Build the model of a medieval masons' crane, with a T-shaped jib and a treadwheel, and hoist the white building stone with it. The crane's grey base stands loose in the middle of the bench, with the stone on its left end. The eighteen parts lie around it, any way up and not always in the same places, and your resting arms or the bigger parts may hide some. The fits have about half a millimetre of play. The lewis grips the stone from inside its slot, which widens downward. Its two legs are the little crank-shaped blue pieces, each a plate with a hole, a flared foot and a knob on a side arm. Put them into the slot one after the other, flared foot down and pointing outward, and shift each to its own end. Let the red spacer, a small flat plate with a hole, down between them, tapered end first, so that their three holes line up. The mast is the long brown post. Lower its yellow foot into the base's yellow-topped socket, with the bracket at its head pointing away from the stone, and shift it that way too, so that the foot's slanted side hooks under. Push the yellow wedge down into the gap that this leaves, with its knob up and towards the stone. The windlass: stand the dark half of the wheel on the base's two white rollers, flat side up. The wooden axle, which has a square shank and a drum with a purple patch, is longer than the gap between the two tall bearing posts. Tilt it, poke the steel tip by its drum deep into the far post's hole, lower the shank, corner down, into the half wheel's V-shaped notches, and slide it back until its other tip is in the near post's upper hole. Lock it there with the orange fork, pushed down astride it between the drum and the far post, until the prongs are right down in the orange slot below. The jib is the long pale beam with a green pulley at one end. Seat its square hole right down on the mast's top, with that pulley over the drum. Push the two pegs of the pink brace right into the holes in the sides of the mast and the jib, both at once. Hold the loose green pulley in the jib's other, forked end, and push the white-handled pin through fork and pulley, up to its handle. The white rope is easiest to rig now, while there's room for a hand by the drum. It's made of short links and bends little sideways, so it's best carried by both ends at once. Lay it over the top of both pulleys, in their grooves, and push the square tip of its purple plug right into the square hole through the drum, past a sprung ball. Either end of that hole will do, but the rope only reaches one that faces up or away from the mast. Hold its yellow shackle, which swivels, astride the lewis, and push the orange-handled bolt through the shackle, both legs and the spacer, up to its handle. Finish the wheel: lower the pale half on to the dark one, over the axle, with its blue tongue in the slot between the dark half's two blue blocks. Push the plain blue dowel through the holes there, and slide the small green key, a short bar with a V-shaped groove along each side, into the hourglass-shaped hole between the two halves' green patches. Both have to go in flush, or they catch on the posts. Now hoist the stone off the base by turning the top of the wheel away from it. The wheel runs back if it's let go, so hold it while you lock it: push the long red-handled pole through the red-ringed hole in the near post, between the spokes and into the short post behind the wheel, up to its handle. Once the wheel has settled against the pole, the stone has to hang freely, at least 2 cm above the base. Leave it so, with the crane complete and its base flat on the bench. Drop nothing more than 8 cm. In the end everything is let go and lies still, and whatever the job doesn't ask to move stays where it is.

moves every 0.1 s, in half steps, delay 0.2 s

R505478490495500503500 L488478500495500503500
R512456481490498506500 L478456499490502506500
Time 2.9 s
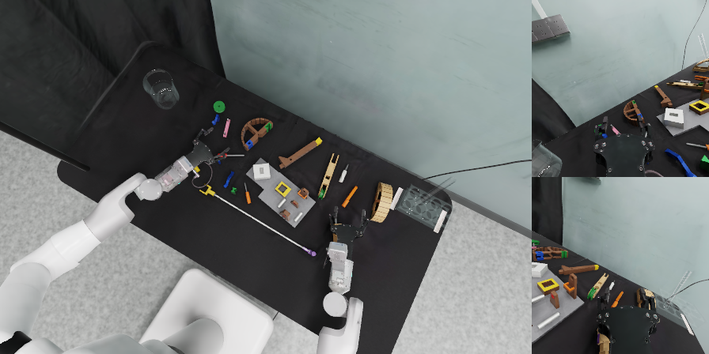C575 R560726284522509597592466483070e528702144 L464726339573510568563531428070e358699242

R519428470485498509500 L465430500486504508500
R519420462481498511500 L458424500481504511500
R523422453477496512500 L446426500478502514500
R529438447472496515500 L439436500475502517500
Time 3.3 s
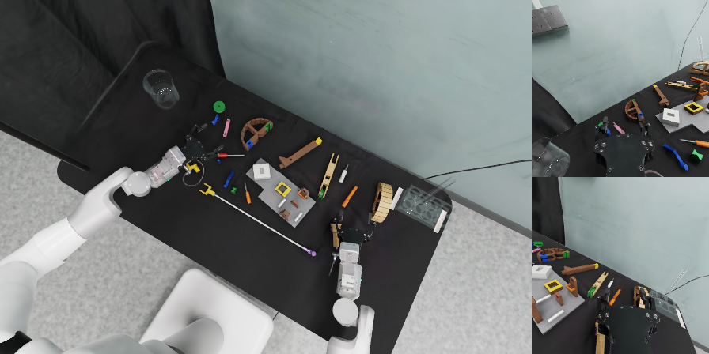C575 R563718280520520596595471486070e532697139 L459717339573521565560526424070e351694244

R534452444472498515500 L436452499474504518500
R533462447472498515500 L436462502474504518500
R535472446471500513500 L434476503474502518500
R536476448472500512500 L435478505475500517500
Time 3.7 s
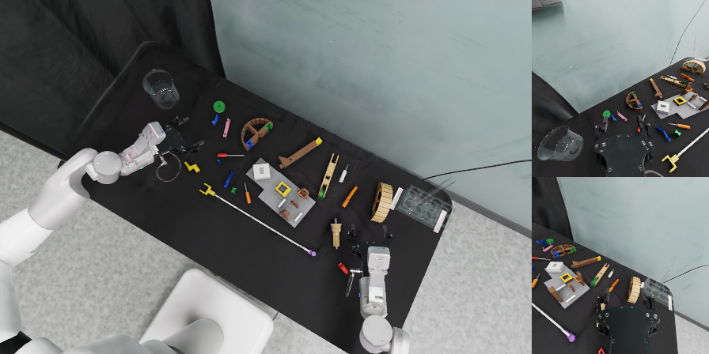C575 R568708268513543589598482494070e541686133 L447708338570543557555517418070e341683248

R522484470484500508500 L461484505486500511500
R524486474485502507500 L467486508489500509500
R518492468481500511500 L463492501484500512500
R525488468484502508500 L460488508486498511500
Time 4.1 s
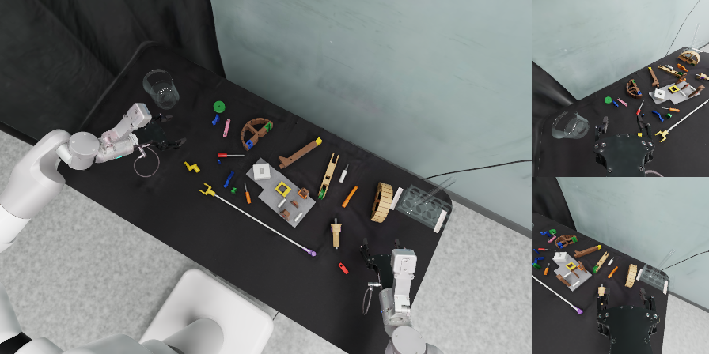C575 R573705259508559581599490497070e546678131 L437705338566559548553509416070e336674252

R516492481489502505500 L474488507491498508500
R511494484490500504500 L477492505493498507500
R509496485490500504500 L482494502491500505500
R512494485492502502500 L483496503493500504500
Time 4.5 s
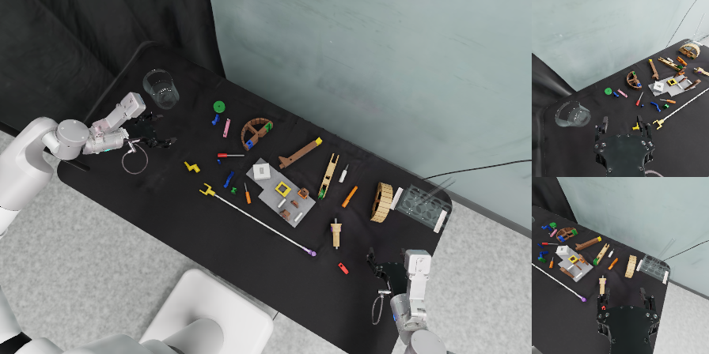C575 R576704254505567574600495497070e549673132 L430704338561568542553505415070e335669254

R509496488493500504500e511472498 L483496503493500504500e492470510
R509496488493500504500e512468497 L484496500493500504500e492468510
R512496485492502502500 L480494505497498507500
R509496488492502502500 L485496502494498506500
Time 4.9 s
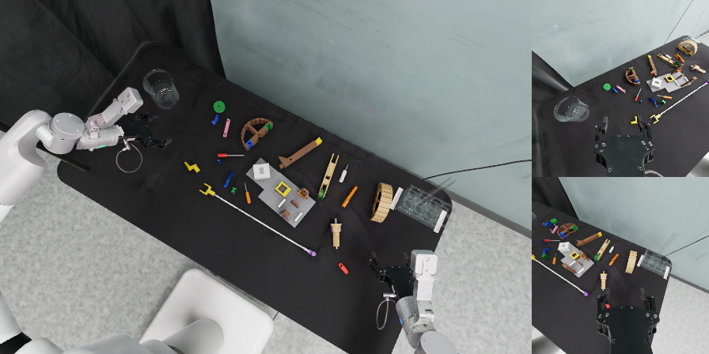C575 R577703251503572570600498498070e551669132 L427703337559572537553501415070e334665256

R505496492 L492496502
R505496497 L498496504e497488502
Le496490500
L497498502
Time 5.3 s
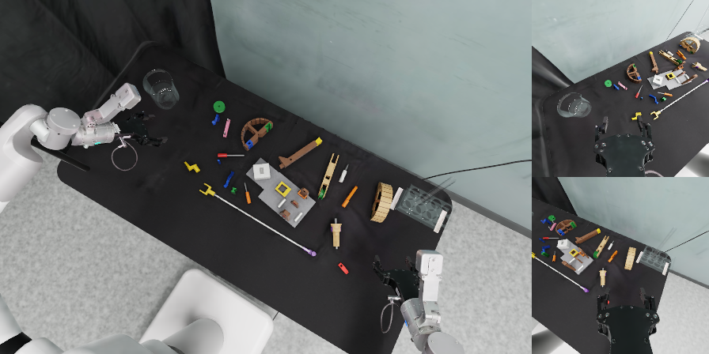C575 R578703249502574567600500497070e552667132 L425703338556575535553500415070e334663257

hold
hold
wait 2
L514514489505494497460
L531528478507488493460
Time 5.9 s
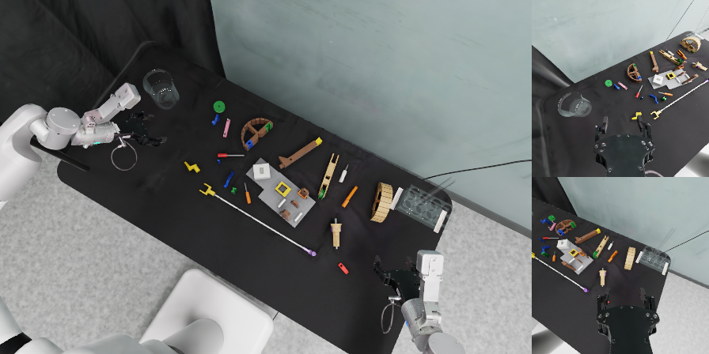C575 R579703249502574567600500497070e552666132 L424703338556575536553500415070e333663257

L546546456506488491460
L549548454508484490478e509556469
L544542457505488492490e508544474
L542542458506490494500
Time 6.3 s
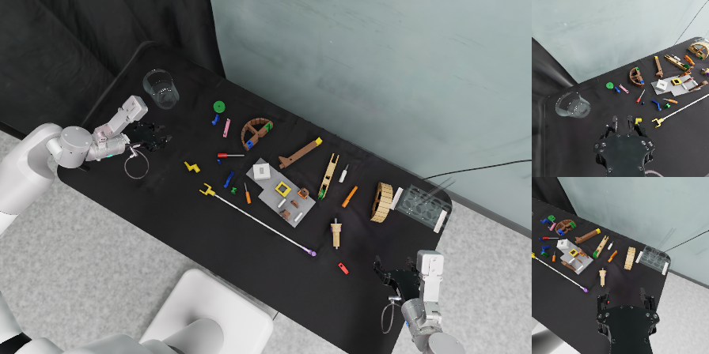C575 R579703249502574567600500497070e552666132 L430707335555569547562504422023e334670253

L546542460508486490500
L554550450507484489500
L533534466503492493500
L536532464503492493500
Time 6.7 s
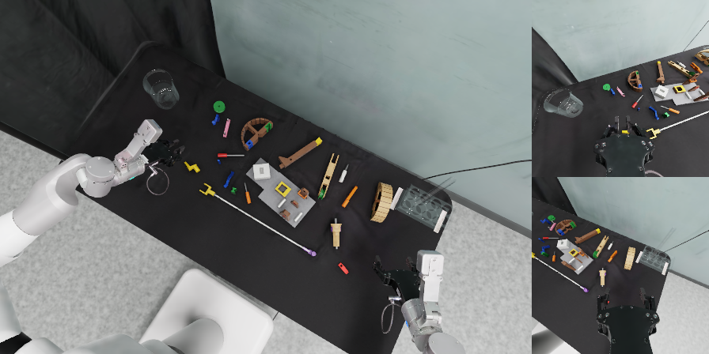C575 R579703249502574567600500497070e552666132 L438715329553562558571506430018e338681246

L538534470509484492500
L556550447506486487500
L533532466503492493500
L533536466501492495500
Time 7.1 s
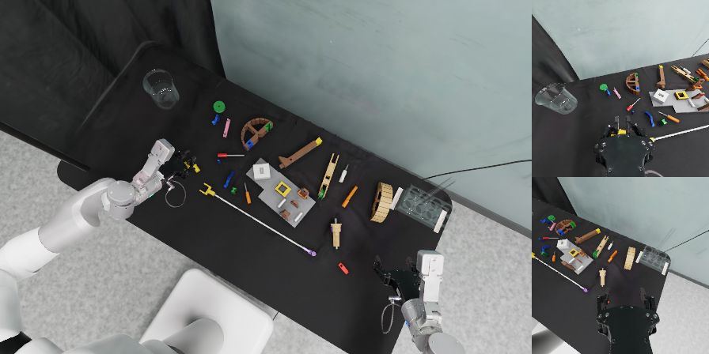C575 R579703249503574567600500497070e552666132 L445721323550555567578506437018e343690240

L538538470509486492500
L552552452507486489500
L531536467503492493500
L532538469503492493500
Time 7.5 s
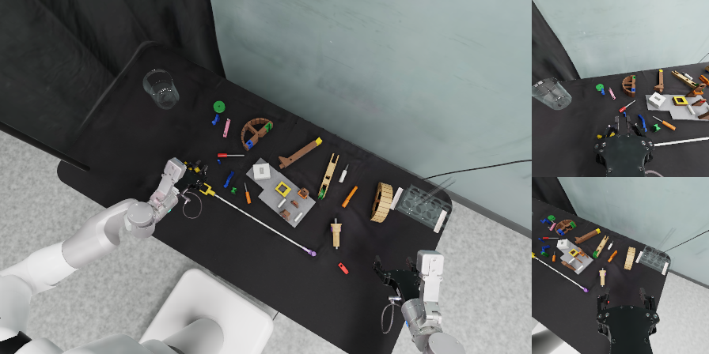C575 R579703249503574567600500497070e552666132 L453728317546548575583505445018e350698234

L536538475509486492500
L547550462504490491500
L529530475503494493500
L522524486502494496500
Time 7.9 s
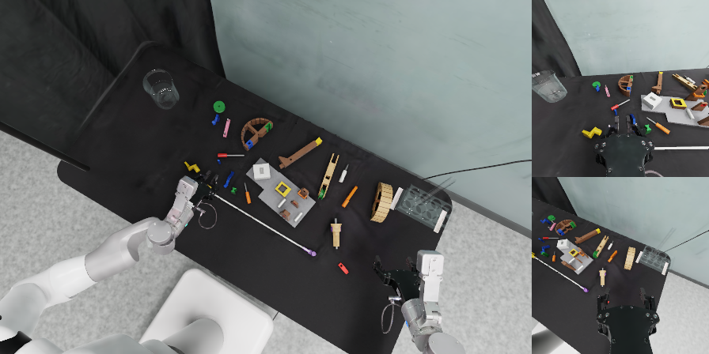C575 R579703249503574567600500497070e552666132 L460735312543541581588503452018e358703228

L522524494504494495500
L524526493504496495500
L516520495503496498500
L514514501
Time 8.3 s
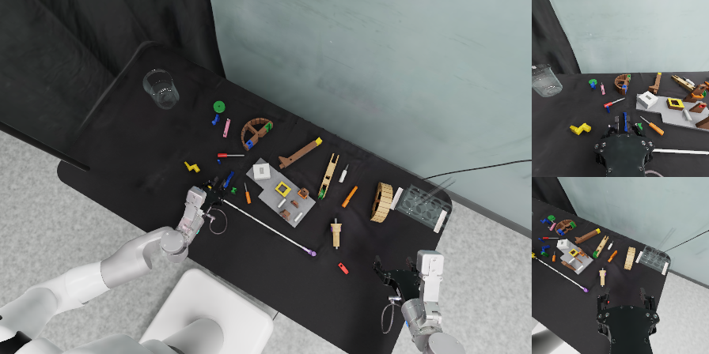C575 R579703249503574567600500497070e552666132 L464740309541537584590501456018e363706225

L512510504
L510508508
L510510508
L510510508501498497500
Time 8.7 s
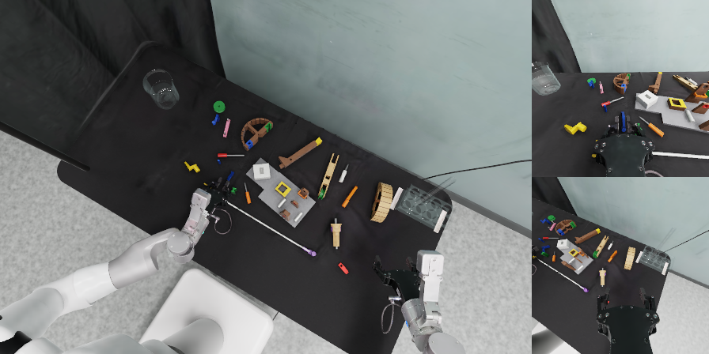C575 R579703249503574567600500497070e552666132 L466743310540536585590501457018e367707225

L509508506
L505506501
hold
hold
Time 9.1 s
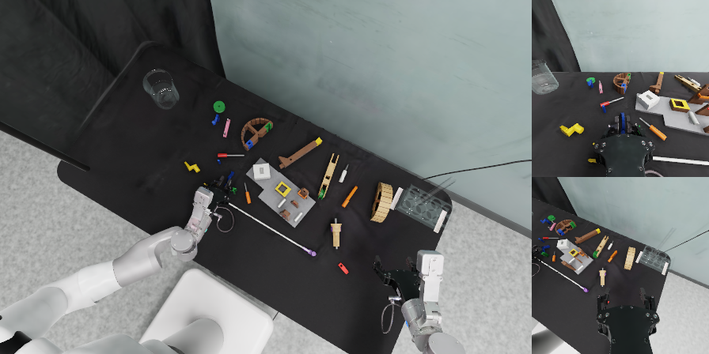C575 R579703249503574567600500497070e552666132 L468745312539535585591500458018e369708225

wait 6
L508502509
L513506518
L510506517
L507506515
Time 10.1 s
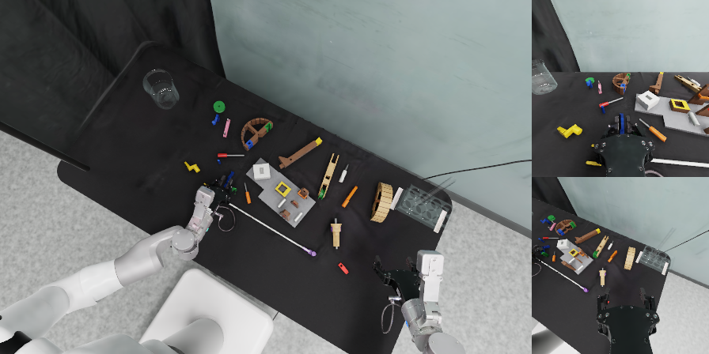C575 R579703249503574567600500497070e552666132 L469746313539535585591500458018e370708226

L506506513
L504504514
L503504512
L503504512
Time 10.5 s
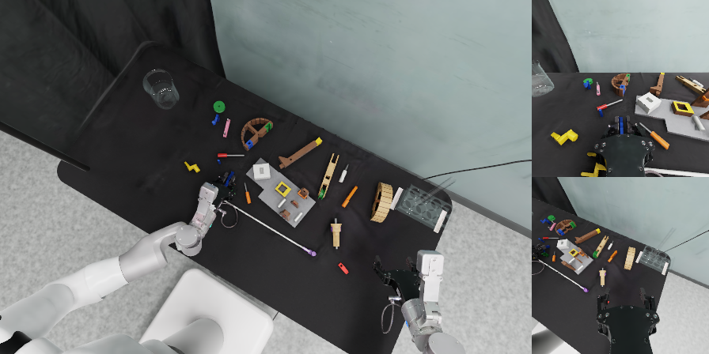C575 R579703249503574567600500497070e552666132 L471747315540535585591500458018e373708227

L503504512
L501502509500500500483
L500500504500500500483
L499500503500500500492
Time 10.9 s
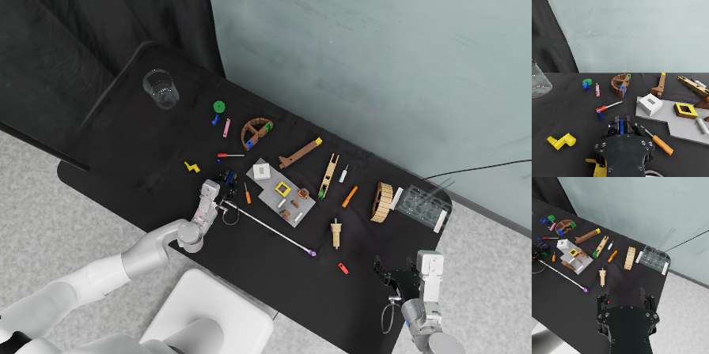C575 R579703249503574567600500497070e552666132 L472747317540535585591500458013e374708228

L498502501500500500495
L498502501498500501495
L498500501498500501495
hold
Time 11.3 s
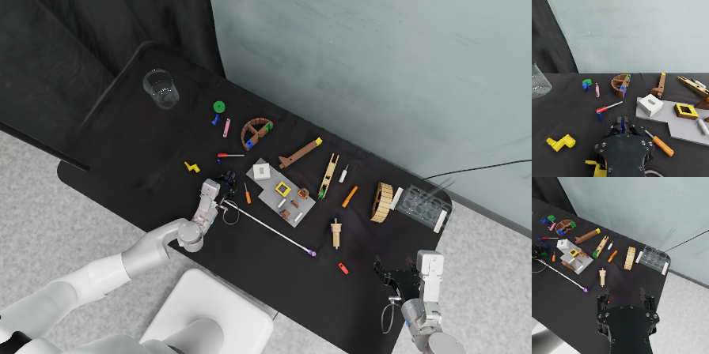C575 R579703249503574567600500497070e552666132 L472747318540535585590500457007e374708229

hold
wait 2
L500478500499502503495
L503454501498504504495
L517444501493510511495
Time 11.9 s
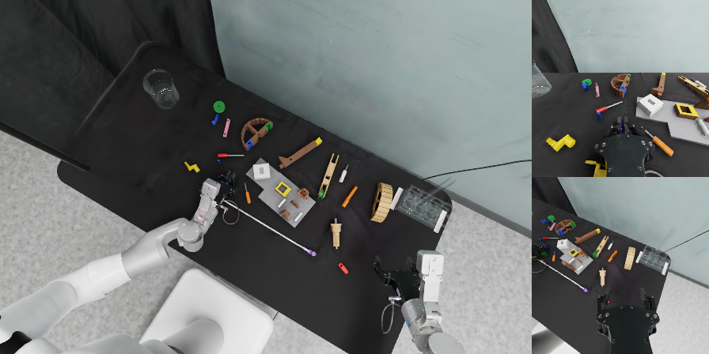C575 R579703249503574567600500497070e552666132 L472747318540536584590501457007e374708229

L527450502488518522495
L535458507486522523495
L533470508486524523495
L533478508486524523495
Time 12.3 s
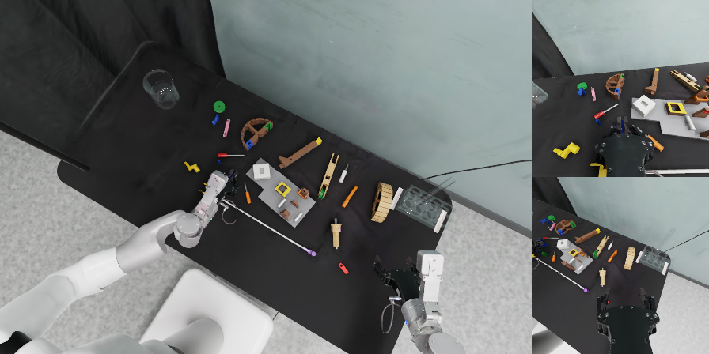C575 R579703249503574567600500497070e552666132 L475740317542549576585508448007e374707234

L533480508488524522495
L533482508488524522495
L532486506486526523495
L533484508486526520495
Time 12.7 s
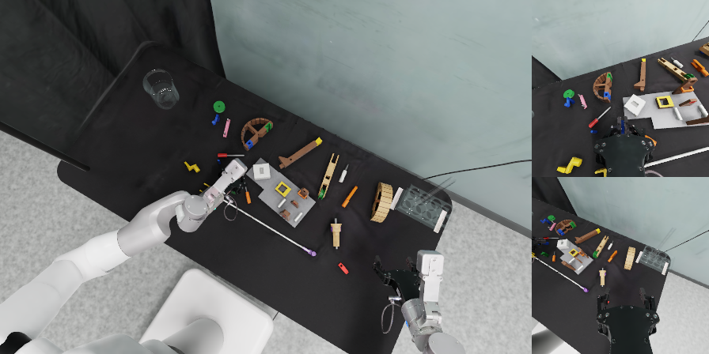C575 R579703249503574567600500497070e552666132 L482738316545565561572514432007e379703245

L532484511486526520495
L531486509486528520495e530434587
L531486512486528520495e528420591
L525486518489528521495
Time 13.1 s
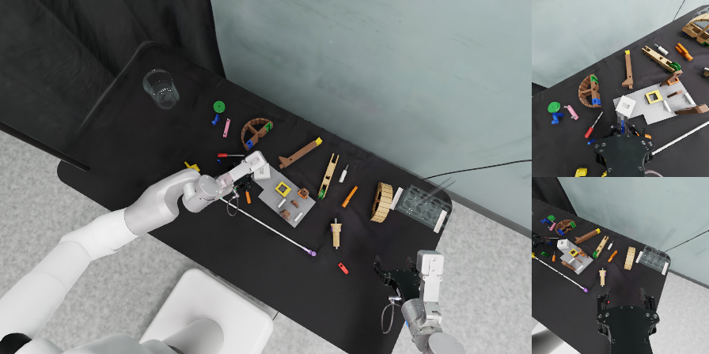C575 R579703249503574567600500497070e552666132 L488736315545579542554514417007e386695259

L528484516488528519495
L527486514488528519495
L527486517487530517495e554384558
L528492518488528515495e563390541
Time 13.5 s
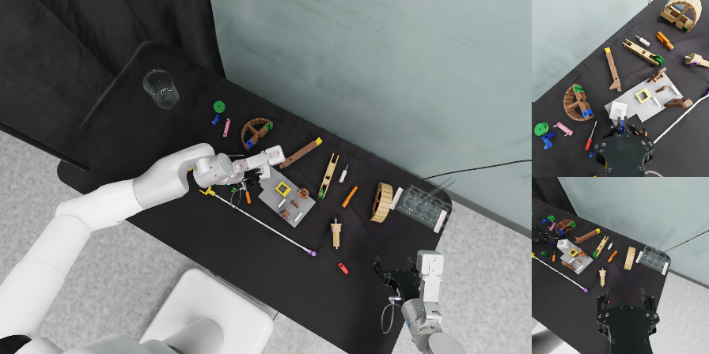C575 R579703249503574567600500497070e552666132 L494736315541589522533508406007e393678274

L517498527494522513495
L513500520496514509495
L507506515499506505495
L503510512
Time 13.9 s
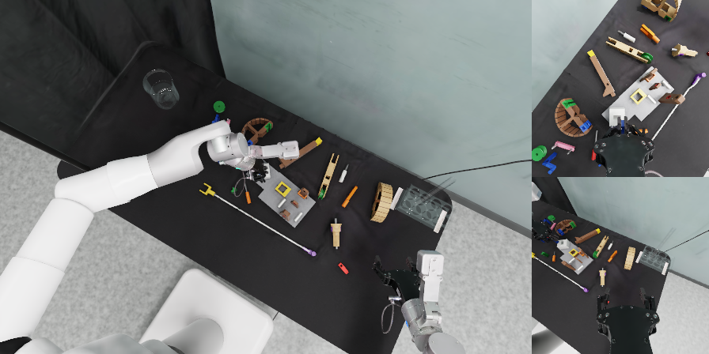C575 R579703249503574567600500497070e552666132 L499735316535593505514500401007e404661281

L501514506
L503514505
L502516503501502502495e512490500
L499514503e510490501
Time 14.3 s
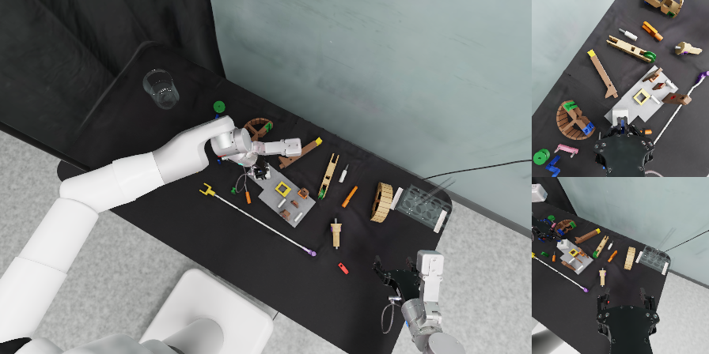C575 R579703249503574567600500497070e552666132 L500737319534594505513500401007e408659281

L499502505
hold
hold
hold
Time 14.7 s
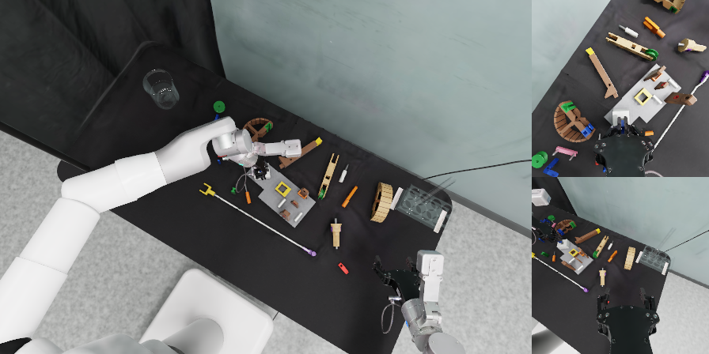C575 R579703249503574567600500497070e552666132 L499739319533594504512500401007e409658281

L501504502
L501510502
L500512500
L499512498
L501510497
L500508496
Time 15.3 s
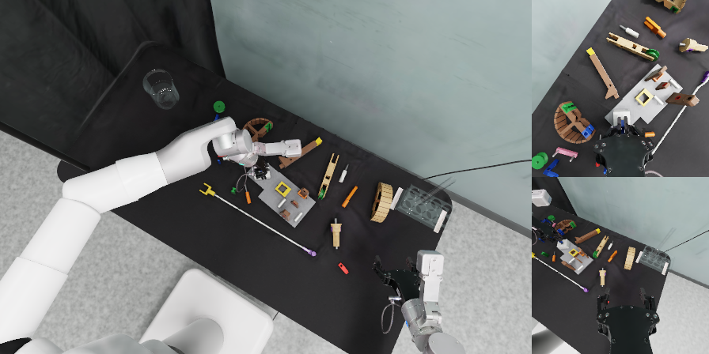C575 R579703249503574567600500497070e552666132 L500740319534594505512501401007e410658280

L498508497
L497506499
L500506500
L500508500
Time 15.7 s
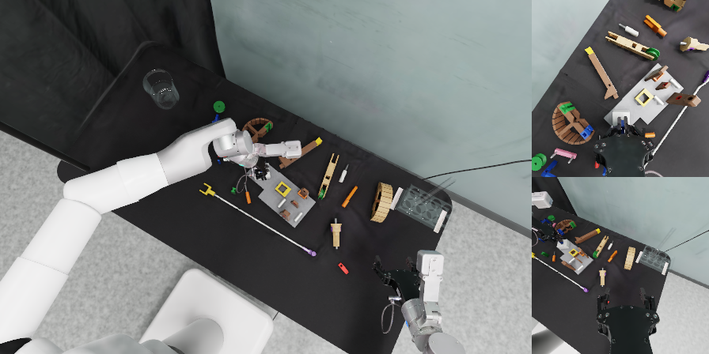C575 R579703249503574567600500497070e552666132 L500741319533594505512501401007e410659280

L500512500
L501514497
L498510497
L499506498e499494503
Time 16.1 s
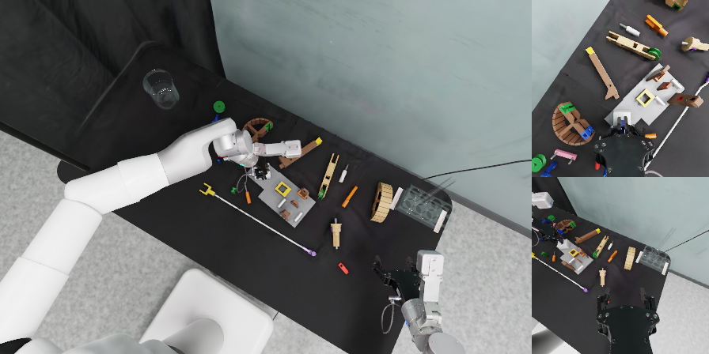C575 R579703249503574567600500497070e552666132 L500742320534594505512501401007e410659280

hold
hold
hold
hold
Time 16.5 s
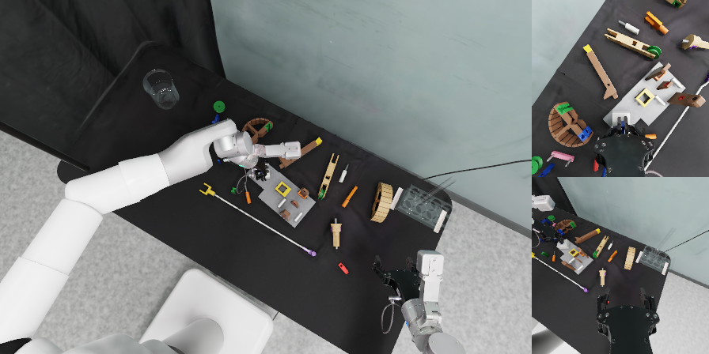C575 R579703249503574567600500497070e552666132 L500743319533594504512500401007e411659280

L500504500
L502508499
L500508504
L498508508
L496506509
L497504511
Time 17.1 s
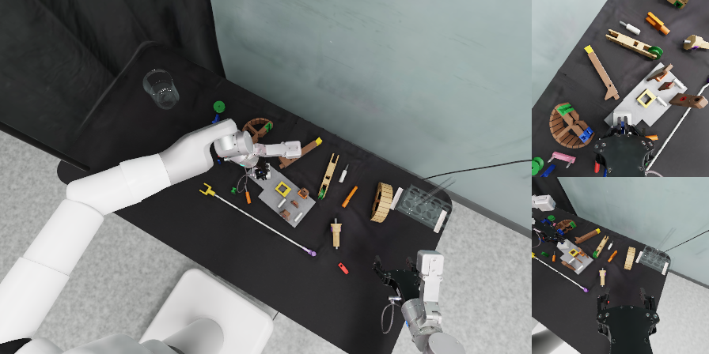C575 R579703249503574567600500497070e552666132 L500744320534594505512501401007e412659280

L498502508
L499500505
hold
hold
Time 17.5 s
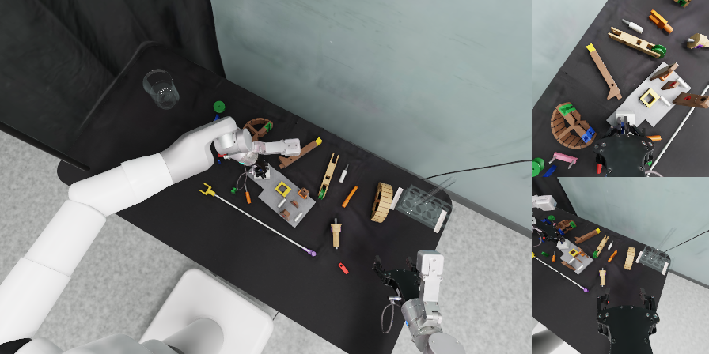C575 R579703249503574567600500497070e552666132 L499744322533594505512501401007e413659279

hold
L499500498
hold
hold
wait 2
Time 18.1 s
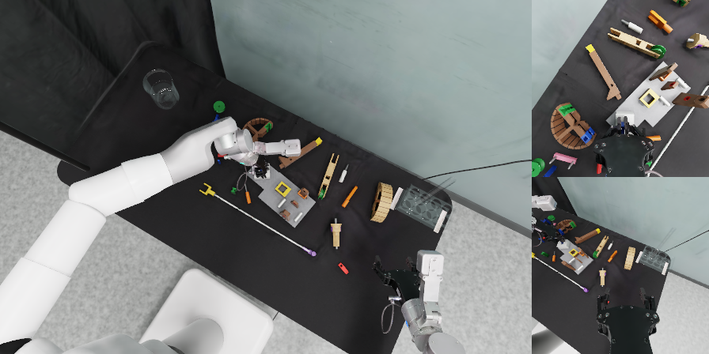C575 R579703249503574567600500497070e552666132 L500744321533594505511501401007e413659279

hold
hold
L500500500499500498514
L500500500499500498514
L500500500500500500511
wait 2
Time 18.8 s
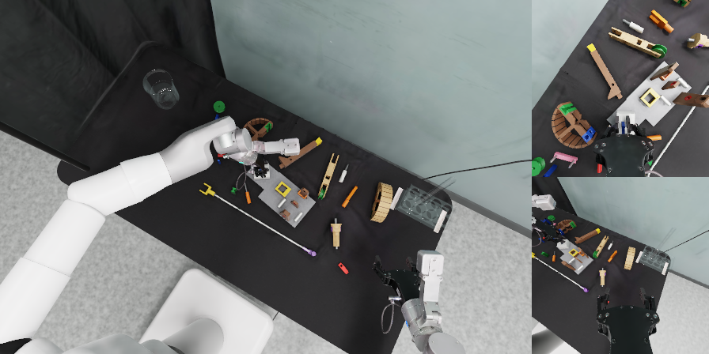C575 R579703249503574567600500497070e552666132 L499744322534594505512501401018e412659279

hold
hold
L493476500502500499511
L483452499501500497511
L462434519504492491507
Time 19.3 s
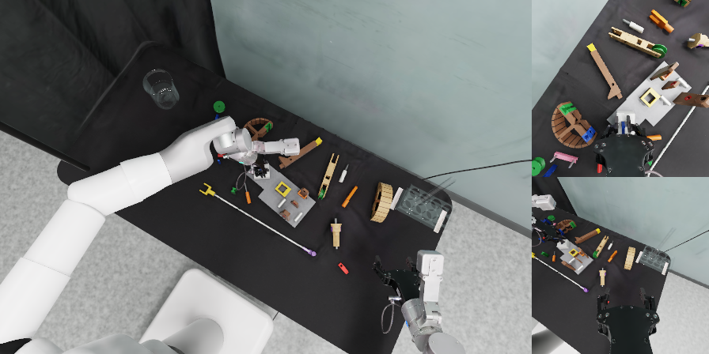C575 R579703249503574567600500497070e552666132 L499744321533594505512501401021e411658280

L448432534508486483500
L440452539508486483500
L439476538507486484500
L439486538504486484500
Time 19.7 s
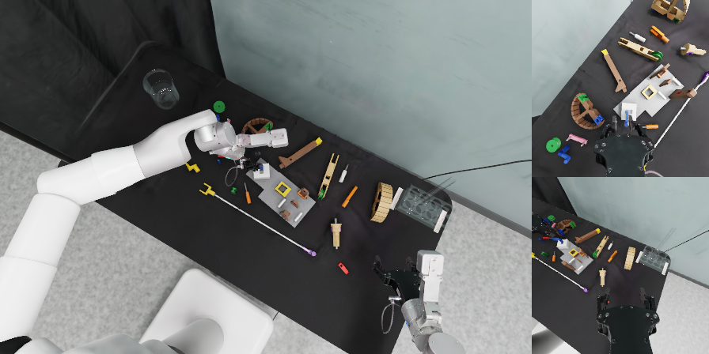C575 R579703249503574567600500497070e552666132 L492732325540591511518504402029e396656284

L457494526501492490500
L456498527503492493500
L450498533504492488500
L431502545504488488500
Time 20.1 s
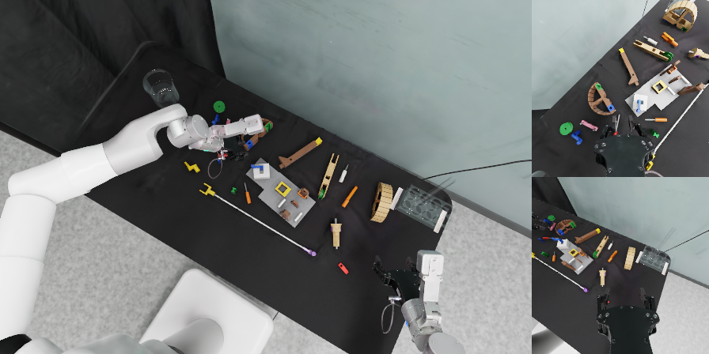C575 R579703249503574567600500497070e552666132 L482728332548586517526505403029e381658284

L451504530503492493500
L457502526502494492500
L448502534503492489500
L429506546504488488500
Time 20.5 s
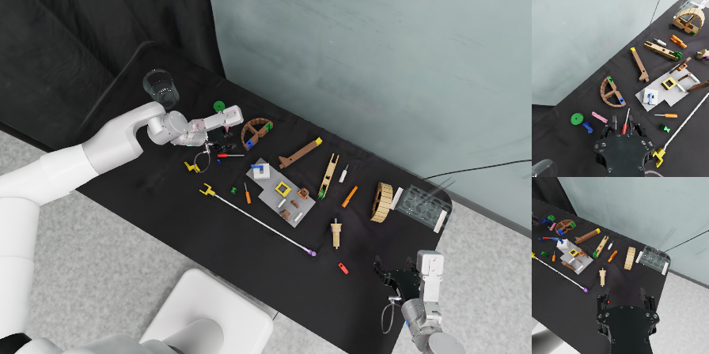C575 R579703249503574567600500497070e552666132 L473728339553582522531506405029e371659282

L452506529502492492500
L455510525502492492500
L449512536503492486500
L431520545502488485500
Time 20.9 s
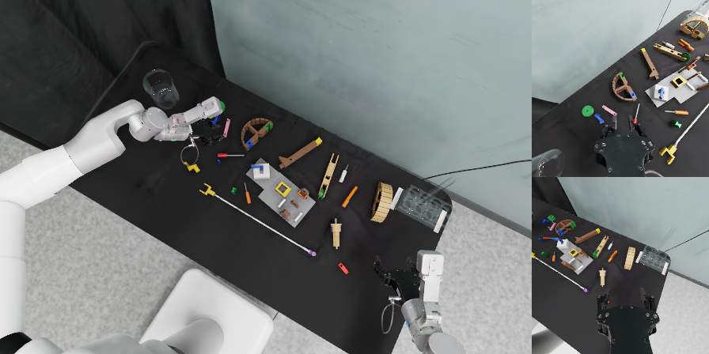C575 R579703249503574567600500497070e552666132 L463728345558577527537505407029e363659280

L451516530502490492500
L462524523502492492500
L474528523503492486500
L464538525500490488500
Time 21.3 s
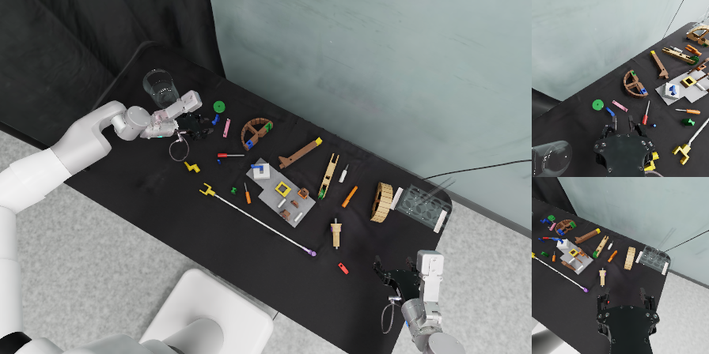C575 R579703249503574567600500497070e552666132 L454730352564570533542504409029e358661277

L470532520501492490500
L482518513501496495500
L496518505
L506516506
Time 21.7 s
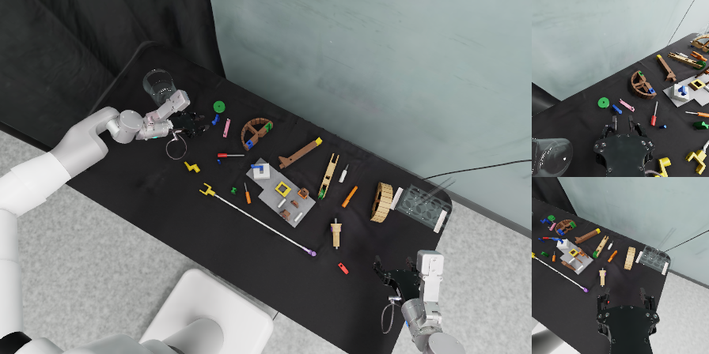C575 R579703249503574567600500497070e552666132 L449735356568564537547501412029e357664275

L506518506
L506518506
L505518504
L505518504
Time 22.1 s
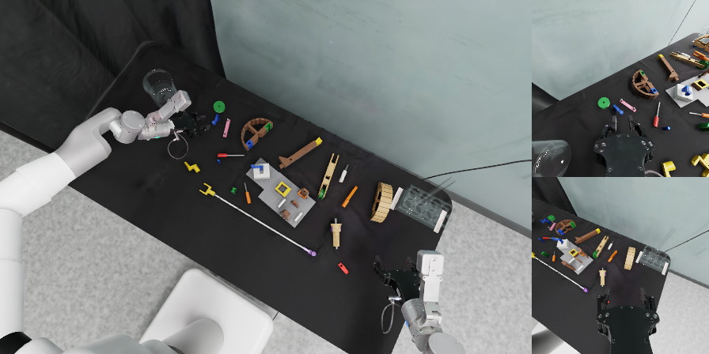C575 R579703249503574567600500497070e552666132 L450738358568563537547501412029e359665276

L503518505
L501512502
L498506501
L497504499
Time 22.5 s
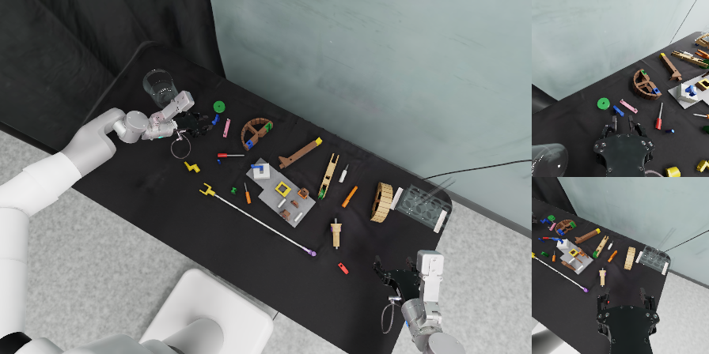C575 R579703249503574567600500497070e552666132 L452740359568563537547501412029e362666276

L497504499
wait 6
L508508505
L514514508
L518514506
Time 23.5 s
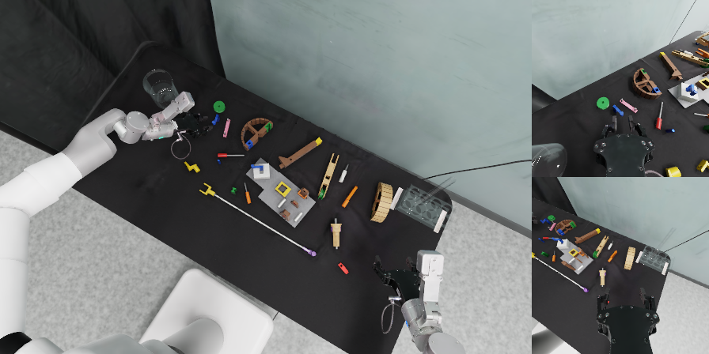C575 R579703249503574567600500497070e552666132 L452741359568563537547501412029e362667276

L515510505
L511508507
L513506506
L510502505
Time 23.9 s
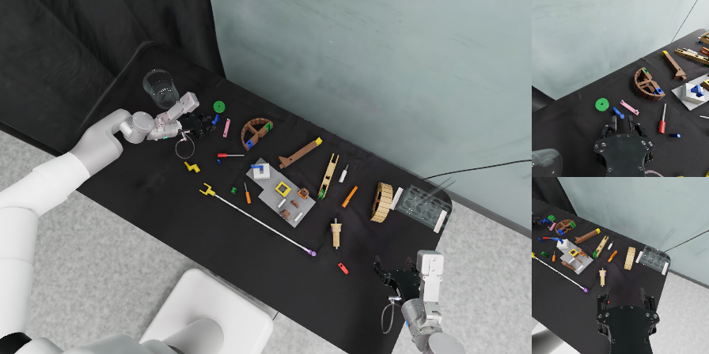C575 R579703249503574567600500497070e552666132 L454744360568564537547501412029e366668277

L510502505
L511504507
L510502505
L507498503501500497471
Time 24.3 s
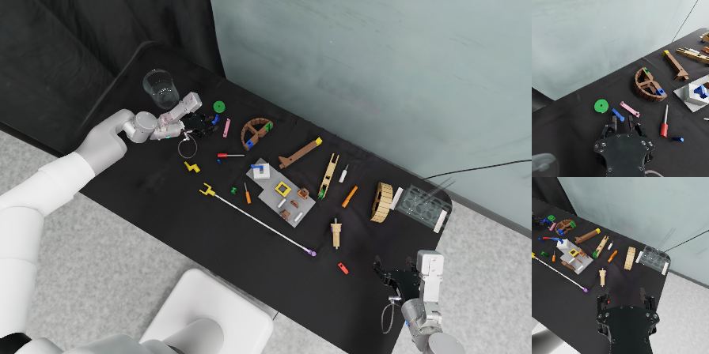C575 R579703249503574567600500497070e552666132 L456746361568564537547501412029e369669277

L502496503501500497471
L501496502500500500483
L502498499500500500492
L502498499500500500492
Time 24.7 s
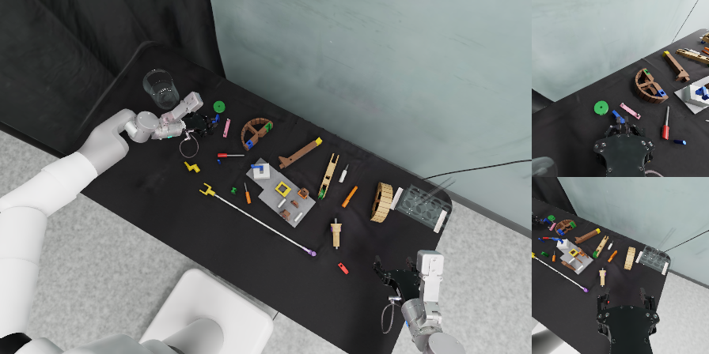C575 R579703249503574567600500497070e552666132 L456746361568563537547501412010e370670278

L502498499500500500492
hold
hold
hold
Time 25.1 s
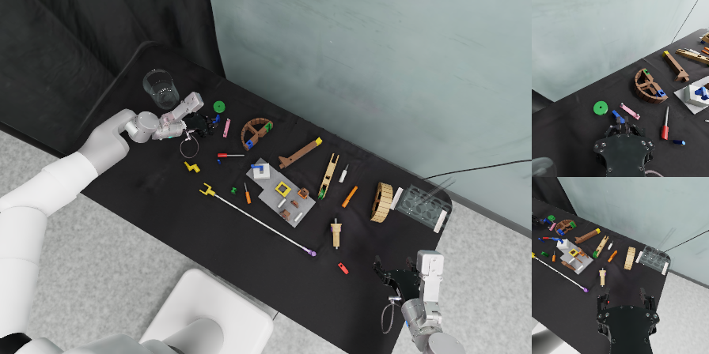C575 R579703249503574567600500497070e552666132 L457746361568563537547501412010e370670278

hold
L499476498
L500454496500498500492
L499450472500490500492
L497460445498484501492
L501478436497488499492
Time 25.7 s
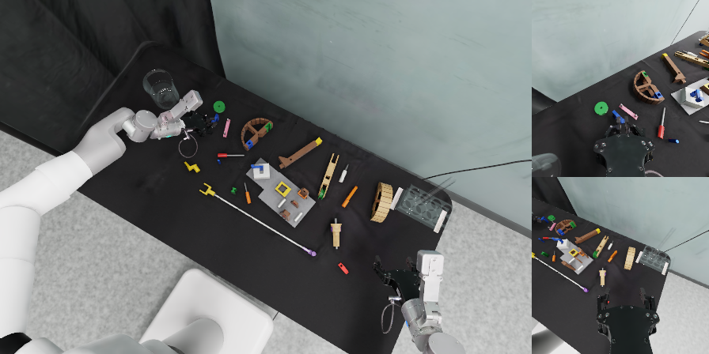C575 R579703249503574567600500497070e552666132 L456741360567564539550501413010e366668277

L500490434498486501492
L497498429497482502492
L499500418497482502492
L499502449498490501492
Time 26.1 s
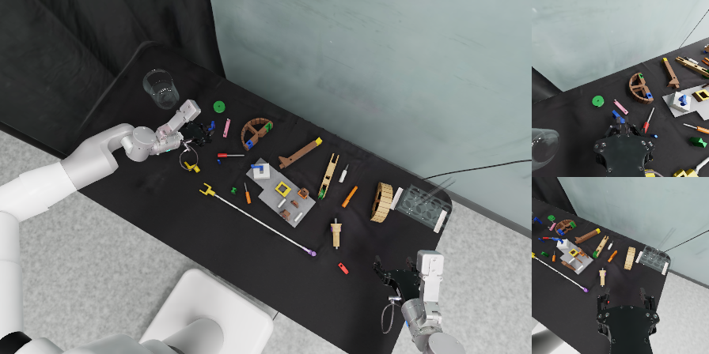C575 R579703249503574567600500497070e552666132 L455736349560565547561501421009e355666274

L504504446497488499492
L498502440498478501492
L508504420497480499492
L514502423499476498492
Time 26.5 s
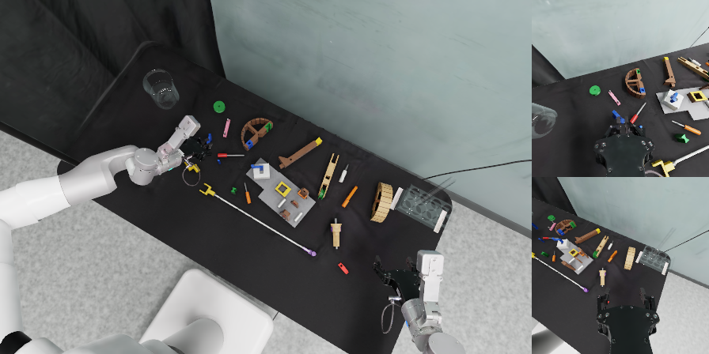C575 R579703249503574567600500497070e552666132 L454736338552566554571501429009e351667270

L519504423499472498492
L525504440496484498492e520542487
L530504449497480499492e537550487
L528504454502466499492
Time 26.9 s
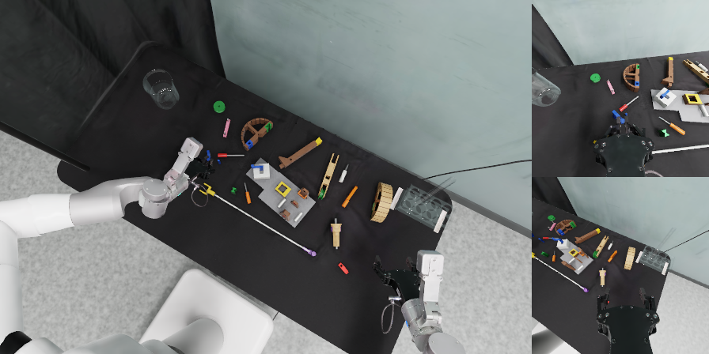C575 R579703249503574567600500497070e552666132 L456737324541566563583501444009e353673268

L550512439499472494492
L542518453500476496492
L529516471501480497492
L521520478500488500492
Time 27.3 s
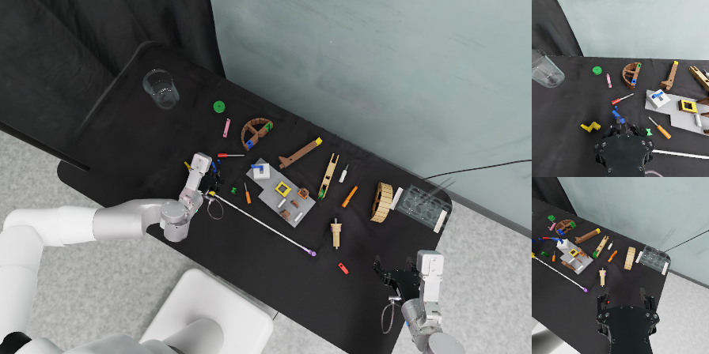C575 R579703249503574567600500497070e552666132 L461737316527565571593501463010e363684266

L513524487500492500492
L510524489
L506518491500496500492e514522480
L506516491500494500492e514524477
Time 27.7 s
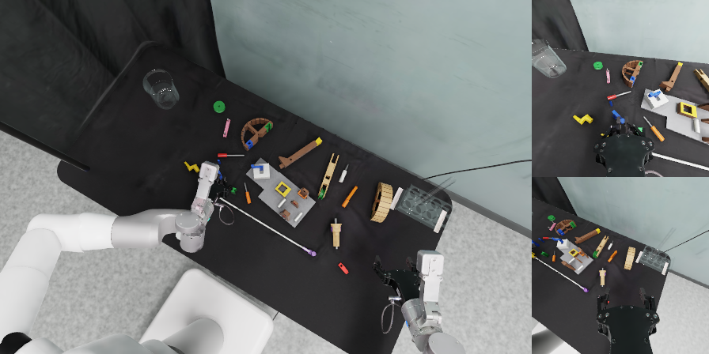C575 R579703249503574567600500497070e552666132 L465741312522564573596500471010e371689264

L505514492
L502512496
L500512500
L502516499
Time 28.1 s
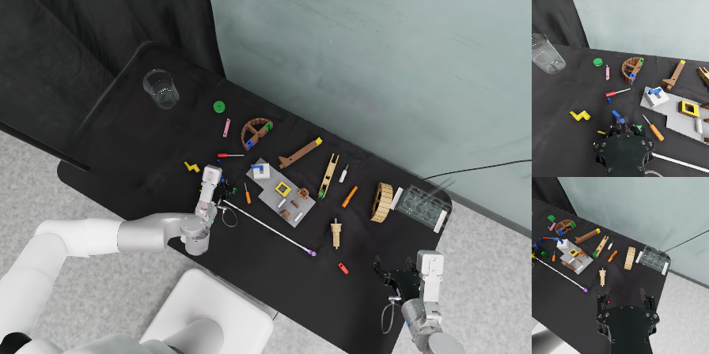C575 R579703249503574567600500497070e552666132 L465744311519564574597501474010e373692261

L502510499500500500514
L501504497500500500507e501508490
L502502496e499508491
L502504496
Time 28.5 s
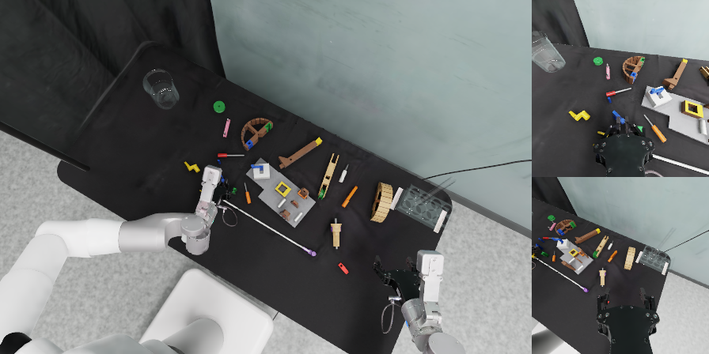C575 R579703249503574567600500497070e552666132 L465745312519564574597501474014e373693260

L503502498
hold
hold
hold
hold
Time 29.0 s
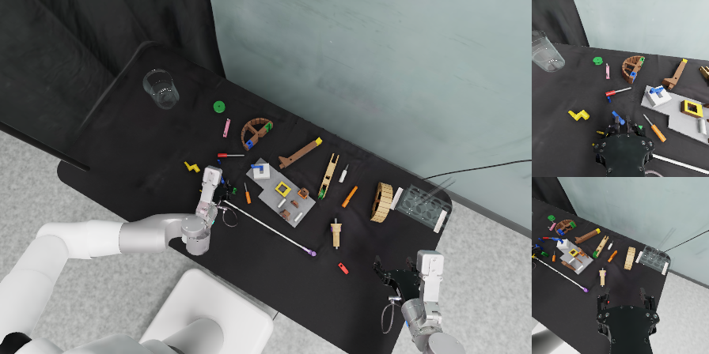C575 R579703249503574567600500497070e552666132 L465746311519564574597501474017e373694259

hold
L495484484498502501500
L491468466499504503500
L492468472496516512514
L496480482491528520514
L496478500494530520509e482480516
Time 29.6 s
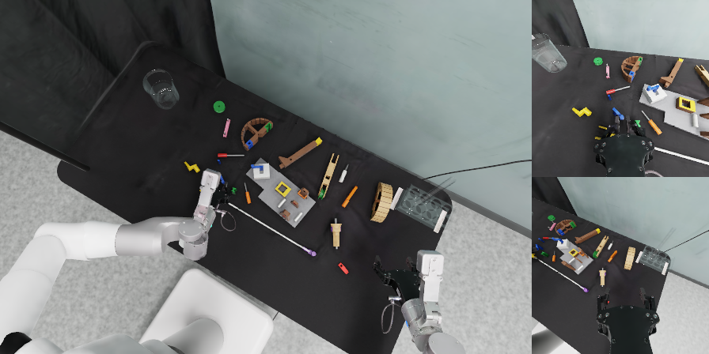C575 R579703249503574567600500497070e552666132 L465743307520566572596503471018e372693260

L497482507494528520500e488482515
L496488509494528520500
L498486513494530520500
L498486513494530520500
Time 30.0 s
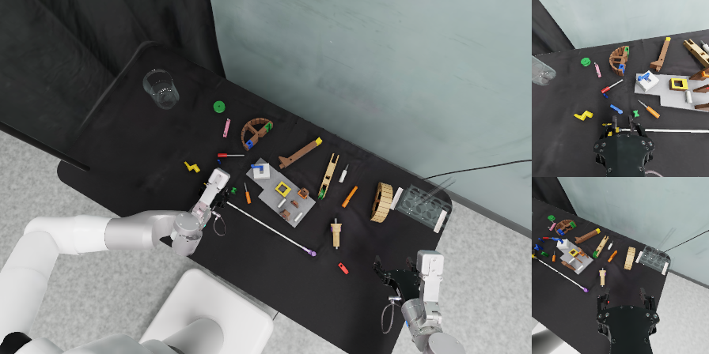C575 R579703249503574567600500497070e552666132 L464741305524574563585515450029e369689263

L499488514494530518500
L497490514494532518500
L495490515494532518500
L495490515494532518500
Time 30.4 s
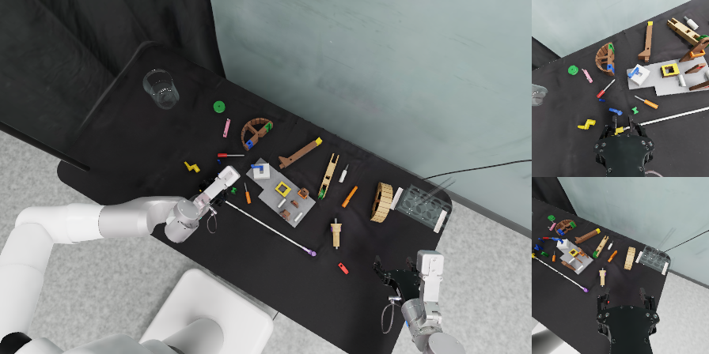C575 R579703249503574567600500497070e552666132 L464739305527581552568522430029e368683268

L496490516496532516500
L496488516495532515500
L495490515495532515500e501432539
L494490518497532514500e504420542
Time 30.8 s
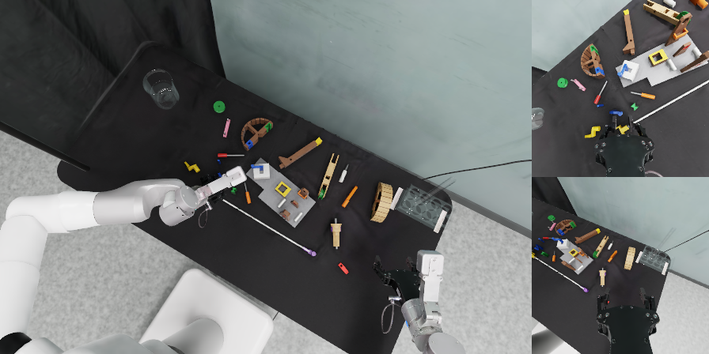C575 R579703249503574567600500497070e552666132 L464738306528587540546524414029e367675273

L495486522497534514500
L494486520496534512500
L493488519496532512500
L493490519497532511500
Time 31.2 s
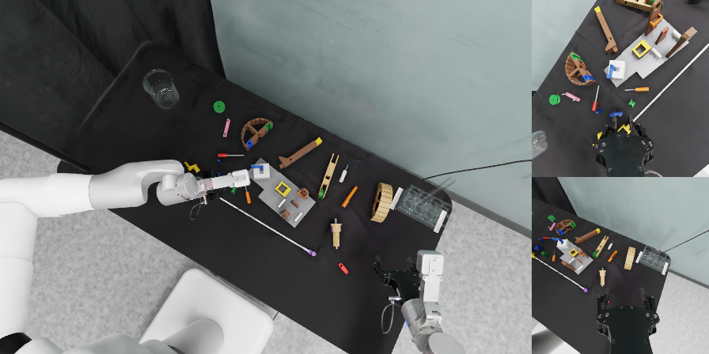C575 R579703249503574567600500497070e552666132 L464738307529592527519522404029e368662280

L497488518496534509500e522420521
L499488514495536508500e525424518
L496486521498536508500
L496490516495534508500
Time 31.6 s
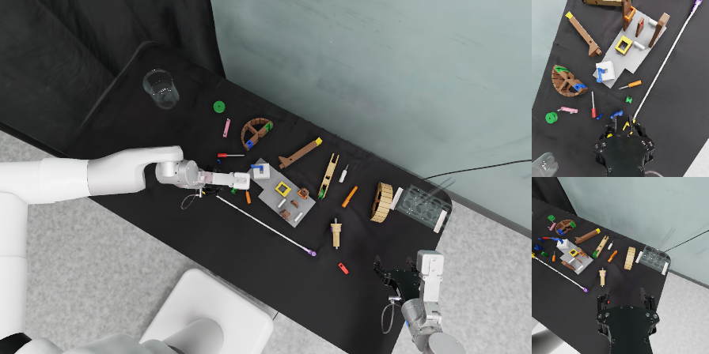C575 R579703249503574567600500497070e552666132 L464737308528595514493517402029e372649284

L497490514494536506500
L498490515494536506500
L498492515496534505500
L499492514495534503500
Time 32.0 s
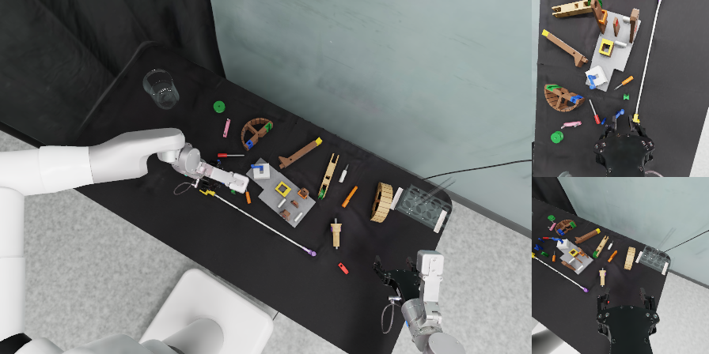C575 R579703249503574567600500497070e552666132 L463735309526597501465511407029e377640286

L498492513492536502500
L499492514494536501500
L498494513493534500500
L499496510492534498500
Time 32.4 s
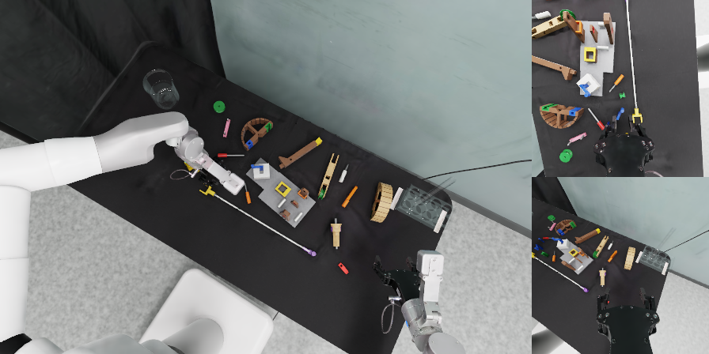C575 R579703249503574567600500497070e552666132 L463734311523597489441505420029e382638287

L499500510492534498500
L500508507492534498500
L501514506492534498500
L503520501495520499500
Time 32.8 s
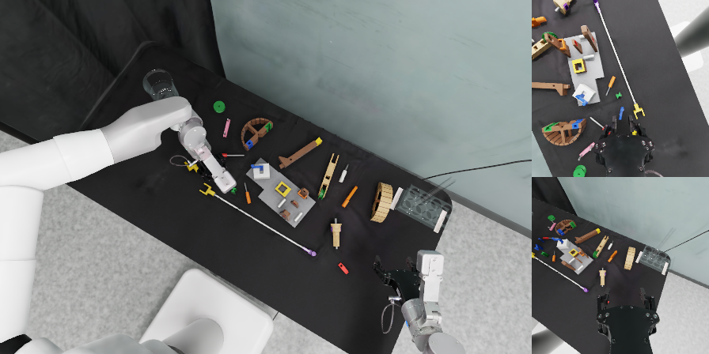C575 R579703249503574567600500497070e552666132 L463733312520595477421501438029e389639287

L504522500
L502520496
L502516496500502500500e516496500
L502514496e518494498
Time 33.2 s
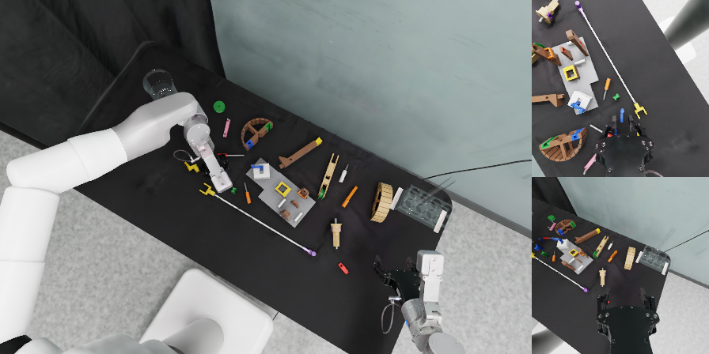C575 R579703249503574567600500497070e552666132 L463737312518594472414500448029e394643286

L499512503501504502500
L501512502
L501510497
L499504498
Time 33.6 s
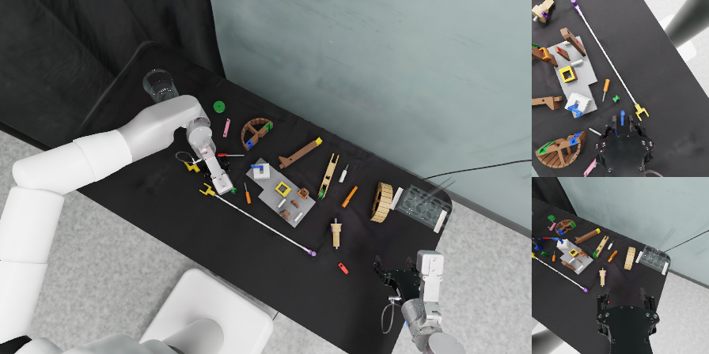C575 R579703249503574567600500497070e552666132 L464740312517594471413500450029e397643286

hold
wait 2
L502512496499502498500
L502522492
L499520491
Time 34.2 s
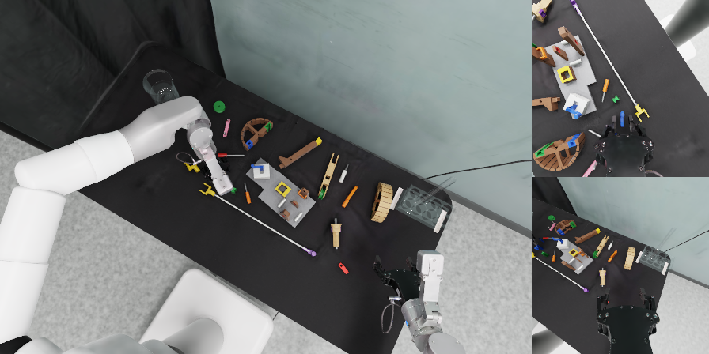C575 R579703249503574567600500497070e552666132 L464741311517594471413500450029e397643286

L500516493
L502514496
L501516495
L501514497e512498497
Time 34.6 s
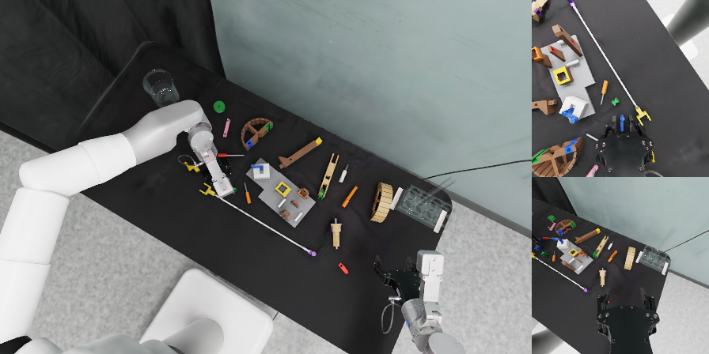C575 R579703249503574567600500497070e552666132 L464744310517594470413500451029e398645286

L501514495e513498499
L502510499
L503504501
L500502500500502500471
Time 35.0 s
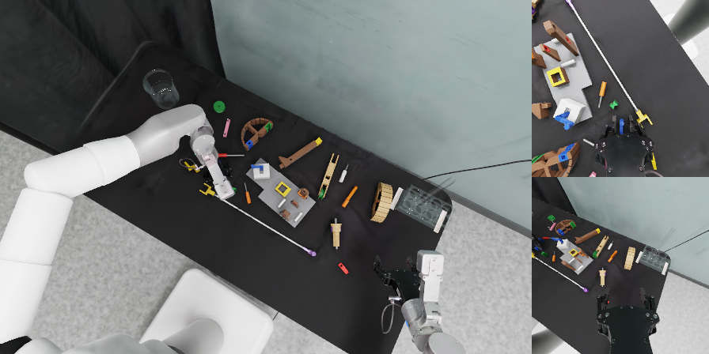C575 R579703249503574567600500497070e552666132 L465747309517594470413500451029e400646285

L500502500500502500471
L500502500500500500483
L499502498500500500492
L499502498500500500492
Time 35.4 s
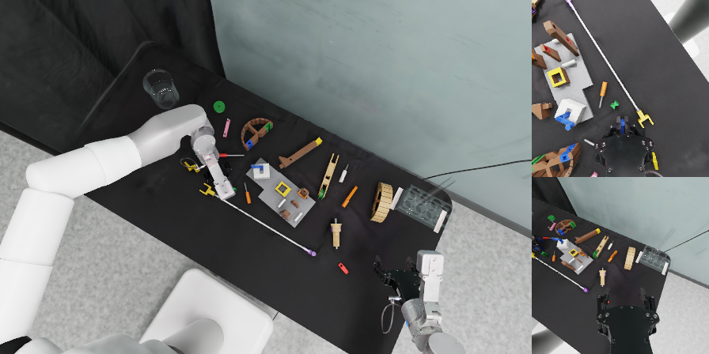C575 R579703249503574567600500497070e552666132 L465747309517594470412500452010e400646285

L499500498500500500492
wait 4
L500478500
L502454499501498502492
L517442497503482501492
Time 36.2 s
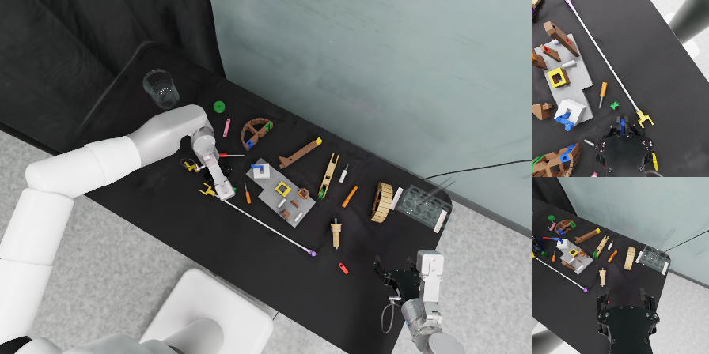C575 R579703249503574567600500497070e552666132 L465747308517594470412500452010e400645285

L529444489504468502492
L530460484504464502492
L533472485504466500492
L531482486502466499492
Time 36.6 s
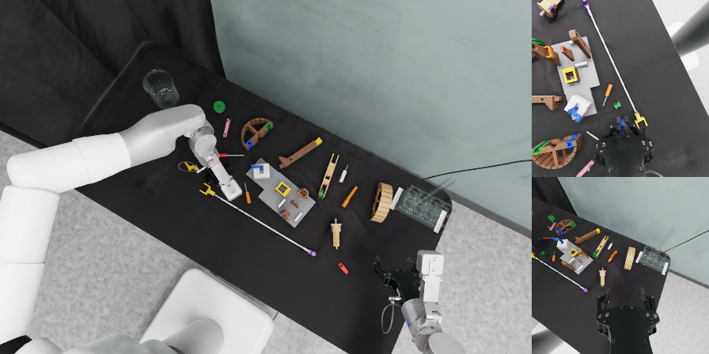C575 R579703249503574567600500497070e552666132 L468739307518595475422498438010e396639286

L534484486502466499492
L537484496502464499492
L542484500502464499492
L547484509502466499492
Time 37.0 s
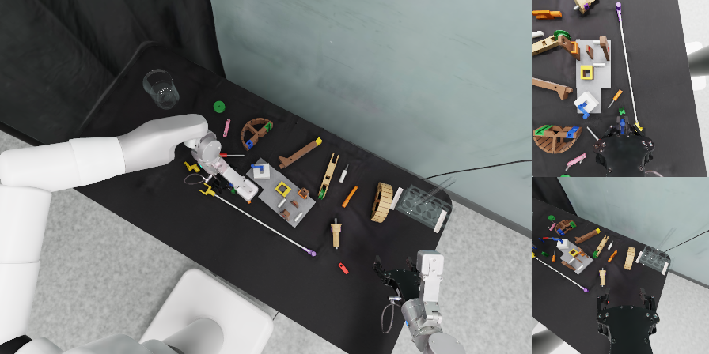C575 R579703249503574567600500497070e552666132 L474736304523596482441499419010e394636286

L553488510501466497492
L559488523500464496492
L561490531500464496492
L565490537500466496492
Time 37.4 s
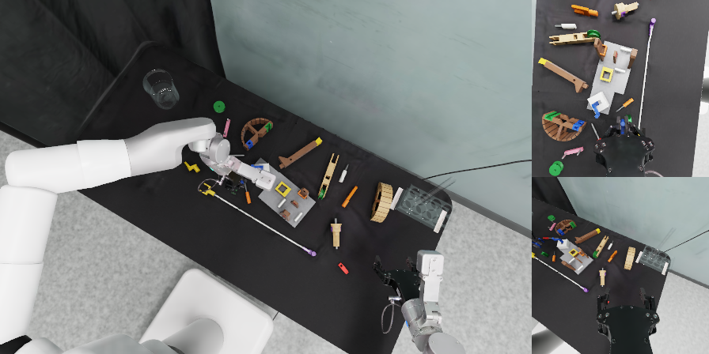C575 R579703249503574567600500497070e552666132 L483733306528596490465500406010e397637286

L561490535500468496492
L540492523501480497492e526524493
L534496517500484496492e524524493
L538500519497480495492
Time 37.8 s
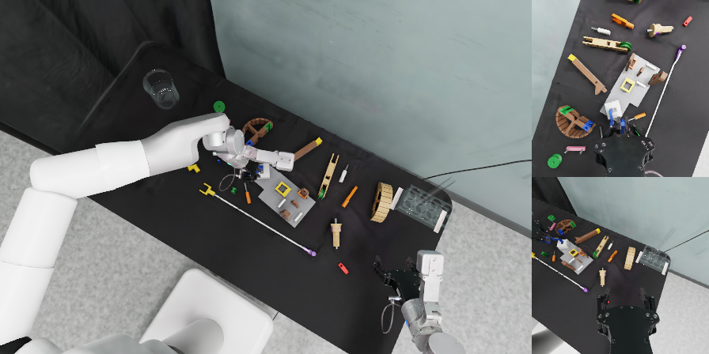C575 R579703249503574567600500497070e552666132 L494732313531595497487501401010e405641284

L530500514498484497492
L526502512501488497492
L523506511499488498492
L524506509498490497492
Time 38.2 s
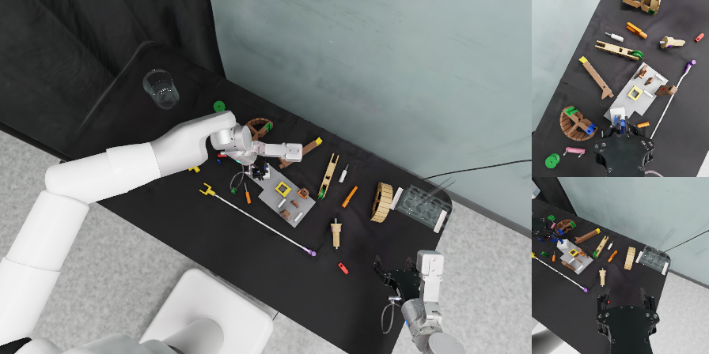C575 R579703249503574567600500497070e552666132 L499732317533594501499501400010e410645283

L515502505499494498492
L508506502
L507510500499498498492
L506514499
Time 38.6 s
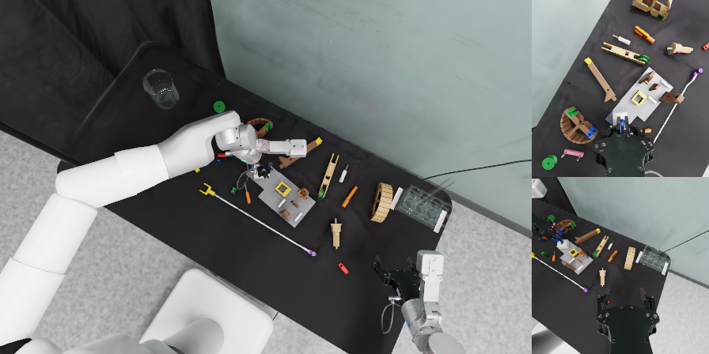C575 R579703249503574567600500497070e552666132 L502733318534594502504501400010e414647281

L504512500
L506510499501498497492
L505504501
L503500498
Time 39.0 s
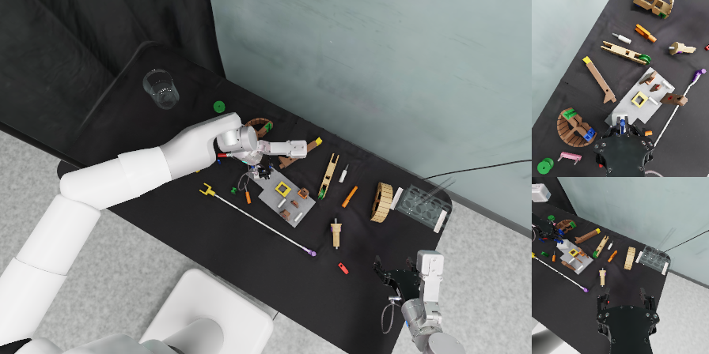C575 R579703249503574567600500497070e552666132 L503736318534594502505501400010e414649281

hold
hold
L503498501
L503498501
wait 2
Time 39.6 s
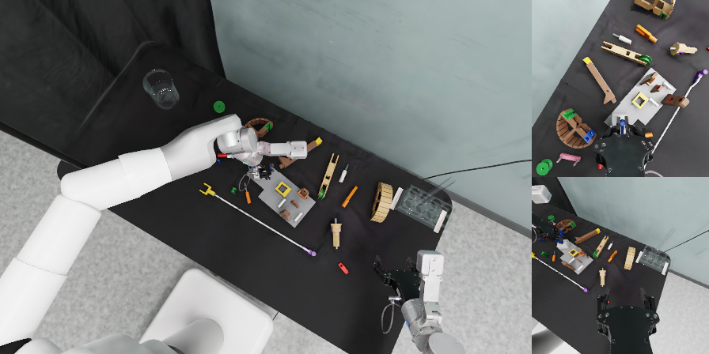C575 R579703249503574567600500497070e552666132 L503737318535594503506501400010e414649281

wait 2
L499502503
L499506503501502502492
L499508503
L503510501501504502492
L501510502
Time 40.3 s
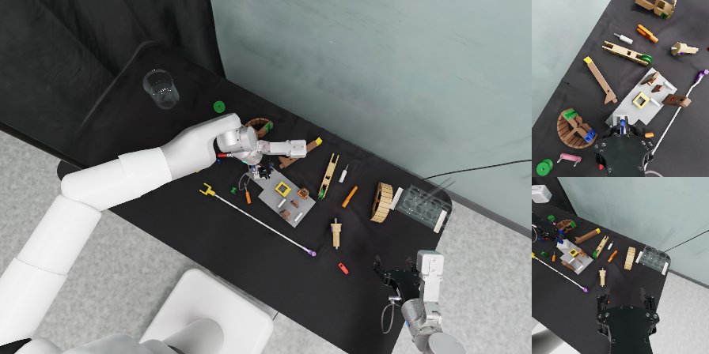C575 R579703249503574567600500497070e552666132 L503737319535594503506501400010e415650280

L500508500
L501506497
L502506496
L502504499
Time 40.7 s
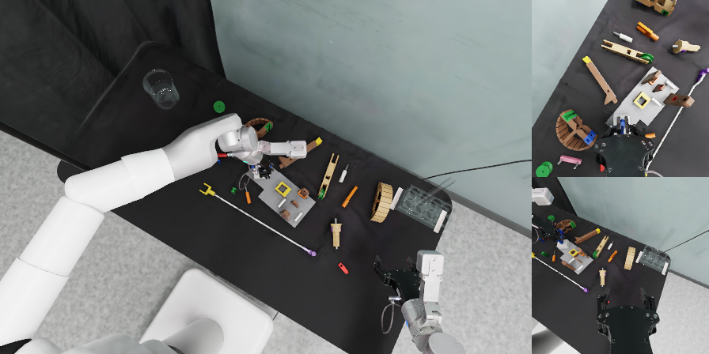C575 R579703249503574567600500497070e552666132 L503739319534594502504501400010e416650280

L500504500
L500506500
L502506499
L502508499
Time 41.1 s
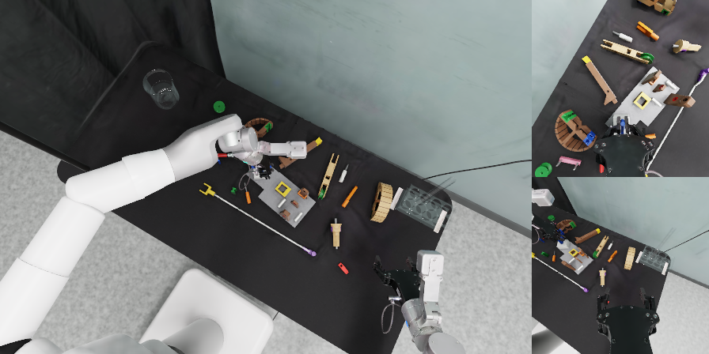C575 R579703249503574567600500497070e552666132 L503739319534594502504501400010e416651280

L502510499
L501506497
L501502497
hold
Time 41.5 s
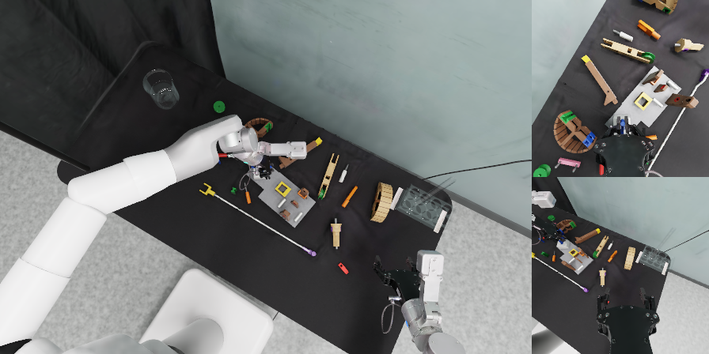C575 R579703249503574567600500497070e552666132 L503741319534594502504501400010e417651279

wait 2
L502506499
L502510499
L500508493
L500506488
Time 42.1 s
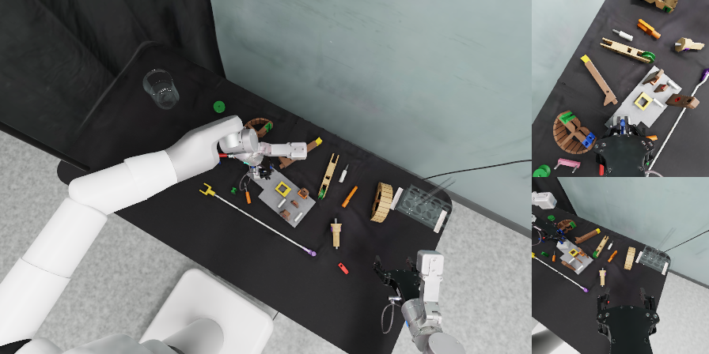C575 R579703249503574567600500497070e552666132 L504741319534594503504501400010e417652279

L500502488
L499502494
hold
hold
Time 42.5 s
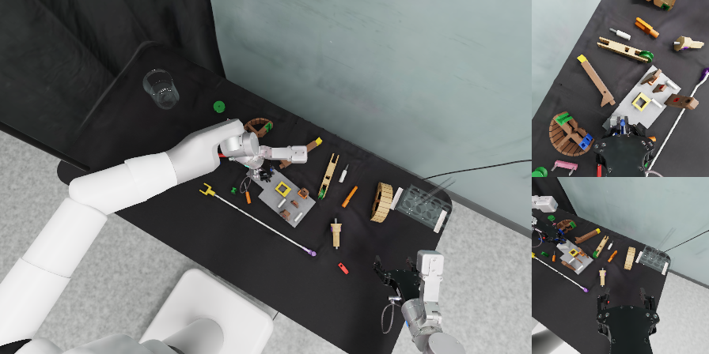C575 R579703249503574567600500497070e552666132 L504742318534594503504502400010e417652279

hold
hold
L500500500
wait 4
R491516496490492495460 L500500500501498502514
R483532492481484488460 L500500500501498502513
R480540491477482486468 L495480499500500500511
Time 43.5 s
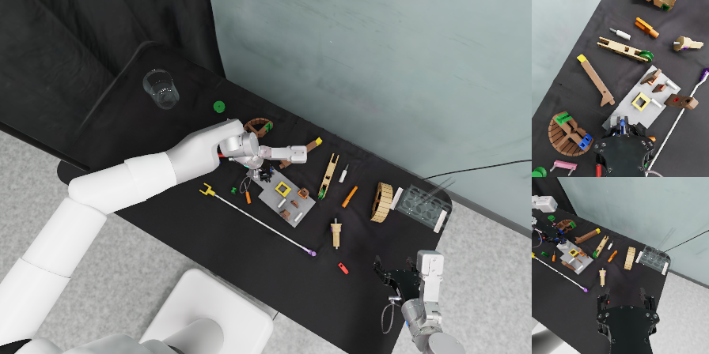C575 R578703249502575566600499498064e552666132 L503742318534594503504501400010e416652279

R479542489476482487487 L487460498
R478538490475480490500 L465448508503494493500
R479536492478480490500 L450448510507488489500
R486524497484486493500 L455464504505490492500
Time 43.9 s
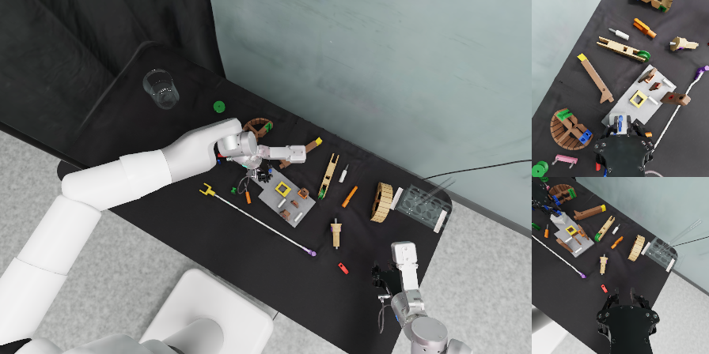C575 R574712246502585552599490512027e554664136 L501738317534594503505501400022e412650281

R486522497485488495500 L456470501504488488500
R485526495484486493500 L447468502508482483500
R484528496485484495500 L437476504507482484500
R484528496484484496500e507484526 L437478496505484485500
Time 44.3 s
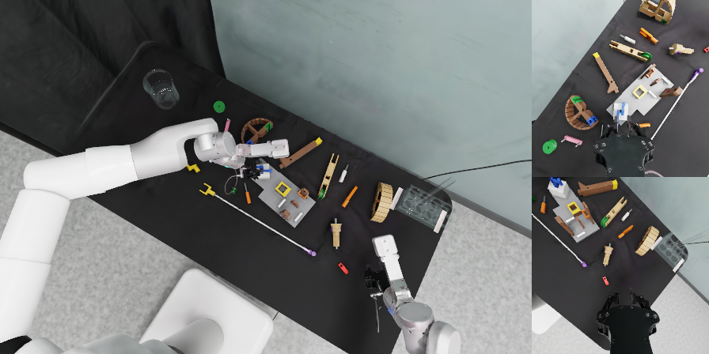C575 R572718244502591540596487524027e555662141 L492730318542590511515505401022e393649285

R484530493481484495500e507484531 L433476499506482482500
R488524496484484496500 L438480503504484484500
R486526497484484496500 L438480503504486484500
R485530495482482494500 L436476502507484481500
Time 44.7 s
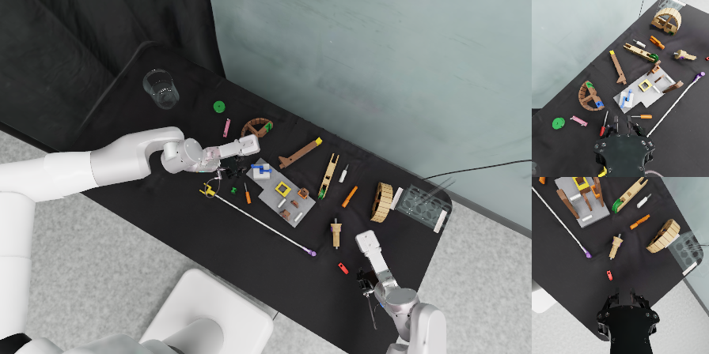C575 R568724242501596528592488537027e556660146 L480725319551584521528507404022e372652284

R484526496485482498500 L438480503505484485500
R485526495483484499500 L438482498504484484500
R486530492483482499500 L433476501505484478500
R484528496486484499500e504478533 L436482502504486484500
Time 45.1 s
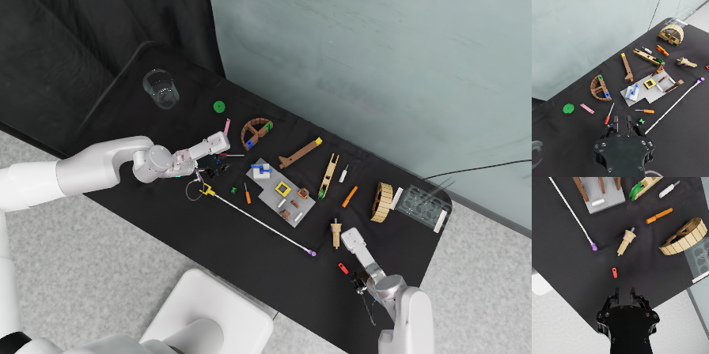C575 R565730241501599516587491549027e557659152 L469720320558575530540506408022e356652278

R488532496486486499500e502478534 L443484502503486486500
R494534494486486497500 L453482500502488485500
R492534495487488498500 L454490502501490490500
R491528496491490501500 L463492501500492493500
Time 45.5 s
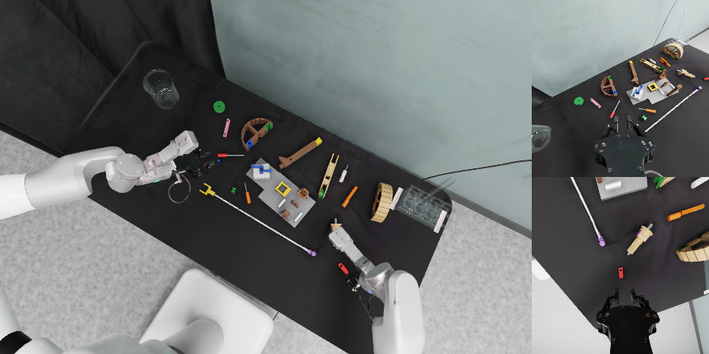C575 R563736239500600506580497559027e557656158 L458715320565565538549502413022e342650270

R496516500496496500500 L480496498501496495500
R499516498e501484513 L489502497
R499518498e502482511 L496504498
R504514500
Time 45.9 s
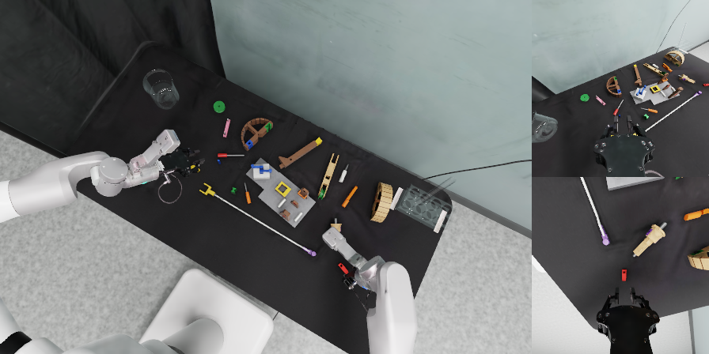C575 R561741239499600500577500563027e557657162 L452714320567561542553500415022e337648266

R499514503
R498516501
R497518499
R497516499
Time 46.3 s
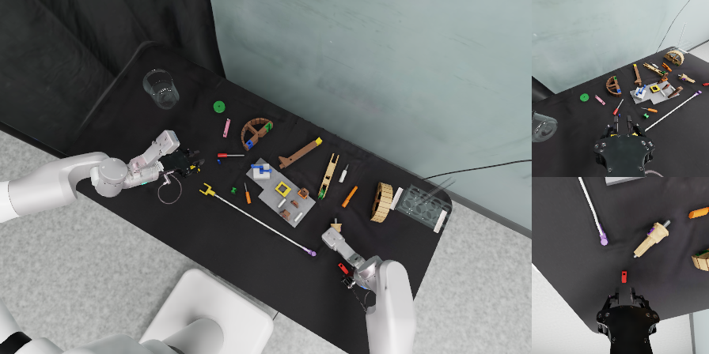C575 R562744239500600500577500563027e557655164 L452714320567561542553500415022e337648266

R496510500e500492507
R496504500e501490506
hold
hold
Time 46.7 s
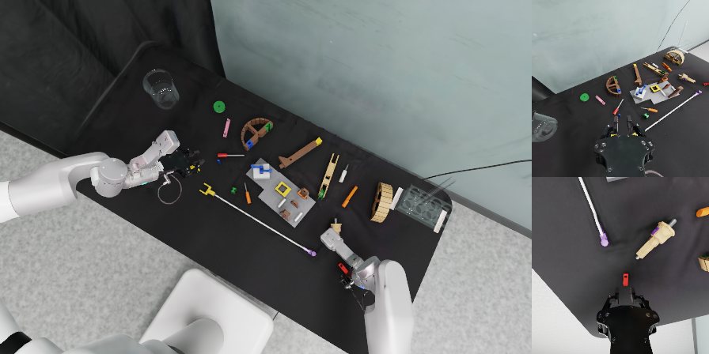C575 R561747238499600500577501563027e557656164 L452714320567561542553500415022e337648266

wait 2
R499512503
R500522504
R498522501500498500500
R499518498
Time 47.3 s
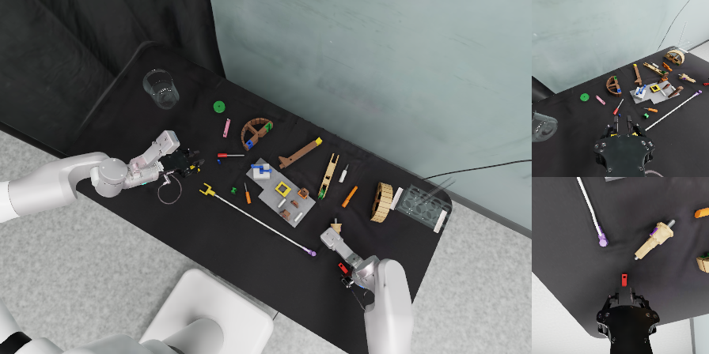C575 R562748239500600500577500564027e557656165 L452714320567561542553500415022e337648266

R499518498
R499518498
R497514499
R497514499
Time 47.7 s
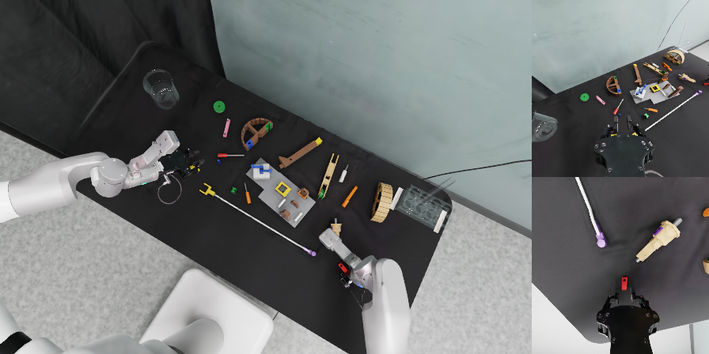C575 R562751239501600501576499564027e556657166 L452714320567561542553500415022e337648266

R497516499
R499512498
R499504498498500501474
R499502498498500501474e500492504
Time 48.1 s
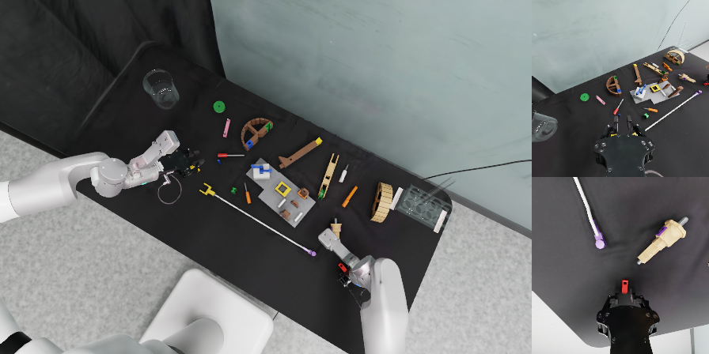C575 R562754239501600500576499564027e556658166 L452714320567561542553500415022e337648266

R497502499501500502485
R500500500500500500490
R501500497500500500490
R500500500500500500490
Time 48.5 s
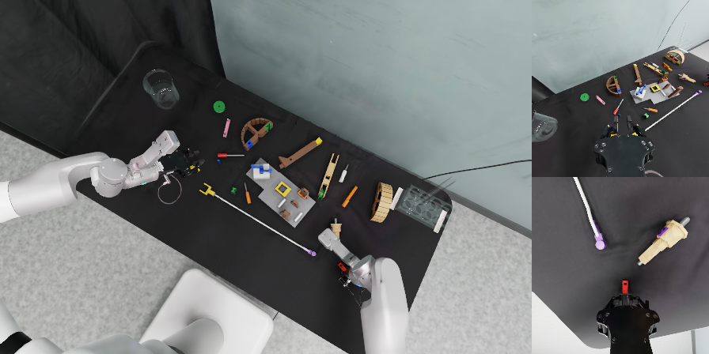C575 R561754239500600500576500564011e556658167 L452714320567561542553500415022e337648266

hold
hold
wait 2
R498476501 L518498484496512490506
R495452503503502501490 L537496468496522482506
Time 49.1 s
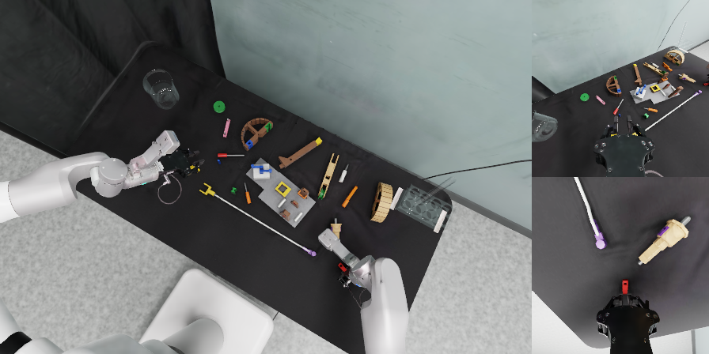C575 R561754239500600500576500564011e556657166 L452714320567561542553500415022e337648266

R479444520515508498490 L538500470496522479500
R463448532525512494490 L540504466496524479500
R462466523520508497490 L529504475496518486500
R455478523522508498490 L531504474495518484500
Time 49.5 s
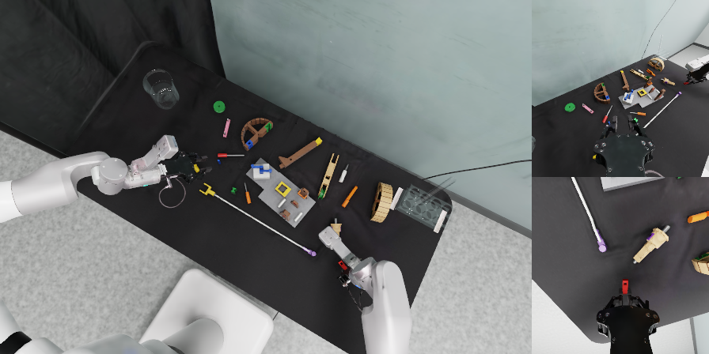C575 R559746242502600507579494561011e557656163 L459713314580552529539492408027e337649266

R450480533530514496490 L545498466495526477500
R459490518518508498490 L528506476497516488500
R458492516517508501490 L527504479497516488500
R452486532529514498490 L543498467495524477500
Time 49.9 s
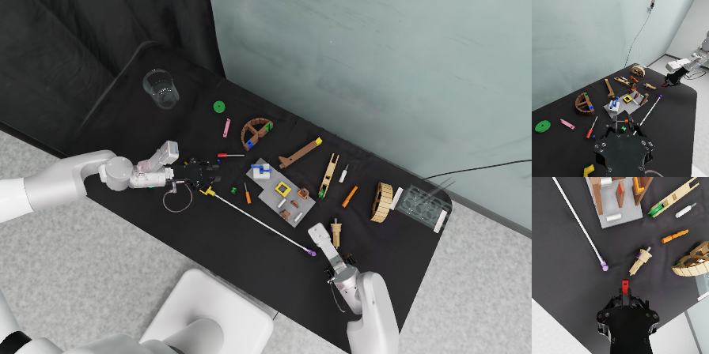C575 R550740248506597525583481552011e557660156 L466713308589542515523485404027e341652268

R437484534532512499490 L549502461496528474500
R434488531532512502490e483548480 L548504459494528475500
R434488534534512502490 L549504461494528475500
R435486535533512501490 L550502460494528475500
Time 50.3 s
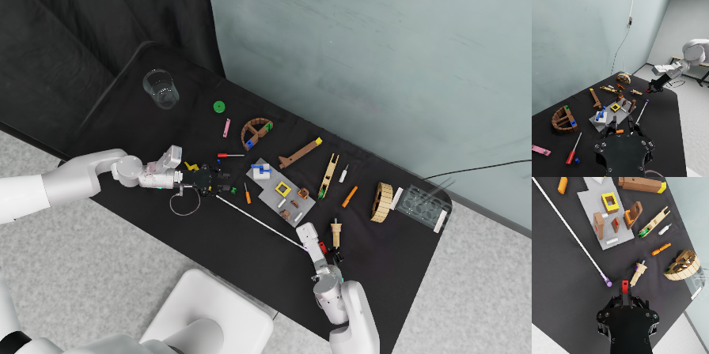C575 R542737255511589544587470539011e554668152 L474711300596527497503481402027e347657272

R432486535533512503490 L551502461495528477500e563556511
R430486536534512505490 L552502463495526477500e568558508
R434488534534510505490e472544501 L554512477496512486500
R432488535534508505490e473540505 L554524485
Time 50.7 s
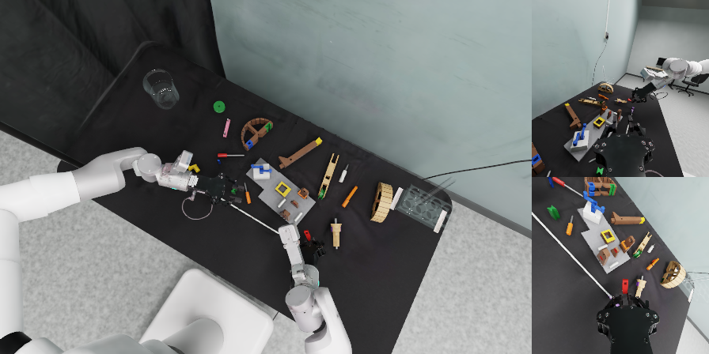C575 R530733264517575564590462521011e549679150 L484711292596510476478479405027e358665275

R435488532534508505490 L533514492
R432488535533508508490 L511504495
R435490532532508506490
R438490533532508506490
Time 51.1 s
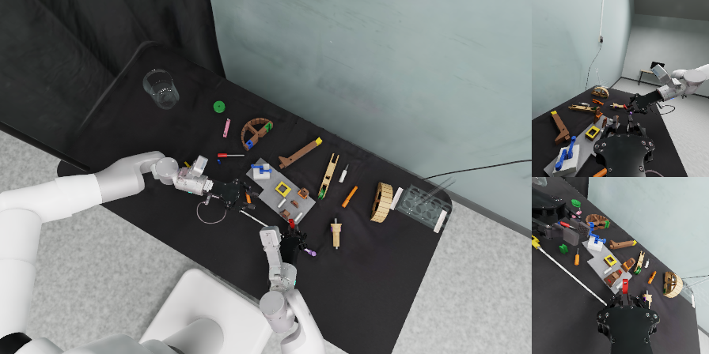C575 R518728272521556580592461503011e543688151 L492714289596506472474479406027e367671276

R459500518518504506490
R467500515514502503490
R472492519520504502490
R464496517518504503490
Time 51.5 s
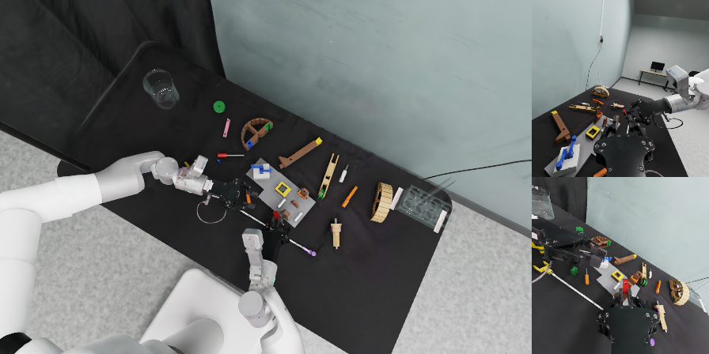C575 R508726279523540589593465492011e535696154 L492714289596506473474479406027e367671276

R475500513513502502490
R478498511511500503490
R485498509508502502490
R484500508507502503490
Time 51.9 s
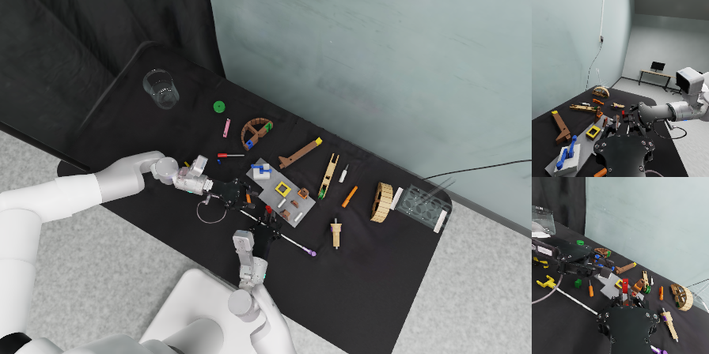C575 R502724282524529592594468485011e531700156 L492714289596506473474479406027e367671276

R486498508508500502490
R488498507507500500490
R490500506505502501490
R489498505505502501490
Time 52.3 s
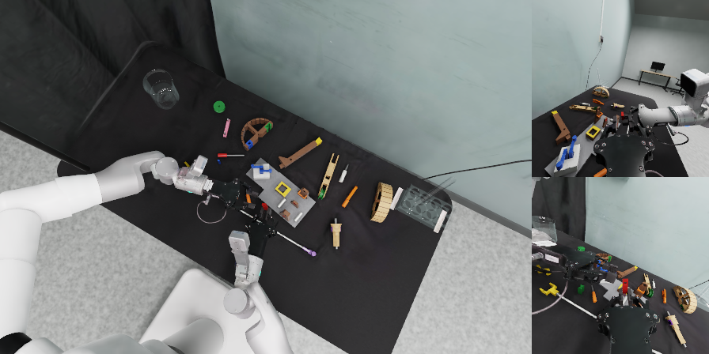C575 R499723284525524594594470483011e529702157 L492714289596506473474479406027e367671276

R492500502
hold
hold
hold
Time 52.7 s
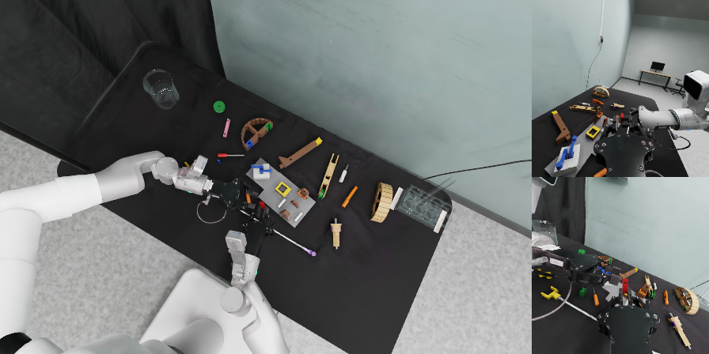C575 R498723285526522594594471481011e527703158 L492714289596506473474479406027e367671276

L511500495
L520498495
L517498494
L514498496
L515500498
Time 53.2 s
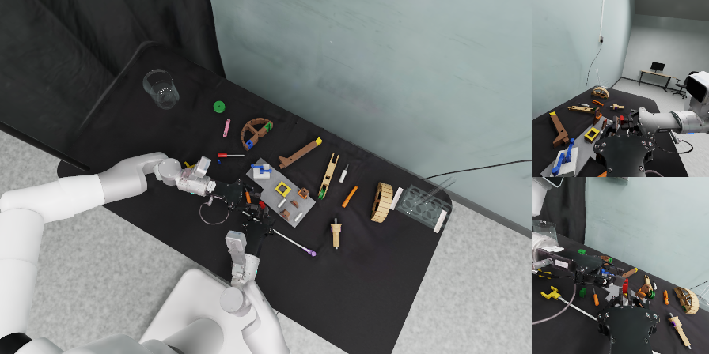C575 R498723285526521594594471481011e527703158 L494714288596505473474479406027e368672276

L515500498
L511500498
L511500498
L514500496
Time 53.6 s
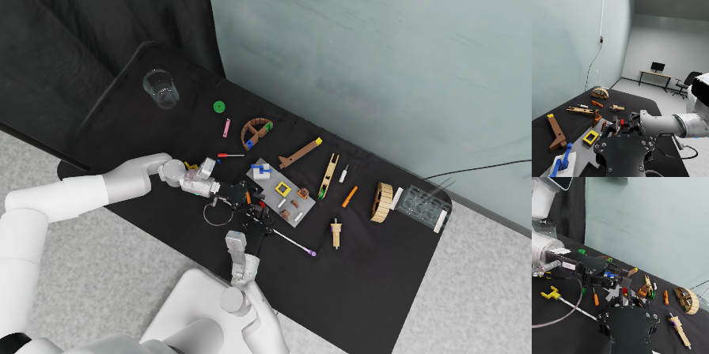C575 R498723285526521594594471481011e527703158 L497714287596505473474479406027e370672276

L511500498
L504498500502500499473
L501500502502500499473
L500500500500500500485
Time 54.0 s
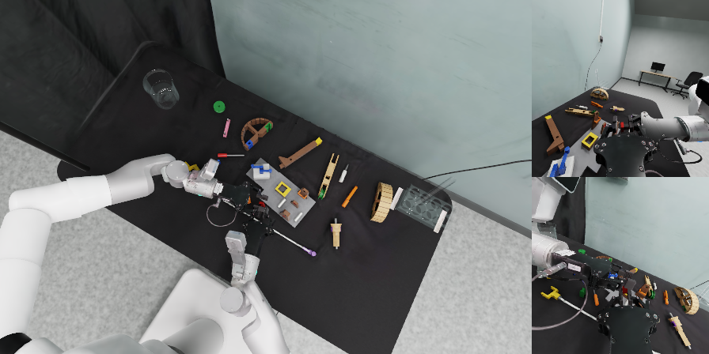C575 R498723285526521594594471481011e527703158 L499714287596505473474479406022e371673276

L500500500500500500495
L498500501500500500495
L498500501500500500495
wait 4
R500500500500500500514
R500500500500500500514
R500500500500500500511
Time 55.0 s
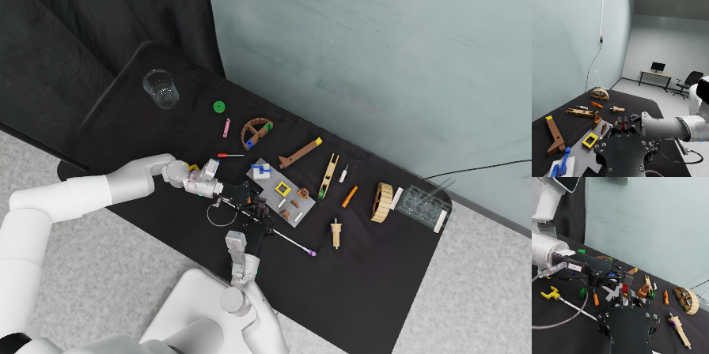C575 R498723285526521594594471481012e527703158 L499714287596505473474480406006e372673276

hold
hold
hold
hold
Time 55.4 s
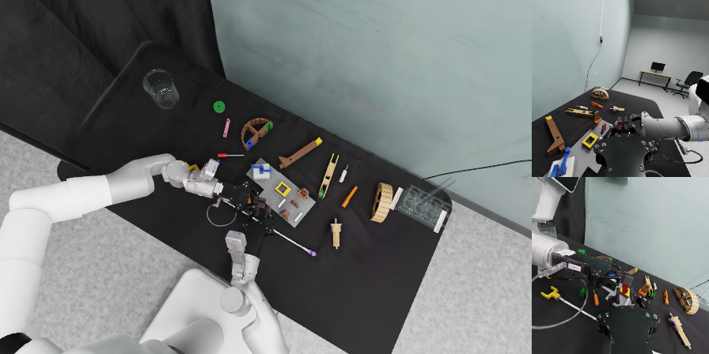C575 R498723285526521594594471481023e527703158 L499714287596505473474480406006e372673276

R497496483
R492494467
R488494458
R488494458
R503492456497498502500 L500506526506492506495
R518490454494498506500 L501514551512486512495
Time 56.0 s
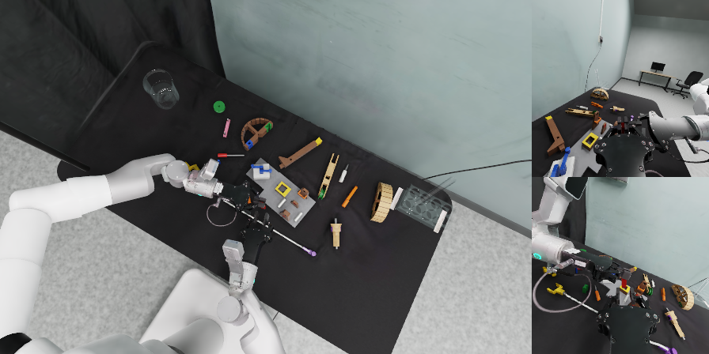C575 R496721279526521594594471481023e528702154 L499714287596505473474480406006e372673276

R546490465491496508500 L500514566514484515495
R562490479487496510500 L501516570515484517495
R567486487488498507500 L499514564514486515495
R566482490489496509500 L501512558513488513495
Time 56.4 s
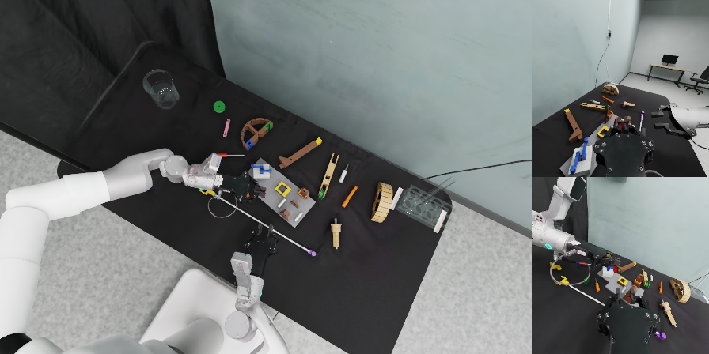C575 R501720271522528593596476485023e534697146 L499717297597515483485485402006e371671277

R572484491489496509500 L501514558513488513495
R579482491488498507500 L502516560513486513495
R551486495493500504500 L505508535508492509495
R553484495493500504500 L503510524507496507495
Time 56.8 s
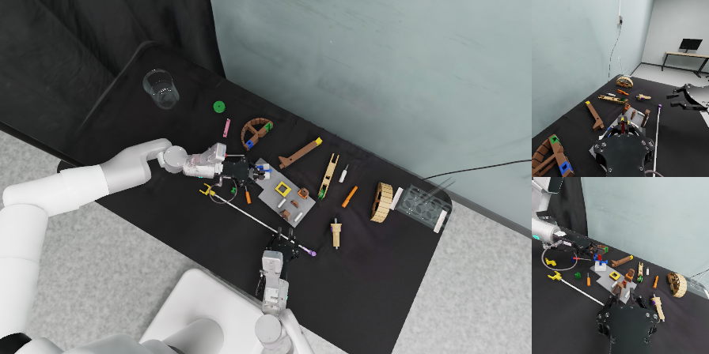C575 R514719268516539591598483490023e542687140 L498721310596526495497493400006e372668279

R560490491487496510500 L504518530507494507495
R582482492488498507500 L503522536508492509495
R555488494493500504500 L504514521506496506495
R555488494491500505500 L504512507
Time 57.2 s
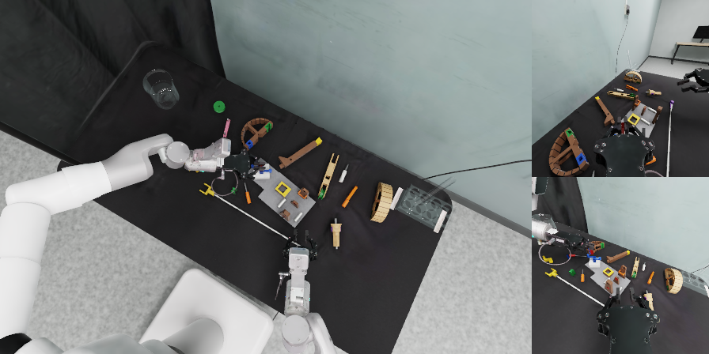C575 R525717267511547588599489494023e547678136 L498724317595532502502498400006e374667280

R558492491486498508500 L503518501
R571484494490500504500 L502522499
R553488495493500504500 L501522497
R544492494493500504500 L502512496
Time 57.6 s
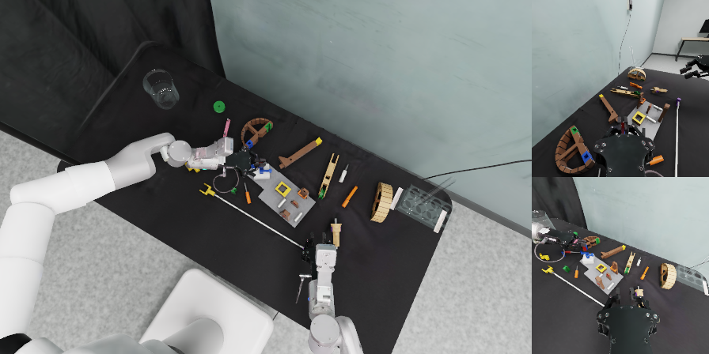C575 R536716265507554584600494496023e550671133 L499727320594534504504500400006e376668280

R536492497493500504500 L502506496
R531492497 L502502496
R525494499497500502500 L502502496
R520496497 L502502496
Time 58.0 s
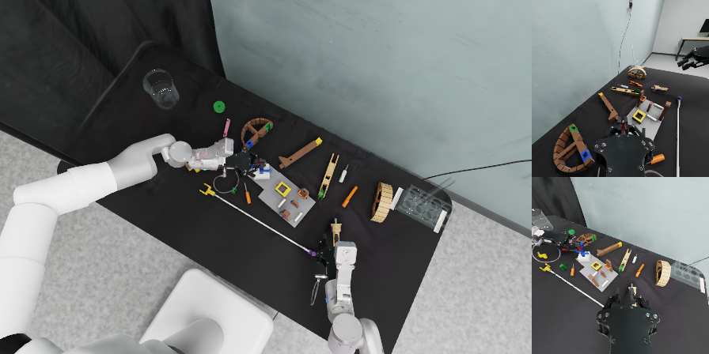C575 R543715264504559581600497497023e551667132 L498729320594534504504500400006e377669279

R521494499497500502500 L502502496
R518496498 L502502496
R521494499498502501500
R515496498
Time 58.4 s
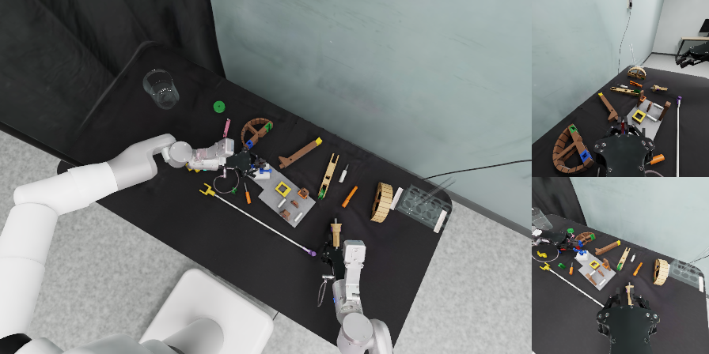C575 R547714263503561579600499498023e552666132 L499729320594534503504500400006e377669279

R511496498
R504496500
R503496501
R503496501
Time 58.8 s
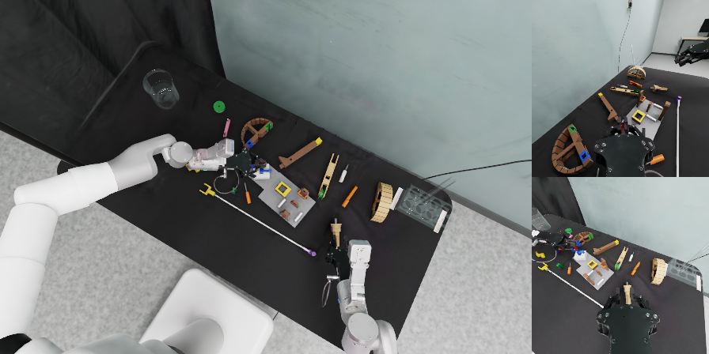C575 R549714263503561579600499497023e552666132 L499729319594534503503500400006e377669279

hold
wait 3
L500506500
L502512499
L501512497
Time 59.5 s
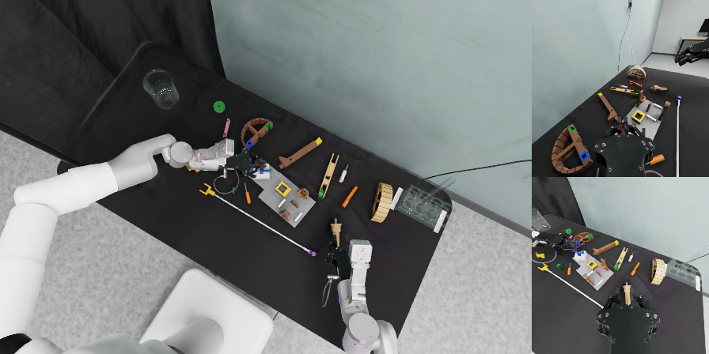C575 R549714263503561579600499497023e552665132 L499729319594534503503500400006e377669279

L499508498
L500506500
L502504499
L500504500
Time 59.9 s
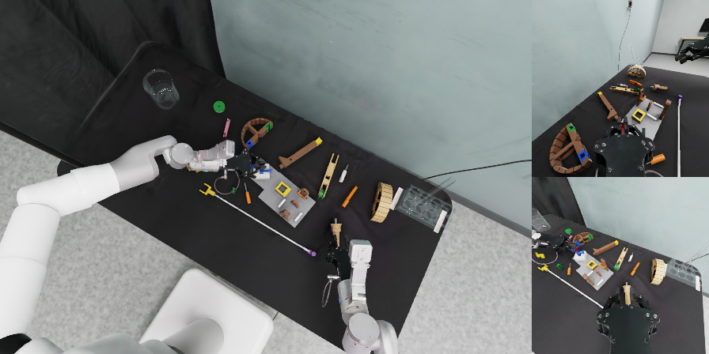C575 R549714263503561579600499497023e552665132 L499731319594534503504500400006e378670279

hold
L498504501
L502504499
L502508499
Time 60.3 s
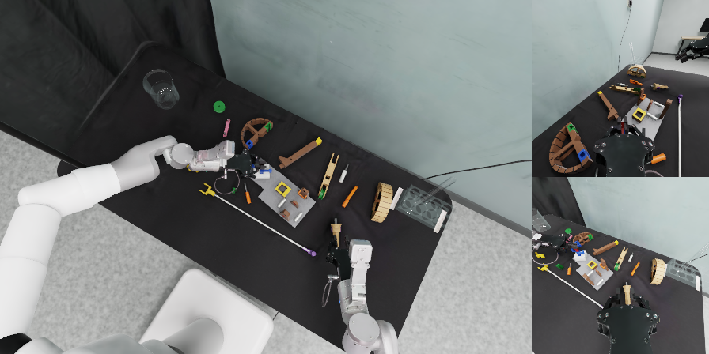C575 R549714263503561579600499497023e552665132 L499732320594534503503500400006e379670279

L502508499
L500506500
hold
hold
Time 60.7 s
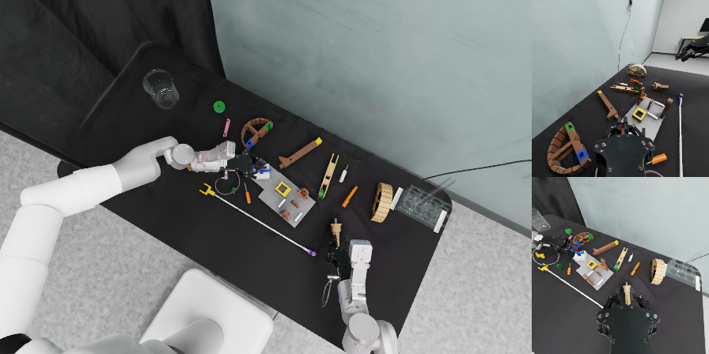C575 R549714263503561579600499497023e552665132 L499733319594534503503500400006e379671279

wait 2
L500504500
L500508500
L500512500
L500512500
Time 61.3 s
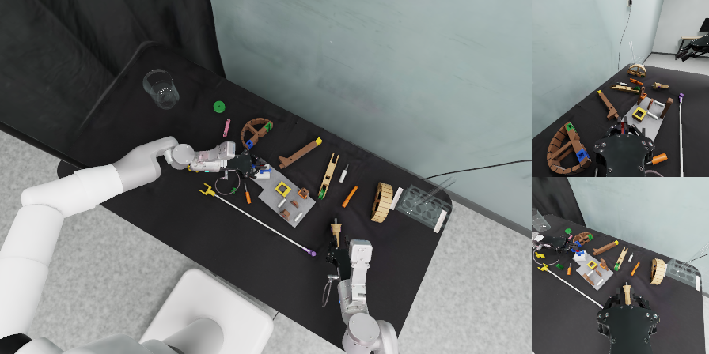C575 R549714263503561579600499497023e552665132 L499734320594534503503500400006e380671279

L500512500
L500510500
L500512500
L500512500
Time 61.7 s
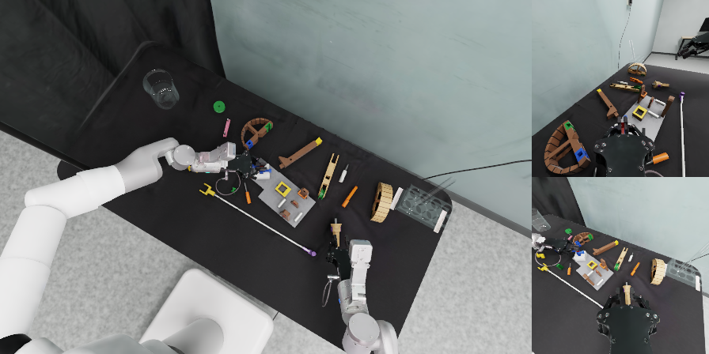C575 R549714263503561579600499497023e552665132 L499736320594534503503500400006e381672278

L500512500
L500510500
L500506500500500500514
L500504500500500500505
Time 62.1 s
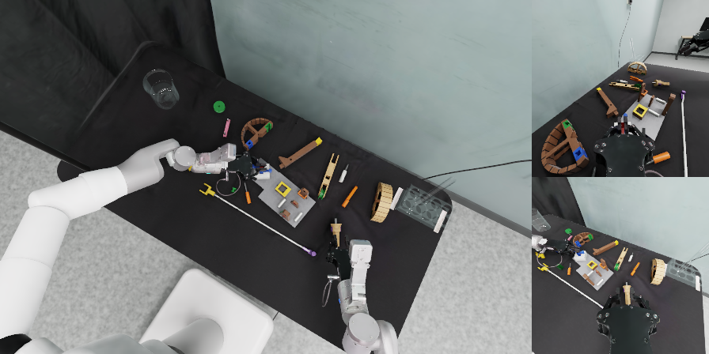C575 R549714263503561579600499497023e552665132 L499738320594534503503500400006e382674278

L500500500
L497500499
hold
hold
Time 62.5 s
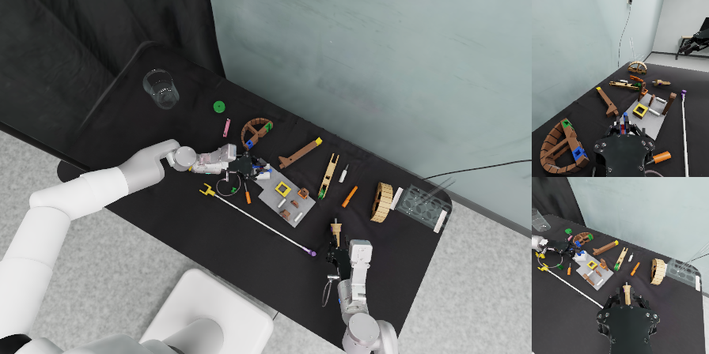C575 R549714263503561579600499497023e552665132 L499739319594534503503500400011e383674277

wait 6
L488496500
L478492499
L473492502
L484494500
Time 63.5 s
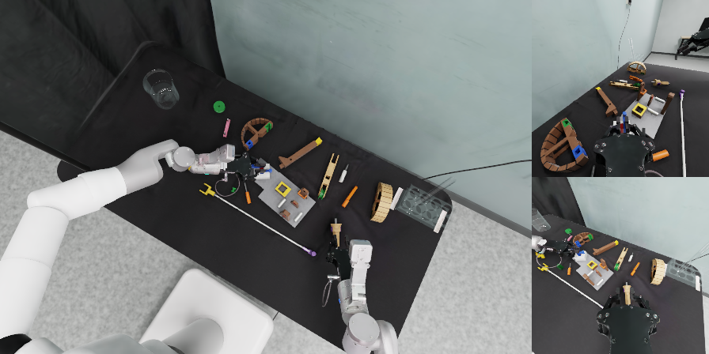C575 R549714263503561579600499497023e552665132 L498738319594534503503500400011e381673278

L488494500
L490494499
L488494503
L487494501
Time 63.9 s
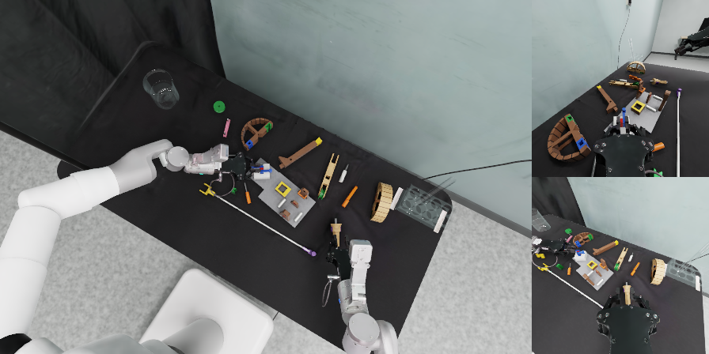C575 R549714263503561579600499497023e552665132 L494737319594534503503500400011e377672278

L487492501
L488494503
L495494503
L499496503
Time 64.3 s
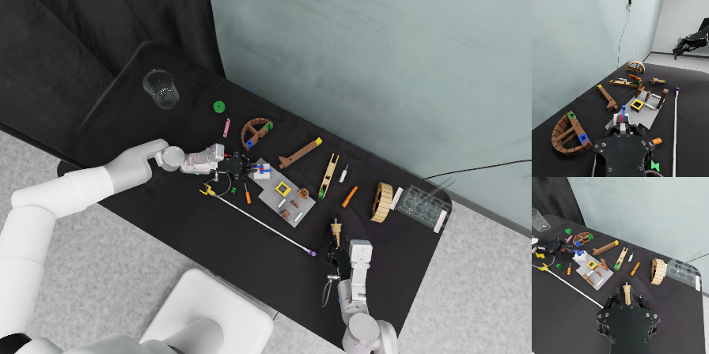C575 R549714263503561579600499497023e552665132 L491737319594534503503500400011e374671278

L503496501
L501496502
L501496502
L501496502
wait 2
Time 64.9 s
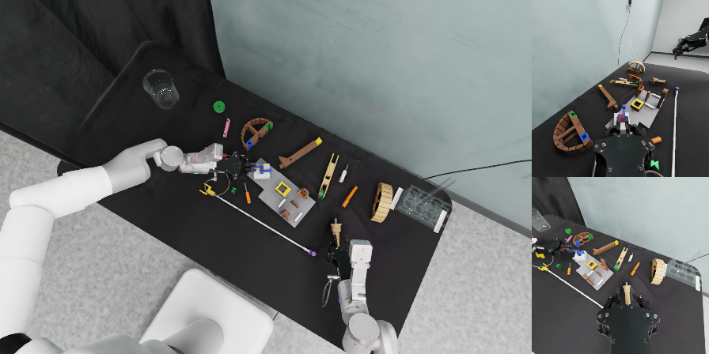C575 R549714263503561579600499497023e552665132 L491736319594534503503500400011e374671278

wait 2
L500488504497490507500
L501478506494478513500
L519474505494474513500
L534482502494474513500
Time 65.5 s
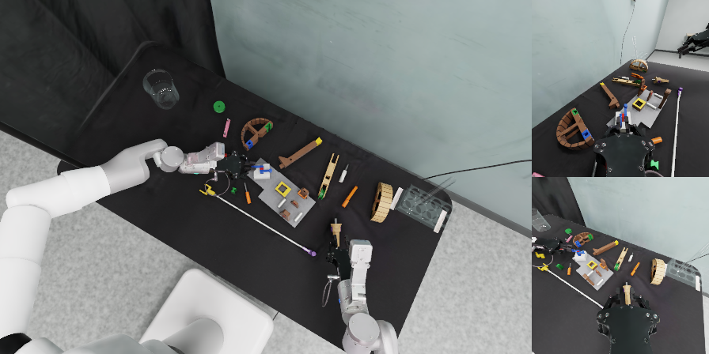C575 R549714263503561579600499497023e552665132 L490736320592538508510499400011e373670278

L550486502493472511533
L559488501493472511533
L566492500493474511523
L567492501493472511506
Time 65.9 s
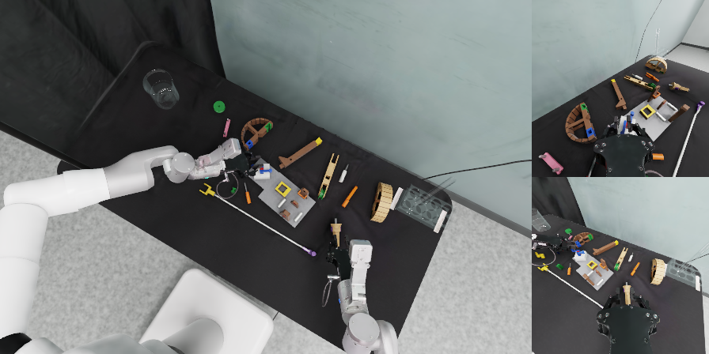C575 R549714263503561579600499497023e552665132 L496734323583549526532497405030e374668279

L566498504495470510500
L564502505495470510500
L556516503495470510500
L551522504496470509500
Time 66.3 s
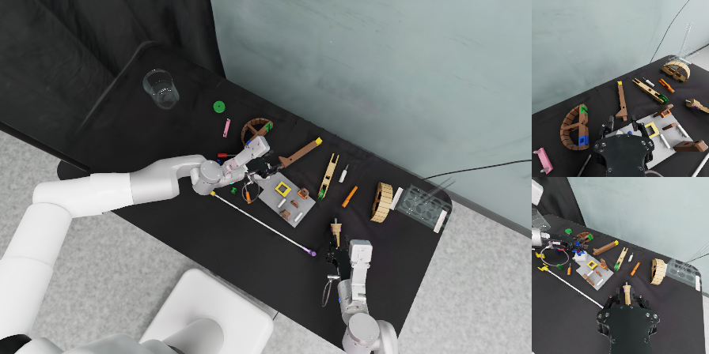C575 R549714263503561579600499497023e552665132 L508734325570558542553497415043e388671279

L539534502495476508500
L529538501496484505500
L518536506498486504500e548522471
L514530503498488504500e540518473
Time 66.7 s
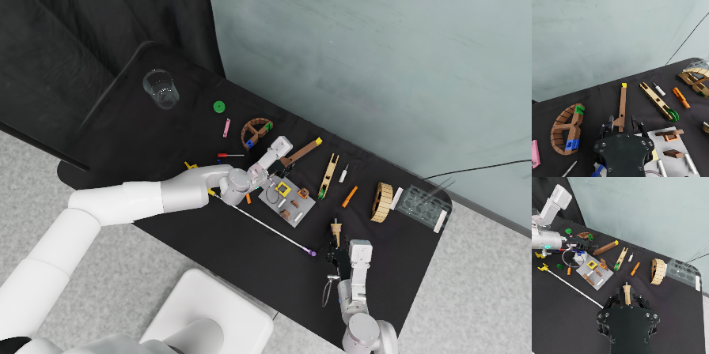C575 R549714263503561579600499497023e552665132 L517738327557563553568499427043e403674275

L510520496497494502500
L507514500
L507514503
L507514503
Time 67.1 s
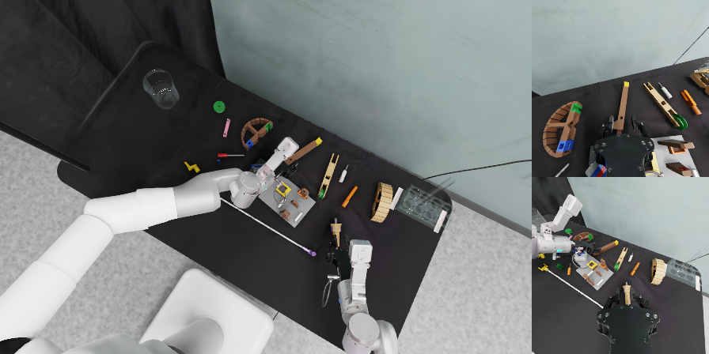C575 R549714263503561579600499497023e552665132 L519743328552564556573500431043e410676272

L508516502
L507516503
L508516502500498500500
L505512501
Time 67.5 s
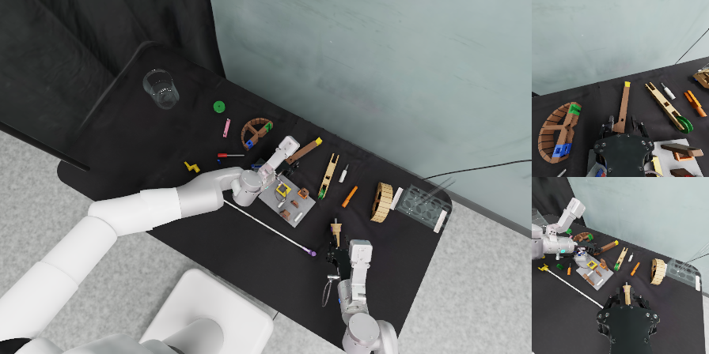C575 R549714263503561579600499497023e552665132 L520745330552564556573500431043e413677270

L502508496
L501504497
L500504496
L500504496
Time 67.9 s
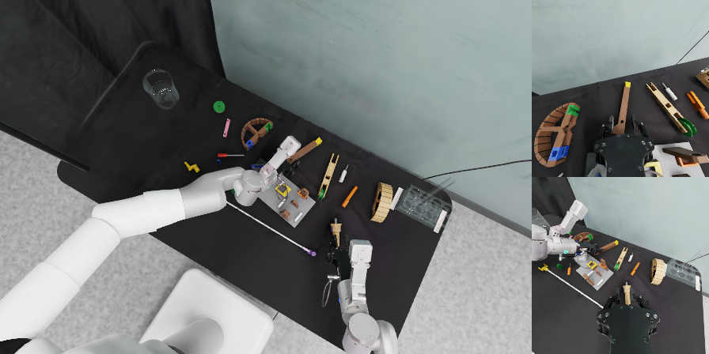C575 R549714263503561579600499497023e552665132 L521746330552564556573500432043e415677269

L502504496
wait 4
L508510505
L511516510
L509514511498500501500
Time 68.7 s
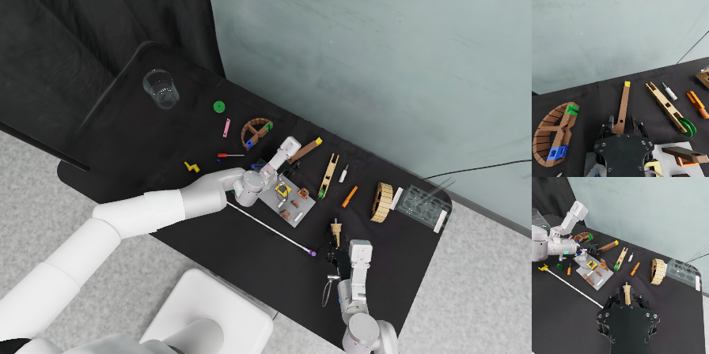C575 R549714263503561579600499497023e552665132 L521747330552564556573500432043e416677269

L509510511
L507506512
L509504511
L506502510
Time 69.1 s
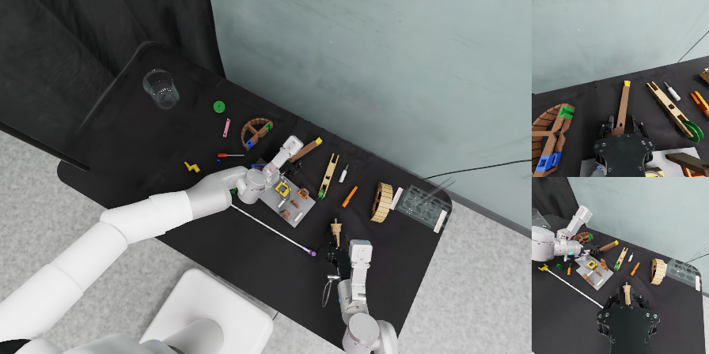C575 R549714263503561579600499497023e552665132 L523751331552565555573499432043e421676266

L507502512
L507504512
L505500509502498499460
L501498506502498499460
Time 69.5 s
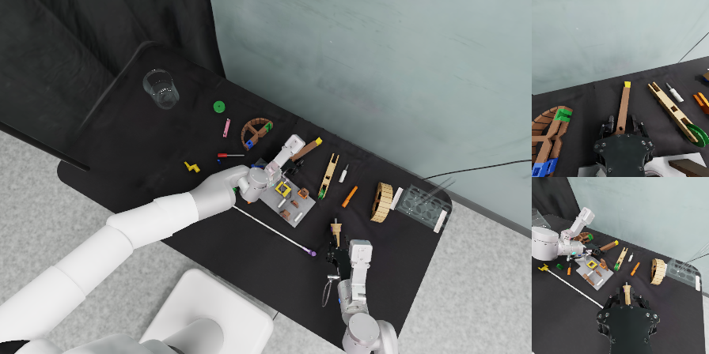C575 R549714263503561579600499497023e552665132 L524752333552565555573499432043e425676264

L500498504500500500470
L499498503500500500483
L500496500500500500483
L500498500500500500483
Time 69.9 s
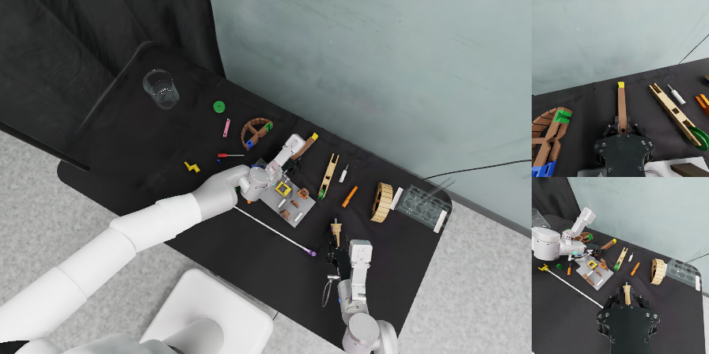C575 R549714263503561579600499497023e552665132 L525752334552565556573499432018e427676262

L498498504
L498498504
hold
hold
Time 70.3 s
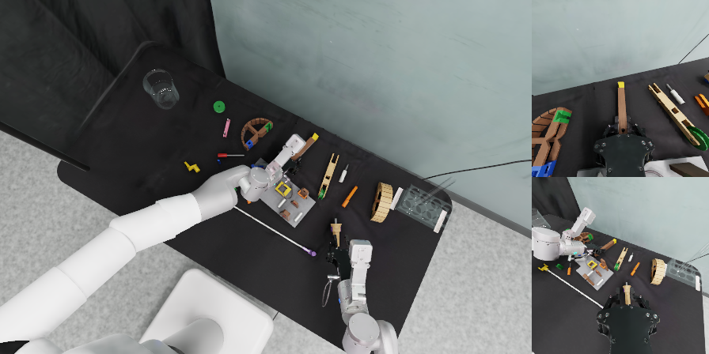C575 R549714263503561579600499497023e552665132 L525752333552565556573499432018e426676263

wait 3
L499474498501502502490
L499448498
L495424489510512508490
L489418474515520517490
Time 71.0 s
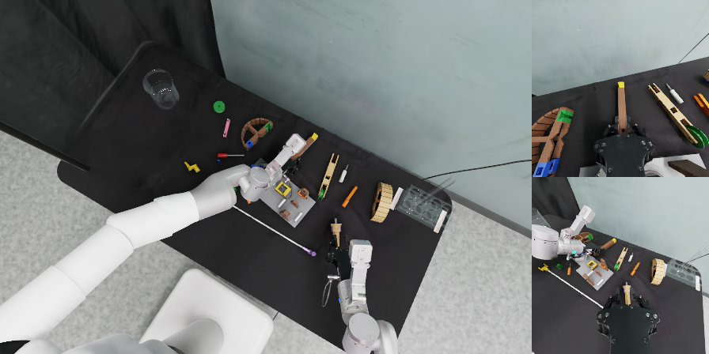C575 R549714263503561579600499497023e552665132 L524749333551565555573500432018e423675265

L486424466517526520490
L486432466520526521490
L485440467520526521490
L485444464520526521490
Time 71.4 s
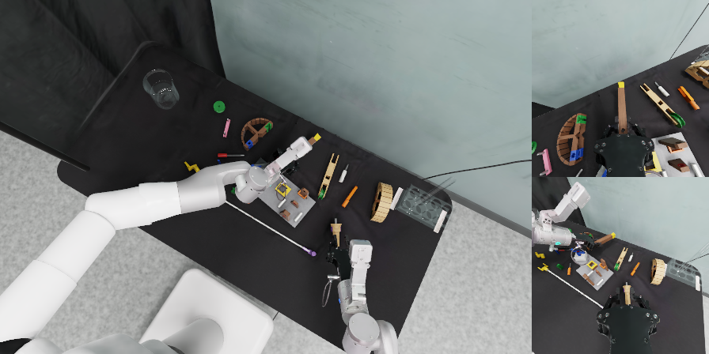C575 R549714263503561579600499497023e552665132 L521734328551566555562516423018e413670274

L483444468521526522490
L485446467518526522490
L484450470518526522490e480470517
L485456472520526521490e483468515
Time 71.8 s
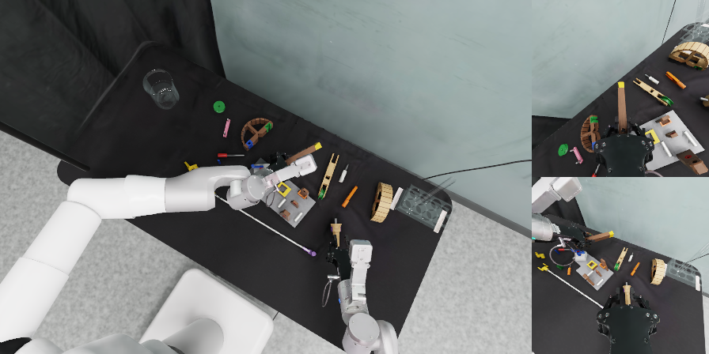C575 R549714263503561579600499497023e552665132 L518723321550567555543536417018e407663280

L487466471518526522490
L487470475518528522490
L489476478518526522490
L489482481521526522490
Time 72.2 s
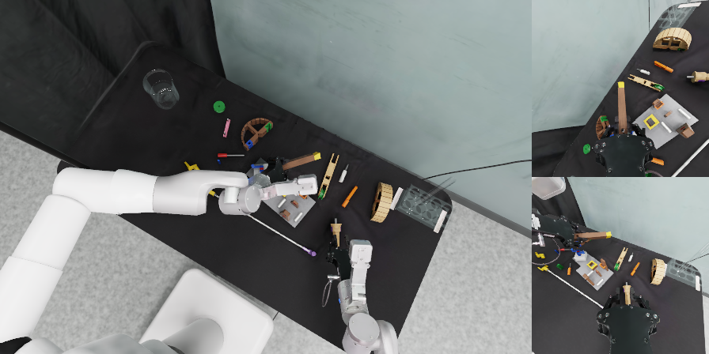C575 R549714263503561579600499497023e552665132 L514716315549568554519552417018e404655283

L492488479520526521490
L491492482518526522490
L492496484519526523490e516432500
L494496483519528523490e521428496
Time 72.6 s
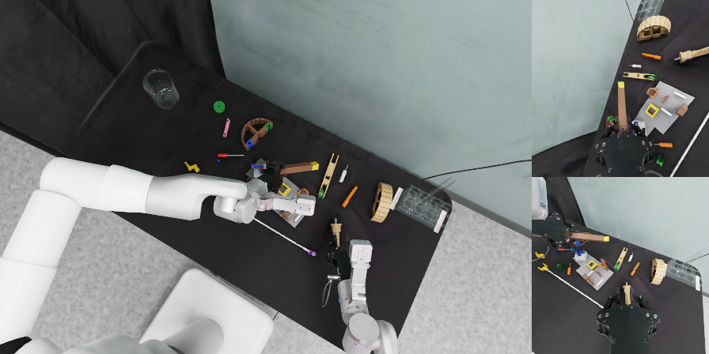C575 R549714263503561579600499497023e552665132 L512713311548569554495564423018e404646284

L494496483518528522490
L493496485518528522490
L494498483518528522490
L494496483520528521490
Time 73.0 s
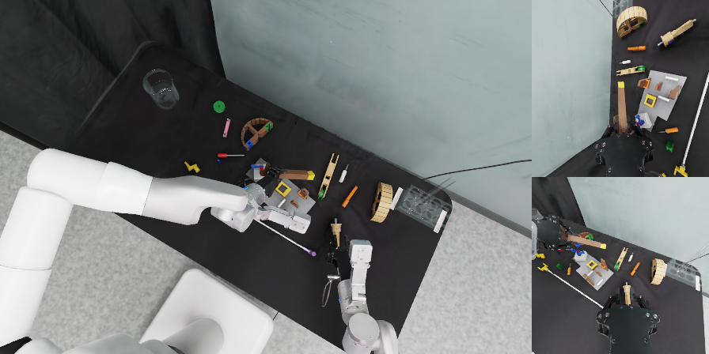C575 R549714263503561579600499497023e552665132 L510713307547570553469569435018e407634284

L493498481518528522490
L493500481519528523490e527446479
L494498483518528522490
L492498484518528522490
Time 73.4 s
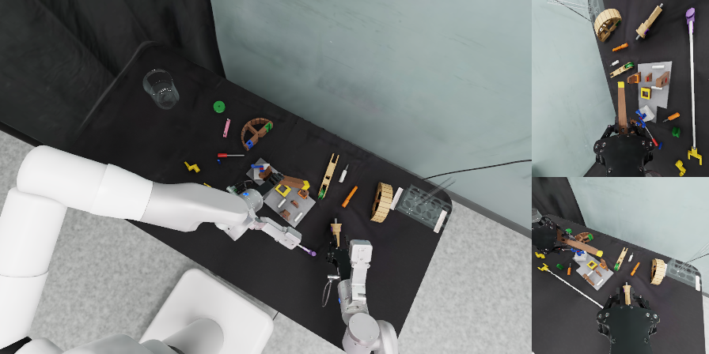C575 R549714263503561579600499497023e552665132 L508712304547571552447570452018e411624281

L492498486518528522490
L492500484518528522490
L493498485518528522490e508486490
L493500485516528523490e502492496
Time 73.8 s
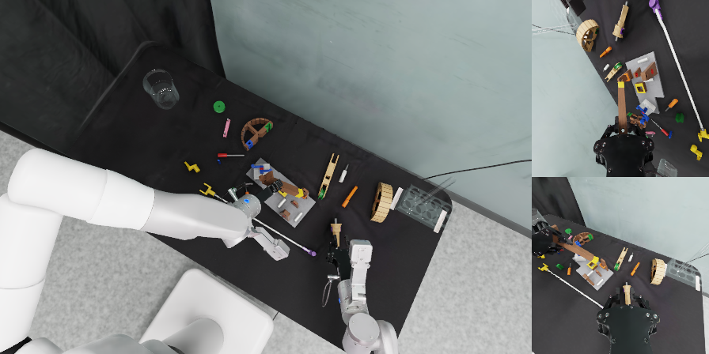C575 R549714263503561579600499497023e552665132 L507712300546572552429565473018e415615277

L494504487514526522490
L498502492516528523490
L501500497518528522490e510490489
L501502502517528520490e503500498
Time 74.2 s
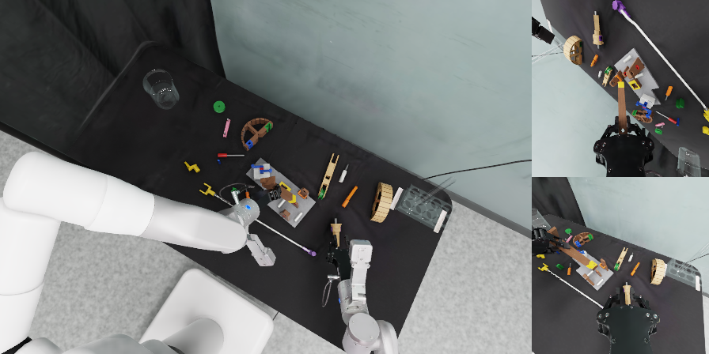C575 R549714263503561579600499497023e552665132 L506712298545574551416554496018e417611274

L504506502514528519490
L504506510515528521490
L509502515518528522490e508504498
L511502522518526522490e501514506
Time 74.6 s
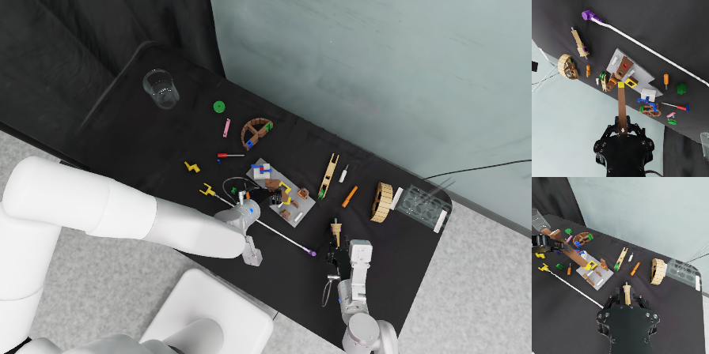C575 R549714263503561579600499497023e552665132 L506713297544574550411539521018e420609272

L511508519513526520490
L511508519514528519490
L511506522517528520490e507514503
L514506522517528520490e504522510
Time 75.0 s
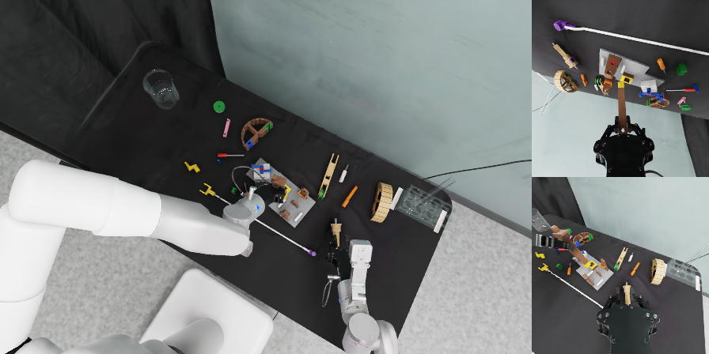C575 R549714263503561579600499497023e552665132 L508714301543575549413522543018e421609271

L512518516510522517490
L510522513508518514490
L509518506506514510490e500528512
L505516504504506507490e490536522
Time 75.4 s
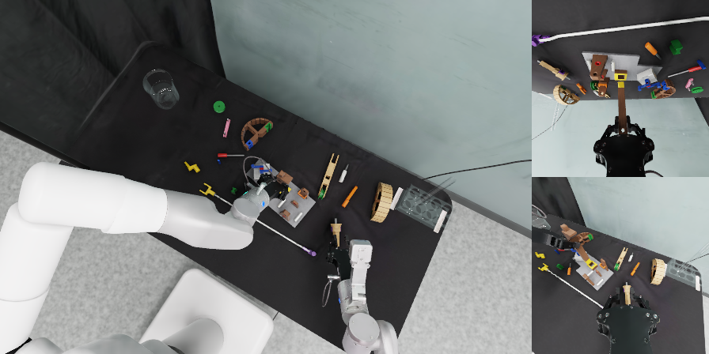C575 R549714263503561579600499497023e552665132 L511715305543576549421505561018e423612271

L503518498
L502520496
L502518499e490534518
L503518498501502502490e486540520
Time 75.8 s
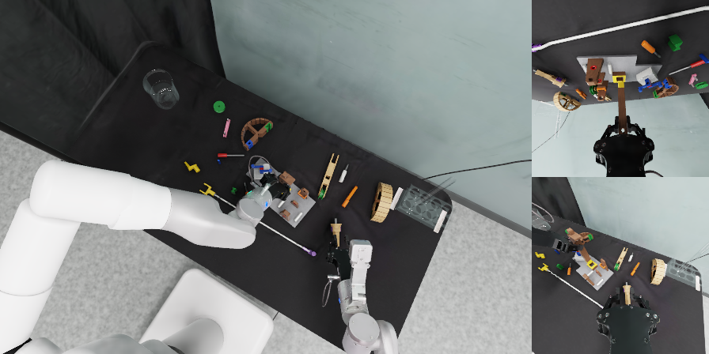C575 R549714263503561579600499497023e552665132 L512718305542576549423500564018e423617274

L501518497
L501508497
Le494510506
Le494510506
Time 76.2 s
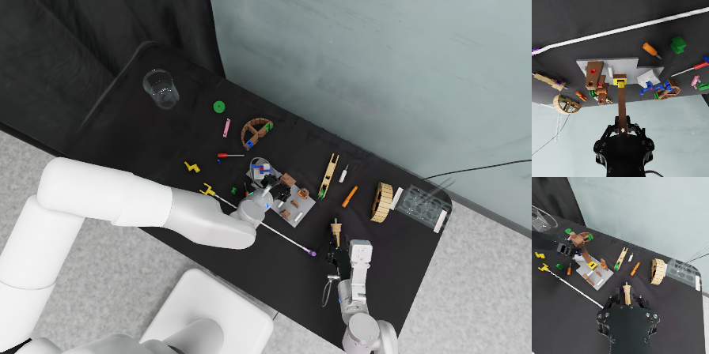C575 R549714263503561579600499497023e552665132 L513720305542576549424500565018e421622276

L498506501
L498504501
hold
hold
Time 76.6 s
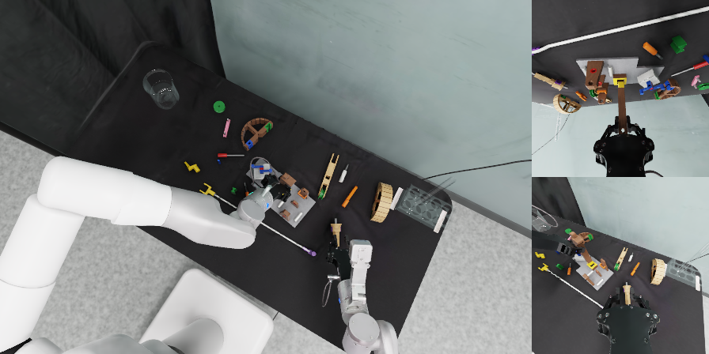C575 R549714263503561579600499497023e552665132 L513720305542576549424500565018e421623277

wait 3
L501502502
L501506506499498498490
L502508503e485532514
L501508502e482536516
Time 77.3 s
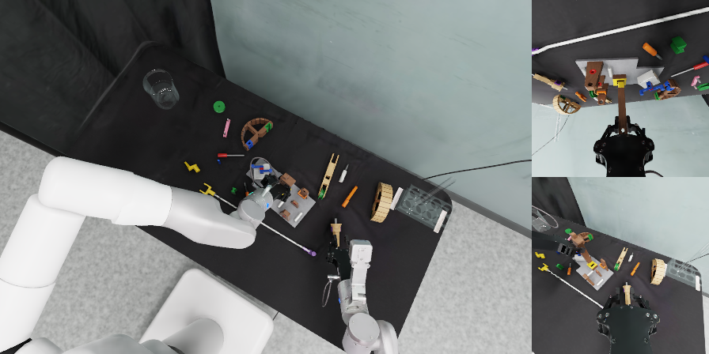C575 R549714263503561579600499497023e552665132 L513721305542576549424500565018e420624277

L498512497
L501506497
L500502500
L499502503e489518509
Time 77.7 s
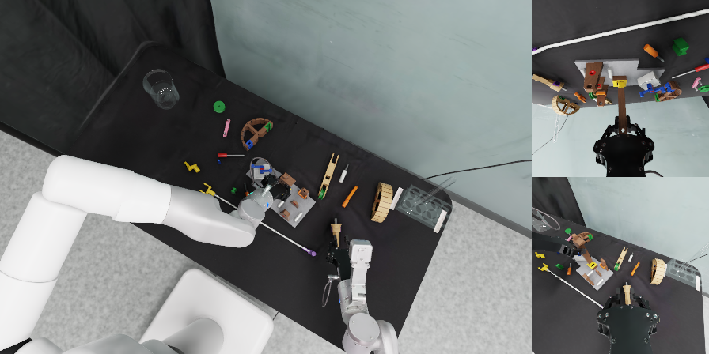C575 R549714263503561579600499497023e552665132 L513723305542577549424500565018e418628279

L500504500e489524509
L501510497
L503508498
L503508501
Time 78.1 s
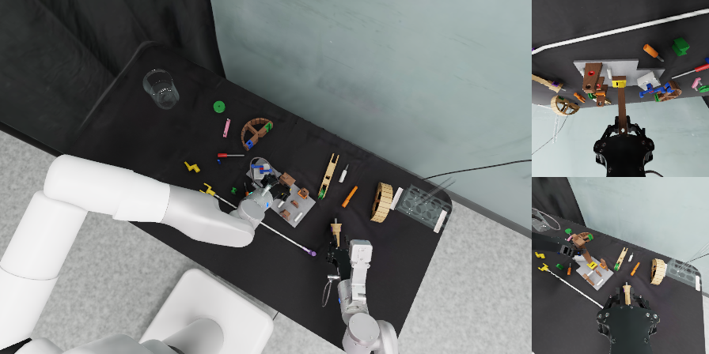C575 R549714263503561579600499497023e552665132 L512723306542576549424500564018e417631280

L502504499
hold
hold
hold
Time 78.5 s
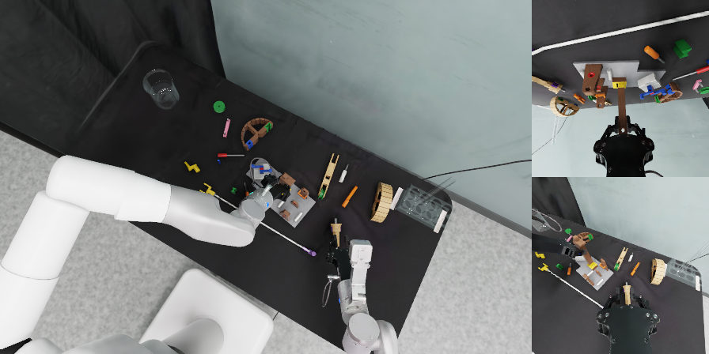C575 R549714263503561579600499497023e552665132 L513724306542577549423501564018e417632280

L502506499
L502512499
L502514499
L500514500
L505508497e498518501
L509504492e503518501
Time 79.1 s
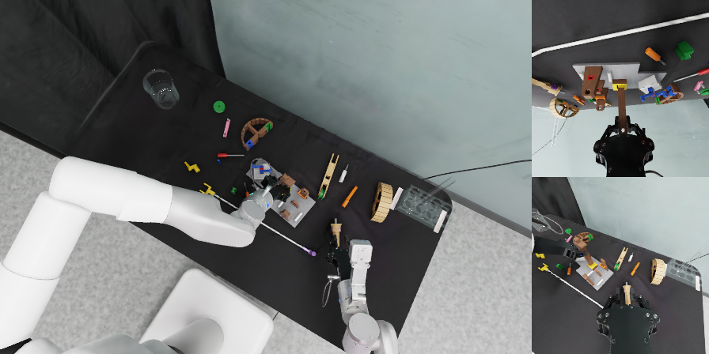C575 R549714263503561579600499497023e552665132 L513726306542576549423501564018e418633280

L509502492
L505502497
L503500498
hold
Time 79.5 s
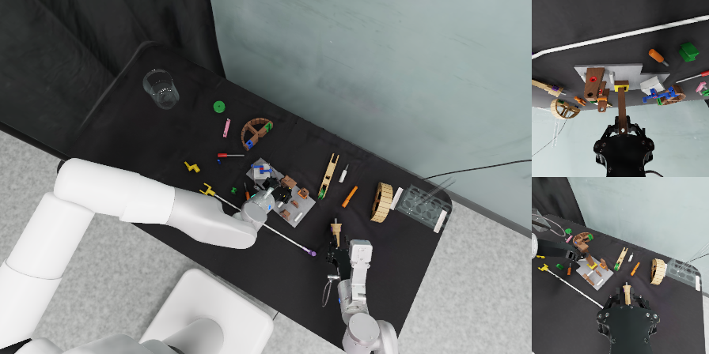C575 R549714263503561579600499497023e552665132 L514727305542576549423500564018e418636280

hold
L502498499500500500514
L502498499500500500507
hold
hold
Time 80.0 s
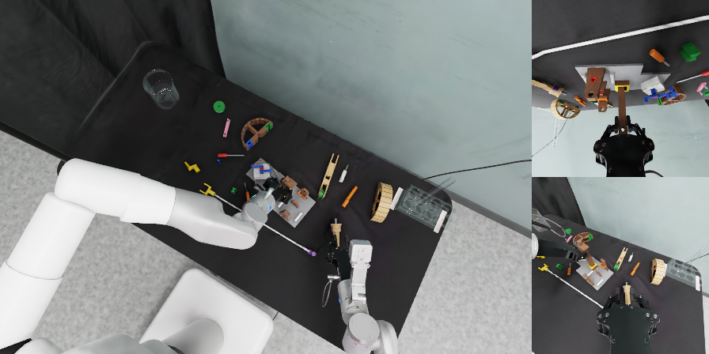C575 R549714263503561579600499497023e552665132 L514727305542576549423501564022e418636280

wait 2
L492488491
L482474483
L473470483495494499500
L465476489492490498500
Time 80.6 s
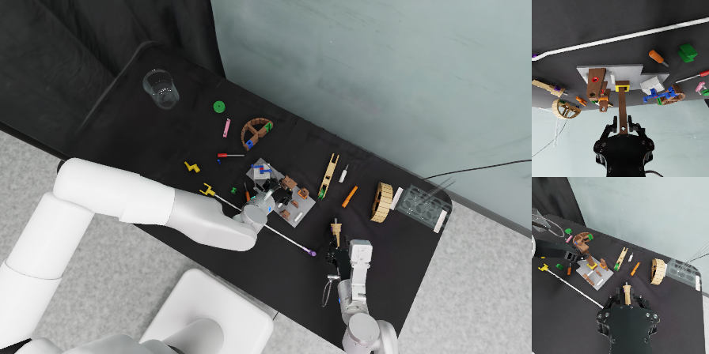C575 R549714263503561579600499497023e552665132 L513726303541577549424500564025e418635280

L457482491487486498500
L448484492484482500500
L439486495481478500500
L432490497479474501500
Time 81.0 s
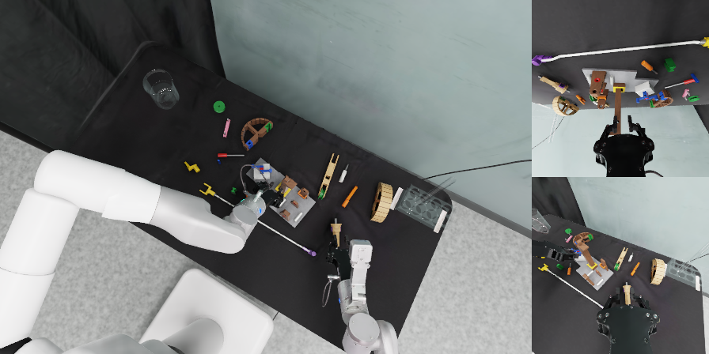C575 R549714263503561579600499497023e552665132 L505722300537580546418505558025e411631282

L429494499479470501500
L431494498479470501500e446504512
L431496498480470503500
L432498500480470503500
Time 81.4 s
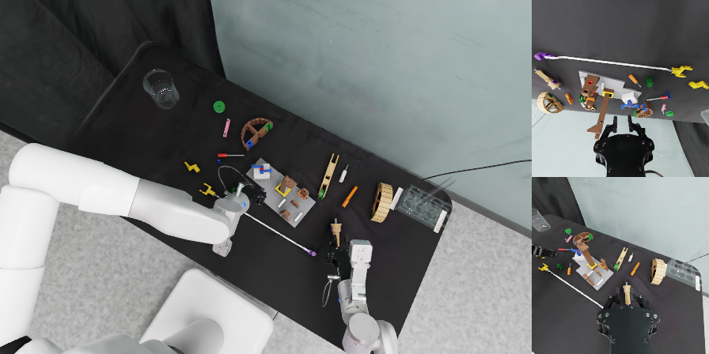C575 R549714263503561579600499497023e552665132 L491721299528587540409511539025e401630285

L433504501480470505500
L434504507483468506500
L441508515484468505500e474488500
L443514518484468505500e478486499
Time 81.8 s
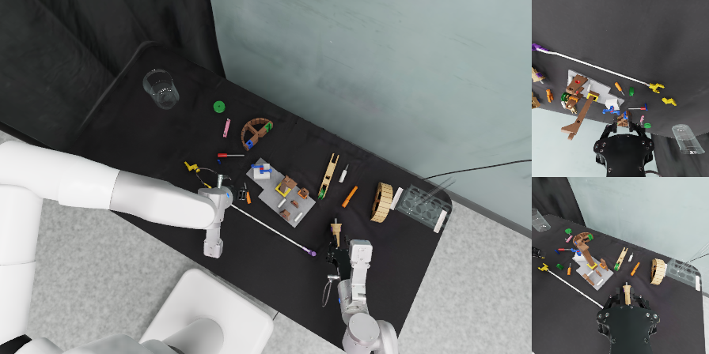C575 R549714263503561579600499497023e552665132 L477721299516593532402511516025e393631286

L444516534488466507500
L445520536486466508500
L449526539487466510500
L451532542487464510500e507500500
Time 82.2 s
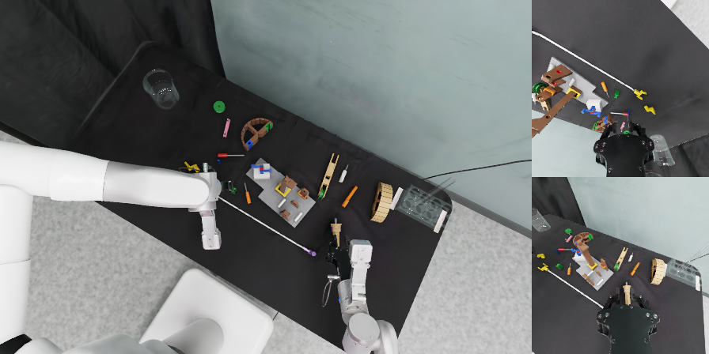C575 R549714263503561579600499497023e552665132 L466724303505597524401507492025e389630286

L453534543489464509500e516496500
L453528550493466511500
L455530549492468514500
L453536543492466514500
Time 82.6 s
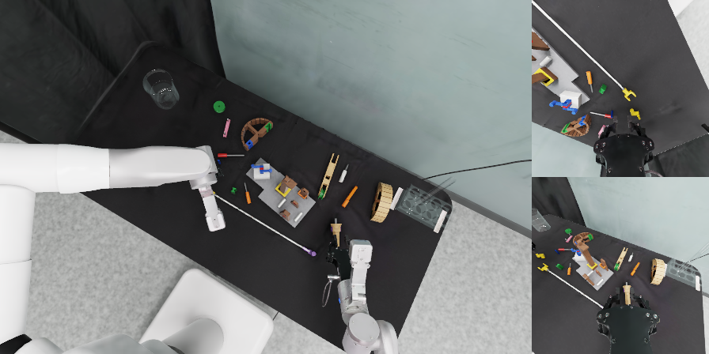C575 R549714263503561579600499497023e552665132 L456730310493599514406498466025e389631286

L472526524495480508500
L478526518497486507500e522498498
L477530516497484507500e528500497
L473526526501486509500
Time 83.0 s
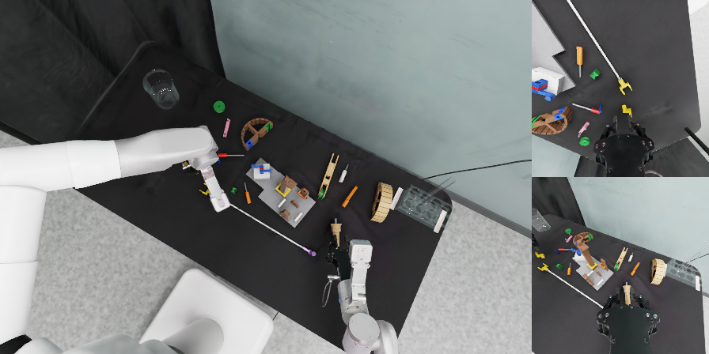C575 R549714263503561579600499497023e552665132 L448735317484598507414490450025e393635287

L479524520499488505500
L485526507498494504500
L490522504
L495520499
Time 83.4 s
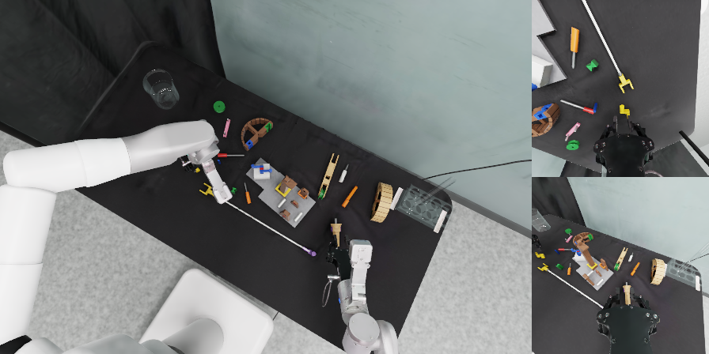C575 R549714263503561579600499497023e552665132 L445740321479598504420486442025e397636286

L496518500
L494518501500498500500
L494518501
L494516501e509504499
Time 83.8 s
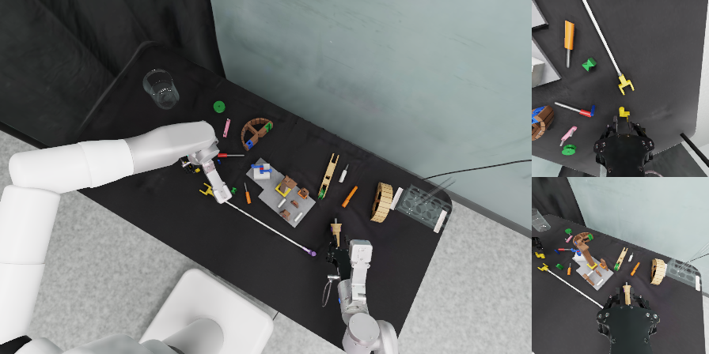C575 R549714263503561579600499497023e552665132 L444744321479598504420485442025e397638286

L496510500e509500499
hold
hold
hold
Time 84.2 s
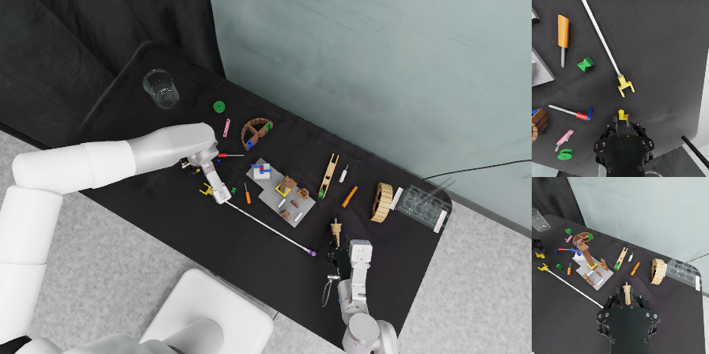C575 R549714263503561579600499497023e552665132 L443746321479598503420485441025e398639286

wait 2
L498512501
L497522502
L495522499498498501500
L493520497
L496518498
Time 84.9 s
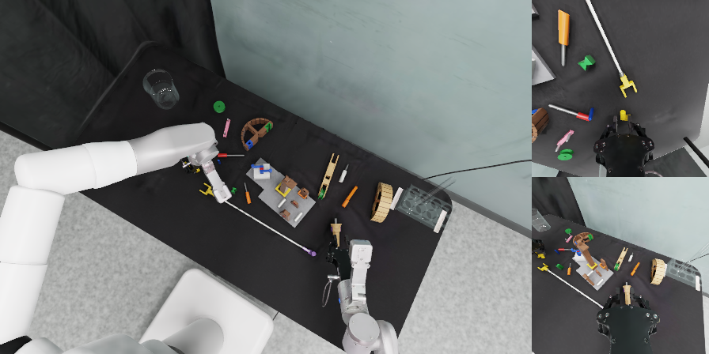C575 R549714263503561579600499497023e552665132 L443748322479598504421486441025e399640286

L496518498
L496516498
L493516497
L493516497
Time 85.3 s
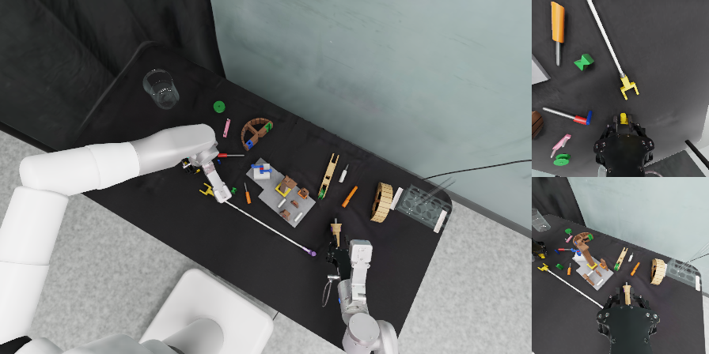C575 R549714263503561579600499497023e552665132 L442751322479598504421485440025e399642286

L496512498
L496506498499500503476
L499504498501502502476
L499504498500502500487
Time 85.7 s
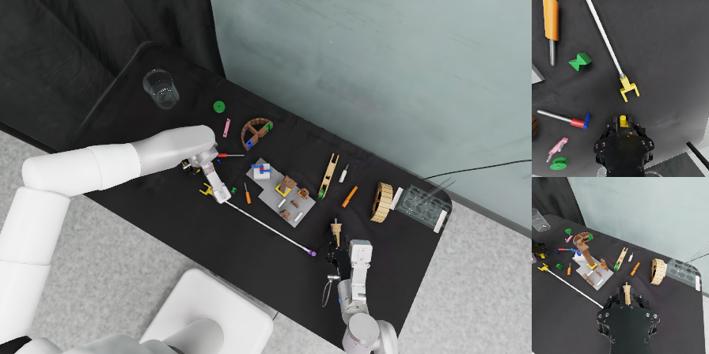C575 R549714263503561579600499497023e552665132 L442753322479598503421485440019e400643286

L498504497498500501488
L498504497498500501488
L498504497500500500488
L498502497
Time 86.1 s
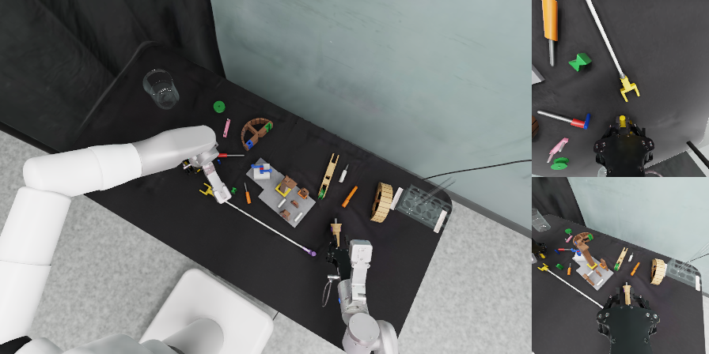C575 R549714263503561579600499497023e552665132 L442753322479598504421485441013e400643286

hold
hold
hold
L499478498
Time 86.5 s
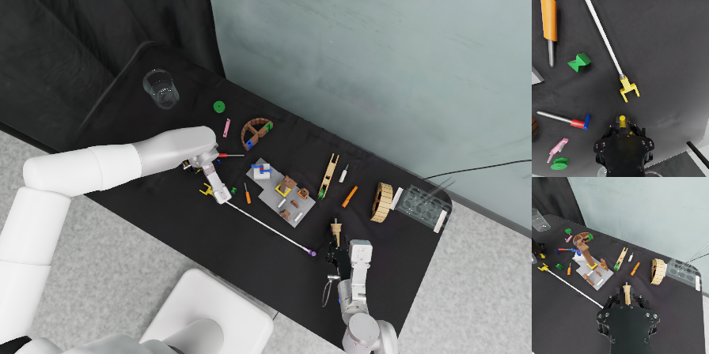C575 R549714263503561579600499497023e552665132 L442753322479598504421485441013e399643286

L502454499502498499490
L518438503513488490490
L532438502519478481490
L537452496520478479490
L536464497519478477490
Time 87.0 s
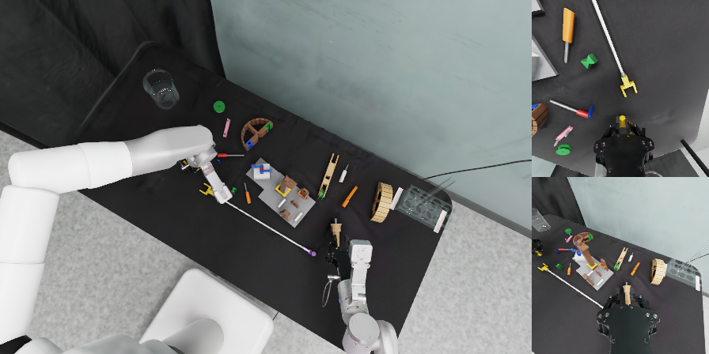C575 R549714263503561579600499497023e552665132 L443745321482598508424491435013e395638286

L535472492517478478490
L534474494517476478490
L537476491518478475490
L534478491515478474490
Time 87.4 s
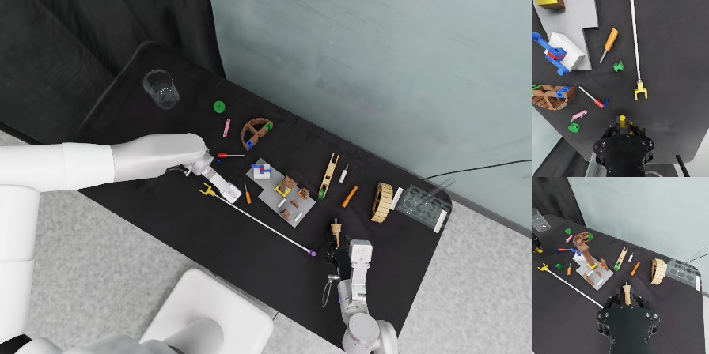C575 R549714263503561579600499497023e552665132 L451739321496598520437513423013e388635287

L530482488512478474490
L533482492512478474490
L533482489511476472490
L535482488511478472490
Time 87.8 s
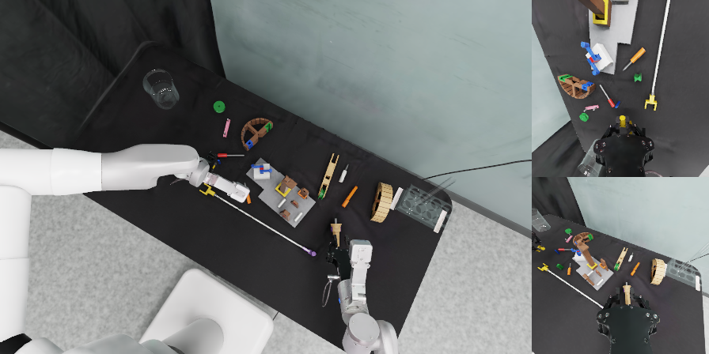C575 R549714263503561579600499497023e552665132 L458734320509594532455533417013e381639287

L532484487508480471490
L532484487508480471490
L530486488508478471490
L531490486507480470490
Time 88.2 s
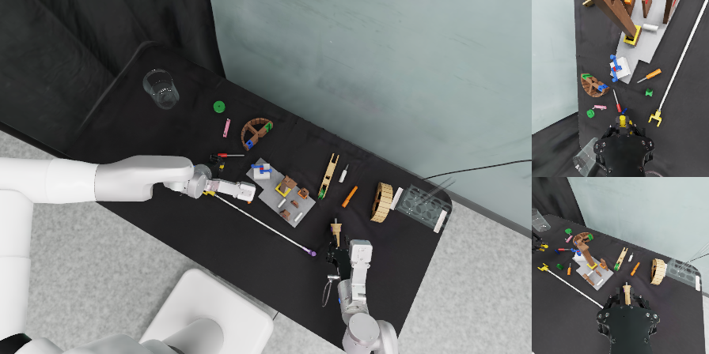C575 R549714263503561579600499497023e552665132 L465730319522587544477548415013e375650285

L532492487505480469490
L529496487503480467490e491558477
L532498487503482467490e494548478
L533498489505484469490
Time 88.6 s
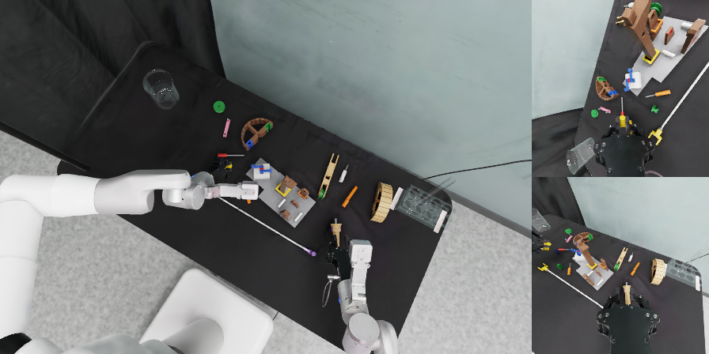C575 R549714263503561579600499497023e552665132 L472727318534577554502556417013e372664280

L535502488503484467490
L534506484502486466490
L533508485501486467490
L533508489501486467490e508534479
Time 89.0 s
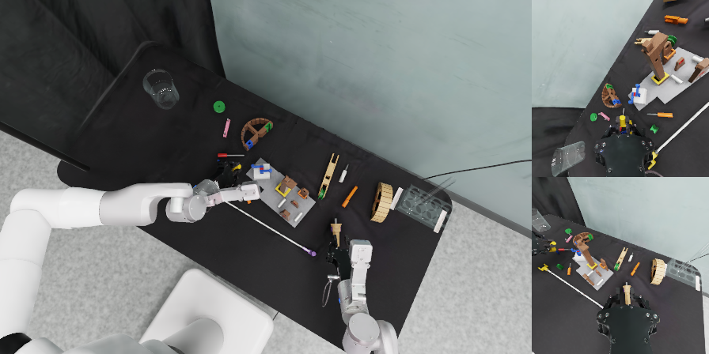C575 R549714263503561579600499497023e552665132 L479726317544565562526557422013e371675275

L534510491502488466490e508532479
L531512490503488467490
L530514488501488467490
L533512492500490465490
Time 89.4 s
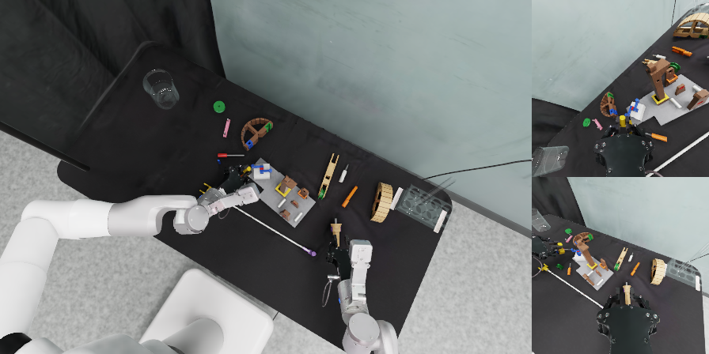C575 R549714263503561579600499497023e552665132 L486726315553550568548549427013e372682270

L532510495500492465490
L531510493500492465490
L531510493500492465490
L533512492500494465490
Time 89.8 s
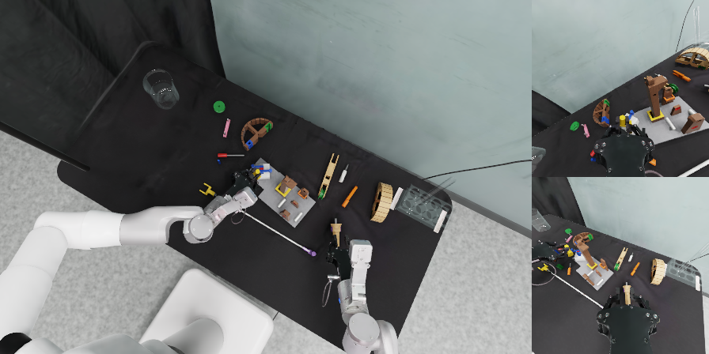C575 R549714263503561579600499497023e552665132 L493727313560535572564534431013e375689265

L532512495500494465490
L532512495500496465490
L531514493501498467490
L528518492500498469490
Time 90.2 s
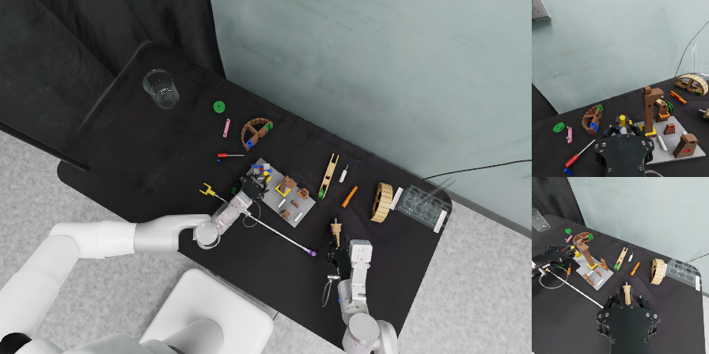C575 R549714263503561579600499497023e552665132 L500728312564517575574515434013e381695259

L518514496500498484490
L512514497498500489490
L513512499501500486490
L510514496501500490490
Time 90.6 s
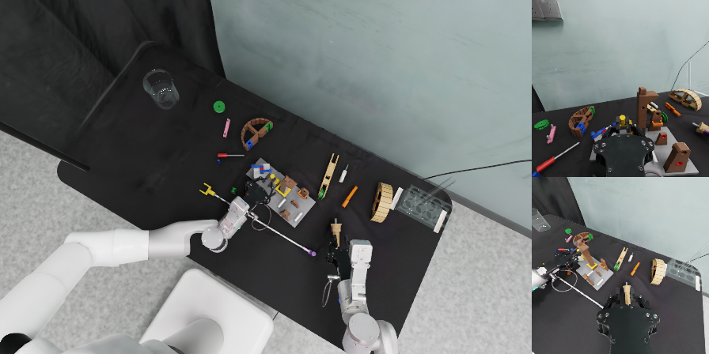C575 R549714263503561579600499497023e552665132 L505730310565506576576502435013e387699254

L507514496
L503514498
L503514498
L505514497499500498490
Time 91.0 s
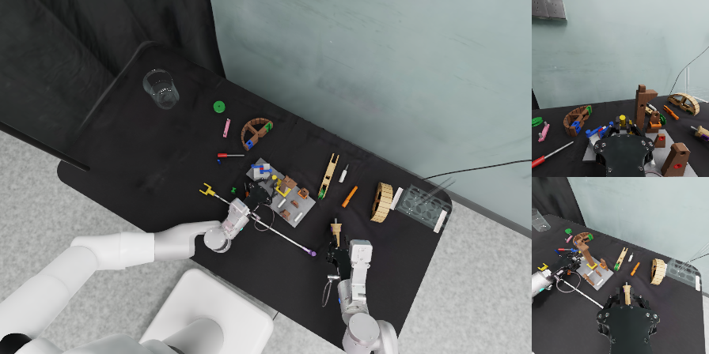C575 R549714263503561579600499497023e552665132 L506733310565501576576497435013e390700252

L505512497
L503508498
hold
hold
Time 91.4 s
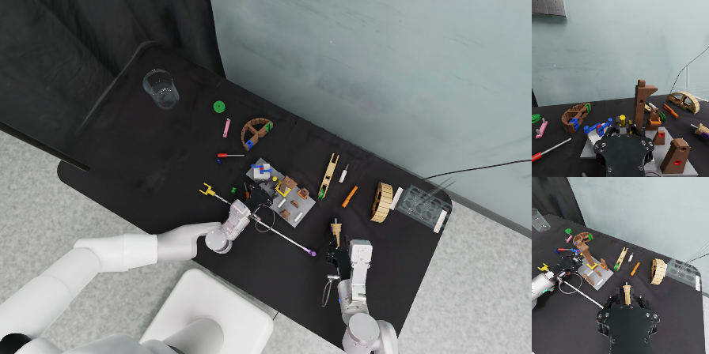C575 R549714263503561579600499497023e552665132 L506735310565501576576496435013e392701251

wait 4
L501502497502500499490
L501506497
L501510495501500497490
L501512495
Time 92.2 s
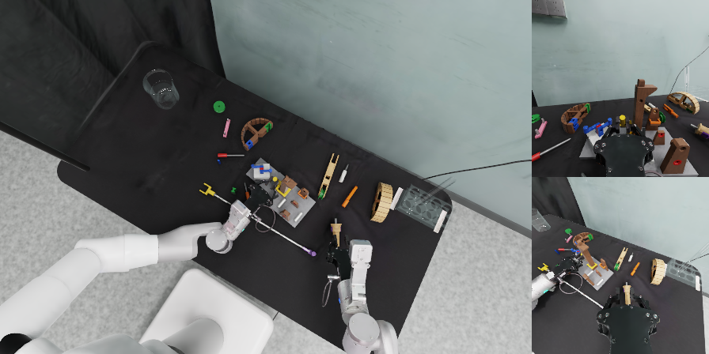C575 R549714263503561579600499497023e552665132 L507736309565500576576496435013e392701250

L501512495
L501510497
L501508497
L501508497
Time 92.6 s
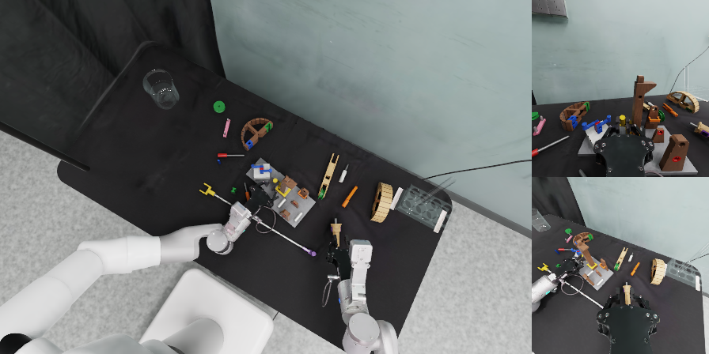C575 R549714263503561579600499497023e552665132 L507738309565499576576495435013e394702249

L498506497
L496504498
L498502497498502504490
L498502497494502506490
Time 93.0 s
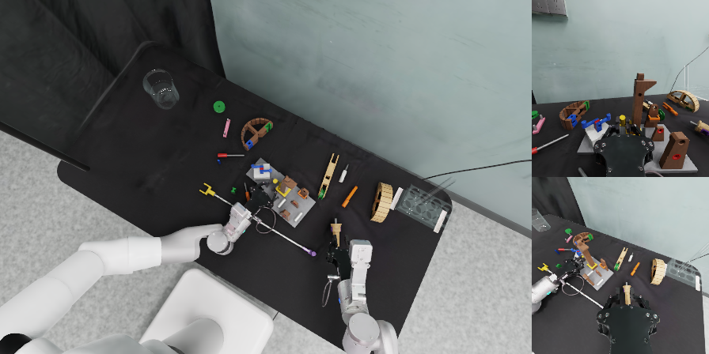C575 R549714263503561579600499497023e552665132 L507739309565500576576495435013e394702249

L500502500489500509490
L505504504485500514490
L506506506487500513490
L505504504489502509490
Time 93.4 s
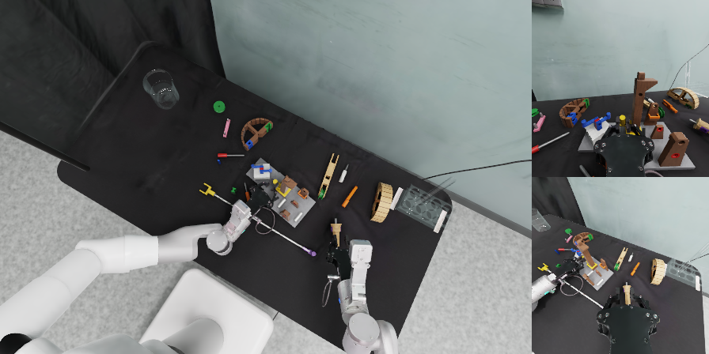C575 R549714263503561579600499497023e552665132 L507739309565508576576496435013e392701250

L502500503493502504490
hold
hold
hold
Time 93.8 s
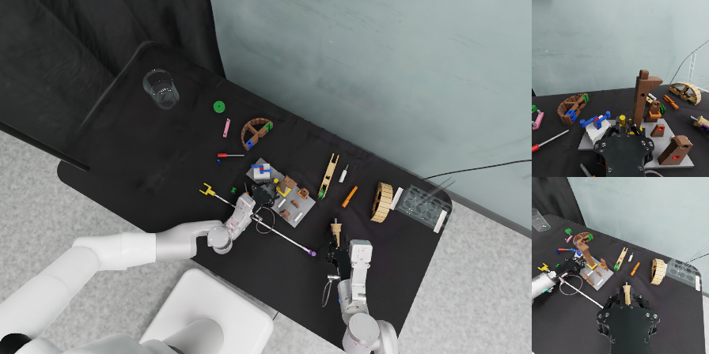C575 R549714263503561579600499497023e552665132 L507741309565517574576495435013e391700252

L502500499501500502490
L502502499502500503490
L502508499505500504490
L503512498506500506490
L502514499
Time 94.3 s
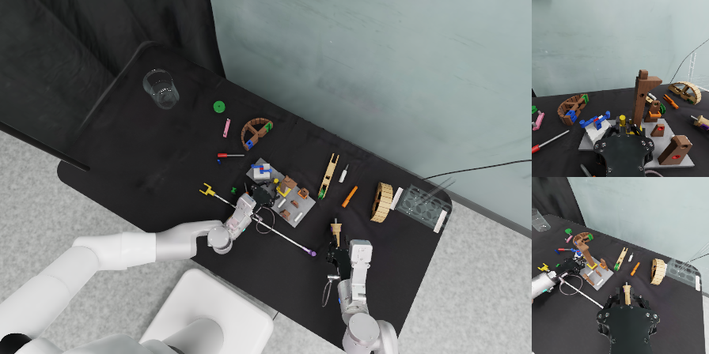C575 R549714263503561579600499497023e552665132 L508741309565517575576497435013e391700252

L502514499
L500512500
L499510498
L499504498
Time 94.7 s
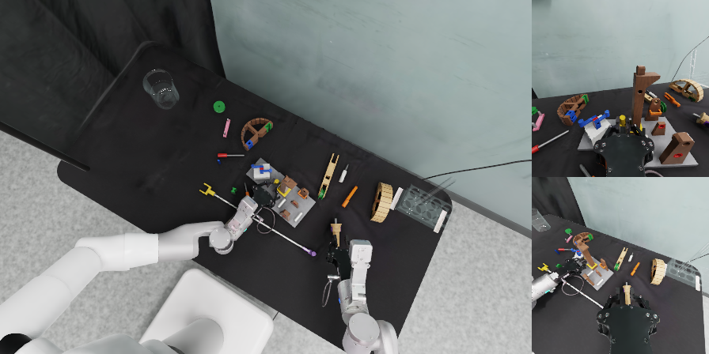C575 R549714263503561579600499497023e552665132 L508742309564516575576500435013e393701251

L499500498
hold
hold
hold
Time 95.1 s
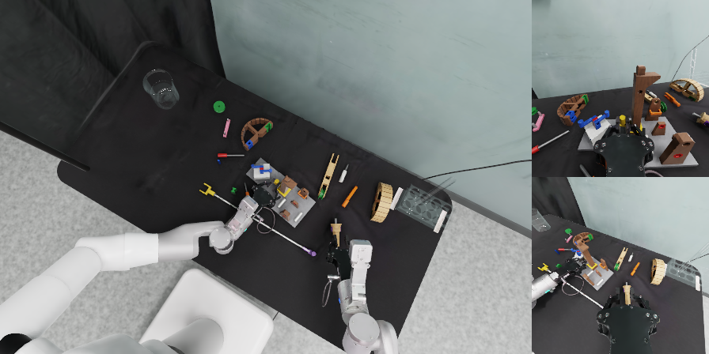C575 R549714263503561579600499497023e552665132 L508742309564516575576500435013e393701251

hold
L499500498500500500514
L499500498500500500511
L500502500500500500508
hold
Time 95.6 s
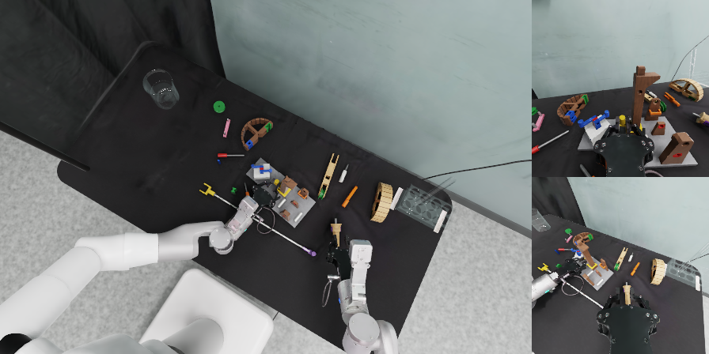C575 R549714263503561579600499497023e552665132 L508742309564516575576500435019e392700252

hold
hold
L487496487
L474494473
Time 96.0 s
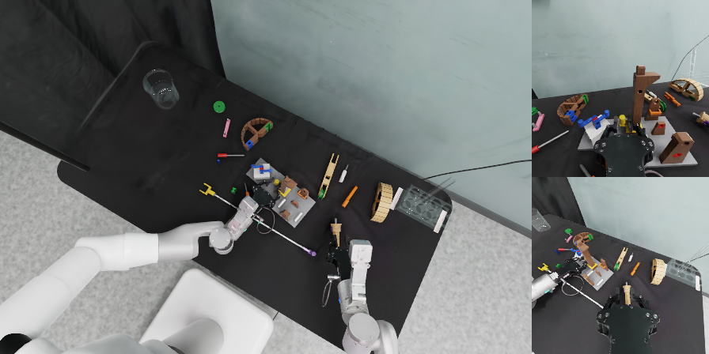C575 R549714263503561579600499497023e552665132 L508742309564516575576500435023e392700252

L460478492490496506493
L452462518480494513493
L452436555477490512495
L455428577473488514500
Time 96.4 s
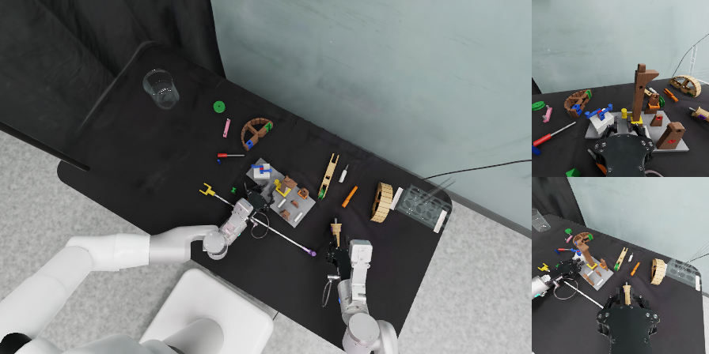C575 R549714263503561579600499497023e552665132 L502741306562524575577499436020e386700253

L465436580477488512500
L470448574483488510500
L474468561485490509500
L472478562483490510500
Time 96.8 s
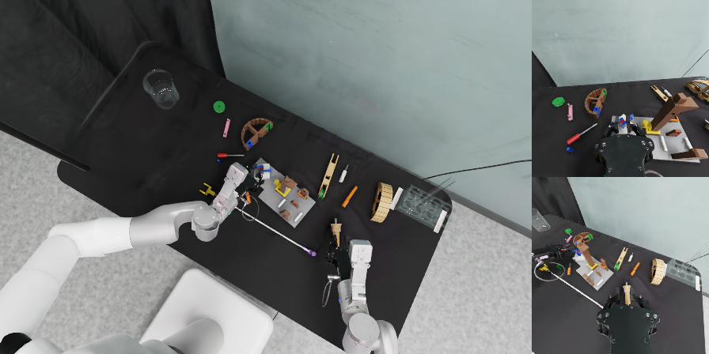C575 R549714263503561579600499497023e552665132 L493732319552545573582496443017e380694260

L468492566481488514500
L471492564486488511500e522490512
L477502559485488509500e528492511
L476518557481486511500
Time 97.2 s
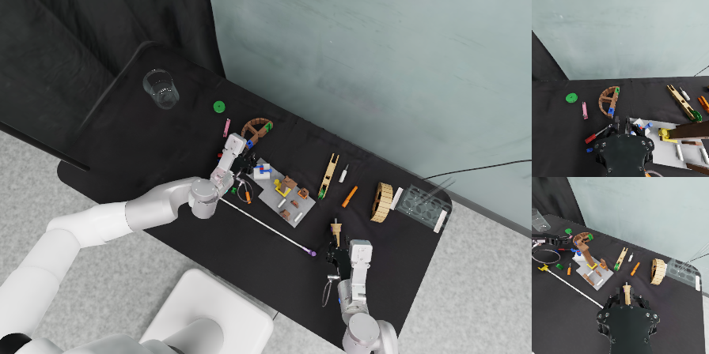C575 R549714263503561579600499497023e552665132 L486730331542559569586497450017e382691264

L474516561484488512500
L481518554486490508500
L487520548490490506500
L491520538491492505500
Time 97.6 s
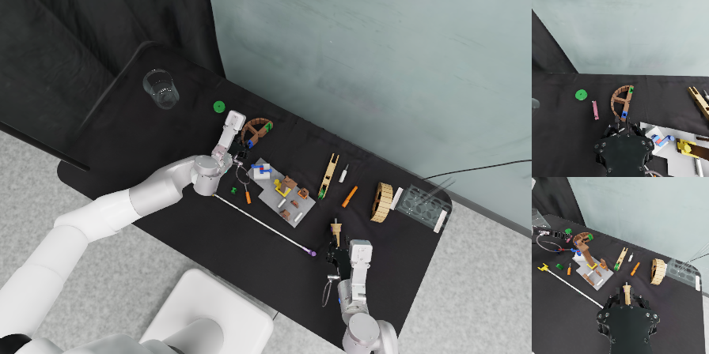C575 R549714263503561579600499497023e552665132 L481734342531571564590499457017e388688267

L493514530493494504500
L495506519495496503500
L503506512
L506508510
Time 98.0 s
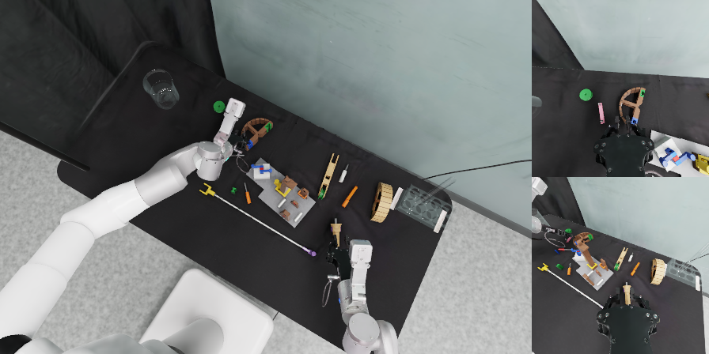C575 R549714263503561579600499497023e552665132 L478739349524576561593500462017e393686269

L505510511
L505510511
L504508510
L504508510
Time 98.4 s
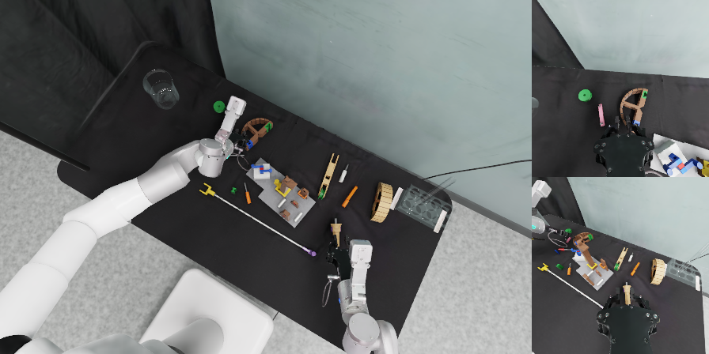C575 R549714263503561579600499497023e552665132 L479742350524576560593500462017e395685270

L505508509
L503502505
L504498502
L504496502
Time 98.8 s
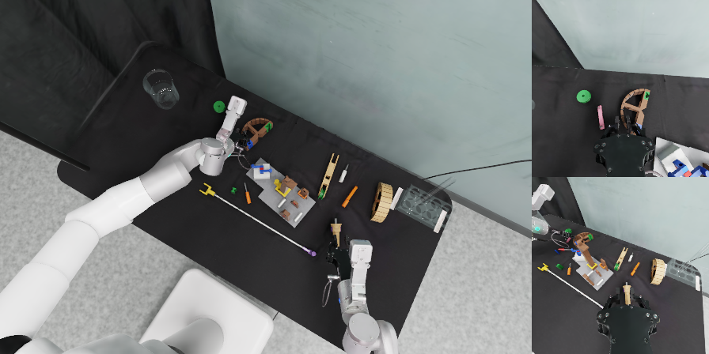C575 R549714263503561579600499497023e552665132 L479744352524576560593500462017e396684270

L504494502
L504494502
L504496502
hold
hold
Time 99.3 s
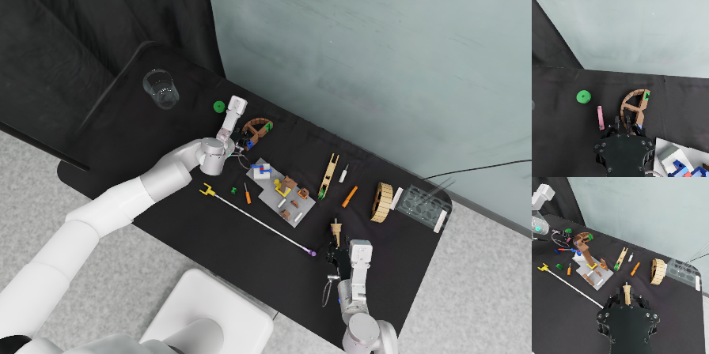C575 R549714263503561579600499497023e552665132 L479744352524576560593500462017e397684270

hold
L502508508
L504514514
L503514512
L505512511
L504512510
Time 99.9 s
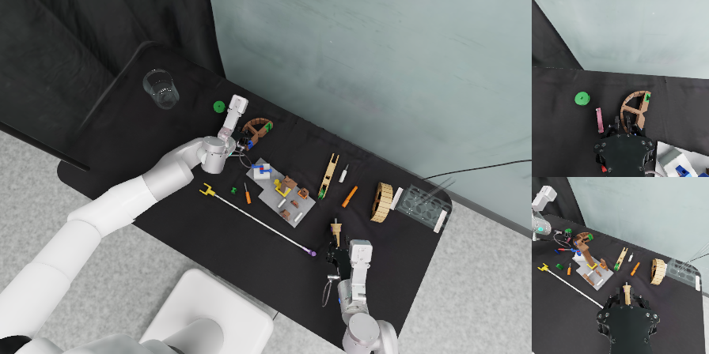C575 R549714263503561579600499497023e552665132 L480746354524576560593500462017e398684270

L502510511
L502508508
L502508508
L502510508
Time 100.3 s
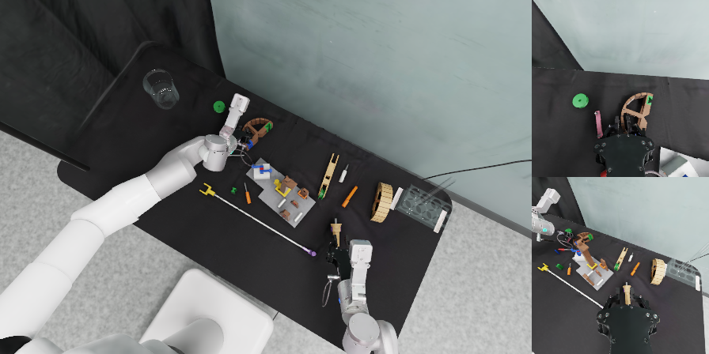C575 R549714263503561579600499497023e552665132 L481748356524576560593500462017e401683270

L500508504499500503484
L501502502499500503484
L502500499500500500493
L500500500500500500494
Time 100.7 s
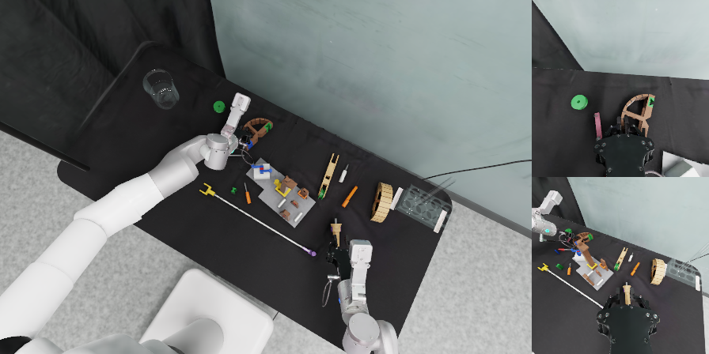C575 R549714263503561579600499497023e552665132 L481749357524576560593501462008e403682270

L498500501500500500494
L497502499500500500494
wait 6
R491496501505488492500 L501474497
R481492500513478483500 L501448497
R480494498514480480500 L506436482496510493494
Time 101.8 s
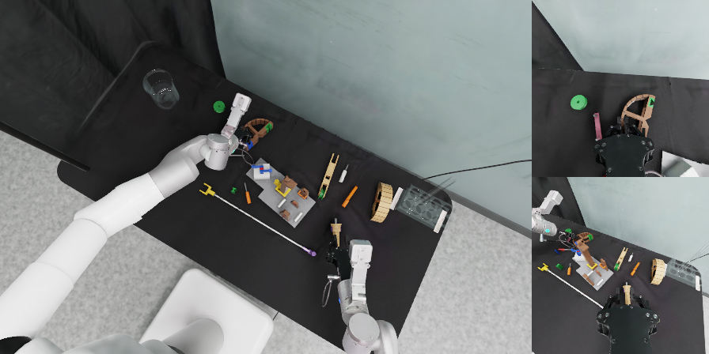C575 R549713263502560580600498499023e552665132 L481749357524577560593501462007e402682271

R478498495511480484500 L508436467492516491494
R479498496511484487500 L503446470493514493494
R484498496509486485500 L508452463492516491494
R480498498511484484500 L507452454490520487494
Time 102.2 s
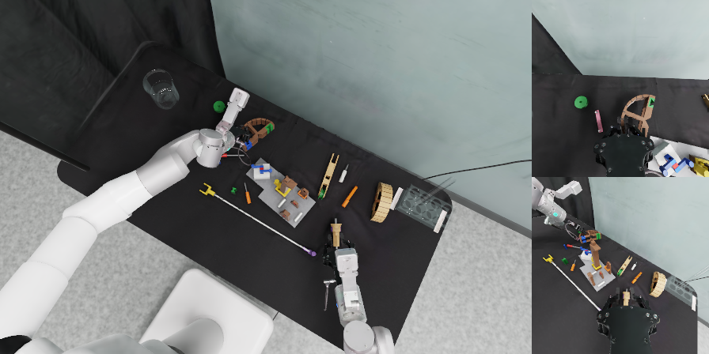C575 R545711264498552586598484512023e552662129 L482737352530578555590496456007e395681272

R483498499511486487500 L503456456491520489494
R481498495511484484500 L505456455491520489494
R479496496515484482500 L508454448488522488494
R482500497511488487500 L504460457491520489494
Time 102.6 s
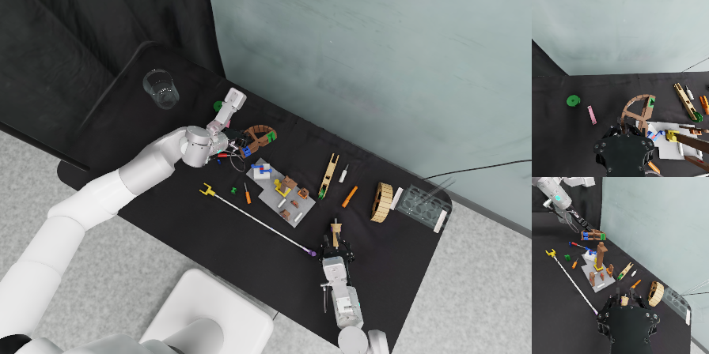C575 R542709264494544589593471521023e552661128 L483728343543579544582486444007e387681273

R482500497509488485500 L504460457491520489494
R482494497514484480500 L505458447488522488494
R484498496512488485500 L506460456491518489494e466472514
R485500498514490484500 L503462456491518489494e464466515
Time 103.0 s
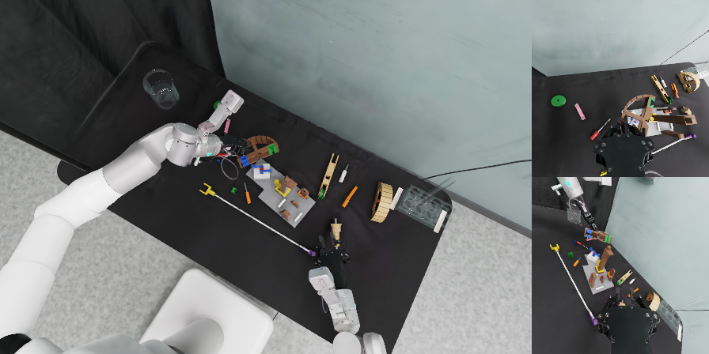C575 R538707264490536593586457527023e552661127 L485719332556578530570475434007e380679274

R482496497515486479500 L503458451491524489494
R485500498512490485500 L504464460492520491494
R486498499514492484500 L504468457492518491494
R478496499517488478500 L508464444489524486494e472466512
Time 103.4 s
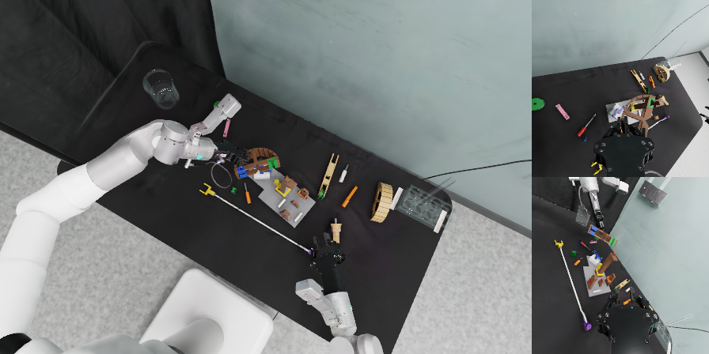C575 R535706263485528595577442529023e551661126 L486712321565574514557464426007e374675276

R483498499512490485500 L505470459491518489494e476462515
R485498498512492485500 L500476465493518493494
R481494500520490479500 L509470443489526486494
R483498499512492485500 L505480462492516491494
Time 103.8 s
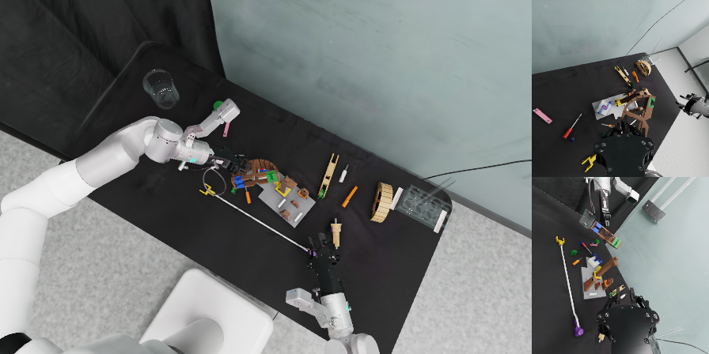C575 R532704263482519596566430527023e551662126 L487706311572569499543454422007e369670277

R485500498512494485500 L502480461492516491494e489472509
R480492498520490479500 L507472442487526487494e488466512
R483500499513492487500 L503482463493518493494
R486500499514496484500 L504482465493516493494
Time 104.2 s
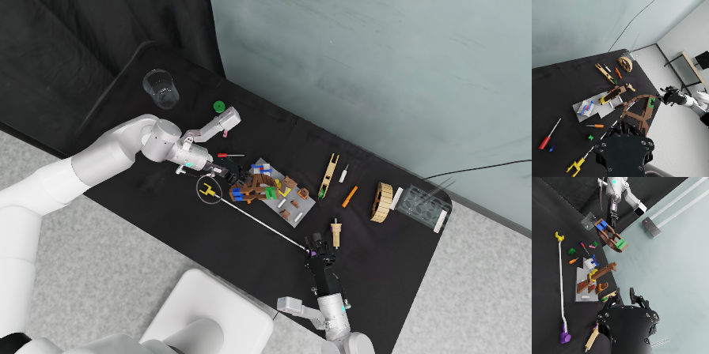C575 R528702263477510597553418521023e551664127 L489701300577561481525445421007e368667278

R479494501521494478500 L506474445487524487494
R483498499513494487500 L505482462492516491494
R486498499515496486500 L506486468493514493494e502478508
R480492498523494476500 L509476453490520487494e506476510
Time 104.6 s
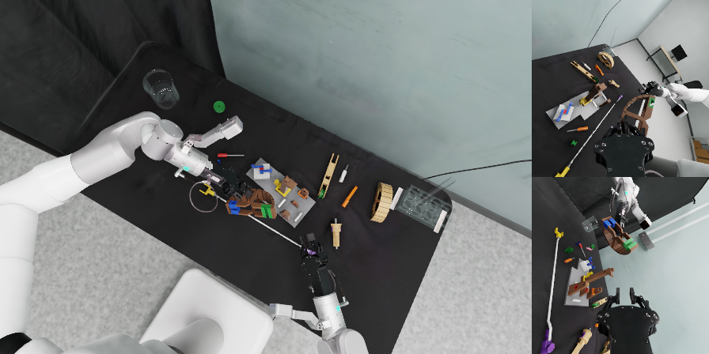C575 R525701263474501596541409512023e550667128 L490697290577554466509438422007e368664279

R474496500525494475500 L503486475494512494494
R476494498525496475500
R476494498525496475500
R477492500527498474500
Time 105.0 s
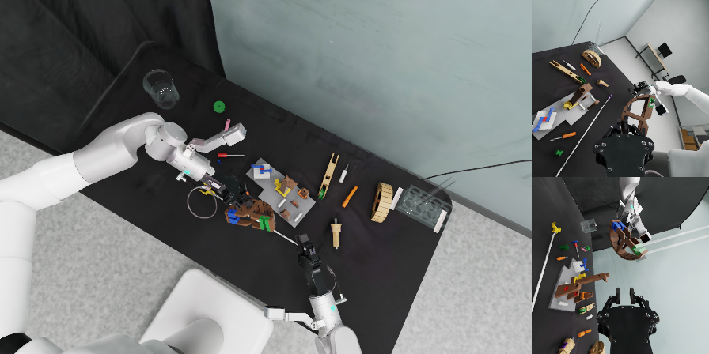C575 R520698263469489594524403497023e549670130 L490694284576548456498434425007e368662280

R477492500528500476500 Le499482505
R477492500529498478500 Le499480505
R477494500528500476500
R478492502528502476500e484534512
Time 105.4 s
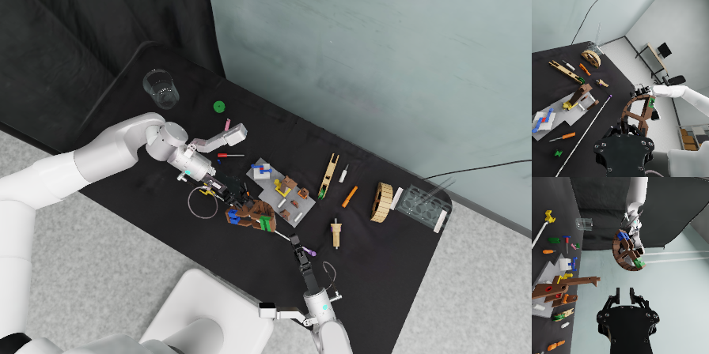C575 R515696263464477590505403477023e548675133 L491694284576548456498434425007e368661281

R475488501529502478500e482536513
R479490501530504480500
R477490500530504480500
R477490500530506480500 Le498484504
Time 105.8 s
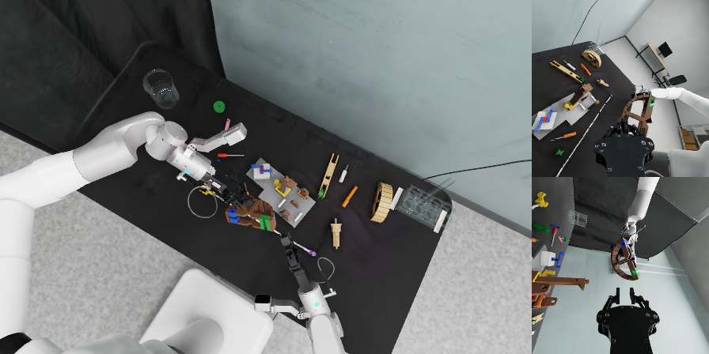C575 R510693263459465584487411456023e545682136 L491694284576548456498434425007e368660281

R477490500531506478500 Le498482504
R477490500531506478500
R478490502531508481500
R476488503532508483500
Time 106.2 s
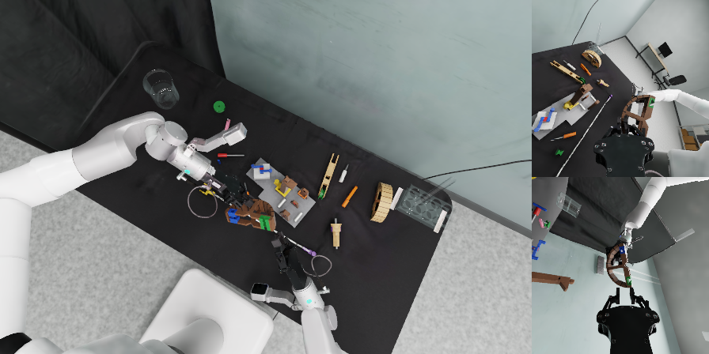C575 R505691262456453576472427438023e542688140 L491694284576548456498434425007e368658282

R479492508520506490500
R486496516507502496500
R489496513
R491496512502500499500
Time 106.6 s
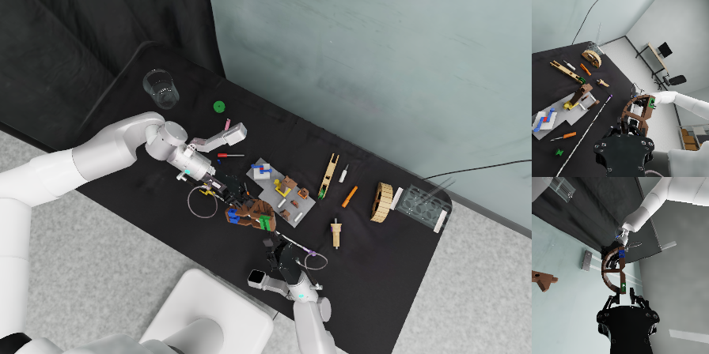C575 R501689263454445569462442428023e539692145 L491694284576548456498434425007e368658282

R488496512503500498500 Le498486504
R488496512 Le498484504
R490496511502502499500
R494498506
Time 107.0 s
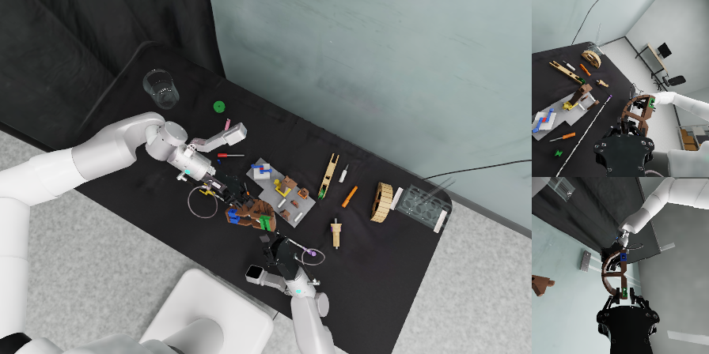C575 R499688266453444569461443427023e538693147 L491694284576548456498434425007e368656282

R497500502
hold
hold
hold
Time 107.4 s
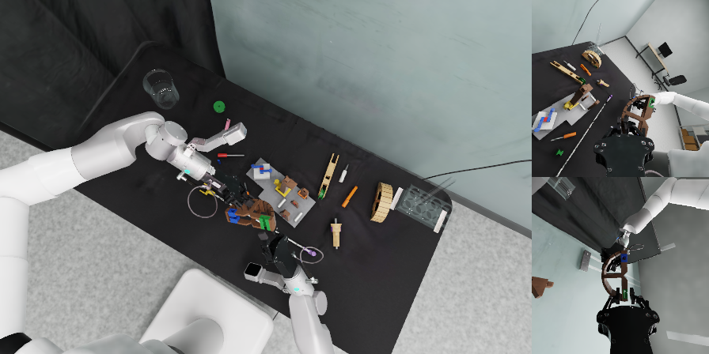C575 R499688267454444569460444428023e538694148 L491694284576548456498434425007e368656282

hold
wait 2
R493496507502502499500
R488492515502506499500
R488492512
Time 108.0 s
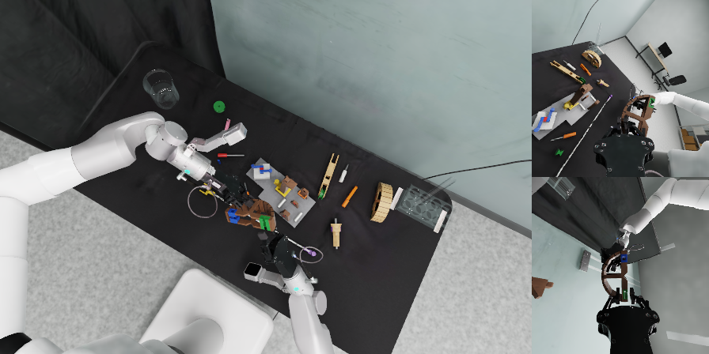C575 R498688267454444569460444428023e538694149 L491694284576548456498434425007e368655282

R487488510
R488484515
R488484515
R490488511
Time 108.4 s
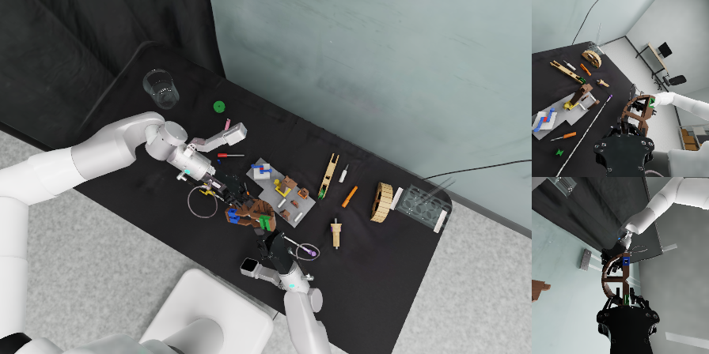C575 R496686270455444570458444428023e537695150 L491694284576548456498434425007e368655282

R494494506500498500477
R497496502500498500477
R498500501499500498486
R500500500499500498486
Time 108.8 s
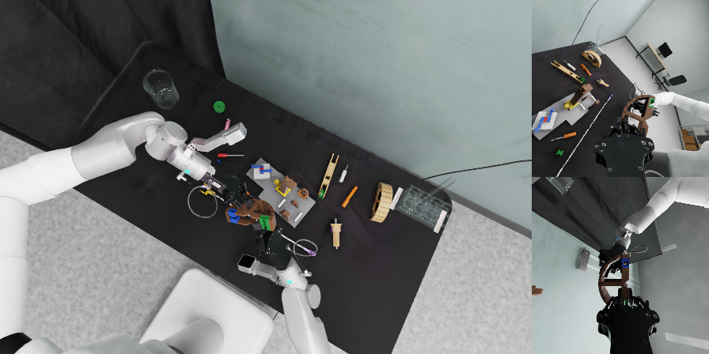C575 R495684272455444569458445428015e537695152 L491694284576548456498434425007e368655282

R500500500500500500486
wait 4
L499500498500500500514
L499500498500500500506
hold
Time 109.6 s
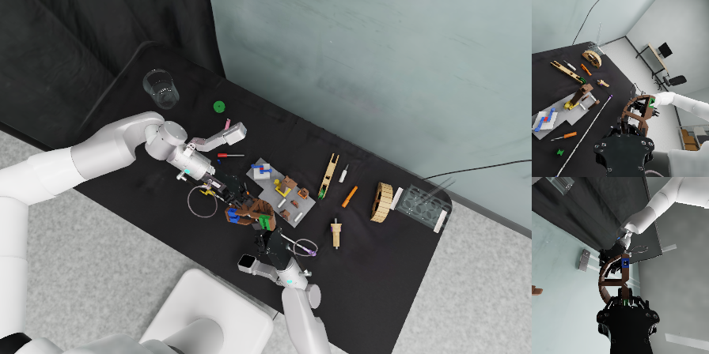C575 R495684272455444569458445428015e537695152 L491694284576548456498434425008e368655282

hold
hold
hold
hold
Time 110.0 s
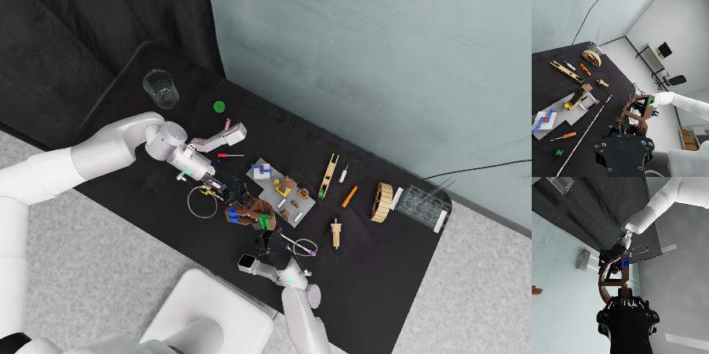C575 R495684272455444569458445428015e537695152 L491694284576548456498434425013e367655282

L487492510
L474484516
L467480523
L467478523
R512512504487506506490 L465482526504496500500
R522524510475510513490 L460488531509494499500
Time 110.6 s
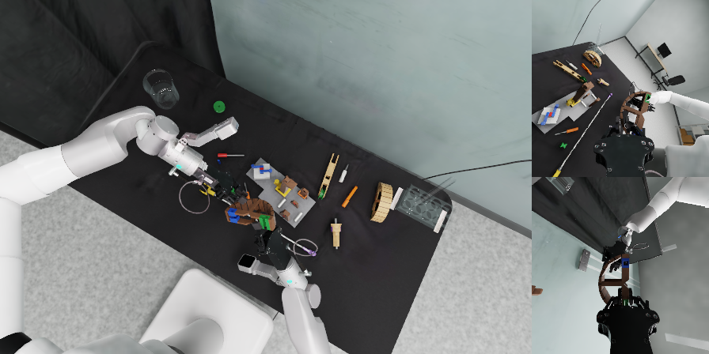C575 R495684272455444569458445428015e537695151 L486691286576548456498433426013e364654281

R527528509473512517490 L457508538517486501500
R530528510471514518490 L456522543524480502500
R530528510472516519490 L456532539525480503500
R529528508475516520490 L458536535525478506500
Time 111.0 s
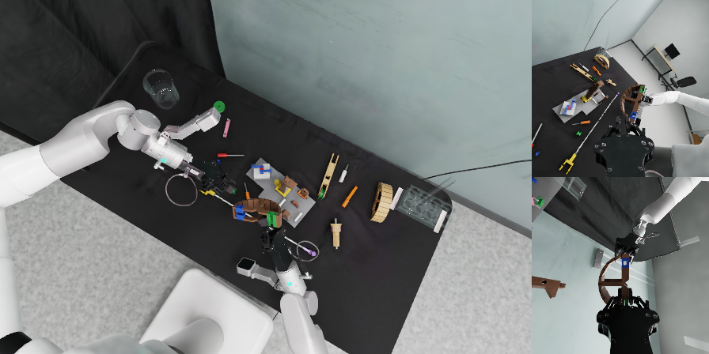C575 R500689274466453582458430442015e538694147 L478691294579551466504441419013e356651279

R530528510476516522490 L460536534525478506500
R530528510476518522490 L459536532525480506500
R530528510478520521490 L460538534525480506500
R530526510479520522490 L460540534525480506500
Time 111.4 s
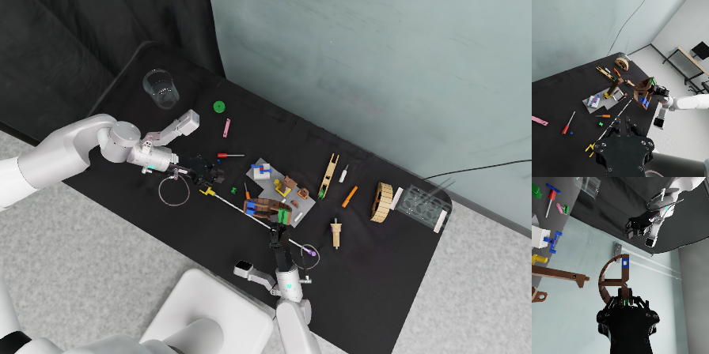C575 R506696277483467593465414463015e537694143 L470697303581558490520458411013e346650273

R529526513481522523490 L459540532524480509500
R528524511484522524490 L459540532524480509500
R528528511484524524490 L460538531524480509500
R529526513486526523490 L459542532523480511500
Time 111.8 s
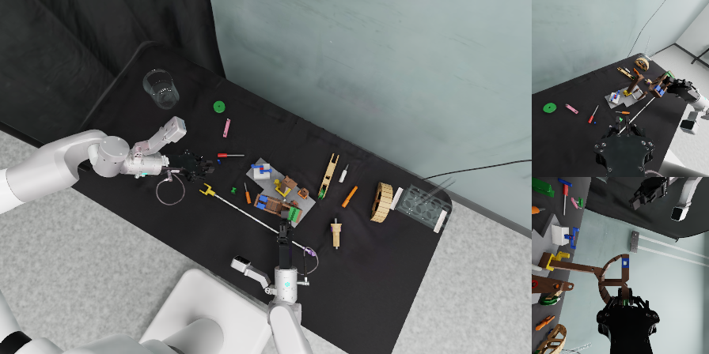C575 R513702280503481598475405482015e535696142 L462704311578561515536477409013e340649268

R526526512489526523490 L462540530523480511500
R525524510490522522490 L466536525520484509500
R516518507493516516490 L477526512511490507500
R515520505495514510490 L489514505504496502500
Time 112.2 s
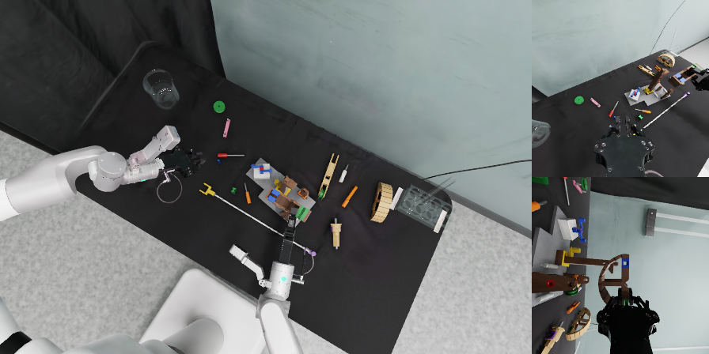C575 R519708282523493597490401495015e530700144 L454711319569562538550496414013e337649266

R513524506496512509490 L499504498
R512524504496510509490 L499504498
R508518502497508507490 L497504499
R505514501 L497504499
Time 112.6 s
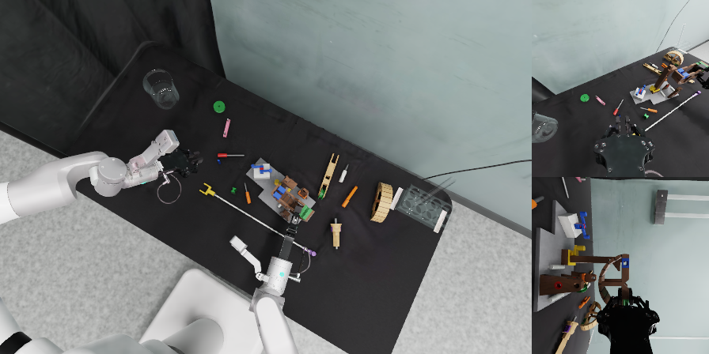C575 R522713284533499595498400499015e526703147 L452713320567561542553500415013e336650265

R503516501
R502516499
R502516499
R502516499
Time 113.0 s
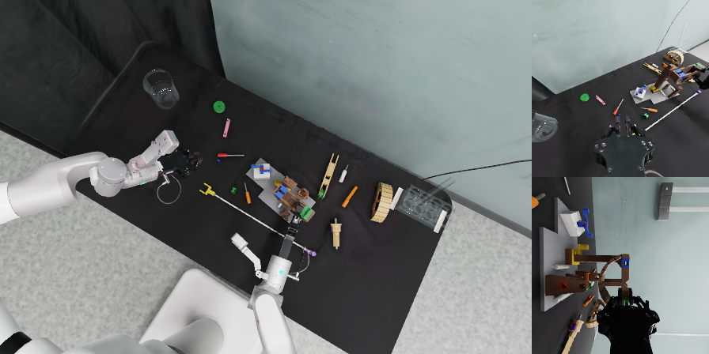C575 R523716284535500594500400500015e524705148 L452714320567561542553500415013e336650265

R502510499
R500504500
hold
hold
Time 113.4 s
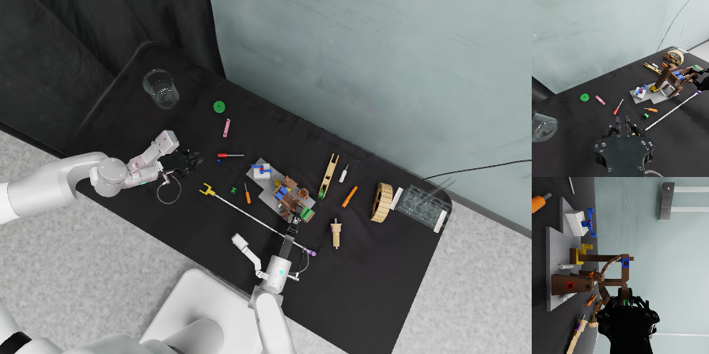C575 R523718284535500594500400500015e523705148 L452714320567561542553500415013e336650265

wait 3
R500518500
R500536500
R499550498
R500550500
R500548500
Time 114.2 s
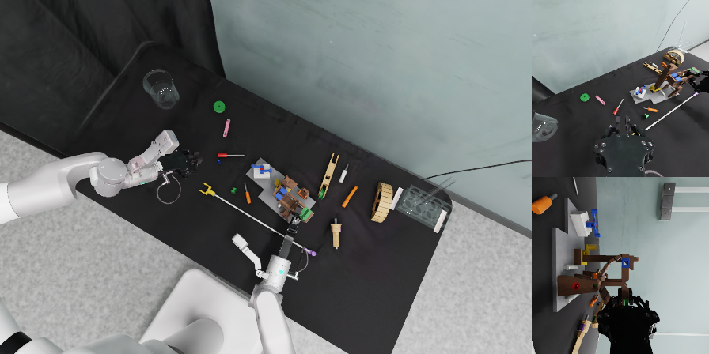C575 R523722284535500594500400500015e522706148 L452714320567561542553500415013e336650265

R502542499
R502530499
R502524499
R500520500
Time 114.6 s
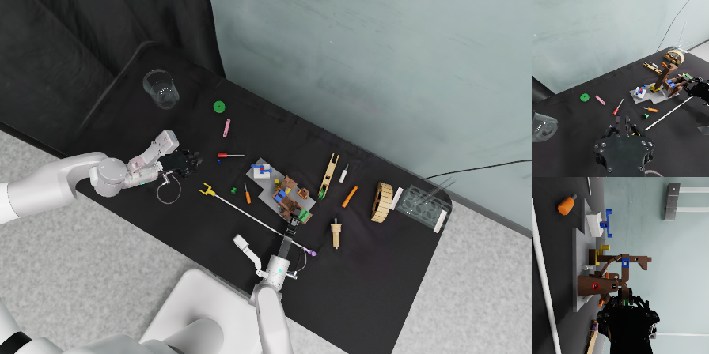C575 R523731284535500594500400500015e519708149 L452714320567561542553500415013e336650265

R499520498
R499516498
R500516500
R500512500
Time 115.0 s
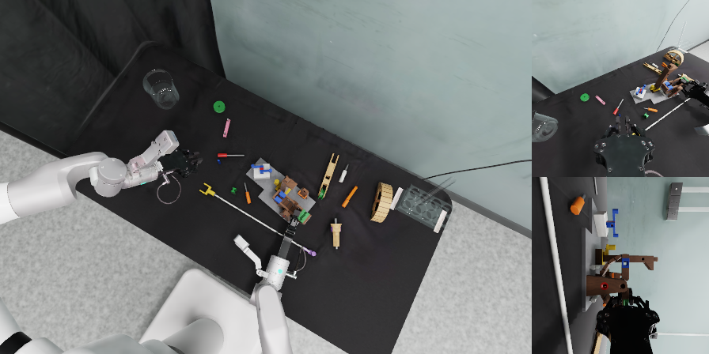C575 R523735284535500594500400500015e517708149 L452714320567561542553500415013e336650265

R500510500
R500512500
R500510500
R500504500
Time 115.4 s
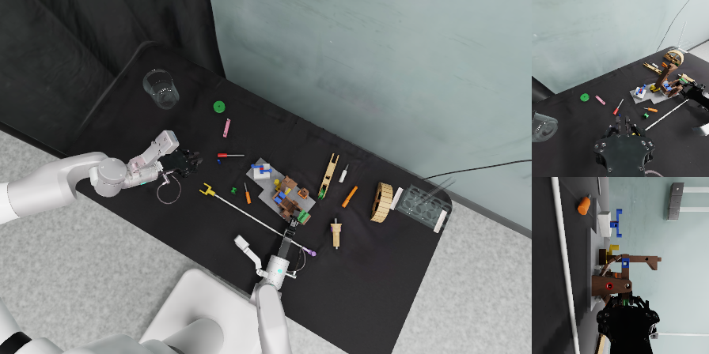C575 R523737284535500594500400500015e516709150 L452714320567561542553500415013e336650265

hold
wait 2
R500500500502500499514
R500500500502500499507
R500502500500500500505
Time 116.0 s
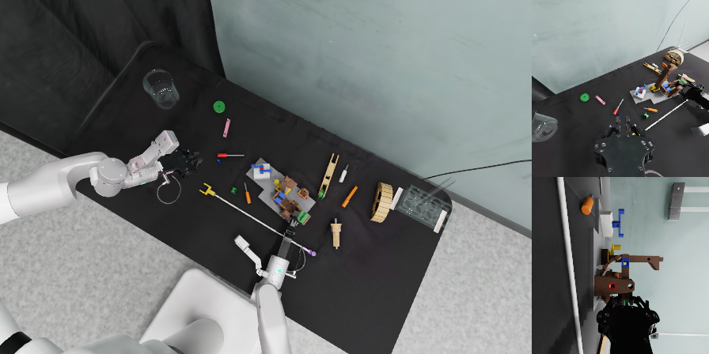C575 R523738284535500594500400500015e516709150 L452714320567561542553500415013e336650265

hold
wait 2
R493500481
R489500462
R495500461501498509528
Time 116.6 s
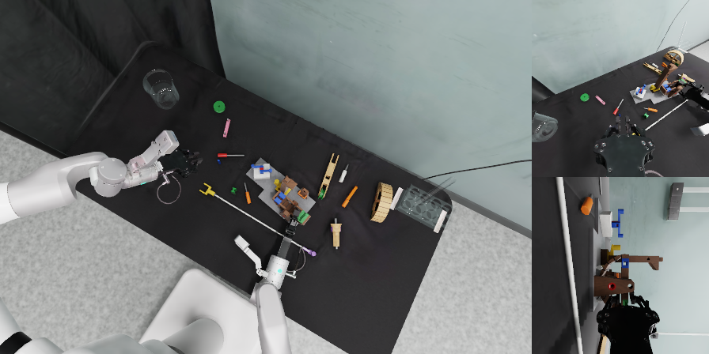C575 R523738283535500594500400500022e516709149 L452714320567561542553500415013e336650265

R503500470500496516528
R513494476501496521518
R516494476502496522500
R518494480500496523500
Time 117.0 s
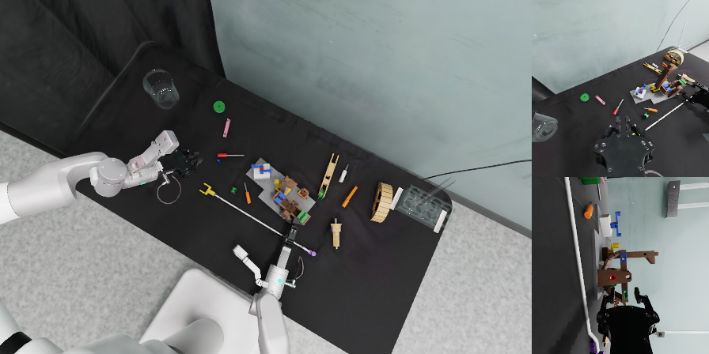C575 R522738277533502594508400500047e517708143 L452714320567561542553500415013e336650265

R523496484501496525500
R527492486502496529500
R529492487501496532500
R531490486501496532500
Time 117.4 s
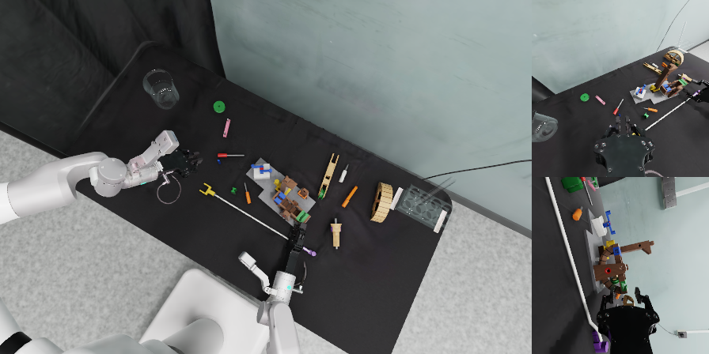C575 R526737273529508595528404500049e520705137 L452714320567561542553500415013e336650265

R533492485499498533500
R534494486499498536500
R532494487499498536500
R536496485499500536500
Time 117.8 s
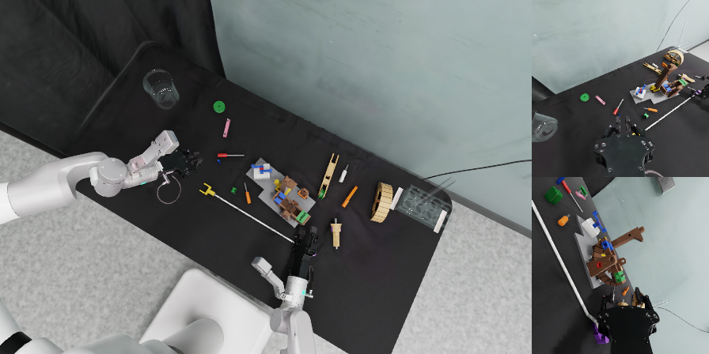C575 R531737271523515596552415501049e523702132 L452714320567561542553500415013e336650265

R534498486499500536500
R534502486498500534500
R536504485496500535500
R536506485496502535500
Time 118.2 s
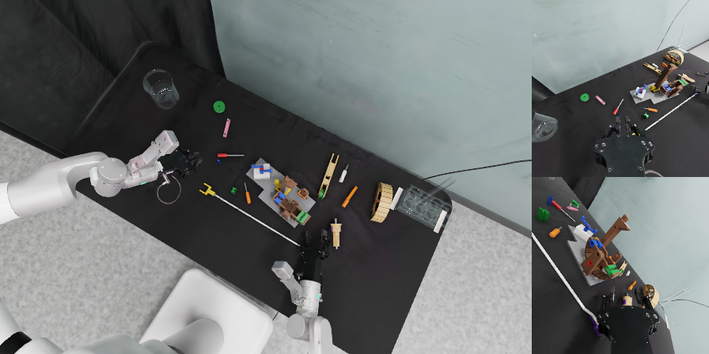C575 R537737268517523596574433502049e526699129 L452714320567561542553500415013e336650265

R537508484496502535500
R536512485494502536500
R538514486493504535500
R537514487493504535500
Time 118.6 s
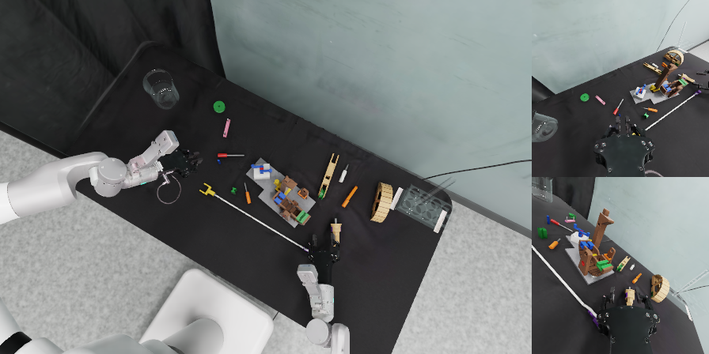C575 R543738265510529595590457504049e527697127 L452714320567561542553500415013e336650265

R538514486493506535500
R540514492492506533500
R536516497491506531500
R526508500495504519500
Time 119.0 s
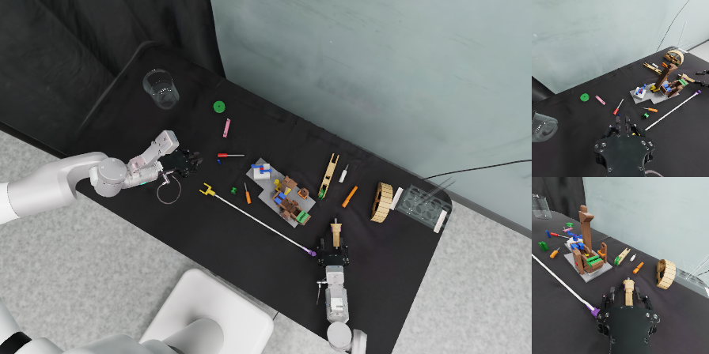C575 R549742262503536593599483503049e528696127 L452714320567561542553500415013e336650265

R512508509500502507500
R507512515
R502512515499500503500
R503510512
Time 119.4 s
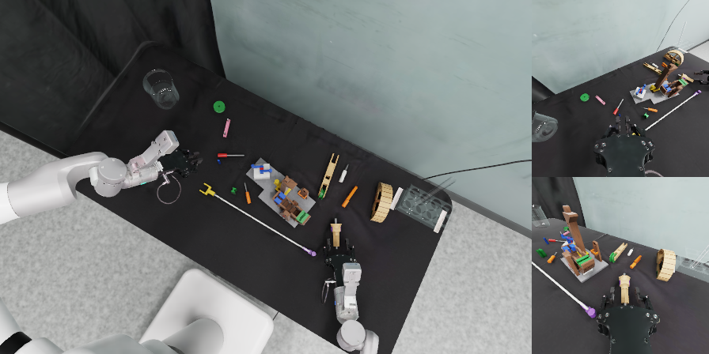C575 R554744263501539592600496501049e529697129 L452714320567561542553500415013e336650265

R503508512499500503500
R503510512
R503510512499500503500
R501506509
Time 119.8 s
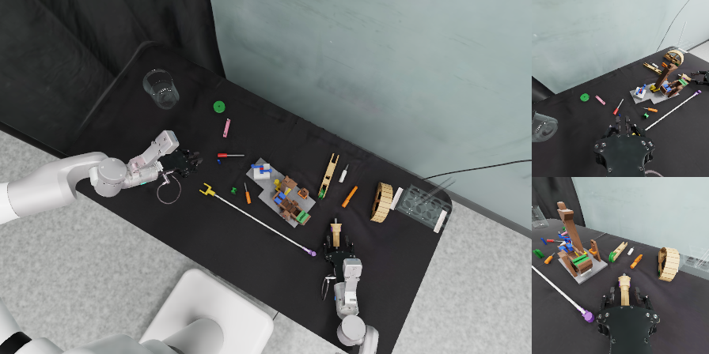C575 R554747265500540592600498501049e529698132 L452714320567561542553500415013e336650265

R500500504
hold
hold
hold
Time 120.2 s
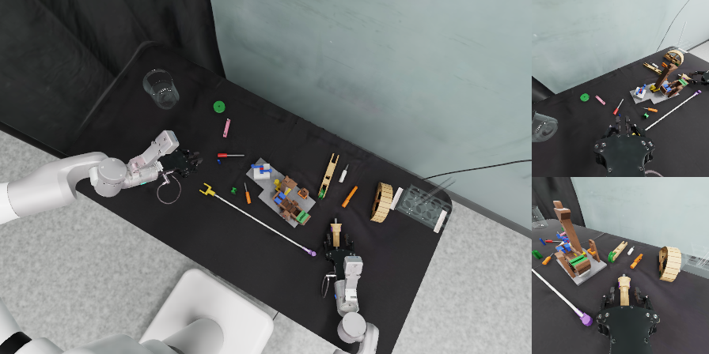C575 R554748266500540592600499501049e529699134 L452714320567561542553500415013e336650265

R500504512
R501508521
R500506519
R500504516
R499506514
R499506514
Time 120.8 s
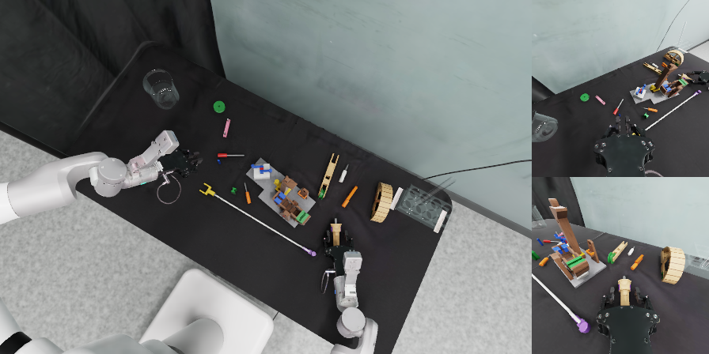C575 R554749269500540592600499501049e528700137 L452714320567561542553500415013e336650265

R500504512
R500502512
R499504514
R499502510
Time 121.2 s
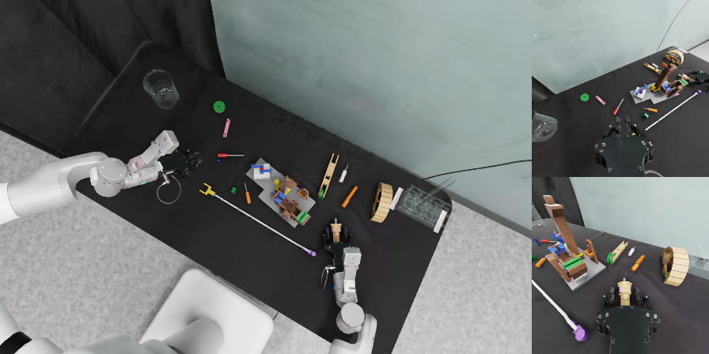C575 R554750272500540592600499501049e528701140 L452714320567561542553500415013e336650265

R500500504502500499460
R501498502502500499460
R500500500500500500464
R500500500500500500472
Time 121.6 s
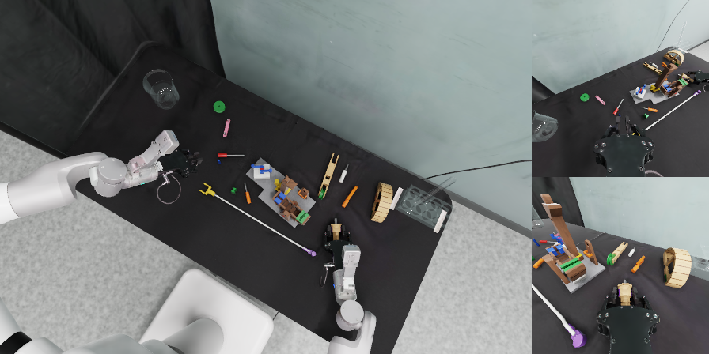C575 R554751273500540592600499501033e528701141 L452714320567561542553500415013e336650265

R500500500500500500472
R500500500500500500472
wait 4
R498474501498502501490 L520512490498500504487
R497448502 L538522481497500507487
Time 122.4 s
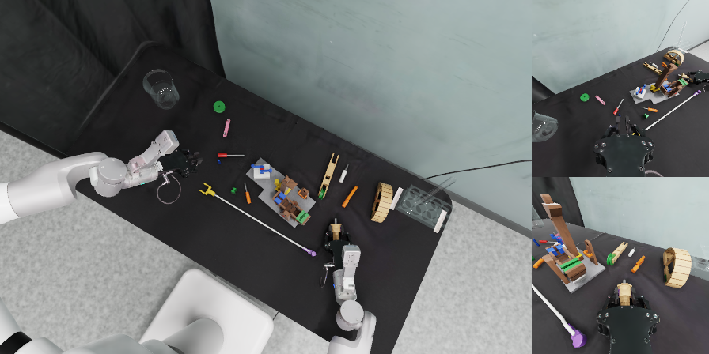C575 R554751273500540592600499501029e528701141 L452714320567561542553500415013e337650265

R486432511496508500490 L557528470495502508495
R474436516490516504490 L558532469494502509500
R467442518491512505490 L553528472494502506500
R465450519491514505490 L553528472495502508500
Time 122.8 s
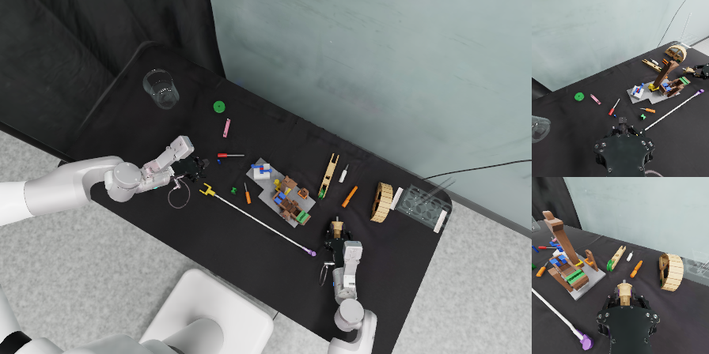C575 R553742274505544590600500495029e528701140 L459718317563566541553501415000e342654269

R465454524489520505490 L557534470494502509500
R457450529490518506490 L562534464494504509500
R472464519498510504490 L539522479496502505500
R477470519498512504490 L539522479496502505500
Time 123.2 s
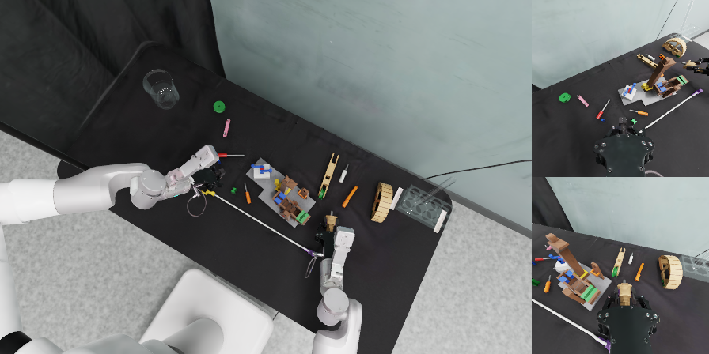C575 R546734278514553583598502482029e524704145 L469725311560571538552501415000e353659275

R474478518489518505490 L546530476495500508500
R456466527490518506490 L562534464494504509500
R474474518498512504490 L540522478496502505500
R472482519498512504490 L538522481496502505500e543528502
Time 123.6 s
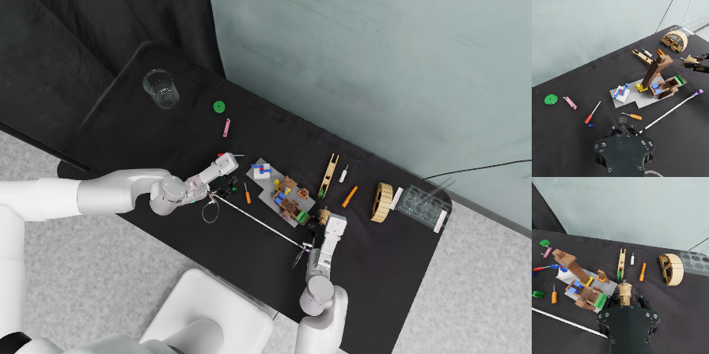C575 R541729281522559577596503471029e517709154 L478730307556575535552501414000e362664278

R474490518490520504490e451510558 L547534478495502508500e558534499
R457484529490520506490e441506572 L562538467494502509500
R455492530489524505490 L559542473495502508500
R451500530490526506490 L554544481496502505500
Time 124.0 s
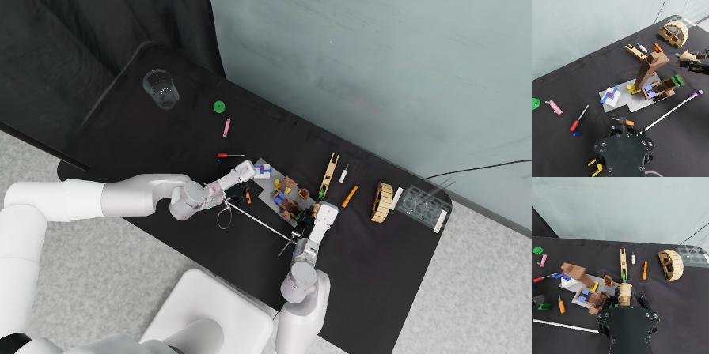C575 R535726284530564570591503458029e506711165 L487736303553579532551501414000e373669279

R456504524493518507490e446490554 L539540488496500505500
R464510522493518504490e471488541 L530536496
R472516519491518501490 L523534500
R463516520492514502490 L516532500
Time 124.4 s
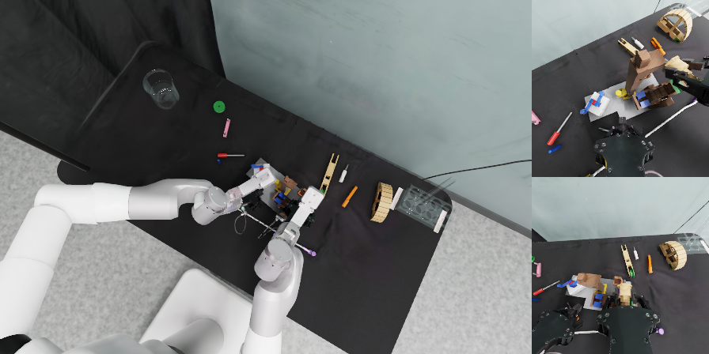C575 R527726289539570560582502443029e492710178 L496744300550581530550500414000e385673278

R481508511496510500490 L511518498
R491512508 L509514499
R499516503e532500495 L508512502
R500518500e538502493 L507514500
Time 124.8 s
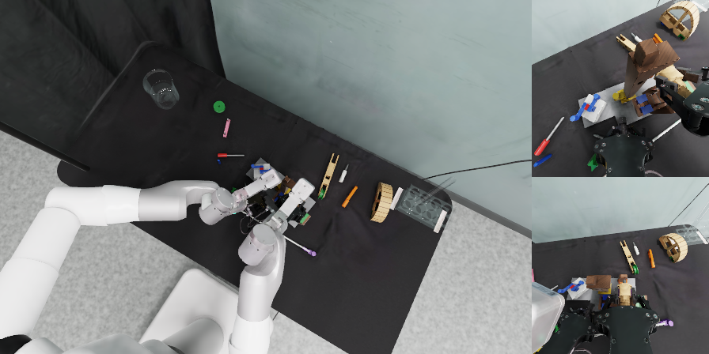C575 R522729292544573553577500436029e488708184 L499749300550582529550500414000e389675277

R506514499 L507512500
R500510500 L506508499
R500506500 L504508500
Re523498500 L502508499
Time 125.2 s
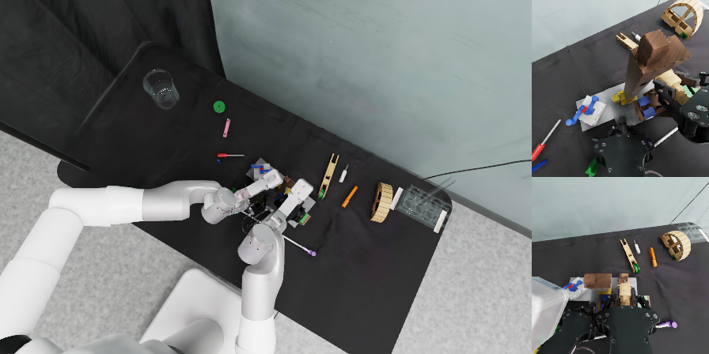C575 R522732292544573553577500436029e493708183 L500752301550582529550500414000e390676277

Re528496499 L501510497
R507498500 L503510498
L501508497
L498508497
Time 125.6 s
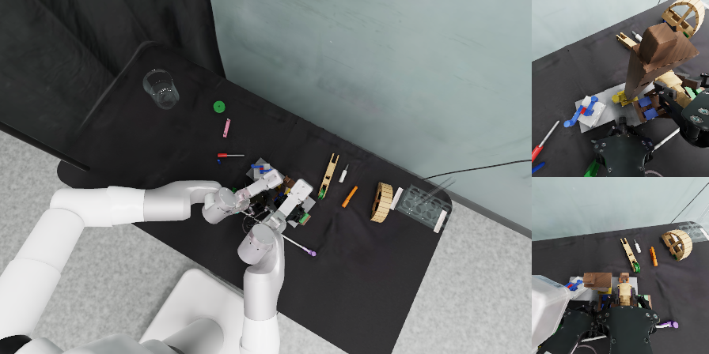C575 R522733292544573553577500436029e495708182 L500753301550581530550500414000e391676276

L497508495
L497508495
L497508495
L497508495
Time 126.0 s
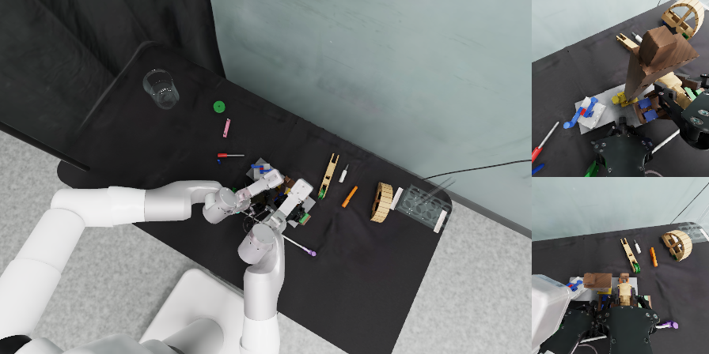C575 R522733292544573553577500436029e495708182 L501753301550581530550500414000e391676276

L497508495
L497508495
L497508495
L497508495
L497508495
L497508495
L497508495
R500500500498500501490 L497508495
R500500500496500500490 L497508495
R503500505 L497508495
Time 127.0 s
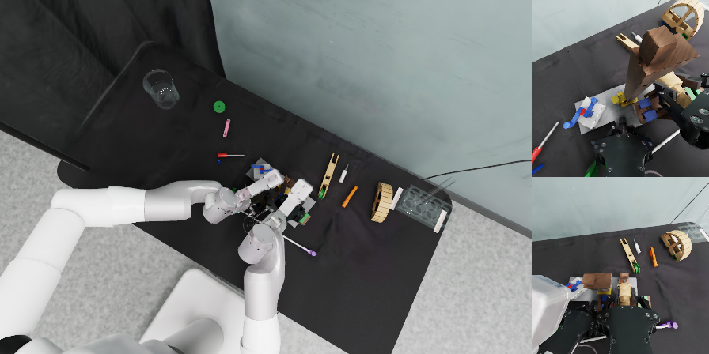C575 R522733292544573552577499436029e496708183 L501753301550581530550500414000e391676276

R505502509500500500490 L497508495
R509504511502500499490e526494505 L497508495
R511506510e530492503 L497508495
R513504506501500495490 L497508495
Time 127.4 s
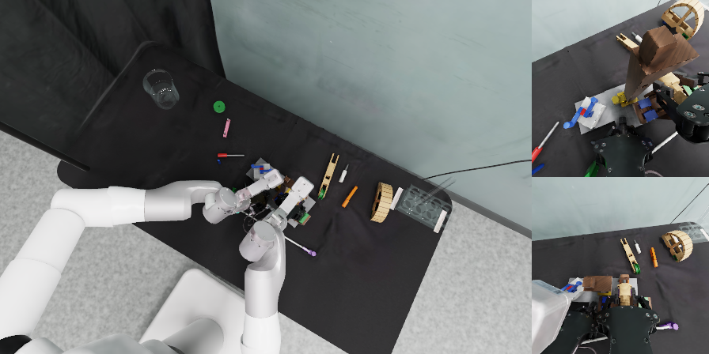C575 R523733293544573552577500436029e497707184 L501753301550581530550500414000e391676276

R509504506503500493490 L497508495
R509506506503500493490 L497508495
R507506507504500495490 L497508495
R506506506 L497508495
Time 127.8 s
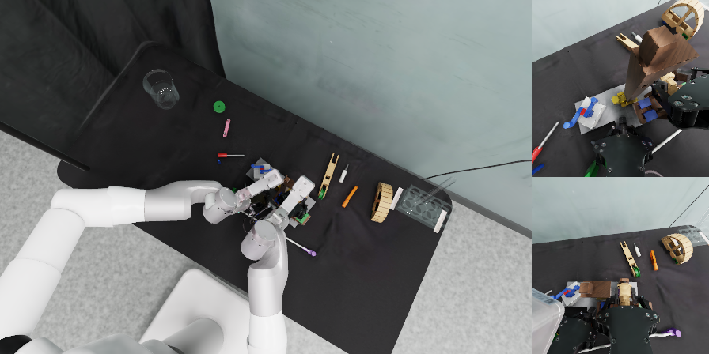C575 R525734295546571554577499436029e501707184 L501753301550581530550500414000e391676276

R506506506502500496490 L497508495
R505504504506500494490e519498493 L497508495
R500504500507500493490e520500487 L497508495
R500504500506498491490 L497508495
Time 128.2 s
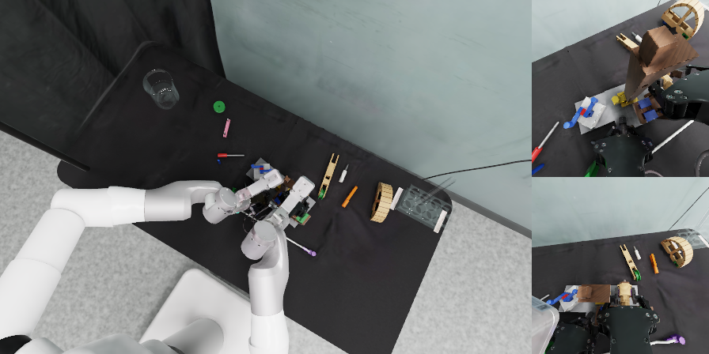C575 R526734297548567556576499436029e502707183 L501753301550581530550500414000e391676276

R500504500506498491490 L497508495
R501504497507500493490 L497508495
R499504498507500493490 L497508495
R499504498507500493490 L497506495
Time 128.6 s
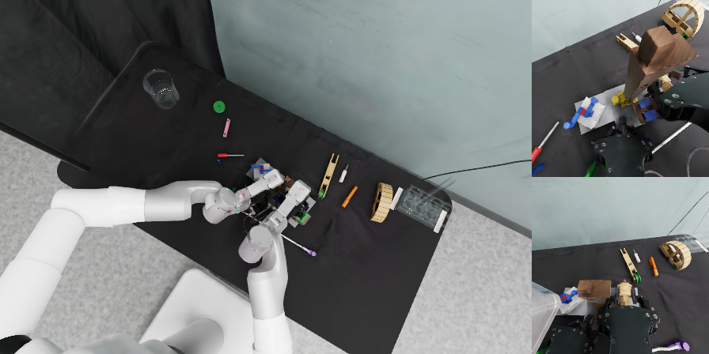C575 R526735297552561560577498436029e505707180 L501753301550581530551500414000e391676276

R499504498507500493490 L497506495
R499504498507500493490 L497508495
R499504498507500493490 L497508495
R498504497 L497506495
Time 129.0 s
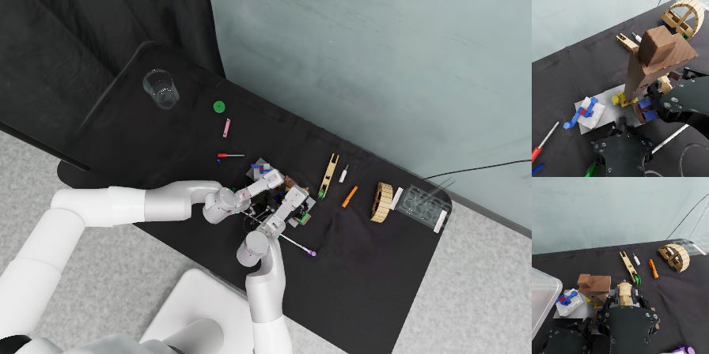C575 R526735297555554564576499436029e506708178 L501753301550581530551500414000e391676276

R496502493 L497506495
R497502495 L497508495
R497504495 L497508495
R498504497 L497506495
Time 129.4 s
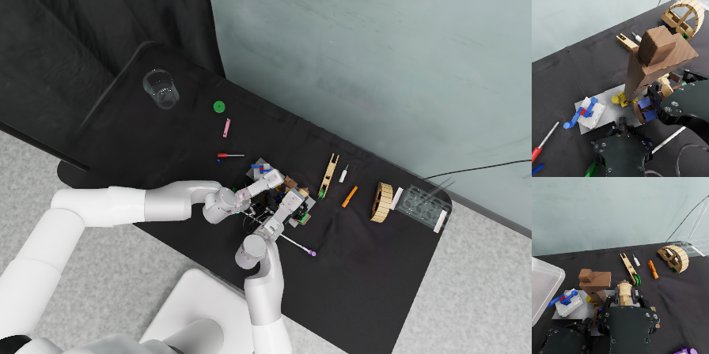C575 R526735297556551566576499436029e506708176 L501753301550581530551500414000e391676276

R498504497501500497490 L497506495
R498502497 L497508495
R498504497 L497508495
R498502497 L497506495
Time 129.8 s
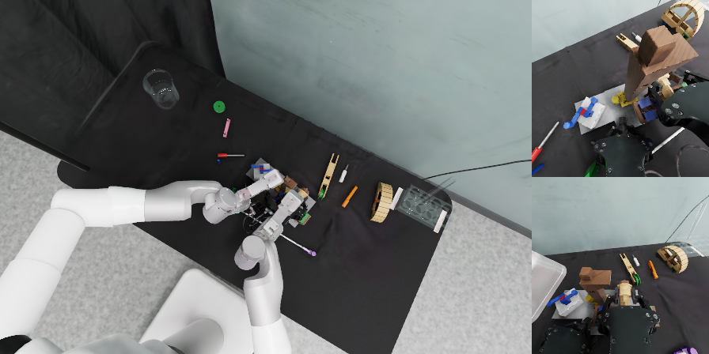C575 R526735296556550566576499436029e506709176 L501753301550581530551500414000e391676276

R497502495 L497506495
R496502493497500502490 L497508495
R494502494 L497508495
R498500497 L497506495
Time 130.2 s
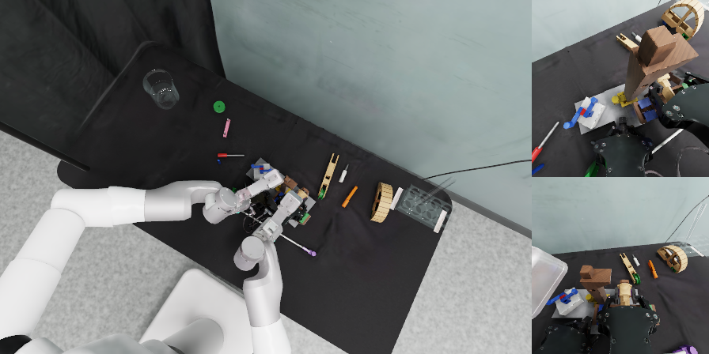C575 R525735296556550566577498436029e506709175 L501753301550581530551500414000e391676276

L497506495
L497508495
L497508495
L497506495
L497506495
L497508495
L497508495
L497506495
L497506495
L497508495
L497508495
L497506495
R499500498500500500514 L496486493498502504500
R499500498500500500513 L493466493
R492494491500500500510 L484442493
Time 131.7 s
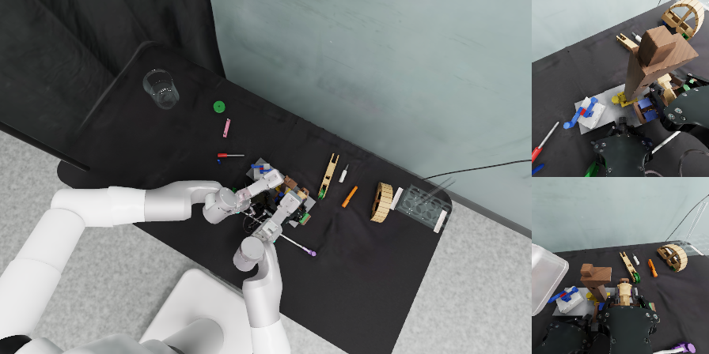C575 R525735295556551565576498436030e506709175 L500753301550582529550500414000e391676276

R485486483 L476426496504498495500
R483486484 L478436495504500495500
R494484487500498500492 L468446505505500490500
R503480486500498500492 L454446521509498485500
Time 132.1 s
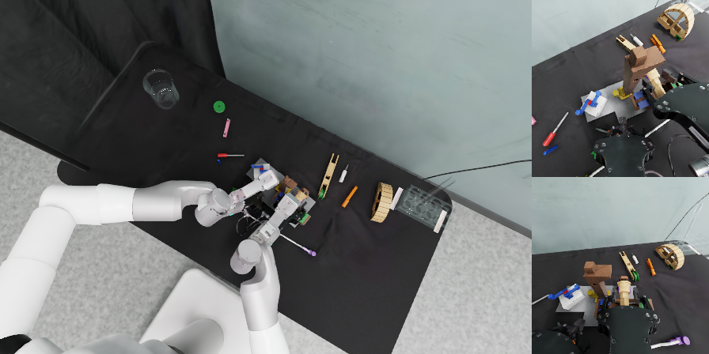C575 R523734293556551565576498435040e505710173 L496744298549582529550501413000e385673278

R511476487502500499494 L444448527509496485500
R506486491 L464466515505498490500
R516486492 L465470519507498489500
R527484491e503502489 L455464525508498483500
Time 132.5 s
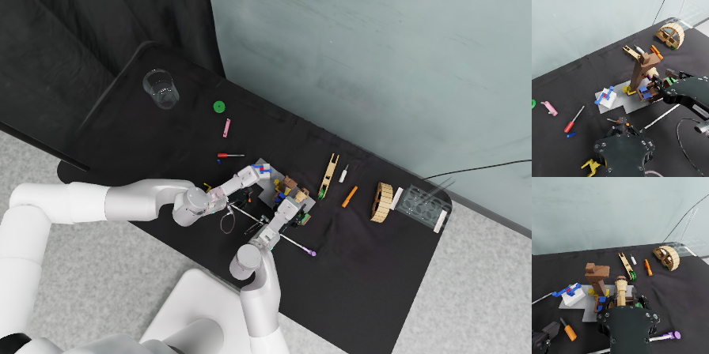C575 R523730290556551566577498436033e506710171 L487735301555577534551501414000e371670278

R534478491500498500500e505502485 L440462537510498482500
R522488494 L459474525507498489500
R535492495 L461474524505498492500e454490482
R546496495500496500500 L456464527506500491500e447482479
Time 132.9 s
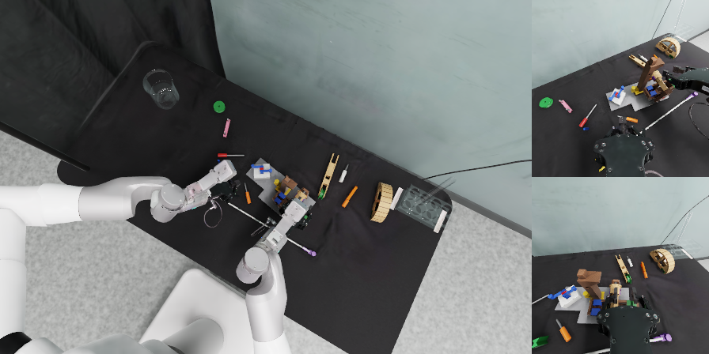C575 R528727289555551566577498437033e507710169 L478730306562569538552500415000e359666275

R560492494502496499500 L441462538506496491500
R542490496 L462472526505498492500
R546498495502496499500 L462472526
R557506498502494499500 L453466526
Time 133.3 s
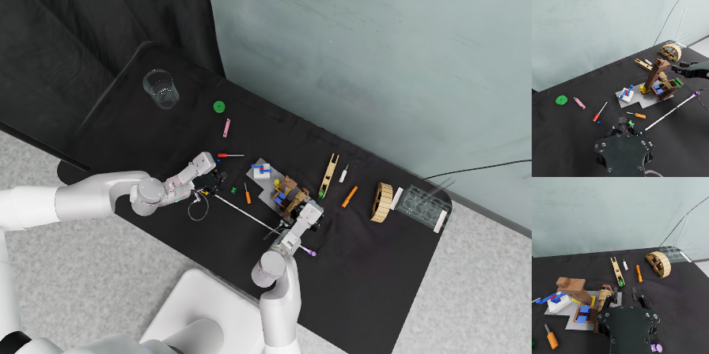C575 R536726287554551567579498438033e513709166 L468725311565564541553500415000e349662271

R577510492501496497500e536488478 L442458540
R546506495 L466468528
R541524494 L472472524
R540546497500498500500 L468468520
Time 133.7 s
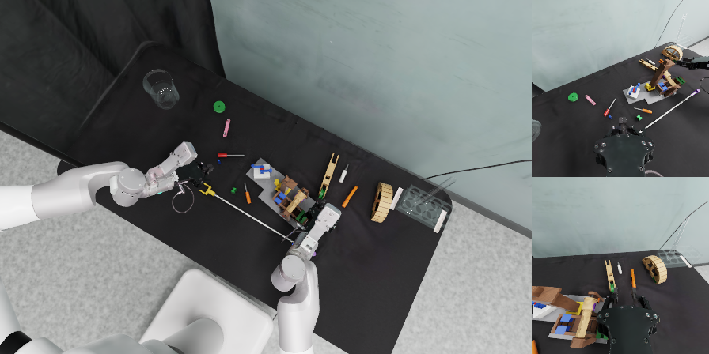C575 R547727287551550570581499441033e518707163 L459720316566563541553500415000e341656268

R553558491 L456464532
R540556497 L476474522
R525550503 L493484511
R516540507 L503488505
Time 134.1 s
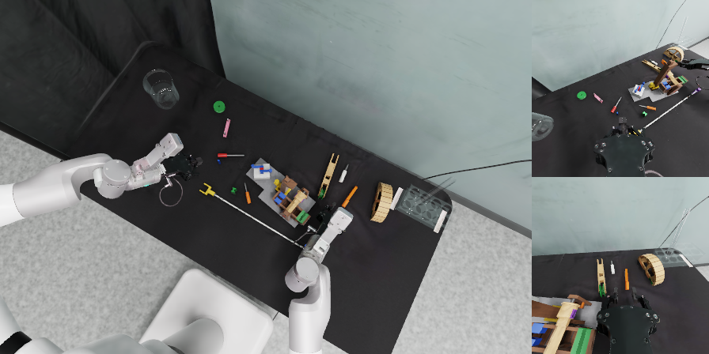C575 R555736286551550570581499442033e521706161 L452716319566563540552500415000e337652265

R513528506 L505490504
R508516505 L505488504
R507512507 L502488503
R507510512 L502492503
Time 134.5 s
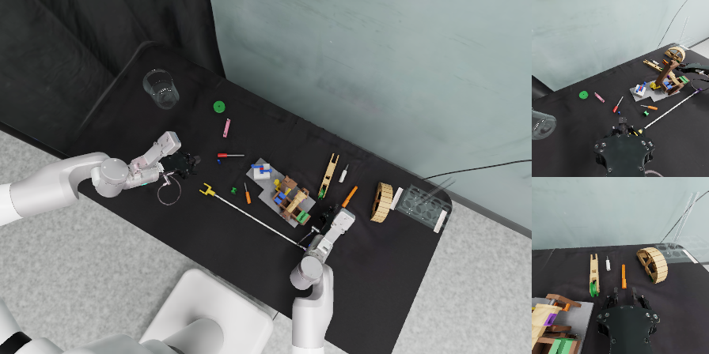C575 R558744286551551570581499442033e522706161 L451716320566563541553500415000e336652265

R507510512 L503496501
R507508512
R506508510
R506508510
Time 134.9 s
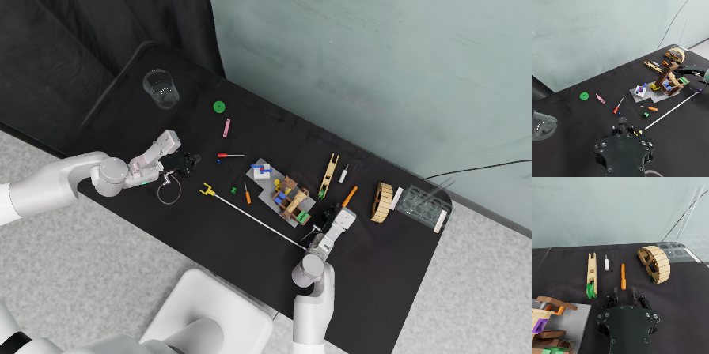C575 R560747288551551570581499442033e521705163 L451715320566563541553500415000e336651265

R505506511
R502502508
R501498506
R500496504
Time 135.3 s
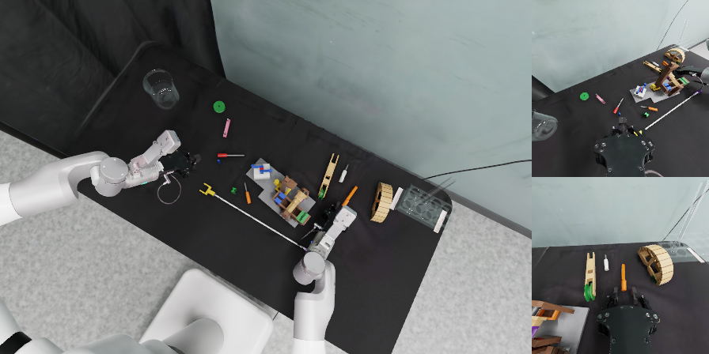C575 R561749289551551569581499442033e521705164 L452715320566563541553500415000e336651265

R500496504
R499496503
R499496503
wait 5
R506504510500498500500
R512508516
R513508513
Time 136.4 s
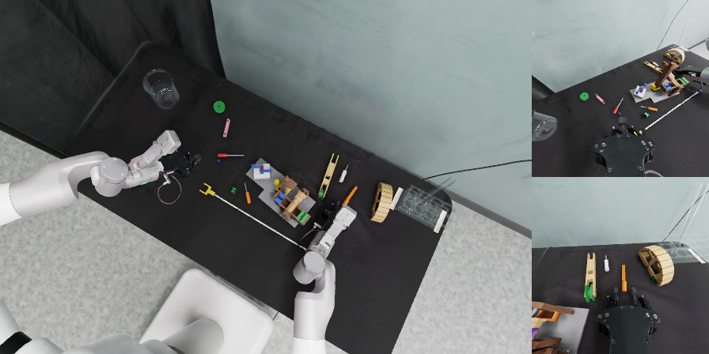C575 R561749290550550570582499442033e521705165 L452715320566563541553500415000e336651265

R509508511
R506508510
R508510509
R505508509
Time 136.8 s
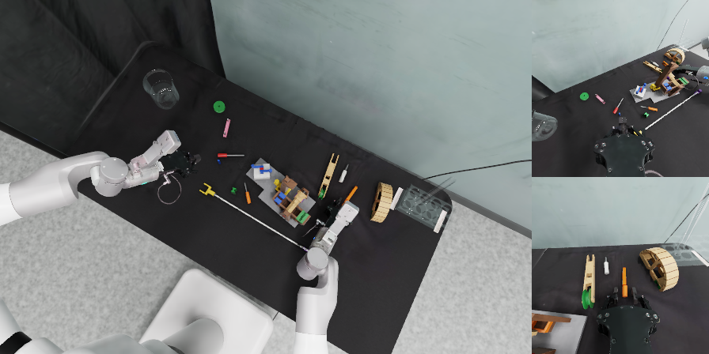C575 R563750293550550570582499443033e522704168 L452715320566563541553500415000e336651265

R507508507
R506508510
R506506506
R501502502499500498468
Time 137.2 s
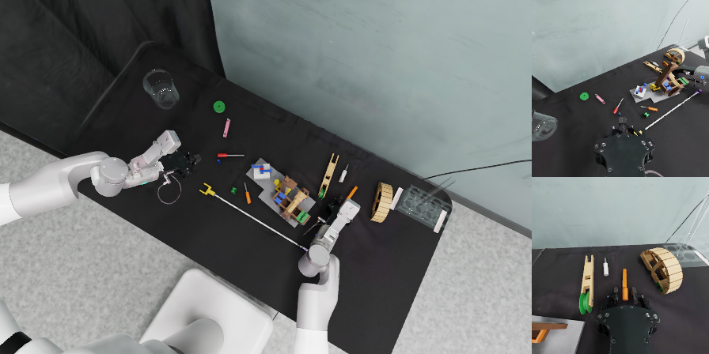C575 R564751295550550570582499443033e522704170 L452715320566563541553500415000e336651265

R500502500499500498468
R499502498500500500480
R501502497500500500490
R502502499500500500490
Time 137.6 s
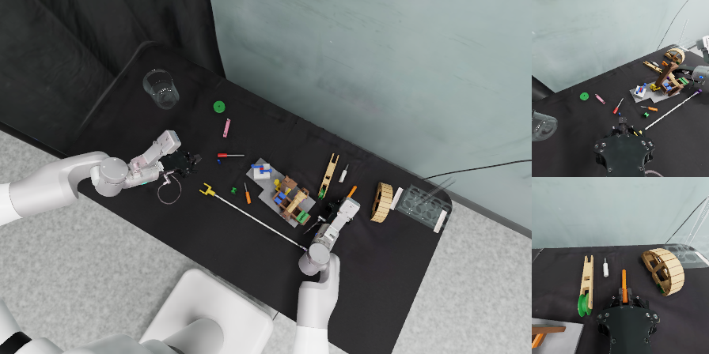C575 R565752295550550570582498443011e522703171 L452715320566563541553500415000e336651265

R502502499500500500490
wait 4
R499476498
R499450498497498499490
R497438502489488490490
R496438505482478483490
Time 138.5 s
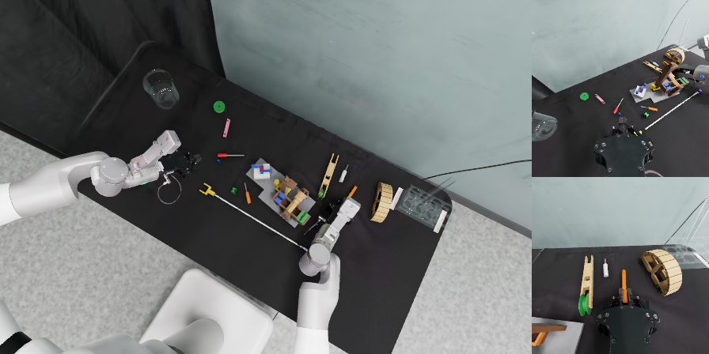C575 R564749295550551570582497443011e523703171 L452715320566563541553500415000e336651265

R494446506482474478490
R494456506482474478490
R493470504480474479490
R494468506480474479490
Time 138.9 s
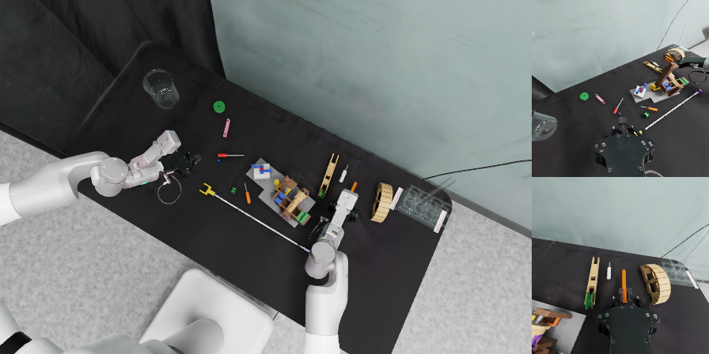C575 R563740295545554571589481458011e529699169 L452715320566563541553500415000e336651265

R495470503480474479490
R496468505483474480490
R496470505483474480490
R495470503482472478490
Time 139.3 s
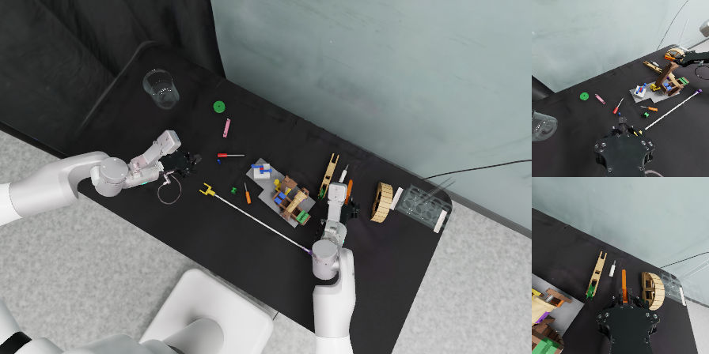C575 R561735295540559570591463480011e537692170 L452715320566563541553500415000e336651265

R495470503484472477490
R495472503485472479490
R493474504485472479490
R495474503485472479490
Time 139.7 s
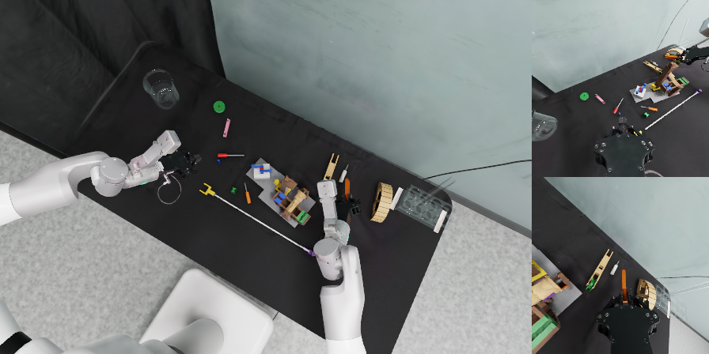C575 R560731295534563570586449504011e544683171 L452715320566563541553500415000e336651265

R493476504486472481490
R493476504487470480490
R490478504486470478490
R490480504486470481490
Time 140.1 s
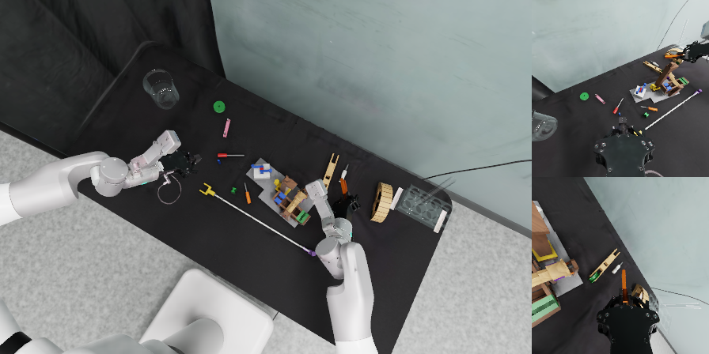C575 R558727295528567569575440528011e549673172 L452715320566563541553500415000e336651265

R487482506489470481490
R491482505489470478490
R489486502487470480490
R490486504489470481490
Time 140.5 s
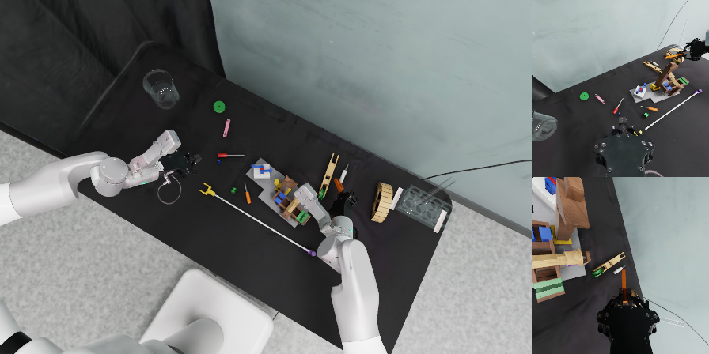C575 R555725295522570568557434549011e552665174 L452715320566563541553500415000e336651265

R490488504489470481490
R490488504490470480490
R487486506491468482490
R484488505491468482490
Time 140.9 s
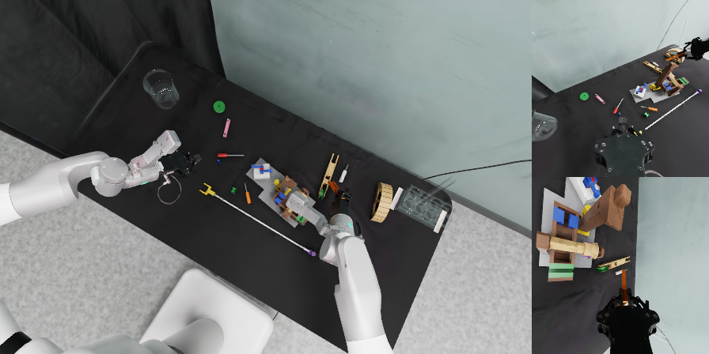C575 R552723295517573566534433566011e553658176 L452715320566563541553500415000e336651265

R487488506493468481490
R484488505491468482490
R493490504495482489490
R494490506496484490490
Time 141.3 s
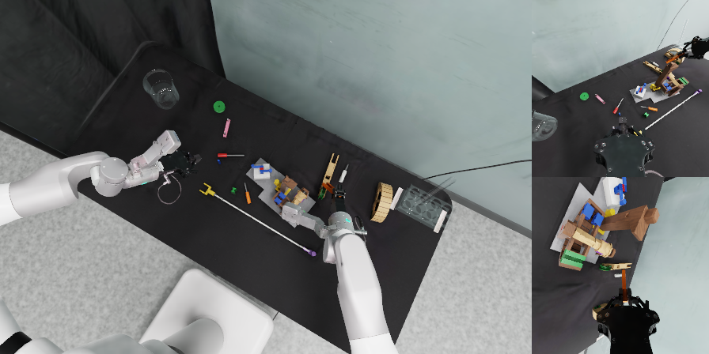C575 R549722296510576564508435576011e553654177 L452715320566563541553500415000e336651265

R489492505494474487490
R491490505496480490490
R493490504498482489490
R488492503496474486490
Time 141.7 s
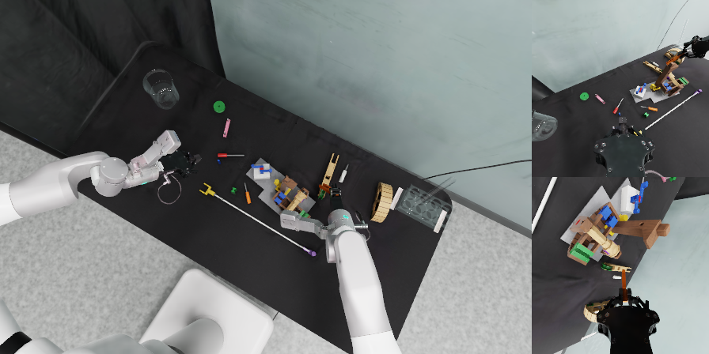C575 R547721296507578562491438578011e553651179 L452715320566563541553500415000e336651265

R489492505496480490490
R498494504500492496490
R501496502
hold
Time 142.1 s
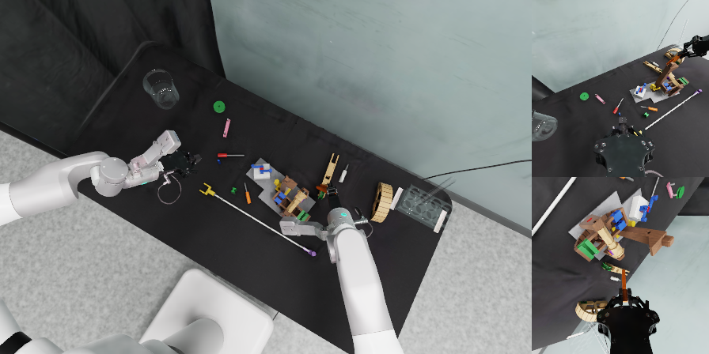C575 R545720296504579561476441577011e553649180 L452715320566563541553500415000e336651265

R499496503
R499496503
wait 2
R494496501498486492490
R488494503494472487490
R486492504495466484490
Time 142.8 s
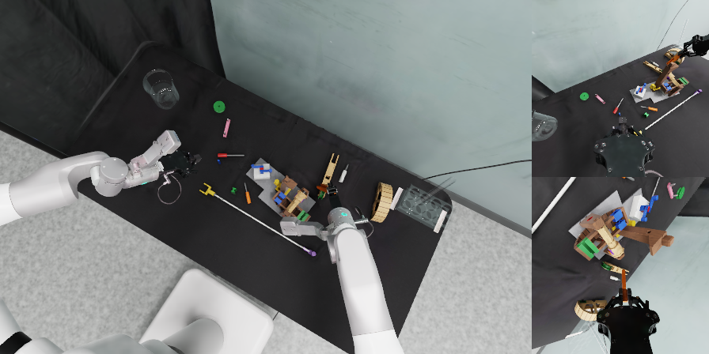C575 R545720296503579561473442577011e553648180 L452715320566563541553500415000e336651265

R489492505495466484490
R488492503495468484490
R488490503498468485490
R485492502498466485490
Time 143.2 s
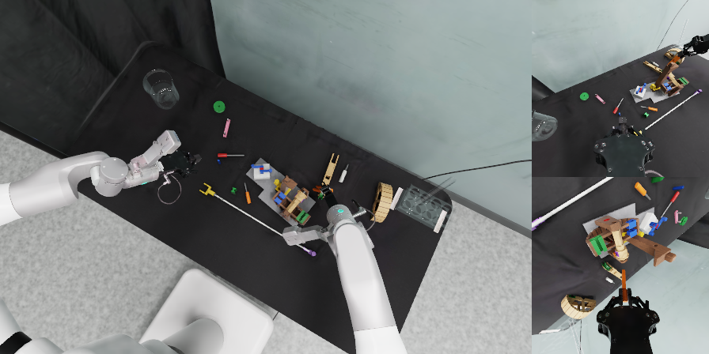C575 R542718297497581558448449569011e552646182 L452715320566563541553500415000e336651265

R486492504496466486490
R486492504497466488490
R489492505499466487490
R488494503499466487490
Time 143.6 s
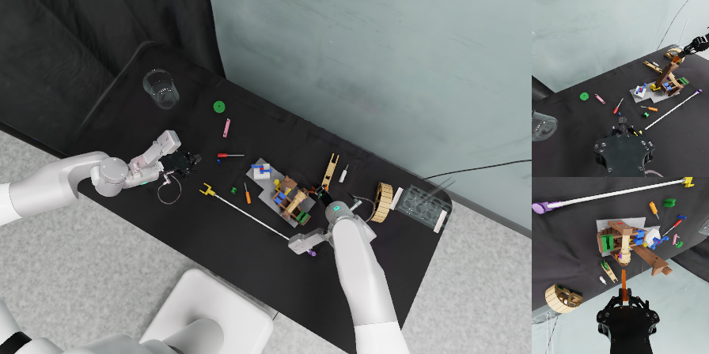C575 R539717297491583555427457554011e551643185 L452715320566563541553500415000e336651265

R486492504501464486490
R489492502501464486490
R489492502500466488490
R490492504500466488490
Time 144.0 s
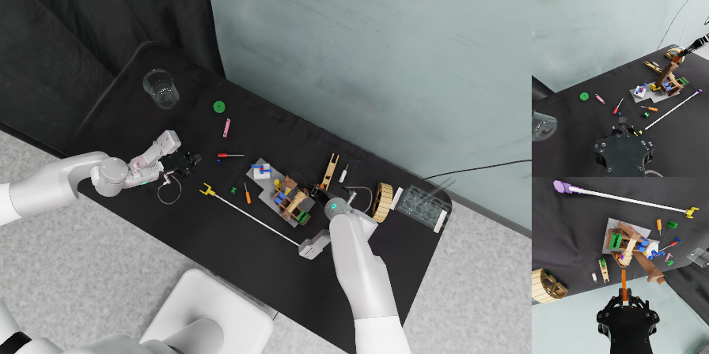C575 R536715298486584552411466531011e550641187 L452715320566563541553500415000e336651265

R490492504502466487490
R492492502503466489490
R493494500501466490490
R494494501503466489490
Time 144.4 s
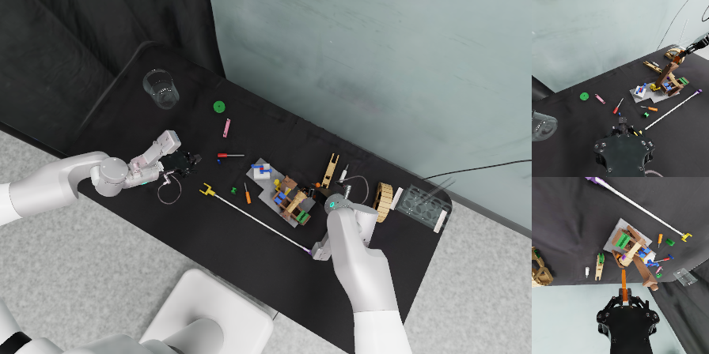C575 R533714298480585548404474506011e548638190 L452715320566563541553500415000e336651265

R494492501503464489490
R495492503504464491490
R498492504505466490490
R497494502505466490490
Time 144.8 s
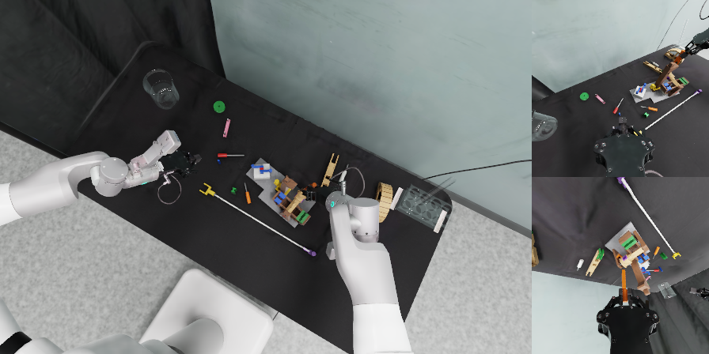C575 R531713298474586543404481479011e545635193 L452715320566563541553500415000e336651265

R495492503505464490490
R497492502505464490490
R497494502506466491490
R497496502507466493490
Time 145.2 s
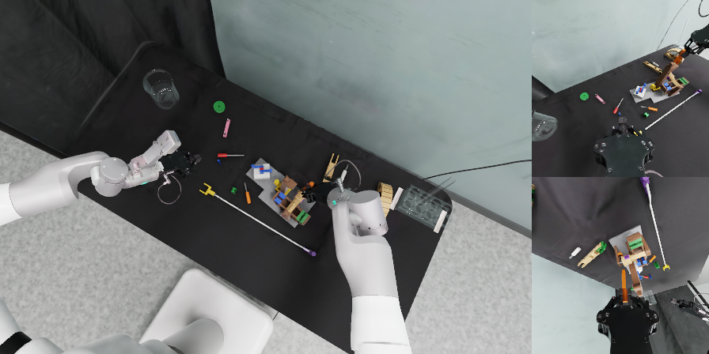C575 R530711298469587539412489453011e542633197 L452715320566563541553500415000e336651265

R497496502507464493490
R497504502507468493490
R497512502507470493490
R497520499502482496490
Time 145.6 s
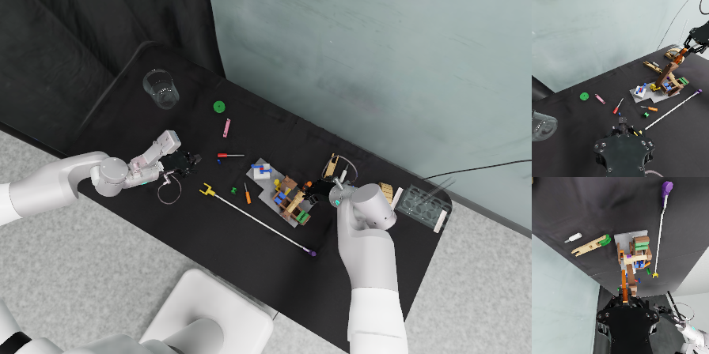C575 R529710298463586535427497431011e540632200 L452715320566563541553500415000e336651265

R498520501
R498518501
R500518500
R500518500502498499490
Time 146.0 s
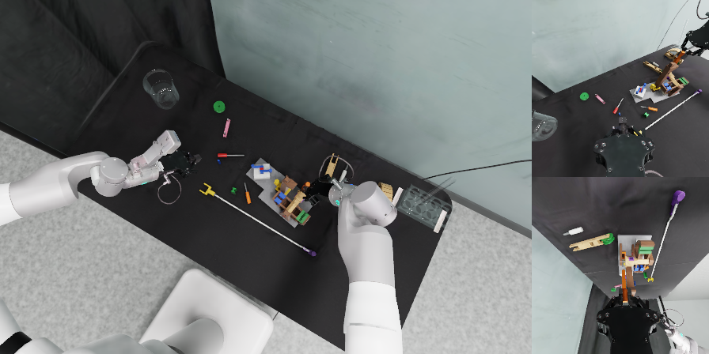C575 R528712299462587532435500424011e538634202 L452715320566563541553500415000e336651265

R499514498
R499508498
R500504500
hold
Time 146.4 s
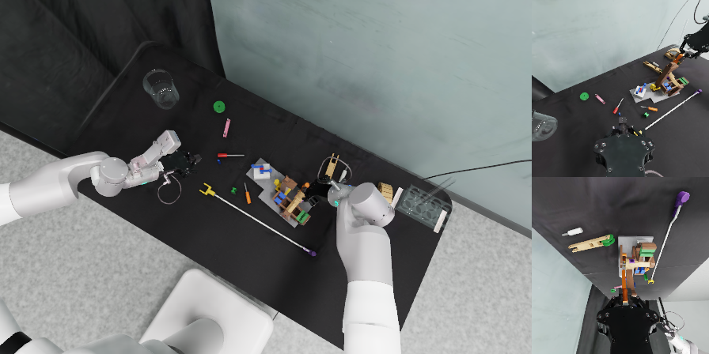C575 R528715299462587533436501423011e538635202 L452715320566563541553500415000e336651265

hold
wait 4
R501502497497502502490
R502502496495504503490
R501510497
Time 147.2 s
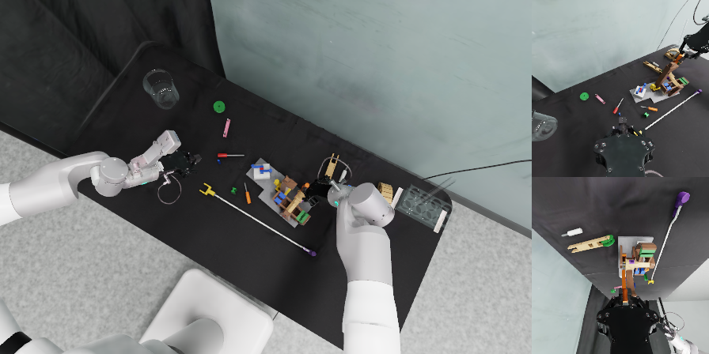C575 R528715299462587532436500423011e538635202 L452715320566563541553500415000e336651265

R500518500
R499522498
R500522500
R500522500
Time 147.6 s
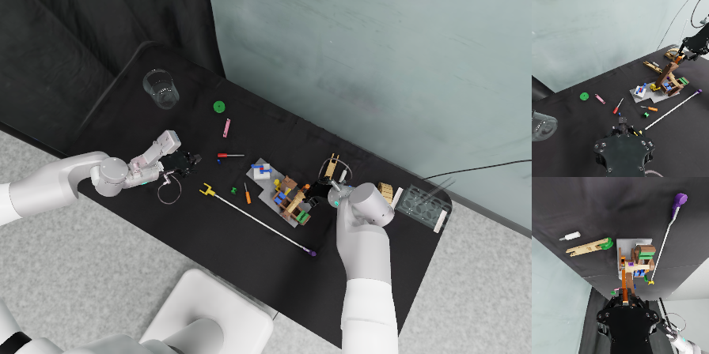C575 R529718298462587531435498424011e537637203 L452715320566563541553500415000e336651265

R498522501
R498522501
R498522501
R500522500
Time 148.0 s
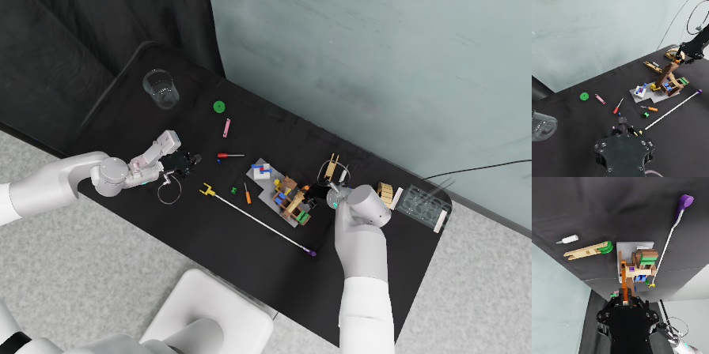C575 R529722298461587531435498424011e537639204 L452715320566563541553500415000e336651265

R500522500
R500514500
R500508500
R500506500
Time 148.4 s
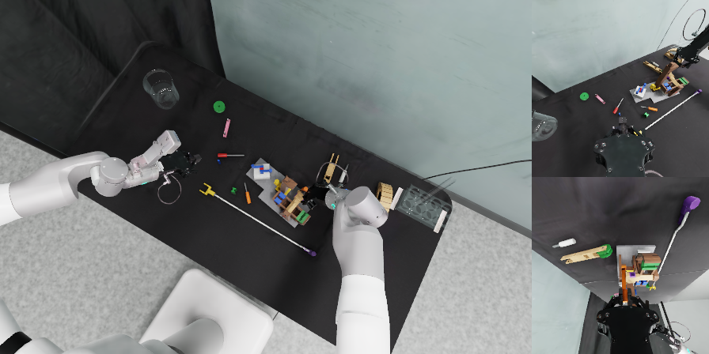C575 R529726298461587531435498424011e536642205 L452715320566563541553500415000e336651265

R500508500
R500508500
R500508500
R498510501
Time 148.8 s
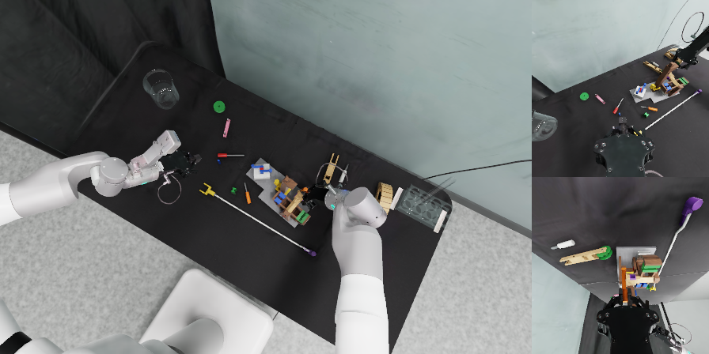C575 R529728298461587531435498424011e536643205 L452715320566563541553500415000e336651265

R500512500
R500514500
R499512498
R499512498
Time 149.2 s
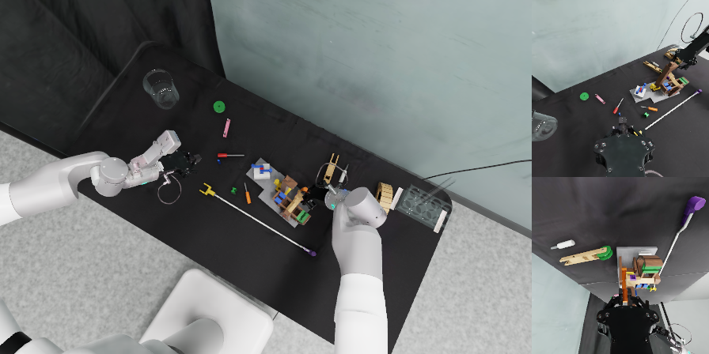C575 R529728298461586532435498424011e536643205 L452715320566563541553500415000e336651265

R502504499
R501502497
hold
hold
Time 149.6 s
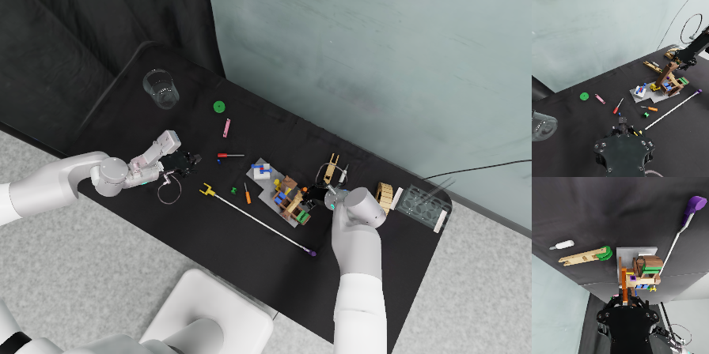C575 R528729298461586532435498424011e536644205 L452715320566563541553500415000e336651265

hold
hold
R502502499499500498514
R502502499499500498514
R502502499500500500511
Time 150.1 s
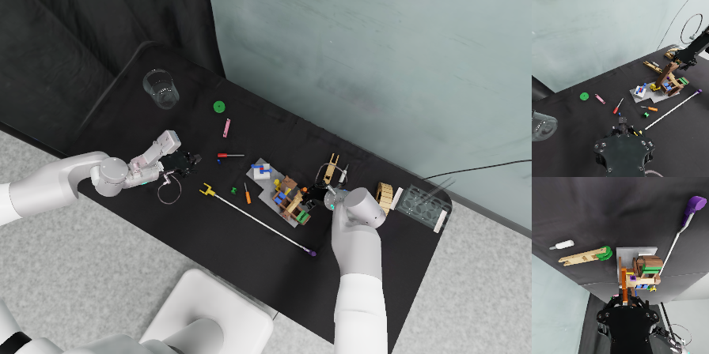C575 R528729298461587532435498424012e536644205 L452715320566563541553500415000e336651265

hold
hold
hold
hold
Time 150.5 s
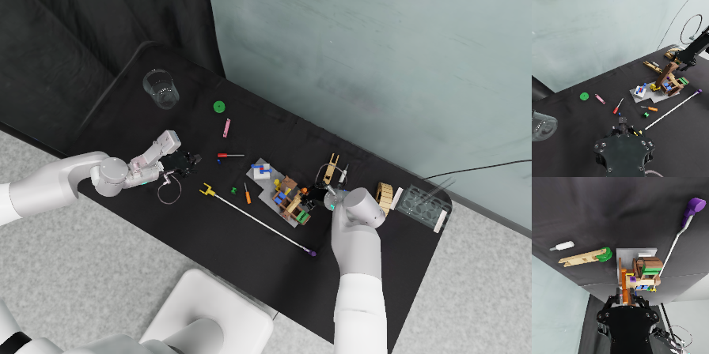C575 R528729298461587531435498424023e536643205 L452715320566563541553500415000e336651265

R510480494500502500500
R519460489499504498500
R526454493496520498519
R525462499493532497519
R518474503493534497512
R514480508495534496500
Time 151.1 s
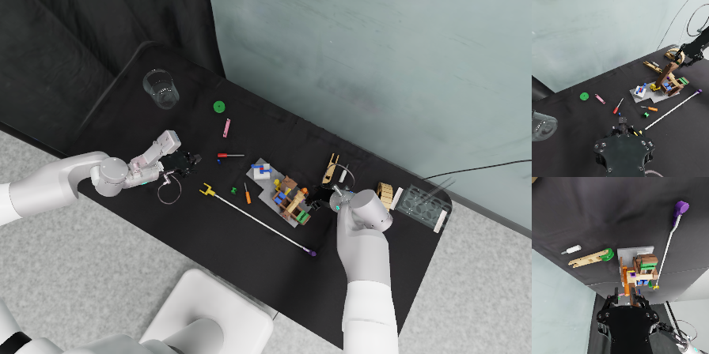C575 R533723296466588533427497432035e539638202 L452715320566563541553500415000e336651265

R511488507493534497500
R510492508493534497500
R510498508496534498500
R510502508499534498500
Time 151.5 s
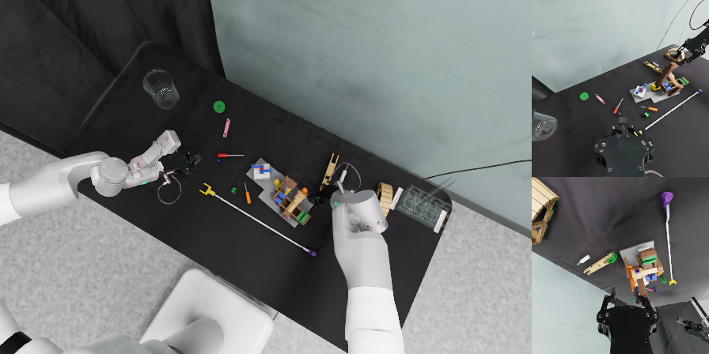C575 R537721298478591536411497454042e541635200 L452715320566563541553500415000e336651265

R510510505499536498500
R506516506497534499500
R506520506497532499500
R507524507499534498500
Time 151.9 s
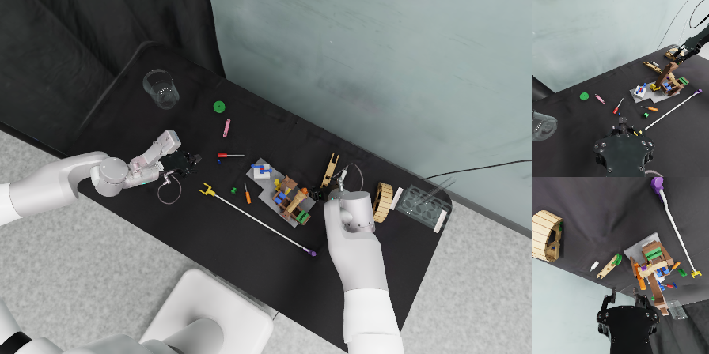C575 R540721299490591539402498479042e542637199 L452715320566563541553500415000e336651265

R503526505500530500500
R499528503498524501500
R503530505500524500500
R507530507502526499500
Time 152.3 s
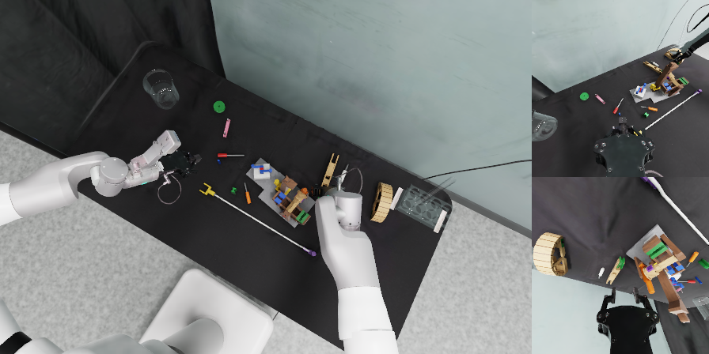C575 R543726301501592540400500503042e541642199 L452715320566563541553500415000e336651265

R507536507502528499500
R505538509502528499500
R502542508502524499500
R505538509503518501500
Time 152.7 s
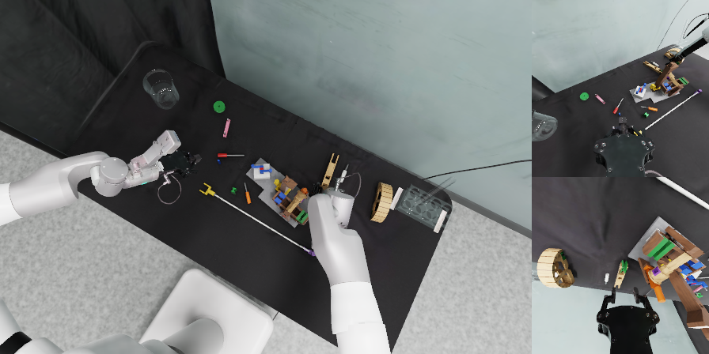C575 R545732302510591540403501523042e540648201 L452715320566563541553500415000e336651265

R504532507501514502500
R503524505500508500500
R499518505
R499516505
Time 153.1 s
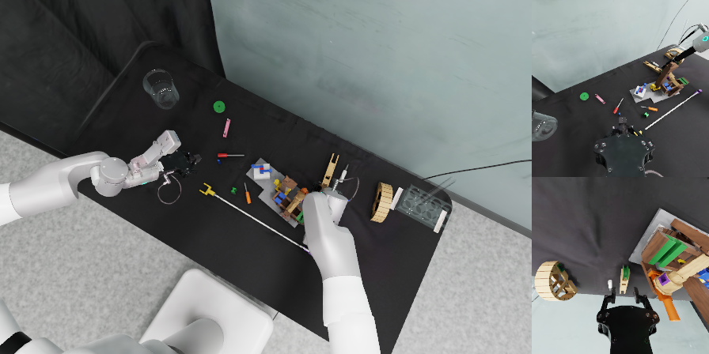C575 R547739303515591540407500535042e537653203 L452715320566563541553500415000e336651265

R500516504
R500516504
R502516503
R502514503500502500500
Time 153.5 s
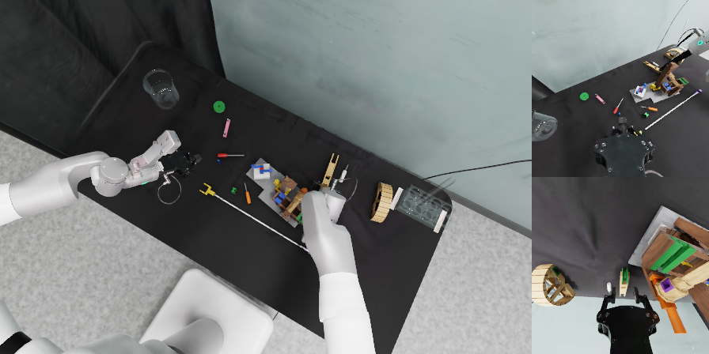C575 R547742305515591540407500536042e535655205 L452715320566563541553500415000e336651265

R499508503
hold
hold
hold
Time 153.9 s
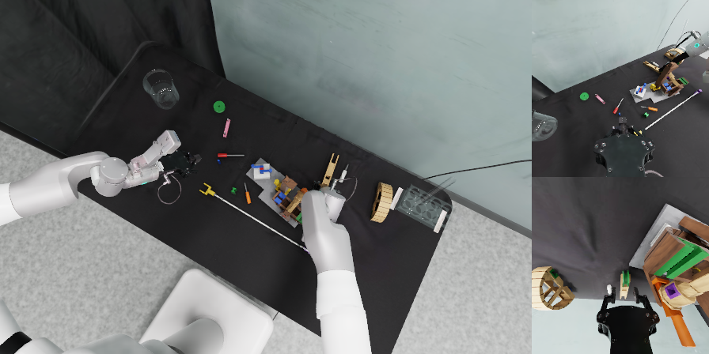C575 R547744305516591539407500537042e534656206 L452715320566563541553500415000e336651265

hold
R500510504
R504520510
R504520507
R502516503
R502514503
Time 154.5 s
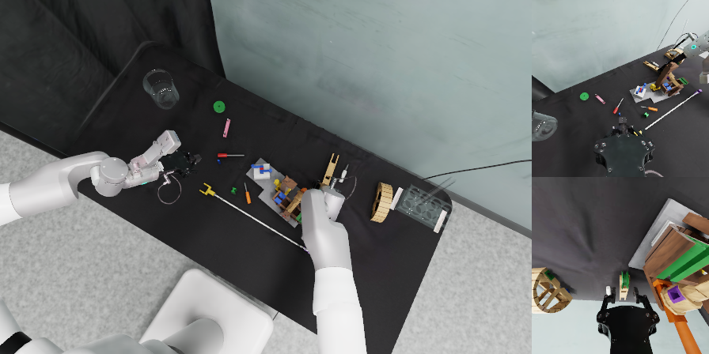C575 R547746306516590540407500537042e531657207 L452715320566563541553500415000e336651265

R502514503
R504512502
R504512502
R502514503
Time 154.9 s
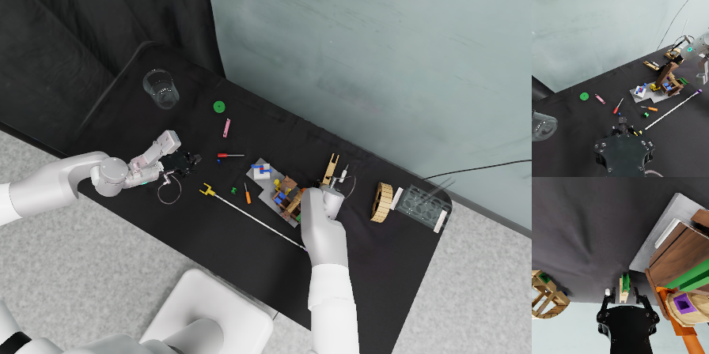C575 R548749308516590540407500537042e529659209 L452715320566563541553500415000e336651265

R501510502499500498460
R500504500499500498460
R502500499499500498472
R502500499500500500480
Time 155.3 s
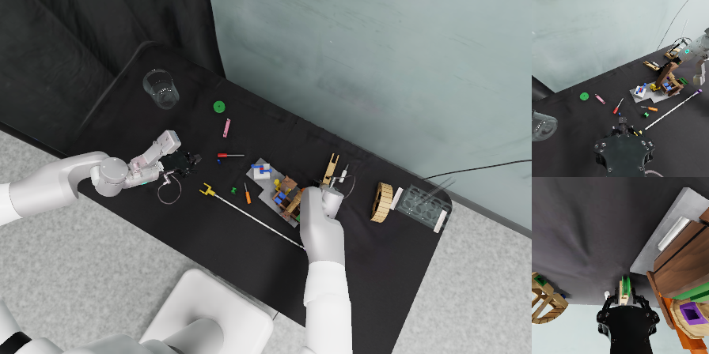C575 R548751308516590540407500537025e526661210 L452715320566563541553500415000e336651265

R500500500500500500479
R502500499500500500479
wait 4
R497474499498498501490
R497448499498496501490
R492424502500488500490
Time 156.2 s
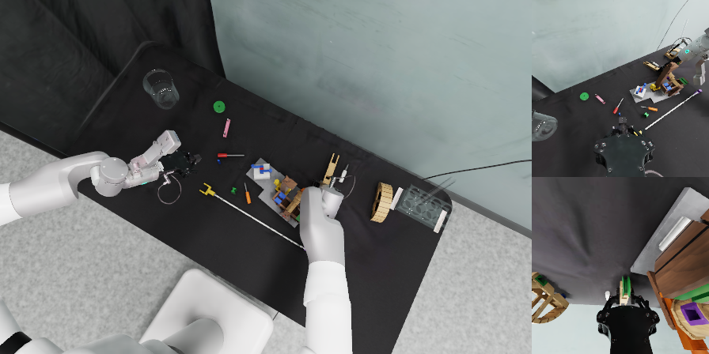C575 R548750308516591539407501537022e527660210 L452715320566563541553500415000e336651265

R484420500500478500490
R476418498498468501490
R473420493498464501490
R473422493500462500490
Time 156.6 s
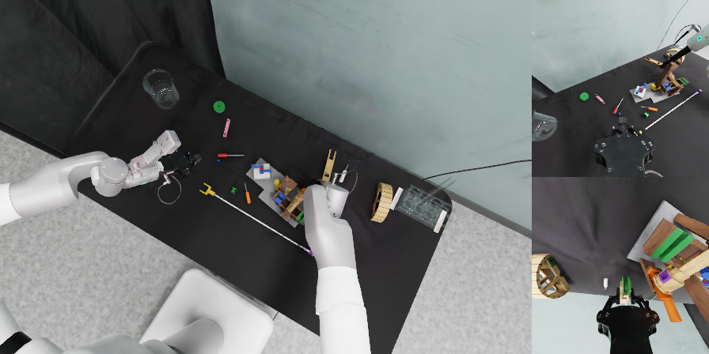C575 R545737307510592539403500525022e533651207 L452715320566563541553500415000e336651265

R473426493500462500490
R473430493501462502490
R473434493501462502490
R474442492503464501490
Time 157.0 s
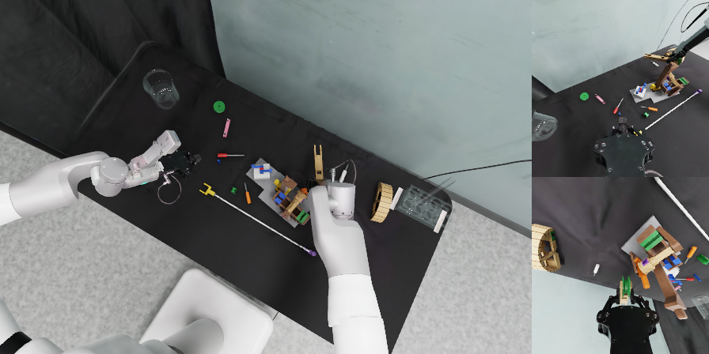C575 R538723305498592539400499497022e537640204 L452715320566563541553500415000e336651265

R473448493504462500490
R473456491504462500490
R474458492505464501490
R473464493505464501490
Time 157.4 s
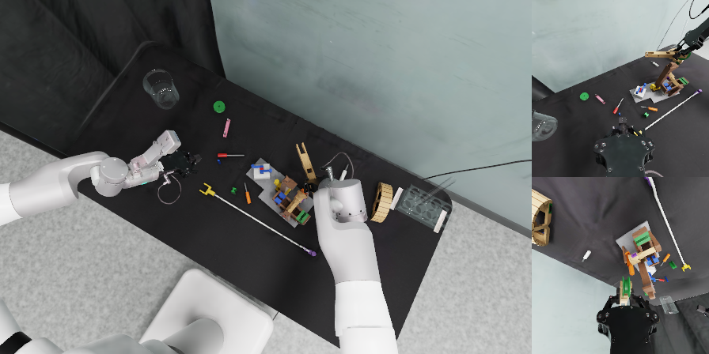C575 R531712303485591538405498468022e538632202 L452715320566563541553500415000e336651265

R473468493505462501490
R471474492507462503490
R473476493508464502490
R475484494508466502490
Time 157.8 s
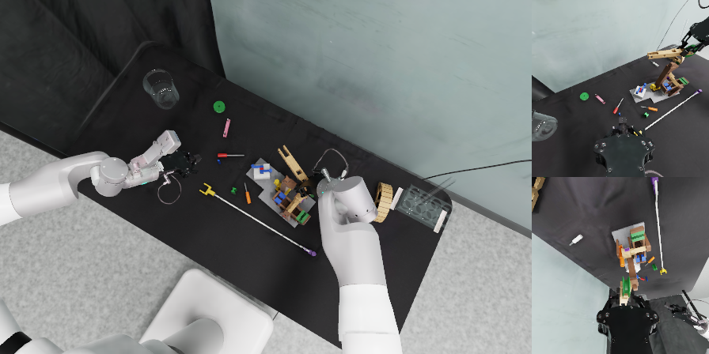C575 R524706301472589536418497443022e537627201 L452715320566563541553500415000e336651265

R478490495508472502490
R486496497505482501490
R493506497501492502490
R498512501
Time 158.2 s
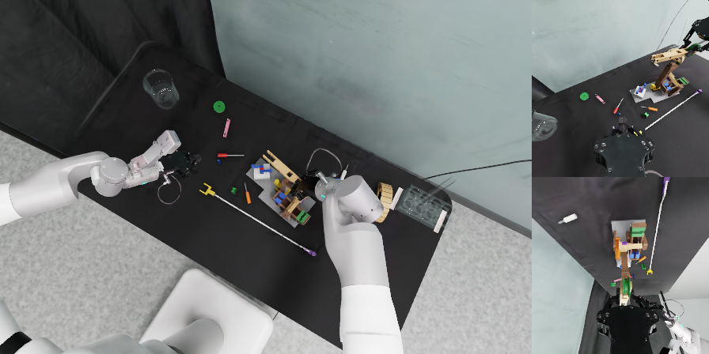C575 R519703300463587533433500426022e537626201 L452715320566563541553500415000e336651265

R498516501500498500490
R497516502
R498516501
R498510501502498499490
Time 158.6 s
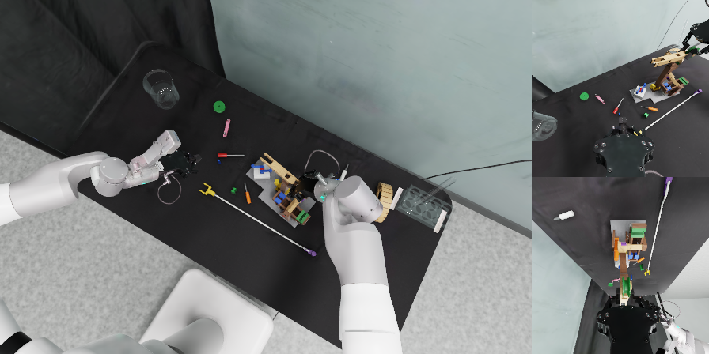C575 R519705300462586533435500424022e537627202 L452715320566563541553500415000e336651265

R498504501
hold
hold
hold
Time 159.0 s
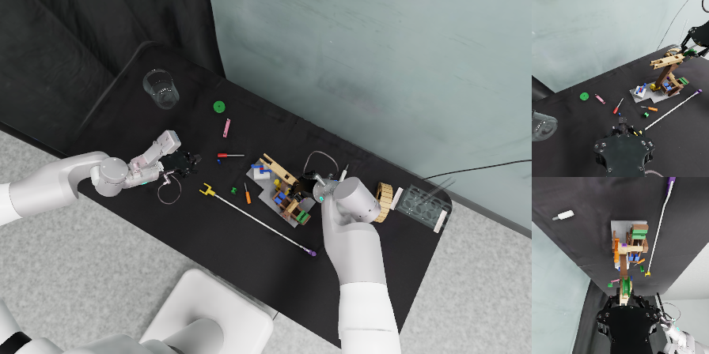C575 R518707300462586533436500423022e537628202 L452715320566563541553500415000e336651265

R502500499
R503500498
R503508498
R502516499
R500522500
R500520500
R500512500
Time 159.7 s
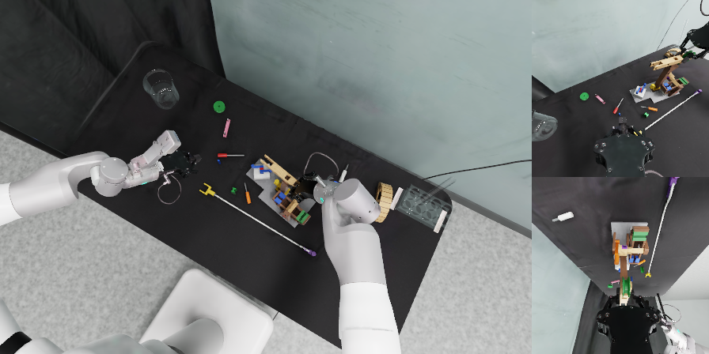C575 R519709299462586533436501423022e537629202 L452715320566563541553500415000e336651265

R500510500
R498512501
R498512501
R498508501
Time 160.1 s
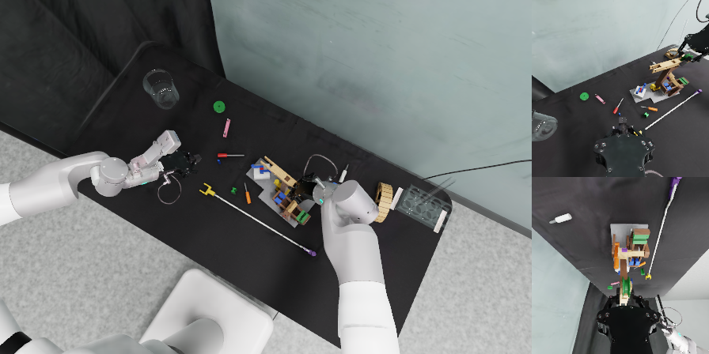C575 R519712299462586533436501423022e537631202 L452715320566563541553500415000e336651265

R501506502
R500504500
R499506498
R499504498
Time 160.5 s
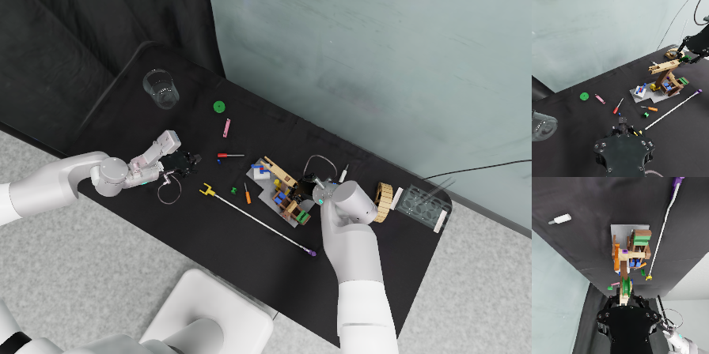C575 R519713300462586533436501423022e537631202 L452715320566563541553500415000e337652265

R499500498
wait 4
R500502500500500500514 L505512516492490502521
R500502500500500500514 L512526530484480508521
R507482493500502500511 L520528540480474513517
R515462486 L523526542480472513500
R518454491498514504500 L524526544481472511500
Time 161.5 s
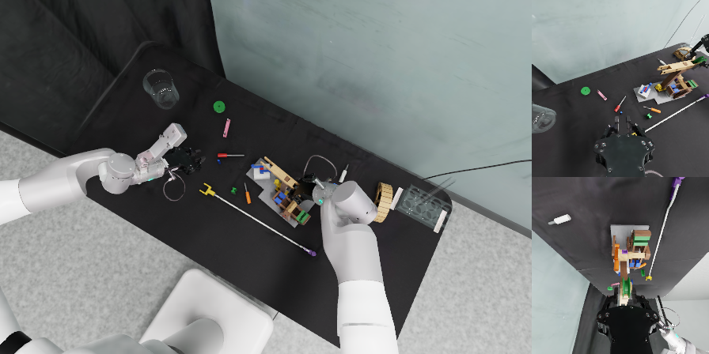C575 R519713299462586533436500423033e537631202 L452719324559569542561496421019e341654268

R513460494494524506500 L522530543481472511500
R505468497494528509500 L522528543481472511500
R504472500495530510500 L522528543481470511500
R503478501495532510500 L523528545484468512500
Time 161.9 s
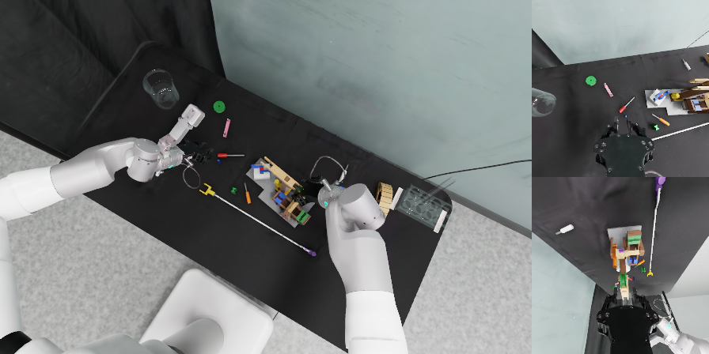C575 R522707297463587534427496432034e540627198 L456726332542581541577492437021e355661275

R499480503495534510500 L524530544485468514500
R497480502494532513500 L523532542485468514500
R497480502494532513500 L522532543487468513500
R501482502494534513500 L520540544488468512500
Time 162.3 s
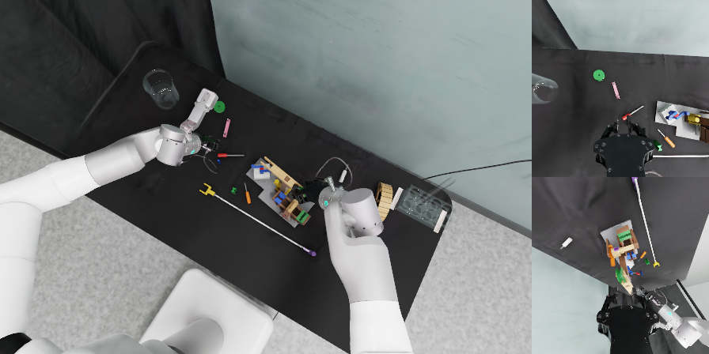C575 R523703296466586538413487453034e542626195 L459732341524589539591494458021e373665280

R498484501494534513500 L520548544489470513500
R498490501498520508500 L511532526494482509500
R497492499498518508500 L507532515498492504500
R501490497494530513500 L500546519
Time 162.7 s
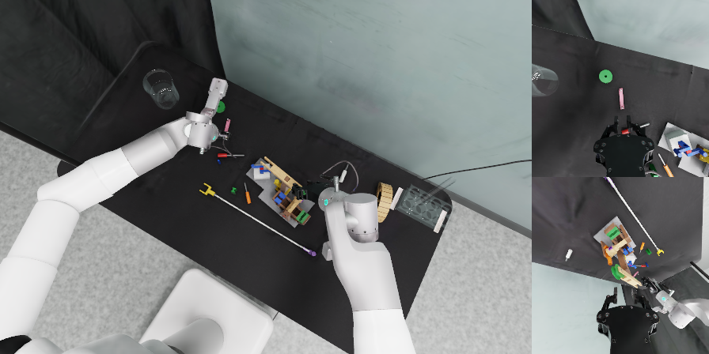C575 R523700297469585542406478475034e545627192 L463741349508593535598500478021e393666281

R504488495493534516500 L499534510
R506488494495534515500 L497514499
R508492490495534515500 L497504499
R507492489495532515500 L497504499
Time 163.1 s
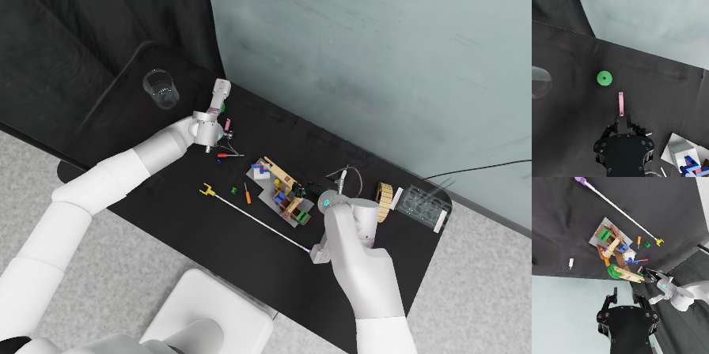C575 R523698296471584545405468497034e547628189 L464746352506594534598500481021e400667280

R512492485497532514500e511486472 L497504499
R517492485498534515500e512486469 L497504499
R521494480495534515500
R521494480495534515500
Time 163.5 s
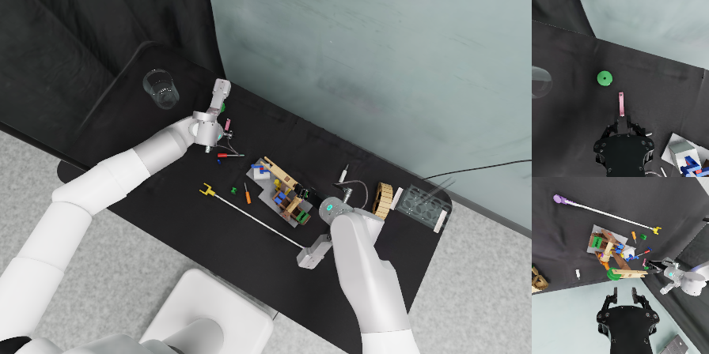C575 R525698293472583549412458522034e549627184 L464747352506594534598501481021e400667280

R520494479498534515500
R520496476498534515500
R512498485499518510500
R510496489499516510500
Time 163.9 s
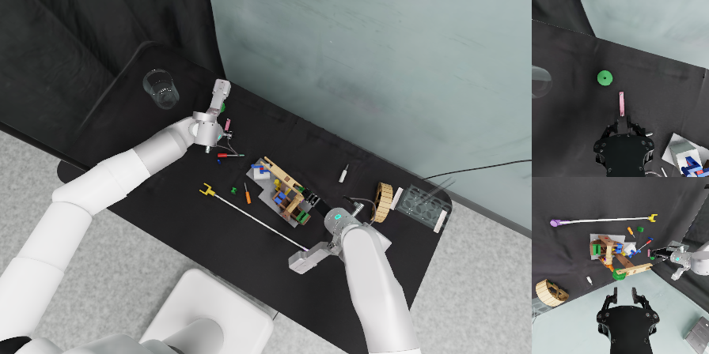C575 R529697288476582553426450544034e552627177 L464747352506594534598501481021e400667280

R512496488497522511500
R513496487499520510500
R507496493501510506500
R509496495500510504500
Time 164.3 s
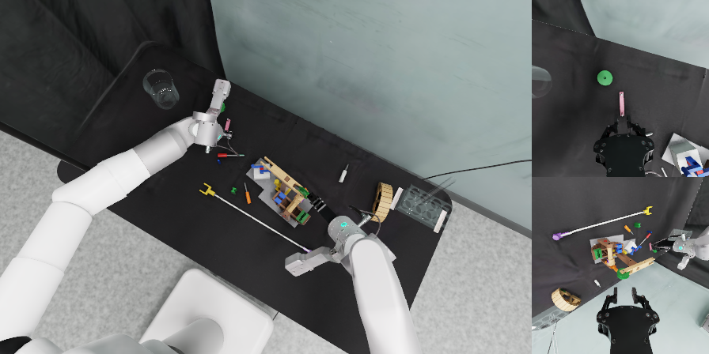C575 R531697285477581554437445555034e554627173 L464747352506594534598501481021e400667280

R510496494500516507500
R511496491499518510500
R512496488499516510500
R507496493499510505500
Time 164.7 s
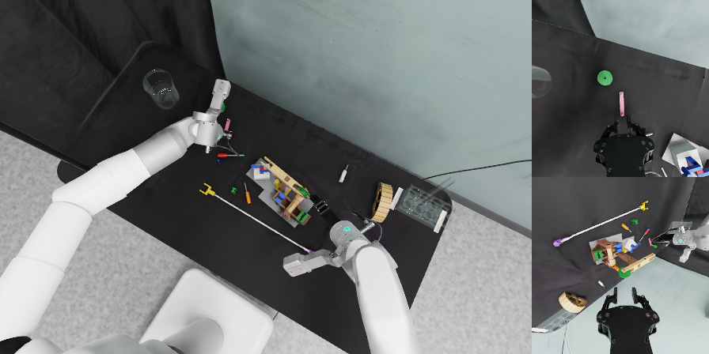C575 R532697283479580556445443561034e555628170 L464747352506594534598501481021e400667280

R504496500
R502496503e502508496
R502496503e502508496
hold
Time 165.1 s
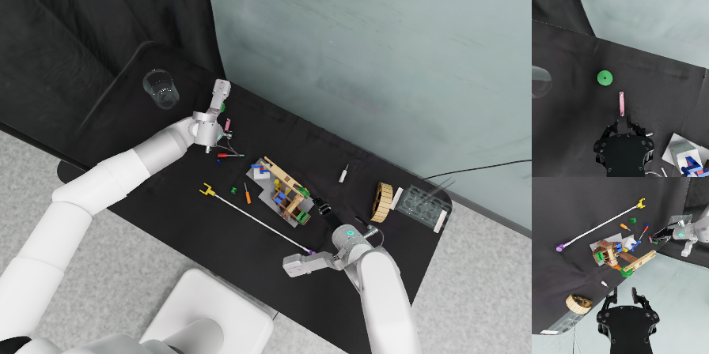C575 R533697282479580556450442564034e555628168 L464747352506594534598501481021e400667280

R503498501
R503498501
hold
hold
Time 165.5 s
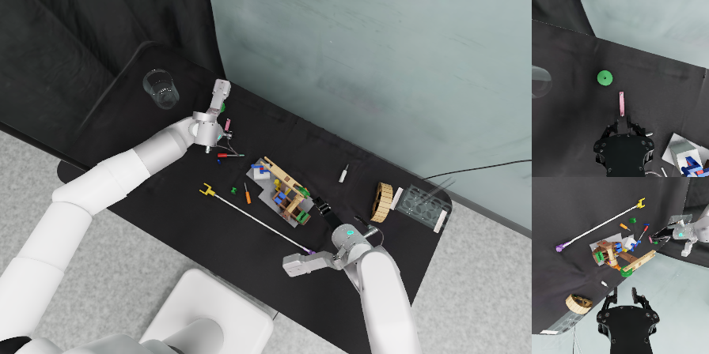C575 R534697282479580556451442565034e556629168 L464747352506594534598501481021e400667280

hold
hold
hold
R508500490500514507500
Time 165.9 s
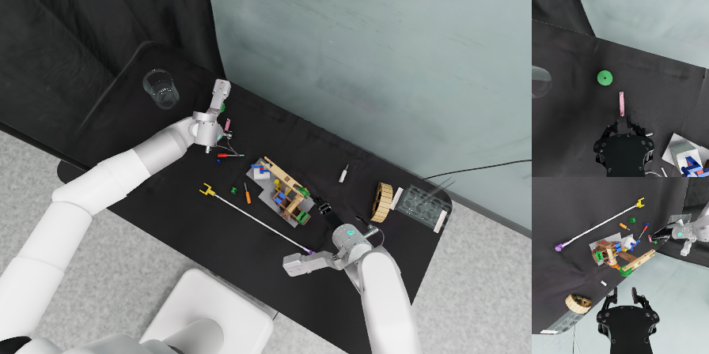C575 R534697282479580557451441564034e556629167 L464747352506594534598501481021e400667280

R516500483498528515500
R516500476498532520500
R515500474498532520500
R517502473498530520500
R515500474498530520500
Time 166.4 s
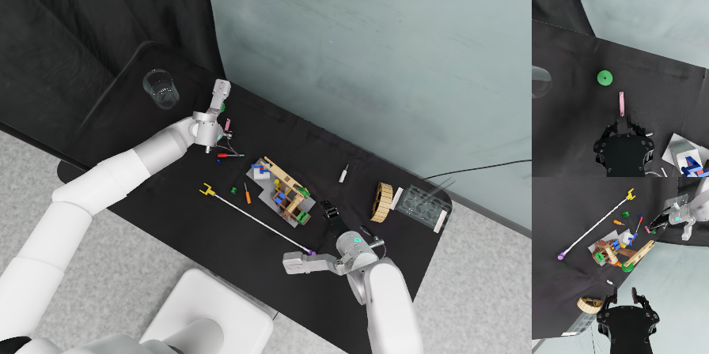C575 R537697279482578560471438573034e557631162 L464747352506594534598501481021e400667280

R515500474499532522500
R515500474499530522500
R516502476499530522500
R516500476501530521500
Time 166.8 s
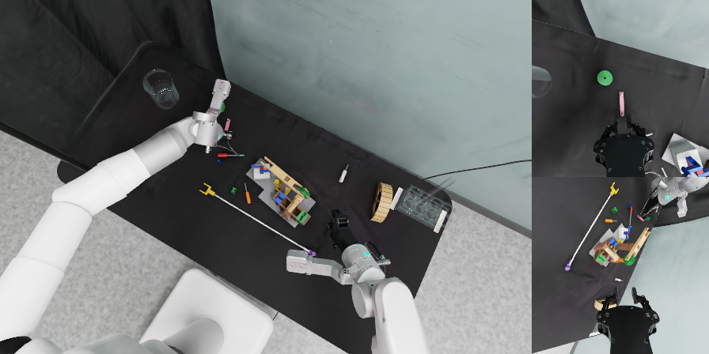C575 R541697274485576563499436577034e558633154 L464747352506594534598501481021e400667280

R516500476501530521500
R516500476500530523500
R512502478500530523500
R514504480502530522500
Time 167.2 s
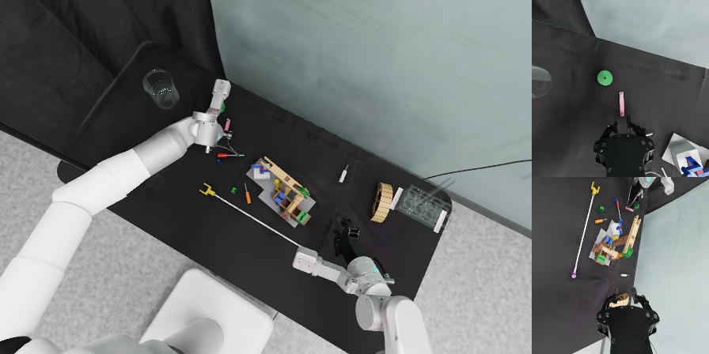C575 R545697269488574566527438574034e558635147 L464747352506594534598501481021e400667280

R510508482502528522500
R510510482502528522500
R506512487502528522500
R505516490501528525500
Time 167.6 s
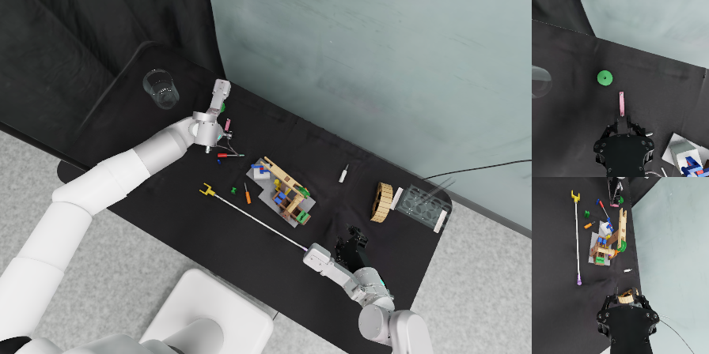C575 R548698265491571570552444564034e558638141 L464747352506594534598501481021e400667280

R502518492501528525500
R503520493502530522500
R500524496503528524500
R498526497501526525500e499520494
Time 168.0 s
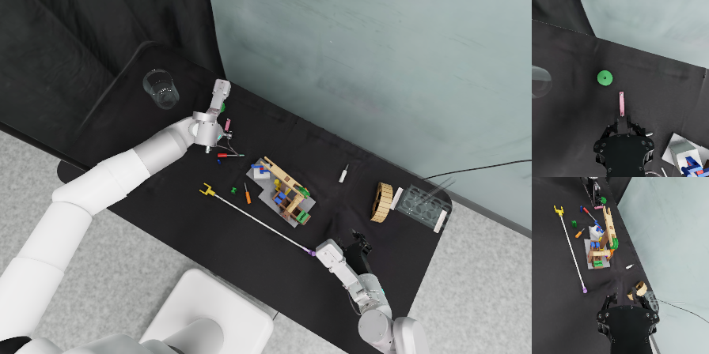C575 R549700263495569572574454549034e557640138 L464747352506594534598501481021e400667280

R498528497501528525500
R495528499504528526500
R495530496504526526500
R496526498504526526500
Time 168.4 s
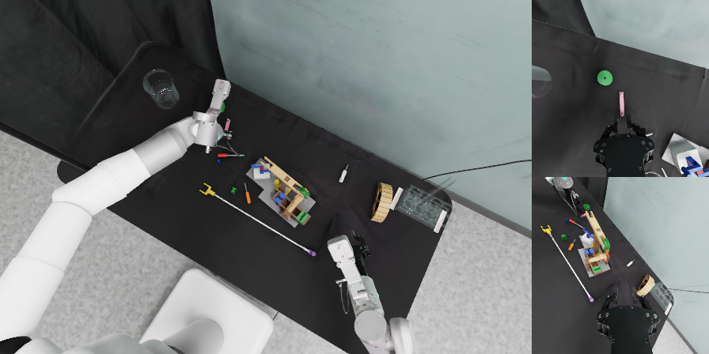C575 R550705263498566575590468530034e557643137 L464747352506594534598501481021e400667280

R497516499502514515500
R496514500503510512500
R498514501503516517500
R499518498502516518500
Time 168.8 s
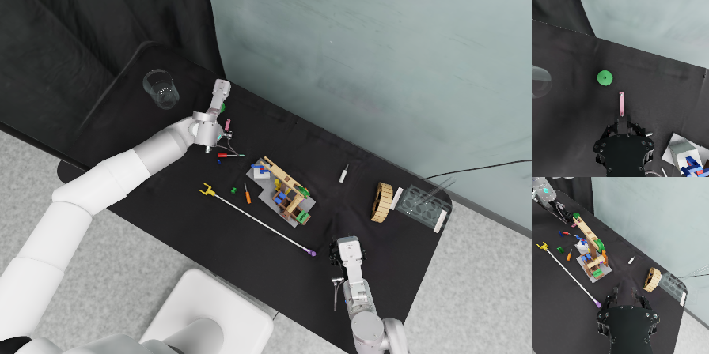C575 R549709263500564577597482516034e557645137 L464747352506594534598501481021e400667280

R497514499502516515500
R498514501504516514500
R494516501505514516500
R496512500503510512500
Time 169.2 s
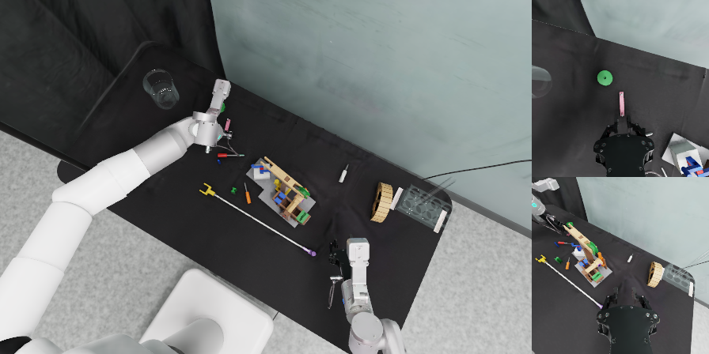C575 R550712263502562578600493503034e557646137 L464747352506594534598501481021e400667280

R496506500
R497502502
R497500502
hold
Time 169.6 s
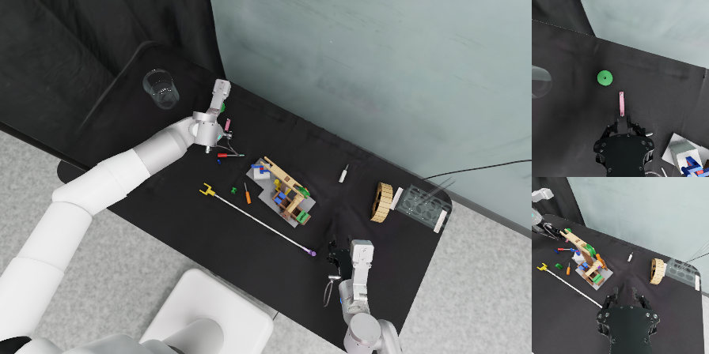C575 R550714263503561579600499497034e557647137 L464747352506594534598501481021e400667280

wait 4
L502510503
L502520508
L501518506
L500514504
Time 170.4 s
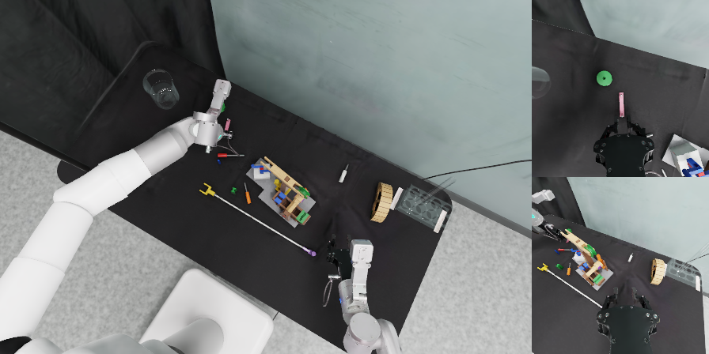C575 R549714263503561579600500497034e557647137 L464748352506594534598500480021e401667280

L500514504
L500514504
L500510504
L500510504
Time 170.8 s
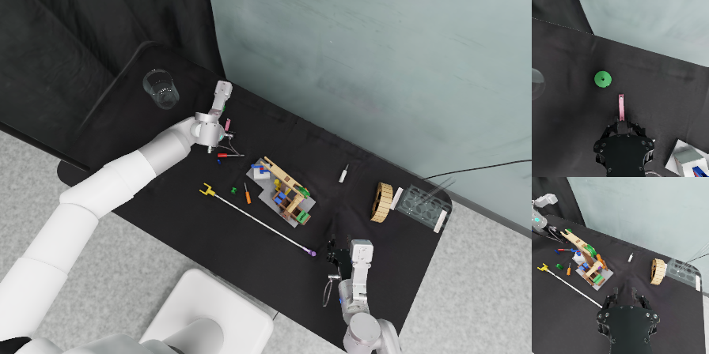C575 R549714263503561579600500497034e557647137 L464752353506594534598500480021e404667279

L501510506
L500506504498500501479
L499498503500500500479
L498496504500500500490
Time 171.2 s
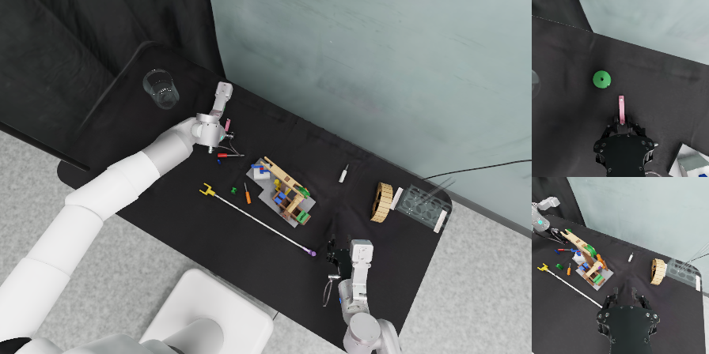C575 R549714263503561579600500497034e557647137 L464754354506594534598501480016e407667278

L499498503500500500491
L498498504500498500491
L502496503502500499491
L499496503
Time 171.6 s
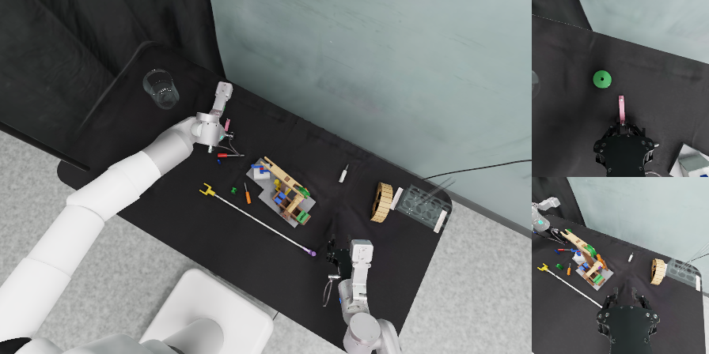C575 R549714263503561579600500497034e557647137 L464755354506594533598501480010e408667278

hold
hold
hold
hold
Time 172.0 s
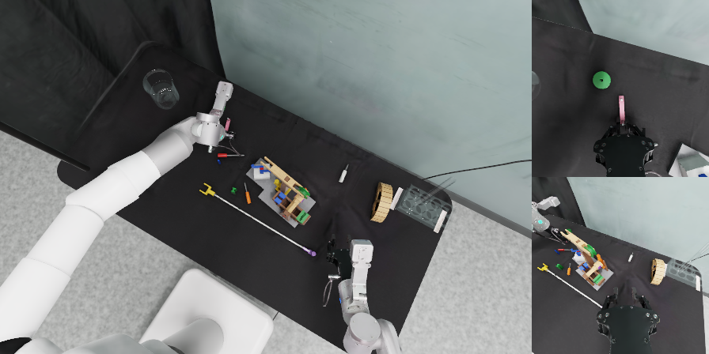C575 R549714263503561579600500497034e557647137 L464754354506594534598501480010e407667278

R487498501506490491500 L501476497
R473496502515482482500 L503450493498500497491
R470502497515480482500 L512440478493508488491
R472504496514482484500 L516442462490514483491
R482504497513488487500 L510456463492514484491
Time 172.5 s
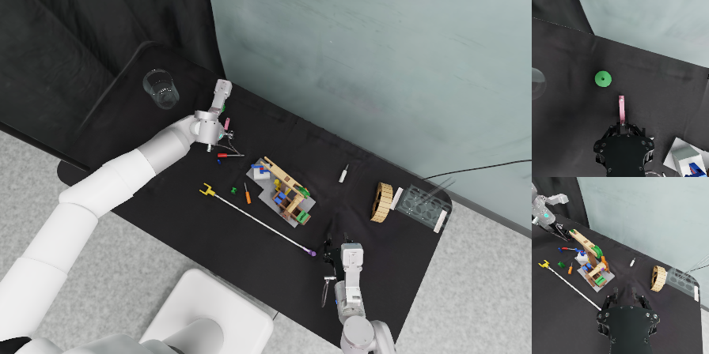C575 R546713264501555584599491505034e557647136 L465748352508594532598498480010e402666279

R477504497512486485500 L512468455490516483491
R476502498516484481500 L516470441486518481491
R480502498512488485500 L511478456491514485491
R479506496511488487500 L511480456488514484491
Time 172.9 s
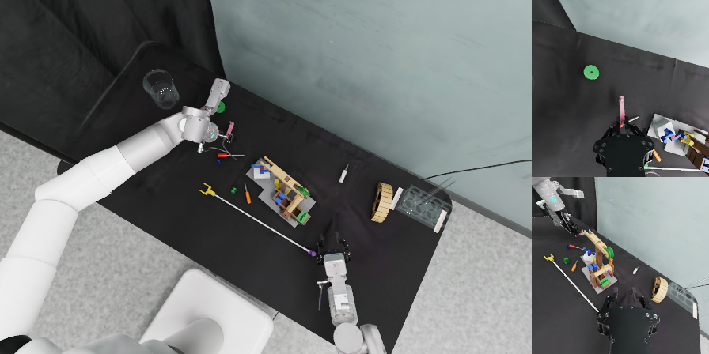C575 R541712265497545589596478515034e556648135 L468739343523595522594484470010e390666281

R474500500516486481500 L516476441483518480491
R480504498512490485500 L510480459489512486491
R478504499512490485500 L509482457489514486491
R475500501517488478500 L517476440486520481491
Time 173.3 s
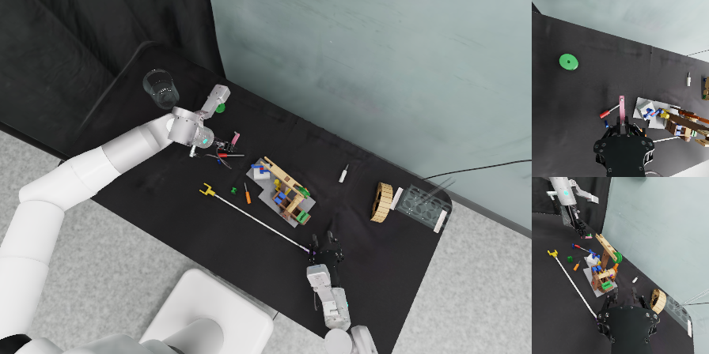C575 R536712265493536593591464520034e556649136 L471734333537592510587469462010e382666281

R481506500511492484500 L509482457489512486491
R483506499512492485500 L508482455487512487491
R477500500518488480500 L515474440484518482491
R480506498512492485500 L511480456489514486491
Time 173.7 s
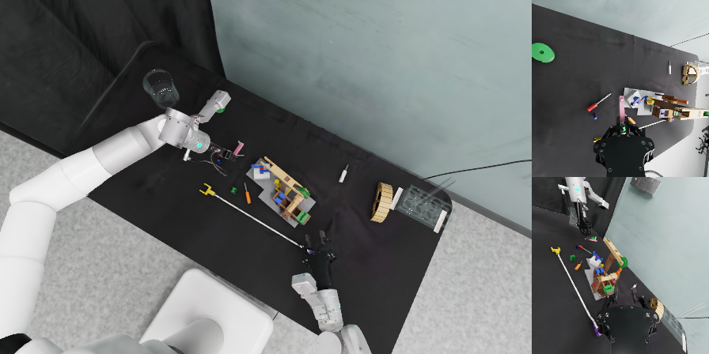C575 R531711265490526596584451522034e557651137 L474729324548588498579456457010e377666281

R481506500512494485500 L509482457487514487491
R475500501519490477500 L514476442482518483491
R481504500513492483500 L512482458487514487491
R483506499512494485500 L511482456487514487491
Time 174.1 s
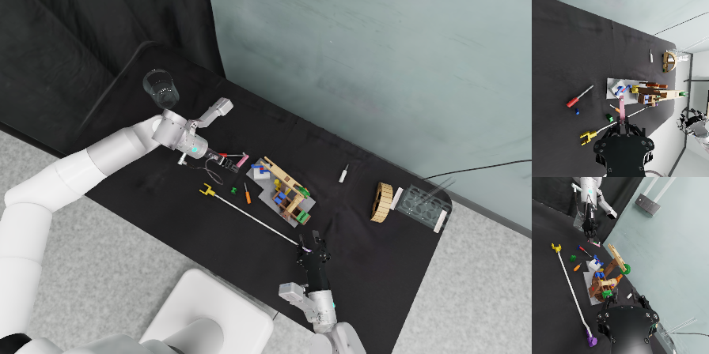C575 R527710265486515598575437520034e557653140 L477724313557580483567442454010e374667280

R475500501520494479500 L514476442483518484491e496488505
R479504501514494484500 L511484456488514488491e497482507
R481506500514496484500e496522509 L507482461489514490491
R477500500521496478500e497528514 L513472445483520484491
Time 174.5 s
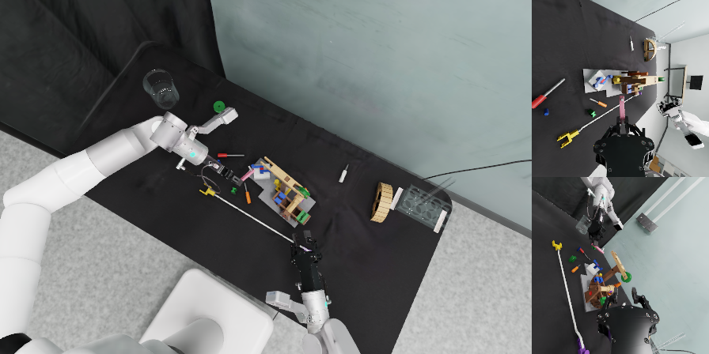C575 R522710266483505598565426515034e557656144 L480719302563570467555430454010e374667280

R479506501514496484500 L510484459488514488491
R482506502513496483500 L507484461490514492491
R478498502520498476500 L513474445483520484491e516464514
R480504503514498484500 L509484462489516490491
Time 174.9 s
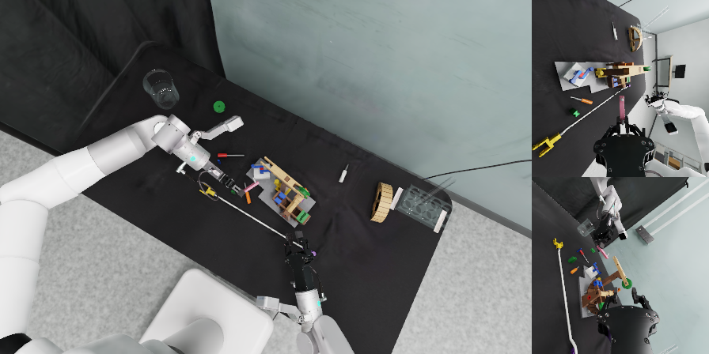C575 R517709266480495598554416507034e556660147 L483715293565560454542420457010e375663282

R479506501514498484500 L509484462489516493491
R477500500521498478500 L515472444482520485491
R479504501514498484500 L512484458489516490491
R480504503516500483500 L511486460490514492491
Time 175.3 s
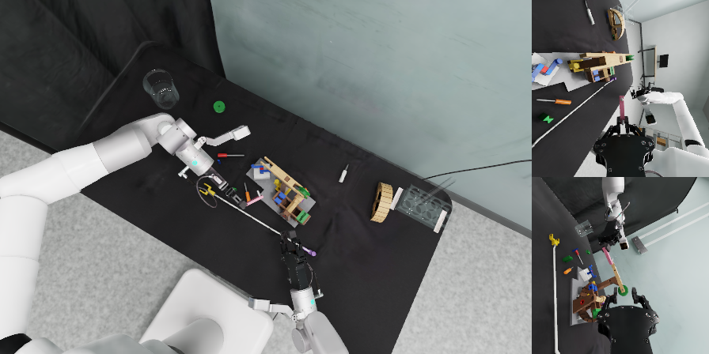C575 R513708266477485596542409496034e556664151 L485709283564547439528412462010e378658283

R475500501522500479500 L511480456487516489491e526486505
R479504501515500486500 L508488467491512494491e523480507
R480504503517500482500 L503500489
R475500506524502478500
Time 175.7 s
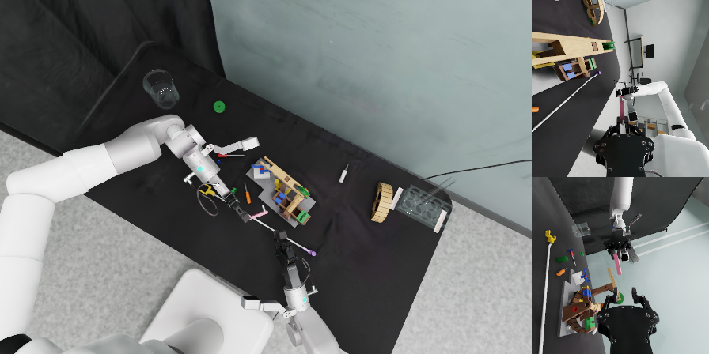C575 R508708266474475593531406483034e554669156 L487705274560536429517407468010e382657284

R480504505515502486500e485532507
R486504511505500492500e489526497 Le509472506
R495504515504502495500 Le511464507
R495500515505502497500
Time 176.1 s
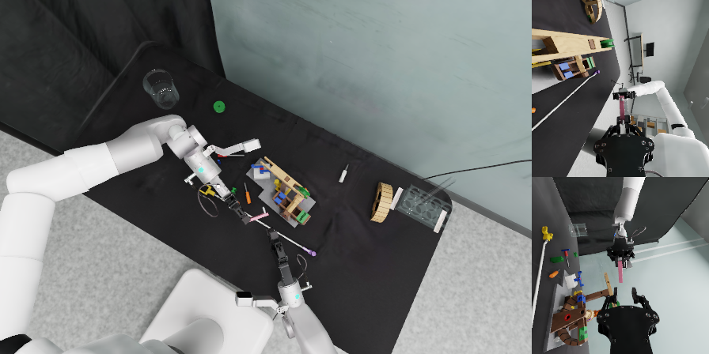C575 R503708267471467590521406472034e552674160 L488705274560535428517407468010e383655285

R494502513504500495500
R494500513
R495500515504502495500 Le510468505
R495498515504502495500e490520499 Le513464506
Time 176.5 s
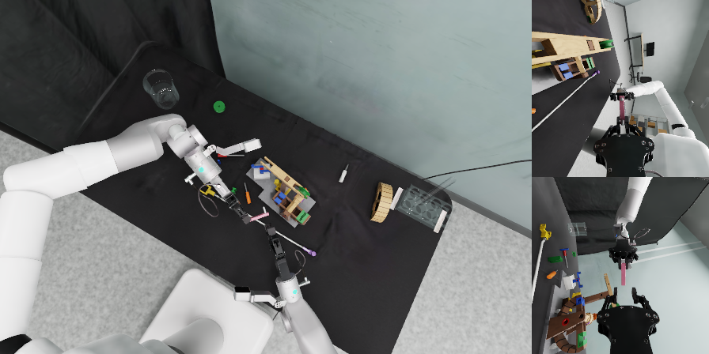C575 R501708270470465589518406470034e550676161 L487705274559536428517407467010e385652286

R496500509e491518494 L498502504
R504502502
hold
hold
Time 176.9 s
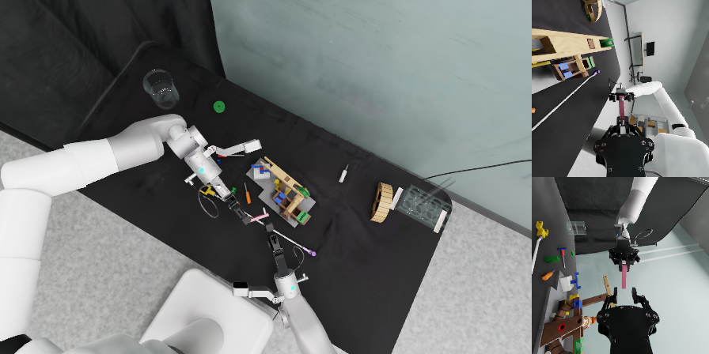C575 R500708272470464589516407468034e549679162 L488705273559536428517407467010e386648286

hold
hold
hold
hold
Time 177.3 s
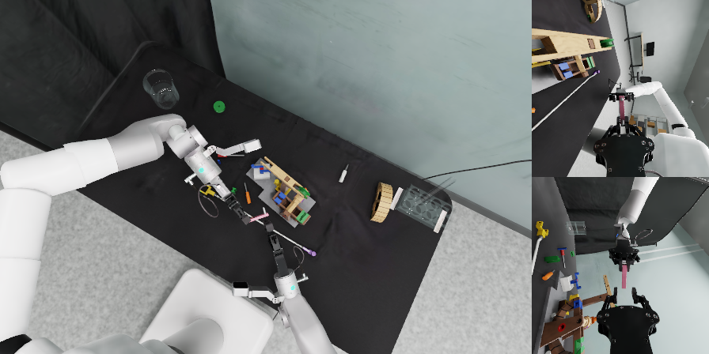C575 R500708272470464589516407468034e549679162 L487705274559536428517407467010e386648286

hold
R497498511503500501500
R493494519
R492492517504500502500
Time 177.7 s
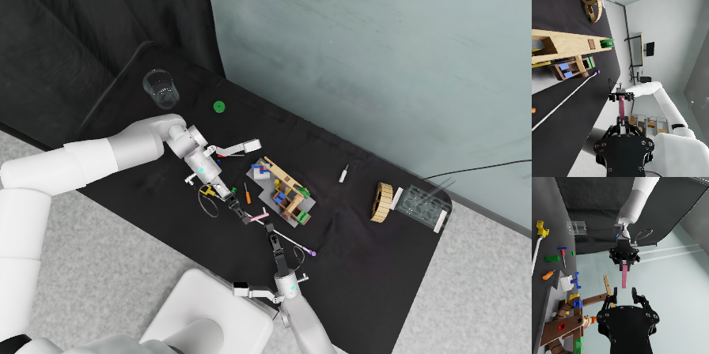C575 R501708273470464589516407468034e549679162 L487705274559536428517407467010e386648286

R495494515
R497492514
R495492515e495510499
R497492514e495510496
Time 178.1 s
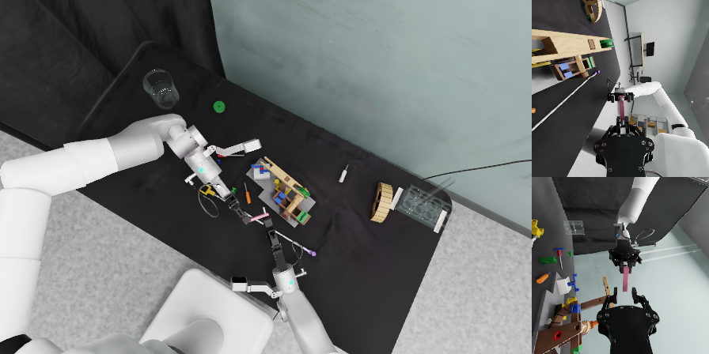C575 R499707275471463588517407466034e547680164 L487705274559536428517407467010e386648286

R496494509
R495494510
R495496508500500500466
R499496505500500500466
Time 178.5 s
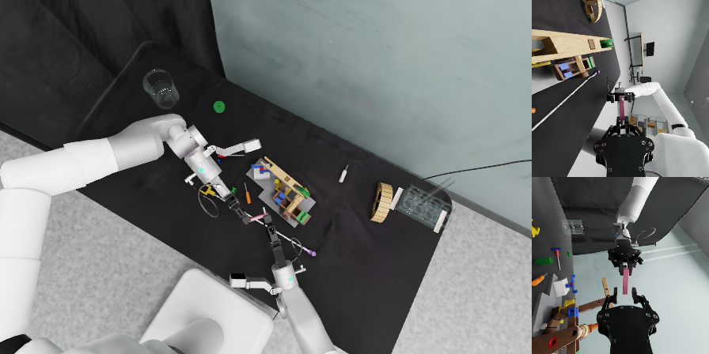C575 R499706278471462588517407466034e547681164 L487705274559536428517407467010e386648286

R499496503500500500479
R501498502500500500491
R501498502500500500491
R501498502500500500491
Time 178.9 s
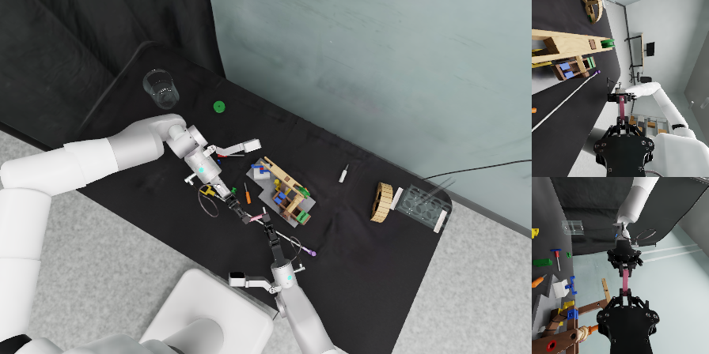C575 R498706278470462588517407466010e546681165 L487705274560536428517407467010e386648286

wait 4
L499500498500500500514
L499500498500500500514
L499500498500500500511
hold
hold
hold
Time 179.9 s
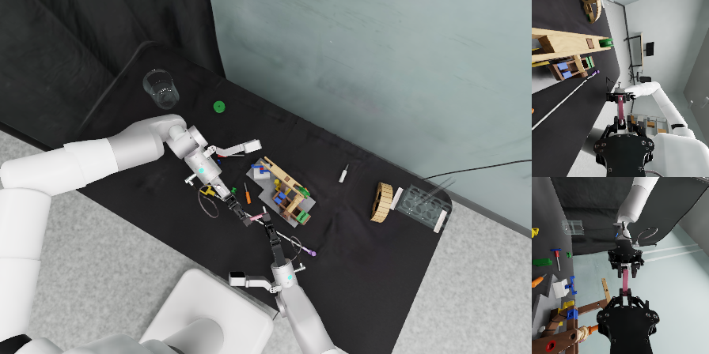C575 R499706279471463588517407466010e547681165 L488705273559536428517407468022e386647286

hold
L489494513
L481488526
L475486536
L474486535
R501508506492508510491 L470488539504496500500e488470503
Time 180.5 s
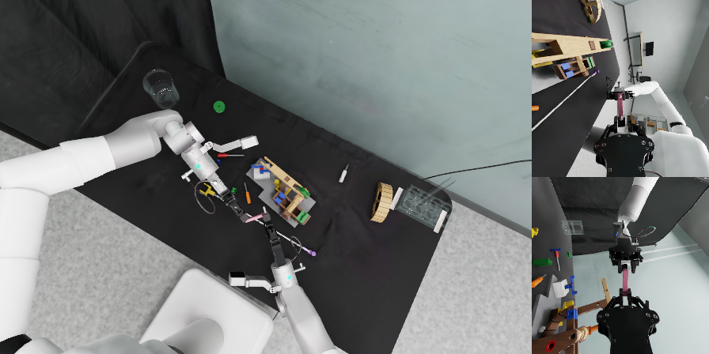C575 R499706279471463588517407466010e546681165 L485703276559536428516407468022e385646286

R503514512484516517491 L466490544511492498500e478466502
R497516511480520521491 L464502545521488496500
R498516513481522523491 L468508540528484492500
R497516514484522524491 L470508535531482493500
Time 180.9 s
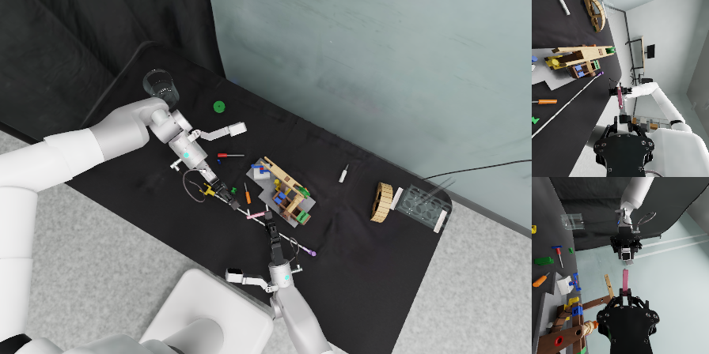C575 R500708281481468593521406472010e546683164 L479701284563539433517409463022e380642286

R497518514485522526491 L473506533531482493500
R497518514485524526491 L474506530531484493500
R498518513487526524491 L473508528530484496500
R497516514490526525491e455546504 L471508529531484497500
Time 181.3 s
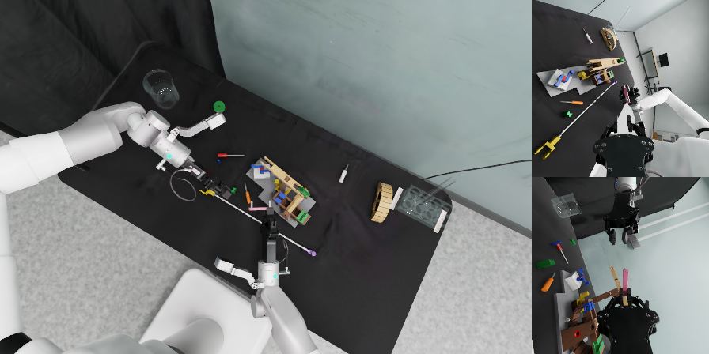C575 R501711284503478597532408478010e542688164 L473704293572549452519419445022e366639284

R497516514492526526491 L474508530533486496500
R498520513494528525491 L474508530534486498500
R501520513496528524491 L473510528533486501500
R501522513496530524491 L473508528532486502500
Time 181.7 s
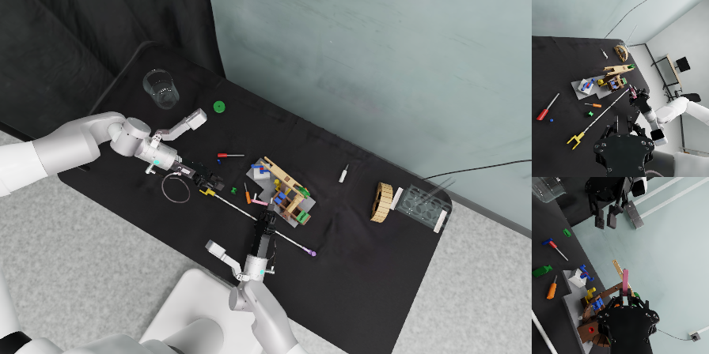C575 R502715287526487596544413477010e533697166 L468707300578557474524434429022e354638279

R504520514497530523491 L473510528532486502500
R501520513500530523491 L473512528533488503500
R504522514502532522491 L472512527531488505500
R508522521502530518491e405530521 L473510528532486506500
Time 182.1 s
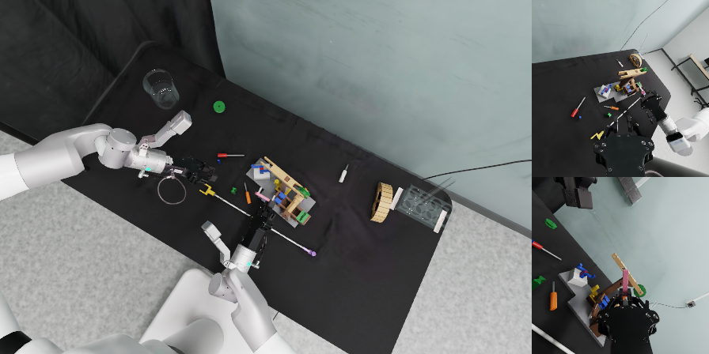C575 R503718289547495588551420468010e519705170 L463709307579562498534454418022e346639274

R514520527502526515491e411520524 L473512528532486506500
R511518514500516512491 L486508511518494503500
R510508513499506503491 L486510508515494505500
R514504515 L483512518519492507500
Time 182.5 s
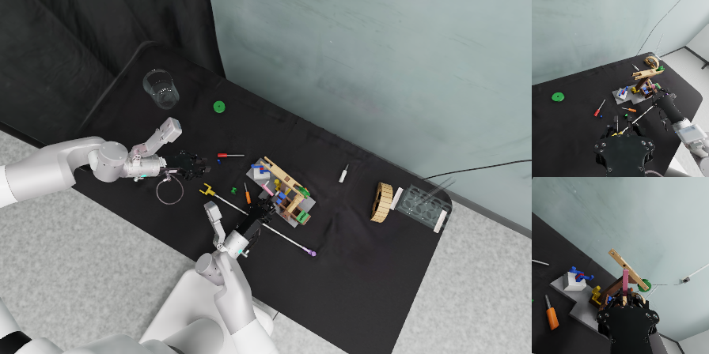C575 R505721294564499577553427456010e504710175 L458711314575563519543475413022e341639270

R513500518 L484512512516492507500
R507498512 L490508506509496504500
R503498505 L492508502508498505500
Re490506492 L489508509510496505500
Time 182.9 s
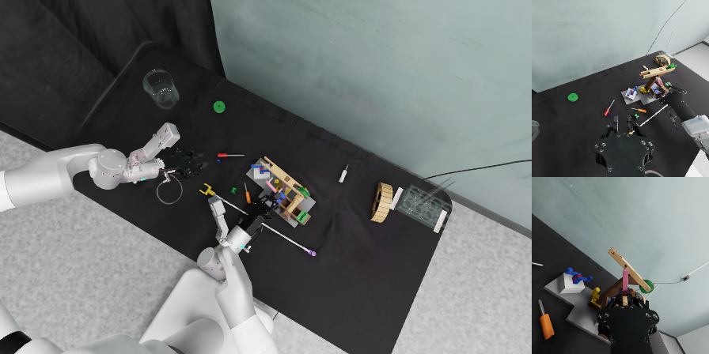C575 R508722296565500576552427455010e502709177 L455712317572563531548487413022e339640269

Re488506491 L491508508509496504500
R497504499 L490510506509496504500
L490510506510496505500
L490510504508496505500
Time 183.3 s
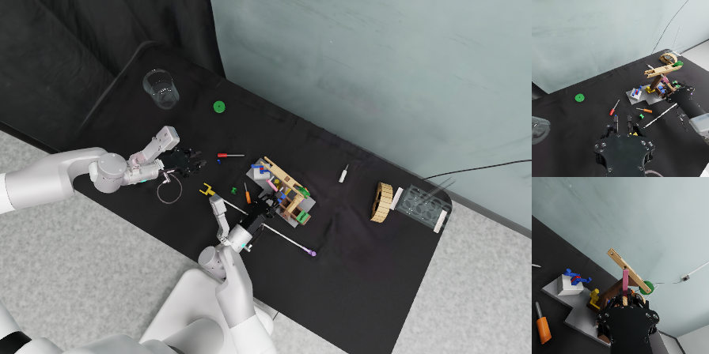C575 R508722297565500576552427455010e501710177 L453713320569562538551495414022e339640269

L496506500
L498506497
L499504498
L499504498
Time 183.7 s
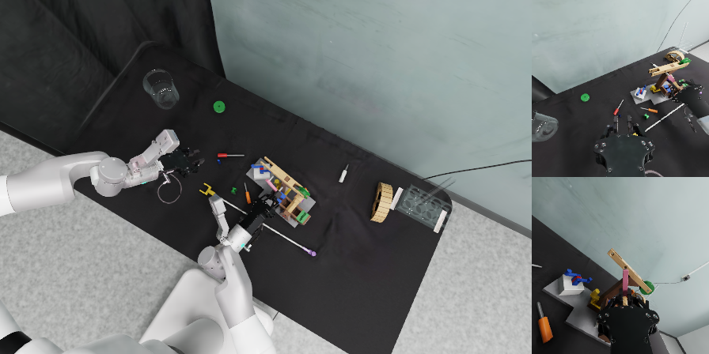C575 R508722297565500576552427455010e501710177 L452713321567561542553500415022e339640269

L499504498
L499504498
L499504498
hold
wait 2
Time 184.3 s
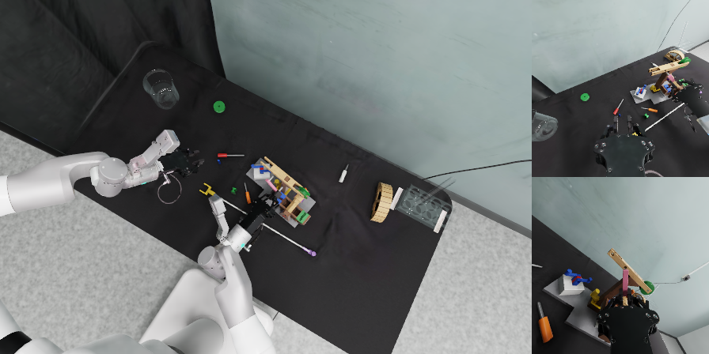C575 R508722297565500576552427455010e501710177 L452714320567562542553500415022e339640269

hold
R502500503499498503491
R503498505
R506496506
R506496506
R506498506
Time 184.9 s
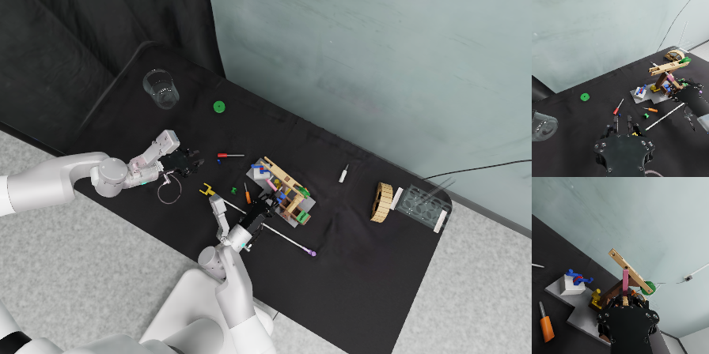C575 R508722297564501577554428456010e501710177 L452714320567562542553500415022e339640269

R505498504
R502498503
R502496503
R503498505
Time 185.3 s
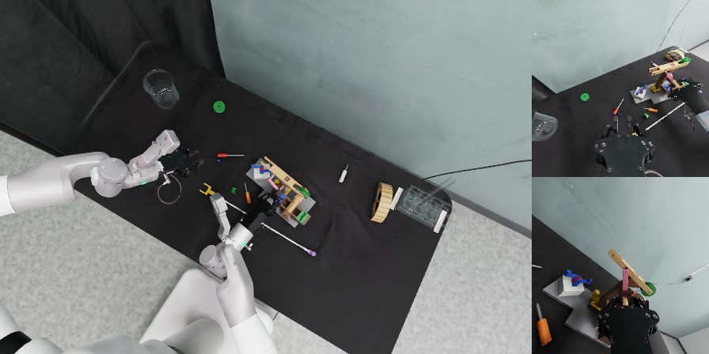C575 R509722298564501577553428456010e501709177 L452714320567562542553500415022e339640269

R503498505
R503500505
R503500505
R506500506
R506500506
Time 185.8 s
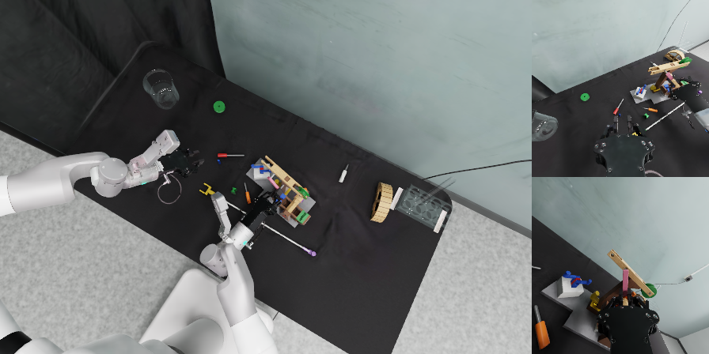C575 R509722299564501577553428456010e501709178 L452714320567562542553500415022e339640269

R506500506
R504500507
R503500505
hold
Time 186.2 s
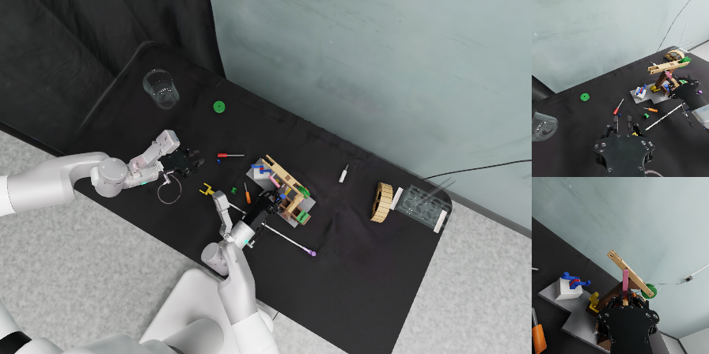C575 R510722300564501577553428456010e501709178 L452714320567562542553500415022e339640269

hold
hold
R500502500500498500514
R500502500500498500514
R502500499500500500511
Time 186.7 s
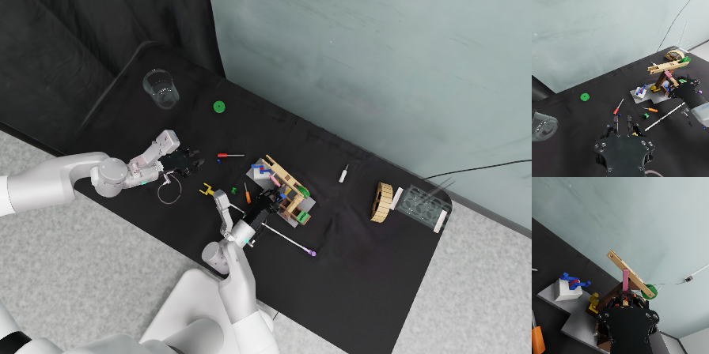C575 R510722300564501577554428456011e502709179 L452714320567562542553500415022e339640269

hold
hold
hold
hold
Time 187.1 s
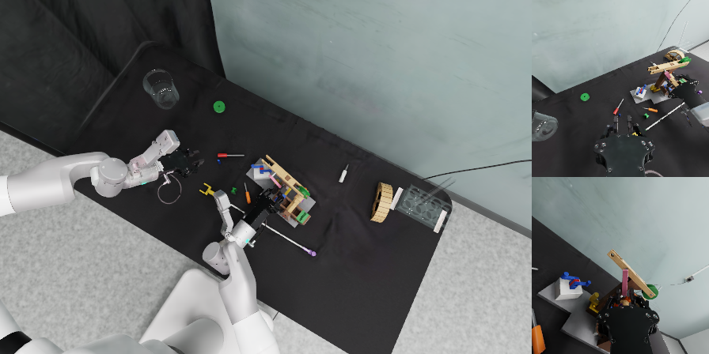C575 R510722300564501577554428456022e502709178 L452714320567562542553500415022e339640269

R485498483498498501500
R473496467
R475490471489488509540 L523504491500494493478
R485482483479478515540 L547506481500488484478
R499470494481478514529 L563514461497488480488
R507468503484480512511 L568516461499486479500
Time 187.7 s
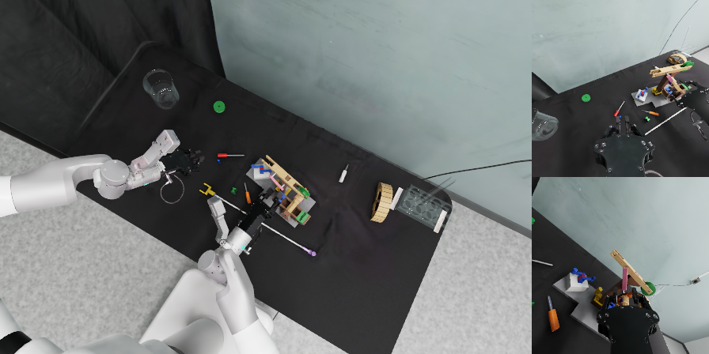C575 R506721296559509580560428465044e505709174 L454714321567558546557499418006e341641270

R508474505489486509500 L556514466498490482500
R510474505489486509500 L557514463497492483500
R507476507484482512500 L562512467497488480500
R514470508489486509500 L559512466498490482500
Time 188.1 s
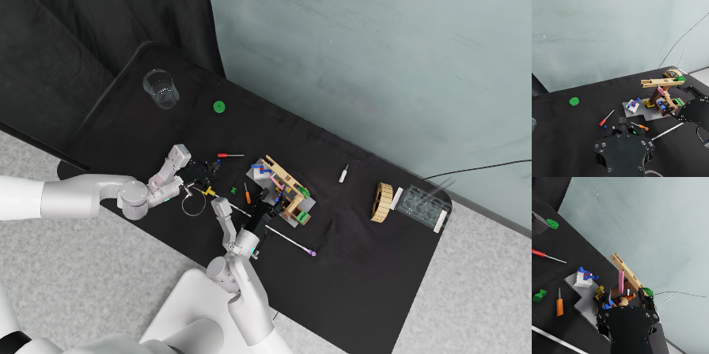C575 R506717296545525586570431483064e516706172 L466716315570548553564490424000e350645276

R510472508489486509500 L557514470497490480500e553552514
R509478506486484511500 L564514470498488478500e560560510
R514474508489488509500 L556516468497490480500
R514476508489486509500 L557514467499494479500
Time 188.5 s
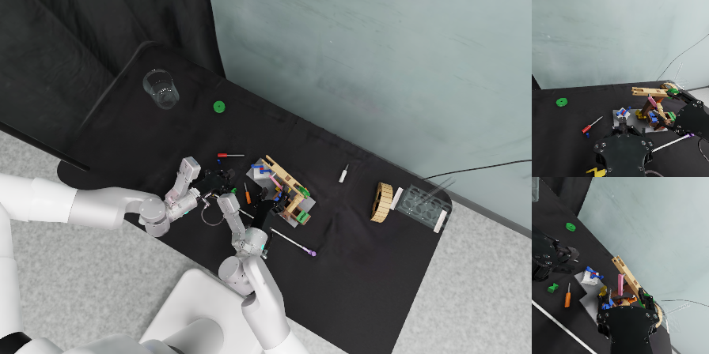C575 R506713297532538587577437499064e525701173 L478717310571538559569480430000e362653280

R510480508486482511500 L562512471500490477500
R514478508488486507500 L557514470497492480500
R514480508488486507500 L558512469496494479500
R512486509484484512500e549438515 L562512474499490475500
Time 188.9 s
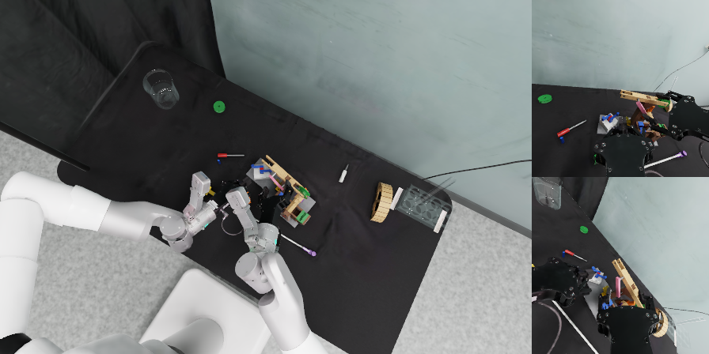C575 R507710298518549585582444515064e533693175 L489719304572526564570468436000e375664281

R517484508488488507500e542442514 L555512471499494479500
R513484511486484508500 L556510473498496482500
R511492510481478514500 L556510480499492479500e552558463
R524488513481478514500 L552508489500496484500e542548465
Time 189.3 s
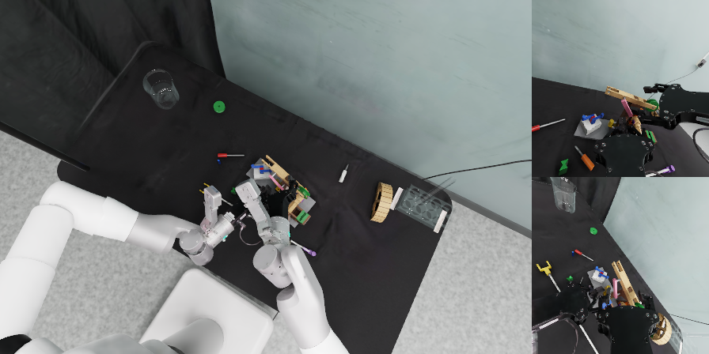C575 R508707299503559581583454531064e541682178 L501721299571515568567457440000e387674277

R522490512480478513500 L536512506498496492500
R522494512480480513500 L517502513
R520496514481480514500 L508498502
R520498514479478515500
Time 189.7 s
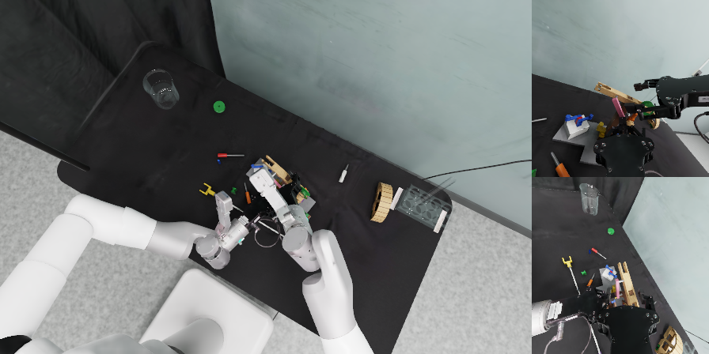C575 R509706301481570569580470552064e547670182 L509722298570509571565451442000e395681272

R518498515479478515500
R519500516481480514500 Le491510494
R515504517481480514500 Le491510494
R509510515486488508500
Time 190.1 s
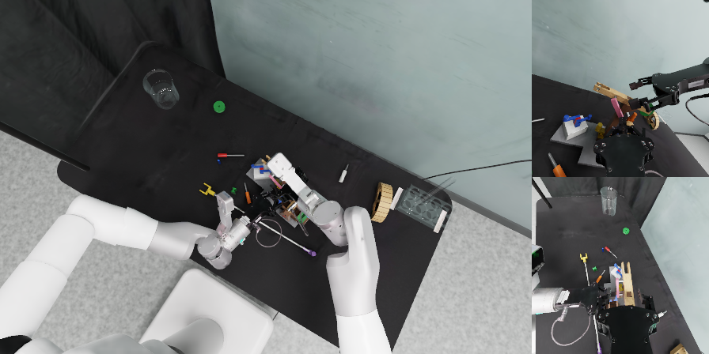C575 R510706302461576553572489569064e546660190 L510722298570509571565450442000e395682272

R504514514494496501500
R496514509497496502500
R495512508
R497512507498498501500
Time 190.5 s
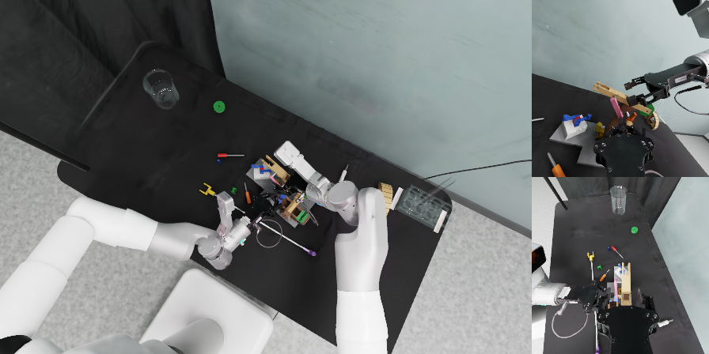C575 R511708305452577543566499575064e541656198 L510722298570509571565450442000e395683271

R494514506497496502500
R497514507
R500508504
hold
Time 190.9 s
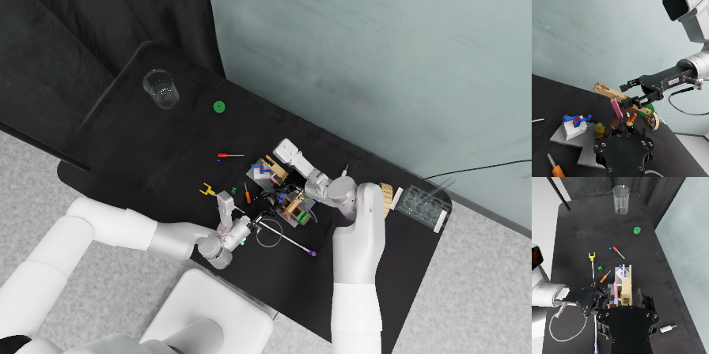C575 R509710306450577540564502577064e538657201 L510722298570509571565450442000e395683271

hold
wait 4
R495510503 L502500503
R489518509 L504500507503502501500
R487522510 L505500509
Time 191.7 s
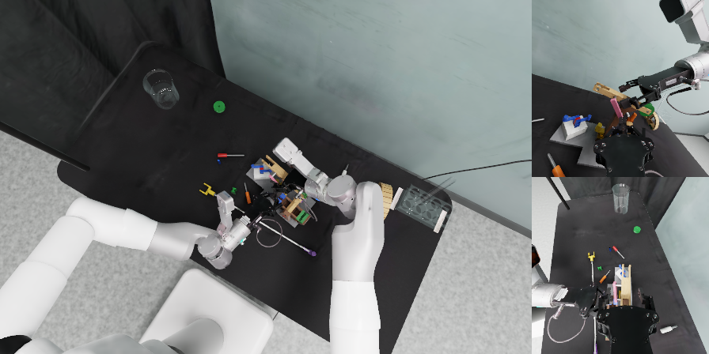C575 R509711307450577540564502577064e537657202 L510722299570509571565450442000e395683271

R489522509 L505500509
R493518507 L506498506
R495512503 L505496501
R500506500500502500460 L504496500
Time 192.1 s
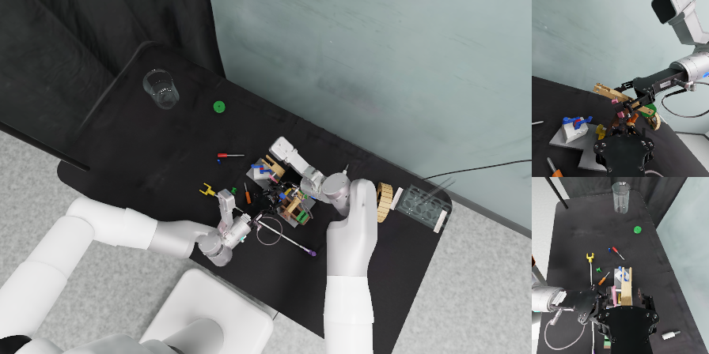C575 R507714309450577540564501577064e535658204 L510723300571509570565451441000e395683271

R502502499500502500460 L504496500
R501502497500500500465 L504496500
R500500500500500500484 L504496500
R500500500500500500489 L502496499
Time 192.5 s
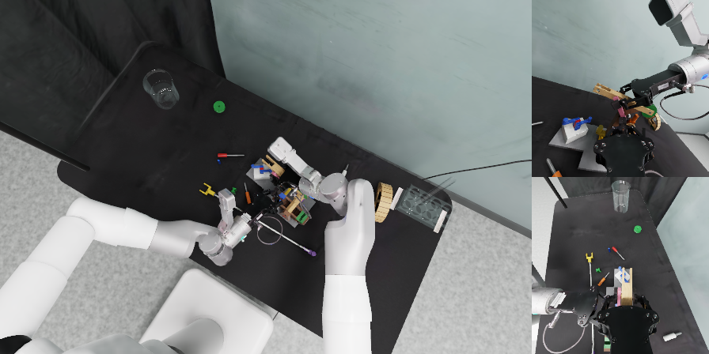C575 R507715309450577540564501577031e535659204 L511723300571508570565451441000e395683271

R502500499500500500489
R500500500500500500489
L504500502
L506500506
L507500507
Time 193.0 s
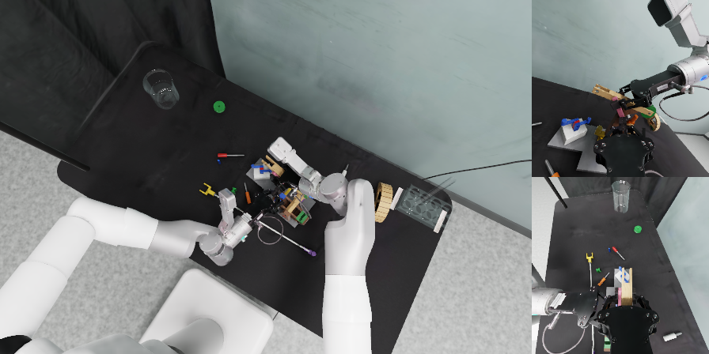C575 R507715309450577540564501577029e535659204 L511722300571508570564451441000e395683271

L507500507
L507500507
L506498510
L504498507
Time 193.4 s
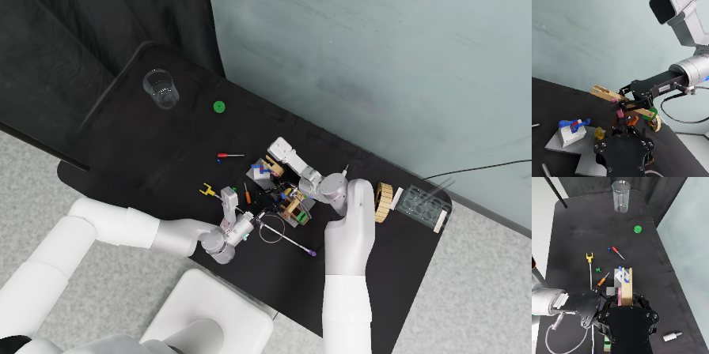C575 R507715309450577540564501577029e535659204 L512722301571508570564451441000e396683271

L501500506
L500500504
L500498504
L500498504
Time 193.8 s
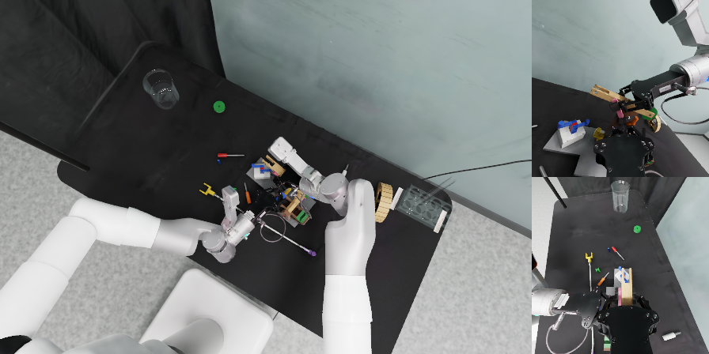C575 R507715309451577541565501576028e535659204 L513722302571508570564451441000e396683271

L500498504
L500498504
L500498504
L500498504
L500498504
L500498504
L500498504
L500498504
L493498497
L489498490
L484498486
R504500502 L482502483
R504500502500502500515 L488504488
R503500501500502500515 L494504494
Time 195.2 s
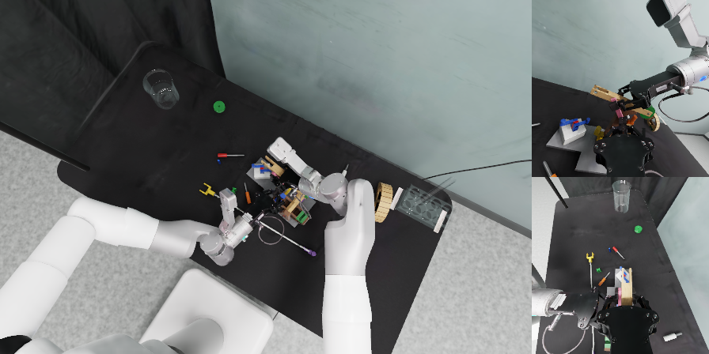C575 R507715309450577540564502577028e535659204 L511721300571508570564451441000e395683271

R503500501500502500511 L495504499
L496504500
L497504499
L497504499
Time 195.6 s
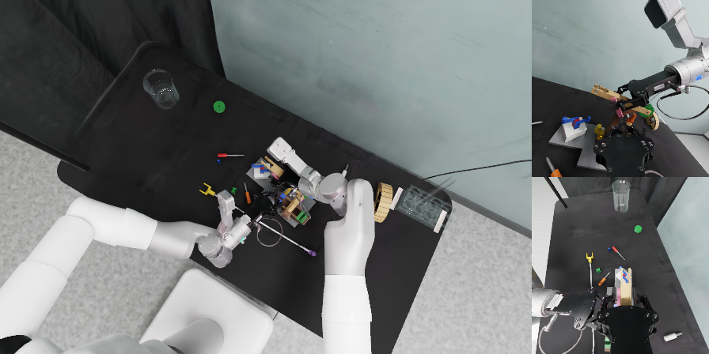C575 R507716309450577540564502576041e535659204 L510721299571508570564451441000e395683271

hold
R510486494 L475504497499498503500
R518472487 L454504493499498505500
R523462484502504499500 L449510517499498510540
R520458483502508499500 L454514544499496514540e454490509
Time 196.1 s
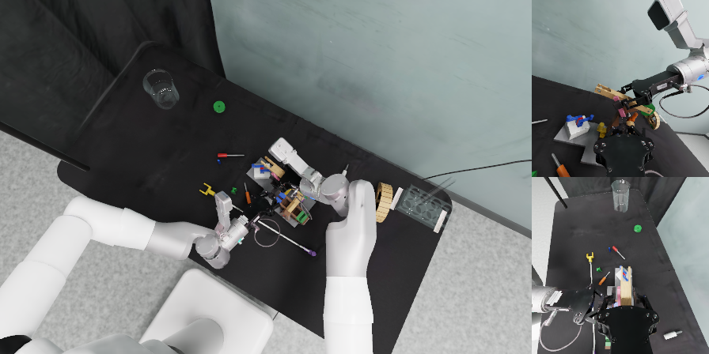C575 R508714308451577540565502576041e536658203 L507722298570509571565452442000e392682272

R515466486502506499500 L462508549500496512540e464492506
R519462481504512500500 L464510548499496510532
R525456475504518500500 L462514553500496512519
R524458474503518498500 L466508556502494511509
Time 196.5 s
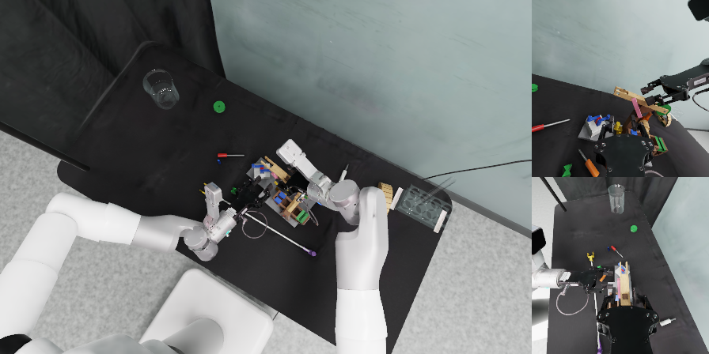C575 R512707305453577544569501572041e542657197 L498725305568516572570457443047e384680274

R522468470503518498500 L466508559500494512500
R525476464504518500500 L464510560499496514500
R533480461503520501500 L459508567501496513500
R520486471503514501500 L473504547502496508500
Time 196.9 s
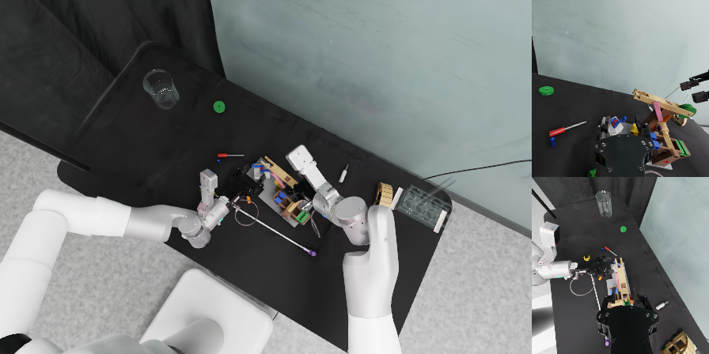C575 R518700299461576552579499561041e548657187 L491729315564523574576464446060e379677275

R523490469503514501500 L471506548501496509500
R532494457503518501500e520508441 L468510555498496513500
R541494452504522500500e521508431 L457508571502494515500e477492500
R527498464504514500500 L471502548501496509500e482498497
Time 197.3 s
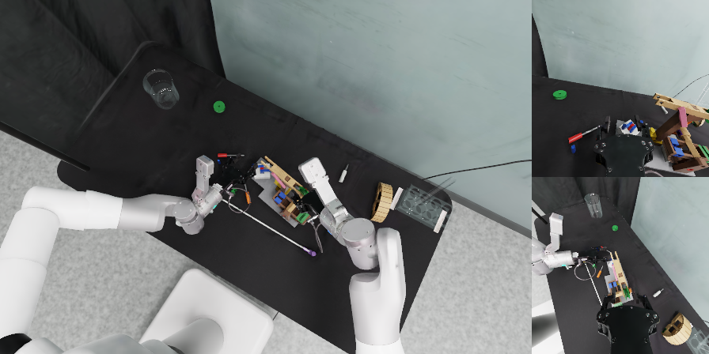C575 R524697292468575558586498550041e552660177 L484732325560528575579470447060e376674277

R526500463504512502500 L469510545499496510500
R536502455505518501500 L466516551498498513500
R546504448504522500500 L456512567501496513500
R526504463503514501500 L469504549501496509500
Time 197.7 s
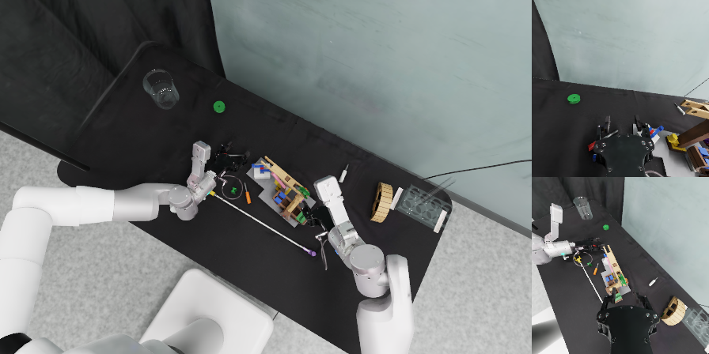C575 R531696284475573564592497539041e555662165 L478734335556533576583477449060e372672277

R526508465504514502500e504494449 L473504547499496510500
R532514460507518503500e504490437 L468508555498498513500
R541520452505520501500 L457508568501496513500
R524516467503514501500 L469504549501496509500
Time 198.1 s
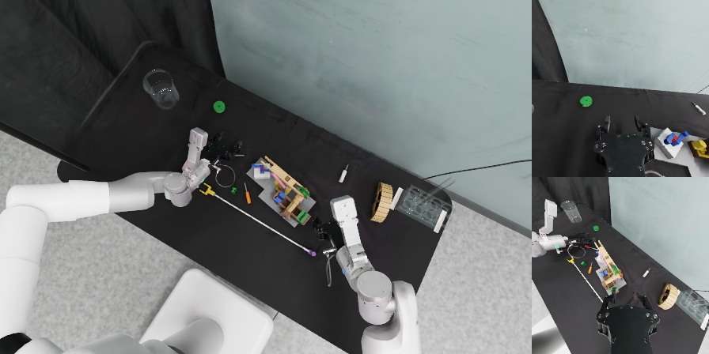C575 R538697276483570570596497526041e556663154 L471737345552539576585484450060e371670278

R521526473503514501500 L473506547501496509500
R521536473507518503500 L468510555498498513500
R526548465507520503500 L461512566499496514500
R515536474504512502500 L476504545501498509500e506504499
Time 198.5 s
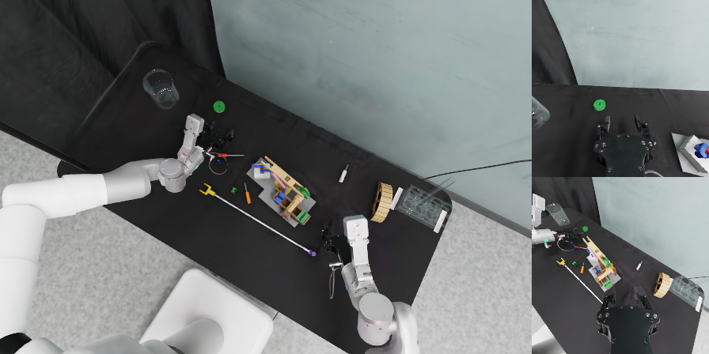C575 R544701270492567574599497514041e555662143 L463740356547543577587491452060e371668278

R511536479504510502500 L482510539500498507500e511508498
R511536484507512503500 L483516541498498508500
R508542483504512502500 L481516542498498508500
R505534485501510502500 L489508535499498505500
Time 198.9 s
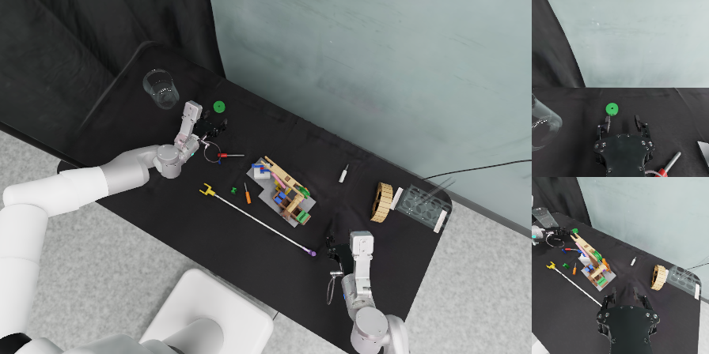C575 R548708265499563578600499503041e554662136 L458742366542547577588498453060e372668279

R501520490 L494504520
R500508496 L502506515
L508510514
L506512513
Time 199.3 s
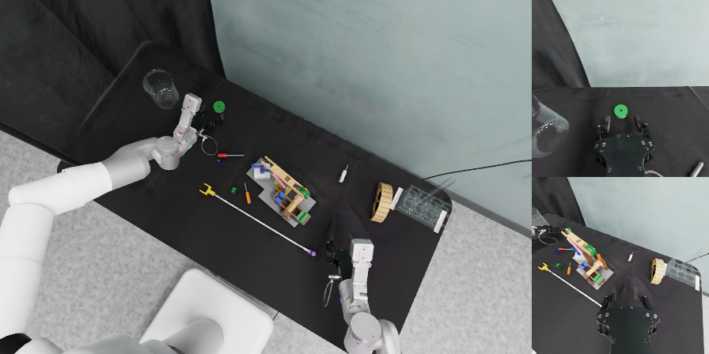C575 R549713263503562578600500497041e553662133 L455745371539549578589501454060e375669279

L506512510
L505510511
L505510509501500502500
L505512509
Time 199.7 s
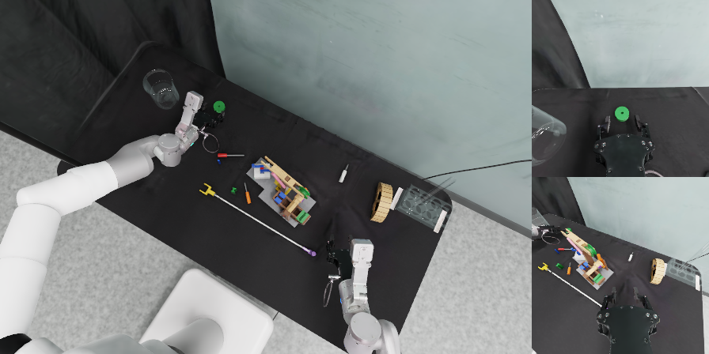C575 R549714263503562578600500497041e553662133 L455747374539549578589501454060e379670279

L506508506
L504504502
hold
L503500498
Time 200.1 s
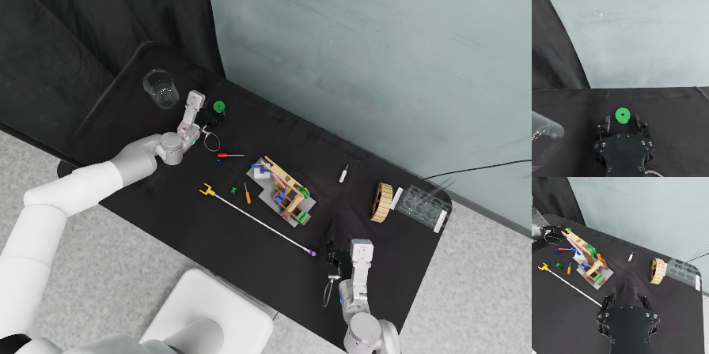C575 R549714263503562578600500497041e553662133 L456748376539549578589502454060e382672279

L503500498
L503500498
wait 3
L507506507
L511512514
L508512514
L504510514
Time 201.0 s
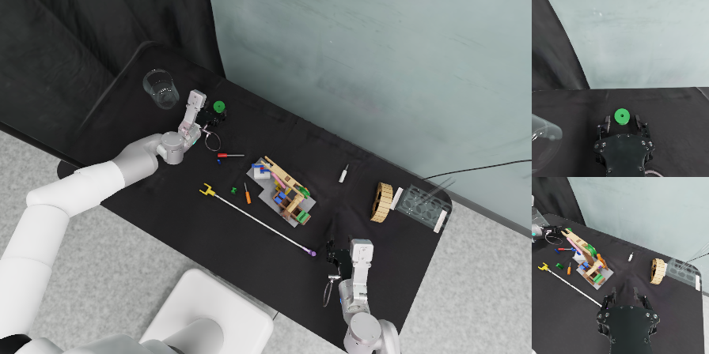C575 R549714263503562578600500497041e553662133 L457749377540549578589502454060e384672278

L502508515
L503508512
L502506511
L502506511
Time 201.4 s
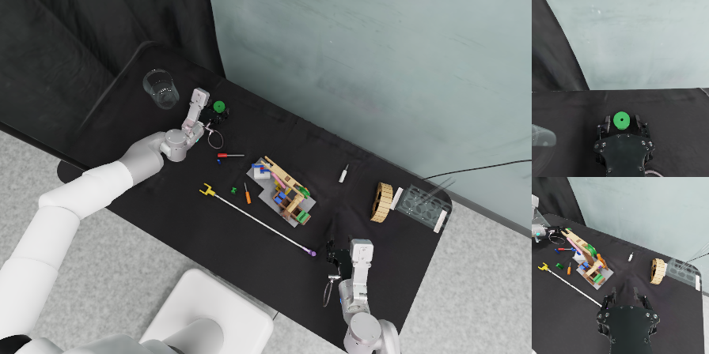C575 R549714263503562578600500497041e553662133 L459751379539549578589502454060e389674278

L503508512
L500506507
L498502501498500501460
L497500502498500501460
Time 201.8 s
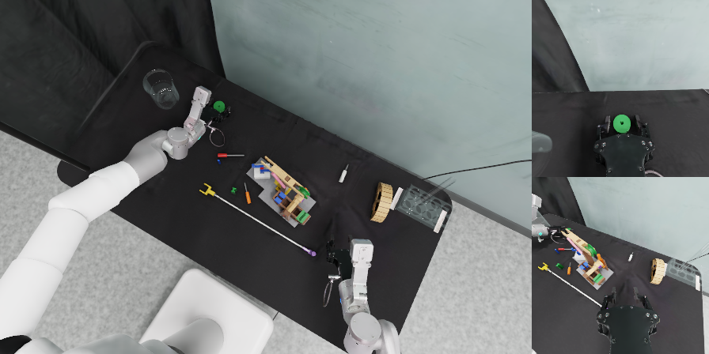C575 R549714263503562578600500497041e553662133 L460752381540549578589502454060e394675277

L496498505500498500460
L496498505500498500462
L498498504500500500462
L499498503500500500462
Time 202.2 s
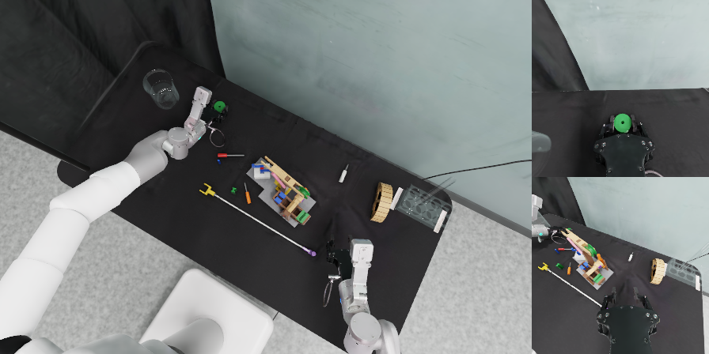C575 R549714263503562578600500497041e553662133 L459753381539550577589502454039e394675276

hold
hold
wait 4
R504514518503502501485 L500474500
R509526537504504500485 L500450500501504502490
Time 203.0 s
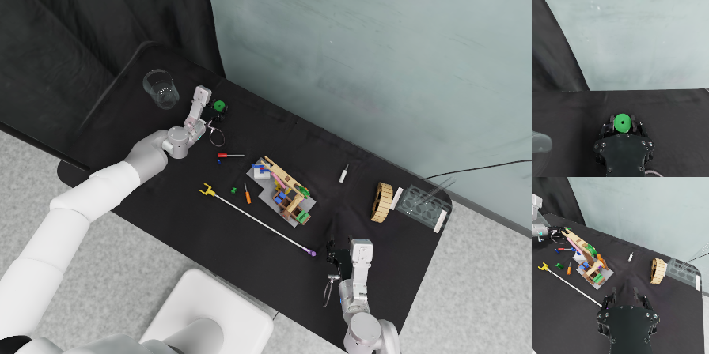C575 R549714263503562578600500497041e553663134 L459753381539550577589502454039e394675277

R510540548504508500490 L499448503507516507490
R513542555504510500500 L497462502511524514490
R507530542503506501500 L497480499507520512490
R510528543505506501500 L496490500506518510490
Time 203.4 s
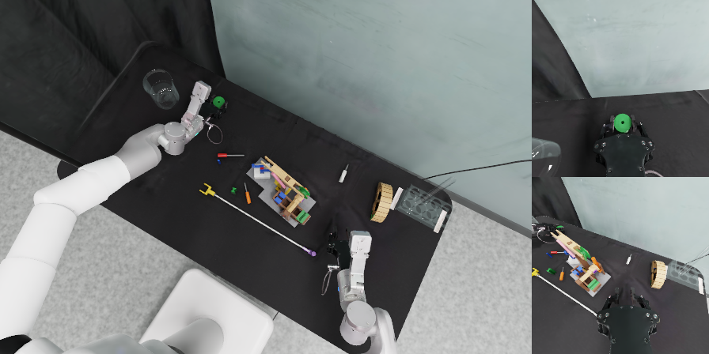C575 R551719270506560580600499493027e553668139 L460745381543549576585506448039e388670280

R516534553507508500500 L497496499508520514490
R512540554504508500500 L496498500510520513490
R513538555504508500500 L496496500512520512490
R515538559506508499500 L495498496510520513490
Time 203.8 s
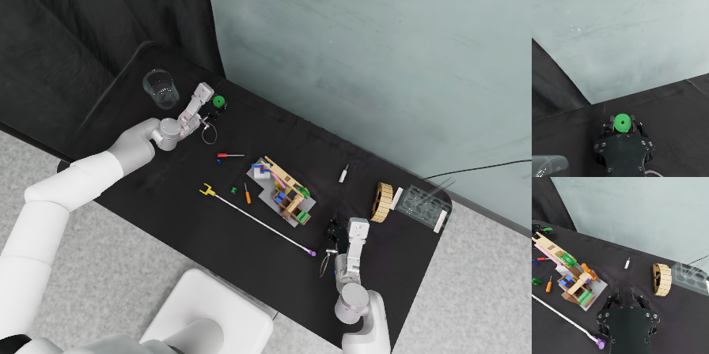C575 R553727280510557582599499489027e550676148 L461743381550549572575516436039e385667281

R515538554504508500500 L497496495510520513490
R513538555505508501500 L500492493512520512490
R515538559507508500500 L502492487513520511490
R512538554504506500500 L504494484511520510490
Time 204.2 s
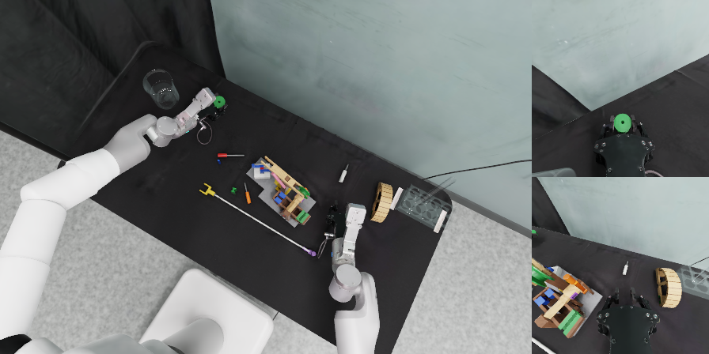C575 R556735291515553583599499483027e546683159 L461742379556548567563528428039e384666282

R512540551504506500500 L509490473512524512490
R516540556504506500500 L516480465517528513490
R509530537 L510486475512518509490
R508522528 L514484466512518509490
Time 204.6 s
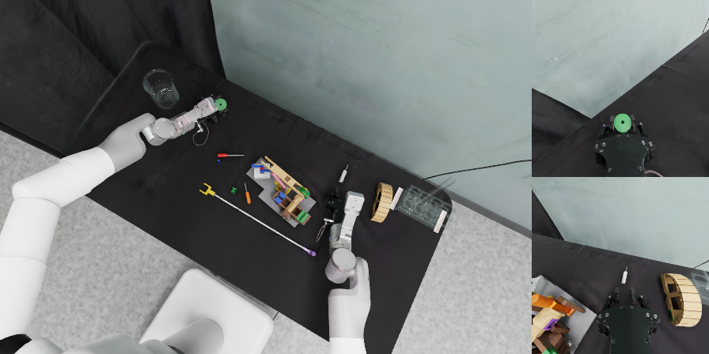C575 R559743302519550585598500479027e541687170 L463739375563547562548540422039e381663282

R512526530 L523476449519526512490
R506520522 L516482462510518505490e474488500
R504504510 L515480463510516505490e474490500
R502496503 L519476451517522508490
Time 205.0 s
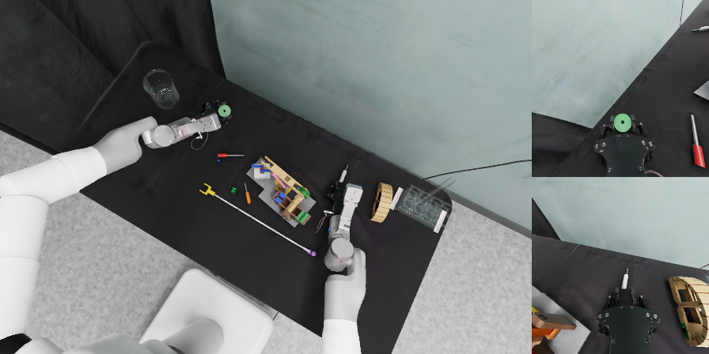C575 R560749308519550585598500478027e537689178 L467735367569545557532551420039e377658283

R500496504 L518482456513518506490
R500498504 L519478458513518506490
R499498503 L523476446519524507490
L519480458513518506490
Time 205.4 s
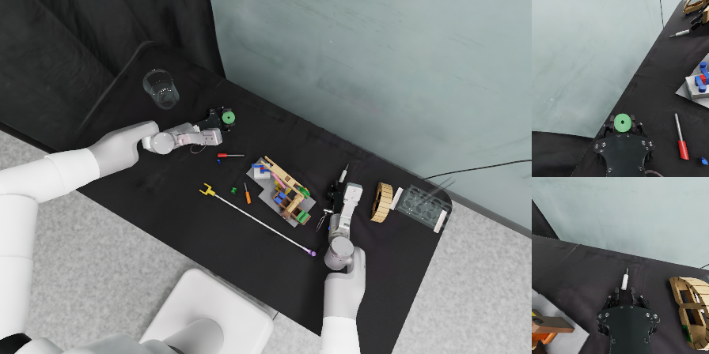C575 R561749309519550585597500478027e536689179 L471731359574543552519561423039e373656283

L517480459513516506490
L521474450520522506490
L518480456514518503490
L516480457514518503490
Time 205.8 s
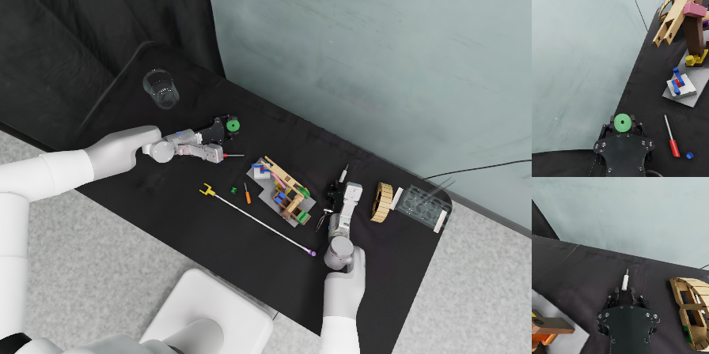C575 R560749309519550585597500478027e536689179 L476726350579540546505571429039e371652284

L523474449522522505490
L519480458515516505490
L519480458516518504490
L521476450524524504490e487496498
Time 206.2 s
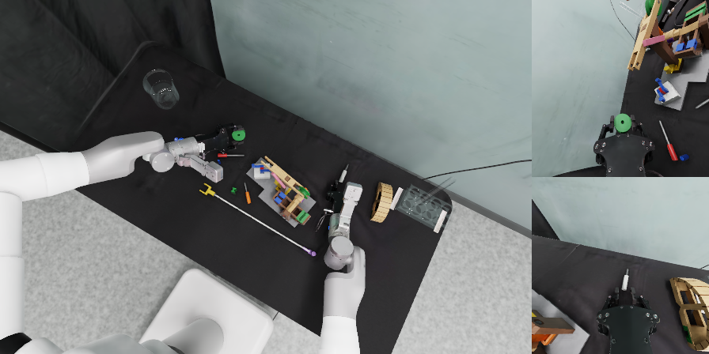C575 R560749309519550585597500478027e536689179 L481721340584538539493579439039e369649284

L521476447525526503490e489496497
L518480456525524503490
L509490476515514502490
L507492481516516500490
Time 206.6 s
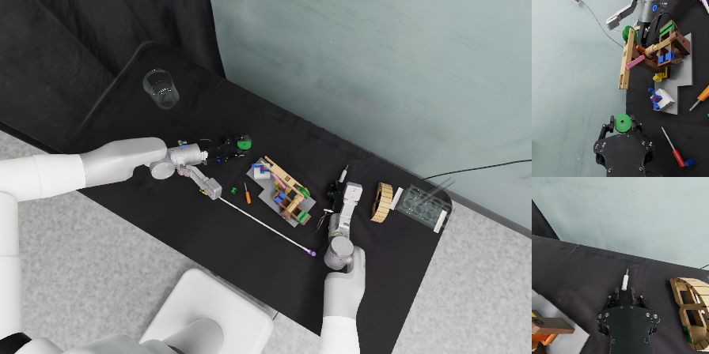C575 R560749309519550585597500478027e536689179 L485716331589534531482588456039e368647284

L509492476524524502490
L507496484529524501490
L504496491529524498490
L501502495528524499490
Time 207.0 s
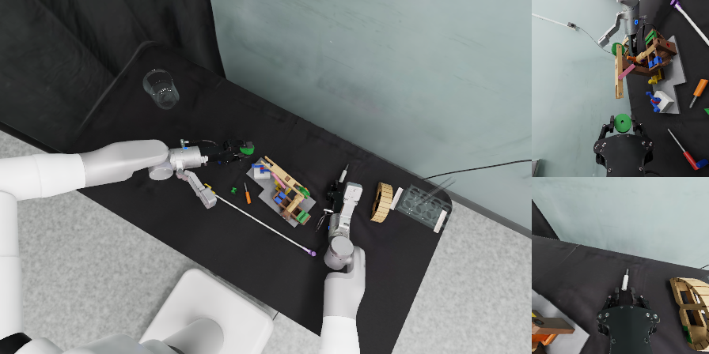C575 R560749309519550585597500478027e536689179 L488714326593530523476594474039e369646284

L501506497529522498490
L506506494528520499490
L508510486523518500490
L512506485513510499490
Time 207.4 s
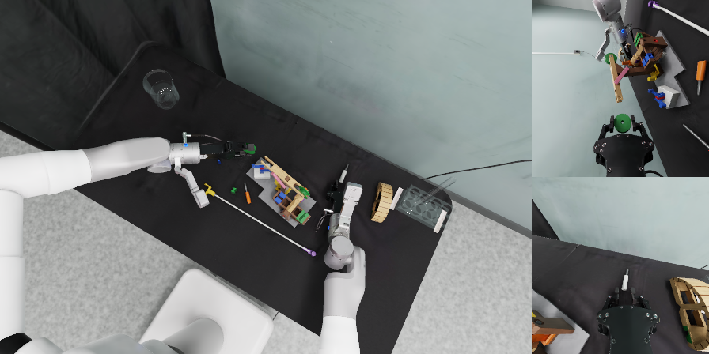C575 R560749309519550585597500478027e536689179 L489713325596524513476597500039e372646285

L509510488
L509508485501502502490
L511508484
L511506484502504499490e502512499
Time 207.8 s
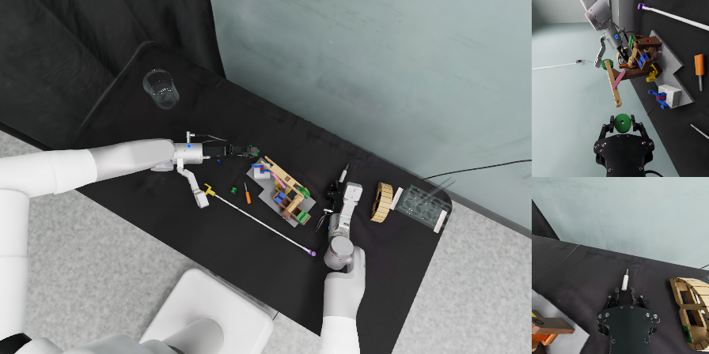C575 R560749309519550585597500478027e536689179 L491713324597522509477597510039e375647285

L507506489e499512498
L500506496
L498504497
L498506497
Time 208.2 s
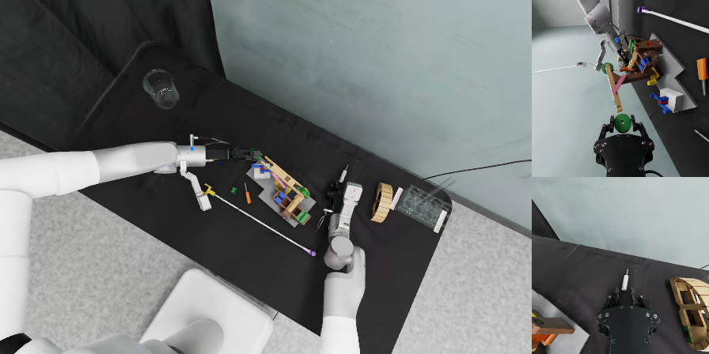C575 R560749309519550585597500478027e536689179 L493713322597522508477597512039e375648285

L498506497
L498506497
L499504498
hold
hold
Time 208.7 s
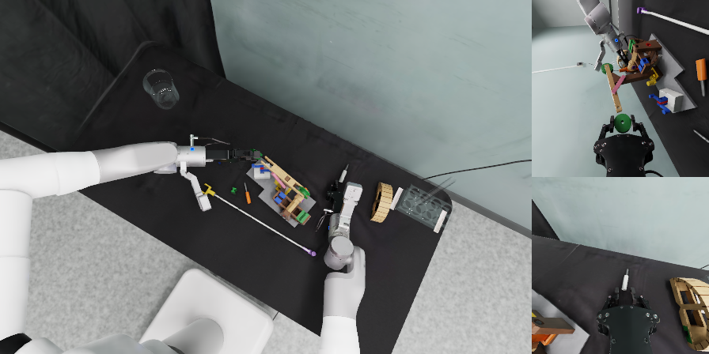C575 R560749309519550585597500478027e536689180 L493713321597522508477597512039e375648285

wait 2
R504504510
R505508520
R504508518
R504508514
R505508511
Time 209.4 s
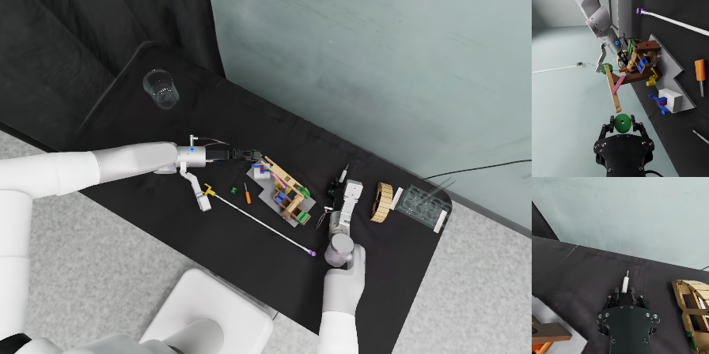C575 R561750311519549585597500478027e534688182 L493714321597522508477597512039e375648285

R503508512
R502506511
R504506510
R505508511
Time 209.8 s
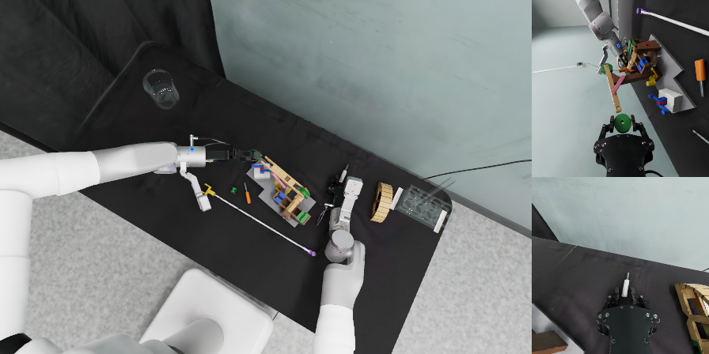C575 R562751314520549585597500478027e532688186 L493714321597522508477597512039e375648285

R502506508
R499502503500502500473
R500500500500500500473
R497500499500500500485
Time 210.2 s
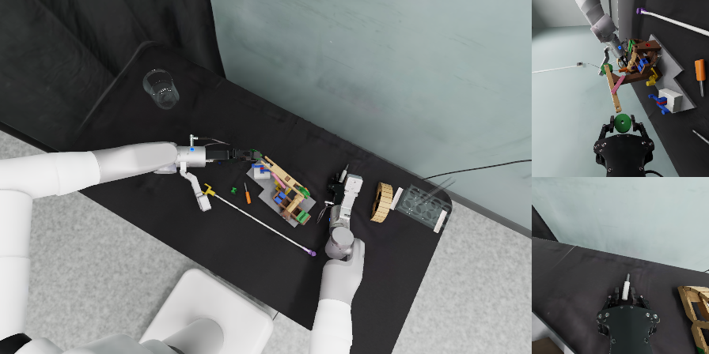C575 R562752315520549585597500477021e530687189 L493714321597522508477597512039e375648285

R501502497500500500490
R501504497500500500490
R501504497500500500490
hold
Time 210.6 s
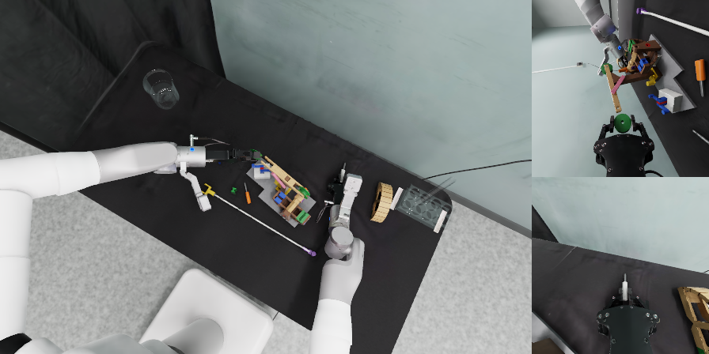C575 R562752316520549585597500477011e530687189 L493714321597522508477597512039e375648285

hold
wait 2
R500474500
R500446500
R491414501504504507490
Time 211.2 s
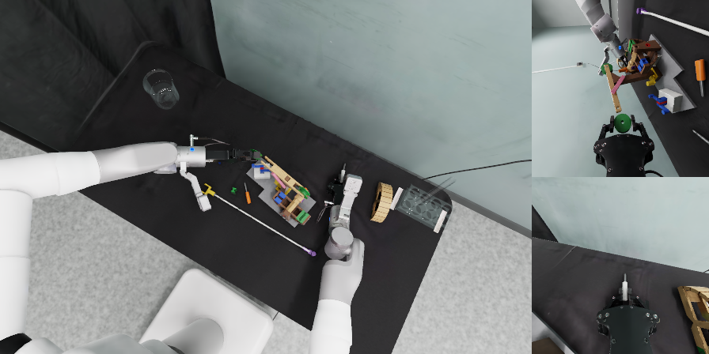C575 R562752315520549585597500477011e531687188 L493714321597522508477597512039e375648285

R482396502509506511490
R472386501511506514490
R469384495510508517490
R465380496514508519490
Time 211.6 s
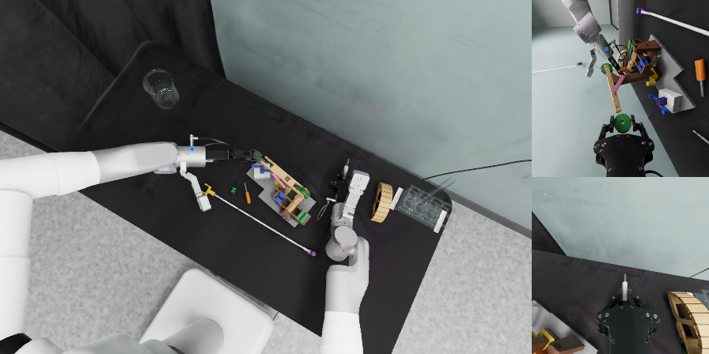C575 R560735315521548585596505474011e537686182 L493714321597522508477597512039e375648285

R462382495514508519490
R450392491516510523490
R434398489518512526490e480530486
R428434486516510526490e470538490
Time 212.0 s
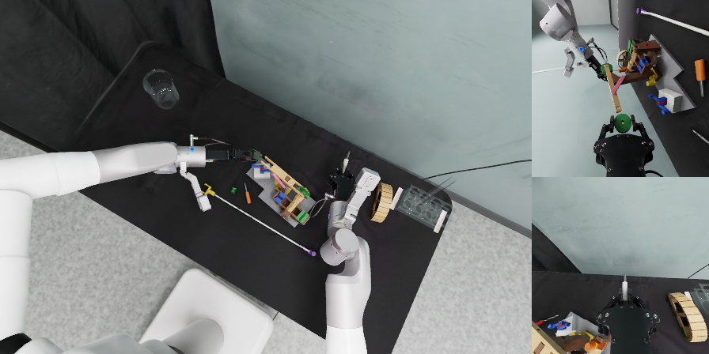C575 R554712313521543588592522467011e539686176 L493714321597522508477597512039e375648285

R424460488515506524490
R429474487514506522490
R426482487514508522490
R423492486512506523490
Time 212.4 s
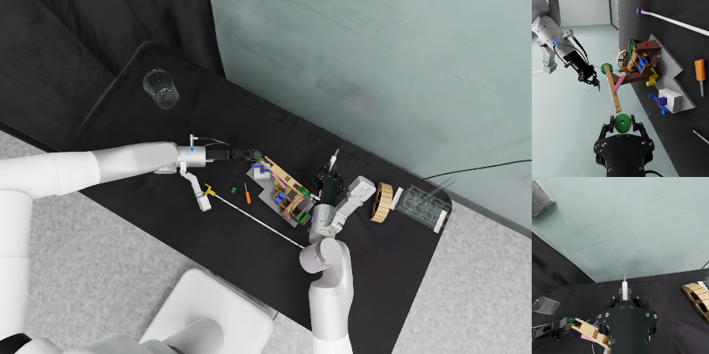C575 R541699310521537590584540464011e535693174 L493714321597522508477597512039e375648285

R419498486512504523490
R450498491507504515490
R449502489507504515490
R438498486511506519490
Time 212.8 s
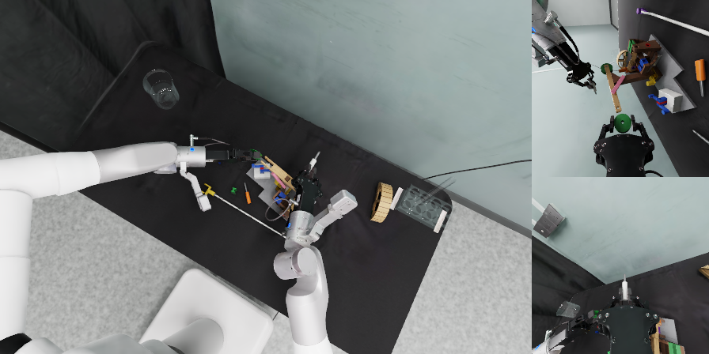C575 R527697308521533592575555464011e528699172 L493714321597522508477597512039e375648285

R419502486511504522490
R445504491507502515490
R447504490508502516490
R438504486511506519490
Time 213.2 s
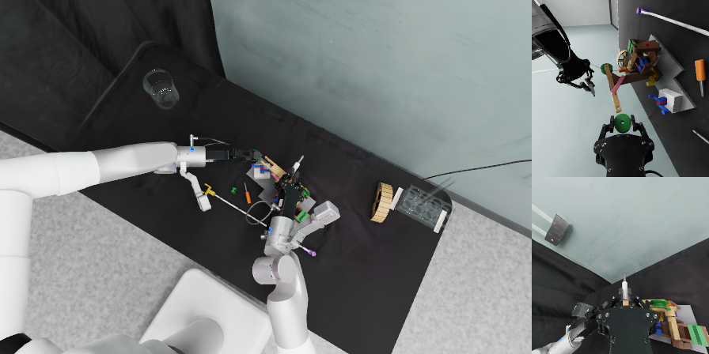C575 R516697305521529593566566465011e520704170 L493714321597522508477597512039e375648285

R422506484512504523490
R422516484511502526490
R425522485514504527490
R439522488511504522490
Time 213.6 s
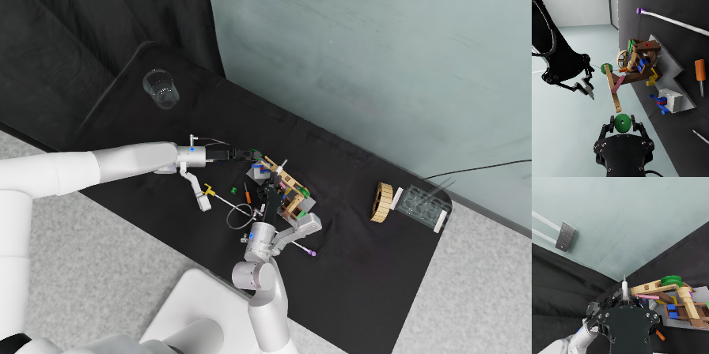C575 R504697303521524595554578468011e512709168 L493714321597522508477597512039e375648285

R446536488510502524490
R453542491514504527490
R460546492506502522490
R470540497505502520490
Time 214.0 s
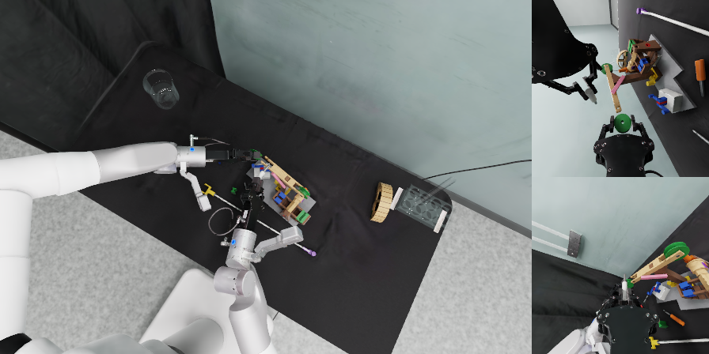C575 R493701300521517596539589476011e503713164 L493714321597522508477597512039e375648285

R479532501509502518490
R482534502507502515490e498500497
R487528501505502511490e505498501
R489514502503500505490
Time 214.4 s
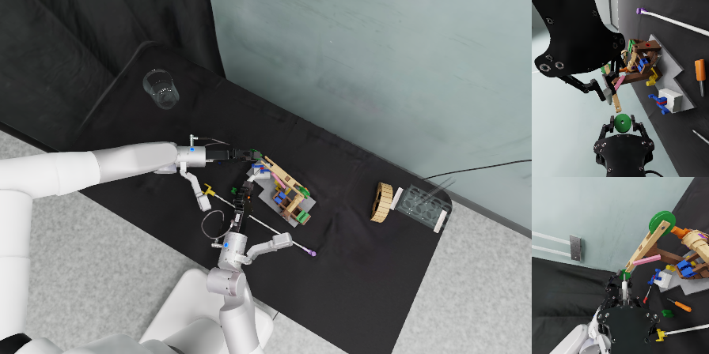C575 R487709300520514597525595481011e496714161 L493714321597522508477597512039e375648285

R500506507
R505502511
R508500514501500502490e519494516
R507498515e522494517
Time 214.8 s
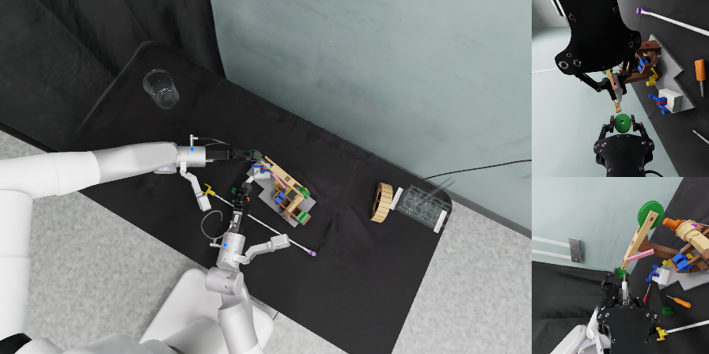C575 R487712300520513597522596483011e497714161 L493714321597522508477597512039e375648285

R507498515501500502490
R505498511
R503496505
R499496503e509498504
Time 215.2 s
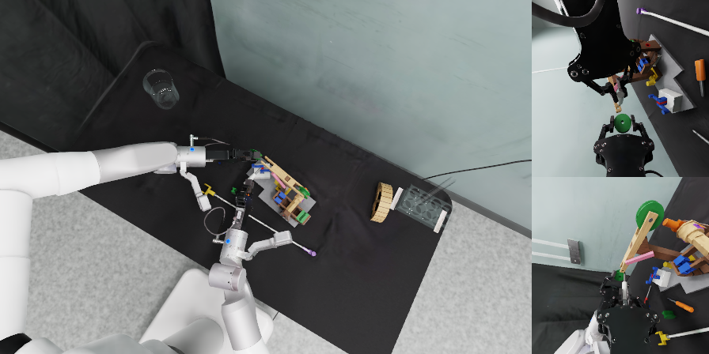C575 R488713302520513597520596483011e500713164 L493714321597522508477597512039e375648285

R499496503e509498504
R499496503
hold
hold
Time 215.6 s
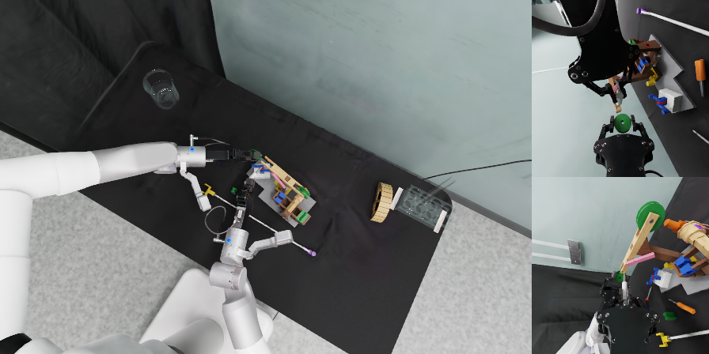C575 R488712303521513597520597483011e500713164 L493714321597522508477597512039e375648285

L505498497
L513498494500498500490
L513498494
L509498492
L500500493
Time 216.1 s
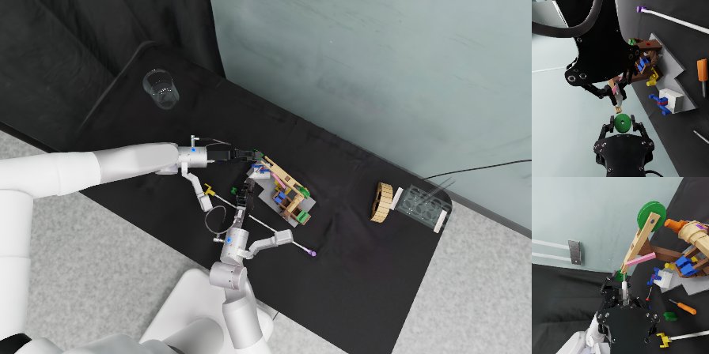C575 R488712303520513597520597483011e500713164 L494714321597522508477597512039e376648285

L498500489
L500500493500506500490
L503500498500514500490
L508500502501522502490
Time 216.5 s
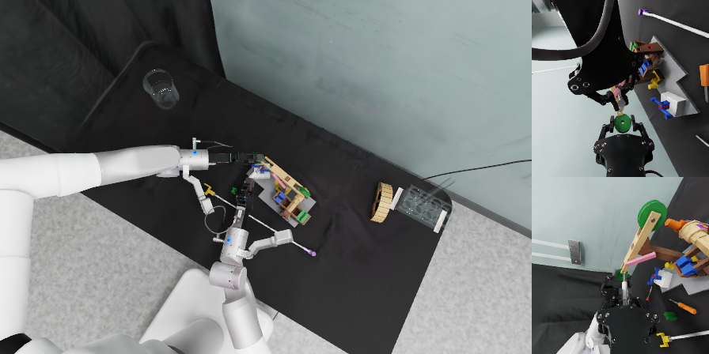C575 R488712303520513597520597483011e500713164 L495714319597522507477597512039e376649285

L512502500501526502490
L513502499500522500490
L514502496500516500490
L513504494501508502490
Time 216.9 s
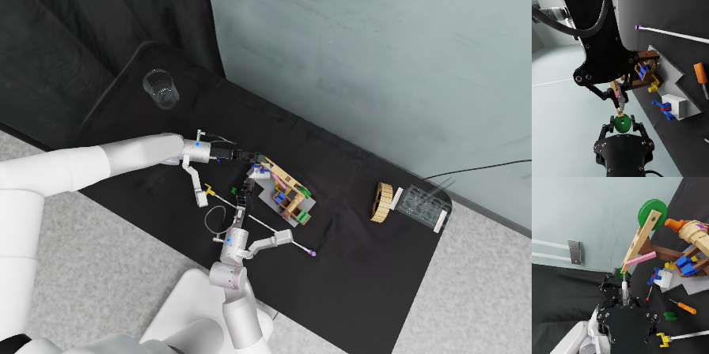C575 R488712303520513597520597483011e500713164 L496713318597522491479597515039e382649286

L512502493
L507502493
L510500489500502500490
L515500486
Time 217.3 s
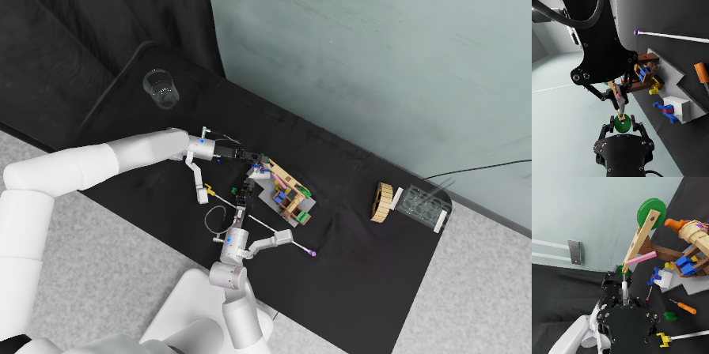C575 R488712303520513597520597483011e500713164 L498714318597523487480597516039e386650286

L515500486
L511500487
L507500489
L507500489
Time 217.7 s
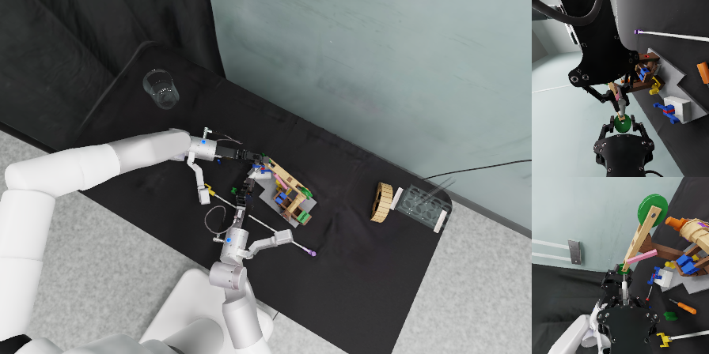C575 R488712303520513597520597483011e500713164 L499714317597523487480596517039e387650286

L507500489
L507500489
L505500490
hold
L498500504
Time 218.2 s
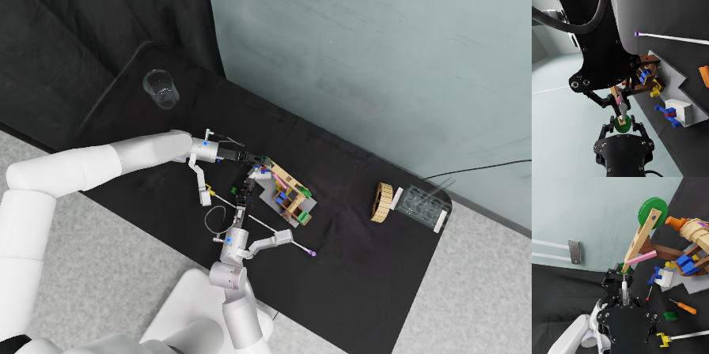C575 R488712303520513597520597483011e500713164 L500714316596523486480597517039e387650286

hold
R502500499500498500490 L499498503
R506500499501496497490 L500498500
R510496501
R510496501500498500490
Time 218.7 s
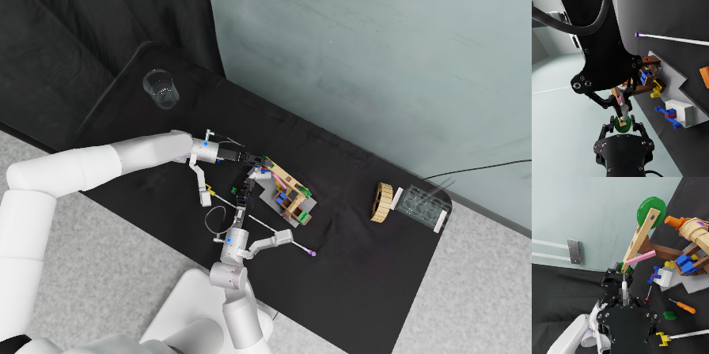C575 R488713303520513597520596483011e501713164 L501714315596523485480597516039e387650286

R507496503 L499496503
R507496503e519494505 L499498503
R504498502e519494505 L501498502
R504500502
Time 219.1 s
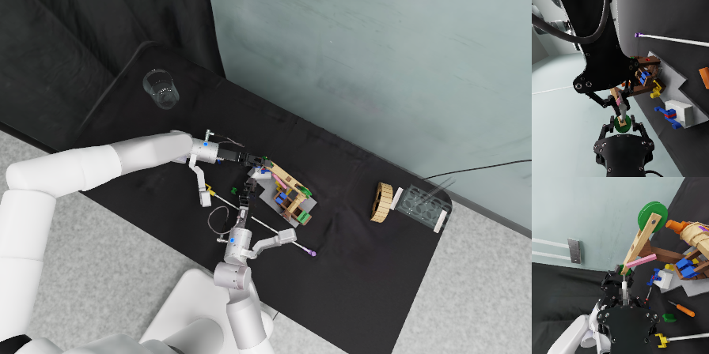C575 R490712303518513597520596483011e503713164 L500714315596523485480597516039e387650286

R501502502
R501498502
R502500503
R502502503
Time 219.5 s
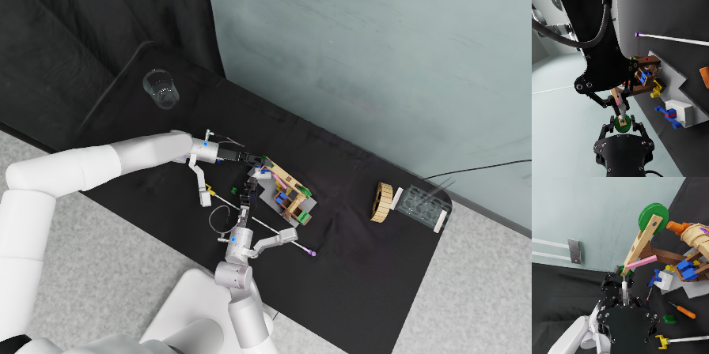C575 R491712304518513597521596484011e505712165 L500714315596523486480597516039e387650286

R502502503
R503500505
R504498507
R508498509e512494509
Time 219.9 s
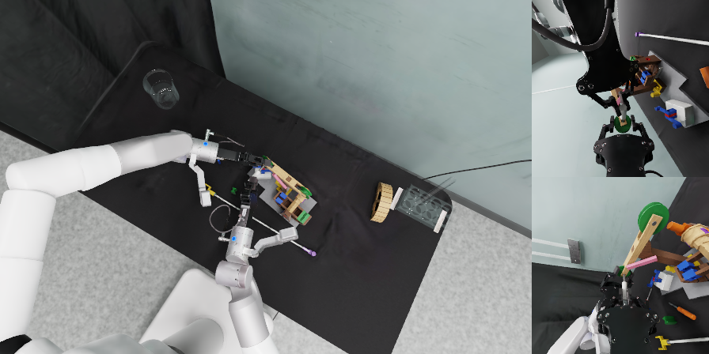C575 R491712304518513597521596483011e505712165 L501714315596523486480597516039e387650286

R506498506e513496506
hold
hold
hold
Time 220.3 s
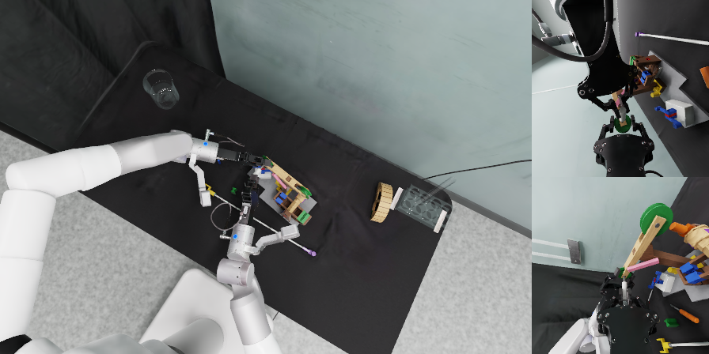C575 R492712306518513598521596484011e506711167 L501713315596523486480597516039e387650286

R504500502
R506500506
R509500506
R510500508
R508500509
R508500509
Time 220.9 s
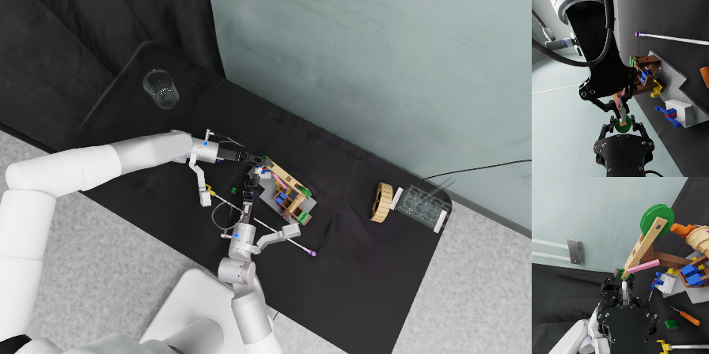C575 R492712306518513598521596484011e507711167 L501713315596523486480597517039e387650286

R508500509
R508500509
R507500507
R507500507e512494509
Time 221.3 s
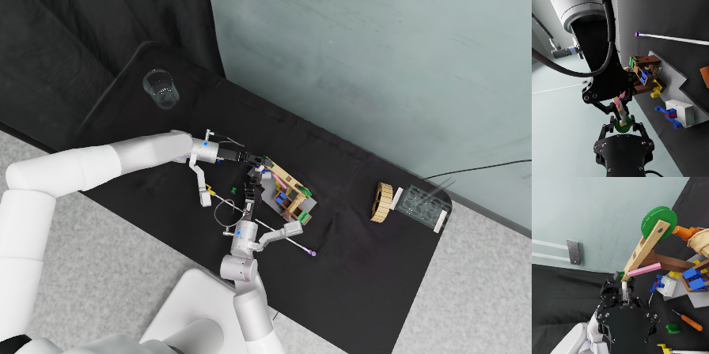C575 R494712308518513598521596484011e507710169 L501713315596523486480597517039e387650286

R504500507e511494507
hold
hold
hold
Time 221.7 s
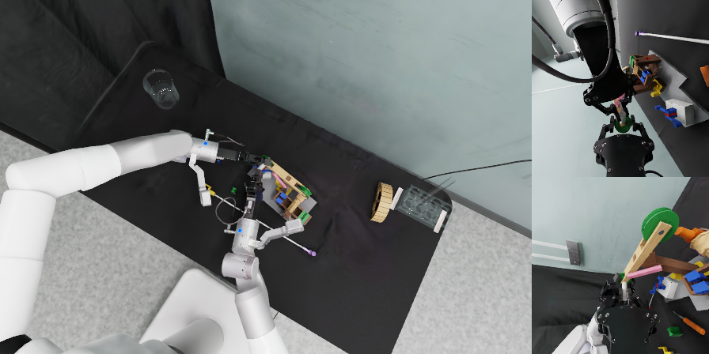C575 R494712309518513598521596484011e508710170 L501713316596523486480597517039e387650286

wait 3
L499500498500502500514
L499500498500502500514
L500500500500502500512
hold
hold
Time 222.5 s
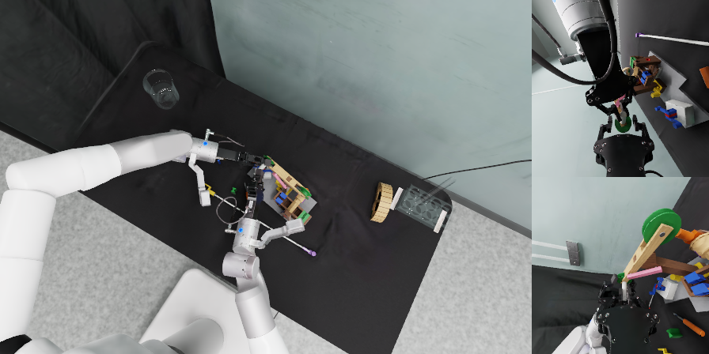C575 R495712309518513597521596484011e508710170 L500713315596523485480597516050e387650286

hold
hold
L478496502
L455492504498498501500
L443496507492490514470
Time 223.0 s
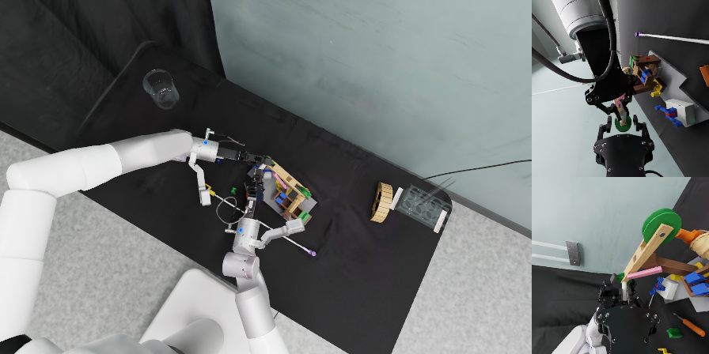C575 R495712309518513597521596484011e508710170 L500713315596523485480596517052e386650286

L447500502488482526470
L461496493487482529480
L468498489486482527495
R499500498500498500515 L474500488486480527500e454476490
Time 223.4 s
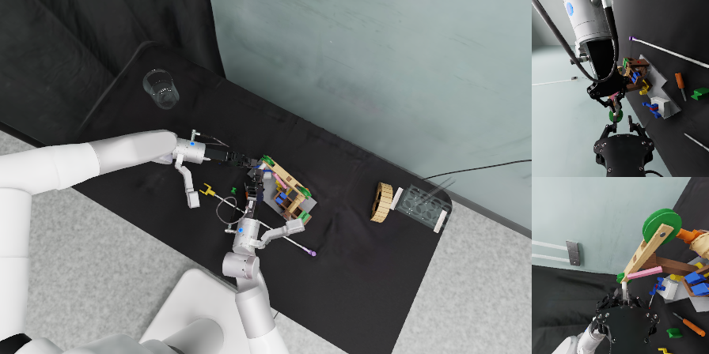C575 R495712309518513597521596484011e508710170 L490715316593535491465593508025e376644286

R499500498500498500515 L474502488486480527500e462480491
R500498474499500498511 L478496488487480524500
R496498451498498497500 L479500489488480526500
R507506442491490485510 L477504489487480529500
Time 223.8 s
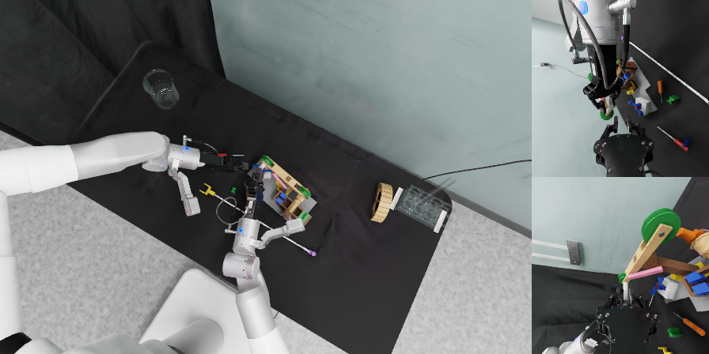C575 R495712309518513598521596484023e510709169 L484717313584554500446584492022e368638284

R518514442483484475510 L477504489489478528500
R530514453483480473507 L478504488490478525500
R528514462483478473500 L477508486488478526500
R534514467483480473500 L478512488489478528500
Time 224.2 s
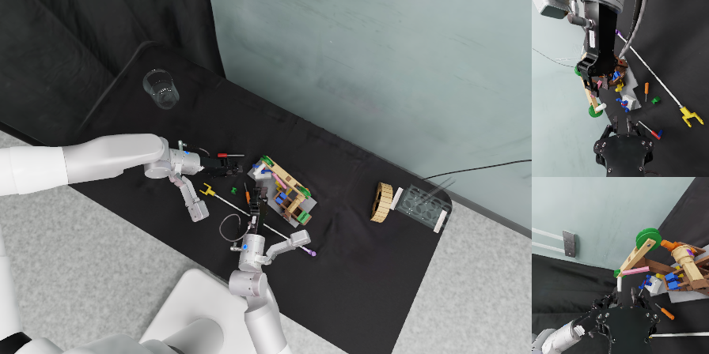C575 R497714298511519597534592478032e518707160 L478720311570571507432569474022e367633284

R533510470486478473500 L482512485491478527500e516494504
R536512471488478472500 L481512484491478527500e519498505
R536512471488478472500 L482516483490478525500
R533512470489476474500 L481520484491478527500
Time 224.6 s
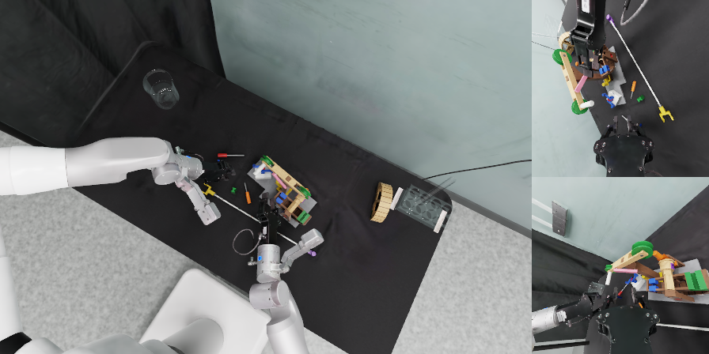C575 R502717291500529596554580475033e531700154 L472723309551585512426551456022e370631284

R533512470489474474500 L479520485492476529500
R535514469491474473500 L481520488493476527500
R536512471492474475500 L482520490495476526500
R538516470492472475500 L479522489495476526500
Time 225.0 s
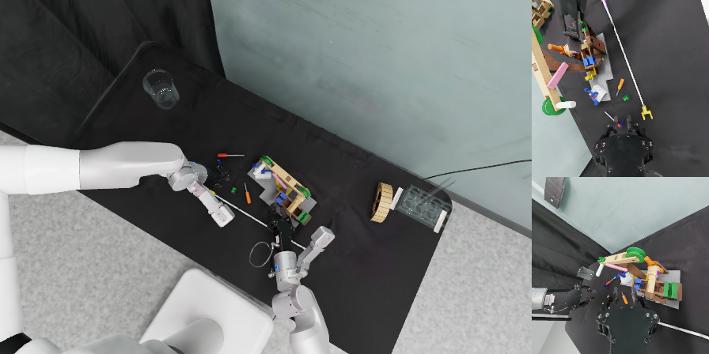C575 R508721284489538592573566481033e540691148 L467728306530595512427531440022e377630286

R538516470493472474500 L479526485493476527500
R538518470494474475500 L478528488493474527500
R538518470493472476500 L477530489496474528500
R540518469494472478500 L477540489496476528500
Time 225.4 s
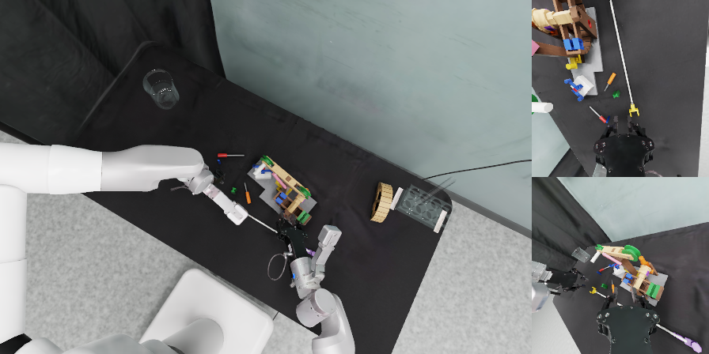C575 R514724278477546586586551496033e547682145 L462732304508599512435514425022e387630286

R541516470496472479500 L476548487495478526500
R538518470496470479500 L481554493499486517500
R539518472498470478500 L487558498500494507500
R539516472499470479500 L492538498
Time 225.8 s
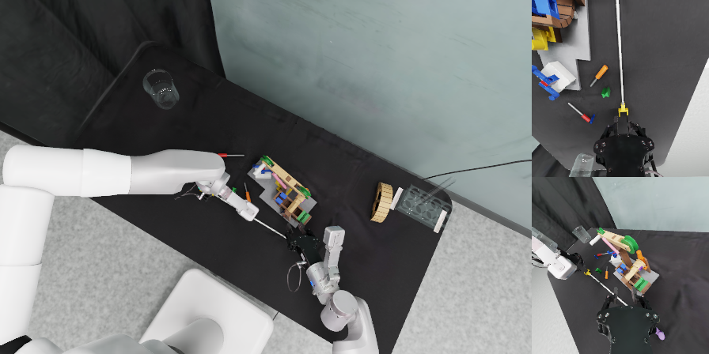C575 R520727271466552578592537515033e551675143 L457741302487599509447501415022e398633286

R538518470498470482500 L496514498
R541516470501468483500
R539516472501468483500
R541516470502470485500
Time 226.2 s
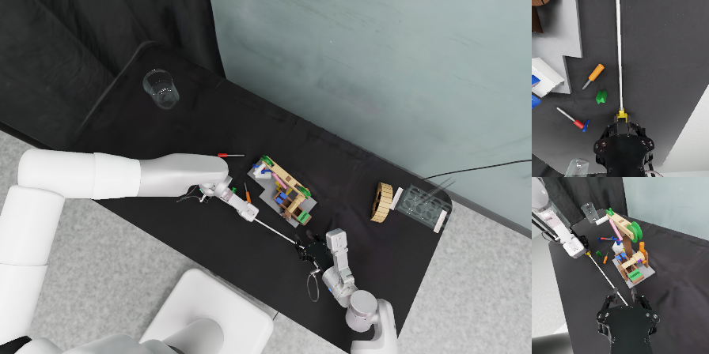C575 R526731265456558568589525537033e553671144 L455747302485598509448500414022e400637286

R539516472503468486500
R539518472505468485500
R535516474506468487500
R534516472505468490500
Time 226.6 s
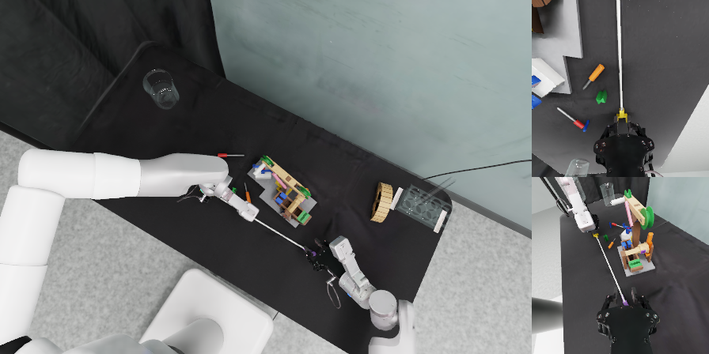C575 R533734258446562557579514559033e554669147 L455747302485598509448500414022e400637286

R534516472505468490500
R530522477508468490500
R525524483507472493500
R518518487504482495500
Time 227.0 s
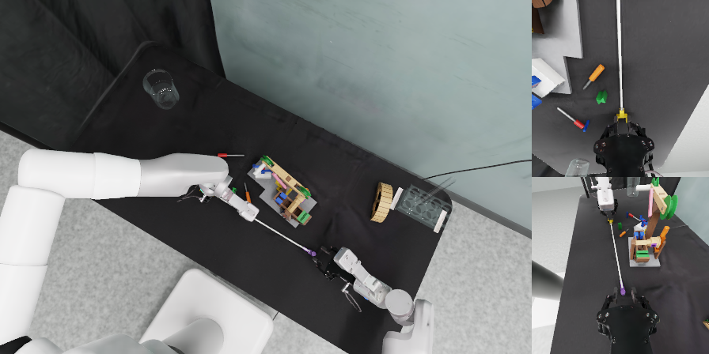C575 R539738252438564546562504578033e554669151 L455747302485598509449500414022e400637286

R506516499501492497500
R498516504
R492516502500496500500
R496516500
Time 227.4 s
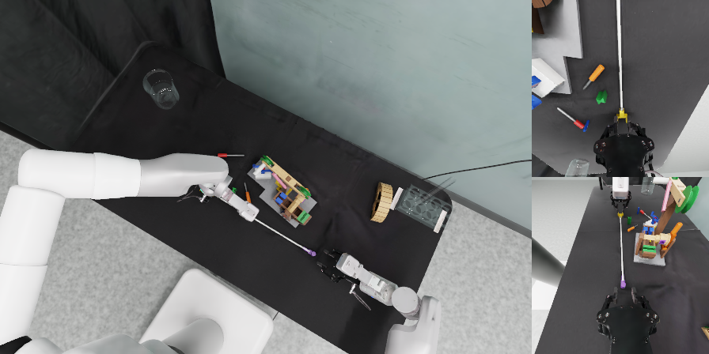C575 R541742250435564540553500585033e553671156 L455747302485598509449500414022e400637286

R494516501e502492511
R494516501499498498500e504490510
R498514501
R499506503
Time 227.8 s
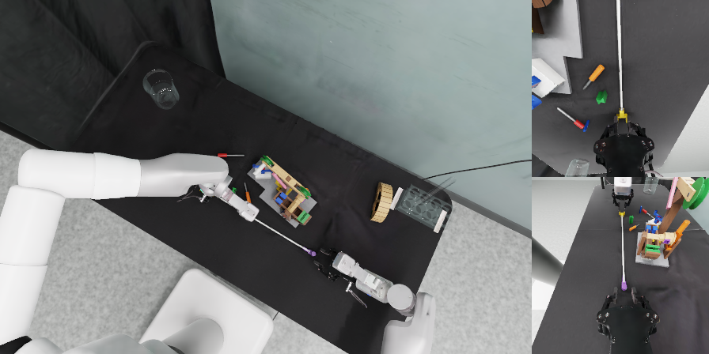C575 R539745250434564539551500586033e553671159 L455747302485598509449500414022e400637286

hold
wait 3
R493510504 L498512501
R488514507502498499500 L497522502500498500500
R487514506 L496522500
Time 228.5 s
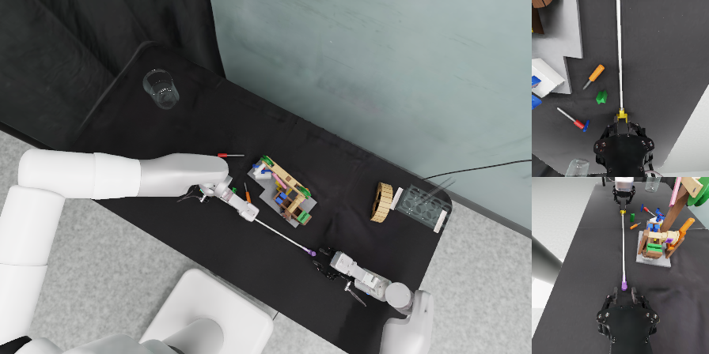C575 R539746251434565539551500586033e553671160 L455747302485599509448500414022e400638286

R489514505 L498516501
R489512505 L498514501
R488512503 L497516502
R492510502 L498512501
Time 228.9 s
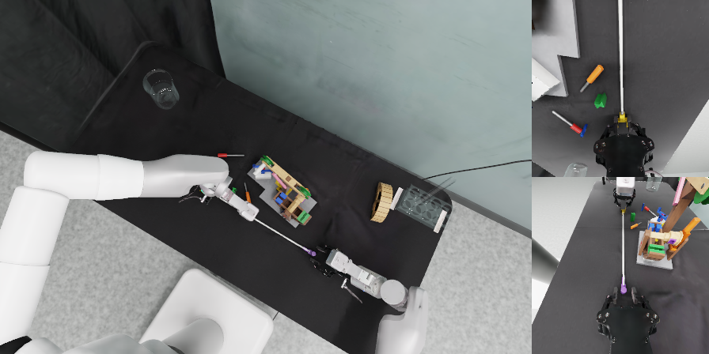C575 R537748253434565539550499587033e552672161 L455751302485599508449500414022e401640285

R490510504e502492511 L498512501
R490512504e502492511 L497514502
R496506500 L496510500
R498500501500500500467 L498504501501500502478
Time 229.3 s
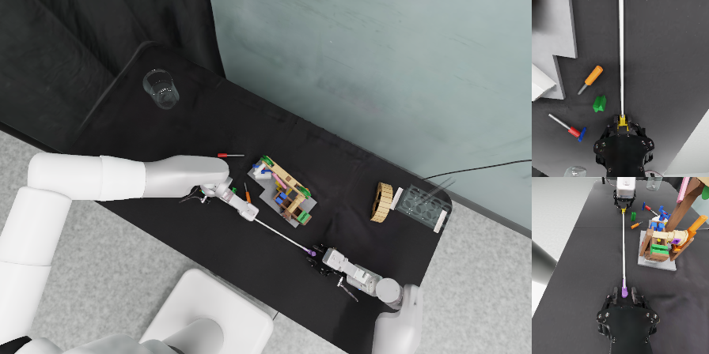C575 R535751253434565539550499587033e552672162 L455753302485599508449500414022e401642285

R499498503501500502467 L498500501501500502478
R499498503501500502479 L497500502500500500489
R500498500500500500488 L497500502500500500490
R500498500500500500488 L497500502500500500490
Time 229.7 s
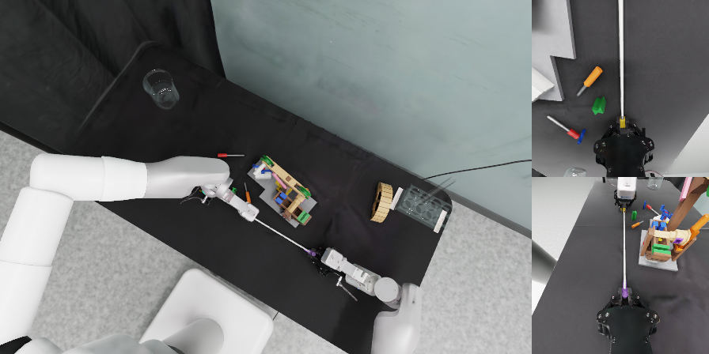C575 R535751253434565538550499587013e552672163 L455754302485599508449500414011e402643285

R500500500500500500488
hold
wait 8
R499470503 L502470499501500495490
R498440504 L504442500500500488490
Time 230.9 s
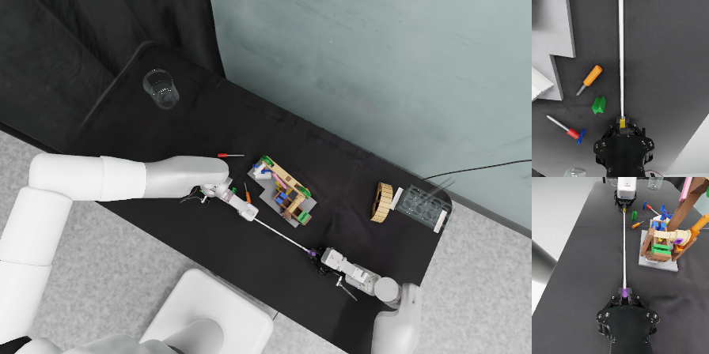C575 R534751253434565538549499587013e552671163 L455754302485599508449500414012e400642285

R500412507 L511414507502498480490
R501400509 L512402509503498477490
R504392514 L513394511502498476490
R507390515 L516392514502498473490
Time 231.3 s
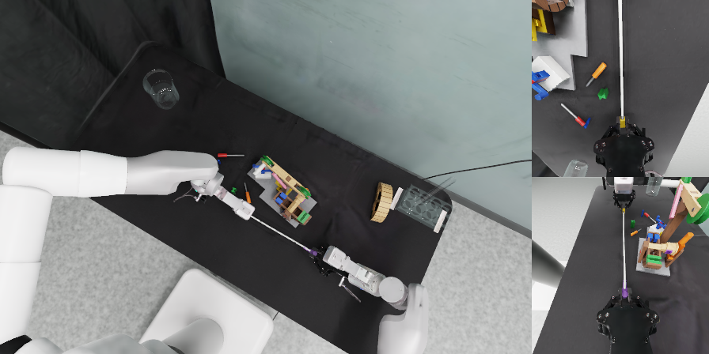C575 R534739254434565538550500587013e554667160 L455743302494599508450504414012e392636286

R512392516 L520394521501498471490
R516392518502502499490 L525396525503498470490
R521396522502506499490 L531398532502498468490
R524398523502508499490 L537400538501500467490
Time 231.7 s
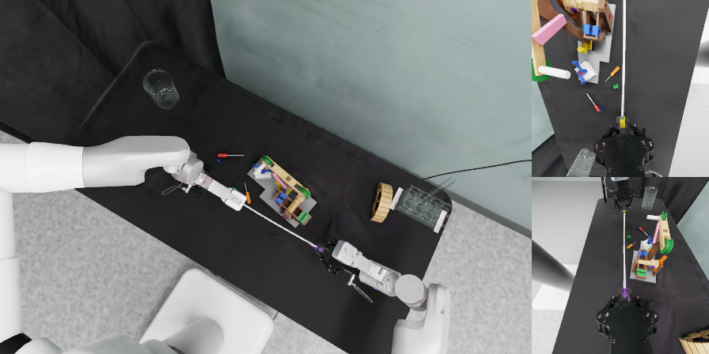C575 R536718257434565538550500587013e557659158 L458722305512599509452514413012e378628285

R528408523502510499490e508458505 L546412552500502462490
R530416526502512499490e504458507 L554420561499502461490e476516496
R533446524501512497490 L553446559498500466490
R530464522502512499490 L551472553497500472490
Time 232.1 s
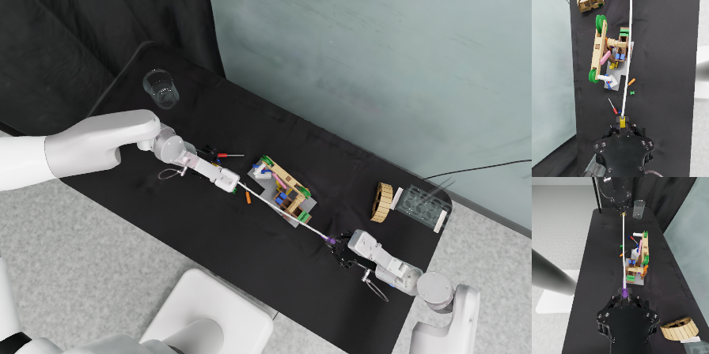C575 R541699261437565542555500583013e558653158 L467703313537593508455525414012e369626283

R523478519500510500490 L543486544495500477490
R525496522500510500490 L545504543495500477490
R526514524500510500490 L550520544493500474490
R519518516500506500490e498490513 L536524532494498483490
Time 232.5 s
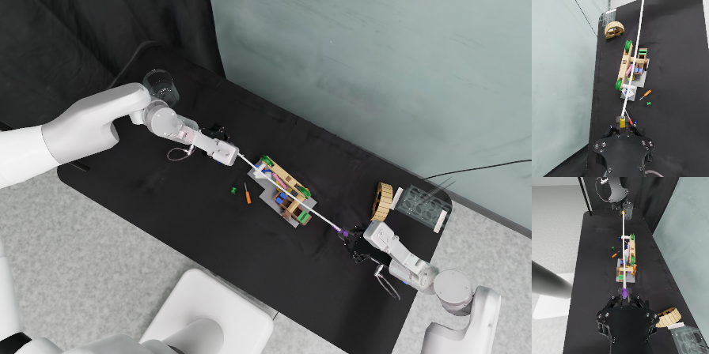C575 R547692266441565547562499579013e558649160 L476697323555583506461532414012e369630284

R516532511e498492515 L524534520497496488490
R519540512499502498490 L527540514496496486490
R513550511 L517556508495496489490
R508558505 L512558504496496490490
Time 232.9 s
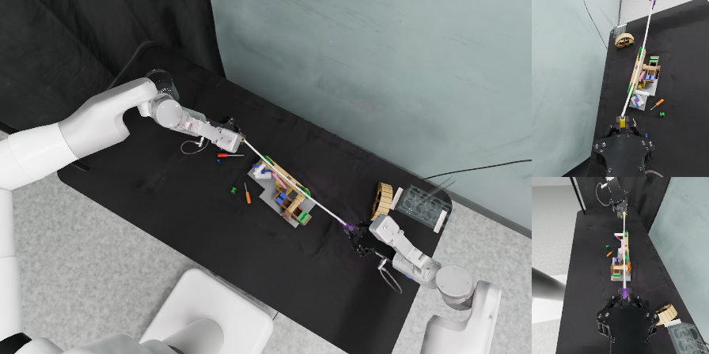C575 R551697269443565550564498576013e558649164 L483702329566575504466535413012e373637285

R502558499 L508554498494496490490
R499552498 L506550494490496487490
R496544500 L507542493487496482490e496550493
R496540500 L509538495486494478490e495552491
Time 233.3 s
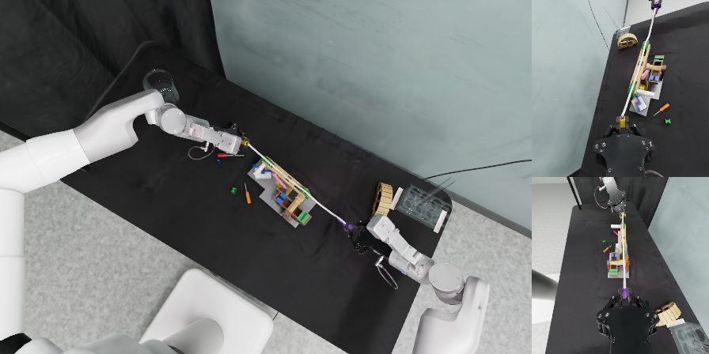C575 R553707270443565550565498576013e557652166 L485713330572570503471534411012e374644285

R494538501 L509536492485492476490
R492538502e497502511 L508534490485492479490
R489538505e497502514 L512530488483492480490
R491536505 L516528488484492477490
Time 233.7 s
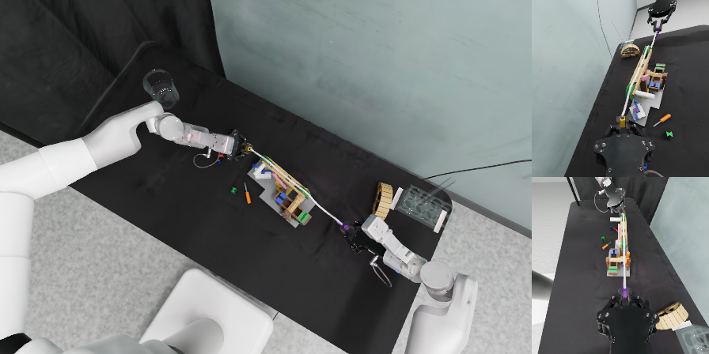C575 R552715271443565550565498576013e556655168 L488720328582557500480529407012e374653284

R491532508 L520524483484494477490
R488534507 L518524484483494480490
R486534508 L520518483483494480490
R485532509 L522518482483492480490
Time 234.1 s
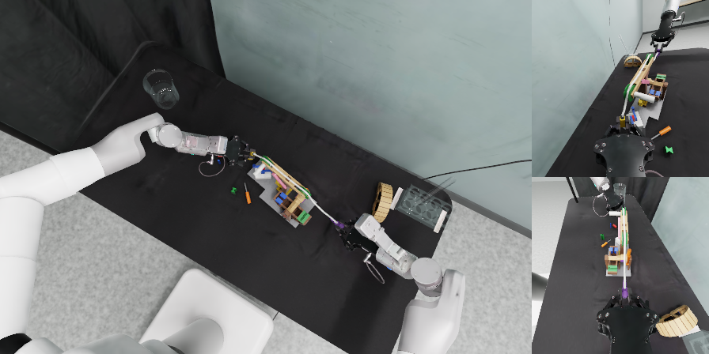C575 R550721272443565550565498576013e555656171 L490724326590543498488521403012e375661282

R483532510 L522514482482492478490
R483530510 L519512481482494478490
R489518505 L512508488490496487490
R490516504 L511508491492496491490
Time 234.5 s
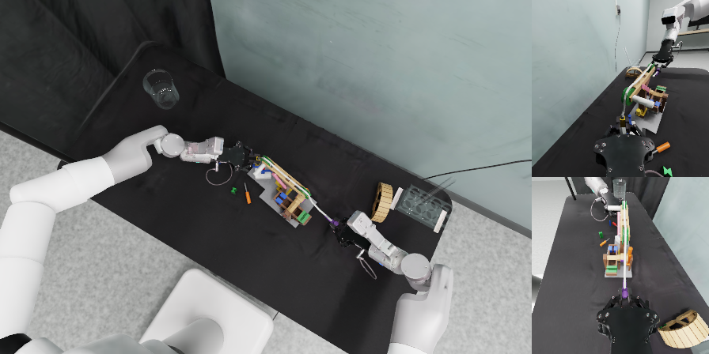C575 R547727275443565550565498576013e554659173 L494726322596528499496510401012e377668280

R491516508 L514500492490494487490
R486516508 L514506489488496488490
R490510504 L510504494493498493490
R492510502 L506504499
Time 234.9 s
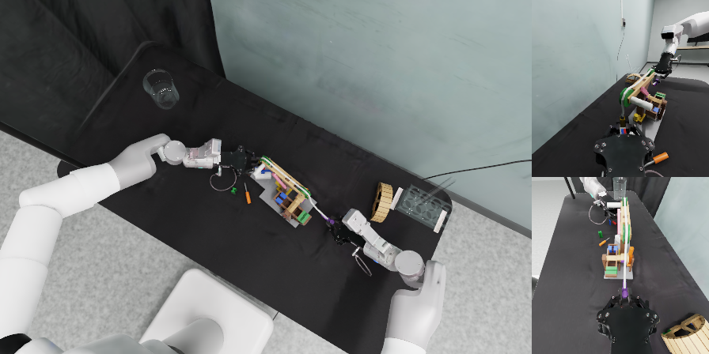C575 R545730276443565550565499576013e553660175 L496728320598520500499503400012e379672278

R493512504 L504504500499496498490
R490514506 L503504498498496497490
R490514506 L504504495498496497490
R492510502 L503504498
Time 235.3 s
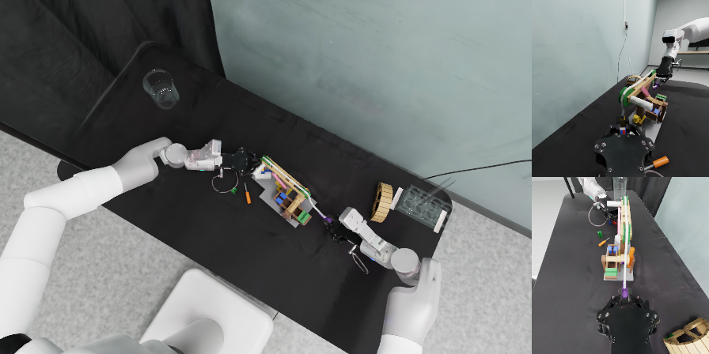C575 R544732278443565550565499576013e552661176 L497729320598518501501501400012e380674277

R496504500e500492504 L505500497
Re502492503
hold
hold
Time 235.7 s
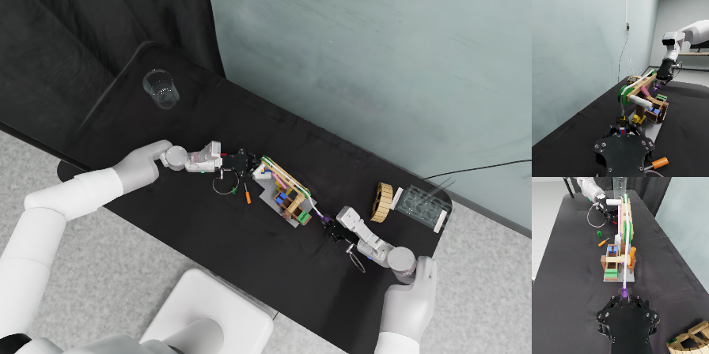C575 R543733278443565550565499576013e552661177 L497729320598517502502501400012e380675277

hold
hold
hold
hold
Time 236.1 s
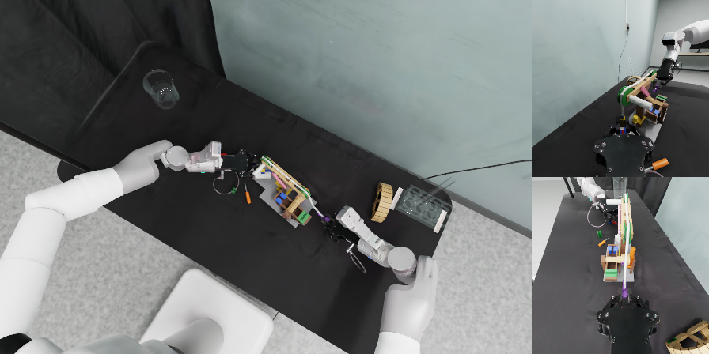C575 R543733278443565550565499576013e552661178 L497729320599517503502501400012e380675277

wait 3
R497500502 L497504499
R493500507 L496508500501502502490
R489500509 L496510500
R489500509 L497510502
R491500508 L499508498
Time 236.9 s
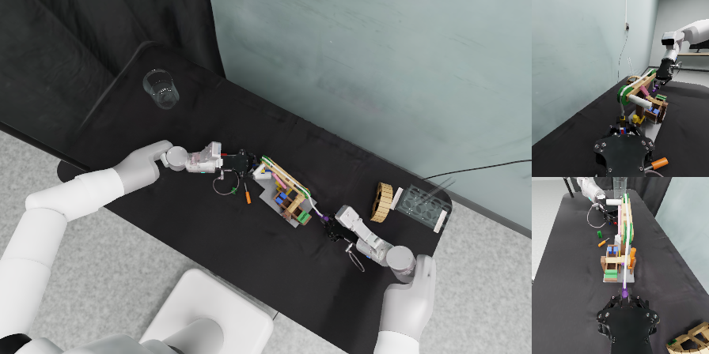C575 R542733279443565550565499576013e552661178 L497730319598517502502501400012e380675277

R491500508 L499506498
R491500508501500502490 L497506499
R491500508 L497506502
R491500508 L498508501
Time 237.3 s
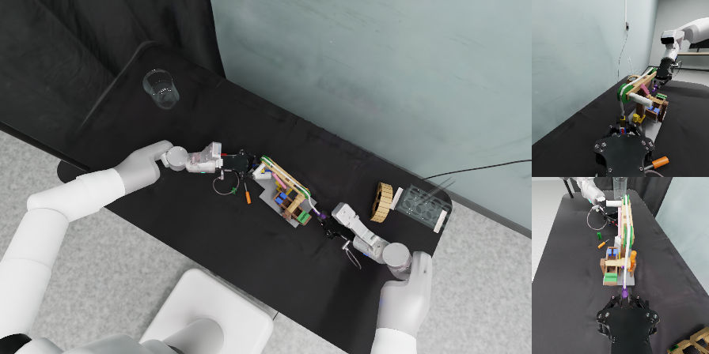C575 R540733281443565550565499576013e551661179 L497731320598517502502501400012e381675276

R491502508 L500506500
R491502508 L500508500
R489500509499500503490 L500510500
R491502508 L500508500
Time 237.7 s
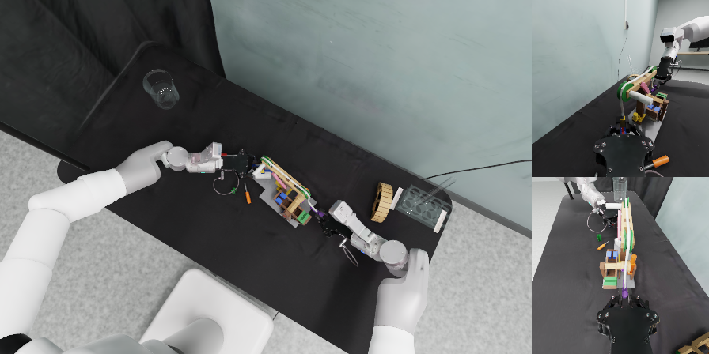C575 R538733282443565550565499576013e551661180 L497732320598517502502501400012e381676276

R493502507
R493502507
R491502508
R491502508501500502490
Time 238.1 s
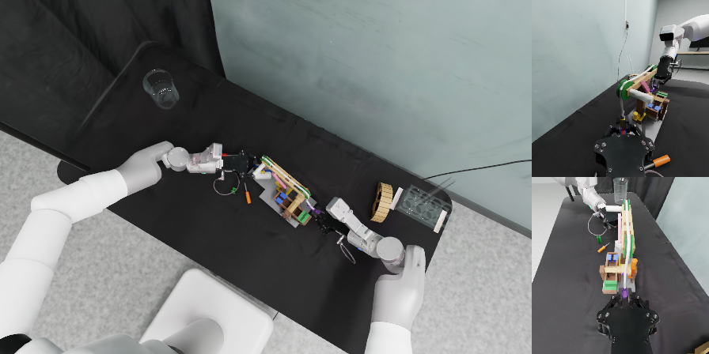C575 R536733284442565550565499576013e550662182 L497733320598518502502501400012e382676276

R491500508
R495502503
hold
hold
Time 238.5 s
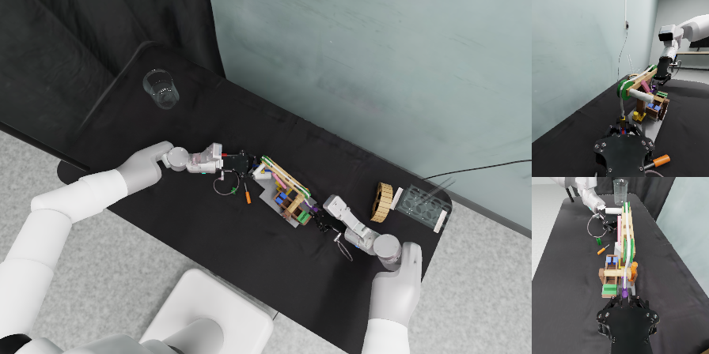C575 R535733286442564550564499576013e549662183 L497733320598518502502501400012e382676276

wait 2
R498500504 L500502500
R494500506 L500504500
R491500505 L500506500
R493500504 L500506500
R493498504 L500506500
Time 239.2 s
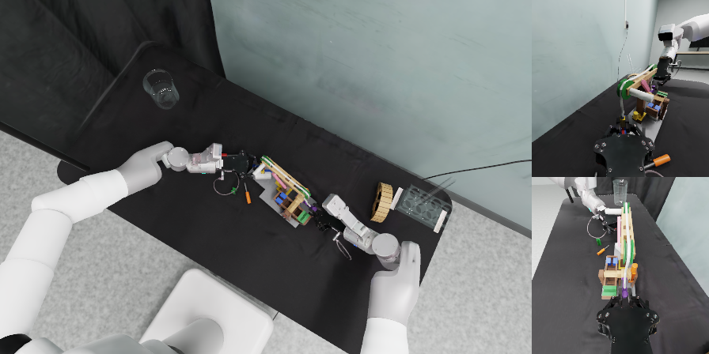C575 R534733286442564550565499576013e549662183 L497733320598518502502501400012e383677276

R495498503 L500506500
R497500502 L500506500
R497500502 L500506500
R495500503 L500506500
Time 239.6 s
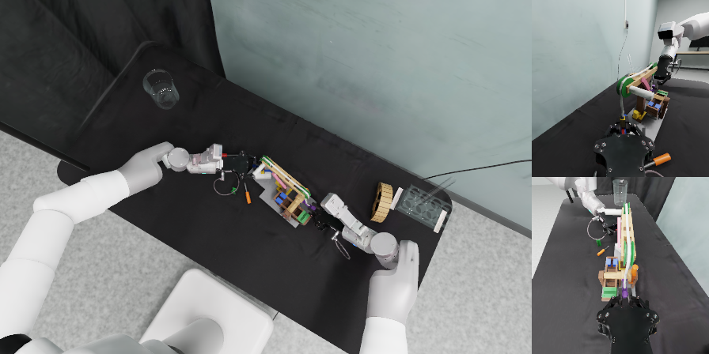C575 R533734287442564550565500576013e549662184 L497734320598518502502501400012e383677276

R498500504 L500506500
R496500505 L500506500
R495500503 L500506500
R493500504 L500506500
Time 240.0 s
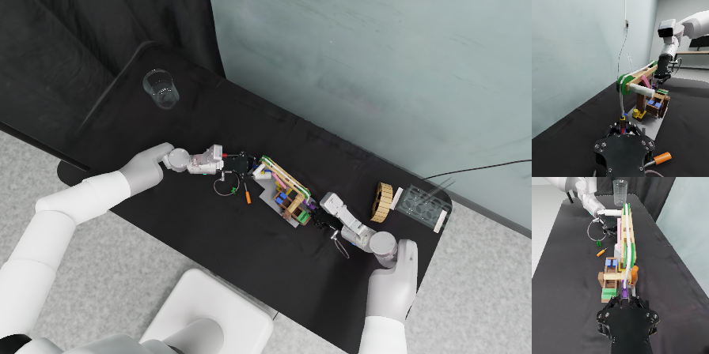C575 R533734287442564550565499576013e548663184 L497736320598518502502501400012e384678275

R493500507 L500508500
R493498507 L500508500
R494498506 L498506501
R493498507 L497506499
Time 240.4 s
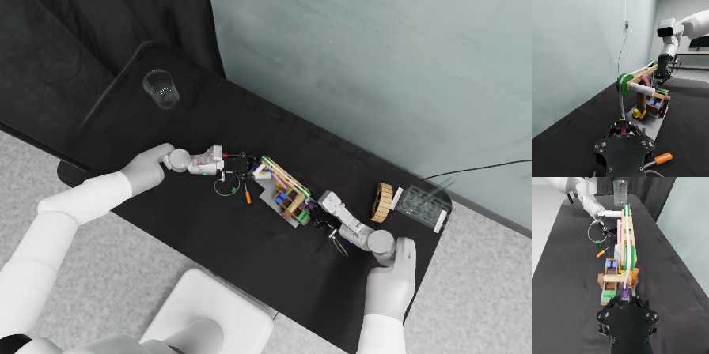C575 R531734288441564550565500576013e548663185 L498736320599517502501501400012e385678275

R491498508 L497506499
R493498507 L497506499
R493498507 L497506499
R493498507 L497506499
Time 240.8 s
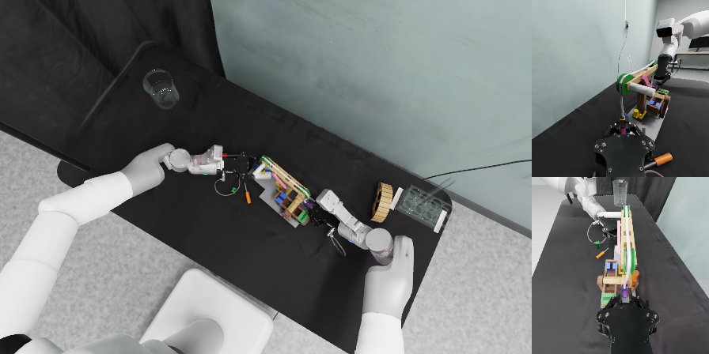C575 R530734289442564550565500576013e548663186 L498736320599517502501501400012e385679275

R493498507 L497506499
R491498505 L497504499
R491498505 L497504499
R491498505 L497506499
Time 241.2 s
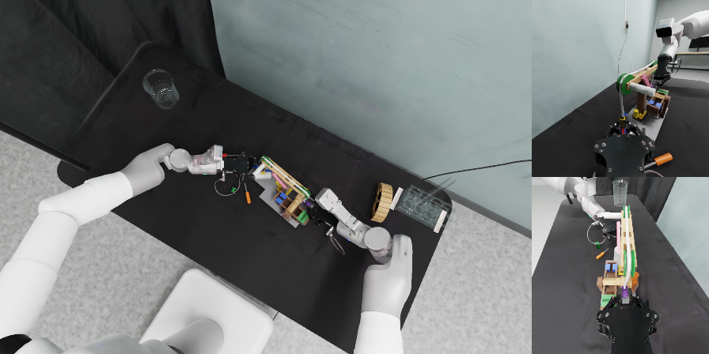C575 R530734290442564550565500576013e547663186 L498736320599517502502501400012e385679275

R491498505 L497506499
R491498505 L497504499
R491498505 L498504501
R491498505 L497504499
R491498505 L497504499
R491498505 L497504499
R491498505 L498504501
R491498505 L498504501
R491498505 L498504501
R491498505 L497504499
R497498502 L497500499
R500500500 L497494499
R500500500500500500514 L498490501
R498500501500500500507 L499486503500500500490
R507486489500500500505 L501488502
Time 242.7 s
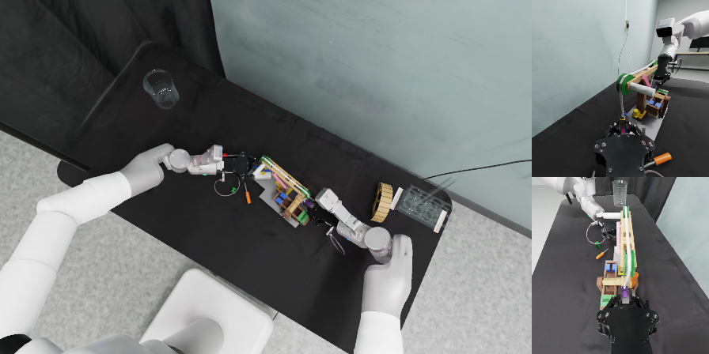C575 R530734290442564550565500576014e547663186 L497736319598517502502501400012e384678275

R516472476 L503488501
R502468468500508500511 L504488502
R473470467500514500511 L504488502
R445478463502514499507 L504488502
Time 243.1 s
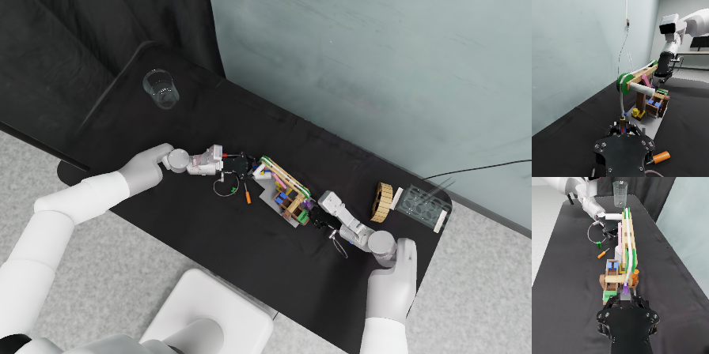C575 R532731287443564551566500575022e550661182 L497736319598518502502500400012e383678275

R434480465502516499500 L504488502
R452490475501508502500 L504490502
R450496479501506502500 L502492503
R444498481503516501500 L501494502
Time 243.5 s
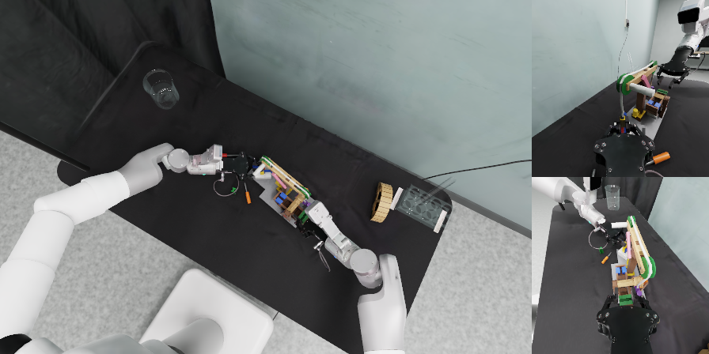C575 R523727281450564558575499566030e555658168 L497736319598518502502500400012e383678275

R424498472501518502500 L501496502
R450500479499510503500
R450508491501510502500
R444518501503522501500
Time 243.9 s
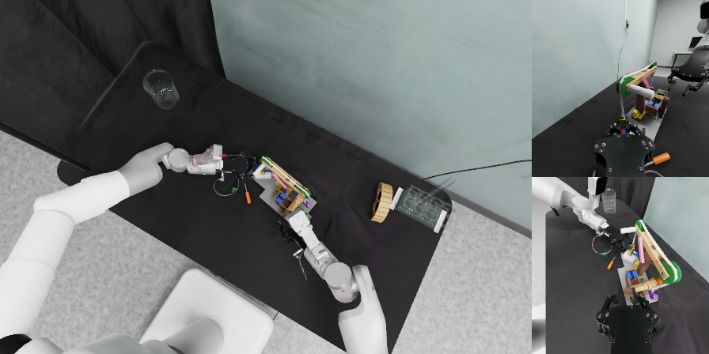C575 R512727278456563564582498558030e556660162 L497735319598518502502501400012e383677275

R419524494502520503500e487546501
R426532505504518502500e481554514
R436540518505520504500
R439544523503522505500
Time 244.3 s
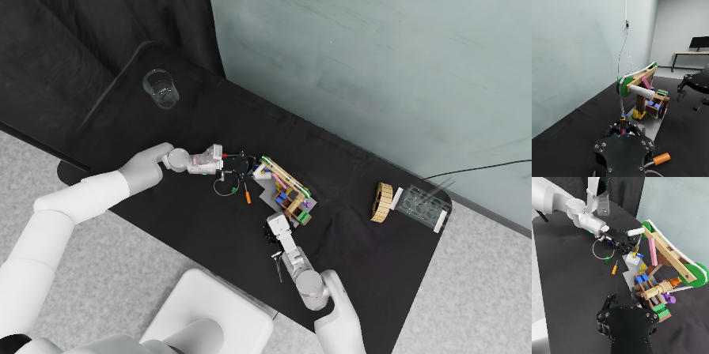C575 R502730278467562571590497544030e554666162 L497735319598518502502501400012e383677275

R456530513500512504500
R467530515502508503500
R478532525504512502500
R469534522502510503500
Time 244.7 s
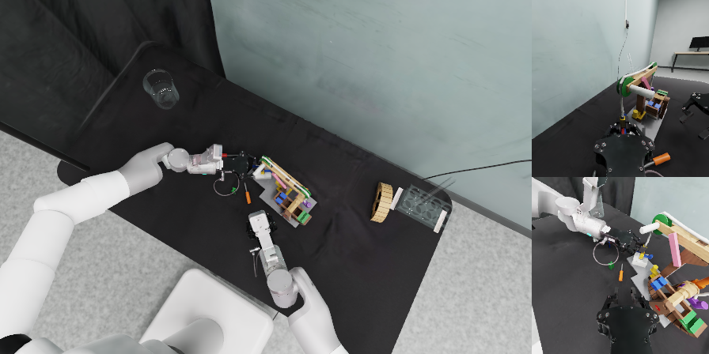C575 R492737283475559577595498532030e549675168 L497735319598518502502501400012e383677275

R477530516501508502500
R486520508
R492516510
R496514512
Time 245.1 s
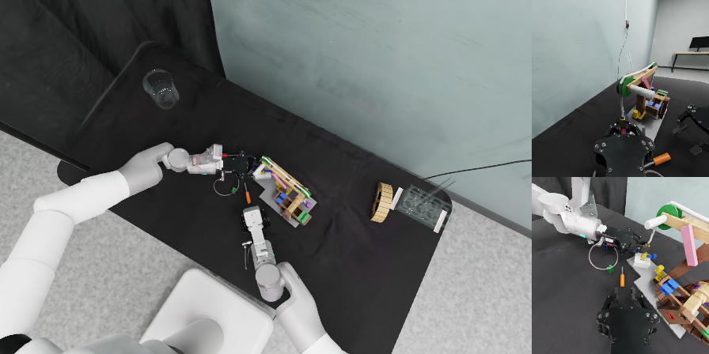C575 R488743287480558579597499526030e545681173 L497735319598518502502501400012e383677275

R495514510
R494514509
R494514509502502499500
R495512508
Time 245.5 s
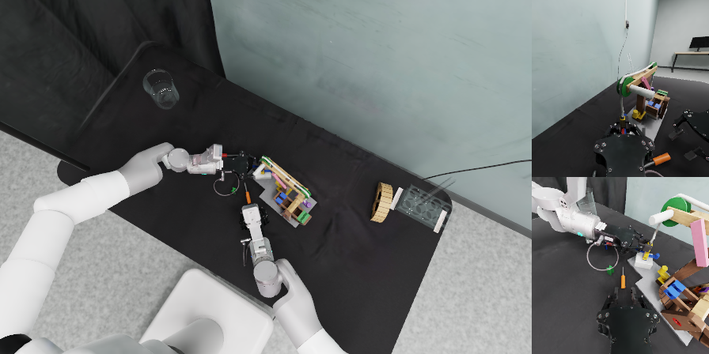C575 R487745289480558579597499525030e543682175 L497735319598518502502501400012e383677275

R495514508
R497508507
R497504502
hold
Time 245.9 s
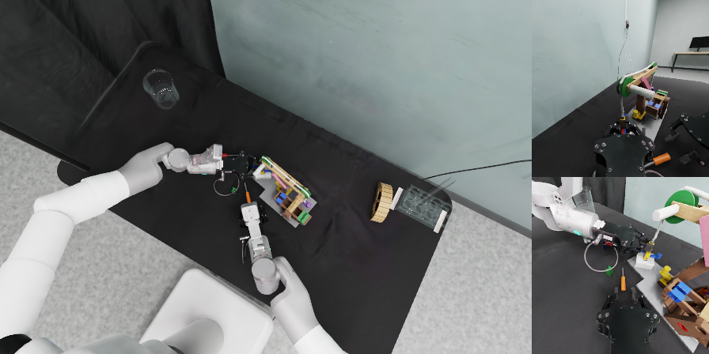C575 R486747291481557580597498524030e541684176 L497735319598518502502501400012e383677275

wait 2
R495508508
R493514516
R494512513
R497510511
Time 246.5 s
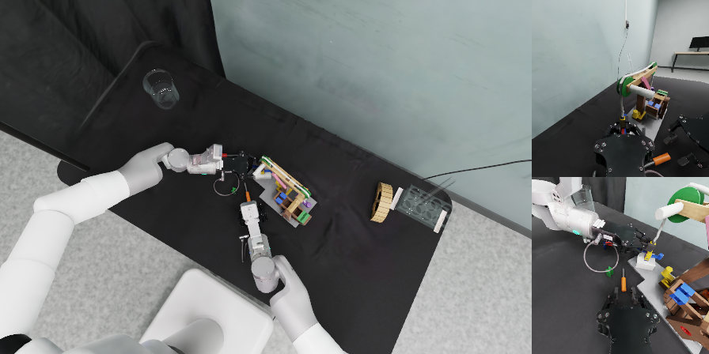C575 R486749292481557580597498524030e541684177 L497735319598518502502501400012e383677275

R497510511
R497510511
R496508509
R496508509
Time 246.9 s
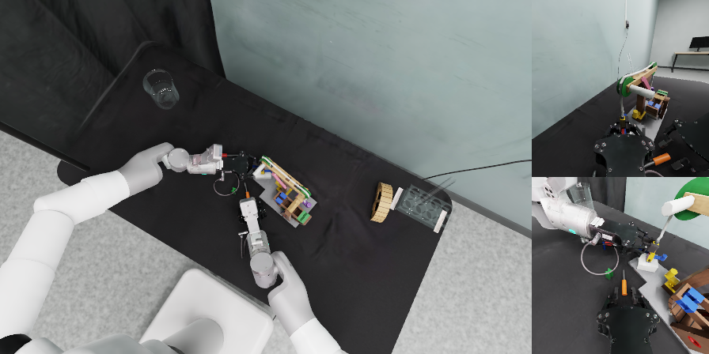C575 R485751295481557580597498524030e539685180 L497735319598518502502501400012e383677275

R497508511
R499504505
R499502503500500500470
R498500501500500500470
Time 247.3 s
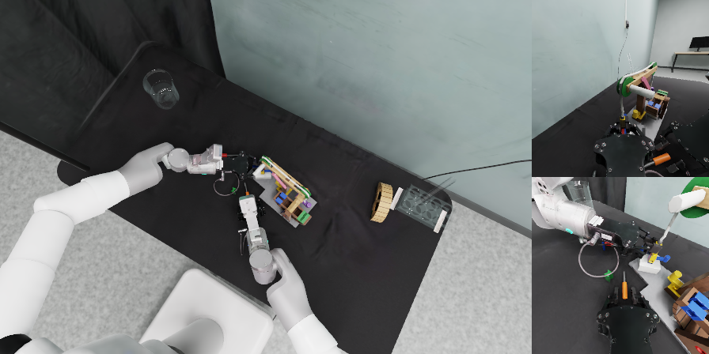C575 R485752297481557580597498524030e537686181 L497735319598518502502501400012e383677275

R500500500500500500482
R500500500500500500491
R500500500500500500491
R500500500500500500491
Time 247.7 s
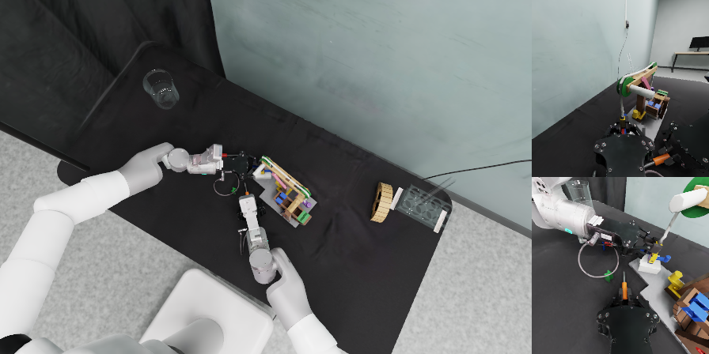C575 R484752297481557580597498524010e537686181 L497735319598518502502501400012e383677275

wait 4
R500476500
R502454499501500497491
R513444502508502483491
R518452498514506473491
R515474493513506468491
R514490492512504467491
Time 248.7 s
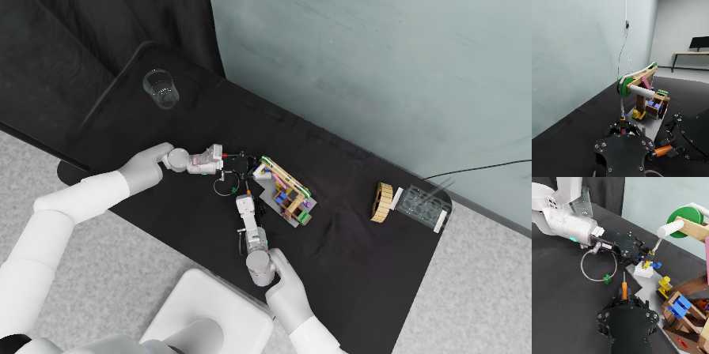C575 R486745297487556582597489522010e539684181 L497735319598518502502501400012e383677275

R514498492510506466491
R512502493508506467491
R511502491506506468491
R515504491506508468491
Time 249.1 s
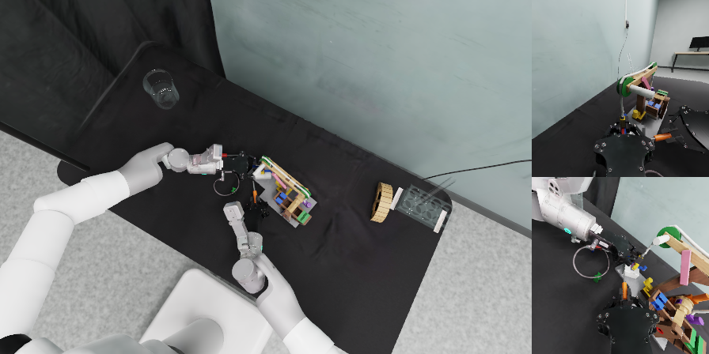C575 R491742295505549587592463515010e538684182 L497735319598518502502501400012e383677275

R515504493505508466491
R514506496504510465491
R512502504505510469491e469522514
R509504511502508476491
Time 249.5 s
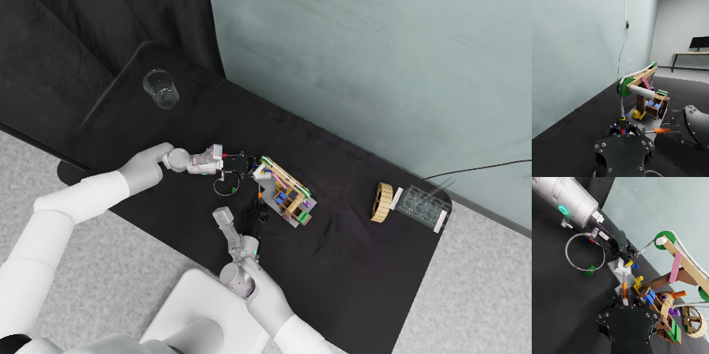C575 R495742294522541588580441507010e534687185 L497735319598518502502501400012e383677275

R507504507501504486491
R502500511
R503502512
R500498516
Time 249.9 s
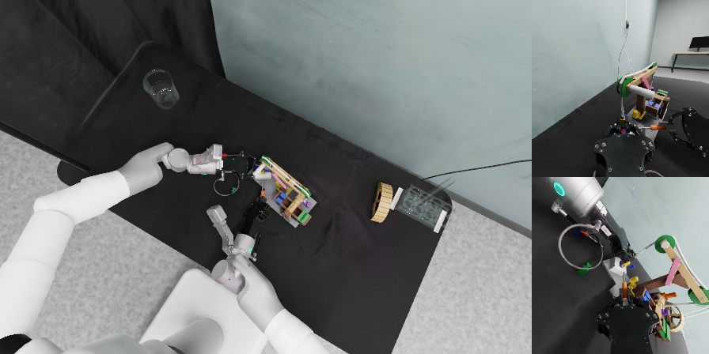C575 R496743296532536588571430503010e529689188 L497735319598518502502501400012e383677275

R502496518
R502496518501502497491
R502496511
R500496504
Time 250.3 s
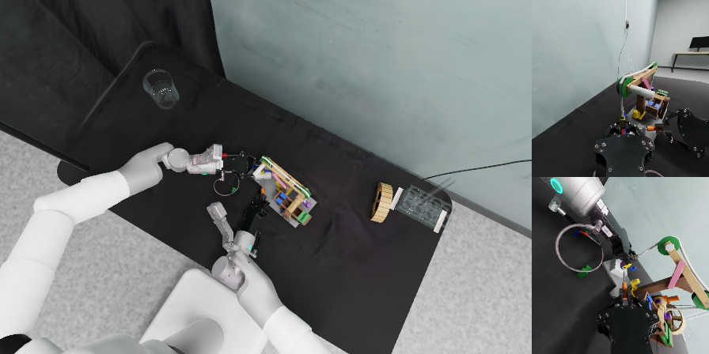C575 R496743298532536588571429503010e528689189 L497735319598518502502501400012e383677275

R504496502
R504496502
R504496502
hold
hold
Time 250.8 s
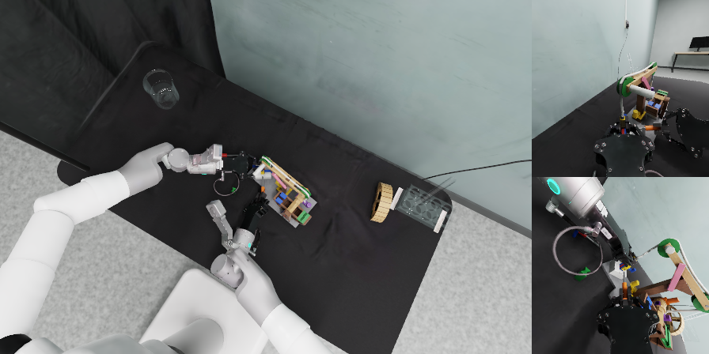C575 R496743299533535588570429503010e527689190 L497735319598518502502501400012e383677275

hold
R500498504 L500500500
R501498509 L503498501
R499498510
R498498508
R499500505
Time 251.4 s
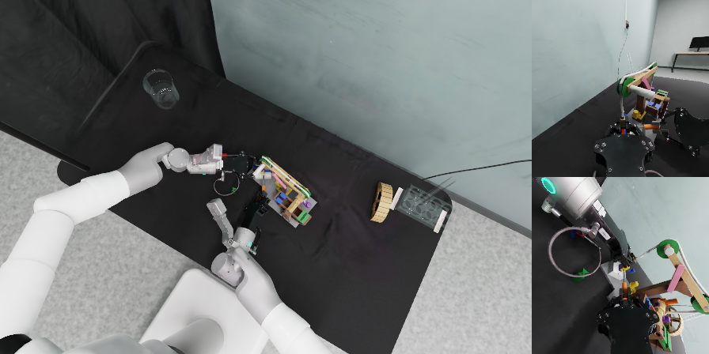C575 R497742300533535587570428502010e527689190 L497735320598518502502501400012e383677275

R498500504
R498500504
R495500503
R498502504
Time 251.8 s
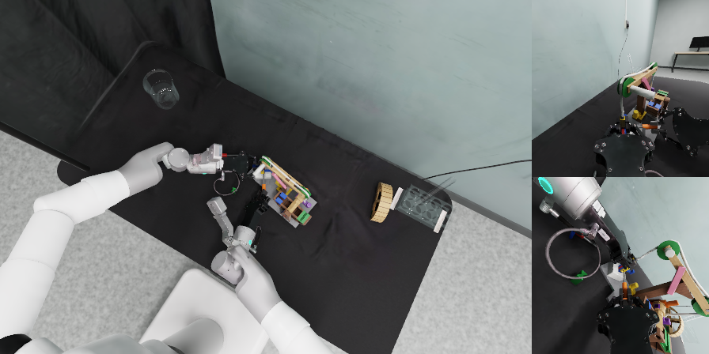C575 R497742301533535587570428502010e527689191 L497735320598518502502501400012e383677275

R498502504
R499502505
R499500505
R501500509
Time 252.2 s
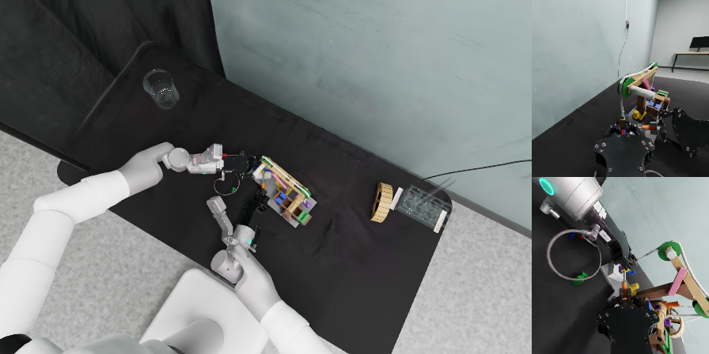C575 R497742302533535587570428502010e526689192 L497734320598518502502501400012e383677275

R500500512
R500500507
hold
hold
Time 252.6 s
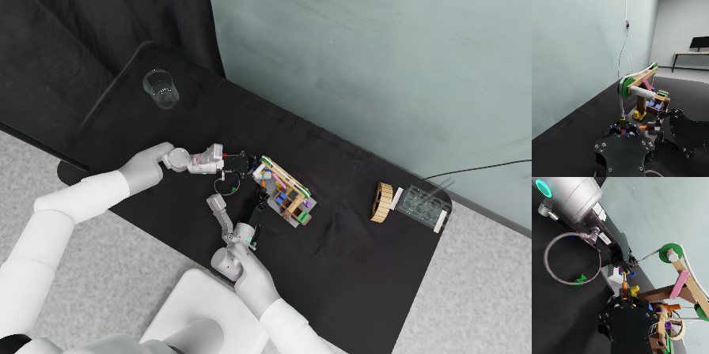C575 R497742303533535588570428502010e526689192 L497734320598518502502501400012e383677275

hold
R500500504
R501500509
R500500512
R500502512
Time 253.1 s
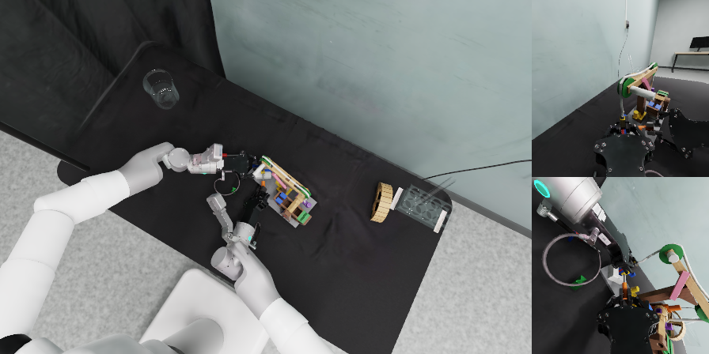C575 R497742304533535588570429502010e525689193 L497734320598518502502501400012e383677275

R499502510
R499500510
R499500510
R499500510
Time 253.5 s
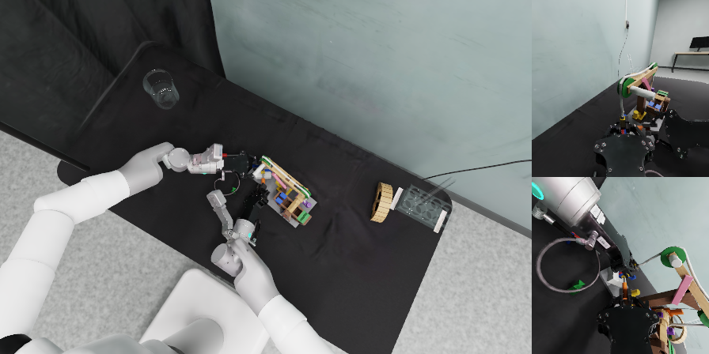C575 R496742306533535588570429502010e524688194 L498734320598518502502501400012e383677275

R499500510
R501502509
R499502510
R499502510
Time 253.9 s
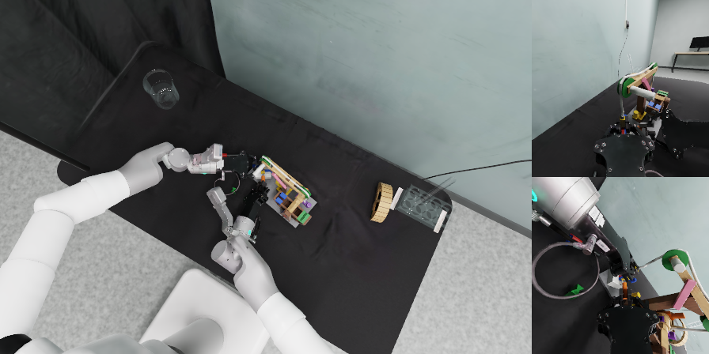C575 R496742308533535588570429502010e523688196 L498734320598518502502501400012e383677275

R499500510
R499500510
R500500507
hold
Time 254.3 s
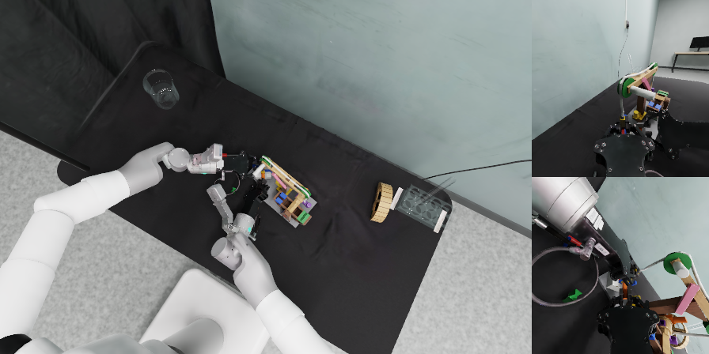C575 R496742310533535588570428502010e522688197 L497734320598518502502501400012e383677275

L501500495
L501500495
L501500495
L502500496
L502500496
L501500497
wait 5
R503500501502500499515
R503500501502500499515
R500500500500500500511
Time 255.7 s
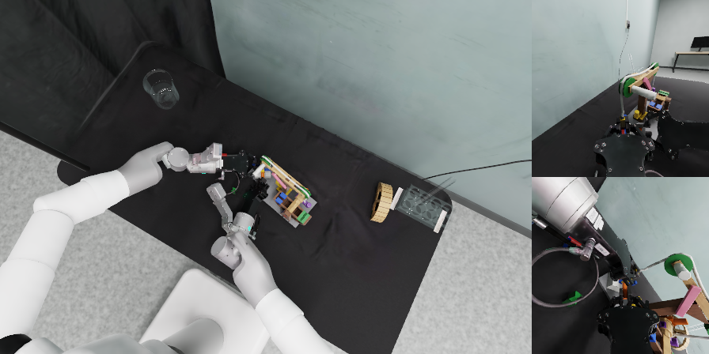C575 R496742311533535588570429502011e522688197 L497734320598518503503501400011e383677276

L498500508
L497500507
L499500505
hold
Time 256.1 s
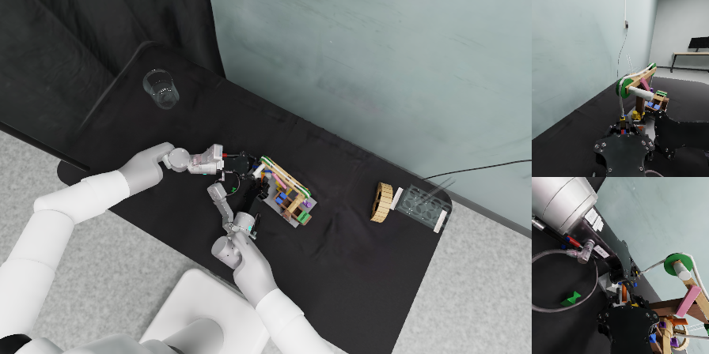C575 R497742311533535588570428502023e522688197 L498734319598517501501501400011e383677276

R494492478
R487482456501500502500
R492474444502502508531 L498502501500500500514
R498466440504502510531 L498500501498500501514
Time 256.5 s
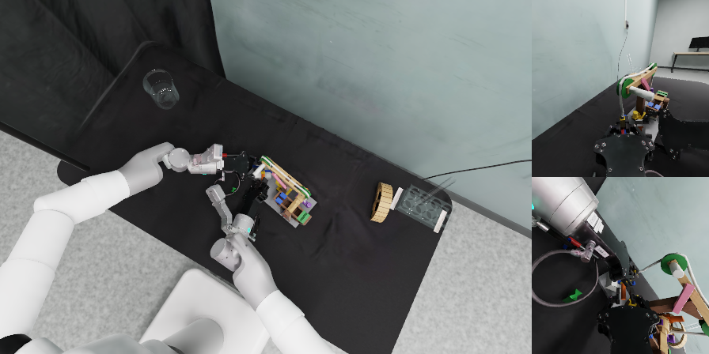C575 R496740308533534588570428502023e523688196 L498734319598517502502501400011e383677276

R502468450504502510521 L500500500498500501511
R509468453503502512505 L488496500
R515462448504504514500 L475494501
R522458444504504514500e531510436 L466494502
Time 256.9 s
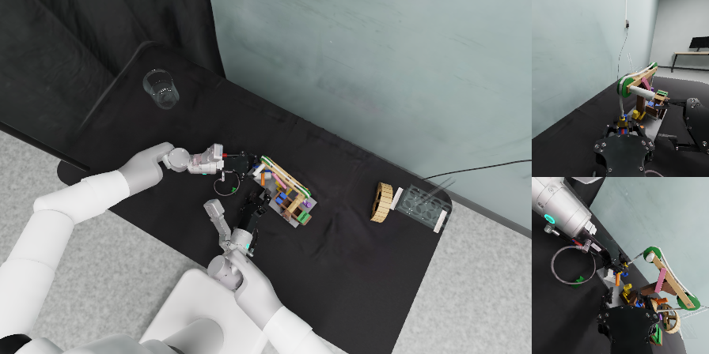C575 R495734297532534588574433499053e530689188 L497734319598518502502500400024e382677276

R531466448505504516500e533508431 L467494499499492505500
R544474450506506517500 L468496498496486512500
R551476453505506516500 L468494494495488515500
R557484458504504514500 L463482497495488515500
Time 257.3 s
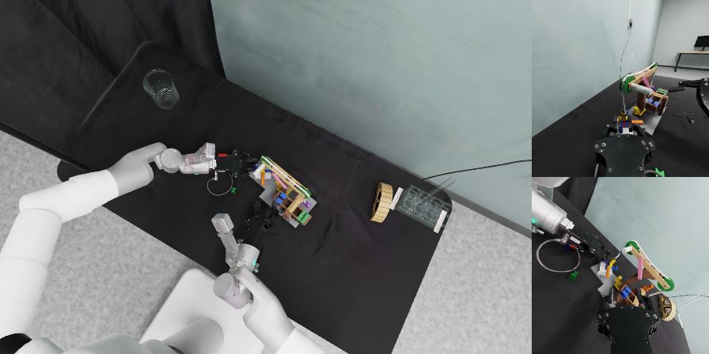C575 R501726287531534589581441494054e537688176 L491734320598521506506499400024e375674276

R563490466504504514500 L456474497496486516500
R569494467503504512500 L451470497496484516500
R541496479502502508500 L472480496498492508500
R545500482501502506500e512488458 L465478496497494507500
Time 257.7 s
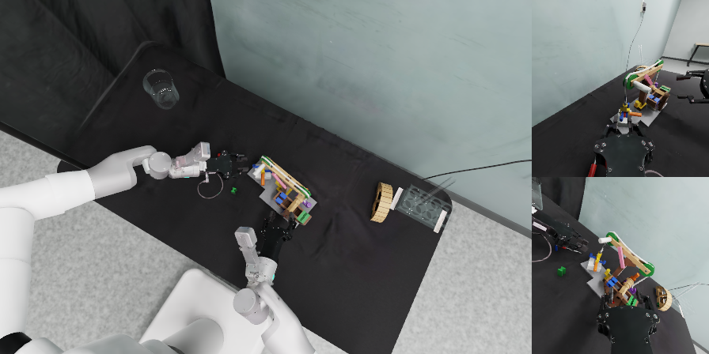C575 R512722279530534589586451490054e545684164 L483731320593533516518497402024e363667276

R555502478504502510500e515482448 L447472497495490510500
R575502473504506510500 L436462502496486512500
R543502483501504506500 L462474500500492507500
R546500483501504506500 L464474499500492507500
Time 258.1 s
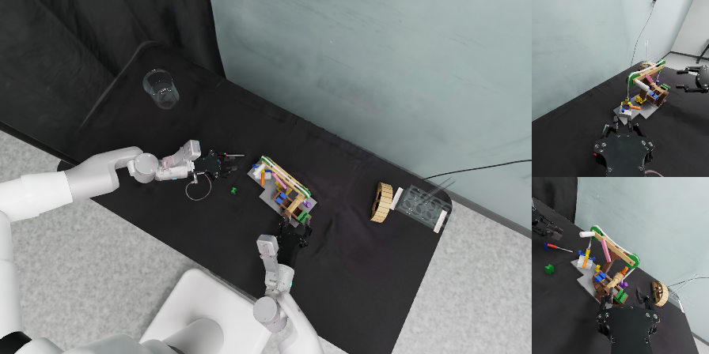C575 R523722275529534589589457488054e549679154 L474726320589540522525496403024e353661274

R556502480503502512500 L450472498497488511500
R576502475504504510500 L437462501497486511500
R550502481500504504500 L462474500497492507500
R548504482501504506500 L467476499497492507500
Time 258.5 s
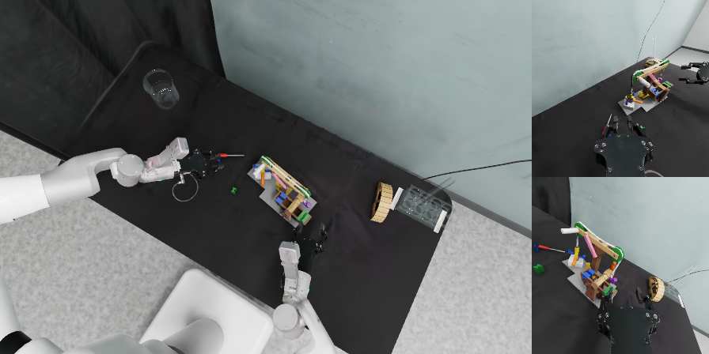C575 R533721272528534590592463485054e551674147 L464721320584547528533497406024e344655271

R557504482505502511500 L458476500496486512500
R579506475502506511500 L450468502497482514500
R551504483500504504500 L473476498498490508500
R549504489501504506500 L489488497498492508500
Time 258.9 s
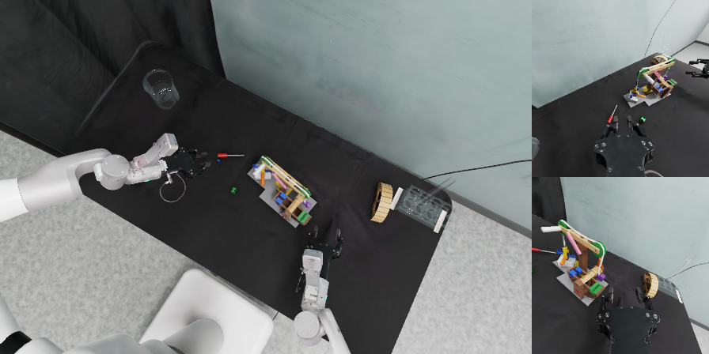C575 R544722268527534590594470483054e553669141 L455717320577554534542497409024e338650267

R558510488503504512500 L495496499498486513500
R581510483504506510500 L497492499497484514500
R549508489501504506500 L504494495497492507500
R550514498501504506500 L507494496
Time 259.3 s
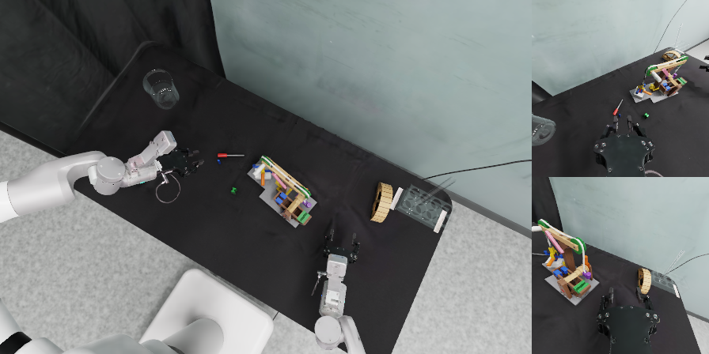C575 R555722266527534590595477481054e553666137 L451715321568561541552499414024e336648265

R557522505503502512500 L502498496
R575526503504506514500 L502498496
R546514502502504508500
R541520510501504506500
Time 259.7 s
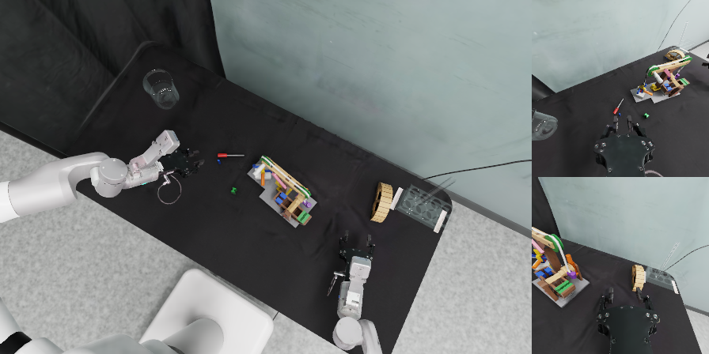C575 R566726266526534590596485478054e553665137 L452714320566562542553500415024e337648266

R549530522505504511500
R562534525505504511500
R540518515501504506500
R533516515503504505500e492526517
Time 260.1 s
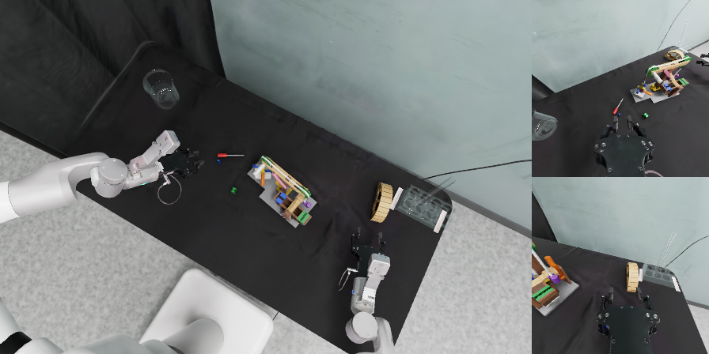C575 R575731269525534590597492476054e553669140 L452714320566562542553500415024e337648266

R530520522502502508500e490530522
R534530517501504506500
R527522514500502504500
R515512509
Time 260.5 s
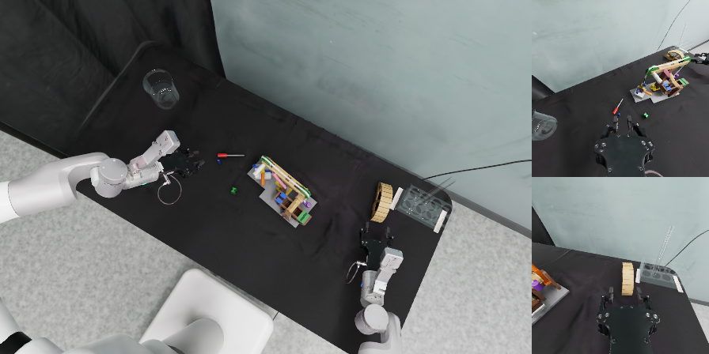C575 R582735273525534591597497474054e552673145 L452714320566562542553500415024e337648266

R512506512
R508510514
R506510513
R506508510501502502500
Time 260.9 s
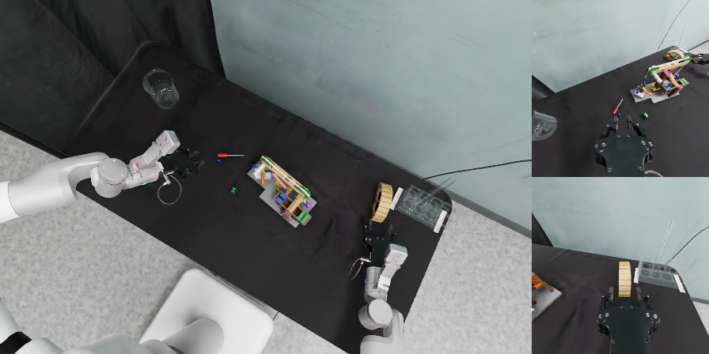C575 R585738275525535591597499474054e551676148 L452714320566562542553500415024e337648266

R505508511
R505508511
R507506512
R504504507
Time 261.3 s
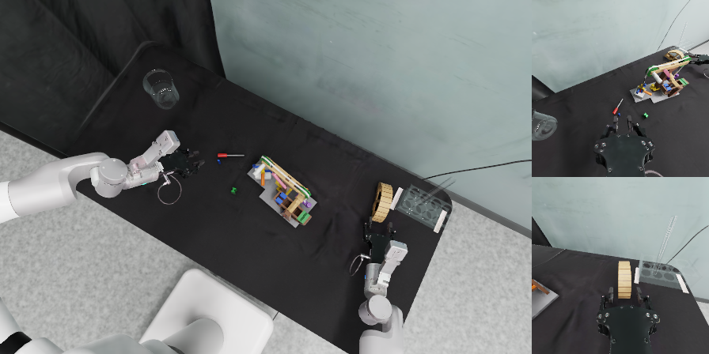C575 R586740277525535590596500473054e550678151 L452714320566562542553500415024e337648266

hold
hold
hold
R505504511
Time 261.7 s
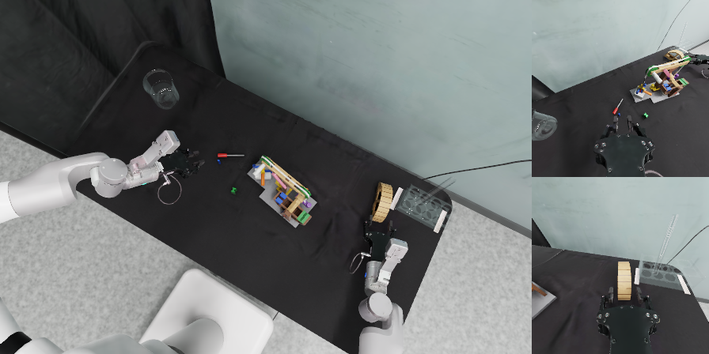C575 R587741278525534590596500473054e549679153 L452714320566562542553500415024e337648266

R506508522
R506506522
R505506516
R506506513
R504506514
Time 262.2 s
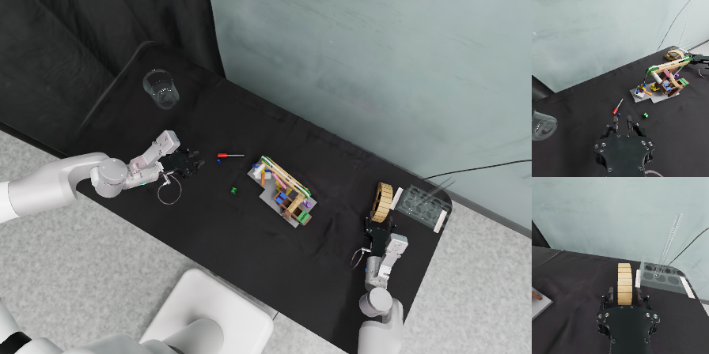C575 R588742282525534591596500473054e548680157 L452714320566562542553500415024e337648266

R503504512
R502504511
R503506512
R502504508500498500460
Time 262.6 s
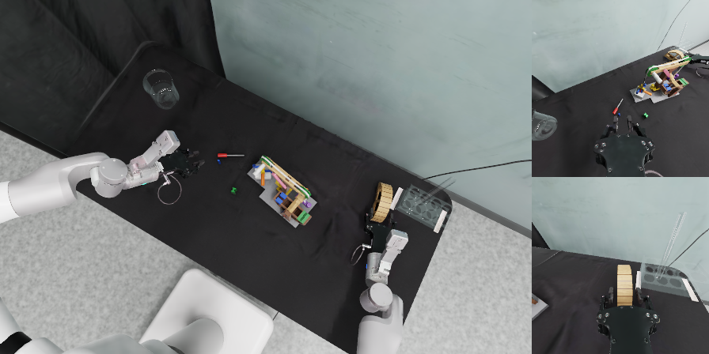C575 R588743284525534591596500473054e547681160 L452714320566562542553500415024e337648266

R501502502500498500460
R502500499499500498460
R502500499499500498467
R500500500500500500467
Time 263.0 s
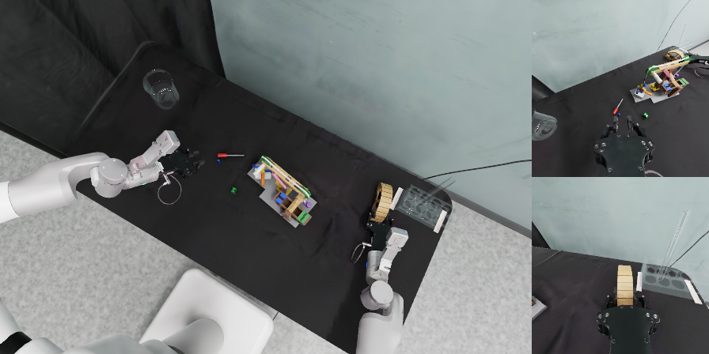C575 R589743286525534591597500474034e547682161 L452714320566562542553500415024e337648266

R502500499500500500467
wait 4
R498476497
R495452496
R470438481497492499490
R443438464495484499490
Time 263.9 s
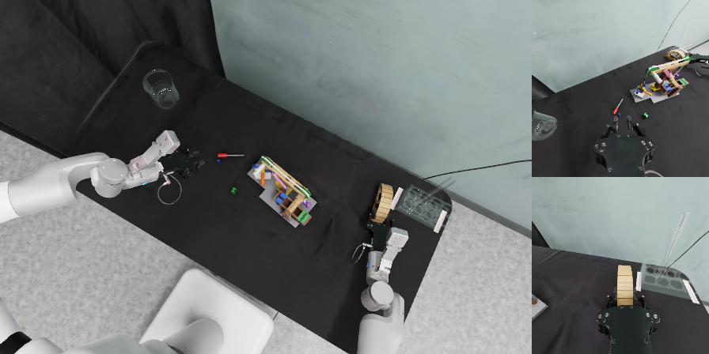C575 R589741285525535590596499474034e548680159 L452714320566562542553500415024e337648266

R438454456495482499490
R436474457496482500490
R436484457494482501490
R460490473496490500490
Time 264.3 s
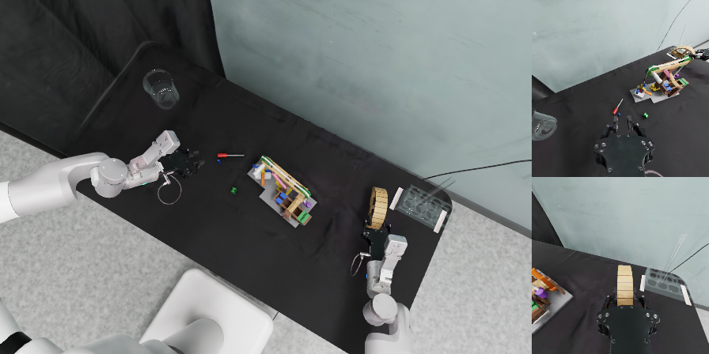C575 R579730278516537591599498483034e553672148 L452714320566562542553500415024e337648266

R460488473497490499490
R445488463495486499490
R440486455493484500490
R459490471496488500490
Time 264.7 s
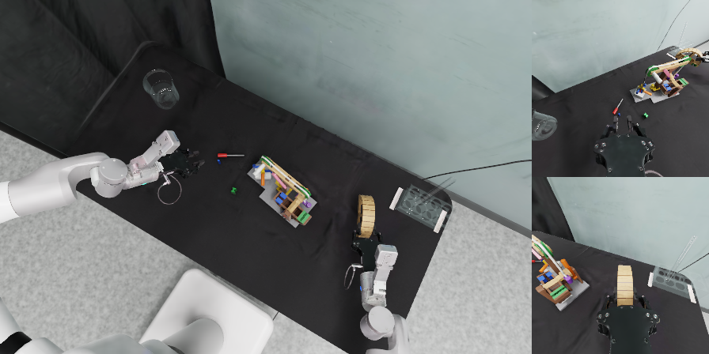C575 R570727271508540591600497492034e554667140 L452714320566562542553500415024e337648266

R460490473497488499490
R447488462496486500490
R438486456496484500490
R459492471497488499490
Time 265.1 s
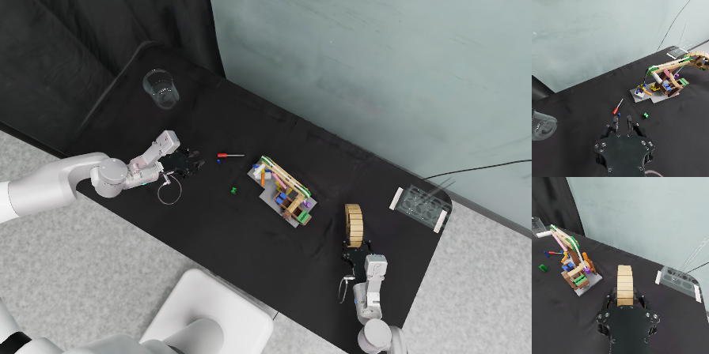C575 R561724264500543590600496502034e554661134 L452714320566562542553500415024e337648266

R458490474497488499490
R444484466496484500490
R436482460495480499490
R462492476497488499490
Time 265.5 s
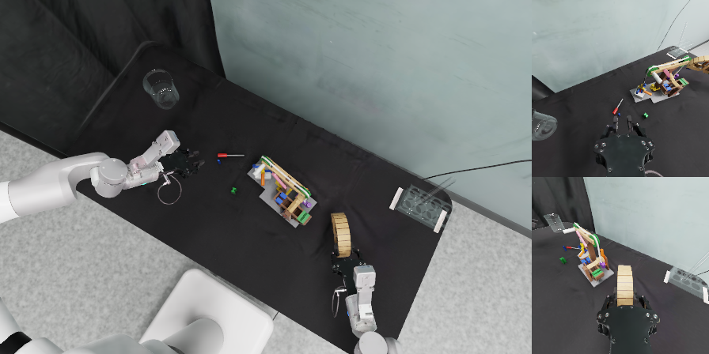C575 R551721258491545589599496511034e553656128 L452714320566562542553500415024e337648266

R457490487496484500490
R438484486496472500490
R449478494497476499490
R463482520497476499490
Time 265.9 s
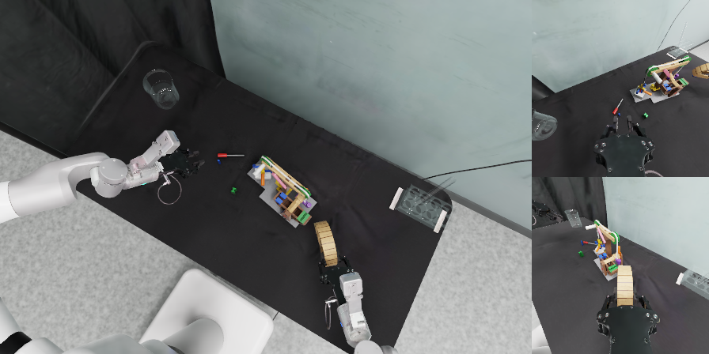C575 R540719252480549585597497525034e553653126 L452714320566562542553500415024e337648266

R456482543497466499490
R467480565500466500490
R479482574501470502490
R488486561501480502490
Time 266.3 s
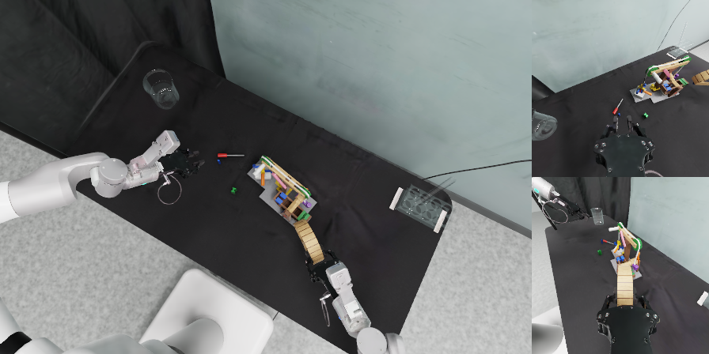C575 R531717256461552576589498546034e554656131 L452714320566562542553500415024e337648266

R488488561503480501490e499542571
R485490563501474502490e496542585
R487490552502482503490
R495496545503486501490
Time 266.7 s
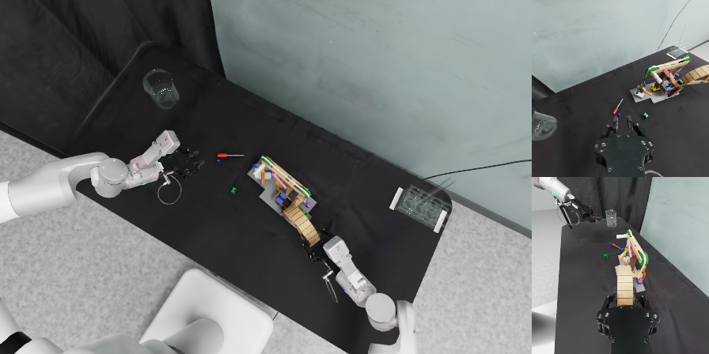C575 R527715268447551568578499562034e555664146 L452714320566562542553500415024e337648266

R492502540503484501490
R491500531501490502490
R494502525500492500490
R495506522500490500490
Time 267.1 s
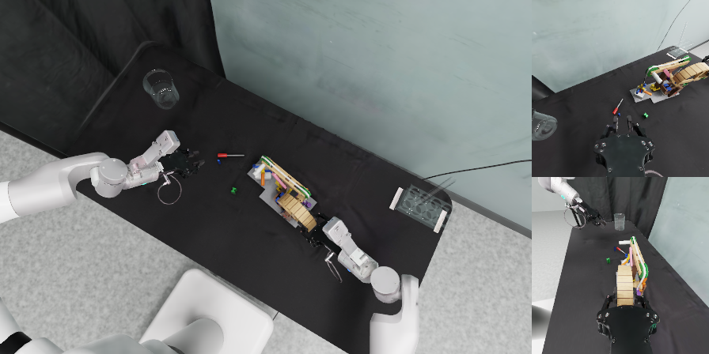C575 R526715277439550562571499571034e554668159 L452714320566562542553500415024e337648266

R491506524501492502490
R496504516
R496506509500496500490
R498510504
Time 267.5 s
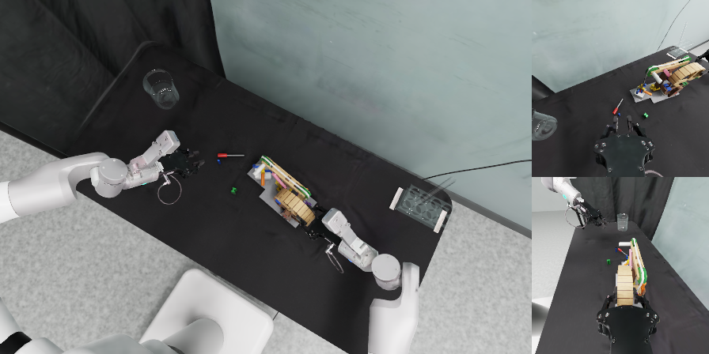C575 R525716281436550558567500574034e552669165 L452714320566562542553500415024e337648266

R496512505
R497514502
R495516503
R496512500
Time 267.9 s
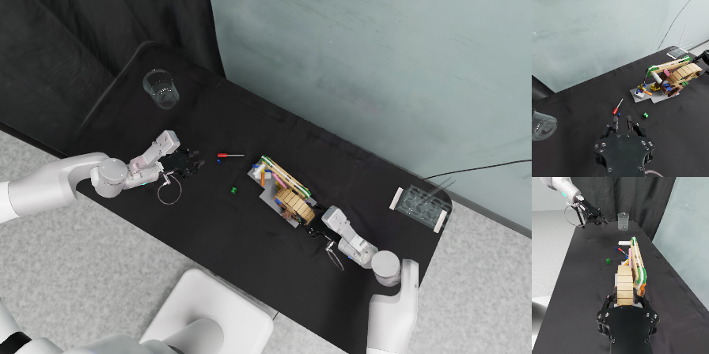C575 R525717282435550557566499575034e552670168 L452714320566562542553500415024e337648266

R496506500
hold
hold
R496502500
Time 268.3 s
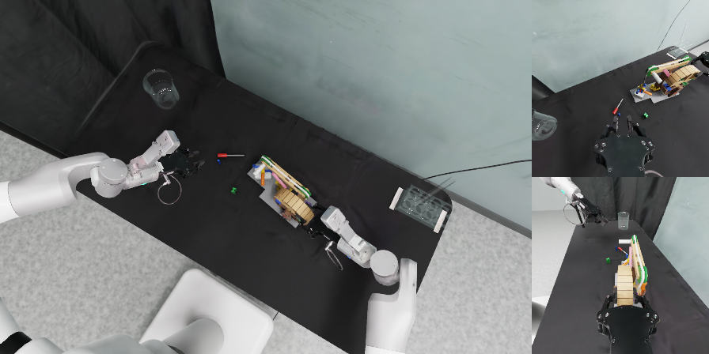C575 R525719282435550557566500575034e551671168 L452714320566562542553500415024e337648266

R496502500
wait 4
R500500500500498500490
R503500501500496500490
R504506502
R504510502
R500514500
R502516499
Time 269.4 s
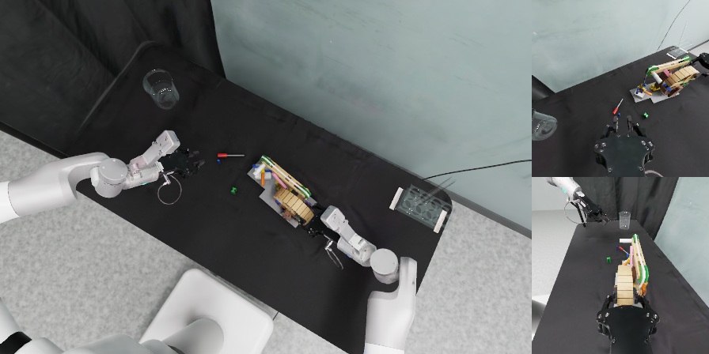C575 R525720282434550556565500576034e551671169 L452714320566562542553500415024e337648266

R500510500
R502510499
R500514500
R502512499
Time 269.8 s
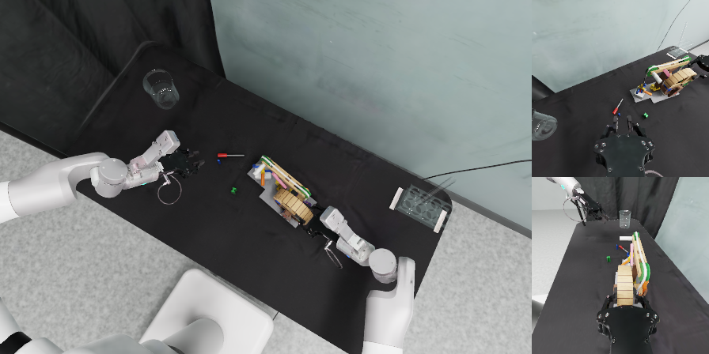C575 R524722282434550556564499576034e550672170 L452714320566562542553500415024e337648266

R500510500
R503512501
R502512499
R502506499
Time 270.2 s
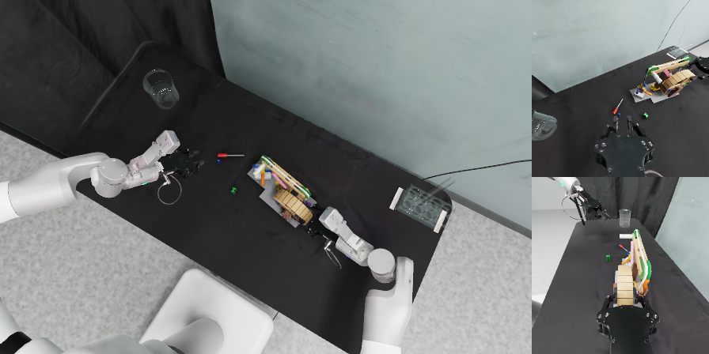C575 R525725282434550556564499576034e550672170 L452714320566562542553500415024e337648266

hold
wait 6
R500500500500500500514 L501526506
R500500500500500500513 L502552511
R511492491500500500511 L501576509499504503500
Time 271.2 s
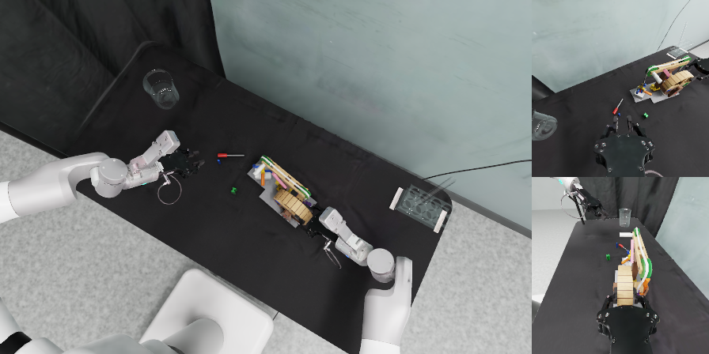C575 R525726282434550556565500576034e550673171 L452714320567562542553500415024e337649266

R520484483 L501580509498508504500
R523482484 L501572509498506504500
R526476482499510498500 L503570512498506504500
R530474477496518498500 L509574511498510504500
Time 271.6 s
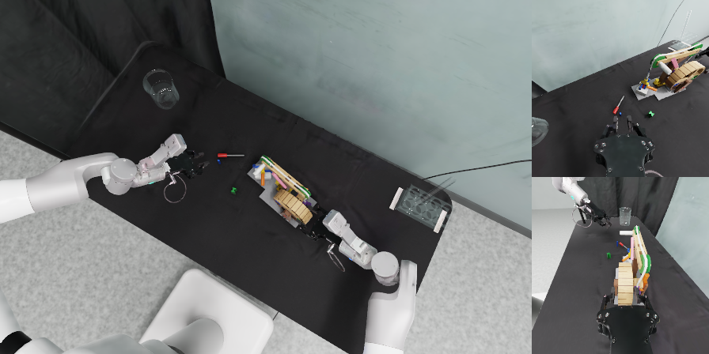C575 R527725280434550556564500576045e551672168 L453727323568562540550500414024e341652269

R528478476496516498500 L506564510498508504500
R520484479495522499500 L512556509
R521486480493530497500 L522552512
R522486475492532495500 L516534504
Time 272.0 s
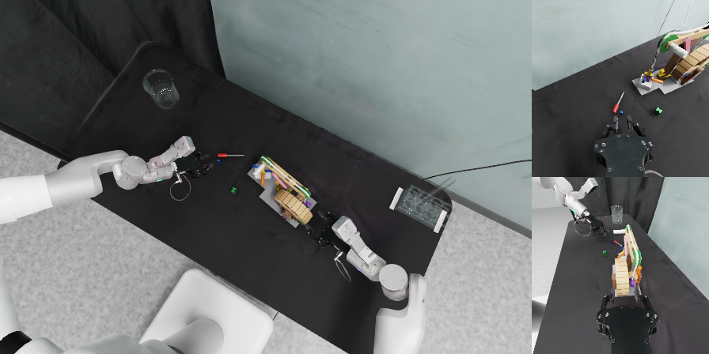C575 R533721276442553562573501568045e554669159 L455739326568564536546500411024e347657272

R520486476493534497500 L504514500
R519486477495534499500 L497506499
R519488477493532497500 L499504498
R519486477496534498500 L499504498
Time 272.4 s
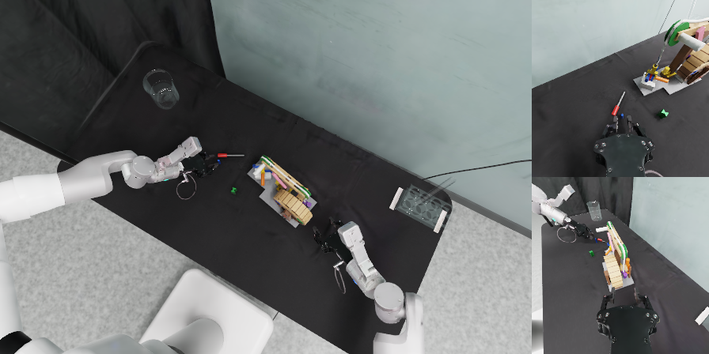C575 R539718272461558571588502547045e555665148 L457744327568564535546500411024e351659274

R519486477498534497500 L499504498
R508494483497518499500 L499504498
R506494487500514500500
R513492487499522498500
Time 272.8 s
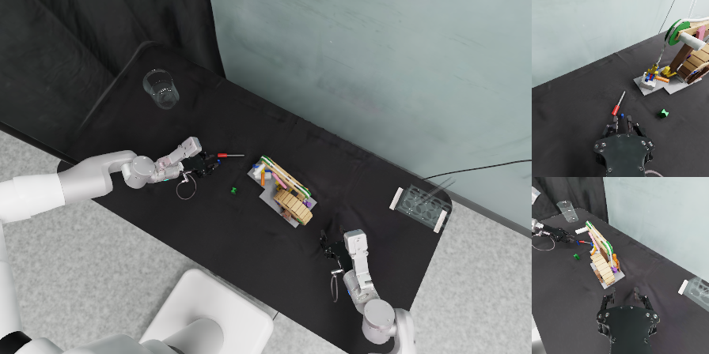C575 R544716268480561577597501524045e555662139 L457744327568564535546500411024e351660274

R509492485497520499500
R502494492500510500500
R505496492500510500500
R508494490500514500500
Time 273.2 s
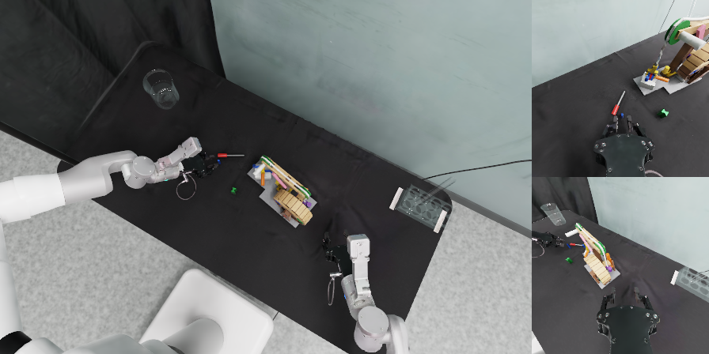C575 R547715265491562578599500512045e554661136 L457744327568564535546500411024e351660274

R508492490502514499500
R508494490500514500500
R505496492500512500500
R500496496
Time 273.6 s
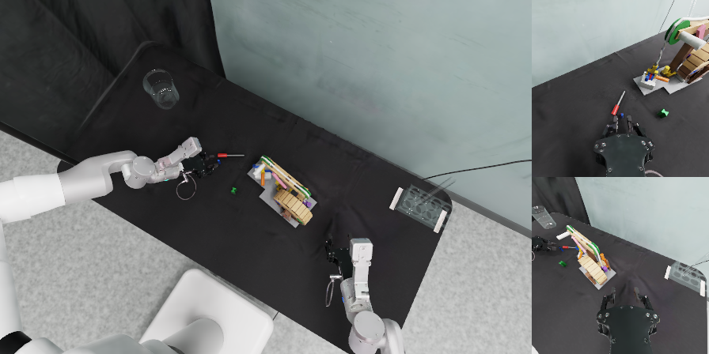C575 R549714264499561579600500501045e554660134 L457744327568564535546500411024e351660274

R496498498
hold
hold
hold
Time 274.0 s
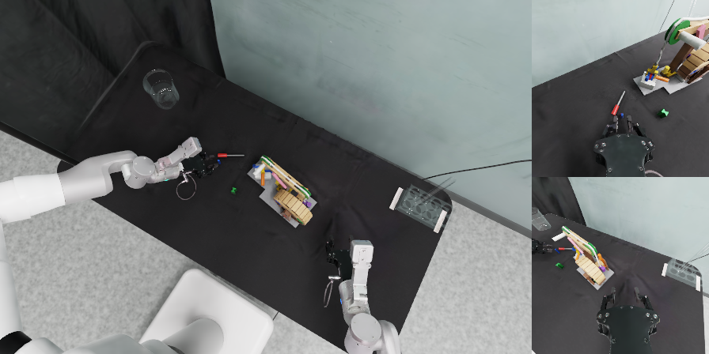C575 R549714263502561579600500498045e554660133 L457744327568564535546500411024e351660274

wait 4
L508508505
L513514506
L514514503
L512512504
L510510505
L510508505
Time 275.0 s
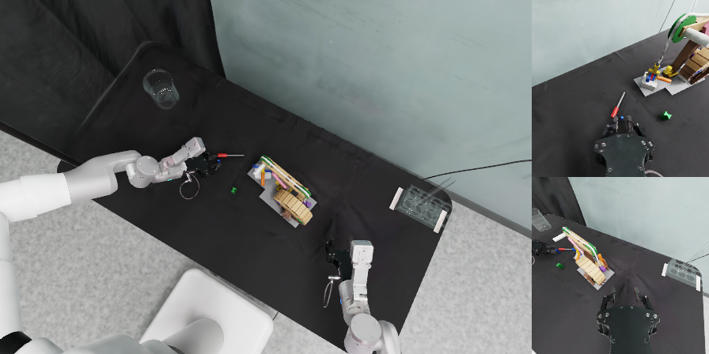C575 R549714263502561579600500498045e554660133 L459747328568564535545500411024e354661275

L508508505
L508508505
L508508505
L505506501500502500477
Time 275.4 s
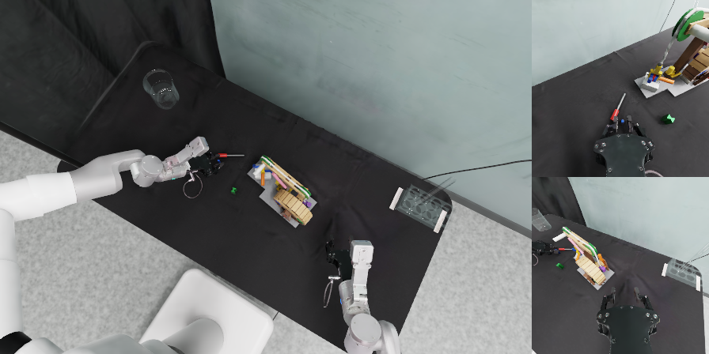C575 R549714263502561579600500498045e554660133 L461748329568564535545500411024e356663275

L503502501500502500477
L499500503500500500487
L500500500500500500494
L500500500500500500494
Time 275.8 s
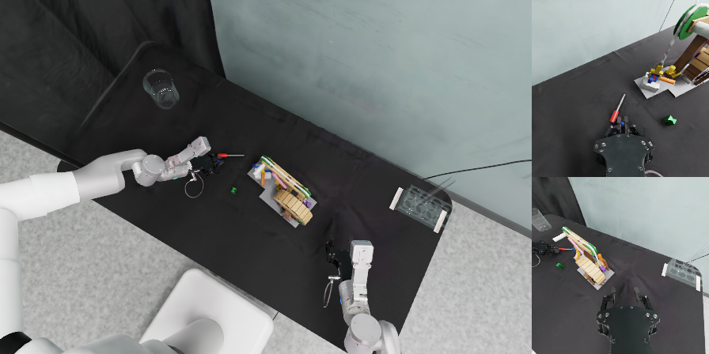C575 R549714263502561579600500498045e554660133 L462749329569564534545500411008e357663276

L498500501500498500494
hold
hold
hold
hold
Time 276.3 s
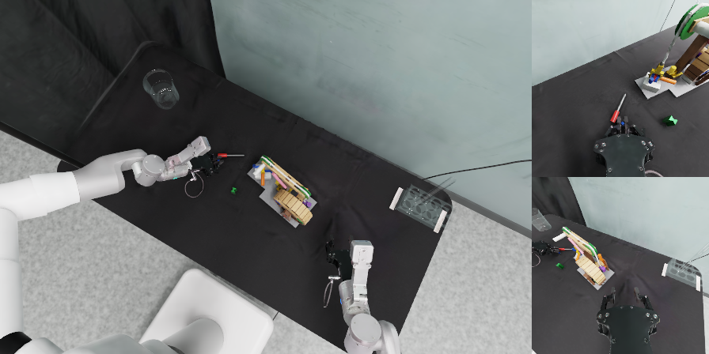C575 R549714263502561579600500498045e554660133 L462749329569564535545500411008e357663276

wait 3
R492506502505510509494 L502476499502502499494
R484512505510520517494 L503454498503504501494
R474520504512522523500 L515444491513514499494
R470522504515522524500 L527448479523524495494
R472522503515522524500 L527472467526528496494
R469524503513522525500 L525486468527526498494
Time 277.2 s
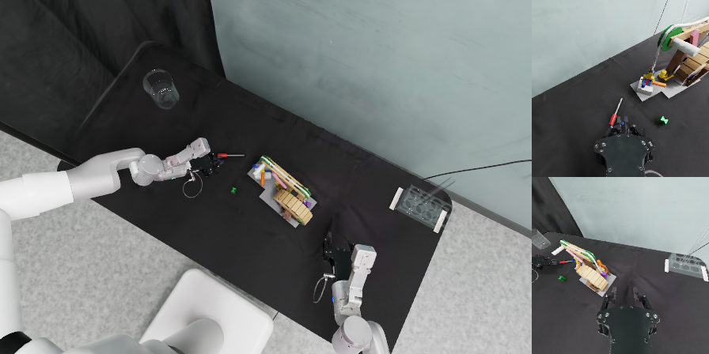C575 R547715264507555583598513483040e553662132 L464742326571562533538506408008e355661276

R470524504513522525500 L525494468524526497494
R470524504516520526500 L528496469526526496494
R470524504517518527500 L529500466526524496494
R471526502515518528500 L527502464526524496494
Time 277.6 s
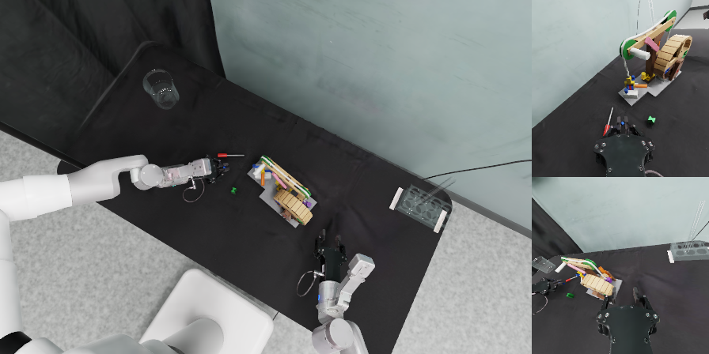C575 R543718266513546588590533470040e552667133 L470739320579554530520523405008e355660276

R472526503517518527500 L526502465528524497494
R474526504517518527500 L527502467528522497494
R472526503517518527500 L529502466527522495494
R473524505517516527500 L529502466529522494494
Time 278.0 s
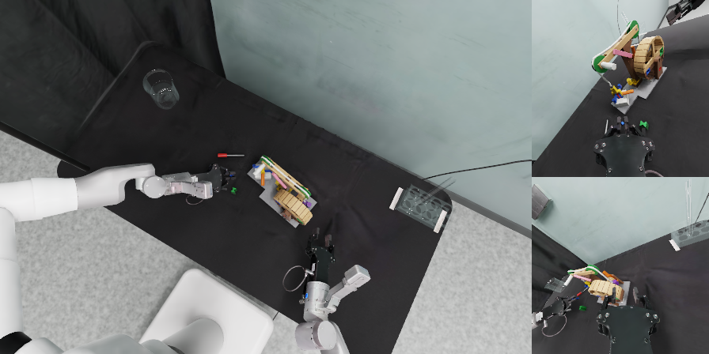C575 R538722267518537591576554464040e549675134 L475739313585545526504543410008e357662276

R472526503518514529500 L527504467529520494494e512522497
R474524504519516528500 L526502465529520494494e514522496
R475524506519514528500 L527500467528520492494
R474522507519514528500 L527500467529518494494
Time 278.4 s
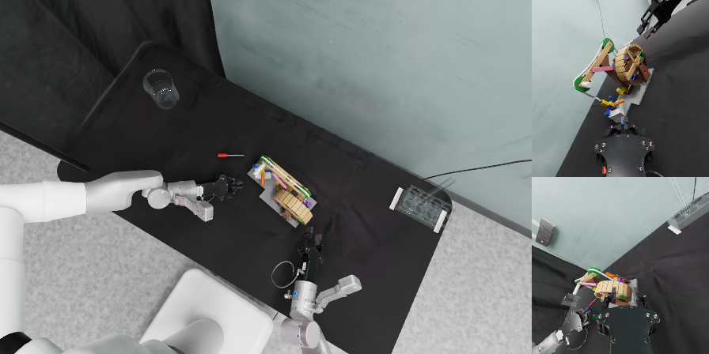C575 R533725268523527593559573464040e544683135 L481739306591536521493562422008e360665276

R477522505521514527500e451554500 L526504465531518493494
R473522505522512529500e447552497 L527502464531518493494
R478526502520512530500 L527504467531516493494
R477524505522510529500 L529502466531516490494
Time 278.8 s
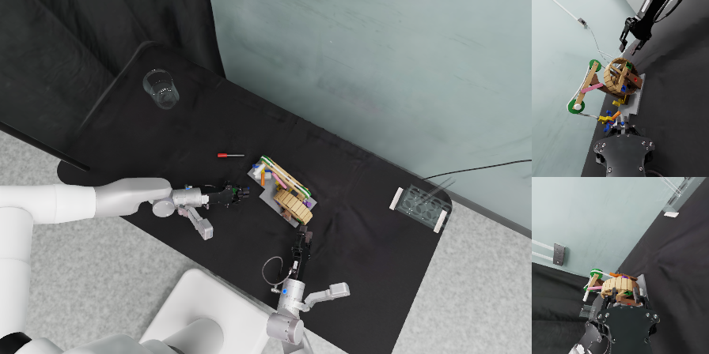C575 R528728269527517595539588473040e535693136 L486738299595527515487578439008e364668276

R477522505522510529500 L526504465531516490494
R479524504521510527500 L526504465531514493494
R480522505521508527500 L527502467533512492494
R479522508521506527500 L529500466533514489494
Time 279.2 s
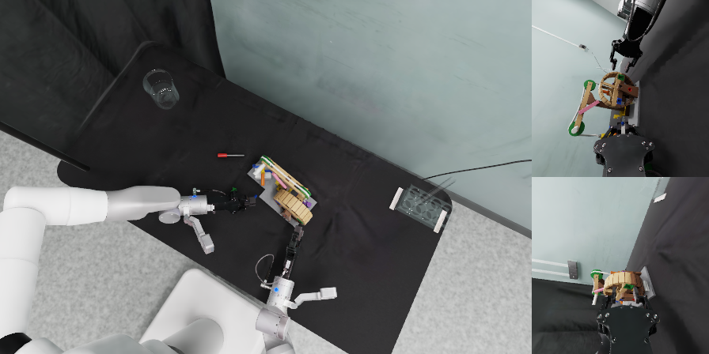C575 R523732270532507595518598487040e525702136 L492738292598517509488591461008e370672276

R490516522517504520500 L529504466531512490494
R499514533510504513500 L529504471531510490494
R504504526506502506500 L518502480517508494494
R501498513 L517502490513506494494
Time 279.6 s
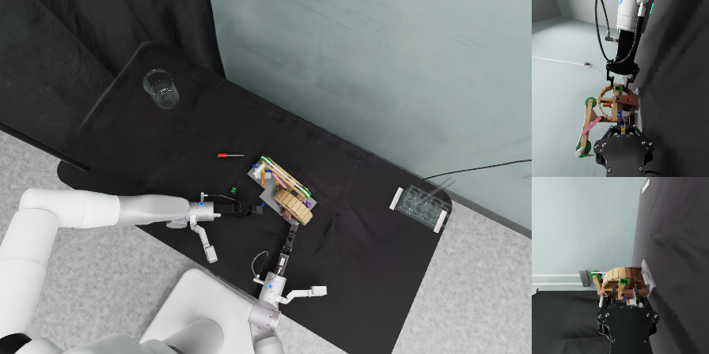C575 R520736273535500594501600500040e515708139 L497738285600508503493599485008e376675276

R502498503 L522500494519506493494
R499496503 L525502492517504494494
R499496503 L514502496508502498494e509512492
R499498503 L508502502
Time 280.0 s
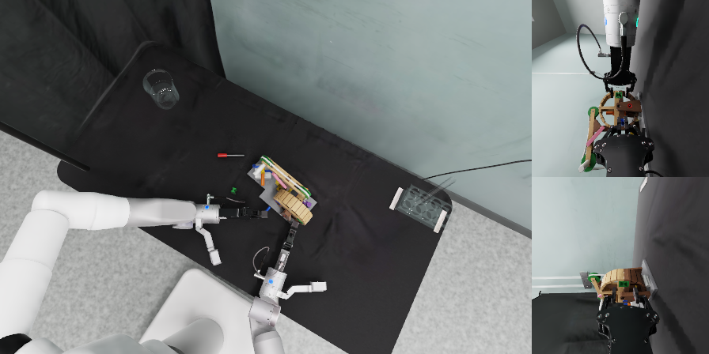C575 R521736275535499593499600501040e513709141 L501738283600503500497600498008e380677275

L509500511502500499494
L511500514
L513498511
L513496511
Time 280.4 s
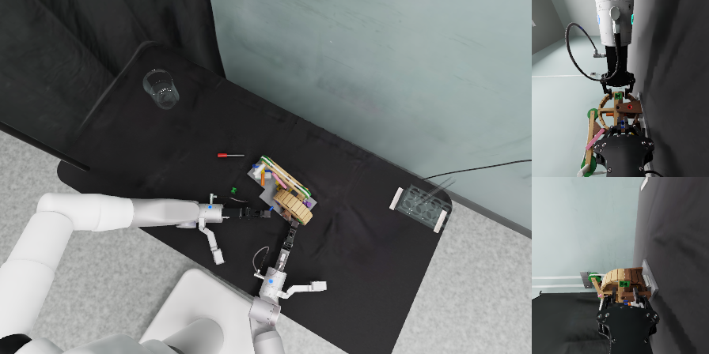C575 R521736275535499594499600501040e513709141 L503738283600502499498600500008e382679274

L509496506
L506496506
L503496505
L504496502
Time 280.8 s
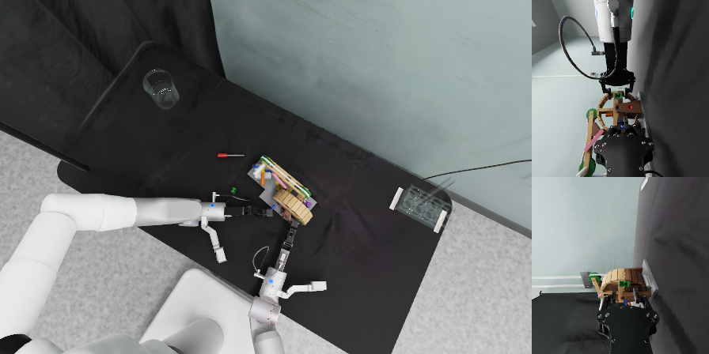C575 R521736276535499594499600502040e513709141 L504739284600502499498600500008e384680274

L504496502
L504494502
L502496503
hold
hold
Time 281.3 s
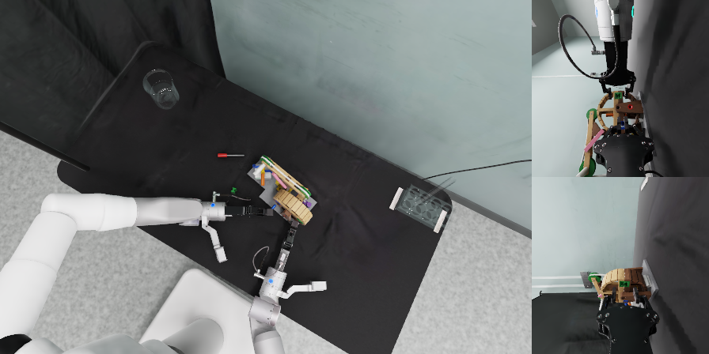C575 R521736276535499594499600502040e513709141 L505738284600502499498600501008e384679274

hold
R502498508
R508498516
R509500518
R508500516
R506500513
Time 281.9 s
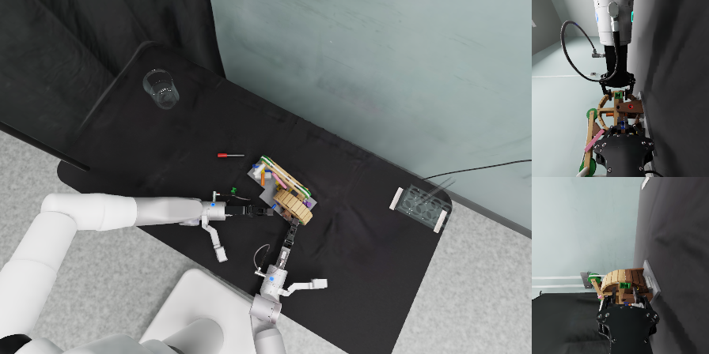C575 R522735278535498594499600502040e513709143 L505738285600502499498600501008e384679274

R506500513
R506502513
R506500513
R504500507497502499479
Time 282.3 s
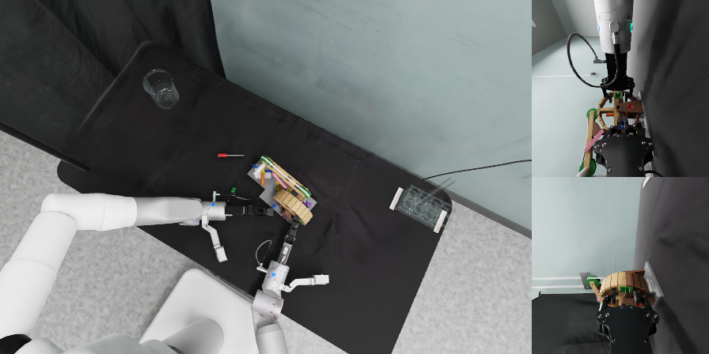C575 R523735280535498594499600502040e513710145 L505738285600502499498600501008e384679274

R501500502497502499479
R498498501500500500487
R497498499500500500491
R497498499500500500491
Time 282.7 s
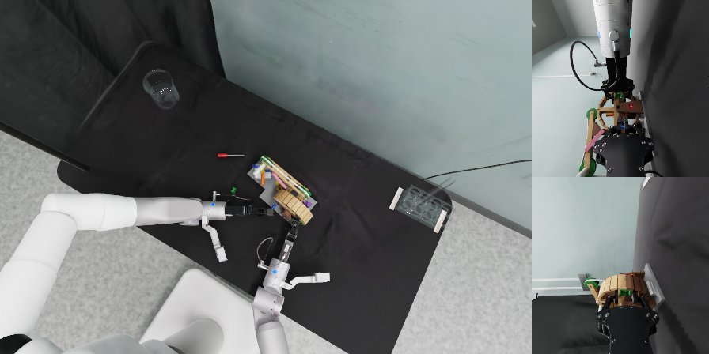C575 R524736282536500593499600501030e513710147 L505738285600502499498600501008e384679274

R498500501500500500490
R498500501
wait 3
L502500503503500501494
L505498504
L506498506
L506500506501498502494
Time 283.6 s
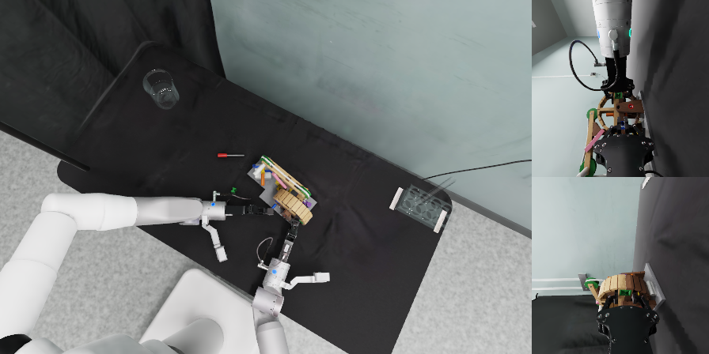C575 R524735282536500593499600501030e513710147 L505738285600502499498600501008e384679274

L504500507
L505498504
L504498502
L504500502
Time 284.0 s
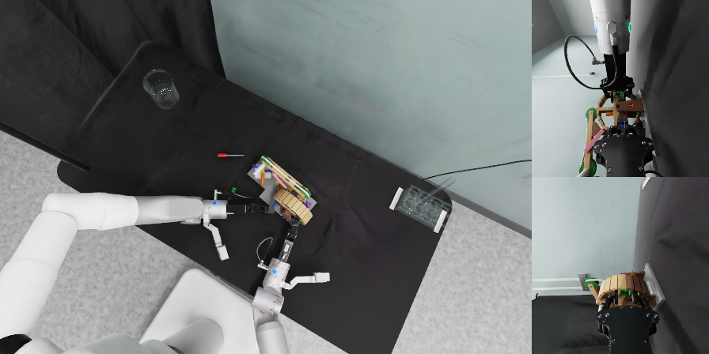C575 R524735282536500593499600501030e513710147 L506738286600503500497600502008e385679274

L502500503
L500500504
L500502504
L502500503
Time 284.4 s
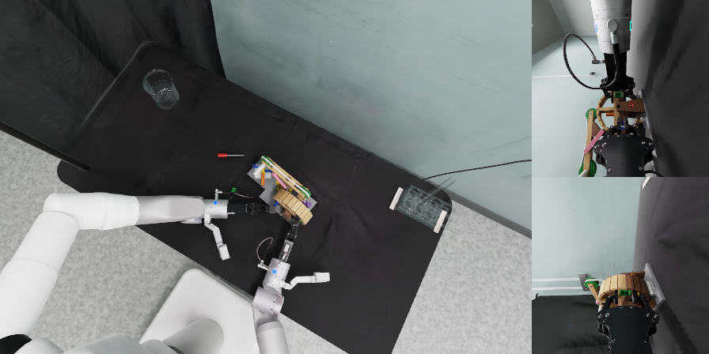C575 R524735282536500593499600501030e513710147 L507738287600503499497600502008e386679274

L504500502
L505500504
L506500506
L507500507
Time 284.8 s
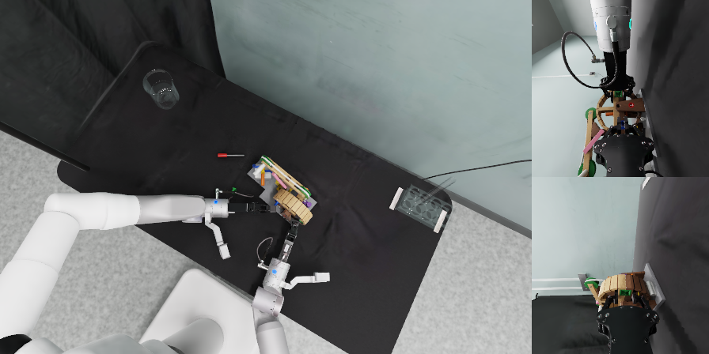C575 R524735282536500593499600500030e513710147 L507738287600503499497600502008e386679274

L508500509
L506500506
L503500505
hold
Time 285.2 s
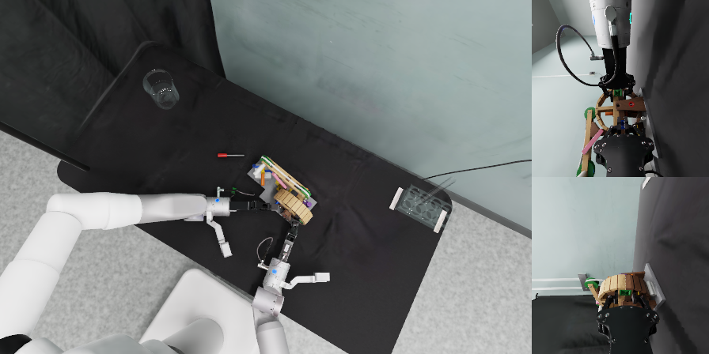C575 R524735282536500593500600500030e513710147 L508738288600503499497600502008e387679274

hold
hold
L501500502500498500514
L501500502500498500506
hold
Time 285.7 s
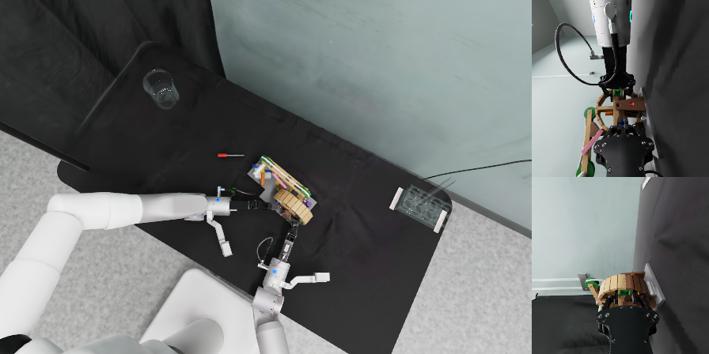C575 R524735282536500593500600500030e513710147 L508738289600503500497600502008e388680274

L500500496
L500500496
hold
hold
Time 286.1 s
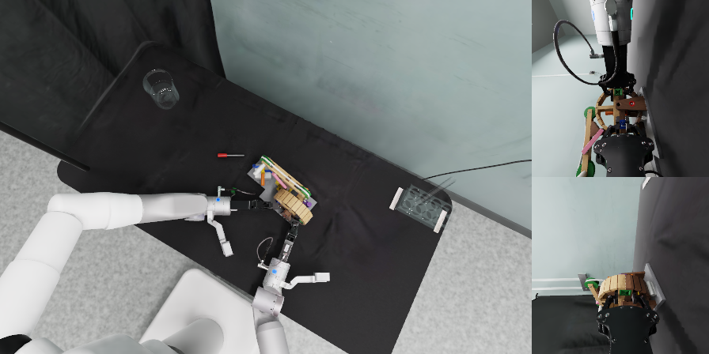C575 R524735282536500593500600500030e513710147 L509738289600503500497600502014e388680274

L493502493
L486502485
L480504479
L479504480
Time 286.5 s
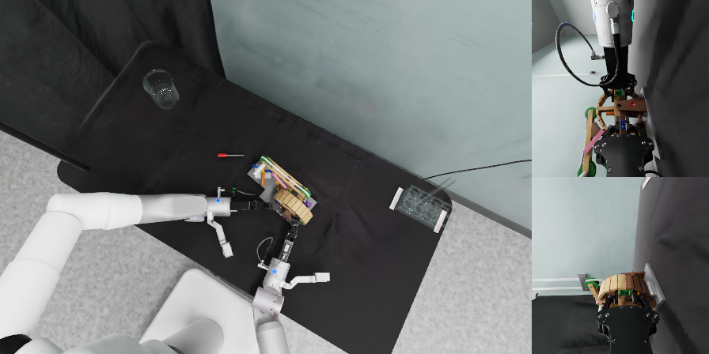C575 R524735282536500593500600500030e513710147 L508737288600502500498600502014e387679274

L485504488
L493504497
L497502499500500500487
L497502499500502500487
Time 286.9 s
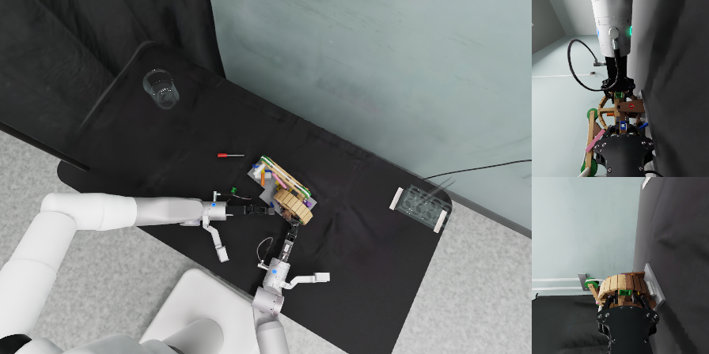C575 R524735282536500593500600500030e513710147 L506737285600502500498600502014e384679274

L497504499500502500495
hold
hold
hold
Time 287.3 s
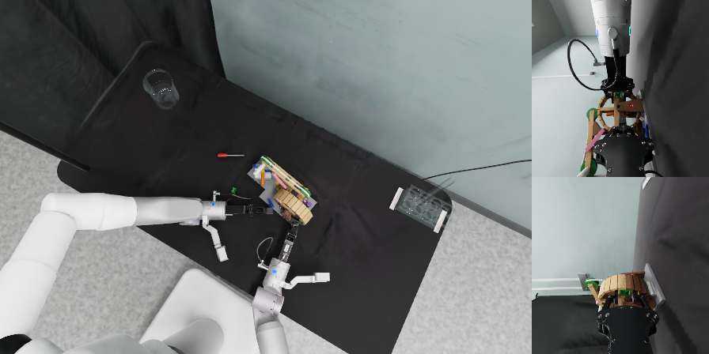C575 R524735282536500593500600500030e513710147 L505738285600503500497600502000e384679274

L503500501
L505500504
L509500506
L510500508
L508498509
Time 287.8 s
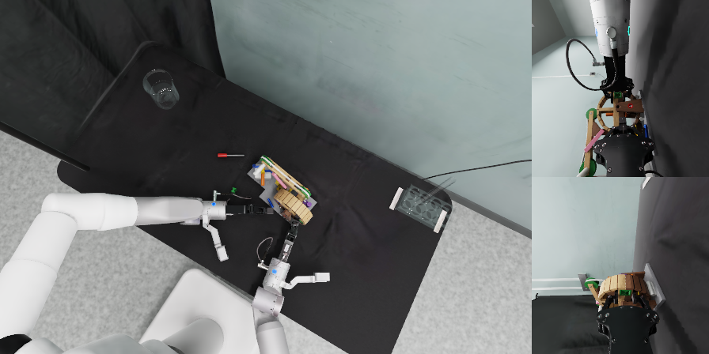C575 R524735282536500593500600500030e513710147 L506738286600503499497600502000e385679274

L506496513
L507494512
L509492511
L511494510
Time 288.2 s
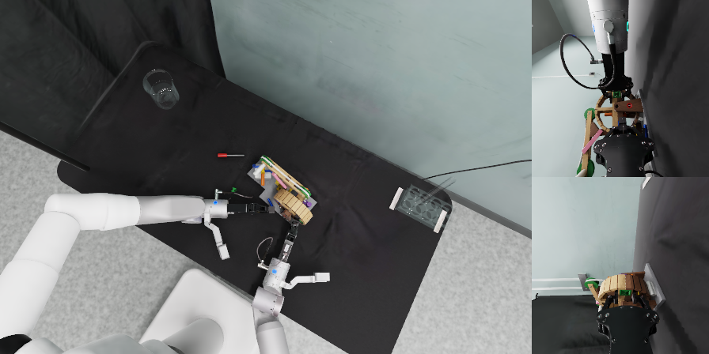C575 R524735282536500593500600500030e513710147 L507739287600503499497600502000e386680274

L511498510
L509498511
L506496513
L508494514
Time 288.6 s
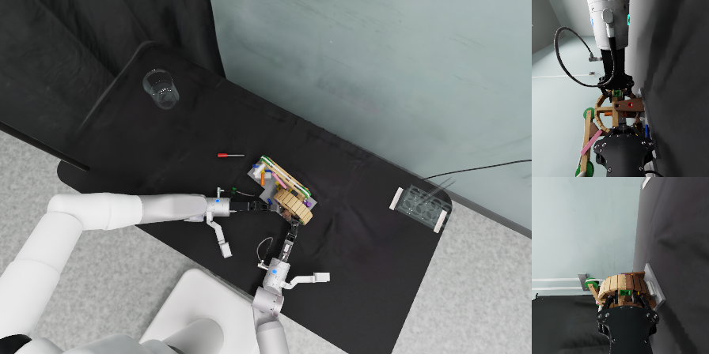C575 R524735282536500593500600500030e513710147 L508739288600503499497600502000e388680274

L510492513
L511492510
L509496511
L505496509
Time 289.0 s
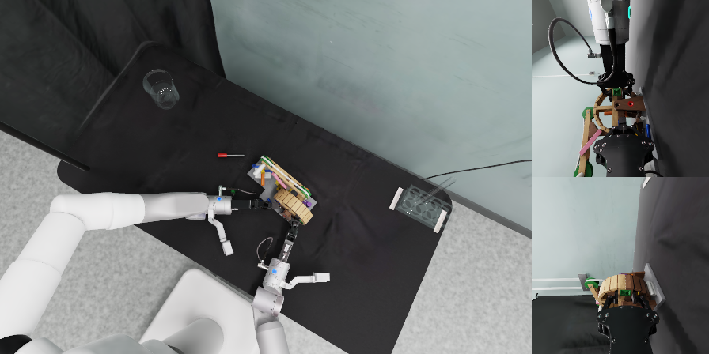C575 R524735282536500593500600500030e513710147 L509739290600503499497600502000e389680274

L504496507
L504494507
L501494506
L501494506
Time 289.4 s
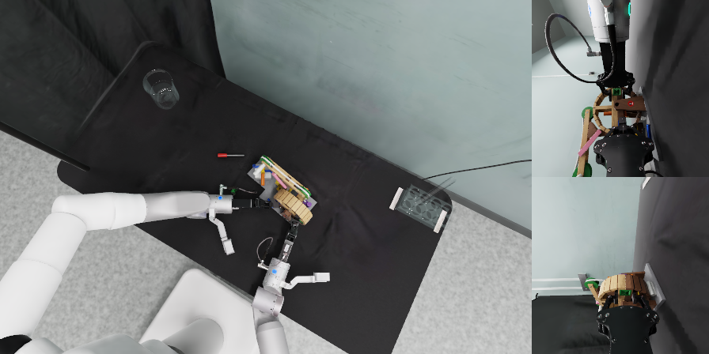C575 R524735282536500593500600500030e513710147 L510739290600503499497600502000e390680274

L502494508
L501494506
L501496506
L501496506
L501496506
L501496506
L501496506
L501496506
L487496494
L472494482
L454500479488496503540
L446506481475494508540
L460508489469490510537
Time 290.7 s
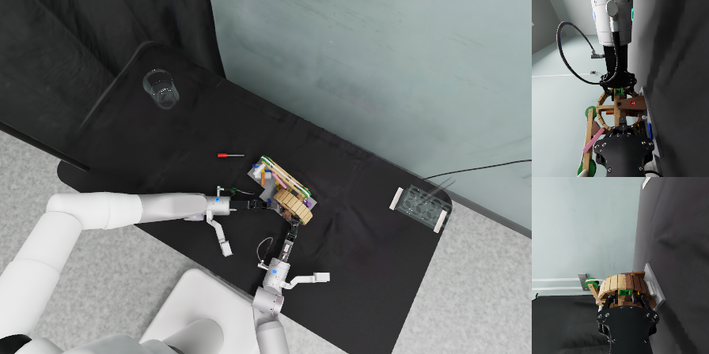C575 R524735282536500593499600500030e513710147 L507737289600502501498600501004e386679274

L480506494466490509518
L490504492465490508506
L491504496465488508500
L491506494464488506500
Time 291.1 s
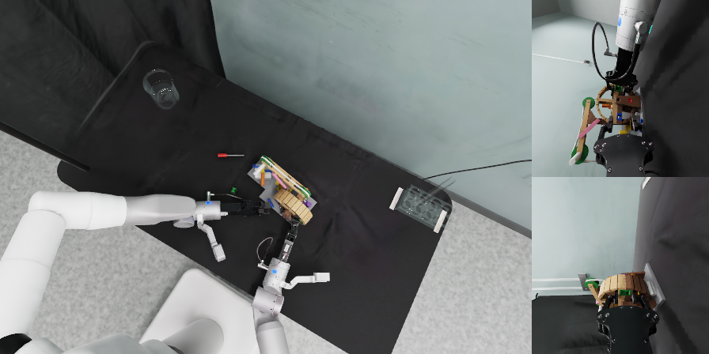C575 R524735282536500593499600500030e513710147 L501738288599510507492597478045e378677275

L491504494465488505500
L491506494466488506500
L491506496466486506500
L492506495467484504500
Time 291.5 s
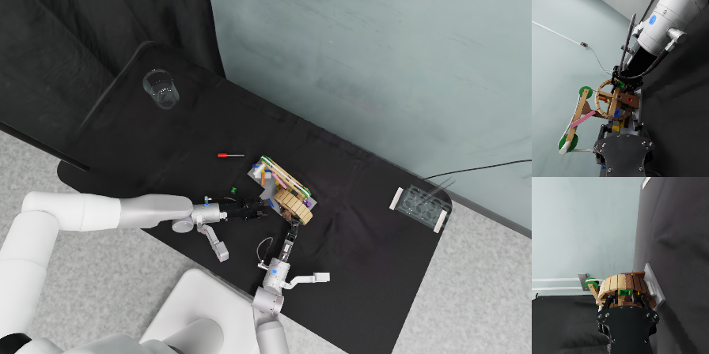C575 R524735282536500593499600500030e513710147 L500739288598517513491588453046e374677274

L492506495467484504500
L491506494467486504500
L491504496467484504500
L492506495467482504500e482514485
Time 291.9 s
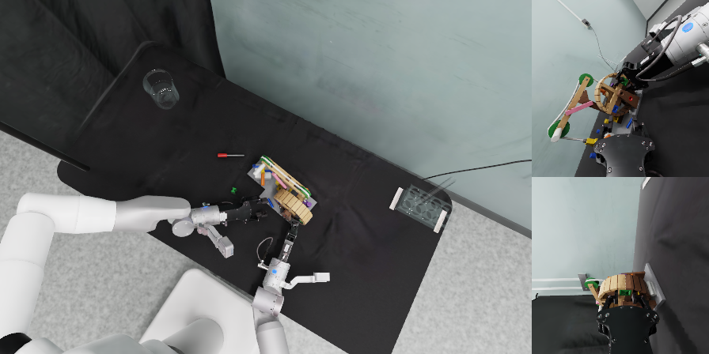C575 R524735282536500593499600500030e513710147 L499740289595525520495573432046e371677274

L494504494468482501500e483516484
L491506494468482501500
L491506496468482501500
L492504495469480500500
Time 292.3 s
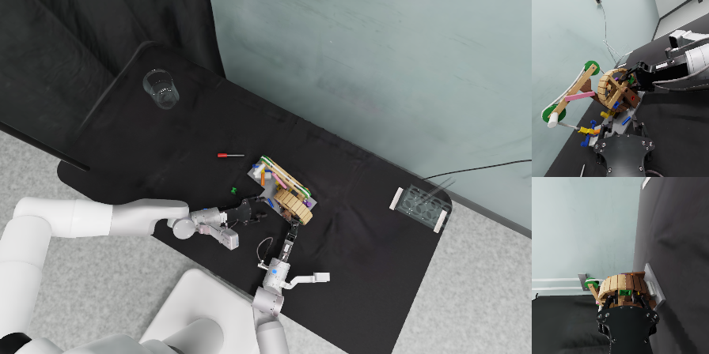C575 R524735282536500593499600500030e513710147 L498740289591532526504555416046e368679272

L492504495469480500500
L494504494469480500500
L493504497471478499500
L495504496471478499500
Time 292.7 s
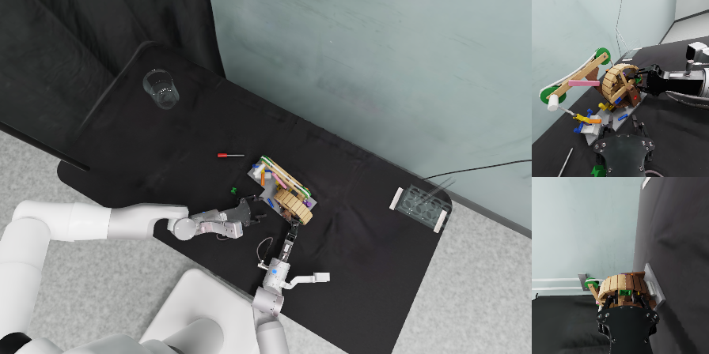C575 R524735282536500593499600500030e513710147 L497741289587539531518534408046e367681270

L496504493470478497500
L499504494472476496500
L500510496473476498500
L507514496482486497500
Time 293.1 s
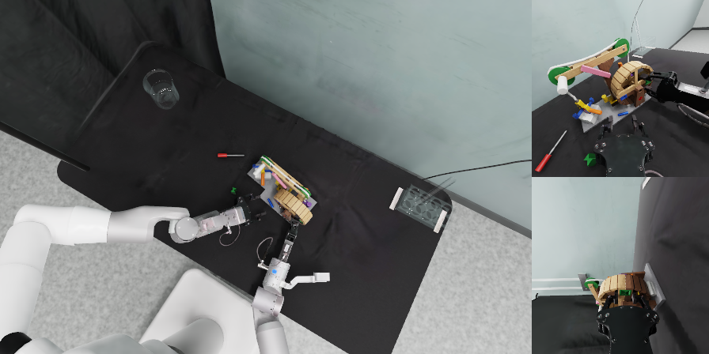C575 R524735282536500593499600500030e513710147 L495742290581546537535514407046e367683268

L511514498492494498500
L507516500496496500500
L508514502496496500500
L507516503496496500500
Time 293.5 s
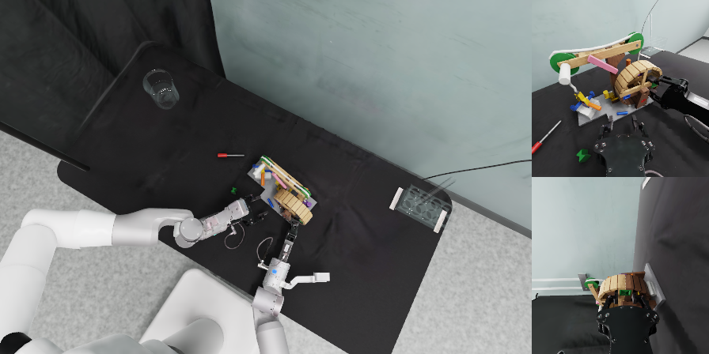C575 R524735282536500593499600500030e513710147 L497744290578549539543503410046e369686266

L505516501496496500500
L504512500
L503506498
L501504497
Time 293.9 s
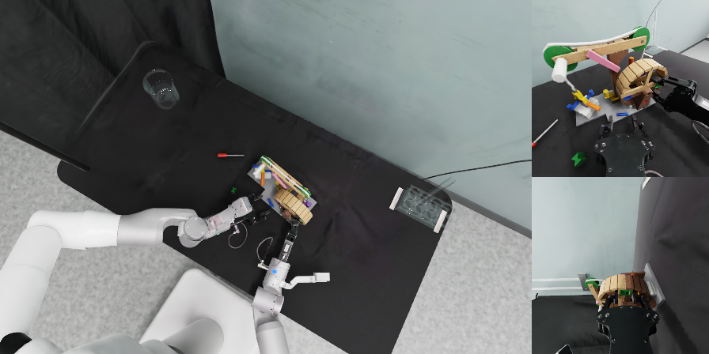C575 R524735282536500593499600500030e513710147 L498746291577550540546501411046e371687266

L499504498
L499504498
L498502497
L500502496
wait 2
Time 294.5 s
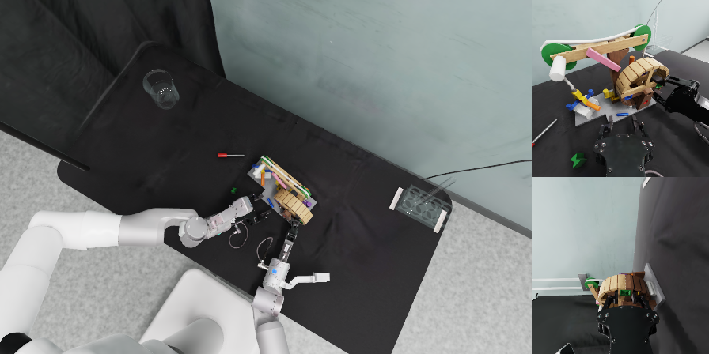C575 R524735282536500593499600500030e513710147 L498747292577550540546501411046e372688265

hold
L509506504499498498500
L519510507
L516512507
L512508509
L512506509
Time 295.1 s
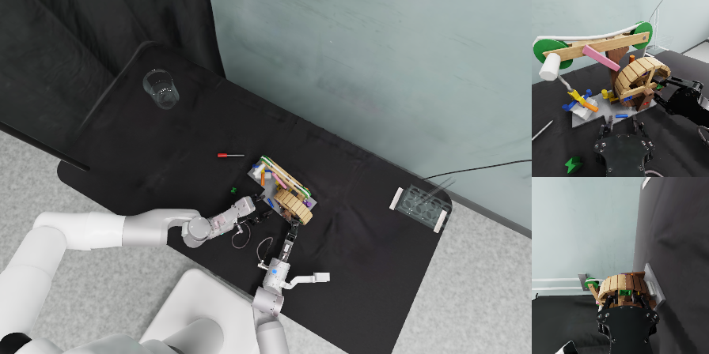C575 R524735282536500593499600500030e513710147 L500749292577550540547500412046e374689265

L513504511
L510502508
L511502510
L512504509
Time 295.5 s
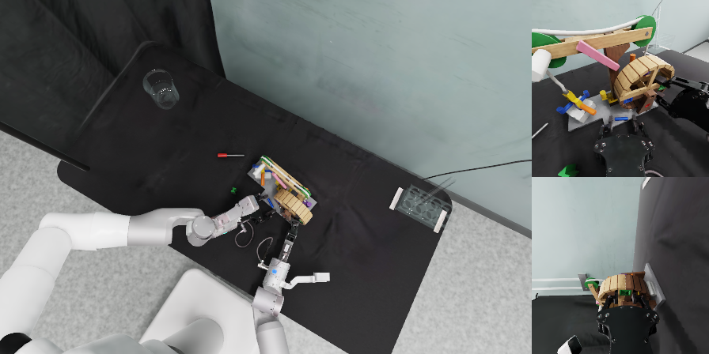C575 R524735282536500593499600500030e513710147 L502750293576550540547500412046e377690265

L509500506
L503500505500498500479
L500500504500498500479
L500500504500500500486
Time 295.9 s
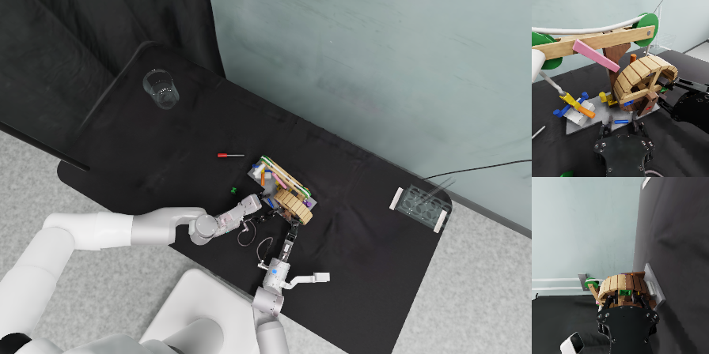C575 R524735282536500593499600500030e513710147 L504751294577550541547500412043e378690265

L499498503501500502494
L499500503501500502494
L499500503500500500494
L499498503500500500504
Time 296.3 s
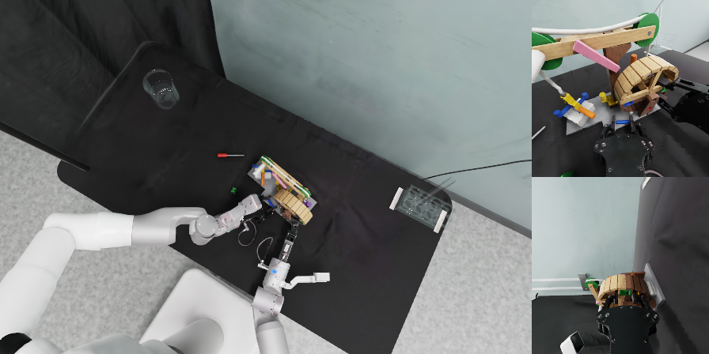C575 R524735282536500593499600500030e513710147 L504751294576550541547500412032e379690265

hold
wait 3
L494482494
L489464490
L468454498500510500500
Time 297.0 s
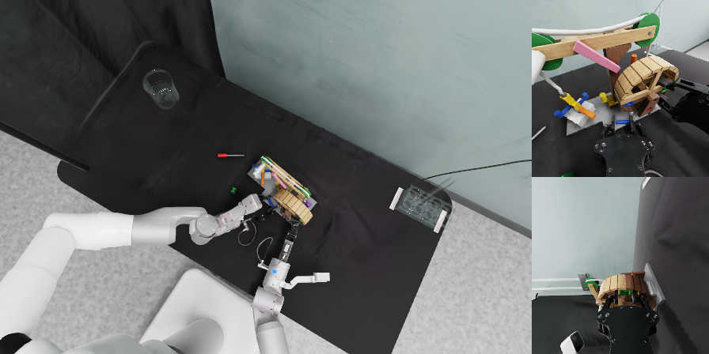C575 R524735282536500593499600500030e513710147 L504750294576551541547500412032e378689265

L445452510501520502500
L430466531502522503500
L433476536501524502500
L441486534501520502500
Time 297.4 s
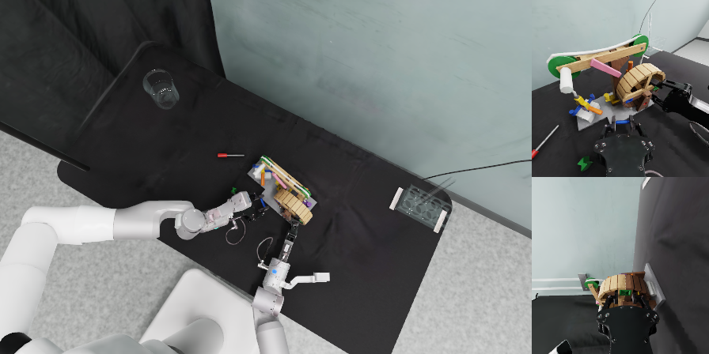C575 R524735282536500593499600500030e513710147 L496742293579551533538500408032e368683268

L439492535501520502500
L438498533501524502500
L440502539502518503500
L441506538501520502500
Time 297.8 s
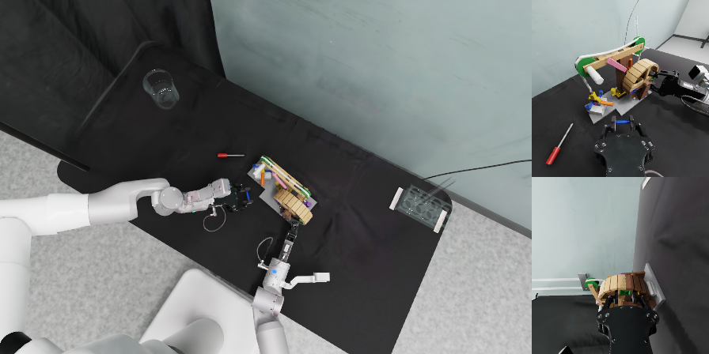C575 R524735282536500593499600500030e513710147 L485739298584552517521499402032e358674270

L438508536500524500500
L441512538502516503500
L445516536503518501500
L443518530501524497500
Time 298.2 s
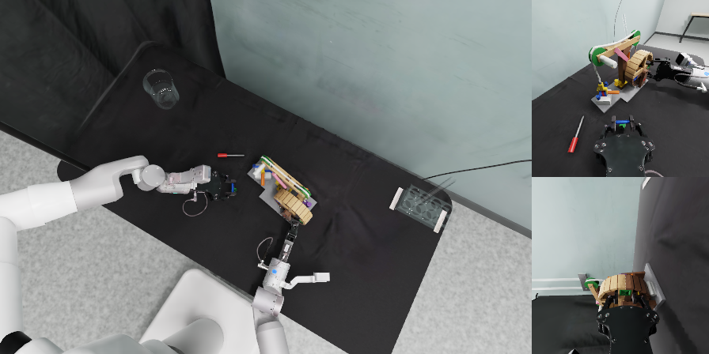C575 R524735282536500593499600500030e513710147 L473740305585552503505499400032e353669271

L442522535501518502500
L456524527502516499490
L466524521501514497504e519520500
L469528519500510500500
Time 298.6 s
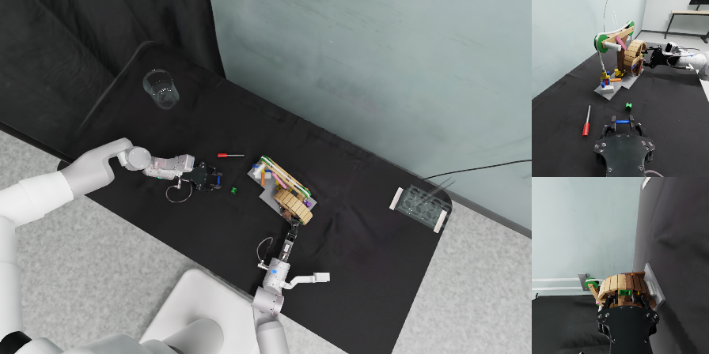C575 R524735282536500593499600500030e513710147 L461743310585551491489500401032e354668272

L481518511500506500500
L487520506500504500500
L490520504500504500500
L491522501498504501500
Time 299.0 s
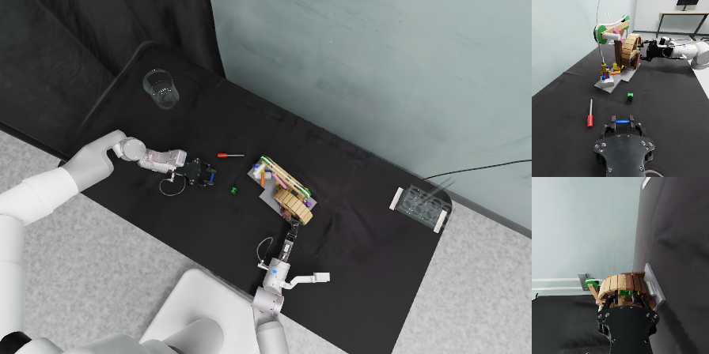C575 R524735282536500593499600500030e513710147 L456747314585550485482500402032e357671272

L493520500
L495518499500504500490
L496518498500502500504
L498520497
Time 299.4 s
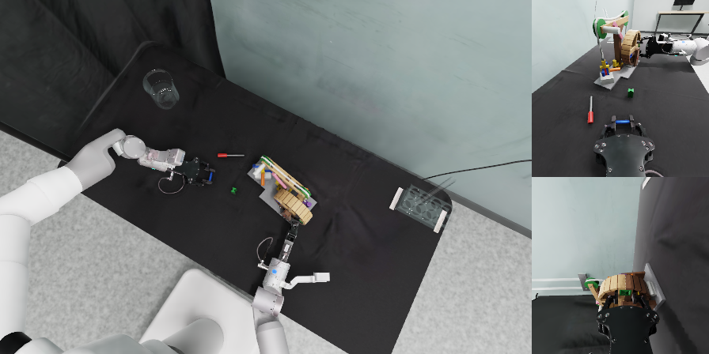C575 R524735282536500593499600500030e513710147 L455749315585550483480500402032e359672272

L500518496
L500512496498502501514
L501508495498502501514
L500504496500500500510
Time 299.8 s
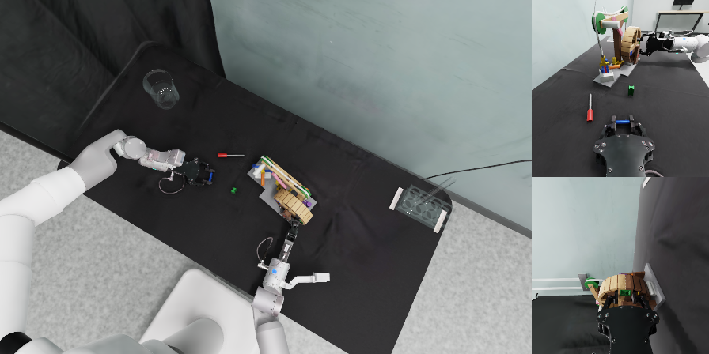C575 R524735282536500593499600500030e513710147 L454752315585550483480500402034e361674272

L500504496
L500504496
L498504497
L498504497
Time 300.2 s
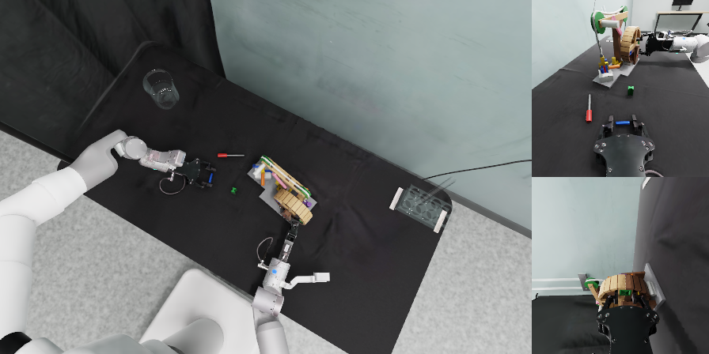C575 R524735282536500593499600500030e513710147 L455752315585550482479500402045e362674272

L499504498
L499502498
hold
hold
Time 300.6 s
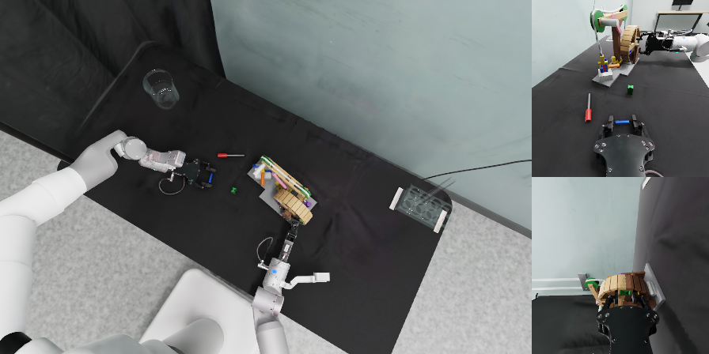C575 R524735282536500593499600500030e513710147 L454753314585550482480500402045e361674272

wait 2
L483488503
L466478506501496502500
L467480511500480507479
L478486506499468510480
L490490492498468508487
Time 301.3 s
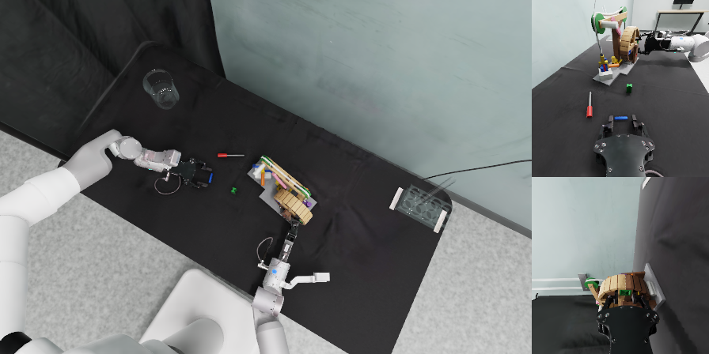C575 R524735282536500593499600500030e513710147 L450751315584552486483500401042e357672271

L495492489498466508500
L498496489498466508500
L500496488497466507500
L501496490498466504500
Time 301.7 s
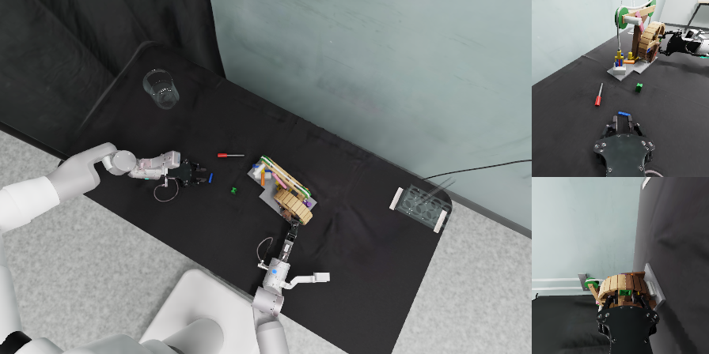C575 R524735282536500593499600500030e513710147 L448749316582557507509499400026e346666267

L502496487498466504500
L501500490499466505500
L503498489499466503500
L503498489500464500500
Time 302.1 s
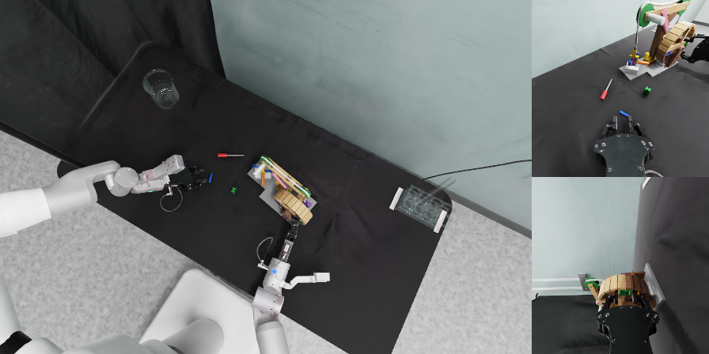C575 R524735282536500593499600500030e513710147 L448749315574561528536500407026e341664265

L503500489501464502500
L506500487500466500500
L509498485501466497500
L507498489501466497500
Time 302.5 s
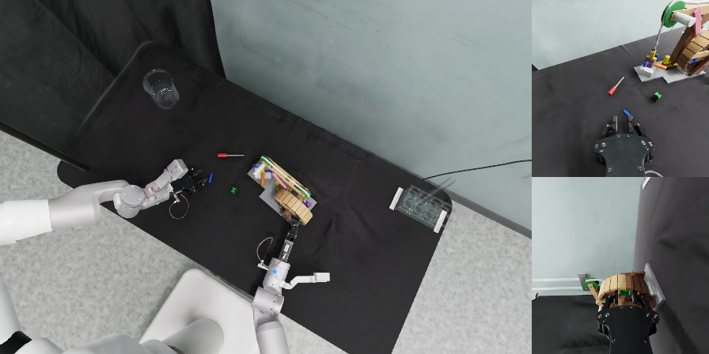C575 R524735282536500593499600500030e513710147 L448749315562561549560502420026e341667263

L511498487501466497500
L510498489504466495500e527552486
L511500487504466495500e531556481
L506502487504464495500
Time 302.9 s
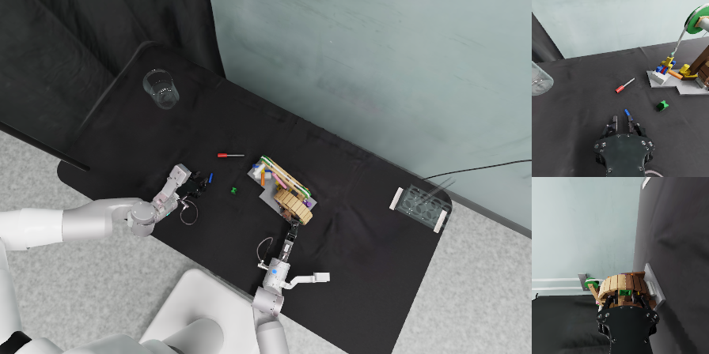C575 R524735282536500593499600500030e513710147 L448748314547559565579503439026e345674262

L509498488505466492500
L509500485506466491500
L508502483507466493500
L514506480504478495500
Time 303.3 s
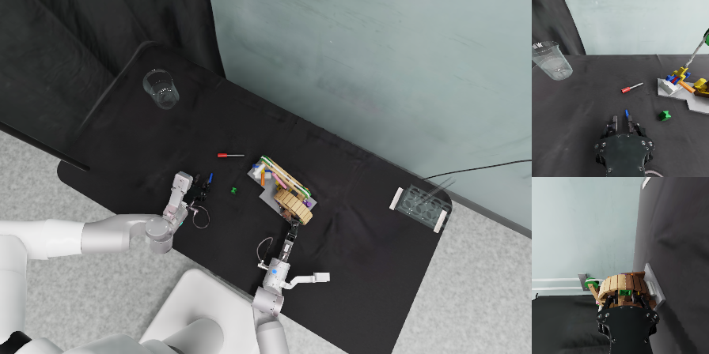C575 R524735282536500593499600500030e513710147 L448747313530554578593502463026e353684259

L514508484501490497500
L509508488e513526476
L509508488500496500500e512528469
L506510487500494500500
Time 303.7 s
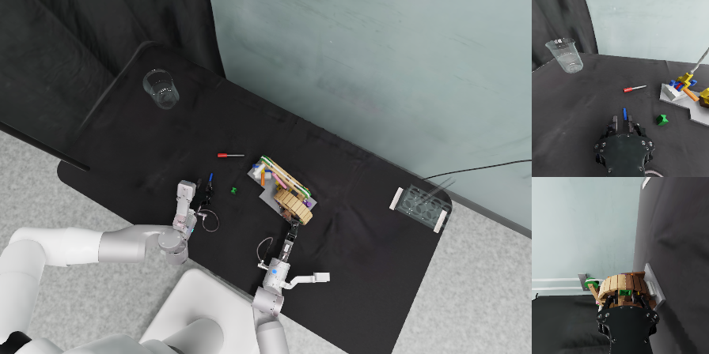C575 R524735282536500593499600500030e513710147 L450748310521551584597501476026e360692256

L506506491502494499500
L504504495
L501504497
hold
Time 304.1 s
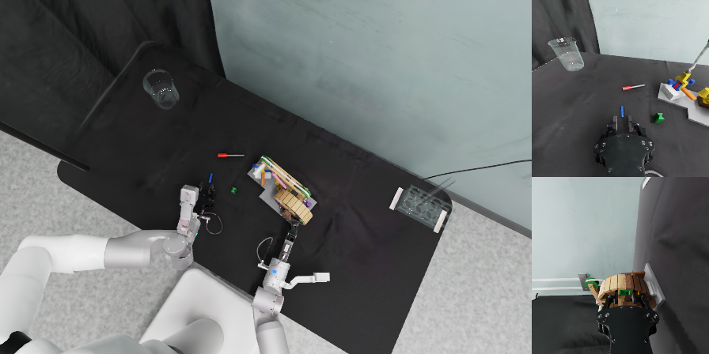C575 R524735282536500593499600500030e513710147 L452749308518550585598500479026e362695252

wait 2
L503508512498500501494
L505514520498500501494
L507510524
L507506519502498499495e509512485
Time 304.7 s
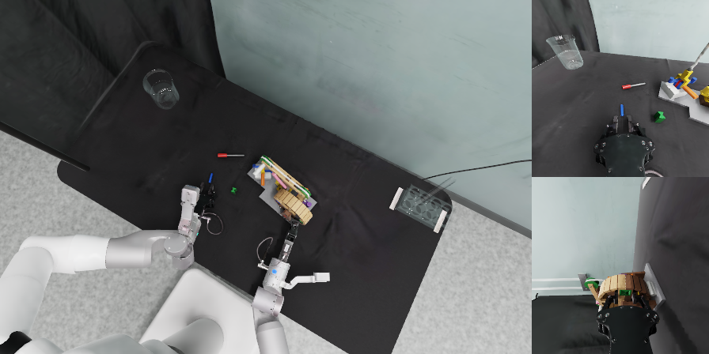C575 R524735282536500593499600500030e513710147 L452751308518551584598501479022e363696251

L506504517502498499495e507514481
L502510511
L501506509
L501504509
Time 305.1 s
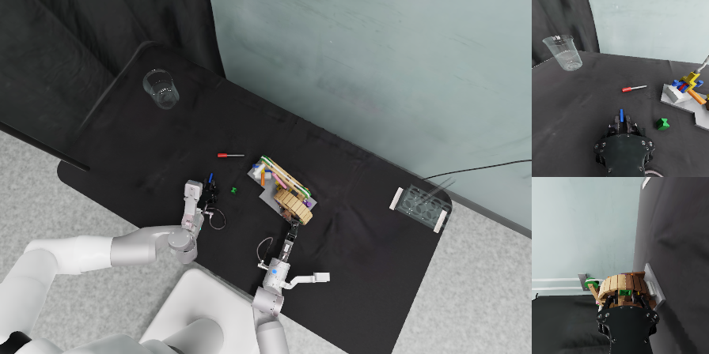C575 R524735282536500593499600500030e513710147 L453752312517550585598500480017e365698250

L504504510
L504502510e502510485
L502502508e502512480
L499504503497500499485
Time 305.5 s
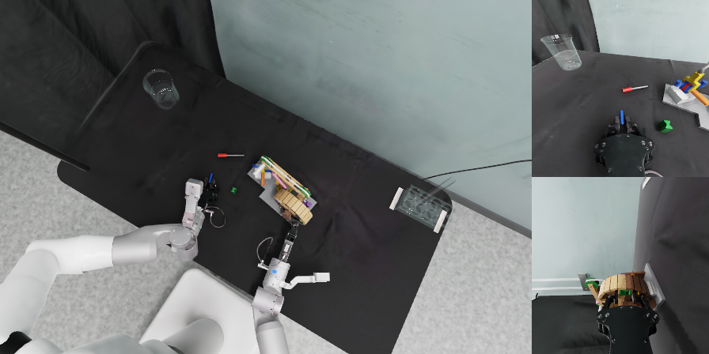C575 R524735282536500593499600500030e513710147 L453753314517550585598501480016e365698249

L498502501498500501485
L498500501500500500493
L500500500500500500494
L500500500500500500494
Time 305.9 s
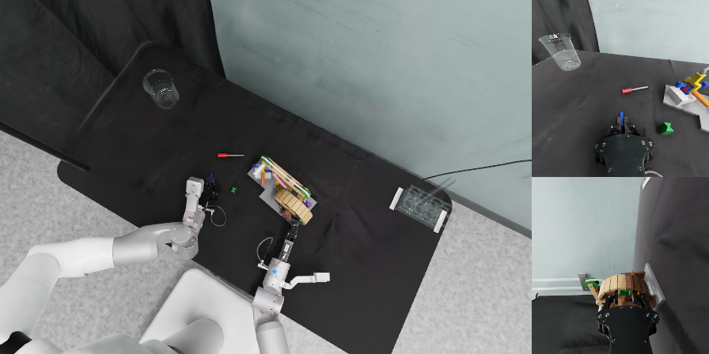C575 R524735282536500593499600500030e513710147 L453753314517550585598500480007e365699248

L498500501500500500494
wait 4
L503476498500502500494
L507450496500504500494
L533442482500520500494
L556448468498534501494e482490504
L562464460498536501494e488494500
L558478460500534500494
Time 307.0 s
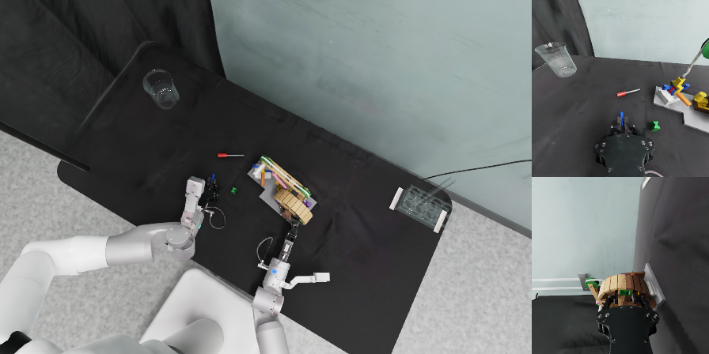C575 R524735282536500593499600501030e513710147 L458746311526551582595501469007e363697249

L538492474500522500494
L539490476502518499494
L555488467502524499494
L553488468502524499494
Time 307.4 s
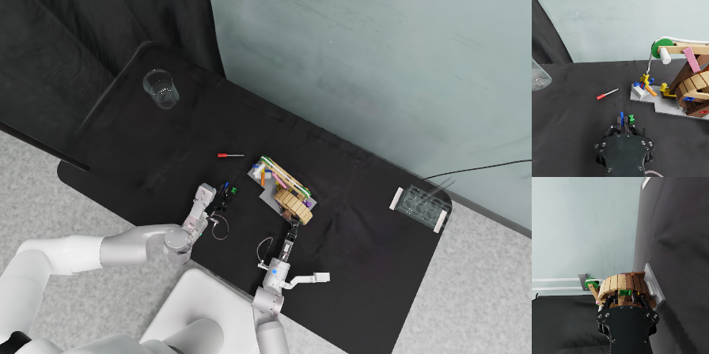C575 R524735282536500593499600501030e513710147 L468742304542552574587502450007e361696250

L553486468503518498494
L559486462502514499494
L567488457502514499494
L545488475502508499494
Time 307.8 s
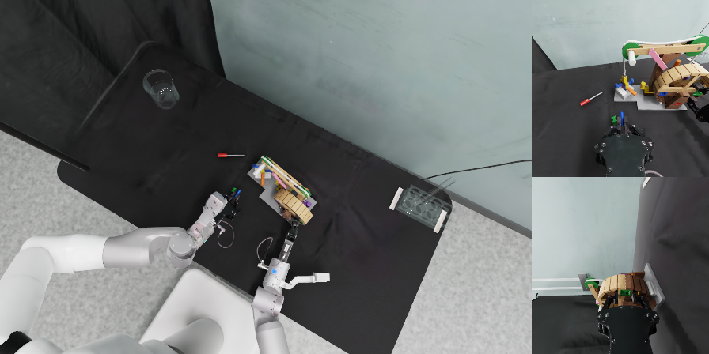C575 R524735282536500593499600501030e513710147 L478741297552552568579502438007e364696251

L544490476
L554490469502502499494
L561488462
L539492479
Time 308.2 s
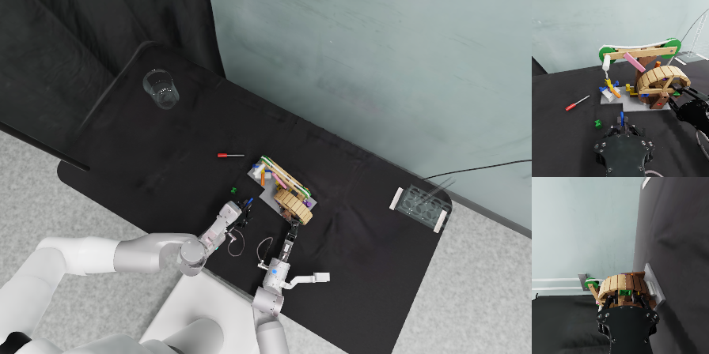C575 R524735282536500593499600501030e513710147 L488739290555551566576503435007e371699251

L535492488
L534492491
L536490490e531510486
L529492494e525510487
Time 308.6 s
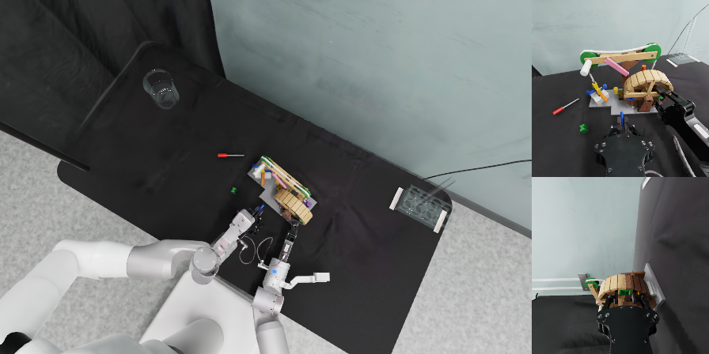C575 R524735282536500593499600501030e513710147 L496738286556551565575502434007e379702249

L520498495
L514500501
L513498506
L515494509
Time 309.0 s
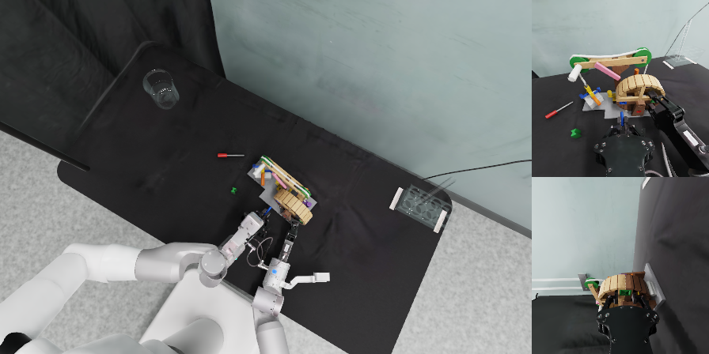C575 R524735282536500593499600501030e513710147 L500738284556551565575502434007e384703247

L516494511
L516494511
L511496507
L508494505
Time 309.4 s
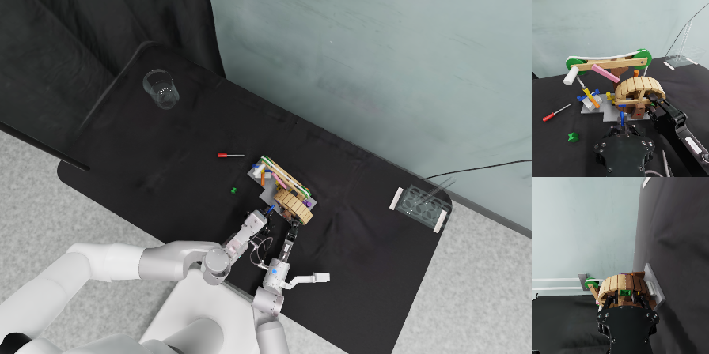C575 R524735282536500593499600501030e513710147 L503738286556551565575503434007e386703248

L504496502
L504496502
L503496501
L503496501
L503496501
L503498501
hold
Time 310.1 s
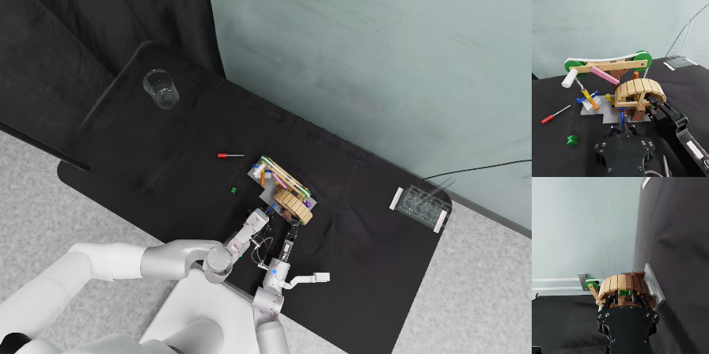C575 R524735282536500593499600501030e513710147 L504738287556551566575503434007e387703248

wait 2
L504498502
L505498504500502500495
L506498506
L505498509
L502500508
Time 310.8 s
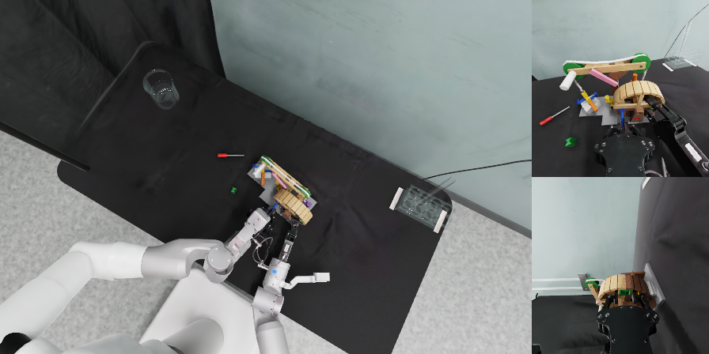C575 R524735282536500593499600501030e513710147 L505737287557550565574502433007e387703248

L503498505
L504500502
L504500502
hold
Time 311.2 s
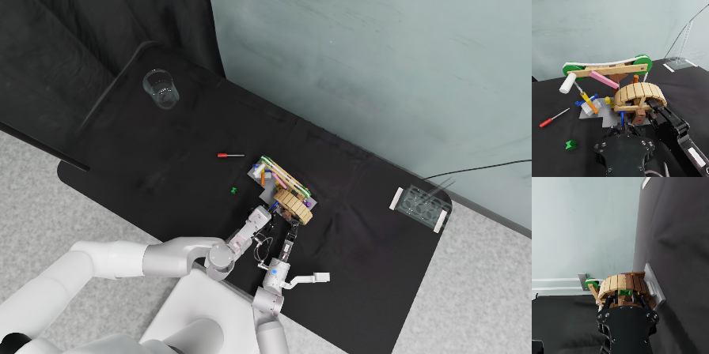C575 R524735282536500593499600501030e513710147 L505737288557550565574502433007e388702249

L500502504
L502502503
hold
L504500502
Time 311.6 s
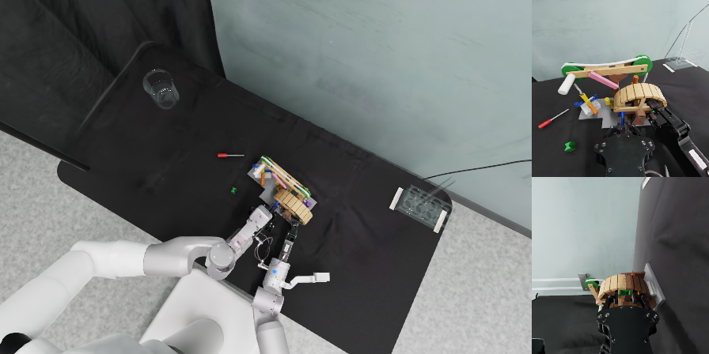C575 R524735282536500593499600501030e513710147 L506737289557550565574502433007e388702249

L505500504
L506500506
L506500506
L506500506
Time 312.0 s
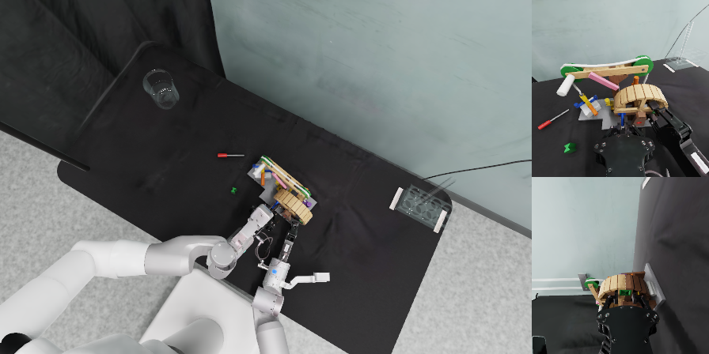C575 R524735282536500593499600501030e513710147 L506737290557550565574503433007e389702249

L506500506
L507500507
L507498507
L505498504
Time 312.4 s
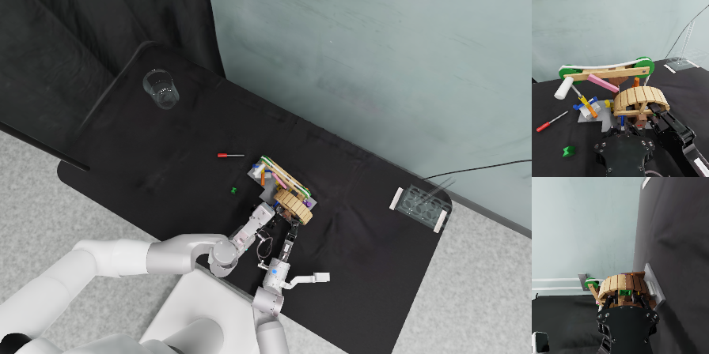C575 R524735282536500593499600501030e513710147 L508737291557550565574503433007e390702250

hold
hold
hold
L500500500502502499514
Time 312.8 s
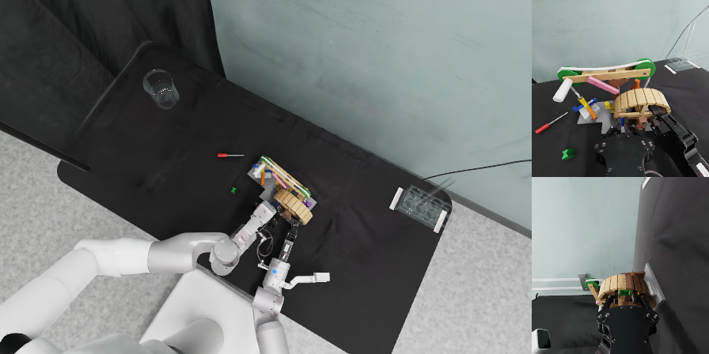C575 R524735282536500593499600501030e513710147 L508737292557550565574502433007e391702250

L500500500502502499510
L500500500500500500507
hold
hold
hold
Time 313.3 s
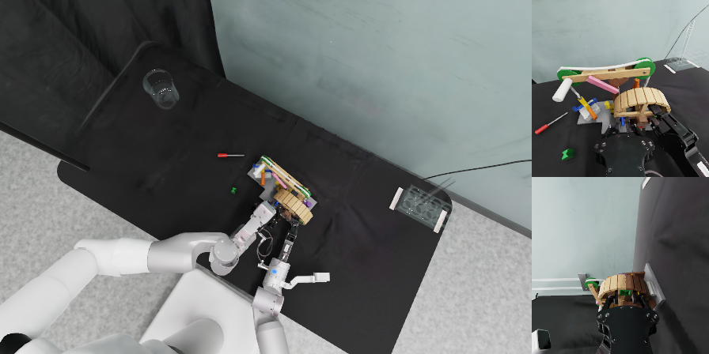C575 R524735282536500593499600500030e513710147 L508737291557550565574503433014e390702250

L496498493
L489498486
L482502483
L480508482
L485508488
L491514494
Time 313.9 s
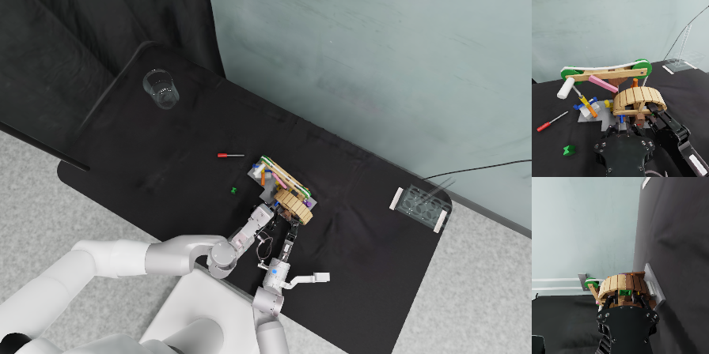C575 R524735282536500593499600500030e513710147 L507736289557550565574502433015e389702249

L492518498
L493520497
L495522499
L495524499
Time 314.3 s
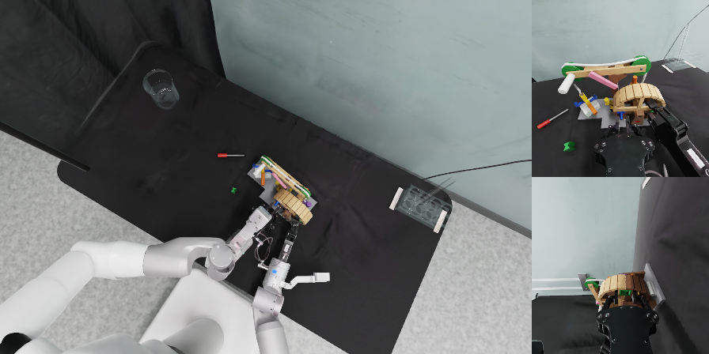C575 R524735282536500593499600500030e513710147 L506737288558549565574502433015e388702249

L493522497
L495514496498500501486
L496508498500500500486
L496508498501500502493
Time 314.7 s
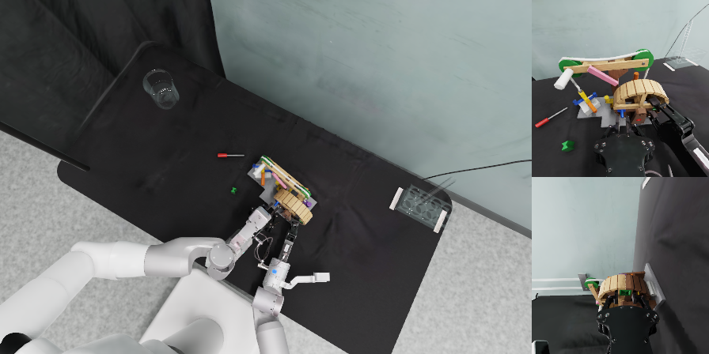C575 R524735282536500593499600500030e513710147 L506740288557549565574502433011e388702249

L496510498
L495508499
L496504498
L497504499
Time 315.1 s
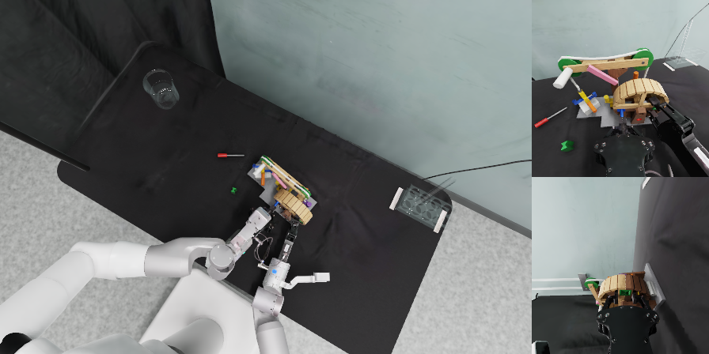C575 R524735282536500593499600501030e513710147 L506740288558549565574502433000e388703248

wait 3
L502500503
L506500506
L507500507
L511496507
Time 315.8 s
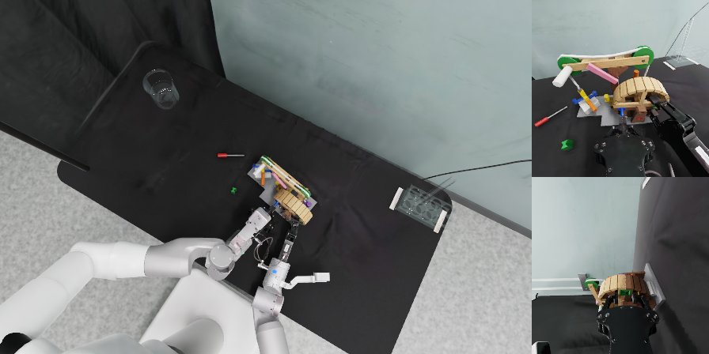C575 R524735282536500593499600501030e513710147 L505741288557550565574503433000e388703248

L511496510
L509496511
L509494511
L511492510
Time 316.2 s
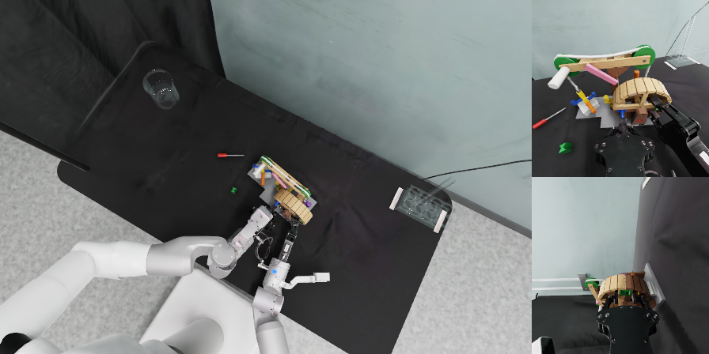C575 R524735282536500593499600501030e513710147 L506742290557550565574503433000e389702249

L512494509
L512496509
L511496510
L510494513
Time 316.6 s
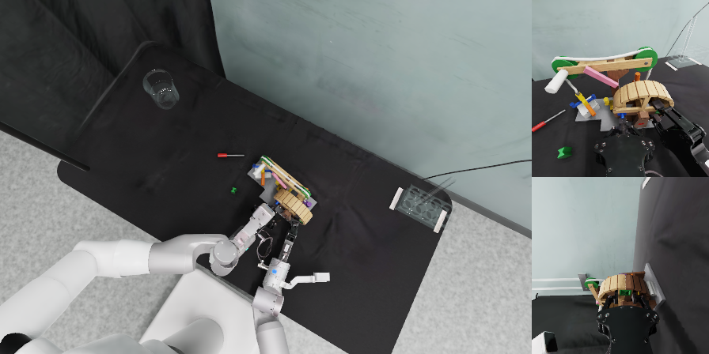C575 R524735282536500593499600501030e513710147 L508741291557550565574503433000e390702249

L508494509
L505494504
L505494504
L505494504
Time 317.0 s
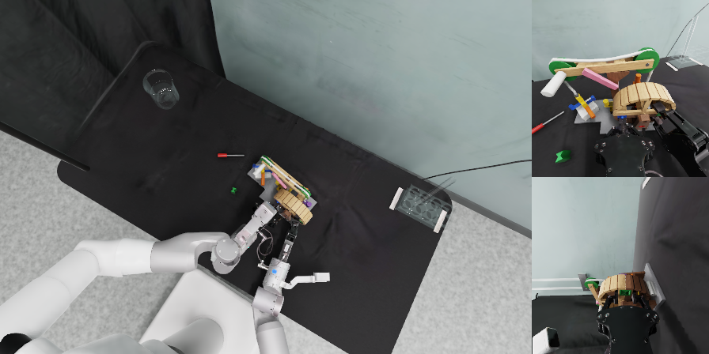C575 R524735282536500593499600501030e513710147 L509742292557550565574503433000e391702249

L505494504
L505494504
L505494504
L505494504
L505494504
L505494504
L505494504
L505494504
L505494504
L497496495
L491500489
L491500489
L496498498512502488500
L502492503523502476500
L498504501526500477500
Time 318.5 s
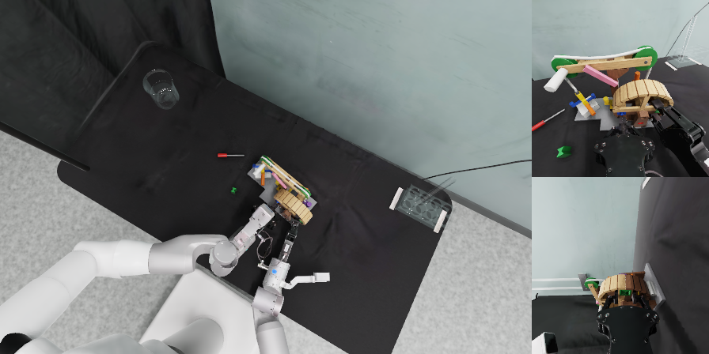C575 R524735282536500593499600501030e513710147 L508741291559547566574502433000e390702249

L500504500526500477500
L502502499525500475500
L502500499527502474500
L503504498515502486500
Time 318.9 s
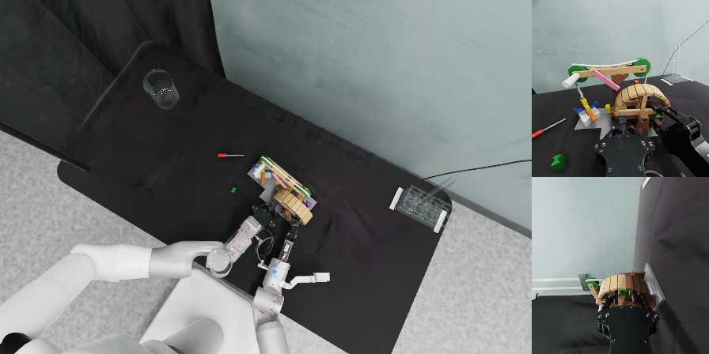C575 R524735282536500593499600501030e513710147 L508739292565521573574501433000e388703247

L504510502
L509498504
L508496505
L507494507
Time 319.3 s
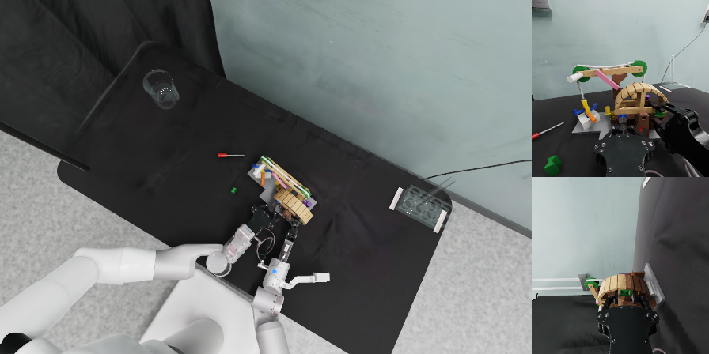C575 R524735282536500593499600501030e513710147 L508740292567509574574501433000e390704245

L508494509
L508494509
L509494506
L508494505
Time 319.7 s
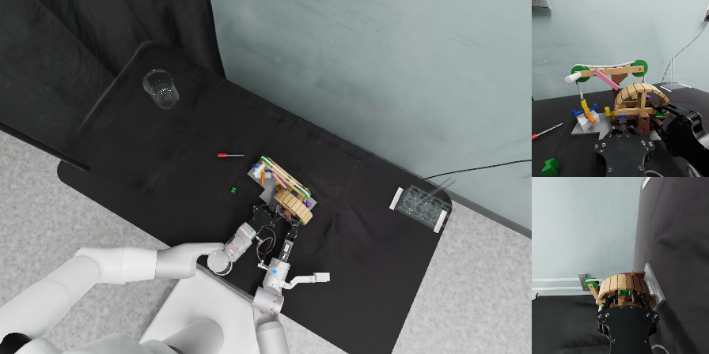C575 R524735282536500593499600501030e513710147 L509740293567510574574501433000e390704245

L506494506
L506494506
L505494504
L505494504
L506494506
L506494506
L505494504
L505494504
L506494506
L506494506
L505494504
L505494504
R500500500500500500514 L492494491
R500500500500500500511 L480494475
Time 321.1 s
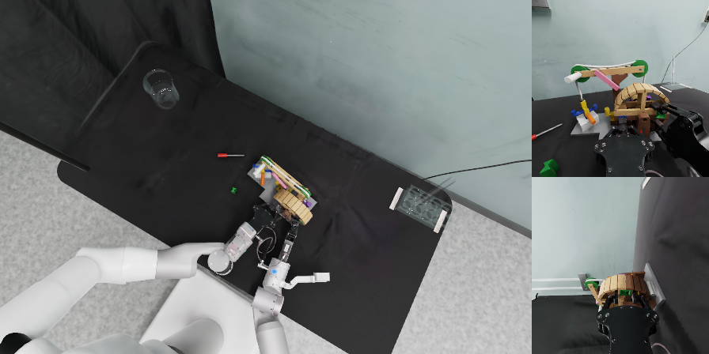C575 R524735282536500593499600501030e513710147 L509740293567509574574501433000e390704245

R495500484500500500507 L455488476
R494502466 L437484485
R497504469 L450486495
R493506481494500494495 L455484511
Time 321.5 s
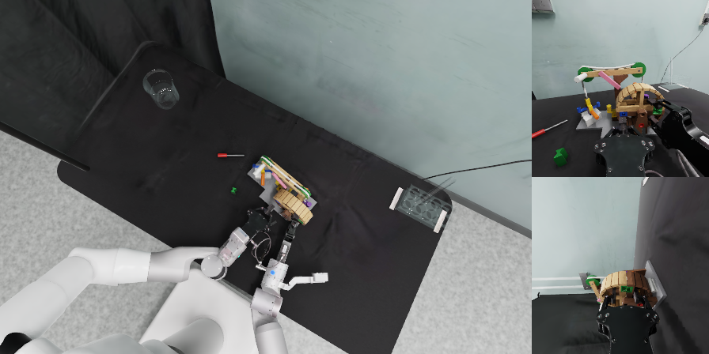C575 R522735280535499594499600501039e513710146 L503738290567509574574500433000e385704245

R488502488491500489495 L450474526
R484504489488500488500 L441474538
R481502493487500487500 L443472537
R480500498485500483500 L443472537
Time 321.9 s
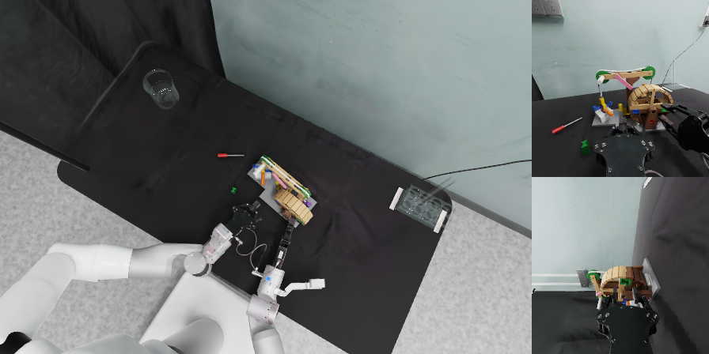C575 R519735277535502594504600497035e514709143 L493734293567509574574500433000e373701248

R479498501485500483500 L444472539
R480498505485498483500 L444472539498500501500
R481498507484498482500 L442470540498500504500
R482496509484498482500 L444468539498500504500e443462507
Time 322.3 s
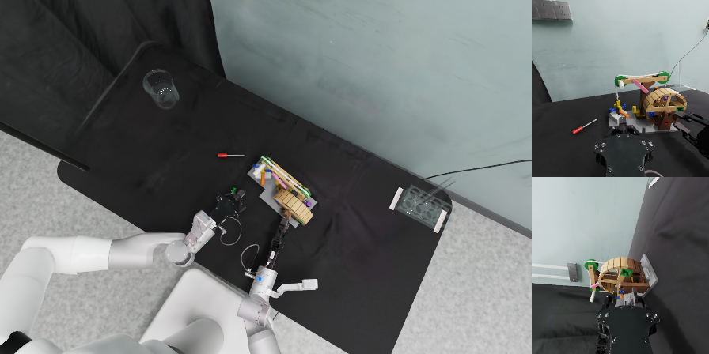C575 R513736276535509593515598485035e517708144 L481729300567510573574500432000e362695252

R480496510484496482500 L444470539494502506500e443458507
R481496511484496482500 L442472540494504509500
R483496510485496483500e505498520 L442468540494504509500
R481496511485496483500e503500520 L444468539491504512500
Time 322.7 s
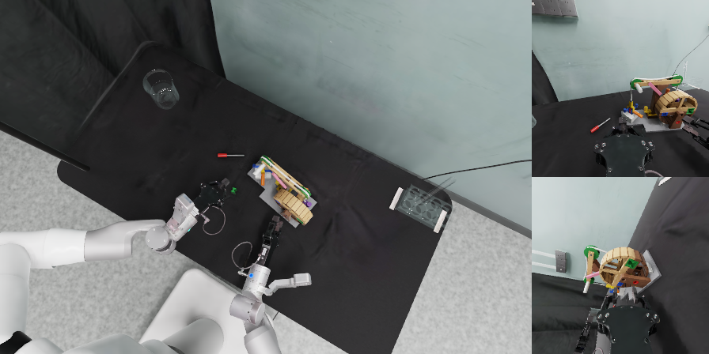C575 R508736278534516593528592474035e520707149 L470724307568516572573500431000e350686254

R478498511483496484500 L445464541489506513500
R478496514485496483500 L446462542489506513500
R478494514484494482500 L446464542489506516500
R475496513483492480500 L446462542487506517500
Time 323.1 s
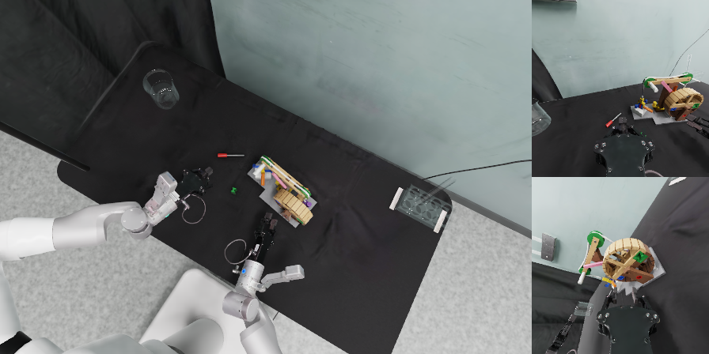C575 R503737280533524591540584464035e521706153 L458720314568529567570500428000e339673257

R480494513486494485500 L454464540491506515500
R480496513486494485500 L454464540491506515500
R478496514484492482500 L449466539487508517500
R480496513486494485500 L454464540491506515500
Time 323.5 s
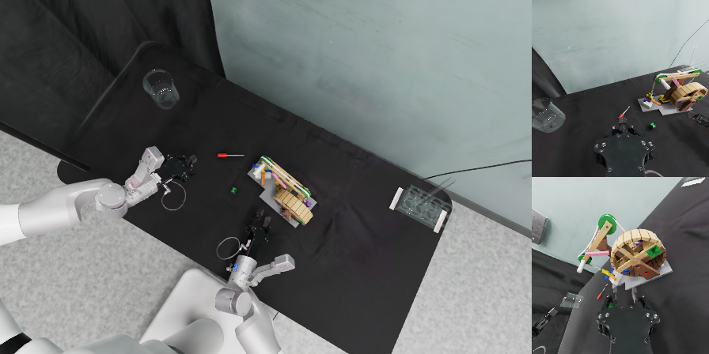C575 R497737282531531590553573456035e522706159 L448716321567545559566500425000e332658258

R476494515485492483500 L452466544491504515500
R472498515480490479500 L448466541486506516500
R482494513489494486500 L462470537495502510500
R481494514488492484500 L486480523
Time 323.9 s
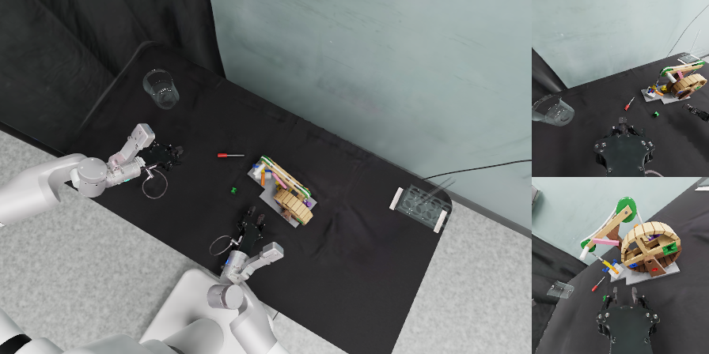C575 R491737284530539587564559451035e522705165 L438711327564560549561499421000e329649257

R475502513478488479500 L500494504
R467494518479484478500e482498537 L501496502
R468496520479484478500e479500534 L501496502
R471500518478486479500 L502496503
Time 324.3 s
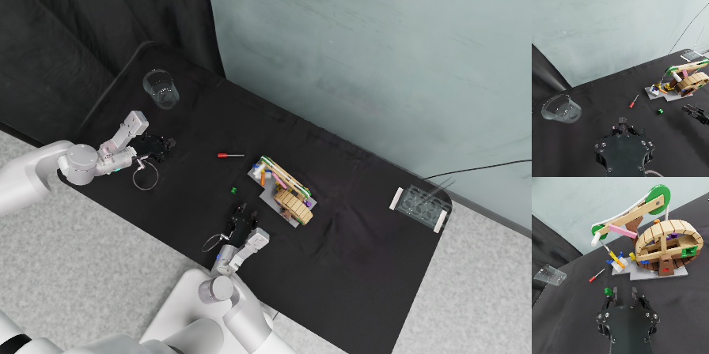C575 R485737286528546584576543451035e521703173 L434709330562562548561500421000e329647256

R469496519479484480500 L502496503
R468498520479484478500 L501496502
R469500522479482478500e473492540
R471504525480482482500e471494537
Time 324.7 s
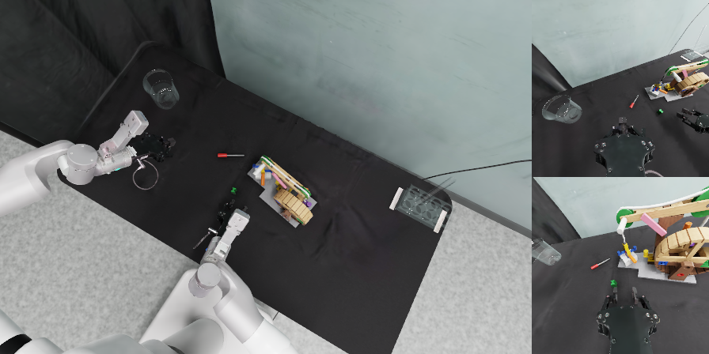C575 R477737289526556579587521456035e517702181 L434708330562562548561500421000e329647256

R481510523483488487500
R491508520488492488500
R500510516494496494500
R506514513
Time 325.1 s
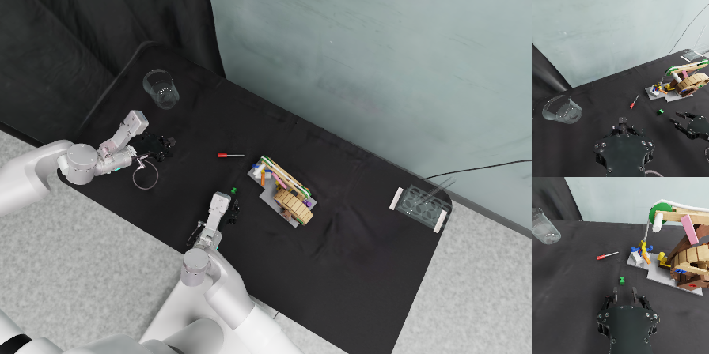C575 R471739293524563574594504466035e512701188 L434708330562562548561500421000e329647256

R506516510499500498500
R506512510
R507510512499500498500
R507512512e488504500
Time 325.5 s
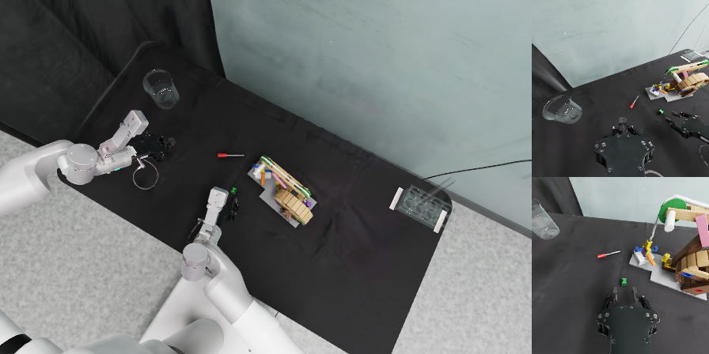C575 R470741295523564573595502468035e510700190 L434708331562562548561501421000e329647256

R506512510e487506498
R507510503
R507506500
R505502501
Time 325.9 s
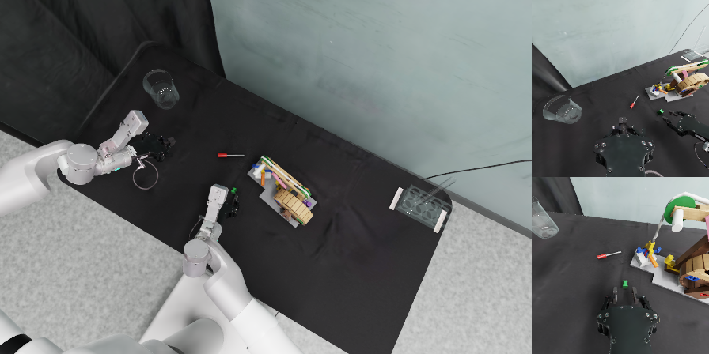C575 R470743298523564573595501469035e509700191 L434708331562562548561501421000e329647256

R504502500
R504502500
R505502501
R504502500
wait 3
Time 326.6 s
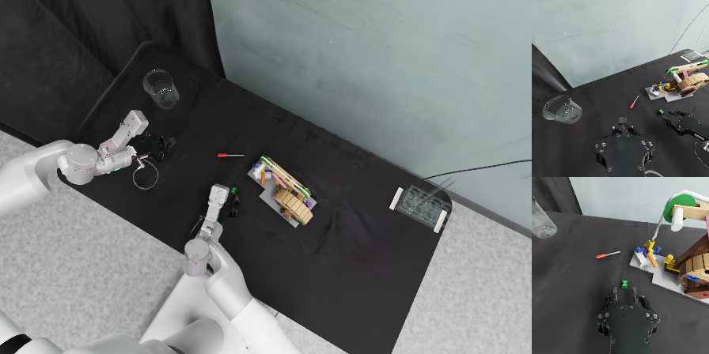C575 R471744298524564573595501468035e509700191 L434708331562562548561501421000e329647256

hold
R505508509
R506514517499502498500
R506510517
R502504518
R504506514
R504506514
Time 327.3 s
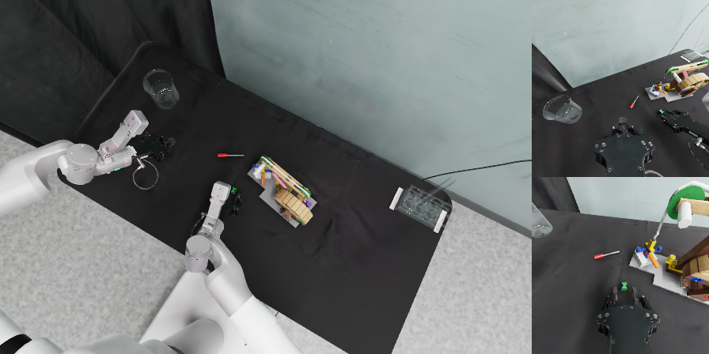C575 R472746300525565572595500467035e507700192 L434708331562562548561501421000e329647256

R502504511
R502504511
R501504513
R501502509
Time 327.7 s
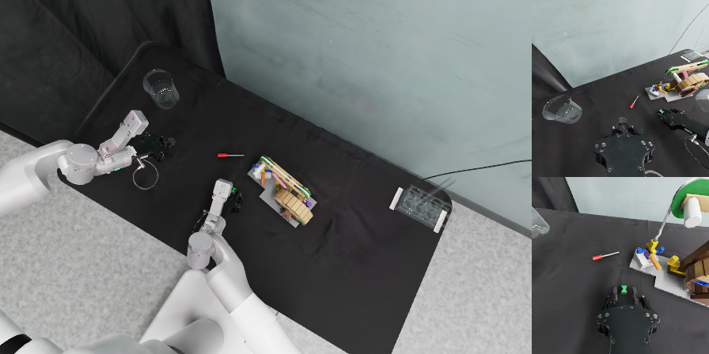C575 R473748302525565572594500467035e507699193 L434708331562562548561501421000e329647256

R499498505502500499465
R498498504500500500465
R497498502500498500479
R498498501500498500488
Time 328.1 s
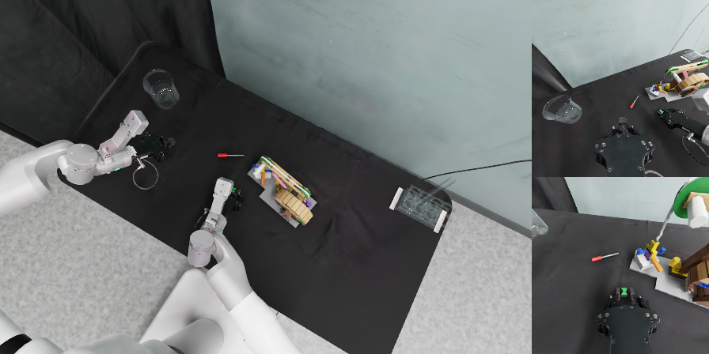C575 R473749303525564572594500467018e506699193 L434708331562562548561501421000e329647256

R498498501500500500488
R498498501500500500488
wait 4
R502476499499498498490
R503452498
R511446495496490486490
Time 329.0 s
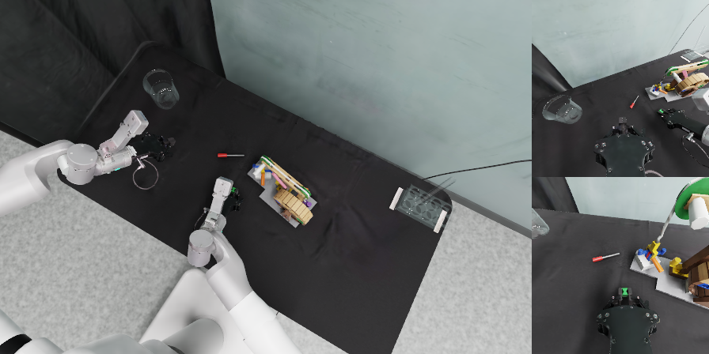C575 R473748303525565572595500468013e507699194 L434708331562562548561501421000e329647256

R518458487490480476490
R521474485489478471490
R522484486489478471490
R520494483488478472490
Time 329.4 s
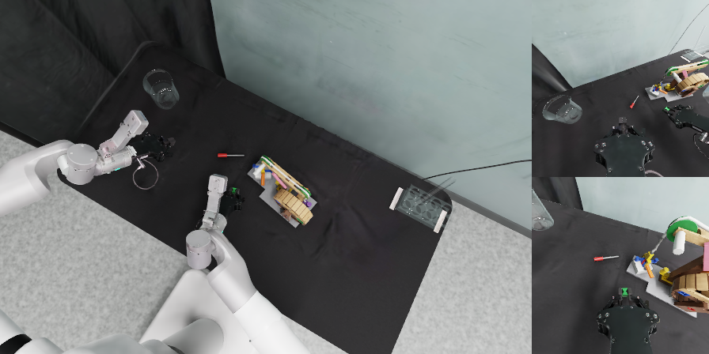C575 R475740301526566571596486478013e511696195 L434708331562562548561501421000e329647256

R523494484488478472490
R523496484488476472490
R521496485488476472490e521490496
R523496484486478473490e520488497
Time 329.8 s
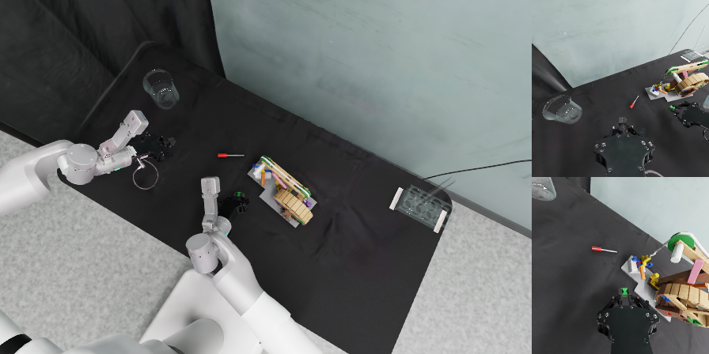C575 R479739297528567569594465496013e517692196 L434708331562562548561501421000e329647256

R519498481487478475490
R521496485486476473490
R521496485485476472490
R521494485488478472490
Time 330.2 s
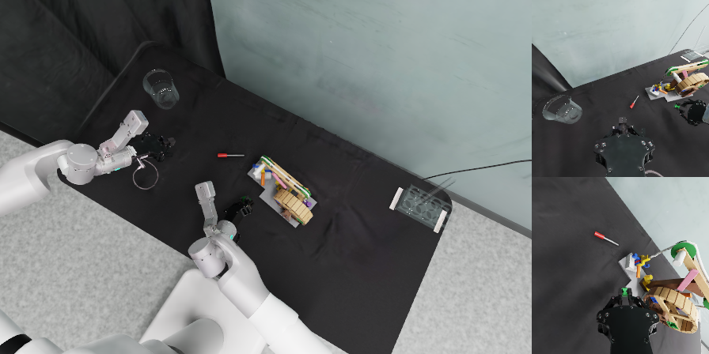C575 R484739293529569567584448517013e522688196 L434708331562562548561501421000e329647256

R520496483487476475490e535438523
R523496484486476473490e536424527
R530490488488476470490
R524494485486474473490
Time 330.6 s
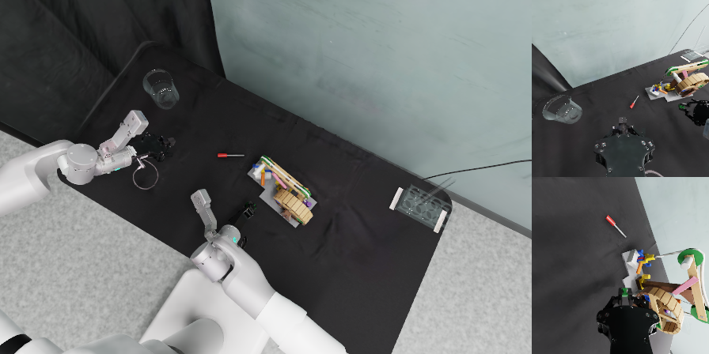C575 R487739289531571564568437537013e528679199 L434708331562562548561501421000e329647256

R523496484484474474490e517424525
R525494487486476473490e510412531 L520510487494492490539
R523490488488476472490 L542518472489484478539
R522492486486474473490 L556530457485484472531
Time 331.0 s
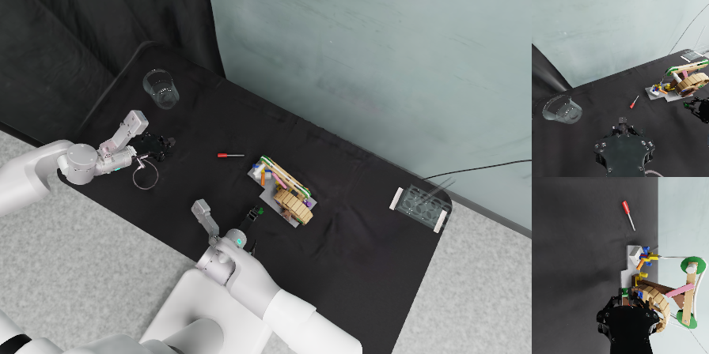C575 R492739285532572561548431555013e532665204 L435708331562561549562499422004e329648257

R521494485484474474490e487406529 L556532454484484470511
R522492486484474474490e475398532 L556534454482482471500
R523490488486472473490 L558532453482484471500
R525490487486472473490 L560532452482486471500
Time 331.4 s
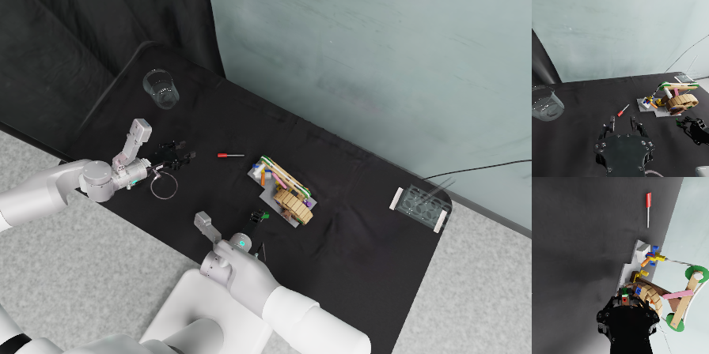C575 R496739281534573559524433570013e530649209 L446711324567552553570479432039e331655258

R524494485484474474490 L557532456482484471500
R522494486485474476490 L557532456481486469500
R521494485485474476490 L556534454481488469500
R521496485483474475490 L556536457481488469500
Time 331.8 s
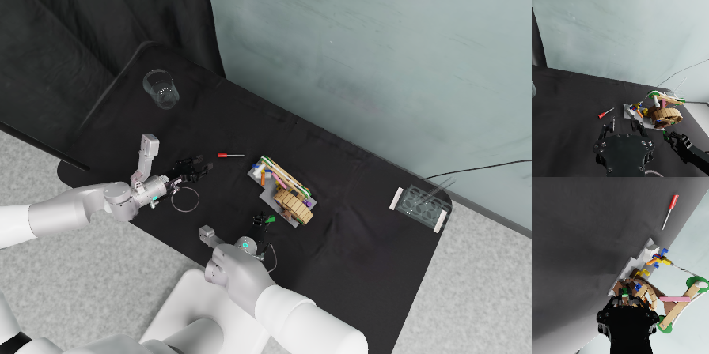C575 R501738278536574557498440580013e524633213 L458716316571542556570456444039e337667258

R521496485483472475490 L557534456481488469500
R522494486483472475490e481470500 L556532457481488469500
R523496484483474475490e491478496 L556532457478490469500
R523498481483476480490 L555534459478490469500
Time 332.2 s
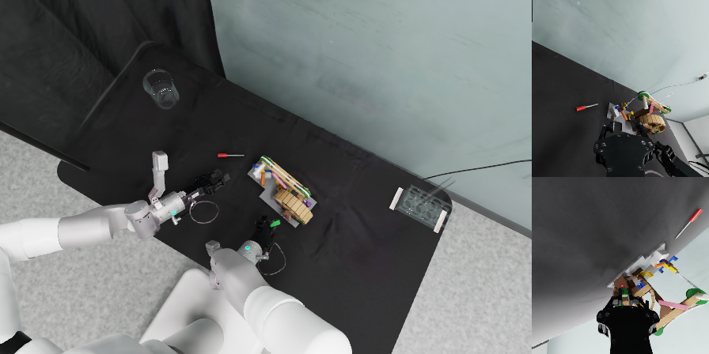C575 R505737275538575555472453584013e516622215 L470720308575532558562434457039e344680255

R519498481483472480490 L555534459480490468500e549568454
R523496484482474478490 L556534457480492468500e550564448
R522500479480476479490 L552536459478492469500
R522500482481474481490 L553534460480492470500
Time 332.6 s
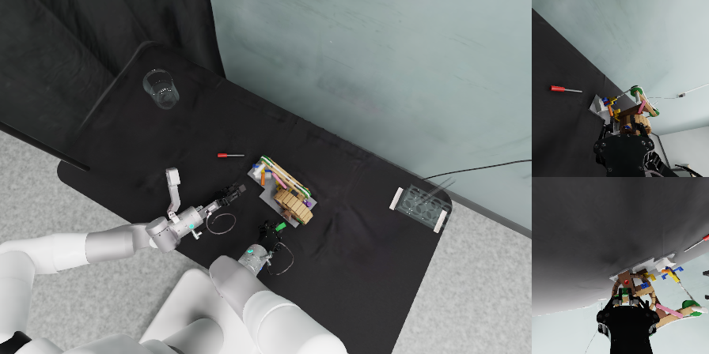C575 R509737271539575553449470581013e514618214 L482725300578521559545416470039e354693248

R522502482481474481490 L553532460480494470500
R525502487482478483490 L555532459480496468500
R524502493484482486490 L549532465482496471500
R517502497490490492490 L529526478487496482500
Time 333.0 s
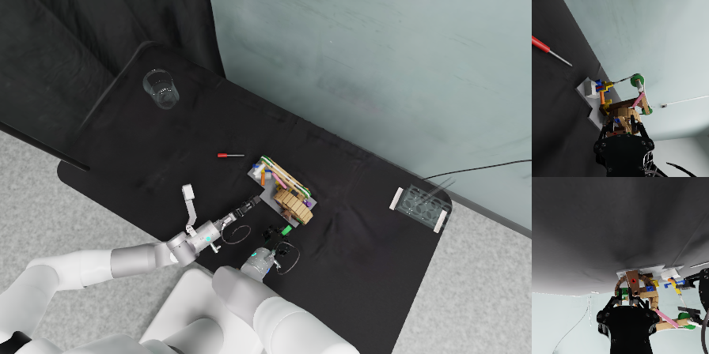C575 R514736268541576550431490572013e519618212 L494729292579510560524404485039e365703239

R516502507496496498490e530516488 L525520483489498486500
R515502512e536522485 L526518484489498486500
R513504511498500501490 L525520480490500487500
R508504509 L520516483493500488500
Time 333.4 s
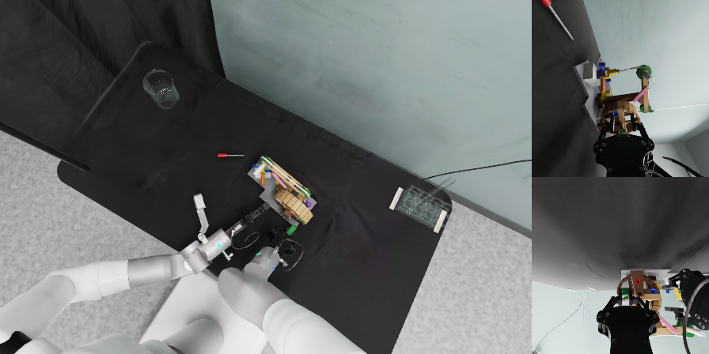C575 R518736269542577549425498567013e523619209 L501733288579503561509401494039e374708232

R506502506e524522490 L509514492494498494500
Re532528487 L507510500
R498506497 L509508506
R495504499 L512504509
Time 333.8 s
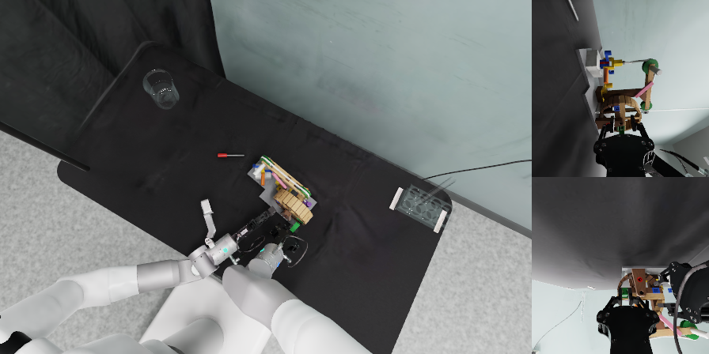C575 R520736271542576549425499566013e528622208 L505735285579501561502400498039e379709229

Re522524489 L512502509
Re529530487 L512504509
R498506497 L512504509499500498500
R500500500 L506502506
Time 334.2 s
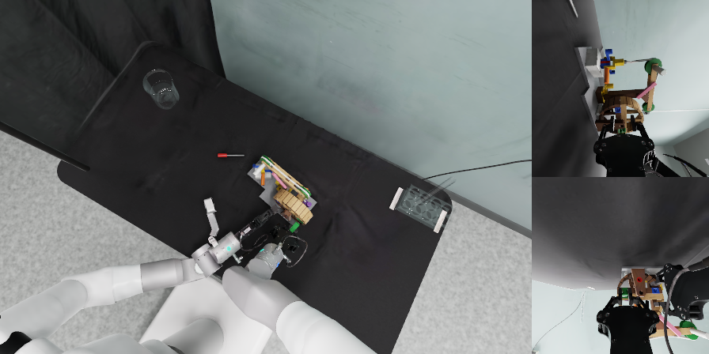C575 R520736271542577549425499566013e531625206 L507735287579501561502400499039e381709229

Re519520489
Re519520489
hold
hold
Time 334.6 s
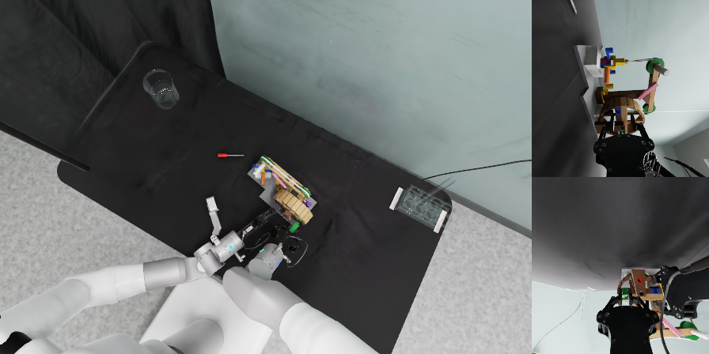C575 R520736270542577548425499566013e533627205 L508735288579501561501400499039e383709230

hold
hold
hold
hold
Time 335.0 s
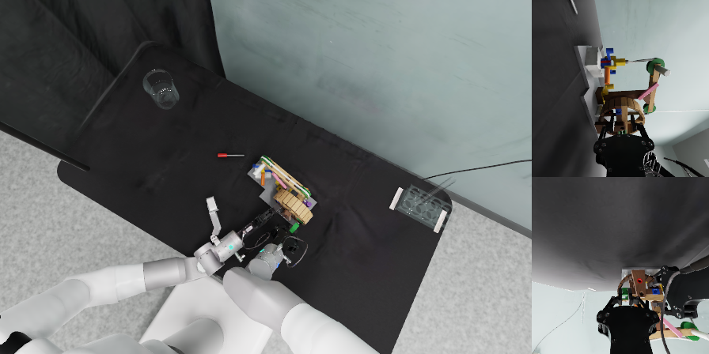C575 R520736270541577548425498566013e534628204 L508735288579501561502400499039e383709230

hold
hold
L506500506
L513500511
L517498513
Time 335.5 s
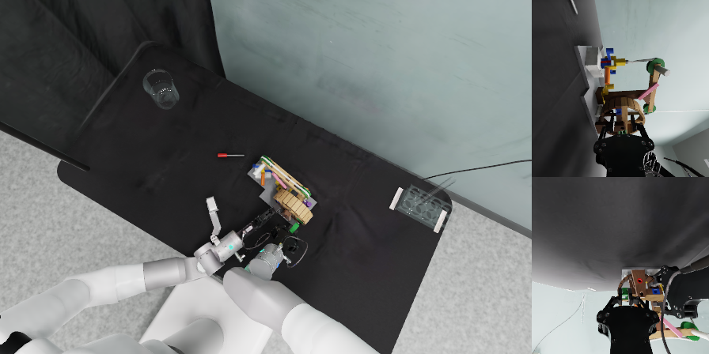C575 R520736270542577548425499566013e535628204 L508736288579501561502400499039e383709230

L516498511
L512498509499498498500
L512498509
L512498509
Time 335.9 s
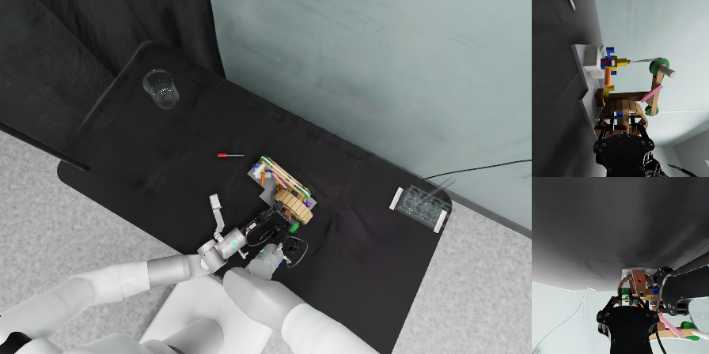C575 R520736270542577548425499566013e535629204 L511736290579501562502400500039e386709231

L512498512
L509496506500500500481
L504496502500500500481
L502498499500500500487
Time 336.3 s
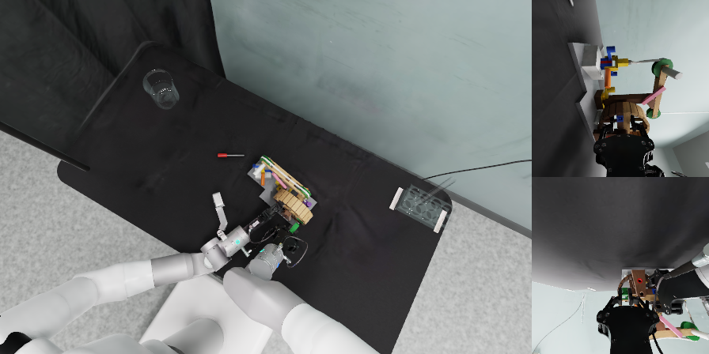C575 R520736270542577548425499566013e535629204 L513736292578501562501400500036e389709231

L502500499500500500490
L502498499500500500490
L502498499500500500490
hold
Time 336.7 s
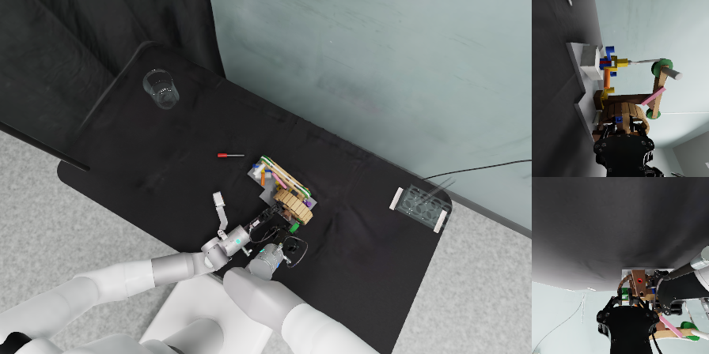C575 R520736270542577548425499566013e535628204 L513736292578501562501400500030e389709231

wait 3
R502498503499500498490
R506498506498498497490
R505496509
R507494507498498497490e517520490
R507494507e523526484
R502502503
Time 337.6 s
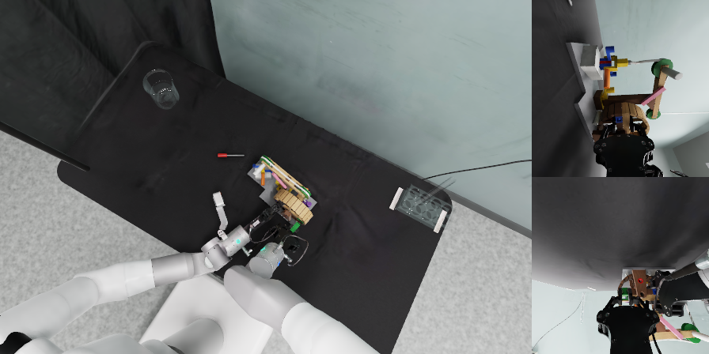C575 R521736271542577548424501565013e535629204 L513736292578501562501400500030e389709231

R501502502
R504500502
R502500503e513518490
R500498504e513520490
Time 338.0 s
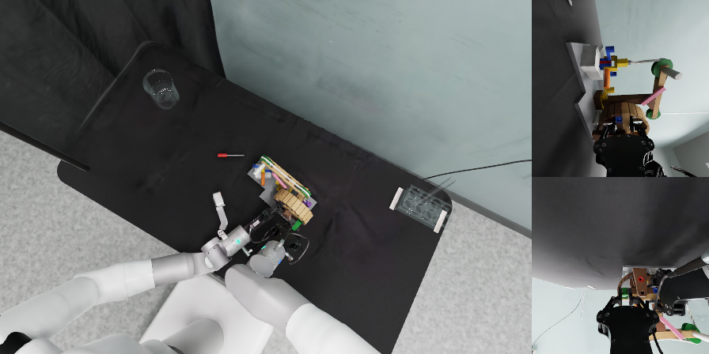C575 R521736272543577547424502565013e537632202 L513736292578501562501400500030e389709231

R499502503
R502502503
R504502502
R503500505
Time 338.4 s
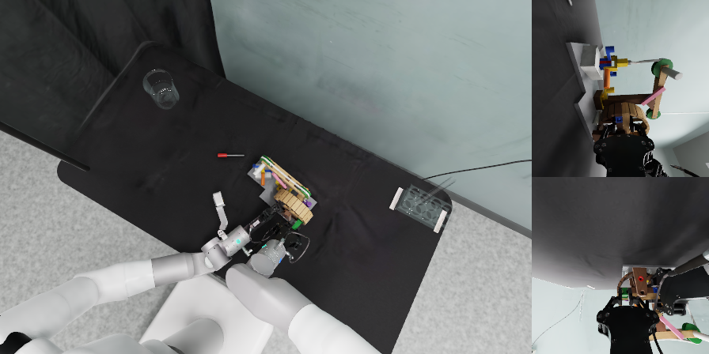C575 R522735273543577547424502565013e539634201 L513736292578501562501400500030e389709231

R504500507
R507500507e507514493
R507500507e509516492
R507500507
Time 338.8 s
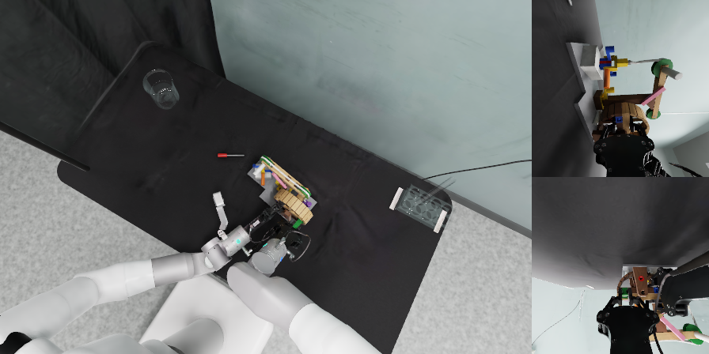C575 R522736273543577547424502565013e539635201 L513736292578501562501400500030e389709231

R509500511
R510498513
R509498511
R508498509
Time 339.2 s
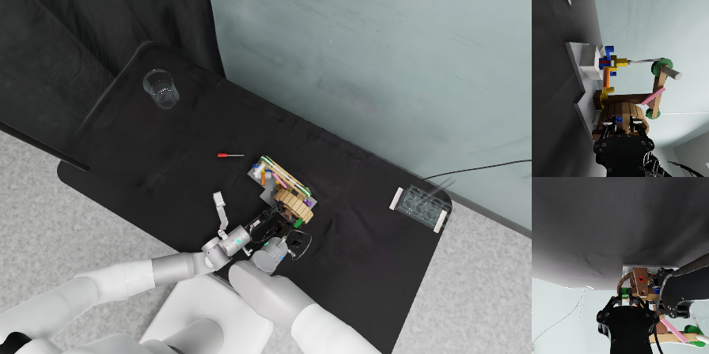C575 R523736274542578547424502565013e540636200 L513736292578501562501400500030e389709231

R507498507
R507496507
R507496507
R507498507
R507498507
R507496507
R507496507
R507496507
R506498506
R506498506
R507496507
R504498502499496503490
R502498499497492507490
R501498497499494505490
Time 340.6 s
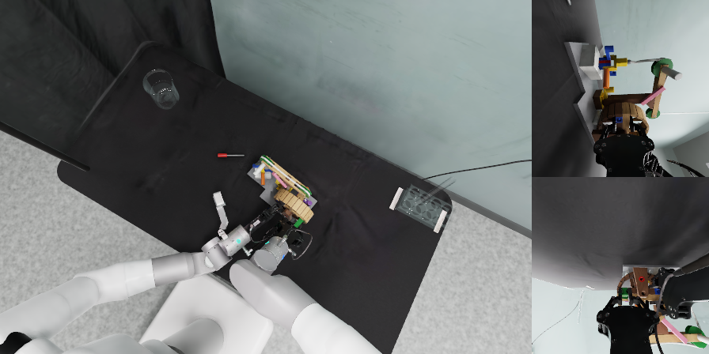C575 R523736274542578547424502565013e541636200 L513736292578501562501400500030e389709231

R500498496
R500498500
R502498503e506512494
R505498504e506512494
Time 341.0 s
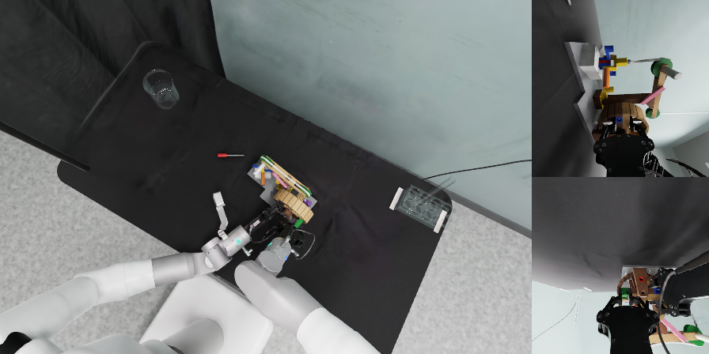C575 R523736274538579547422500562013e542636198 L513736292578501562501400500030e389709231

R506500506
R506498506
R504498507
R506498506
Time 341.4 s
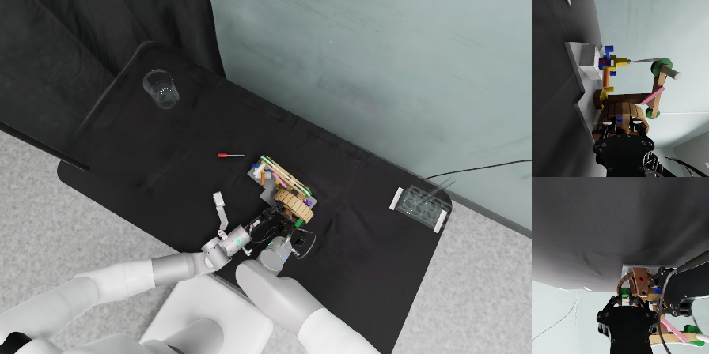C575 R524736274538580547421501562013e543637197 L513736292578501562501400500030e389709231

R506496506
R506498506
R506498506
R506498506
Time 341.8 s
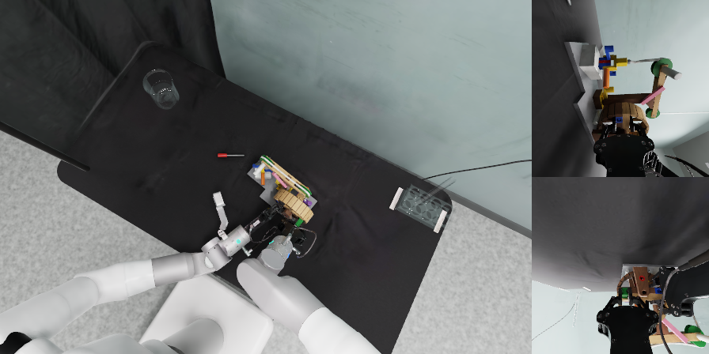C575 R524736275538580547421501562013e543637197 L513736292578501562501400500030e389709231

R507496507
R506496506
R505498504
R504498502
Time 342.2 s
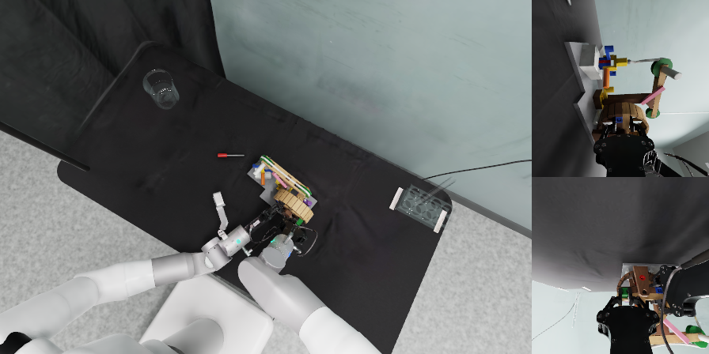C575 R525736276538580547421501562013e543637197 L513736292578501562501400500030e389709231

R504498502
R502498503
R502498503
R504498502
hold
hold
R501498502500502500514
R501498502500502500510
R500498500500500500507
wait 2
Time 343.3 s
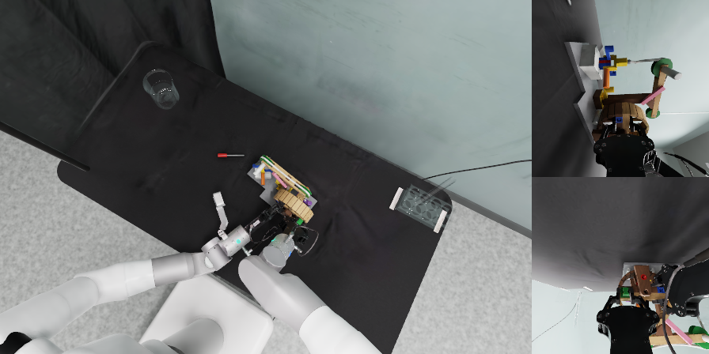C575 R526736276539580546422501563021e543637197 L513736292578501562501400500030e389709231

hold
R491498494
R486500485
R484504477
R482506474
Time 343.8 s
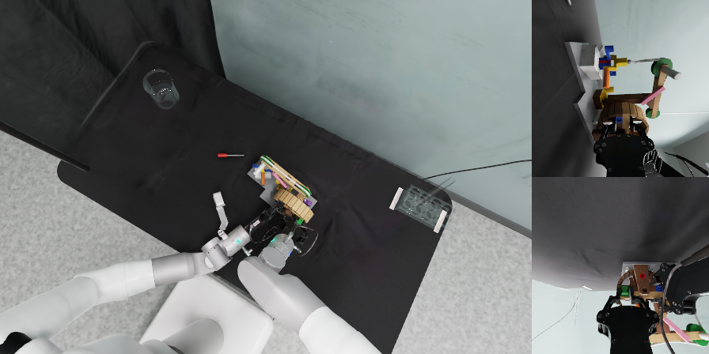C575 R525735276538579548422500562021e543637197 L513736292578501562501400500030e389709231

R489514481
R495522491
R498520492497500499479
R498514492497500499479
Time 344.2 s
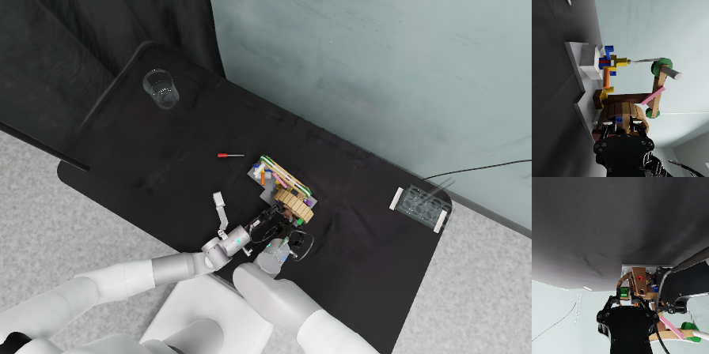C575 R522736273538579548422500562021e543637197 L513736292578501562501400500030e389709231

R498508492498500501489
R498508492
R498508492
R498508492
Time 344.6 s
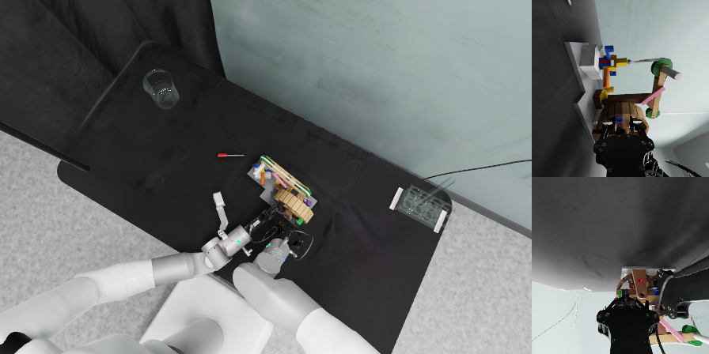C575 R522737274538579548422500562000e543638197 L513736292578501562501400500030e389709231

R501506497
R504504502
R506502506
R508502505
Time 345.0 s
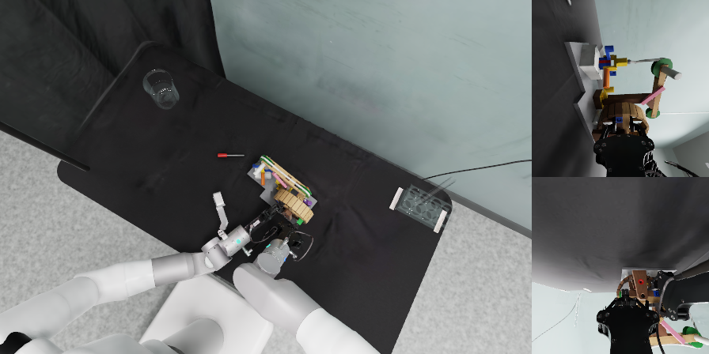C575 R522737273538579548422500562000e543638197 L513736292578501562501400500030e389709231

R504502507
R505502509
R505500509
R507496507
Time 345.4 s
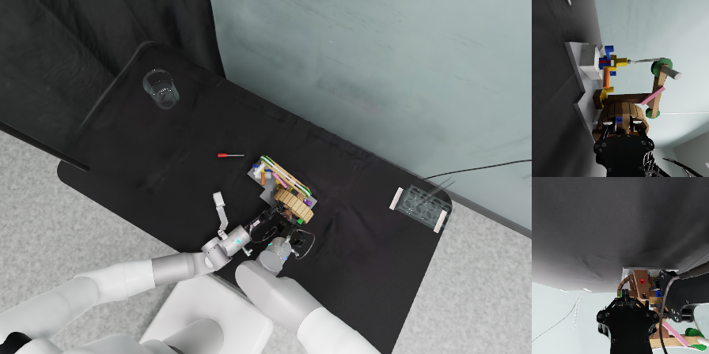C575 R524738274538579548422500562000e543638197 L513736292578501562501400500030e389709231

R508498509
R511500510e504512495
R510498513e504512495
R510498513
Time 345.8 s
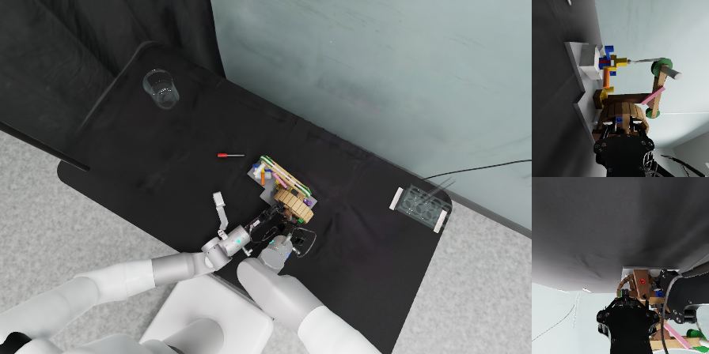C575 R524738275538580547421501562000e543639197 L513736292578501562501400500030e389709231

R511496510
R510496508
R509496506
R507496507
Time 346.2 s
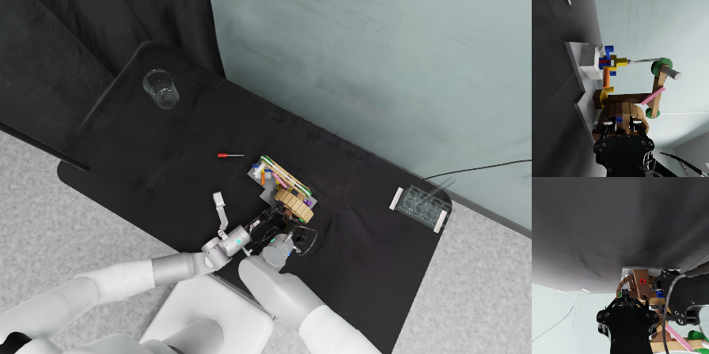C575 R525738276537580547421501562000e543640197 L513736292578501562501400500030e389709231

R507496507
R508496505
R508494505
R506496506
R506496506
R506496506
R505496504
R505496504
R505496504
R504496502
R504496502
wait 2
R489494486 L500500500500500500514
R474490469 L500500500500500500511
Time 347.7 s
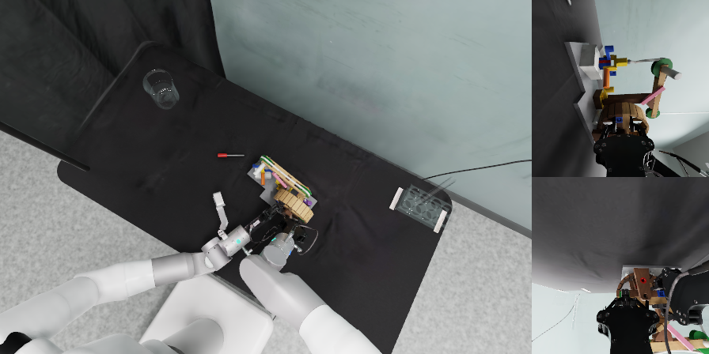C575 R525738277538580547422500562000e543640197 L513736292578501562501400500030e389709231

R480476456501502506500 L485500491500500500507
R499460452504506510500 L469500479
R512468467509516515500 L453506489506502510487
R505486481514522522500 L449508501511506519487
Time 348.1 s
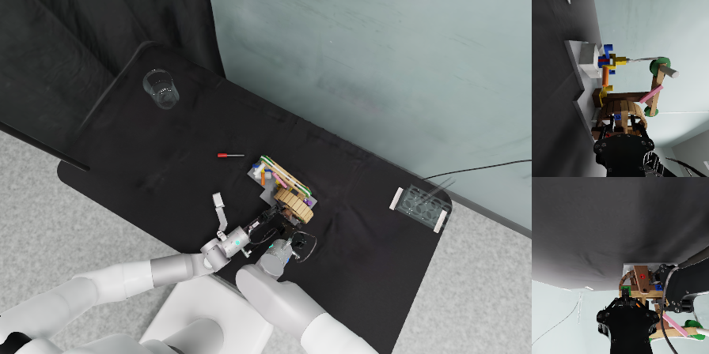C575 R525733272539578549424498564000e545638194 L512735290579501562501400500040e387709231

R501500486515524524500 L447502521517508525491
R496504486515522524500 L450502526520510530500
R496506486513522525500 L454500535520512530500
R496506486514522527500 L460498538521514527500
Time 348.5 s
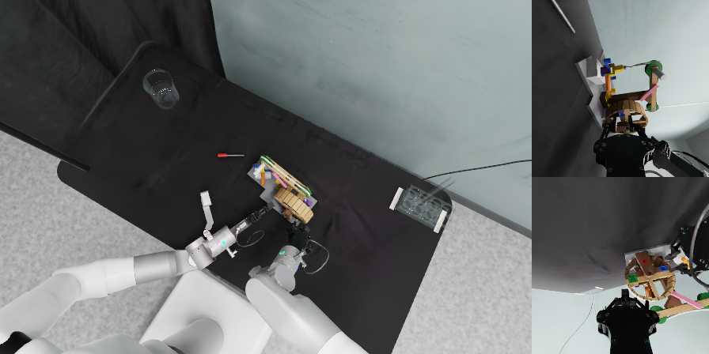C575 R529728270537577552437479575000e551638185 L502737290581508558516402491027e375707235

R496506486514522527500 L460496541524514528500
R495506484513522525500 L460498541524514528500
R494504487514522527500 L462496542523516526500
R494506487512520528500 L462498542523518526500
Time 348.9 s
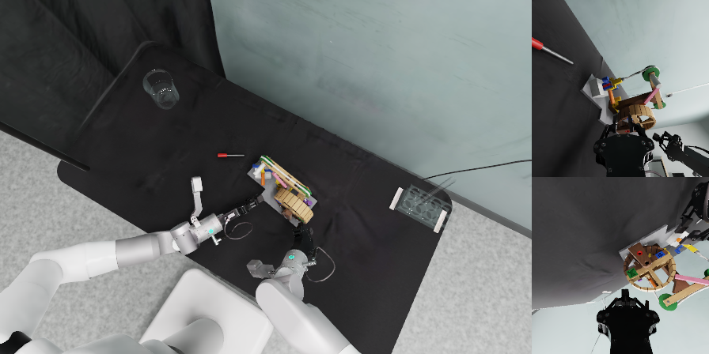C575 R531726269534576556457460581000e554643177 L494738297584517551534410474027e365701245

R497506488512520528500 L461498543523518526500
R495504489512522528500 L459498544524518523500
R494504487512522528500 L461496543524518523500
R494504490512520528500 L459498544524518523500
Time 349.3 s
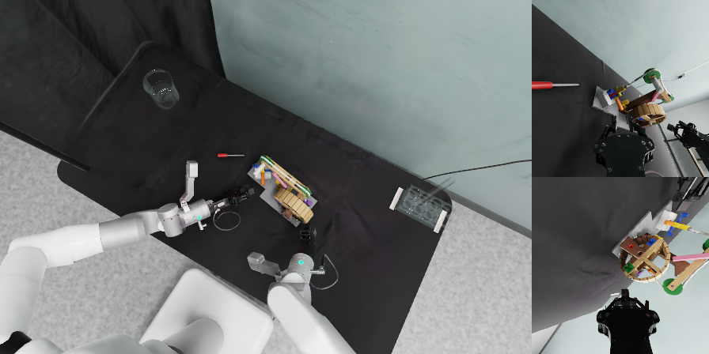C575 R533725269530575560479444580000e556648170 L486739303587526542545423455027e358693253

R494504490512520530500 L459498544524520520500
R494504490512520530500 L457500545524520520500
R495504489511520529500 L458502547524520520500
R494504490511520529500 L460500546524522520500
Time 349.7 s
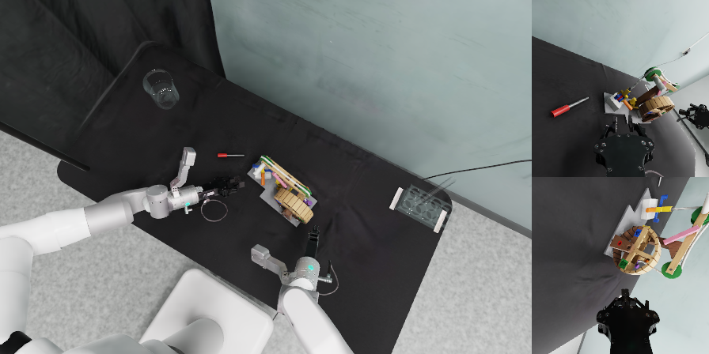C575 R535724268526573563505434575000e557653162 L479740310588534533547439436027e354685259

R495502491512520530500 L460498546523522519500
R494502490512520530500 L458496547525522518500
R495502491512520530500 L458500547524522516500
R493502493510520531500 L458500547524524516500
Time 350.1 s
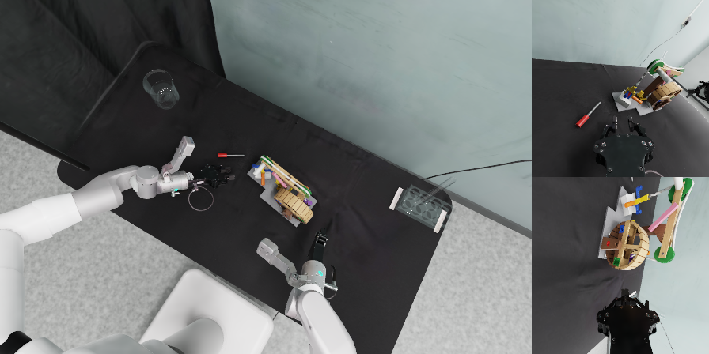C575 R537723267523572566530430565000e557658156 L471741317588541523541458419027e352678264

R493500493510520531500 L460500546523524514500
R494500494510518531500 L459496548524524513500
R493500493510518531500 L460498546523526511500
R496500493510520531500 L461498547523526511500
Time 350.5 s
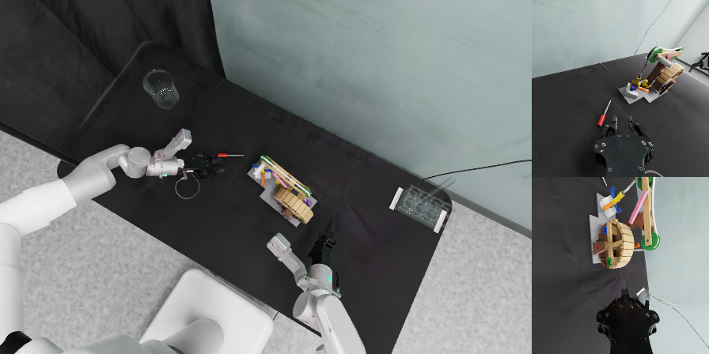C575 R539722266519570569555434552000e556661150 L463742323587548513528476407027e353674267

R494500494510518531500 L467504546522526510500
R494500494510518531500 L475506543521528508500
R497500495508520533500 L499522533515518505500
R497500495508518533500 L524532523508508502500
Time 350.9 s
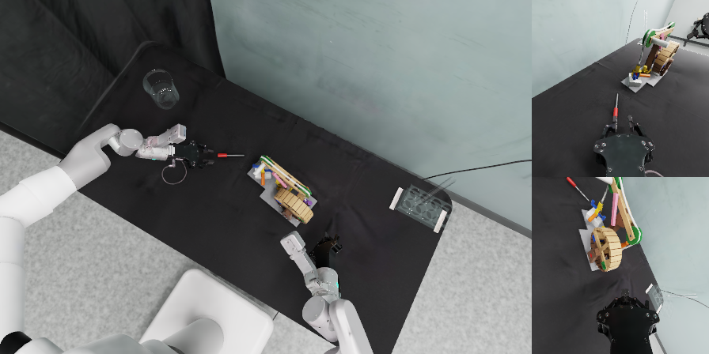C575 R541720266515568572575445537000e555664145 L454744331584554503508493401027e357672271

R493500497505510520500 L523524507
R495502496505510520500 L510504505
R493498497509514530500 L501496506
R501498495508518533500 L500496504
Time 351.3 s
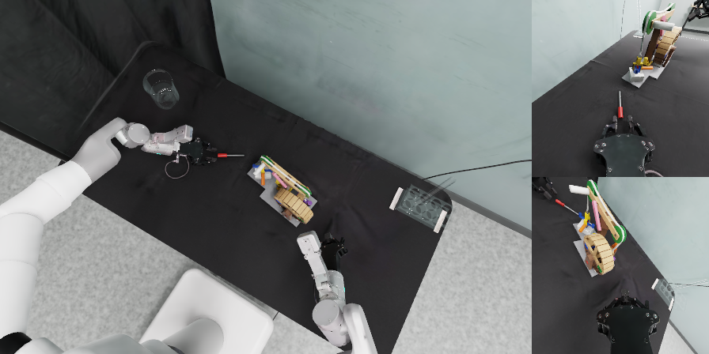C575 R542719265511567574587458525000e554665141 L457749334583556500501498400027e366674274

R500498496506518534500e493512481 L500496504
R500498496506518534500e491512482 L500496504
R500496496506518534500 L502496503
R505494492504514526500
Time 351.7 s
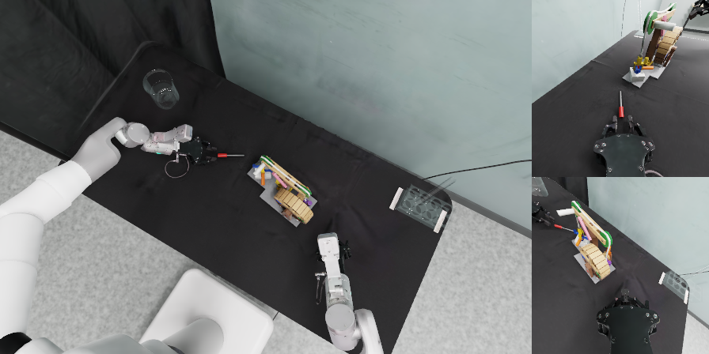C575 R544718265507564576597478510000e554665137 L456749334583556500502498400027e366674274

R509492495502508515500
R507494496502504511500
R501494497504502510500
R500496496504502510500
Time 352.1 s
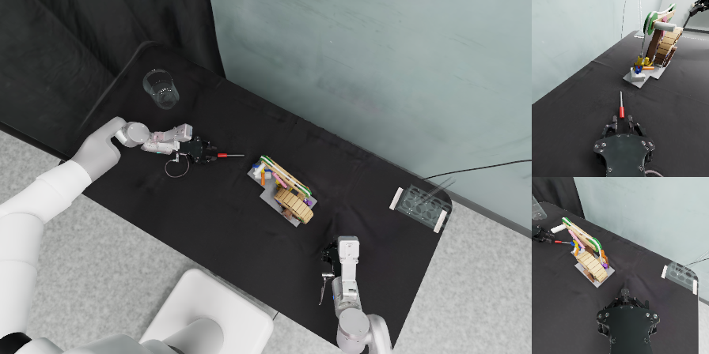C575 R547716264505563577600492500000e553665135 L456749334583555501502499400027e366674274

R500496496502502511500
R500496496501504509500
R496496498500502507500
R490500499
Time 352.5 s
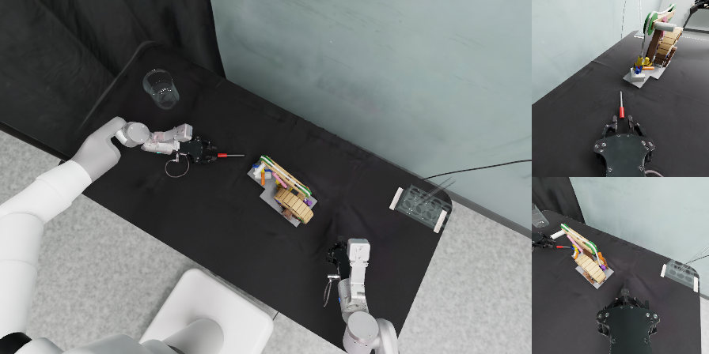C575 R550714263504562578600497498000e553663133 L457749334583555501502499400027e366674274

R488502500
R488502500
R488502500
R491500501
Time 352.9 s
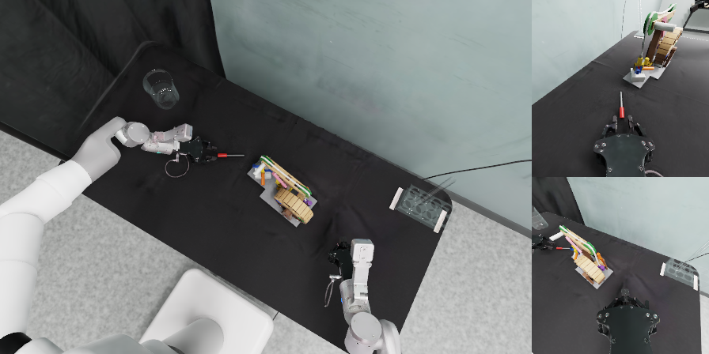C575 R550714263503562578600498497000e553663133 L457749334583555501502499400027e366674274

R493502500
R496502500
R496502500
hold
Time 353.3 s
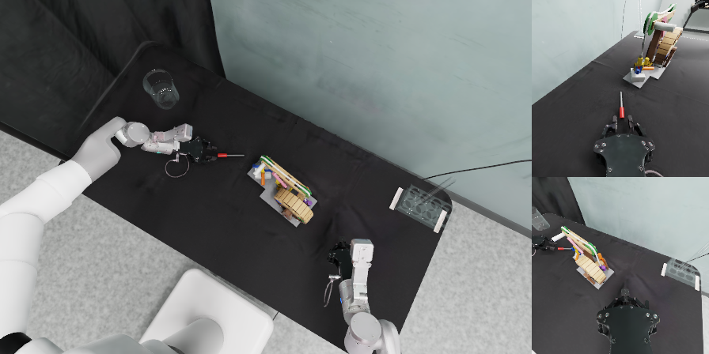C575 R550714263503562578600499497000e553663133 L457749334583555501502499400027e366674274

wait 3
L510506501
L519512500
L520510497
L513510499
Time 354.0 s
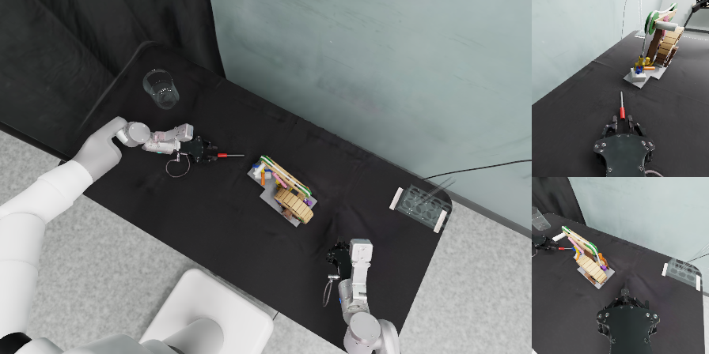C575 R549714263502562578600500497000e553663133 L458749335583555501502499400027e367675274

L511510503
L512510500
L511508498
L509508499
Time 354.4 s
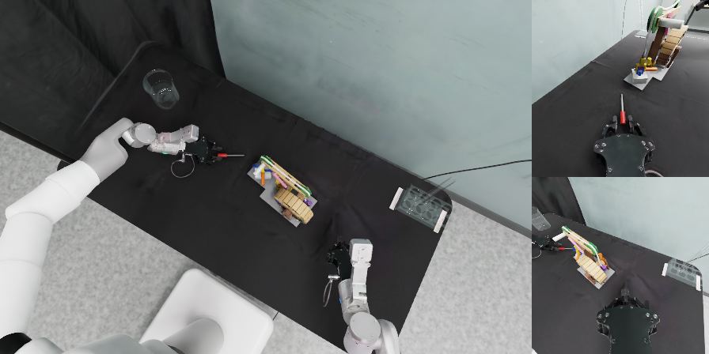C575 R549714263502562578600500497000e553663133 L461751335583555501502499400027e371676274

L511510498
L506506499502500499473
L502504499500500500473
L499504498500500500485
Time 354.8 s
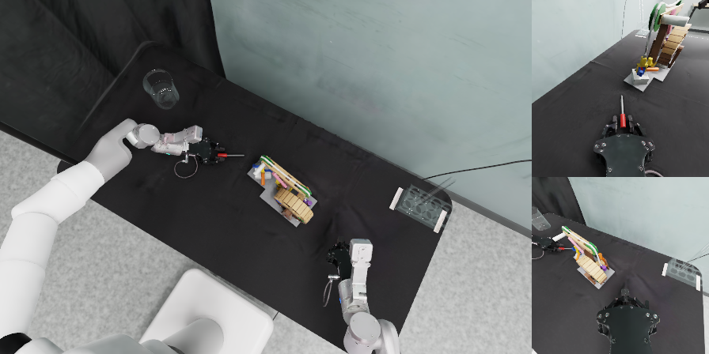C575 R549714263502562578600500497000e553663133 L463752335584555501502499400021e373677274

L498504497500500500490
L498504497498500501490
L498504497498500501490
L497504499
L497504499
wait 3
L500480496
L500456493
L505450469
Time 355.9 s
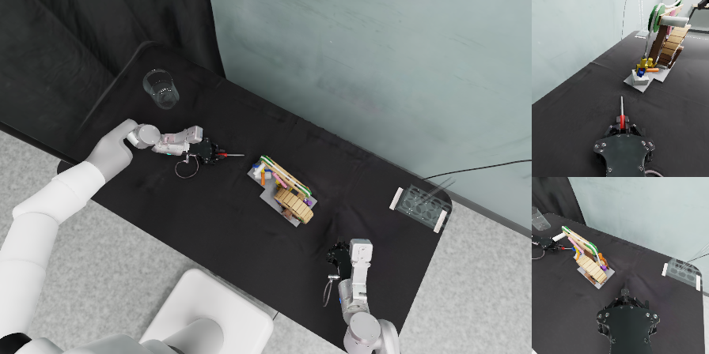C575 R549714263502562578600500497000e553663133 L463752335584555501502499400011e372677274

L510456447
L509470438
L510480435
L512486432
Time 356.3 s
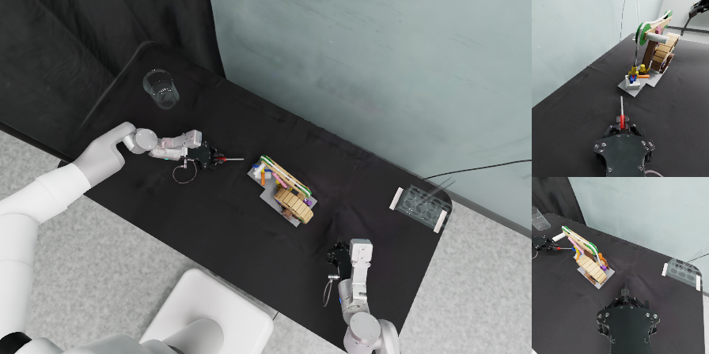C575 R549714263502562578600500497000e553663133 L464745327583556501502499400011e362673273

L512490424
L509492450
L509494450
L513494441
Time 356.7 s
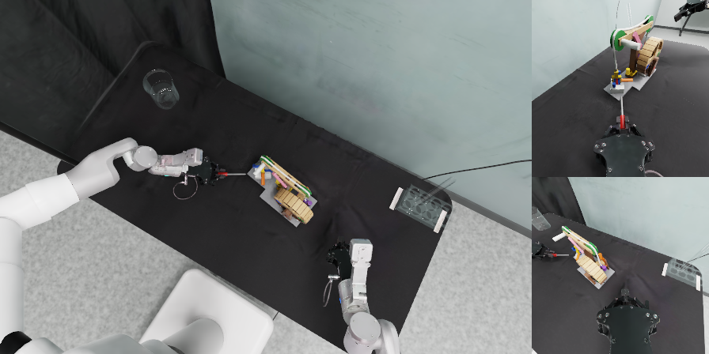C575 R549714263502562578600500497000e553663133 L466744315583555501502499400011e354672270

L517496424501504497490
L511496449
L517496452
L527496444
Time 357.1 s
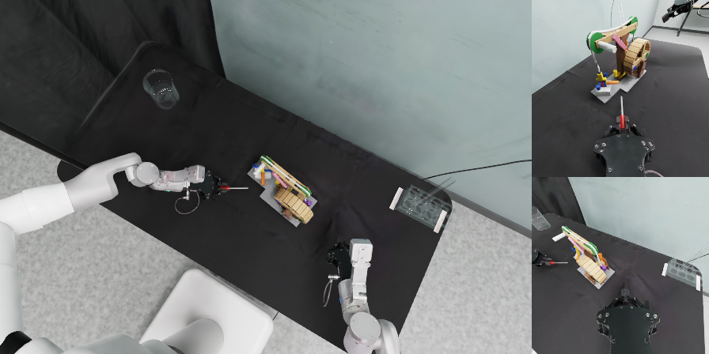C575 R549714263502562578600500497000e553663133 L468744303583555501501499400011e351671268

L533496428
L522494451
L531494455
L543496452
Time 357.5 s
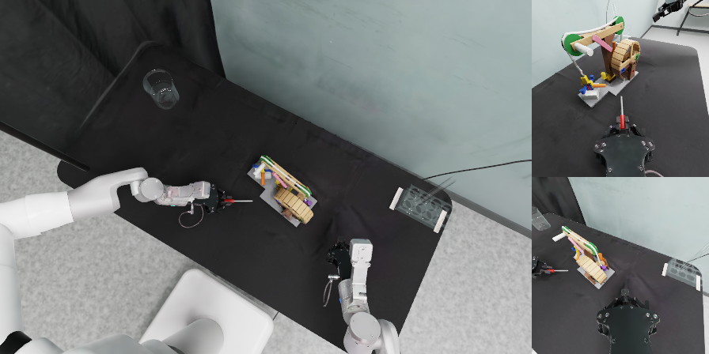C575 R549714263502562578600500497000e553663133 L472744293583555501501500400011e350672267

L556494435
L536494459e514524492
L534500467e516526492
L537504473
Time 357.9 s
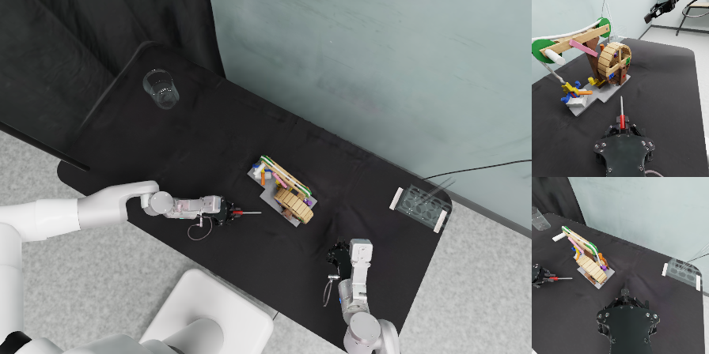C575 R549714263502562578600500497000e553663133 L479745284583555501501500400011e353676266

L540502466
L527502479
L518508487
L514514492
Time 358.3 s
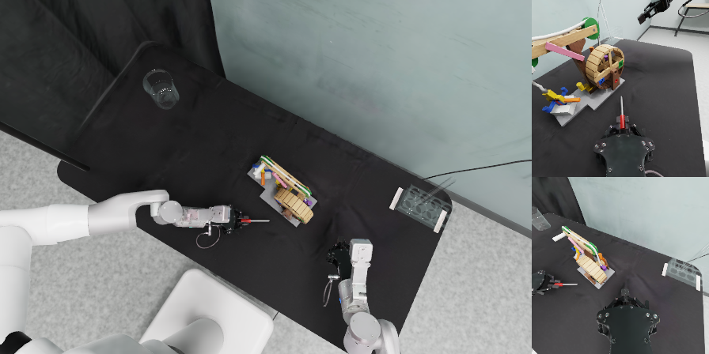C575 R549714263502562578600500497000e553663133 L485746278583555501501500400011e357680265

L514512492
L512508493502502499490
L513506494
L510500496
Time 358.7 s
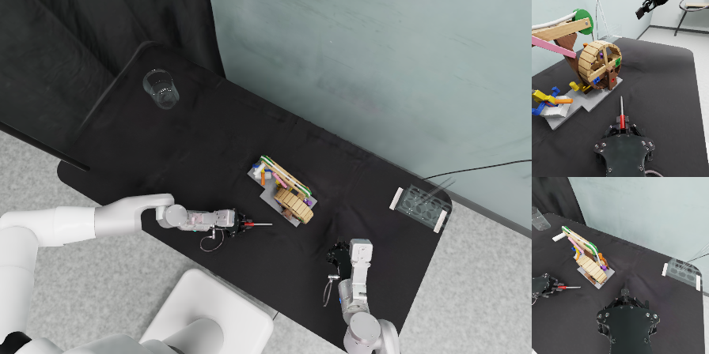C575 R549714263502562578600500497000e553663133 L487750276583555500500500400011e359682265

L507500500
L504506502
L504510500
L503504498499500498515
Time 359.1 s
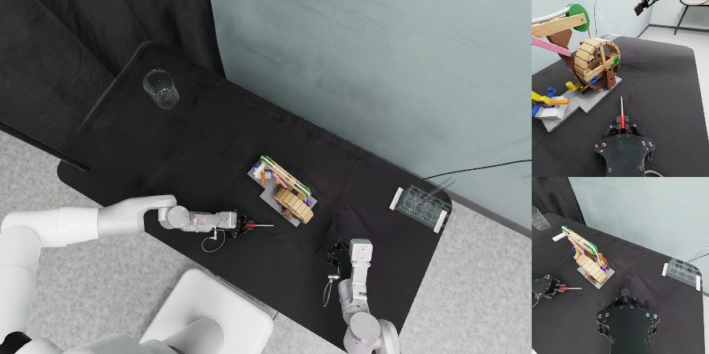C575 R549714263502562578600500497000e553663133 L488752276583556500500501400011e360683265

L503500498499500498515
L502500499499500498512
L504494500
L503494498
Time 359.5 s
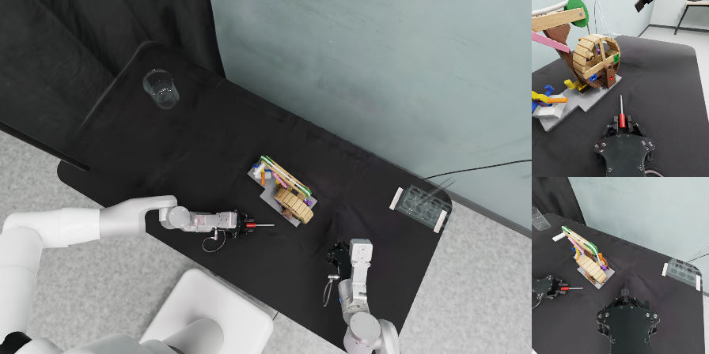C575 R549714263502562578600500497000e553663133 L488753276583555500500500400023e361684264

L503494498
L503496501
L503496501
hold
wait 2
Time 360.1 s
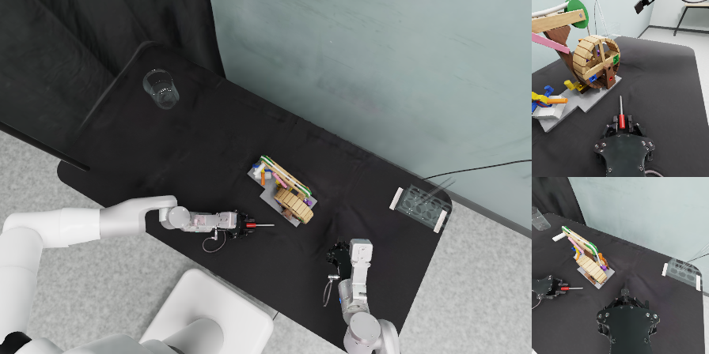C575 R549714263502562578600500497000e553663134 L488753275584555500500500400024e360684264

R483506503494492490532 L482486502
R465514508486484481532 L463474501
R456510513484480482525 L451468520500494504500
R459508513486480481507 L450464533500488504500
R471504511491484485500 L463468532501490502500
R470502509491486489500 L465472535500488504500
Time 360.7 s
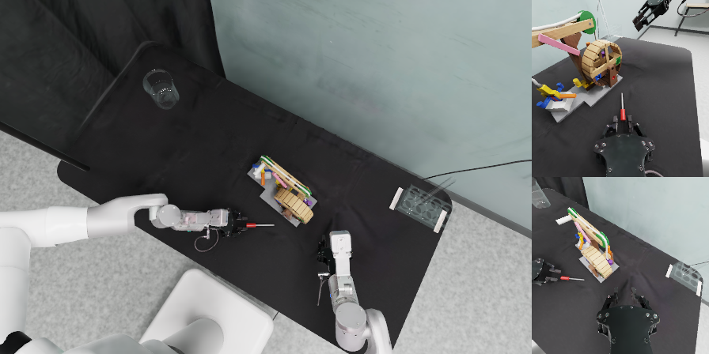C575 R543718264502570571599488509031e554666139 L482747277583555502503500400024e354680264

R475504508490486487500 L464466545500484504500
R471506511490484487500 L462460553500484504500
R481504507493488493500 L474474537499488503500
R484504508493488493500 L475470539501488502500
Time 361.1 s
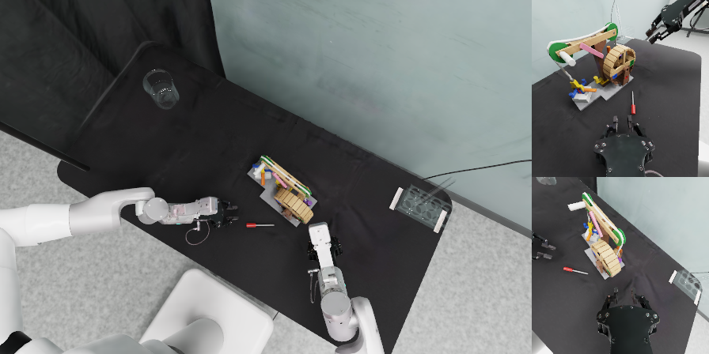C575 R536719265501575566596480521032e554668145 L475740285581557510513499401024e348674264

R481506507490486487500 L467466546500484504500
R473506509488484488500 L463460558502482503500
R482502509493490493500e506482529 L477470540501488502500
R485504507493490493500e508476528 L475470539502488503500
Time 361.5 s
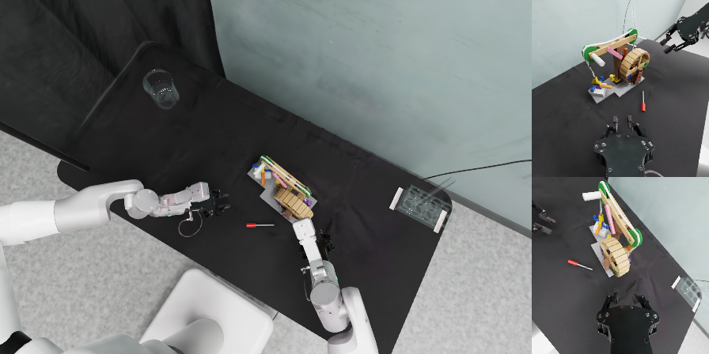C575 R531721266500580560591475533032e554668151 L469734294579559518523498403024e344669264

R481506507490484487500 L468464548502484503500
R476506510490482487500 L463456558502482503500
R484502508493488493500 L475470539501488502500
R485504507493488493500 L476470541503488501500
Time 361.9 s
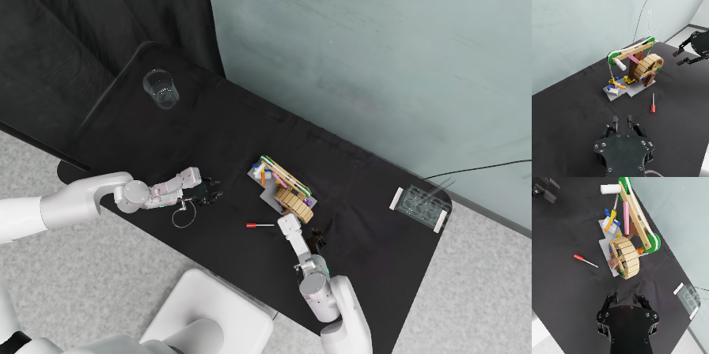C575 R527723267500584554586472544032e555664158 L463728302575561526533499406024e341665263

R479508508489484490500 L468466548501484502500
R473508509488480488500e501462548 L463456558501482502500
R486502508493488493500e503464531 L478470537503488501500
R484502508492486491500 L476470538504488502500
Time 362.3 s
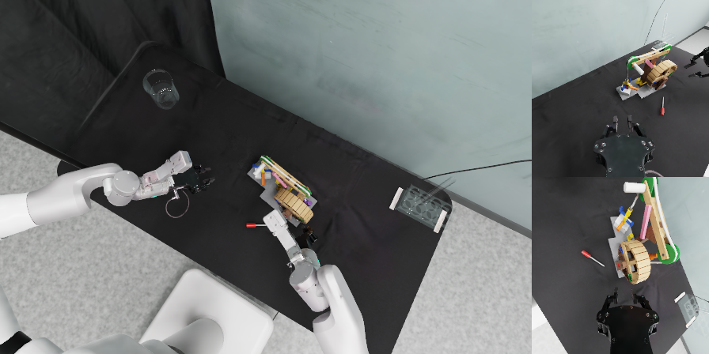C575 R521725267499588548578471555032e555662165 L458722311571562533543499410024e338661263

R471510511487478489500 L471466544501484502500
R473506509490480492500 L473466544503486501500
R477506512489480490500 L488484519
R467512511484472489500 L496496505
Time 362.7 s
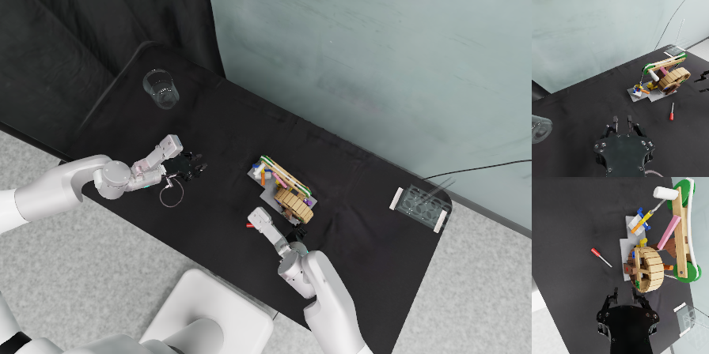C575 R516727268498591541569472567032e554655174 L453715319567562541552500415024e336658262

R456512515484468489500e472444573 L497498502
R462512514484468489500e467444572 L497498502
R464512515484468489500 L497498502
R464512517485468491500
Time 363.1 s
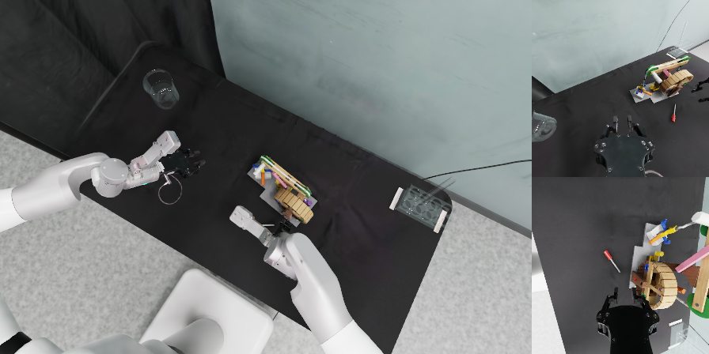C575 R507731270496596529551477583032e550648186 L452714320567562542553500415024e336658262

R460514515484466493500
R462514514484466493500
R462514514484468493500
R460512515484468496500
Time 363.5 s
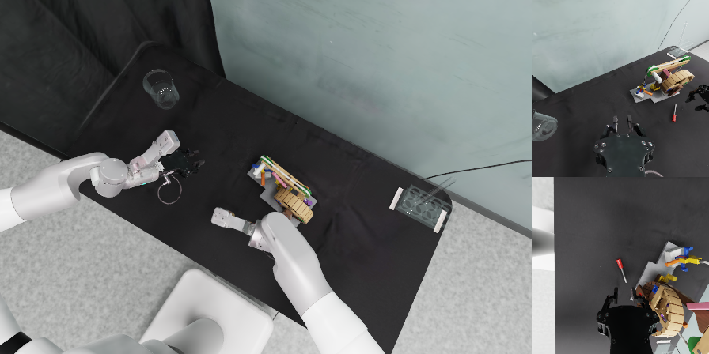C575 R498734271495599516528486595032e541641199 L452714320566562542553500415024e336657262

R466520514487470498500
R476524515490478499500
R481526507490484499500
R490516506495490499500
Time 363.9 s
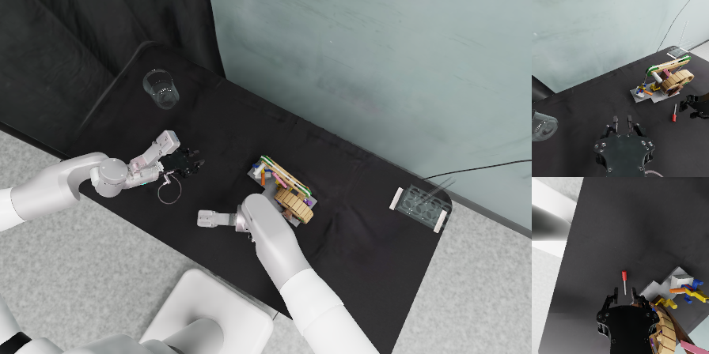C575 R489738274494600504505497600032e531640209 L452714320566562542553500415024e336657262

R498516504
R502518503
R500518500
R503516501
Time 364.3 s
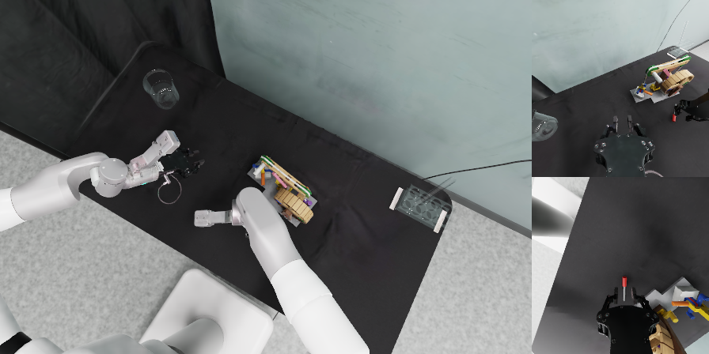C575 R487742274494600500499500600032e527643212 L452714320566562542553500415024e336657262

R503516501
R503516501
R501514502
R501508502
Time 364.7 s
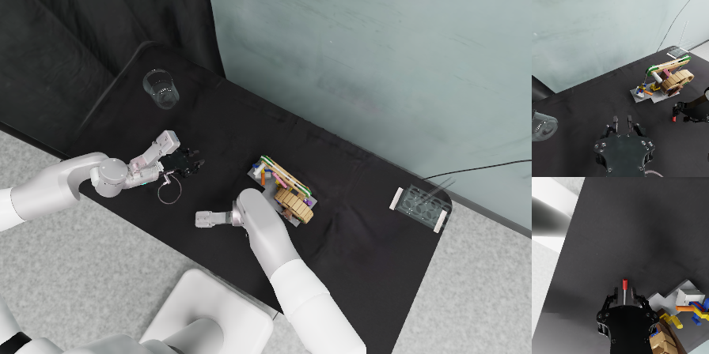C575 R487745274494600499499500600032e526645213 L452714320566562542553500415024e336657262

R501504502
hold
R504500502
R504500502
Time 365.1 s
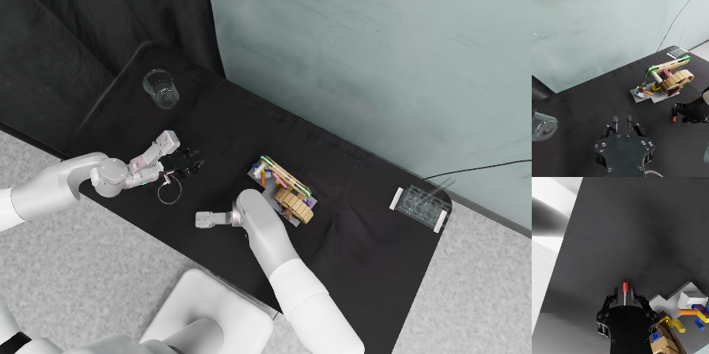C575 R487747274494600499499501600032e526646213 L452714320566562542553500415024e336657262

R504500502
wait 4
R499512503
R499520503
R498520501
R498516501
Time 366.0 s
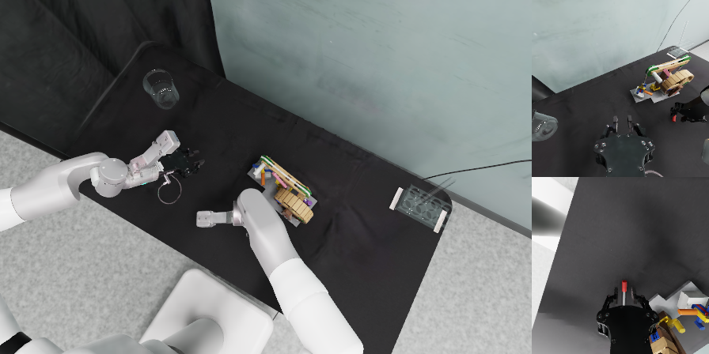C575 R487748275495600500499500600032e525646213 L452714320566562542553500415024e336657262

R498514501
R497516499
R497512499
R497512499
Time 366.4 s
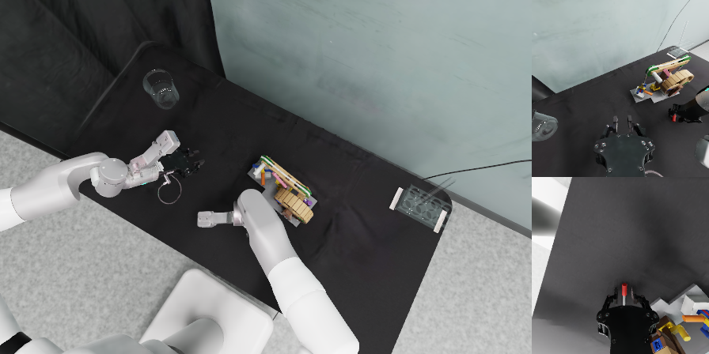C575 R487751275495600500499500600032e524649214 L452714320566562542553500415024e336657262

R498514501e501520497
R497510499e502520496
R495504496499500503468
R500500500501500502468
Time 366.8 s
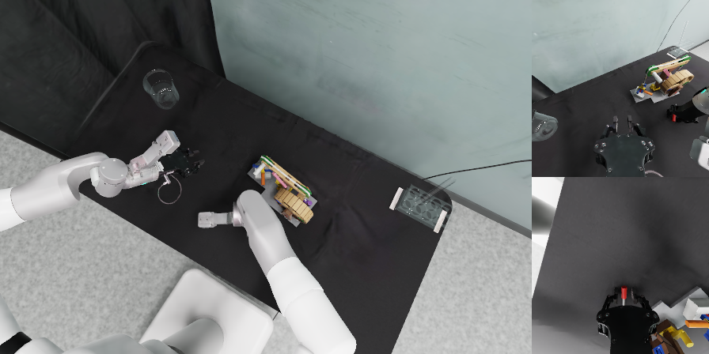C575 R487754275495600500498500600032e524651214 L452714320566562542553500415024e336657262

R500500500500500500481
R497500499500500500490
R497500499500500500490
R497500499500500500490
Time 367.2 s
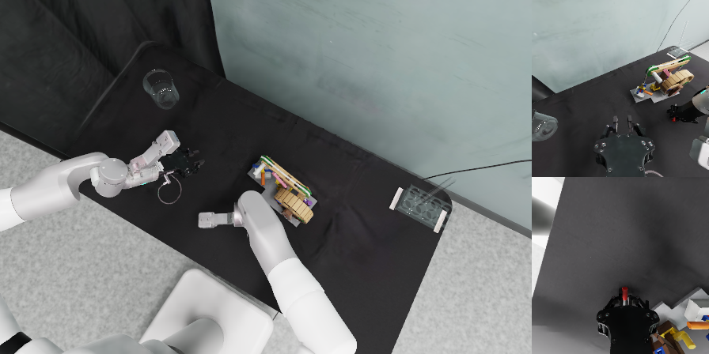C575 R487754275494600500498500600011e524652213 L452714320566562542553500415024e336658262

R499500498
R500500500
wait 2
R502476499501498502490 L520512487495492489476
R503452498504498502490 L538522474490484480476
R511448495517490508490 L552538454485484476487
R516458488527482514490 L558538453483484473500
R522476479530480514490 L557540451482484471500
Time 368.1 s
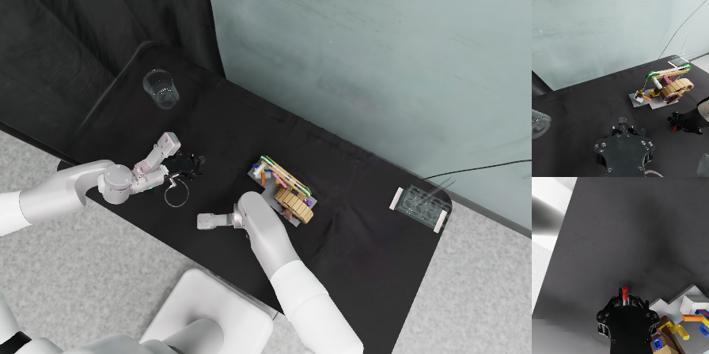C575 R487749274492600503496497600011e528649211 L456716319569556546560492420000e338661262

R519486481530480514490 L554540455483484473500
R519496477527480514490 L553544453482484474500
R520500476527480514490 L556542454482484471500
R520502476527480514490 L554542455482486471500
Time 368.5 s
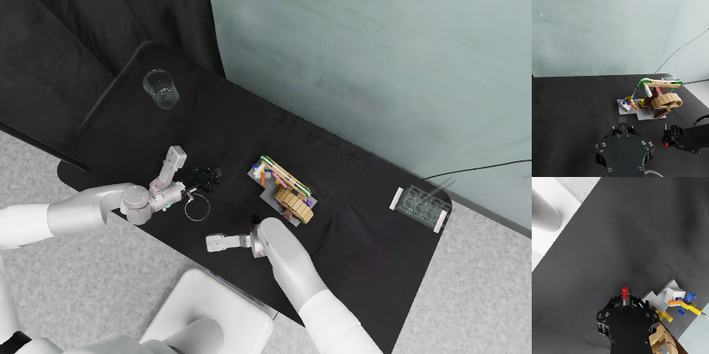C575 R491744272480595523483474595011e542646198 L468721311573546550565471430000e343672261

R520504476527480514490 L554542455482488471500
R520504476527482514490 L554540455481488469500
R522506475527482514490 L553540453481488469500
R522506475529482513490e523522434 L553540456481490472500
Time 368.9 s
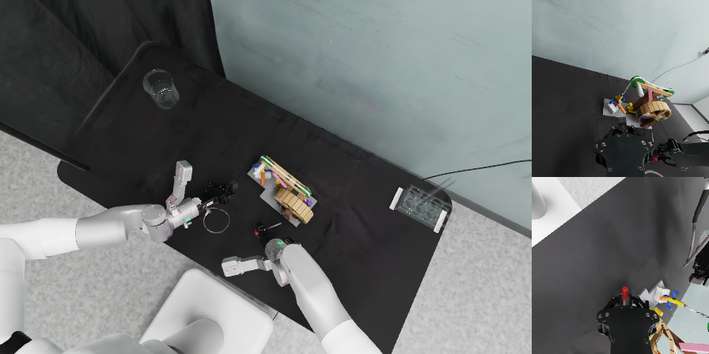C575 R494744269466586539472451583011e551648184 L479727303577535553563449442000e351685257

R522506475529482513490e517524440 L554540455481490472500
R518504475527482514490 L554538458481490469500e554560443
R524506478527484514490 L554542455481492469500e557556437
R526508477529484513490 L552542459480492470500
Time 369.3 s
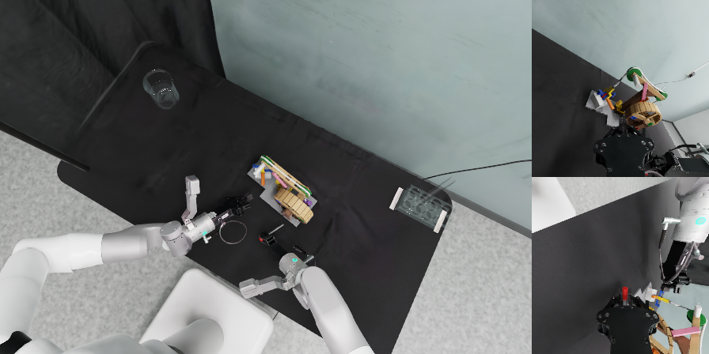C575 R497744265451571551467431564011e555652172 L490733295580524555553429454000e361696249

R526510477528484511490 L553540460481492469500
R523508476528484511490 L552534473484494474500
R524508478528486511490 L547530485487496482500
R519510486513492506490 L528516497494496490500
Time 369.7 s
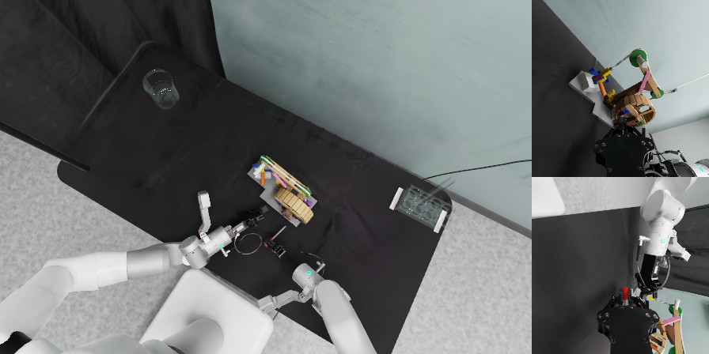C575 R501744261438553558467415542011e556655166 L502740288581512557537414466000e373705238

R514510489509494504490 L523508507
R509500492516492507490 L524504516
R509506492510494505490 L520498514
R505506497 L515498509
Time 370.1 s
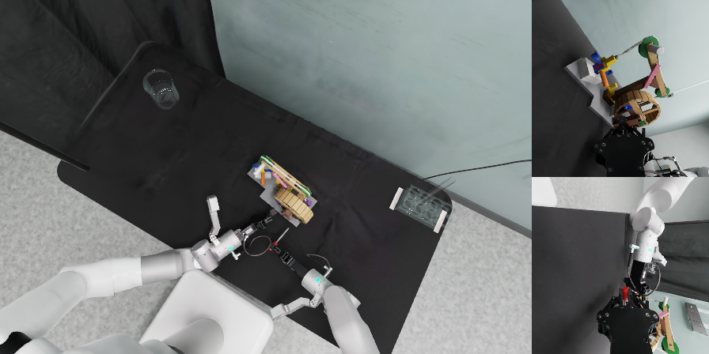C575 R504744258431541559469409527011e556659165 L508743288581510558532410470000e381708235

L515502509
L510502505
L510500505
L513502506
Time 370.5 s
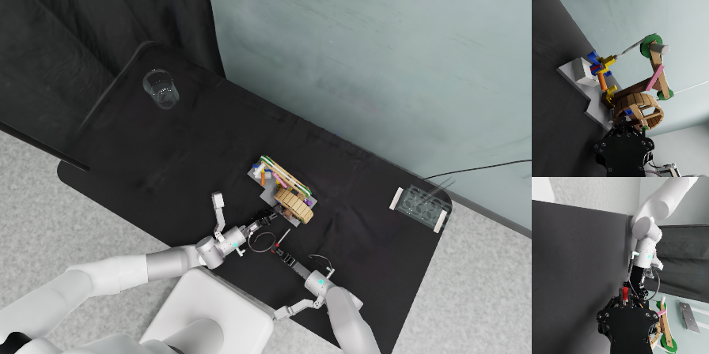C575 R505745258429538559470408524011e555660166 L510743290581510558532410470000e385708236

L513500506
L513500506
L513500506
L513500506
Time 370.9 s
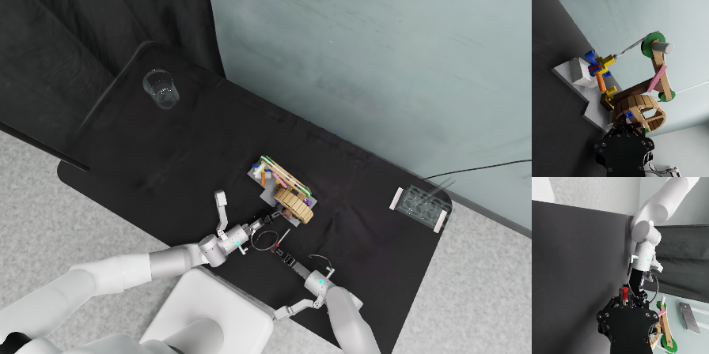C575 R505745258429538559470408524011e555660166 L512744291581510558532410470000e387708236

L507500503
hold
hold
hold
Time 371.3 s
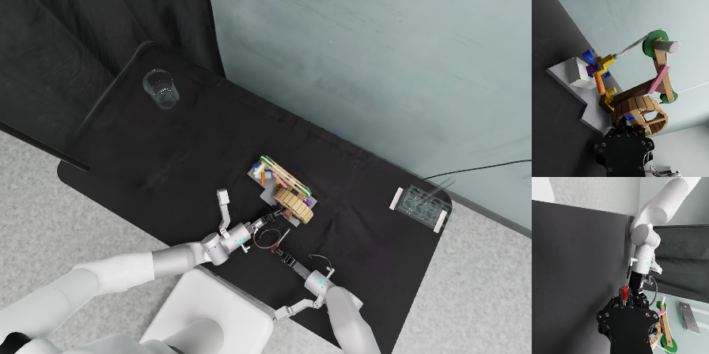C575 R505745258429538559470408524011e555660166 L514744292581510558532410470000e389707237

L497492502510502513500
L494482506522504524500
L494472509521504520500
L496476505515504512500
L497478502512504512500
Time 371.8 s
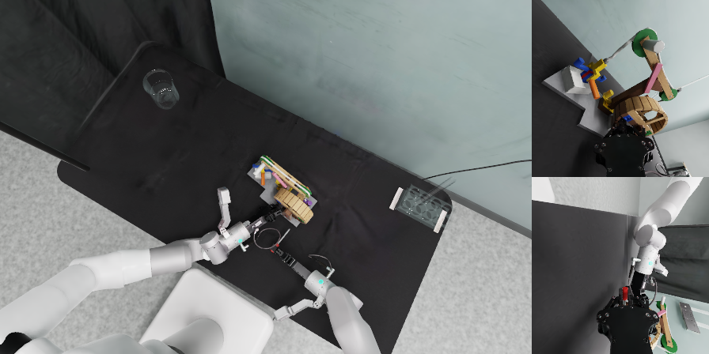C575 R505745258429538559470408524011e555660166 L513742293580513558541417462000e387706240

L497480502512504512500
L500476500512504509500
L500478500511504510500
L502480499511504510500
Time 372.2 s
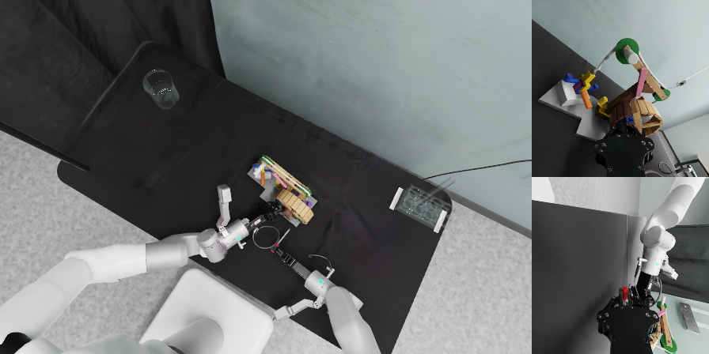C575 R505745258429538559470408524011e555660166 L512738294580515557547424454000e384704244

L503480498513504511500
L504484495513504511500
L504482495511504510500
L504484495511504510500
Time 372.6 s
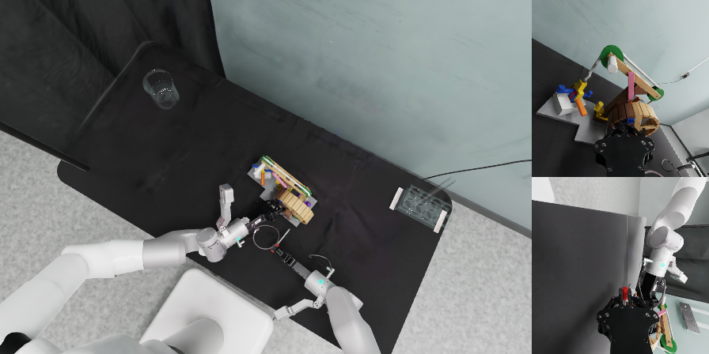C575 R505745258429538559470408524011e555660166 L513735294580517557552433447000e383703247

L507482496512504509500
L507482493512504509500
L509480492512504509500
L511482491511504510500
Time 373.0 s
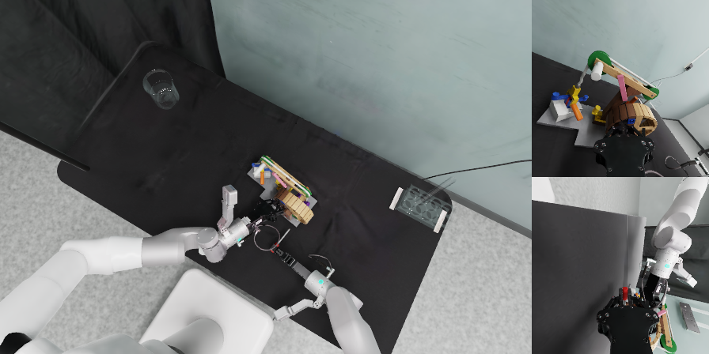C575 R505745258429538559470408524011e555660166 L513732294580519557556441441000e383702250

L511482491511504510500
L512482488513504511500
L513484487513504511500
R495500508 L515486486511504510500
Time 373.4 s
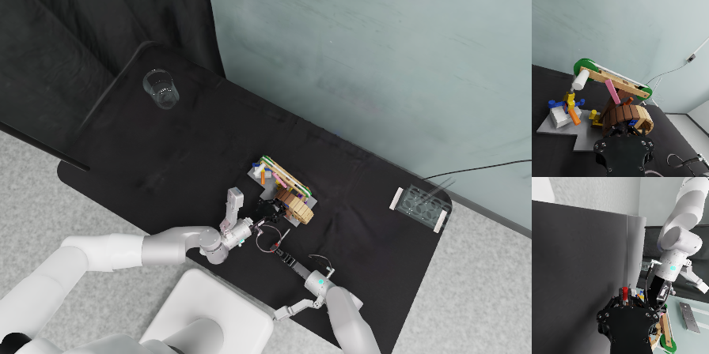C575 R505745258429538559470408524011e555660166 L515730293579521557559451436000e384700252

R492500517 L517484482510504508500
R489500523 L519486481511506510500
R489500523 L519490481511506510500
R491500520 L517492482510504508500e514502496
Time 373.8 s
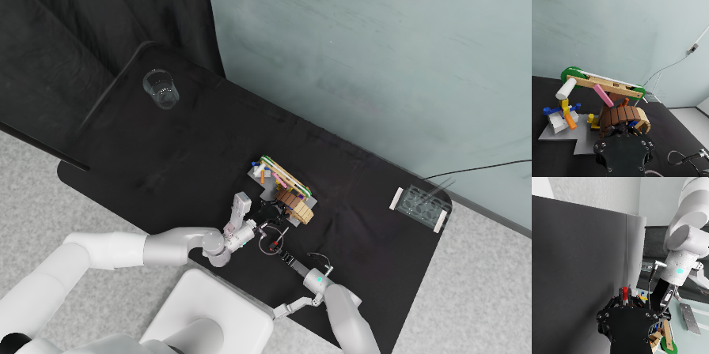C575 R504745260429538559470408524011e555661167 L517728291579523558562461431000e386699254

R493500516 L516496483509504506500
R495500515 L512498485506502506500
R495500515 L508502490506502506500
R493498516 L510502489505504504500
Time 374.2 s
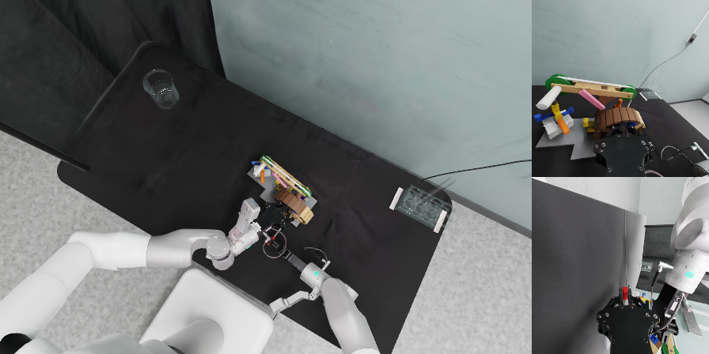C575 R502745263429538559470408524011e554662170 L519726289578524557562470428000e388699254

R492498514 L508502490505502504500
R495500510 L506502491
R500500504 L505502492
L501500495
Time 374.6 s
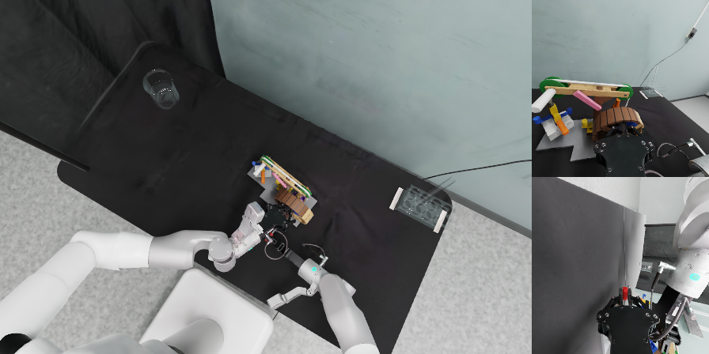C575 R500745266429538559470408524011e553662172 L521726288578524558562474426000e390699255

L502500496
L502500496
L502500496
hold
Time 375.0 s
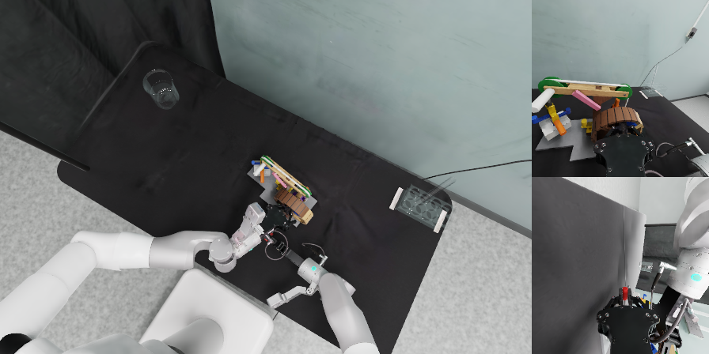C575 R500745266429538559470408524011e553662172 L521726288578524558562475426000e390699254

hold
hold
hold
hold
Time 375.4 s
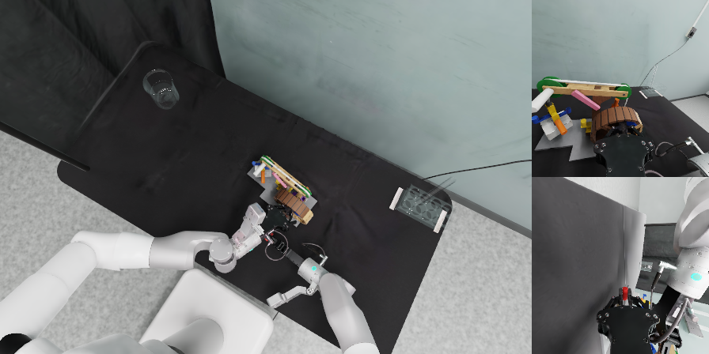C575 R500745266429538559470408524011e553662172 L521726287578524557562475426000e390699254

hold
hold
hold
hold
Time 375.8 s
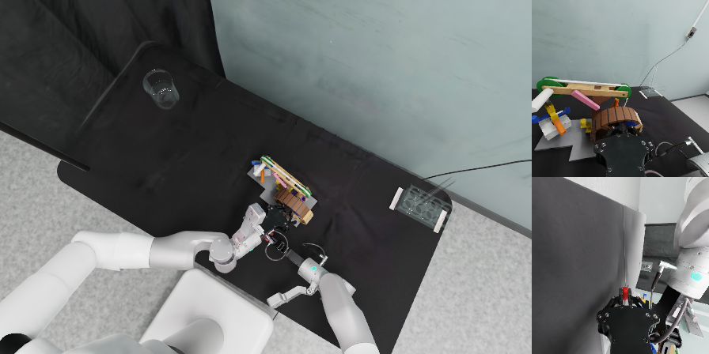C575 R500745266429538559470408524011e553662172 L521727287578524557562475426000e390699254

hold
hold
hold
hold
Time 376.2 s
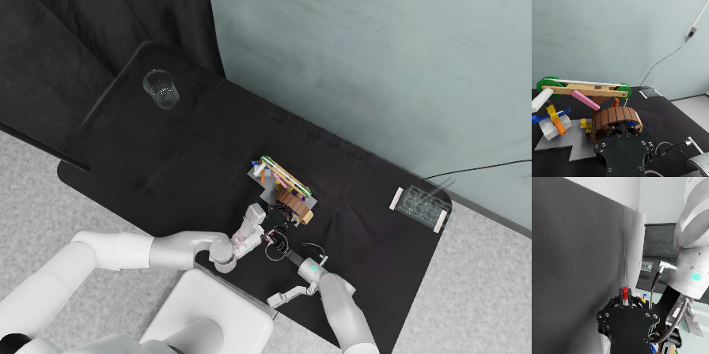C575 R501745266429538559470408524011e553662172 L521727287578524557562475426000e390699254

hold
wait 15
R502500503499502498490
R505498509
R505496509
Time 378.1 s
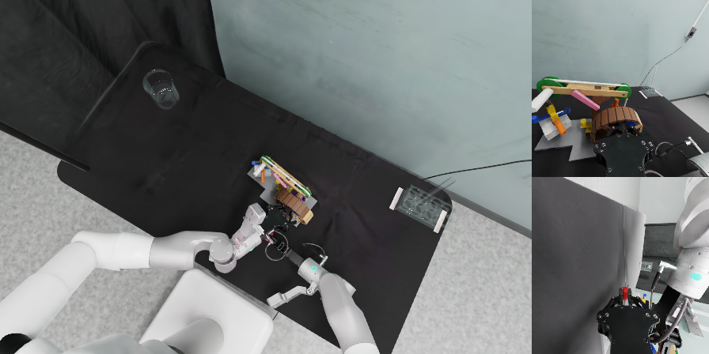C575 R501745266429539559470408524011e553662172 L521727287578524557562475426000e390699254

R505496509
R504498507
R501498506
R500496504
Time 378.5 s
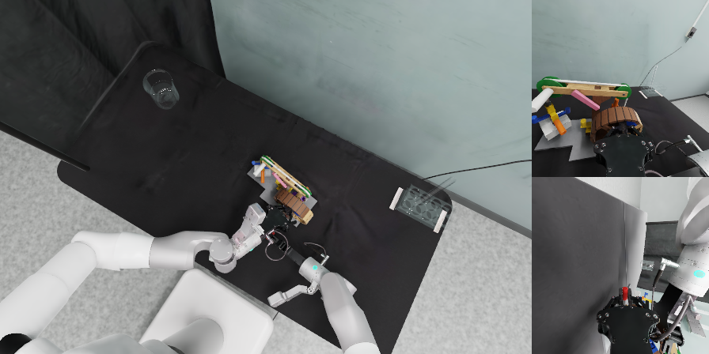C575 R502745267430539559470408525011e553662173 L521727287578524557562475426000e390699254

R499496505
R500496507
R501498506
R501498506
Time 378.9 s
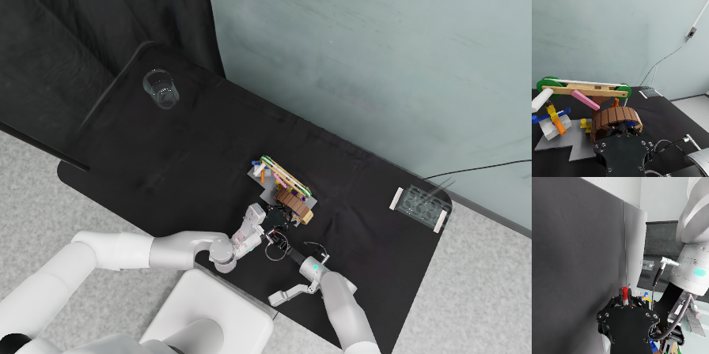C575 R502745267430539559470408525011e553662173 L521727287578524557562475426000e390699254

R501498506
R505498509
R507498512
R506498510
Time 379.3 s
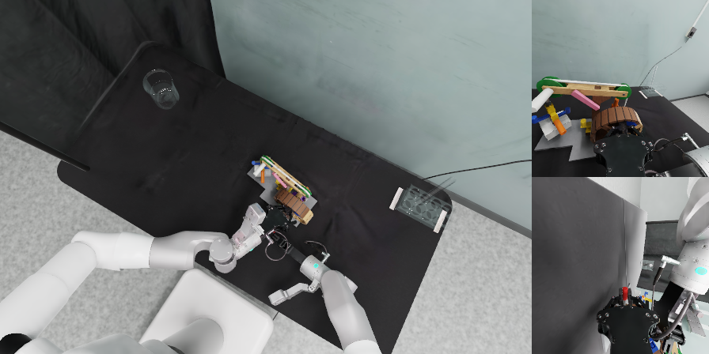C575 R502745268430539559470408525011e553663174 L521727287578524557562475426000e390699254

R503500505
hold
hold
R508498509
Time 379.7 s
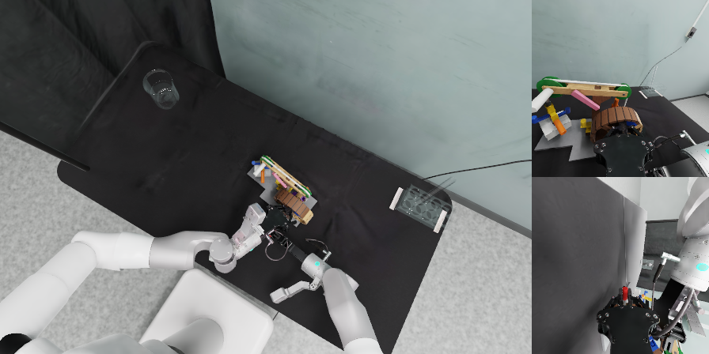C575 R503745269430539559470408525011e552663175 L521727287578524557562475426000e390699254

R513498518
R517500520
R517500520
R514500519
R514500519502502499490
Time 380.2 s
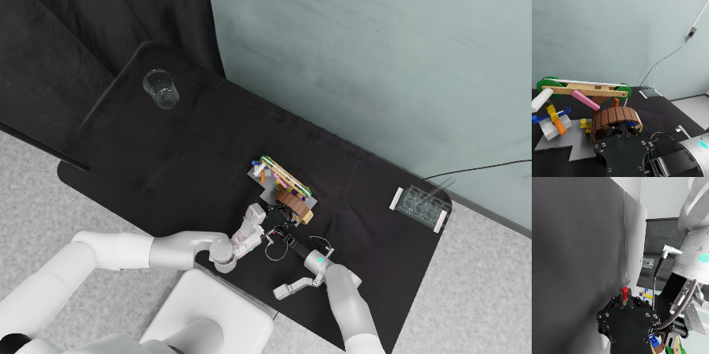C575 R506745272430539559470408525011e551663177 L521727287578524557562475426000e390699254

R514500519
R512500516
R509498511
R504498507
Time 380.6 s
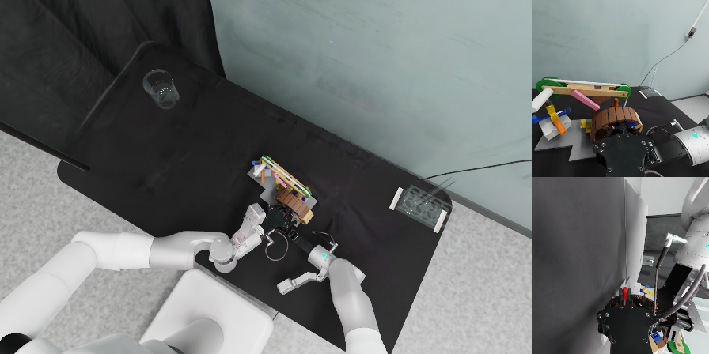C575 R509745276430539560470408524011e550664179 L521726287578524557562475426000e390699254

R504500507
R506500506
R506500506
R504500507
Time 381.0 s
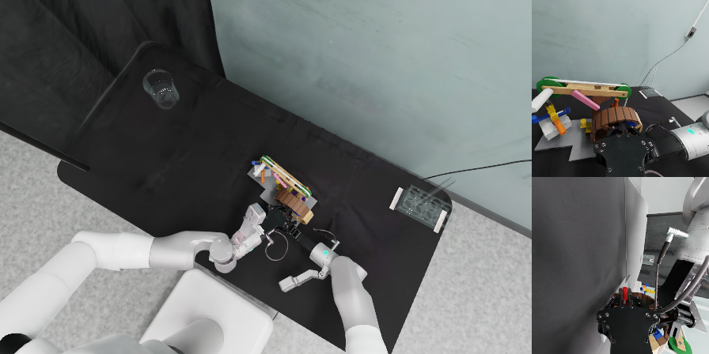C575 R510745277430539560470408524011e549665181 L521726287578524557562475426000e390699254

R505500509
R504498507
R503498505
R503498505
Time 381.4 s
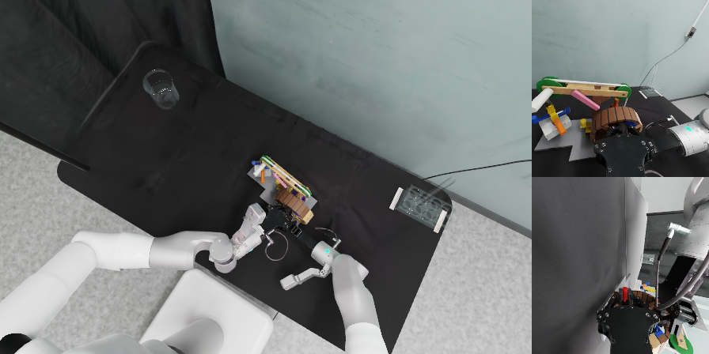C575 R511745278430539560470408524011e549665182 L521726287578524557562475426000e390699254

R504500507
R505500504
R502500503
hold
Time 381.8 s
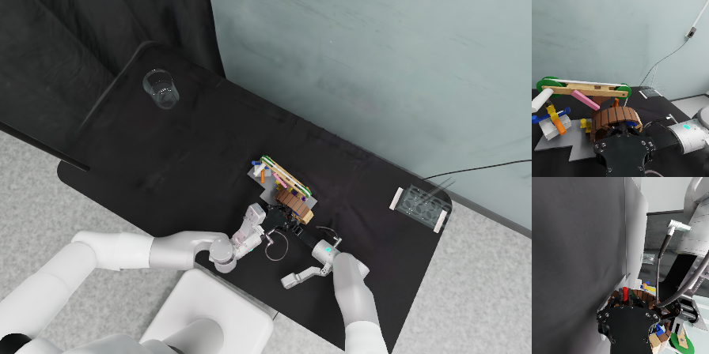C575 R511745279430539560470408524011e548665182 L521726287578524557562475426000e390699254

hold
R501498502502500499514
R501498502502500499514
R501498502500500500511
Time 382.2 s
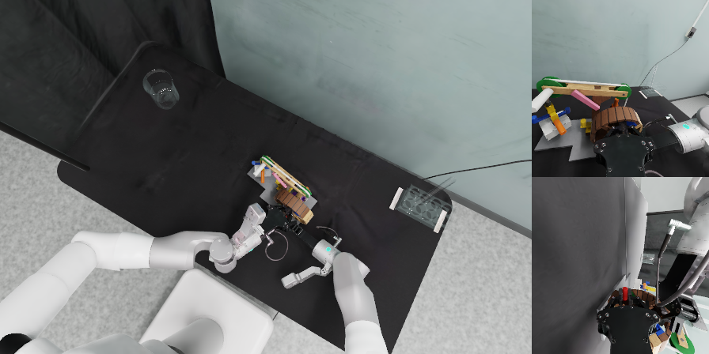C575 R511745279430539560470408524012e548665183 L521726287578524557562475426000e390699254

hold
hold
hold
hold
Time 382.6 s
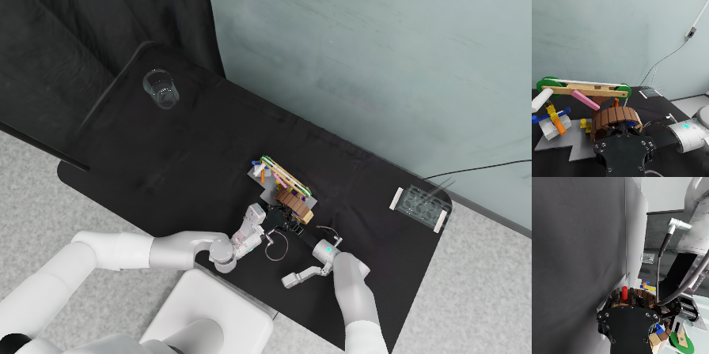C575 R512745279430539560470408524023e549665182 L521726287578524557562475426000e390699254

R515492486 L496500500
R530482472498502501500 L494500501498500497500
R537478465489512505500 L493500504494500494500
R531476462482518509500 L491502505494500494500
R520474467480522513500 L490502506495498496500
R514478470478524514500 L491502505495498496500
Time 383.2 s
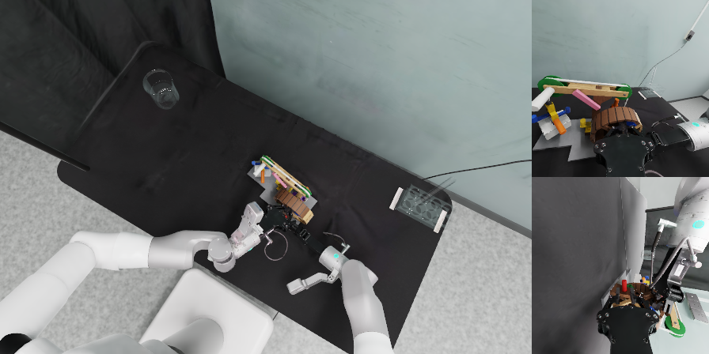C575 R517742274433541562473409531023e552661176 L521726287579523556561472426000e389699254

R509480473478524514500 L491502505495498496500
R510482475479526515500 L490504506495498496500
R510480475480526517500 L491504505492498495500
R509482473479526515500 L491504505492498495500
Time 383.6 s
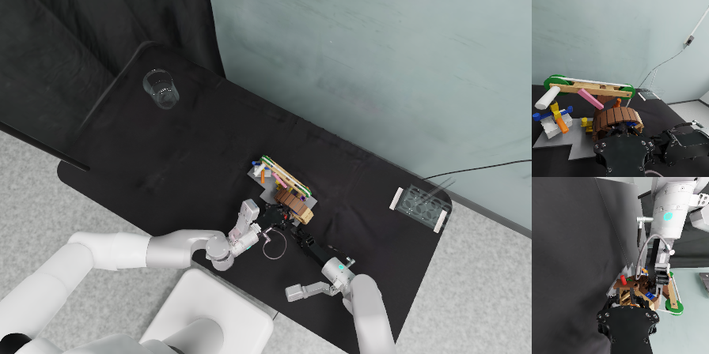C575 R520737269440545567490413549023e556656166 L519726288579522556561468427000e388699254

R509482476479526515500 L491504508495498496500
R508480474482526516500 L489506509495498496500
R509482476483528518500 L491506508
R509482476483528518500 L491506508496498498500
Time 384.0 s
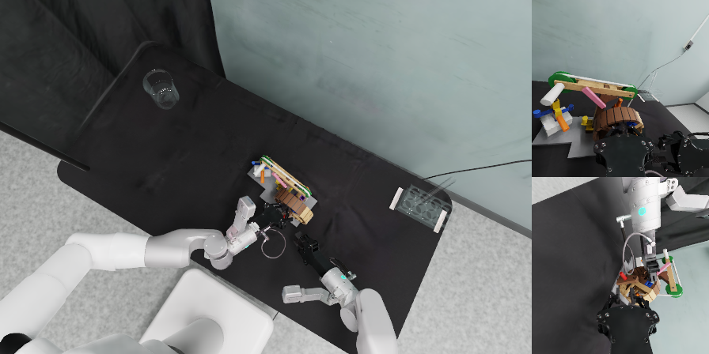C575 R523734264449549571511422562023e558652156 L519726289580522556560462429000e387700253

R510482478483528518500 L487504501
R512482481484528517500 L481502495
R514482484484528517500 L479500492
R514480489485528518500 L480500491
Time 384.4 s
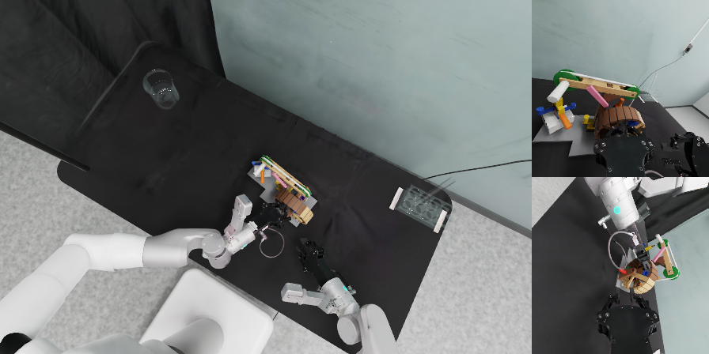C575 R525731259458552574535434567023e558649147 L517726289580521556559460430000e385700253

R517478494488528519500e495500465 L480502491
R518480496488530519500e495502468 L480500491
R521484496488530519500 L466496486501500502500
R521484499488528519500 L452494483500500504500
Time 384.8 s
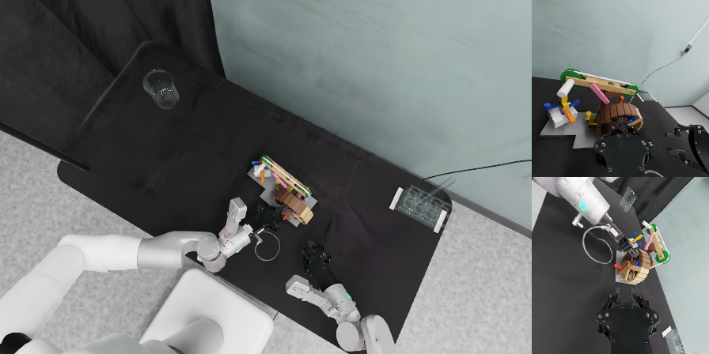C575 R529727258467555577557447563023e558648141 L514725287580521556559460430000e381700253

R523484503490528518500 L439494500502502511500
R520482506492526514500 L434490519502502515500
R518488506495518510500 L442492528501500513500
R516488507497516511500 L447488532503502512500
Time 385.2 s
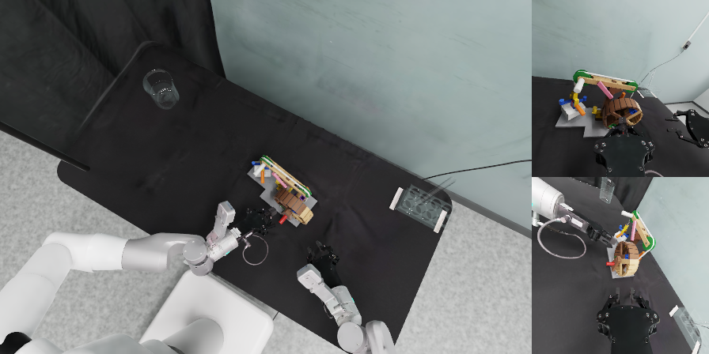C575 R534724258476558578576461552023e557647137 L504724285580525555560463429000e373697254

R519488505496520512500 L442488540503504517500
R519488505494520513500 L438484548504504518500
R519486507496520512500 L439482549505504516500e445458513
R520486506496522512500 L439482549503506517500e445456510
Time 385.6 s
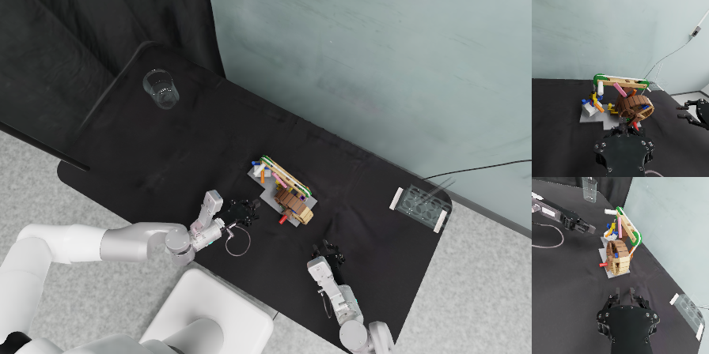C575 R537722259482559579586470542023e557647137 L493723291578534553562471427000e362690258

R518486506496520512500 L438488548502504518500
R518486506497520511500 L436486549505504516500
R519486507498522513500 L438484548505506516500
R518488506497520514500 L437484550504506518500
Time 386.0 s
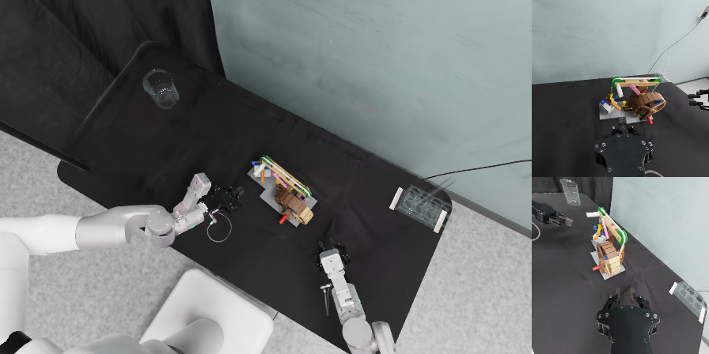C575 R541719260489560579594480529023e557646136 L481720299576542550561480424000e352681261

R519488505497520514500 L440482551504506518500
R520486506498522513500 L437482550503506517500
R518486506497520511500 L439482549505506516500
R513488506499518510500 L444484546504504514500
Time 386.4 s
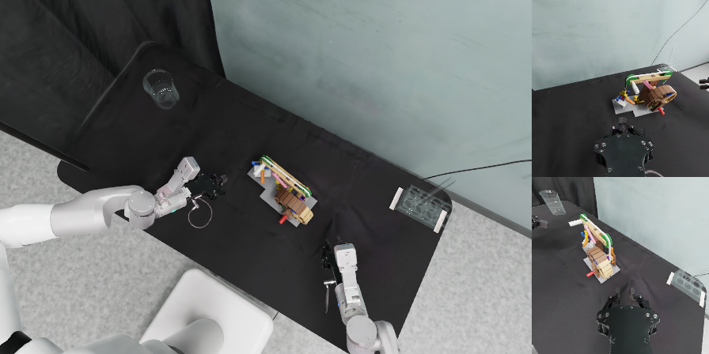C575 R545717262495561579599490513023e557646136 L469718307573551546559488420000e344671263

R511490507501514509500 L453488538503504512500
R508494505500510507500 L460490534502504511500
R508496502499510505500 L468490529502502508500
R505498501499506503500 L480492521
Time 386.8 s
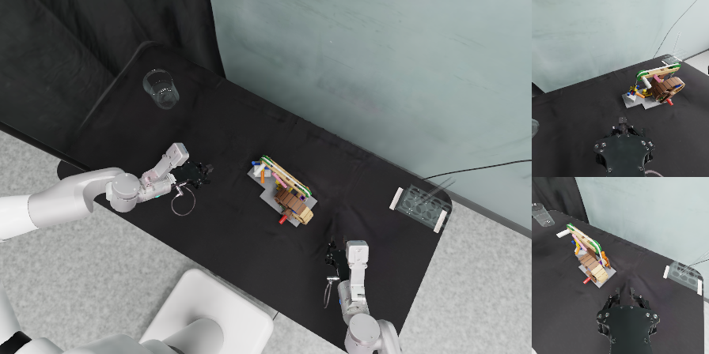C575 R548714263500561579600498501023e557646137 L460716314570558542555495417000e339663263

L483496515502500503500
L482496516501502506500
L481494519
L483494518
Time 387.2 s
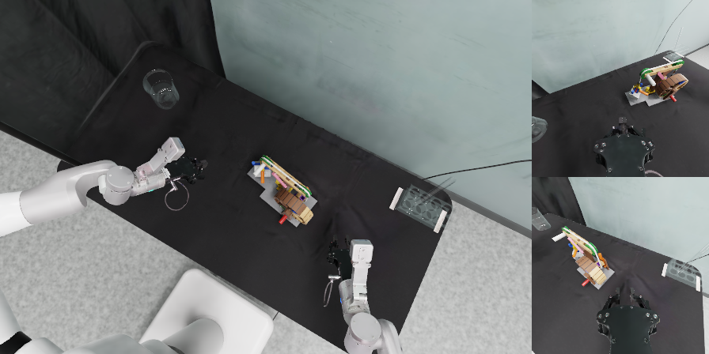C575 R549714263502562579600499498023e557646137 L456715316568560542554497416000e337660263

L483496515502500503500
L483496515501500506500
L486494516
L491494512
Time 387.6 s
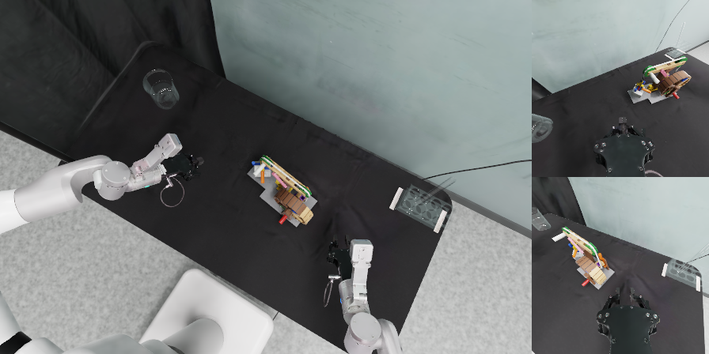C575 R549714263502562579600499498023e557646137 L453715318567562541553499415000e336658262

L494498509
L494498506
L494498506
L496498505
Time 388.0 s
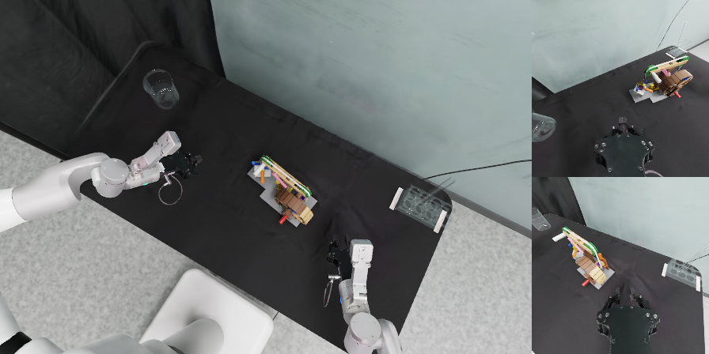C575 R549714263502562579600499498023e557646137 L452714320567562541553500415000e336658262

L496498505
L498498504
hold
hold
hold
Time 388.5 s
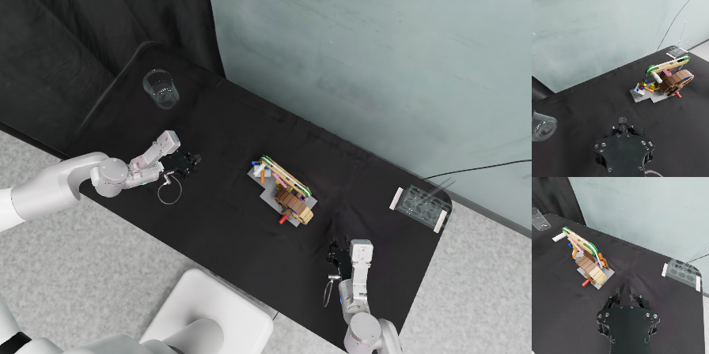C575 R549714263502562579600499498023e557646138 L452714320567562541553500415000e336657262

R484486517493492497520
R469472533486482492520
R460452553484476489513
R458448558481474488500
R458450558484472489500
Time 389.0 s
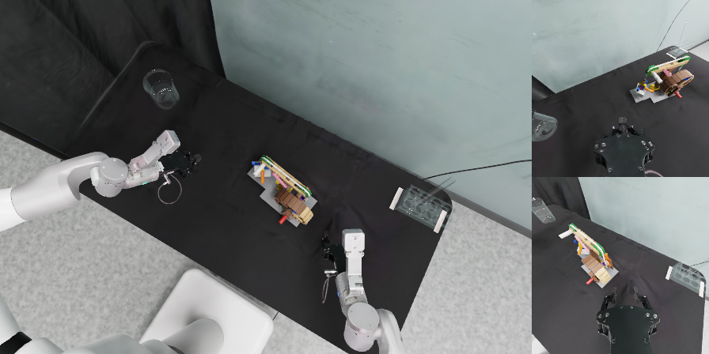C575 R545711267498568573600496506042e558645143 L452714320566562542553500415000e336657262

R463454555485474491500
R481470538489484493500
R477474542490482492500
R467478546486474492500
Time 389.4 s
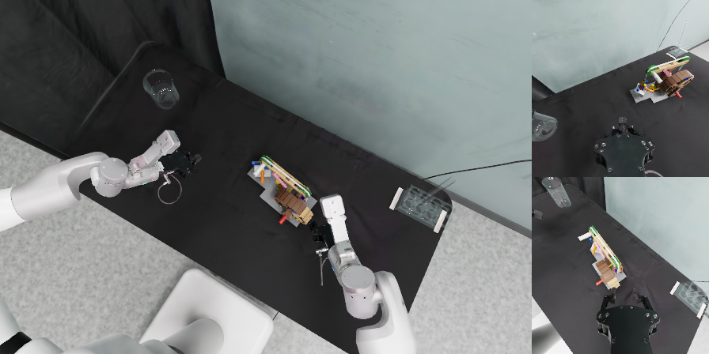C575 R536703277489577563596492526043e558640159 L452714320566562542553500415000e336657262

R477482535490482495500
R481490535490482495500
R470496542484474493500
R457496557484470493500
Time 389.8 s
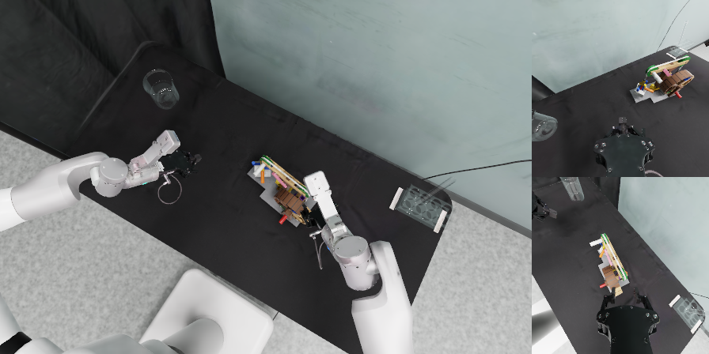C575 R529700284483583554591492541043e555635173 L452714320566562542553500415000e336657262

R461502559485470495500
R466510556485470495500
R470512551488472496500
R481510535491482496500
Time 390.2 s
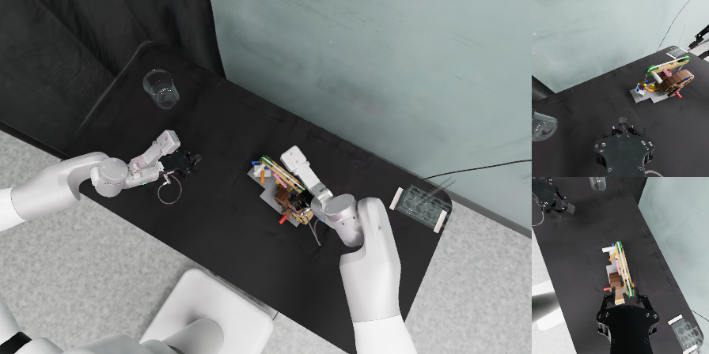C575 R520700294474589539578496562043e546630191 L452714320566562542553500415000e336657262

R488516526493488497500
R487518524495488499500
R486518520495490499500
R492516517496494498500
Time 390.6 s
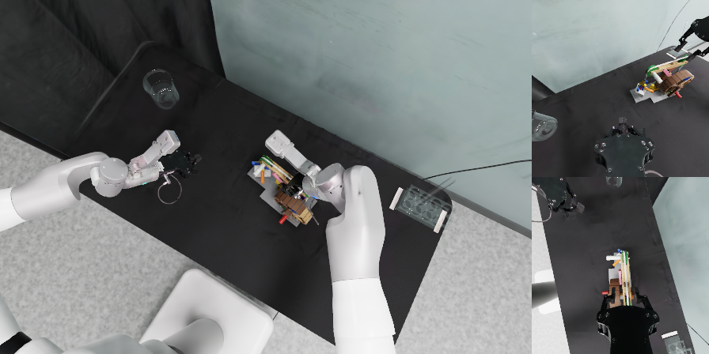C575 R514702301471591529568499573043e535630204 L452714320566562542553500415000e336657262

R496512512497496499500
R497512507
R500514504
R499516503499498498500
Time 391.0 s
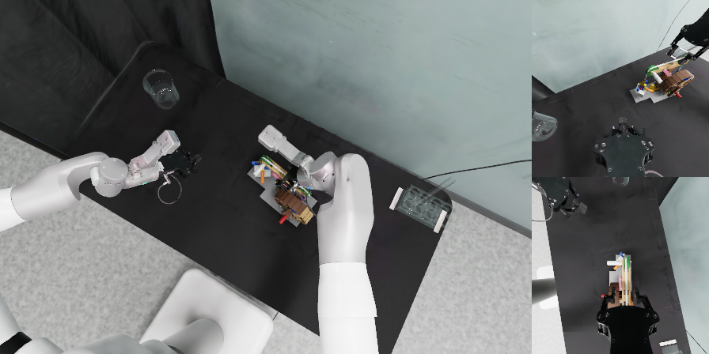C575 R512704304469592526565500576043e529632210 L452714320566562542553500415000e336657262

R499518503
R498516504
R501510502
R503506501
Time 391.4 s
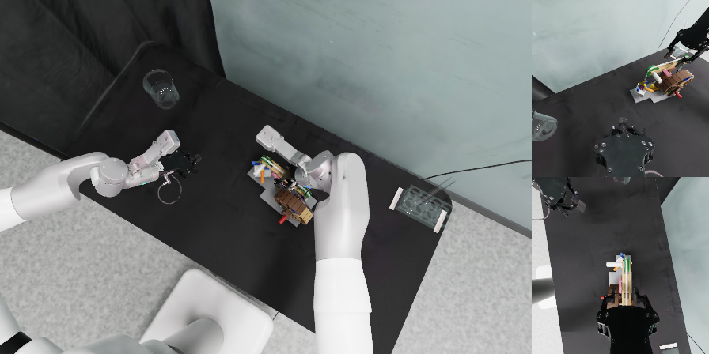C575 R511707305469592525564500577043e528634211 L452714320566562542553500415000e336657262

R504504500
R504502500
R504502500
R504502500
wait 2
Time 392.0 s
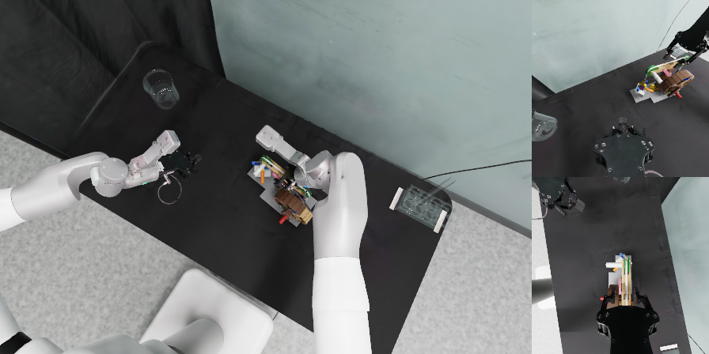C575 R511708306470592525564500577043e527635211 L452714320566562542553500415000e336657262

hold
R497512502
R494522506
R493526507
R494522506
R496518505
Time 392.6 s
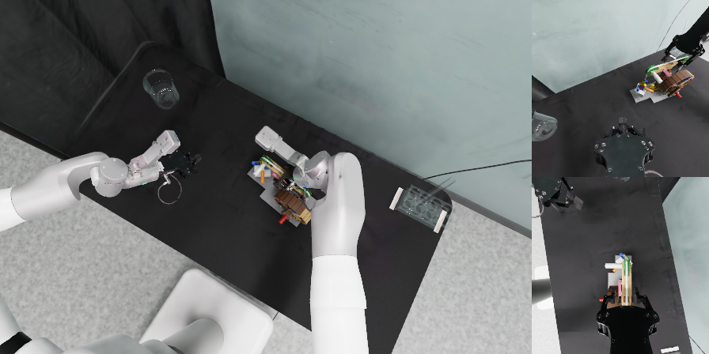C575 R510711306470592525564500577043e526636212 L452714320566562542553500415000e336657262

R498510504
R498510504
R498512504
R498514504
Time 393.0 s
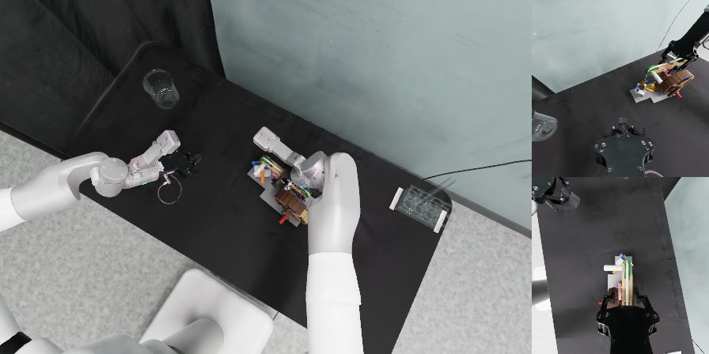C575 R509714307470592525564500577043e525638213 L452714320566562542553500415000e336657262

R498514504
R498508504
R498502501498500501476
R500500500500500500476
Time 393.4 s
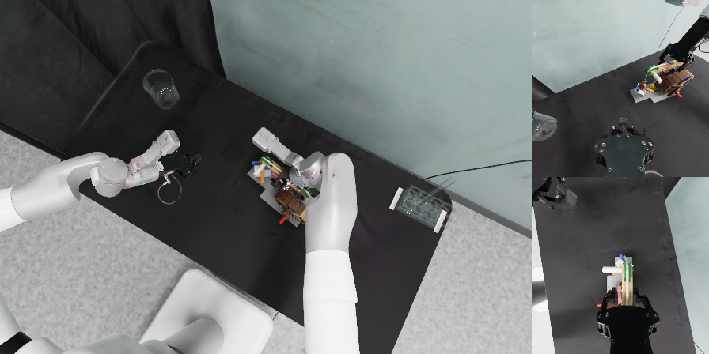C575 R508716308470592525564500577043e524640214 L452714320566562542553500415000e336657262

R503500501500500500484
R502500499500500500492
R503500501500502500492
R500500500500500500492
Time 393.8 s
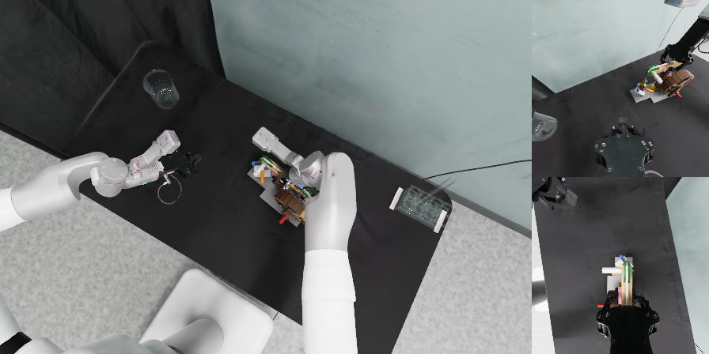C575 R508716308469592524564501577028e523640214 L452714320566562542553500415000e336657262

hold
hold
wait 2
R500500500500500500517
R500500500500500500517
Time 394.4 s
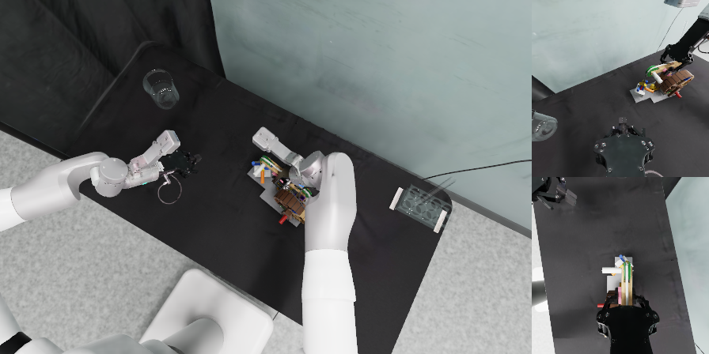C575 R508716308469592525564501577028e523640214 L452714320566562542553500415000e336657262

R500500500500500500512
hold
hold
hold
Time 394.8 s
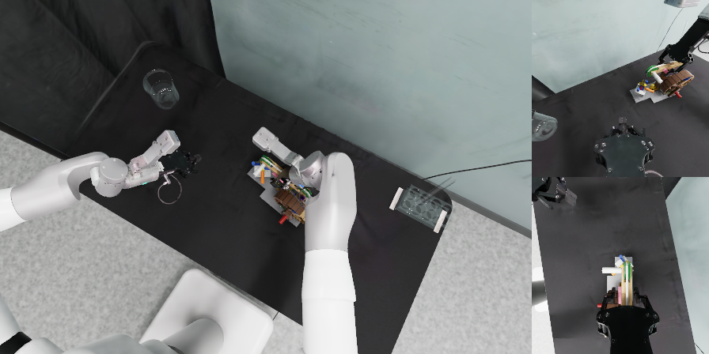C575 R508716308469592525564501577043e523640214 L452714320566562542553500415000e336657262

hold
R506482494
R513462490
R519448489
R517446490
R509466495
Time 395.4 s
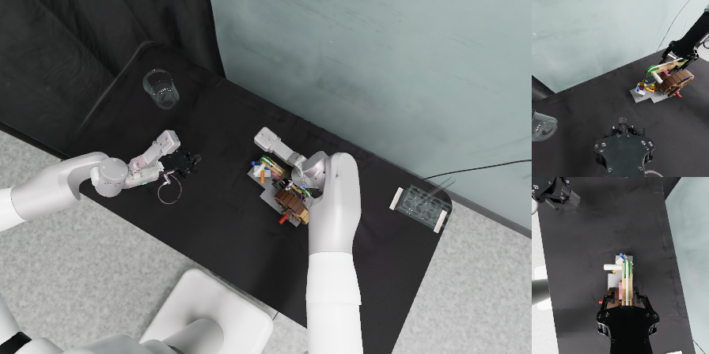C575 R510712306469592524564501577043e525638213 L452714320566562542553500415000e336657262

R503486501
hold
hold
R510480489503504501500
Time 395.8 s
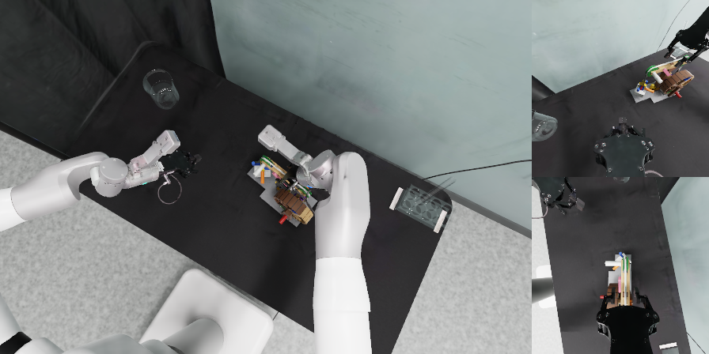C575 R512707305469592525564501577043e528634210 L452714320566562542553500415000e336657262

R520464479504508500500
R536460466510520501500
R540468454513528502500
R523482465508516502500
R518486468508516502500
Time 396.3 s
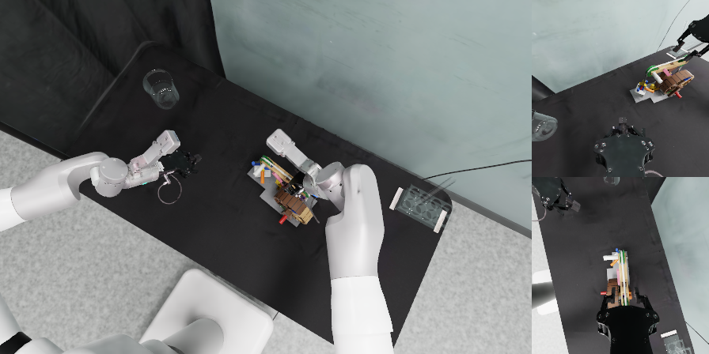C575 R518702300473591532572497569043e537630202 L452714320566562542553500415000e336657262

R529486459513526502500
R542488446515530505500
R537494445516530507500
R537504445516530507500
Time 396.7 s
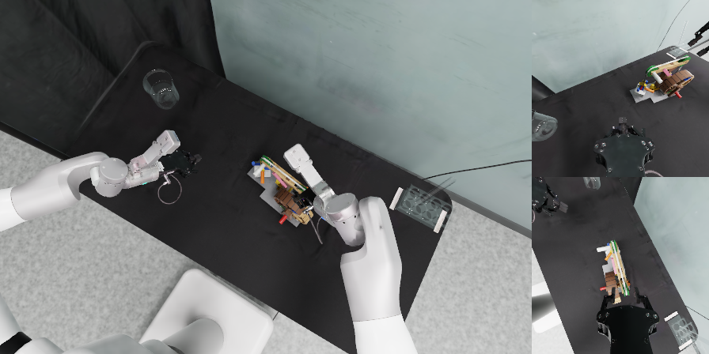C575 R525699293479587544583492555043e548631187 L452714320566562542553500415000e336657262

R537510445517528508500
R538520444517528508500
R539526445517528508500
R538532447517526508500
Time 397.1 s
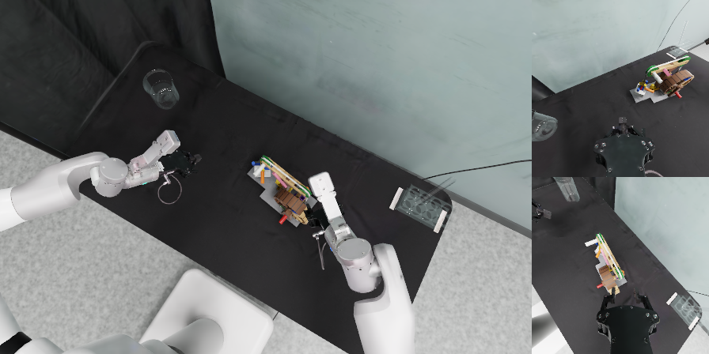C575 R534700282487580559594490534043e557638167 L452714320566562542553500415000e336657262

R536536448516524511500
R522528463510516508500
R521528469509514506500
R518524472511514507500
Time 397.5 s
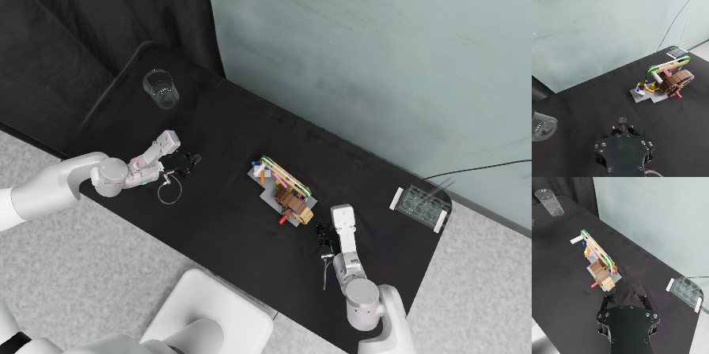C575 R542705273495571570599493515043e559644150 L452714320566562542553500415000e336657262

R522530468507514507500
R515522474506512506500
R512518478505510504500
R508514483505506504500
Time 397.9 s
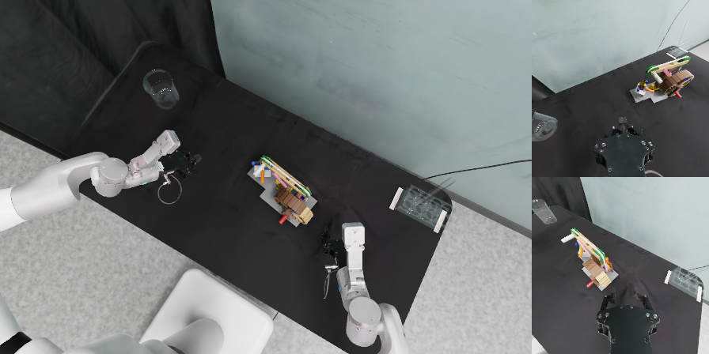C575 R546709268499566575600496505043e558646143 L452714320566562542553500415000e336657262

R508512486504504502500
R507510489504504502500
R507510489504506502500
R507510489502506503500
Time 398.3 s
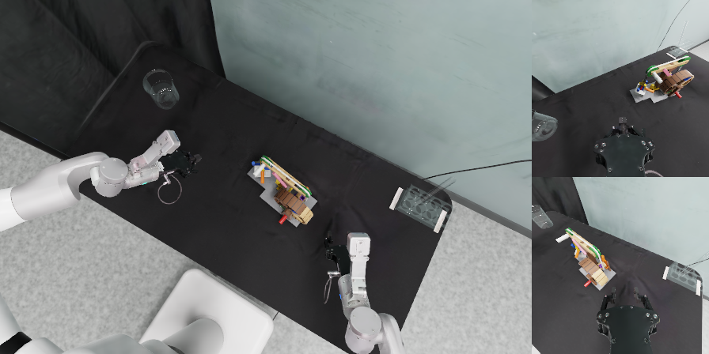C575 R548712265501563578600498500043e557647139 L452714320566562542553500415000e336657262

R505510490502504503500
R503506493
R500504496
hold
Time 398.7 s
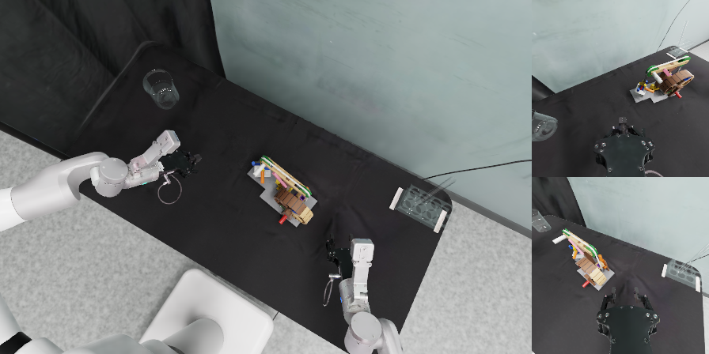C575 R550713263502561579600500497043e557647137 L452714320566562542553500415000e336657262

hold
hold
hold
hold
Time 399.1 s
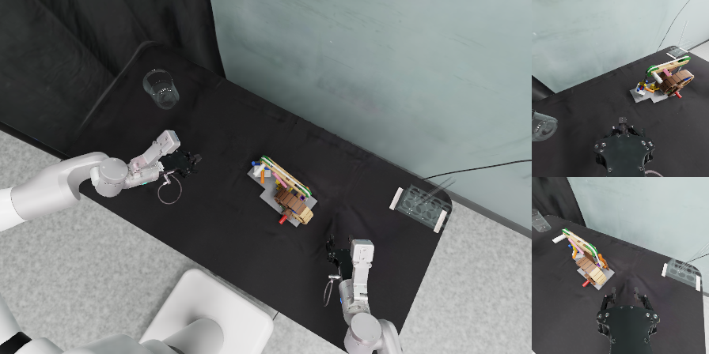C575 R550714263502561579600500497043e557647136 L452714320566562542553500415000e336657262

hold
hold
hold
hold
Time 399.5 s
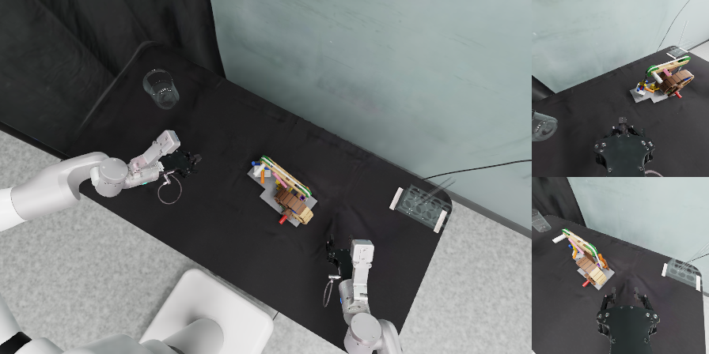C575 R549714263502561579600500497043e557647136 L452714320566562542553500415000e336657262

hold
hold
hold
hold
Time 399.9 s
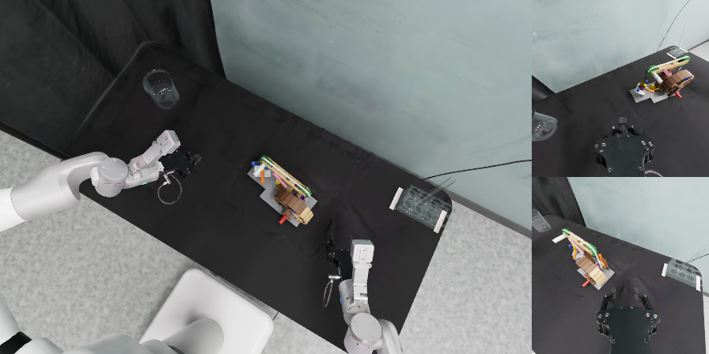C575 R549714263502561579600500497043e557647136 L452714320566562542553500415000e336657262

done
